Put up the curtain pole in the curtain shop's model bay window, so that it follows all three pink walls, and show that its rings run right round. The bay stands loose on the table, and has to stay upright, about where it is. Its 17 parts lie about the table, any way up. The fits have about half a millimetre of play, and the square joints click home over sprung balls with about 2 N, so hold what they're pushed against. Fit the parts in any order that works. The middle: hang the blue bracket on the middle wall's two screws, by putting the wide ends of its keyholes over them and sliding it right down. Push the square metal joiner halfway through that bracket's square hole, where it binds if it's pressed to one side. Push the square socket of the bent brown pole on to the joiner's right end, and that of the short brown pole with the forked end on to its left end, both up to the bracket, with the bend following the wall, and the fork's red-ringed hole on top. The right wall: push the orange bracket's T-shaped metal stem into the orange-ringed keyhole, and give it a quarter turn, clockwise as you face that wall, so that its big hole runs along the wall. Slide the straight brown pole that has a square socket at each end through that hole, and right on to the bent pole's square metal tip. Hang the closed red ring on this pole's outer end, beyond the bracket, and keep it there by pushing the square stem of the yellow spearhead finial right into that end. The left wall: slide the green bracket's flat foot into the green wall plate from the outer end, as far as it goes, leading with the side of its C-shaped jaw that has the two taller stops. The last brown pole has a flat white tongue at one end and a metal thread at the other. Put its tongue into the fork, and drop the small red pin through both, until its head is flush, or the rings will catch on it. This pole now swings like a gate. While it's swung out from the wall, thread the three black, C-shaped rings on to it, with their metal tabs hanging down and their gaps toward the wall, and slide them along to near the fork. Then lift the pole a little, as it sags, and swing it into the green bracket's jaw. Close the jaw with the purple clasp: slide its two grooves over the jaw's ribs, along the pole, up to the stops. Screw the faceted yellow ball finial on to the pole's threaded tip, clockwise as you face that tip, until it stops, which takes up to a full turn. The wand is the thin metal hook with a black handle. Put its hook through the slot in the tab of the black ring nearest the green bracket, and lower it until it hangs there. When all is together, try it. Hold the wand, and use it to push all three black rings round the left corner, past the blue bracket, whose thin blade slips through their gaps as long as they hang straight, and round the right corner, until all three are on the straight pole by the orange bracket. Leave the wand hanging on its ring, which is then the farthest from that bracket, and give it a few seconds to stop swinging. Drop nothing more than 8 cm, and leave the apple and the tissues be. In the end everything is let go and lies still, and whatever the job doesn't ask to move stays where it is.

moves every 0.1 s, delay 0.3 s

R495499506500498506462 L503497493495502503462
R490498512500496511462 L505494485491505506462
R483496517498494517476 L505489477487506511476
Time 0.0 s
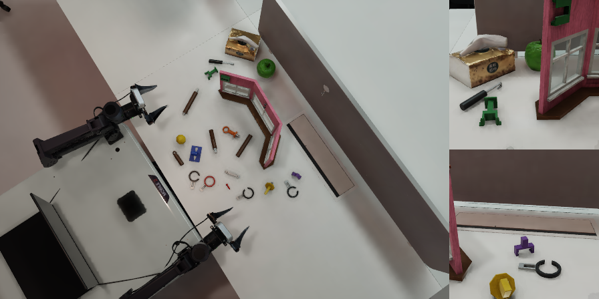C580 R510818242577502564564499423088 L434819356589502546546502411088

R479496519497494522494 L505488472484507515495
R475496518494494522500 L502488471486506519500
R473497515492495521500 L499489471488505520500
R472496512490496518500 L495488472492505520500
R472495510488497515500 L492486474496504520500
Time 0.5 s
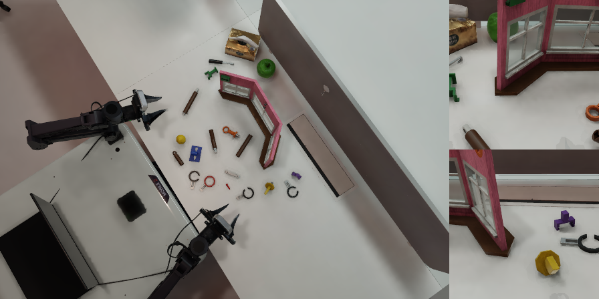C580 R502816250566521572571511431051 L437814345591524533535493407050

R472492508487497511500 L491486479500503518500
R472489506487498508500 L491487484502502515500
R473486503488498504500 L491490490503501511500
R474485501488498501500 L493492494503501508500
R478484500490498498500 L495496499502500504500
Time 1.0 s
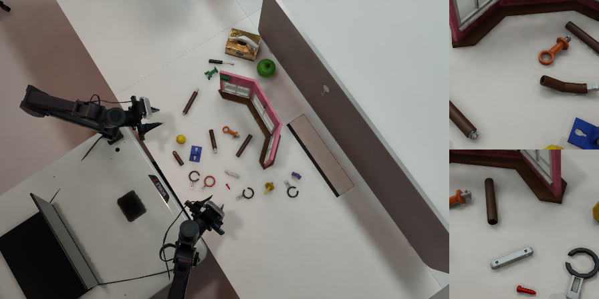C580 R487812257550548572576517437051 L435805331583552519526495404050

R481484500492498496500 L497499502
R487487499494499496500 L498499503
R492489498496500496500 L499499504
R498494497498501497500 L499499504
R502497497 L500499503
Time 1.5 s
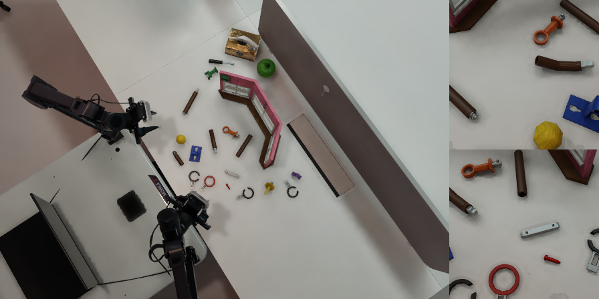C580 R474804260544560567581507442051 L433803328579559518523499403050

R503498498 L500499502
R503497499
R503497499
R503498499
R502499499
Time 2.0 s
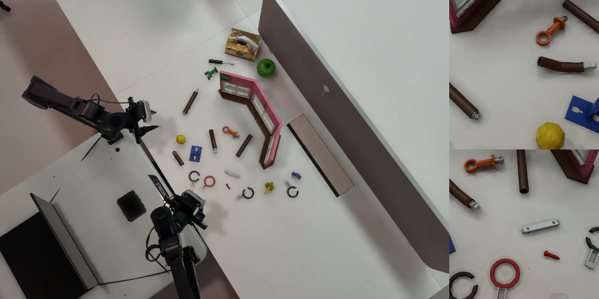C580 R472803260544561566582503442051 L433803328579559519524499403050

hold
hold
hold
hold
L506501495508507507500
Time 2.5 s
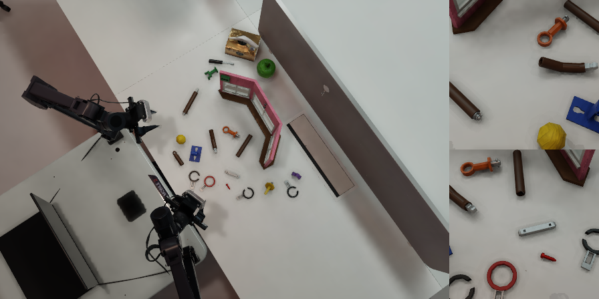C580 R473802259546560566581503441051 L433803328579559519524500403050

L512502491516515514500
L520507482524529522500
L524510477529538528500
L527516474529545531500
L527520474528548532500
L526525474523551531500
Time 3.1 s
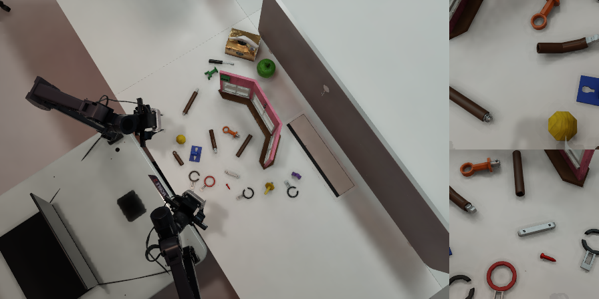C580 R473802259546560566581503441051 L439803324569570517500524403050

L526529474519552530500
L524534475514552529500
L523537476510552529500
L517536480504547525500
L512534482500542522500
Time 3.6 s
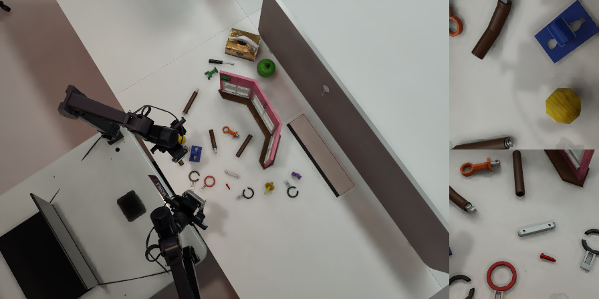C580 R473802259546560566581503441051 L455814313536593508422535448050

L506525486498532517500
L503520489497524513500
L499509494497514508500
L496503497498506504500
L495499498498502502500
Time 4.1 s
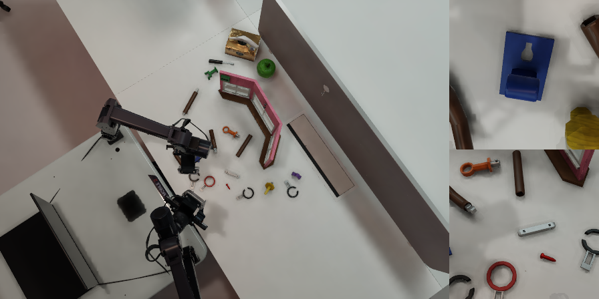C580 R473802259546560566581503441051 L464830305505600502400505508050

L495499498
L495499498
L495499498
L496499499
L498499499
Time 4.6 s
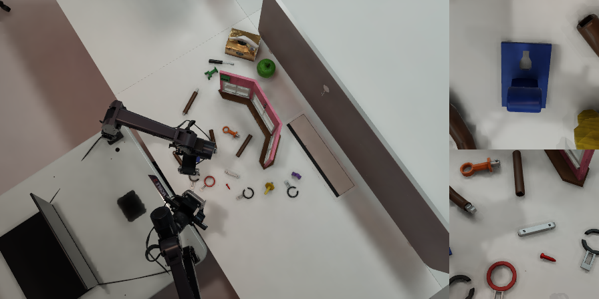C580 R473802259546560566581503441051 L465832304502600501401501515050

hold
hold
hold
hold
L500512501
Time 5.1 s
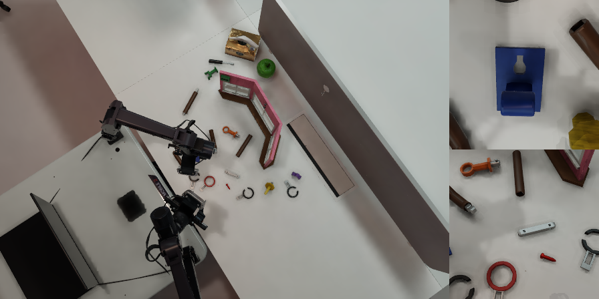C580 R473802259546560566581503441051 L464832304500600499401500516050

L500523501
L502519501
L504516499
L503516500
L502516500
L503510500
L503509499
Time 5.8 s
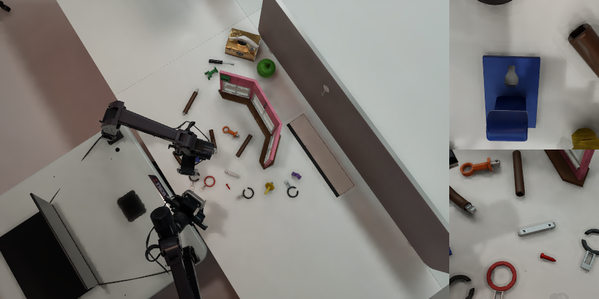C580 R473802259546560566581503441051 L463839304499600499401499516050

L502510499
L502510499
L502510499
L502508499
L501509500
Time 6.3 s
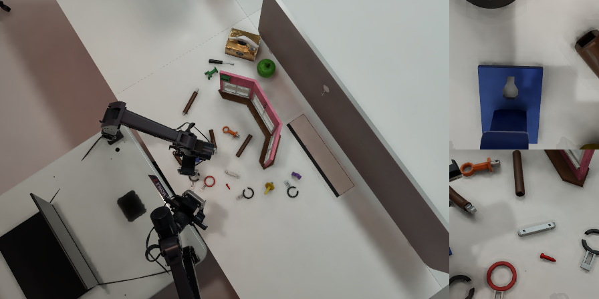C580 R473802259546560566581503441051 L463844304500600499401500516050

L501510500
L501509500
L502505499
L502503499
L501503500500501500462
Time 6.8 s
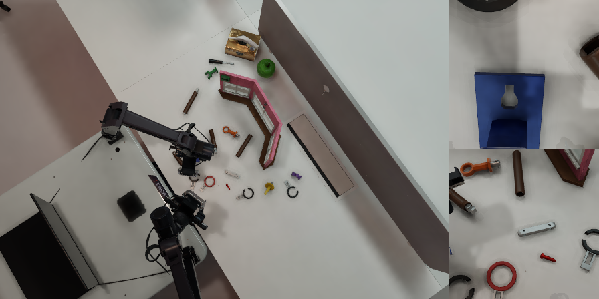C580 R473802259546560566581503441051 L463847304500600499401500516050

L501503500500500500462
L502503499500500499476
L501503499500500500490
L501502500500500500490
L501502500500500500490
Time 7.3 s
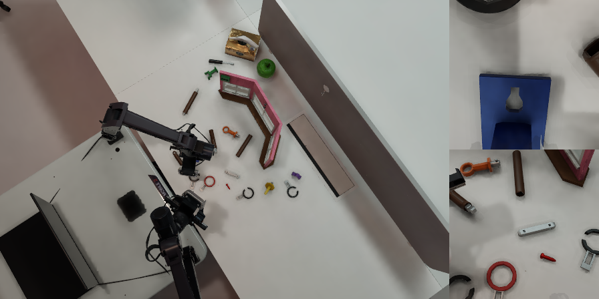C580 R473802259546560566581503441051 L463847304500600499401500516024

L501502500
L501502500
L501502500
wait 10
L500488499
L499474499
L507468502500495496490
L516469505501491491490
L540476509500479479490
L561482512499469469490
L574476516495461461490
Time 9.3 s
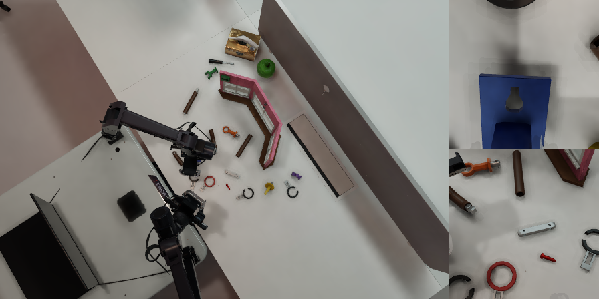C580 R473802259546560566581503441051 L466841304503600499401504514024

L576469517492458458490
R502497503501502503500 L561464516490465463490
R503495507503505506500 L545463515489472469490
R502495510504505509500 L534465515489476474490
R501495511504505510500 L533464515490477474490
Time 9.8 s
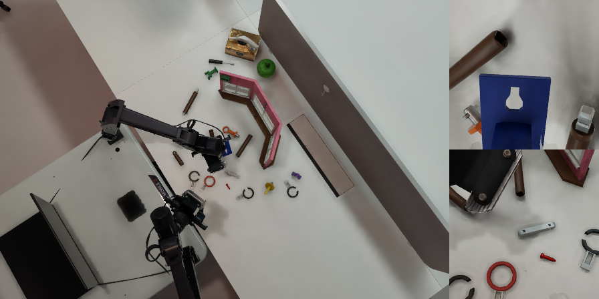C580 R473802259546560565581503441051 L494834309550587507420549466024

R503492514506506512500 L529461516488478474490
R505490518507507513500 L525460517487479473490
R506488520508508514500 L522459518486479473490
R506488520509508515500 L522455518485479472490
R509487520510508515500 L517453519484481472490
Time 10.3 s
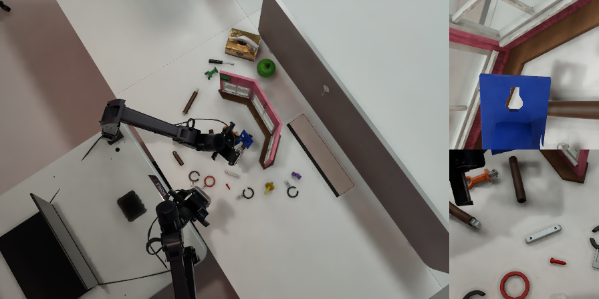C580 R476799264546562564572516432051 L510824314575564517460564434024

R512485522511508514500 L512454520483482472490
R514484522511508514500 L509455520483482472490
R514484522511508514500 L508452519483482471490
R524481535516510518500 L503444526476480463490
R534479547521513521500 L498440533470478455490
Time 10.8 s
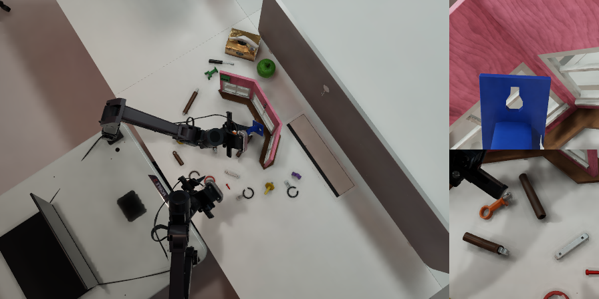C580 R483792272544563565554539426051 L518811321588538529505553415024

R540486558524513521500 L496473531475483462490
R540492562525511520500 L495507524483489473490
R545498559525509519500 L496534515492495487490
R549497555526509518500 L496534511496498494490
R547497545524507515500 L502512510498499494490
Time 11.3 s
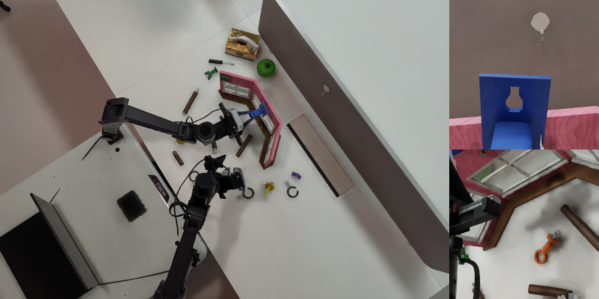C580 R500787291542557571522569431051 L520797332588504547546508412024

R543497537522505513500 L509498509499500495490
R532496525517503509500 L507492505499500496490
R523495518513501506500 L502489502499500496490
R510493510508499503500 L500488501499499496490
R502492505505498501500 L500489501499499497490
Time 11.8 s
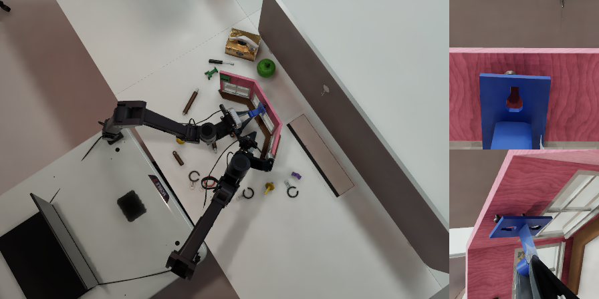C580 R523792311542544579492589455051 L521812337587502549549502413024

R498493503503498499500 L500490501499499497490
R498493502503498499500 L500490501
R498494502503498499500 L500492501
R498495502 L500494501
R499497501 L499495501
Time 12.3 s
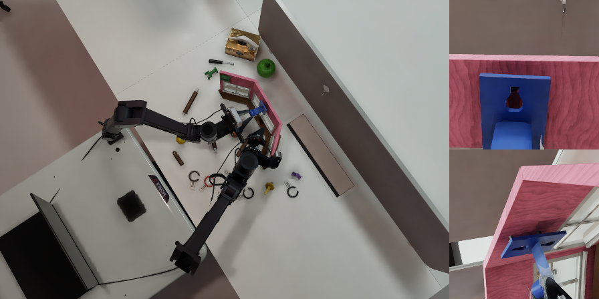C580 R528792314541540582487591462051 L522811337587501549549501413024

R499498500 L499497501
L499497500
L500497500
hold
hold
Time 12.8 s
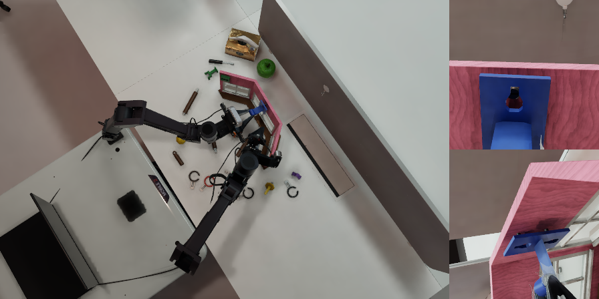C580 R528791315540538583488592463051 L522810338587500549549500413024

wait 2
L501500501
L503500503499500498490
L502500503
L502502501
L501505501
L501505501
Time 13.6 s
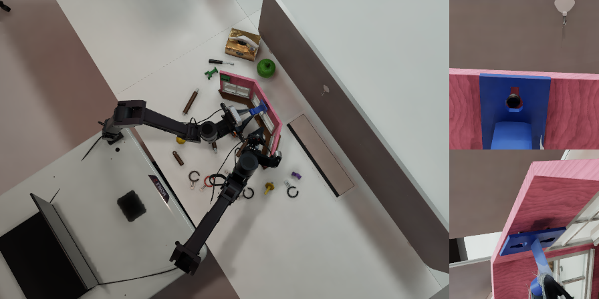C580 R528791315540538583488592464051 L522808338587498550550498413024

L501505501
L501505501
L501505500
L501503500
hold
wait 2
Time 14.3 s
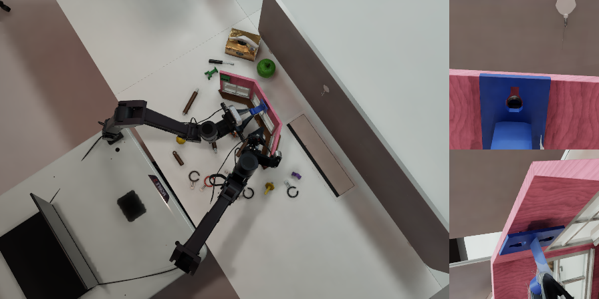C580 R528791315540538583488592464051 L522809338587498550550498413024

hold
L500501499
L500501499500501501490
hold
hold
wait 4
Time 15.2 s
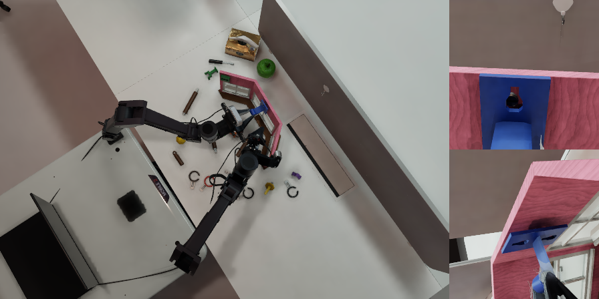C580 R528791315540538583488592464051 L522809338587498549549498413024

hold
hold
hold
hold
hold
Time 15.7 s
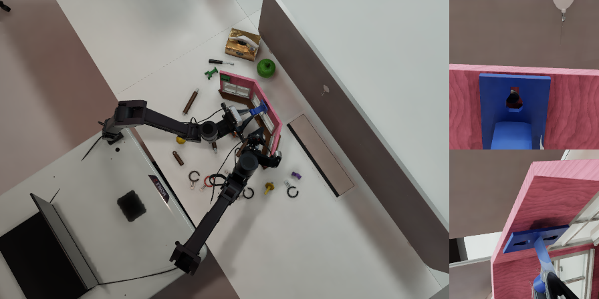C580 R528791315540538583488592464051 L522810338587499549549499413024

hold
L500500501
L500500502
L501500502
L501499502500499500490
L502499500
L504499500
L503500500
L502500500
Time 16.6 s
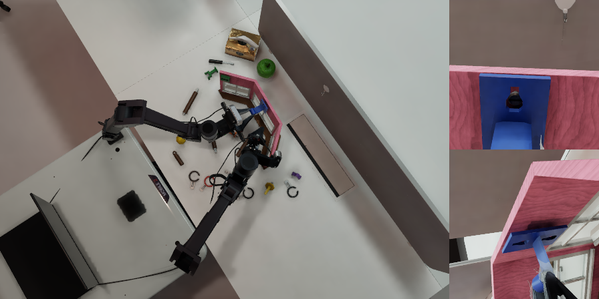C580 R528791315540538583488592464051 L522809338587499549549499413024

hold
hold
hold
hold
hold
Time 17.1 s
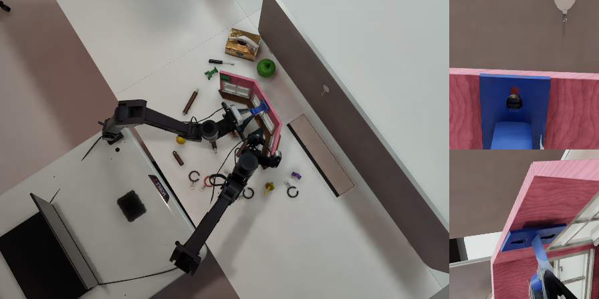C580 R528791315540538583488592464051 L523809338587499549549499413024

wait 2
L501500502
L502500503
L502500503
L503500504500499501490
L502499503
L500500502
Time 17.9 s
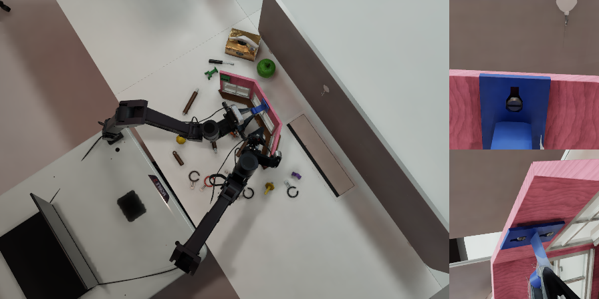C580 R528791315540538583488592464051 L524809339587499549549498413024

L500503502
L500505502
L500506502
L500508502
L500509502
L500510502
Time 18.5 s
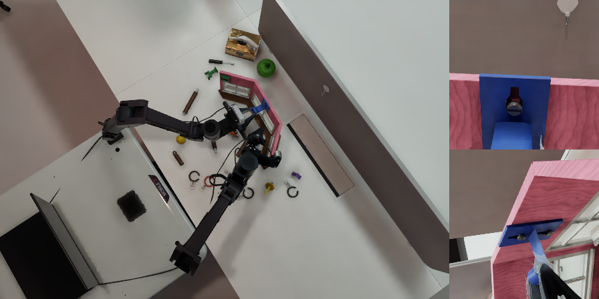C580 R528791315540538583488592464051 L524809339587499550550498413024

L500512502
L500513502500500504490
L500513502500500504490
L500513502500500504490
L501512500500501504490
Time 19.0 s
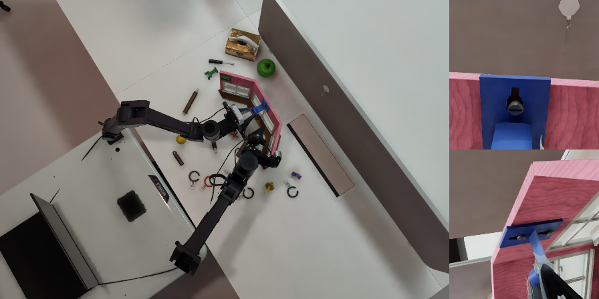C580 R528791315540538583488592464051 L524809339586497550550497414024

L501511498500501503490
L501512498500501504490
L501511498500501504490
L500509499501501503490
L500507499
L500506499
L500505499
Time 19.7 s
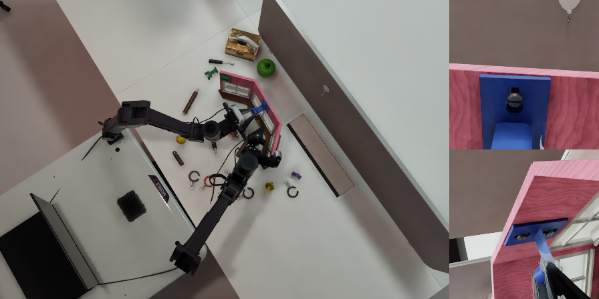C580 R528791315540538583488592464051 L524811339586498550550497414024

L500505499
L500504499
L500503499
hold
hold
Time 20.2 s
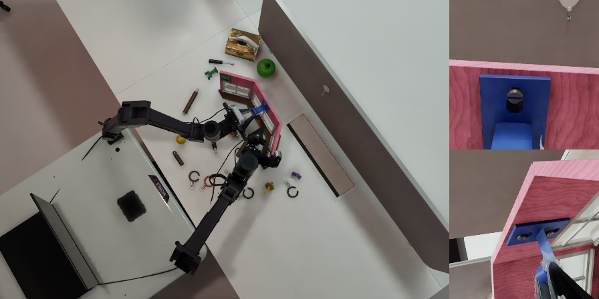C580 R528791315540538583488592464051 L524812339587499550550498413024

hold
L500501500500500501514
L500500500500500500509
hold
L500498500
L490498495
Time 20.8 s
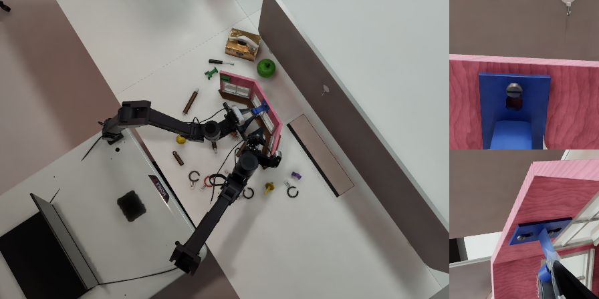C580 R528791315540538583488592464051 L524813339587500550550498413030

L481498490
L477487496500500500500
L477474506501500501500
R488510502494494495490 L475462526503501505500
R476519504488487489490 L473458539504503509500
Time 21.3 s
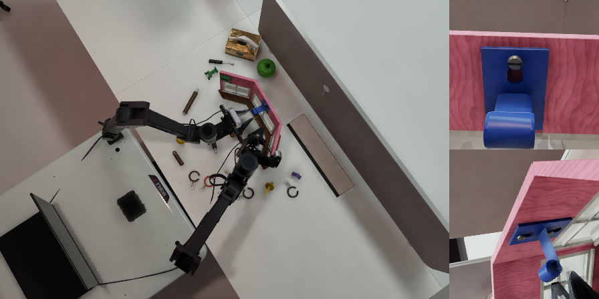C580 R528791315540538583488592464051 L520814337587501549549500413032

R460532504481478482494 L464457543504504511500
R451540502477471477500 L456461539503505513500
R446543498476466473500 L447469531502505514500
R445543495478464472500 L441475525501506514500
R446541490480462473500 L435483517500506514500
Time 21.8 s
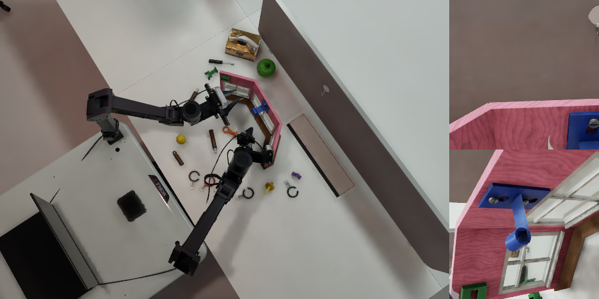C580 R517798317530546584511586449042 L505794352588507547546508412032

R446540487481461473500 L431488511499506514500
R447538482484460474500 L428496501498506513500
R447538479485458475500 L426501495497505512500
R450536476487457476500 L428508485496505511500
R450535473489455477500 L429514480495506511500
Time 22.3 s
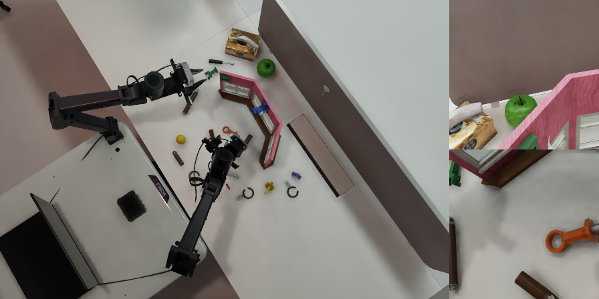C580 R491817313505565576572550452041 L474780363589523540537516409032

R452534469491454479500 L451539479491508513500
R453532467492454481500 L473562480487509516500
R459527467493458484500 L492569484486509516500
R465523469495462487500 L500559489488508512500
R475517475496471491500 L503539492492506506500
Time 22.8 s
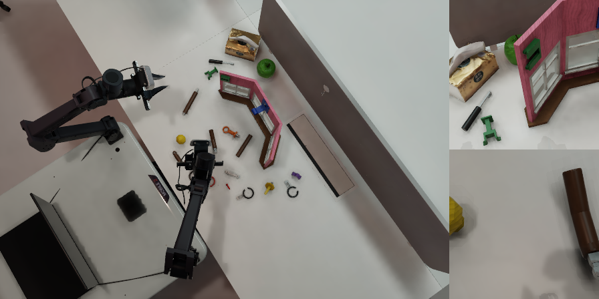C580 R466833301483579559599513510041 L443787356587539530527513405032

R482513480497478494500 L502527494494504504500
R490507488498488497500 L502511497498502501500
R494504493498495500500 L501503500
R497503496 L501498501
R497503496 L501498500
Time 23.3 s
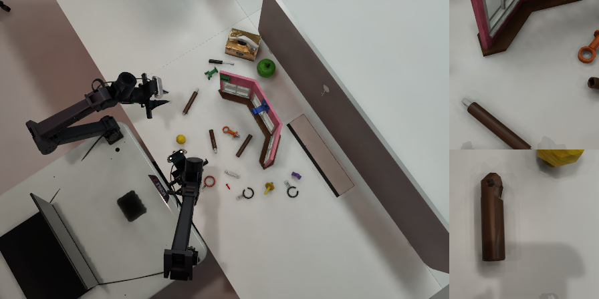C580 R454841291473586544584498555041 L442810352581557514516501401032

R497503496 L502498500
R497502496 L502498500
R498502497
R498502498
hold
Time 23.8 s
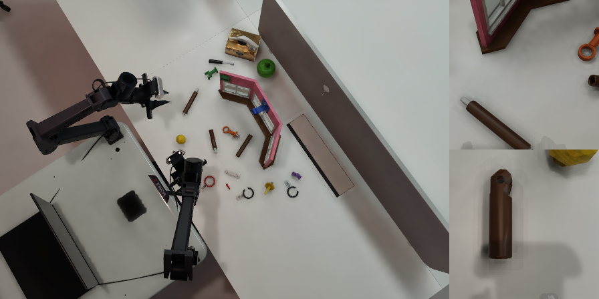C580 R453841290472586543582498557041 L442810352581557514516501401032

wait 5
R497511505
R494521509
R496516509
R497512511
R497512512
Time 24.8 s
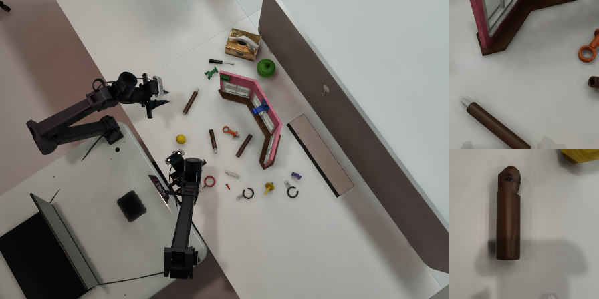C580 R452845290471587541582501557041 L442810352581557514516501401032

R497514510
R500508507
R500506507
R500506507
R499507506
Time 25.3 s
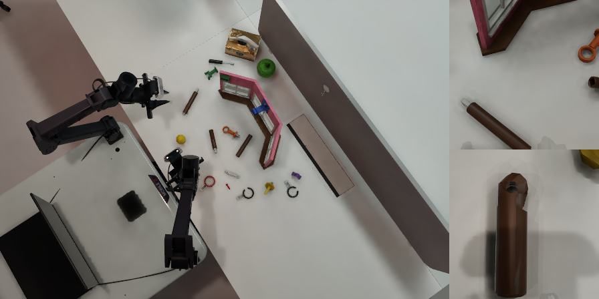C580 R449852293470587540582501558041 L442810352581557514516501401032

R500506505
R500504505
R501504505
R500505506
R500504505
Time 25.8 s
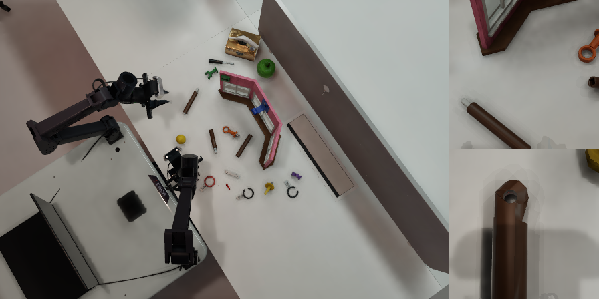C580 R448855294470586541582501558041 L442810352581557514516501401032

R501501504
R502499503
R502500502501501499467
R503499503501501499467
R502499503501501499481
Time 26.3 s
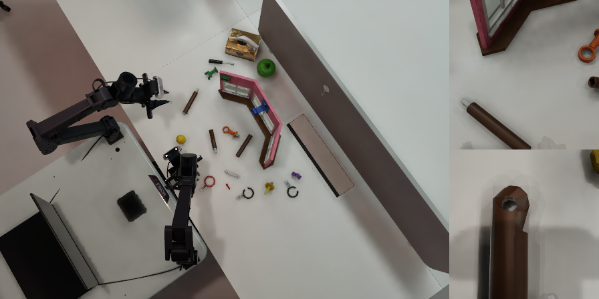C580 R447857295470586541582501558041 L442810352581557514516501401032

R502499502501500500492
R502499502501500500492
R501499501501500500492
hold
hold
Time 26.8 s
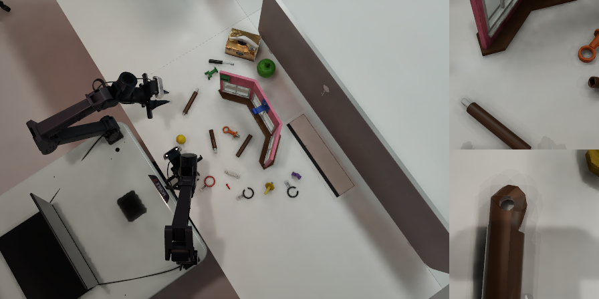C580 R448857296471586541582500557018 L442810352581557514516501401032

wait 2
R500487499 L511492492498508501500
R500473499 L522484485497515502500
R503466507505497499490 L536478473495525502500
R505467514509494497490 L544475466493530502500
R511473528520487493490 L542478465493530501500
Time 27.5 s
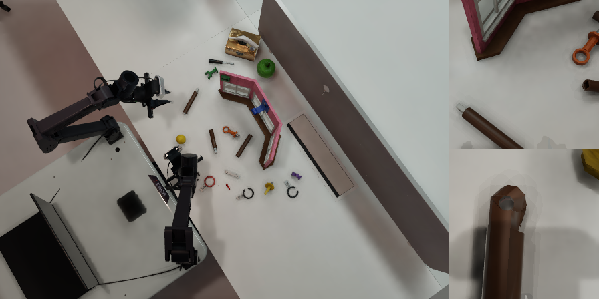C580 R448855296471586542582500557018 L445808351581557508511499401032

R516474540529481489490 L536483467493527501500
R521470547536479484490 L526490474494521501500
R522468545538478480490 L518494479495516501500
R523465539538480476490 L507497487497509501500
R523463535537482474490 L500499493499504501500
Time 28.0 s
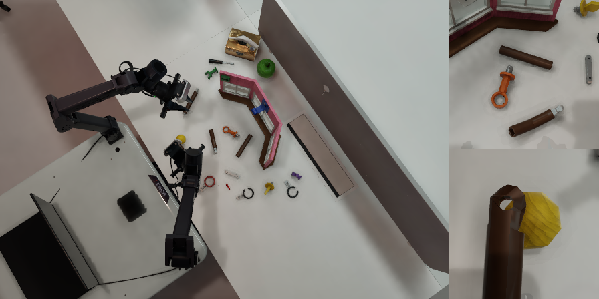C580 R454841308471575560570474566018 L466796337576557468469489406032

R524460529537484471490 L497501497
R525459524536486469490 L498502498
R524458517535489467490 L498502499
R524458513534491466490 L498502499
R523458507533493465490 L498501499
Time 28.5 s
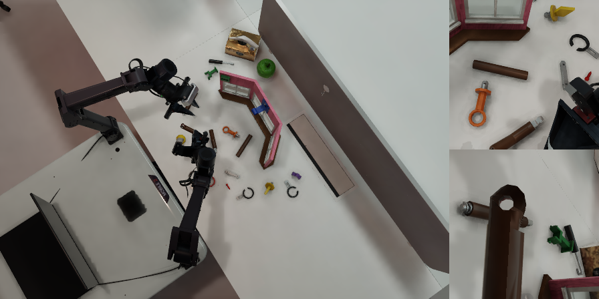C580 R466826324472543586530419550018 L469795334572556459459487410032

R522459503533495463490
R517463499529497466490
R515468496525499470490
R511476496519500477490
R508483496514501483490
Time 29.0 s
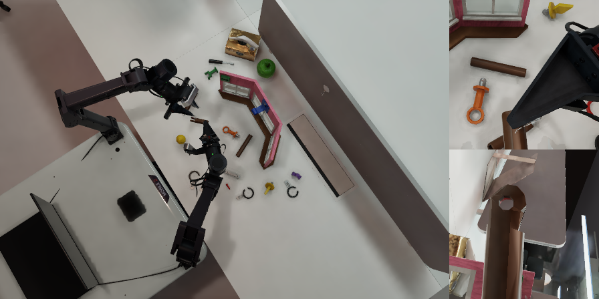C580 R477809329475510596476403504018 L469795333571557459459486410032

R504491498508501491490
R502495499503501496490
hold
hold
hold
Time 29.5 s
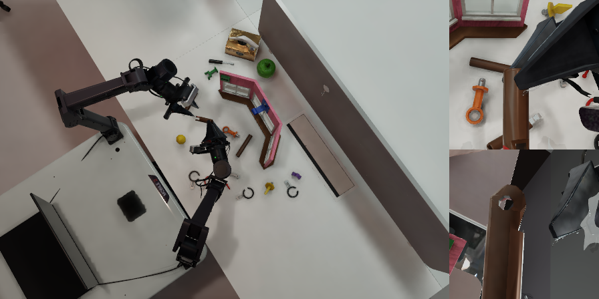C580 R481801327474495596451415482018 L469795333571557458459486410032

hold
hold
hold
hold
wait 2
L507506495499499500500
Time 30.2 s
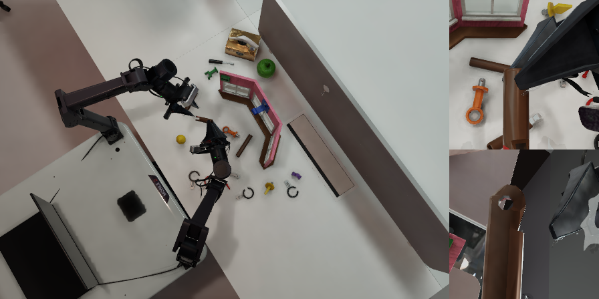C580 R481801327474495596450415482018 L469795333571557458459486410032

L514512491
L512511495
L512510498500497500500
L512509497499496499500
L511510496499497499500
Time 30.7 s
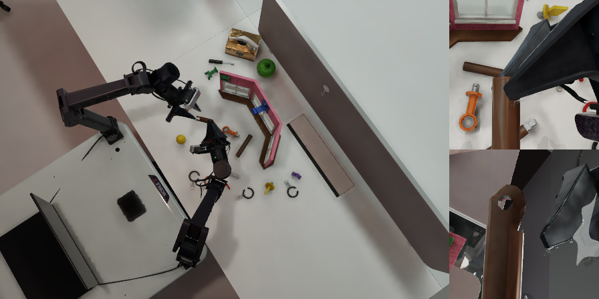C580 R481801327475495597450415482018 L471797330571556457457485411032

L510508498
L510507499
L509507499
L507507500
L507506500
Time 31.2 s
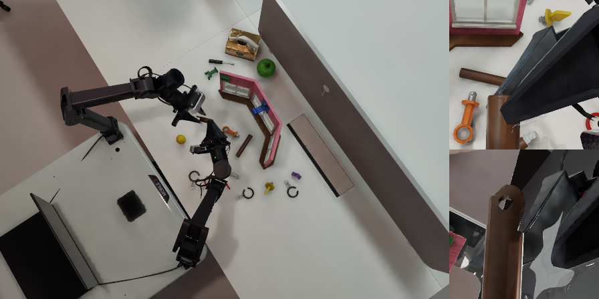C580 R481801327475495597450415482018 L475801328572554457459484410032

L507506499
L507506499
L505504501501498501476
L503503503501498500476
L501502501500499500488
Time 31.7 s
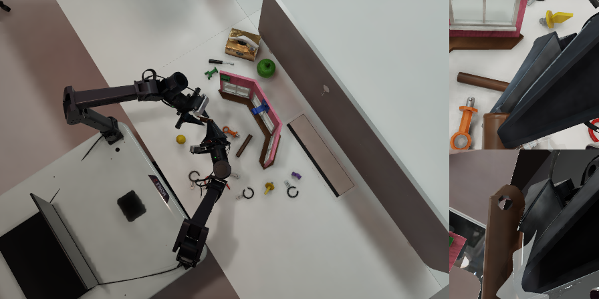C580 R481801327475495597450415482018 L478803326572554457459485410032

L501501500499499500491
L500501500500499500491
L500501500500499500491
hold
hold
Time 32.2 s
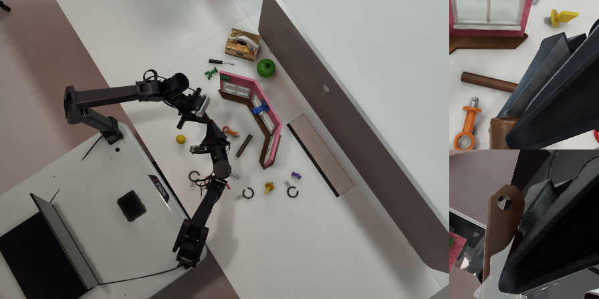C580 R481801327474495597450415482018 L479804327573555459460485410018

hold
hold
R500500500500500500514
R500500500500500500512
R500500500500500500508
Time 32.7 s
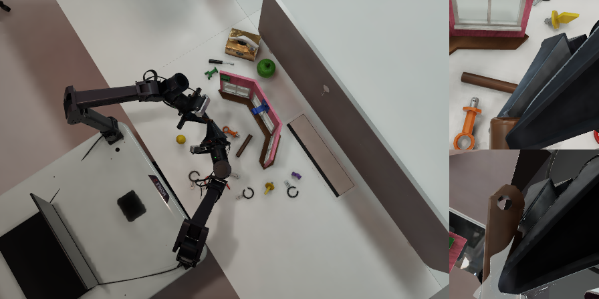C580 R481801327474495597450415482018 L479804327573555459460485409018

hold
hold
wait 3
R502501491
R504502484
R505502483
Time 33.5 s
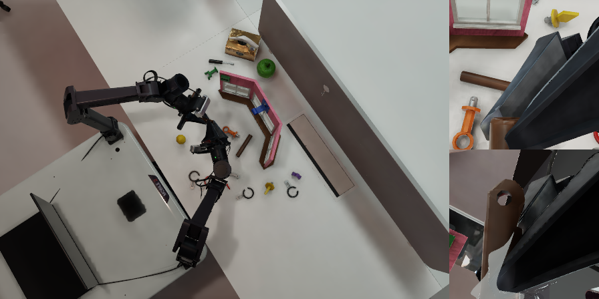C580 R482801327475495597450415483028 L479804327573555459460485409018

R504502488
R503502490
R503502491
R503502491
R502502492
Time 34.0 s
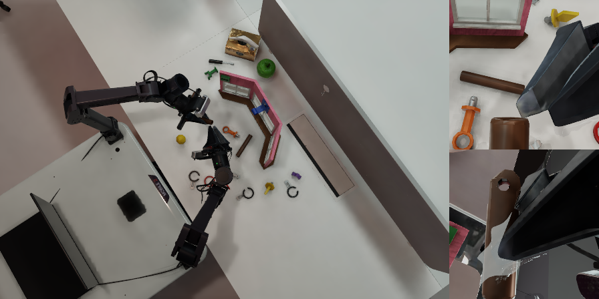C580 R483801322475495597450416482028 L479804327573555459460485409018

R502503492
R503503492
R503502494
R501502497
R500502499
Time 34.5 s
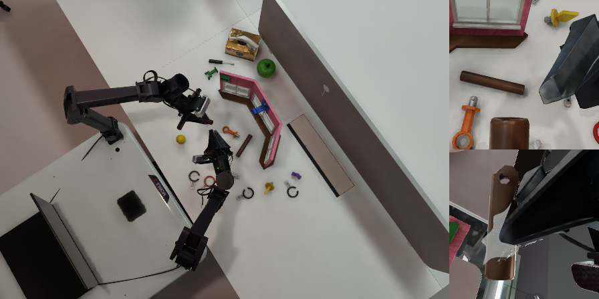C580 R484801318475494597450416482028 L479804327573555459460485409018

R500502499
R501502499
R501503499
R501502500
hold
hold
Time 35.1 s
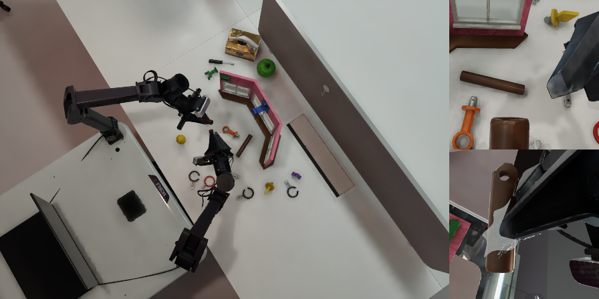C580 R484801317475494597450416482028 L479804327573555459460485409018

R508509507493503505500 L492511508493497509490
R517517513487506509500 L484522516486493518490
R527531519478511515500 L474531521477489528490
R533543520471515519500 L468532519471487532490
R533550513467517521500 L471523513474488527490
R530553505466517521500 L477514507479491521490
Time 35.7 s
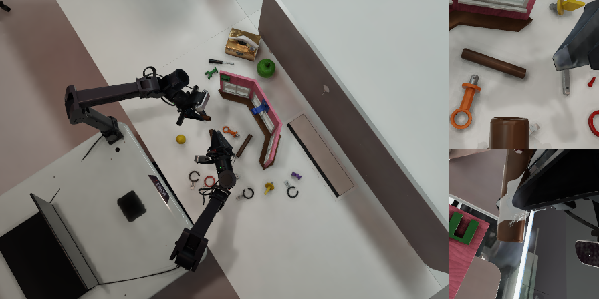C580 R488805319479502598455411492028 L475808331568560458470471409018

R525553495465517519500 L488506501487496511490
R521551487464518517500 L495502497493499505490
R516547476464517515500 L498501496497500501490
R512544469464517514505 L499501497
R508538459463517513500 L499501497
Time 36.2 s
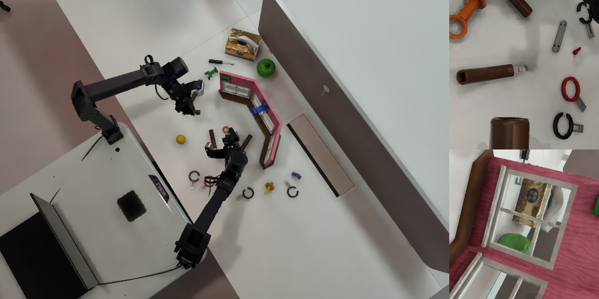C580 R502825323498547588488412546028 L466816338554567449499440420018

R504533452462516512500 L499500497
R500525445462515510500 L499501497
R498518440462514509500 L500501498
R496509441465511507500
R494503444468509506500
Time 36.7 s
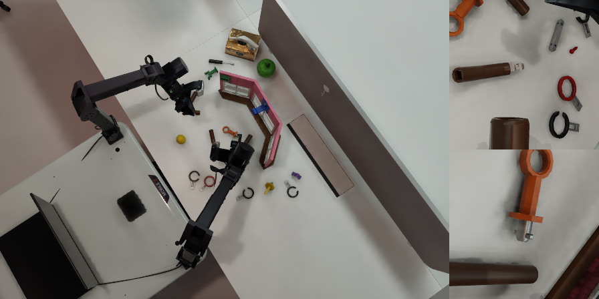C580 R507840308504587549519451585032 L466816337554566448499438421018

R493500456476506504500
R494498465481505503500
R496498480489502502500
R497500489494501501500
R498501494497500501500
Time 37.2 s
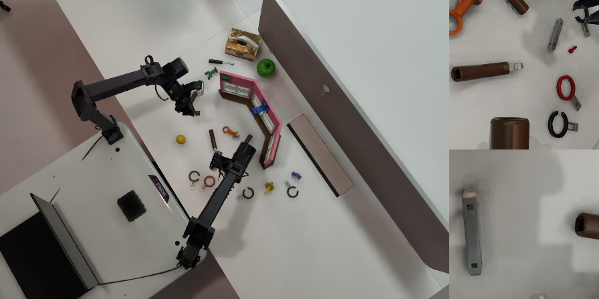C580 R506842286501600506536494593032 L465816337554566447499438422018

R498501495
R498501496
R498501495
R498501496
R499500498
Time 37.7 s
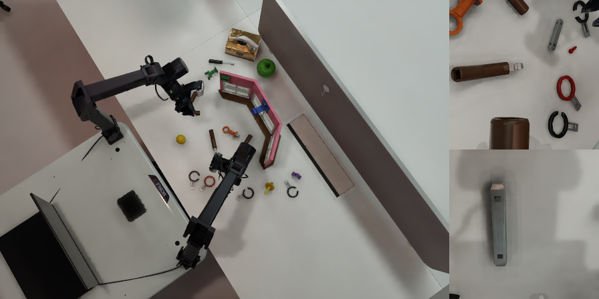C580 R506841283501600501537499593032 L466816337554566447499438422018

hold
hold
hold
hold
R500513501
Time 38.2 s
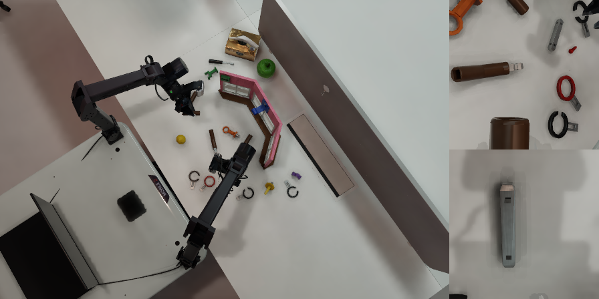C580 R505841282500600499537501593032 L466816337554566447499438422018

R500524501
R500521502
R501517503
R501517503
R500518502
R500511502
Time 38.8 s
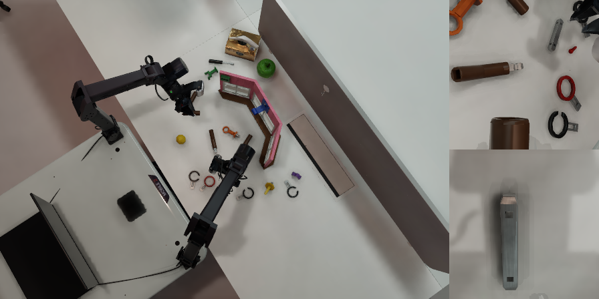C580 R505848282499600498537502593032 L466816337554566447499438422018

R500509502
R500509501
R500510500
R500509501
R500507501
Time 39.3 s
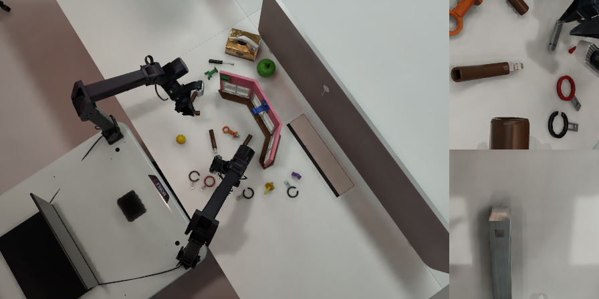C580 R505854283499600499537501593032 L466816337554566447499438422018

R500507501
R500508500
R500507500
R500504500
hold
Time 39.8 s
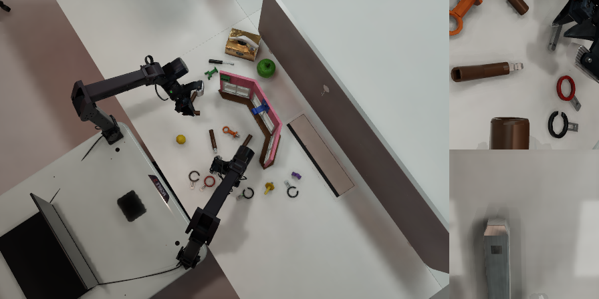C580 R505857283499600499537501593032 L466816337554566447499438422018

R500501500501500500468
R500501500501500500468
R500501500501500500483
R500500500501500500492
R500500500500500500492
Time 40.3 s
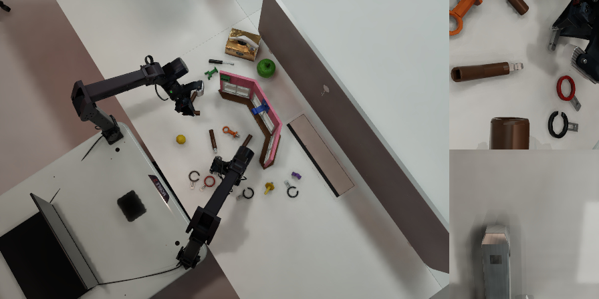C580 R505859283500600499537501593014 L466816337554566447499438422018

R500500500500500500492
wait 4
R500486500 L502488494498502498490
R499472499 L504477487497503495490
R499463510506498497492 L505462478494506492490
R499461520511496495492 L503453474493507491490
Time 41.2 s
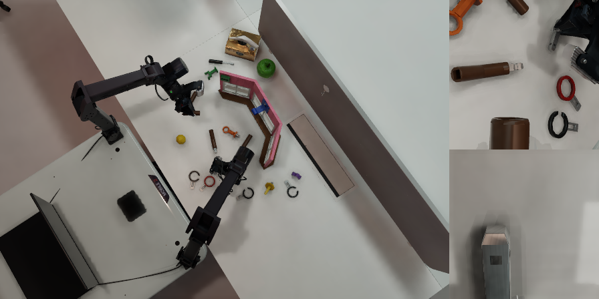C580 R505858283500600499537501593010 L466816337554566447499438422018

R497457542524491490492 L500454474493507492490
R495452559534488486492 L498460476493506493490
R491441566540487484492 L497472482495504496490
R488434563541487484492 L497479487496503497490
R484425552540487484492 L497489493498502499490
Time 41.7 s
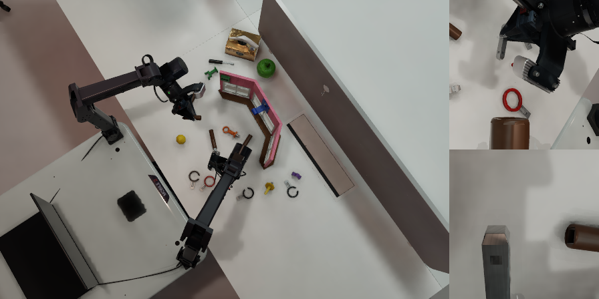C580 R505842292508598519530479593010 L468797327557553437483433428018

R481419545539487485492 L498495497
R477416534538488486492
R475416526537489487492
R476427516531492489492
R478438510526493491492
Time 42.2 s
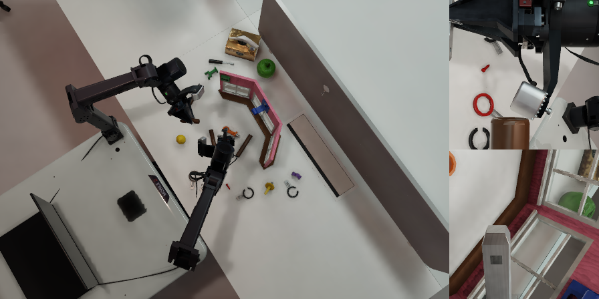C580 R498812316519565574500425566010 L467790323556548433478431432018

R480462506516496494492
R480479504509498497492
R488490503505499499492
R497491501504500499492
R501490501504501499492
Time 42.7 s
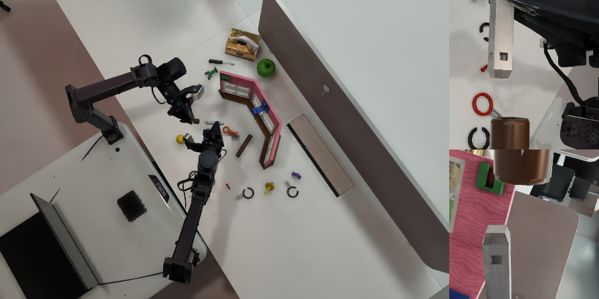C580 R487788322515531594482407533010 L467790323556548433478431432018

R500491501503501500492
R500491501503501500492
R500491501503500500492
R500492501503500500492
R500494501
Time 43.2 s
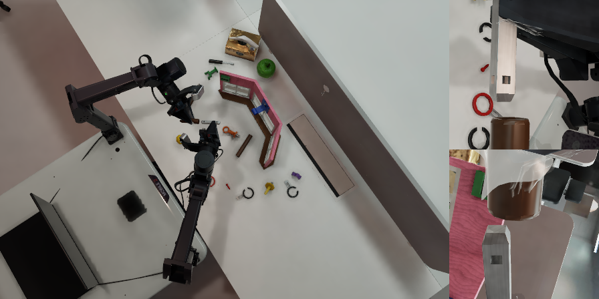C580 R485788323515530594482407533010 L467790323556548433478431432018

R500496500
R499498500
hold
hold
hold
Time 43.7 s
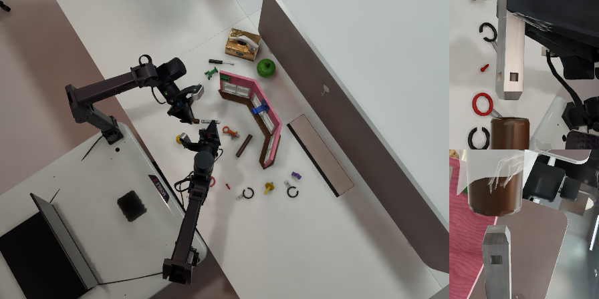C580 R485786323516528595481407530010 L467790323556548433478431432018

R498501500
R497502499501501501492
R496503498
R496505498501501502492
R498505499
R500504499
R501504499
R501504499
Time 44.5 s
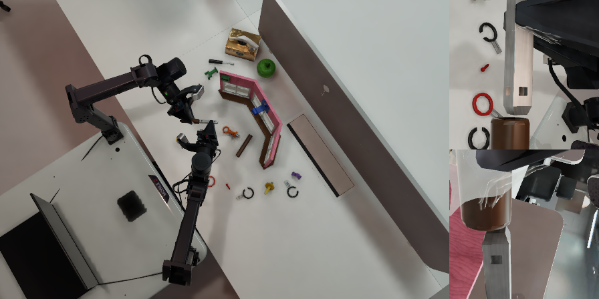C580 R483785323515526595483406528010 L467790323556548433478431432018

R501504500
R501504499
R501503500
R500502500
hold
hold
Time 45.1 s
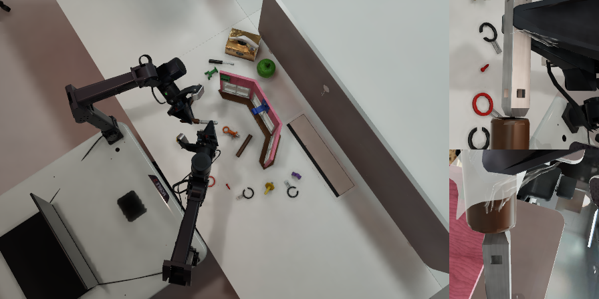C580 R483786322515526595484405528010 L467790323556548433478431432018

R500501500
R499503500
R500502500
hold
hold
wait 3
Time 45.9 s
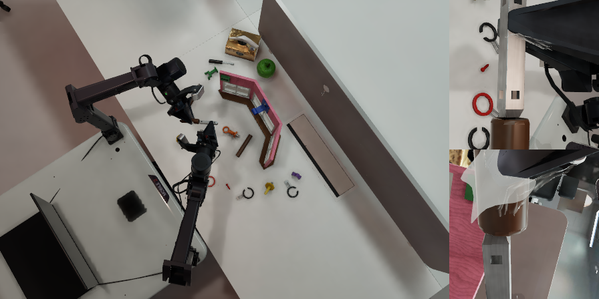C580 R483787322516526595484406529010 L467790323556548433478431432018

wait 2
R498500500
R497501500
R496501501
R496501500
R496501500
R496502500
R496502500
R496502500
R496502500
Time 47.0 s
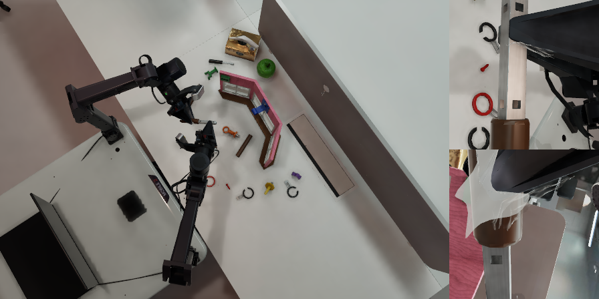C580 R482787323516526595484405528010 L467790323556548433478431432018

R498501500
hold
hold
hold
R498501500
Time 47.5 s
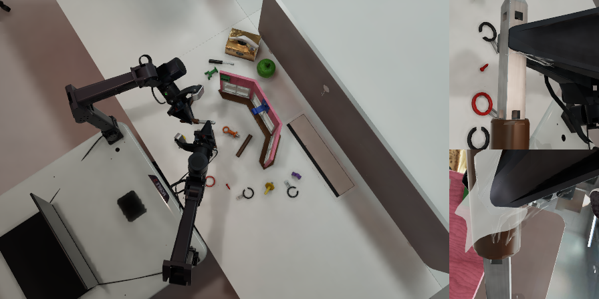C580 R481787323516525595483405528010 L467790323556548432478430432018

R496502500
R495502500
R494502500
R494502501500499500492
R493503501 L501499501
R491503501499497501492
R490504501499497501492 L501499500500500499490
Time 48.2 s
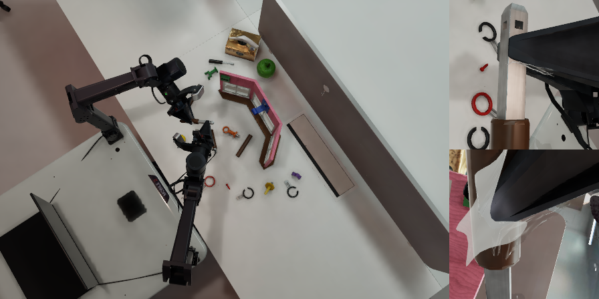C580 R480787323517526595484406528010 L467790323556548432478430432018

R492504501499497501492 L501499500
R495503500 L502499501501500498490
R496503500
R496503500
R496503500
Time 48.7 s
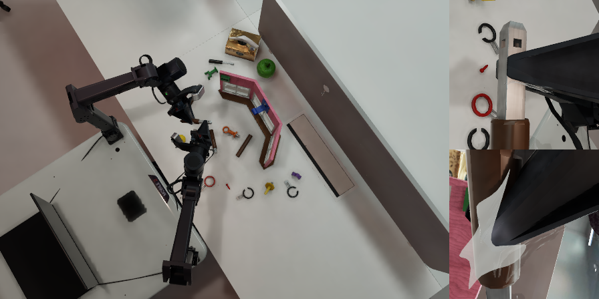C580 R478787323516525595484405528010 L467790322556548432477431432018

R496503500
R498502500499499500492 L500500500500500500490
R500501500 L499500500
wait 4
R500501500500500500514
R500500500500500500514
R501499500500501500511
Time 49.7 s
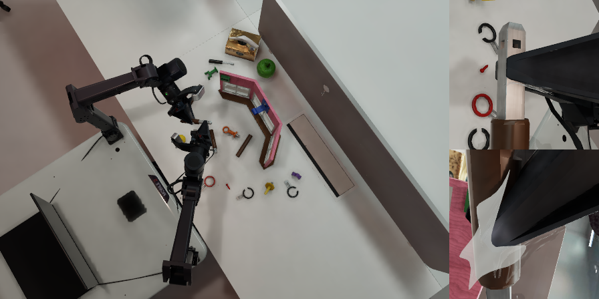C580 R478788323516526595484405528010 L467790322556548432477431432018

R504498500
R503495492501503499500
R501494486
R499494485
R500497489
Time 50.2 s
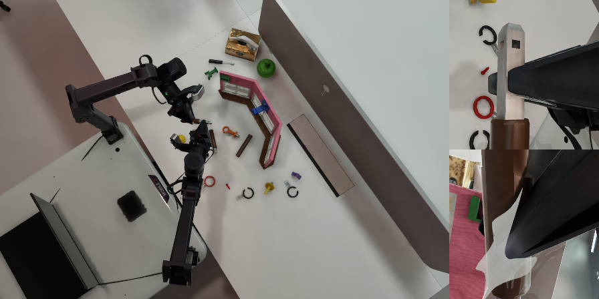C580 R477788323514527595484406529022 L467790323556548433476432431018

R500499491
R500499492
R500499492
R501499492
R500499492
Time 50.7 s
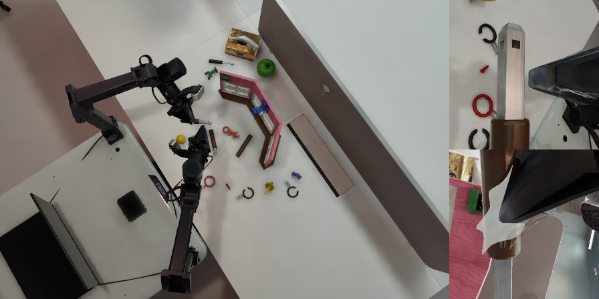C580 R476786317515526595484405528023 L467790322556548432477431431018

R500499493
R501500496
R502500498
R502501499
R502500499
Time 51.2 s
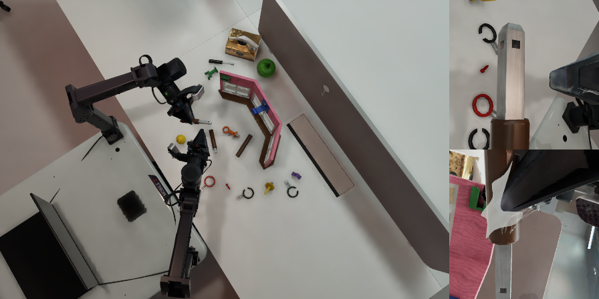C580 R476785314515526596484405528023 L467790322556548432477431431018

hold
hold
hold
hold
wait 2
R507502505499501508500 L513508509510503491490
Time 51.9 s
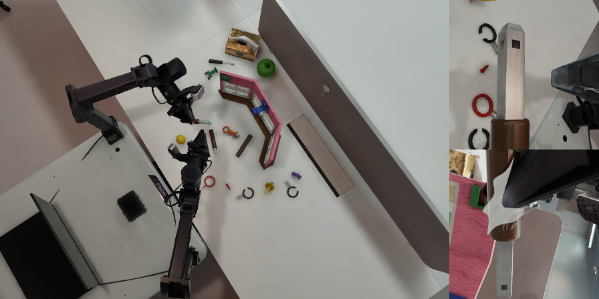C580 R476785314515526595484405528023 L467790322556548432477431431018

R513504510497502515500 L526516519520505482490
R515505512496503520500 L533520525527506478490
R514506510497503520500 L533519526529506478490
R513507510497503520500 L531517525529507478490
R513506510497503520500 L531518526529507478490
R513506509497503521500 L532517527530507479490
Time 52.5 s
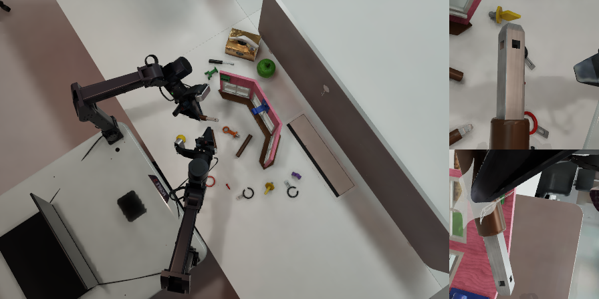C580 R482786316516532594501405532023 L475795328561551439460453421018

R514506508497504521500 L533516529532506479490
R515507507497504521500 L532514529533506479490
R514507507497504521500 L532513530533506479490
R514507506497505521500 L531512530534506481490
R514507505497505521500 L529511530534505482490
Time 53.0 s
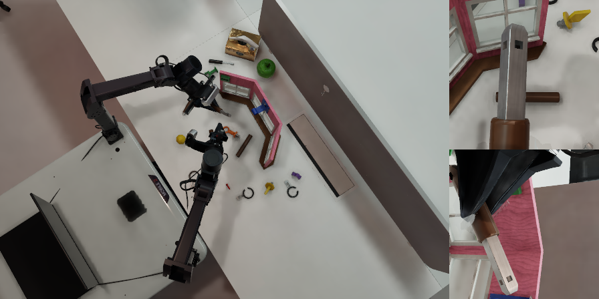C580 R490789320512540591531412535023 L489803339572552454443505418018

R515507504497506521500 L528509530535504482490
R515507504497506521500 L528508530535504482490
R521509503497508528500 L529507531537504483490
R529512502496511535500 L529507531540503483490
R532513499495513539500 L524503518531501487490
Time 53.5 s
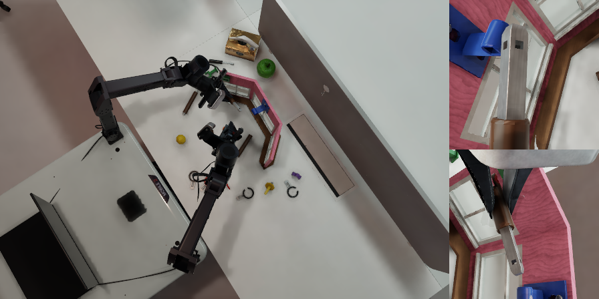C580 R499792323508547588560427533023 L502810351582549471444558441018

R531514497494514540500 L519500505520500492490
R524511496495513537500 L511496499510500495490
R521510495496512533500 L506497501505499497490
R513507496498508525500 L503497505503498498490
R509505497499506519500 L502498505502498499490
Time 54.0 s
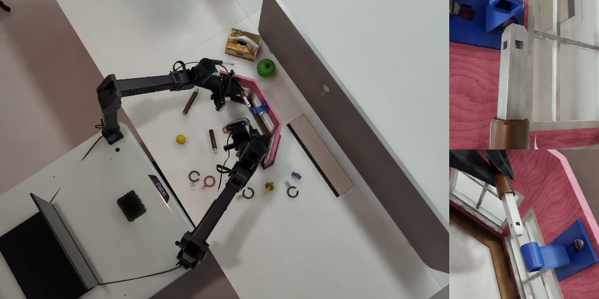C580 R515796323500554584593470519023 L512813358589543486454585475018

R502502499499502511500 L502498504
R498500500500500505500 L502498504
R496499501500499503500 L502498503
R496499501 L501498502
R496499501 L501498501
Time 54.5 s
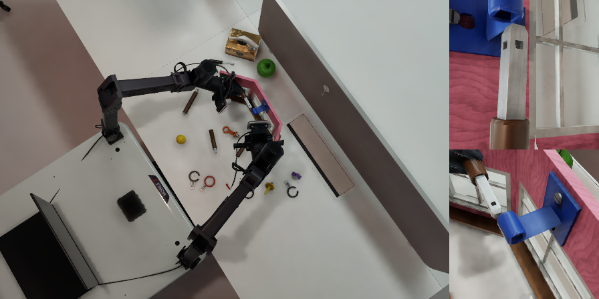C580 R523799321495557582600499507023 L513813358589543486455586477018

R496500501
R497499501
hold
hold
hold
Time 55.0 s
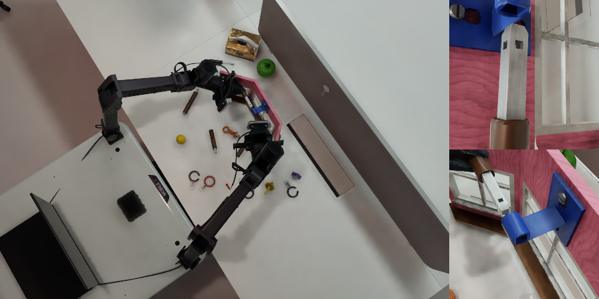C580 R522799321494556582600500507023 L513813359590542488456587478018

hold
L501501499499500500490
L501501497498500499490
L502500496
L502501496497500498490
L501502497
L500502497
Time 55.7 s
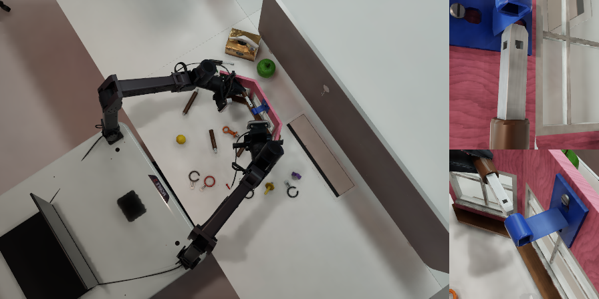C580 R522798321493556582600501508023 L514813359590541488457587477018

L499502497
L499502497
L499502497
L500500497
L500500498
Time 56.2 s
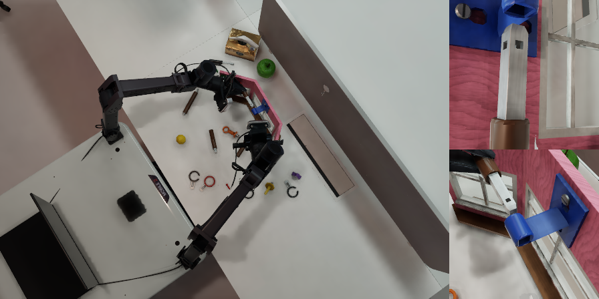C580 R522798321493556582600501508023 L514813359591540488458588476018

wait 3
L500500499
L501500498
L501500497
L502500497
L502500498
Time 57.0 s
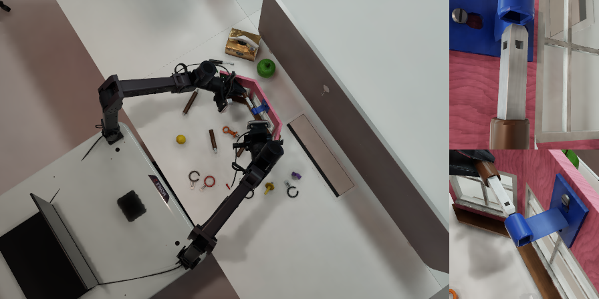C580 R522798321493556582600501508023 L514813358591540487458587475018

L502500499
L502500499
L502500499
L502500499
L502500498500500501490
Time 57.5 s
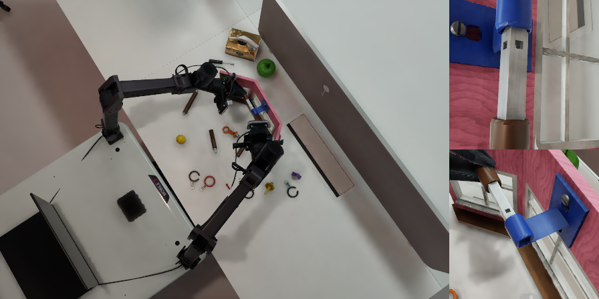C580 R522798321493556582600501508023 L515813356591540486458587475018

L502500499
hold
hold
hold
L502500498
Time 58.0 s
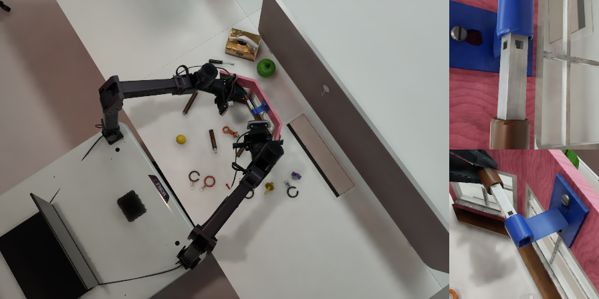C580 R522798321493556582600501508023 L515813356591540486458587475018

L502500496
L503500495
L503500495
L503500495
L503500495
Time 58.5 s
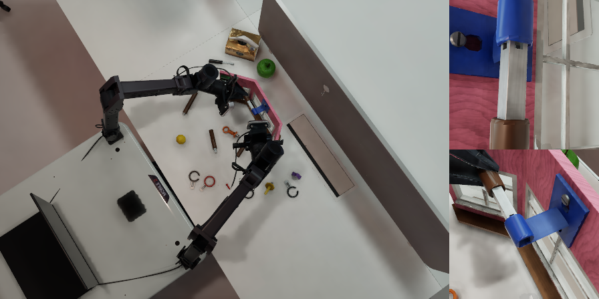C580 R522798321493556582600501508023 L516813355590540486457587475018

L504500494
L504500494
L503500497
hold
hold
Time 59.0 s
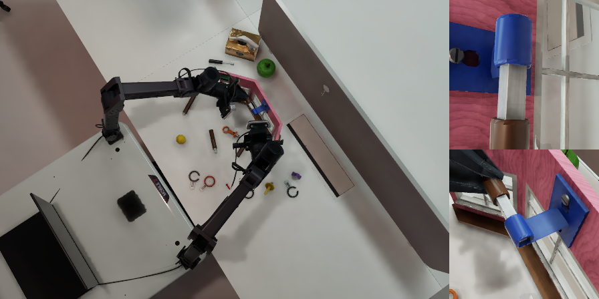C580 R522798321493556582600501508023 L517813352590541486457587475018

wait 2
L501500498
L502500496
L503500494
L504500494
L504499494
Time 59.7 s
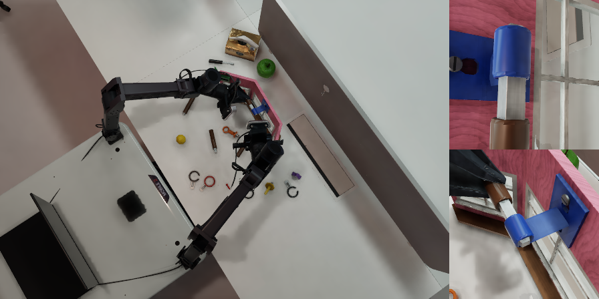C580 R522798321493556582600501508023 L518813351590541486457587475018

L503500495
L503500495
L503500495
L502500497
hold
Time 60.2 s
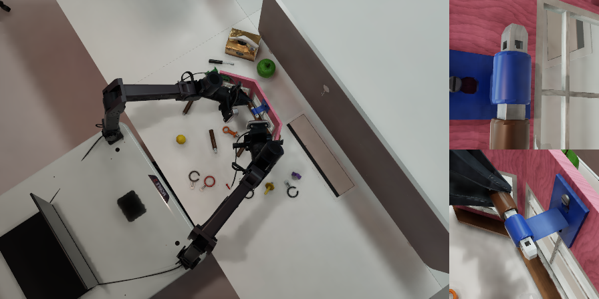C580 R522798321493556582600501508023 L519813348590541486457587475018

hold
hold
R488509497497499500518 L500500500500500500514
R475518493494498500518 L500500500500500500509
R460529485490497499510 L500500500500500500505
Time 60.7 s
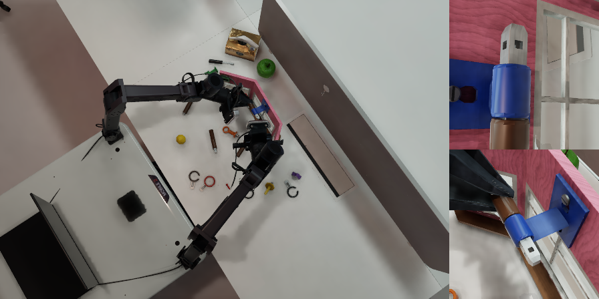C580 R522798321493556582600501508023 L520813347590541486457587475018

R453533480489496497500
R451536474488496496500 L492497502
R452538470488495495500 L484494504
R458543471489495495500 L478490503
R463548475490495495500 L476488504
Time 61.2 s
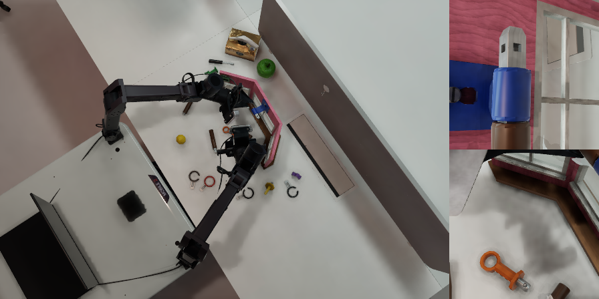C580 R504811315488568573599504513040 L520813347590541486457587475026

R479549492494496496500 L478491503
R491546508498497497500 L481494502
R499536514502499497500 L488498501
R499528511 L494500500
R501512507 L496502500
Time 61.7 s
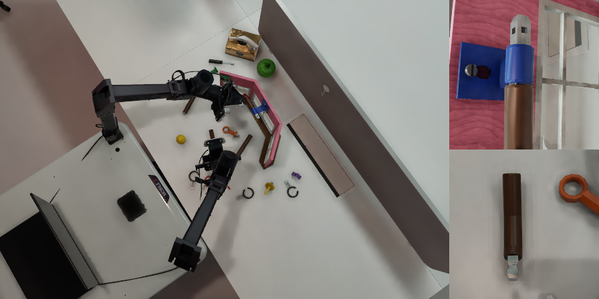C580 R485834305485579559598503521040 L511808349591540486458587474026

R502504503 L497502500
R502501500 L497501500
R502502499 L497501500
R501501499 L498501500
hold
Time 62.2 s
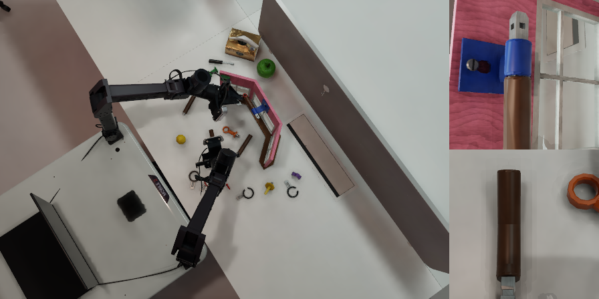C580 R484842308485578560597501523040 L510808349591540486458587475026

hold
hold
R499510508
R497519515
R497516512
R498511512
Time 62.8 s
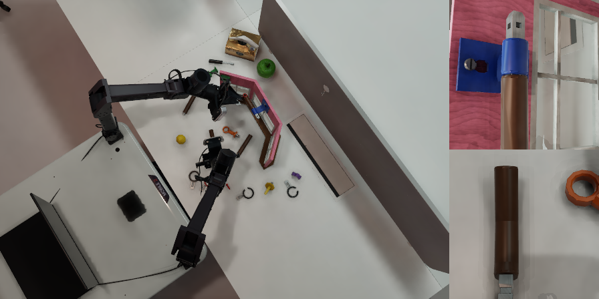C580 R485843308486579560598500522040 L509808349590540486457587475026

R499510513
R498513513
R499507508
R500504507
R500505508
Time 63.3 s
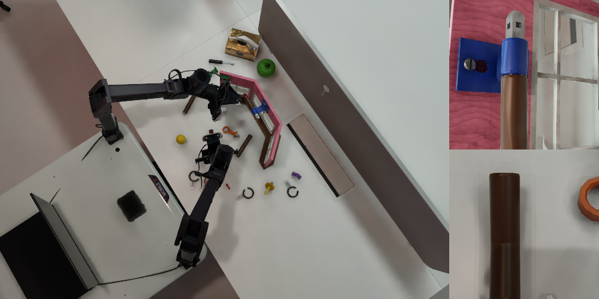C580 R483851313486579560598501522040 L509808349590541486457587475026

R499506508
R499506507
R500503505
R500504505
R499504506
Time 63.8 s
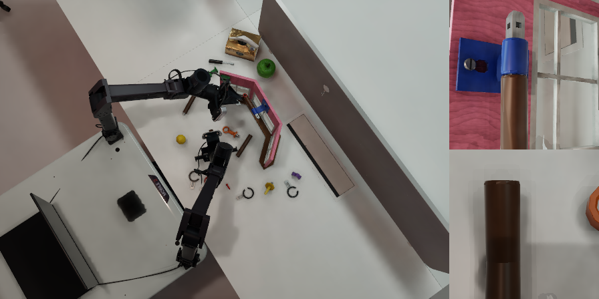C580 R483855316486579560598501522040 L509808349590541486457587475026

R499504505
R500501504
R501500503
R500499502500499499468
R500500501500499499468
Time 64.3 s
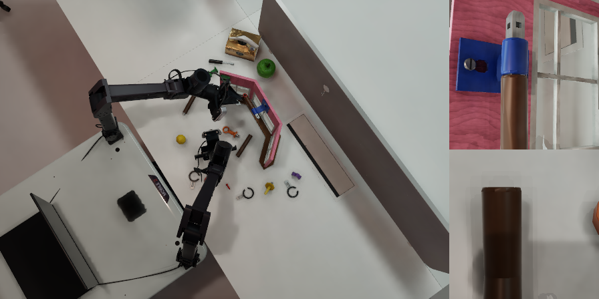C580 R482857318486579560598500522040 L509808349590541486457587475026

R500500501500499500481
R500500501500500500492
R500500500500500500492
R500500500500499500492
hold
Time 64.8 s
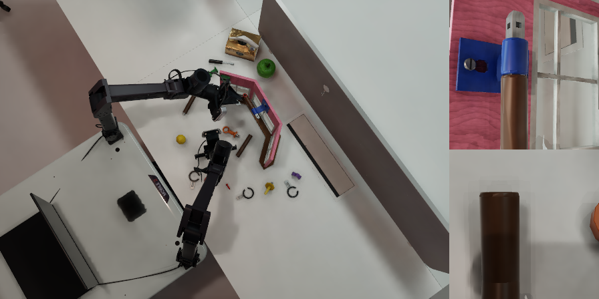C580 R482857318486579560598500522018 L509808349590541486457587475026

hold
hold
hold
R500486499 L499497499490497503500
R500473499 L498494498481494505500
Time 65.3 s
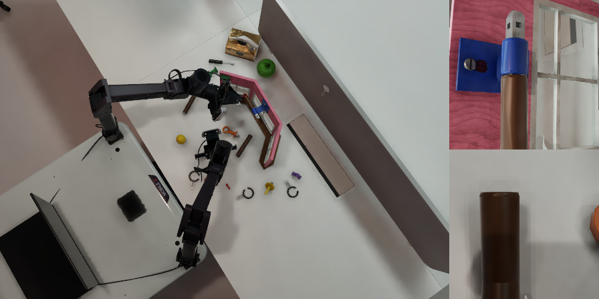C580 R482857318486579560597500523018 L509808349590541486457587475026

R508471495504501497490 L498489496467490509500
R517476492509502495490 L498487494458487512500
R529494480513504490490 L504493488453485515500
R536504472518506486490 L510502484452484518500
R546495478519504476490 L512508483458485518500
R553480489518502466490 L511507483463487517500
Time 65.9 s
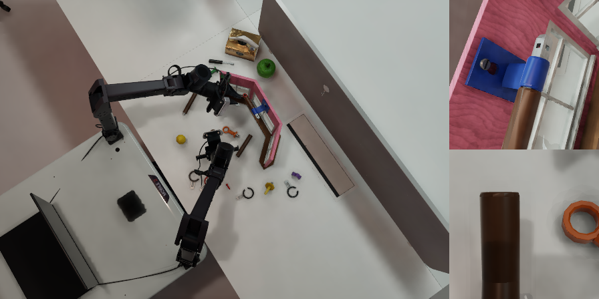C580 R486849315490576564598495521018 L508803347588543480455563437026

R561461507512499456490 L509505487473490513500
R564453517505499451490 L507505491480492510500
R561447521502501449490 L504504494489496506500
R556448518501504449490 L502502497495498502500
R545448513503507451490 L502501498
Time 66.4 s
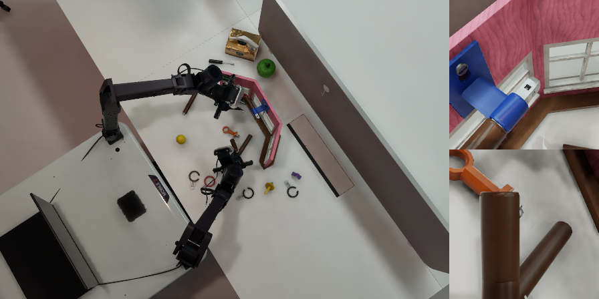C580 R509844308522558578585449514018 L513804341582550472463509407026

R538444509506510452490 L502501499
R527446504507511459490 L502500499
R520450500507512466490 L502500499
R510464503505509478490 L502500499
R501477507504506487490
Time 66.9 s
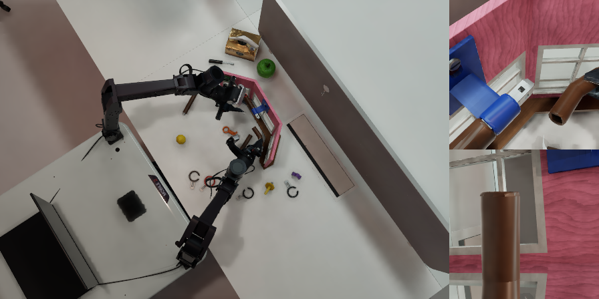C580 R531824315559524577528404509018 L513805340581551471466501406026

R498487505503504494490
R500492501503503497490
R503493498502502499490
R502493498502502499490
R502494498
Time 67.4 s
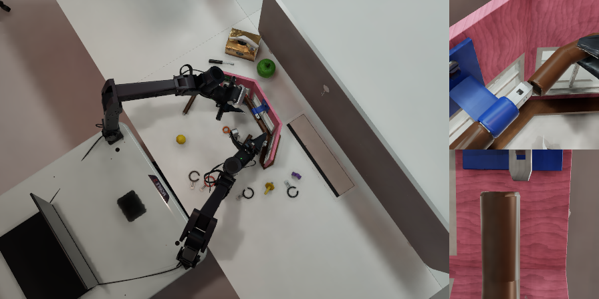C580 R534814318569505572502400504018 L514805339581551471466501406026

R501494498
R501494499
R500495499
R500497499
R500498499
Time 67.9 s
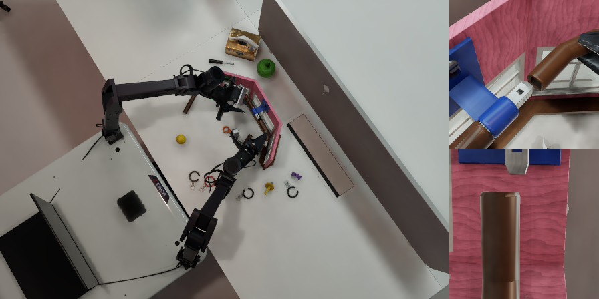C580 R534813318570504571502400503018 L514805339581551471466501406026

hold
hold
hold
hold
R499500501
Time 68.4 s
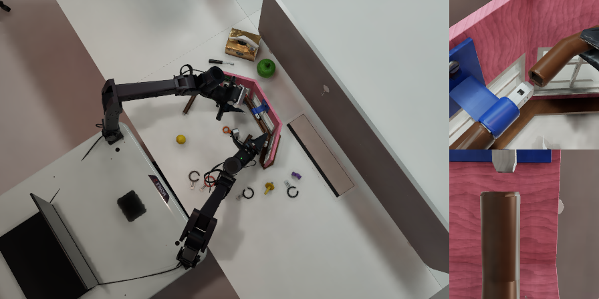C580 R534812318570503571501400502018 L514805340581551471466501406026

R498499502
R497499504
R497498504499500500490
R498499503
R499502501
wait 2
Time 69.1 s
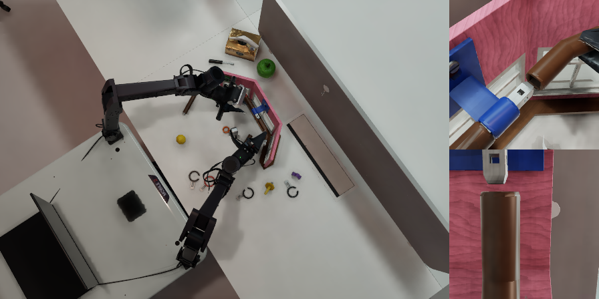C580 R533811319570502571501400502018 L514805340581551471466501406026

hold
hold
hold
hold
hold
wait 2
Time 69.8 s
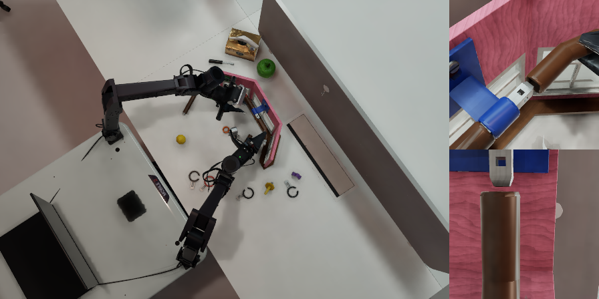C580 R533812319570503571501400503018 L514805340581551471466501406026

R500500501
R499500502
R498500503
R498501503
R499502503
R499503504
R499502505499500501490
R498502505
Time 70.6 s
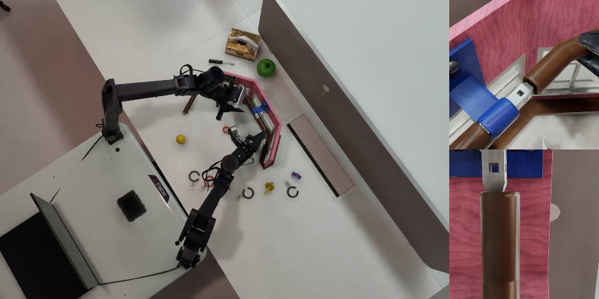C580 R532811320571503571501400503018 L514805340581551471466501406026

R498502504
R498502502
R498502502
R499502502
R499501502
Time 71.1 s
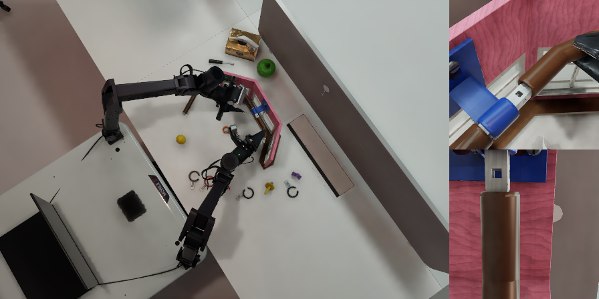C580 R532811321571504570502400504018 L514805340581551471466501406026

hold
hold
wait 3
R500499501500500500506
hold
R498499501
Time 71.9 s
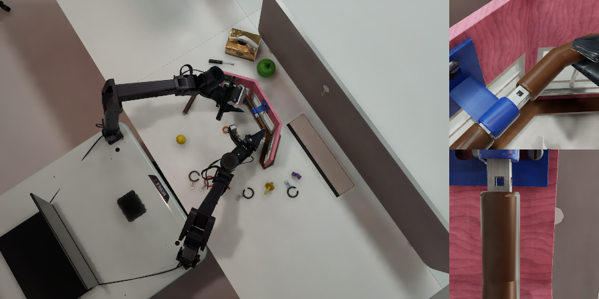C580 R532812321571504571502400504018 L514805340581551471466501406026

R497500501
R497501501
R498501501
R498502502
R499502503500499500500
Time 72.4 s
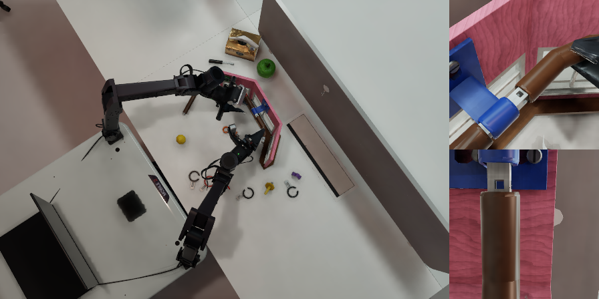C580 R531811322571504571502400504018 L514805340581551471466501406026

R499501503
R500500502
R500500502
R499499502
R497499502
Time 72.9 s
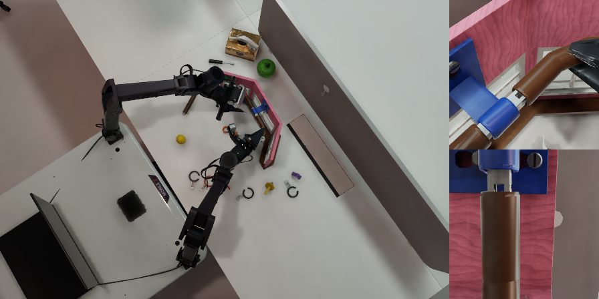C580 R531812322570504571502400503018 L514805340581551471466501406026

R496499501499499500500
R496500501
R496501501
R497501502 L500500499
R497502502500499500500
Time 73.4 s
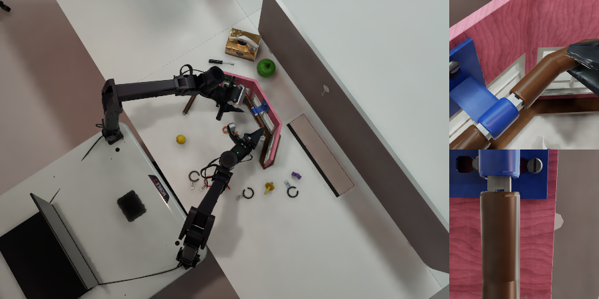C580 R531812323570504571502400504018 L514805340581551471466501406026

R498502503
R498501504 L500500499
R498500504 L500499498500501500500
R498499503499498500500 L500499498
R496499503 L499500498
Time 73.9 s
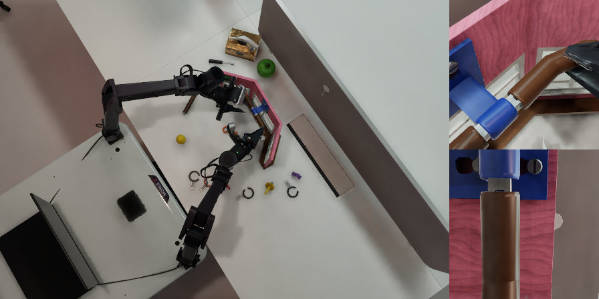C580 R531812323570504571502400503018 L514805339581551471466501406026

R495499503 L499501497
R495499502 L499501497499501500500
R494500502 L499501497
R494501503 L499501498
R494502503500498500500 L499500497499502500500
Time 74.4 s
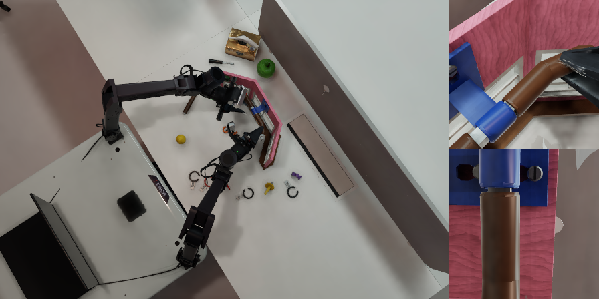C580 R530812324570504571502400504018 L514805339581551471465502406026

R495502504 L499500497
R496501505500497500500 L499500496
R495501505500497500500 L499500497
R494500505500497500500 L499500498
R494500505500497500500
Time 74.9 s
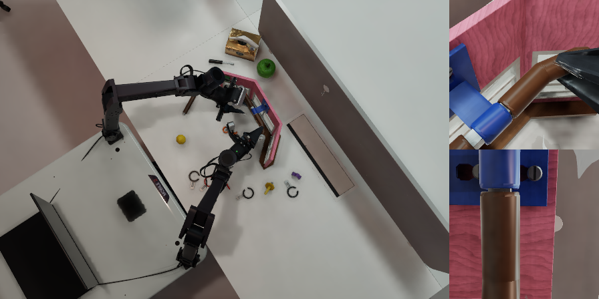C580 R530812324570504571502400503018 L514804338581550470465501406026

R495499505500497500500
R494499505500497500500
R494499505500497500500
R493499504499497501500
R493499504499497500500
R493501504499497500500
R493501504500497500500
R493501504500497500500
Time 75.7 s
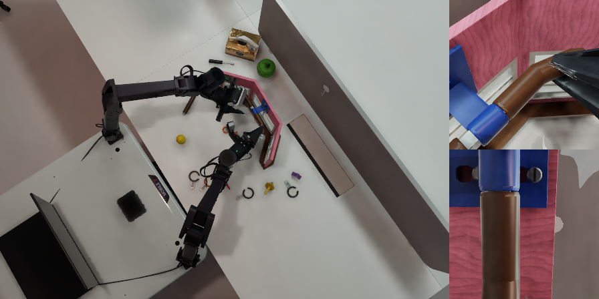C580 R530812324570504571502400503018 L514804338581550469464501407026

R494502504500497500500
R495501504500497500500
R495501505500497500500
R496501505500496500500
R496500505500496500500
R495500505499496500500
R495499505499497500500
R495499505499497500500
R494500504499496500500
R493500504500496500500
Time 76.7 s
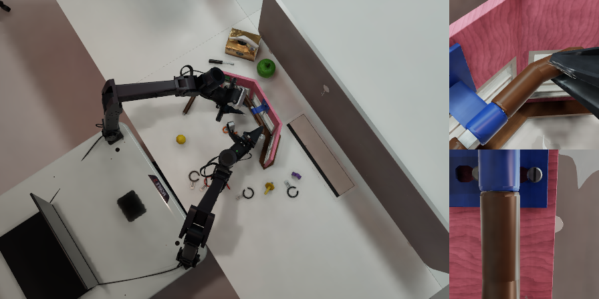C580 R530812324570504571502400503018 L514805338581550469464500407026

R493500505500496500500
R494500504500496500500
R494500504500496500500
R495500503500497500500 L500501503
R497500502500498500500 L500502506501498500500
R498500501 L500502506
R500500500500499500500 L501501505
R501501498500500500500 L501499504
R501500498 L501499503
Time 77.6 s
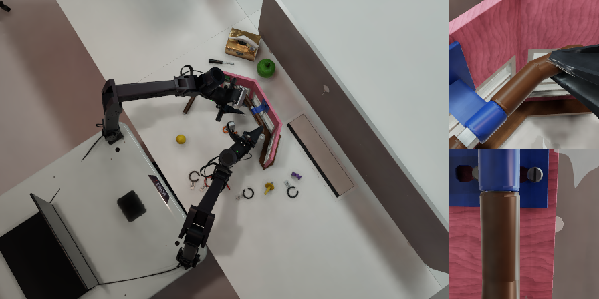C580 R530812324571504571502400503018 L513805338580551469464500407026

L501499503
L501499503
L501498502
L501499502
hold
hold
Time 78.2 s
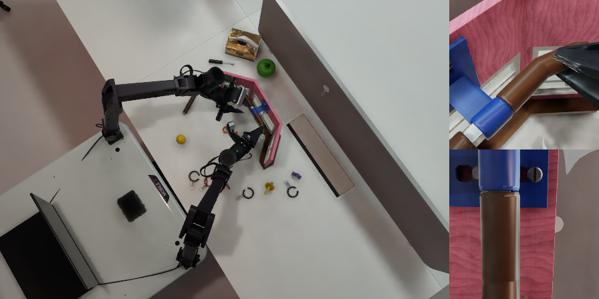C580 R530812324570504571502400503018 L514805339581551470465500406026

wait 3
L494487505505505500506
L487474509510509499506
L475462513516517498500
L465458513521523498500
L481489515524529497500
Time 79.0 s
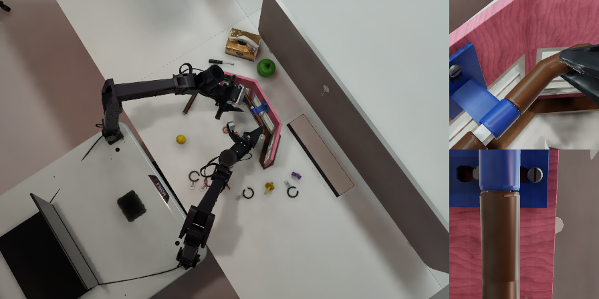C580 R530812324570504571502400503018 L513802341581551471463505407030

L500528516525532496500
L513558515522530498500
L515556513518526496500
L515535503511519494500
L513523495506513496500
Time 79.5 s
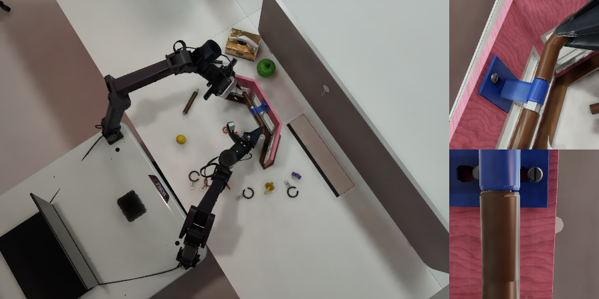C580 R530812324570504571502400503018 L508794351573556461435539435032

L513515490502507498500
L513512486499504499500
L510510488
L507509492
L505509493
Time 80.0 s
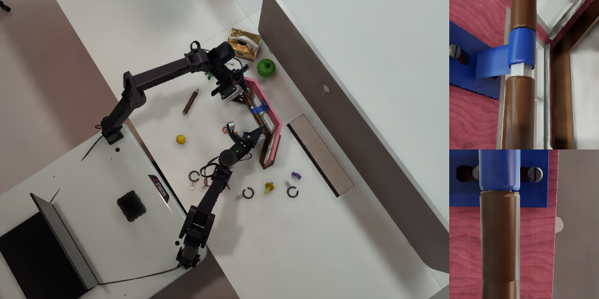C580 R530812324570504571502400503018 L514809353567560455425551458032

L504510494498500502500
L503508495
L501507496498500502500
L500506498498500502500
L500505498
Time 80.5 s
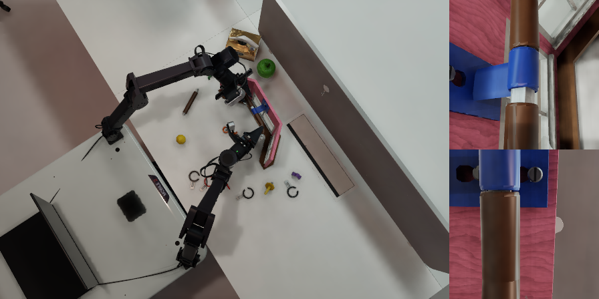C580 R530812324570504571502400503018 L517811351567558454426553459032

L499505497498500502476
L499505498498500502476
L500503498498500501488
L501501499499500500492
L501501499500500500492
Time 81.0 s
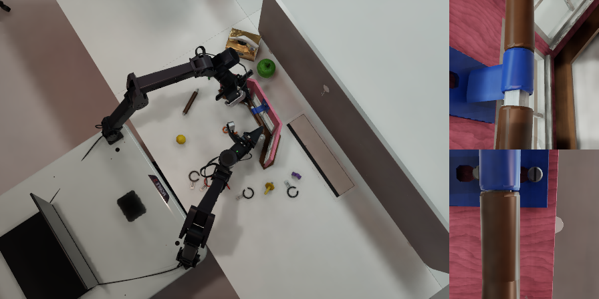C580 R530812324570504571502400503018 L517812350566559454425551458019

L501501499500500500492
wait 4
L500500499500500500505
L500498498
L501498498
L501499498
L502499497
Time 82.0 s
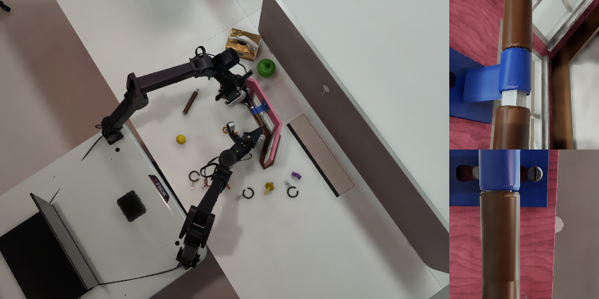C580 R530812324570504571502400503018 L517812350566559453425550457017

L502500497
L502500496
L502500495
L502500495
L501500494
R499500501 L501499493501502500500
L501499492
R498500502 L501498491
R497500502500498500500 L501497491
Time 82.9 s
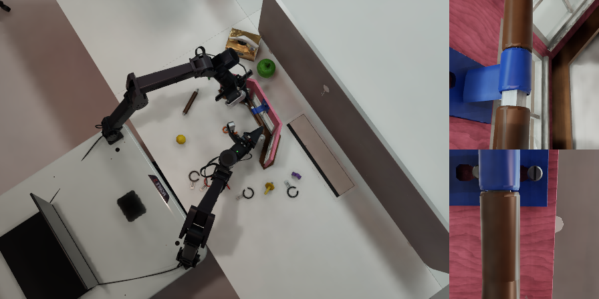C580 R530812324570504571502400503018 L517812350566559454425550457017

R497500502 L502497491
R497500503 L502497491
R496500503 L503497491499503499500
R496500503 L504497490499503498500
R495500504500497500500 L504498489499503498500
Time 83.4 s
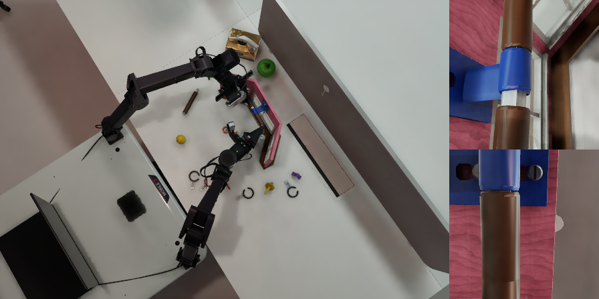C580 R530812324570504571502400503018 L517812350566560455425550457017

R495500504500497500500 L504499489499503498500
R494500505500497500500 L504499488499503498500
R494500505500496500500 L504499487499503498500
R493500505500496500500 L503498487499503498500
R493500506500496500500 L503498486499503498500
R492500507500495500500 L504497485499504498500
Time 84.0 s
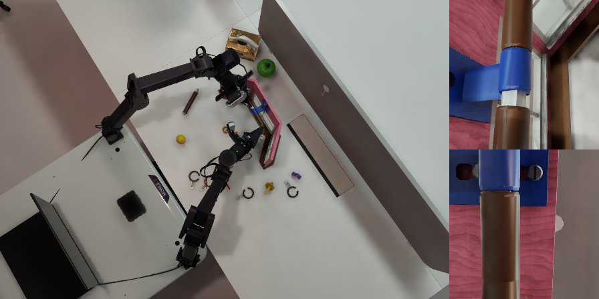C580 R530812324570504571502400503018 L517812350566560455425549457017

R492500507500495500500 L504497485499504498500
R492500507500495500500 L504496485499504498500
R492500507500495500500 L504496485499504498500
R492500507500495500500 L504495485499504498500
R492500506500495500500 L504495485499504498500
R492500506500495500500 L504496486499504498500
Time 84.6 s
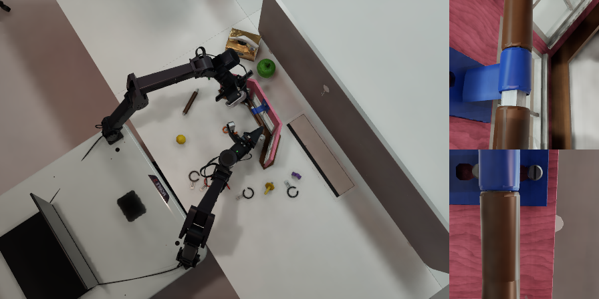C580 R530812324570504571502400503018 L517812350566560455425550457017

R492500506500496500500 L505496487499504498500
R493500506500496500500 L505496487499504498500
R493500506500496500500 L505497487499504497500
R493500505500496500500 L505498487499504497500
R494500505500496500500 L505498486499504497500
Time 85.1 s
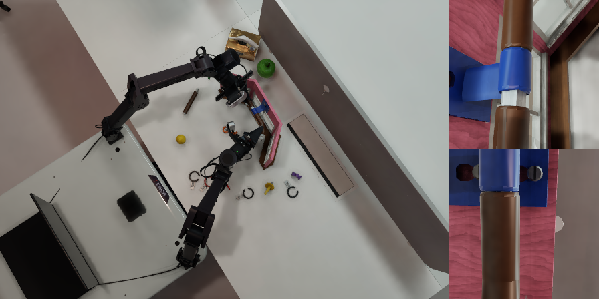C580 R530812324570504571502400503018 L517812350565561455424549457017

R494500505500496500500 L504498486499504497500
R494500505500496500500 L504498486499504497500
R494500505500496500500 L504498485499504497500
R494500505500496500500 L504497485499504497500
R494500505500496500500 L503497484498504498500
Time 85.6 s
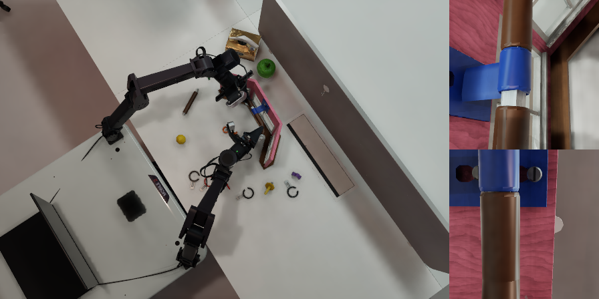C580 R530812324570504571502400503018 L517812350566561455425549457017

R494500505500496500500 L503497484498504498500
R494500505500496500500 L503496484498504498500
R494500505500496500500 L503495484498504498500
R494500505500496500500 L503496484498504498500
R494500505500496500500 L503495485498504498500
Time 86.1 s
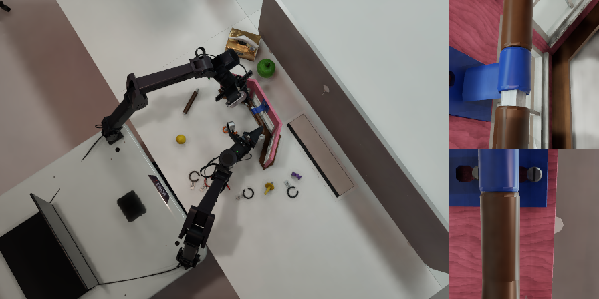C580 R530812324570504571502400503018 L517812350566561456425550457017

R494500505500496500500 L504496485498504498500
R494500505500496500500 L504496486499504498500
R494500505500496500500 L504496486499504498500
R494500505500496500500 L504496486498504498500
R496500503500498500500 L503497488499504498500
R498500502 L503497490499503498500
R500500500500500500500 L503498492500502499500
R502500499 L503499494
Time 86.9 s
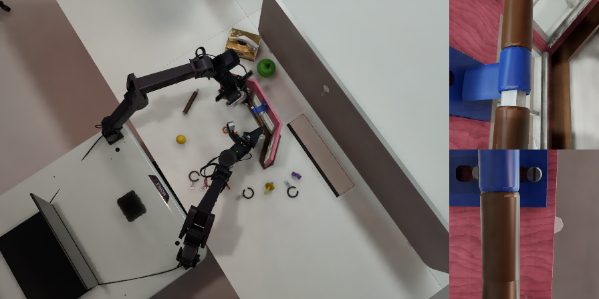C580 R530812324570504571502400503018 L517812350566561456425550456017

R502501499 L503499494
R502500499 L503499494
L503499494
L503499494
R501501499 L503499494
R501501499 L503499494
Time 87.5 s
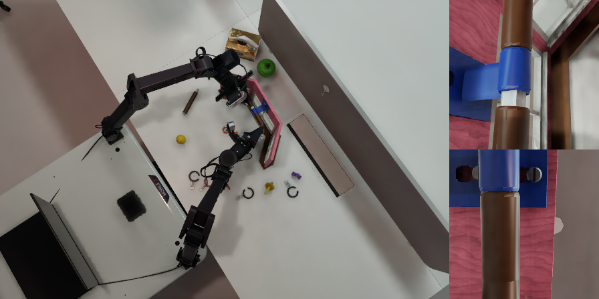C580 R530812324570504572502400503018 L517812350566561456425549456017

L503499494
L503499494
L503499494
L503499494
L503499494
L503499494
L503498494
R501500498 L502499495500501499500
R502500498 L501500497500500500500
R502500497 L501499496
R503500496 L502499494
R504500495 L502499493
R504500494 L503499492
R505500493 L503499491
R506501492 L503498490
R506501493500503500500 L503498490
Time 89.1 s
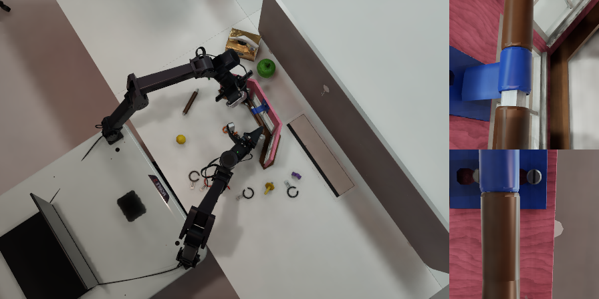C580 R530812324568504573502400503018 L517812350566561456425549456017

R507500493500504500500 L503498490
R507500493499505500500 L503498490
R507500493499505500500 L503498490
R507500493499505500500 L503498490
R507501493499505500500 L503498490
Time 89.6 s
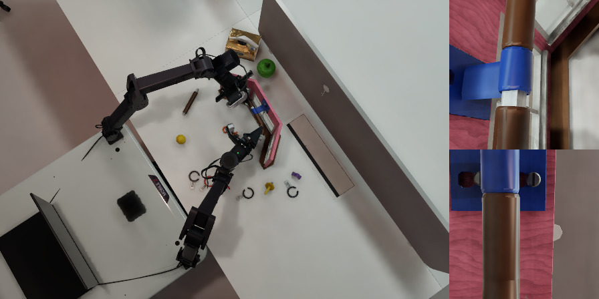C580 R530812324566503575502400503018 L517812350566562457425549455017

R507501493500505500500 L503498490
R507500494500505500500 L503498490
R506500495500504500500 L503498490
R506501495500504500500 L503498490
R506501495500503500500 L503498490
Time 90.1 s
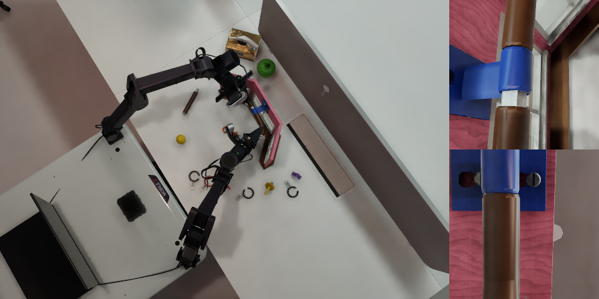C580 R529812324566504575502400503018 L517812350566562457425549455017

R506500496 L503498490
R504500497 L503498490
R503500498 L503498490
R503500498 L503498490
R503500498 L503498490
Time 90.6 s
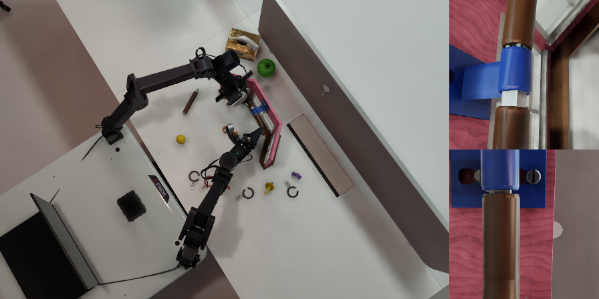C580 R530812323567504574502400503018 L517812350566562457425549455017

R503500498 L503498490
R503500498 L503498490
R503500498 L503498490
R503500498 L503498490
R503500498 L503498490
R502500499 L503498490
R502500499 L503498490
L503498490
L503499490
L503498490
L503498490
L503499490
R498500502 L503498490
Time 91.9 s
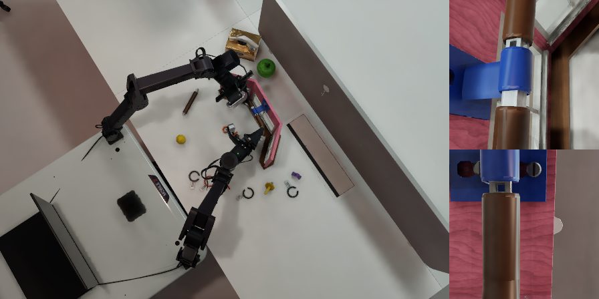C580 R530812323568504573502400503018 L517812350566562457425549455017

R497500502 L503498490500502498500
R497500502 L503498490
R497500502 L503498490
R497500502 L503498490
R497500502 L503498490
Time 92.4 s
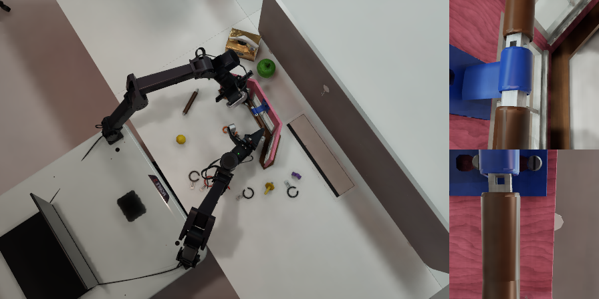C580 R531812322569504572502400503018 L517812350566562457425549455017

R497500502 L501499496500501500500
R498500502 L500500502500500501500
R498500501 L499500500
R498500501 L500498498
R499500501 L500498498
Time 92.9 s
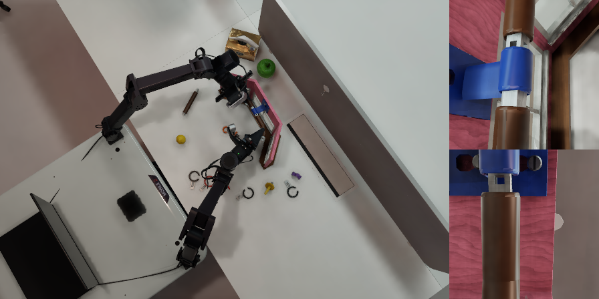C580 R531812322569504572502400503018 L517812350566562457425549455017

L500498498
L501498498
L501498498
L502499497
L503500497
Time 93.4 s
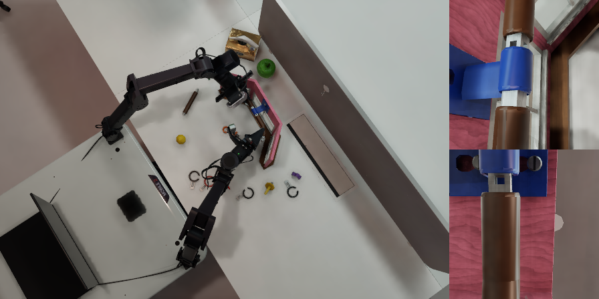C580 R531812322569504573502400503018 L517812350566562457425548455017

L503500497
L503501496499501499500
L503501496
L502501496
L502501495
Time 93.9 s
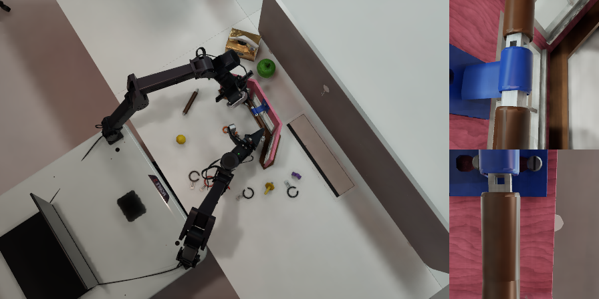C580 R531812322569504573502400503018 L517812350565562457425548455017

L502501495
L501501494
L501501494
L501500494
L500499493
L501499493
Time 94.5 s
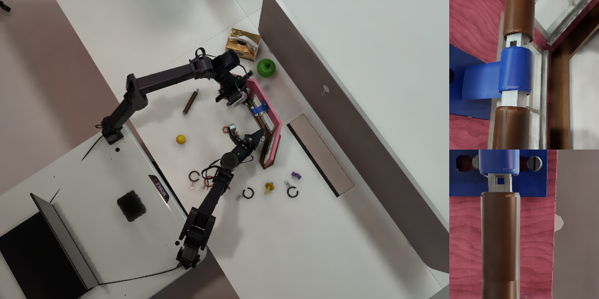C580 R531812322569504573502400503018 L517812350566562457425549455017

L501498493
L501498493
L501498493
L502498493
L502497493
L503498493
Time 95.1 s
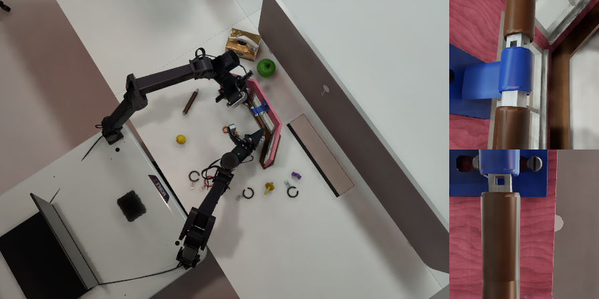C580 R531812322569504573502400503018 L517812350566562458425549455017

L504498493
L504498493
L505499494
L505500493
L504500493
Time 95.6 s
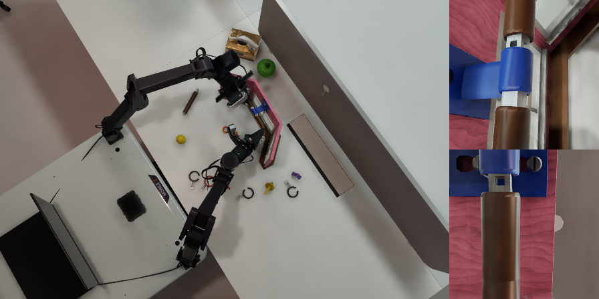C580 R531812322569504573502400503018 L517812349565563458425548455017

L504500493
L504501493
L504501492
L503501492
L503501492
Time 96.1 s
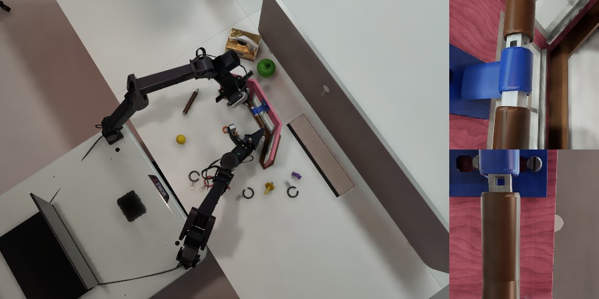C580 R531812322569504573502400503018 L517812349566563458425548455017

L503500491
L502500491
L502499490
L503499490
L503499491
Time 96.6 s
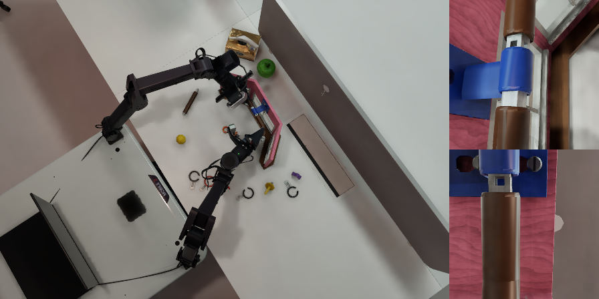C580 R531812322569504573502400503018 L517812349566562458425548454017

L503499491
L504499490
L504499491
L504499491
L504499490
L504499490
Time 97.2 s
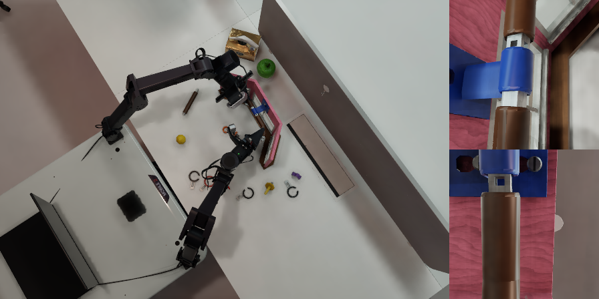C580 R531812322569504573502400503018 L517812349566563458425548454017

L504499491
L504499491
L504499490
L504499491
L504499491
L504499491
L504499490
L504499490
L504499491
L502500495500501499514
L500500500500500500514
L498500501500500501509
L495499505
L487492510
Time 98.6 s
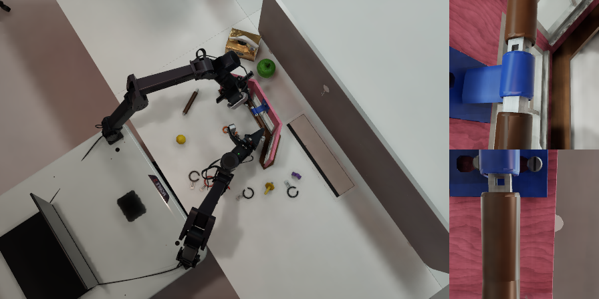C580 R531812322569504573502400503018 L518812348566562458425549455025

L479485514
L475479516498495502500
L476474514497492502500
L486480505491481505500
L494490500486470508500
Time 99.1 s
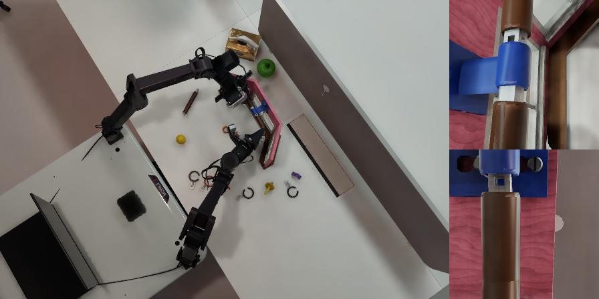C580 R531812322568504573502400503018 L516811351566563459425548454030

L498490498481461505500
L498486500477455501500
L496480503473453495500
L494479504470453492500
L488479503466455487500
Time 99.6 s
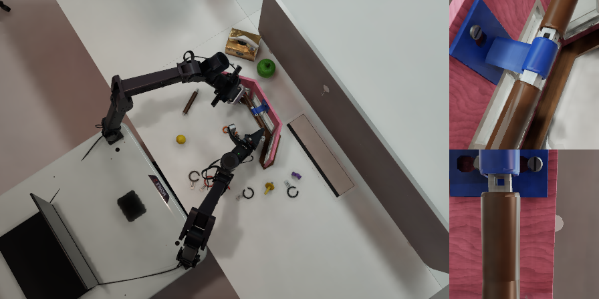C580 R531812322568504573502400503018 L511806351574563476448531421030

L484479503464456483500
L481477504460458479500
L479478505458460475500
L491491509455464471500
L504504511454466468500
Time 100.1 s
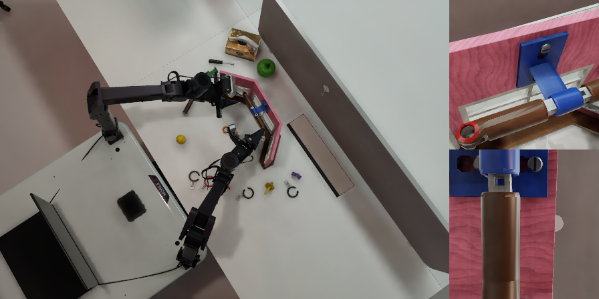C580 R531812322568504573502400503018 L507801348588546507515487402030

L511516512454471467500
L513522511455474465500
L506519511459479466500
L499515509462483468500
L500506512472487474500
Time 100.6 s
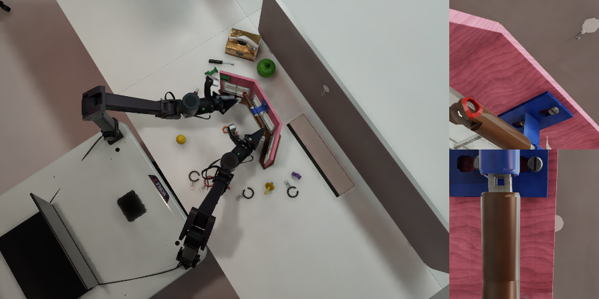C580 R531812322568504573502400503018 L507805349592520533534419452030

L504504514480491480500
L509500515489494489500
L514496515496497495500
L512495514
L508499512
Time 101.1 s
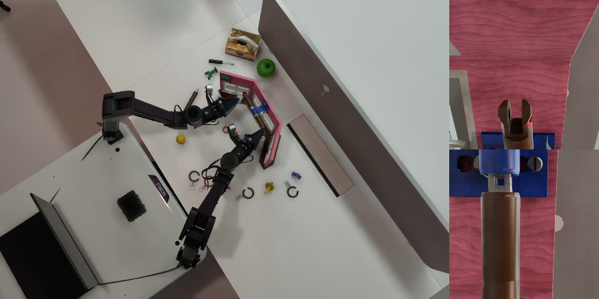C580 R531812322568504573502400503018 L510813351588503547503400501030

L506499509
L506499508
L504501507
L501502506
L500501506
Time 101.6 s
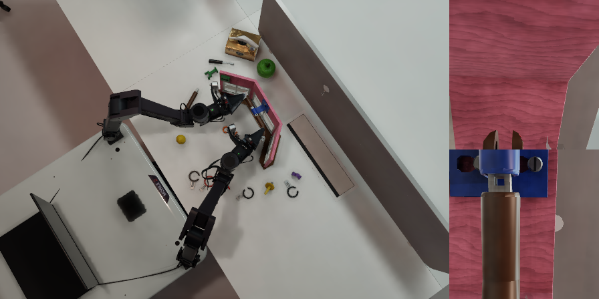C580 R531812322568504573502400503018 L515812355588500548498400503030

L500500505
L499500505500498502477
L499501505500498502477
L499500505500499501489
L499500504500499501491
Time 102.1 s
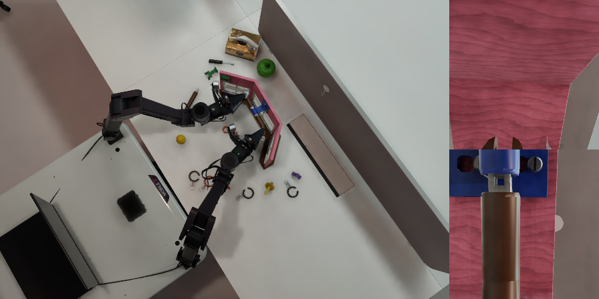C580 R531812322568504573502400503018 L515812355588501548499400503025

L499500503500499501491
L499500503500499501491
L499500503
L499500503
L499500503
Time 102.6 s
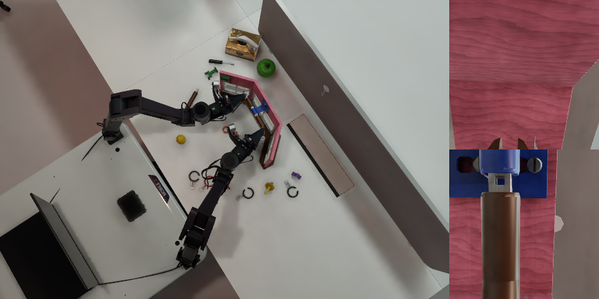C580 R531812322568504573502400503018 L516812355588502548500400503017

L499500502
L499500502
L499500502
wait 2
L501500499500500500506
L502500496
L502500495
L503499493
L504500492500502500500
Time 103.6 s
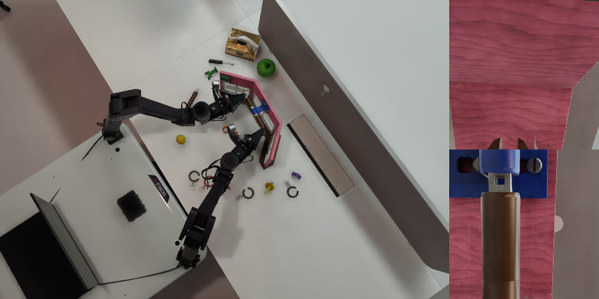C580 R531812322568504573502400503018 L516812355588502548501400503018

L504500491
L504499491501503500500
L504499491501503500500
L504500491501503499500
L504500491500503499500
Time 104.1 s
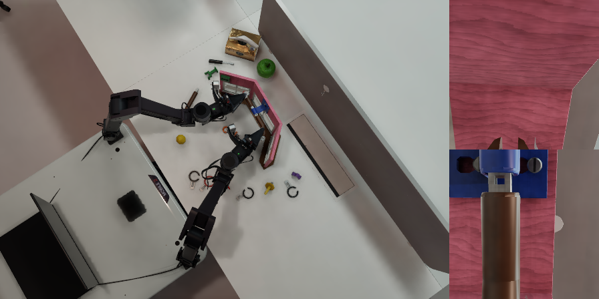C580 R531812322568504573502400503018 L516812355587503550501400503018

L504499491500503499500
L504500493500503500500
L503500493500503500500
L503500494
L503500494
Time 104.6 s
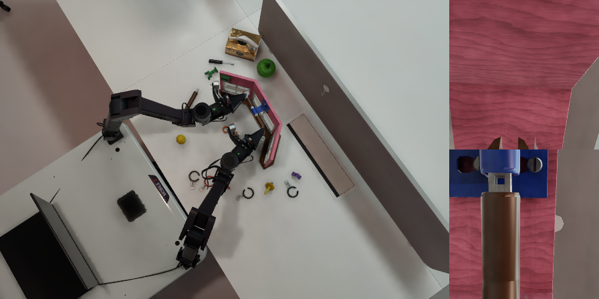C580 R531812322568504573502400503018 L516812355586502550501400503018

L503500494
L502500494
L502500494
L502500495
L502500495
L502500495
L502500495
L502500495
L502500496
L502500496
L502500496
L502500496
L502500496
L502500496
R500500501 L502500495
R502500501 L502500494
L502500494
L502500493500503500500
L502500493500503500500
R501499501 L503500492500504500500
R500499500 L503500492500504500500
R499500500 L503500491500504500500
L503500490500504500500
R499501499 L504500490500505500500
L504500489500505500500
R500501499 L504500489500505500500
R501501499 L504500489500505500500
R501502500 L504499490500505500500
R501501500 L504499489500505500500
R501501500 L503499488500505500500
R501501500 L503500488500505500500
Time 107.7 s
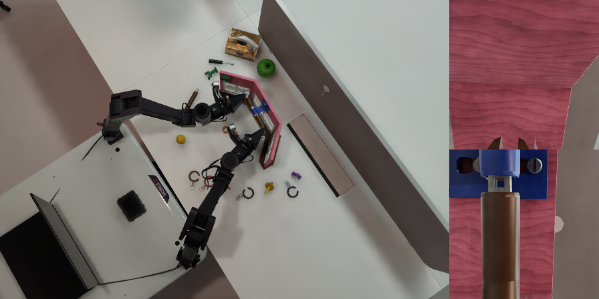C580 R531812323568504573502400503018 L516812355586502550501400503018

R501500500 L503501488500505500500
L503501489500505500500
R500499500 L503501490500505500500
L504501490500505500500
R499499499 L504501490500505500500
L505501490500505500500
L505500490500505500500
R499500498 L505500490500505500500
R499501498 L504499489500505500500
L503499489500505500500
R500501499 L503499489500505500500
L503500489500505500500
R501501499 L503501490500505500500
L503501490500505500500
R501501500 L503500490500505500500
R501500500 L503500490500505500500
L503501490500505500500
R500500501 L503501490500505500500
R500499501 L503500490500505500500
R499499500 L503500490500505500500
L503501490500505500500
L503500490500505500500
R499500499 L503500490500505500500
L503501490500505500500
R500500499 L503500490500505500500
L503500490500505500500
L503501490500505500500
L503500490500505500500
L503500490500505500500
L503500490500505500500
L503501490500505500500
L503500490500505500500
L503500490500505500500
L503500490500505500500
L503500490500505500500
L503500490500505500500
L503501490500505500500
L503500490500505500500
L503500490500505500500
L503500490500505500500
R501500498 L503501490500505500500
R502500496 L503500490500505500500
R502500496 L503500490500505500500
R501499497 L503500490500505500500
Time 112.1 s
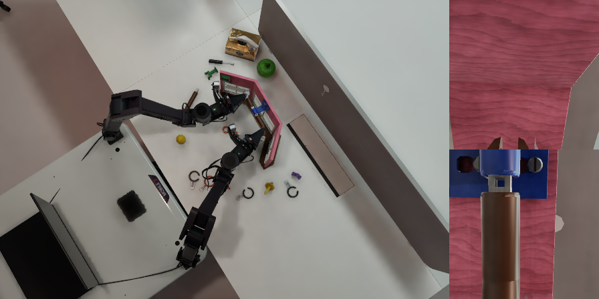C580 R531812322569504573502400503018 L516812355586502550501400503018

R500498498 L503500490500505500500
R500498498 L503500490500505500500
R499498498 L503500490500505500500
R500498498 L503500490500505500500
R499497501 L503500490500505500500
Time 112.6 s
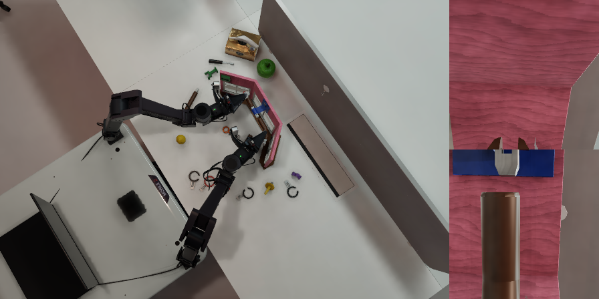C580 R533813319570505571503400504018 L516812355586502550501400503018

R497497502 L503500490500505500500
R496497503 L503500490500505500500
R496498503 L503500490500505500500
R496498504 L503501490500505500500
R496498504 L503501490500505500500
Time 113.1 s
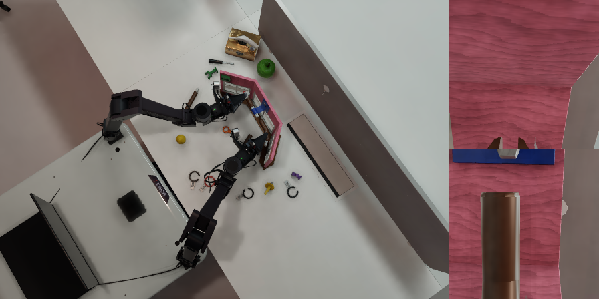C580 R534812318570505571503400504018 L516812355586502550501400503018

R497499503 L503500490500505500500
R499499502 L503500490500505500500
L503500490500505500500
L503501490500505500500
L503501490500505500500
L503500490500505500500
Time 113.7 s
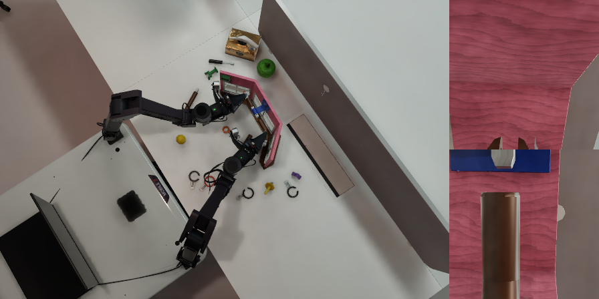C580 R533812319569504573502400503018 L516812355586502550501400503018

L503500490500505500500
L503501490500505500500
L503500490500505500500
L501500496500503500500
L499500502500500500500
L498500502
L498500503
L497500505
L497500505
L497500504
L497500504
L497500504
L498500502
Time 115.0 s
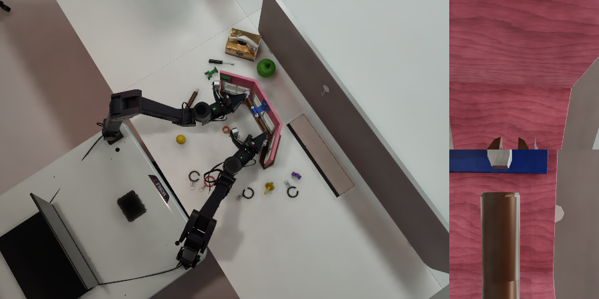C580 R533812319568504573502400503018 L516812355587502549500400503018

L499500500
L499501498
L500501497
L502501496
L503501496
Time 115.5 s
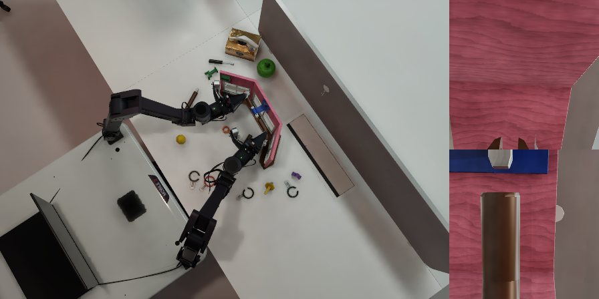C580 R533812319568504573502400503018 L516812355588502548501400503018

L504500495500500500500
L504499493
L504500491
L505500490
L505500491
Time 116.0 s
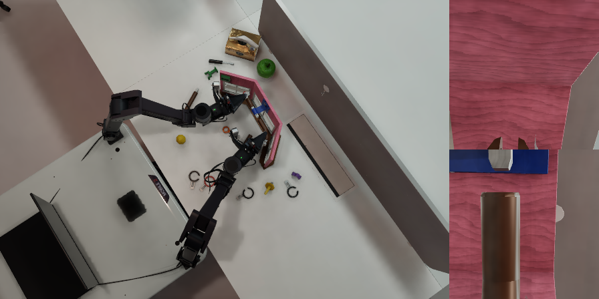C580 R533812319568504573502400503018 L516812355586502550501400503018

L504500492
L504500493
L503500493
L503500494
L503500495
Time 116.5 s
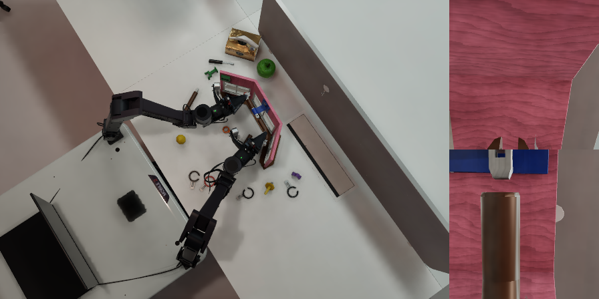C580 R533812319568504573502400503018 L516812354586502551501400503018

L502500496
L502500496
L502500496
L502500496
L502500496
L502500496
L502500496
L502500496
L502500496
L502500496
R499500501 L502500496
R498499502 L502500496
R498499503 L502500496
R498500503 L502500496
R498501503 L502500496
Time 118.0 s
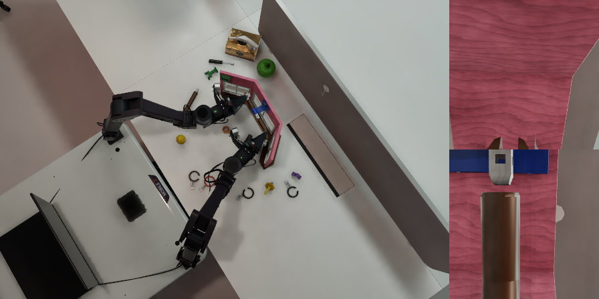C580 R533812319568504573502400503018 L517812353586502551501400503018

R498501503 L502500496
R498501503 L502500496
R498501504 L502500496
R498500503 L502500496
R498500502 L502500496
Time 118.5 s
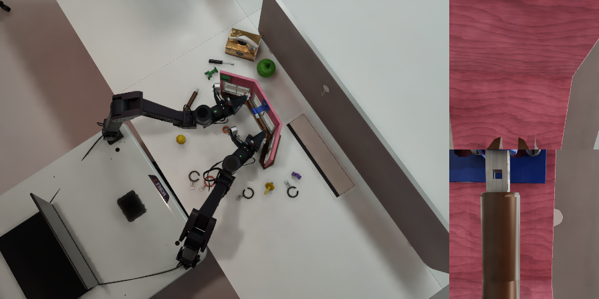C580 R533812320568503573502400503018 L517812353586502551501400503018

R498500502 L502500496
R498500502 L502500496
R498500502 L502500496
L502500496
L502500496
L502500496
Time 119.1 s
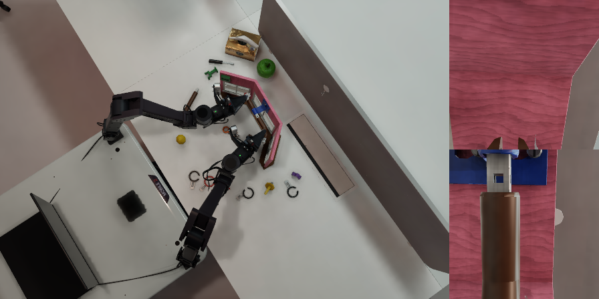C580 R532812321569504572502400503018 L517812353586502551501400503018

L502500496
L502500496
L502500496
L502500496
L502500496
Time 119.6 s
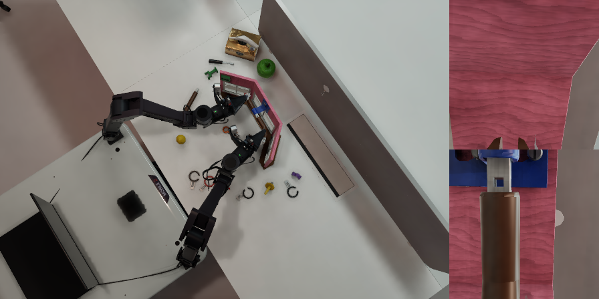C580 R532812321569504572502400503018 L517812353586502551501400503018

R500499501 L501500498
R499499501 L500500500500500500500
R498499501
R497499501
R497500502
R497501502500499500500
R497501503
R497501504
R497501505
R498500505500498500500
R497499505
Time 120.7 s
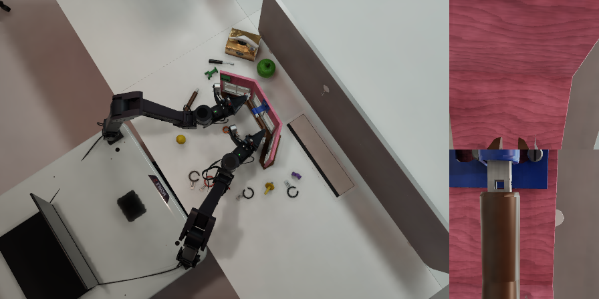C580 R532812321569504572502400503018 L517812353586502551501400503018

R496498505
R495498505
R494499505500497500500
R493499505500496500500 L500500499
R492500505500496500500 L500500498
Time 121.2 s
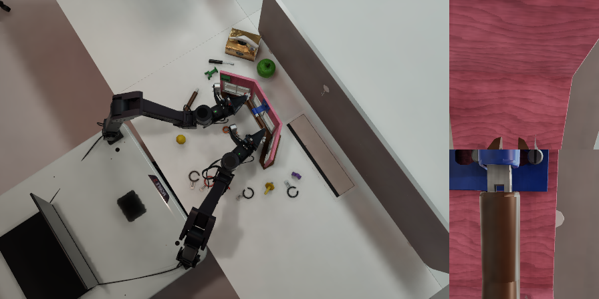C580 R532812322570504572502400503018 L517812353586502551501400503018

R492501506500496500500 L501500498500501500500
R492502507500496500500 L501500497
R492501508500496500500 L501500496
R493500509500495500500 L501500495500502500500
R492500509500495500500 L502500495
R491499510500495500500 L502500494500503500500
R490498510500494500500 L502500493500503500500
R488498510500494500500 L503500493500504500500
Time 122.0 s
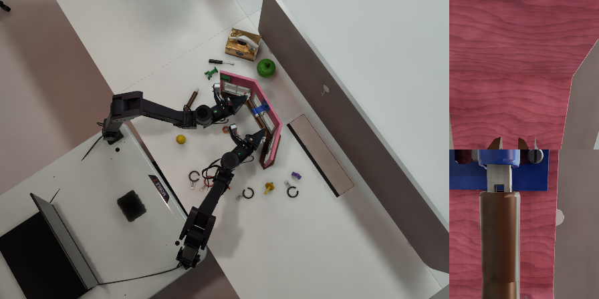C580 R532812322570504571502400503018 L517812353586502551501400503018

R487499510500494500500 L503500492500504500500
R486499510500493500500 L503500491500504500500
R486500511500493500500 L503500491500505500500
R486501512500493500500 L503500490500505500500
R486501513500493500500 L504500489500505500500
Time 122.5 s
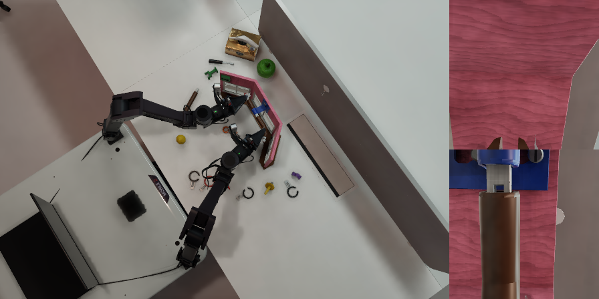C580 R532812322571504570502400503018 L517812353586502551501400503018

R487500514500492500500 L504500489500506500500
R486500514500491500500 L504500488500506500500
R484499514500491500500 L505500487500506500500
R485499514500491500500 L504500487500506500500
R485499514500491500500 L504500487500506500500
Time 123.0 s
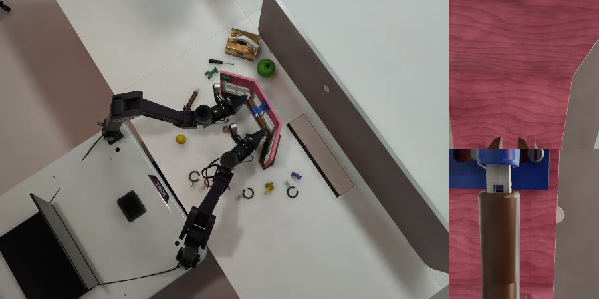C580 R532812322572504570502400503018 L517812353586502551501400503018

R484498514500491500500 L504500487500506500500
R484498514500491500500 L504500487500506500500
R484499513500491500500 L505500487500506500500
R483499513500491500500 L505500487500506500500
R483499513500491500500 L504500487500506500500
R483500513500491500500 L504500487500506500500
R484501513500491500500 L504500487500506500500
R484501513500491500500 L504500487500506500500
R485501514500491500500 L504500487500506500500
R486501514500491500500 L505500487500506500500
R486500514500491500500 L505500487500506500500
R486500514500491500500 L504500487500506500500
R486499514500491500500 L504500487500506500500
R485499514500490500500 L504500487500506500500
R485499513500490500500 L504500487500506500500
R484499513500490500500 L504500487500506500500
R484499513500490500500 L504500487500506500500
R484500513500490500500 L504500487500506500500
R484500513500490500500 L504500487500506500500
R484500513500490500500 L504500487500506500500
R486500511500492500500 L504500490500505500500
R489500509500493500500 L503500492500504500500
R491500508500494500500 L502500494500503500500
R493500506500495500500 L501500496
R493500506500495500500 L501500498500502500500
R492500507500495500500 L500500500500501500500
R492500506500495500500
R492500506500495500500
R493500507500495500500
R492500506500495500500
R493500506500495500500
R493500506500495500500
R493500506500495500500
R493500506500495500500
R493500506500495500500
R493500506500495500500
R493500506500495500500
R493500506500495500500
R493500506500495500500
R495500504500497500490
R498500502500498500490
R500500500500499500490
R500500499
R500500499500500500490
hold
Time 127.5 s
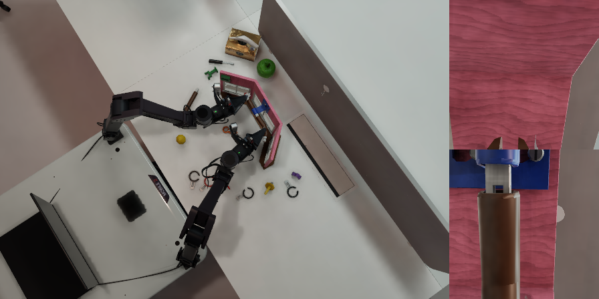C580 R533812322572504569502400503018 L517812353586502551501400503018

R500500499500501500490
R500500498500502500490
hold
R500500498500503500490
R500500498500503500490
R500500498500503500490
R500500498500503500490
R500500498500503500490
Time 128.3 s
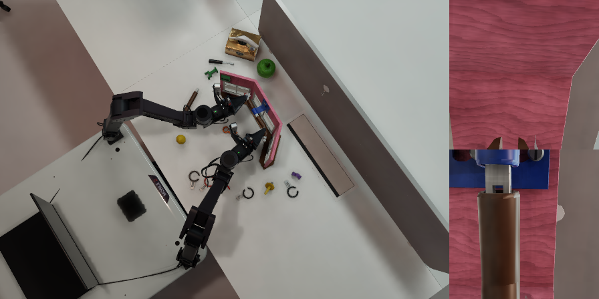C580 R532812322573504569502400503018 L517812353586502551501400503018

R501500498500503500490
R501500498
R501501498500503500490
R501500498500504500490
R501500498500503500490
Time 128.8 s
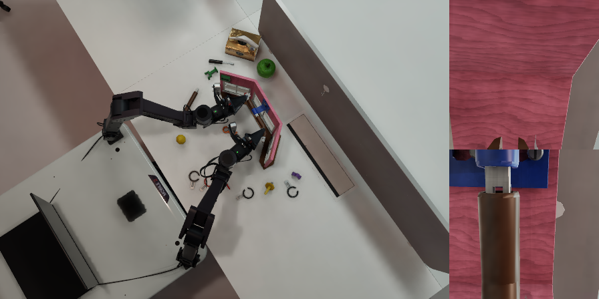C580 R532812322574504567503400503018 L517812353586502551501400503018

R501500498500503500490
R501500498
R501500498500503500490
R501500498
R502500498
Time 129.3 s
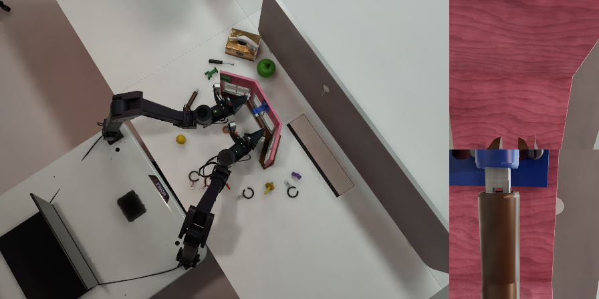C580 R531812322576504565502400503018 L517812353586502551501400503018

R502500498
R501500498
R502500498
R502500499
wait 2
R500500500 L500500500500499500490
R499499502500499500490
R498499502 L500500499
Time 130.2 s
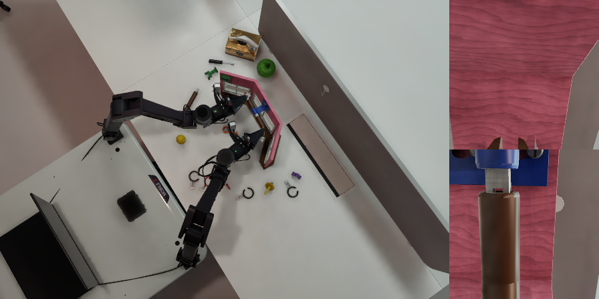C580 R531812322577504564502400503018 L517812353586502550501400503018

R498499501 L500500498
R497500501 L501500498500500500490
R497501502 L501500497
R497501503500498500490 L501500497
R497501504 L501500496
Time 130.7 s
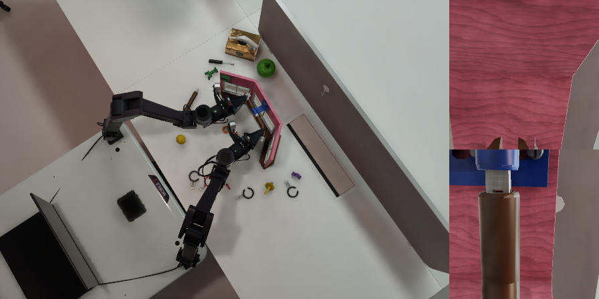C580 R531812322577504564503400503018 L517812353586502550501400503018

R497501505 L501500496500501500490
R497500505 L501500495
R497499504 L502500494
R497499504500497500490 L502500494
R496499504 L502500493500502500490
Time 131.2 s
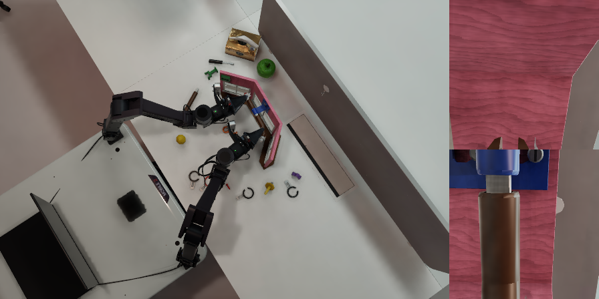C580 R531812322577504564502400503018 L517812353586502550501400503018

R495499504500497500490 L502500493
R494499504500497500490 L503500492
R493500505500497500490 L503500492
R493500505500496500490 L503500491500503500490
R493501506500496500490 L503500490500503500490
R493501507500496500490 L503500490500504500490
R493500508500495500490 L504500489500504500490
R492500507500495500490 L504500489500504500490
R492499507500495500490 L504500488500504500490
R492499507500495500490 L504500488500504500490
R492499507500495500490 L504500488500504500490
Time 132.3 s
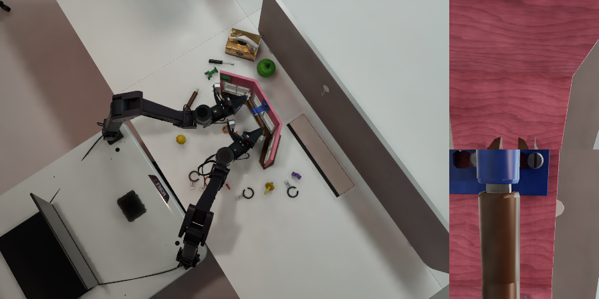C580 R531812323576504565502400503018 L517812353586502550501400503018

R492499507500495500490 L504500488500504500490
R492499507500495500490 L504500488500504500490
R492499506500496500490 L504500488500504500490
R492499506500496500490 L504500488500504500490
R493499505500496500490 L504500488500504500490
R493500504500496500490 L504500488500504500490
R493500504500497500490 L504500488500504500490
R494500503 L504500488500504500490
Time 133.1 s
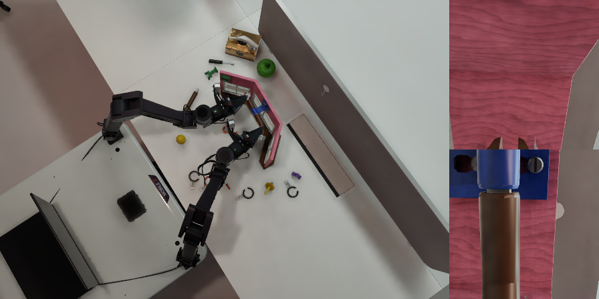C580 R530812324576504565503400503018 L517812353586502550501400503018

R495501503 L504500488500504500490
R495501503 L504500488500504500490
R496501503 L504500488500504500490
R497501503 L504500488500505500490
R497501503 L504500488500505500490
R497501503 L504500488500505500490
R497501504 L504500488500505500490
R498500504 L504500488500505500490
R498500503 L504500488500505500490
R498499503 L504500488500505500490
R498499503 L504500488500505500490
R498499503 L504500487500505500490
R498499503 L504500488500505500490
R497499503 L504500488500505500490
R497500502 L504500487500505500490
R498500502 L504500487500505500490
R498500502 L504500488500505500490
R497500502 L504500488500505500490
R499500501 L503500490500503500490
R500500500500500500490 L502500493
L502500494500502500490
R501500499 L501500497500501500490
R503500498500501500490 L500500499500500500490
R503500498
R502500498
R502500498
R503500498
R503500498
R503500498
R502500498
R502500498
R502500498
R502500498
R502500498
R502500499
R502500499
R502500499
R502500499
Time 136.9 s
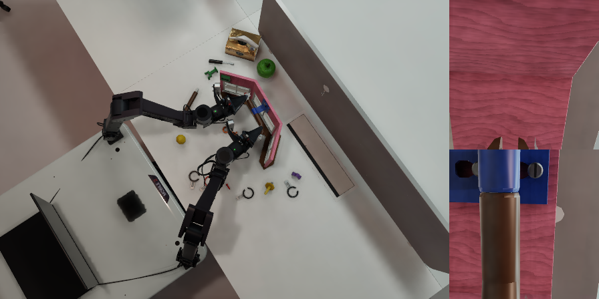C580 R530812324575504566502400503018 L517812354586502551501400503018

R502500499
R501500499500500500514 L500500500500500500514
R500500500500500500514 L500500500500500500514
R502500498500502500510 L498500504500498500510
R511500490500508500500 L493499521500491500500
R505500484500508500500 L486500516500491500500
R502500477500509500500 L479500509500492500500
R508500477500511500500 L483498506500494499500
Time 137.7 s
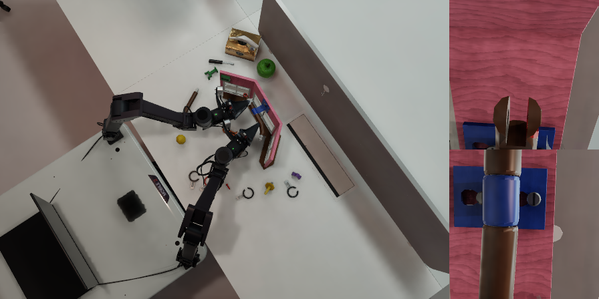C580 R526812327569504572502400503030 L518812348590502543501400503030

R513500476500513500500 L485495505500494498500
R513501474499513500500 L484496506500494498500
R511501474499513500500 L484496506500494499500
R513500476500513500500 L487496508500494499500
R515501477500513500500 L488497509500494499500
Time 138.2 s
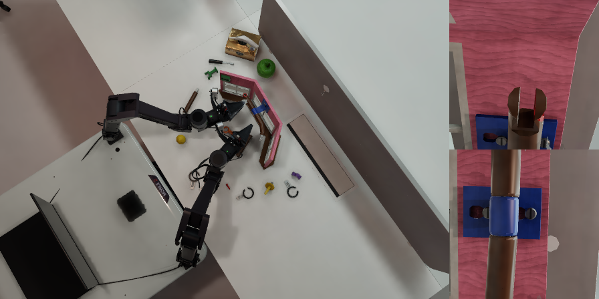C580 R519812325566504575502400503030 L513813347589503545502400503030

R516501478500513500500 L489498508500494499500
R515501478499513500500 L489498508500494499500
R515502478499513500500 L488497508500494499500
R516502479499513500500 L489497509500494499500
R518502480499514500500 L492497510500494498500
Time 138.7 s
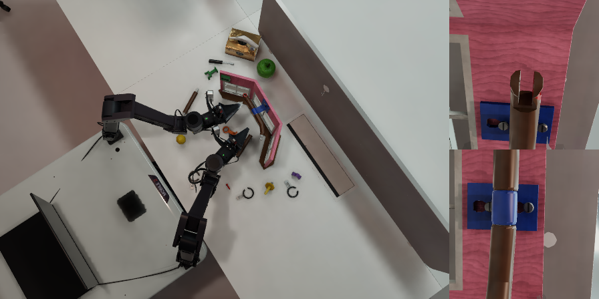C580 R516811322566504575502400503030 L509813345589503545502400503030

R519501482500514500500 L494497511500494499500
R520502483500513500500 L495498511500494499500
R521502483499513500500 L495499511500495499500
R521503483499513501500 L495499512500495499500
R521503483499513501500 L495498512500495499500
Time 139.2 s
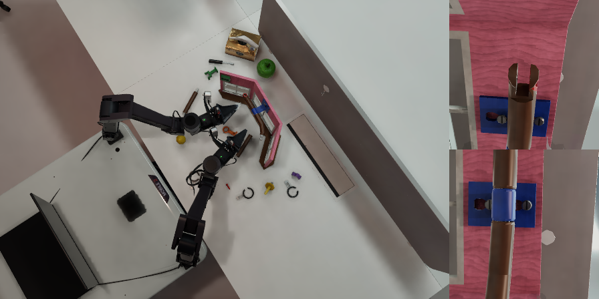C580 R514811320566503575502400503030 L507812344589503545502400503030

R517503486499511501500 L497498509500496500500
R511502490499508500500 L498499506500497500500
R507501493500505500500 L499500503
R505501496500503500500
R502500498
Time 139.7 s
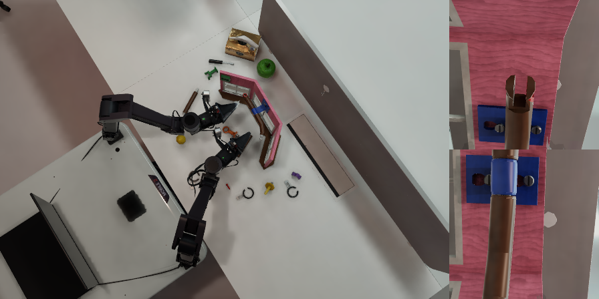C580 R518811318571504570502400503030 L506812345588502548501400503030

hold
hold
hold
hold
R502492489501500505500 L506505496509504510505
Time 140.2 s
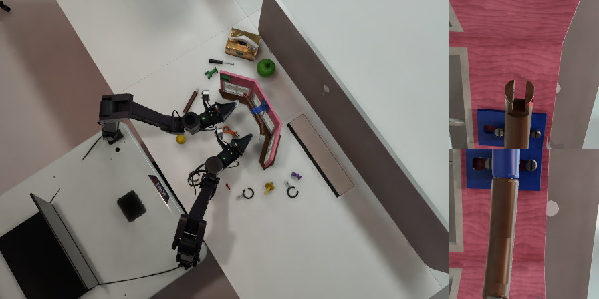C580 R520811316574504567502400503030 L506812346587502549501400503030

R503485478503499509500 L511509492517507520505
R502484472504499512500 L512512489521511525500
R501492472503499513500 L509513488521512525500
R499497473502499513500 L507514489521512524500
R499496473502499513500 L507514489521512523500
R500499472503499515500 L503513488521514522500
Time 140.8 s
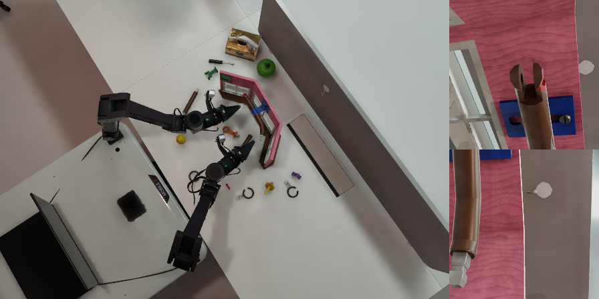C580 R521805307574508567512401498030 L509815344589513543523404483035

R501504472504499517500 L500513488520515522500
R501508472504499518500 L498512489520516522500
R501508472504499519500 L498511489519516522500
R501511465507501527500 L490513485525525528500
R501516457509502534500 L483515480530533534500
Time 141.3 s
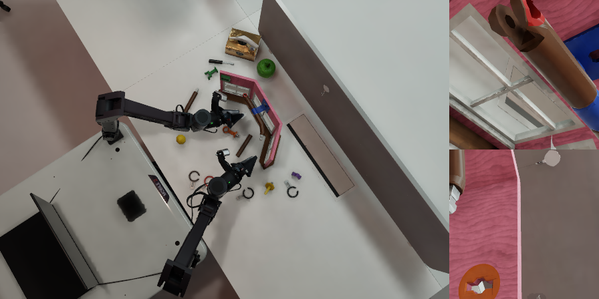C580 R522801293571519568533406491030 L511820339589534531546428448035

R494520453511504539500 L473515479531540535500
R487521454512505541500 L466516479529544535500
R478521457513507542500 L471525486525548533500
R473520459514508542500 L479533492521550531500
R471516465513509538500 L486540498514546526500
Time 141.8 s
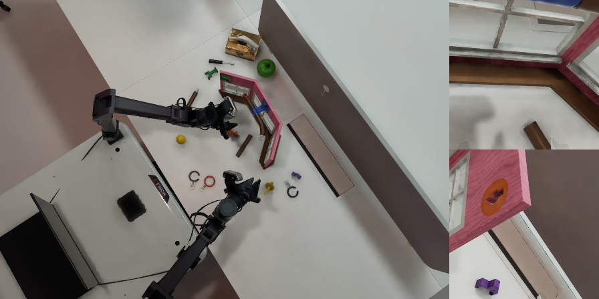C580 R523803273563538568569433473030 L505825332576564512533479408035

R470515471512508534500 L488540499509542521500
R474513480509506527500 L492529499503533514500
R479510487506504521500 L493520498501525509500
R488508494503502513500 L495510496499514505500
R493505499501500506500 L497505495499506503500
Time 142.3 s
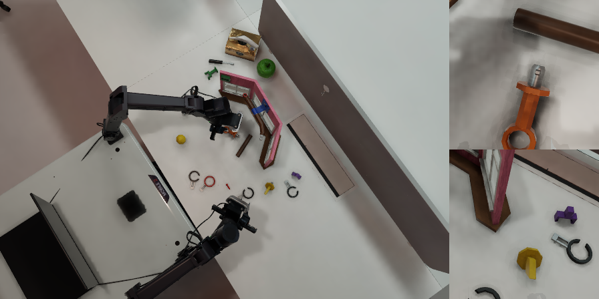C580 R513807255549553569586485451030 L498837331545588488467504406035

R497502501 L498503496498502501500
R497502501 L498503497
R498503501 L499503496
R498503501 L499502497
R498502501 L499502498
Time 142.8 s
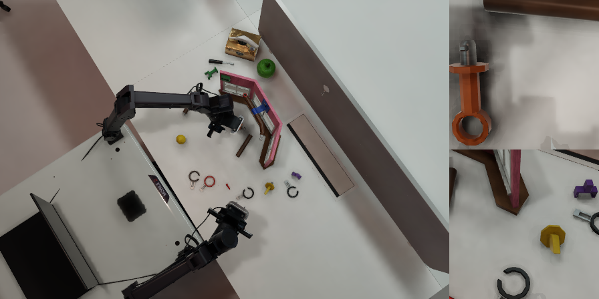C580 R509809252544556570585498448030 L497841332538591483452503412035

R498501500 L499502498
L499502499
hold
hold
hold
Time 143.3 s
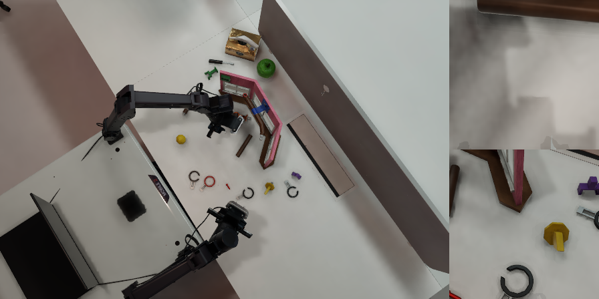C580 R509809252543557570586499448030 L497841331538591481452502412035

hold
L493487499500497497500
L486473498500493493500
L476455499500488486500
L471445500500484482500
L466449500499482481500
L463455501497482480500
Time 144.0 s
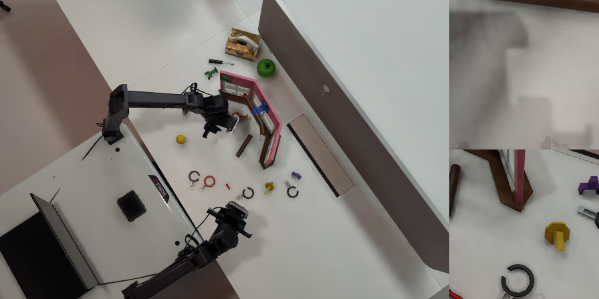C580 R509809252543557570586499448030 L491836330542589482456503410035

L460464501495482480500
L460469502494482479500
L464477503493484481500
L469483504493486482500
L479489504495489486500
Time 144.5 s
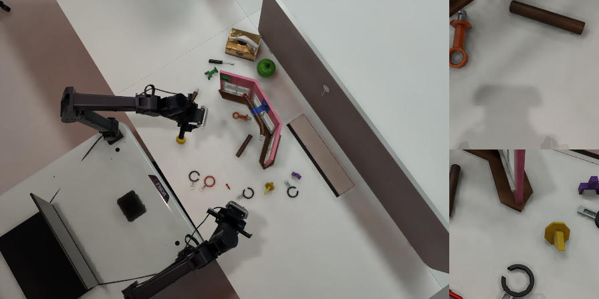C580 R509809252543557570586499448030 L471816329569572493482508402035

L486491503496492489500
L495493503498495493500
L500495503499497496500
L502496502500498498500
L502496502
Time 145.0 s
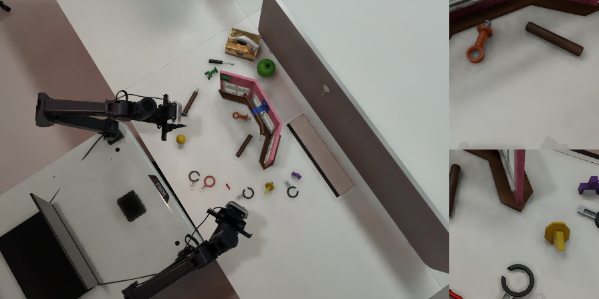C580 R509809252543557570586499448030 L458812329583556499499501400035

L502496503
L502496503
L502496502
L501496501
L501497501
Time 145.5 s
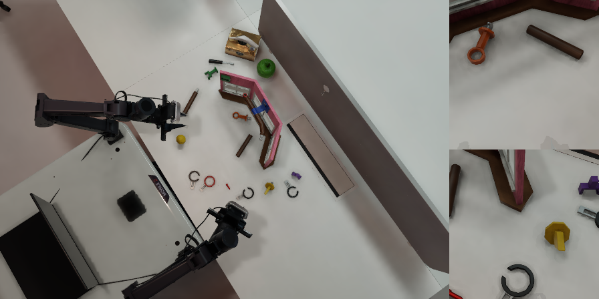C580 R509809252543557570586499448030 L458812329584555500500500400035

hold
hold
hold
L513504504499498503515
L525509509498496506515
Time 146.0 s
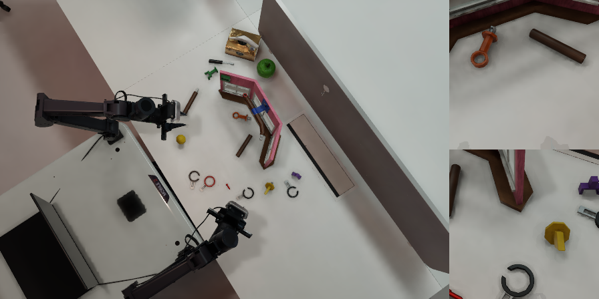C580 R509809252543557570586499448030 L458811330584554501501500400035

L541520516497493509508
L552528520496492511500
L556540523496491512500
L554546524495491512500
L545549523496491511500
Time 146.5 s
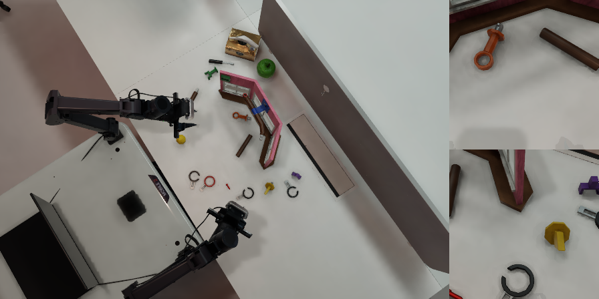C580 R509809252543557570586499448030 L471816333578562504507498400050

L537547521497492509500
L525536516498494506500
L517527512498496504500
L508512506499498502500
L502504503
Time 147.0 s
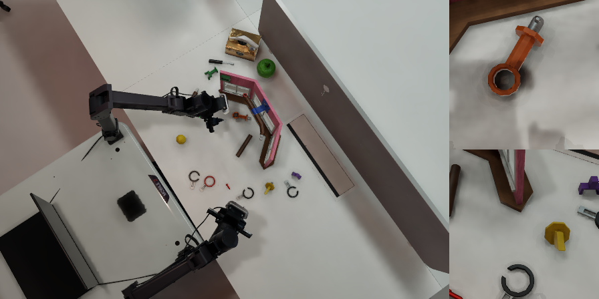C580 R509809252543557570586499448030 L493839343564576509521495402050

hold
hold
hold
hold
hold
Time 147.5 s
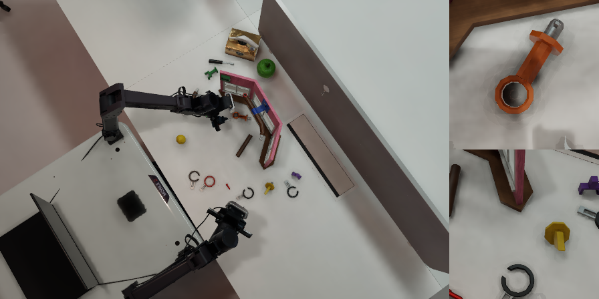C580 R509809252543557570586499448030 L497844346562578510523494403050

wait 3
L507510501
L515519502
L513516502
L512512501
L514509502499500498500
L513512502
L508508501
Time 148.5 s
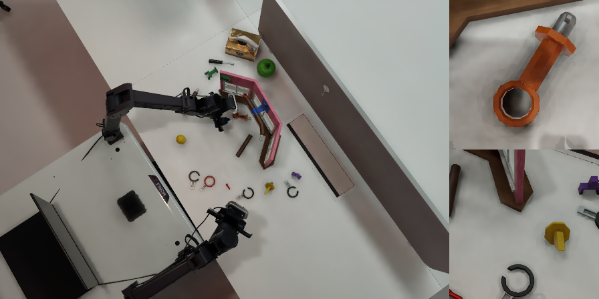C580 R509809252543557570586499448030 L500850347560579510524494403050

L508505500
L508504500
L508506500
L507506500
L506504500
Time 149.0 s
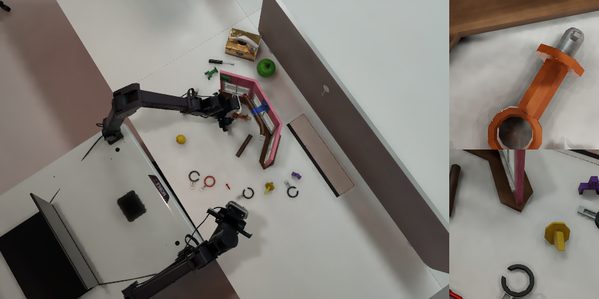C580 R509809252543557570586499448030 L504854347561579510524493403050

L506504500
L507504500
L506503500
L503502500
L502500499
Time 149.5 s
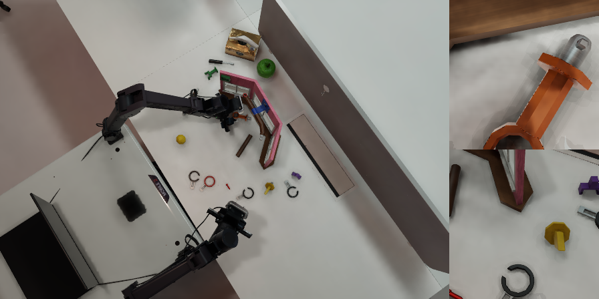C580 R509809252543557570586499448030 L506857348561579510524494403050

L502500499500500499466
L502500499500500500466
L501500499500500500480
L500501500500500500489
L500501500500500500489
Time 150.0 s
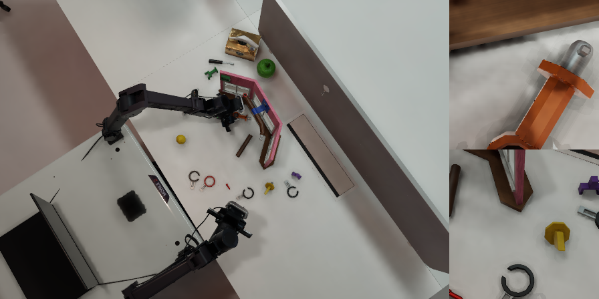C580 R509809252543557570586499448030 L507858348561578510524493403033

L500500499500500500489
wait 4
L498488499
L496475498
L485478497
L476486496
L470498488500504501490
L473499481500507501490
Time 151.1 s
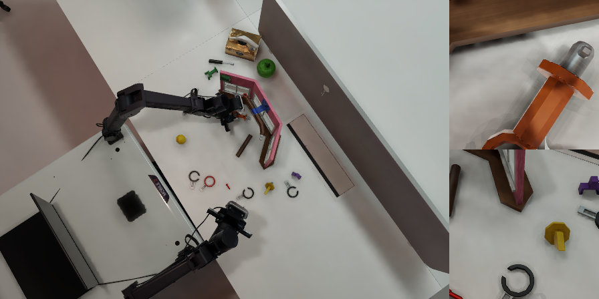C580 R509809252543557570586499448030 L505854347561579509524493403029

L484493457500519499490
L492492438501529499490
L491492425500536498490
L485493425500537499490
L483496437501532499490
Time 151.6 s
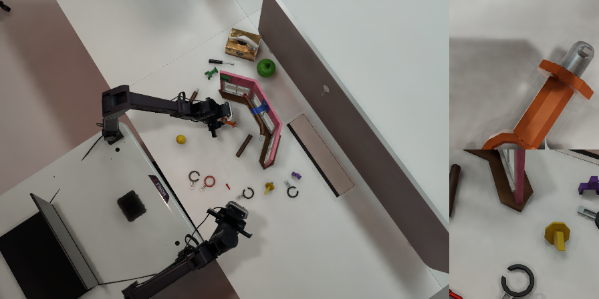C580 R509809252543557570586499448030 L494852336560580501510493401029

L483498447501528499490
L487507468500518499490
L492514483500510499490
L498515494500504499490
L501513498
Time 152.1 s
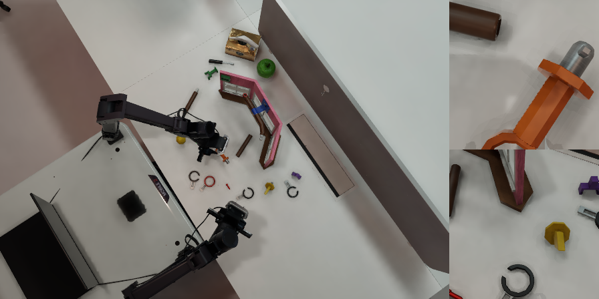C580 R509809252543557570586499448030 L488851306554579471461492408029

L501509498
L501507498
L500503498
L499502499
L498502499
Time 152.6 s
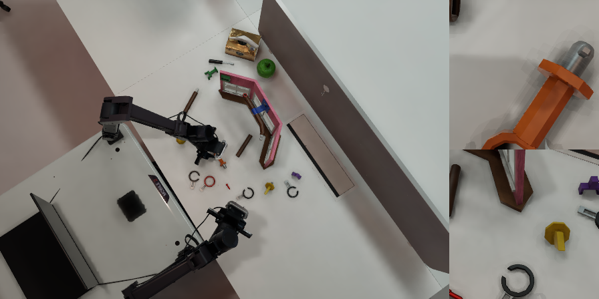C580 R509809252543557570586499448030 L487857304553579468457493410029

L498502499
L498502499
L498502499
L498502499
L498502499
L498502500
L499502500
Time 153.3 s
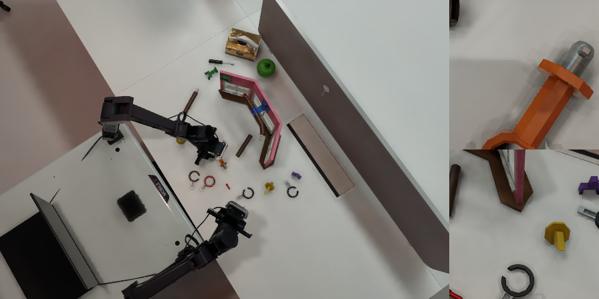C580 R509809252543557570586499448030 L487858304554578468457493410029

L499502500
L498502500
L499502500
L499501500
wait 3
L499501500500500500516
L499500500500500500516
R500503510494493501506 L501498500500500500511
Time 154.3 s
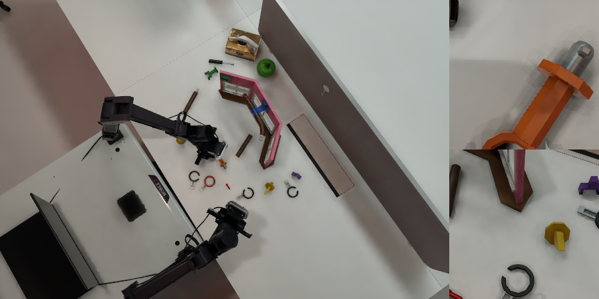C580 R509809252543557570586499448030 L487858304554578467456493410029

R500506520489487501506 L501499503
R498515534483478500500 L495491507
R496521542479471499500 L489482511
R492527546478467499500 L487475513
R488531547478466499500 L491469513500499496500
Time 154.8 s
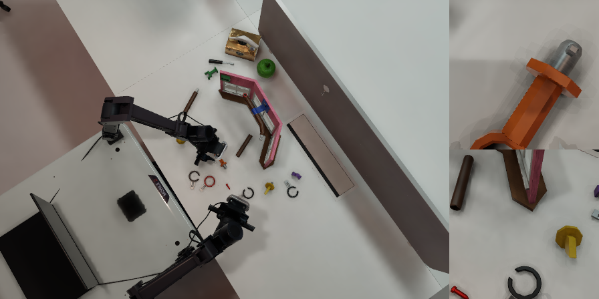C580 R508811258533564570591497459035 L486858303552578466455491411043

R481538546479464499500 L491465521500496494500
R477542544481463499500 L491463528499493494500
R474542537483466499500 L487454542499488491500
R474540531485469499500 L482448551499485490500
R478532520489476500500 L474446555499483489500
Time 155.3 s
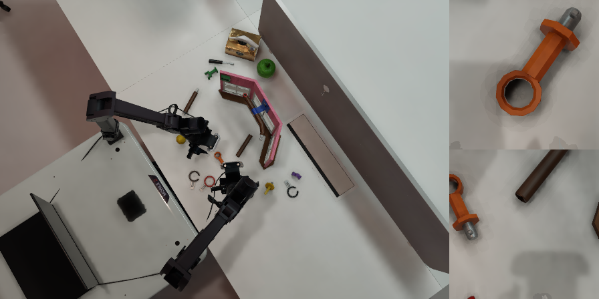C580 R503825282498585553598493516035 L479848311553579469459492409043

R483525512492482500500 L468448553499482488500
R491512504495491500500 L458453548500481488500
R496504499498496500500 L453455545501480488500
R499501496 L453462536502481489500
R499501496 L454468529502483490500
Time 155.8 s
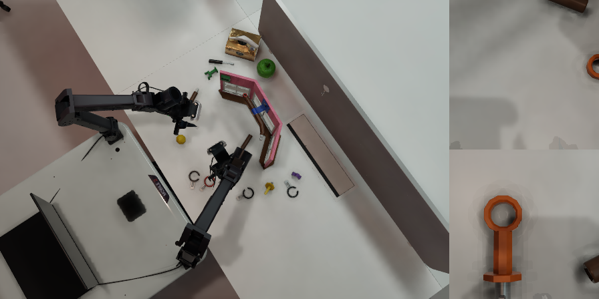C580 R493841295480593532584499554035 L465826336570570486484496401043

R499501497 L464478519502487492500
R499501497 L473484512502490493500
R499501497 L488489505501495495500
R499500497 L497492503501498496500
R499500498 L502493501501500497500
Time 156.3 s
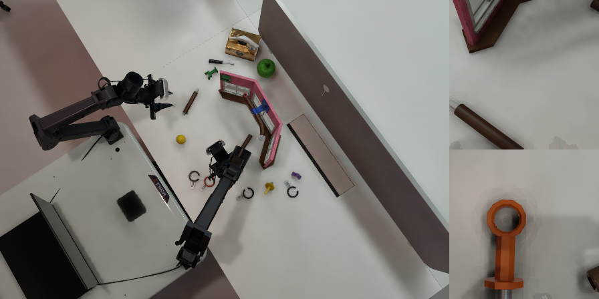C580 R492841295480593531583499556035 L444812351580560510512500401043

L502493501501500497500
L503492501501500497500
L503492501501500497500
L503492501501500497500
L502493501501500497500
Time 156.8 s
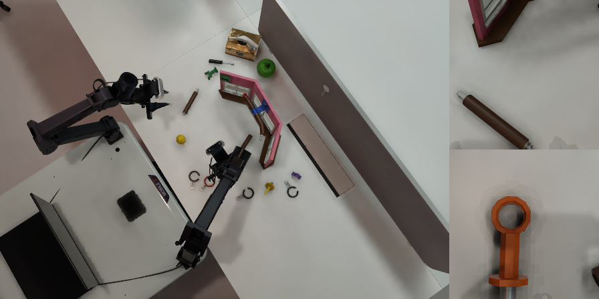C580 R492842295480593530583500556035 L441812351580559512515500401043

L501496501
L501498501
hold
hold
hold
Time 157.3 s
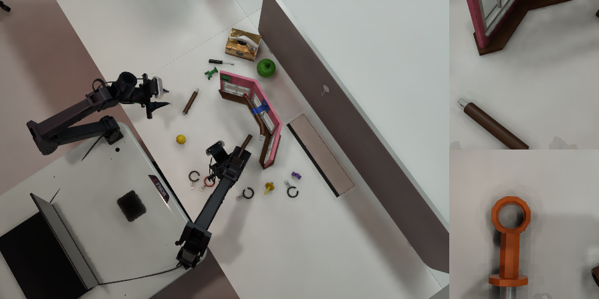C580 R492842295480593530583500556035 L442810351581557512515500401043

R498512504500502500500
R497523508501503501500
R498518509
R499517509
R498516509502502501500
R497518508
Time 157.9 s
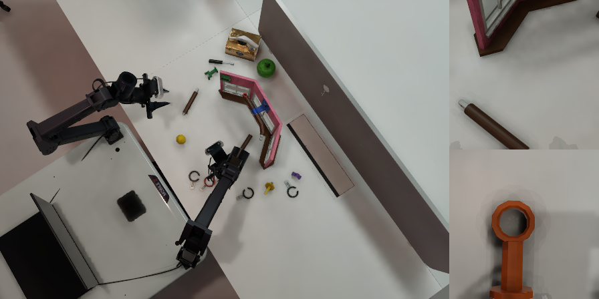C580 R491846295480593531584500555035 L442810352582557513515500401043

R499511507
R499509507
R498510505
R497510505
R498509505
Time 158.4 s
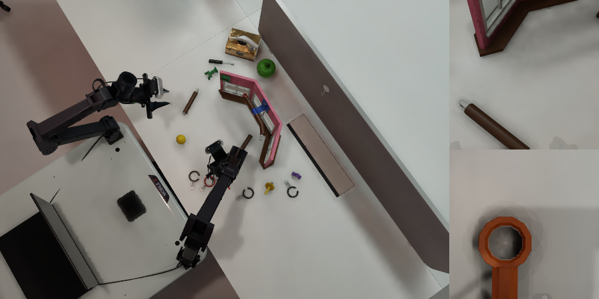C580 R491852298480593532584499553035 L442810352582557513515500401043

R499507504
R499508503
R498509504
R498508504
R499505503
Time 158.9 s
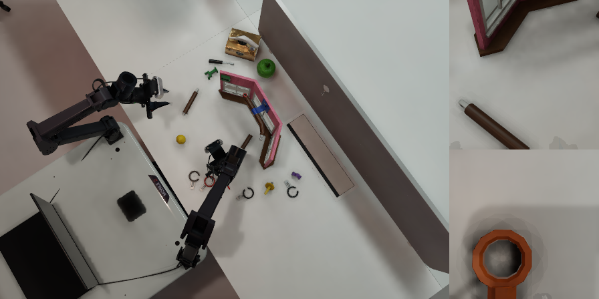C580 R490855299480592533585499553035 L442810352582557513515500401043

R501503502
R500503501500501500471
R500502501500501500471
R500501501500500500484
R501501500500500500494
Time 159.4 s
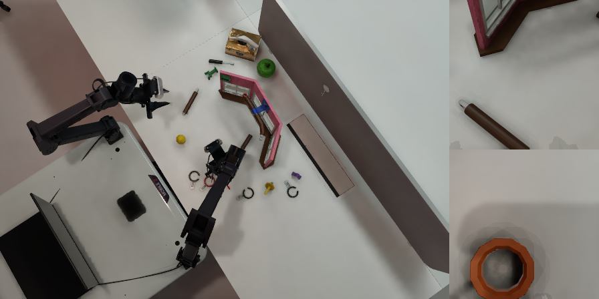C580 R489857300480592533585500553029 L442810352582557513515500401043

R500501501500500500494
R501501501500500500494
R501500500
R500500500
hold
hold
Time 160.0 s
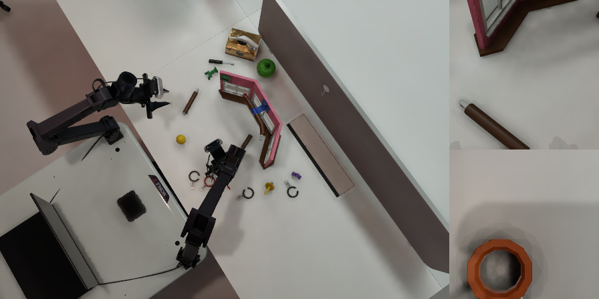C580 R489857300480592533585500553014 L442810352582557513515500401043

R500487499 L515499494502507497500
R500474499 L529497488504514495500
R501462499503498500490 L547497476506523490500
R503456498507495500490 L557497467508529487500
R505450494517488500490 L558498456510533483500
R507445492526482500490 L554498449511534481500
R507445491529481497490 L545500441510534480500
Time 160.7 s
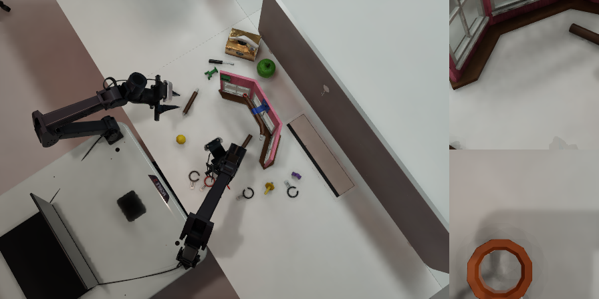C580 R490849300480592534584498554014 L455811346586551498496503400043

R505449491529482494490 L538502437509533479500
R500460493523485494490 L526504440508529481500
R499469495518488495490 L517504445507525482500
R498483498510493497490 L509502458505519486500
R497491499505496499490 L504502468504514489500
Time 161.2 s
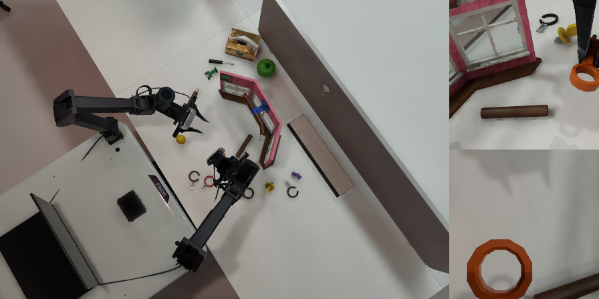C580 R494826296473575560570473566014 L478814321585530457450523417043

R497495500502498500490 L500499483502508493500
R497495500 L499499493501503497500
R498496500 L499499497
R498496500
R498496500
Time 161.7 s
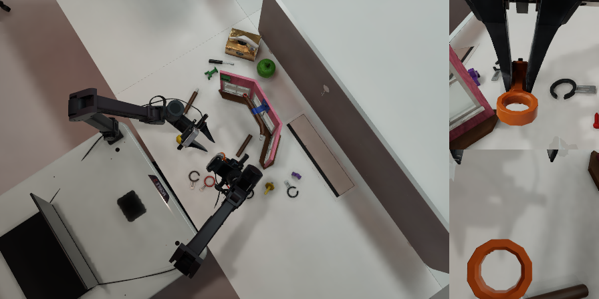C580 R495821295470569566564463568014 L482816306577520439437536432043

R499496500
R499498500
hold
hold
hold
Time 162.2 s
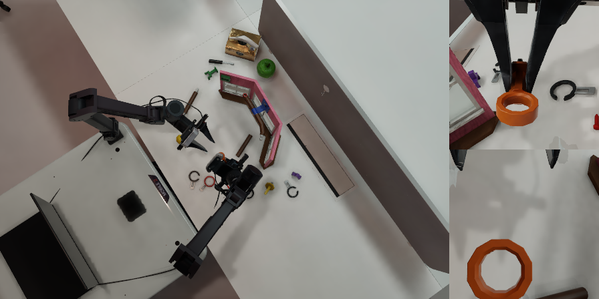C580 R494821295470568566563463568014 L482816305577520439437537432043

hold
L508502493499501499500
L515504487
L514502490
L513499493499499498500
L513499493
L511499493
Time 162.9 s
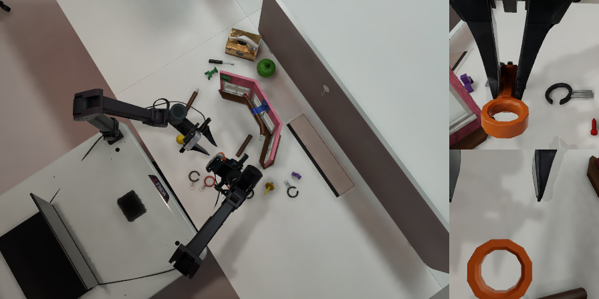C580 R494820295470568566563463568014 L484818302575519437435537434043

L510498495
L509499496
L508500496
L508500496
L508499496
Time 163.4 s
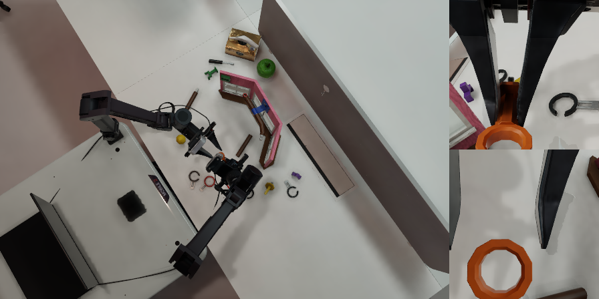C580 R494820295470568566563463568014 L489819298576518437436538433043

L508499497
L507498498
L505498499499499499473
L503498500499499500473
L502498500499499500485
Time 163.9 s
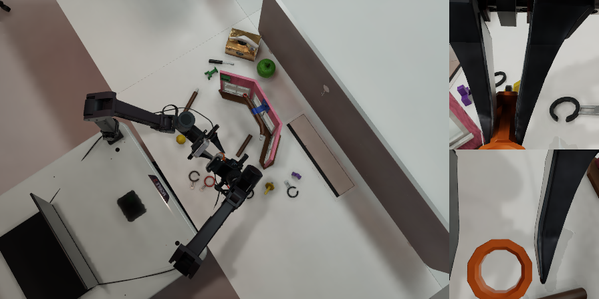C580 R494820295470568566563462568014 L492819296576518437436538433043

L501499499499500500488
L501499499499500500488
L501499500499500500488
hold
hold
hold
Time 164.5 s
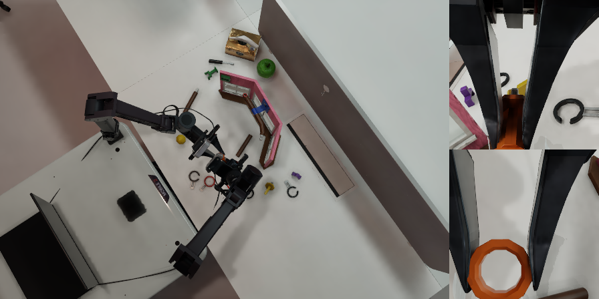C580 R494821295469568566563463568014 L492819296577518438437538433029

hold
R500499500500500500514
R500500500500500500512
R500500500500500500508
hold
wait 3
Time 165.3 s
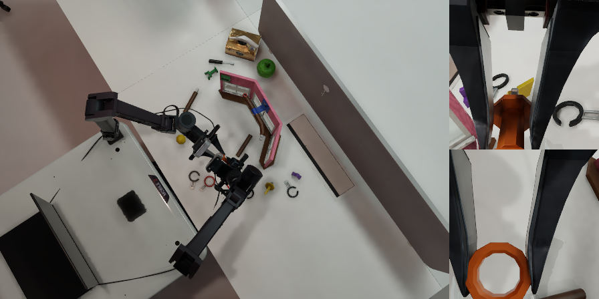C580 R494820295470568567563462568024 L493819296577517438437537432029

hold
R504492491
R507484483
R508480480
R507482481
R502491488
R499497495
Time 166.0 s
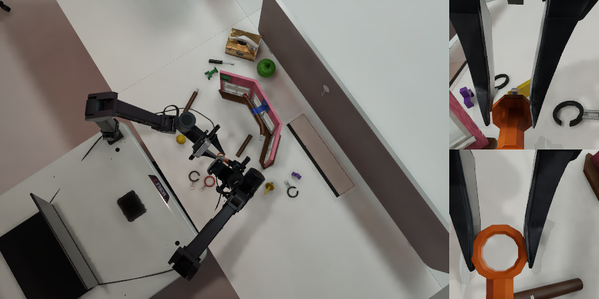C580 R496816291470568567564462567024 L493819296576517438437537432029

hold
hold
hold
R505489488501506501500 L514497504495493501490
R511478476501512501500 L529494508489486503490
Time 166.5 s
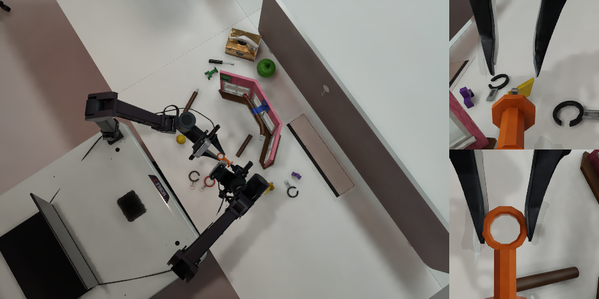C580 R498813287470569566564463567024 L493819296576517438437537432029

R530474473504525504500 L545487515480477503490
R547477475507534506500 L553483520474472502490
R557485486510535507500 L547483519473474500490
R561490495512532506500 L539484516474478498490
R550494499510524505500 L527488507483487498490
R539494498508519504500 L520492501490493498490
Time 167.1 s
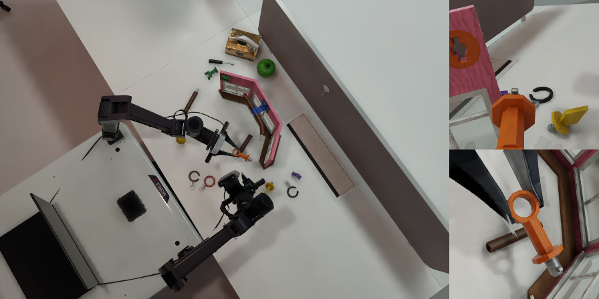C580 R510803277492562578583461540024 L509816301591508458458517411029

R521498499504511502500 L510495499496497499490
R511501500501505501500 L504498501
R505502500 L502498502
R504502500 L501498502
R504501500 L501499502
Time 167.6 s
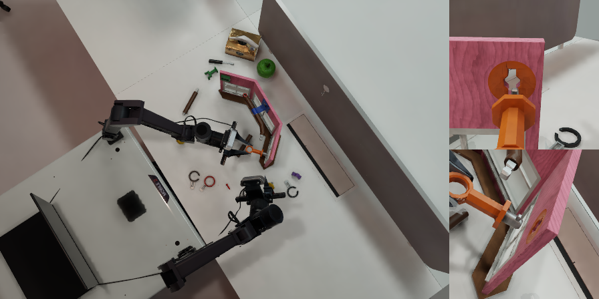C580 R527799276513552584593464508024 L520813302596500472472501404029

R504501500 L501499502
R503501500
R502500500
hold
hold
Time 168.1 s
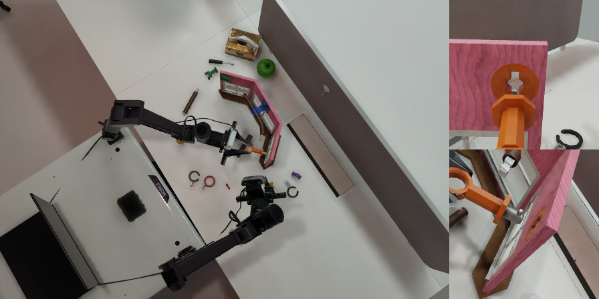C580 R528800276513553584593465508024 L520813303596499473473500404029

hold
L502499499
L503499499
L504500498
L504502498501500501490
L504501498
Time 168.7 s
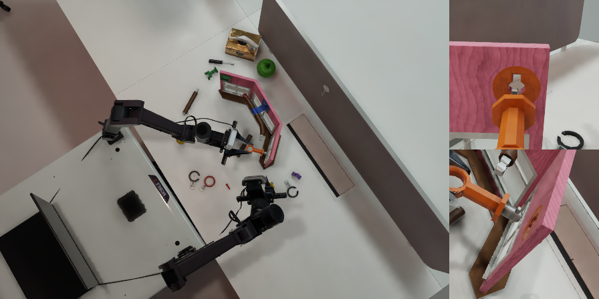C580 R528800276514553584593464507024 L521812303596499473473500404029

L505500499502500500490
L503501500
L501502500
hold
hold
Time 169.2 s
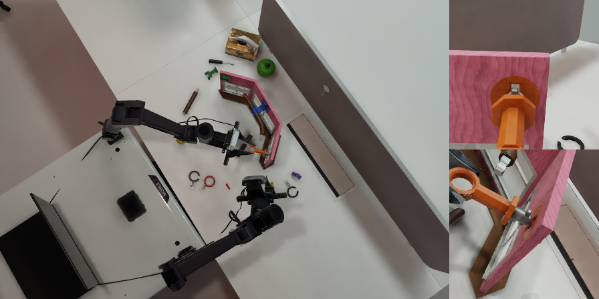C580 R528800276514553584593464507024 L522812302596499473473500404029

hold
hold
hold
hold
L501500499
L502500499
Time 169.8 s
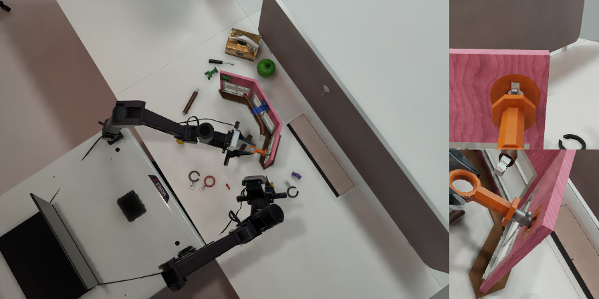C580 R528800276514553584593464507024 L523812302596500473473501404029

L503500499
L503500499
L503500499
L503500499
L503500499
L503501499
L502500499
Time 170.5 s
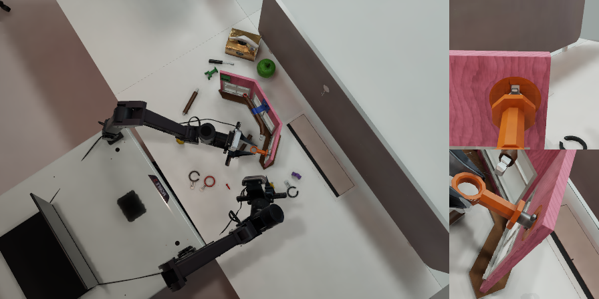C580 R528800276514553584593464507024 L524812301596500473473501404029

hold
hold
hold
L502500499
L503500498
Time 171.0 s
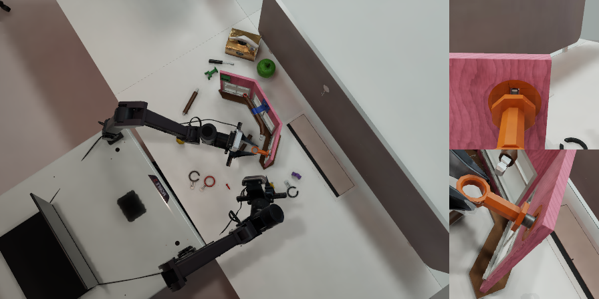C580 R528800276514553584593464507024 L525812301596500473473501404029

L503500498
L503499498
L503499497
L504499497
L504500497500501499490
L503499497
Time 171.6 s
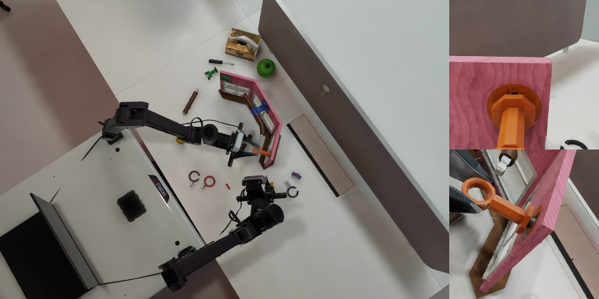C580 R528800276514553584593464507024 L526812301596500473473501404029

L502499497
L501499498
L501499498
L500499498
L500499498
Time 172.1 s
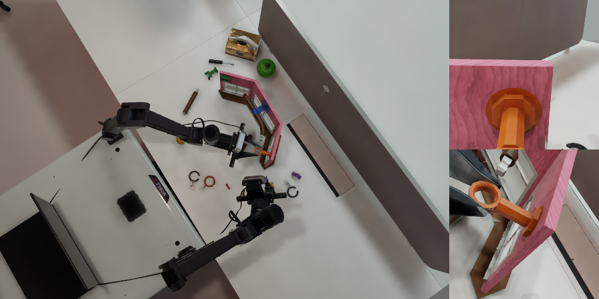C580 R528800276514553584593464507024 L528812300596499474474502404029

L500499498
L500499498
L500499498
L500500498
L500499498
L500499498
L499499498
L499500498
L499500498
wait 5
L500500498508500497490
L500500498516500494490
L500500498526500492490
L500500498532499490490
L500500498535499490490
L500500498536499490490
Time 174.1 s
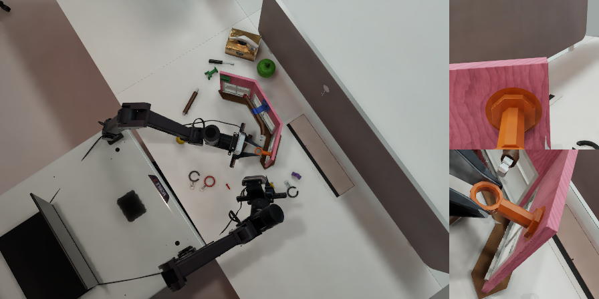C580 R528800276514553584593464507024 L528812300596499473474515405029

L500500498536499490490
L500500498536499490490
L500500498536499490490
L500500498536499490490
L500500498536499490490
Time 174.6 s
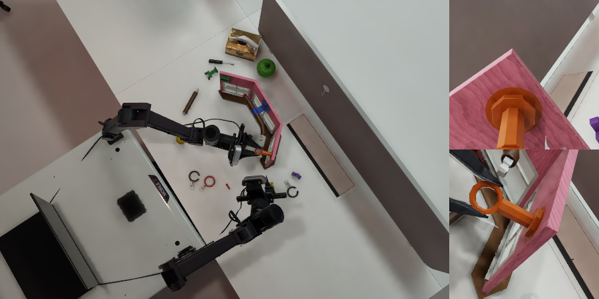C580 R528800276514553584593464507024 L528812301596499473480565427029

L500500498536499490490
L500501498534499491490
L500500498531499491490
L500500498523499493490
L500500499517499495490
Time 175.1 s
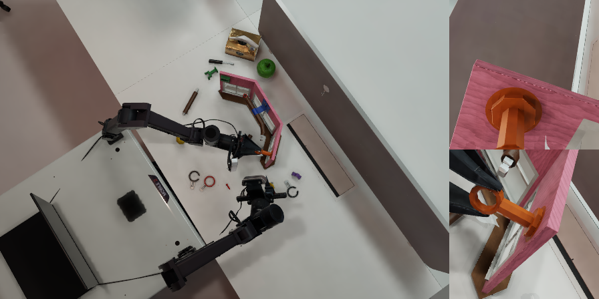C580 R528800276514553584593464507024 L528812301596499472493596474029

L500500499509499498490
L500500498504499499490
hold
hold
hold
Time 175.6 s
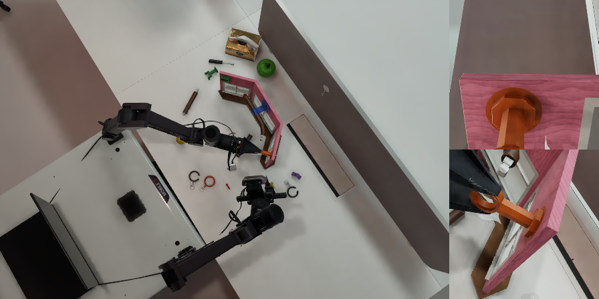C580 R528800276514553584593464507024 L528812301596499472501600502029

hold
hold
hold
hold
R489493488500507504500 L500501500500501500514
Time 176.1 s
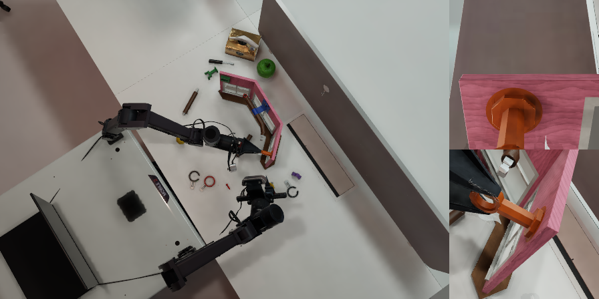C580 R528800276514553584593464507024 L528812301596499473501600503029

R478487476499514509500 L500500500500500500509
R463483459501524515500 L500500503500499500505
R453488449502531520500 L503500513500495500500
R451498444504535523500 L493501516500495500500
R453507443506536523500 L483501515500497500500
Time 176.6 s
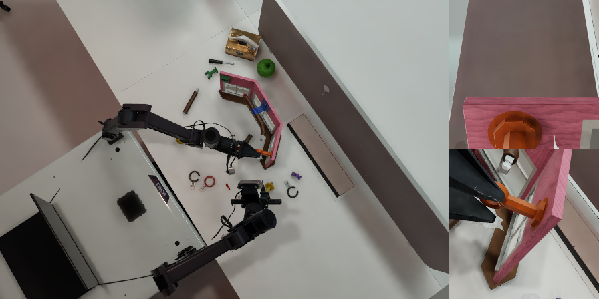C580 R523796270521553582595469496024 L528812297595499468502600503038

R479530467505526518500 L475497511499498501500
R503546493504515512500 L472494509498499501500
R515543507502506505500 L473501502486496509500
R515525510 L474509496475494518500
R510508508502500497500 L485526489464489528500
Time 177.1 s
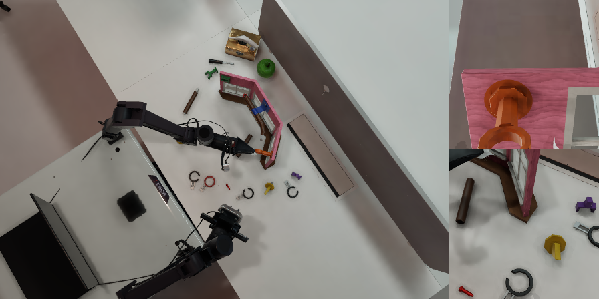C580 R504799249542556571587497451024 L521813301596501471500600503038

R505501504 L494540485458485534500
R503498501 L494547485457479535500
R502499500 L489547487459475534500
L483543489463471531500
L478540491466468528500
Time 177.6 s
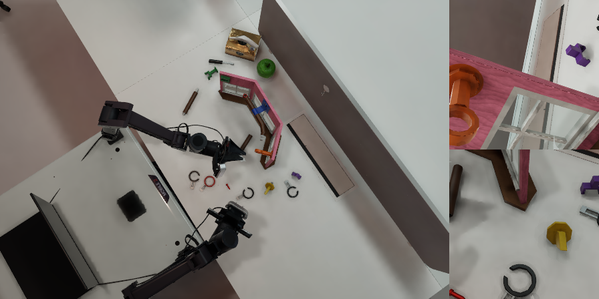C580 R508809252542556571586500449024 L513820296596522481471586458038

L480535495470464524500
L483531499473462522500
L493526505476458518500
L501523509479455515500
L501521512484454511500
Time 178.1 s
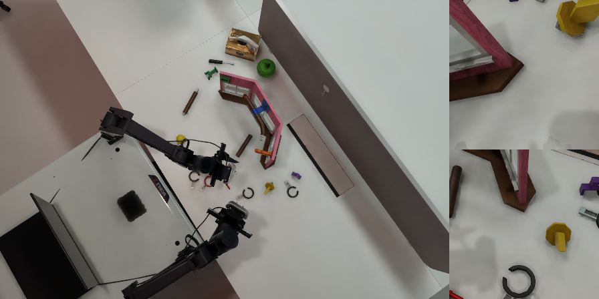C580 R509809252542556571586500449024 L506836289583556502477536409038

L497519515487453509500
L492514516491454504500
L488510519495454501500
L486506519499459498500
L484503519501464496500
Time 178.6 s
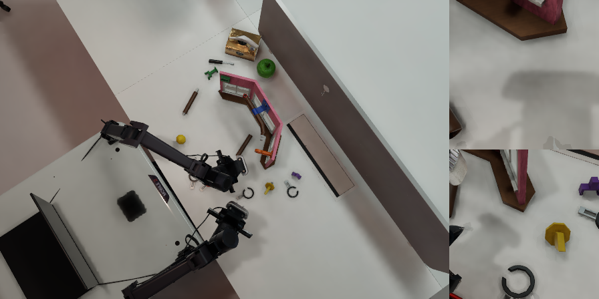C580 R509809252543556571586500448024 L509843290560574531539507408038

L485500517503473496500
L487498515504480496500
L490498511505489498500
L493498508504495500500
L495498506504498501500
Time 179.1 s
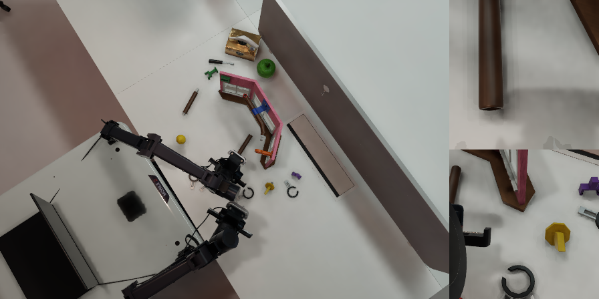C580 R509809252543556571586500448024 L506845294541573555581498441038

L497498506504499501500
L496499506504500501500
L496499506504500501500
L498497504
L499495503
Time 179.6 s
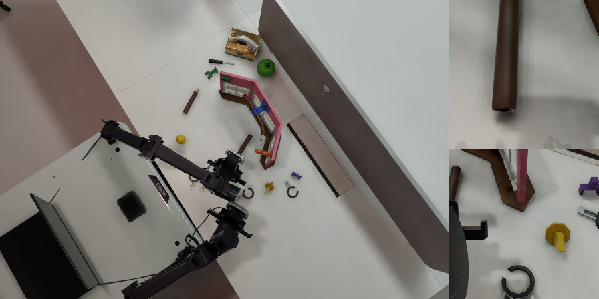C580 R509809252543556571586500448024 L505845295539572558584498446038

L499496502
L500498501
hold
hold
hold
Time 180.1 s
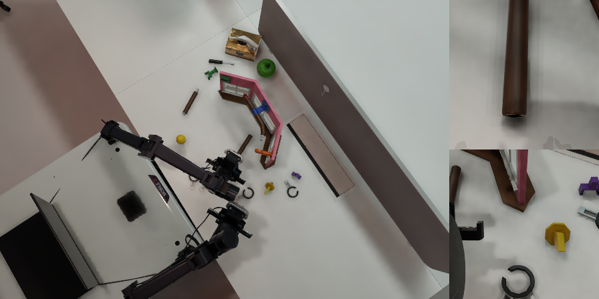C580 R509809252543556571586500448024 L504845296538570560585499447038

L505509509
L510518516
L509515513
L510512512
L509513509
L509514509
L506510506
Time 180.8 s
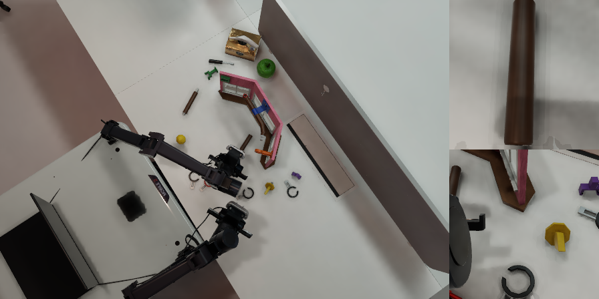C580 R509809252543556571586500448024 L507850301538570561585500447038

L505510505
L504512504
L504512503
L503512503
L502512502
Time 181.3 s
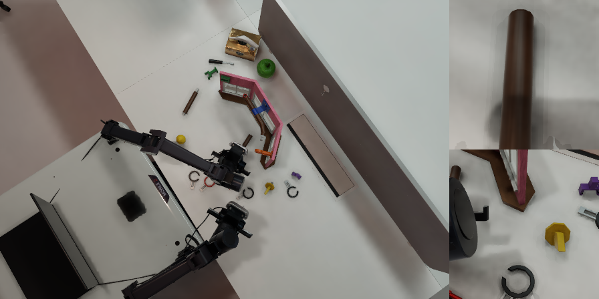C580 R509809252543556571586500448024 L510853305539569561585499447038

L502513502498501502500
L503514502498501502500
L503513502
L501511500
L500508499
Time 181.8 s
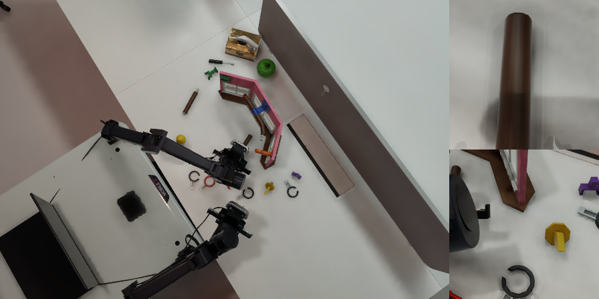C580 R509809252543556571586500448024 L511855307539569560585499447038

L500508498499501502470
L500507498499501502470
L500507498499501502484
L500507498499501502491
L499507498499500501491
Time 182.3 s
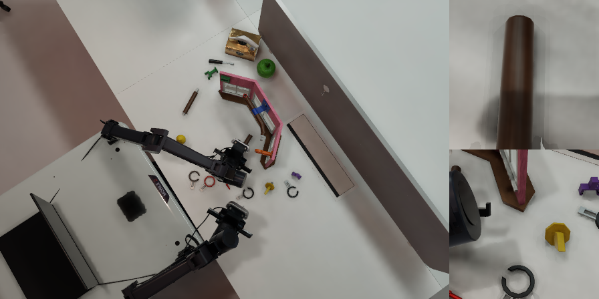C580 R509809252543556571586500448024 L512856308539570561585499447021

L499506498499500501491
L499506498
L499506498
L499505498
L499505498
L499505498
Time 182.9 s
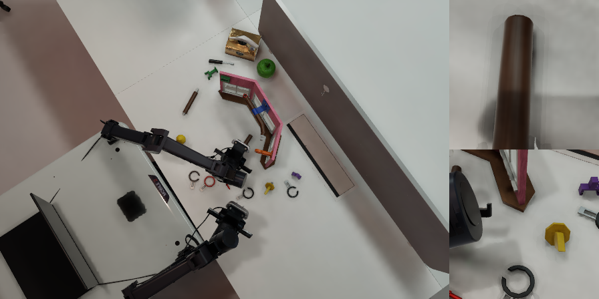C580 R509809252543556571586500448024 L512856308539569561584500446018

L499505498
L500504499
L499504498
L499504498
L499504499
L499504499
L500504498
L499504498
R490496506501495506511 L498490499
R480492512502490512511 L497476500500500500490
R464485518504482520506 L490478501
R454481521505479527500 L485482503
R453478518506479528500 L484483505502499497490
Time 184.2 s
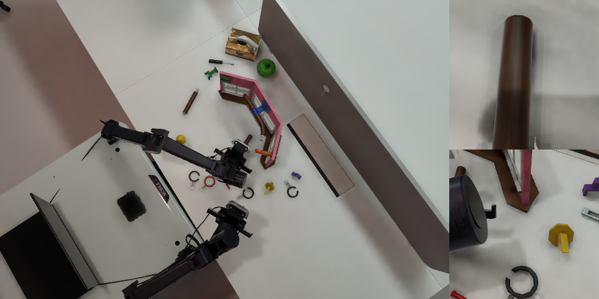C580 R507808253539557572587503451031 L512856308538570560584500446018

R456478513505482527500 L485483505502499495490
R465482508504487521500 L485481505501500495490
R473486505503490517500 L484479503501501496490
R484493501501495510500 L487464494496512498490
R491498500501497506500 L489450485492523500490
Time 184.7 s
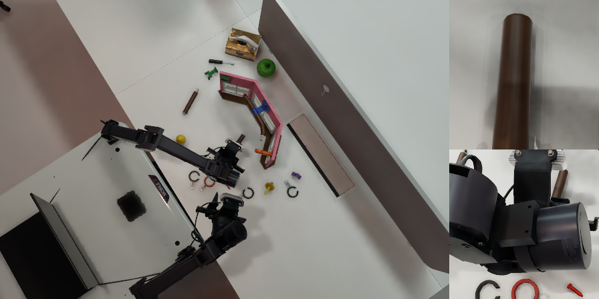C580 R491797262496556583590538479034 L503856309536572559584503445018

R494500499500499503500 L500446476491537499490
R495500500 L507452472492547497490
R496500500 L518470474497552491490
R497500499 L529478479500552485490
R497500499 L532474483506551475490
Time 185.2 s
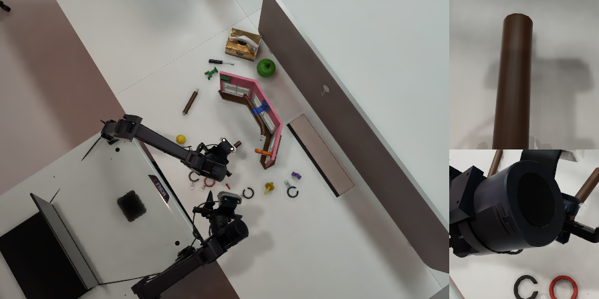C580 R486794263486554583587547484034 L496843301549581533561496421018

R498500500 L529464484510551468490
L522457488512541467490
L515457492512530469490
L510461495512524471490
L508462496511522472490
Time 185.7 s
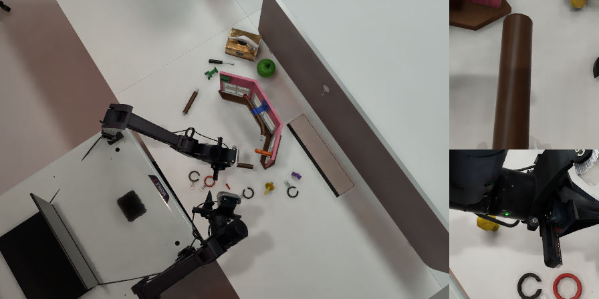C580 R486794263485554583586548484034 L504839292571568481482492402018

L504460499513521470490
L500458500514519468490
L498457499514518467490
L497457499514518466490
L493458501516516465490
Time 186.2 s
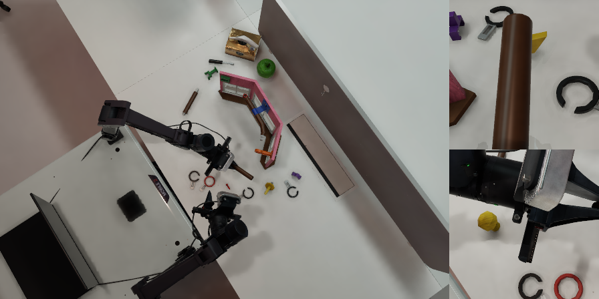C580 R486794263485554583586548485034 L505830288579544457445521419018

L488459502517514464490
L485459501517514463490
L485459501517514462490
L476458503521514455490
L467457503524514448490
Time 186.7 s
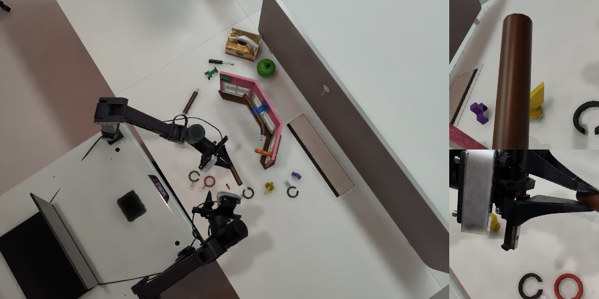C580 R486794263485554583586548485034 L500820287577519440443562447018

L469461502521511453490
L475467502516507461490
L487476503509502476490
L497482504503499488490
L501486504500497494490
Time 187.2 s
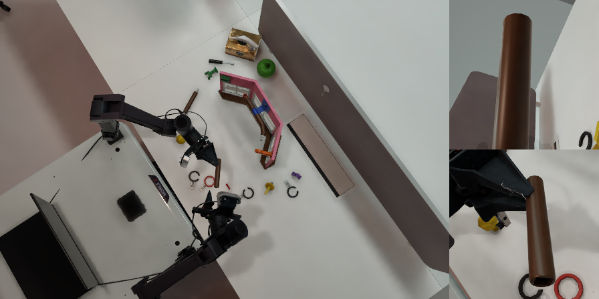C580 R486794263485554583586548485034 L488809287563496423484597482018

L502487504500497495490
L502487504500497495490
L502487503500497496490
L503489503499497497490
L503493502499497498490
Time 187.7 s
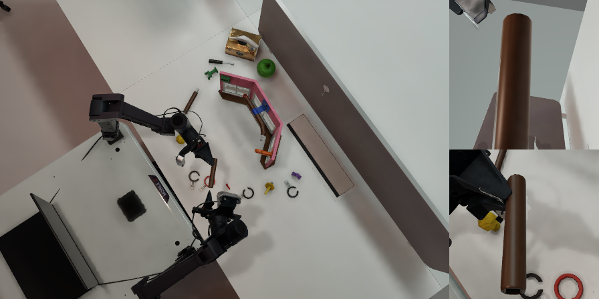C580 R486794263485554583586548485034 L485807287560492420496599487018

L501497501
hold
hold
hold
hold
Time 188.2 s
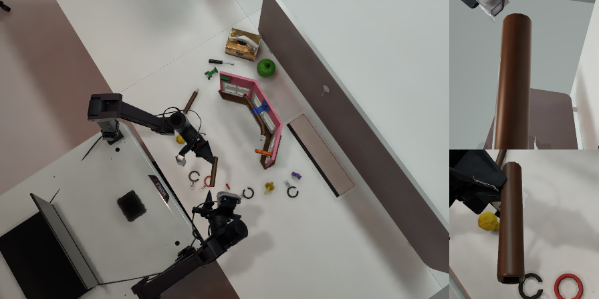C580 R486794263485554583586548485034 L486804288562490422500599487018

R500504507
R499508514
R502511518500500500500
R504511518
R504508513
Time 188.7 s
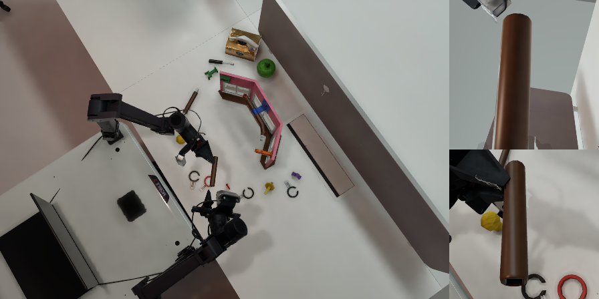C580 R484795264483553583586549486034 L486804288562490422500599487017

R504506510
R503506509
R503504506
R503503506
R503504506
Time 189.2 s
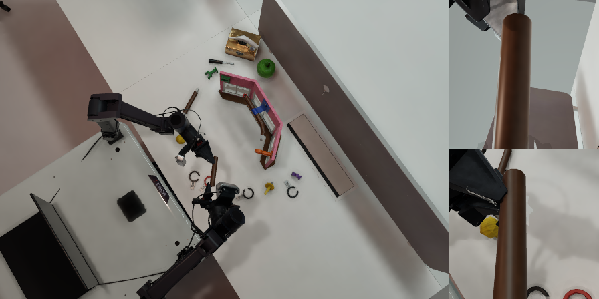C580 R484799271482553583586550487034 L486804288562490422500599487017

R503505506
R503504506
R502504507
R502505507
R503503505
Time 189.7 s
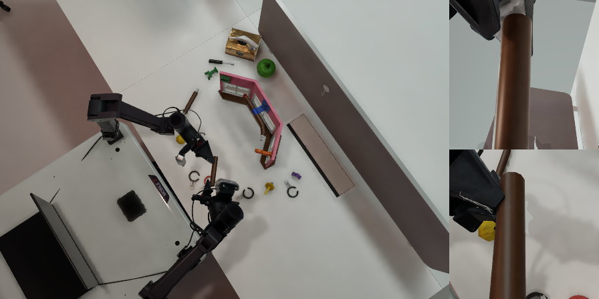C580 R484801273482553583586550487034 L486804288562490422500599487017

R504501502501501499474
R504500501501501499475
R503500501500501499487
R501499501500500499492
R501499501501500499492
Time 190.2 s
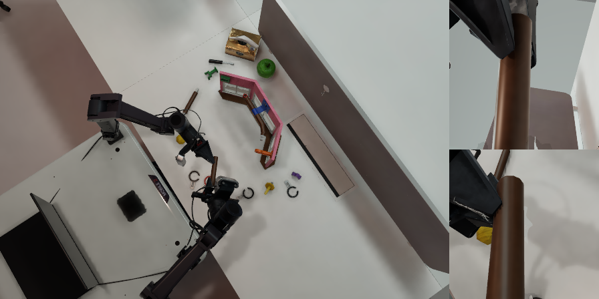C580 R484802275482553583585550486020 L486804288562490422500599487017

R501499501501500499492
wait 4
L500500500500501500514
L500500499500501500512
L499500499500501500508
R500502498
R500502498
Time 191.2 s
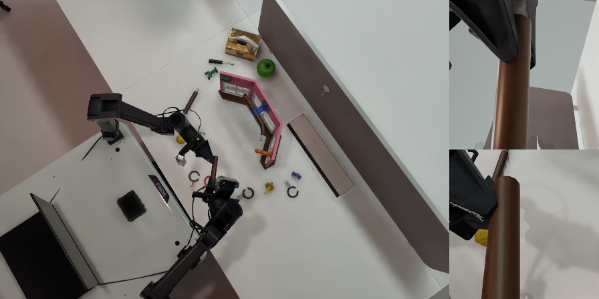C580 R484802276483553583586549487018 L486804289562490423500599487024

R499502499
R499501499
hold
hold
hold
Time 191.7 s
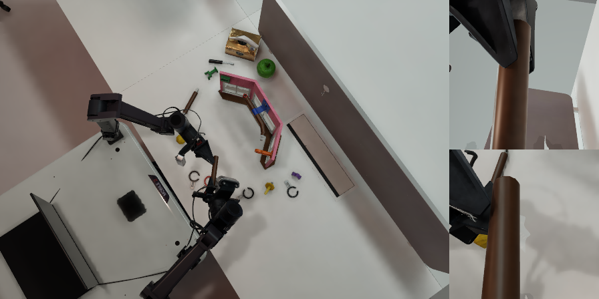C580 R484802276483553583586549486018 L486804288562490422500599487028

L495501507
L490502513
L489502514
L491500510
L493500508
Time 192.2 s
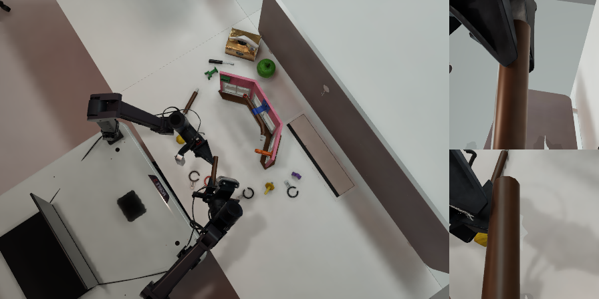C580 R484802275483553583586550486018 L485804289562490422499599487028

L493500507
L494500507
L494500506
L494500507
L494500507
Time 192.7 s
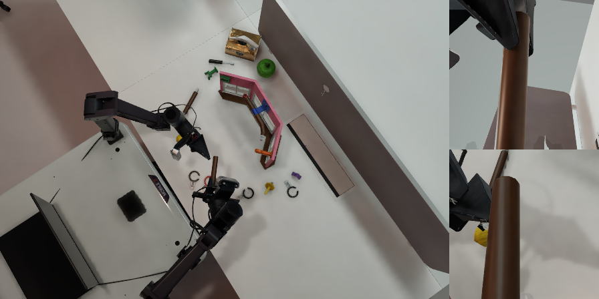C580 R484802275483553583586550486018 L481805294562489422500599486028

L496500505
L498500502
hold
hold
hold
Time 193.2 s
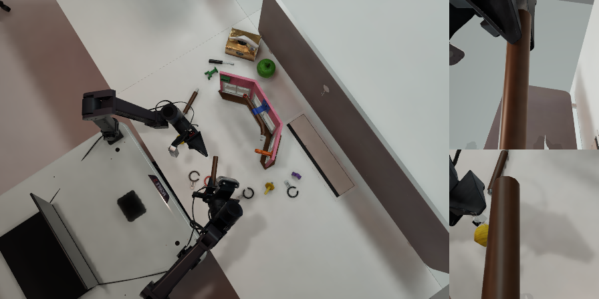C580 R484802275483553583586550486018 L479805296561489422500599486028

R512505502501501489490 L504500501494499509500
R525511503502502479490 L509501501487499517500
R544517502502504464490 L517502503477497530500
R554519500502505455490 L522503504470496538500
R559515496499505450490 L524505505465496544500
R559510492497506449490 L524506505462495545500
R551505490495507456490 L523507505461494545500
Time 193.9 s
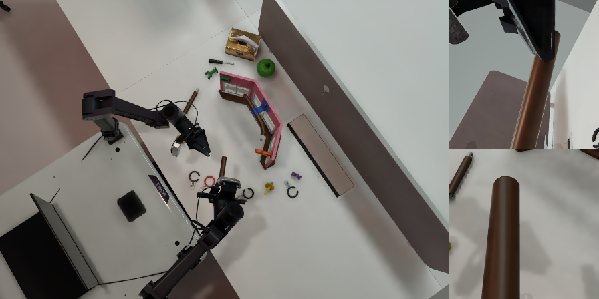C580 R494807276500554584596523485018 L482804297566490425477592468028

R543502490495507462490 L522507505460493544500
R530498499497505475490 L521507505459492543500
R520496507498504485490 L521507505458492542500
R510496506499503493490 L520508505457491540500
R506496502500502496490 L519508505457489539500
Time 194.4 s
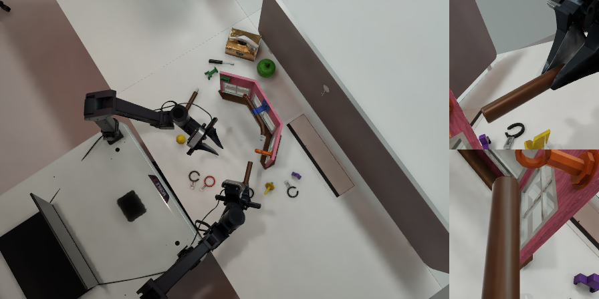C580 R516814272540546579589459480018 L492806299577497436439527425028

R504496500501502498490 L518508505456488538500
R504496500 L517507506455487537500
R504497500 L516508506455486535500
R504497500 L515508506455485534500
R502498500 L513507505460486529500
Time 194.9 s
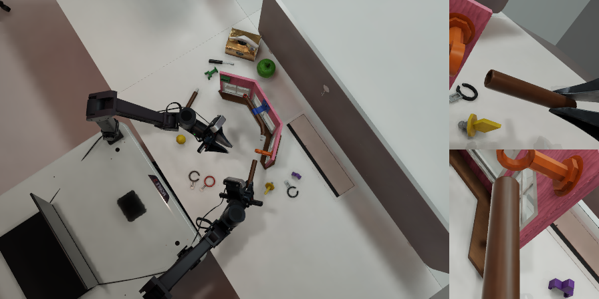C580 R518814274544545578585451480018 L500808302586508449463440429028

R501498500 L511507505465487524500
L508505503474490518500
L506504502481492513500
L503502501490495507500
L502502500496498503500
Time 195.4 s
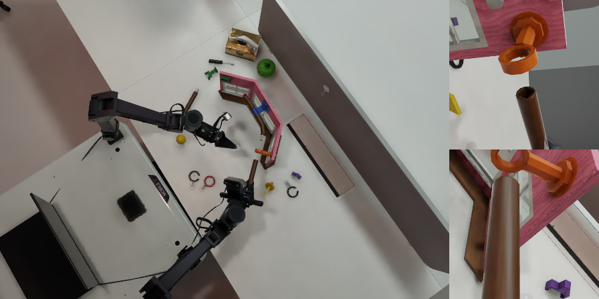C580 R519813274545544578584451479018 L506810304590519460511403478028

hold
hold
hold
hold
hold
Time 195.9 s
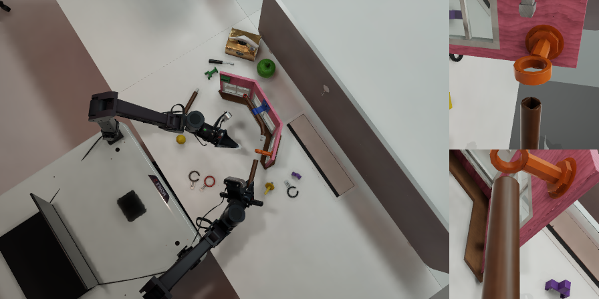C580 R519813274546544578584451478018 L507811305590522462521402492028

hold
hold
hold
R500500501501500502490 L502500503509501495500
R500500502501500505490 L504500506518501491500
R501501503501500507490 L507499510531502485500
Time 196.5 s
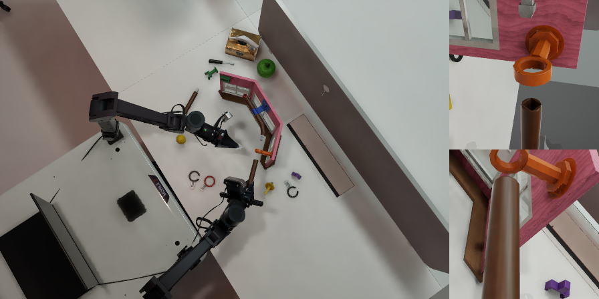C580 R519813274546544578584451478018 L507811304590522462521403492028

R500504503501499509490 L509498513541502480500
R499505503501499509490 L511498515548502478500
R498505503501499509490 L511498516551502478500
R498504503502499509490 L511497516552501479500
R499504503502499509490 L510496517553501479500
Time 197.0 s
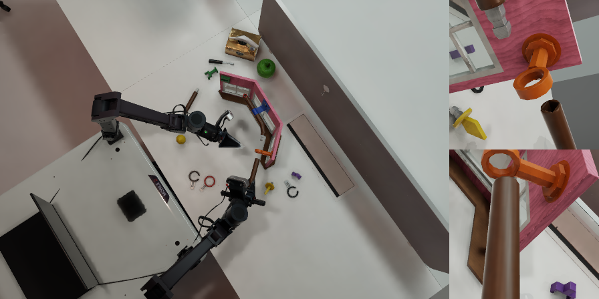C580 R520812275543545578587457476018 L510812307592520467502412452028

R499504503501499509490 L510496517553500481500
R498504503501499508490 L509496517553500482500
R498504502501499509490 L509496517554499483500
R499504502501499509490 L508496517554498484500
R499503503501499509490 L508496517555498485500
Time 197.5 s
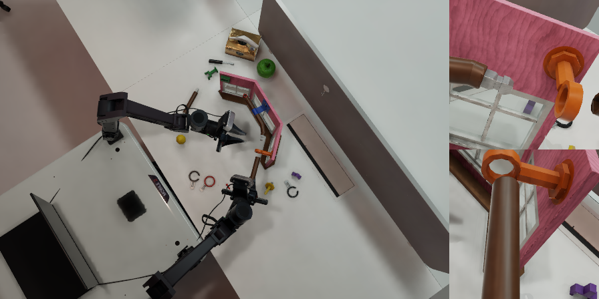C580 R520812277538547580591468475018 L514813314596514478481478404028

R498504503501499509490 L507496517555497486500
R498504503502499509490 L506496518555496488500
R498504502502499509490 L506495518555495489500
R498504503501499509490 L506495517553495491500
R498503503501499508490 L505496516550495492500
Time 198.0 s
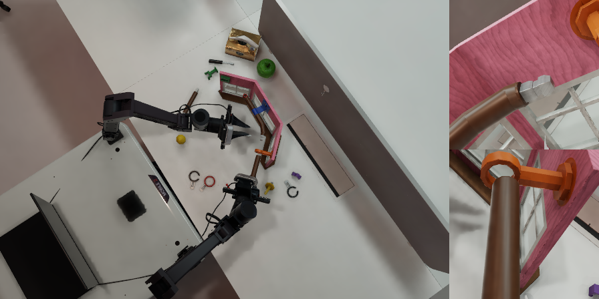C580 R521812278532548581595479475018 L518813321599508487485561422028

R498504503501499509490 L506496513541496494500
R498504502502499509490 L508496511533496495500
R498503502502499509490 L512496507520497496500
R498503503502498509490 L516496504511498498500
R497503502501498506490 L515497502504499499500
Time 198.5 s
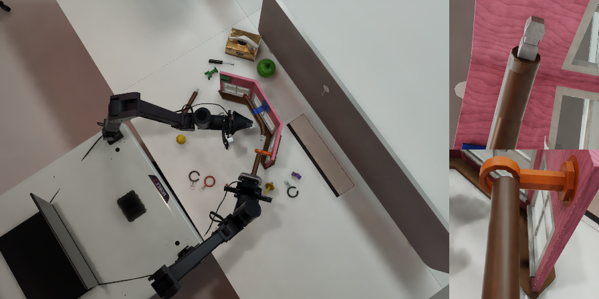C580 R521812280527549583596491474018 L521813328600503496497599486028

R497503500500499504490 L513499501
R497503500 L510501501
R497503500 L507501502
R498503500 L506500502
R498503499 L506500501
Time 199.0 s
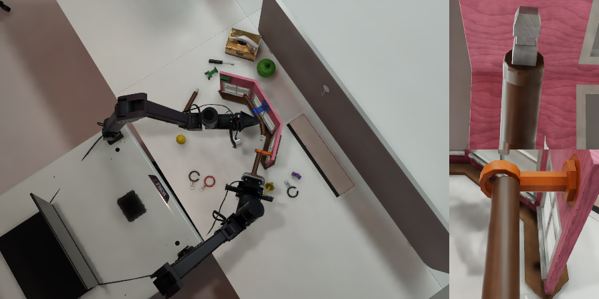C580 R521812281523549584597499474018 L528812329600501498499600501028

R498502500 L503500501
R499501500
hold
hold
L500500502499500500480
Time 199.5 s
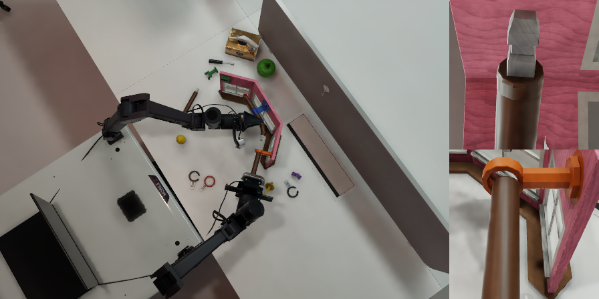C580 R521813281522549584597500475018 L531812329600501498499600501028

L500500501499500500480
L500500500499500499490
L500499500499500499491
L500499500500500499491
L500499500500500500491
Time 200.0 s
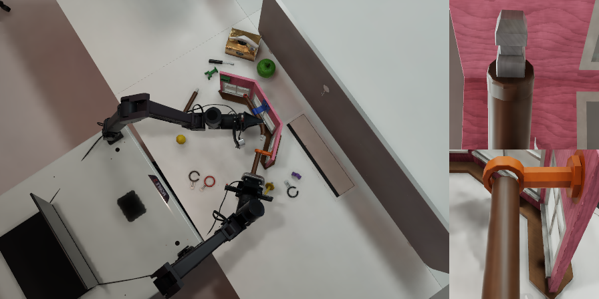C580 R521813281522549584597500475018 L531812329600501498499600501018

hold
hold
hold
hold
R499501500
R498500500
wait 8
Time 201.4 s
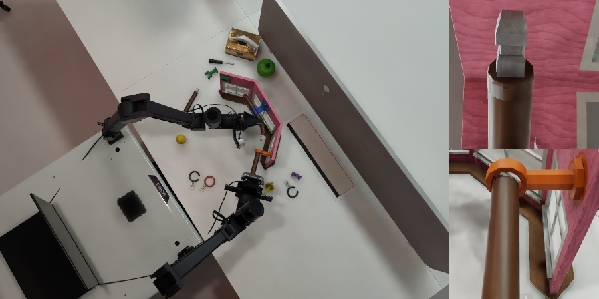C580 R520813281522549584597500475018 L531812329600501498499600500018

hold
R501500501
R501500503
R501500504
R502499504
R503498505
R503497505
R503497506
R504497508
R504497507
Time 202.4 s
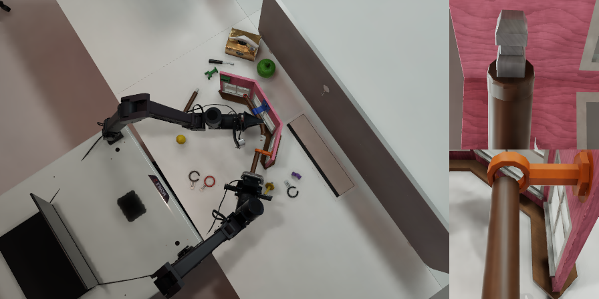C580 R520814281521550584597501475018 L531813329600501498499600500018

R502497506
R502497506
R502497506
R502497506
R502497506
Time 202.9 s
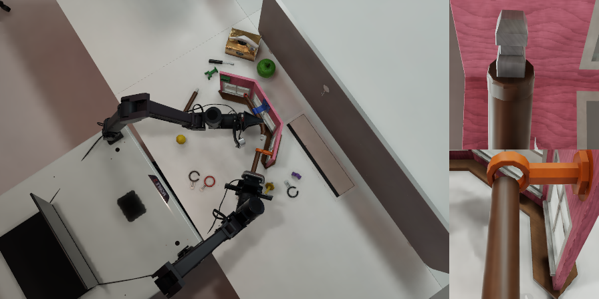C580 R521814282521551584597501474018 L531812330600501499499600500018

R502497506
R502497506
R502497506
R502497506
R502497506
R502497506
R502497506
R501497502
R500497498
R500497499
R501496500
R500496502
R499496502
R499496503
R499497503
R500498503
R502498503
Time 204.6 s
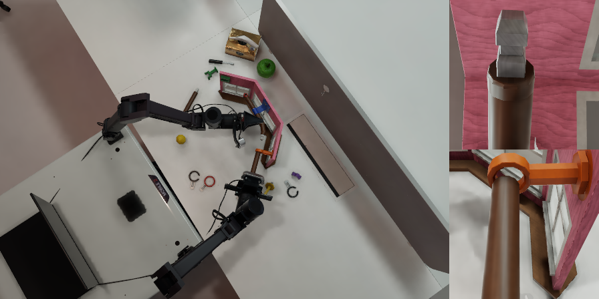C580 R520813281522550584597501474018 L531812330600501499499600500018

R503498502
R503498502
R504498502
R505497503
R505496503
R505495503
R504495503
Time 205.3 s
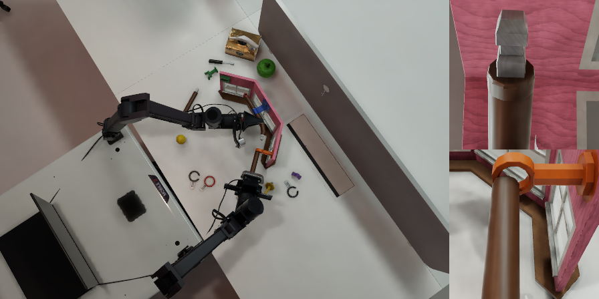C580 R520814282521550584597501475018 L531812330600501499499600500018

R503495504
R503495504
R502495505
R502496505
R502496505
R503497506
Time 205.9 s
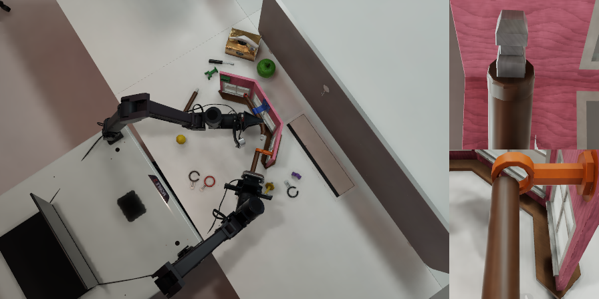C580 R520813282520551584597502475018 L531812330600501499499600500018

R503497506502499497490
R504497506502499497490
R504496506502499497490
R504496506502499497490
R504496506502499497490
R504496506501500497490
R504495506501500497490
R503496506502499497490
R503496506502499497490
R504496506502499497490
R504496506502499497490
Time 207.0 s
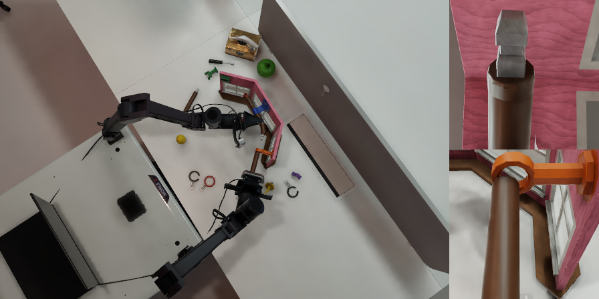C580 R520813282521551584597502475018 L531812330600501499499600500018

R504496506502500497490
R504496506502500497490
R504496506502500497490
R503496506502499497490
R503495506502499497490
R503497503501500498490
R501498500
R501499498500500499490
R500499498
R500499496
R500499496
R500500496500499499490
R499500496501499498490
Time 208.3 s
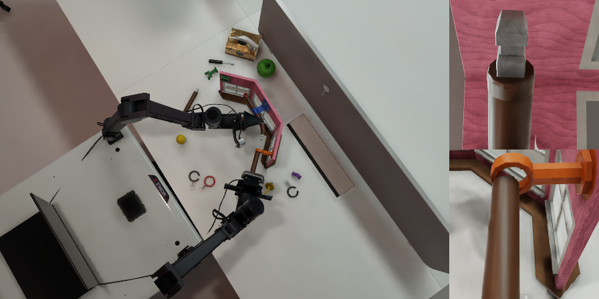C580 R520813281521551584597502475018 L531812330600501499499600500018

R499499497
R500498500
R500497501
R500498501
R500498501
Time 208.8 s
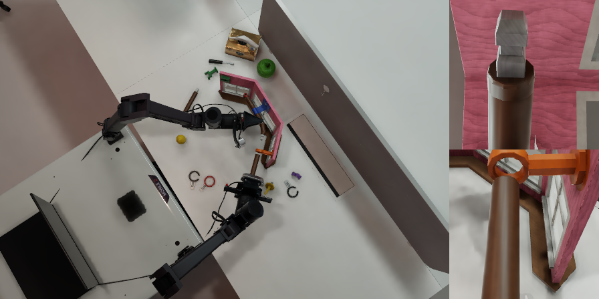C580 R520814279522551583597501474018 L531812330600501499499600500018

R500498501
hold
hold
hold
hold
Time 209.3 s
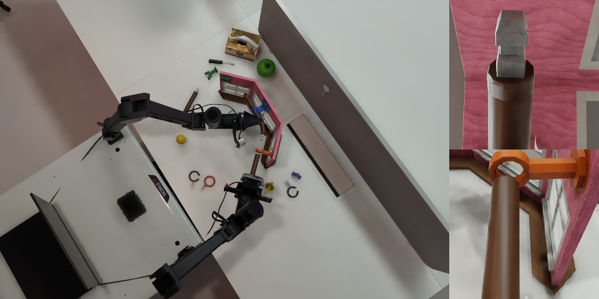C580 R520813280522550584597501475018 L531812330600501499499600500018

hold
R501500501
R502500501
R503499502
R503498503499499500490
R502498502
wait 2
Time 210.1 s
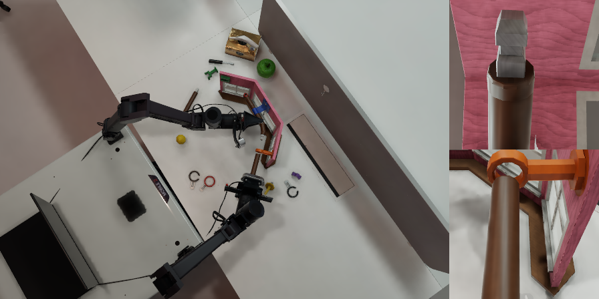C580 R521813280521550584597500475018 L531812330600501499499600500018

hold
hold
hold
hold
hold
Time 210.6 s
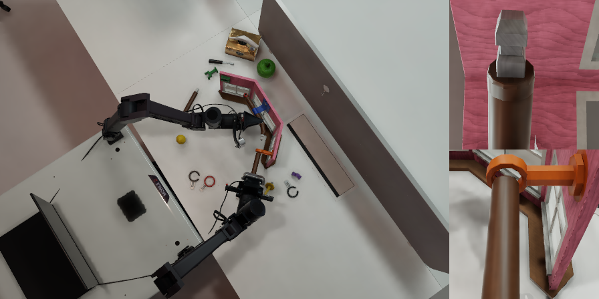C580 R521813280521550584597500476018 L531812330600501499499600500018

R501500501
R501500502
R501500503
R501499503
R501499504
R501499504
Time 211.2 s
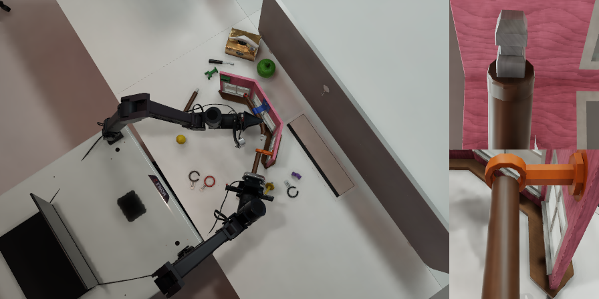C580 R521813281521551584597500476018 L531812330600501499499600500018

R502500503
R501500504
R501500504
R501500504
R500500503
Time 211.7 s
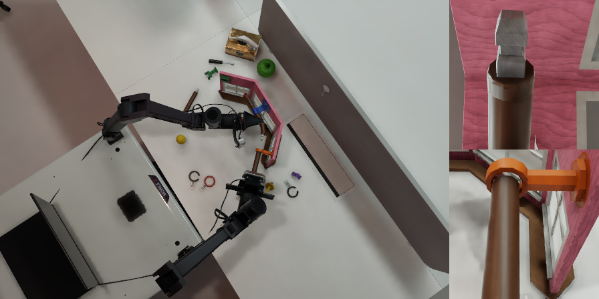C580 R522813282520551584597500476018 L531812330600501499499600500018

R500499502
hold
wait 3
R501500504
R502500507
R503499510
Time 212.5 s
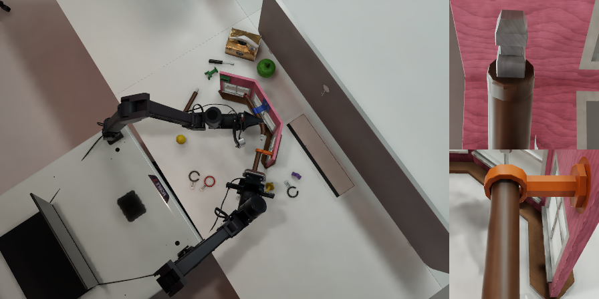C580 R522813283521551584597500476018 L531812330600501499499600500018

R503499510
R502499510
R502499509
R502500507
R502500506
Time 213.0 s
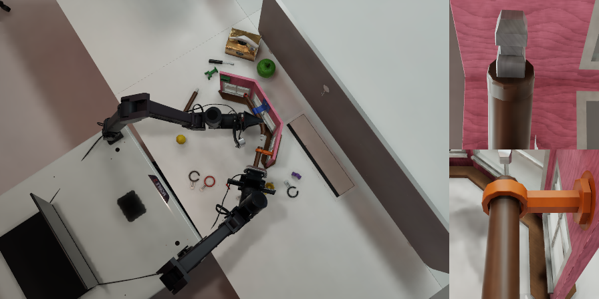C580 R523813287521551584597500476018 L531812330600501499499600500018

R502499507
R502499507
R501500504
hold
hold
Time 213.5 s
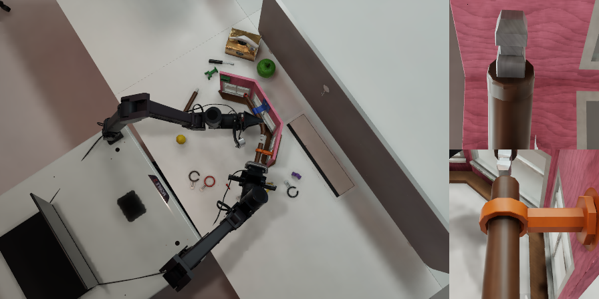C580 R524813290520551584597500476018 L531812330600501499499600500018

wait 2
R501500500499498500490
hold
R500499500498498501490
R500500500498498501490
R501500500498497500490
R500500499498497500490
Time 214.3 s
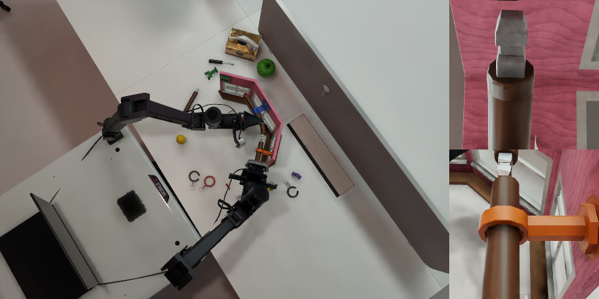C580 R524813291519551584597500477018 L531812330600501499499600500018

R501500500498497500490
R501500500498497500490
R500500500498497501490
R500500499498498501490
R500500499499498501490
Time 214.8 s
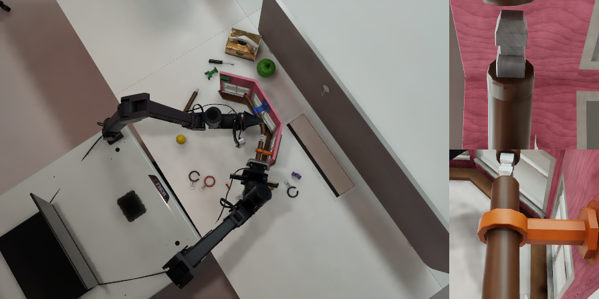C580 R525812291517553583598500480018 L531812330600501499499600500018

hold
hold
hold
hold
hold
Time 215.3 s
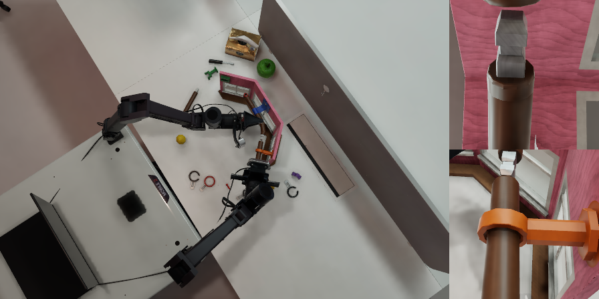C580 R525812291515555582598500482018 L531812330600501499499600500018

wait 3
R500500501
R501500502
R501500503
R501500504
R501500504
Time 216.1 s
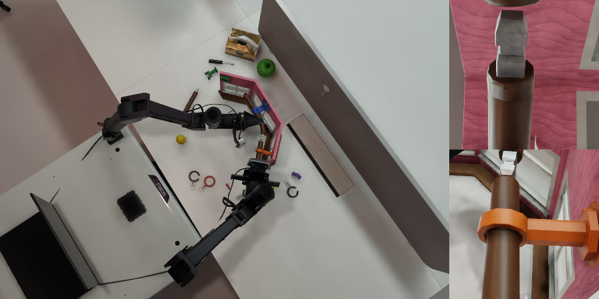C580 R525812291514555582599501483018 L531812330600501499499600500018

R501500504
R501500504
R501500505500500499490
R501500503
R501500502
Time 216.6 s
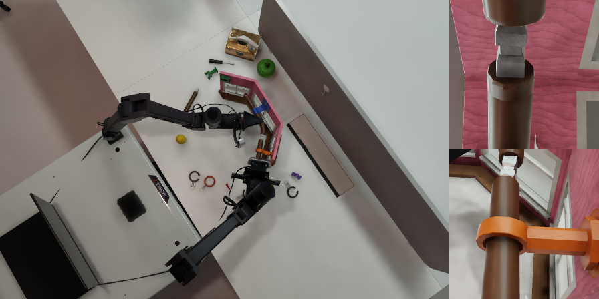C580 R525812293513555582599501483018 L531812330600501499499600500018

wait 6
R500500500
hold
R500500501501501500490
hold
R500501501501502500490
hold
R500500499501502500490
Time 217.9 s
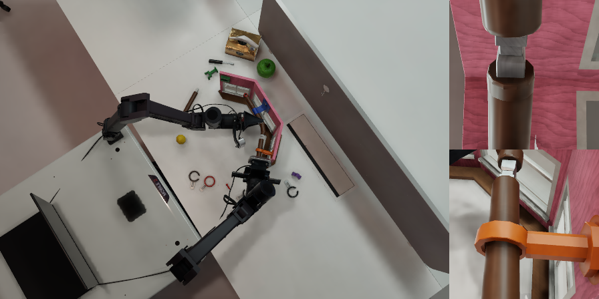C580 R525812294514555583599500483018 L531812330600501499499600500018

hold
R500500498
R499500498501502501490
R500500499
hold
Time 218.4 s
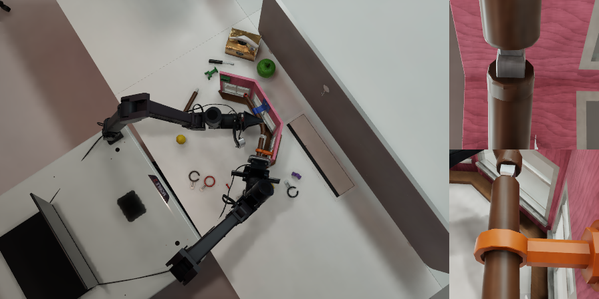C580 R525812295516553583598500482018 L531812330600501498499600500018

R500500501501502499490
hold
hold
R501500501501502500490
hold
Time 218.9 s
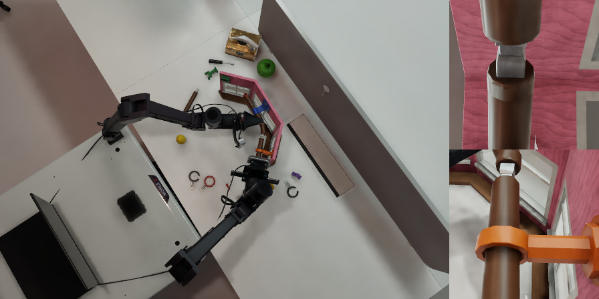C580 R525813294517553583598500480018 L531812330600501499499600500018

R500500502
R500500502502501500490
hold
R500500501501502499490
R500500501
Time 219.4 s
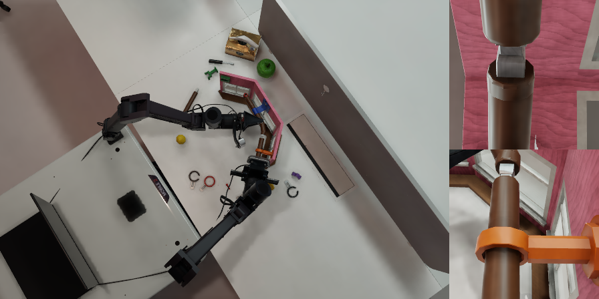C580 R525813294518552584598501479018 L531812330600501499499600500018

R500500502501502500490
hold
hold
hold
hold
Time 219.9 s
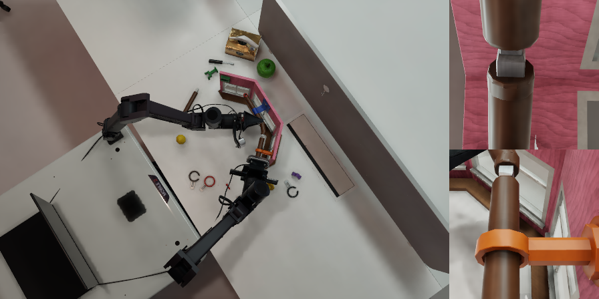C580 R525813295520551584597501477018 L531812330600501499499600500018

R501499501500500500504 L500500500500500500504
R501498501
R500497502
R499497503501500499500
R499498503
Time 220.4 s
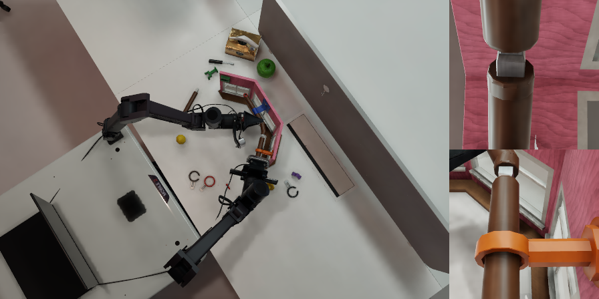C580 R525813295520551584597501476018 L531812330600501499499600500018

R500498503
R501498503
R501498504501499499500
R502497504
R503496503502499499500
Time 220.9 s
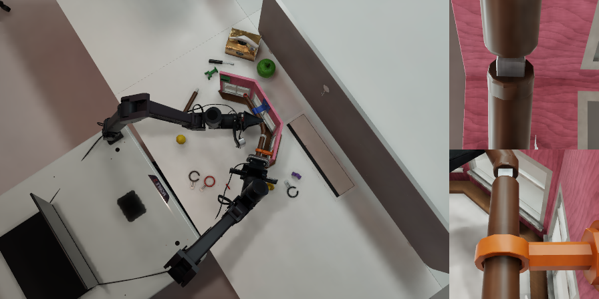C580 R525813296521550584597500475018 L531812330600501499499600500018

R502495502
R502494502
R501493503502499498500
R501492504502499498500 L500500499
R500493505502499497500
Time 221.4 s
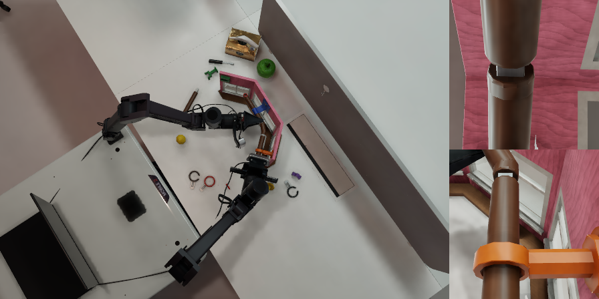C580 R525813297521550584597500475018 L531812330600501499499600500018

R500493505502498497500 L500501499
R500493505503498497500 L500501498
R500494506503498497500 L500500498500501500500
R501493506503498497500 L500500497
R502492505503498498500 L500501497
R501491505503498498500 L500500497
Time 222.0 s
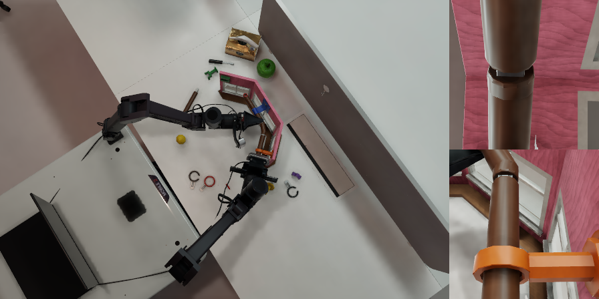C580 R525813297522550584597499475018 L531812330600501499499600500018

R501490505503498498500 L500500496
R501490504503498498500 L500501496
R501490504503498498500 L500500497
R500489504503498498500 L500500497
R500489504503498498500 L500500497
R500490504503498498500 L500500497
R499491504503498498500 L500501497
R499492504503498498500 L500501497
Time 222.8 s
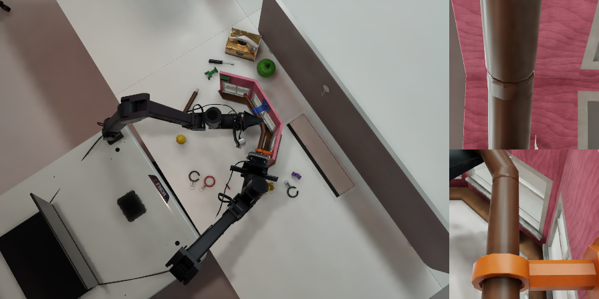C580 R526813298522549584597499475018 L531812330600501499499600500018

R499493504503498498500 L500500497
R499493504503498498500 L500500497
R499494504503498498500 L500501497
R500494504503498498500 L500501497
R501494504503498498500 L499500497
R501493504503498497500 L500500497
R501492504502499497500 L500500497
R501492504502499497500 L500500497
R501492503502499497500 L500500497
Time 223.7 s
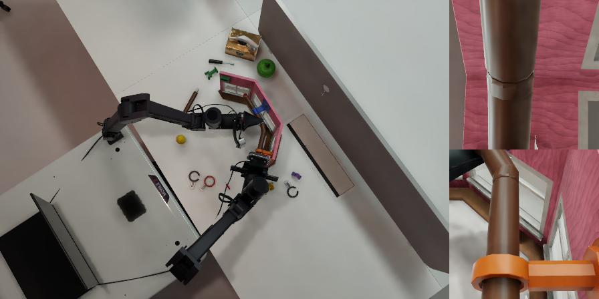C580 R526813298521549585597500476018 L531812330600501500499600500018

R501492503502499497500 L500501497
R500492504502499497500 L500501497
R500492504502499497500 L500500497
R500493504502499497500 L500500497
R500493503502499498500 L500501497
R500493504502499498500 L500501497
R500496502 L500501499
R500498501501500499500 L500500501
R500499500
R500501498499501500500
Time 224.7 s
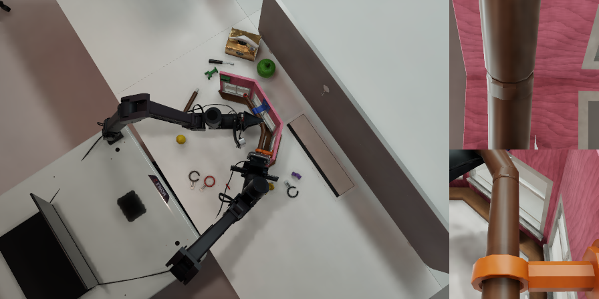C580 R526812298521549585597500476018 L531812330600501500499600499018

R500501498
R500501498
R500501498
R500501498
R500501498
R500501498
R501502498
R501502499
R501502499
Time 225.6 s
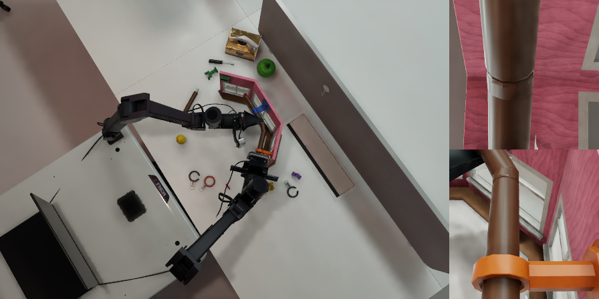C580 R526812298521549584597499476018 L531812330600501498499600499018

R501501499
R501501499
R501501499
hold
R500501499500500500514 L500500500500500500514
R500500500500500500514 L500500500500500500514
R499502500499500501509 L500500502500499500509
R497506499 L500499507500497500500
R495503491498499502500 L491499507500497500500
R494497485 L483499505
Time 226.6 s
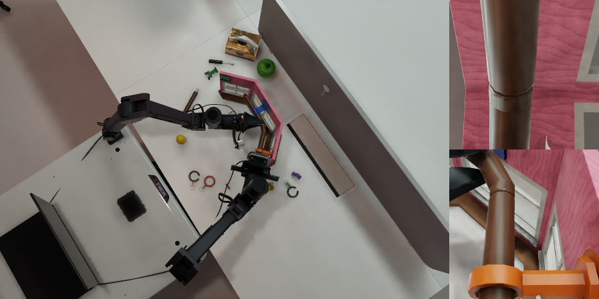C580 R526810298523547585597498475030 L531813328600501495499600500030

R495497488 L488496503
R495498489 L489494503500498497500
R494500488 L487496503
R494498488 L488496503
R495500491 L491494503
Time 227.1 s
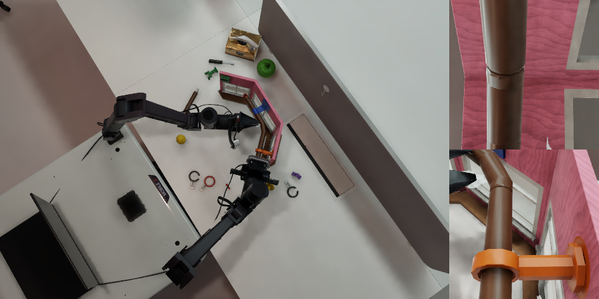C580 R526808294523548585597498475030 L526813328600503496497600500031

R495502493 L492495503
R495502493 L493496503
R495501493 L493497503
R496500493 L492496502
R496501493 L493496502
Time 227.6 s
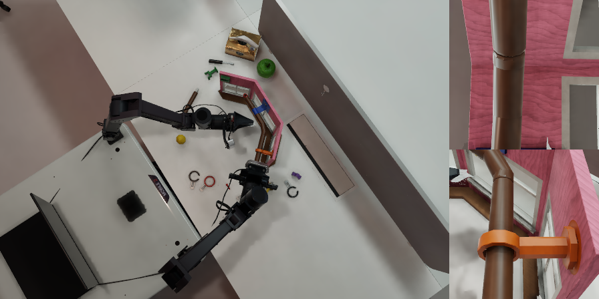C580 R524806290523548585597498475030 L521813329600502497498600500031

R496503496 L496496503
R497504498 L498497503
R497504499 L499497502
R497504499 L500496502
R497504500 L500496503
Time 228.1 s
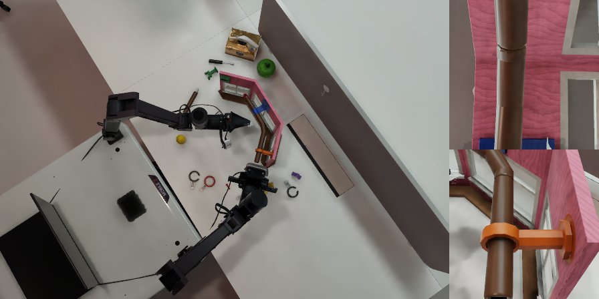C580 R524805288523548585597498475030 L519813329600502497498600500031

R497504500 L500497503
R498503500 L500497502
R498502500 L500498501
hold
hold
hold
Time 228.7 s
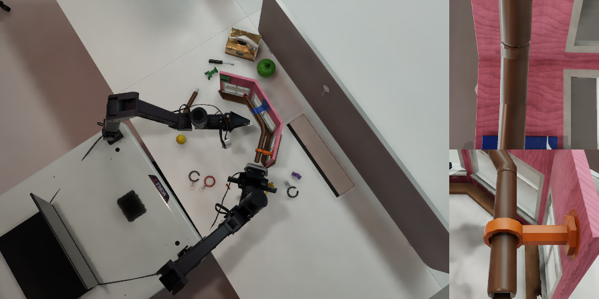C580 R523806288522549585597499476030 L518812329600501498499600500031

hold
R492513496493500504539 L495492513497499503500
R483526492486499507539 L489484526494498505500
R470540482475498511524 L477475541489497507500
R461547474468497513506 L469474547486498510500
R452550477464495512500 L458476546483497512500
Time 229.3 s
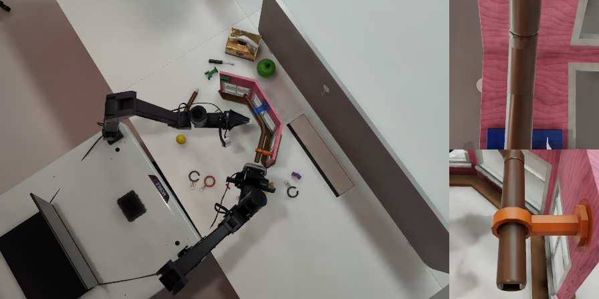C580 R521809287519554582597501477054 L517810332600502499498600498031

R449548482463493510500 L451479541481497513500
R448541490464491506500 L443482532479497512500
R449536494465490502500 L439485526478497512500
R456528494470490498500 L434489517477495511500
R464522490474491495500 L431493510476495511500
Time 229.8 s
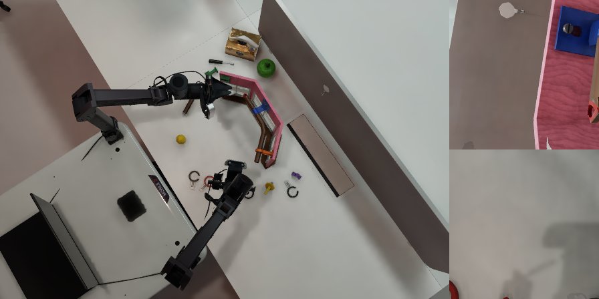C580 R499829280500589546599508486068 L498792356599513507489596476031

R477514490481494494500 L428496498474494509500
R484509491485496495500 L427500491473494509500
R494504493491499496500 L429505480471493508500
R499502495496500498500 L431511473469492507500
R503500497 L455535474458487508500
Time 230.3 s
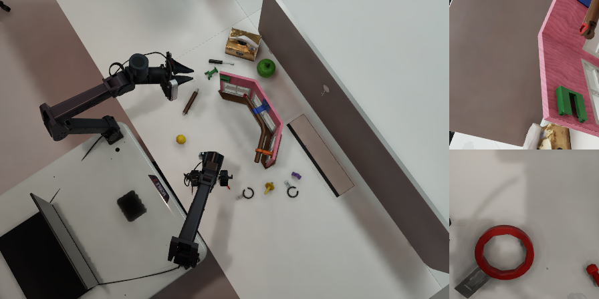C580 R479841278498600507600502502068 L464782363596526512484582445031

R503500497 L479560479448482510500
R503500497 L497569489450479512500
R502500497 L504561494458478511500
R502500498 L505543497471482507500
L503532498479485505500
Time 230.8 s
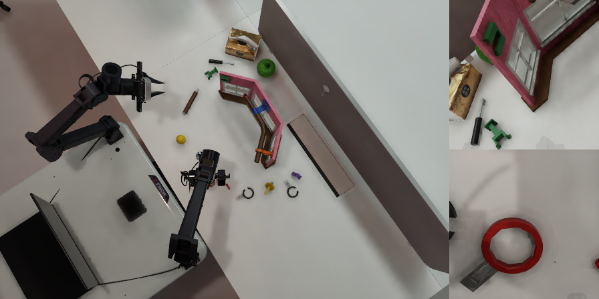C580 R478842278499600503600501503068 L441794354589543512495537407031

L502516499488492502500
L501507500494497501500
L502502499
L502503498
L501503499
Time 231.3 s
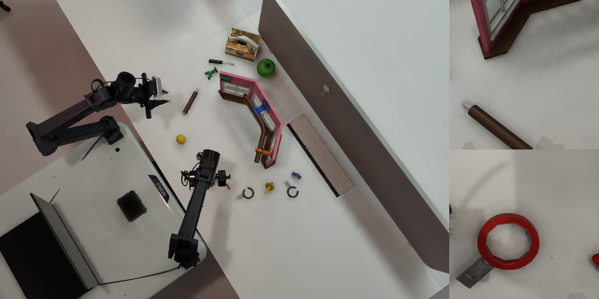C580 R478842277500600502600500502068 L442809352582556514515502401031

L501503499
L501502498
L500502498
L500501499
hold
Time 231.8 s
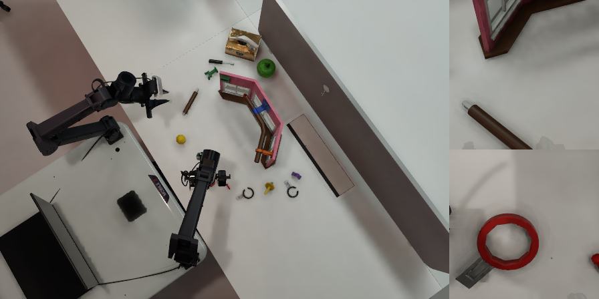C580 R478842277500600502600500502068 L442810352582556514516501401031

hold
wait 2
R500513500
R500525500
R500521501
R501517503
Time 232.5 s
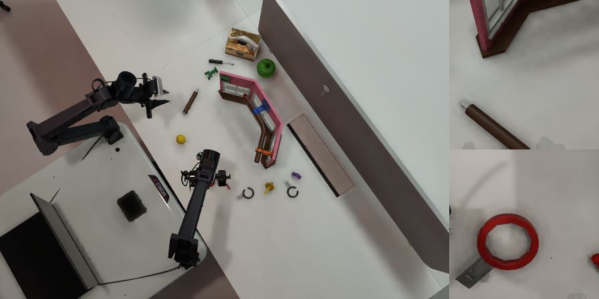C580 R478842277500600502600500502068 L442810352582556513515500401031

R501518503
R500520501
R500512502
R500509502
R500509501
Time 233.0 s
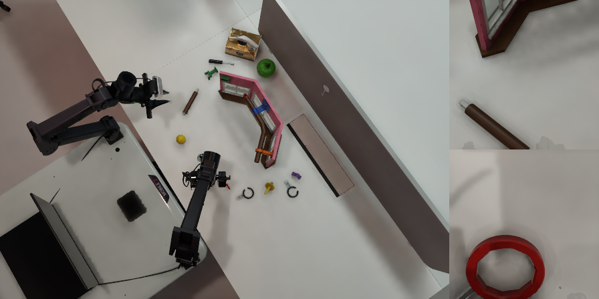C580 R478852277500600501600500502068 L442810352582556513515500401031

R500510500
R500509501
R500508501
R500508500
R500508500
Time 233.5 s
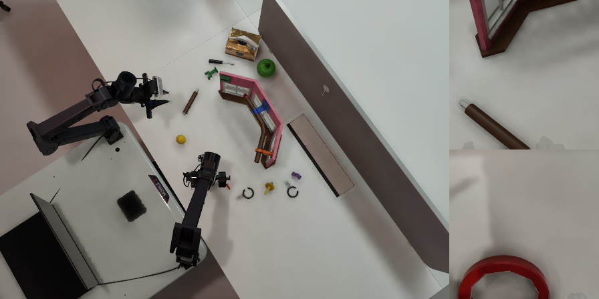C580 R478856277500600501600500502068 L442810352582556513515500401031

R500507500
R500504500
R500502500
R500502500500500501467
R500502500500500501467
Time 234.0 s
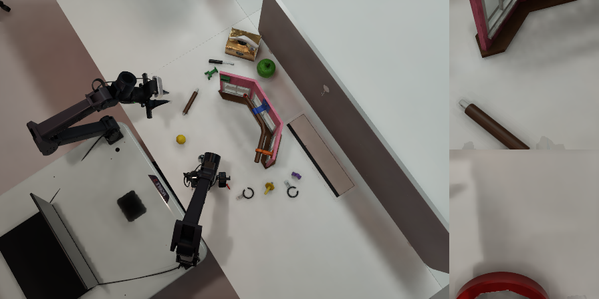C580 R479859277500600502600500502068 L442810352582556513515500401031

R501502500500500500480
R501502499500500499490
R501502499500500500490
R501502499500500500490
R500502500
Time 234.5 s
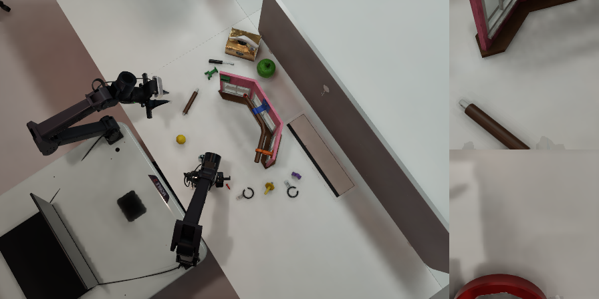C580 R478859277499600502600501501046 L442810352582556513515500401031

R500502500
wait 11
R500488499
R500474499
R504468500504501502490
R508469503509501503490
R519480504518501504490
R528488507527501505490
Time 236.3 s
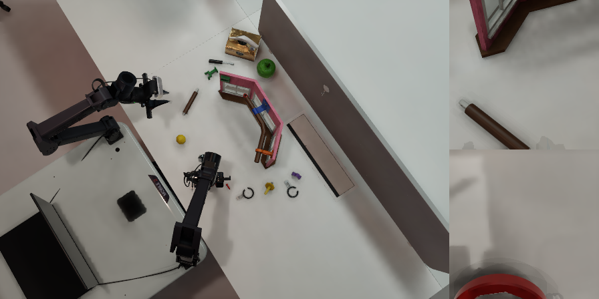C580 R479855277500600502600500501046 L442810352582556513515500401031

R534488508533500501490
R536483509536499497490
R536476505536497491490
R536473502535496487490
R535469508533494482490
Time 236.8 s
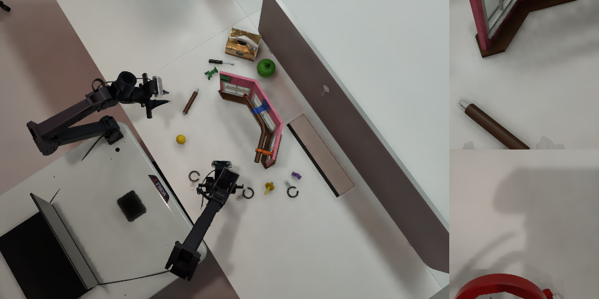C580 R492848277499594535600503496046 L442810352582556513515500401031

R535465516532493478490
R533460524530492476490
R531457527529492475490
R525455523527493473490
R521455517526493472490
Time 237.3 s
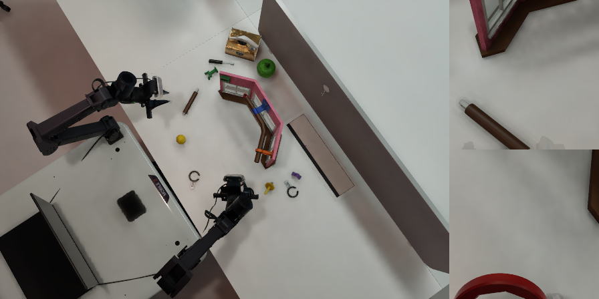C580 R510839277516564575598481496046 L442810352582556513515500401031

R515452511524493472490
R510452505522493472490
R503457502518494475490
R500464501515495478490
R499474506510496485490
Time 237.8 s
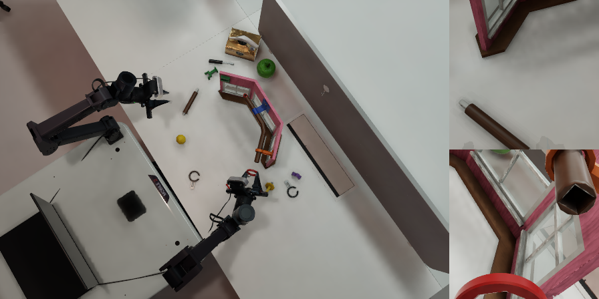C580 R521824284527523593584446489046 L442810352582556513515500401031

R501482512506497490490
R500488510504498495490
R500491505503499497490
R499492502502499498490
R499493502
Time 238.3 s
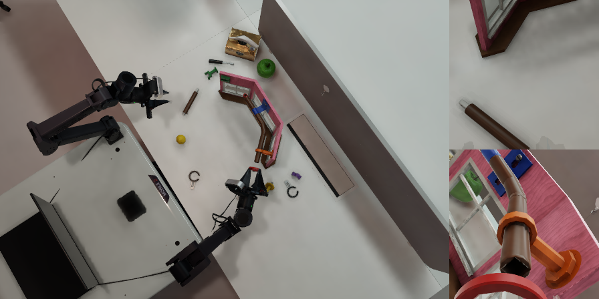C580 R522814286525503597570431484046 L442810352582556513515500401031

R499493502
R499493502
R499494501
R499496501
R499497501
hold
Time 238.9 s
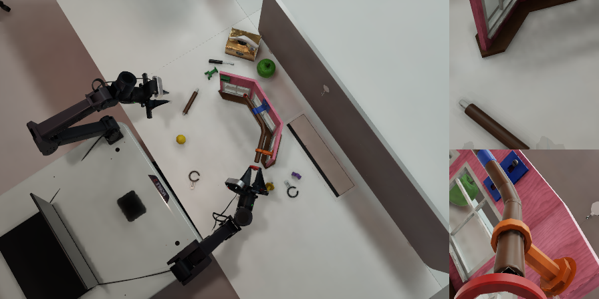C580 R523813287524501597569430483046 L442810352582556513515500401031

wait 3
R501499505
R503499510501500499490
R505501513
R506502513
R505501509
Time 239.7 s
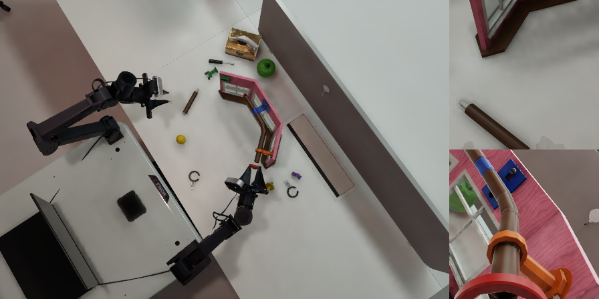C580 R522811288523499597569429483046 L442810352582556513515500401031

R504502508
R504503508
R504503508
R504503506
R504506504
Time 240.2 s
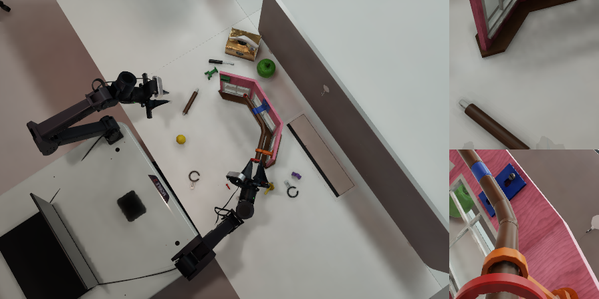C580 R523811294523499597568429483046 L442810352582556513515500401031

R503509502
R502508501
R502504500
R502504499
R502504499
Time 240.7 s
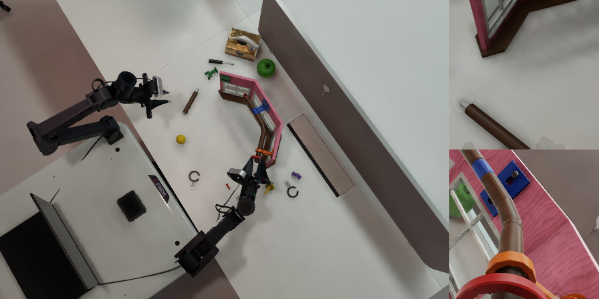C580 R524813296523499597569429483046 L442810352582556513515500401031

R502504499
R502504499
R501503499
R501503499
R501502499
hold
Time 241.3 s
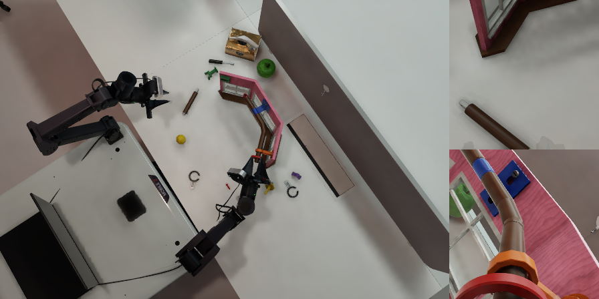C580 R524813296523499597568429483046 L442810352582556513515500401031

hold
hold
R500500500500500500514
R500500500500500500512
R500500500500500500508
hold
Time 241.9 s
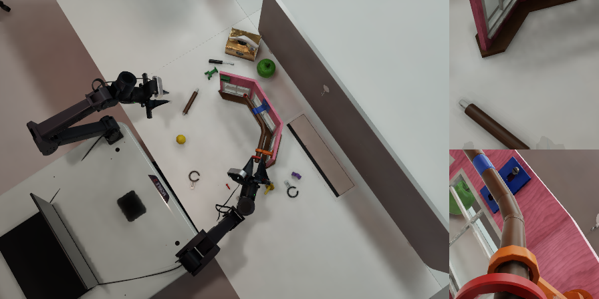C580 R525814296524499597568429483048 L442810352582556513515500401031

R497501489
R494501479
R495500474499500502474
R498500474499501503474
R512509482494504513486
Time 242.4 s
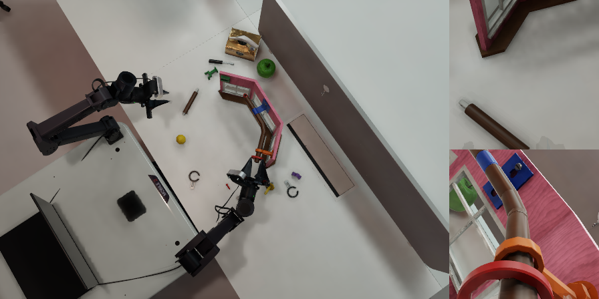C580 R524815293524500597569429483057 L442810352582556513515500401031

R524517489491508521500
R530524488488512528500
R531527483486515531500
R526527479485516532500
R520527478485517533500
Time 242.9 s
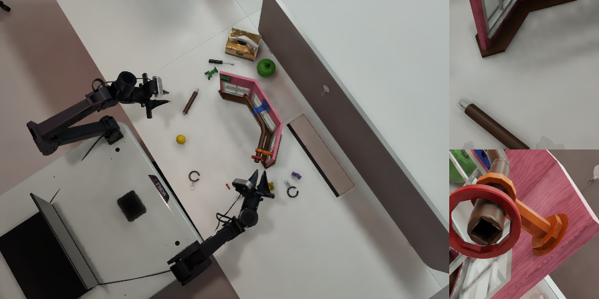C580 R530818284532512594577439481032 L442810352582556513515500401031

R511529481484517534500
R504529485483518534500
R495529484480519534500
R488528481479519533500
R484521478479517528500
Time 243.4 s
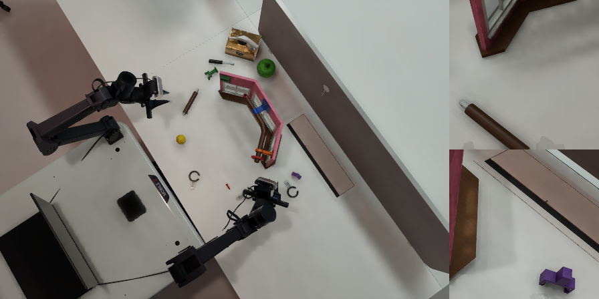C580 R542828275541551576591475467032 L442810352582556513515500401031

R482516477480516524500
R483509481484512517500
R485505484488509513500
R490502490494505508500
R494501496498502504500
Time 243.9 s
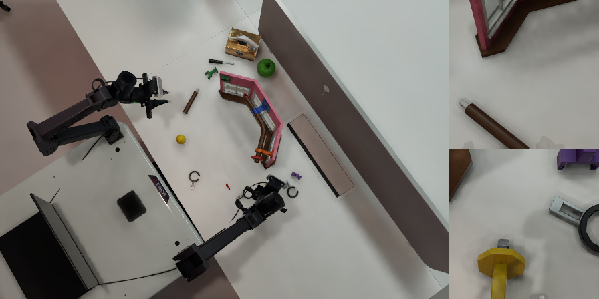C580 R539837267530585544584498447032 L442810352582556513515500401031

R496500499
R497500500
R497500500
R497500500
R497500500
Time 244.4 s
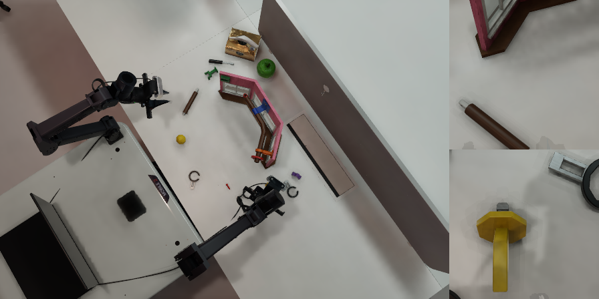C580 R537838264526590535581500442032 L442810352582556513515500401031

R498499501
hold
hold
hold
hold
R503511505
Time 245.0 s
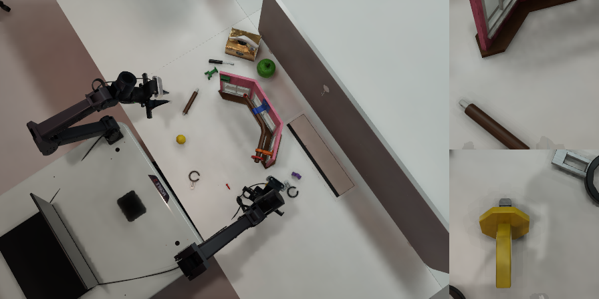C580 R536838264524590535581501442032 L442810352582556513515500401031

R506522509
R505520507
R505517506500499499500
R507515507
R506518507
R503512503
R503509503
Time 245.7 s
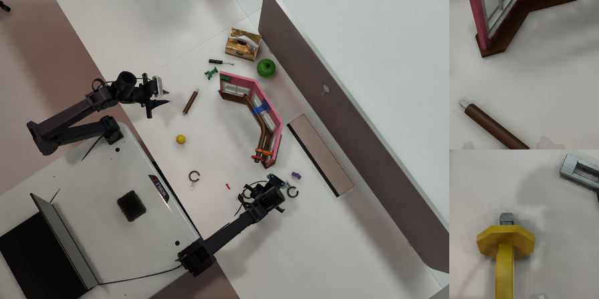C580 R538845267524590536582501442032 L442810352582556513515500401031

R503509502
R503511502
R503510502
R503508501
R502508501
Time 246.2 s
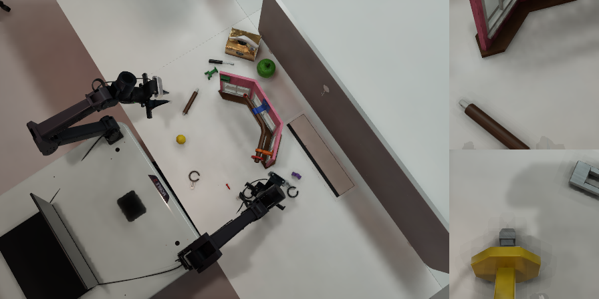C580 R539850269524590536582501443032 L442810352582556513515500401031

R502509501
R502508501
R502505500
R501503499
R501502499499500500468
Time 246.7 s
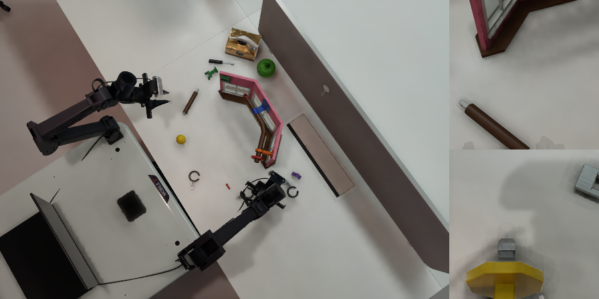C580 R540853270524590536582501443032 L442810352582556513515500401031

R501502499499500500468
R501502499499500500483
R501502499499500500492
R500502499499500500492
R500502499499500500492
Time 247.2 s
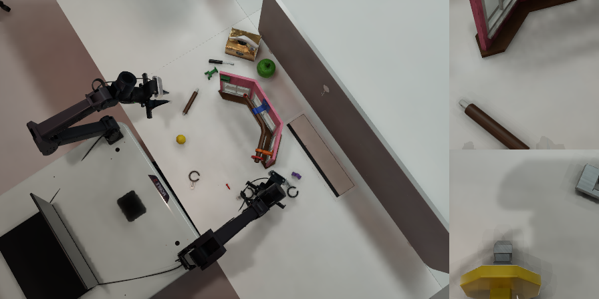C580 R540853270524590536582501443010 L442810352582556513515500401031

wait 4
R500488499 L517498501497497498500
R499474500 L534495502494495495500
R497463503504498499492 L556491499490491490500
R495456507508496497492 L570487494487489486500
R485451513518491494492 L574487482484488483500
R476445518526487490492 L572487474482488481500
R469441520531482487492 L566489463479489480500
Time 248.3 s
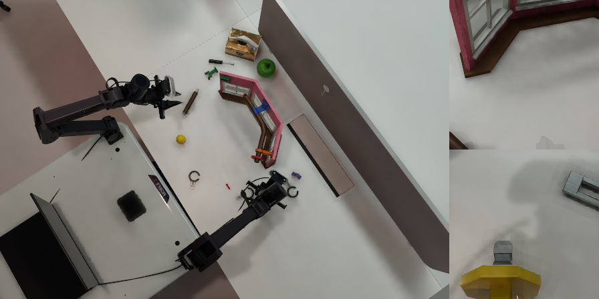C580 R540846270525590536582500443010 L457811350584554511519490402031

R467439519532480485492 L561491456476489480500
R469447515527482486492 L551493447474491481500
R472454512522484487492 L544494443472492481500
R483469513515490491492 L534497437470493481500
R492480516509493494492 L526500434469494482500
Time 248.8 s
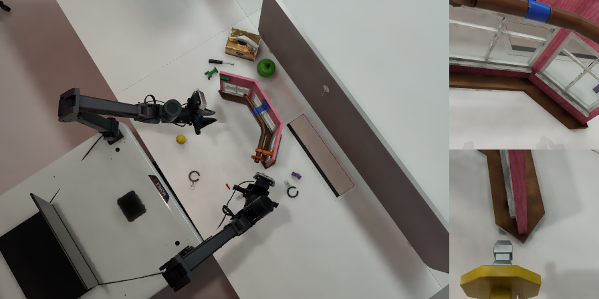C580 R527823275525565571593505463010 L489811330593536508525455414031

R497489512505496497492 L516500440470496484500
R498491506503498498492 L508500447472496486500
R499490504503499498492 L503498462478497489500
R500490503503499499492 L500498472483497492500
R500490502504499499492 L500496489490497495500
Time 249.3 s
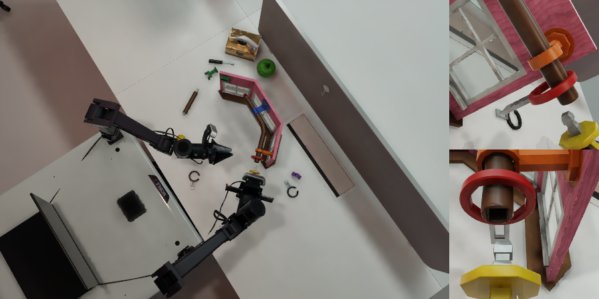C580 R522815280522552582597500474010 L502816298599517502515419444031

R500491502503499499492 L500495500495497497500
R499493502503499499492 L500495503498498498500
R499495502 L501497503
R499497501 L501497503
L500497503
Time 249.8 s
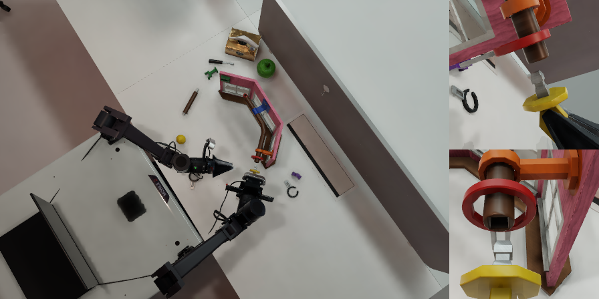C580 R522814280522551583597500474010 L502816287600509501509409460031

L500498502
hold
hold
hold
hold
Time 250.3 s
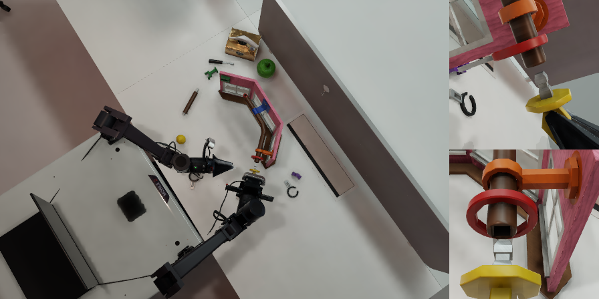C580 R521812281522549584597500475010 L503816288600508502509409460031

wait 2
R500499501 L500487509492500499500
R500499503 L501475519483499497500
R500499504 L515473531475499495500
R502498504499500501492 L529479537471501495500
R503498503 L537500533478502497500
R502500501 L540519524486503499500
R501502500 L533523512493504500500
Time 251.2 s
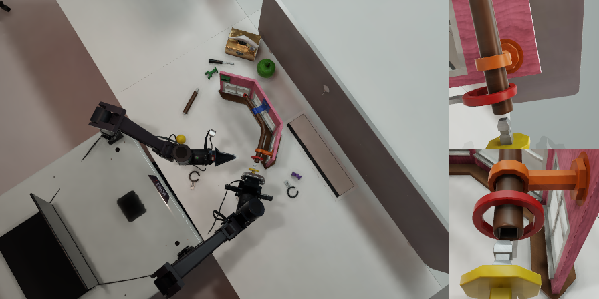C580 R521812282521549585597501475010 L507806297600503505504402483031

L526513507496503499500
L521501503498502498500
L518500499
L515501497
L512503497
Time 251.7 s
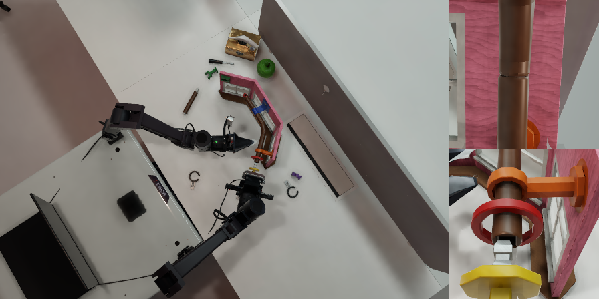C580 R521812282521549585597501475010 L523812309600501504501400501031

L509504498
L508504499
L507503499
L506503498
L504503498
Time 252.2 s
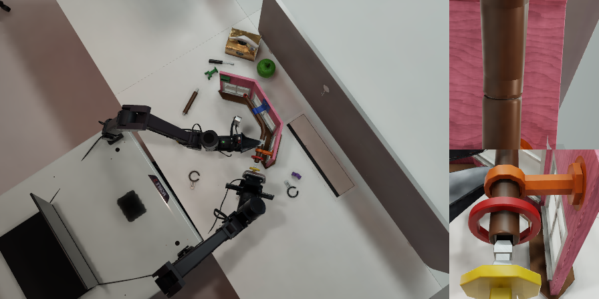C580 R521812282521550584597501475010 L529811308600500503500400501031

L502504498
L501504498
L501503498
L501502498500501501477
L501503498500501501477
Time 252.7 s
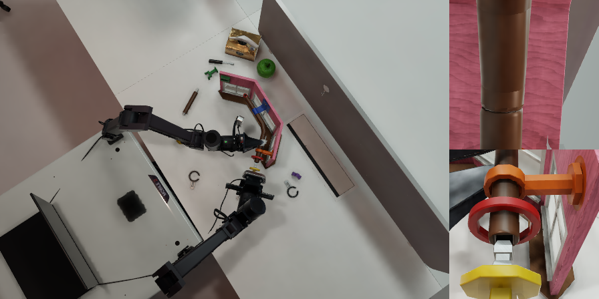C580 R521812282521550584597501475010 L531811308600500503500400501031

L500503498500501501489
L500500499500501500491
L500500499500501500491
L500500499500500500491
hold
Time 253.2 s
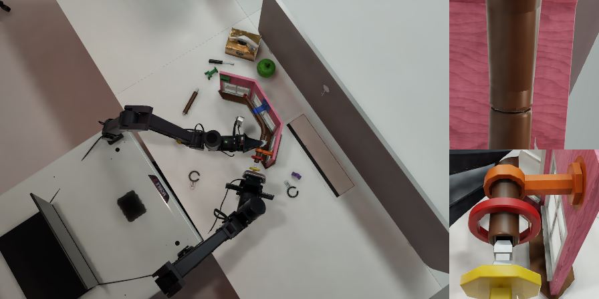C580 R521812282521550584597501475010 L531812308600501503501400501018

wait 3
R500500501
R500500502
R501500503
R501500503
R501499503
R502499503
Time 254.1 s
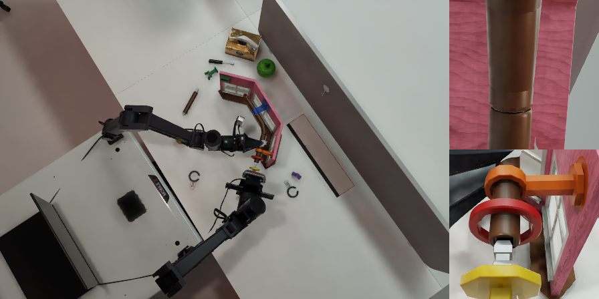C580 R521812282521550584597501475010 L531812308600501502501400501018

R502498504
R502498504501500498492
R501499502
hold
hold
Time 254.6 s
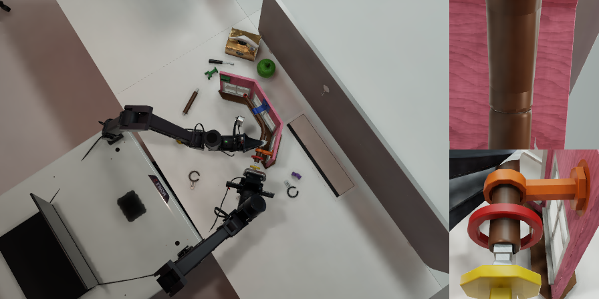C580 R522812284521550584597501475010 L531812308600501503501400501018

hold
R500499501500500500504 L500500499500501500504
R501498501
R500498501
R499498502
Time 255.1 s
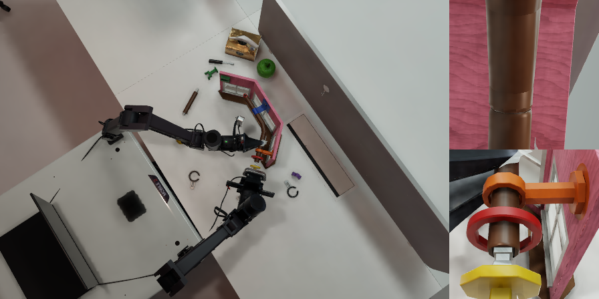C580 R522812284522550584597501475010 L531812308600501503501400501018

R499499503
R499499503501499500500
R500499503
R500499503
R501498502
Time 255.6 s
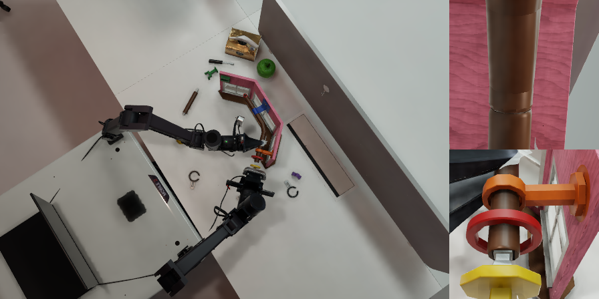C580 R522812285522550584597500474010 L531812308600501502501400501018

R502497502
R501496502501499499500
R501495502
R500495502
R499495503
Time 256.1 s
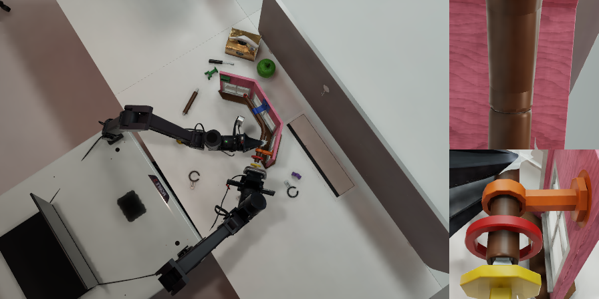C580 R522812286521550584597501475010 L531812308600501502501400501018

R499495504
R499496504
R499496504
R500496505502499499500
R501496505503499499500
R501495504502498499500
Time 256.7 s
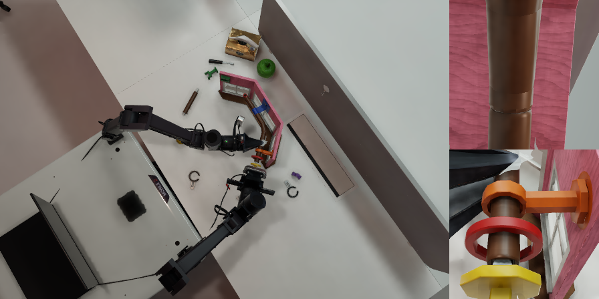C580 R522812286522550584597500475010 L531812309600501502501400502018

R501494503 L499500499
R501493503
R500492503 L499500498
R499492504502499498500
R499493505503499498500
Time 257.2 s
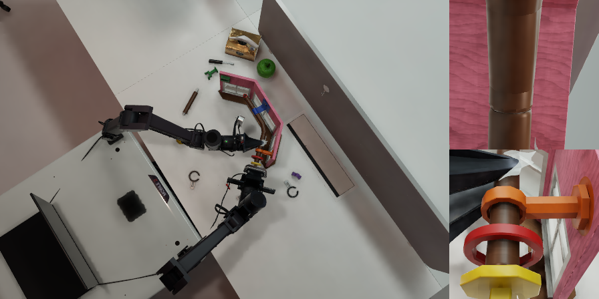C580 R523812287522549584597500475010 L531812308600501502501400502018

R498493505503499498500 L499501499
R499494505503499499500 L500501499
R499494505503498499500 L500501498
R500494505503498498500 L499501497
R500493505503498498500 L499501496500502501500
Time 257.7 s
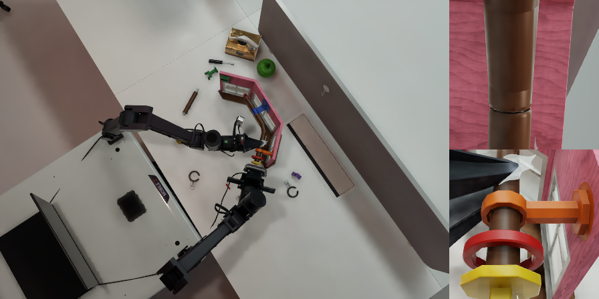C580 R523812288522549584597500475010 L531812308600501502501400502018

R500492505503498498500 L500501496
R500491506503498498500 L500500495
R500490506503498498500 L499500495
R500490505503498498500 L499500495
R500489505503498498500 L500500495
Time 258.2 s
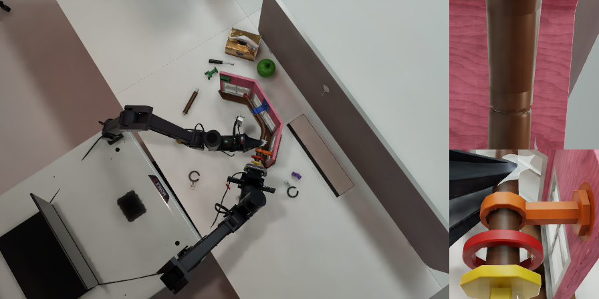C580 R523812288522549584597500475010 L531812309600501503501400502018

R499489506503498498500 L500500495
R499490506503498498500 L500500495
R499490506503498498500 L500500496
R499490506503498497500 L500500496
R498491506504498497500 L500499496
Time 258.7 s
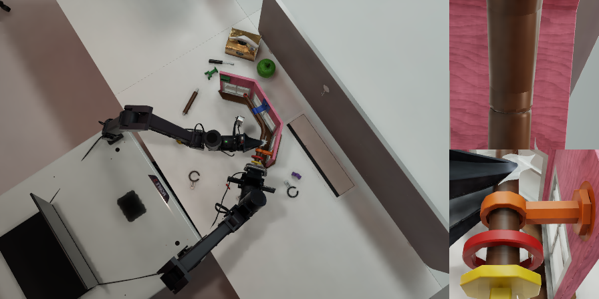C580 R523812288522550584597500475010 L531812309600502503501400502018

R499492506504498498500 L500500496
R499492506504498498500 L500500496
R500491505503498498500 L500500496
R501491505503498498500 L500500496
R501491505503498498500 L500500496
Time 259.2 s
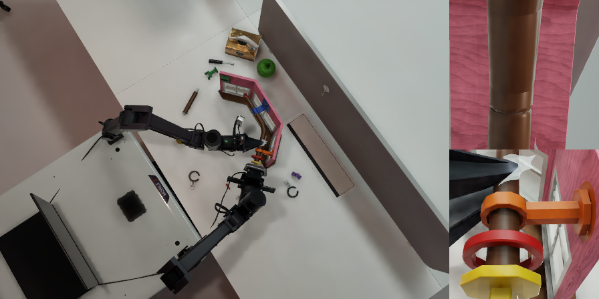C580 R523812288522549584597500475010 L531812309600502503502400502018

R501491505503498497500 L500499497
R501490505503498497500 L499499497
R501490505503498498500 L499500497
R501490505503498498500 L500500497
R500490505503498497500 L500499497
R500490505503498497500 L499499497
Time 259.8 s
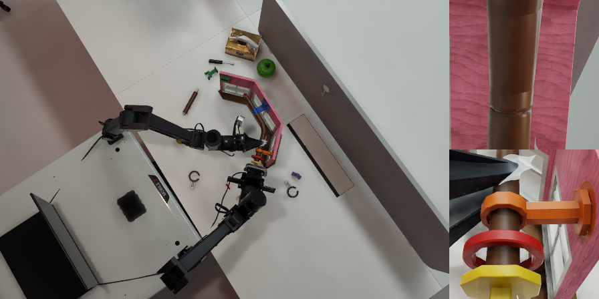C580 R523812288522549584597500475010 L531812309600502503502400502018

R500491505503499497500 L500500497
R500491505503499498500 L500500497
R500491505503499498500 L500500497
R500493503502499498500 L500500499
R500496502 L500500502500500499500
R500498501501500499500
R500499500500500500500
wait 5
R500500500500500500514 L500500500500500500514
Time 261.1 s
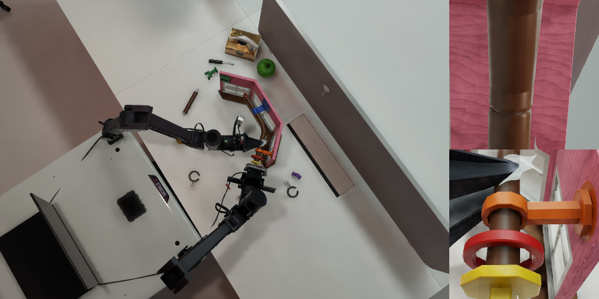C580 R523812288521549584597500475010 L531812309600501502501400502018

R500500500500500500514 L500500500500500500514
R500502499499500501509 L500500508500496500509
R498507497498500502500 L501502516500493501500
R496502489498500502500 L493501518500492501500
R495497483 L485501517500492501500
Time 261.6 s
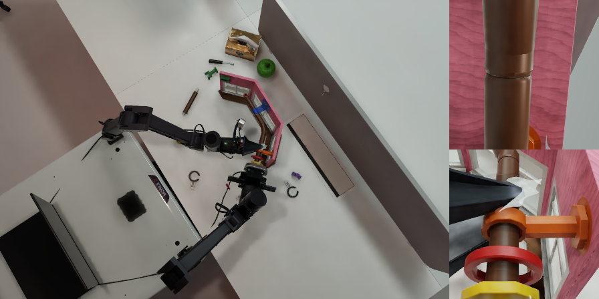C580 R523810289522547585597499476022 L530812304600501495501400502030

R496498487 L488500513500494501500
R496499488 L489496511500495499500
R495500487 L487495509500496499500
R495498487 L487494509500496498500
R496499490 L491493509499496498500
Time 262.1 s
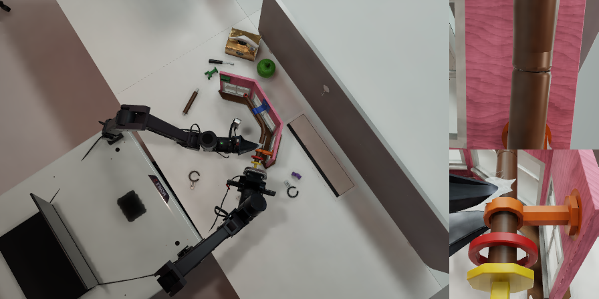C580 R522808285522548585597499476022 L526814306600503497503400501031

R496501492 L493494509500496499500
R497501492 L493495509500496499500
R497500492 L492495509500496499500
R497500492 L492496509500495499500
R497500492 L493495509500495499500
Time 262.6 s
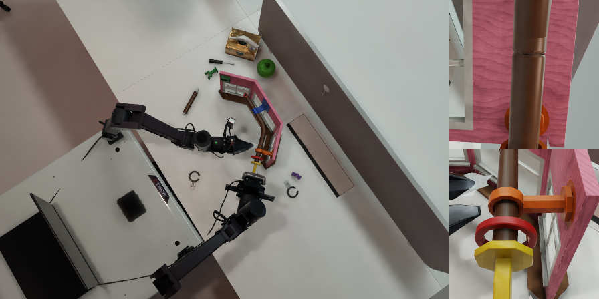C580 R521806281522548585597500476022 L521814306600503497503400501031

R498501495 L496494509500496498500
R498503497 L499494509500496498500
R498503498 L500495509500496499500
R498503498 L500496509500496499500
R499503498 L500496509500496499500
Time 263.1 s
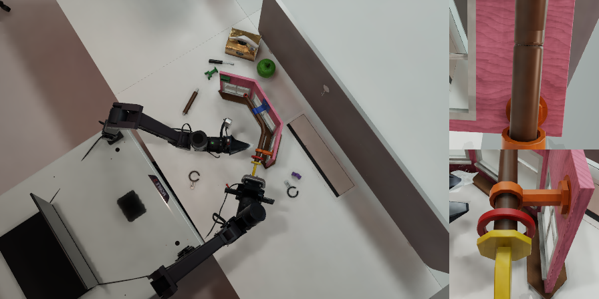C580 R521805278521548585597500476022 L518813306600503497503400501031

R499503499 L500496509500496499500
R499503499 L500497507500497499500
R499502499 L500498505
L500499503
hold
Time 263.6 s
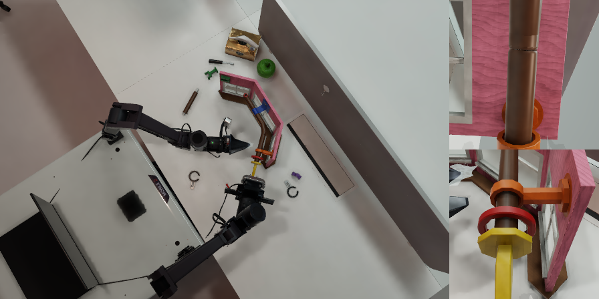C580 R521805278521549585597500476022 L518813306600502499502400502031

hold
hold
L503499511506498505511
L507498522511497510511
L507496538519496517505
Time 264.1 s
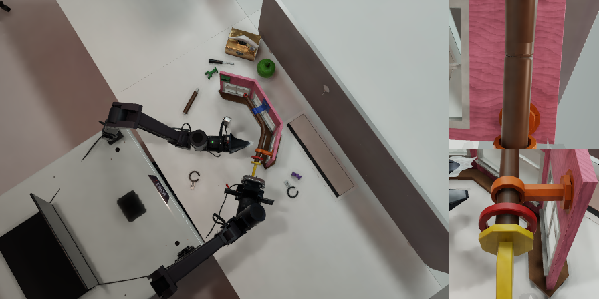C580 R520806278521549585597500476022 L518812307600501500501400502031

L504498545523497522500
L494499549524499526500
L486500548524501528500
L474499546522503529500
L465498544520504529500
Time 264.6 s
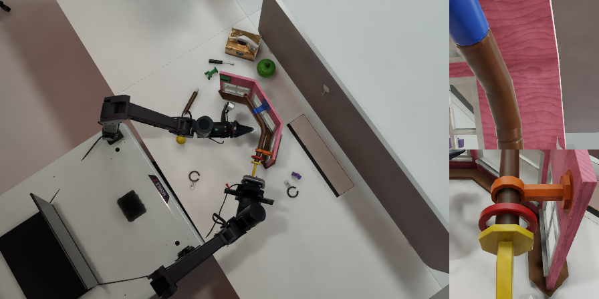C580 R520806278521549585597500476022 L520808323598520509522405479041

L453501545519506530500
L445505546518507532500
L442521548514509533500
L442534549511510532500
L438540545507512532500
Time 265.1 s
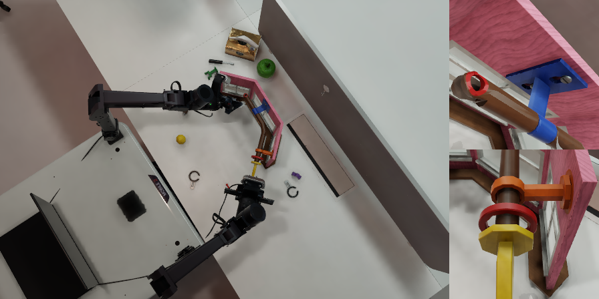C580 R520806278521549585597500476022 L506803348582554519555433450041

L435536540504514530500
L447533539500517529500
L459533540496518529500
L485538536493517525500
L503540532491515522500
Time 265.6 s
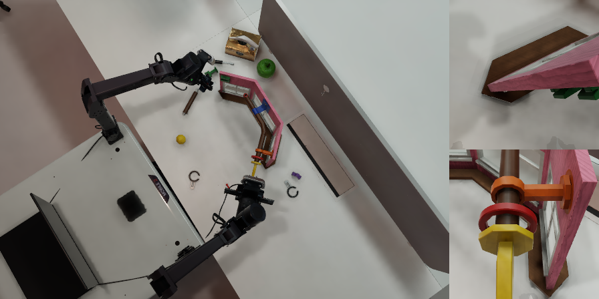C580 R520806278521549585597500476022 L478815373552583518569472433041

L509540525491513517500
L503540519490511514500
L497531513491508511500
L495525508493506508500
L495513499495504505500
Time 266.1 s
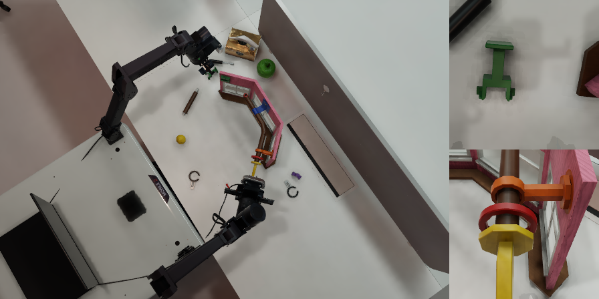C580 R520806278521549585597500476022 L476832392525597503559487420041

L497506495496502503500
L497502494497500502500
L497503495497500502500
L497503495497500502500
L497503495497500502500
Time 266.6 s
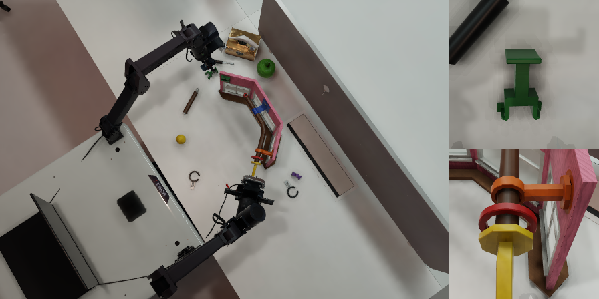C580 R520806278521549585597500476022 L476839397518598497554487417041

L498503496
L499502497
hold
hold
hold
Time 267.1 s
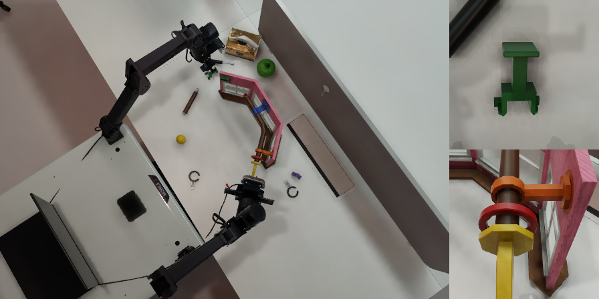C580 R520806278521549585597500476022 L475839396516599494554486417041

L502512499
L504524498
L504517499
L507512500
L507512501
L505513501
L504507501
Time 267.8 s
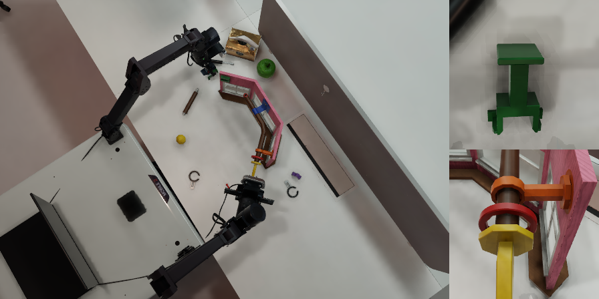C580 R520806278521549585597500476022 L475847394514599492554486417041

L504506501
L503507501
L503507500
L503507500
L503505501
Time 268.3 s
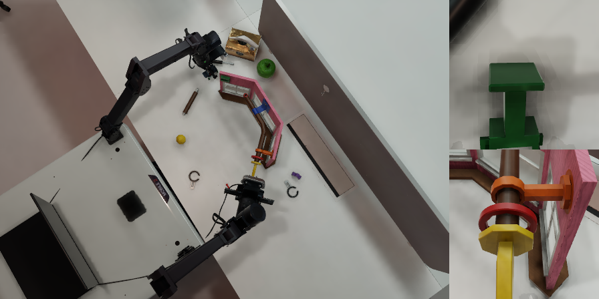C580 R520806278521549585597500476022 L476853394515599493554486417041

L502506501
L502508501
L502507500
L501504500
hold
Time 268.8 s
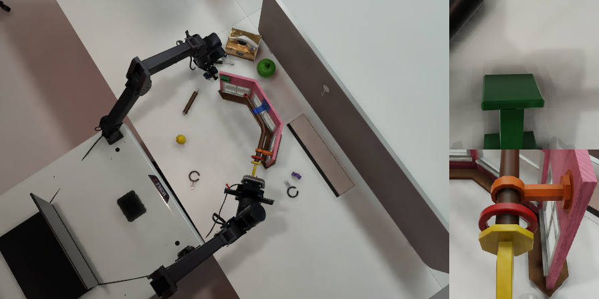C580 R520806278521549585597500476022 L477855394516599494554486417041

L501500501500499500472
L501499501500499500472
L501500501500500500485
L500500501500500500488
L500500501500500500488
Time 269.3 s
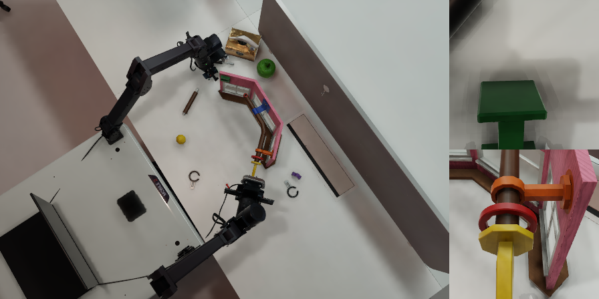C580 R520806278521549585597500476022 L477857394515599493554486417028

L500500500500500500488
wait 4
R501493515499496497500 L499486501
R502487530499492494500 L497472501
R500482551500487491500 L491465500
R498481564500485489500 L484465499500499500490
R489488571500485489500 L492470501500491491490
R482494571501487491500 L505476503501484482490
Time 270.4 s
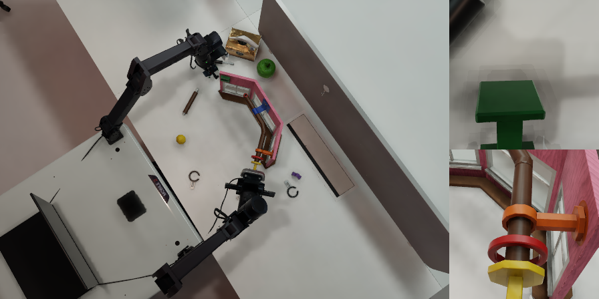C580 R520803286516549586599496484022 L477851394515599493555486417027

R474500570502489492500 L516481501499478474490
R470501568503491493500 L521481500498475469490
R464502565503491493500 L517477495495476467490
R461502562504491493500 L513474493494478465490
R462503553504493494500 L505472486492481465490
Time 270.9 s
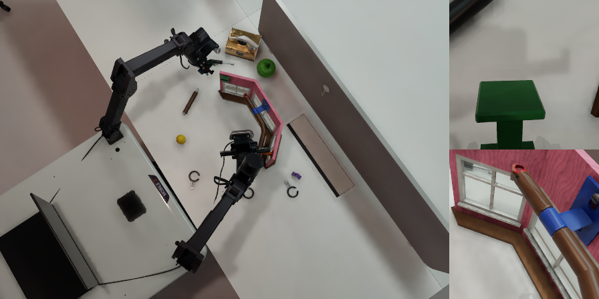C580 R510801319500547588598484508022 L476842392536593497566472430027

R464503545504494495500 L500471482491484466490
R474501532503497497500 L499468481489487466490
R481499523503498497500 L500467482488490465490
R493497512503500498500 L502464484487494466490
R500496506 L504461486486497467490
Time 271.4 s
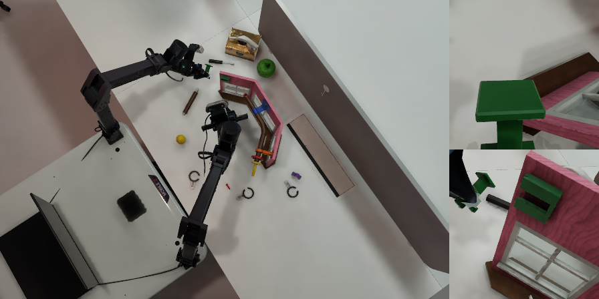C580 R491805345490545589594476523022 L476834384575566504562432460027

R503495503 L499459482486502468490
R503497502 L492459476486505470490
R503497502 L483459468487509473490
R503497502 L477460464488511474490
R502498501 L494470469490512479490
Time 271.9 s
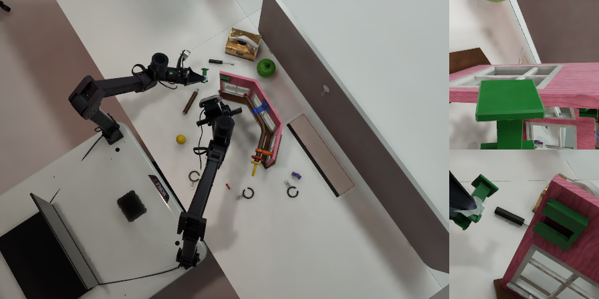C580 R487805349489544589594474524022 L475822374597525499524404485027

R501498501 L513478475492512482490
L527491486495509488490
L533496495498505492490
L527497506500501495490
L518497512500498496490
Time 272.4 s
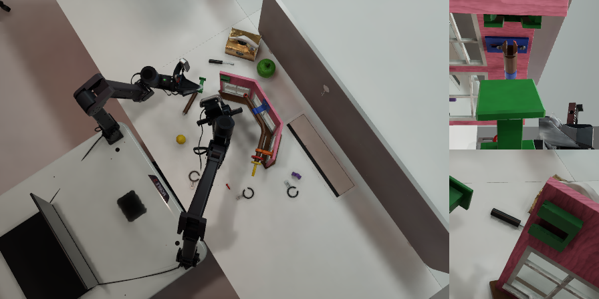C580 R487805349490543590594473523022 L474812361598493481493400503027

L508496510501498497490
L502496505501498498490
L499496502
L499496502
L499496502
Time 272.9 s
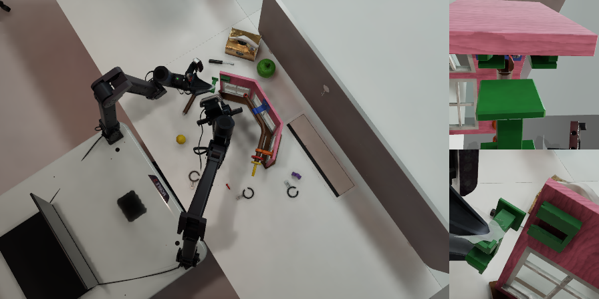C580 R487804349490543590594473523022 L484813362597488477489401506026

L499496502
L499496502
L499497501
L499498500
hold
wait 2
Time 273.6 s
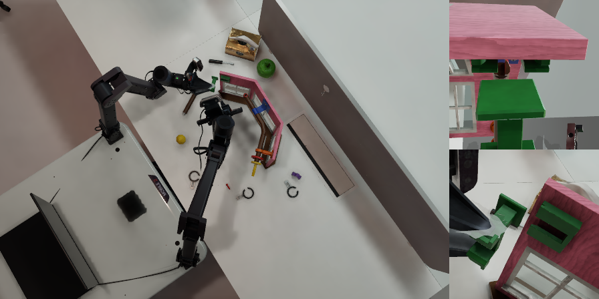C580 R487804349490543590594473523022 L484812363597487479488401505027

hold
L501500501501501500490
L502500502
L503501502502502500490
L504503501502503501490
L504504501502503501490
L504504501502503501490
L503505501
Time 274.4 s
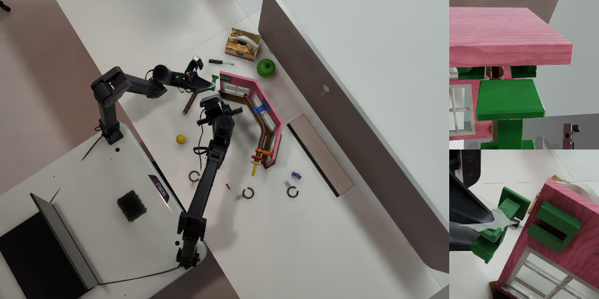C580 R487804349490543590594473523022 L484811364597486478486401503027

L501504500
L501504499
L501504499
L501504499
L501503499
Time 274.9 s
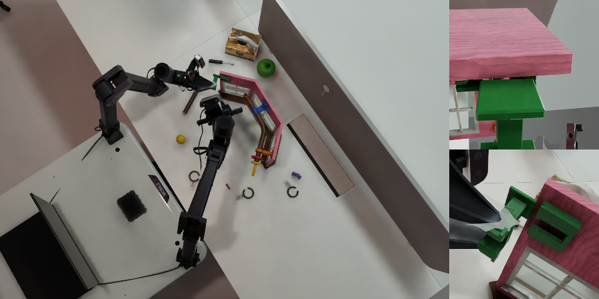C580 R487804349490543590594473523022 L485811364596487475486401500027

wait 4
L500500500
L500500501
hold
L501500500
L502500500
L503500500
L504500500
L504500500
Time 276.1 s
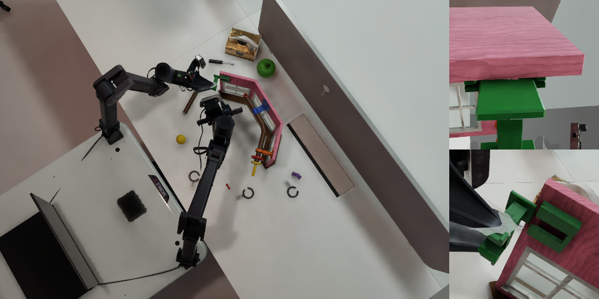C580 R487804349490543590594473523022 L485812364596487475487401501027

L504500500
L503500501
L503499501
L503499501
L502499501
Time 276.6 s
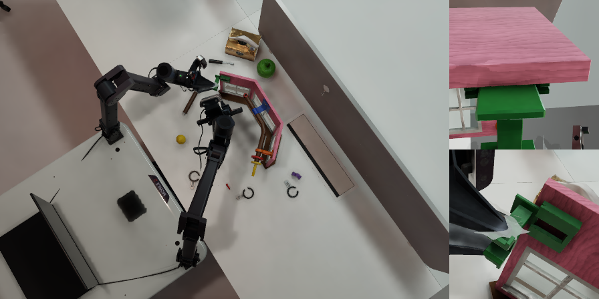C580 R487804349490543590594473523022 L487812364596488474487401501027

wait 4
L502500500
L502500499
L503500498499500500490
L503500497
L504500497
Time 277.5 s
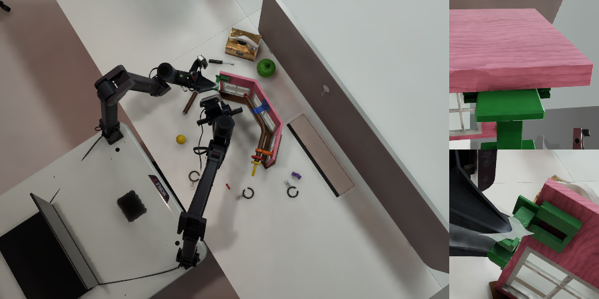C580 R487804349490543590594473523022 L487812364596488475487401501026

L504500496
L503500496
L503501495500502501490
L503501495
L503501494500503500490
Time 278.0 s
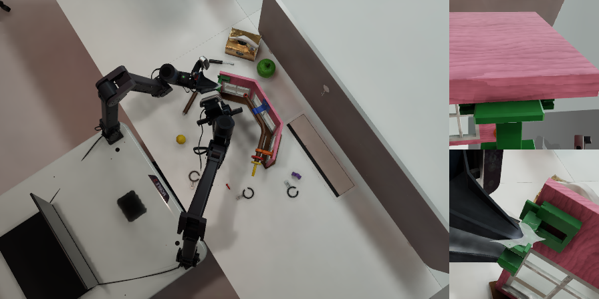C580 R487804349490543590594473523022 L490812363596487476488401502026

L503501494500503500490
L503501493500503500490
L503501493500503501490
L503501492500504501490
L503501492500504500490
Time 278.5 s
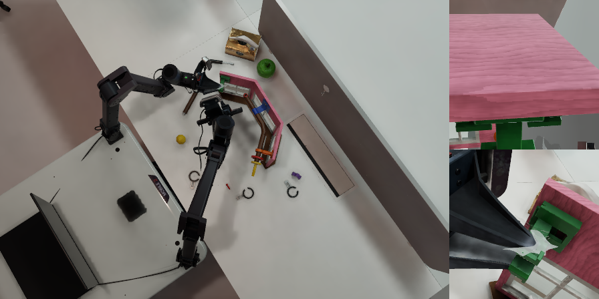C580 R487804349490543590594473523022 L492812362596488476488401502026

L502501492501504500490
L500501493501504500490
L500501493500504501490
L500501492500504501490
L500501493500503501490
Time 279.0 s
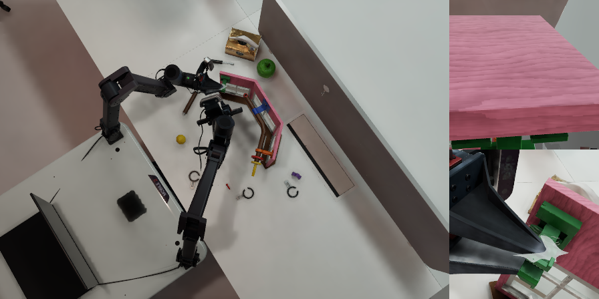C580 R487804349490543590594473523022 L494812362596488476488401502026

L500501493500503501490
L500502492500504501490
L500502493500503500490
L500501493500503500490
L500501493500503500490
L500501493500503500490
L500501493500503500490
L500501493500503500490
L500501493500503501490
L500501493500503501490
L500502493500503501490
L500502493500503501490
L500501493500503501490
L500501493500503501490
L500502493500503501490
R490513505495505505518 L500501497500502500514
R480526510491511510518 L500500500500500500514
R464546511485519516510 L499500500500500500509
R456558510482525519500 L499501501
R452561505483530517500 L487503505
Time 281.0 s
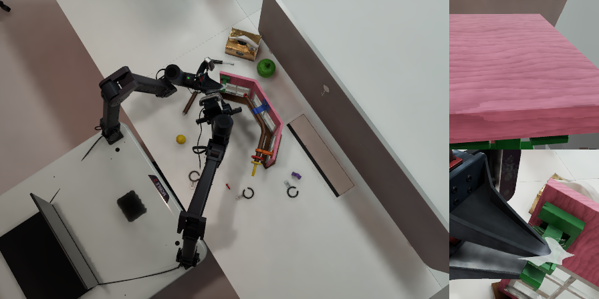C580 R486806351492544589595477520034 L494811362596487475487401502033

R451560499484533514500 L476505508
R456551493489532510500 L474495513504497501500
R460543488492530506500 L478484518509494501500
R473530488496524503500 L483471518517491502500
R482521488498519501500 L484467519521489504500
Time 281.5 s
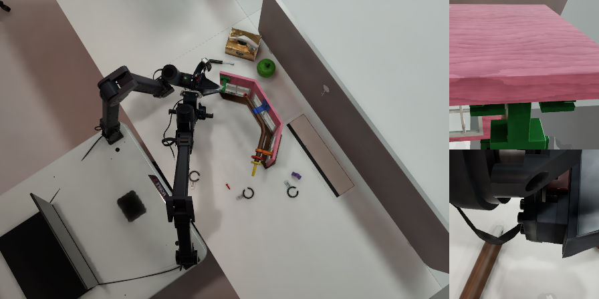C580 R461833355512565575599500484040 L490813362596489474489401502038

R495510493500512500500 L480466516524489506500
R503503496500507499500 L476468514525488507500
R505500498500503499500 L469473506525490509500
R505500498 L464476501525491510500
R504501498 L457480494525493511500
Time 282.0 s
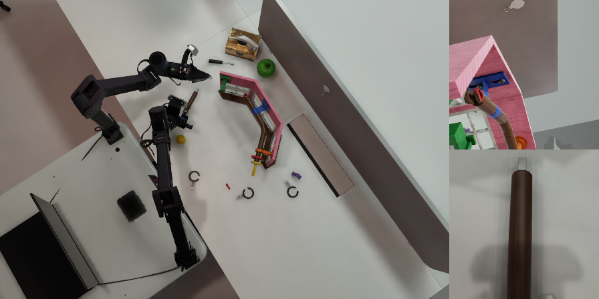C580 R449844351529570566590503457040 L481796368599498485494404471038

R503501498 L453483489525494511500
R502501497 L448489480524496513500
R502501498 L445494475524497514500
R501501498 L451521474530500519500
L459546475536503523500
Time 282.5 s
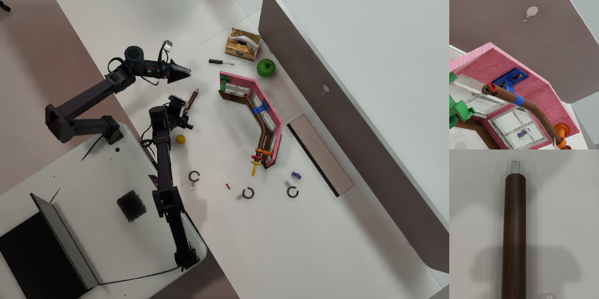C580 R450844351530569565590503456040 L462783364599516498511424435038

L475565485537506526500
L488545496523505517500
L496519504510501507500
L499502504503499501500
L500501503
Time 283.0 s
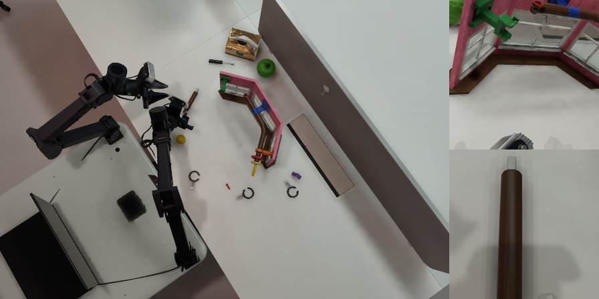C580 R450844351531570565590502456040 L444795352590543507521470407038

L500501503
L499500503
L500500502
hold
hold
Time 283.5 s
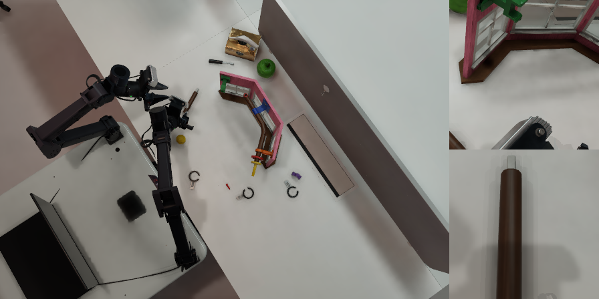C580 R450844350531570565590502456040 L444798352589546509522476405038

hold
hold
R500499501 L495494507
L491487513
L494489507
L495491503
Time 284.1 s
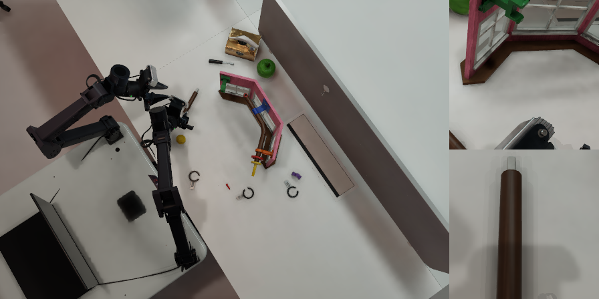C580 R450844351531570565590502456040 L443798353589546510523476406038

L493491505
L493489506
L495491503
L496494501
L497495500
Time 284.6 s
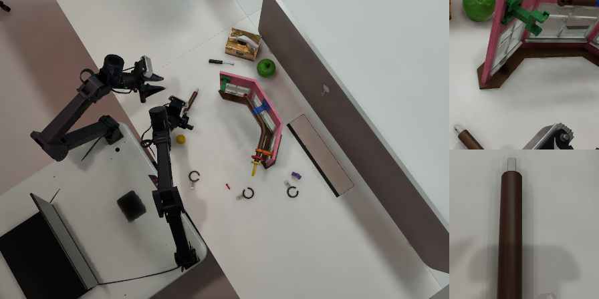C580 R450844351531570565590502456040 L440792359588545511524476406038

L497495500
L497494501
L497494501
L497494500
L498496498
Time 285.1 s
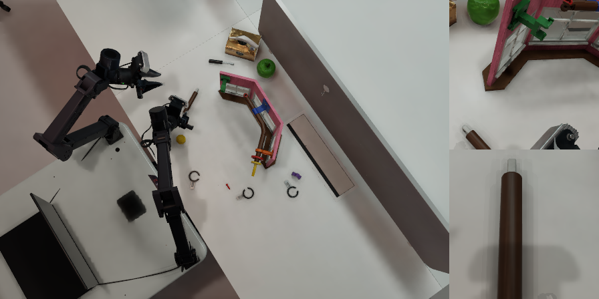C580 R450844351531569565590502455040 L438790362588545511524476406038

L500498496
L500499496
L500499497
L500499496
L500499496
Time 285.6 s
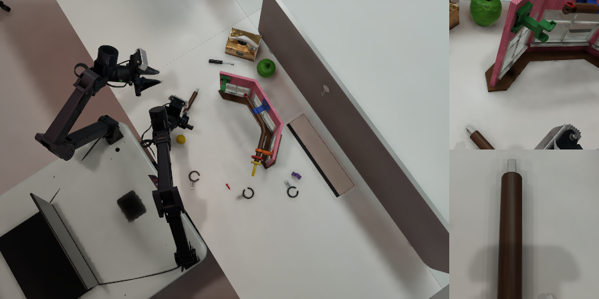C580 R450844351531569565590502455040 L437788363588545511524476406038

L500499497
hold
hold
hold
R505508508500500498500
R509516515501500497500
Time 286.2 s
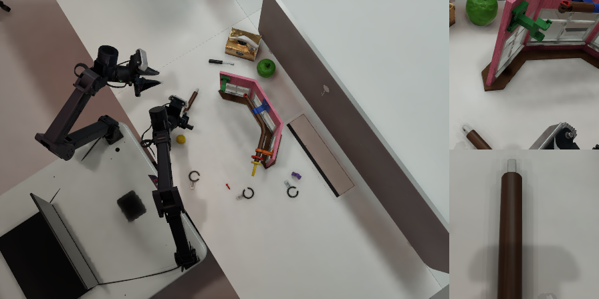C580 R450844351531569565590502455040 L437788362589545509522475406038

R509515512
R507512512502500498500
R505507514503500499500
R506508514
R504507508
R502505507
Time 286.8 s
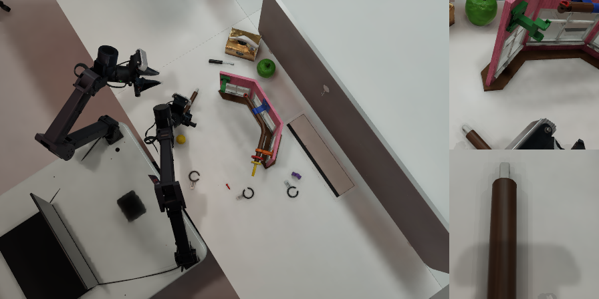C580 R454850356533568565589500455040 L437788362589545509522475406038

R501505507
R502506507
R502506507
R499504506
R499504505
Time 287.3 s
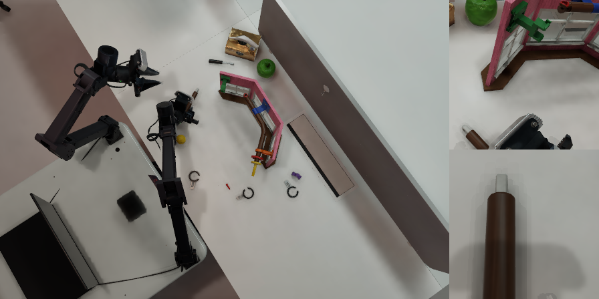C580 R456853359534567566589500454040 L437788362589545509522475406038

R500505506
R500505505
R499503503
R498500502
R497499502501499500468
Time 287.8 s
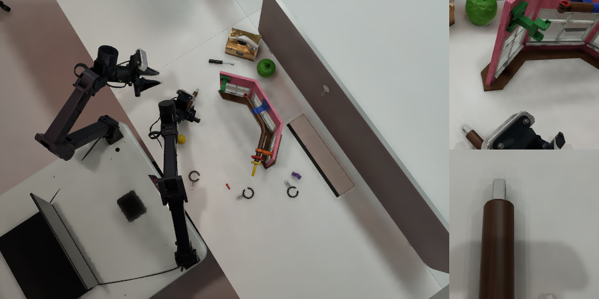C580 R457855361534567566589499454040 L437788362589545509522475406038

R497500501501499500468
R498500501501499500482
R498501500500499500492
R498501500500499500492
R498501500500499500492
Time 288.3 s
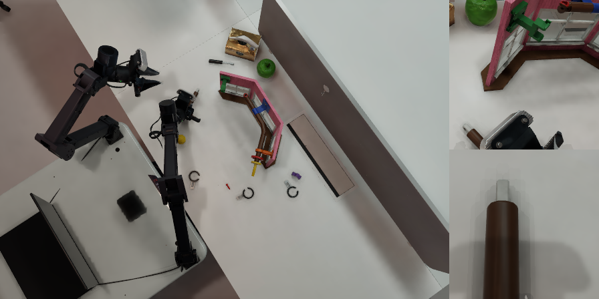C580 R457856362534567566589500454018 L437788362589545509522475406038

hold
hold
hold
hold
R500487499
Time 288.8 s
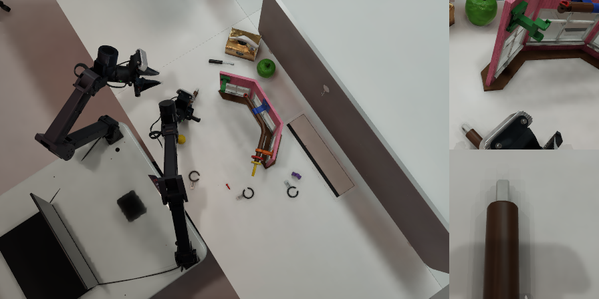C580 R457856362534566567589500455018 L437788362589545509522475406038

R501473499499500499490
R504464498504503502490
R508457499509507505490
R516462494518513512490
R523471488524518517490
R527472483529521521490 L517500505503504501500
R526468480531521523490 L533501510506508501500
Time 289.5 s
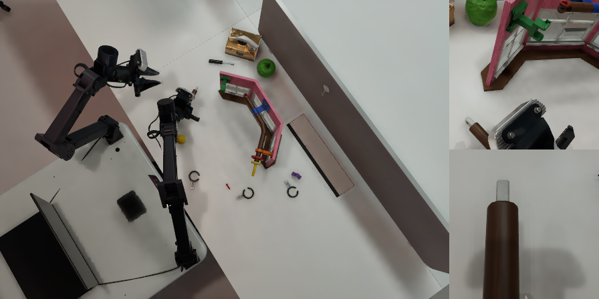C580 R457846360533565568588506452018 L437788362589545509522475406038

R526463480534520525490 L554505514510510500500
R528462481535519526490 L567507512513511500500
R532458493537517528490 L574509505514511498500
R535454504539515529490 L574511498513511497500
R536451506540512529490 L565511492512509496500
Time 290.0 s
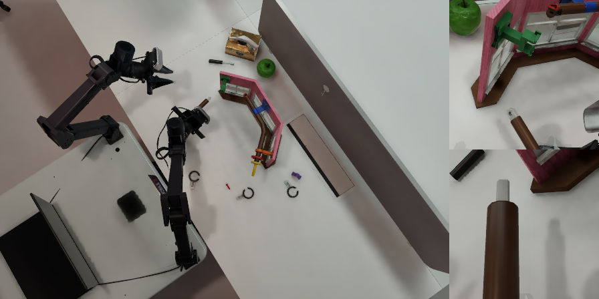C580 R469837348537547580561553441018 L452790364588547500510481402038

R536451502540509528490 L557510488510507496500
R531454499535506524490 L541506490508505496500
R527458497531504520490 L530504492506503496500
R522469499521502513490 L515500498504500497500
R521479502513501507490 L507497502503499498500
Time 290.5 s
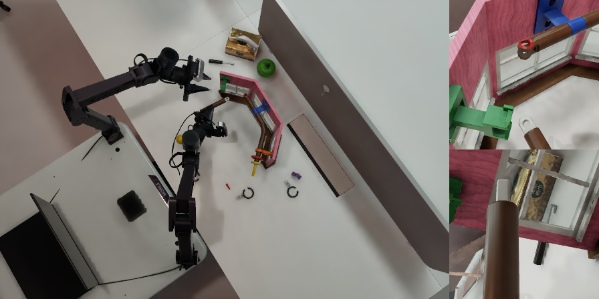C580 R485821347541516590518595475018 L483798359588546490491496401038

R514488502506501503490 L502497504
R507491502504501501490 L502498504
R502494501 L501498504
R502494501 L501498504
R502494501 L501498503
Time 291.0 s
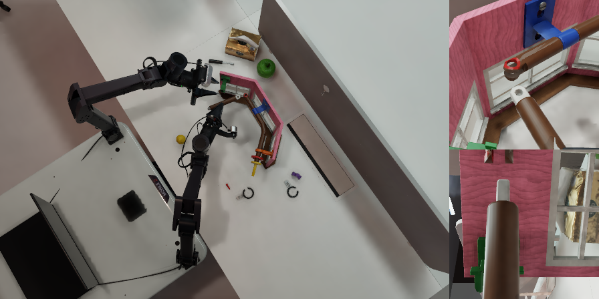C580 R493812347542502591502600497018 L489799357589544489488500401038

R502494501 L501499502
R502495501
R502497500
hold
hold
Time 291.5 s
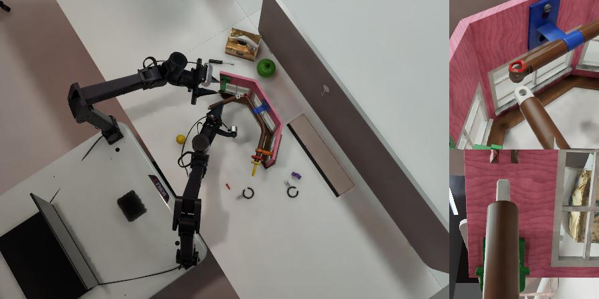C580 R493811347542501591502600498018 L489799357589544490489501401038

hold
R503500500
R505501500500502501490
R506501500500503502490
R506502500500503502490
R504503500
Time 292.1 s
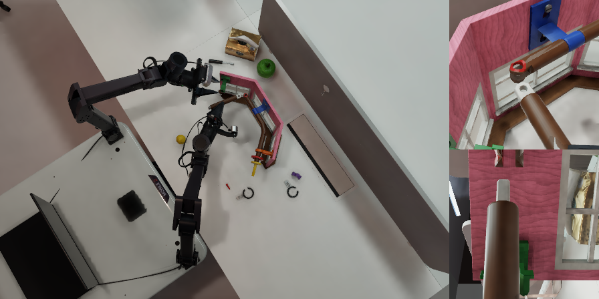C580 R494811347543500590502600499018 L489799358589544490489501401038

R502503500
hold
hold
hold
hold
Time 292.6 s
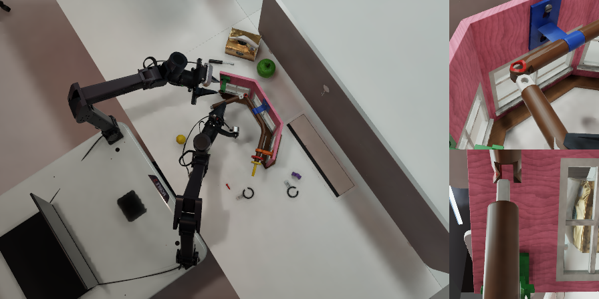C580 R496811347546500589500600500018 L489799358589544490489501401038

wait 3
R501500500
R503500501
R504500501
R504500501
R503500502
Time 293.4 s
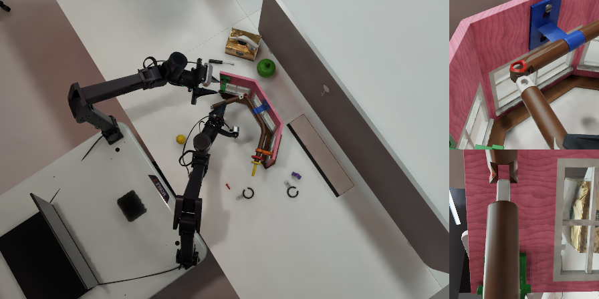C580 R496811347546501589500600499018 L489799358589544490489501401038

R502500502
R502501502
R502500502501499500490
R503500502
R502499502
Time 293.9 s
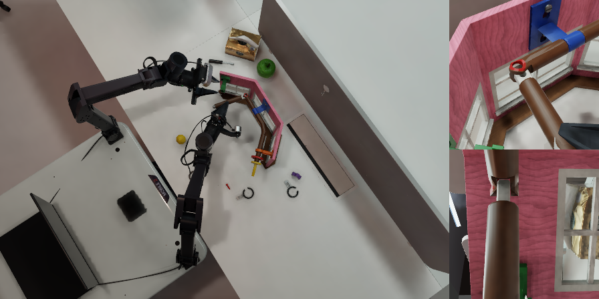C580 R498811348546501589500600499018 L489799358589544490489501401038

R503499502
R504500502
R503500501
hold
hold
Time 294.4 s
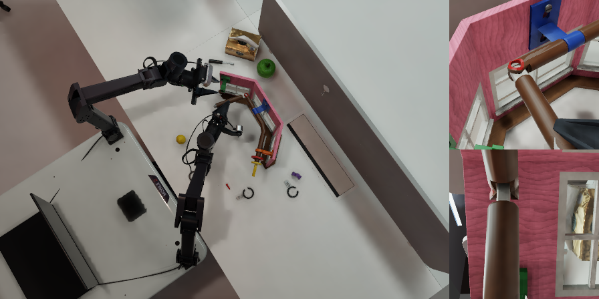C580 R500811349546500589500600500018 L489799358589544490489501401038

hold
hold
R500500500500501500490
hold
R501500501
R501500501500502500490
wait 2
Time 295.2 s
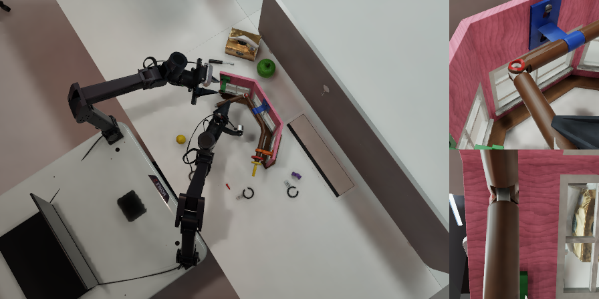C580 R500811349546500589500600500018 L489799358589544490489501401038

R499500501500501501490
hold
R499500501
R500500501500501500490
R500500502
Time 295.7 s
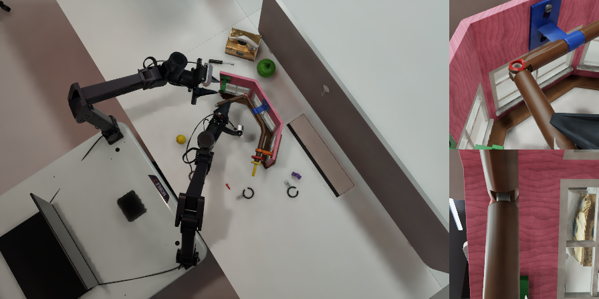C580 R501811349548500588499600500018 L489799358589544490489501401038

R500500501500502500490
hold
hold
R500501500501500499490
R500501500501500498490
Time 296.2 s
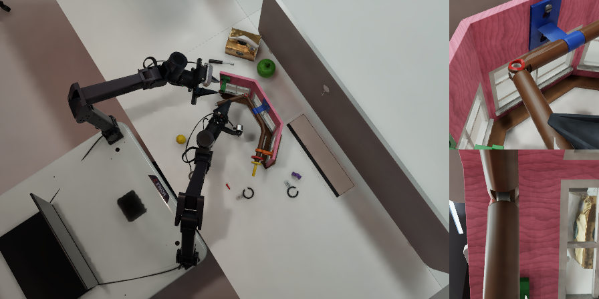C580 R500811349549500587499600500018 L489799358589544490489501401038

R500501500501500497490
R500502500501499497490
R500502499502499497490
R500501499502499497490
R500501499501499497490
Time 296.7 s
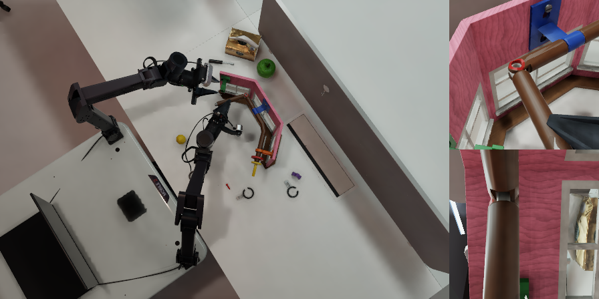C580 R500811350550499587501600501018 L489799358589544490489501401038

R500502499501499497490
R500502499501499497490
R501502499502499497490
R501502499501499497490
hold
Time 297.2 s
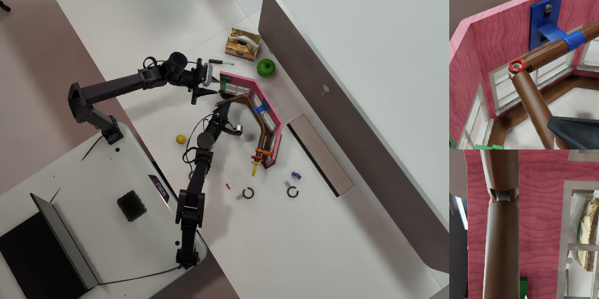C580 R500812349548495587504600503018 L489799358589544490489501401038

hold
hold
hold
hold
hold
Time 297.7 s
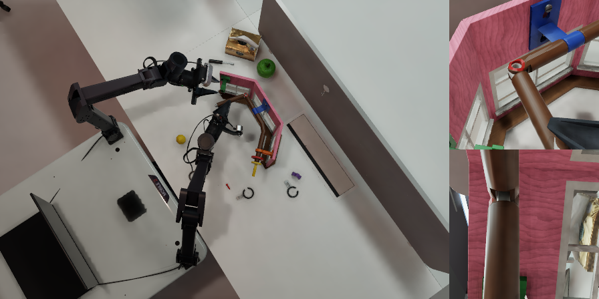C580 R500812349547493588507600504018 L489799358589544490489501401038

hold
R500500500500500500514
R500500500500500500514
R500499500500500500510
hold
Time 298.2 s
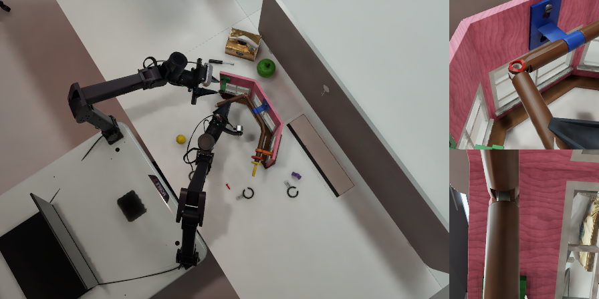C580 R500812349547493588507600504019 L489799358589544490489501401038

R495501493
R493502488
R492498487
R494492490
R495493492
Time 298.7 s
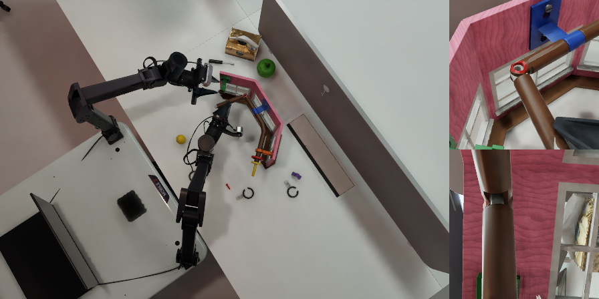C580 R500814348547494588507600503030 L489799358589544490489501401038

R495496493
R495496493
R495495493
R495495493
R495496493
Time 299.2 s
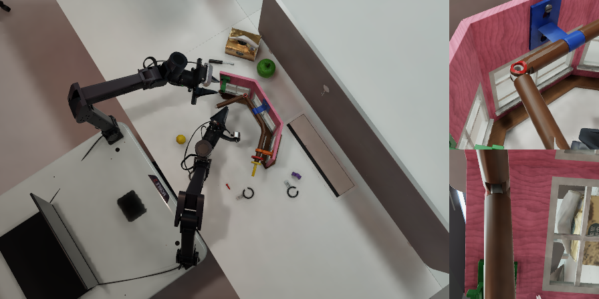C580 R498814343547494588507600503030 L489799358589544490489501401038

R497495495
R498495498
R498495499
R499496499
R499496500
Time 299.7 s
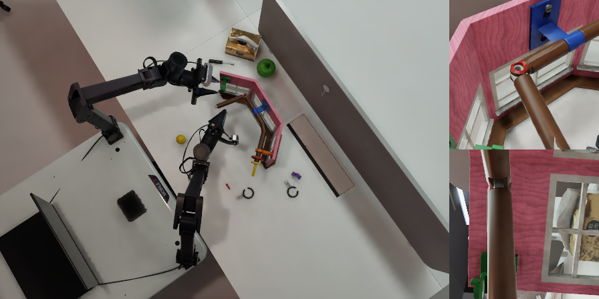C580 R496814341547494588507600503030 L489799358589544490489501401038

R499496500
R499497500
R499497500
hold
hold
hold
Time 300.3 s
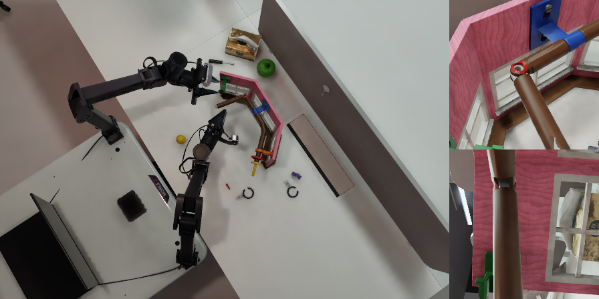C580 R496814340547493588507600504030 L489799358589544490489501401038

hold
R500500496492501495500
R500499491484501490500
R500501482473501483500
R499507475466500479500
R500517473461498476500
R502525474459496475500
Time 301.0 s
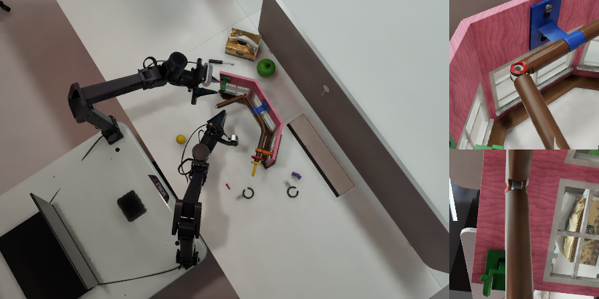C580 R496811338547499588516598493030 L489799358589544490489501401038

R505536479457492475500
R509542484457490476500
R509541485458486477500
R508540484458483479500
R507540479458480481500
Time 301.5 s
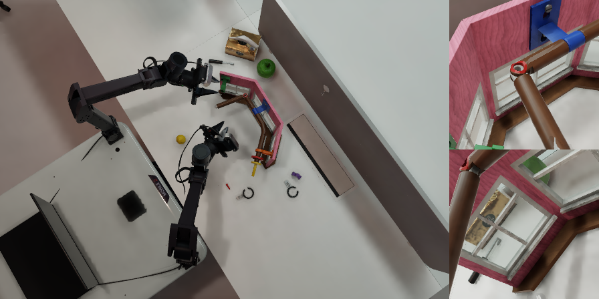C580 R496817328547532582551566445030 L489799358589544490489501401038

R506539474458479483500
R504535469459476485500
R502533466459474488500
R500529462460472491500
R499526458460470493500
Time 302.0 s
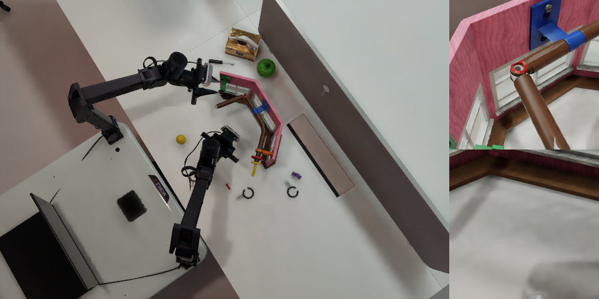C580 R500832319541565563581506441030 L489799358589544490489501401038

R497521454461469497500
R494517451462468500500
R491512448464466504500
R490508446465465506500
R489503450469468509500
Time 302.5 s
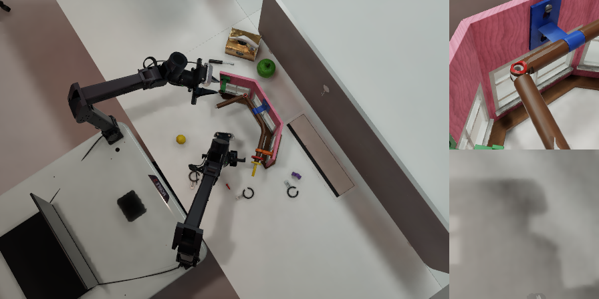C580 R500842302529590532596473490030 L489799358589544490489501401038

R488500454473472510500
R490498463479479510500
R491498471484485509500
R494500483490492506500
R495502490494497504500
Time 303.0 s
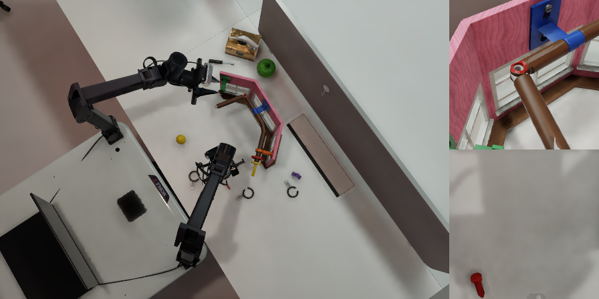C580 R496842282512599499588489546030 L489799358589544490489501401038

R497503494496499503500
R497503494497500502500
R497503494497501502500
R497503494497501502500
R497503495
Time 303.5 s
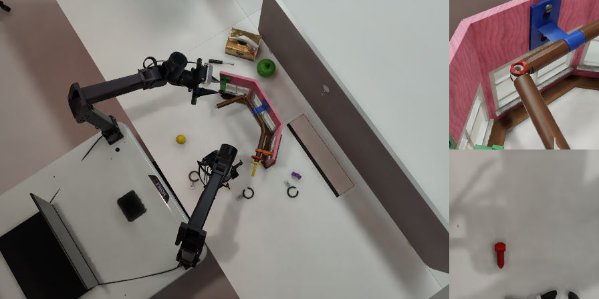C580 R495841277508599492583498556030 L489799358589544490489501401038

R498502497
R499501498
hold
hold
hold
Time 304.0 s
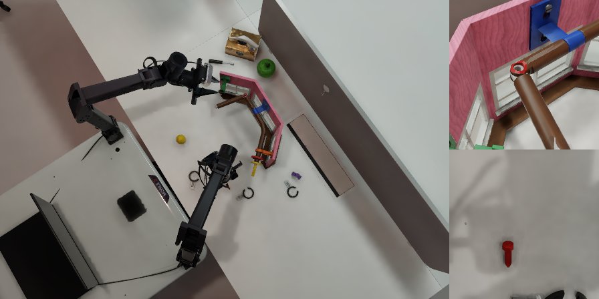C580 R494841276507599490583500555030 L489799358589544490489501401038

R501513499499501499500
R503525498497501498500
R504520500
R504516501
R504516501500500497500
R504517501
R504511502
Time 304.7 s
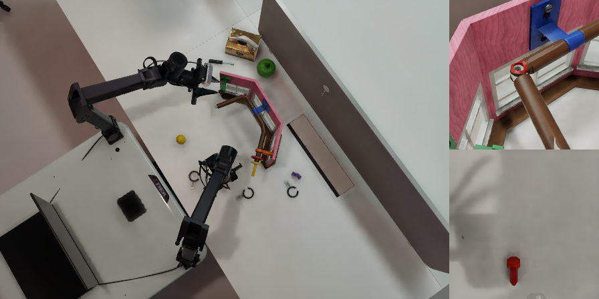C580 R494848275507599486584502554030 L489799358589544490489501401038

R503508502
R503509501
R503509500
R503508500
R503506501
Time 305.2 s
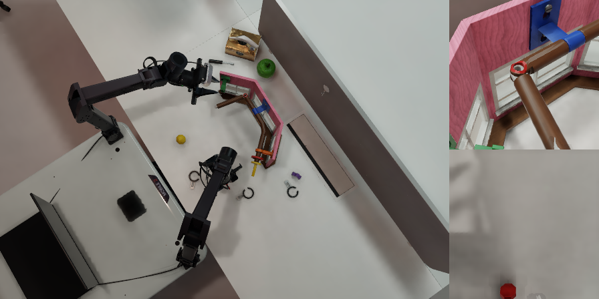C580 R495855274508599485584501554030 L489799358589544490489501401039

R503506501
R503507500
R502506500
R502503501
R502502501
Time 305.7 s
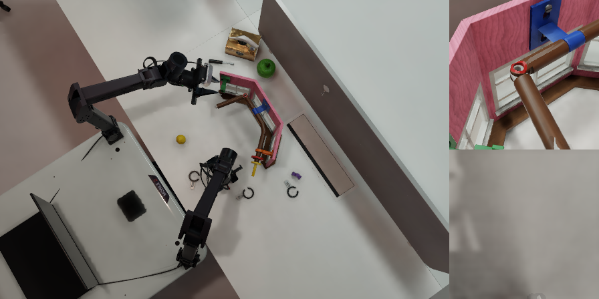C580 R495858274508599485584501554030 L489799358589544490489501401039

R502502501500500499471
R502502501500500499471
R502502501500499499484
R503502502501499498494
R503502502501500498494
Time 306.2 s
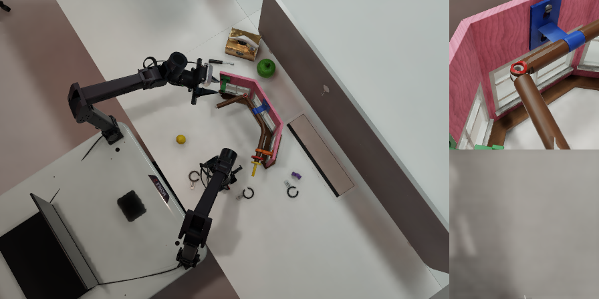C580 R495859274508599485584501554012 L489799358589544490489501401039

R503501502501500499494
R503501502
R503502502
R502502503
R502501503
R502501502
R502502502
R502502502
R502501503
R502501503
R503502502
R503502502
R502501503
R502501503
R501488501 L503495502
R500473499500500500494 L507490505499499500500
R500461504503502499494 L505493504
R498456510506504498494
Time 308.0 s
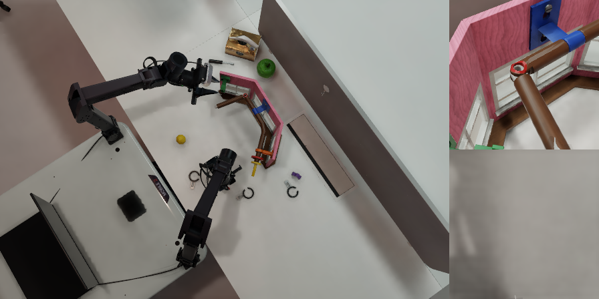C580 R495859274508599485584501554008 L489798358589544490489501401039

R497451527517510496494 L499503500
R496444540526515494494 L499503500
R494435548532518496494 L499502500
R493431549535518498494
R498434553538518501494
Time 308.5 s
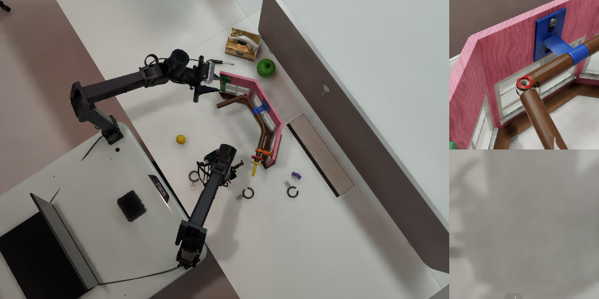C580 R496842281513599499588489547008 L491796359590543491489501401039

R503436558540517502494
R509436560542515504494
R511432559543512505494
R512424553544509505494
R511418548544508505494
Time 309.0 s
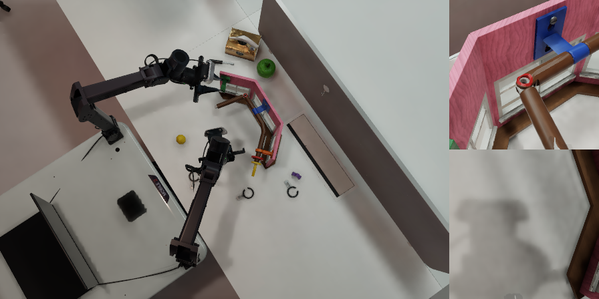C580 R497814307523585547595469509008 L491796359590544491489501401039

R509412540544505506494
R507408535544503506494
R510451542533501505494
R513495552522499503494
R513535552510497502494
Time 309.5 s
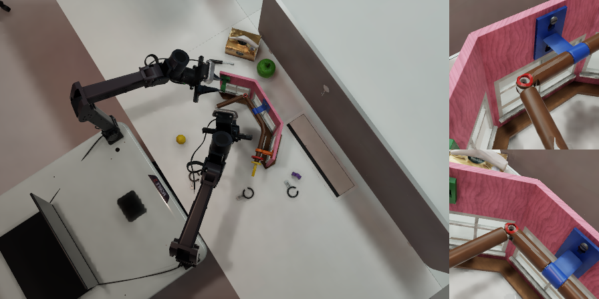C580 R503782330528542586596482478008 L491796359590544491489501401039

R511543545506497501494
R508530532506498500494
R506523524506498499494
R506510513506499499494
R506505505505500499494
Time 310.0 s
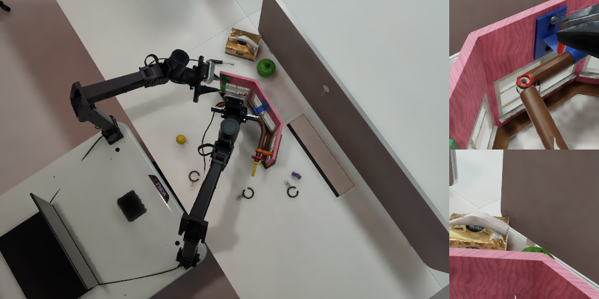C580 R510793352526525593596491475008 L491796359590544491489501401039

R503496502504500499494
R500490501504499499494
R499489501503499500494
R498489501503499500494
R498489501
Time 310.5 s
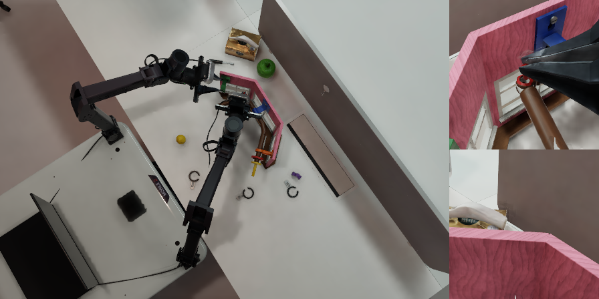C580 R513803356527522594596491475008 L491796359590544491489500401039

R498489501
R498490501
R499492500
R499494500
R499495500
R499496500
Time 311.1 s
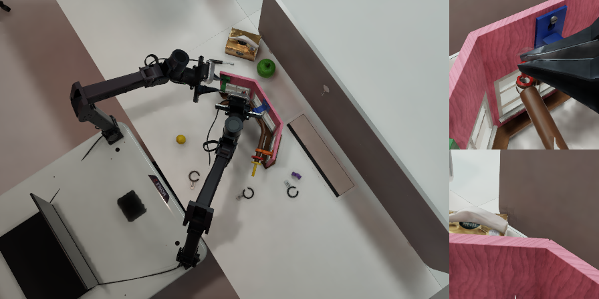C580 R513802356526521594596492475008 L491796359590544491489500401039

R500497500
R500499500
hold
hold
hold
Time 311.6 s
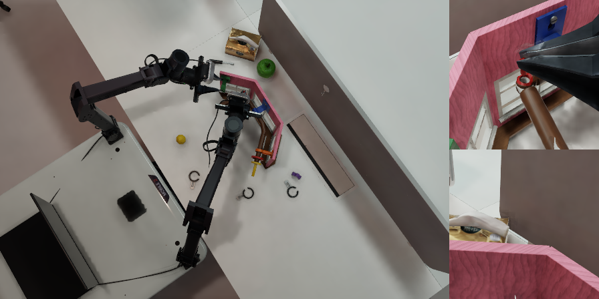C580 R512801356526520595597492475008 L491796359590544491489500401039

R501502499
R502504499499500501494
R503506499
R503508498498500502494
R502507499
R501507499
R501506499
R501506499
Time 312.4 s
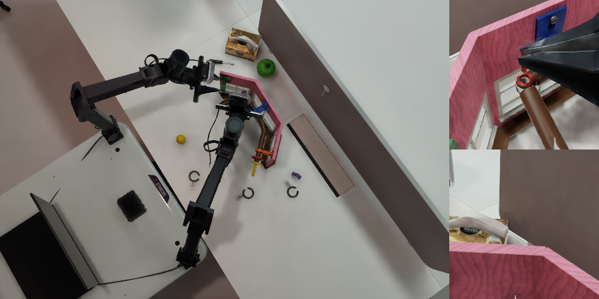C580 R513800356526520595597493475008 L491796359590544491489500401039

R501506499
R501506499
R501505500
R501503500
R500503500
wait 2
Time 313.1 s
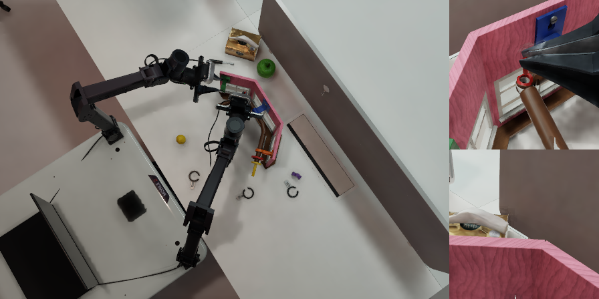C580 R513801356525521594597493475008 L491796359590544491489500401039

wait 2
R500503500
R501504500
R501505500
R501505501
R500506501
R501506501
R501506501
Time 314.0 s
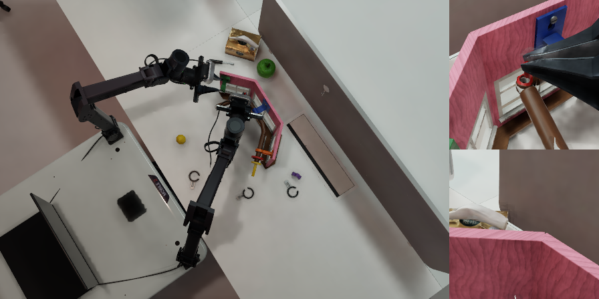C580 R513803355525522594597493475008 L491796359590544491489500401039

R501508501
R502509501
R502510501
R502507500
R502502500
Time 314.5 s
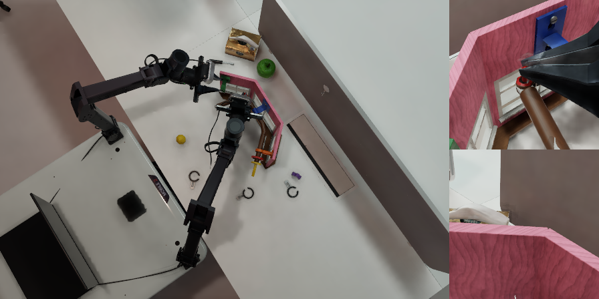C580 R513805356525521595597493476008 L491796359590544491489500401039

R502502500
R502502500
hold
R501502500
hold
hold
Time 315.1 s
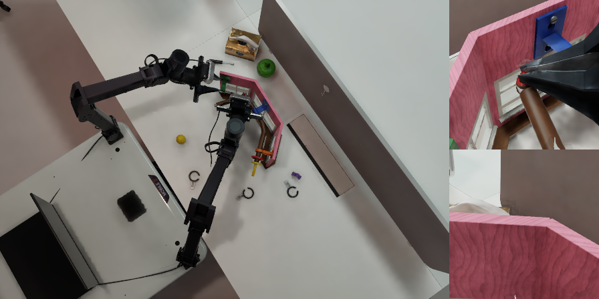C580 R513807356525521595597493476008 L491796359590544491489500401039

R501501500500501500514
R500500500500500500508
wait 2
R498499500
R498499500
R498498500
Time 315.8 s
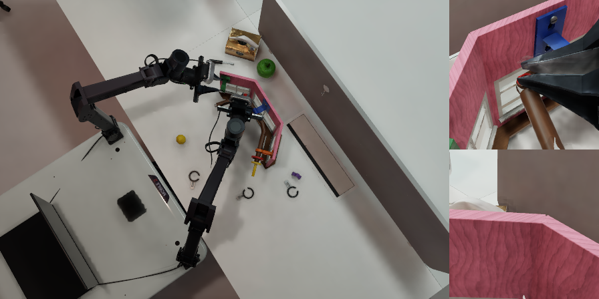C580 R514807356526521594597493475016 L491796359590544491489500401039

R499498500
R499498500
hold
hold
R497496491
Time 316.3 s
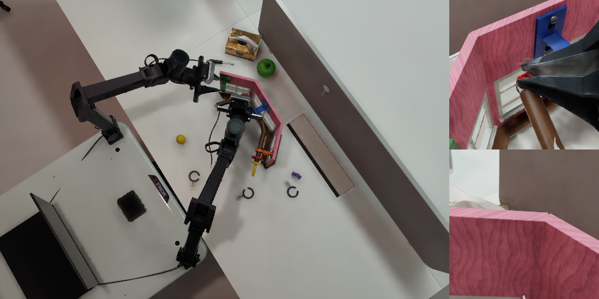C580 R514807356525522594597493476016 L491796359590544491489500401039

R495493481
R496488482499501501485
R498485487498501502485
R501492496496501503500
R503498504495501503500
R504500508496501503500
R504504509495501504500
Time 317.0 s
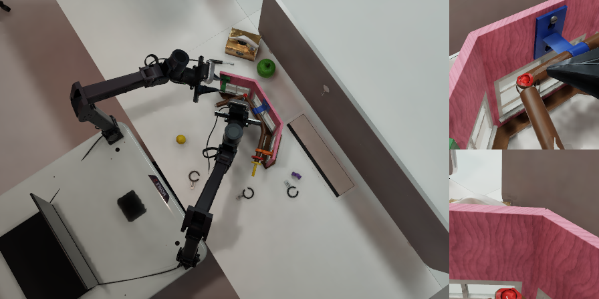C580 R512804350525524594597495476000 L491796359590544491489500401039

R503505508495501504500
R503503508495501503500
R503503508495501503500
R502504508495502503500
R502504506496502503500
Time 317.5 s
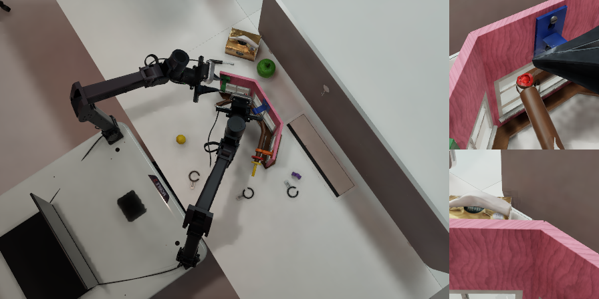C580 R513802354524530592597498476000 L491796359590544491489500401039

R502504505496501502500
R502503503
R501504501
R501503500
R501503500
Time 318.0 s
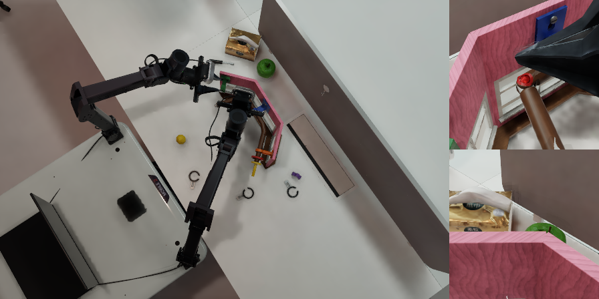C580 R514802357524535590597500475000 L491796359590544491489500401039

R501505500
R502506501
R502507501
R502508501
R502507500
R502507500
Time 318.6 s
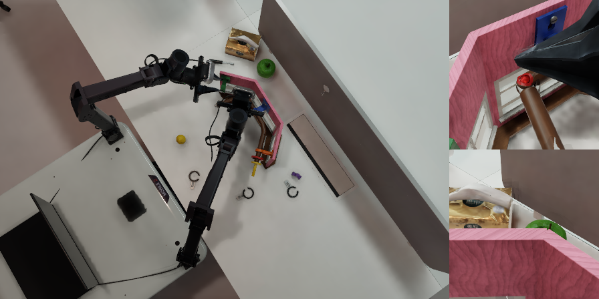C580 R514803357524537590597500475000 L491796359590544491489500401039

R502506500
R502505501
R503506501
R503507501
R502507500
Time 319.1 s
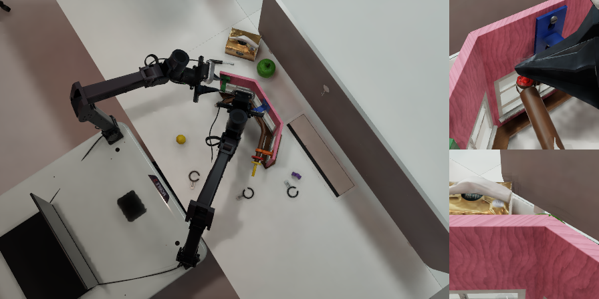C580 R514806357524537590597500475000 L491796359590544491489500401039

R501507500
R502504501
R502501502
R503501501
R504500500
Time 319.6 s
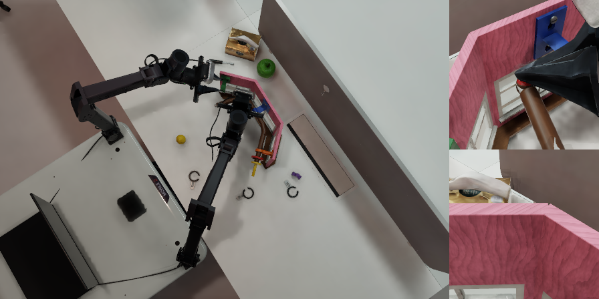C580 R514808357524537590597500474000 L491796359590544491489500401039

R503500499
hold
R500500499
R499501499
R498501499
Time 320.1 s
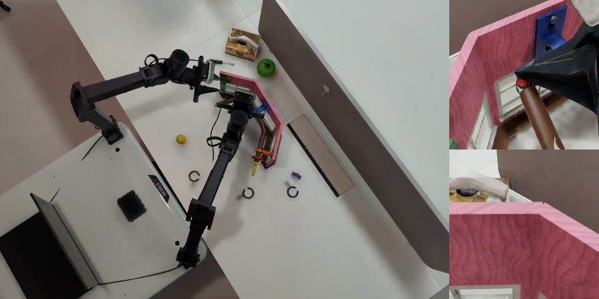C580 R515808357524537590597500474000 L491796359590544491489500401039

R497500500
R497500500
R497500501
R499500501
R500500502
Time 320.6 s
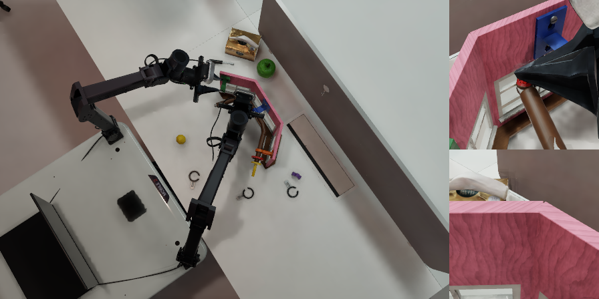C580 R515809357524536590597500474000 L491796359590544491489500401039

R501500501
R502501500
R501502499
R501501499
R500496499
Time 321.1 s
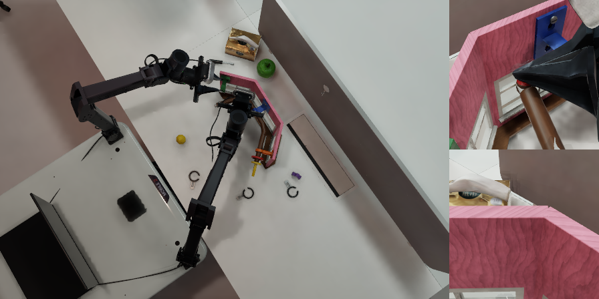C580 R514808357524536590597500474000 L491796359590544491489500401039

R499490498
R497485491
R495481484
R495483484
R497490489
R498496492
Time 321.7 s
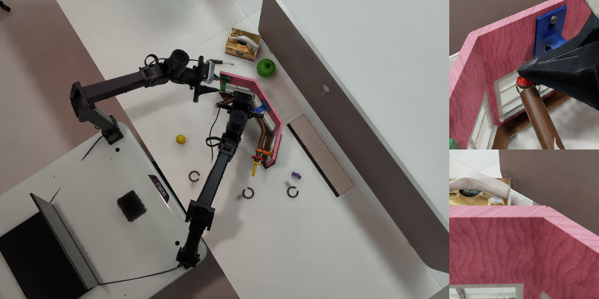C580 R514806355524537590597500474000 L491796359590544491489500401039

R498497493
R498494492
R498493492
R499495495
R500497498
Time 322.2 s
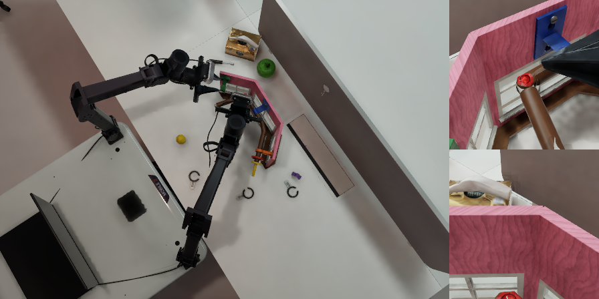C580 R512802351524537590597500474000 L491796359590544491489500401039

hold
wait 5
R509494487499504508540
R519489475498509515540
R528480456499516526540
R531474444499521532538
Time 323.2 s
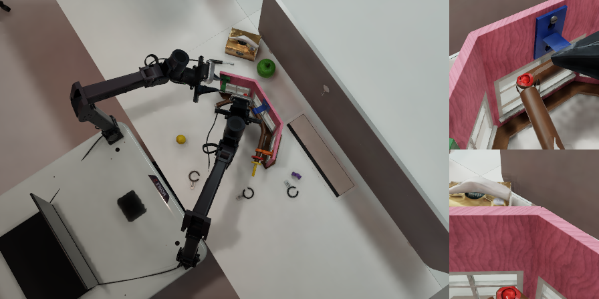C580 R512800349524538590596501474006 L491796359590544491489500401039

R526474435499524536525
R520477431499525537511
R510482429500526538500
R505484428500527537500
R507498439501529537500
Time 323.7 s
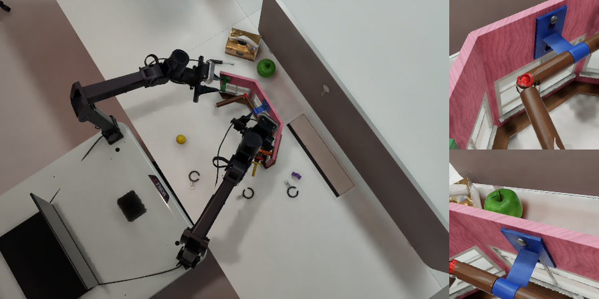C580 R526788325532550580576538446068 L491796359590544491489500401039

R512512450502530537500
R524536467502531537500
R534549477503532537500
R538557481504532536500
R537559480504533535500
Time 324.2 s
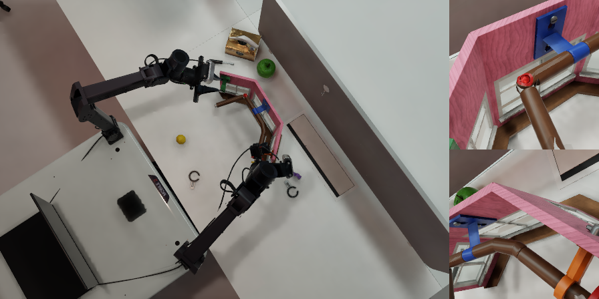C580 R533784295533566567514567427068 L491796359590544491489500401039

R535554478505534533500
R533552476505535532500
R530552472505535532500
R527552470505536531500
R523552468505536531500
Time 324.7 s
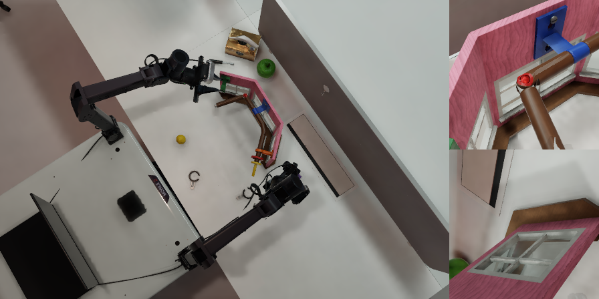C580 R551809282527579555441558444069 L491796359590544491489500401039

R521551466505537530500
R515545469505533527500
R511539473504529524500
R507529481503522518500
R503522487503516514500
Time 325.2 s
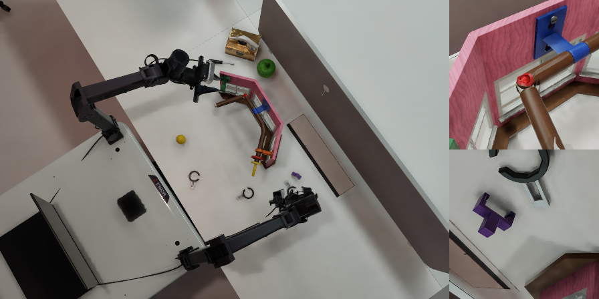C580 R563833266517586548403522495069 L491796359590544491489500401039

R500513494502508508500
R499508498501503504500
R498506500
R497505500
R497505500
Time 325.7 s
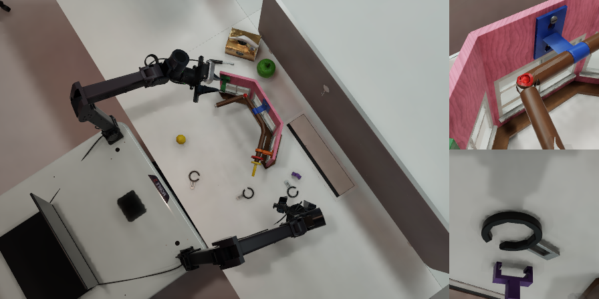C580 R566842258513587548403502523069 L491796359590544491489500401039

R497505500
R497505500
R498504500
R499502500
hold
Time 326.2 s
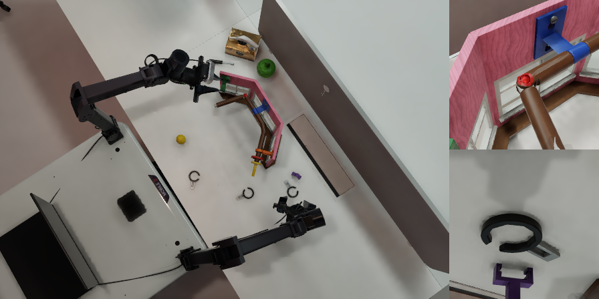C580 R565843258512587548403501523069 L491796359590544491489500401039

hold
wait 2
R501511506
R503521512
R503518510
R504515508
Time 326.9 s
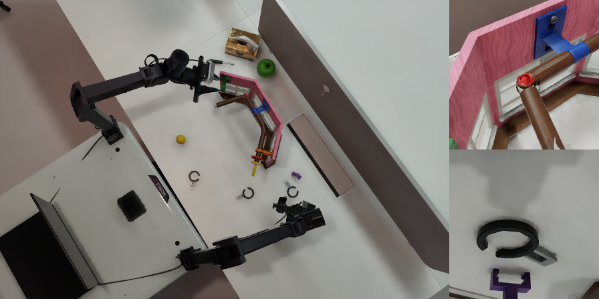C580 R565844258511587548403500523069 L491796359590544491489500401039

R505513508499501498500
R505515507
R503510505
R504507503
R504508502
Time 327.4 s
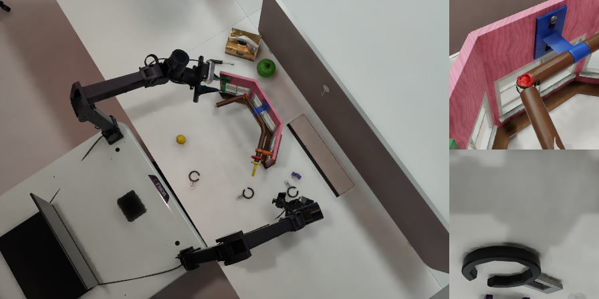C580 R565852263511587548403499523069 L491796359590544491489500401039

R503509503
R503508504
R503505502
R503505502
R503506502
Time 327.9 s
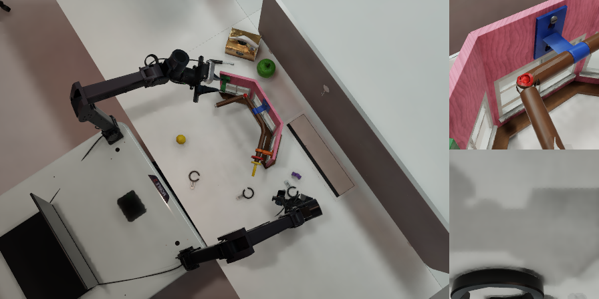C580 R566856265511587547403500523069 L491796359590544491489500401039

R503506502
R502503501
R502502500
R501502499499501499466
R501502499499500499466
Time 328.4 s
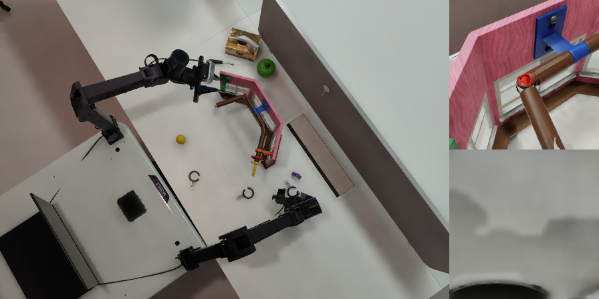C580 R566858266511587548403500523069 L491796359590544491489500401039

R500503499499500500480
R499502499499500500490
R499502499499500500490
R499502499499500500490
R499502499
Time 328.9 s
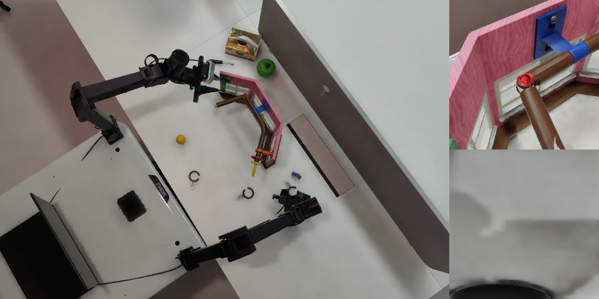C580 R567858266512587548403501523046 L491796359590544491489500401039

R499502499
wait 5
R499487499 L493487510501500501500
R499473499 L486474520
R499459499 L472457529501499501500
R502447501503499496490 L462450530
R494434497502498495490 L450450524500499503500
R487425493500498495490 L443453516
R475420493497495492490 L434487505498497505500
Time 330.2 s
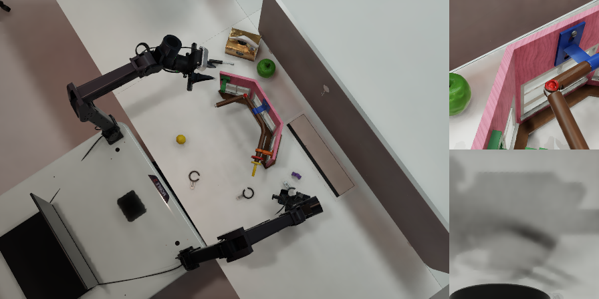C580 R565851265510589544403500523046 L484783369590544494492502400039

R466422495495492490490 L429516497498493506500
R457438508488484483490 L434541491498491508500
R454453518483477477490 L440551488499491507500
R454460521480474472490 L451552486499493506500
R457460516481474471490 L460548486500494505500
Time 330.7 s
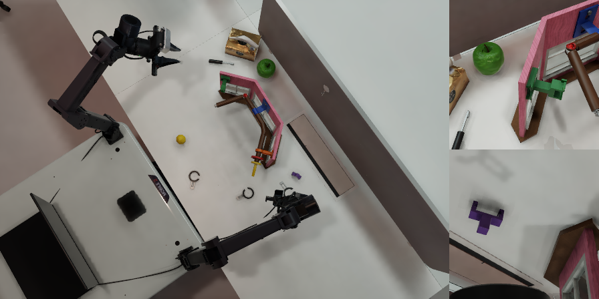C580 R555819263517591539402512514046 L454774375587549503503501400039

R461457513482475468490 L473536488500496503500
R464456513484475467490 L481526491500497501500
R472464534489476467490 L491513496
R481471555494476467490 L498504498
R479478570499477468490 L502499500
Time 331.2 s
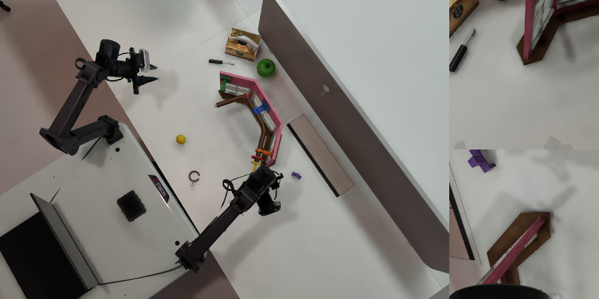C580 R531801273542588523420548463046 L432796369581557513516500401039

R475479573501478470490
R465476569504481472490
R458475564505483473490
R448476557506486475490
R444477551507488477490
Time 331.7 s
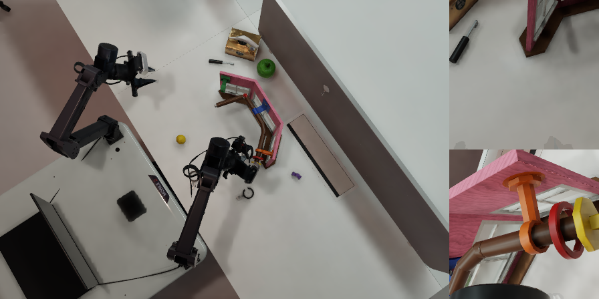C580 R515793301567564537471568433046 L431798368581557514517500401039

R452499549506491483490
R463519550505494488490
R474540548502496493490
R479546544502497495490
R485539535503498497490
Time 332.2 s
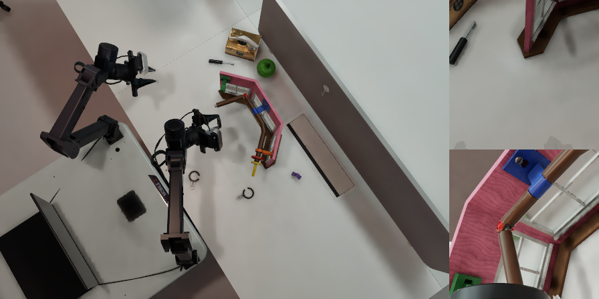C580 R489793327573539556512573433046 L431798368582556513516500401039

R488532528504498498490
R500513520505499499490
R509501515505500499490
R510492510505500500490
R505488507506500501490
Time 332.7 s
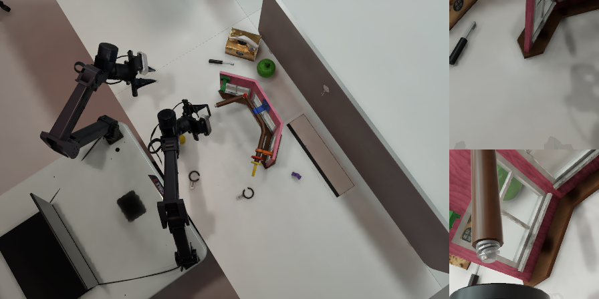C580 R479818343572537558521568430046 L431798368582556513516500401039

R500487506505499501490
R500487506505499501490
R500488506505499501490
R500488506505499501490
R500490504504499501490
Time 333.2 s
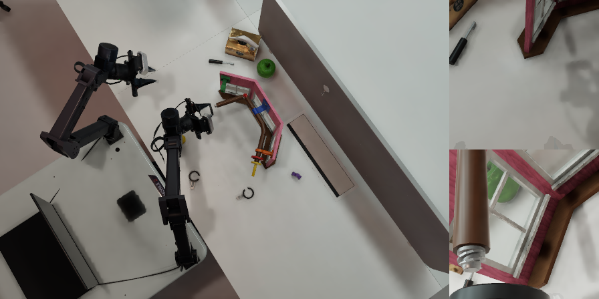C580 R482820345573536557521568430046 L431798368582556513516500401039

R501493502
R501495501
R501496500
R500497500
hold
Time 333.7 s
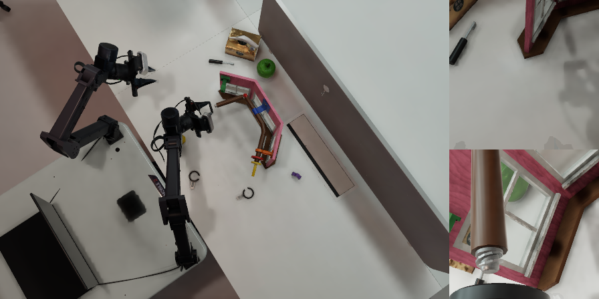C580 R482819346572535559521570432046 L431798368582556513516500401039

hold
hold
R505498501500501499490
R510497502
R519496505
R523498507
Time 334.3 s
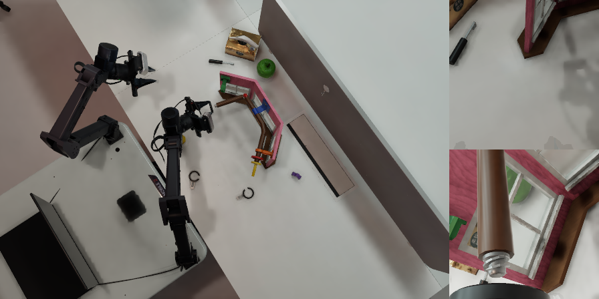C580 R482817346572534560521571433046 L431798368582556513516500401039

R525499509500500499490
R524502509
R523502509
R523500509
R522501509
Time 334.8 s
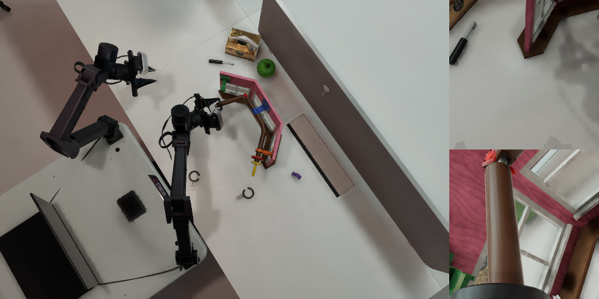C580 R492814348574533559521572434046 L431798368582556513516500401039

R519503508
R514505506
R511505505
R509506504
R508506504
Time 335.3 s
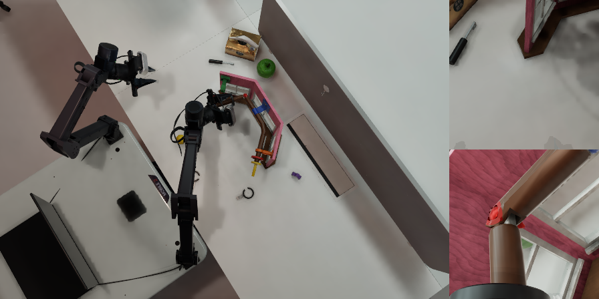C580 R503812352574532559521573435046 L431798368582556513516500401039

R507506504
R505506503
R504509502
R504512502
R503512502
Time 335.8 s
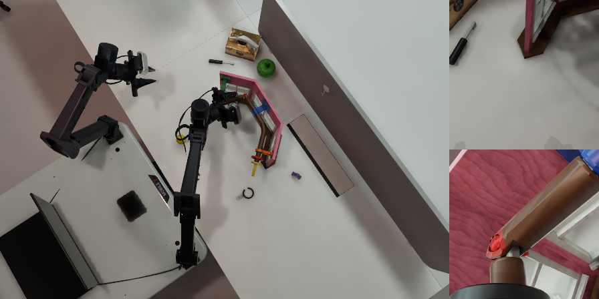C580 R507812353574532560521572434046 L431798368582556513516500401039

R501510502
R500508502
R499508502
R499508501
R499506501
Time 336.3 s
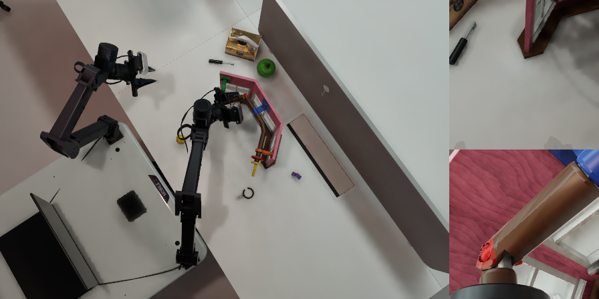C580 R509813354574533559521572434046 L431798368582556513516500401039

R499506501
R499506501
R500504501
hold
hold
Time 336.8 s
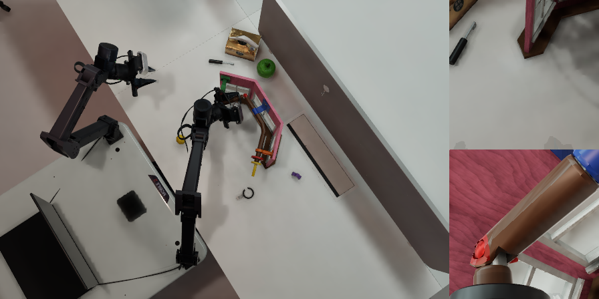C580 R509814354573533559521572434046 L431798368582556513516500401039

hold
R500501500500500500514
R500501500500500500512
R500500500500500500508
hold
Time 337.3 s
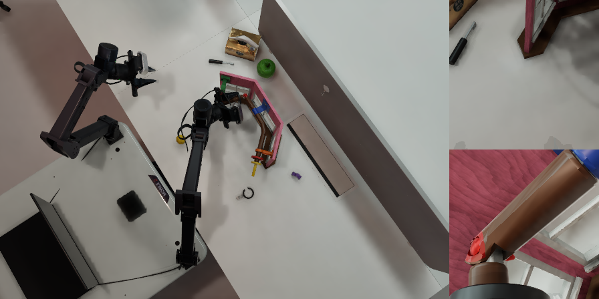C580 R509815354573533559521572433048 L431798368582556513516500401039

R492497493
R485493487
R479486483
R480480482
R482482480
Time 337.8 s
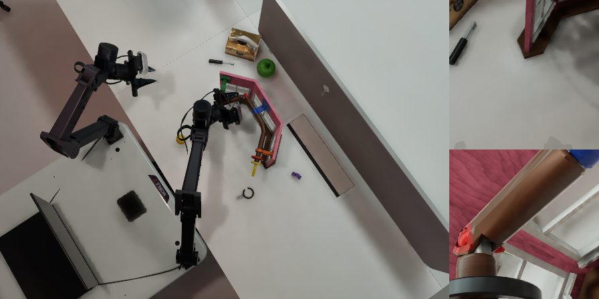C580 R507817353573535559522570432057 L431798368582556513516500401039

R483486479501502500500
R491490471496501499480
R499493462492500498480
R510501446486499496489
R516507434481498495500
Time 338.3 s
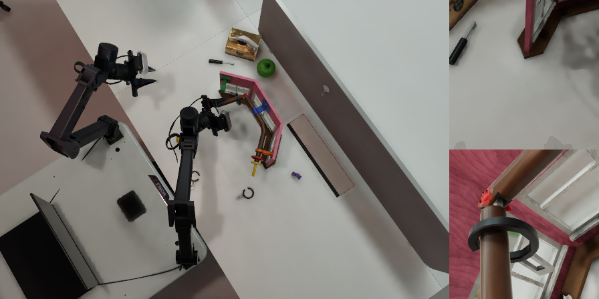C580 R497811345572535560523570432053 L431798368582556513516500401039

R515514429479497496500
R512518428479495497500
R507524428479494498500
R505527429480495498500
R502531431480495499500
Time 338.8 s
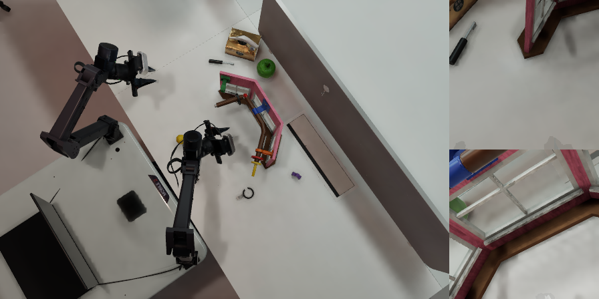C580 R501814316572545552528550418038 L431798368582556513516500401039

R500533431481495499500
R497536432482494500500
R496538434482494500500
R495536443484495501500
R494533451486495501500
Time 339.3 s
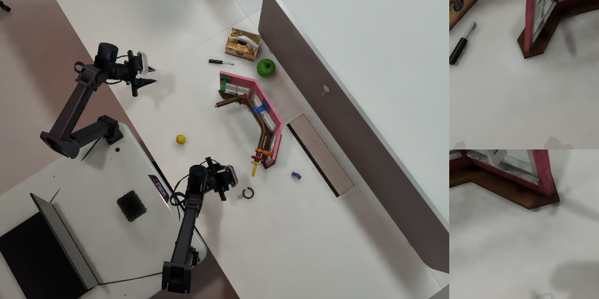C580 R502828282569559542536522410038 L431798368582556513516500401039

R495525464490496501500
R496519473492497501500
R498509486495499500500
R499504494
R500501497
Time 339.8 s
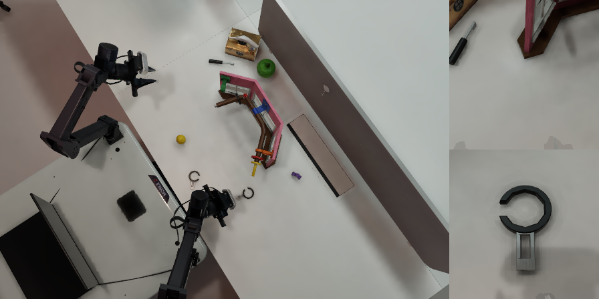C580 R500843258565568534543504410038 L431798368582556513516500401039

R501501497
R501501497
R501500497
R501500497
R501500498
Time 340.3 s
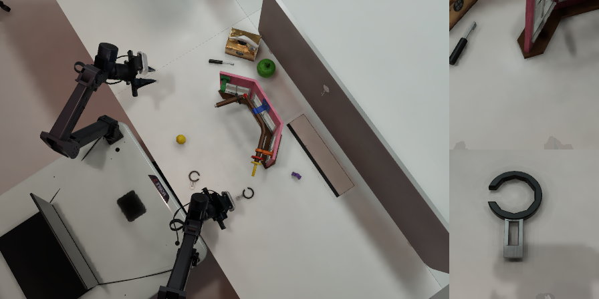C580 R499845256564569533544502410038 L431798368582556513516500401039

hold
hold
hold
hold
hold
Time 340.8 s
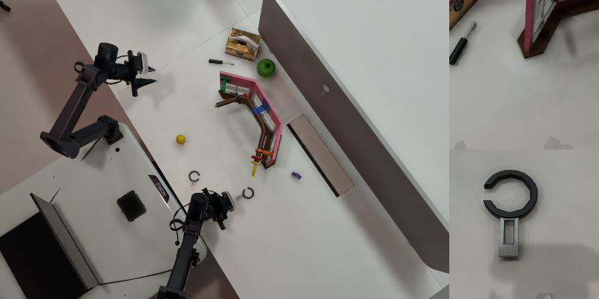C580 R499845256565569532544501410038 L431798368582556513516500401039

hold
hold
hold
hold
hold
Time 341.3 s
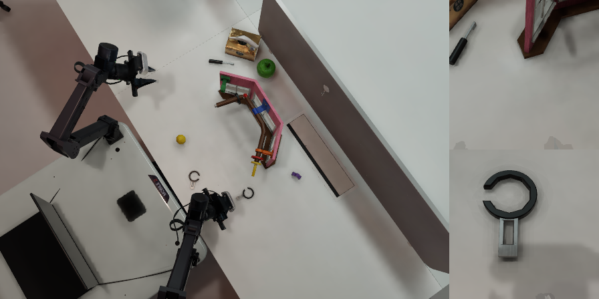C580 R499845256565569532544501410038 L431798368582556513516500401039

hold
hold
hold
R507507503
R513514506
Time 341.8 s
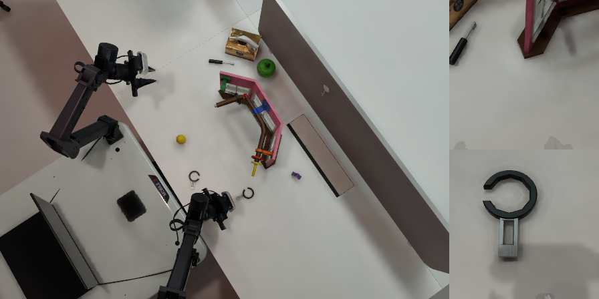C580 R499845256565569532544501410038 L431798368582556513516500401039

R516517510
R514515513502499501500
R510510511
R508508510
R507508508
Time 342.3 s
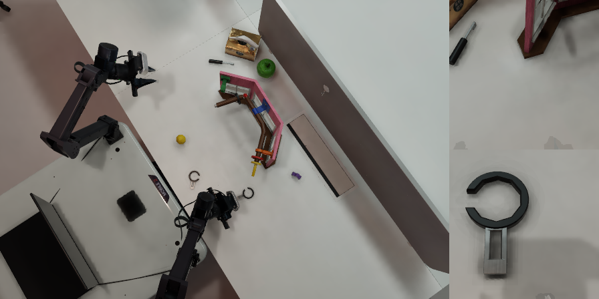C580 R504851256565570529542499409038 L431798368582556513516500401039

R506507507
R505505507
R505505507
R505505506
R503503505
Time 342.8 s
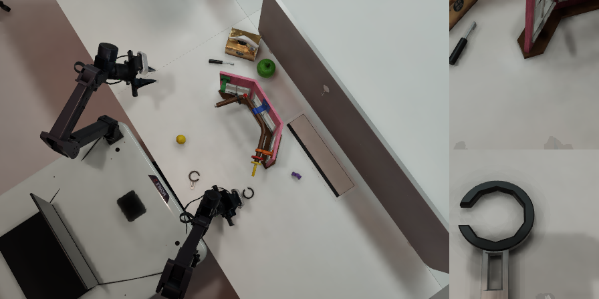C580 R508855259565570529541500409038 L431798368582556513516500401039

R502503505
R503504506
R502503505
R500501504
R499500503500498501469
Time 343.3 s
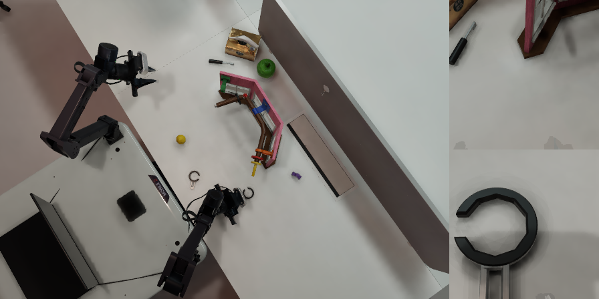C580 R511857260565570530541500409038 L431798368582556513516500401039

R499500503500498501469
R499501503500498501483
R499501503501498501493
R499501502501499501493
R499501502500499501493
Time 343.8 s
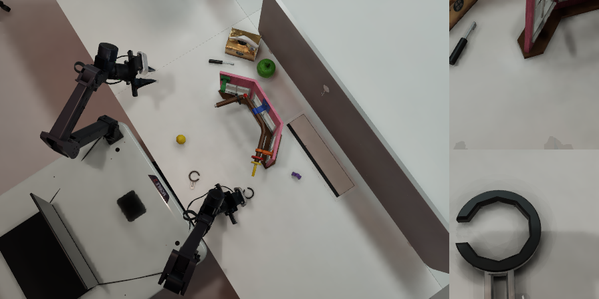C580 R511857260565569530542500409015 L431798368582556513516500401039

hold
hold
hold
hold
hold
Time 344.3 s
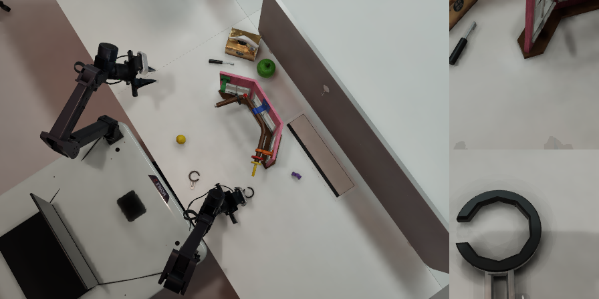C580 R511857261565570531542501409015 L431798368582556513516500401039

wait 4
R500490499 L509500496492499501524
R501479499500501499490 L518500492483497502524
R502469502499499497490 L528503485472492506512
R503465506499498496490 L535506481465489509500
R500469523497486491490 L539508475462486512500
R497474540495475487490 L540509471462484515500
R492473555494467481490 L539510465465483517500
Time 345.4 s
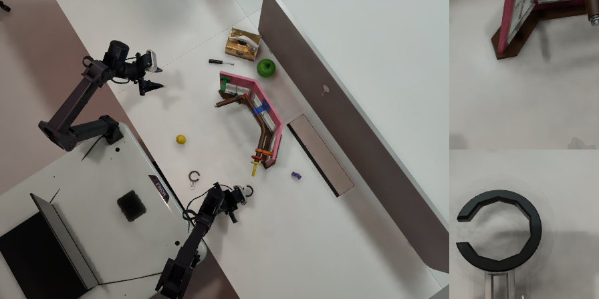C580 R510851263563571533545501411015 L440797364579561502519478404062

R489468562496464477490 L538512461468482519500
R485466563497463474490 L531512462474483519500
R483465562498464472490 L526511465479484518500
R479464560499465470490 L517509473485487514500
R476462558501467468490 L512508480490489511500
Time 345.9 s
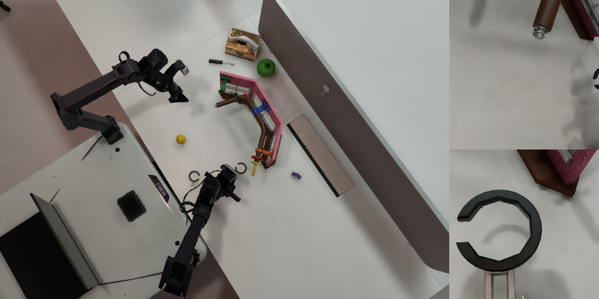C580 R504840284555562555579481442015 L460801347564574479546441434062

R472461555502469466490 L505505490495493507500
R469460552504470465490 L500503498499496504500
R471463543506475468490 L498502502500498502500
R473466536507480471490 L498501502
R480471526506486477490 L498501501
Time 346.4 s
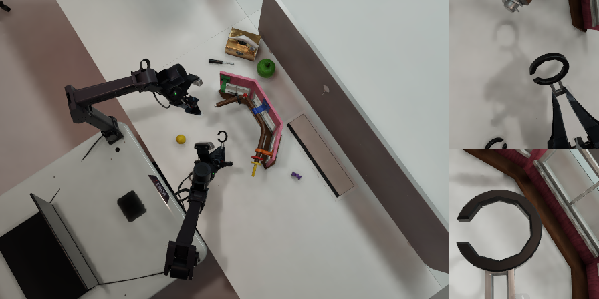C580 R490829311538544581581442494015 L468804336555579473564439453062

R486475519506491482490 L498502501
R495482510505497490490 L499502501
R500487504504500495490
R504488501504501498490
R504488501504502499490
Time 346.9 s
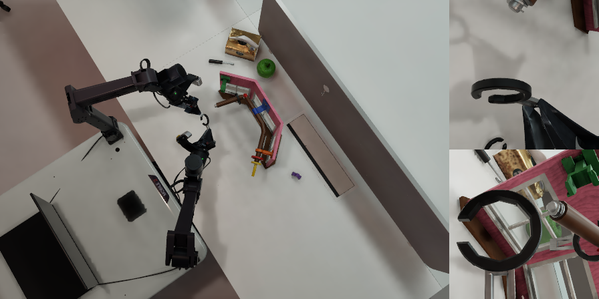C580 R478821324524530592555417512015 L468804337555579473565440454062

R504489501504502500490
R504489501504502500490
R504490501504502500490
R503493500503502500490
R502496500
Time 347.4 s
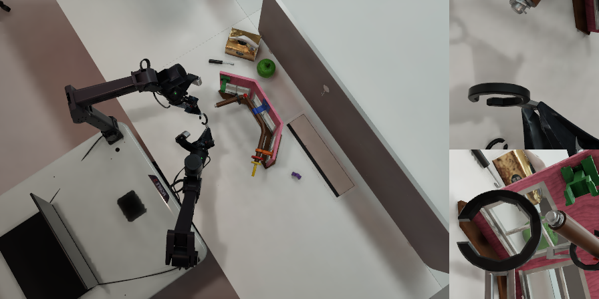C580 R478820325523528593553416512015 L468804337555580474565440454062

R501498500
hold
hold
hold
hold
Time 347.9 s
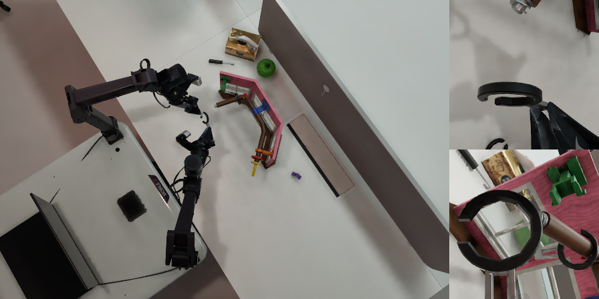C580 R479818325525526593553416509015 L468804337555580474565440454062

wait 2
L505510497499499500500
L510518494497498499500
L509513495498498498500
L511509497498499497500
L511508496499499497500
L509508496
L508506496
L508505498
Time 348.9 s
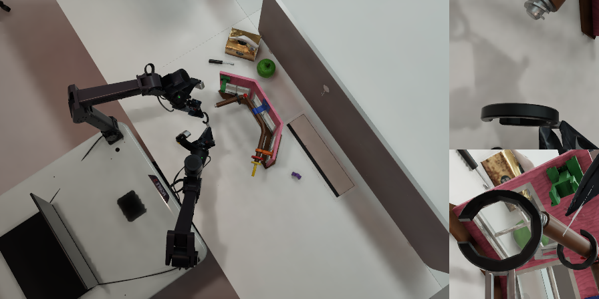C580 R479818325525526593553416509015 L470811335555579473567439457062

L507505498
L507504498
L507504498
L506504498
L505503499
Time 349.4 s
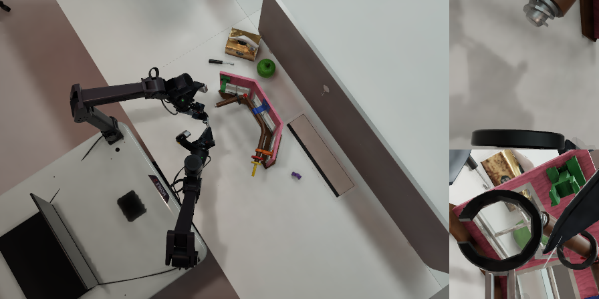C580 R479818325525526593553416509015 L473815333556579473567438458062

L504501500499500499473
L503500500500500499473
L502499500500500499485
L501500501500500500490
L501500501500500500490
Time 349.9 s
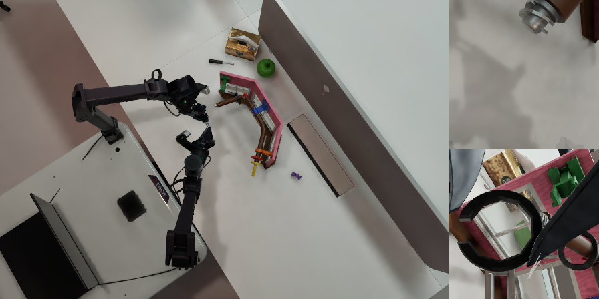C580 R479818325525526593553416509015 L475817332556578472566438458048

L501500500500500500490
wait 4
R500499500500500500514
R500500500500500500512
R500500500500500500508
R499503500
R499503500
R499503500
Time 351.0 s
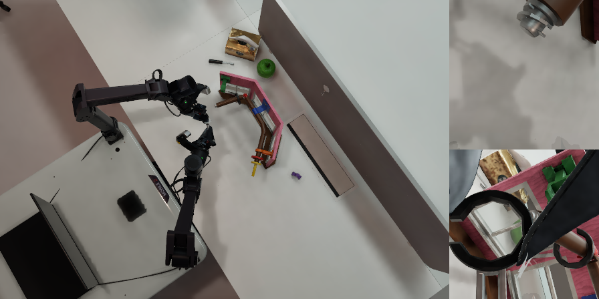C580 R479817325526525593553415508025 L475817333556578472566438458046

R499503500
R499503500
R499502500
R499502500
R499502500
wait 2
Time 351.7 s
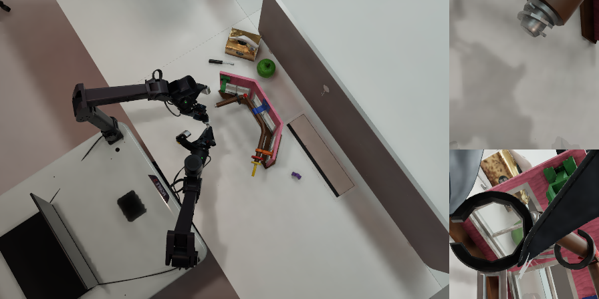C580 R479817325525525593553416508025 L475817333556578472566438458046

R498499492
R496497485
R497497488
R497498489
R498499488
R498499488
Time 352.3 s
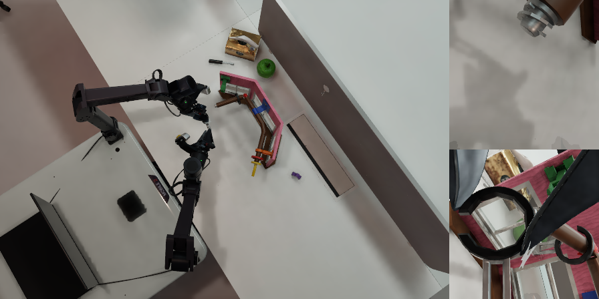C580 R478816322525525594553416509025 L475817332556578472566438458046

R499499490
R499500491
R499500491
R499500491
R499500492
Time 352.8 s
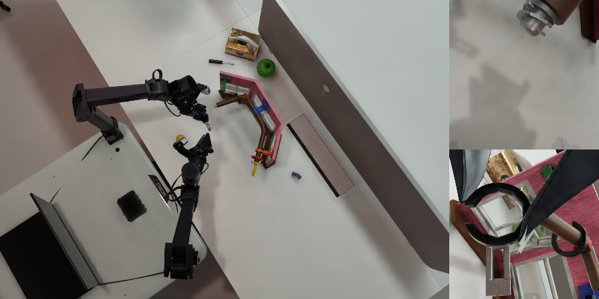C580 R477815318525525594553416509025 L475817332556578472566438458046

R500501494
R500502497
R501502498
R501502498
R501502498
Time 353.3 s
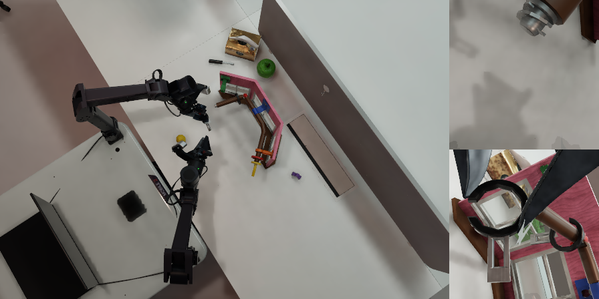C580 R476814315525525594553416509025 L475817332556578472566438458046

R501502498
hold
hold
hold
hold
R509493488499503504500 L502506504512504499490
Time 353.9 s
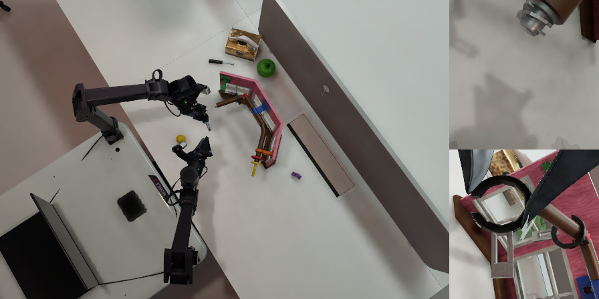C580 R476815315525525593553416509025 L475817332556578472566438458046

R519487476498506508500 L504512507523508498490
R528484457497510514500 L506516513540514497490
R532487444496512518500 L507518519551517497490
R537497439496515524500 L507511523557519499490
R540507440495516528500 L506503524558518501490
R537514443497517531500 L504494522557516504490
R532513446499518532500 L501489520555514506490
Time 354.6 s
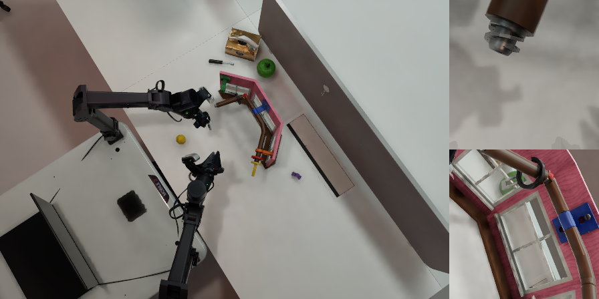C580 R489805297535531589568427499025 L477823336555583502552468421046

R524509447503519532500 L499486517546509506490
R517508446505519532500 L498486514539506506490
R508507453507518530500 L504488512526502504490
R501505460507516527500 L510493511515500503490
R497503472506512521500 L508497508507499501490
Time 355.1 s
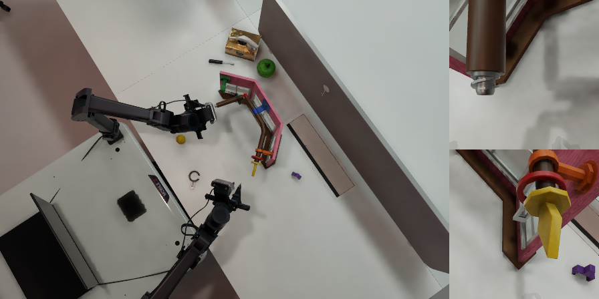C580 R507808268544549575589465471025 L478821342557566549528541413046

R496502481505508515500 L503498506504499500490
R496502492503503509500 L500498505503498500490
R497500498502500504500 L499499504502498500490
R498499501 L499499504502498500490
R498499501 L499499504502498500490
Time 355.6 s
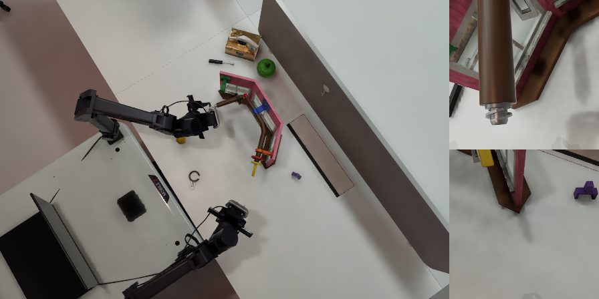C580 R509809252544556570585498448025 L481819344557559557522556420046

R499500501 L499500503
L500500502
hold
hold
hold
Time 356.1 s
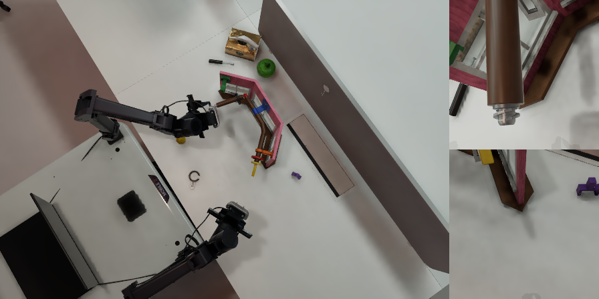C580 R509809252543556571585500448025 L480818345556558559523557422046

hold
L505499502
L511499504
L519498506
L524496507
L527496506
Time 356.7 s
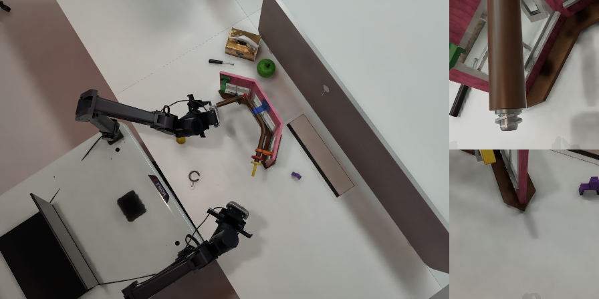C580 R509809252543556571585501448025 L482818345556557560524558422046

L527496506
L525498505
L521499504500502500490
L515500502
L513499501
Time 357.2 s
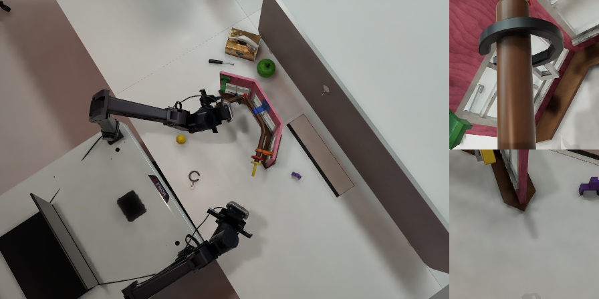C580 R509809252543556571586501448025 L494816350556556561526558423046

L512499501
L511500500
L509501500
L507501499
L505504499
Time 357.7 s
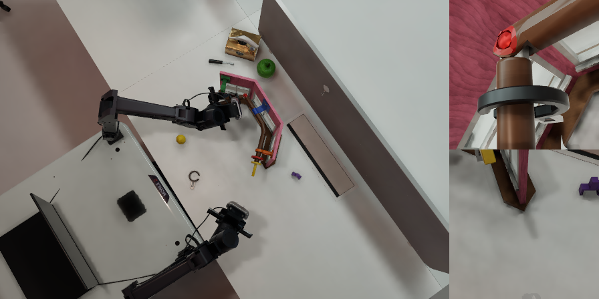C580 R509809252543556571586501448025 L501815352557555561526559423046

L504507499
L504507499
L503504499
L502502498
L502501498
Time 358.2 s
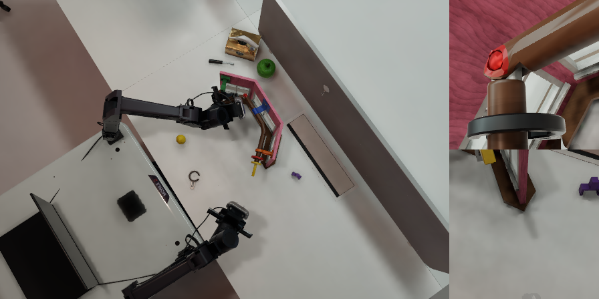C580 R509809252543556571586501448025 L503816353556556561525559423046

L501501497
L501501497
L501501498
hold
hold
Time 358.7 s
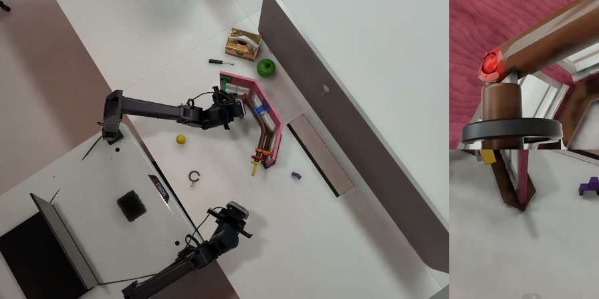C580 R509809252543556571586501448025 L504817353556556560525558423046

hold
hold
R492508510496498507512 L500500500500500500514
R485517520492495513512 L500500501500500500512
R472529528485492519507 L500500501500500500507
R462536531479491522500
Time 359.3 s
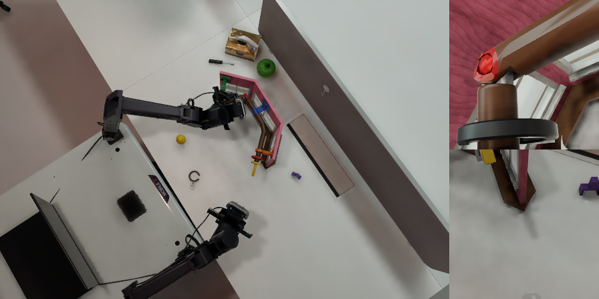C580 R508810253541557571586501449027 L504817352557557560524558422047

R453539529474490520500 L493494494
R449539523471491516500 L488488487
R445537515469490510500 L483484484
R443536509468490506500 L481482484
R448531502470490501500 L481484487
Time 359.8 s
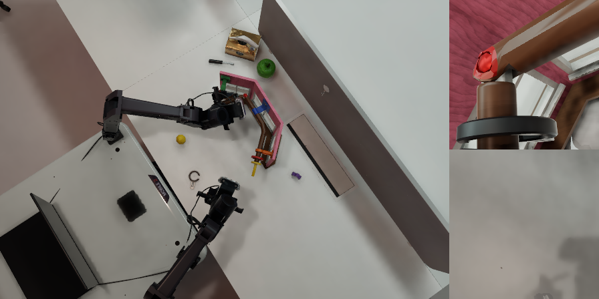C580 R491824268508584554592514464036 L503817351557557559524558422056

R454527497473491496500 L482486488
R467519493480493494500 L488492494
R476514492485495494500 L494495499
R491506493491498496500 L497497502
R499502495496500498500 L497497503
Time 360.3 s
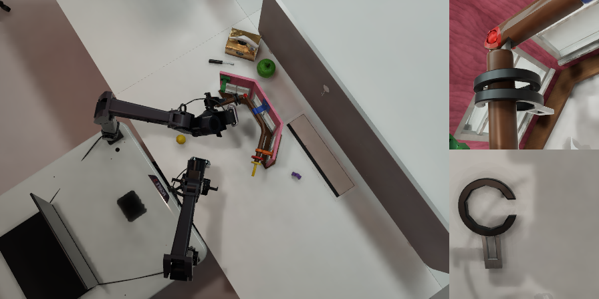C580 R464839273496599511598506479036 L497810343558557559523558422056

R503500495 L497497502
R502501496 L497497502
R502501496 L498497502
R502500496 L499498501
R502500496
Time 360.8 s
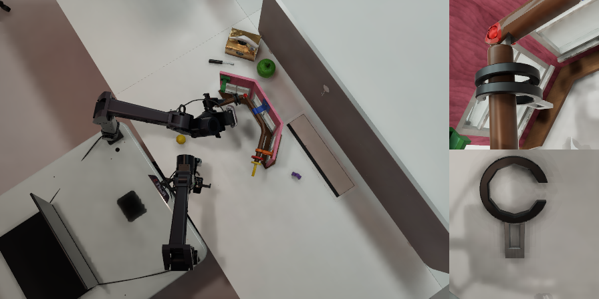C580 R460841273498600502598502482036 L496809343557557559523558422056

R501500497
hold
hold
hold
hold
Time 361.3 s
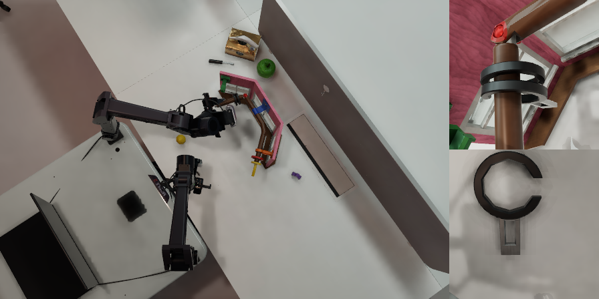C580 R460842272500600501598501482036 L496809343557556560524558422056

R500513500
R500525500
R501520502
R501518504
R501518504
R501519503
R501512503
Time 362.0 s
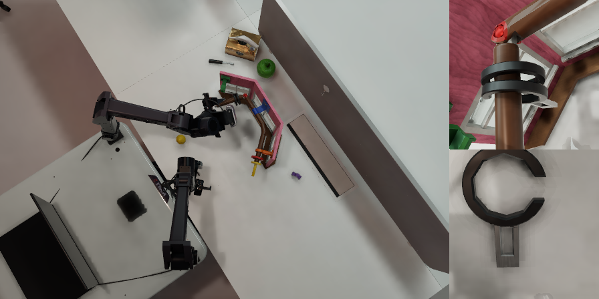C580 R460848271500600500598500482036 L496809343557556560524558422056

R501510503
R501510503
R501511502
R501510502
R500508502
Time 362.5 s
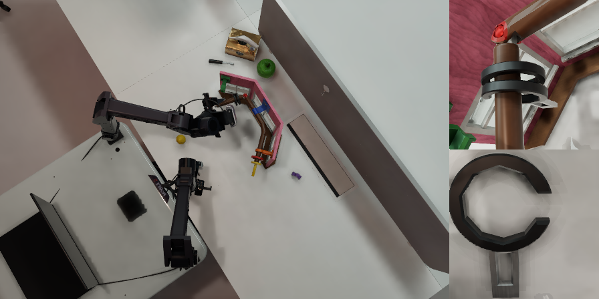C580 R460854271500600501598500481036 L496809343557556560524558422056

R500507502
R501508502
R501507502
R501505502
R500502502
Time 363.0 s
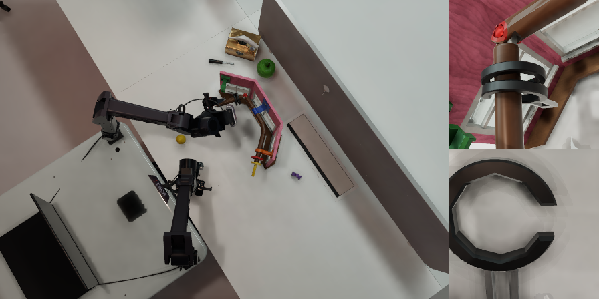C580 R460858271500600501598500481036 L496809343557556560524558422056

R500502502500499500470
R500502502500499500470
R501502501500499500483
R502502500500500499493
R502502500500500499493
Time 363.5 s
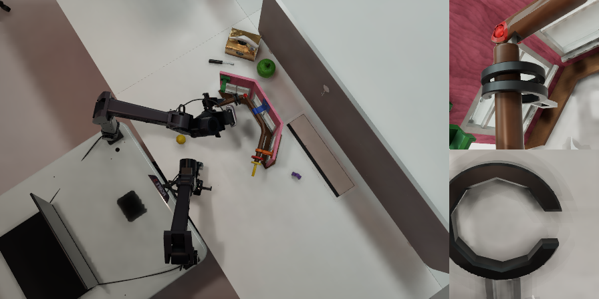C580 R460859271499600501598501481019 L496809343557556560524558422056

R502502500500500499493
R502502500
R502502501
R502502500
R502501500
R501502501
R501502500
R502502500
R502502501
R502501500
R502501500
R502502500
R501502500
R501502501
R501487500 L492489503498504498506
R500472499500500500490 L483479505495508496506
R496462506503496505490 L473465504493515492500
R492460513506492510490 L466460501492520490500
R488459527513482517490 L460459495495524488500
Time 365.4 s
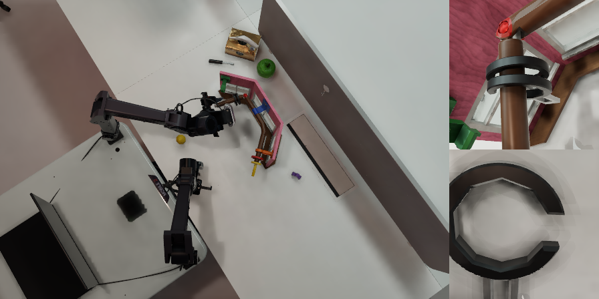C580 R461857271500600501598500482015 L493806344559557558523557421060

R486457538520474522490 L457461490498526487500
R489449544528469522490 L455465483502527485500
R491444544533468520490 L454467479505527484500
R495439540537468515490 L458475468510529480500
R497435537539468511490 L462482458514531477500
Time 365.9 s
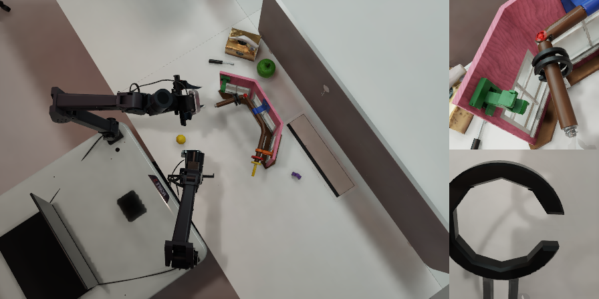C580 R459839284480596518598520505015 L472786345583547532508545411062

R500431530541469506490 L478495447516531475500
R502428525543471504490 L490502442517529473500
R502433517540475501490 L492507446515525475500
R502439511537478500490 L488504454513520476500
R500453505529483499490 L488500466509515480500
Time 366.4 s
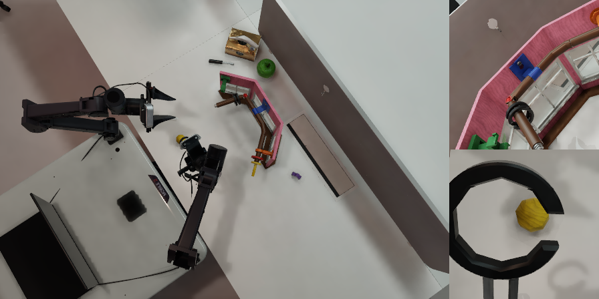C580 R462812301450571549579515559015 L453779329599512496489560421062

R499462502522487499490 L489500475507511485500
R495476499513492501490 L494499486504506491500
R494485498507495502490 L498499493502503496500
R494490497504496502490 L500499496501502498500
R494489497503497503490 L501501497
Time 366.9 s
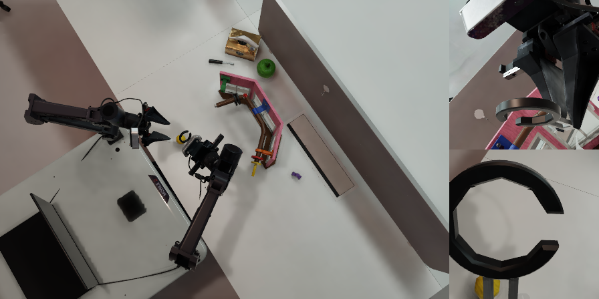C580 R466792306438549562562483576015 L448782312595486471491574434062

R493489497503497503490 L501502497
R493490497503497503490 L501502496
R495492498502498502490 L500501497
R497494499
R498496499
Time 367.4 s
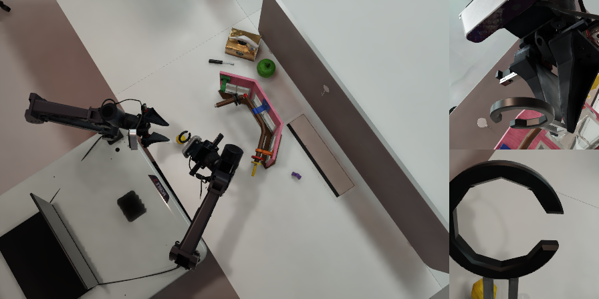C580 R465791306436546562561481577015 L448781311594484470492575435062

R498498499
hold
hold
hold
hold
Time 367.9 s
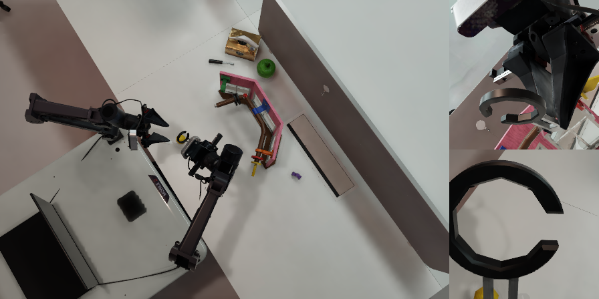C580 R464789305435545561560480578015 L448782311594484469491576435062

L508499498
L516498496499501501500
L520495496498502501500
L518490496498502500500
L511491497
L508493498
L508494497
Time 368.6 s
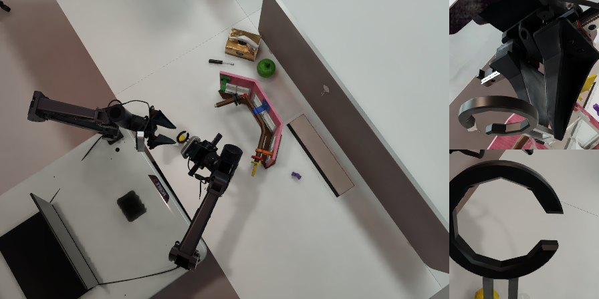C580 R464789305435544561560480578015 L454783309593487467488575435062

L505494498
L505494499
L506494500
L507495500
L507494499
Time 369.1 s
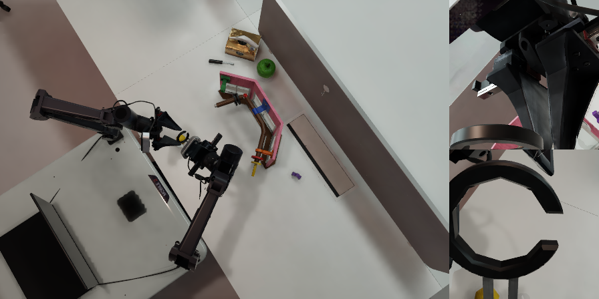C580 R464789305435544561560480578015 L458781308593487466487575435062

L507494499
L507494499
L504495501498499499472
L501495502498499499472
L500497500499500500485
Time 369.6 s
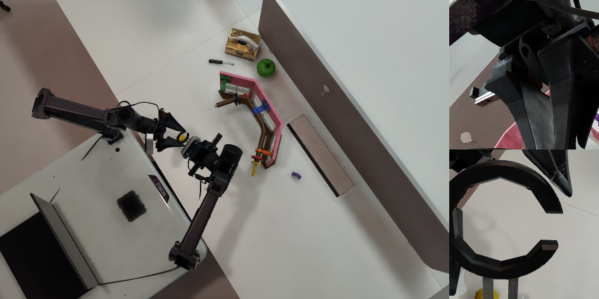C580 R464789305435544561560480578015 L462781306593487466487575435062

L500499499499501500489
L499499499499501500489
L499499499499501500489
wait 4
R501500501501500499514
R501500501501500499512
R501500500500500499508
R500502499
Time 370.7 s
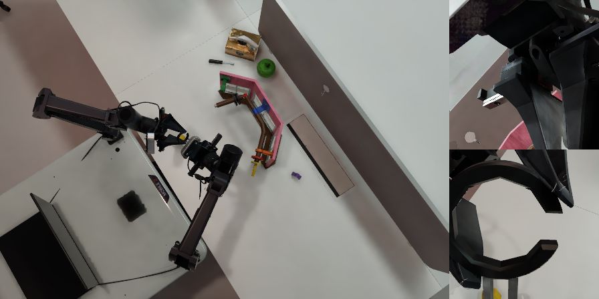C580 R464789305435545561560481578016 L463780307593485467488574434046

R500502499
R500502499
R500502499
hold
hold
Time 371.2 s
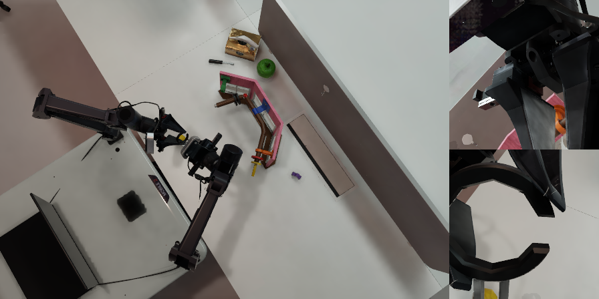C580 R464789305435544562560480578025 L462780307593485466488573433046

hold
hold
R505496495
R510493491
R508494492
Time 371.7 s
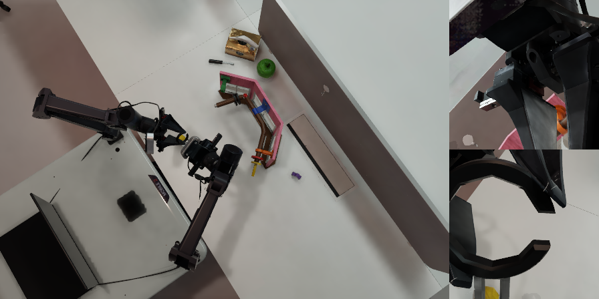C580 R464789305435545561560480578025 L462780306593485466488574434046

R506496492
R504496492
R505495492
R504496494
R503497494
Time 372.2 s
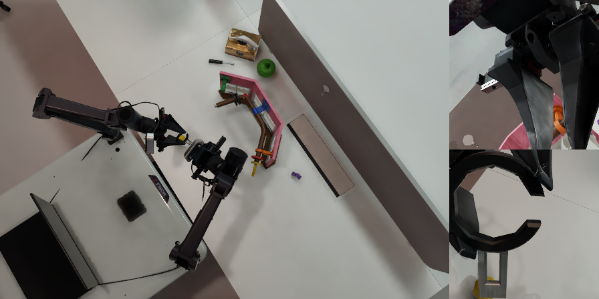C580 R468787302436546562560480577025 L462780306593485466488574434046

R503497495
R503496495
R503496495
R501498497
R499499498
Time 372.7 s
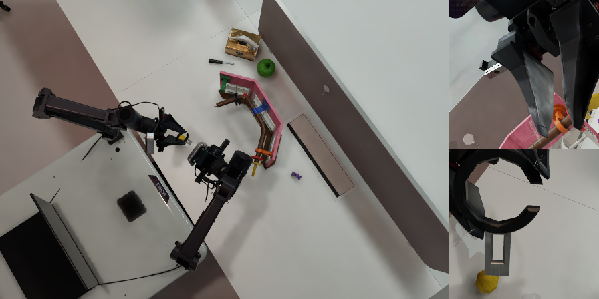C580 R471785299436546562560479577025 L462780307593485466488574434046

hold
hold
L506511509498494505490
L512522519495488511490
L515539535493477518490
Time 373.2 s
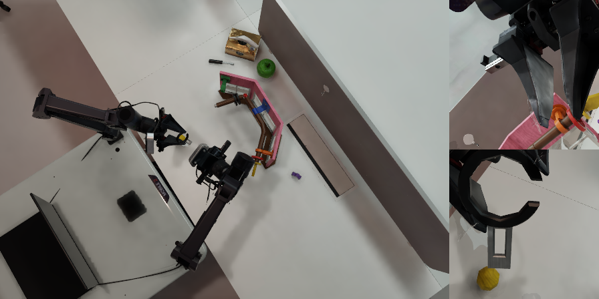C580 R471784298436546562560479578025 L462780307593485466488574434046

L515550546491471522490
L507557555492465522490
L498559557494463522490
L493553559498459521490
L491548559501458520490
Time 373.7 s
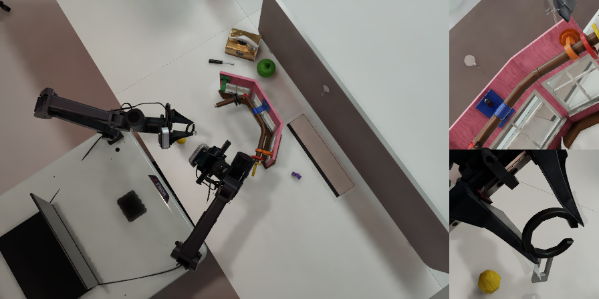C580 R471784298435545561560480578025 L468795320600506497494567426046

L509529541502468513490
L529514523503479507490
L536506511502488502490
L532504508501491500490
L524500507500494498490
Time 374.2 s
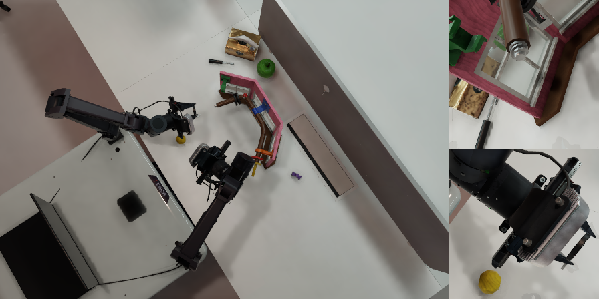C580 R471784298435545561560480578025 L469817343579535551515569430046

L519498506500497498490
L510497505
L504497503
L501497501
L501498500
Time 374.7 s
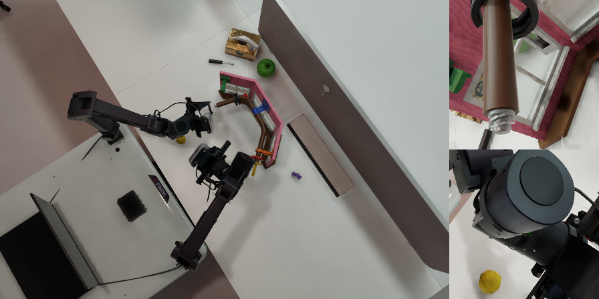C580 R471784298435545561560480578025 L482819346573535559520571433046

L501498500
L501498501
L501498501
hold
hold
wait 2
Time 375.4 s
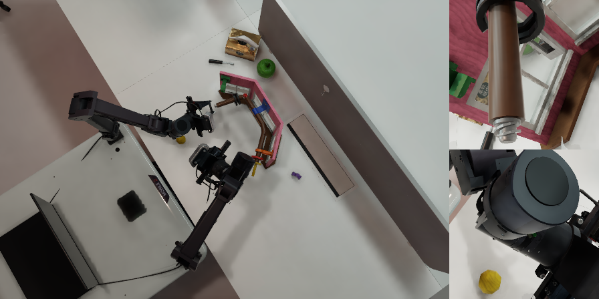C580 R471784298435545561560480578025 L483819346573535559521571433046

L505499501
L510499503
L517498505
L522497507
L523496507
L519497506
L514499504
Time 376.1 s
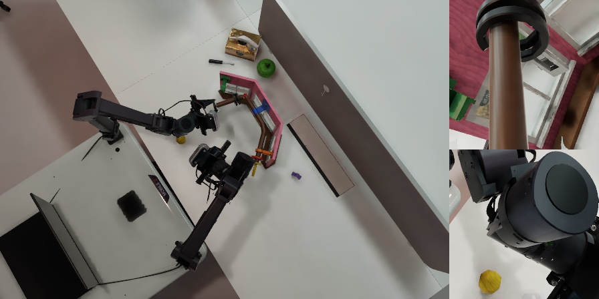C580 R471784298435545561560480578025 L488818348573534559521571433046

L511501503
L510501503
L508501502
L507501502
L505502501
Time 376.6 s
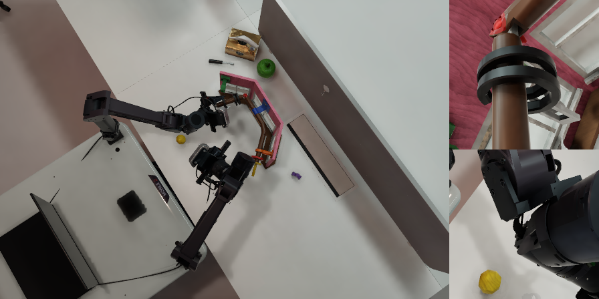C580 R471784298435545561560480578025 L496816350573534559522571433046

L504505501
L503507501
L503507501
L502503501
hold
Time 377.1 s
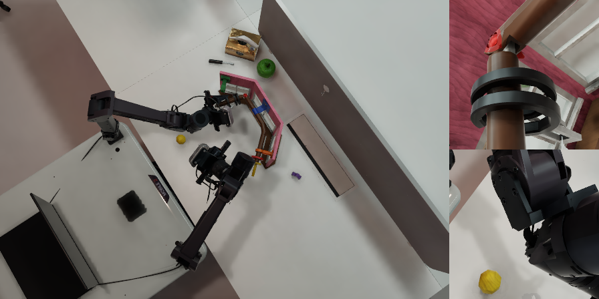C580 R471784298435545561560480578025 L499817351573535559521571433046

hold
hold
L500499500500500500514
L500499501500500500512
L500500501500500500508
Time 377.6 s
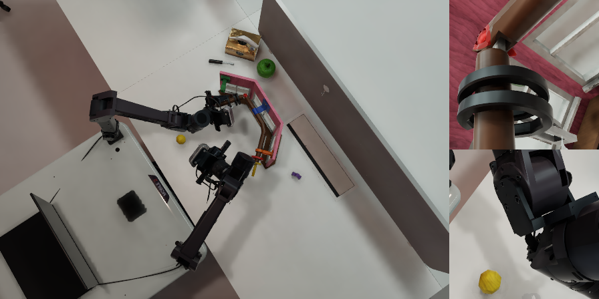C580 R471784298435545561560480578025 L500818351573535559521571433046

hold
L492496492
L483492485
L477490482
L475490483
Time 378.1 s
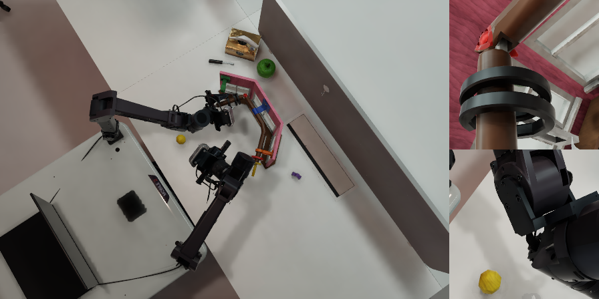C580 R471784298435545561560480578025 L500818351573535559521571433057

L474493484
L474494484501500501500
L474505488505505501479
L473514491509510501479
L471520493515516500488
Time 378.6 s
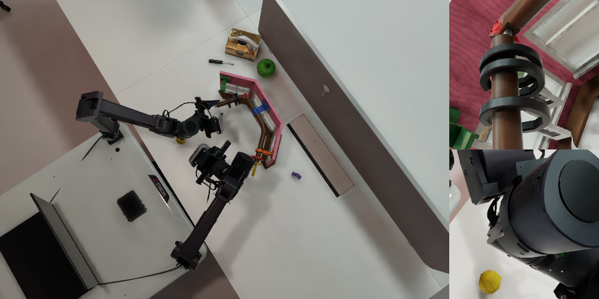C580 R471784298435545561560480578025 L490813343574534558520571433057

L469518493519520497500
L483510497522520495500
L497501501524519493500
L508493506528517491500
L513491508531516490500
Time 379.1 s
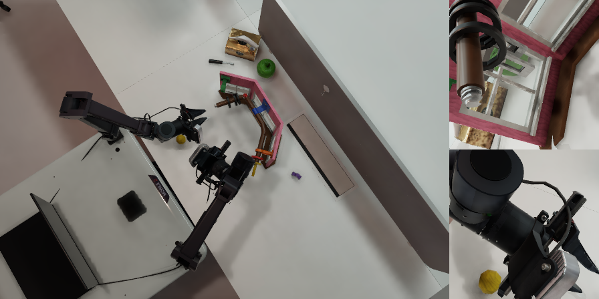C580 R471784298435545561560480578025 L476822339585525546505583445036

L509487508531513490500
L502485506530511490500
L498487504525508491500
L496490502520505493500
L497494499511503496500
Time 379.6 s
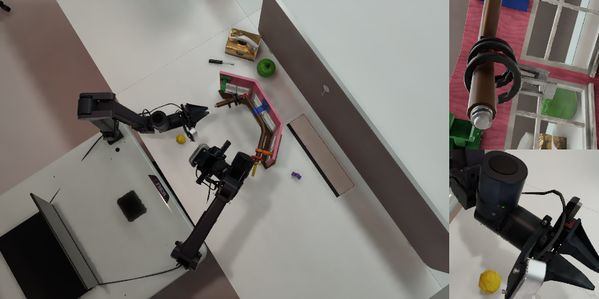C580 R471784298435545561560480578025 L479821344596498529507598484036

L498498499504501499500
L498501499
L499502500
L499503499
L499503499
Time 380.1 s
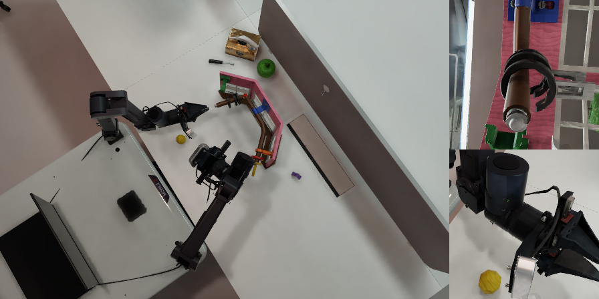C580 R471784298435545561560480578025 L478818345597485521514599504036

L499502499
hold
hold
hold
hold
hold
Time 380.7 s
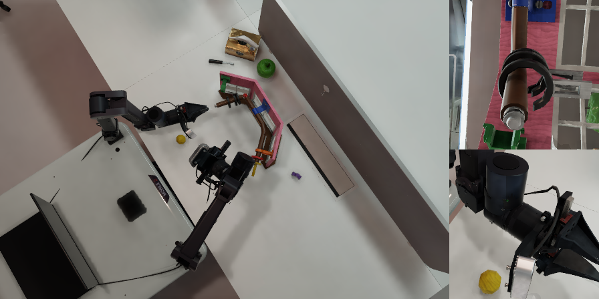C580 R471784298435545561560480578025 L478818345597486521514599504036

L508499502
L516497504
L513499503
L511501503
L513501503500500500500
L514500503
L508501502
L506500502
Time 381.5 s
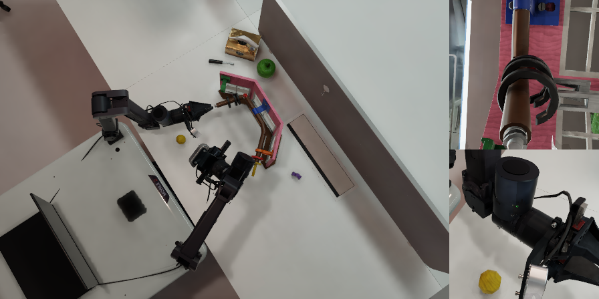C580 R471784298435545561560480578025 L483817346597485521514599504036

L507500502
L508500502
L506501501
L506501501
L507500502
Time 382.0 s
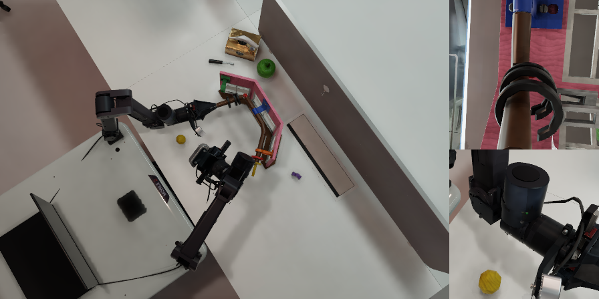C580 R471784298435545561560480578025 L487816347597485521514599504036

L507500502
L504501501
L502501501
L501501501500501500495
L501501501500501499495
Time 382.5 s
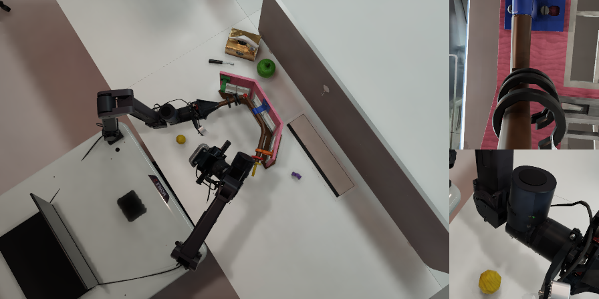C580 R471784298435545561560480578025 L490816347597485521514599504036

L501500500500500499495
L501499500500500499495
L500498500500500499495
L500499500500500499495
L500499500500500500495
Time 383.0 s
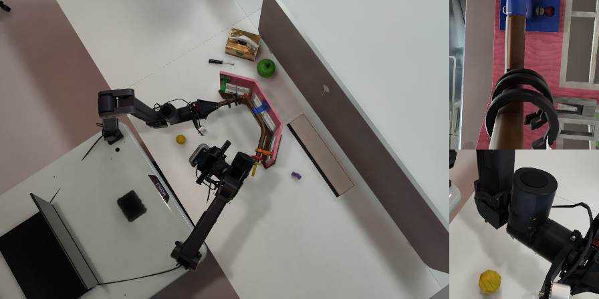C580 R471784298435545561560480578025 L490817347597486521514599505029

L500500500500500500495
L500501500500500500495
L500500500500500500495
L500500500500500500495
L500500500500500500495
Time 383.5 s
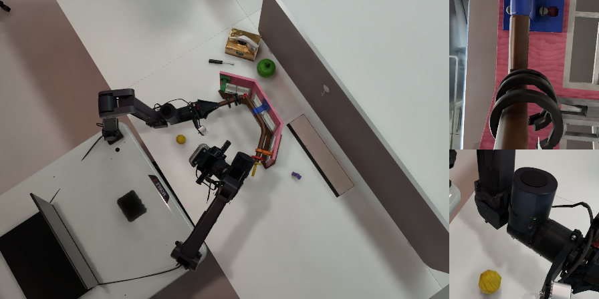C580 R471784298435545561560480578025 L490816347597485521515599505020

L500500500500500500495
L500500500500500500495
L500500500500500500509
hold
hold
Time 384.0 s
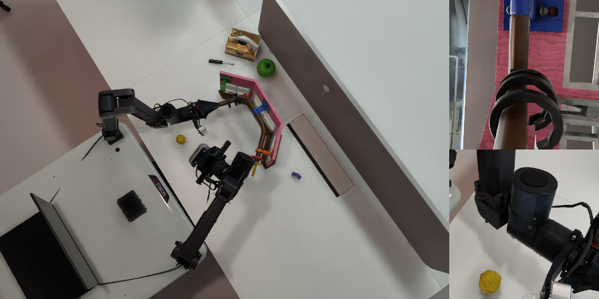C580 R471784298435545561560480578025 L490816347597485521515599505018

hold
L500499501499501501500
L500498501499502503500
L500497502499502504500
L499497502499503504500
L499497503499503504500
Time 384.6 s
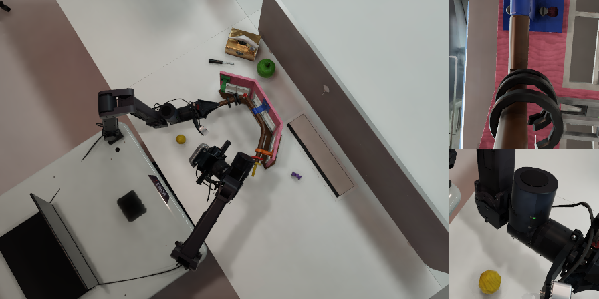C580 R471784298435545561560480578025 L490816348597486520514599504018

L499497503499503504500
L499497503499503503500
L499497503499504503500
L500496504499504503500
L500496504499504504500
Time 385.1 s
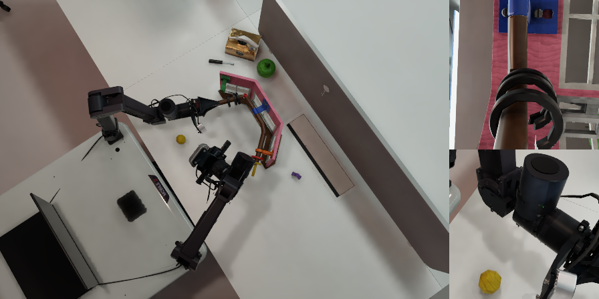C580 R471784298435545561560480578025 L490815349598492516508600503018

L499496504499504504500
L499497505499505504500
L499498506499505503500
L499498506499505502500
L499499506500505502500
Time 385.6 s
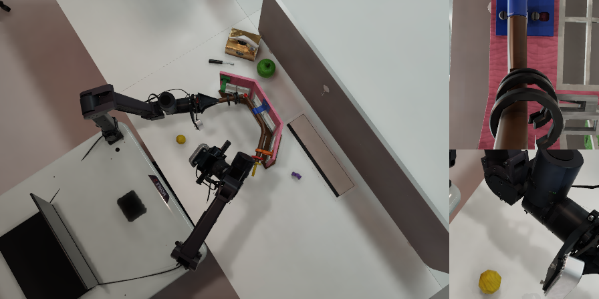C580 R471784298435545561560480578025 L489813350600497510503600501018

L499499506500505501500
L499499505500505501500
L500499506500505501500
L500500506500505500500
L500500507500505500500
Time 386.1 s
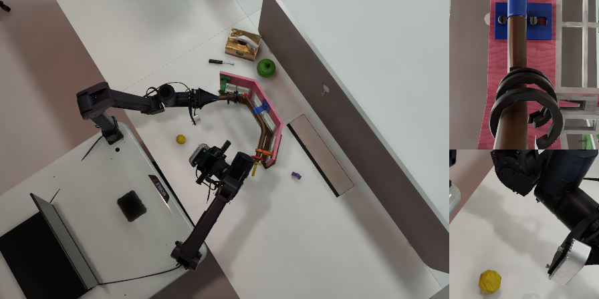C580 R471784298435545561560480578025 L489813353600500501500600500018

L500499507500505500500
L500500507500505500500
L500500506500504500500
L500500505500503500500
L500500505500502500500
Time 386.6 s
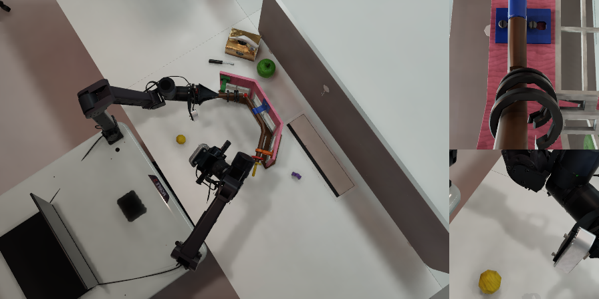C580 R471784298435545561560480578025 L489813355600500492500600500018

L501499504500502500500
L501499504
L500500504500502500500
L500500504
L500499504500502500500
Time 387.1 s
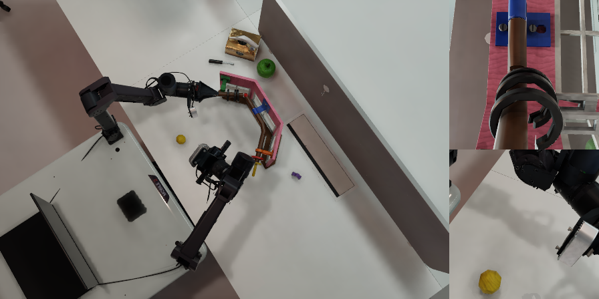C580 R471784298435545561560480578025 L489813357599500486500600500018

L500499504
L500500504500502500500
L501499505
L501499504500501500500
L501500504500501500500
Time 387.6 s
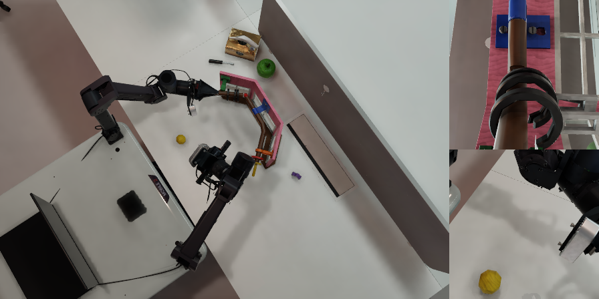C580 R471784298435545561560480578025 L489813358599500483500600500018

L500500505500502500500
L500499505
L500499505500502500500
L501500505
L501499504500501500500
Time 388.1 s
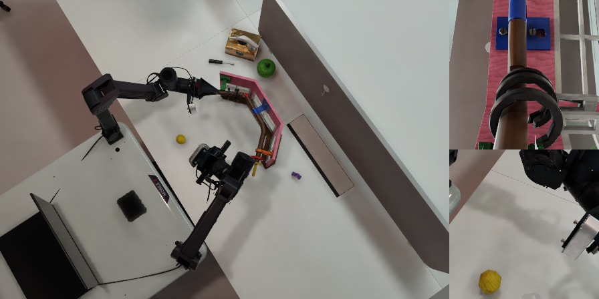C580 R471784298435545561560480578025 L489813359598500479500600500018

L501499505500501500500
L500500505500502501500
L500500505
L501500505500501500500
L501500505500502500500
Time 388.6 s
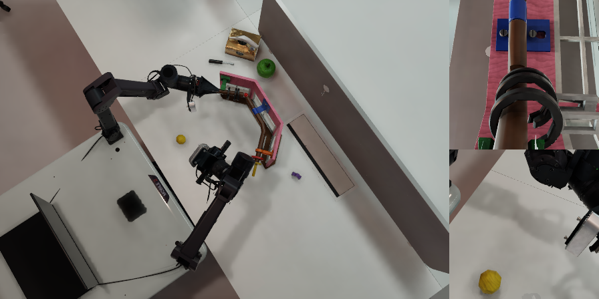C580 R471784298435545561560480578025 L490813360597500476500600500018

L501499505
L500500505500501500500
L501500505500502500500
L501499504
L500500503
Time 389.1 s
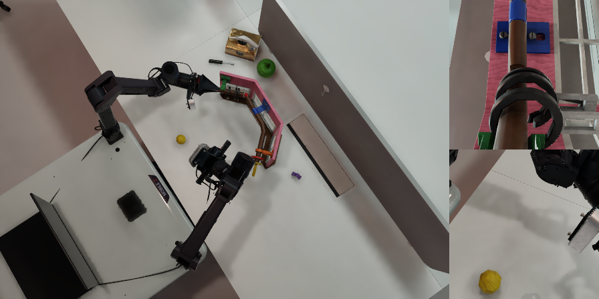C580 R471784298435545561560480578025 L490813361596500472500600500018

L500500503
L500500503
L500499503
L500499503
L500500503
L500500502
L500500502
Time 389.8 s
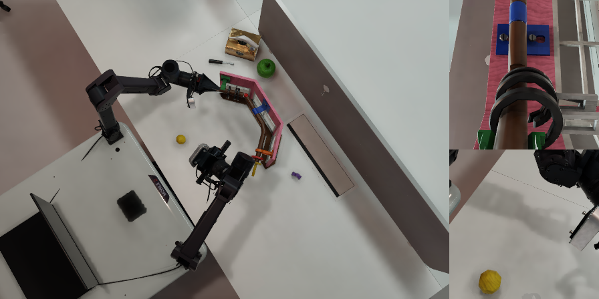C580 R471784298435545561560480578025 L490813361595500470500600500018

L500500502
L500500502
L500500502
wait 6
L500500501500499500514
L500500500500500500512
L499499493500504500506
L499499490500505500500
L492500494500504500500
L486500497500504500500
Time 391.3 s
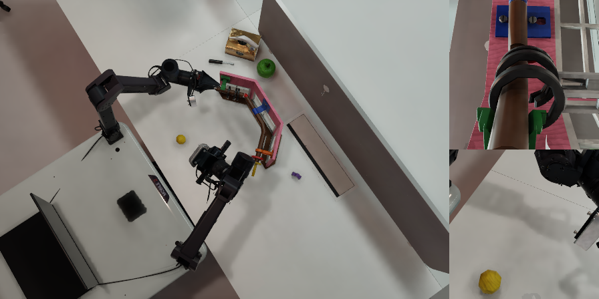C580 R471784298435545561560480578025 L490813364597500474500600500029

L484500498500504500500
L488500496501504500500
L490500494501504500500
L491500495501503500500
L491501495501503500500
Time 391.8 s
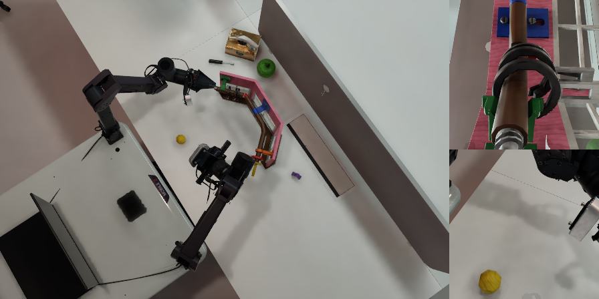C580 R471784298435545561560480578025 L486812365596500473500600500029

L491501495500503500500
L491501495500504500500
L492500496501504500500
L495500494501504500500
L497501493500504500500
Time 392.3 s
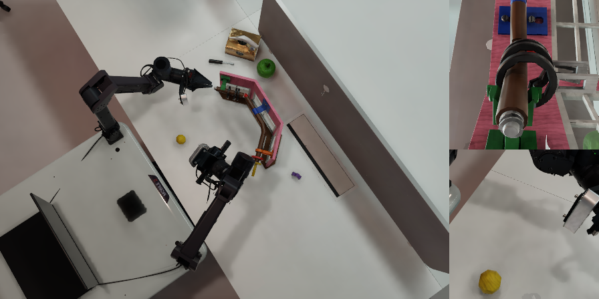C580 R471784298435545561560480578025 L482812366596501473499600500029

L499502493500503500500
L499501493500503500500
L499501493500503500500
L499501493500503500500
L499500495
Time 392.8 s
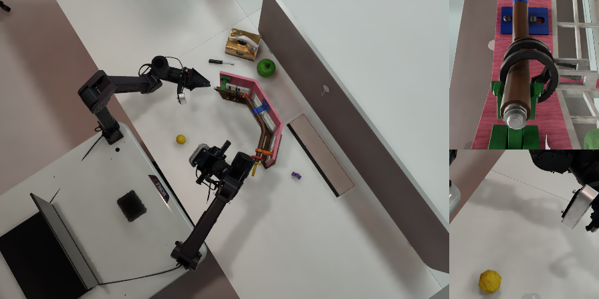C580 R471784298435545561560480578025 L481812366596500473500600500029

L499500497
L500500498
hold
hold
hold
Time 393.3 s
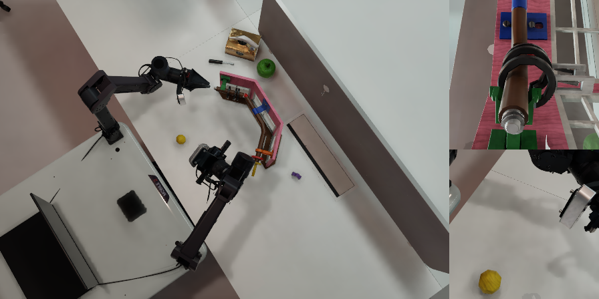C580 R471784298435545561560480578025 L480812366596500471500600500029

hold
R516506500495507499509
R531511499491514499509
R554519495484525499505
R567523491480532499500
R574525485479536500500
R575524479480538500500
R574521472482539501500
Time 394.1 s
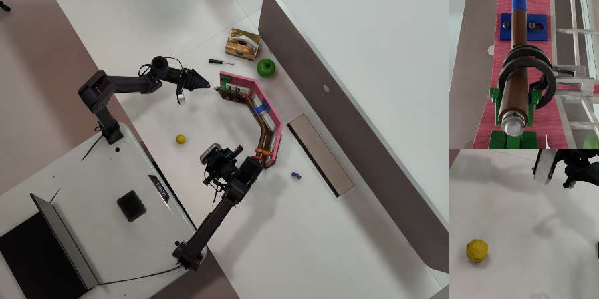C580 R485789297449554567575490566033 L480812365596500471500600500029

R572519468483539501500
R571519464484539501500
R569520461485539501500
R567530474489533500500
R566540489492527500500
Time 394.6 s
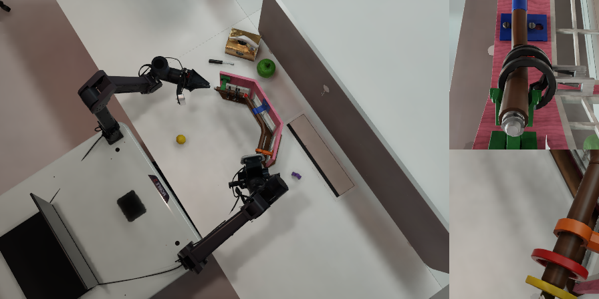C580 R519800285489575566599504512033 L480812365596500471500600500029

R562550501494522499500
R559553503495520498500
R551547503497517497500
R545542500498515497500
R533530499499512497500
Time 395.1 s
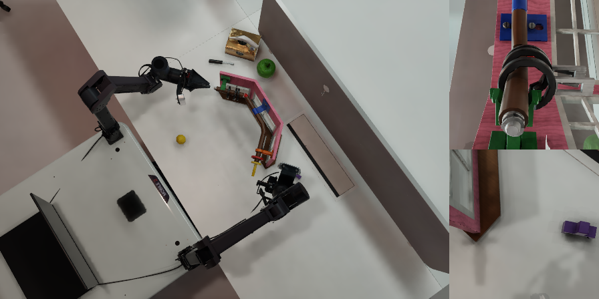C580 R549819277514585551594504467033 L480812365596500471500600500029

R525521499499510497500
R515509499499506498500
R508502499500503498500
R505497499
R505496499
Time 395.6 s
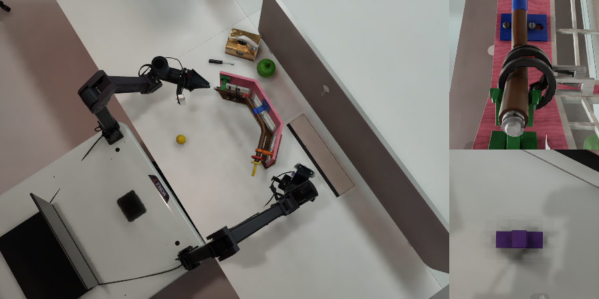C580 R564837277524586545587502450033 L480812365596500471500600500029

R504497499
R504497499
R503497499
R502498500
R501498500
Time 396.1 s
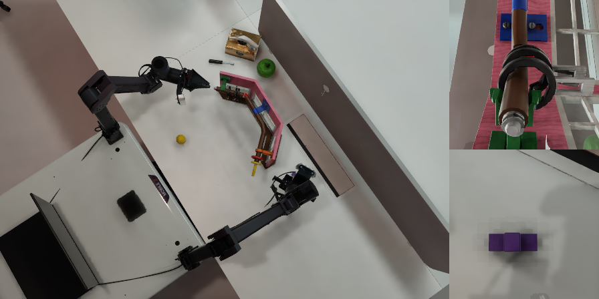C580 R565838277524586544586502449033 L480812365596500471500600500029

R500498500
hold
hold
hold
hold
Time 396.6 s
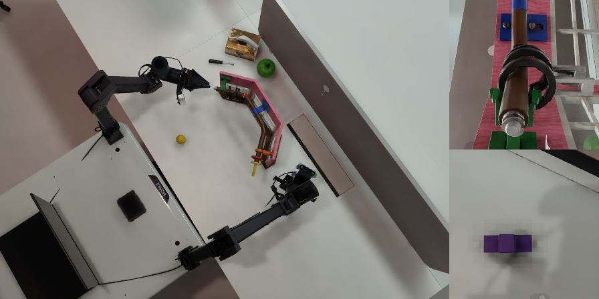C580 R566837277526586544586501449033 L480812365596500471500600500029

R503511506
R506521511
R505519509
R505518508
R506516508
R506518509
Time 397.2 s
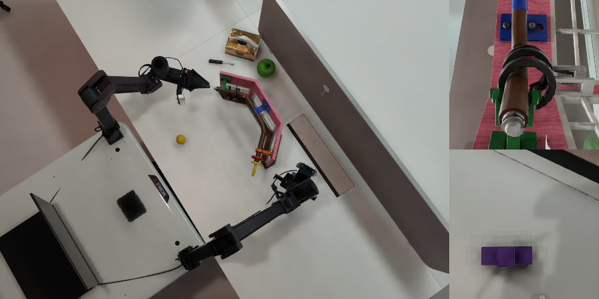C580 R567841279526586544586500449033 L480812365596500471500600500029

R504511506
R504508505
R504508505
R504510505
R503510505
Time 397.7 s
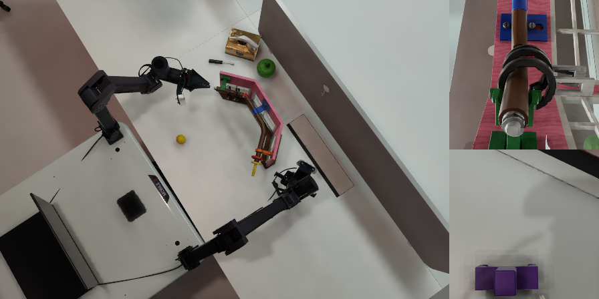C580 R568847282526586544586501449033 L480812365596500471500600500029

R503507504
R503506504
R503508504
R502507504
R501505503
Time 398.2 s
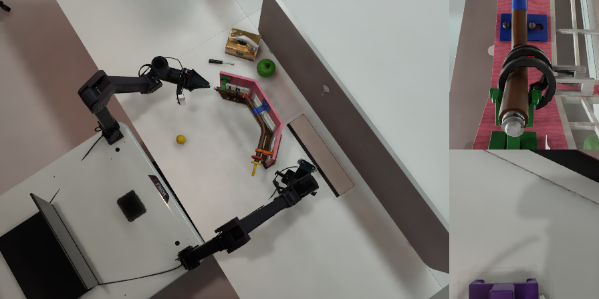C580 R570850283526586544586501448033 L480812365596500471500600500029

R501503502
R501502501500499500467
R501502501500499500467
R501503501500500500482
R500503500500500500490
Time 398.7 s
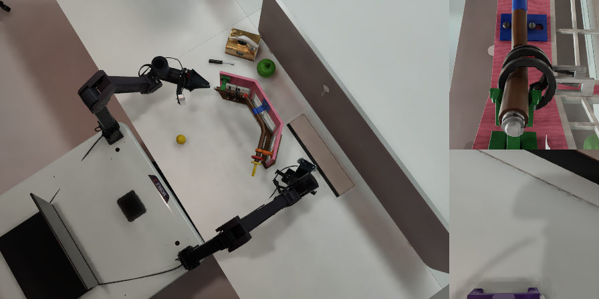C580 R570851284526586544586500448026 L480812365596500471500600500029

R500502500499500500490
R499502499499500501490
R499502499
R499502499
R499502499
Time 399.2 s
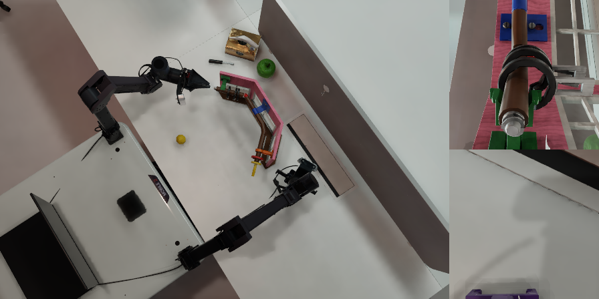C580 R571851285527586544586500448011 L480812365596500471500600500029

R499502499
R499502499
R499502499
R499502499
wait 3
R499487499
R499474499
R500461495
R502453491502500497490
R492442484503495494490
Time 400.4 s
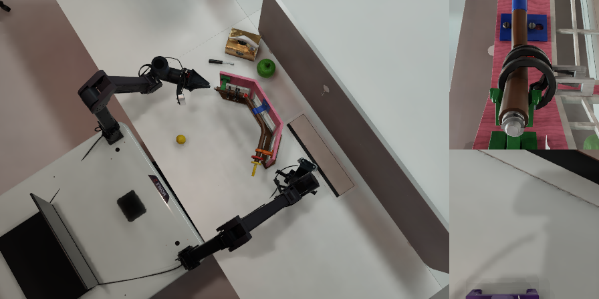C580 R570851284524587543586501448011 L480812365596500471500600500029

R484433478504491491490
R467430495507481487490
R455433513508472485490
R444437524509467483490
R441439521509466482490
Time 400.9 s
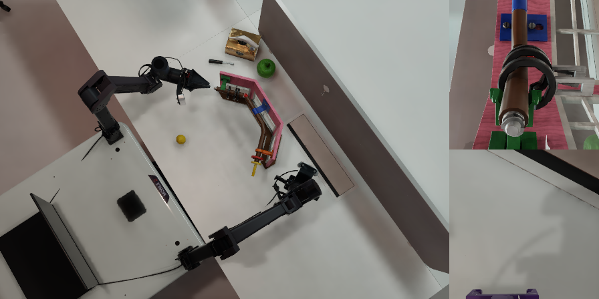C580 R565829277526586545589497454011 L480812365596500471500600500029

R439441515510467480490
R437443512511467479490
R443450525513467474490
R451456538515467470490
R458461555518469467490
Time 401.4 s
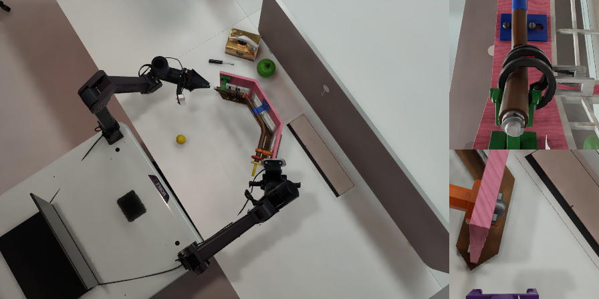C580 R538803283518573565597477500011 L480812365596500471500600500029

R462462563521471466490
R457459563524473466490
R452456558526475466490
R445455550528477468490
R441452542529479469490
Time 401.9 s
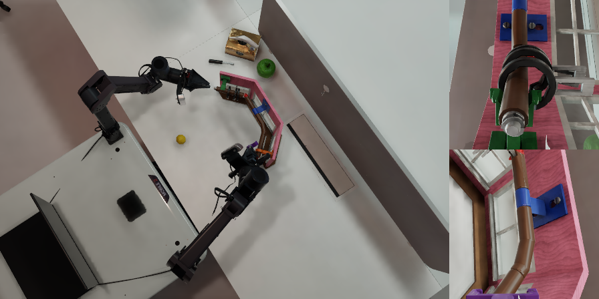C580 R514789304507551586568435533011 L480812365596500471500600500029

R449470543528482473490
R459488546527484477490
R482522545519489484490
R497539541515492488490
R503546533513494490490
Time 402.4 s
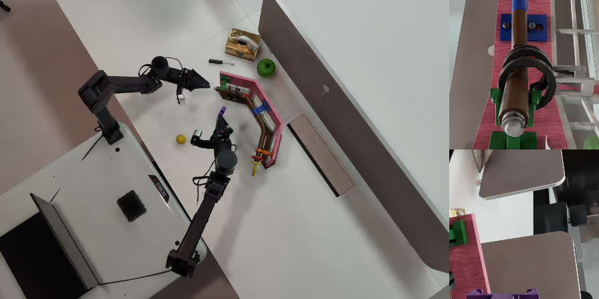C580 R488779328488517598522404520011 L480812365596500471500600500029

R501547526513494491490
R497534518513495492490
R496524512512496493490
R495504512510496494490
R495493513508497496490
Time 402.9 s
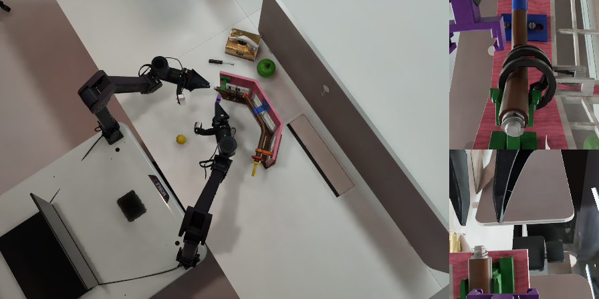C580 R486808346477508597507401509011 L480812365596500471500600500029

R496484509507498497490
R498484503506499498490
R499485500505499498490
R499485500505499498490
R499485500505500498490
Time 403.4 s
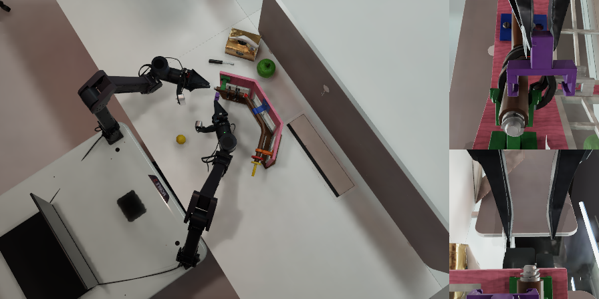C580 R485816351473503596502400504011 L480812365596500471500600500029

R499486500504500498490
R500489500503500499490
R499491500
R499493499
R500495499
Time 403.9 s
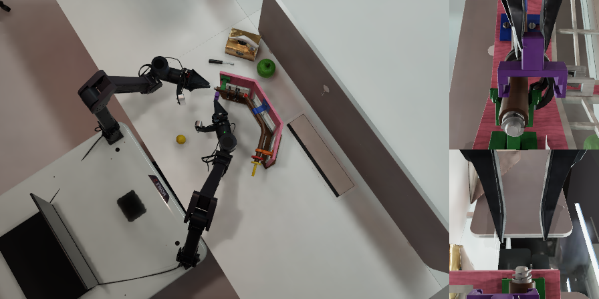C580 R485815351473502596501400502011 L480812365596500471500600500029

R500497500
hold
hold
hold
hold
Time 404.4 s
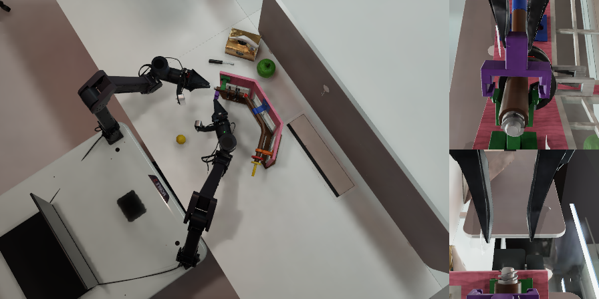C580 R485813351473500596501400500011 L480812365596500471500600500029

R500500502
R501500504
R501501506500499500490
R501504507
R501508506
R502508506
R502505507499499500490
R502504506
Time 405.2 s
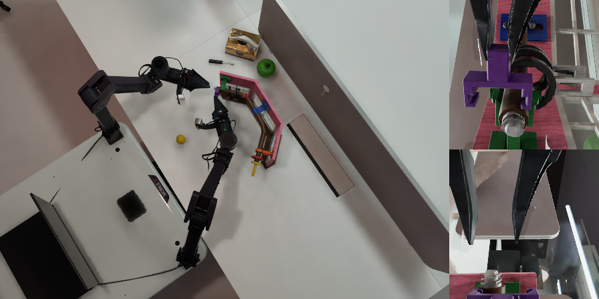C580 R485810353472499596500400499011 L480812365596500471500600500029

R501504504
R501505502
R501505501
R501505501
R501504501
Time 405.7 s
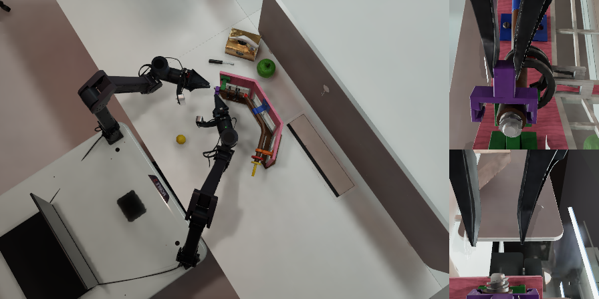C580 R485811355471500596500400500011 L480812365596500471500600500029

R501504500
R501503500
R500502500
R500502500
hold
hold
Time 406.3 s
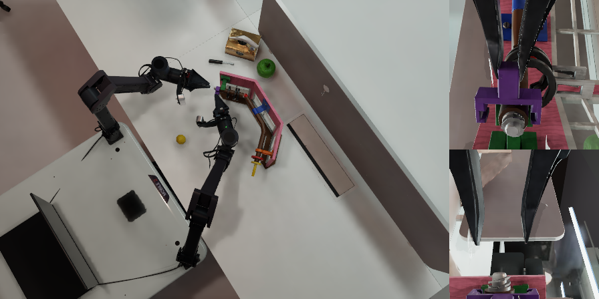C580 R486812355471500596501400500011 L480812365596500471500600500029

hold
hold
R500501500
R500502500
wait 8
R501500500
R502500499
R503500499
R504500499
R503500499
R503500499
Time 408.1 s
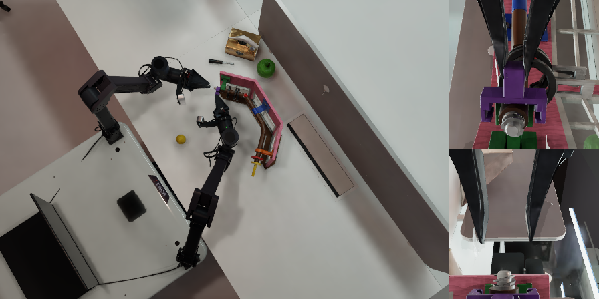C580 R486812355471500596500400500011 L480812365596500471500600500029

R504500500
R504500499
R503500500
R502500500
hold
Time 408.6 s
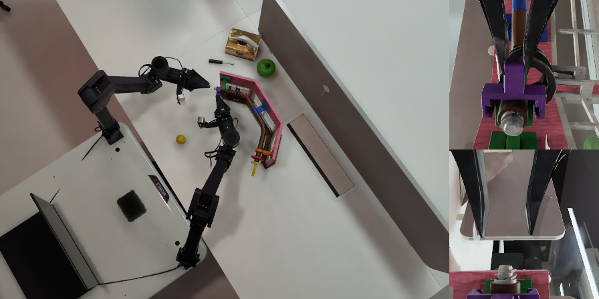C580 R487812355471500596500400500011 L480812365596500471500600500029

hold
R502500500
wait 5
R502500500500500501508
R502500500
R504500499
R505500499
R506500499
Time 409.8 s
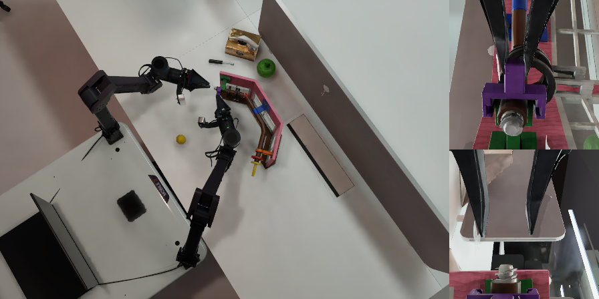C580 R487812355470500595500400500012 L480812365596500471500600500029

R507500499
R507500499
R508501499
R507500499
R506500500
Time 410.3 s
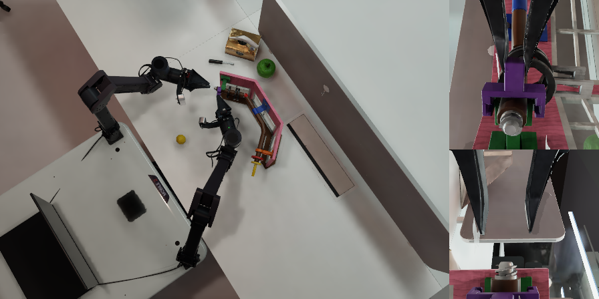C580 R488812355469500595501400500012 L480812365596500471500600500029

R505500500
R504500500
R504501500
hold
hold
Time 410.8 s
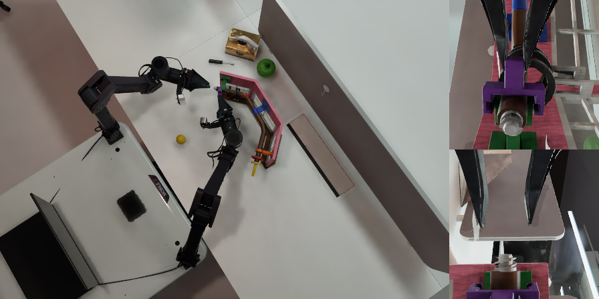C580 R489812354470499595501400500012 L480812365596500471500600500029

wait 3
R500500500500501500500
R502500500
R503500500500502500500
R503500500499503501500
R503500500499504501500
R504500500499504501500
R505500499499504501500
R505500499499505501500
R505500499499505501500
R505500499499504501500
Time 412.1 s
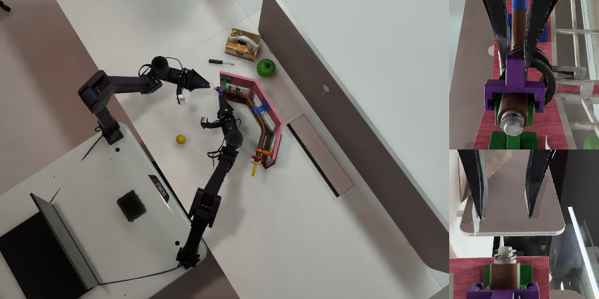C580 R490812354471499596501400500012 L480812365596500471500600500029

R504500499
R503500499
R503500499
R503500499
R502500500
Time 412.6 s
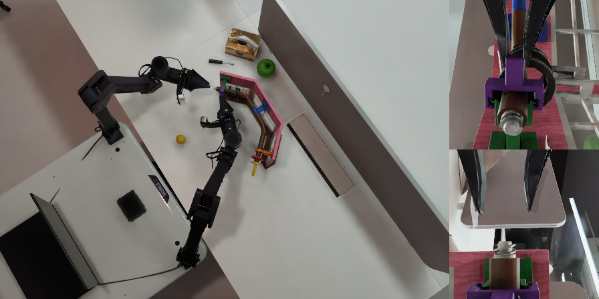C580 R490812354475500597502400500012 L480812365596500471500600500029

R502500500
R502500500
R502500500
R502500501
R502500501
R502500501
R502501501
R502501501
R502501501
hold
R502501500
hold
hold
R501501500
hold
R501501499
hold
R501500499
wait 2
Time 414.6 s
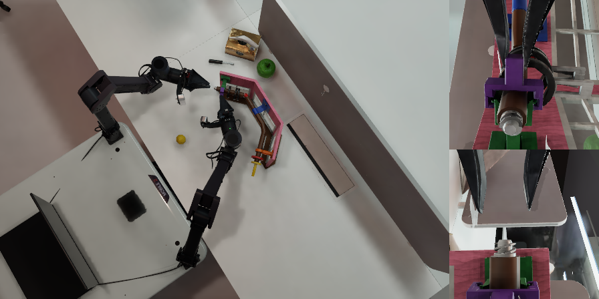C580 R490812354475500597502400501012 L480812365596500471500600500029

hold
R501499499
hold
hold
R500500500
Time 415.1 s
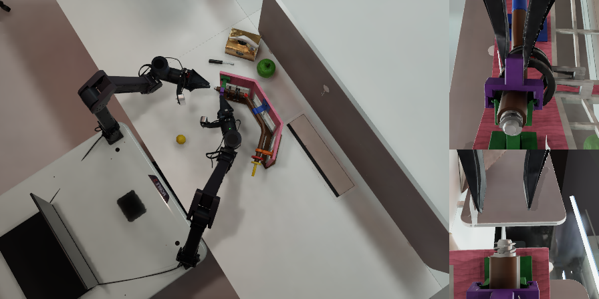C580 R491812354476500597502400500012 L480812365596500471500600500029

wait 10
R500500500500500500514 L499497499491499505530
R500500500500500500512 L497494499482498511530
R494498500501497500506 L493492495470496519517
R478494502502492499500 L489493493461494524500
R480495496502492499500 L490503489461494524500
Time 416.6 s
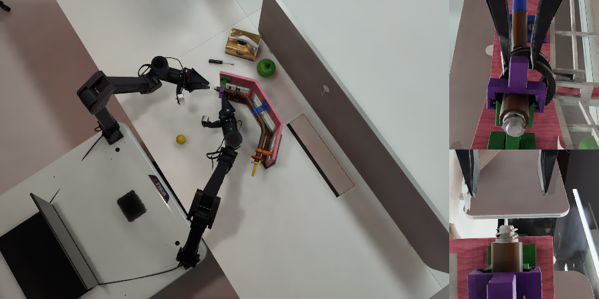C580 R495813354481501598503400502019 L480811365596502471496600494050

R492496490502496499500 L493514487465493523500
R501496486 L495518485467493523500
R502495485 L495515485469492522500
R503493485501499501500 L496521481469490523500
R505491486499500503500 L496530477469488526500
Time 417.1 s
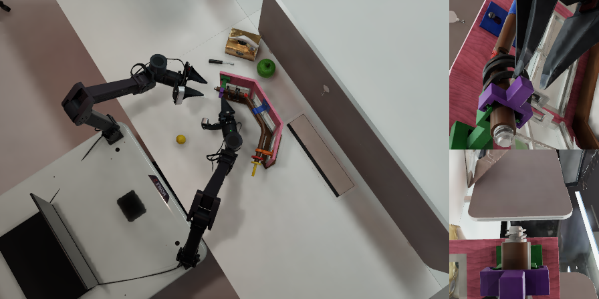C580 R492814352478502597503400502023 L476811360595519474469578445059

R507491486499501504500 L495534476469487528500
R507493485498501505500 L494534477469486528500
R511492482495503510500 L494528478473485527500
R516488478493506513500 L493524478476484527500
R519485476493507515500 L492523479478483528500
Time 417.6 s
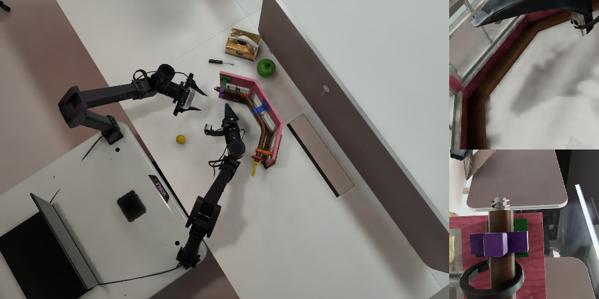C580 R496811345480502598506400503023 L474822349587543474460528413059

R521488476492508516500 L492524479478483528500
R519492474492508518500 L489520480482482528500
R517492471492509518500 L487516481485481527500
R516492469493510518500 L486514481487480527500
R517492469493510519500 L485515481488480528500
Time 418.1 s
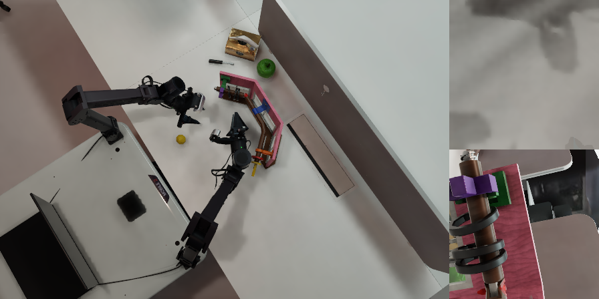C580 R505805334490508599526404511023 L471832338569567474481482403059

R519493454491514525500 L474513476491472535500
R520494439490519532500 L463511472494465543500
R515497430491522535500 L457506477501463541500
R510504428492524536500 L455502485508464537500
R501512428493524536500 L463497493511472527500
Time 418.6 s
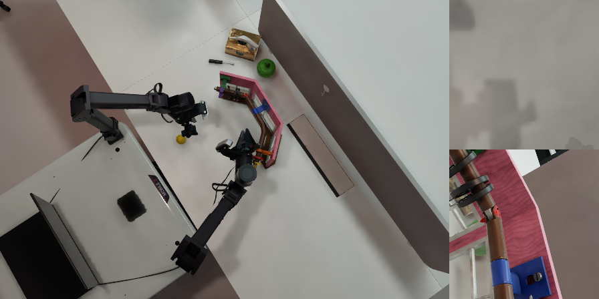C580 R514799315506519598557419512023 L465837326540589480527467409059

R497515428494525536500 L471496498510479519500
R490521430496526536500 L482498502507488511500
R484525431497527535500 L490500503504495506500
R481527439498525531500 L494501503502498503500
R480526447499524528500 L496501502
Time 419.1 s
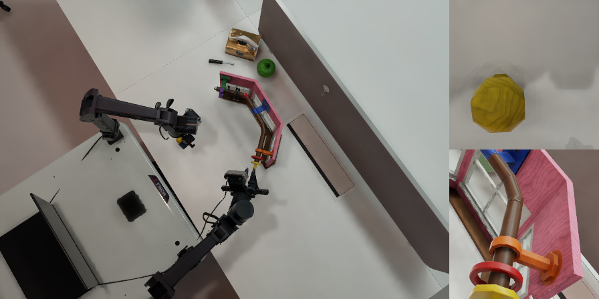C580 R517798280531538587590459486023 L451835319504600498570496429059

R483523462500518522500 L496501502
R487518473500513516500 L496501503
R492511487500507509500 L497501502
R496506496500503505500 L498501501
R499503501
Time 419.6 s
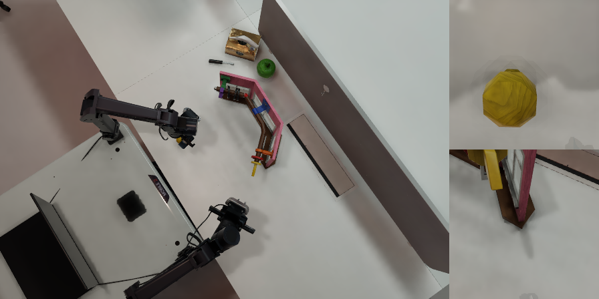C580 R510807254543554572587495452023 L450835319502600500573499431059

R499503501
R499502501
R499502501
R499501501
hold
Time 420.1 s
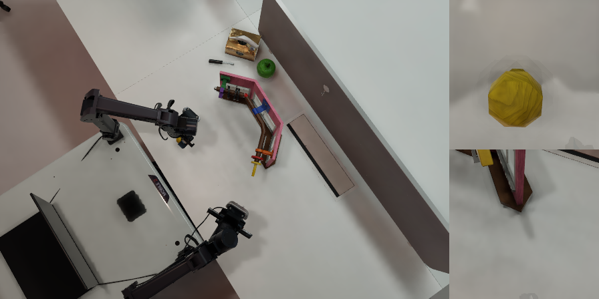C580 R509809252544556570585499447023 L449835320501600501573500431059

hold
hold
hold
hold
hold
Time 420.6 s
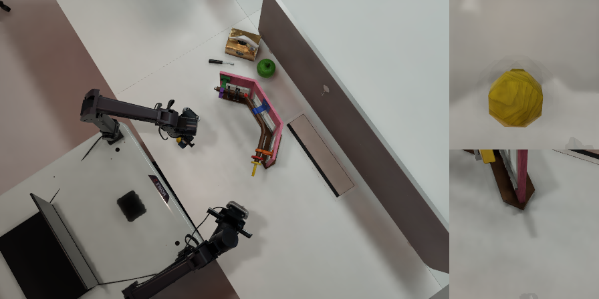C580 R509809252543557570585500448023 L449835320501600501573500431059

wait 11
L500512500
L500524500
L503519500
L505515500
L504515500
L503517499
L504510499
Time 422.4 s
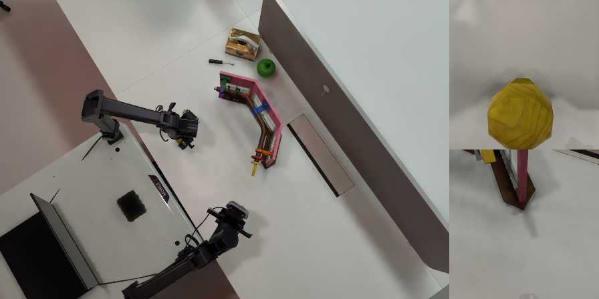C580 R509809252543557570585500448023 L448842320499600501573502431059

L504507500
L502508500
L502509500
L503508500
L503505500
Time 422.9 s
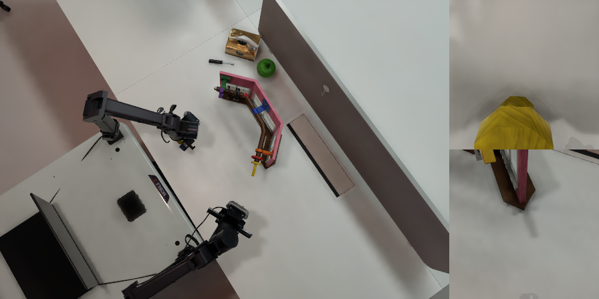C580 R509809252543557570585500448023 L448848319500600501573501431059

L502505500
L502506500
L502506500
L502503500
L502501500
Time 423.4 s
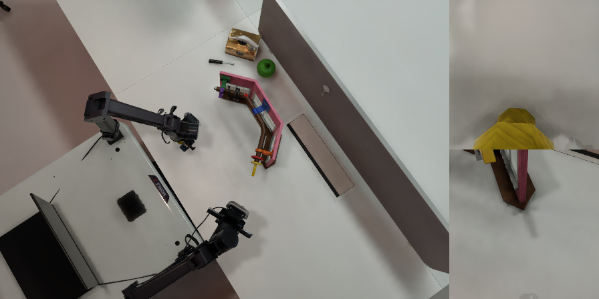C580 R509809252543557570585500448023 L448852319500600501573501431059

L502500500500500499466
L502500500500500500467
L502500500500501500480
L502499500500501499489
L502499500499500499489
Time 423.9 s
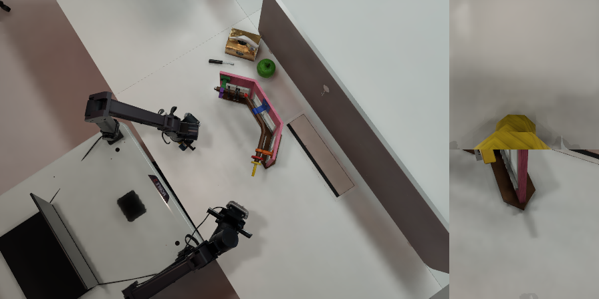C580 R509809252543557570585500448023 L448853319500600501573501431042

L502500500500500499489
hold
hold
hold
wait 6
R504494511497494494500 L499487500
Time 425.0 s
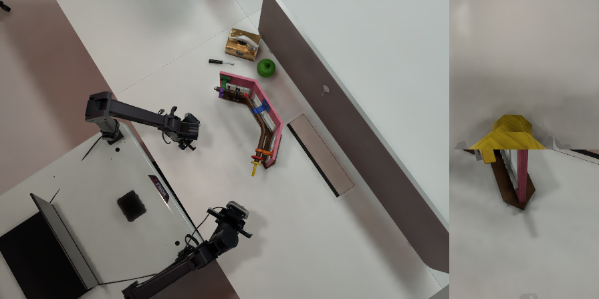C580 R509809252543557570585500448023 L449853319500600501573501431038

R508487522494489489500 L499474500
R513480539492481481500 L504465502496490497490
R515476551490476476500 L508465504491480494490
R512481548492479477500 L513471507485472490490
R507486539494484481500 L517477508482468488490
R505490534495486484500 L521479508481467487490
R505490534496486484500 L522480507480467486490
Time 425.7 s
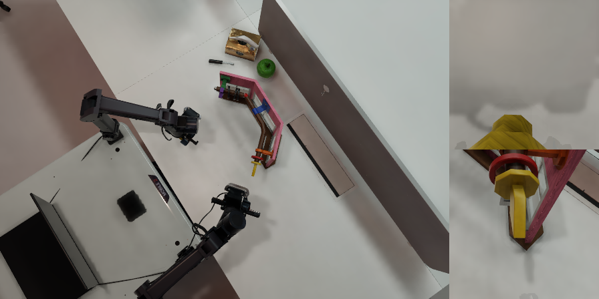C580 R512803268535557575594477473023 L454841321510599496582490443037

R503492536496486484500 L521475509478468486490
R500493537496487484500 L520470512477470485490
R499494538497487485500 L519467514476472485490
R499494537497487485500 L519467514476472485490
R497496537497488485500 L519470516476476485490
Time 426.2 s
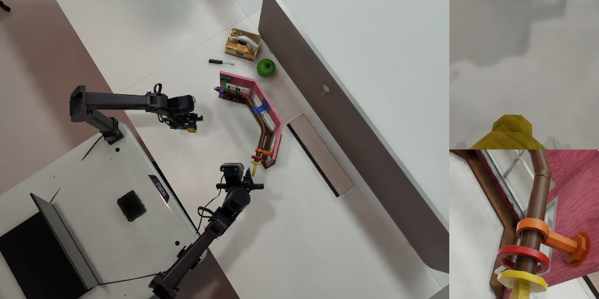C580 R513799286529555578589455499023 L464831328539590482591459497037

R494497537498488485500 L519471517476479485490
R493498537498488485500 L519471518476481485490
R493498537498488485500 L519470517476482485490
R485501550498484481500 L519462526470482480490
R477504563498480477500 L519455536465481476490
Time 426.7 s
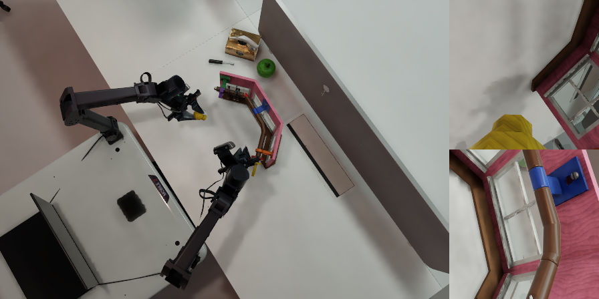C580 R511799304523554581576438520023 L473818338568569478570447548037

R468509567499479475500 L510449539464485474490
R465510563500480475500 L501447535465490474490
R466509554501482478500 L490457528468496477490
R469508545501485481500 L483465524472501480490
R477506532501490485500 L486501515482504487490
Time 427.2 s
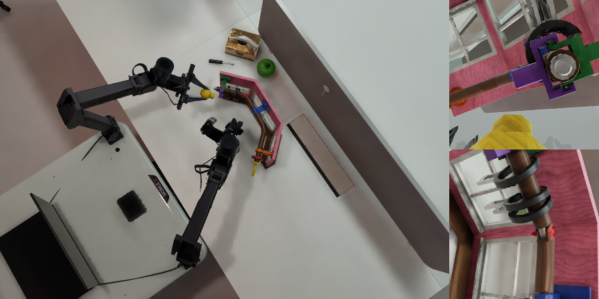C580 R499804331513552584545421542023 L480801355593531480531463588037

R482504523501493488500 L492532509490504493490
R492500512502496493500 L496545501495504498490
R499497504502499496500 L496539498498503498490
R502495501 L503522494501502498490
R502497500 L509510493
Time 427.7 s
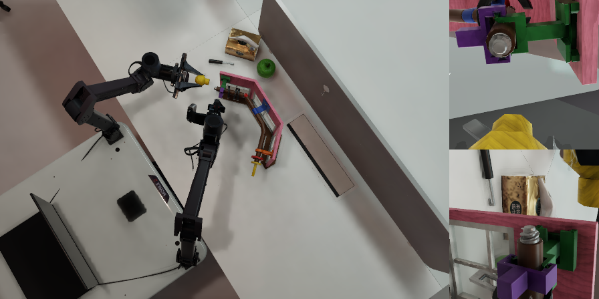C580 R486810348507550586516414549023 L475803366597504478522487597037

R501497500 L508501495
R501497500 L504499498
R501498500 L501498500
L501498500
L501498499
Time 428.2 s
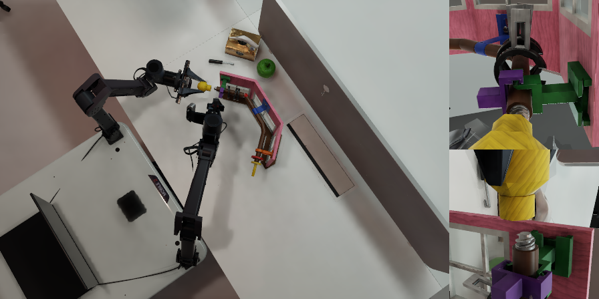C580 R486809349507549587514413548023 L476812364597503477523488596037

L501498499
hold
hold
hold
hold
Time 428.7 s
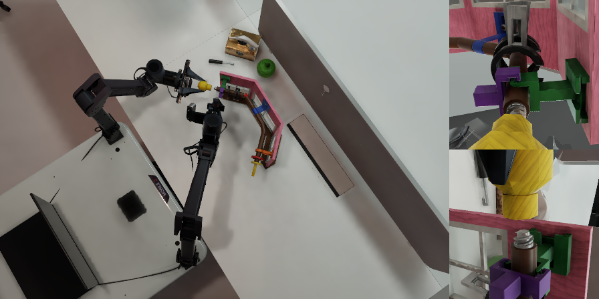C580 R487809349508549587514413548023 L476812364597502477523487596037

L502500500
L505499500
L506499500
L506499500499501501490
L504500501
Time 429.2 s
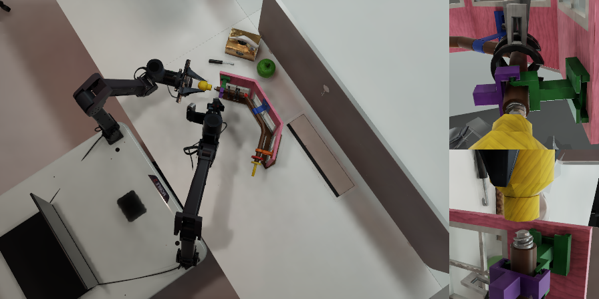C580 R487809349508549587514413548023 L477811364597502476524487596037

L502501501
hold
hold
hold
hold
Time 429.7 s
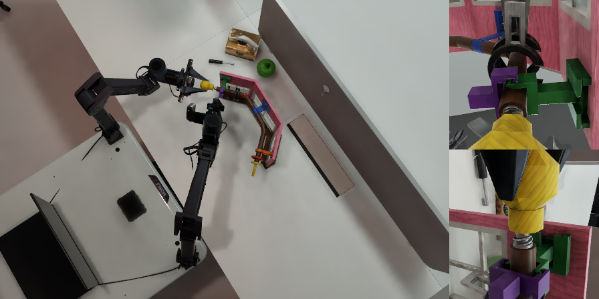C580 R487809349508549587514413548023 L479811364597502475525487596037

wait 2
L501500499500500500509
L503500499
L503500499
L503500500
L504500500
L504500499
L502500500
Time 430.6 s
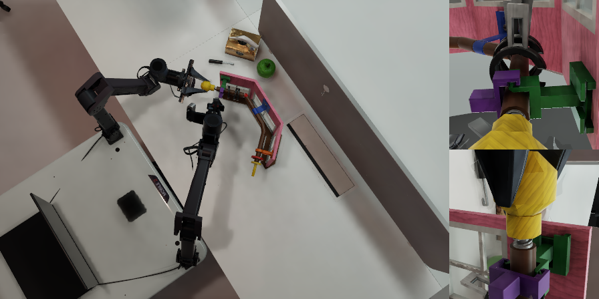C580 R487809349508549587514413548023 L480811364597503475525488596038

hold
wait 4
L501499500508499497500
L501499500516499495500
L501499500529499492500
L501500499538499490500
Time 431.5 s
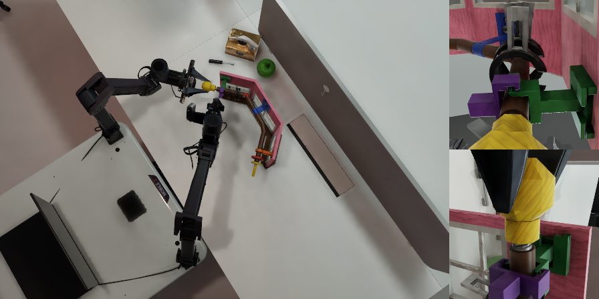C580 R487809349508549587514413548023 L480811364597503475525487596038

L501500499543499489500
L501500499544500488500
L501500499544500488500
L501499499545500488500
L501500499545499488500
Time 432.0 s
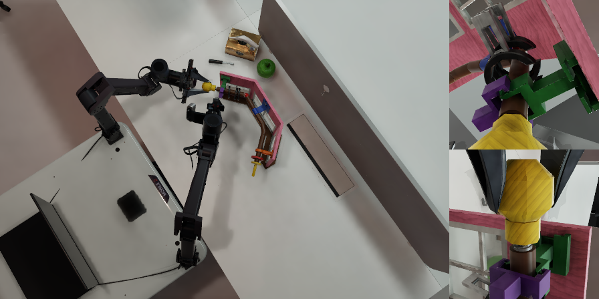C580 R487809349508549587514413548023 L480811363597503476521441578038

L501500499545499488500
L501500499545500488500
L500500500545500488500
L501500500545500488500
L501499500545500488500
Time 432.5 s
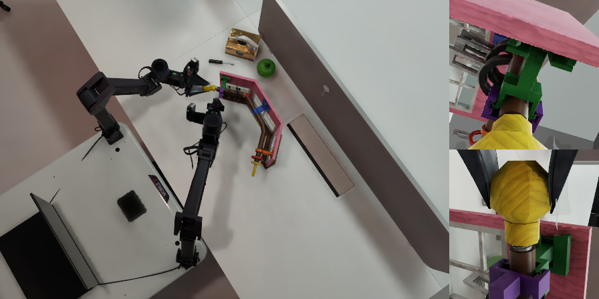C580 R487809349508549587514413548023 L480812363597502476507403522038

L500499500545500488500
L500499499545500488500
L501500500545500488500
L501500500545500488500
L500499500545500488500
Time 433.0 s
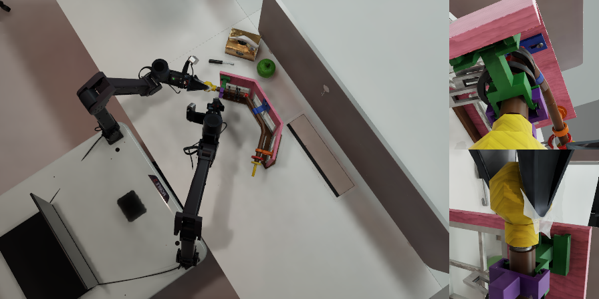C580 R487809349508549587514413548023 L481812363597501477490411456038

L500499500546500488500
L501499500545500488500
L500499500545500489500
L500499500545500489500
L500499500545500489500
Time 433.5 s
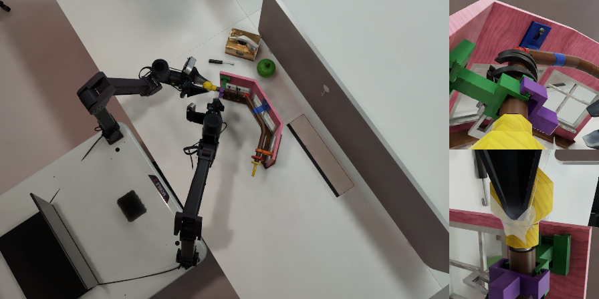C580 R487809349508549587514413548023 L481813363597500476478462410038

L500499500545500488500
L500499500544500489500
L500499500544500489500
L500499500544500489500
L500499500544500489500
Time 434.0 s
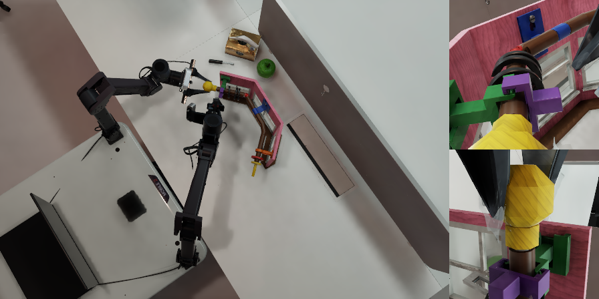C580 R487809349508549587514413548023 L481813363597500476477532408038

L500499500544500489500
L500499499539501490500
L500499499534501491500
L500499499525500494500
L500499499517500495500
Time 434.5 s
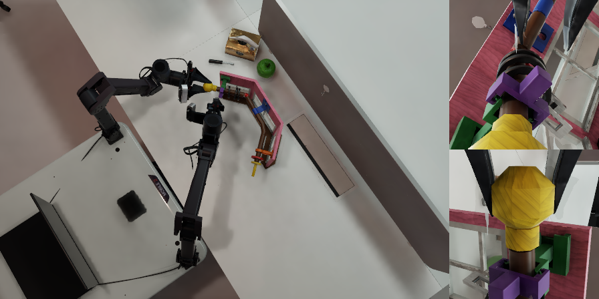C580 R487809349508549587514413548023 L482813364597501475487585450038

L500500499509500498500
L499499499504500499500
L499500499
hold
hold
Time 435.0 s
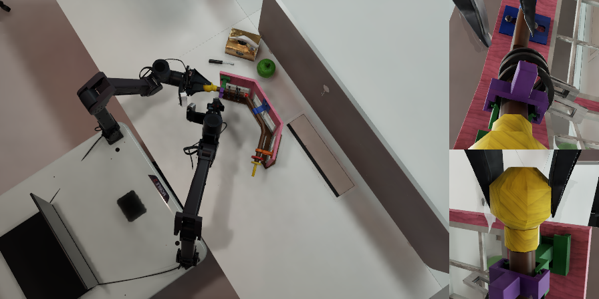C580 R487809349508549587514413548023 L482813364597501475493597477038

L499500500507500498500
L499500500514500496500
L500499500526500493500
L500499500534500491500
L500499500539500490500
L500499500541500490500
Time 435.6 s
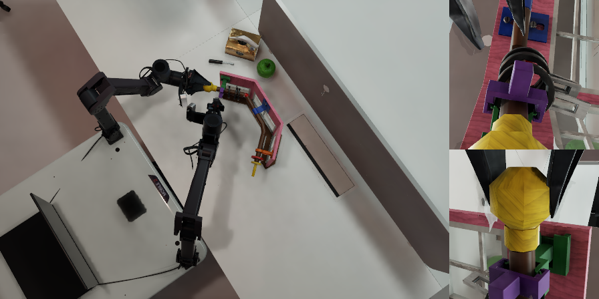C580 R487809349508549587514413548023 L482813364597501475497599490038

L500499500541500490500
L500499500543500489500
L500499500544500489509
L500498500544500488500
L500498500544500488500
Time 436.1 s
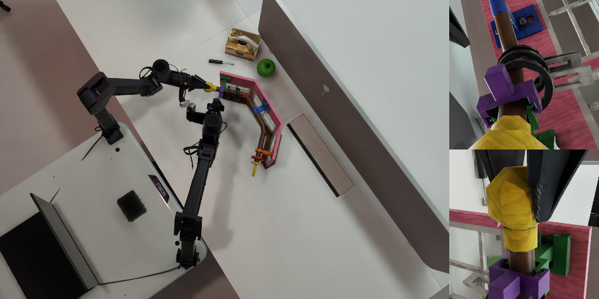C580 R487809349508549587514413548023 L482812364597502474510589545039

L500499499543500489509
L500499500539500490500
L500499500533500491500
L500499500523500494500
L499500500516500496500
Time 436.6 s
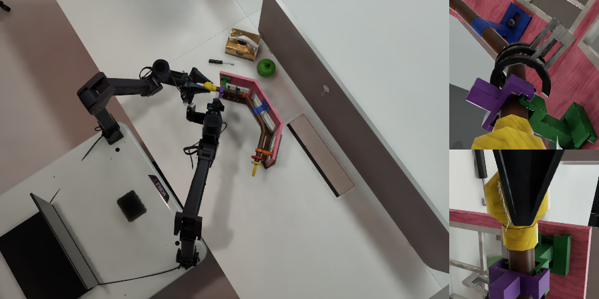C580 R487809349508549587514413548023 L482812364597502475522542588041

L499500501508500498500
L499500501503500499500
hold
hold
hold
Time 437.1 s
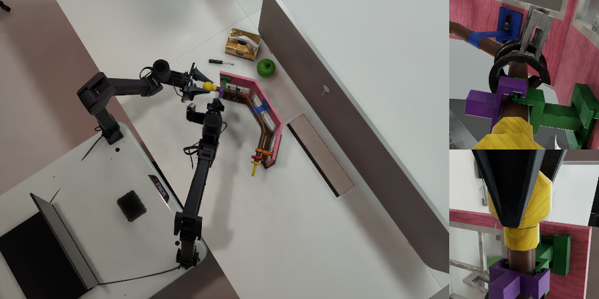C580 R487809349508549587514413548023 L482811363597502475524514596039

hold
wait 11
L500500500500500500514
L500500499500500500514
L500501500500500500508
hold
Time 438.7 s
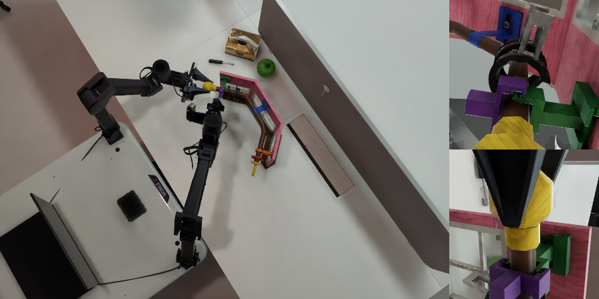C580 R487809349508549587514413548023 L482811363597502475524513596042

L490501503
L480501506
L473498507500499501500
L473496506
L471494508493499503495
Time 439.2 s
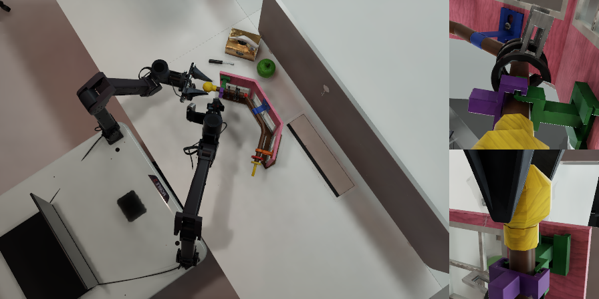C580 R487809349508549587514413548023 L480812364597502475524513596053

L469492511487497505495
L486497519477495509495
L505505526468493513495
L514510531463491515495
L515510533463490516495
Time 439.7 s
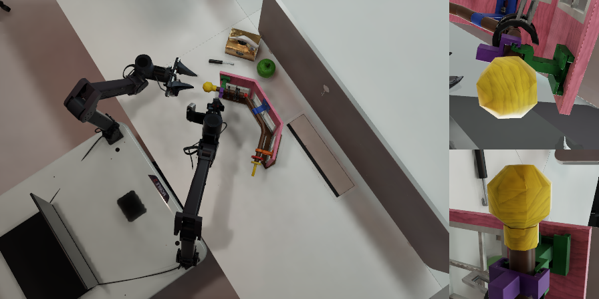C580 R487809349508549587514413548023 L466808369598503479520521596049

L514513532462488516495
L513516530462487515495
L513518529461487515500
L513517529462487515500
L510517527462485515500
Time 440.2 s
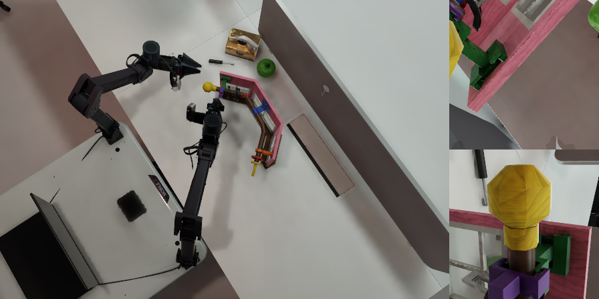C580 R487809349508549587514413548023 L472812383598516488498569572040

L507520525463484515500
L506520523463483515500
L506520522463483515500
L503520519464482515500
L500521516466481515500
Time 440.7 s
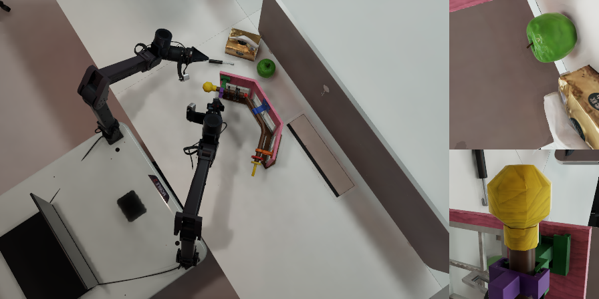C580 R487809349508549587514413548023 L478819396594533496468592522038

L499522515466480515500
L499521515466480514500
L496521511468479515500
L493520508469478515500
L492519507470477515500
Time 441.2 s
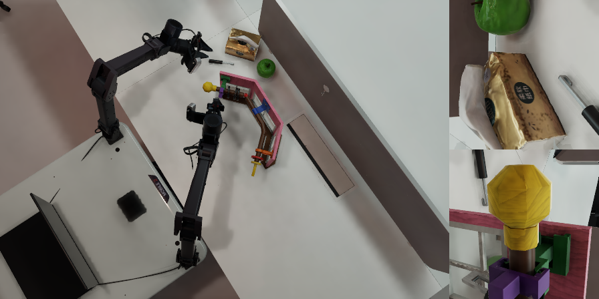C580 R487809349508549587514413548023 L480828405585552500451580464038

L492519507470477515500
L488521505467472519500
L483523503465468522500
L482519499470471520500
L484515496477477516500
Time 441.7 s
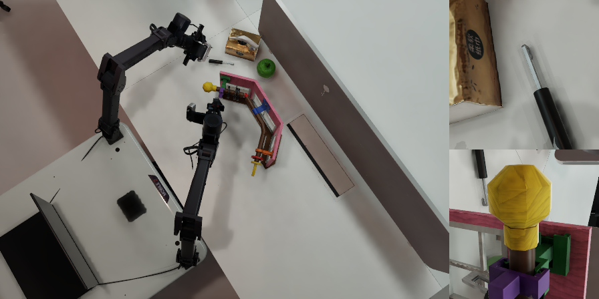C580 R487809349508549587514413548023 L478836411571571499458542419038

L490507496487487509500
L495503497494494504500
L498500498497498502500
L498500499
L498500498
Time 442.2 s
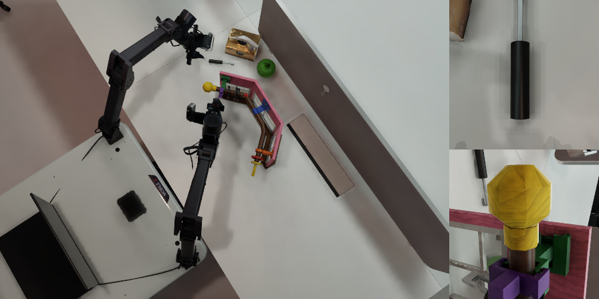C580 R487809349508549587514413548023 L473842411554584495483504401038

L498500498
hold
hold
hold
hold
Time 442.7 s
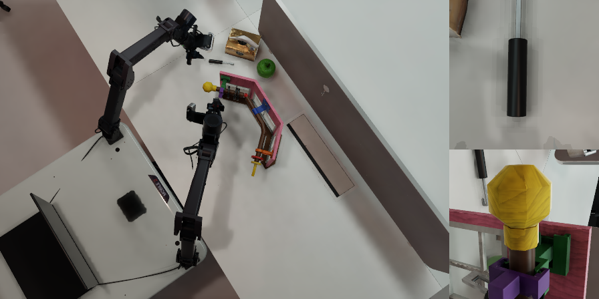C580 R487809349508549587514413548023 L473842411553585494484502401038

L512509498
L523517496500499501500
L519514496
L518512496500500501500
L518510500
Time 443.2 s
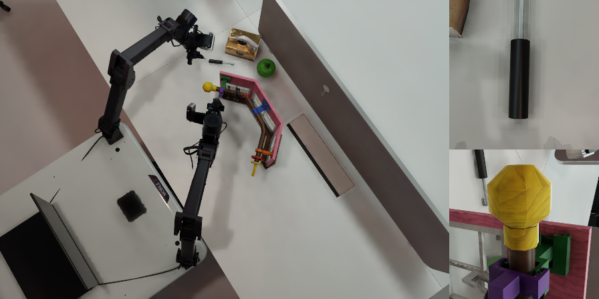C580 R487809349508549587514413548023 L474844411552585494485502401038

L517514499
L512509498500499500500
L510506500
L509506501
L508508501
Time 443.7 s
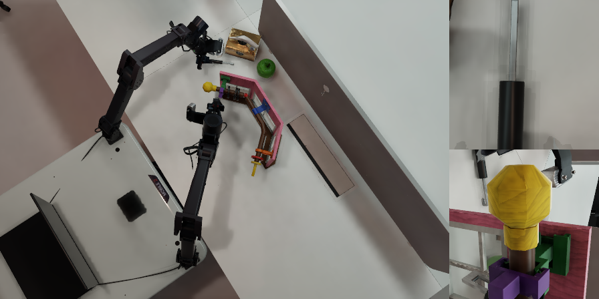C580 R487809349508549587514413548023 L482852409550586493486500401038

L507508500
L507506500
L507505500
L506505500
L506504500
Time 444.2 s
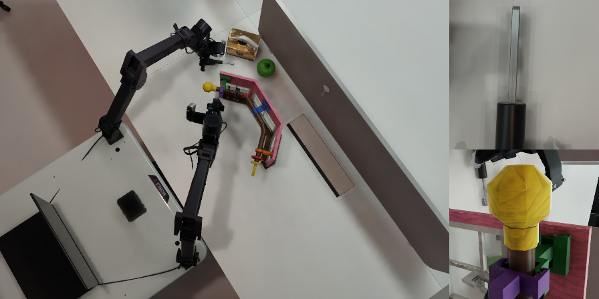C580 R487809349508549587514413548023 L485855409550586493487500401038

L504502501
L503500501
L503499500501501500469
L502499500501501500469
L501500499500501500483
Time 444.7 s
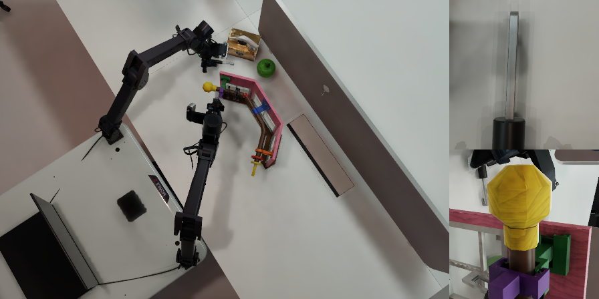C580 R487809349508549587514413548023 L486858409550586493487500401038

L501500499500501500493
L501500499500500500493
L500500499500500500493
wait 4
R509491490501503505509 L500487500
R518481481502505511509 L499473500
R528468466504509518505 L498461498500499498490
R533462456505511524500 L496456497499498497490
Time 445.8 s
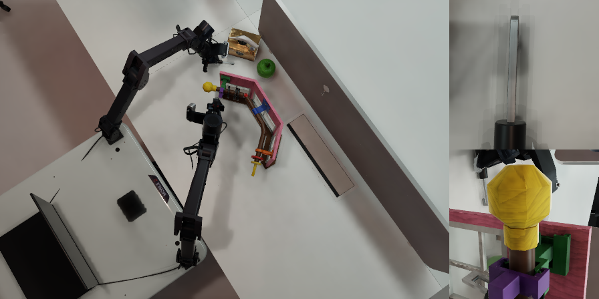C580 R487809349508549587514413547024 L487857409550586494487501401014

R530460448506512527500 L491443488497496492490
R526462444506511529500 L485434479495494488490
R515474454508509534500 L479429472493493485490
R507485466510508538500 L477429469493492484490
R495502488512503542500 L484433462491492482490
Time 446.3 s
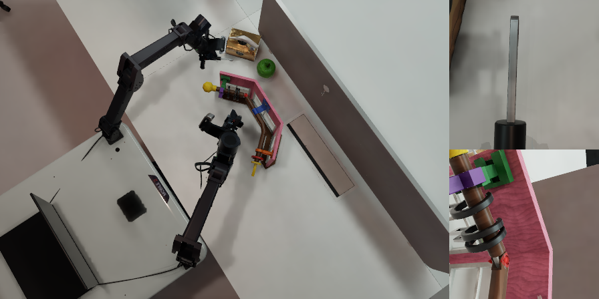C580 R501790330509543590547419534031 L484839405553584493489499401014

R490509503514500543500 L493435457489493480490
R484513506513497543500 L521440458485495477490
R483512502512495543500 L544445459482497476490
R481512495510493544500 L552449457479499477490
R478512490508491543500 L547447455478501478490
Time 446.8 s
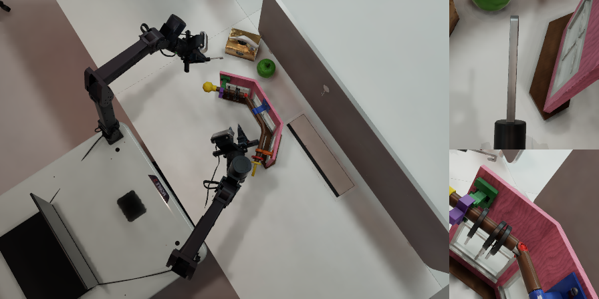C580 R502787319496528596589457516031 L477808388574567492500487401014

R474513483504488542500 L539442450477505480490
R472513478502486542500 L533441446477507481490
R470512473498484541500 L523441442476510484490
R468510471495482539500 L517440439476513485490
R473502478493483534500 L506447436476516488490
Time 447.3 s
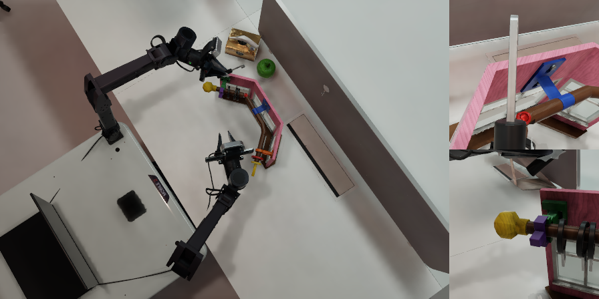C580 R492795314473506596594521525031 L498787365590535473490457410014

R478493486491484529500 L499454434476518489490
R486492493491488522500 L485487446481516492490
R490496496492491516500 L475516459487513494490
R496498499495495509500 L465534469491510496490
R499500500498498504500 L460536471493509495490
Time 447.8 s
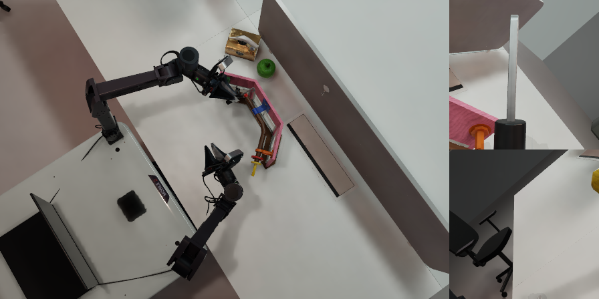C580 R480796304450493586561567541031 L504768334584504446463430438014

L458529472495509494490
R501502501 L459524475496507494490
R501503501 L467514482498505495490
R501503501 L475508488499504496490
R501502501 L488500495500502496490
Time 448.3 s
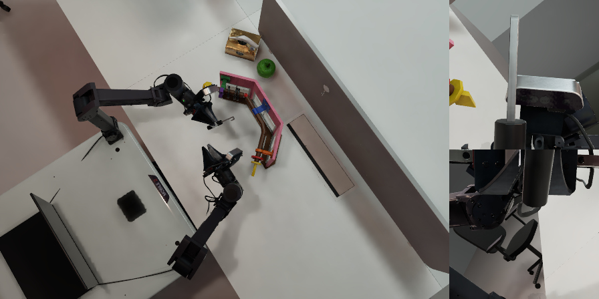C580 R478794303445491583551576541031 L486788319574494433454422457014

L496496498500501497490
L499494500
L500496501
L500496501
L500496501
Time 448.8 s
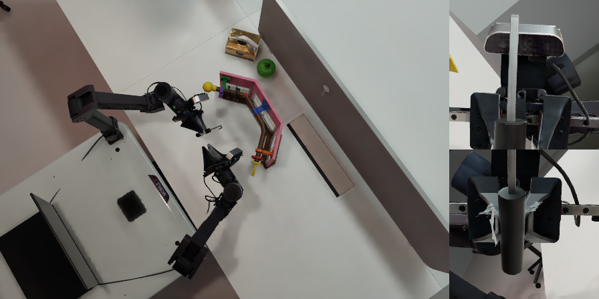C580 R478795303445491583550576541031 L478792314571491430450423461014

L500497501
L500498501
hold
hold
hold
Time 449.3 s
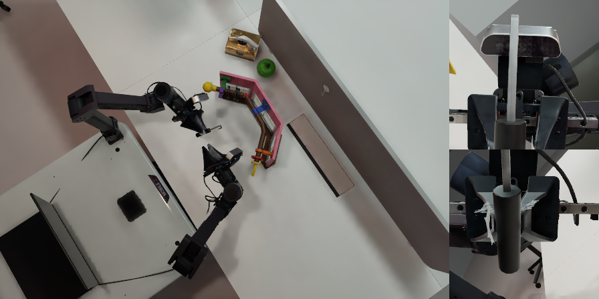C580 R478795303445491583550576541031 L478791314570490430449423461014

R494500509
R488500517
R489500515
R492500513
R493499513
R493499511
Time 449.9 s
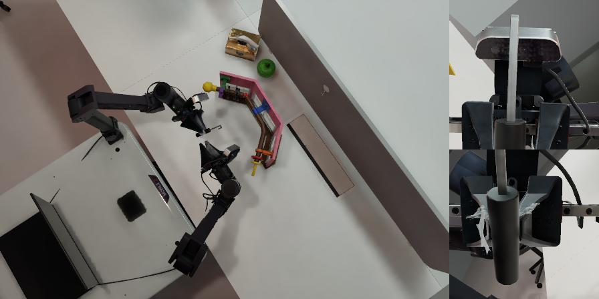C580 R475795307445491583550576541031 L478791314570490430449423461014

R495499509
R495499509
R495499508
R495500507
R496499507
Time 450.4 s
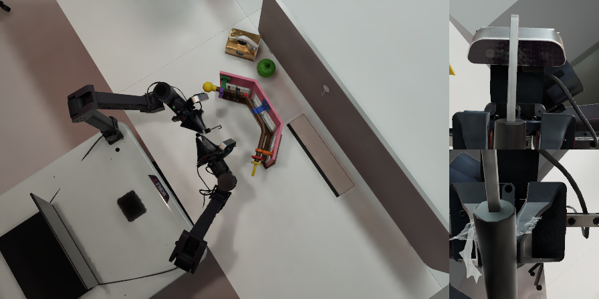C580 R472795312445491583550576541031 L478791314570490430449424461014

R496499508
R496499506
R497500503500500500476
R499500501500500499476
R500499501500500499488
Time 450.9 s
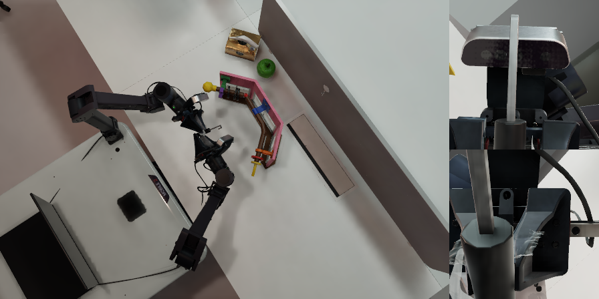C580 R470795315446492583550576540031 L478791314570490430449424461014

R500500501500500500493
R500500501500500500494
R500500501500500500494
hold
hold
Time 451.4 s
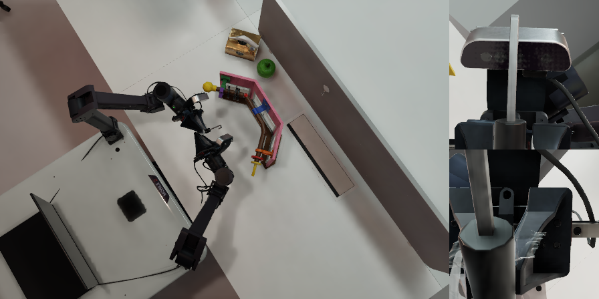C580 R470795315445492583550576541015 L478791314570489430449424460014

hold
hold
L500500500500500500514
L500500500500500500512
L500500500500500500508
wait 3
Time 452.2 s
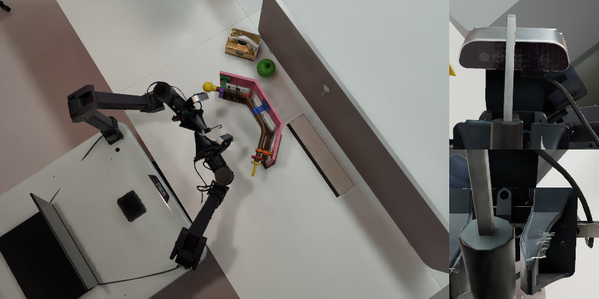C580 R470795316446492584550577540015 L478791314570489430449424460025

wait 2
L494501506
L489502511
L487502513
L490502508
L491501506
L492502506
L493502506
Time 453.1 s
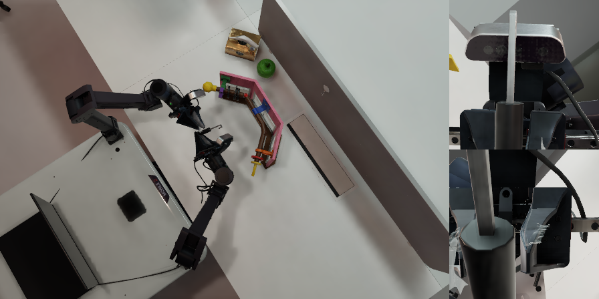C580 R470795316446492583550577540015 L475791318570489430449424460025

L494502506
L494501506
L494501505
L495501503
L497501502
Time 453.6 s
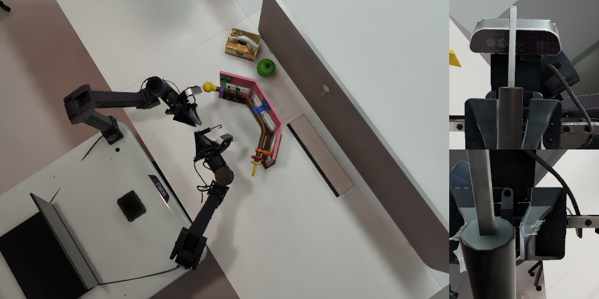C580 R470795316445492583550577540015 L472792321570489430449424461025

L498501501
L499502501
L499502500
hold
hold
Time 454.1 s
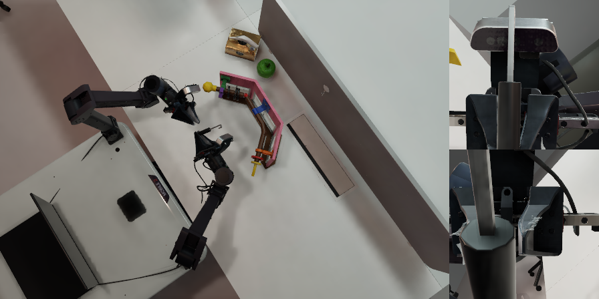C580 R470795316445492583550576540015 L470792322570489429448424461025

hold
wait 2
R508509512501507496490 L502501515498493504500
R517518525503513492490 L504502529495487509500
R530536539502522485490 L505509548491477515500
R538547546501528480490 L504516560489471520500
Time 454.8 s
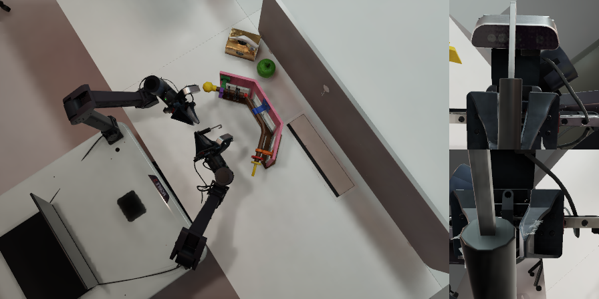C580 R470795316446492584551576540015 L470792322571489430450423461025

R541556545498530474490 L503525563488468523500
R542561540496530471490 L502533561488468526500
R542566532492528468490 L498535551490472524500
R541569526488527466490 L493535542493476522500
R539559529487522468490 L492528528496483518500
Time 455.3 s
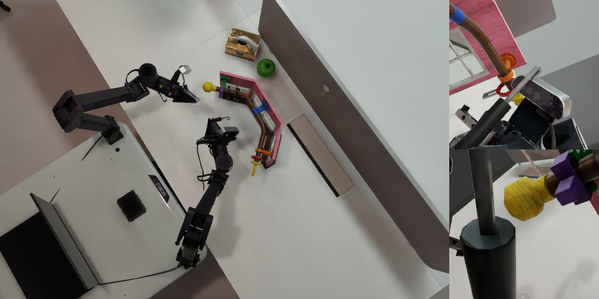C580 R483815334478502597581556517015 L471798347594504465489409460025

R538550534486518471490 L492520520497487514500
R530532532489511479490 L495510510499493507500
R521521527491507486490 L498504504500498503500
R509511520495503493490
R502508515497501497490
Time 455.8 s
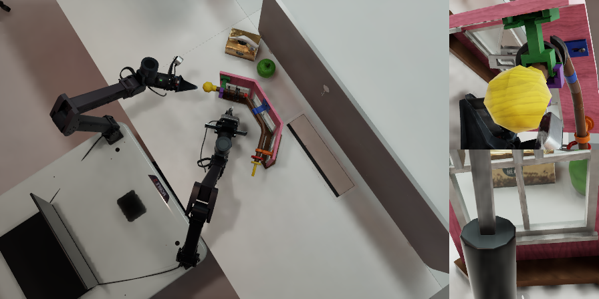C580 R500842351517521596597511480015 L468811362595531494528408472025

R499506508
R501504502
R502503499
R502503499
R502503499
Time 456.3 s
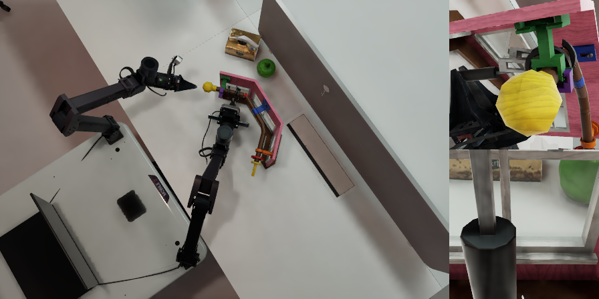C580 R503846359522524595597501477015 L468811363595532496530409472025

R502503499
R502503499
R501502499
hold
hold
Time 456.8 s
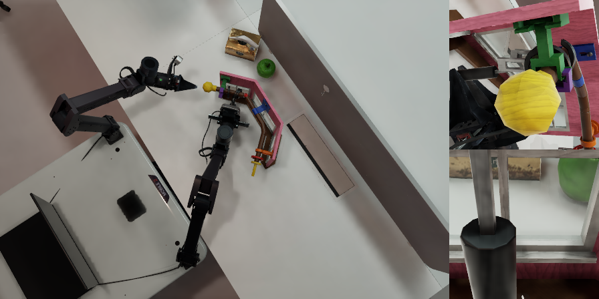C580 R503846359522524594597501477015 L468811363595532495530409472025

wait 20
R499500502
R499500503501502500490
R498500505
R497498506502502499490
R498497506502503499490
R499497506502503499490
R498496506502503500490
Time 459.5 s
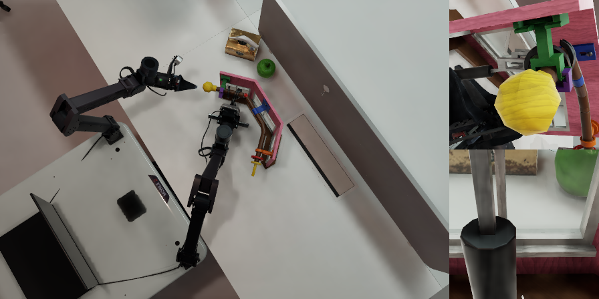C580 R503848359525525594597500475015 L468811363595532495530409472025

R498496506502502500490
R499497504
R499498502
R500498502
R500498502
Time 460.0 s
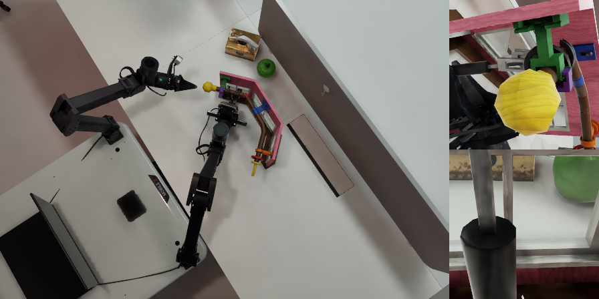C580 R503847361528523593596499471015 L468811363595532495530409472025

R499498502
R499498501
hold
hold
hold
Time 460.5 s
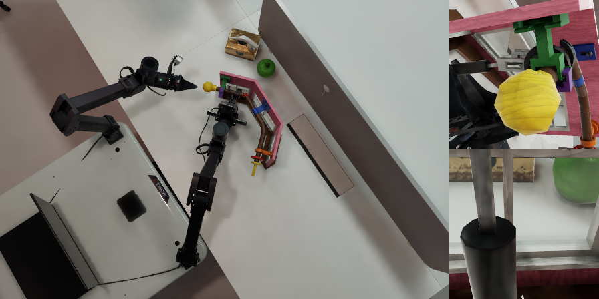C580 R503847362529523593596499471015 L468811363595532495530409472025

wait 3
R498500501
R496501502500501500490
R494501502
R494501502501502500490
R497502501
R500503500
R501504500
R502504500
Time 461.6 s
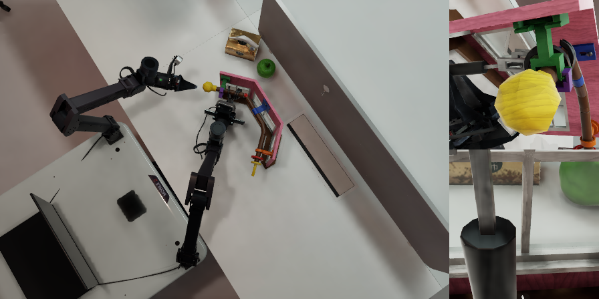C580 R500847363530522593595499470015 L468811363595532495530409472025

R501504500
R499504500
R498504500
R497504501
R497505501
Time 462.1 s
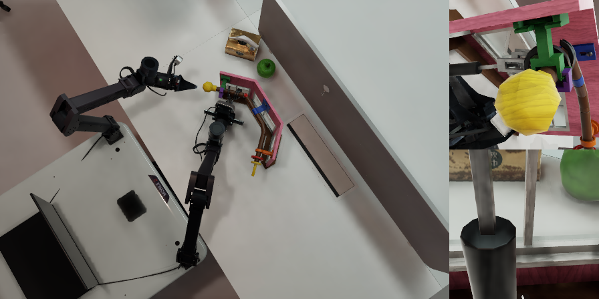C580 R500849363530522593595499469015 L468811363595532495530409472025

R499505500
R500505500
R500504500
R500503499
R501501500
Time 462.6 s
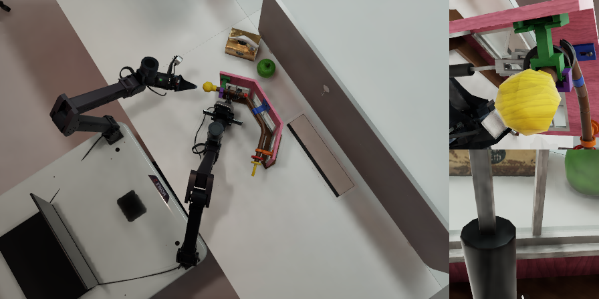C580 R499851363530522593595499469015 L468811363595532495530409472025

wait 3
R500502500
R500502500
R500502500
R500503500
R500502500
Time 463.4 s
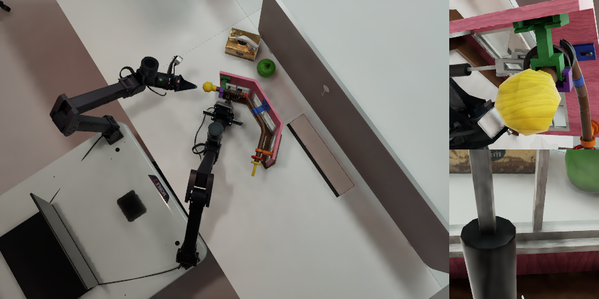C580 R499852363531522593595499469015 L468811363595532495530409472025

hold
hold
hold
R500497500
R500494500
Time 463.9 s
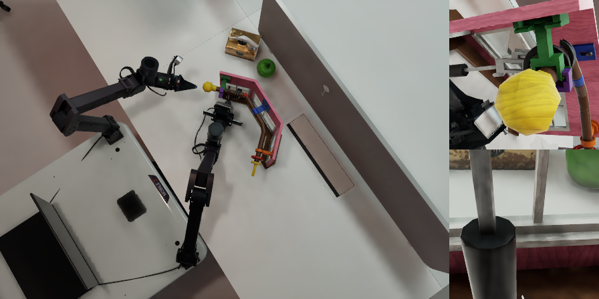C580 R499853363531522593595499469015 L468811363595532495530409472025

R500492500
R500490499
R500488499
R500489499
R499491499
R500492499
R497494500
R495496500
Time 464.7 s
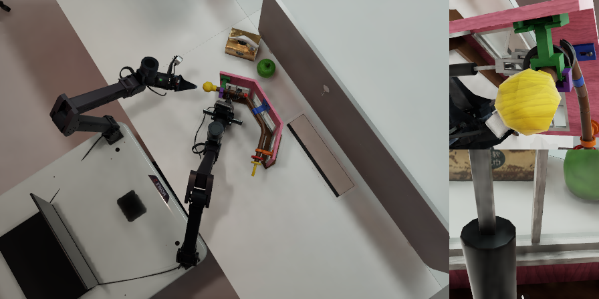C580 R499849364531521593595499469015 L468811363595532495530409472025

R492498501
R491497502
R492497502
R493497501
R496497501
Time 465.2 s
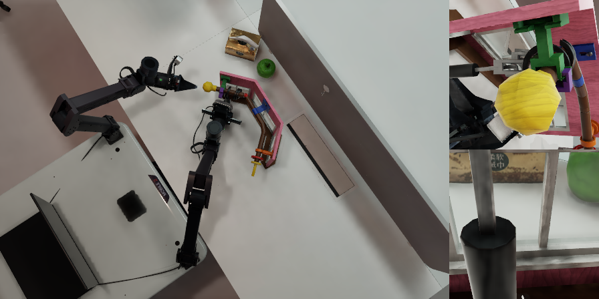C580 R497848364531522593595499469015 L468811363595532495530409472025

R498497500
R499497500
R499497500
R499497500
R499497500
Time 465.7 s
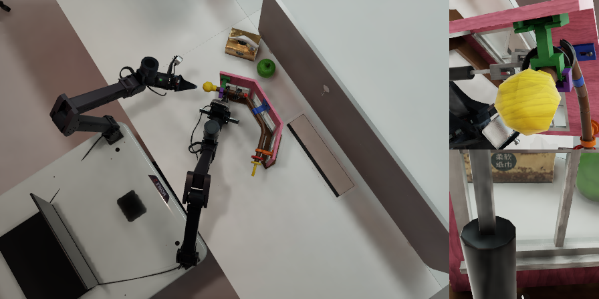C580 R495848364531522593595499469015 L468811363595532495530409472025

R499497500
R500498500
hold
hold
hold
R502500499500498500490
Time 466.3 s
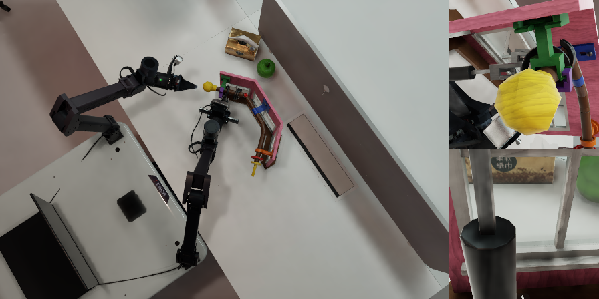C580 R495848364531522593595499469015 L468811363595532495530409472025

R505500498500496500490
R507500498500495500490
R508501498500495500490
R506501498500495499490
R505500497500494499490
R503500498500496499490
R504499499500496499490
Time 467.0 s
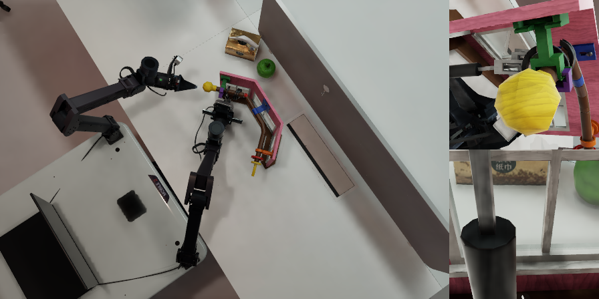C580 R498847364526522594596501473015 L468811363595532495530409472025

R504500499500495500490
R504500499500497500490
R505500498500497499490
R504499498500495499490
R504499499500496499490
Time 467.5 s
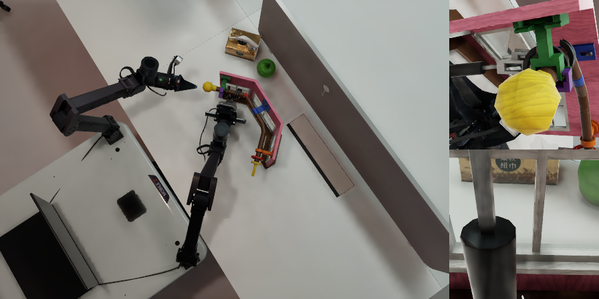C580 R500847363520522595598501479015 L468811363595532495530409472025

R503500499
hold
hold
hold
hold
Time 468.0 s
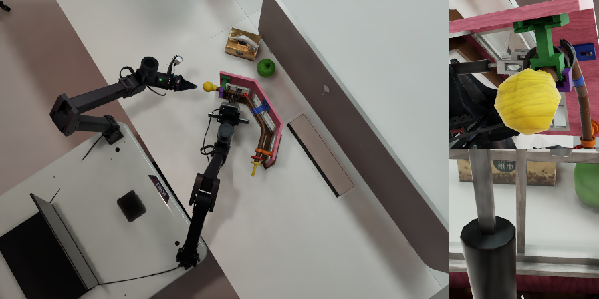C580 R502847362517522596598501482015 L468811363595532495530409472025

hold
hold
hold
R499500500500501500490
R498500500
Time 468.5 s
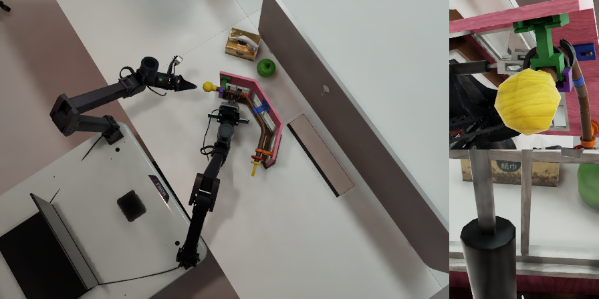C580 R502847362516522596599500483015 L468811363595532495530409472025

R497500501500503500490
R496500501500503500490
R496500501500504500490
R497500500501504501490
R499502500
R500503500
R501505500
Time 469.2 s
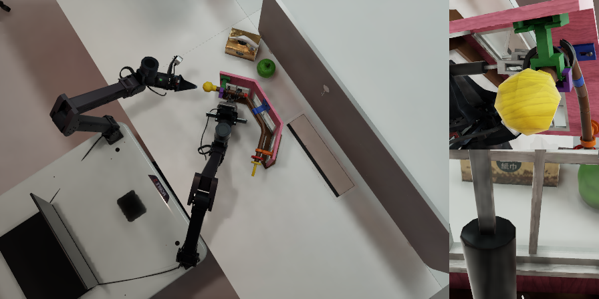C580 R500847363519522596598499480015 L468811363595532495530409472025

R500507499
R499508500
R498510500
R497510500
R497509500
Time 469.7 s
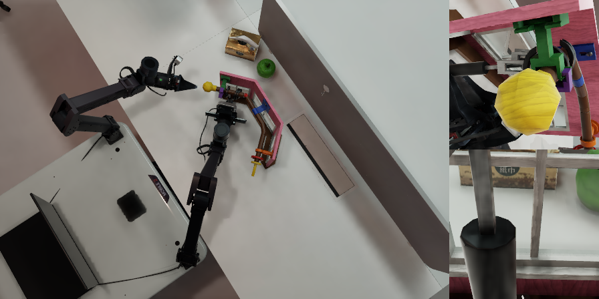C580 R500847363521521596598500479015 L468811363595532495530409472025

R497509500
R498510500
R498510500
R499510500
R500508500
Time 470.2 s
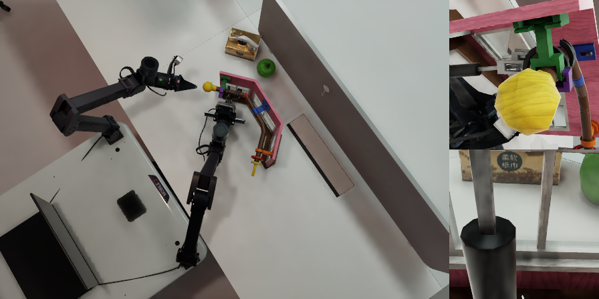C580 R499849363521521596598500479015 L468811363595532495530409472025

R500506500
R500504500
R500504500
R500504500
R499503500
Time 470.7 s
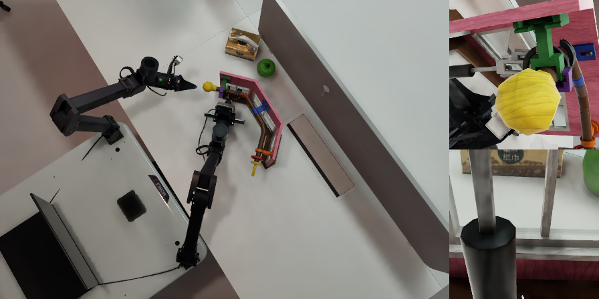C580 R499851363521521595598500479015 L468811363595532495530409472025

hold
hold
hold
hold
hold
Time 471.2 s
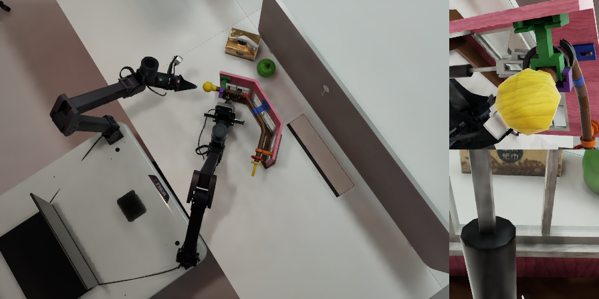C580 R499851363521521595598500478015 L468811363595532495530409472025

R500502500
R499502500
R500503500
R500502500
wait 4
R500497500
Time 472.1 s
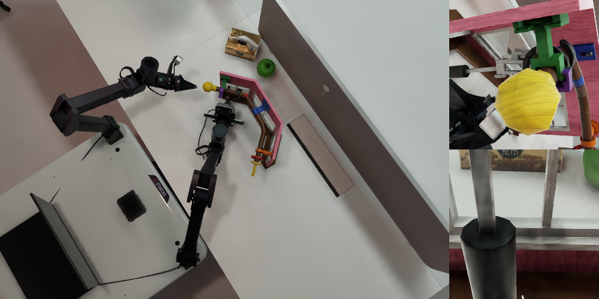C580 R498852363521521595598500478015 L468811363595532495530409472025

R500495500
R500493500
R500490500
R500488500
R500488500
R500489499
R500490499
R497492500
R495496500
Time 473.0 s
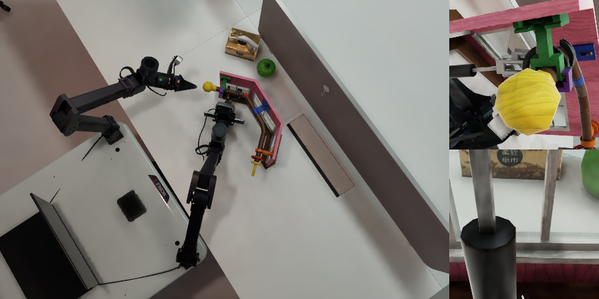C580 R499850363521521595598500478015 L468811363595532495530409472025

R493498501
R492498501
R493498501
R493498501
R496498501
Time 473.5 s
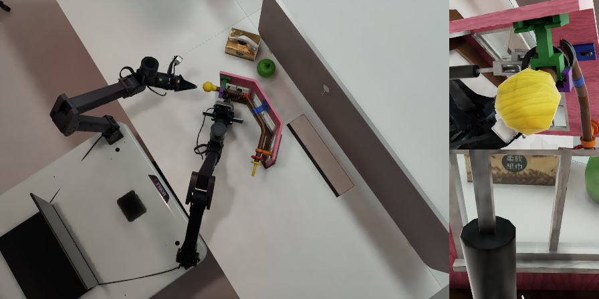C580 R497848364521521595598500478015 L468811363595532495530409472025

R498498500
R500497500
R500498500
R500498500
R500497500
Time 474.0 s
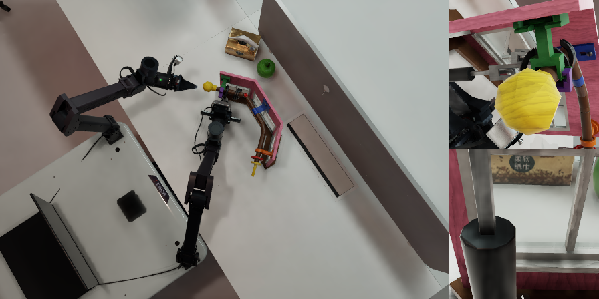C580 R495848364521521595598500478015 L468811363595532495530409472025

R500497500
R500497500
R500497500
hold
hold
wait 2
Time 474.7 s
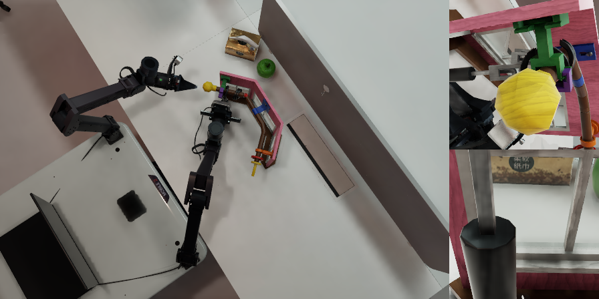C580 R495847364521521595598500478015 L468811363595532495530409472025

R503500499500498500490
R507500498
R509500497500496500490
R510501497500496499490
R508501497499495499490
R506501498499496499490
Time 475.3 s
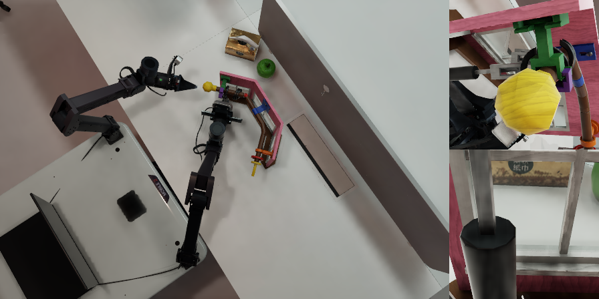C580 R496847364520521596598501479015 L468811363595532495530409472025

R505502498499497499490
R505501498500497499490
R506500498500496499490
R506500498500496499490
R503500499
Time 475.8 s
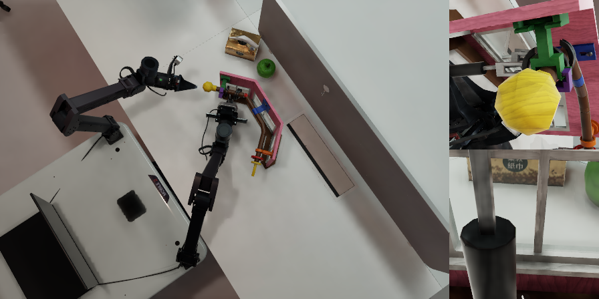C580 R500847363515522596599501484015 L468811363595532495530409472025

hold
hold
hold
hold
hold
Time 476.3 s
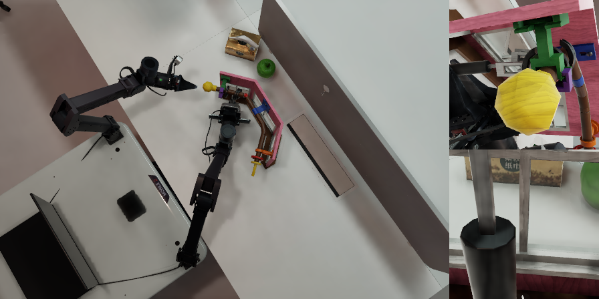C580 R502847362513522597599500487015 L468811363595532495530409472025

hold
hold
hold
R501501501500501501490
hold
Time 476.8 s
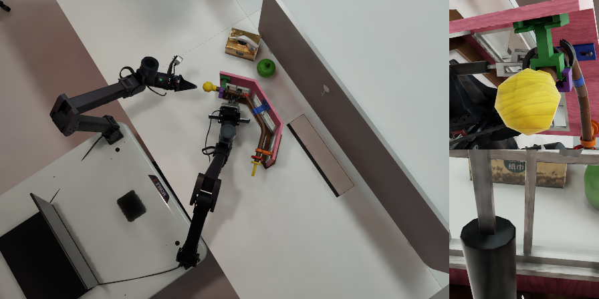C580 R502847362512522597599500488015 L468811363595532495530409472025

hold
R500503500
R500502500
R500502500
R500502500
R500502500
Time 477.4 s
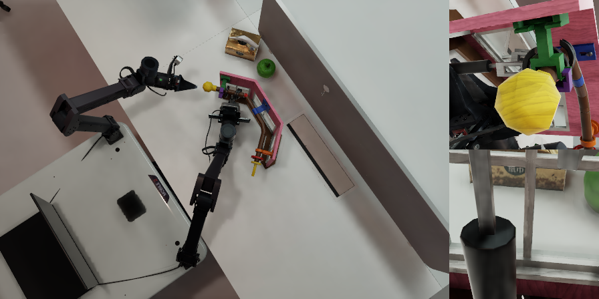C580 R502846362512521597599500488015 L468811363595532495530409472025

hold
hold
hold
hold
R498500501
R495501501
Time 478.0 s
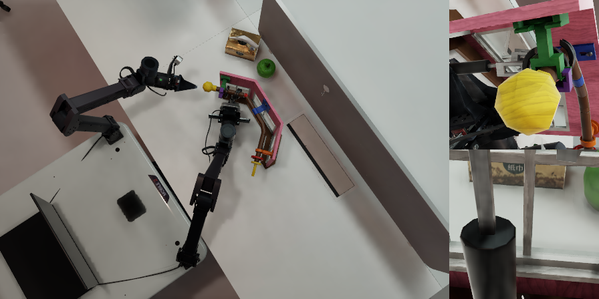C580 R502847362512521597599501487015 L468811363595532495530409472025

R494501502500501500490
R494500502
R497501501
R500502500
R501503500
R501503500
R500502500
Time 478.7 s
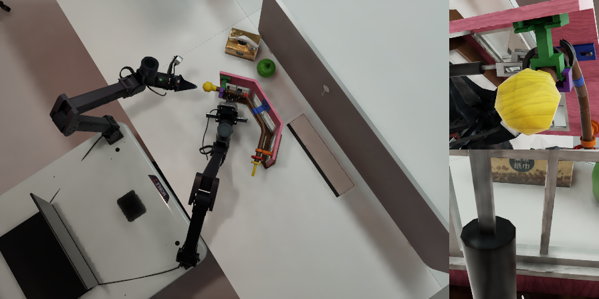C580 R499848363513522597599501487015 L468811363595532495530409472025

R499501501
R498501501
R497501501
R498501501
R498501501
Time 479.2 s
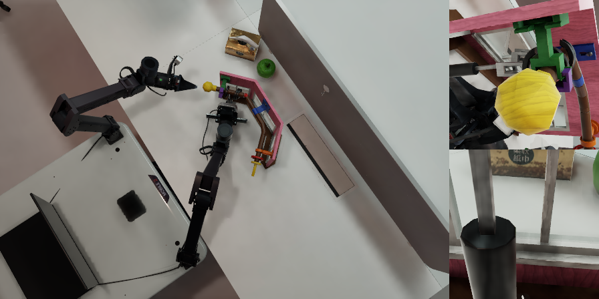C580 R499850363513523597599501486015 L468811363595532495530409472025

R499502501
R500502501
hold
R501498500
R501496500
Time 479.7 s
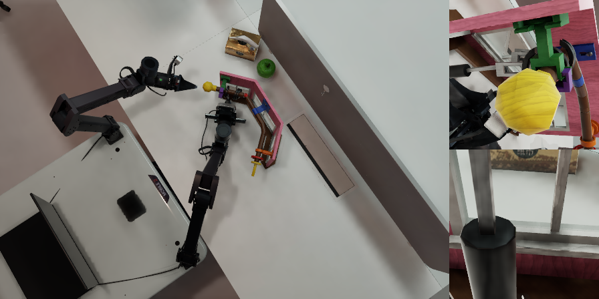C580 R498852363513523596599501486015 L468811363595532495530409472025

R501497500
R501497500
R501497500
R501498500
hold
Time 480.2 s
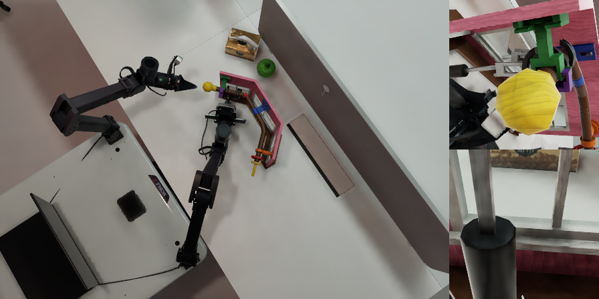C580 R498853363513522597599501486015 L468811363595532495530409472025

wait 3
R500501500
R500504500
R500504500
R500503500
hold
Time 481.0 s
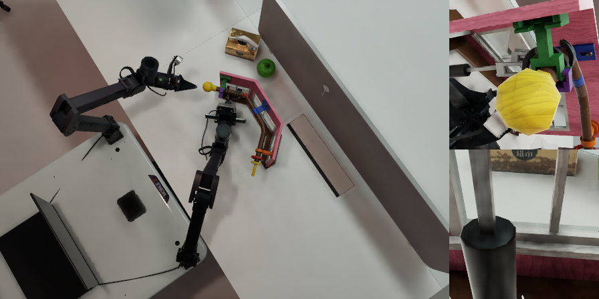C580 R498852363513521597599500486015 L468811363595532495530409472025

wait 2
R499498500
R500495500
R500493500
R499491500
R499488500
R499489500
R499490500
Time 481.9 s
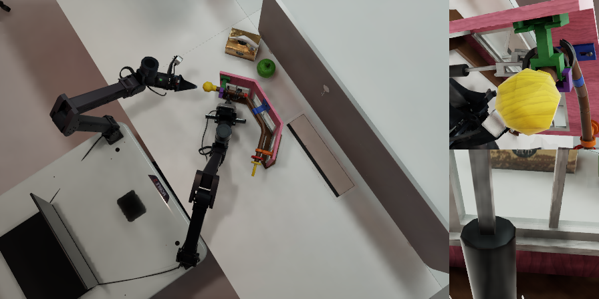C580 R498852363513522597599500486015 L468811363595532495530409472025

R499491499
R496493500
R494495501
R492498502
R492498502
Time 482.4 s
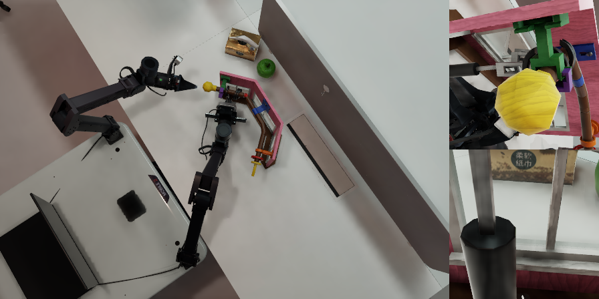C580 R498848363513521597599500486015 L468811363595532495530409472025

R492498502
R493498501
R496498501
R498498500
R500498500
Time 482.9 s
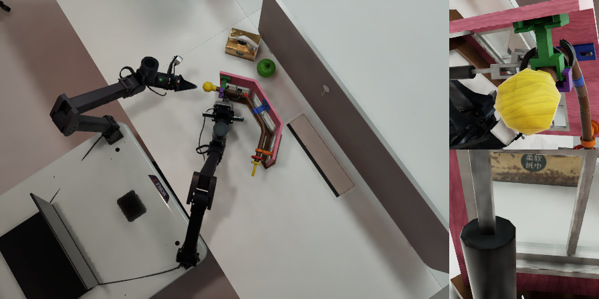C580 R495848364513521597599500487015 L468811363595532495530409472025

R500498500
R500498500
R500498500
R499498500
R499497500
R499498500
hold
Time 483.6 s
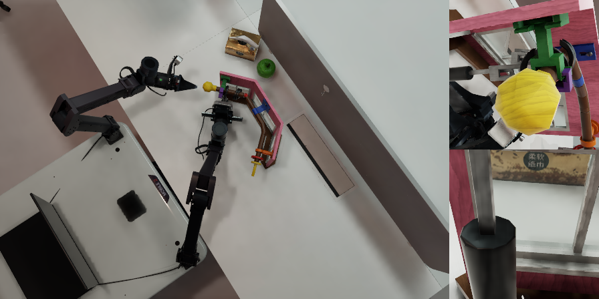C580 R495848364513522597599500486015 L468811363595532495530409472025

hold
hold
R505500498
R510500497500499500490
R513500496
R512500496500498500490
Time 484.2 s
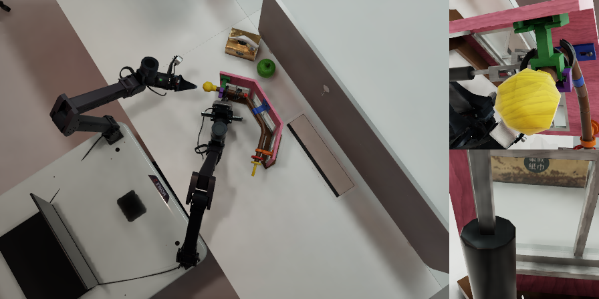C580 R494848364513522597599500486015 L468811363595532495530409472025

R509499497
R504499499
R503500499500498499490
R505500498
R508500498
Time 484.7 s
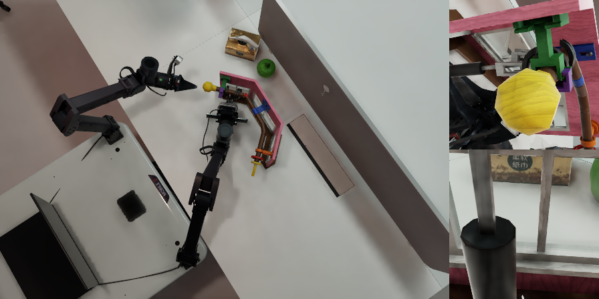C580 R500848363513522597599501486015 L468811363595532495530409472025

R508500498500498499490
R504500499
hold
hold
hold
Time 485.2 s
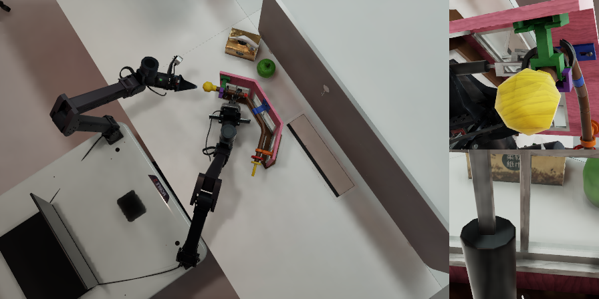C580 R502848362512522597599501488015 L468811363595532495530409472025

hold
hold
hold
hold
hold
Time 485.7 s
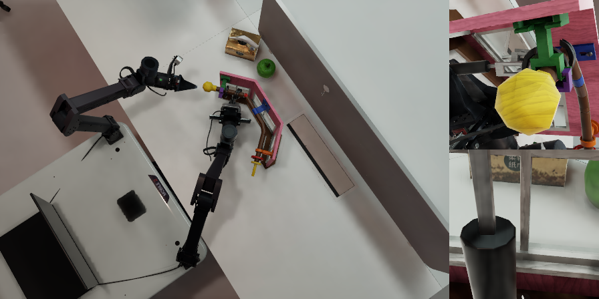C580 R502847362511522597599500489015 L468811363595532495530409472025

R498500501
R495500502
R492501502500501500490
R491501502
R495502501
R499504500
R501505499
R501506499
R500508500
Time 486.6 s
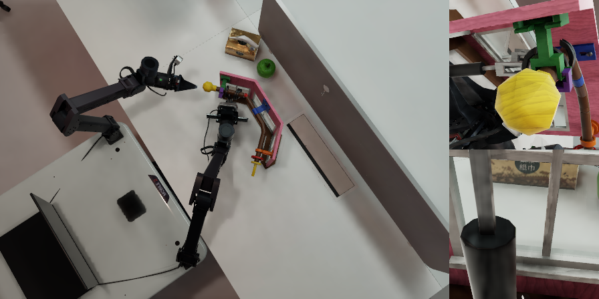C580 R499847363510521597599500490015 L468811363595532495530409472025

R499508500
R498508500
R496506501
R496507501
R497507500
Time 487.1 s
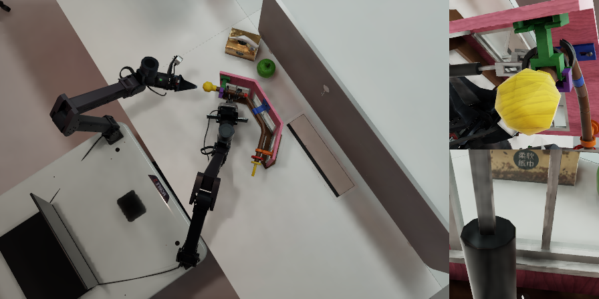C580 R499849363510522597599500489015 L468811363595532495530409472025

R500507500
R500507500
R500507500
R500503500
hold
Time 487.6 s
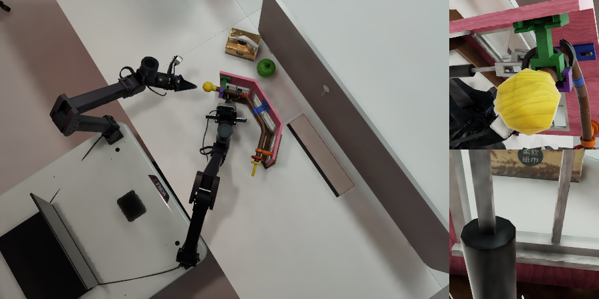C580 R498851363510521597599500489015 L468811363595532495530409472025

hold
hold
hold
R500502500
hold
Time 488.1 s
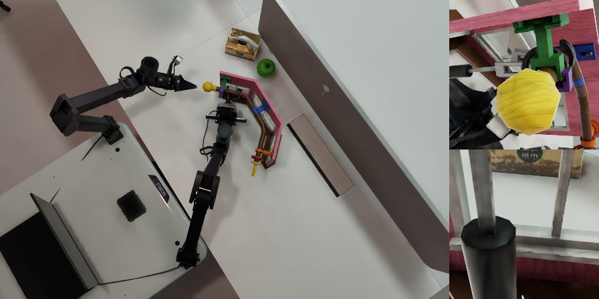C580 R498851363511521597599500489015 L468811363595532495530409472025

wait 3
R500502500
R500504500
R500504500
hold
hold
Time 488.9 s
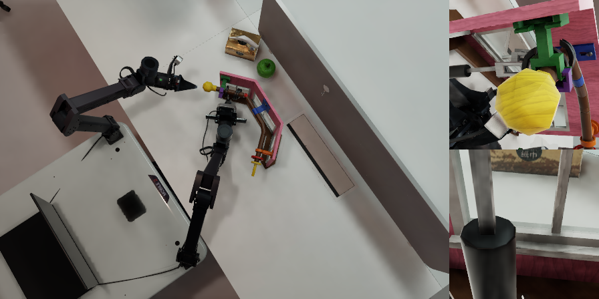C580 R498852363511521597599500489015 L468811363595532495530409472025

hold
R500497500
R500495500
R500492500
R500490500
R500488500
R500488499
R500489499
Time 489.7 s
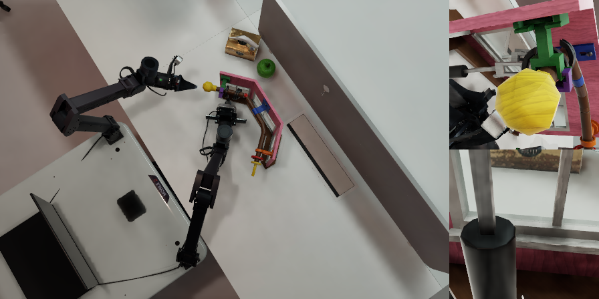C580 R498853363511522597599500489015 L468811363595532495530409472025

R500490499
R497494500
R494496500
R492498501
R492497501
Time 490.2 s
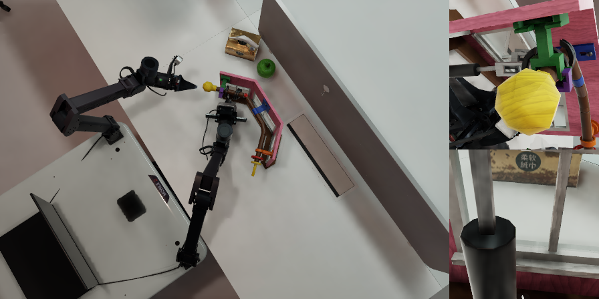C580 R498848363511521597599500489015 L468811363595532495530409472025

R494497501
R494497501
R496497500
R498497500
R500497499
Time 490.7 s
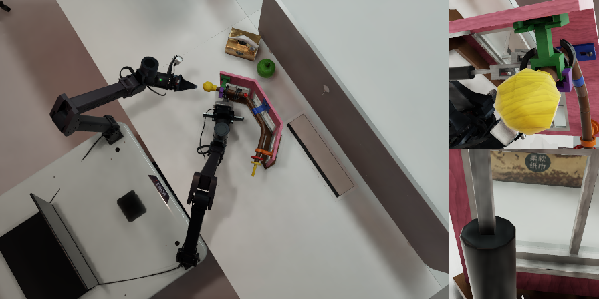C580 R495848364511521597599500489015 L468811363595532495530409472025

R500498499
R500498499
R500497499
R500498499
hold
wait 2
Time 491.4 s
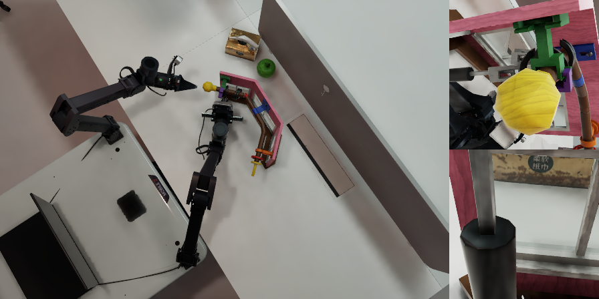C580 R494848364511521597599500489015 L468811363595532495530409472025

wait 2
R505499499
R510500497
R513500497
R512499497
R508499498
R503499499
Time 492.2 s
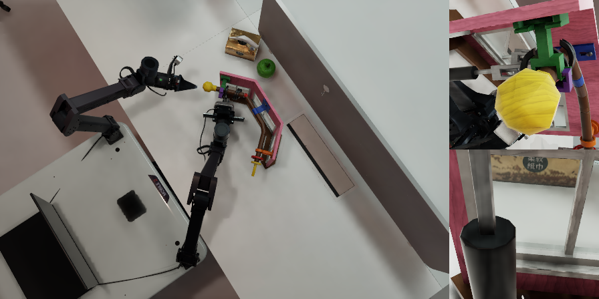C580 R497848363512522597599500488015 L468811363595532495530409472025

R503499499500498500490
R505499499
R507499499
R507499499
R503498500
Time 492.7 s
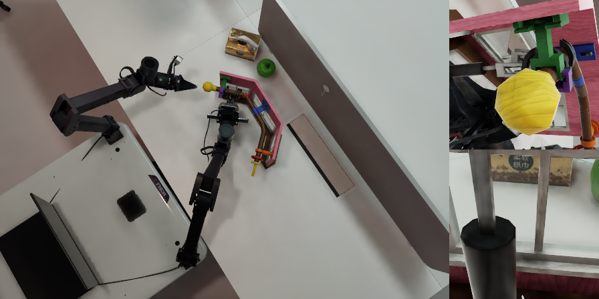C580 R500848362511522597599501488015 L468811363595532495530409472025

R501498501
R499498501
R499498501
R499498501
R499498501
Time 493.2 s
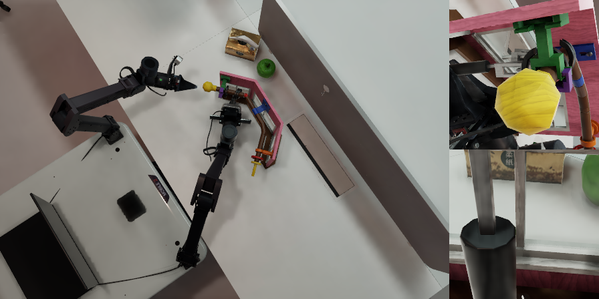C580 R503848362511522597599501488015 L468811363595532495530409472025

R499498501
R500498501
hold
hold
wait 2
R498501493 L504502486509506500506
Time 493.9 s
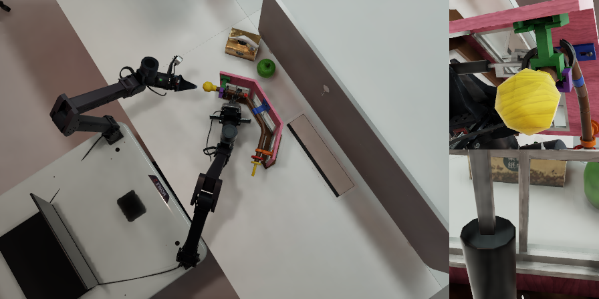C580 R502847362511522597599501489015 L468811363595532495530409472025

R497501486 L509504472518511500506
R496500482 L512506453531519498500
R496499482 L512508444540523497500
R494497481500499501490 L508507446540524495500
R492496480499497502490 L505506452537521494500
R485490479495491509490 L502506465528516495500
R479485477492485514490 L500504474522512495500
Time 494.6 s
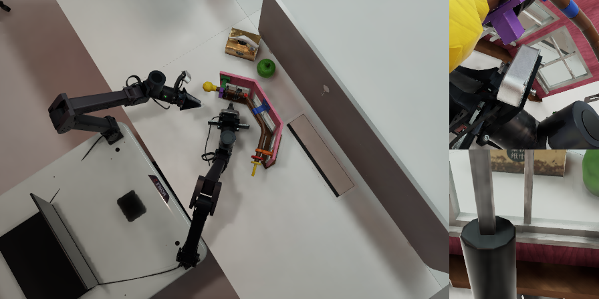C580 R500848355510523597599501489015 L472813344592534482514427433030

R470479467487480522490 L499502488512506497500
R462478456483477527490 L499501496505502499500
R461480453483479528490
R463482454485482526490
R472489463488487520490
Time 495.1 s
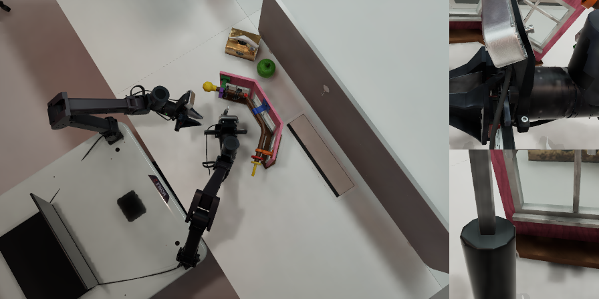C580 R492837343485532594598520508015 L473815330590536474493454411030

R480492472491491516490
R489499485494496509490
R494504493496498505490
R497506497497499502490
R497505497498499502490
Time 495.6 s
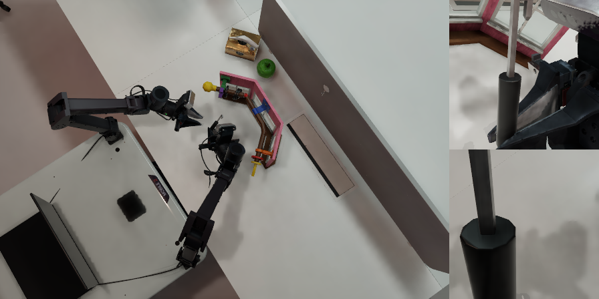C580 R480827327455536582583551523015 L473815330590536475493455411030

R498504498
R498504498
R499503499
R499503499
R500502499
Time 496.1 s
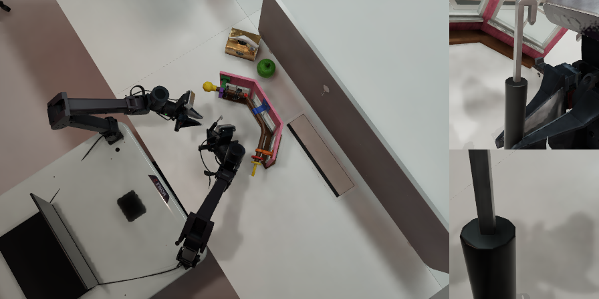C580 R479827326454537581582553523015 L473815330590536475493455411030

R500502500
hold
hold
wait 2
L511504497501499499500
L520507494
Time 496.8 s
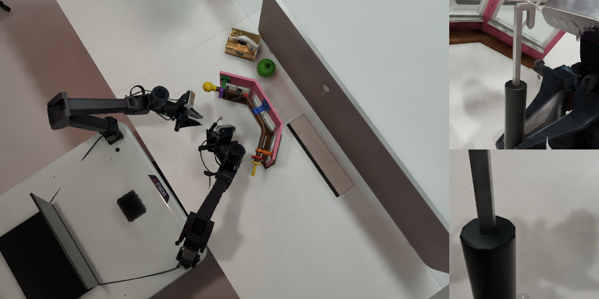C580 R478828326453537580581554523015 L473815330590536475493455411030

L518504496
L516498498500498497500
L517497497500499497500
L514499497
L512499498
L511498499
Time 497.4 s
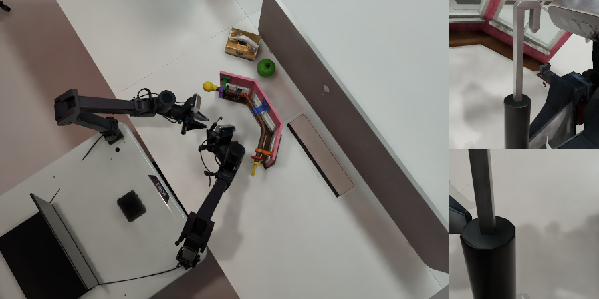C580 R478828326453537580581554523015 L479819328590537476494457410030

L510498498
L510498498
L510498498
L510498499
L508498499
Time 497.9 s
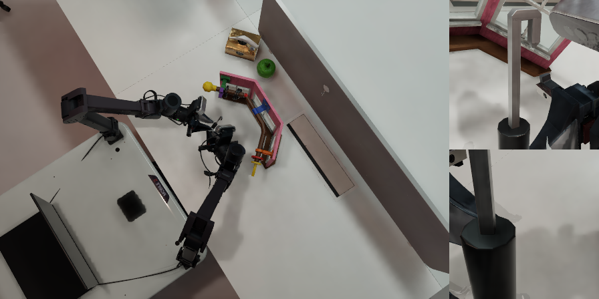C580 R478828326453537580581554523015 L483821327590537476494457410030

L505497500500499498476
L503496500500499498476
L503496500499499498488
L503496501499499499493
L503496501500499499493
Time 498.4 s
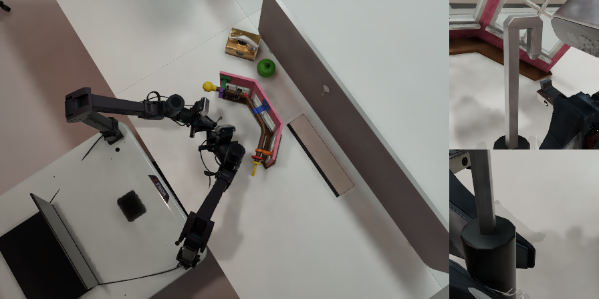C580 R478828326453537580581554523015 L486821326590536476494457410016

L502497501500499499493
L502497501
L502497501
L502497501
L501497501
L501498501
L501498501
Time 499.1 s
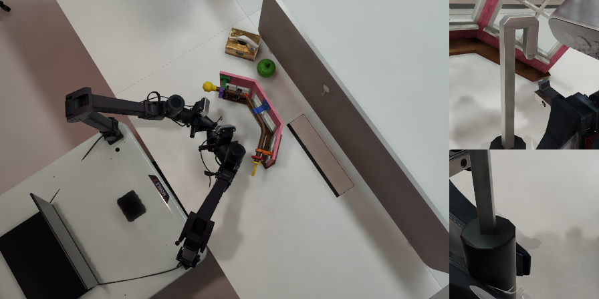C580 R479828326453537580581554523015 L486821326590536477494457410014

L501498501
L501498501
L501498501
R499500500500500500514
R500500500500500500512
R500500500500500500508
R503500499 L496506497
R504500499 L496507497499502502490
R503500500 L496507497499502502490
R502499500 L497505497
L499503498
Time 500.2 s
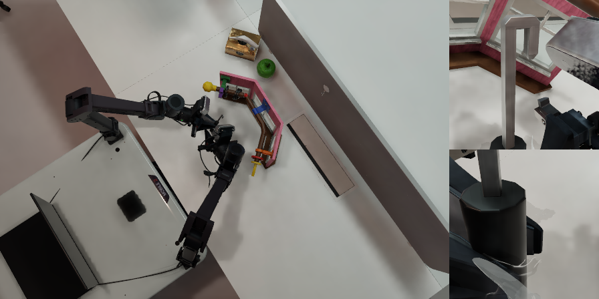C580 R478828326453537580581554523025 L487819327592534478494458410014

L499502499
hold
hold
hold
R504497493
R507494487
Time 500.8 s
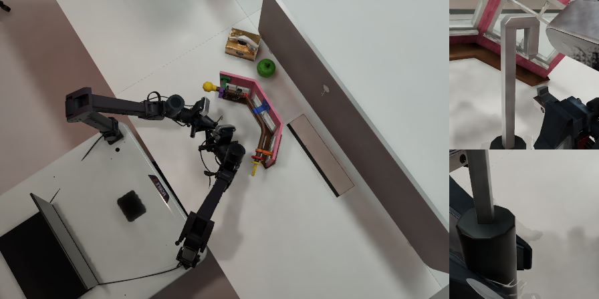C580 R479828326453537580581554523025 L487820326591535477494457410014

R507493485
R505496489
R502498491
R502497492
R503497492
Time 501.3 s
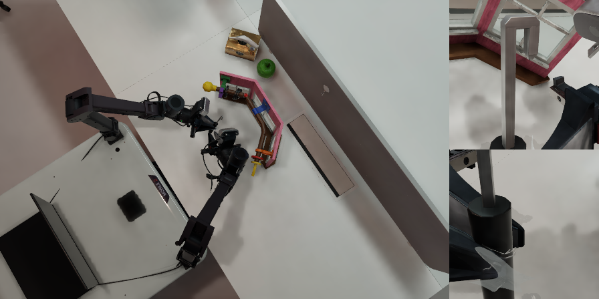C580 R482826322454536581582554522025 L487820326591535477494457410014

R503497492
R502498492
R502498493
R501498494
R500499496
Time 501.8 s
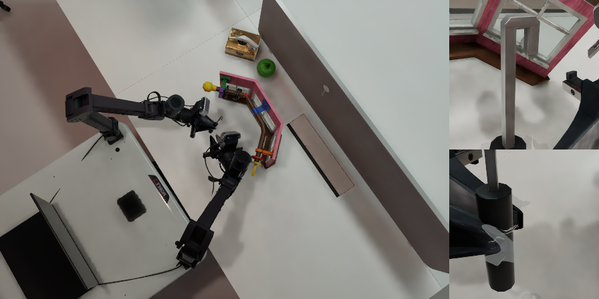C580 R483824319454536581581554522025 L487820326591535477494457410014

R498500498
hold
hold
hold
hold
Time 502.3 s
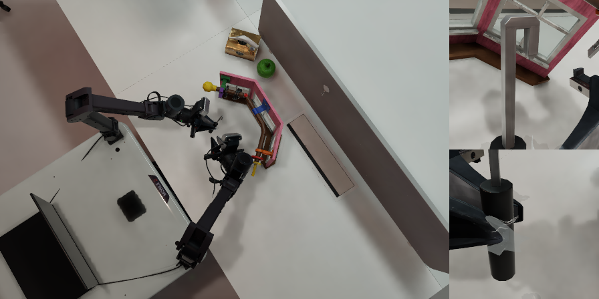C580 R484824317454536581581554522025 L487820326591535477494457410014

hold
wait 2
R503484499498503501500 L506504505506494498490
R505468498497506502500 L512509509511487495490
R506445492495511502500 L514512516518478491490
R506435486492513504500 L513510521522472489490
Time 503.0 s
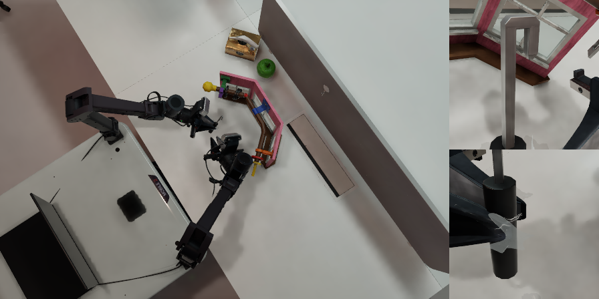C580 R484823317453537580581554522025 L487821326591535478494457410014

R514445501489518507500 L505505527523467488490
R524462518486523510500 L497503530522465487490
R530491535486524511500 L490509542519463488490
R531508543488522511500 L486515552517461489490
R526514537491517509500 L484519555515460491490
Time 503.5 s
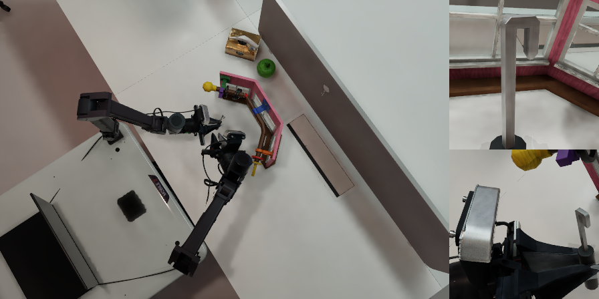C580 R488796316467541585581559504025 L491828332595524521525484405014

R520511528494513506500 L483520551512460492490
R512504515497508503500 L501509535508468493490
R506502506499505501500 L517501520504476495490
R504500502 L518497515502487498490
R504500502 L508502517501493502490
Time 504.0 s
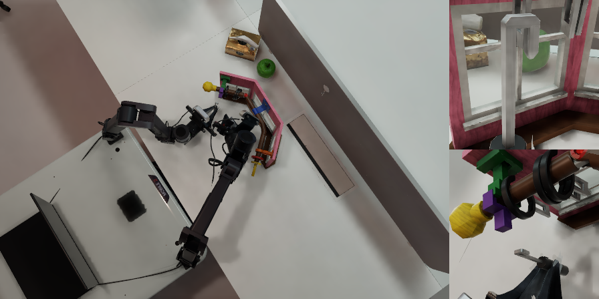C580 R498797332483550585570567475025 L487839353568502574574500432014

R504499502 L502504513501496503490
R504499502 L500504506501498502490
R503499501 L499503500
R502499501
hold
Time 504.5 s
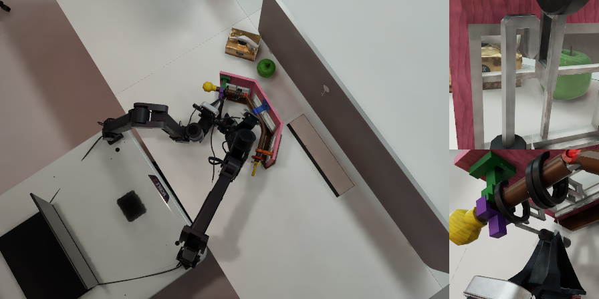C580 R499798332484551585569567472025 L493838360554497584584498446014

hold
hold
hold
hold
hold
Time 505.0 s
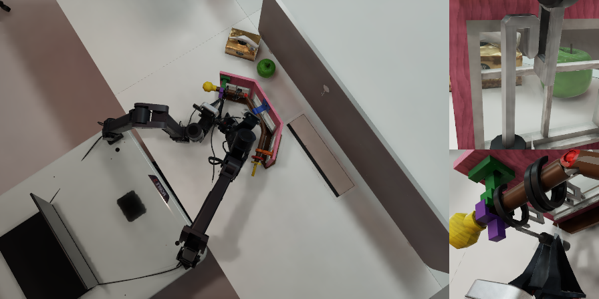C580 R499798333485551585569567472025 L493839360554497584584499446014

L501500502
L501500504
L502500505500499500490
L503500505
L502501504
L501501502
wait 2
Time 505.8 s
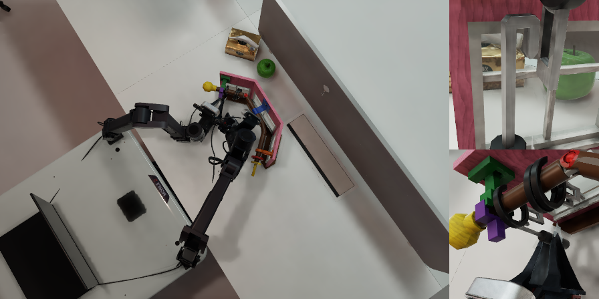C580 R499798333485551585569567472025 L493839361553497585585499447014

hold
hold
hold
hold
hold
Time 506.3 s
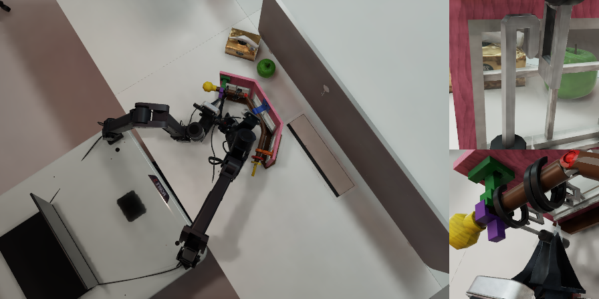C580 R499798333485551585569567472025 L493839361553497585585499447014

L500500501499499500490
L500500502
hold
L500498501
L500498500
L499498500
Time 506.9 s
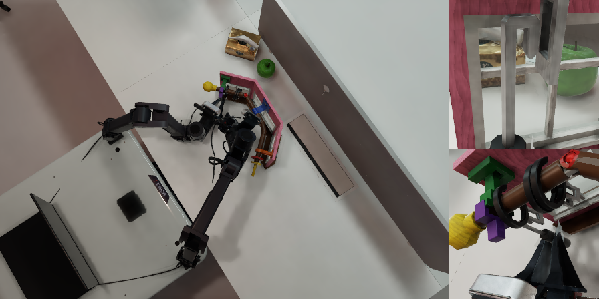C580 R499798333485551585569567472025 L494840361553498585585500447014

L499498500
hold
hold
hold
hold
L502500500
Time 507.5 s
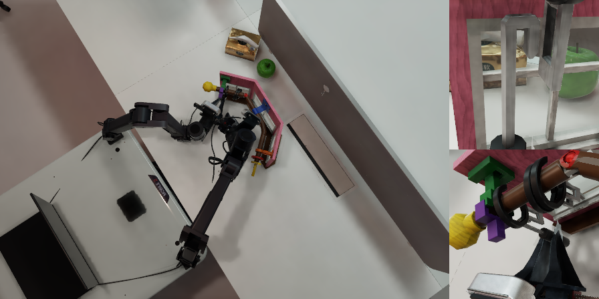C580 R499798333485551585569567472025 L494839362553498585585500447014

L505500499
L507500499
L507501499
L506503499
L506504499
L507504499
L507504499
L504504499
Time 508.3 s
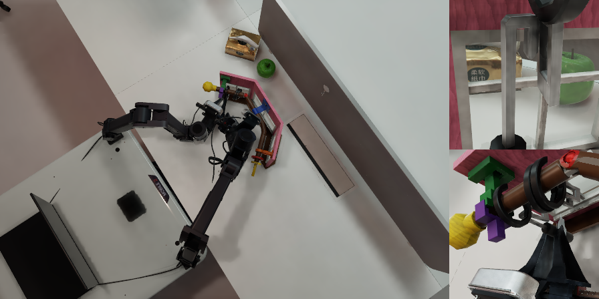C580 R499798333485551585569567472025 L496838362552498585585499448014

L502504499
L501504499
L501504499
L501503499
L501503499
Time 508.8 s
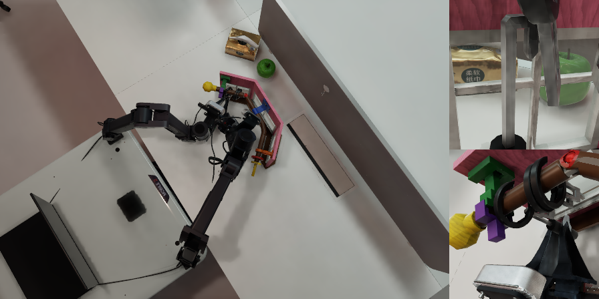C580 R499798333485551585569567472025 L498838362552498585585499448014

L501502499
hold
hold
hold
hold
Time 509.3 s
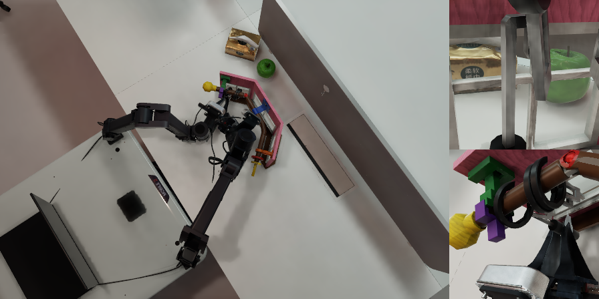C580 R499798333485551585569567472025 L498839361552498585585499448014

hold
L500500500500502500490
hold
L500499500500503500490
L500498500500503499490
L500497500500503499490
L500496501500503498490
L500495501500503498490
L500495501500503498490
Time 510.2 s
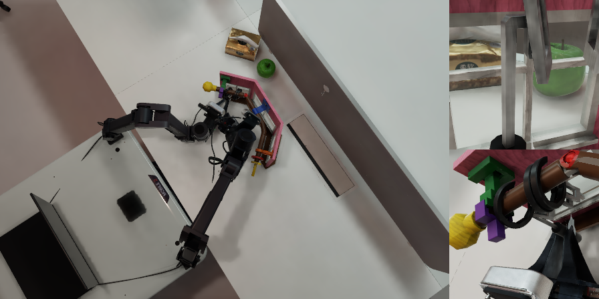C580 R499798333485551585569567472025 L498840361555499583583501445014

L500495500500503498490
L500496500500503498490
L500496500500503498490
L500495501500503498490
L500496501500503498490
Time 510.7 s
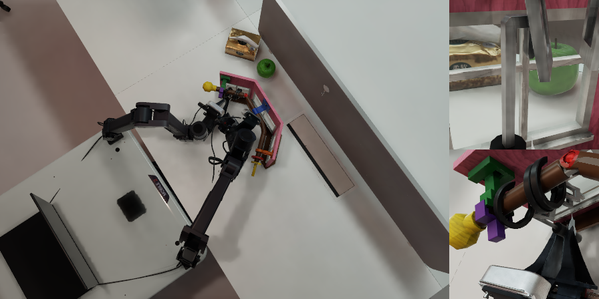C580 R499798333485551585569567472025 L498840360558499581581501442014

hold
L500499499500503500490
L500499499500503500490
L500500500500503500490
hold
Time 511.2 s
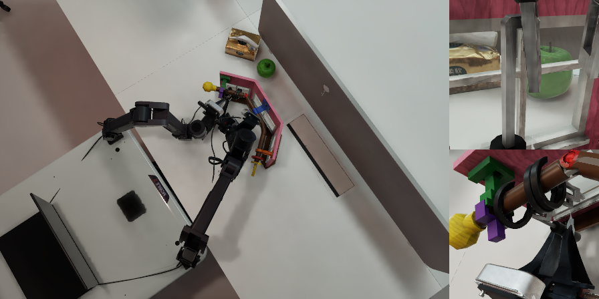C580 R499798333485551585569567472025 L498839361561498579579500439014

hold
hold
hold
hold
hold
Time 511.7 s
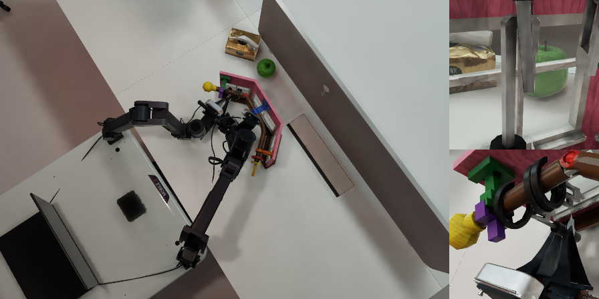C580 R499798333485551585569567472025 L498839361563498577577500437014

L500500500500499500490
L500500500500497500490
L500500500500496500490
L499502500500495501490
L499504499500496502490
L499506499500496502490
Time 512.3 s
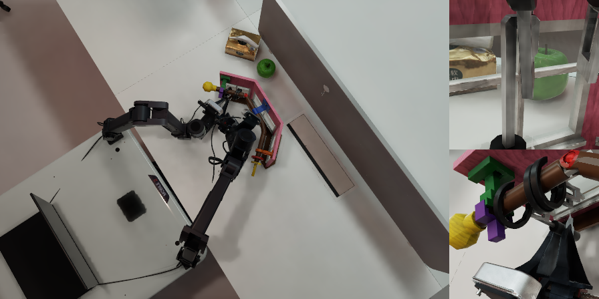C580 R499798333485551585569567472025 L499838361562497578578499438014

L500506500500496502490
L500505500500496502490
L499505499500496502490
L499505499500495502490
L499506499500495503490
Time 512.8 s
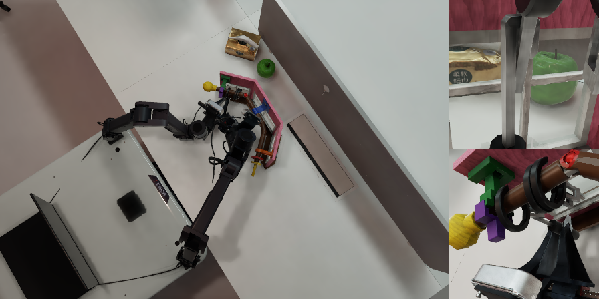C580 R499798333485551585569567472025 L498838361557497582582497443014

L499506499500496503490
L499506499500496503490
L500506499501496503490
L500505499501495503490
L499505499500495503490
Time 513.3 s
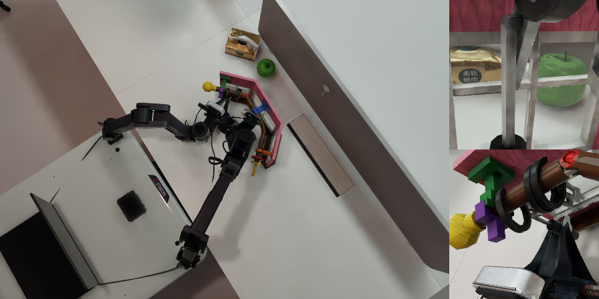C580 R499798333485551585569567472025 L498838361552497585585497448014

L499504499500495502490
L499505499500496503490
L499506499500496503490
L499506499500496503490
L499505499500496502490
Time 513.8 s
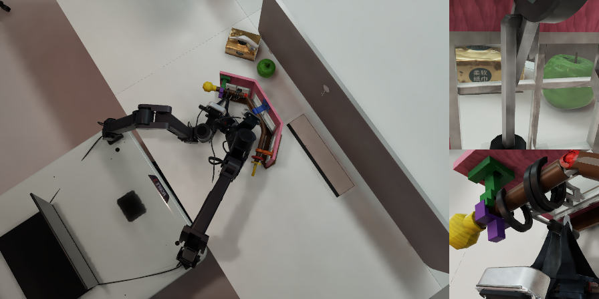C580 R499798333485551585569567472025 L498838361546497589588497454014

L500505499501495503490
L500505499501495503490
L499505498500495503490
L498504499500496502490
L499505499500496502490
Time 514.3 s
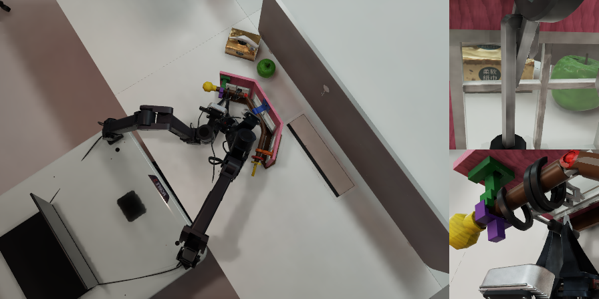C580 R499798333485551585569567472025 L498838361541498591591497459014

L499505499500495503490
L499504498500495503490
L499505498500495503490
L500506499500496503490
L499506499501496503490
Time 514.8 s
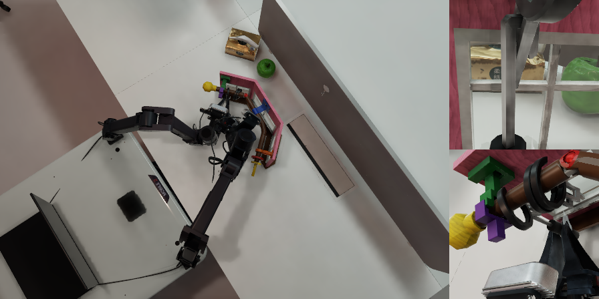C580 R499798333485551585569567472025 L498838361534498594594496466014

L499505499501495503490
L499504498500495503490
L499504498500496503490
L500505498500499503490
L500505499500502503490
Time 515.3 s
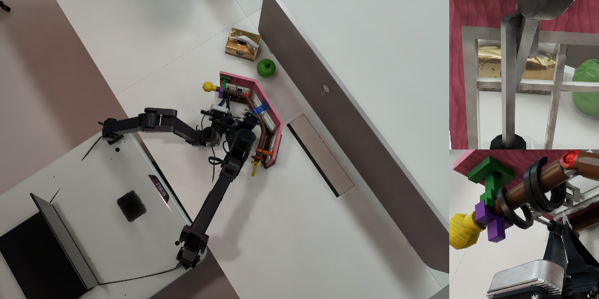C580 R499798333485551585569567472025 L498838361528498596596496472014

L500505499500503503490
L501504499501504503490
L501504499501504503490
L501503499500504502490
L501502500500504502490
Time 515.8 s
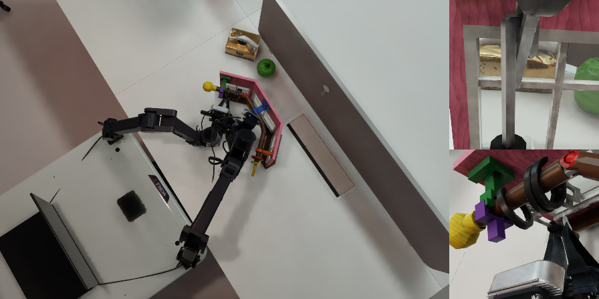C580 R499798333485551585569567472025 L498838361528498596596497472014

L502502499500505502490
L502502499500505501490
L502501499500504501490
L501501500501504501490
L501500500501504501490
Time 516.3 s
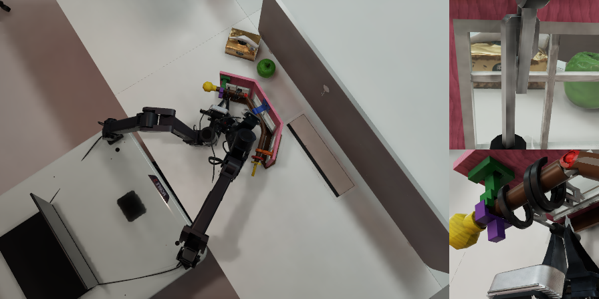C580 R499798333485551585569567472025 L498839360535498594594499465014

L501500500500504501490
L502499500500504501490
L502501500500504501490
L501502499500504501490
L501501499500504501490
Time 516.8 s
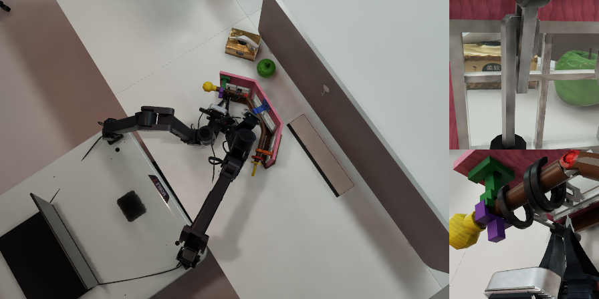C580 R499798333485551585569567472025 L498839361540498591591499460014

L502500499500504501490
L501501500501504501490
L501501500501504501490
L501501500500504501490
L501500500500504501490
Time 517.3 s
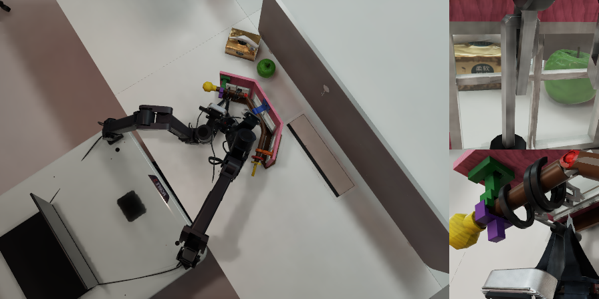C580 R499798333485551585569567472025 L498839360546498589589499454014

L501500500500504501490
L501501500500504501490
L501501499500504501490
L501501499500504500490
L501501499500504500490
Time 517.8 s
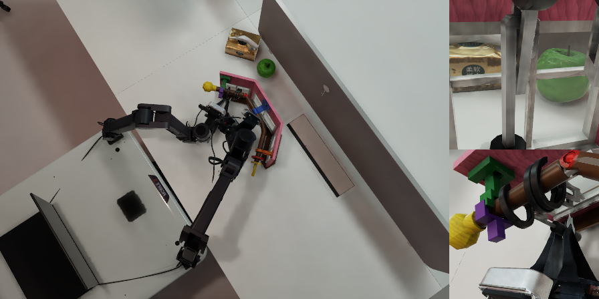C580 R499798333485551585569567472025 L499839361551498586586499449014

L501500500500503500490
hold
hold
hold
hold
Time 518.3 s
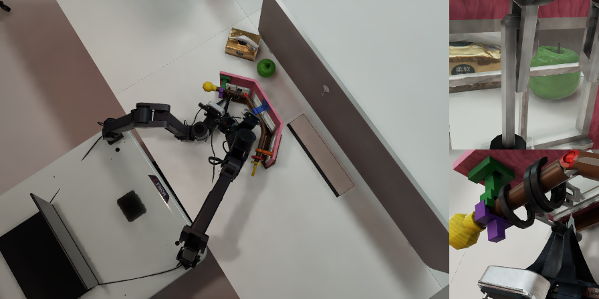C580 R499798333485551585569567472025 L499839360556498583583499444014

L500503500
L500504500
L500506500
L500508500500501501490
L501509500
L501509500
L500510500501501501490
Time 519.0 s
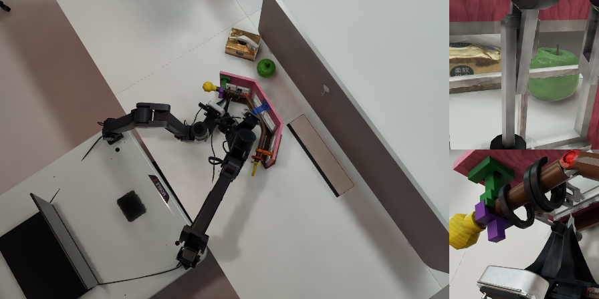C580 R499798333485551585569567472025 L499839360556498583583498444014

L500509500
L500506500
L500505500
L500504500
L500504500
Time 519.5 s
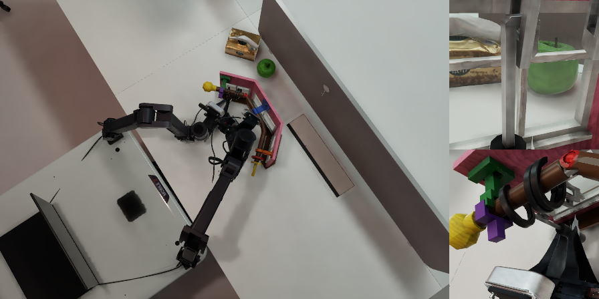C580 R499798333485551585569567472025 L499842361557498582582498443014

L500504500
L500504500
L500503500
L500502500
L500502500
L500502500
hold
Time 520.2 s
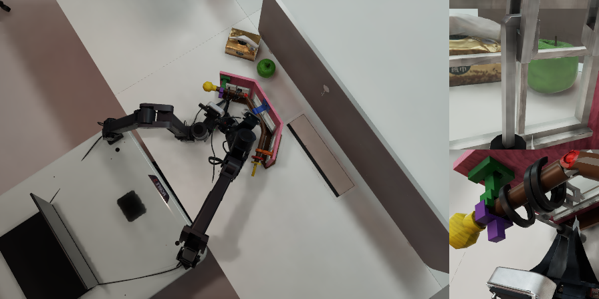C580 R499798333485551585569567472025 L499842360558498582582499442014

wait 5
L500501500500500500520
L500500500500500500520
L500499500500500500514
L500496500
L500496500
L500496500
L500496500
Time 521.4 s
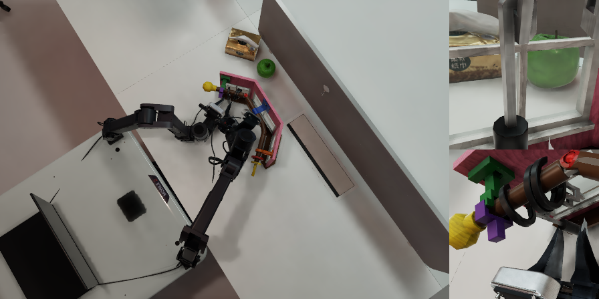C580 R499798333485551585569567472025 L499844360558498582582500442033

L500496500
L500497500
hold
hold
hold
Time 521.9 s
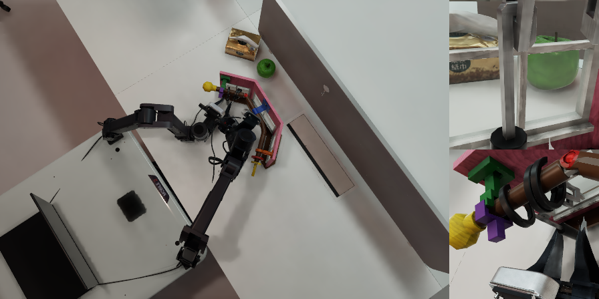C580 R499798333485551585569567472025 L499843360558498582582500442033

hold
hold
hold
hold
hold
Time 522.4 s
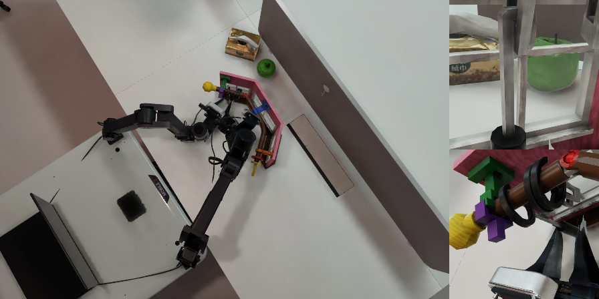C580 R499798333485551585569567472025 L499843360558498582582499442033

hold
hold
hold
hold
hold
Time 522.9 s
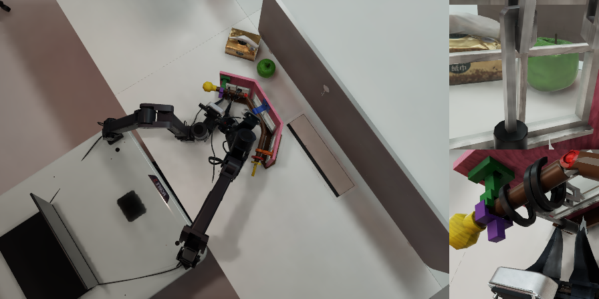C580 R499798333485551585569567472025 L499843360558498582582499442033

hold
hold
L493501491
L486501481
L483499475
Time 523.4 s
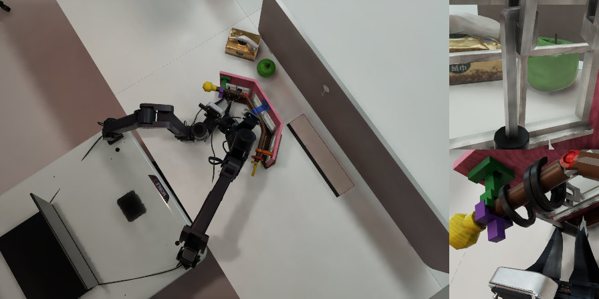C580 R499798333485551585569567472025 L499843360558498582582499442033

L484496475500501501500
L488481484500503504500
L492467491501505506500
L491459495501508509500
L487460496502511514500
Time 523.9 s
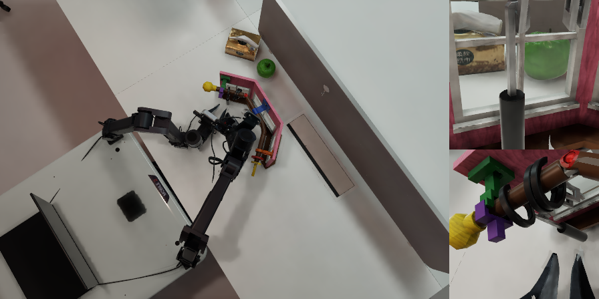C580 R499798333485551585569567472025 L493841352559498581581500441033

R500508503502500494516 L480466495501512515500
R501515505504501488516 L474474496501512516500
R502525511507502480508 L466486496500512517500
R504527516511502475500 L461491496499511516500
R506534527513502473500 L459501499498512518500
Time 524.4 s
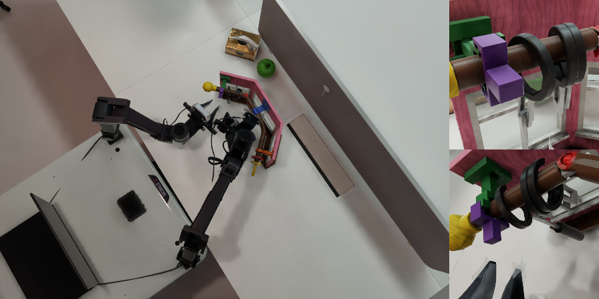C580 R500800333488551585571564472035 L485819349570505571570511430033

R508539535513502474500 L459507503497514519500
R505544535512502475500 L467511511494516521500
R502545530512503475500 L475512517492518522500
R497540522512503476500 L472510513488519520500
R495538514512504477500 L466506505485519517500
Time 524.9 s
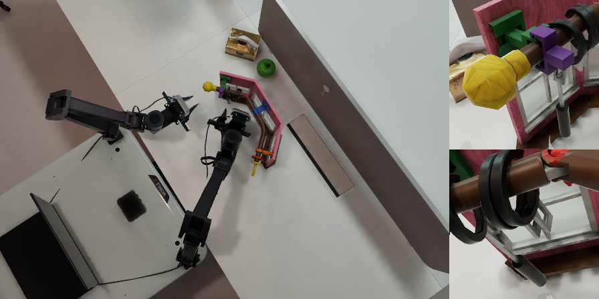C580 R500820344505539592590538479040 L466812350579524556552522417033

R494531506511504480500 L463502494484517512500
R494525501510505483500 L463500487483516509500
R496515498508504487500 L470499484485512506500
R497510497506503491500 L477498484488509504500
R500504497504502495500 L488500489493506502500
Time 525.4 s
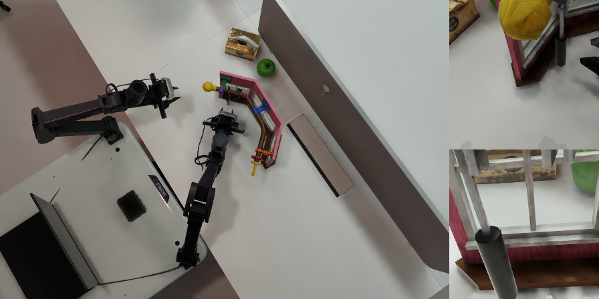C580 R497842351519522596597509479040 L450811356582551528526512404033

R500501498502502498500 L496501494496503501500
L500502497
L501502499
L501502499
L501502499
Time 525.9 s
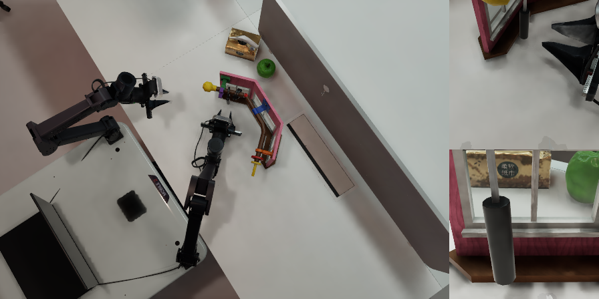C580 R496846351523513596597501476040 L442810352582555514516501401033

hold
hold
hold
hold
hold
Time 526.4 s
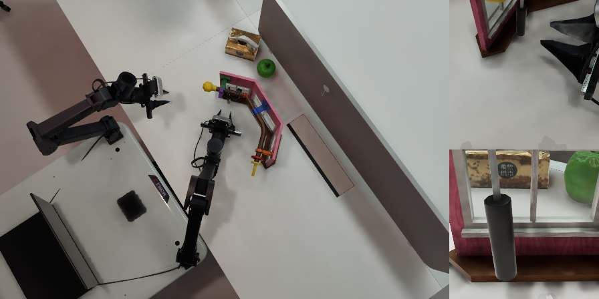C580 R496846350524513596597501476040 L442810352582556513515500401033

hold
hold
hold
hold
hold
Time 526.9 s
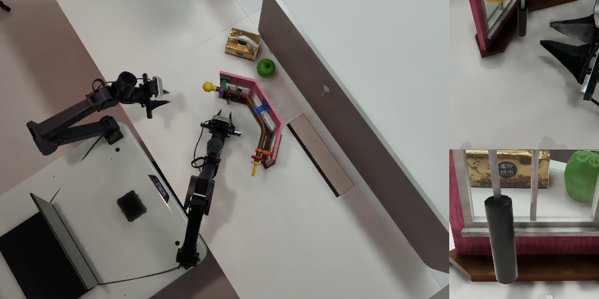C580 R496846350524513596597501476040 L442810352582556513515500401033

hold
hold
hold
hold
hold
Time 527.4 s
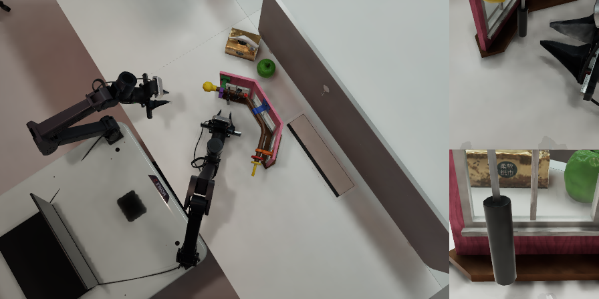C580 R496846350524513596597501476040 L442810352582556513515500401033

hold
hold
hold
hold
hold
hold
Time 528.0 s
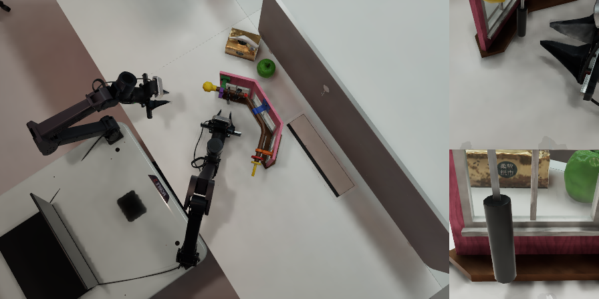C580 R496846350524513596597501476040 L442810352582556513515500401033

hold
hold
hold
hold
hold
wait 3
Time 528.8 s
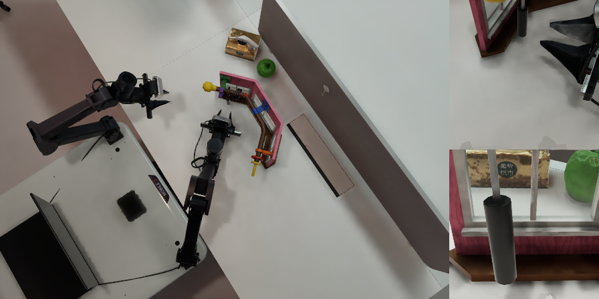C580 R496846350524513596597501476040 L442810352582556513515500401033

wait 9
R502500506500496500500
R503501512500492500500
R504501516499489499500
R504503516499488499500
R501503510499491500500
R500503509499494500500
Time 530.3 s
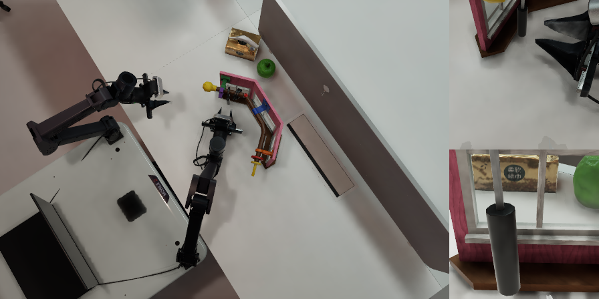C580 R497846353518512598598501481040 L442810352582556513515500401033

R500501511499495500500
R500501508499497500500
R501502506
R501502507
R500501507
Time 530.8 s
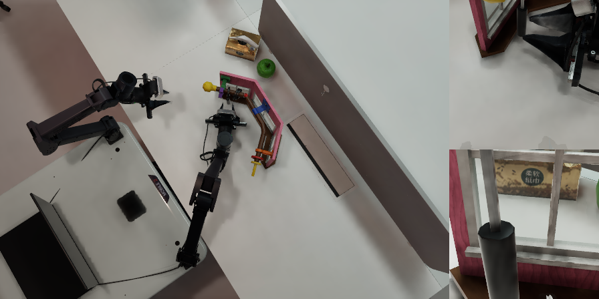C580 R498846359508512599600500492040 L442810352582556513515500401033

R500501507
R500501508
R500501508
R500501504499499500467
R500500502499499500467
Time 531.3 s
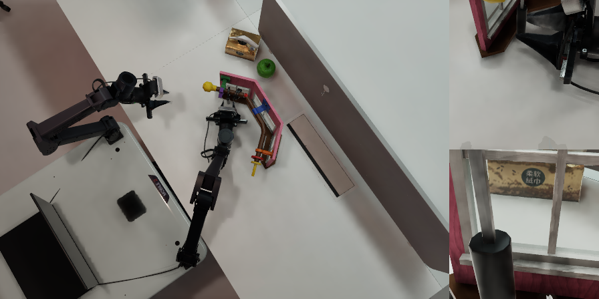C580 R498847362508512599600500492040 L442810352582556513515500401033

R500500501500499500481
R500500501500499500493
R500499501500500500493
R500499501500500500493
hold
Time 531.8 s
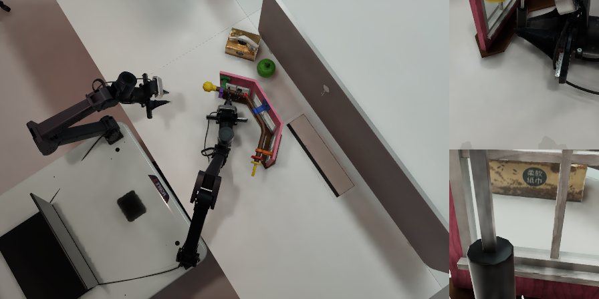C580 R498847363507513599600500493015 L442810352582556513515500401033

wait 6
R503500498500503501490
R505500496499506501490
R507500494499508502490
R507500494499509503490
R510500494499509503490
R512499493499509502490
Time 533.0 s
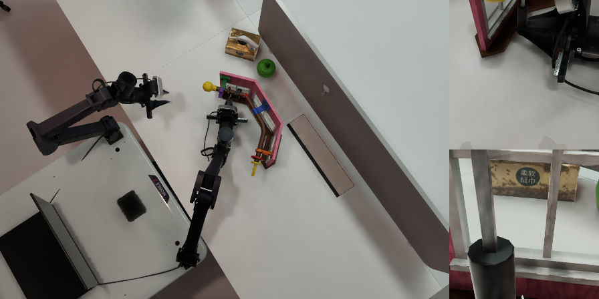C580 R499847363511513599599500489015 L442810352582556513515500401033

R514499493500506502490
R516499494500503501490
R517498494
R515498495
R510498497
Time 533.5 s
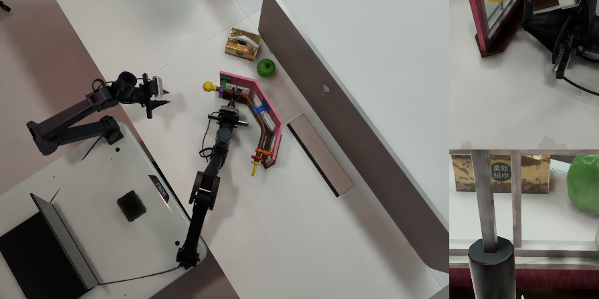C580 R503848361520514597598501479015 L442810352582556513515500401033

R507498498500501501490
R507498498
R507498498500502501490
R506498498500504501490
R505498499500507501490
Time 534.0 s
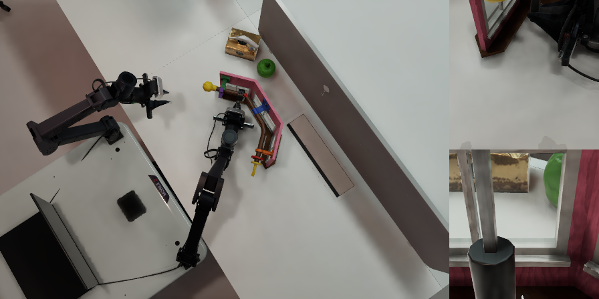C580 R509848359522515596597502478015 L442810352582556513515500401033

R505498499500508501490
R504498498501508501490
R505498498501508501490
R505498498501509501490
R504497499501509501490
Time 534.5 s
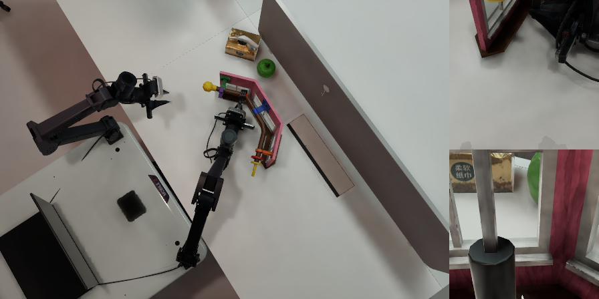C580 R511848359529515595596502471015 L442810352582556513515500401033

R504498499501508501490
R504498499501508501490
R505499498500508501490
R504500498500508501490
R504500499500508501490
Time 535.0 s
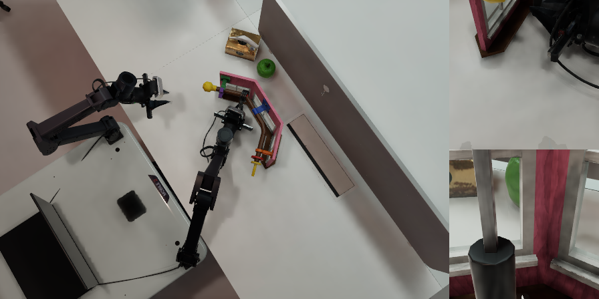C580 R512847358540514591592502460015 L442810352582556513515500401033

R504500499501508501490
R503500498501508501490
R503500498501506501490
R502499499501503500490
R502499499
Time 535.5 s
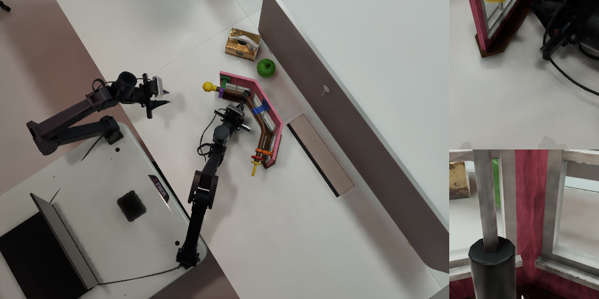C580 R513847358550515586586502450015 L442810352582556513515500401033

hold
R501498499
R501498499
hold
hold
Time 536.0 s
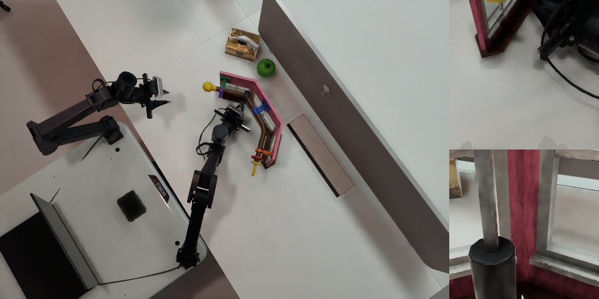C580 R514848358552515584585502447015 L442810352582556513515500401033

hold
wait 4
R501500500500502500490
R501501500499504500490
R501501500499505500490
R500502500499506501490
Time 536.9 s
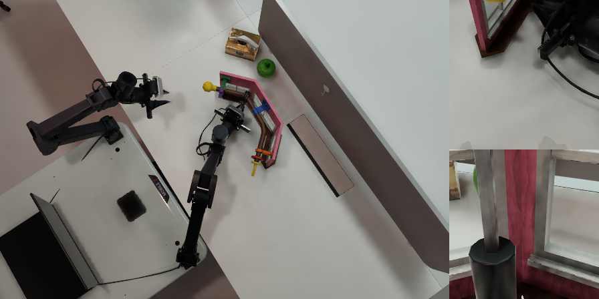C580 R514847357553514584584502446015 L442810352582556513515500401033

R500504500499506501490
R501504499499506501490
R501504499499506500490
R501504499499506500490
R501504499499506501490
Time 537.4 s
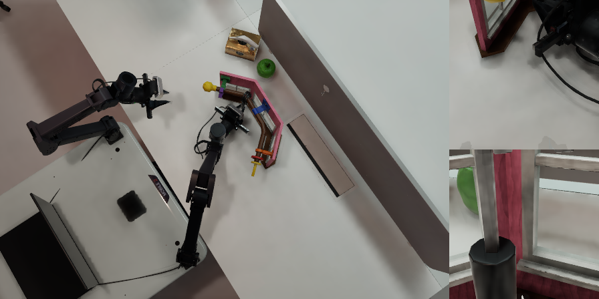C580 R515846357560514579579503439015 L442810352582556513515500401033

R501504499499506501490
R501504499498506501490
R501504499498506500490
R500504499498506500490
R501504498499506501490
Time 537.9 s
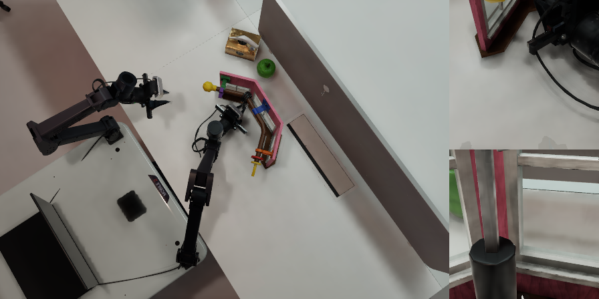C580 R516846357568513572573503431015 L442810352582556513515500401033

R501504498499506501490
R501504498499507501490
R501505498498507500490
R501505498498507500490
R501505497498506501490
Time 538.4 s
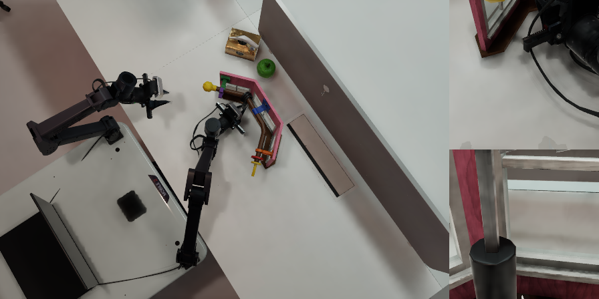C580 R517846356574513566566503425015 L442810352582556513515500401033

R501505497498506501490
R502505496498507501490
R502505496498507500490
R503505494498505500490
R504505492
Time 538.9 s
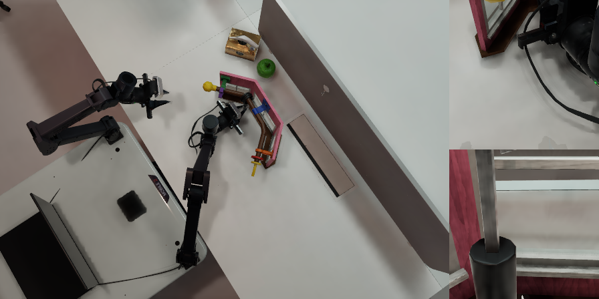C580 R517846355581513558558504418015 L442810352582556513515500401033

R504505492
R506505491
R506506490
R507506490
R506506493
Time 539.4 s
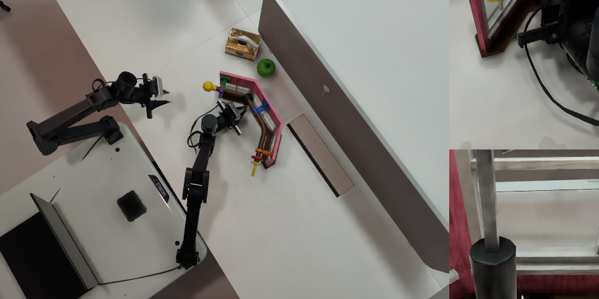C580 R518846354583513555555504417015 L442810352582556513515500401033

R504506494
R503506496
R501505497
R501505497
R501506497
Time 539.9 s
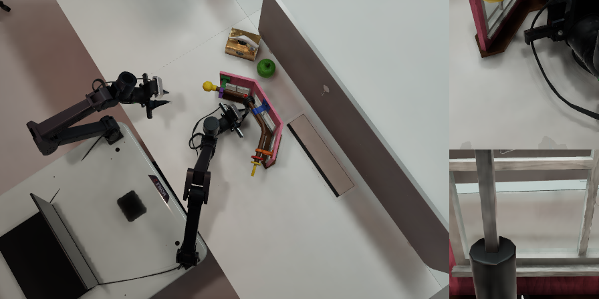C580 R520846351583513554554504416015 L442810352582556513515500401033

R501505497
R501505498
R501505498
R501504498
R501504498
R501504499
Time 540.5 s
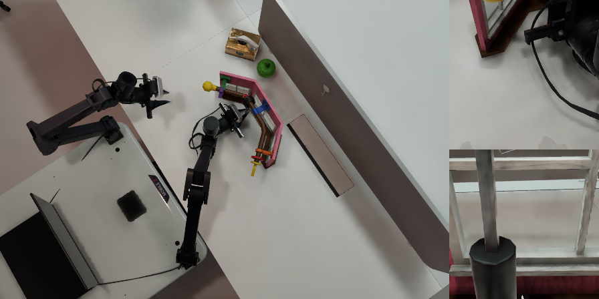C580 R520846351583513554554503416015 L442810352582556513515500401033

R500504499
R500503499
R501503499
R500503499
R500502500
R500502500
R500502500
hold
R501501497
R503501494
R505501492
R506502492
R506502492
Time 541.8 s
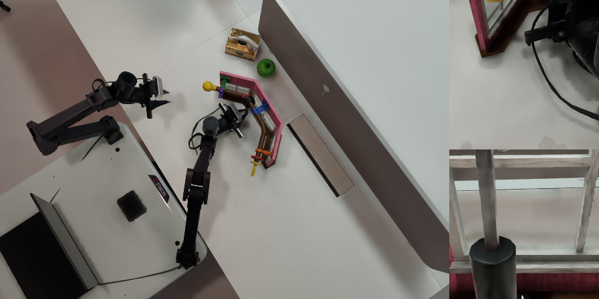C580 R519846351583514554554503416015 L442810352582556513515500401033

R506502492
R506502492
R506502493
R505503494
R505503494
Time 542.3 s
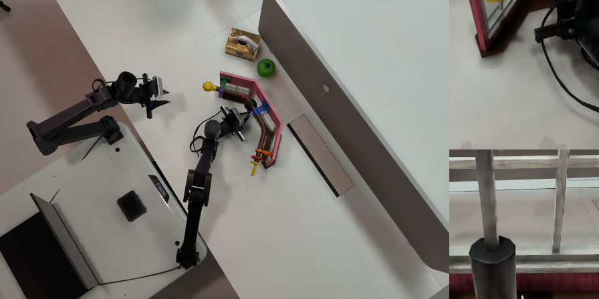C580 R521846347583513554554503416015 L442810352582556513515500401033

R505503493
R505503494
R504503496
R502503498
R502503498
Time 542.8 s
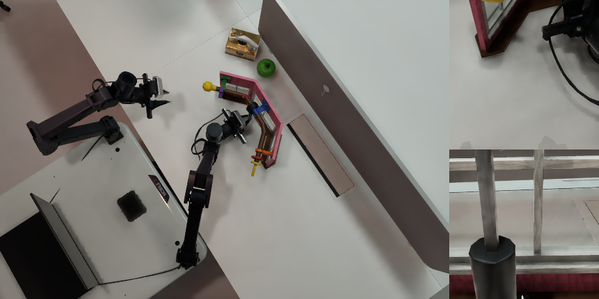C580 R523846345583513554554504416015 L442810352582556513515500401033

R502503498
R502503499
R501503499
R501503499
R501502499
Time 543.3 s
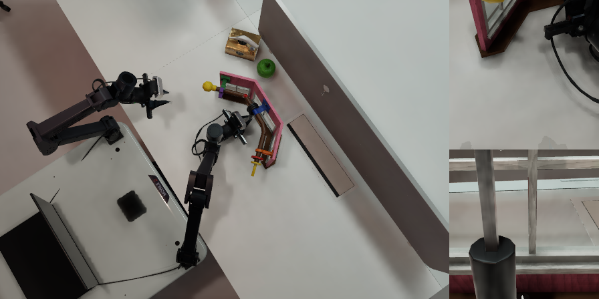C580 R523846344583513554554504416014 L442810352582556513515500401033

R501502499
R501503499
R501503499
R501502499
R500502499
R501502499
R501502499
R502502497
R503501495
R504501494
R505502493
R504501493
R504502493
R505502492
R505501493
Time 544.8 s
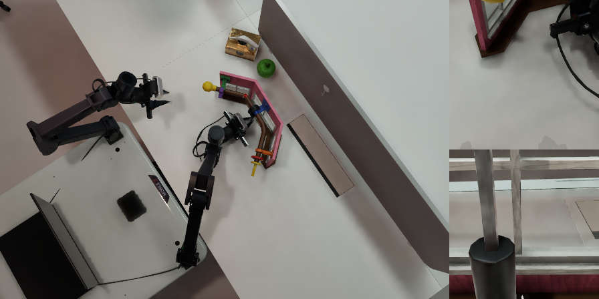C580 R525846342583513554554503416014 L442810352582556513515500401033

R505502494
R504502496
R504502496
R504502496
R504502496
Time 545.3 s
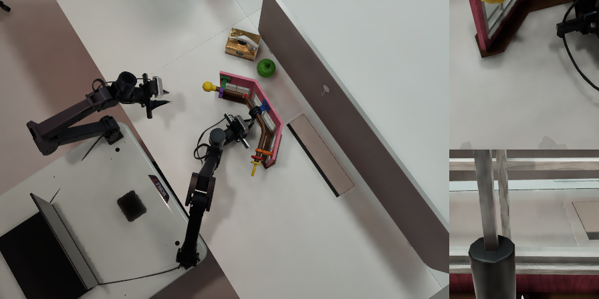C580 R525845340582513555555503417015 L442810352582556513515500401033

R504502496
R504502496
R504502496
R504502496
R504502496
R504502496
R504502496
R504502496
R502500500
R500499503
R500499502
hold
R501499499501500500490
R501499497502499500490
R503499495
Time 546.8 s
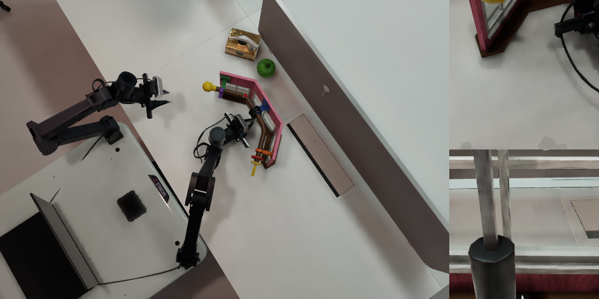C580 R525846340583514554554502416015 L442810352582556513515500401033

R505499493
R505500493
R507500492500503500490
R508500490500503500490
R508500491500504500490
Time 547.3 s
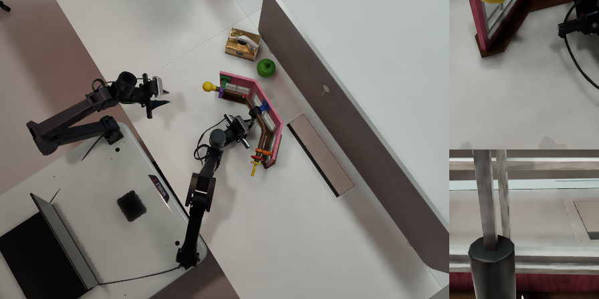C580 R525845340581514557557503418015 L442810352582556513515500401033

R509500490500503500490
R510500488
R509500489
R509500491501504501490
R508501491501504501490
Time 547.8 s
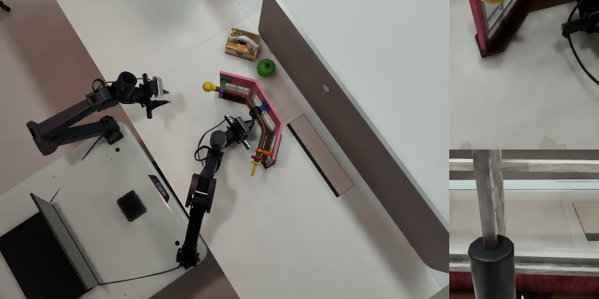C580 R526845339580514558558502419015 L442810352582556513515500401033

R508501491501505501490
R508501492501505500490
R509501492501505500490
R508501492501505500490
R508501492501505500490
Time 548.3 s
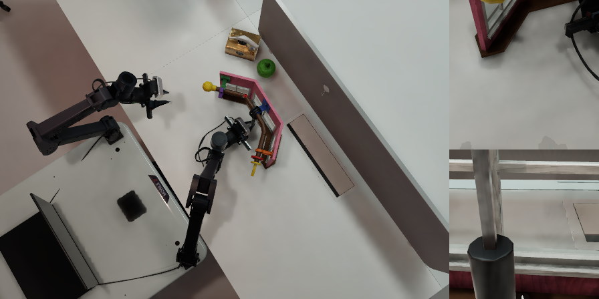C580 R526845338580514559559502419015 L442810352582556513515500401033

R508501492501505501490
R508501492501505501490
R507501492501505501490
R507501492501505500490
R508501492501505500490
R508501492501505500490
R507501493500505501490
R507501493500505501490
R507502493500505501490
R507502492501504500490
R507501492501504500490
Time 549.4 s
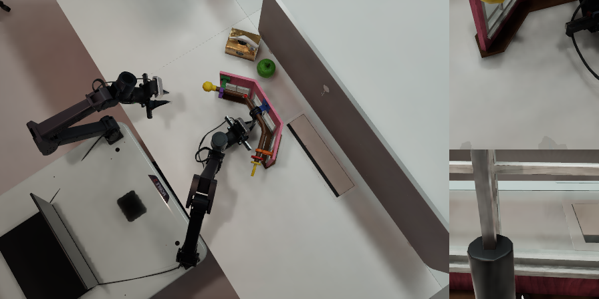C580 R526845338580514559559502419015 L442810352582556513515500401033

R507501493500504500490
R507502493500504501490
R507502493500504501490
R502502499500503500490
R497501505499502500490
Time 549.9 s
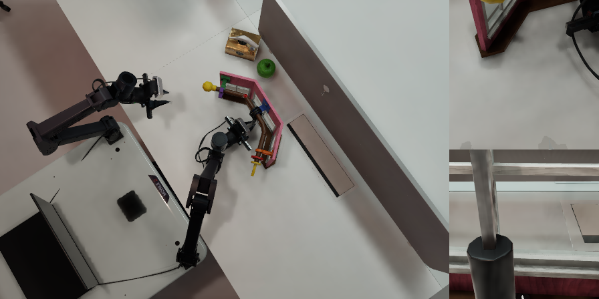C580 R526845338580513559559503419015 L442810352582556513515500401033

R497501504
R496500506
R493498510
R491499513
R490498513
R491497511502497500490
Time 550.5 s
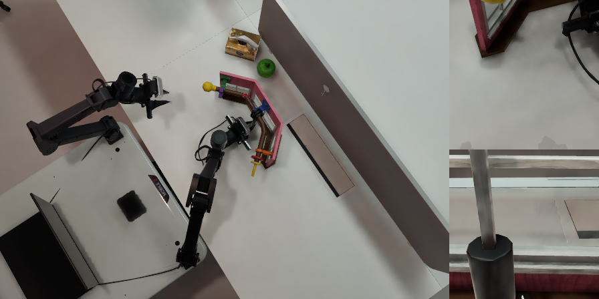C580 R527846338582515555555502417015 L442810352582556513515500401033

R491495511502497500490
R491494513502497500490
R490494513502497499490
R489494514502496499490
R488494515502495499490
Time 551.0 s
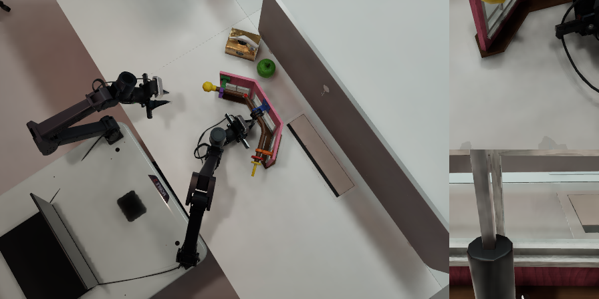C580 R526847340583515553553502415015 L442810352582556513515500401033

R488494515501495499490
R489494513501495499490
R489494512501494499490
R489494512502494500490
R489494512501494500490
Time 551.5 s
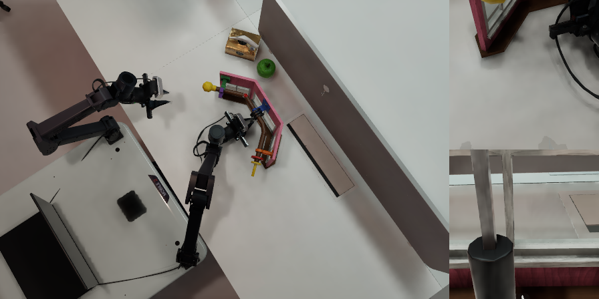C580 R525847342585515551552502414015 L442810352582556513515500401033

R489494512501494499490
R489494512501494499490
R492494510501495499490
R495495507501496499490
R496495505
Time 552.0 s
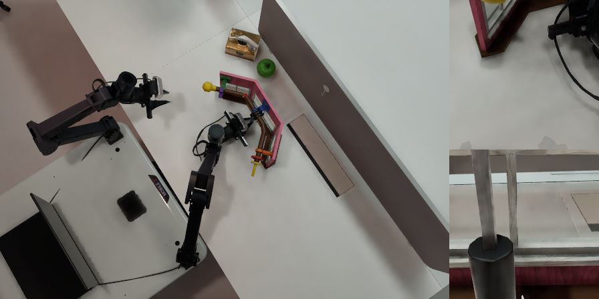C580 R525847342584515552552502415015 L442810352582556513515500401033

R497495503
R499496502
R501496501
R501496500
R501496499
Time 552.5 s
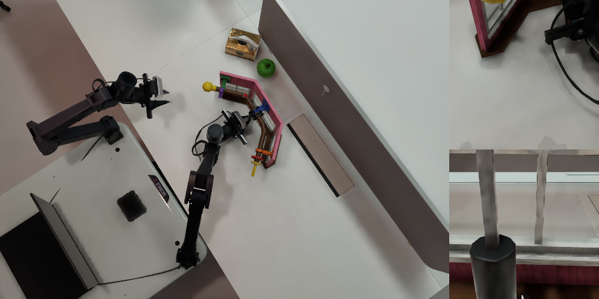C580 R522847344581515556556501417015 L442810352582556513515500401033

R501497499
R501497500
R501497500
R501498499
R501498499
R501498499
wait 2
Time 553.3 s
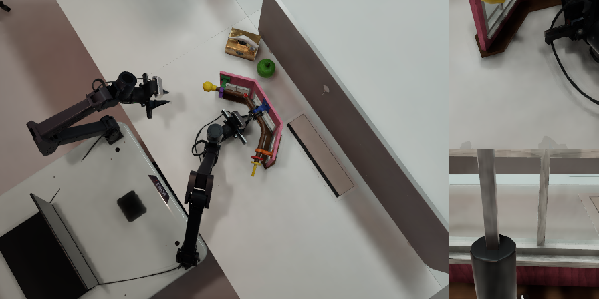C580 R522847345581515556557502418015 L442810352582556513515500401033

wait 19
R500500499501500501490
R501500498502500501490
R501499498503500502490
R501498497504500502490
R501498498504500502490
R501498498504500502490
R502499497503500501490
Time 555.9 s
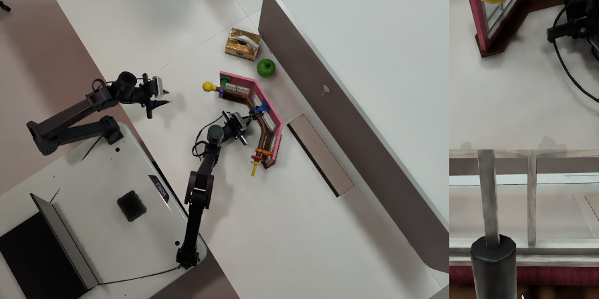C580 R523847343582515555556504417015 L442810352582556513515500401033

R502499496
R503499496
R503500496
R503500496
R502500496
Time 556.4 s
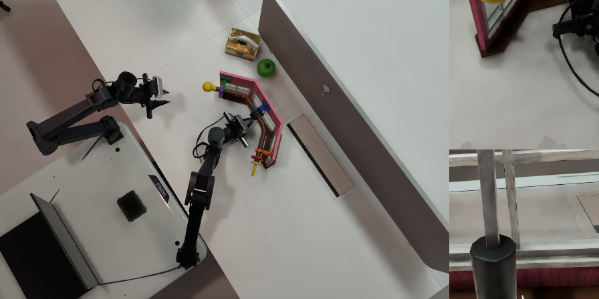C580 R524846341583514555554508416015 L442810352582556513515500401033

R501500498
hold
hold
hold
hold
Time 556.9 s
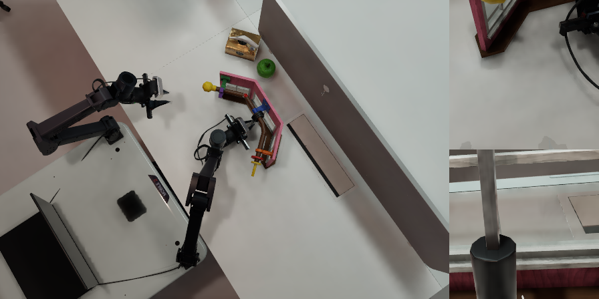C580 R526846339583513555554508416015 L442810352582556513515500401033

hold
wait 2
R503501495500499500490
R508502489500498500490
R510502487
R510502488500499500490
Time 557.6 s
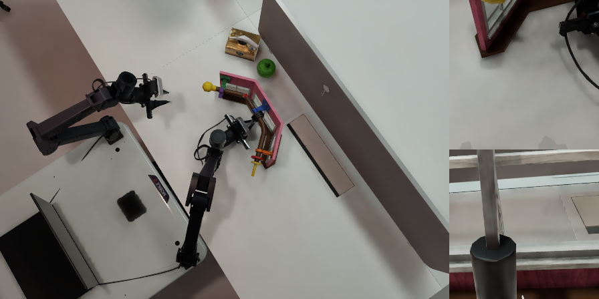C580 R526846339582513556555509417015 L442810352582556513515500401033

R508502490499503500490
R505502493499506500490
R505502493499509500490
R505502493499511500490
R504504492499511501490
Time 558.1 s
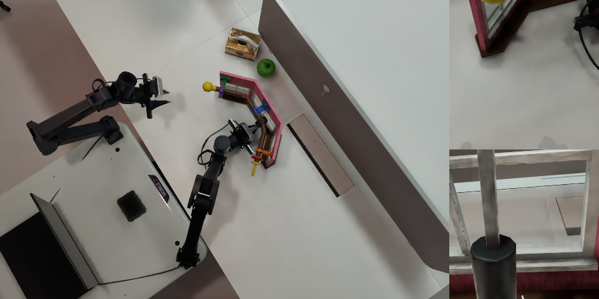C580 R529846334582513556555509417015 L442810352582556513515500401033

R503507491498511501490
R503508491498511501490
R503508490498511501490
R503507489499508501490
R502507488499506500490
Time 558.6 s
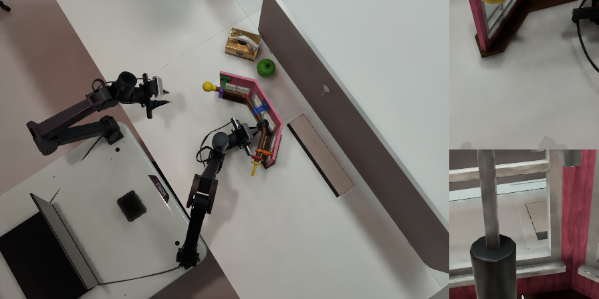C580 R531845331589513543542510410015 L442810352582556513515500401033

R503507488498508500490
R503504488499510500490
R503504489499511501490
R501506490498512501490
R501507490498512501490
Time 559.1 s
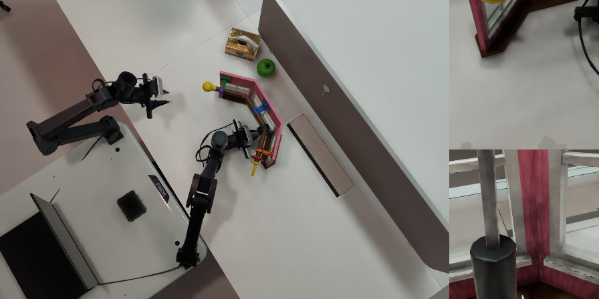C580 R533845327594513532531510406015 L442810352582556513515500401033

R500508489498511501490
R500507490498510501490
R500507491498510500490
R499507491498509500490
R499507491497508500490
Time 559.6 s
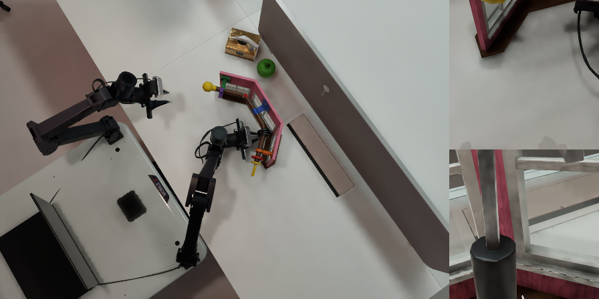C580 R533845323598513517516511402015 L442810352582556513515500401033

R499505494498505500490
R499505496498503500490
R499505497498502500490
R500505497498502500490
R500505497498502500490
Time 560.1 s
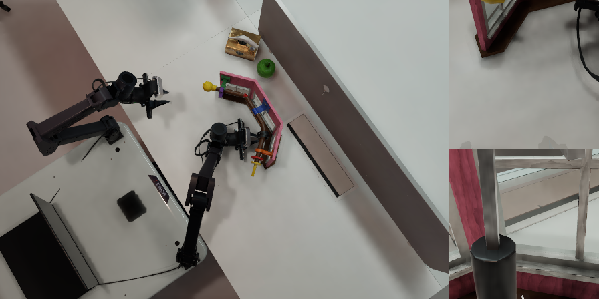C580 R533845321599513508507511401015 L442810352582556513515500401033

R499504498
R500502499
hold
hold
hold
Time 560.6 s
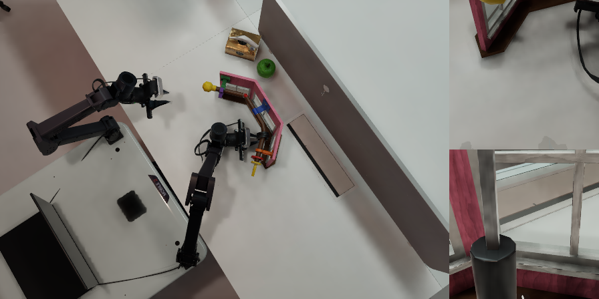C580 R533846320599513506505510401015 L442810352582556513515500401033

R499501498
R499501496
R498501494
R498500495500498500490
R498500493
R498500492
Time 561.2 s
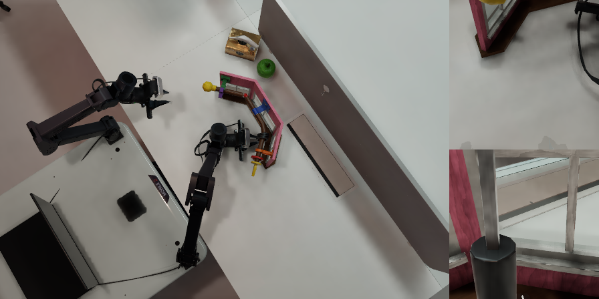C580 R533847319599513506504509401015 L442810352582556513515500401033

R498500491
R498500490
R498500491
R499500492
R499500493
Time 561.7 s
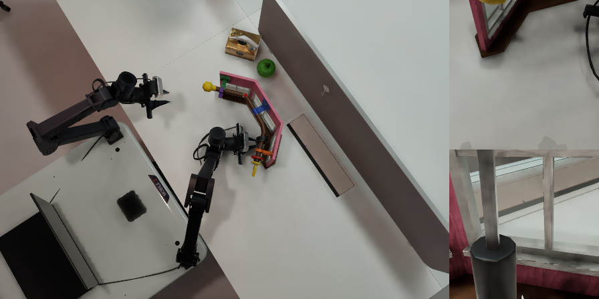C580 R532847316599513507506509401015 L442810352582556513515500401033

R499500493
R498500492
R498500493
R500500495
R500500498
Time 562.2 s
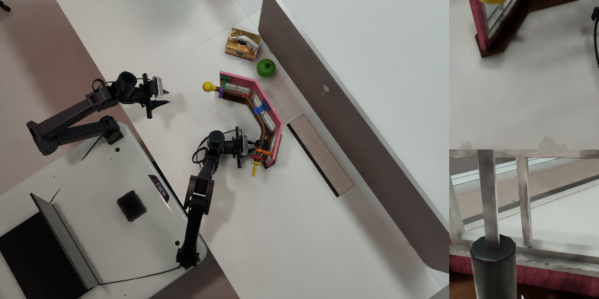C580 R531847312599513507506509401015 L442810352582556513515500401033

hold
hold
hold
R501501499499500500490
R501502500497500500490
R501502500496500500490
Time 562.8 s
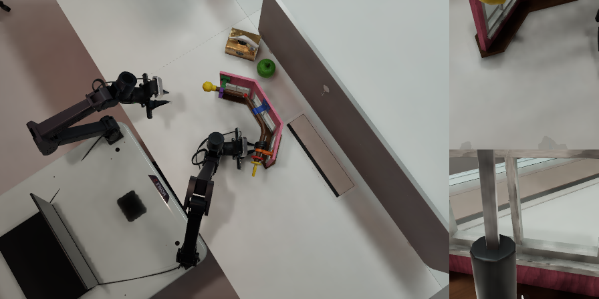C580 R531847311599513507506509401015 L442810352582556513515500401033

R501503499495500500490
R502504499495500500490
R502504499495500500490
R501504499494500500490
R501505499494500500490
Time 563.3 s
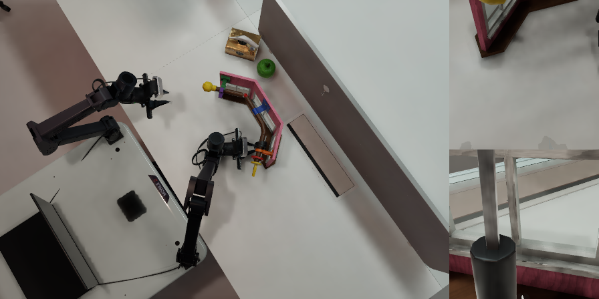C580 R531847311599513507506507400015 L442810352582556513515500401033

R501505499494500500490
R502503500495500500490
R501503500496500500490
R501503501497500500490
R500503501497500500490
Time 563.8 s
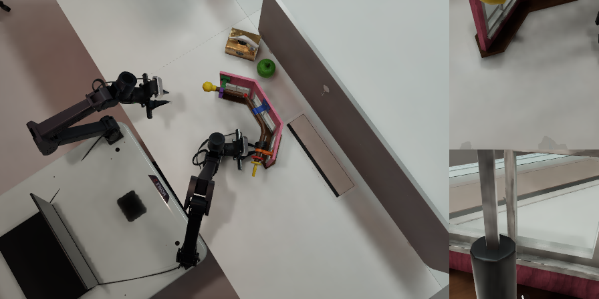C580 R531848310599514506506501400015 L442810352582556513515500401033

R500503501497499501490
R500503501
R500503501
R500502501
R500502501
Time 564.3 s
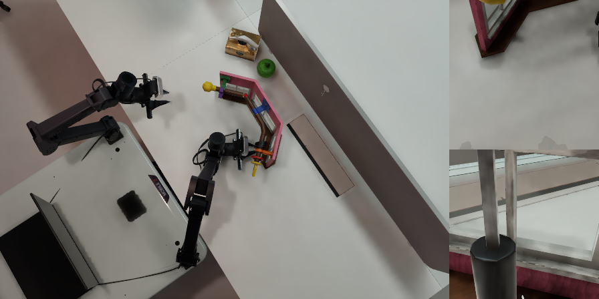C580 R532848310599514505505500400015 L442810352582556513515500401033

R500502501
R500502501
hold
hold
hold
R500500502
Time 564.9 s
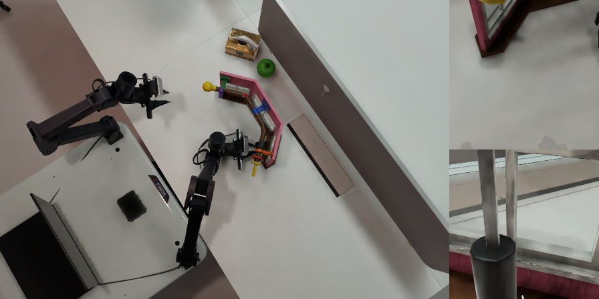C580 R532848310599514505505499400015 L442810352582556513515500401033

R501498504
R501497505
R501497506
R501497506
R501497506
R500497504
R500497502
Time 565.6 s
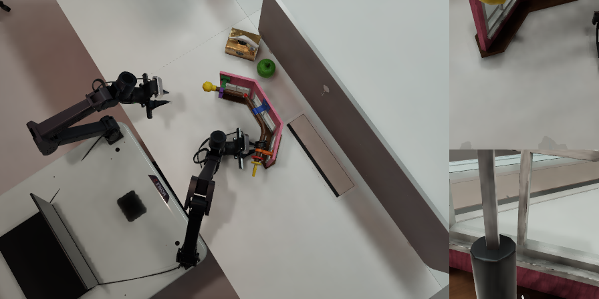C580 R532848312599515506507497400015 L442810352582556513515500401033

R500497502
R500497502
R499497501
R499497501
R499497501
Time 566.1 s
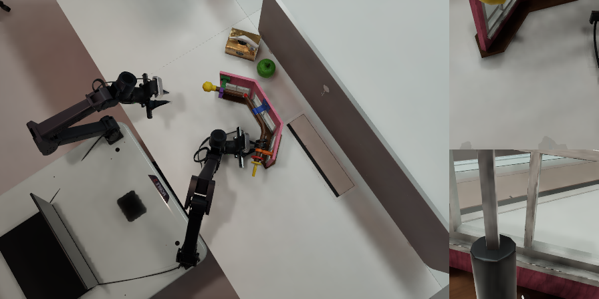C580 R533848313599515506507496400015 L442810352582556513515500401033

R499498501
R499498501
R500498500
R500498499
R500498499
R500498499
hold
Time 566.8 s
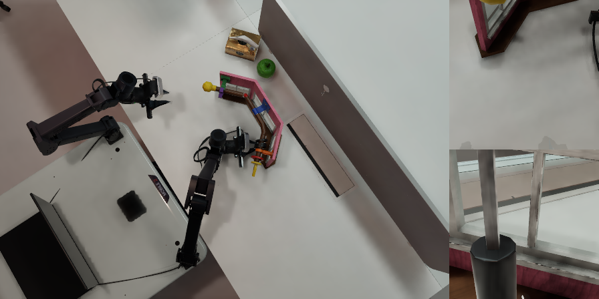C580 R532848313599515506507497400015 L442810352582556513515500401033

hold
hold
R500500497
R499501495
R499501494
R499501495
R500501497
R500501498
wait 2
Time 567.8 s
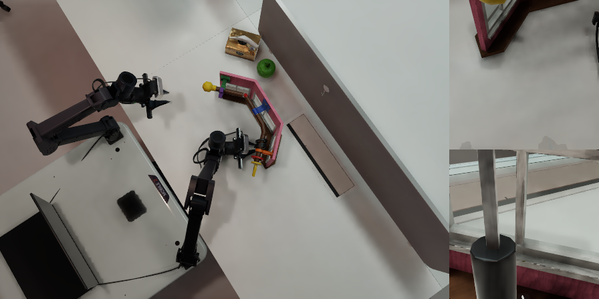C580 R532848311599514505506498400015 L442810352582556513515500401033

hold
R500500500501500500490
R500499501503500500490
R499499501505500500490
R499498502506500500490
R500497501507500500490
R500497501507500500490
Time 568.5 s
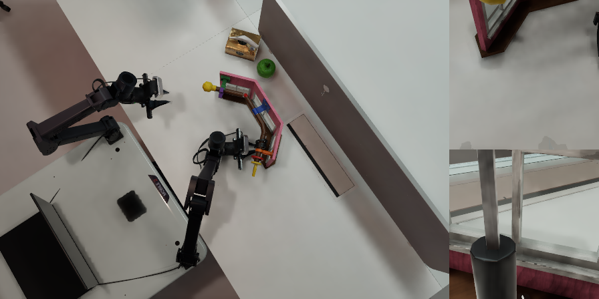C580 R532848311599514506506499400015 L442810352582556513515500401033

R500498501504500500490
R501499500500500500490
R501499500498500500490
R501500499496500500490
R502501499495500500490
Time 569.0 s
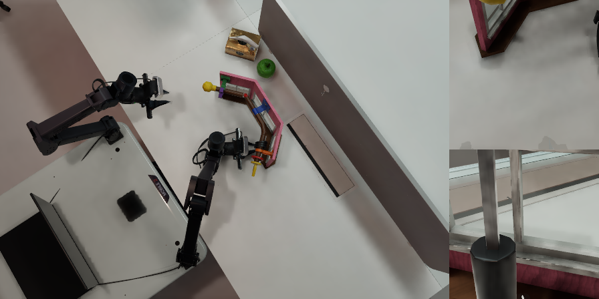C580 R531848311599514507506504400015 L442810352582556513515500401033

R502501499495500500490
R501501499496500500490
hold
hold
hold
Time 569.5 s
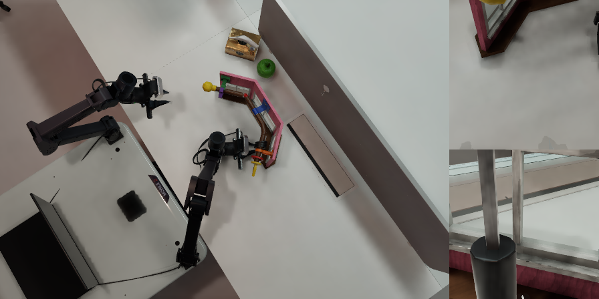C580 R532848311599514506506500400015 L442810352582556513515500401033

hold
R500501500500500500521
R500500501501500500521
R500500501501500500515
hold
R488498500
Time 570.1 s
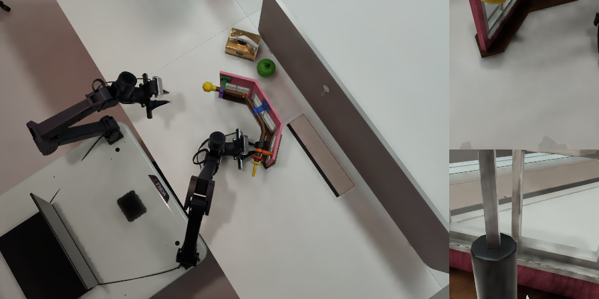C580 R532848311599514506506498400026 L442810352582556513515500401033

R476496499
R469494498
R471491497
R477488495
R480485494
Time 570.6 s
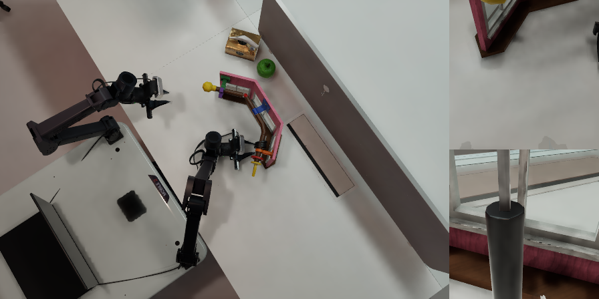C580 R526849311599515507508497400034 L442810352582556513515500401033

R483479495
R486475495
R488474496
R488475496
R490480496
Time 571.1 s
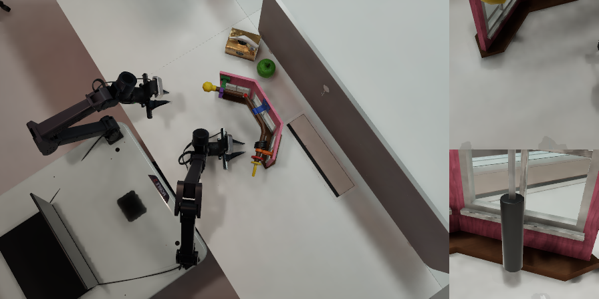C580 R515844311599515508508497400034 L442810352582556513515500401033

R492483496
R497488497
R499492497
R500493498
R500493498
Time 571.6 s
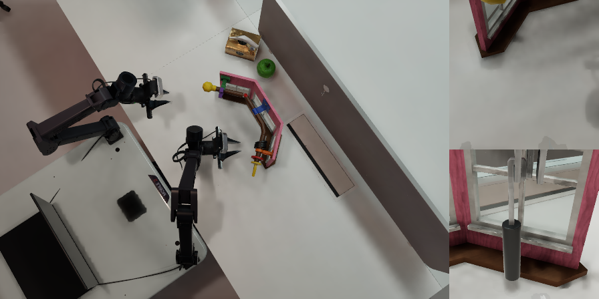C580 R511836310598516507508497400034 L442810352582556513515500401033

R500493498
R500493498
R500495498
R500497499
hold
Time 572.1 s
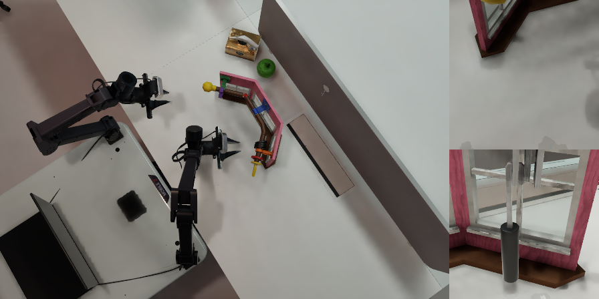C580 R511835310599515507507498400034 L442810352582556513515500401033

hold
hold
hold
hold
hold
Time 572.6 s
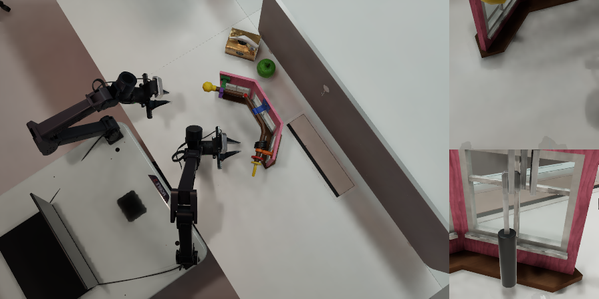C580 R511834310599514506506498400034 L442810352582556513515500401033

hold
hold
hold
hold
hold
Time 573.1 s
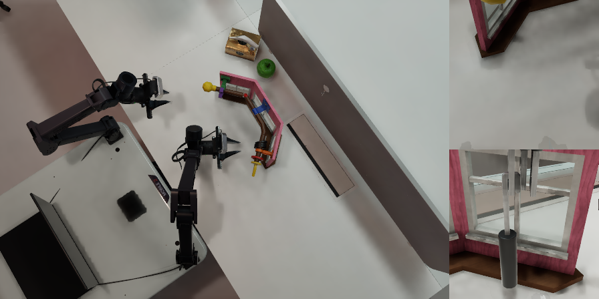C580 R511834310599514506506499400034 L442810352582556513515500401033

hold
hold
hold
hold
hold
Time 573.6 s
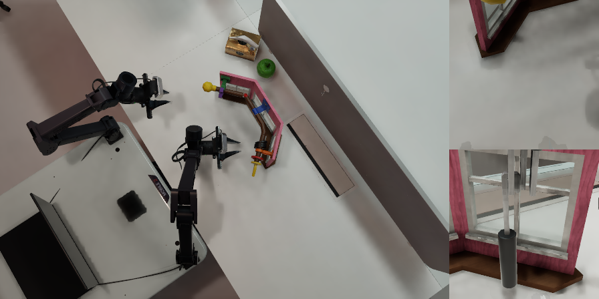C580 R511834310599514506506499400034 L442810352582556513515500401033

hold
hold
hold
hold
hold
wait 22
done
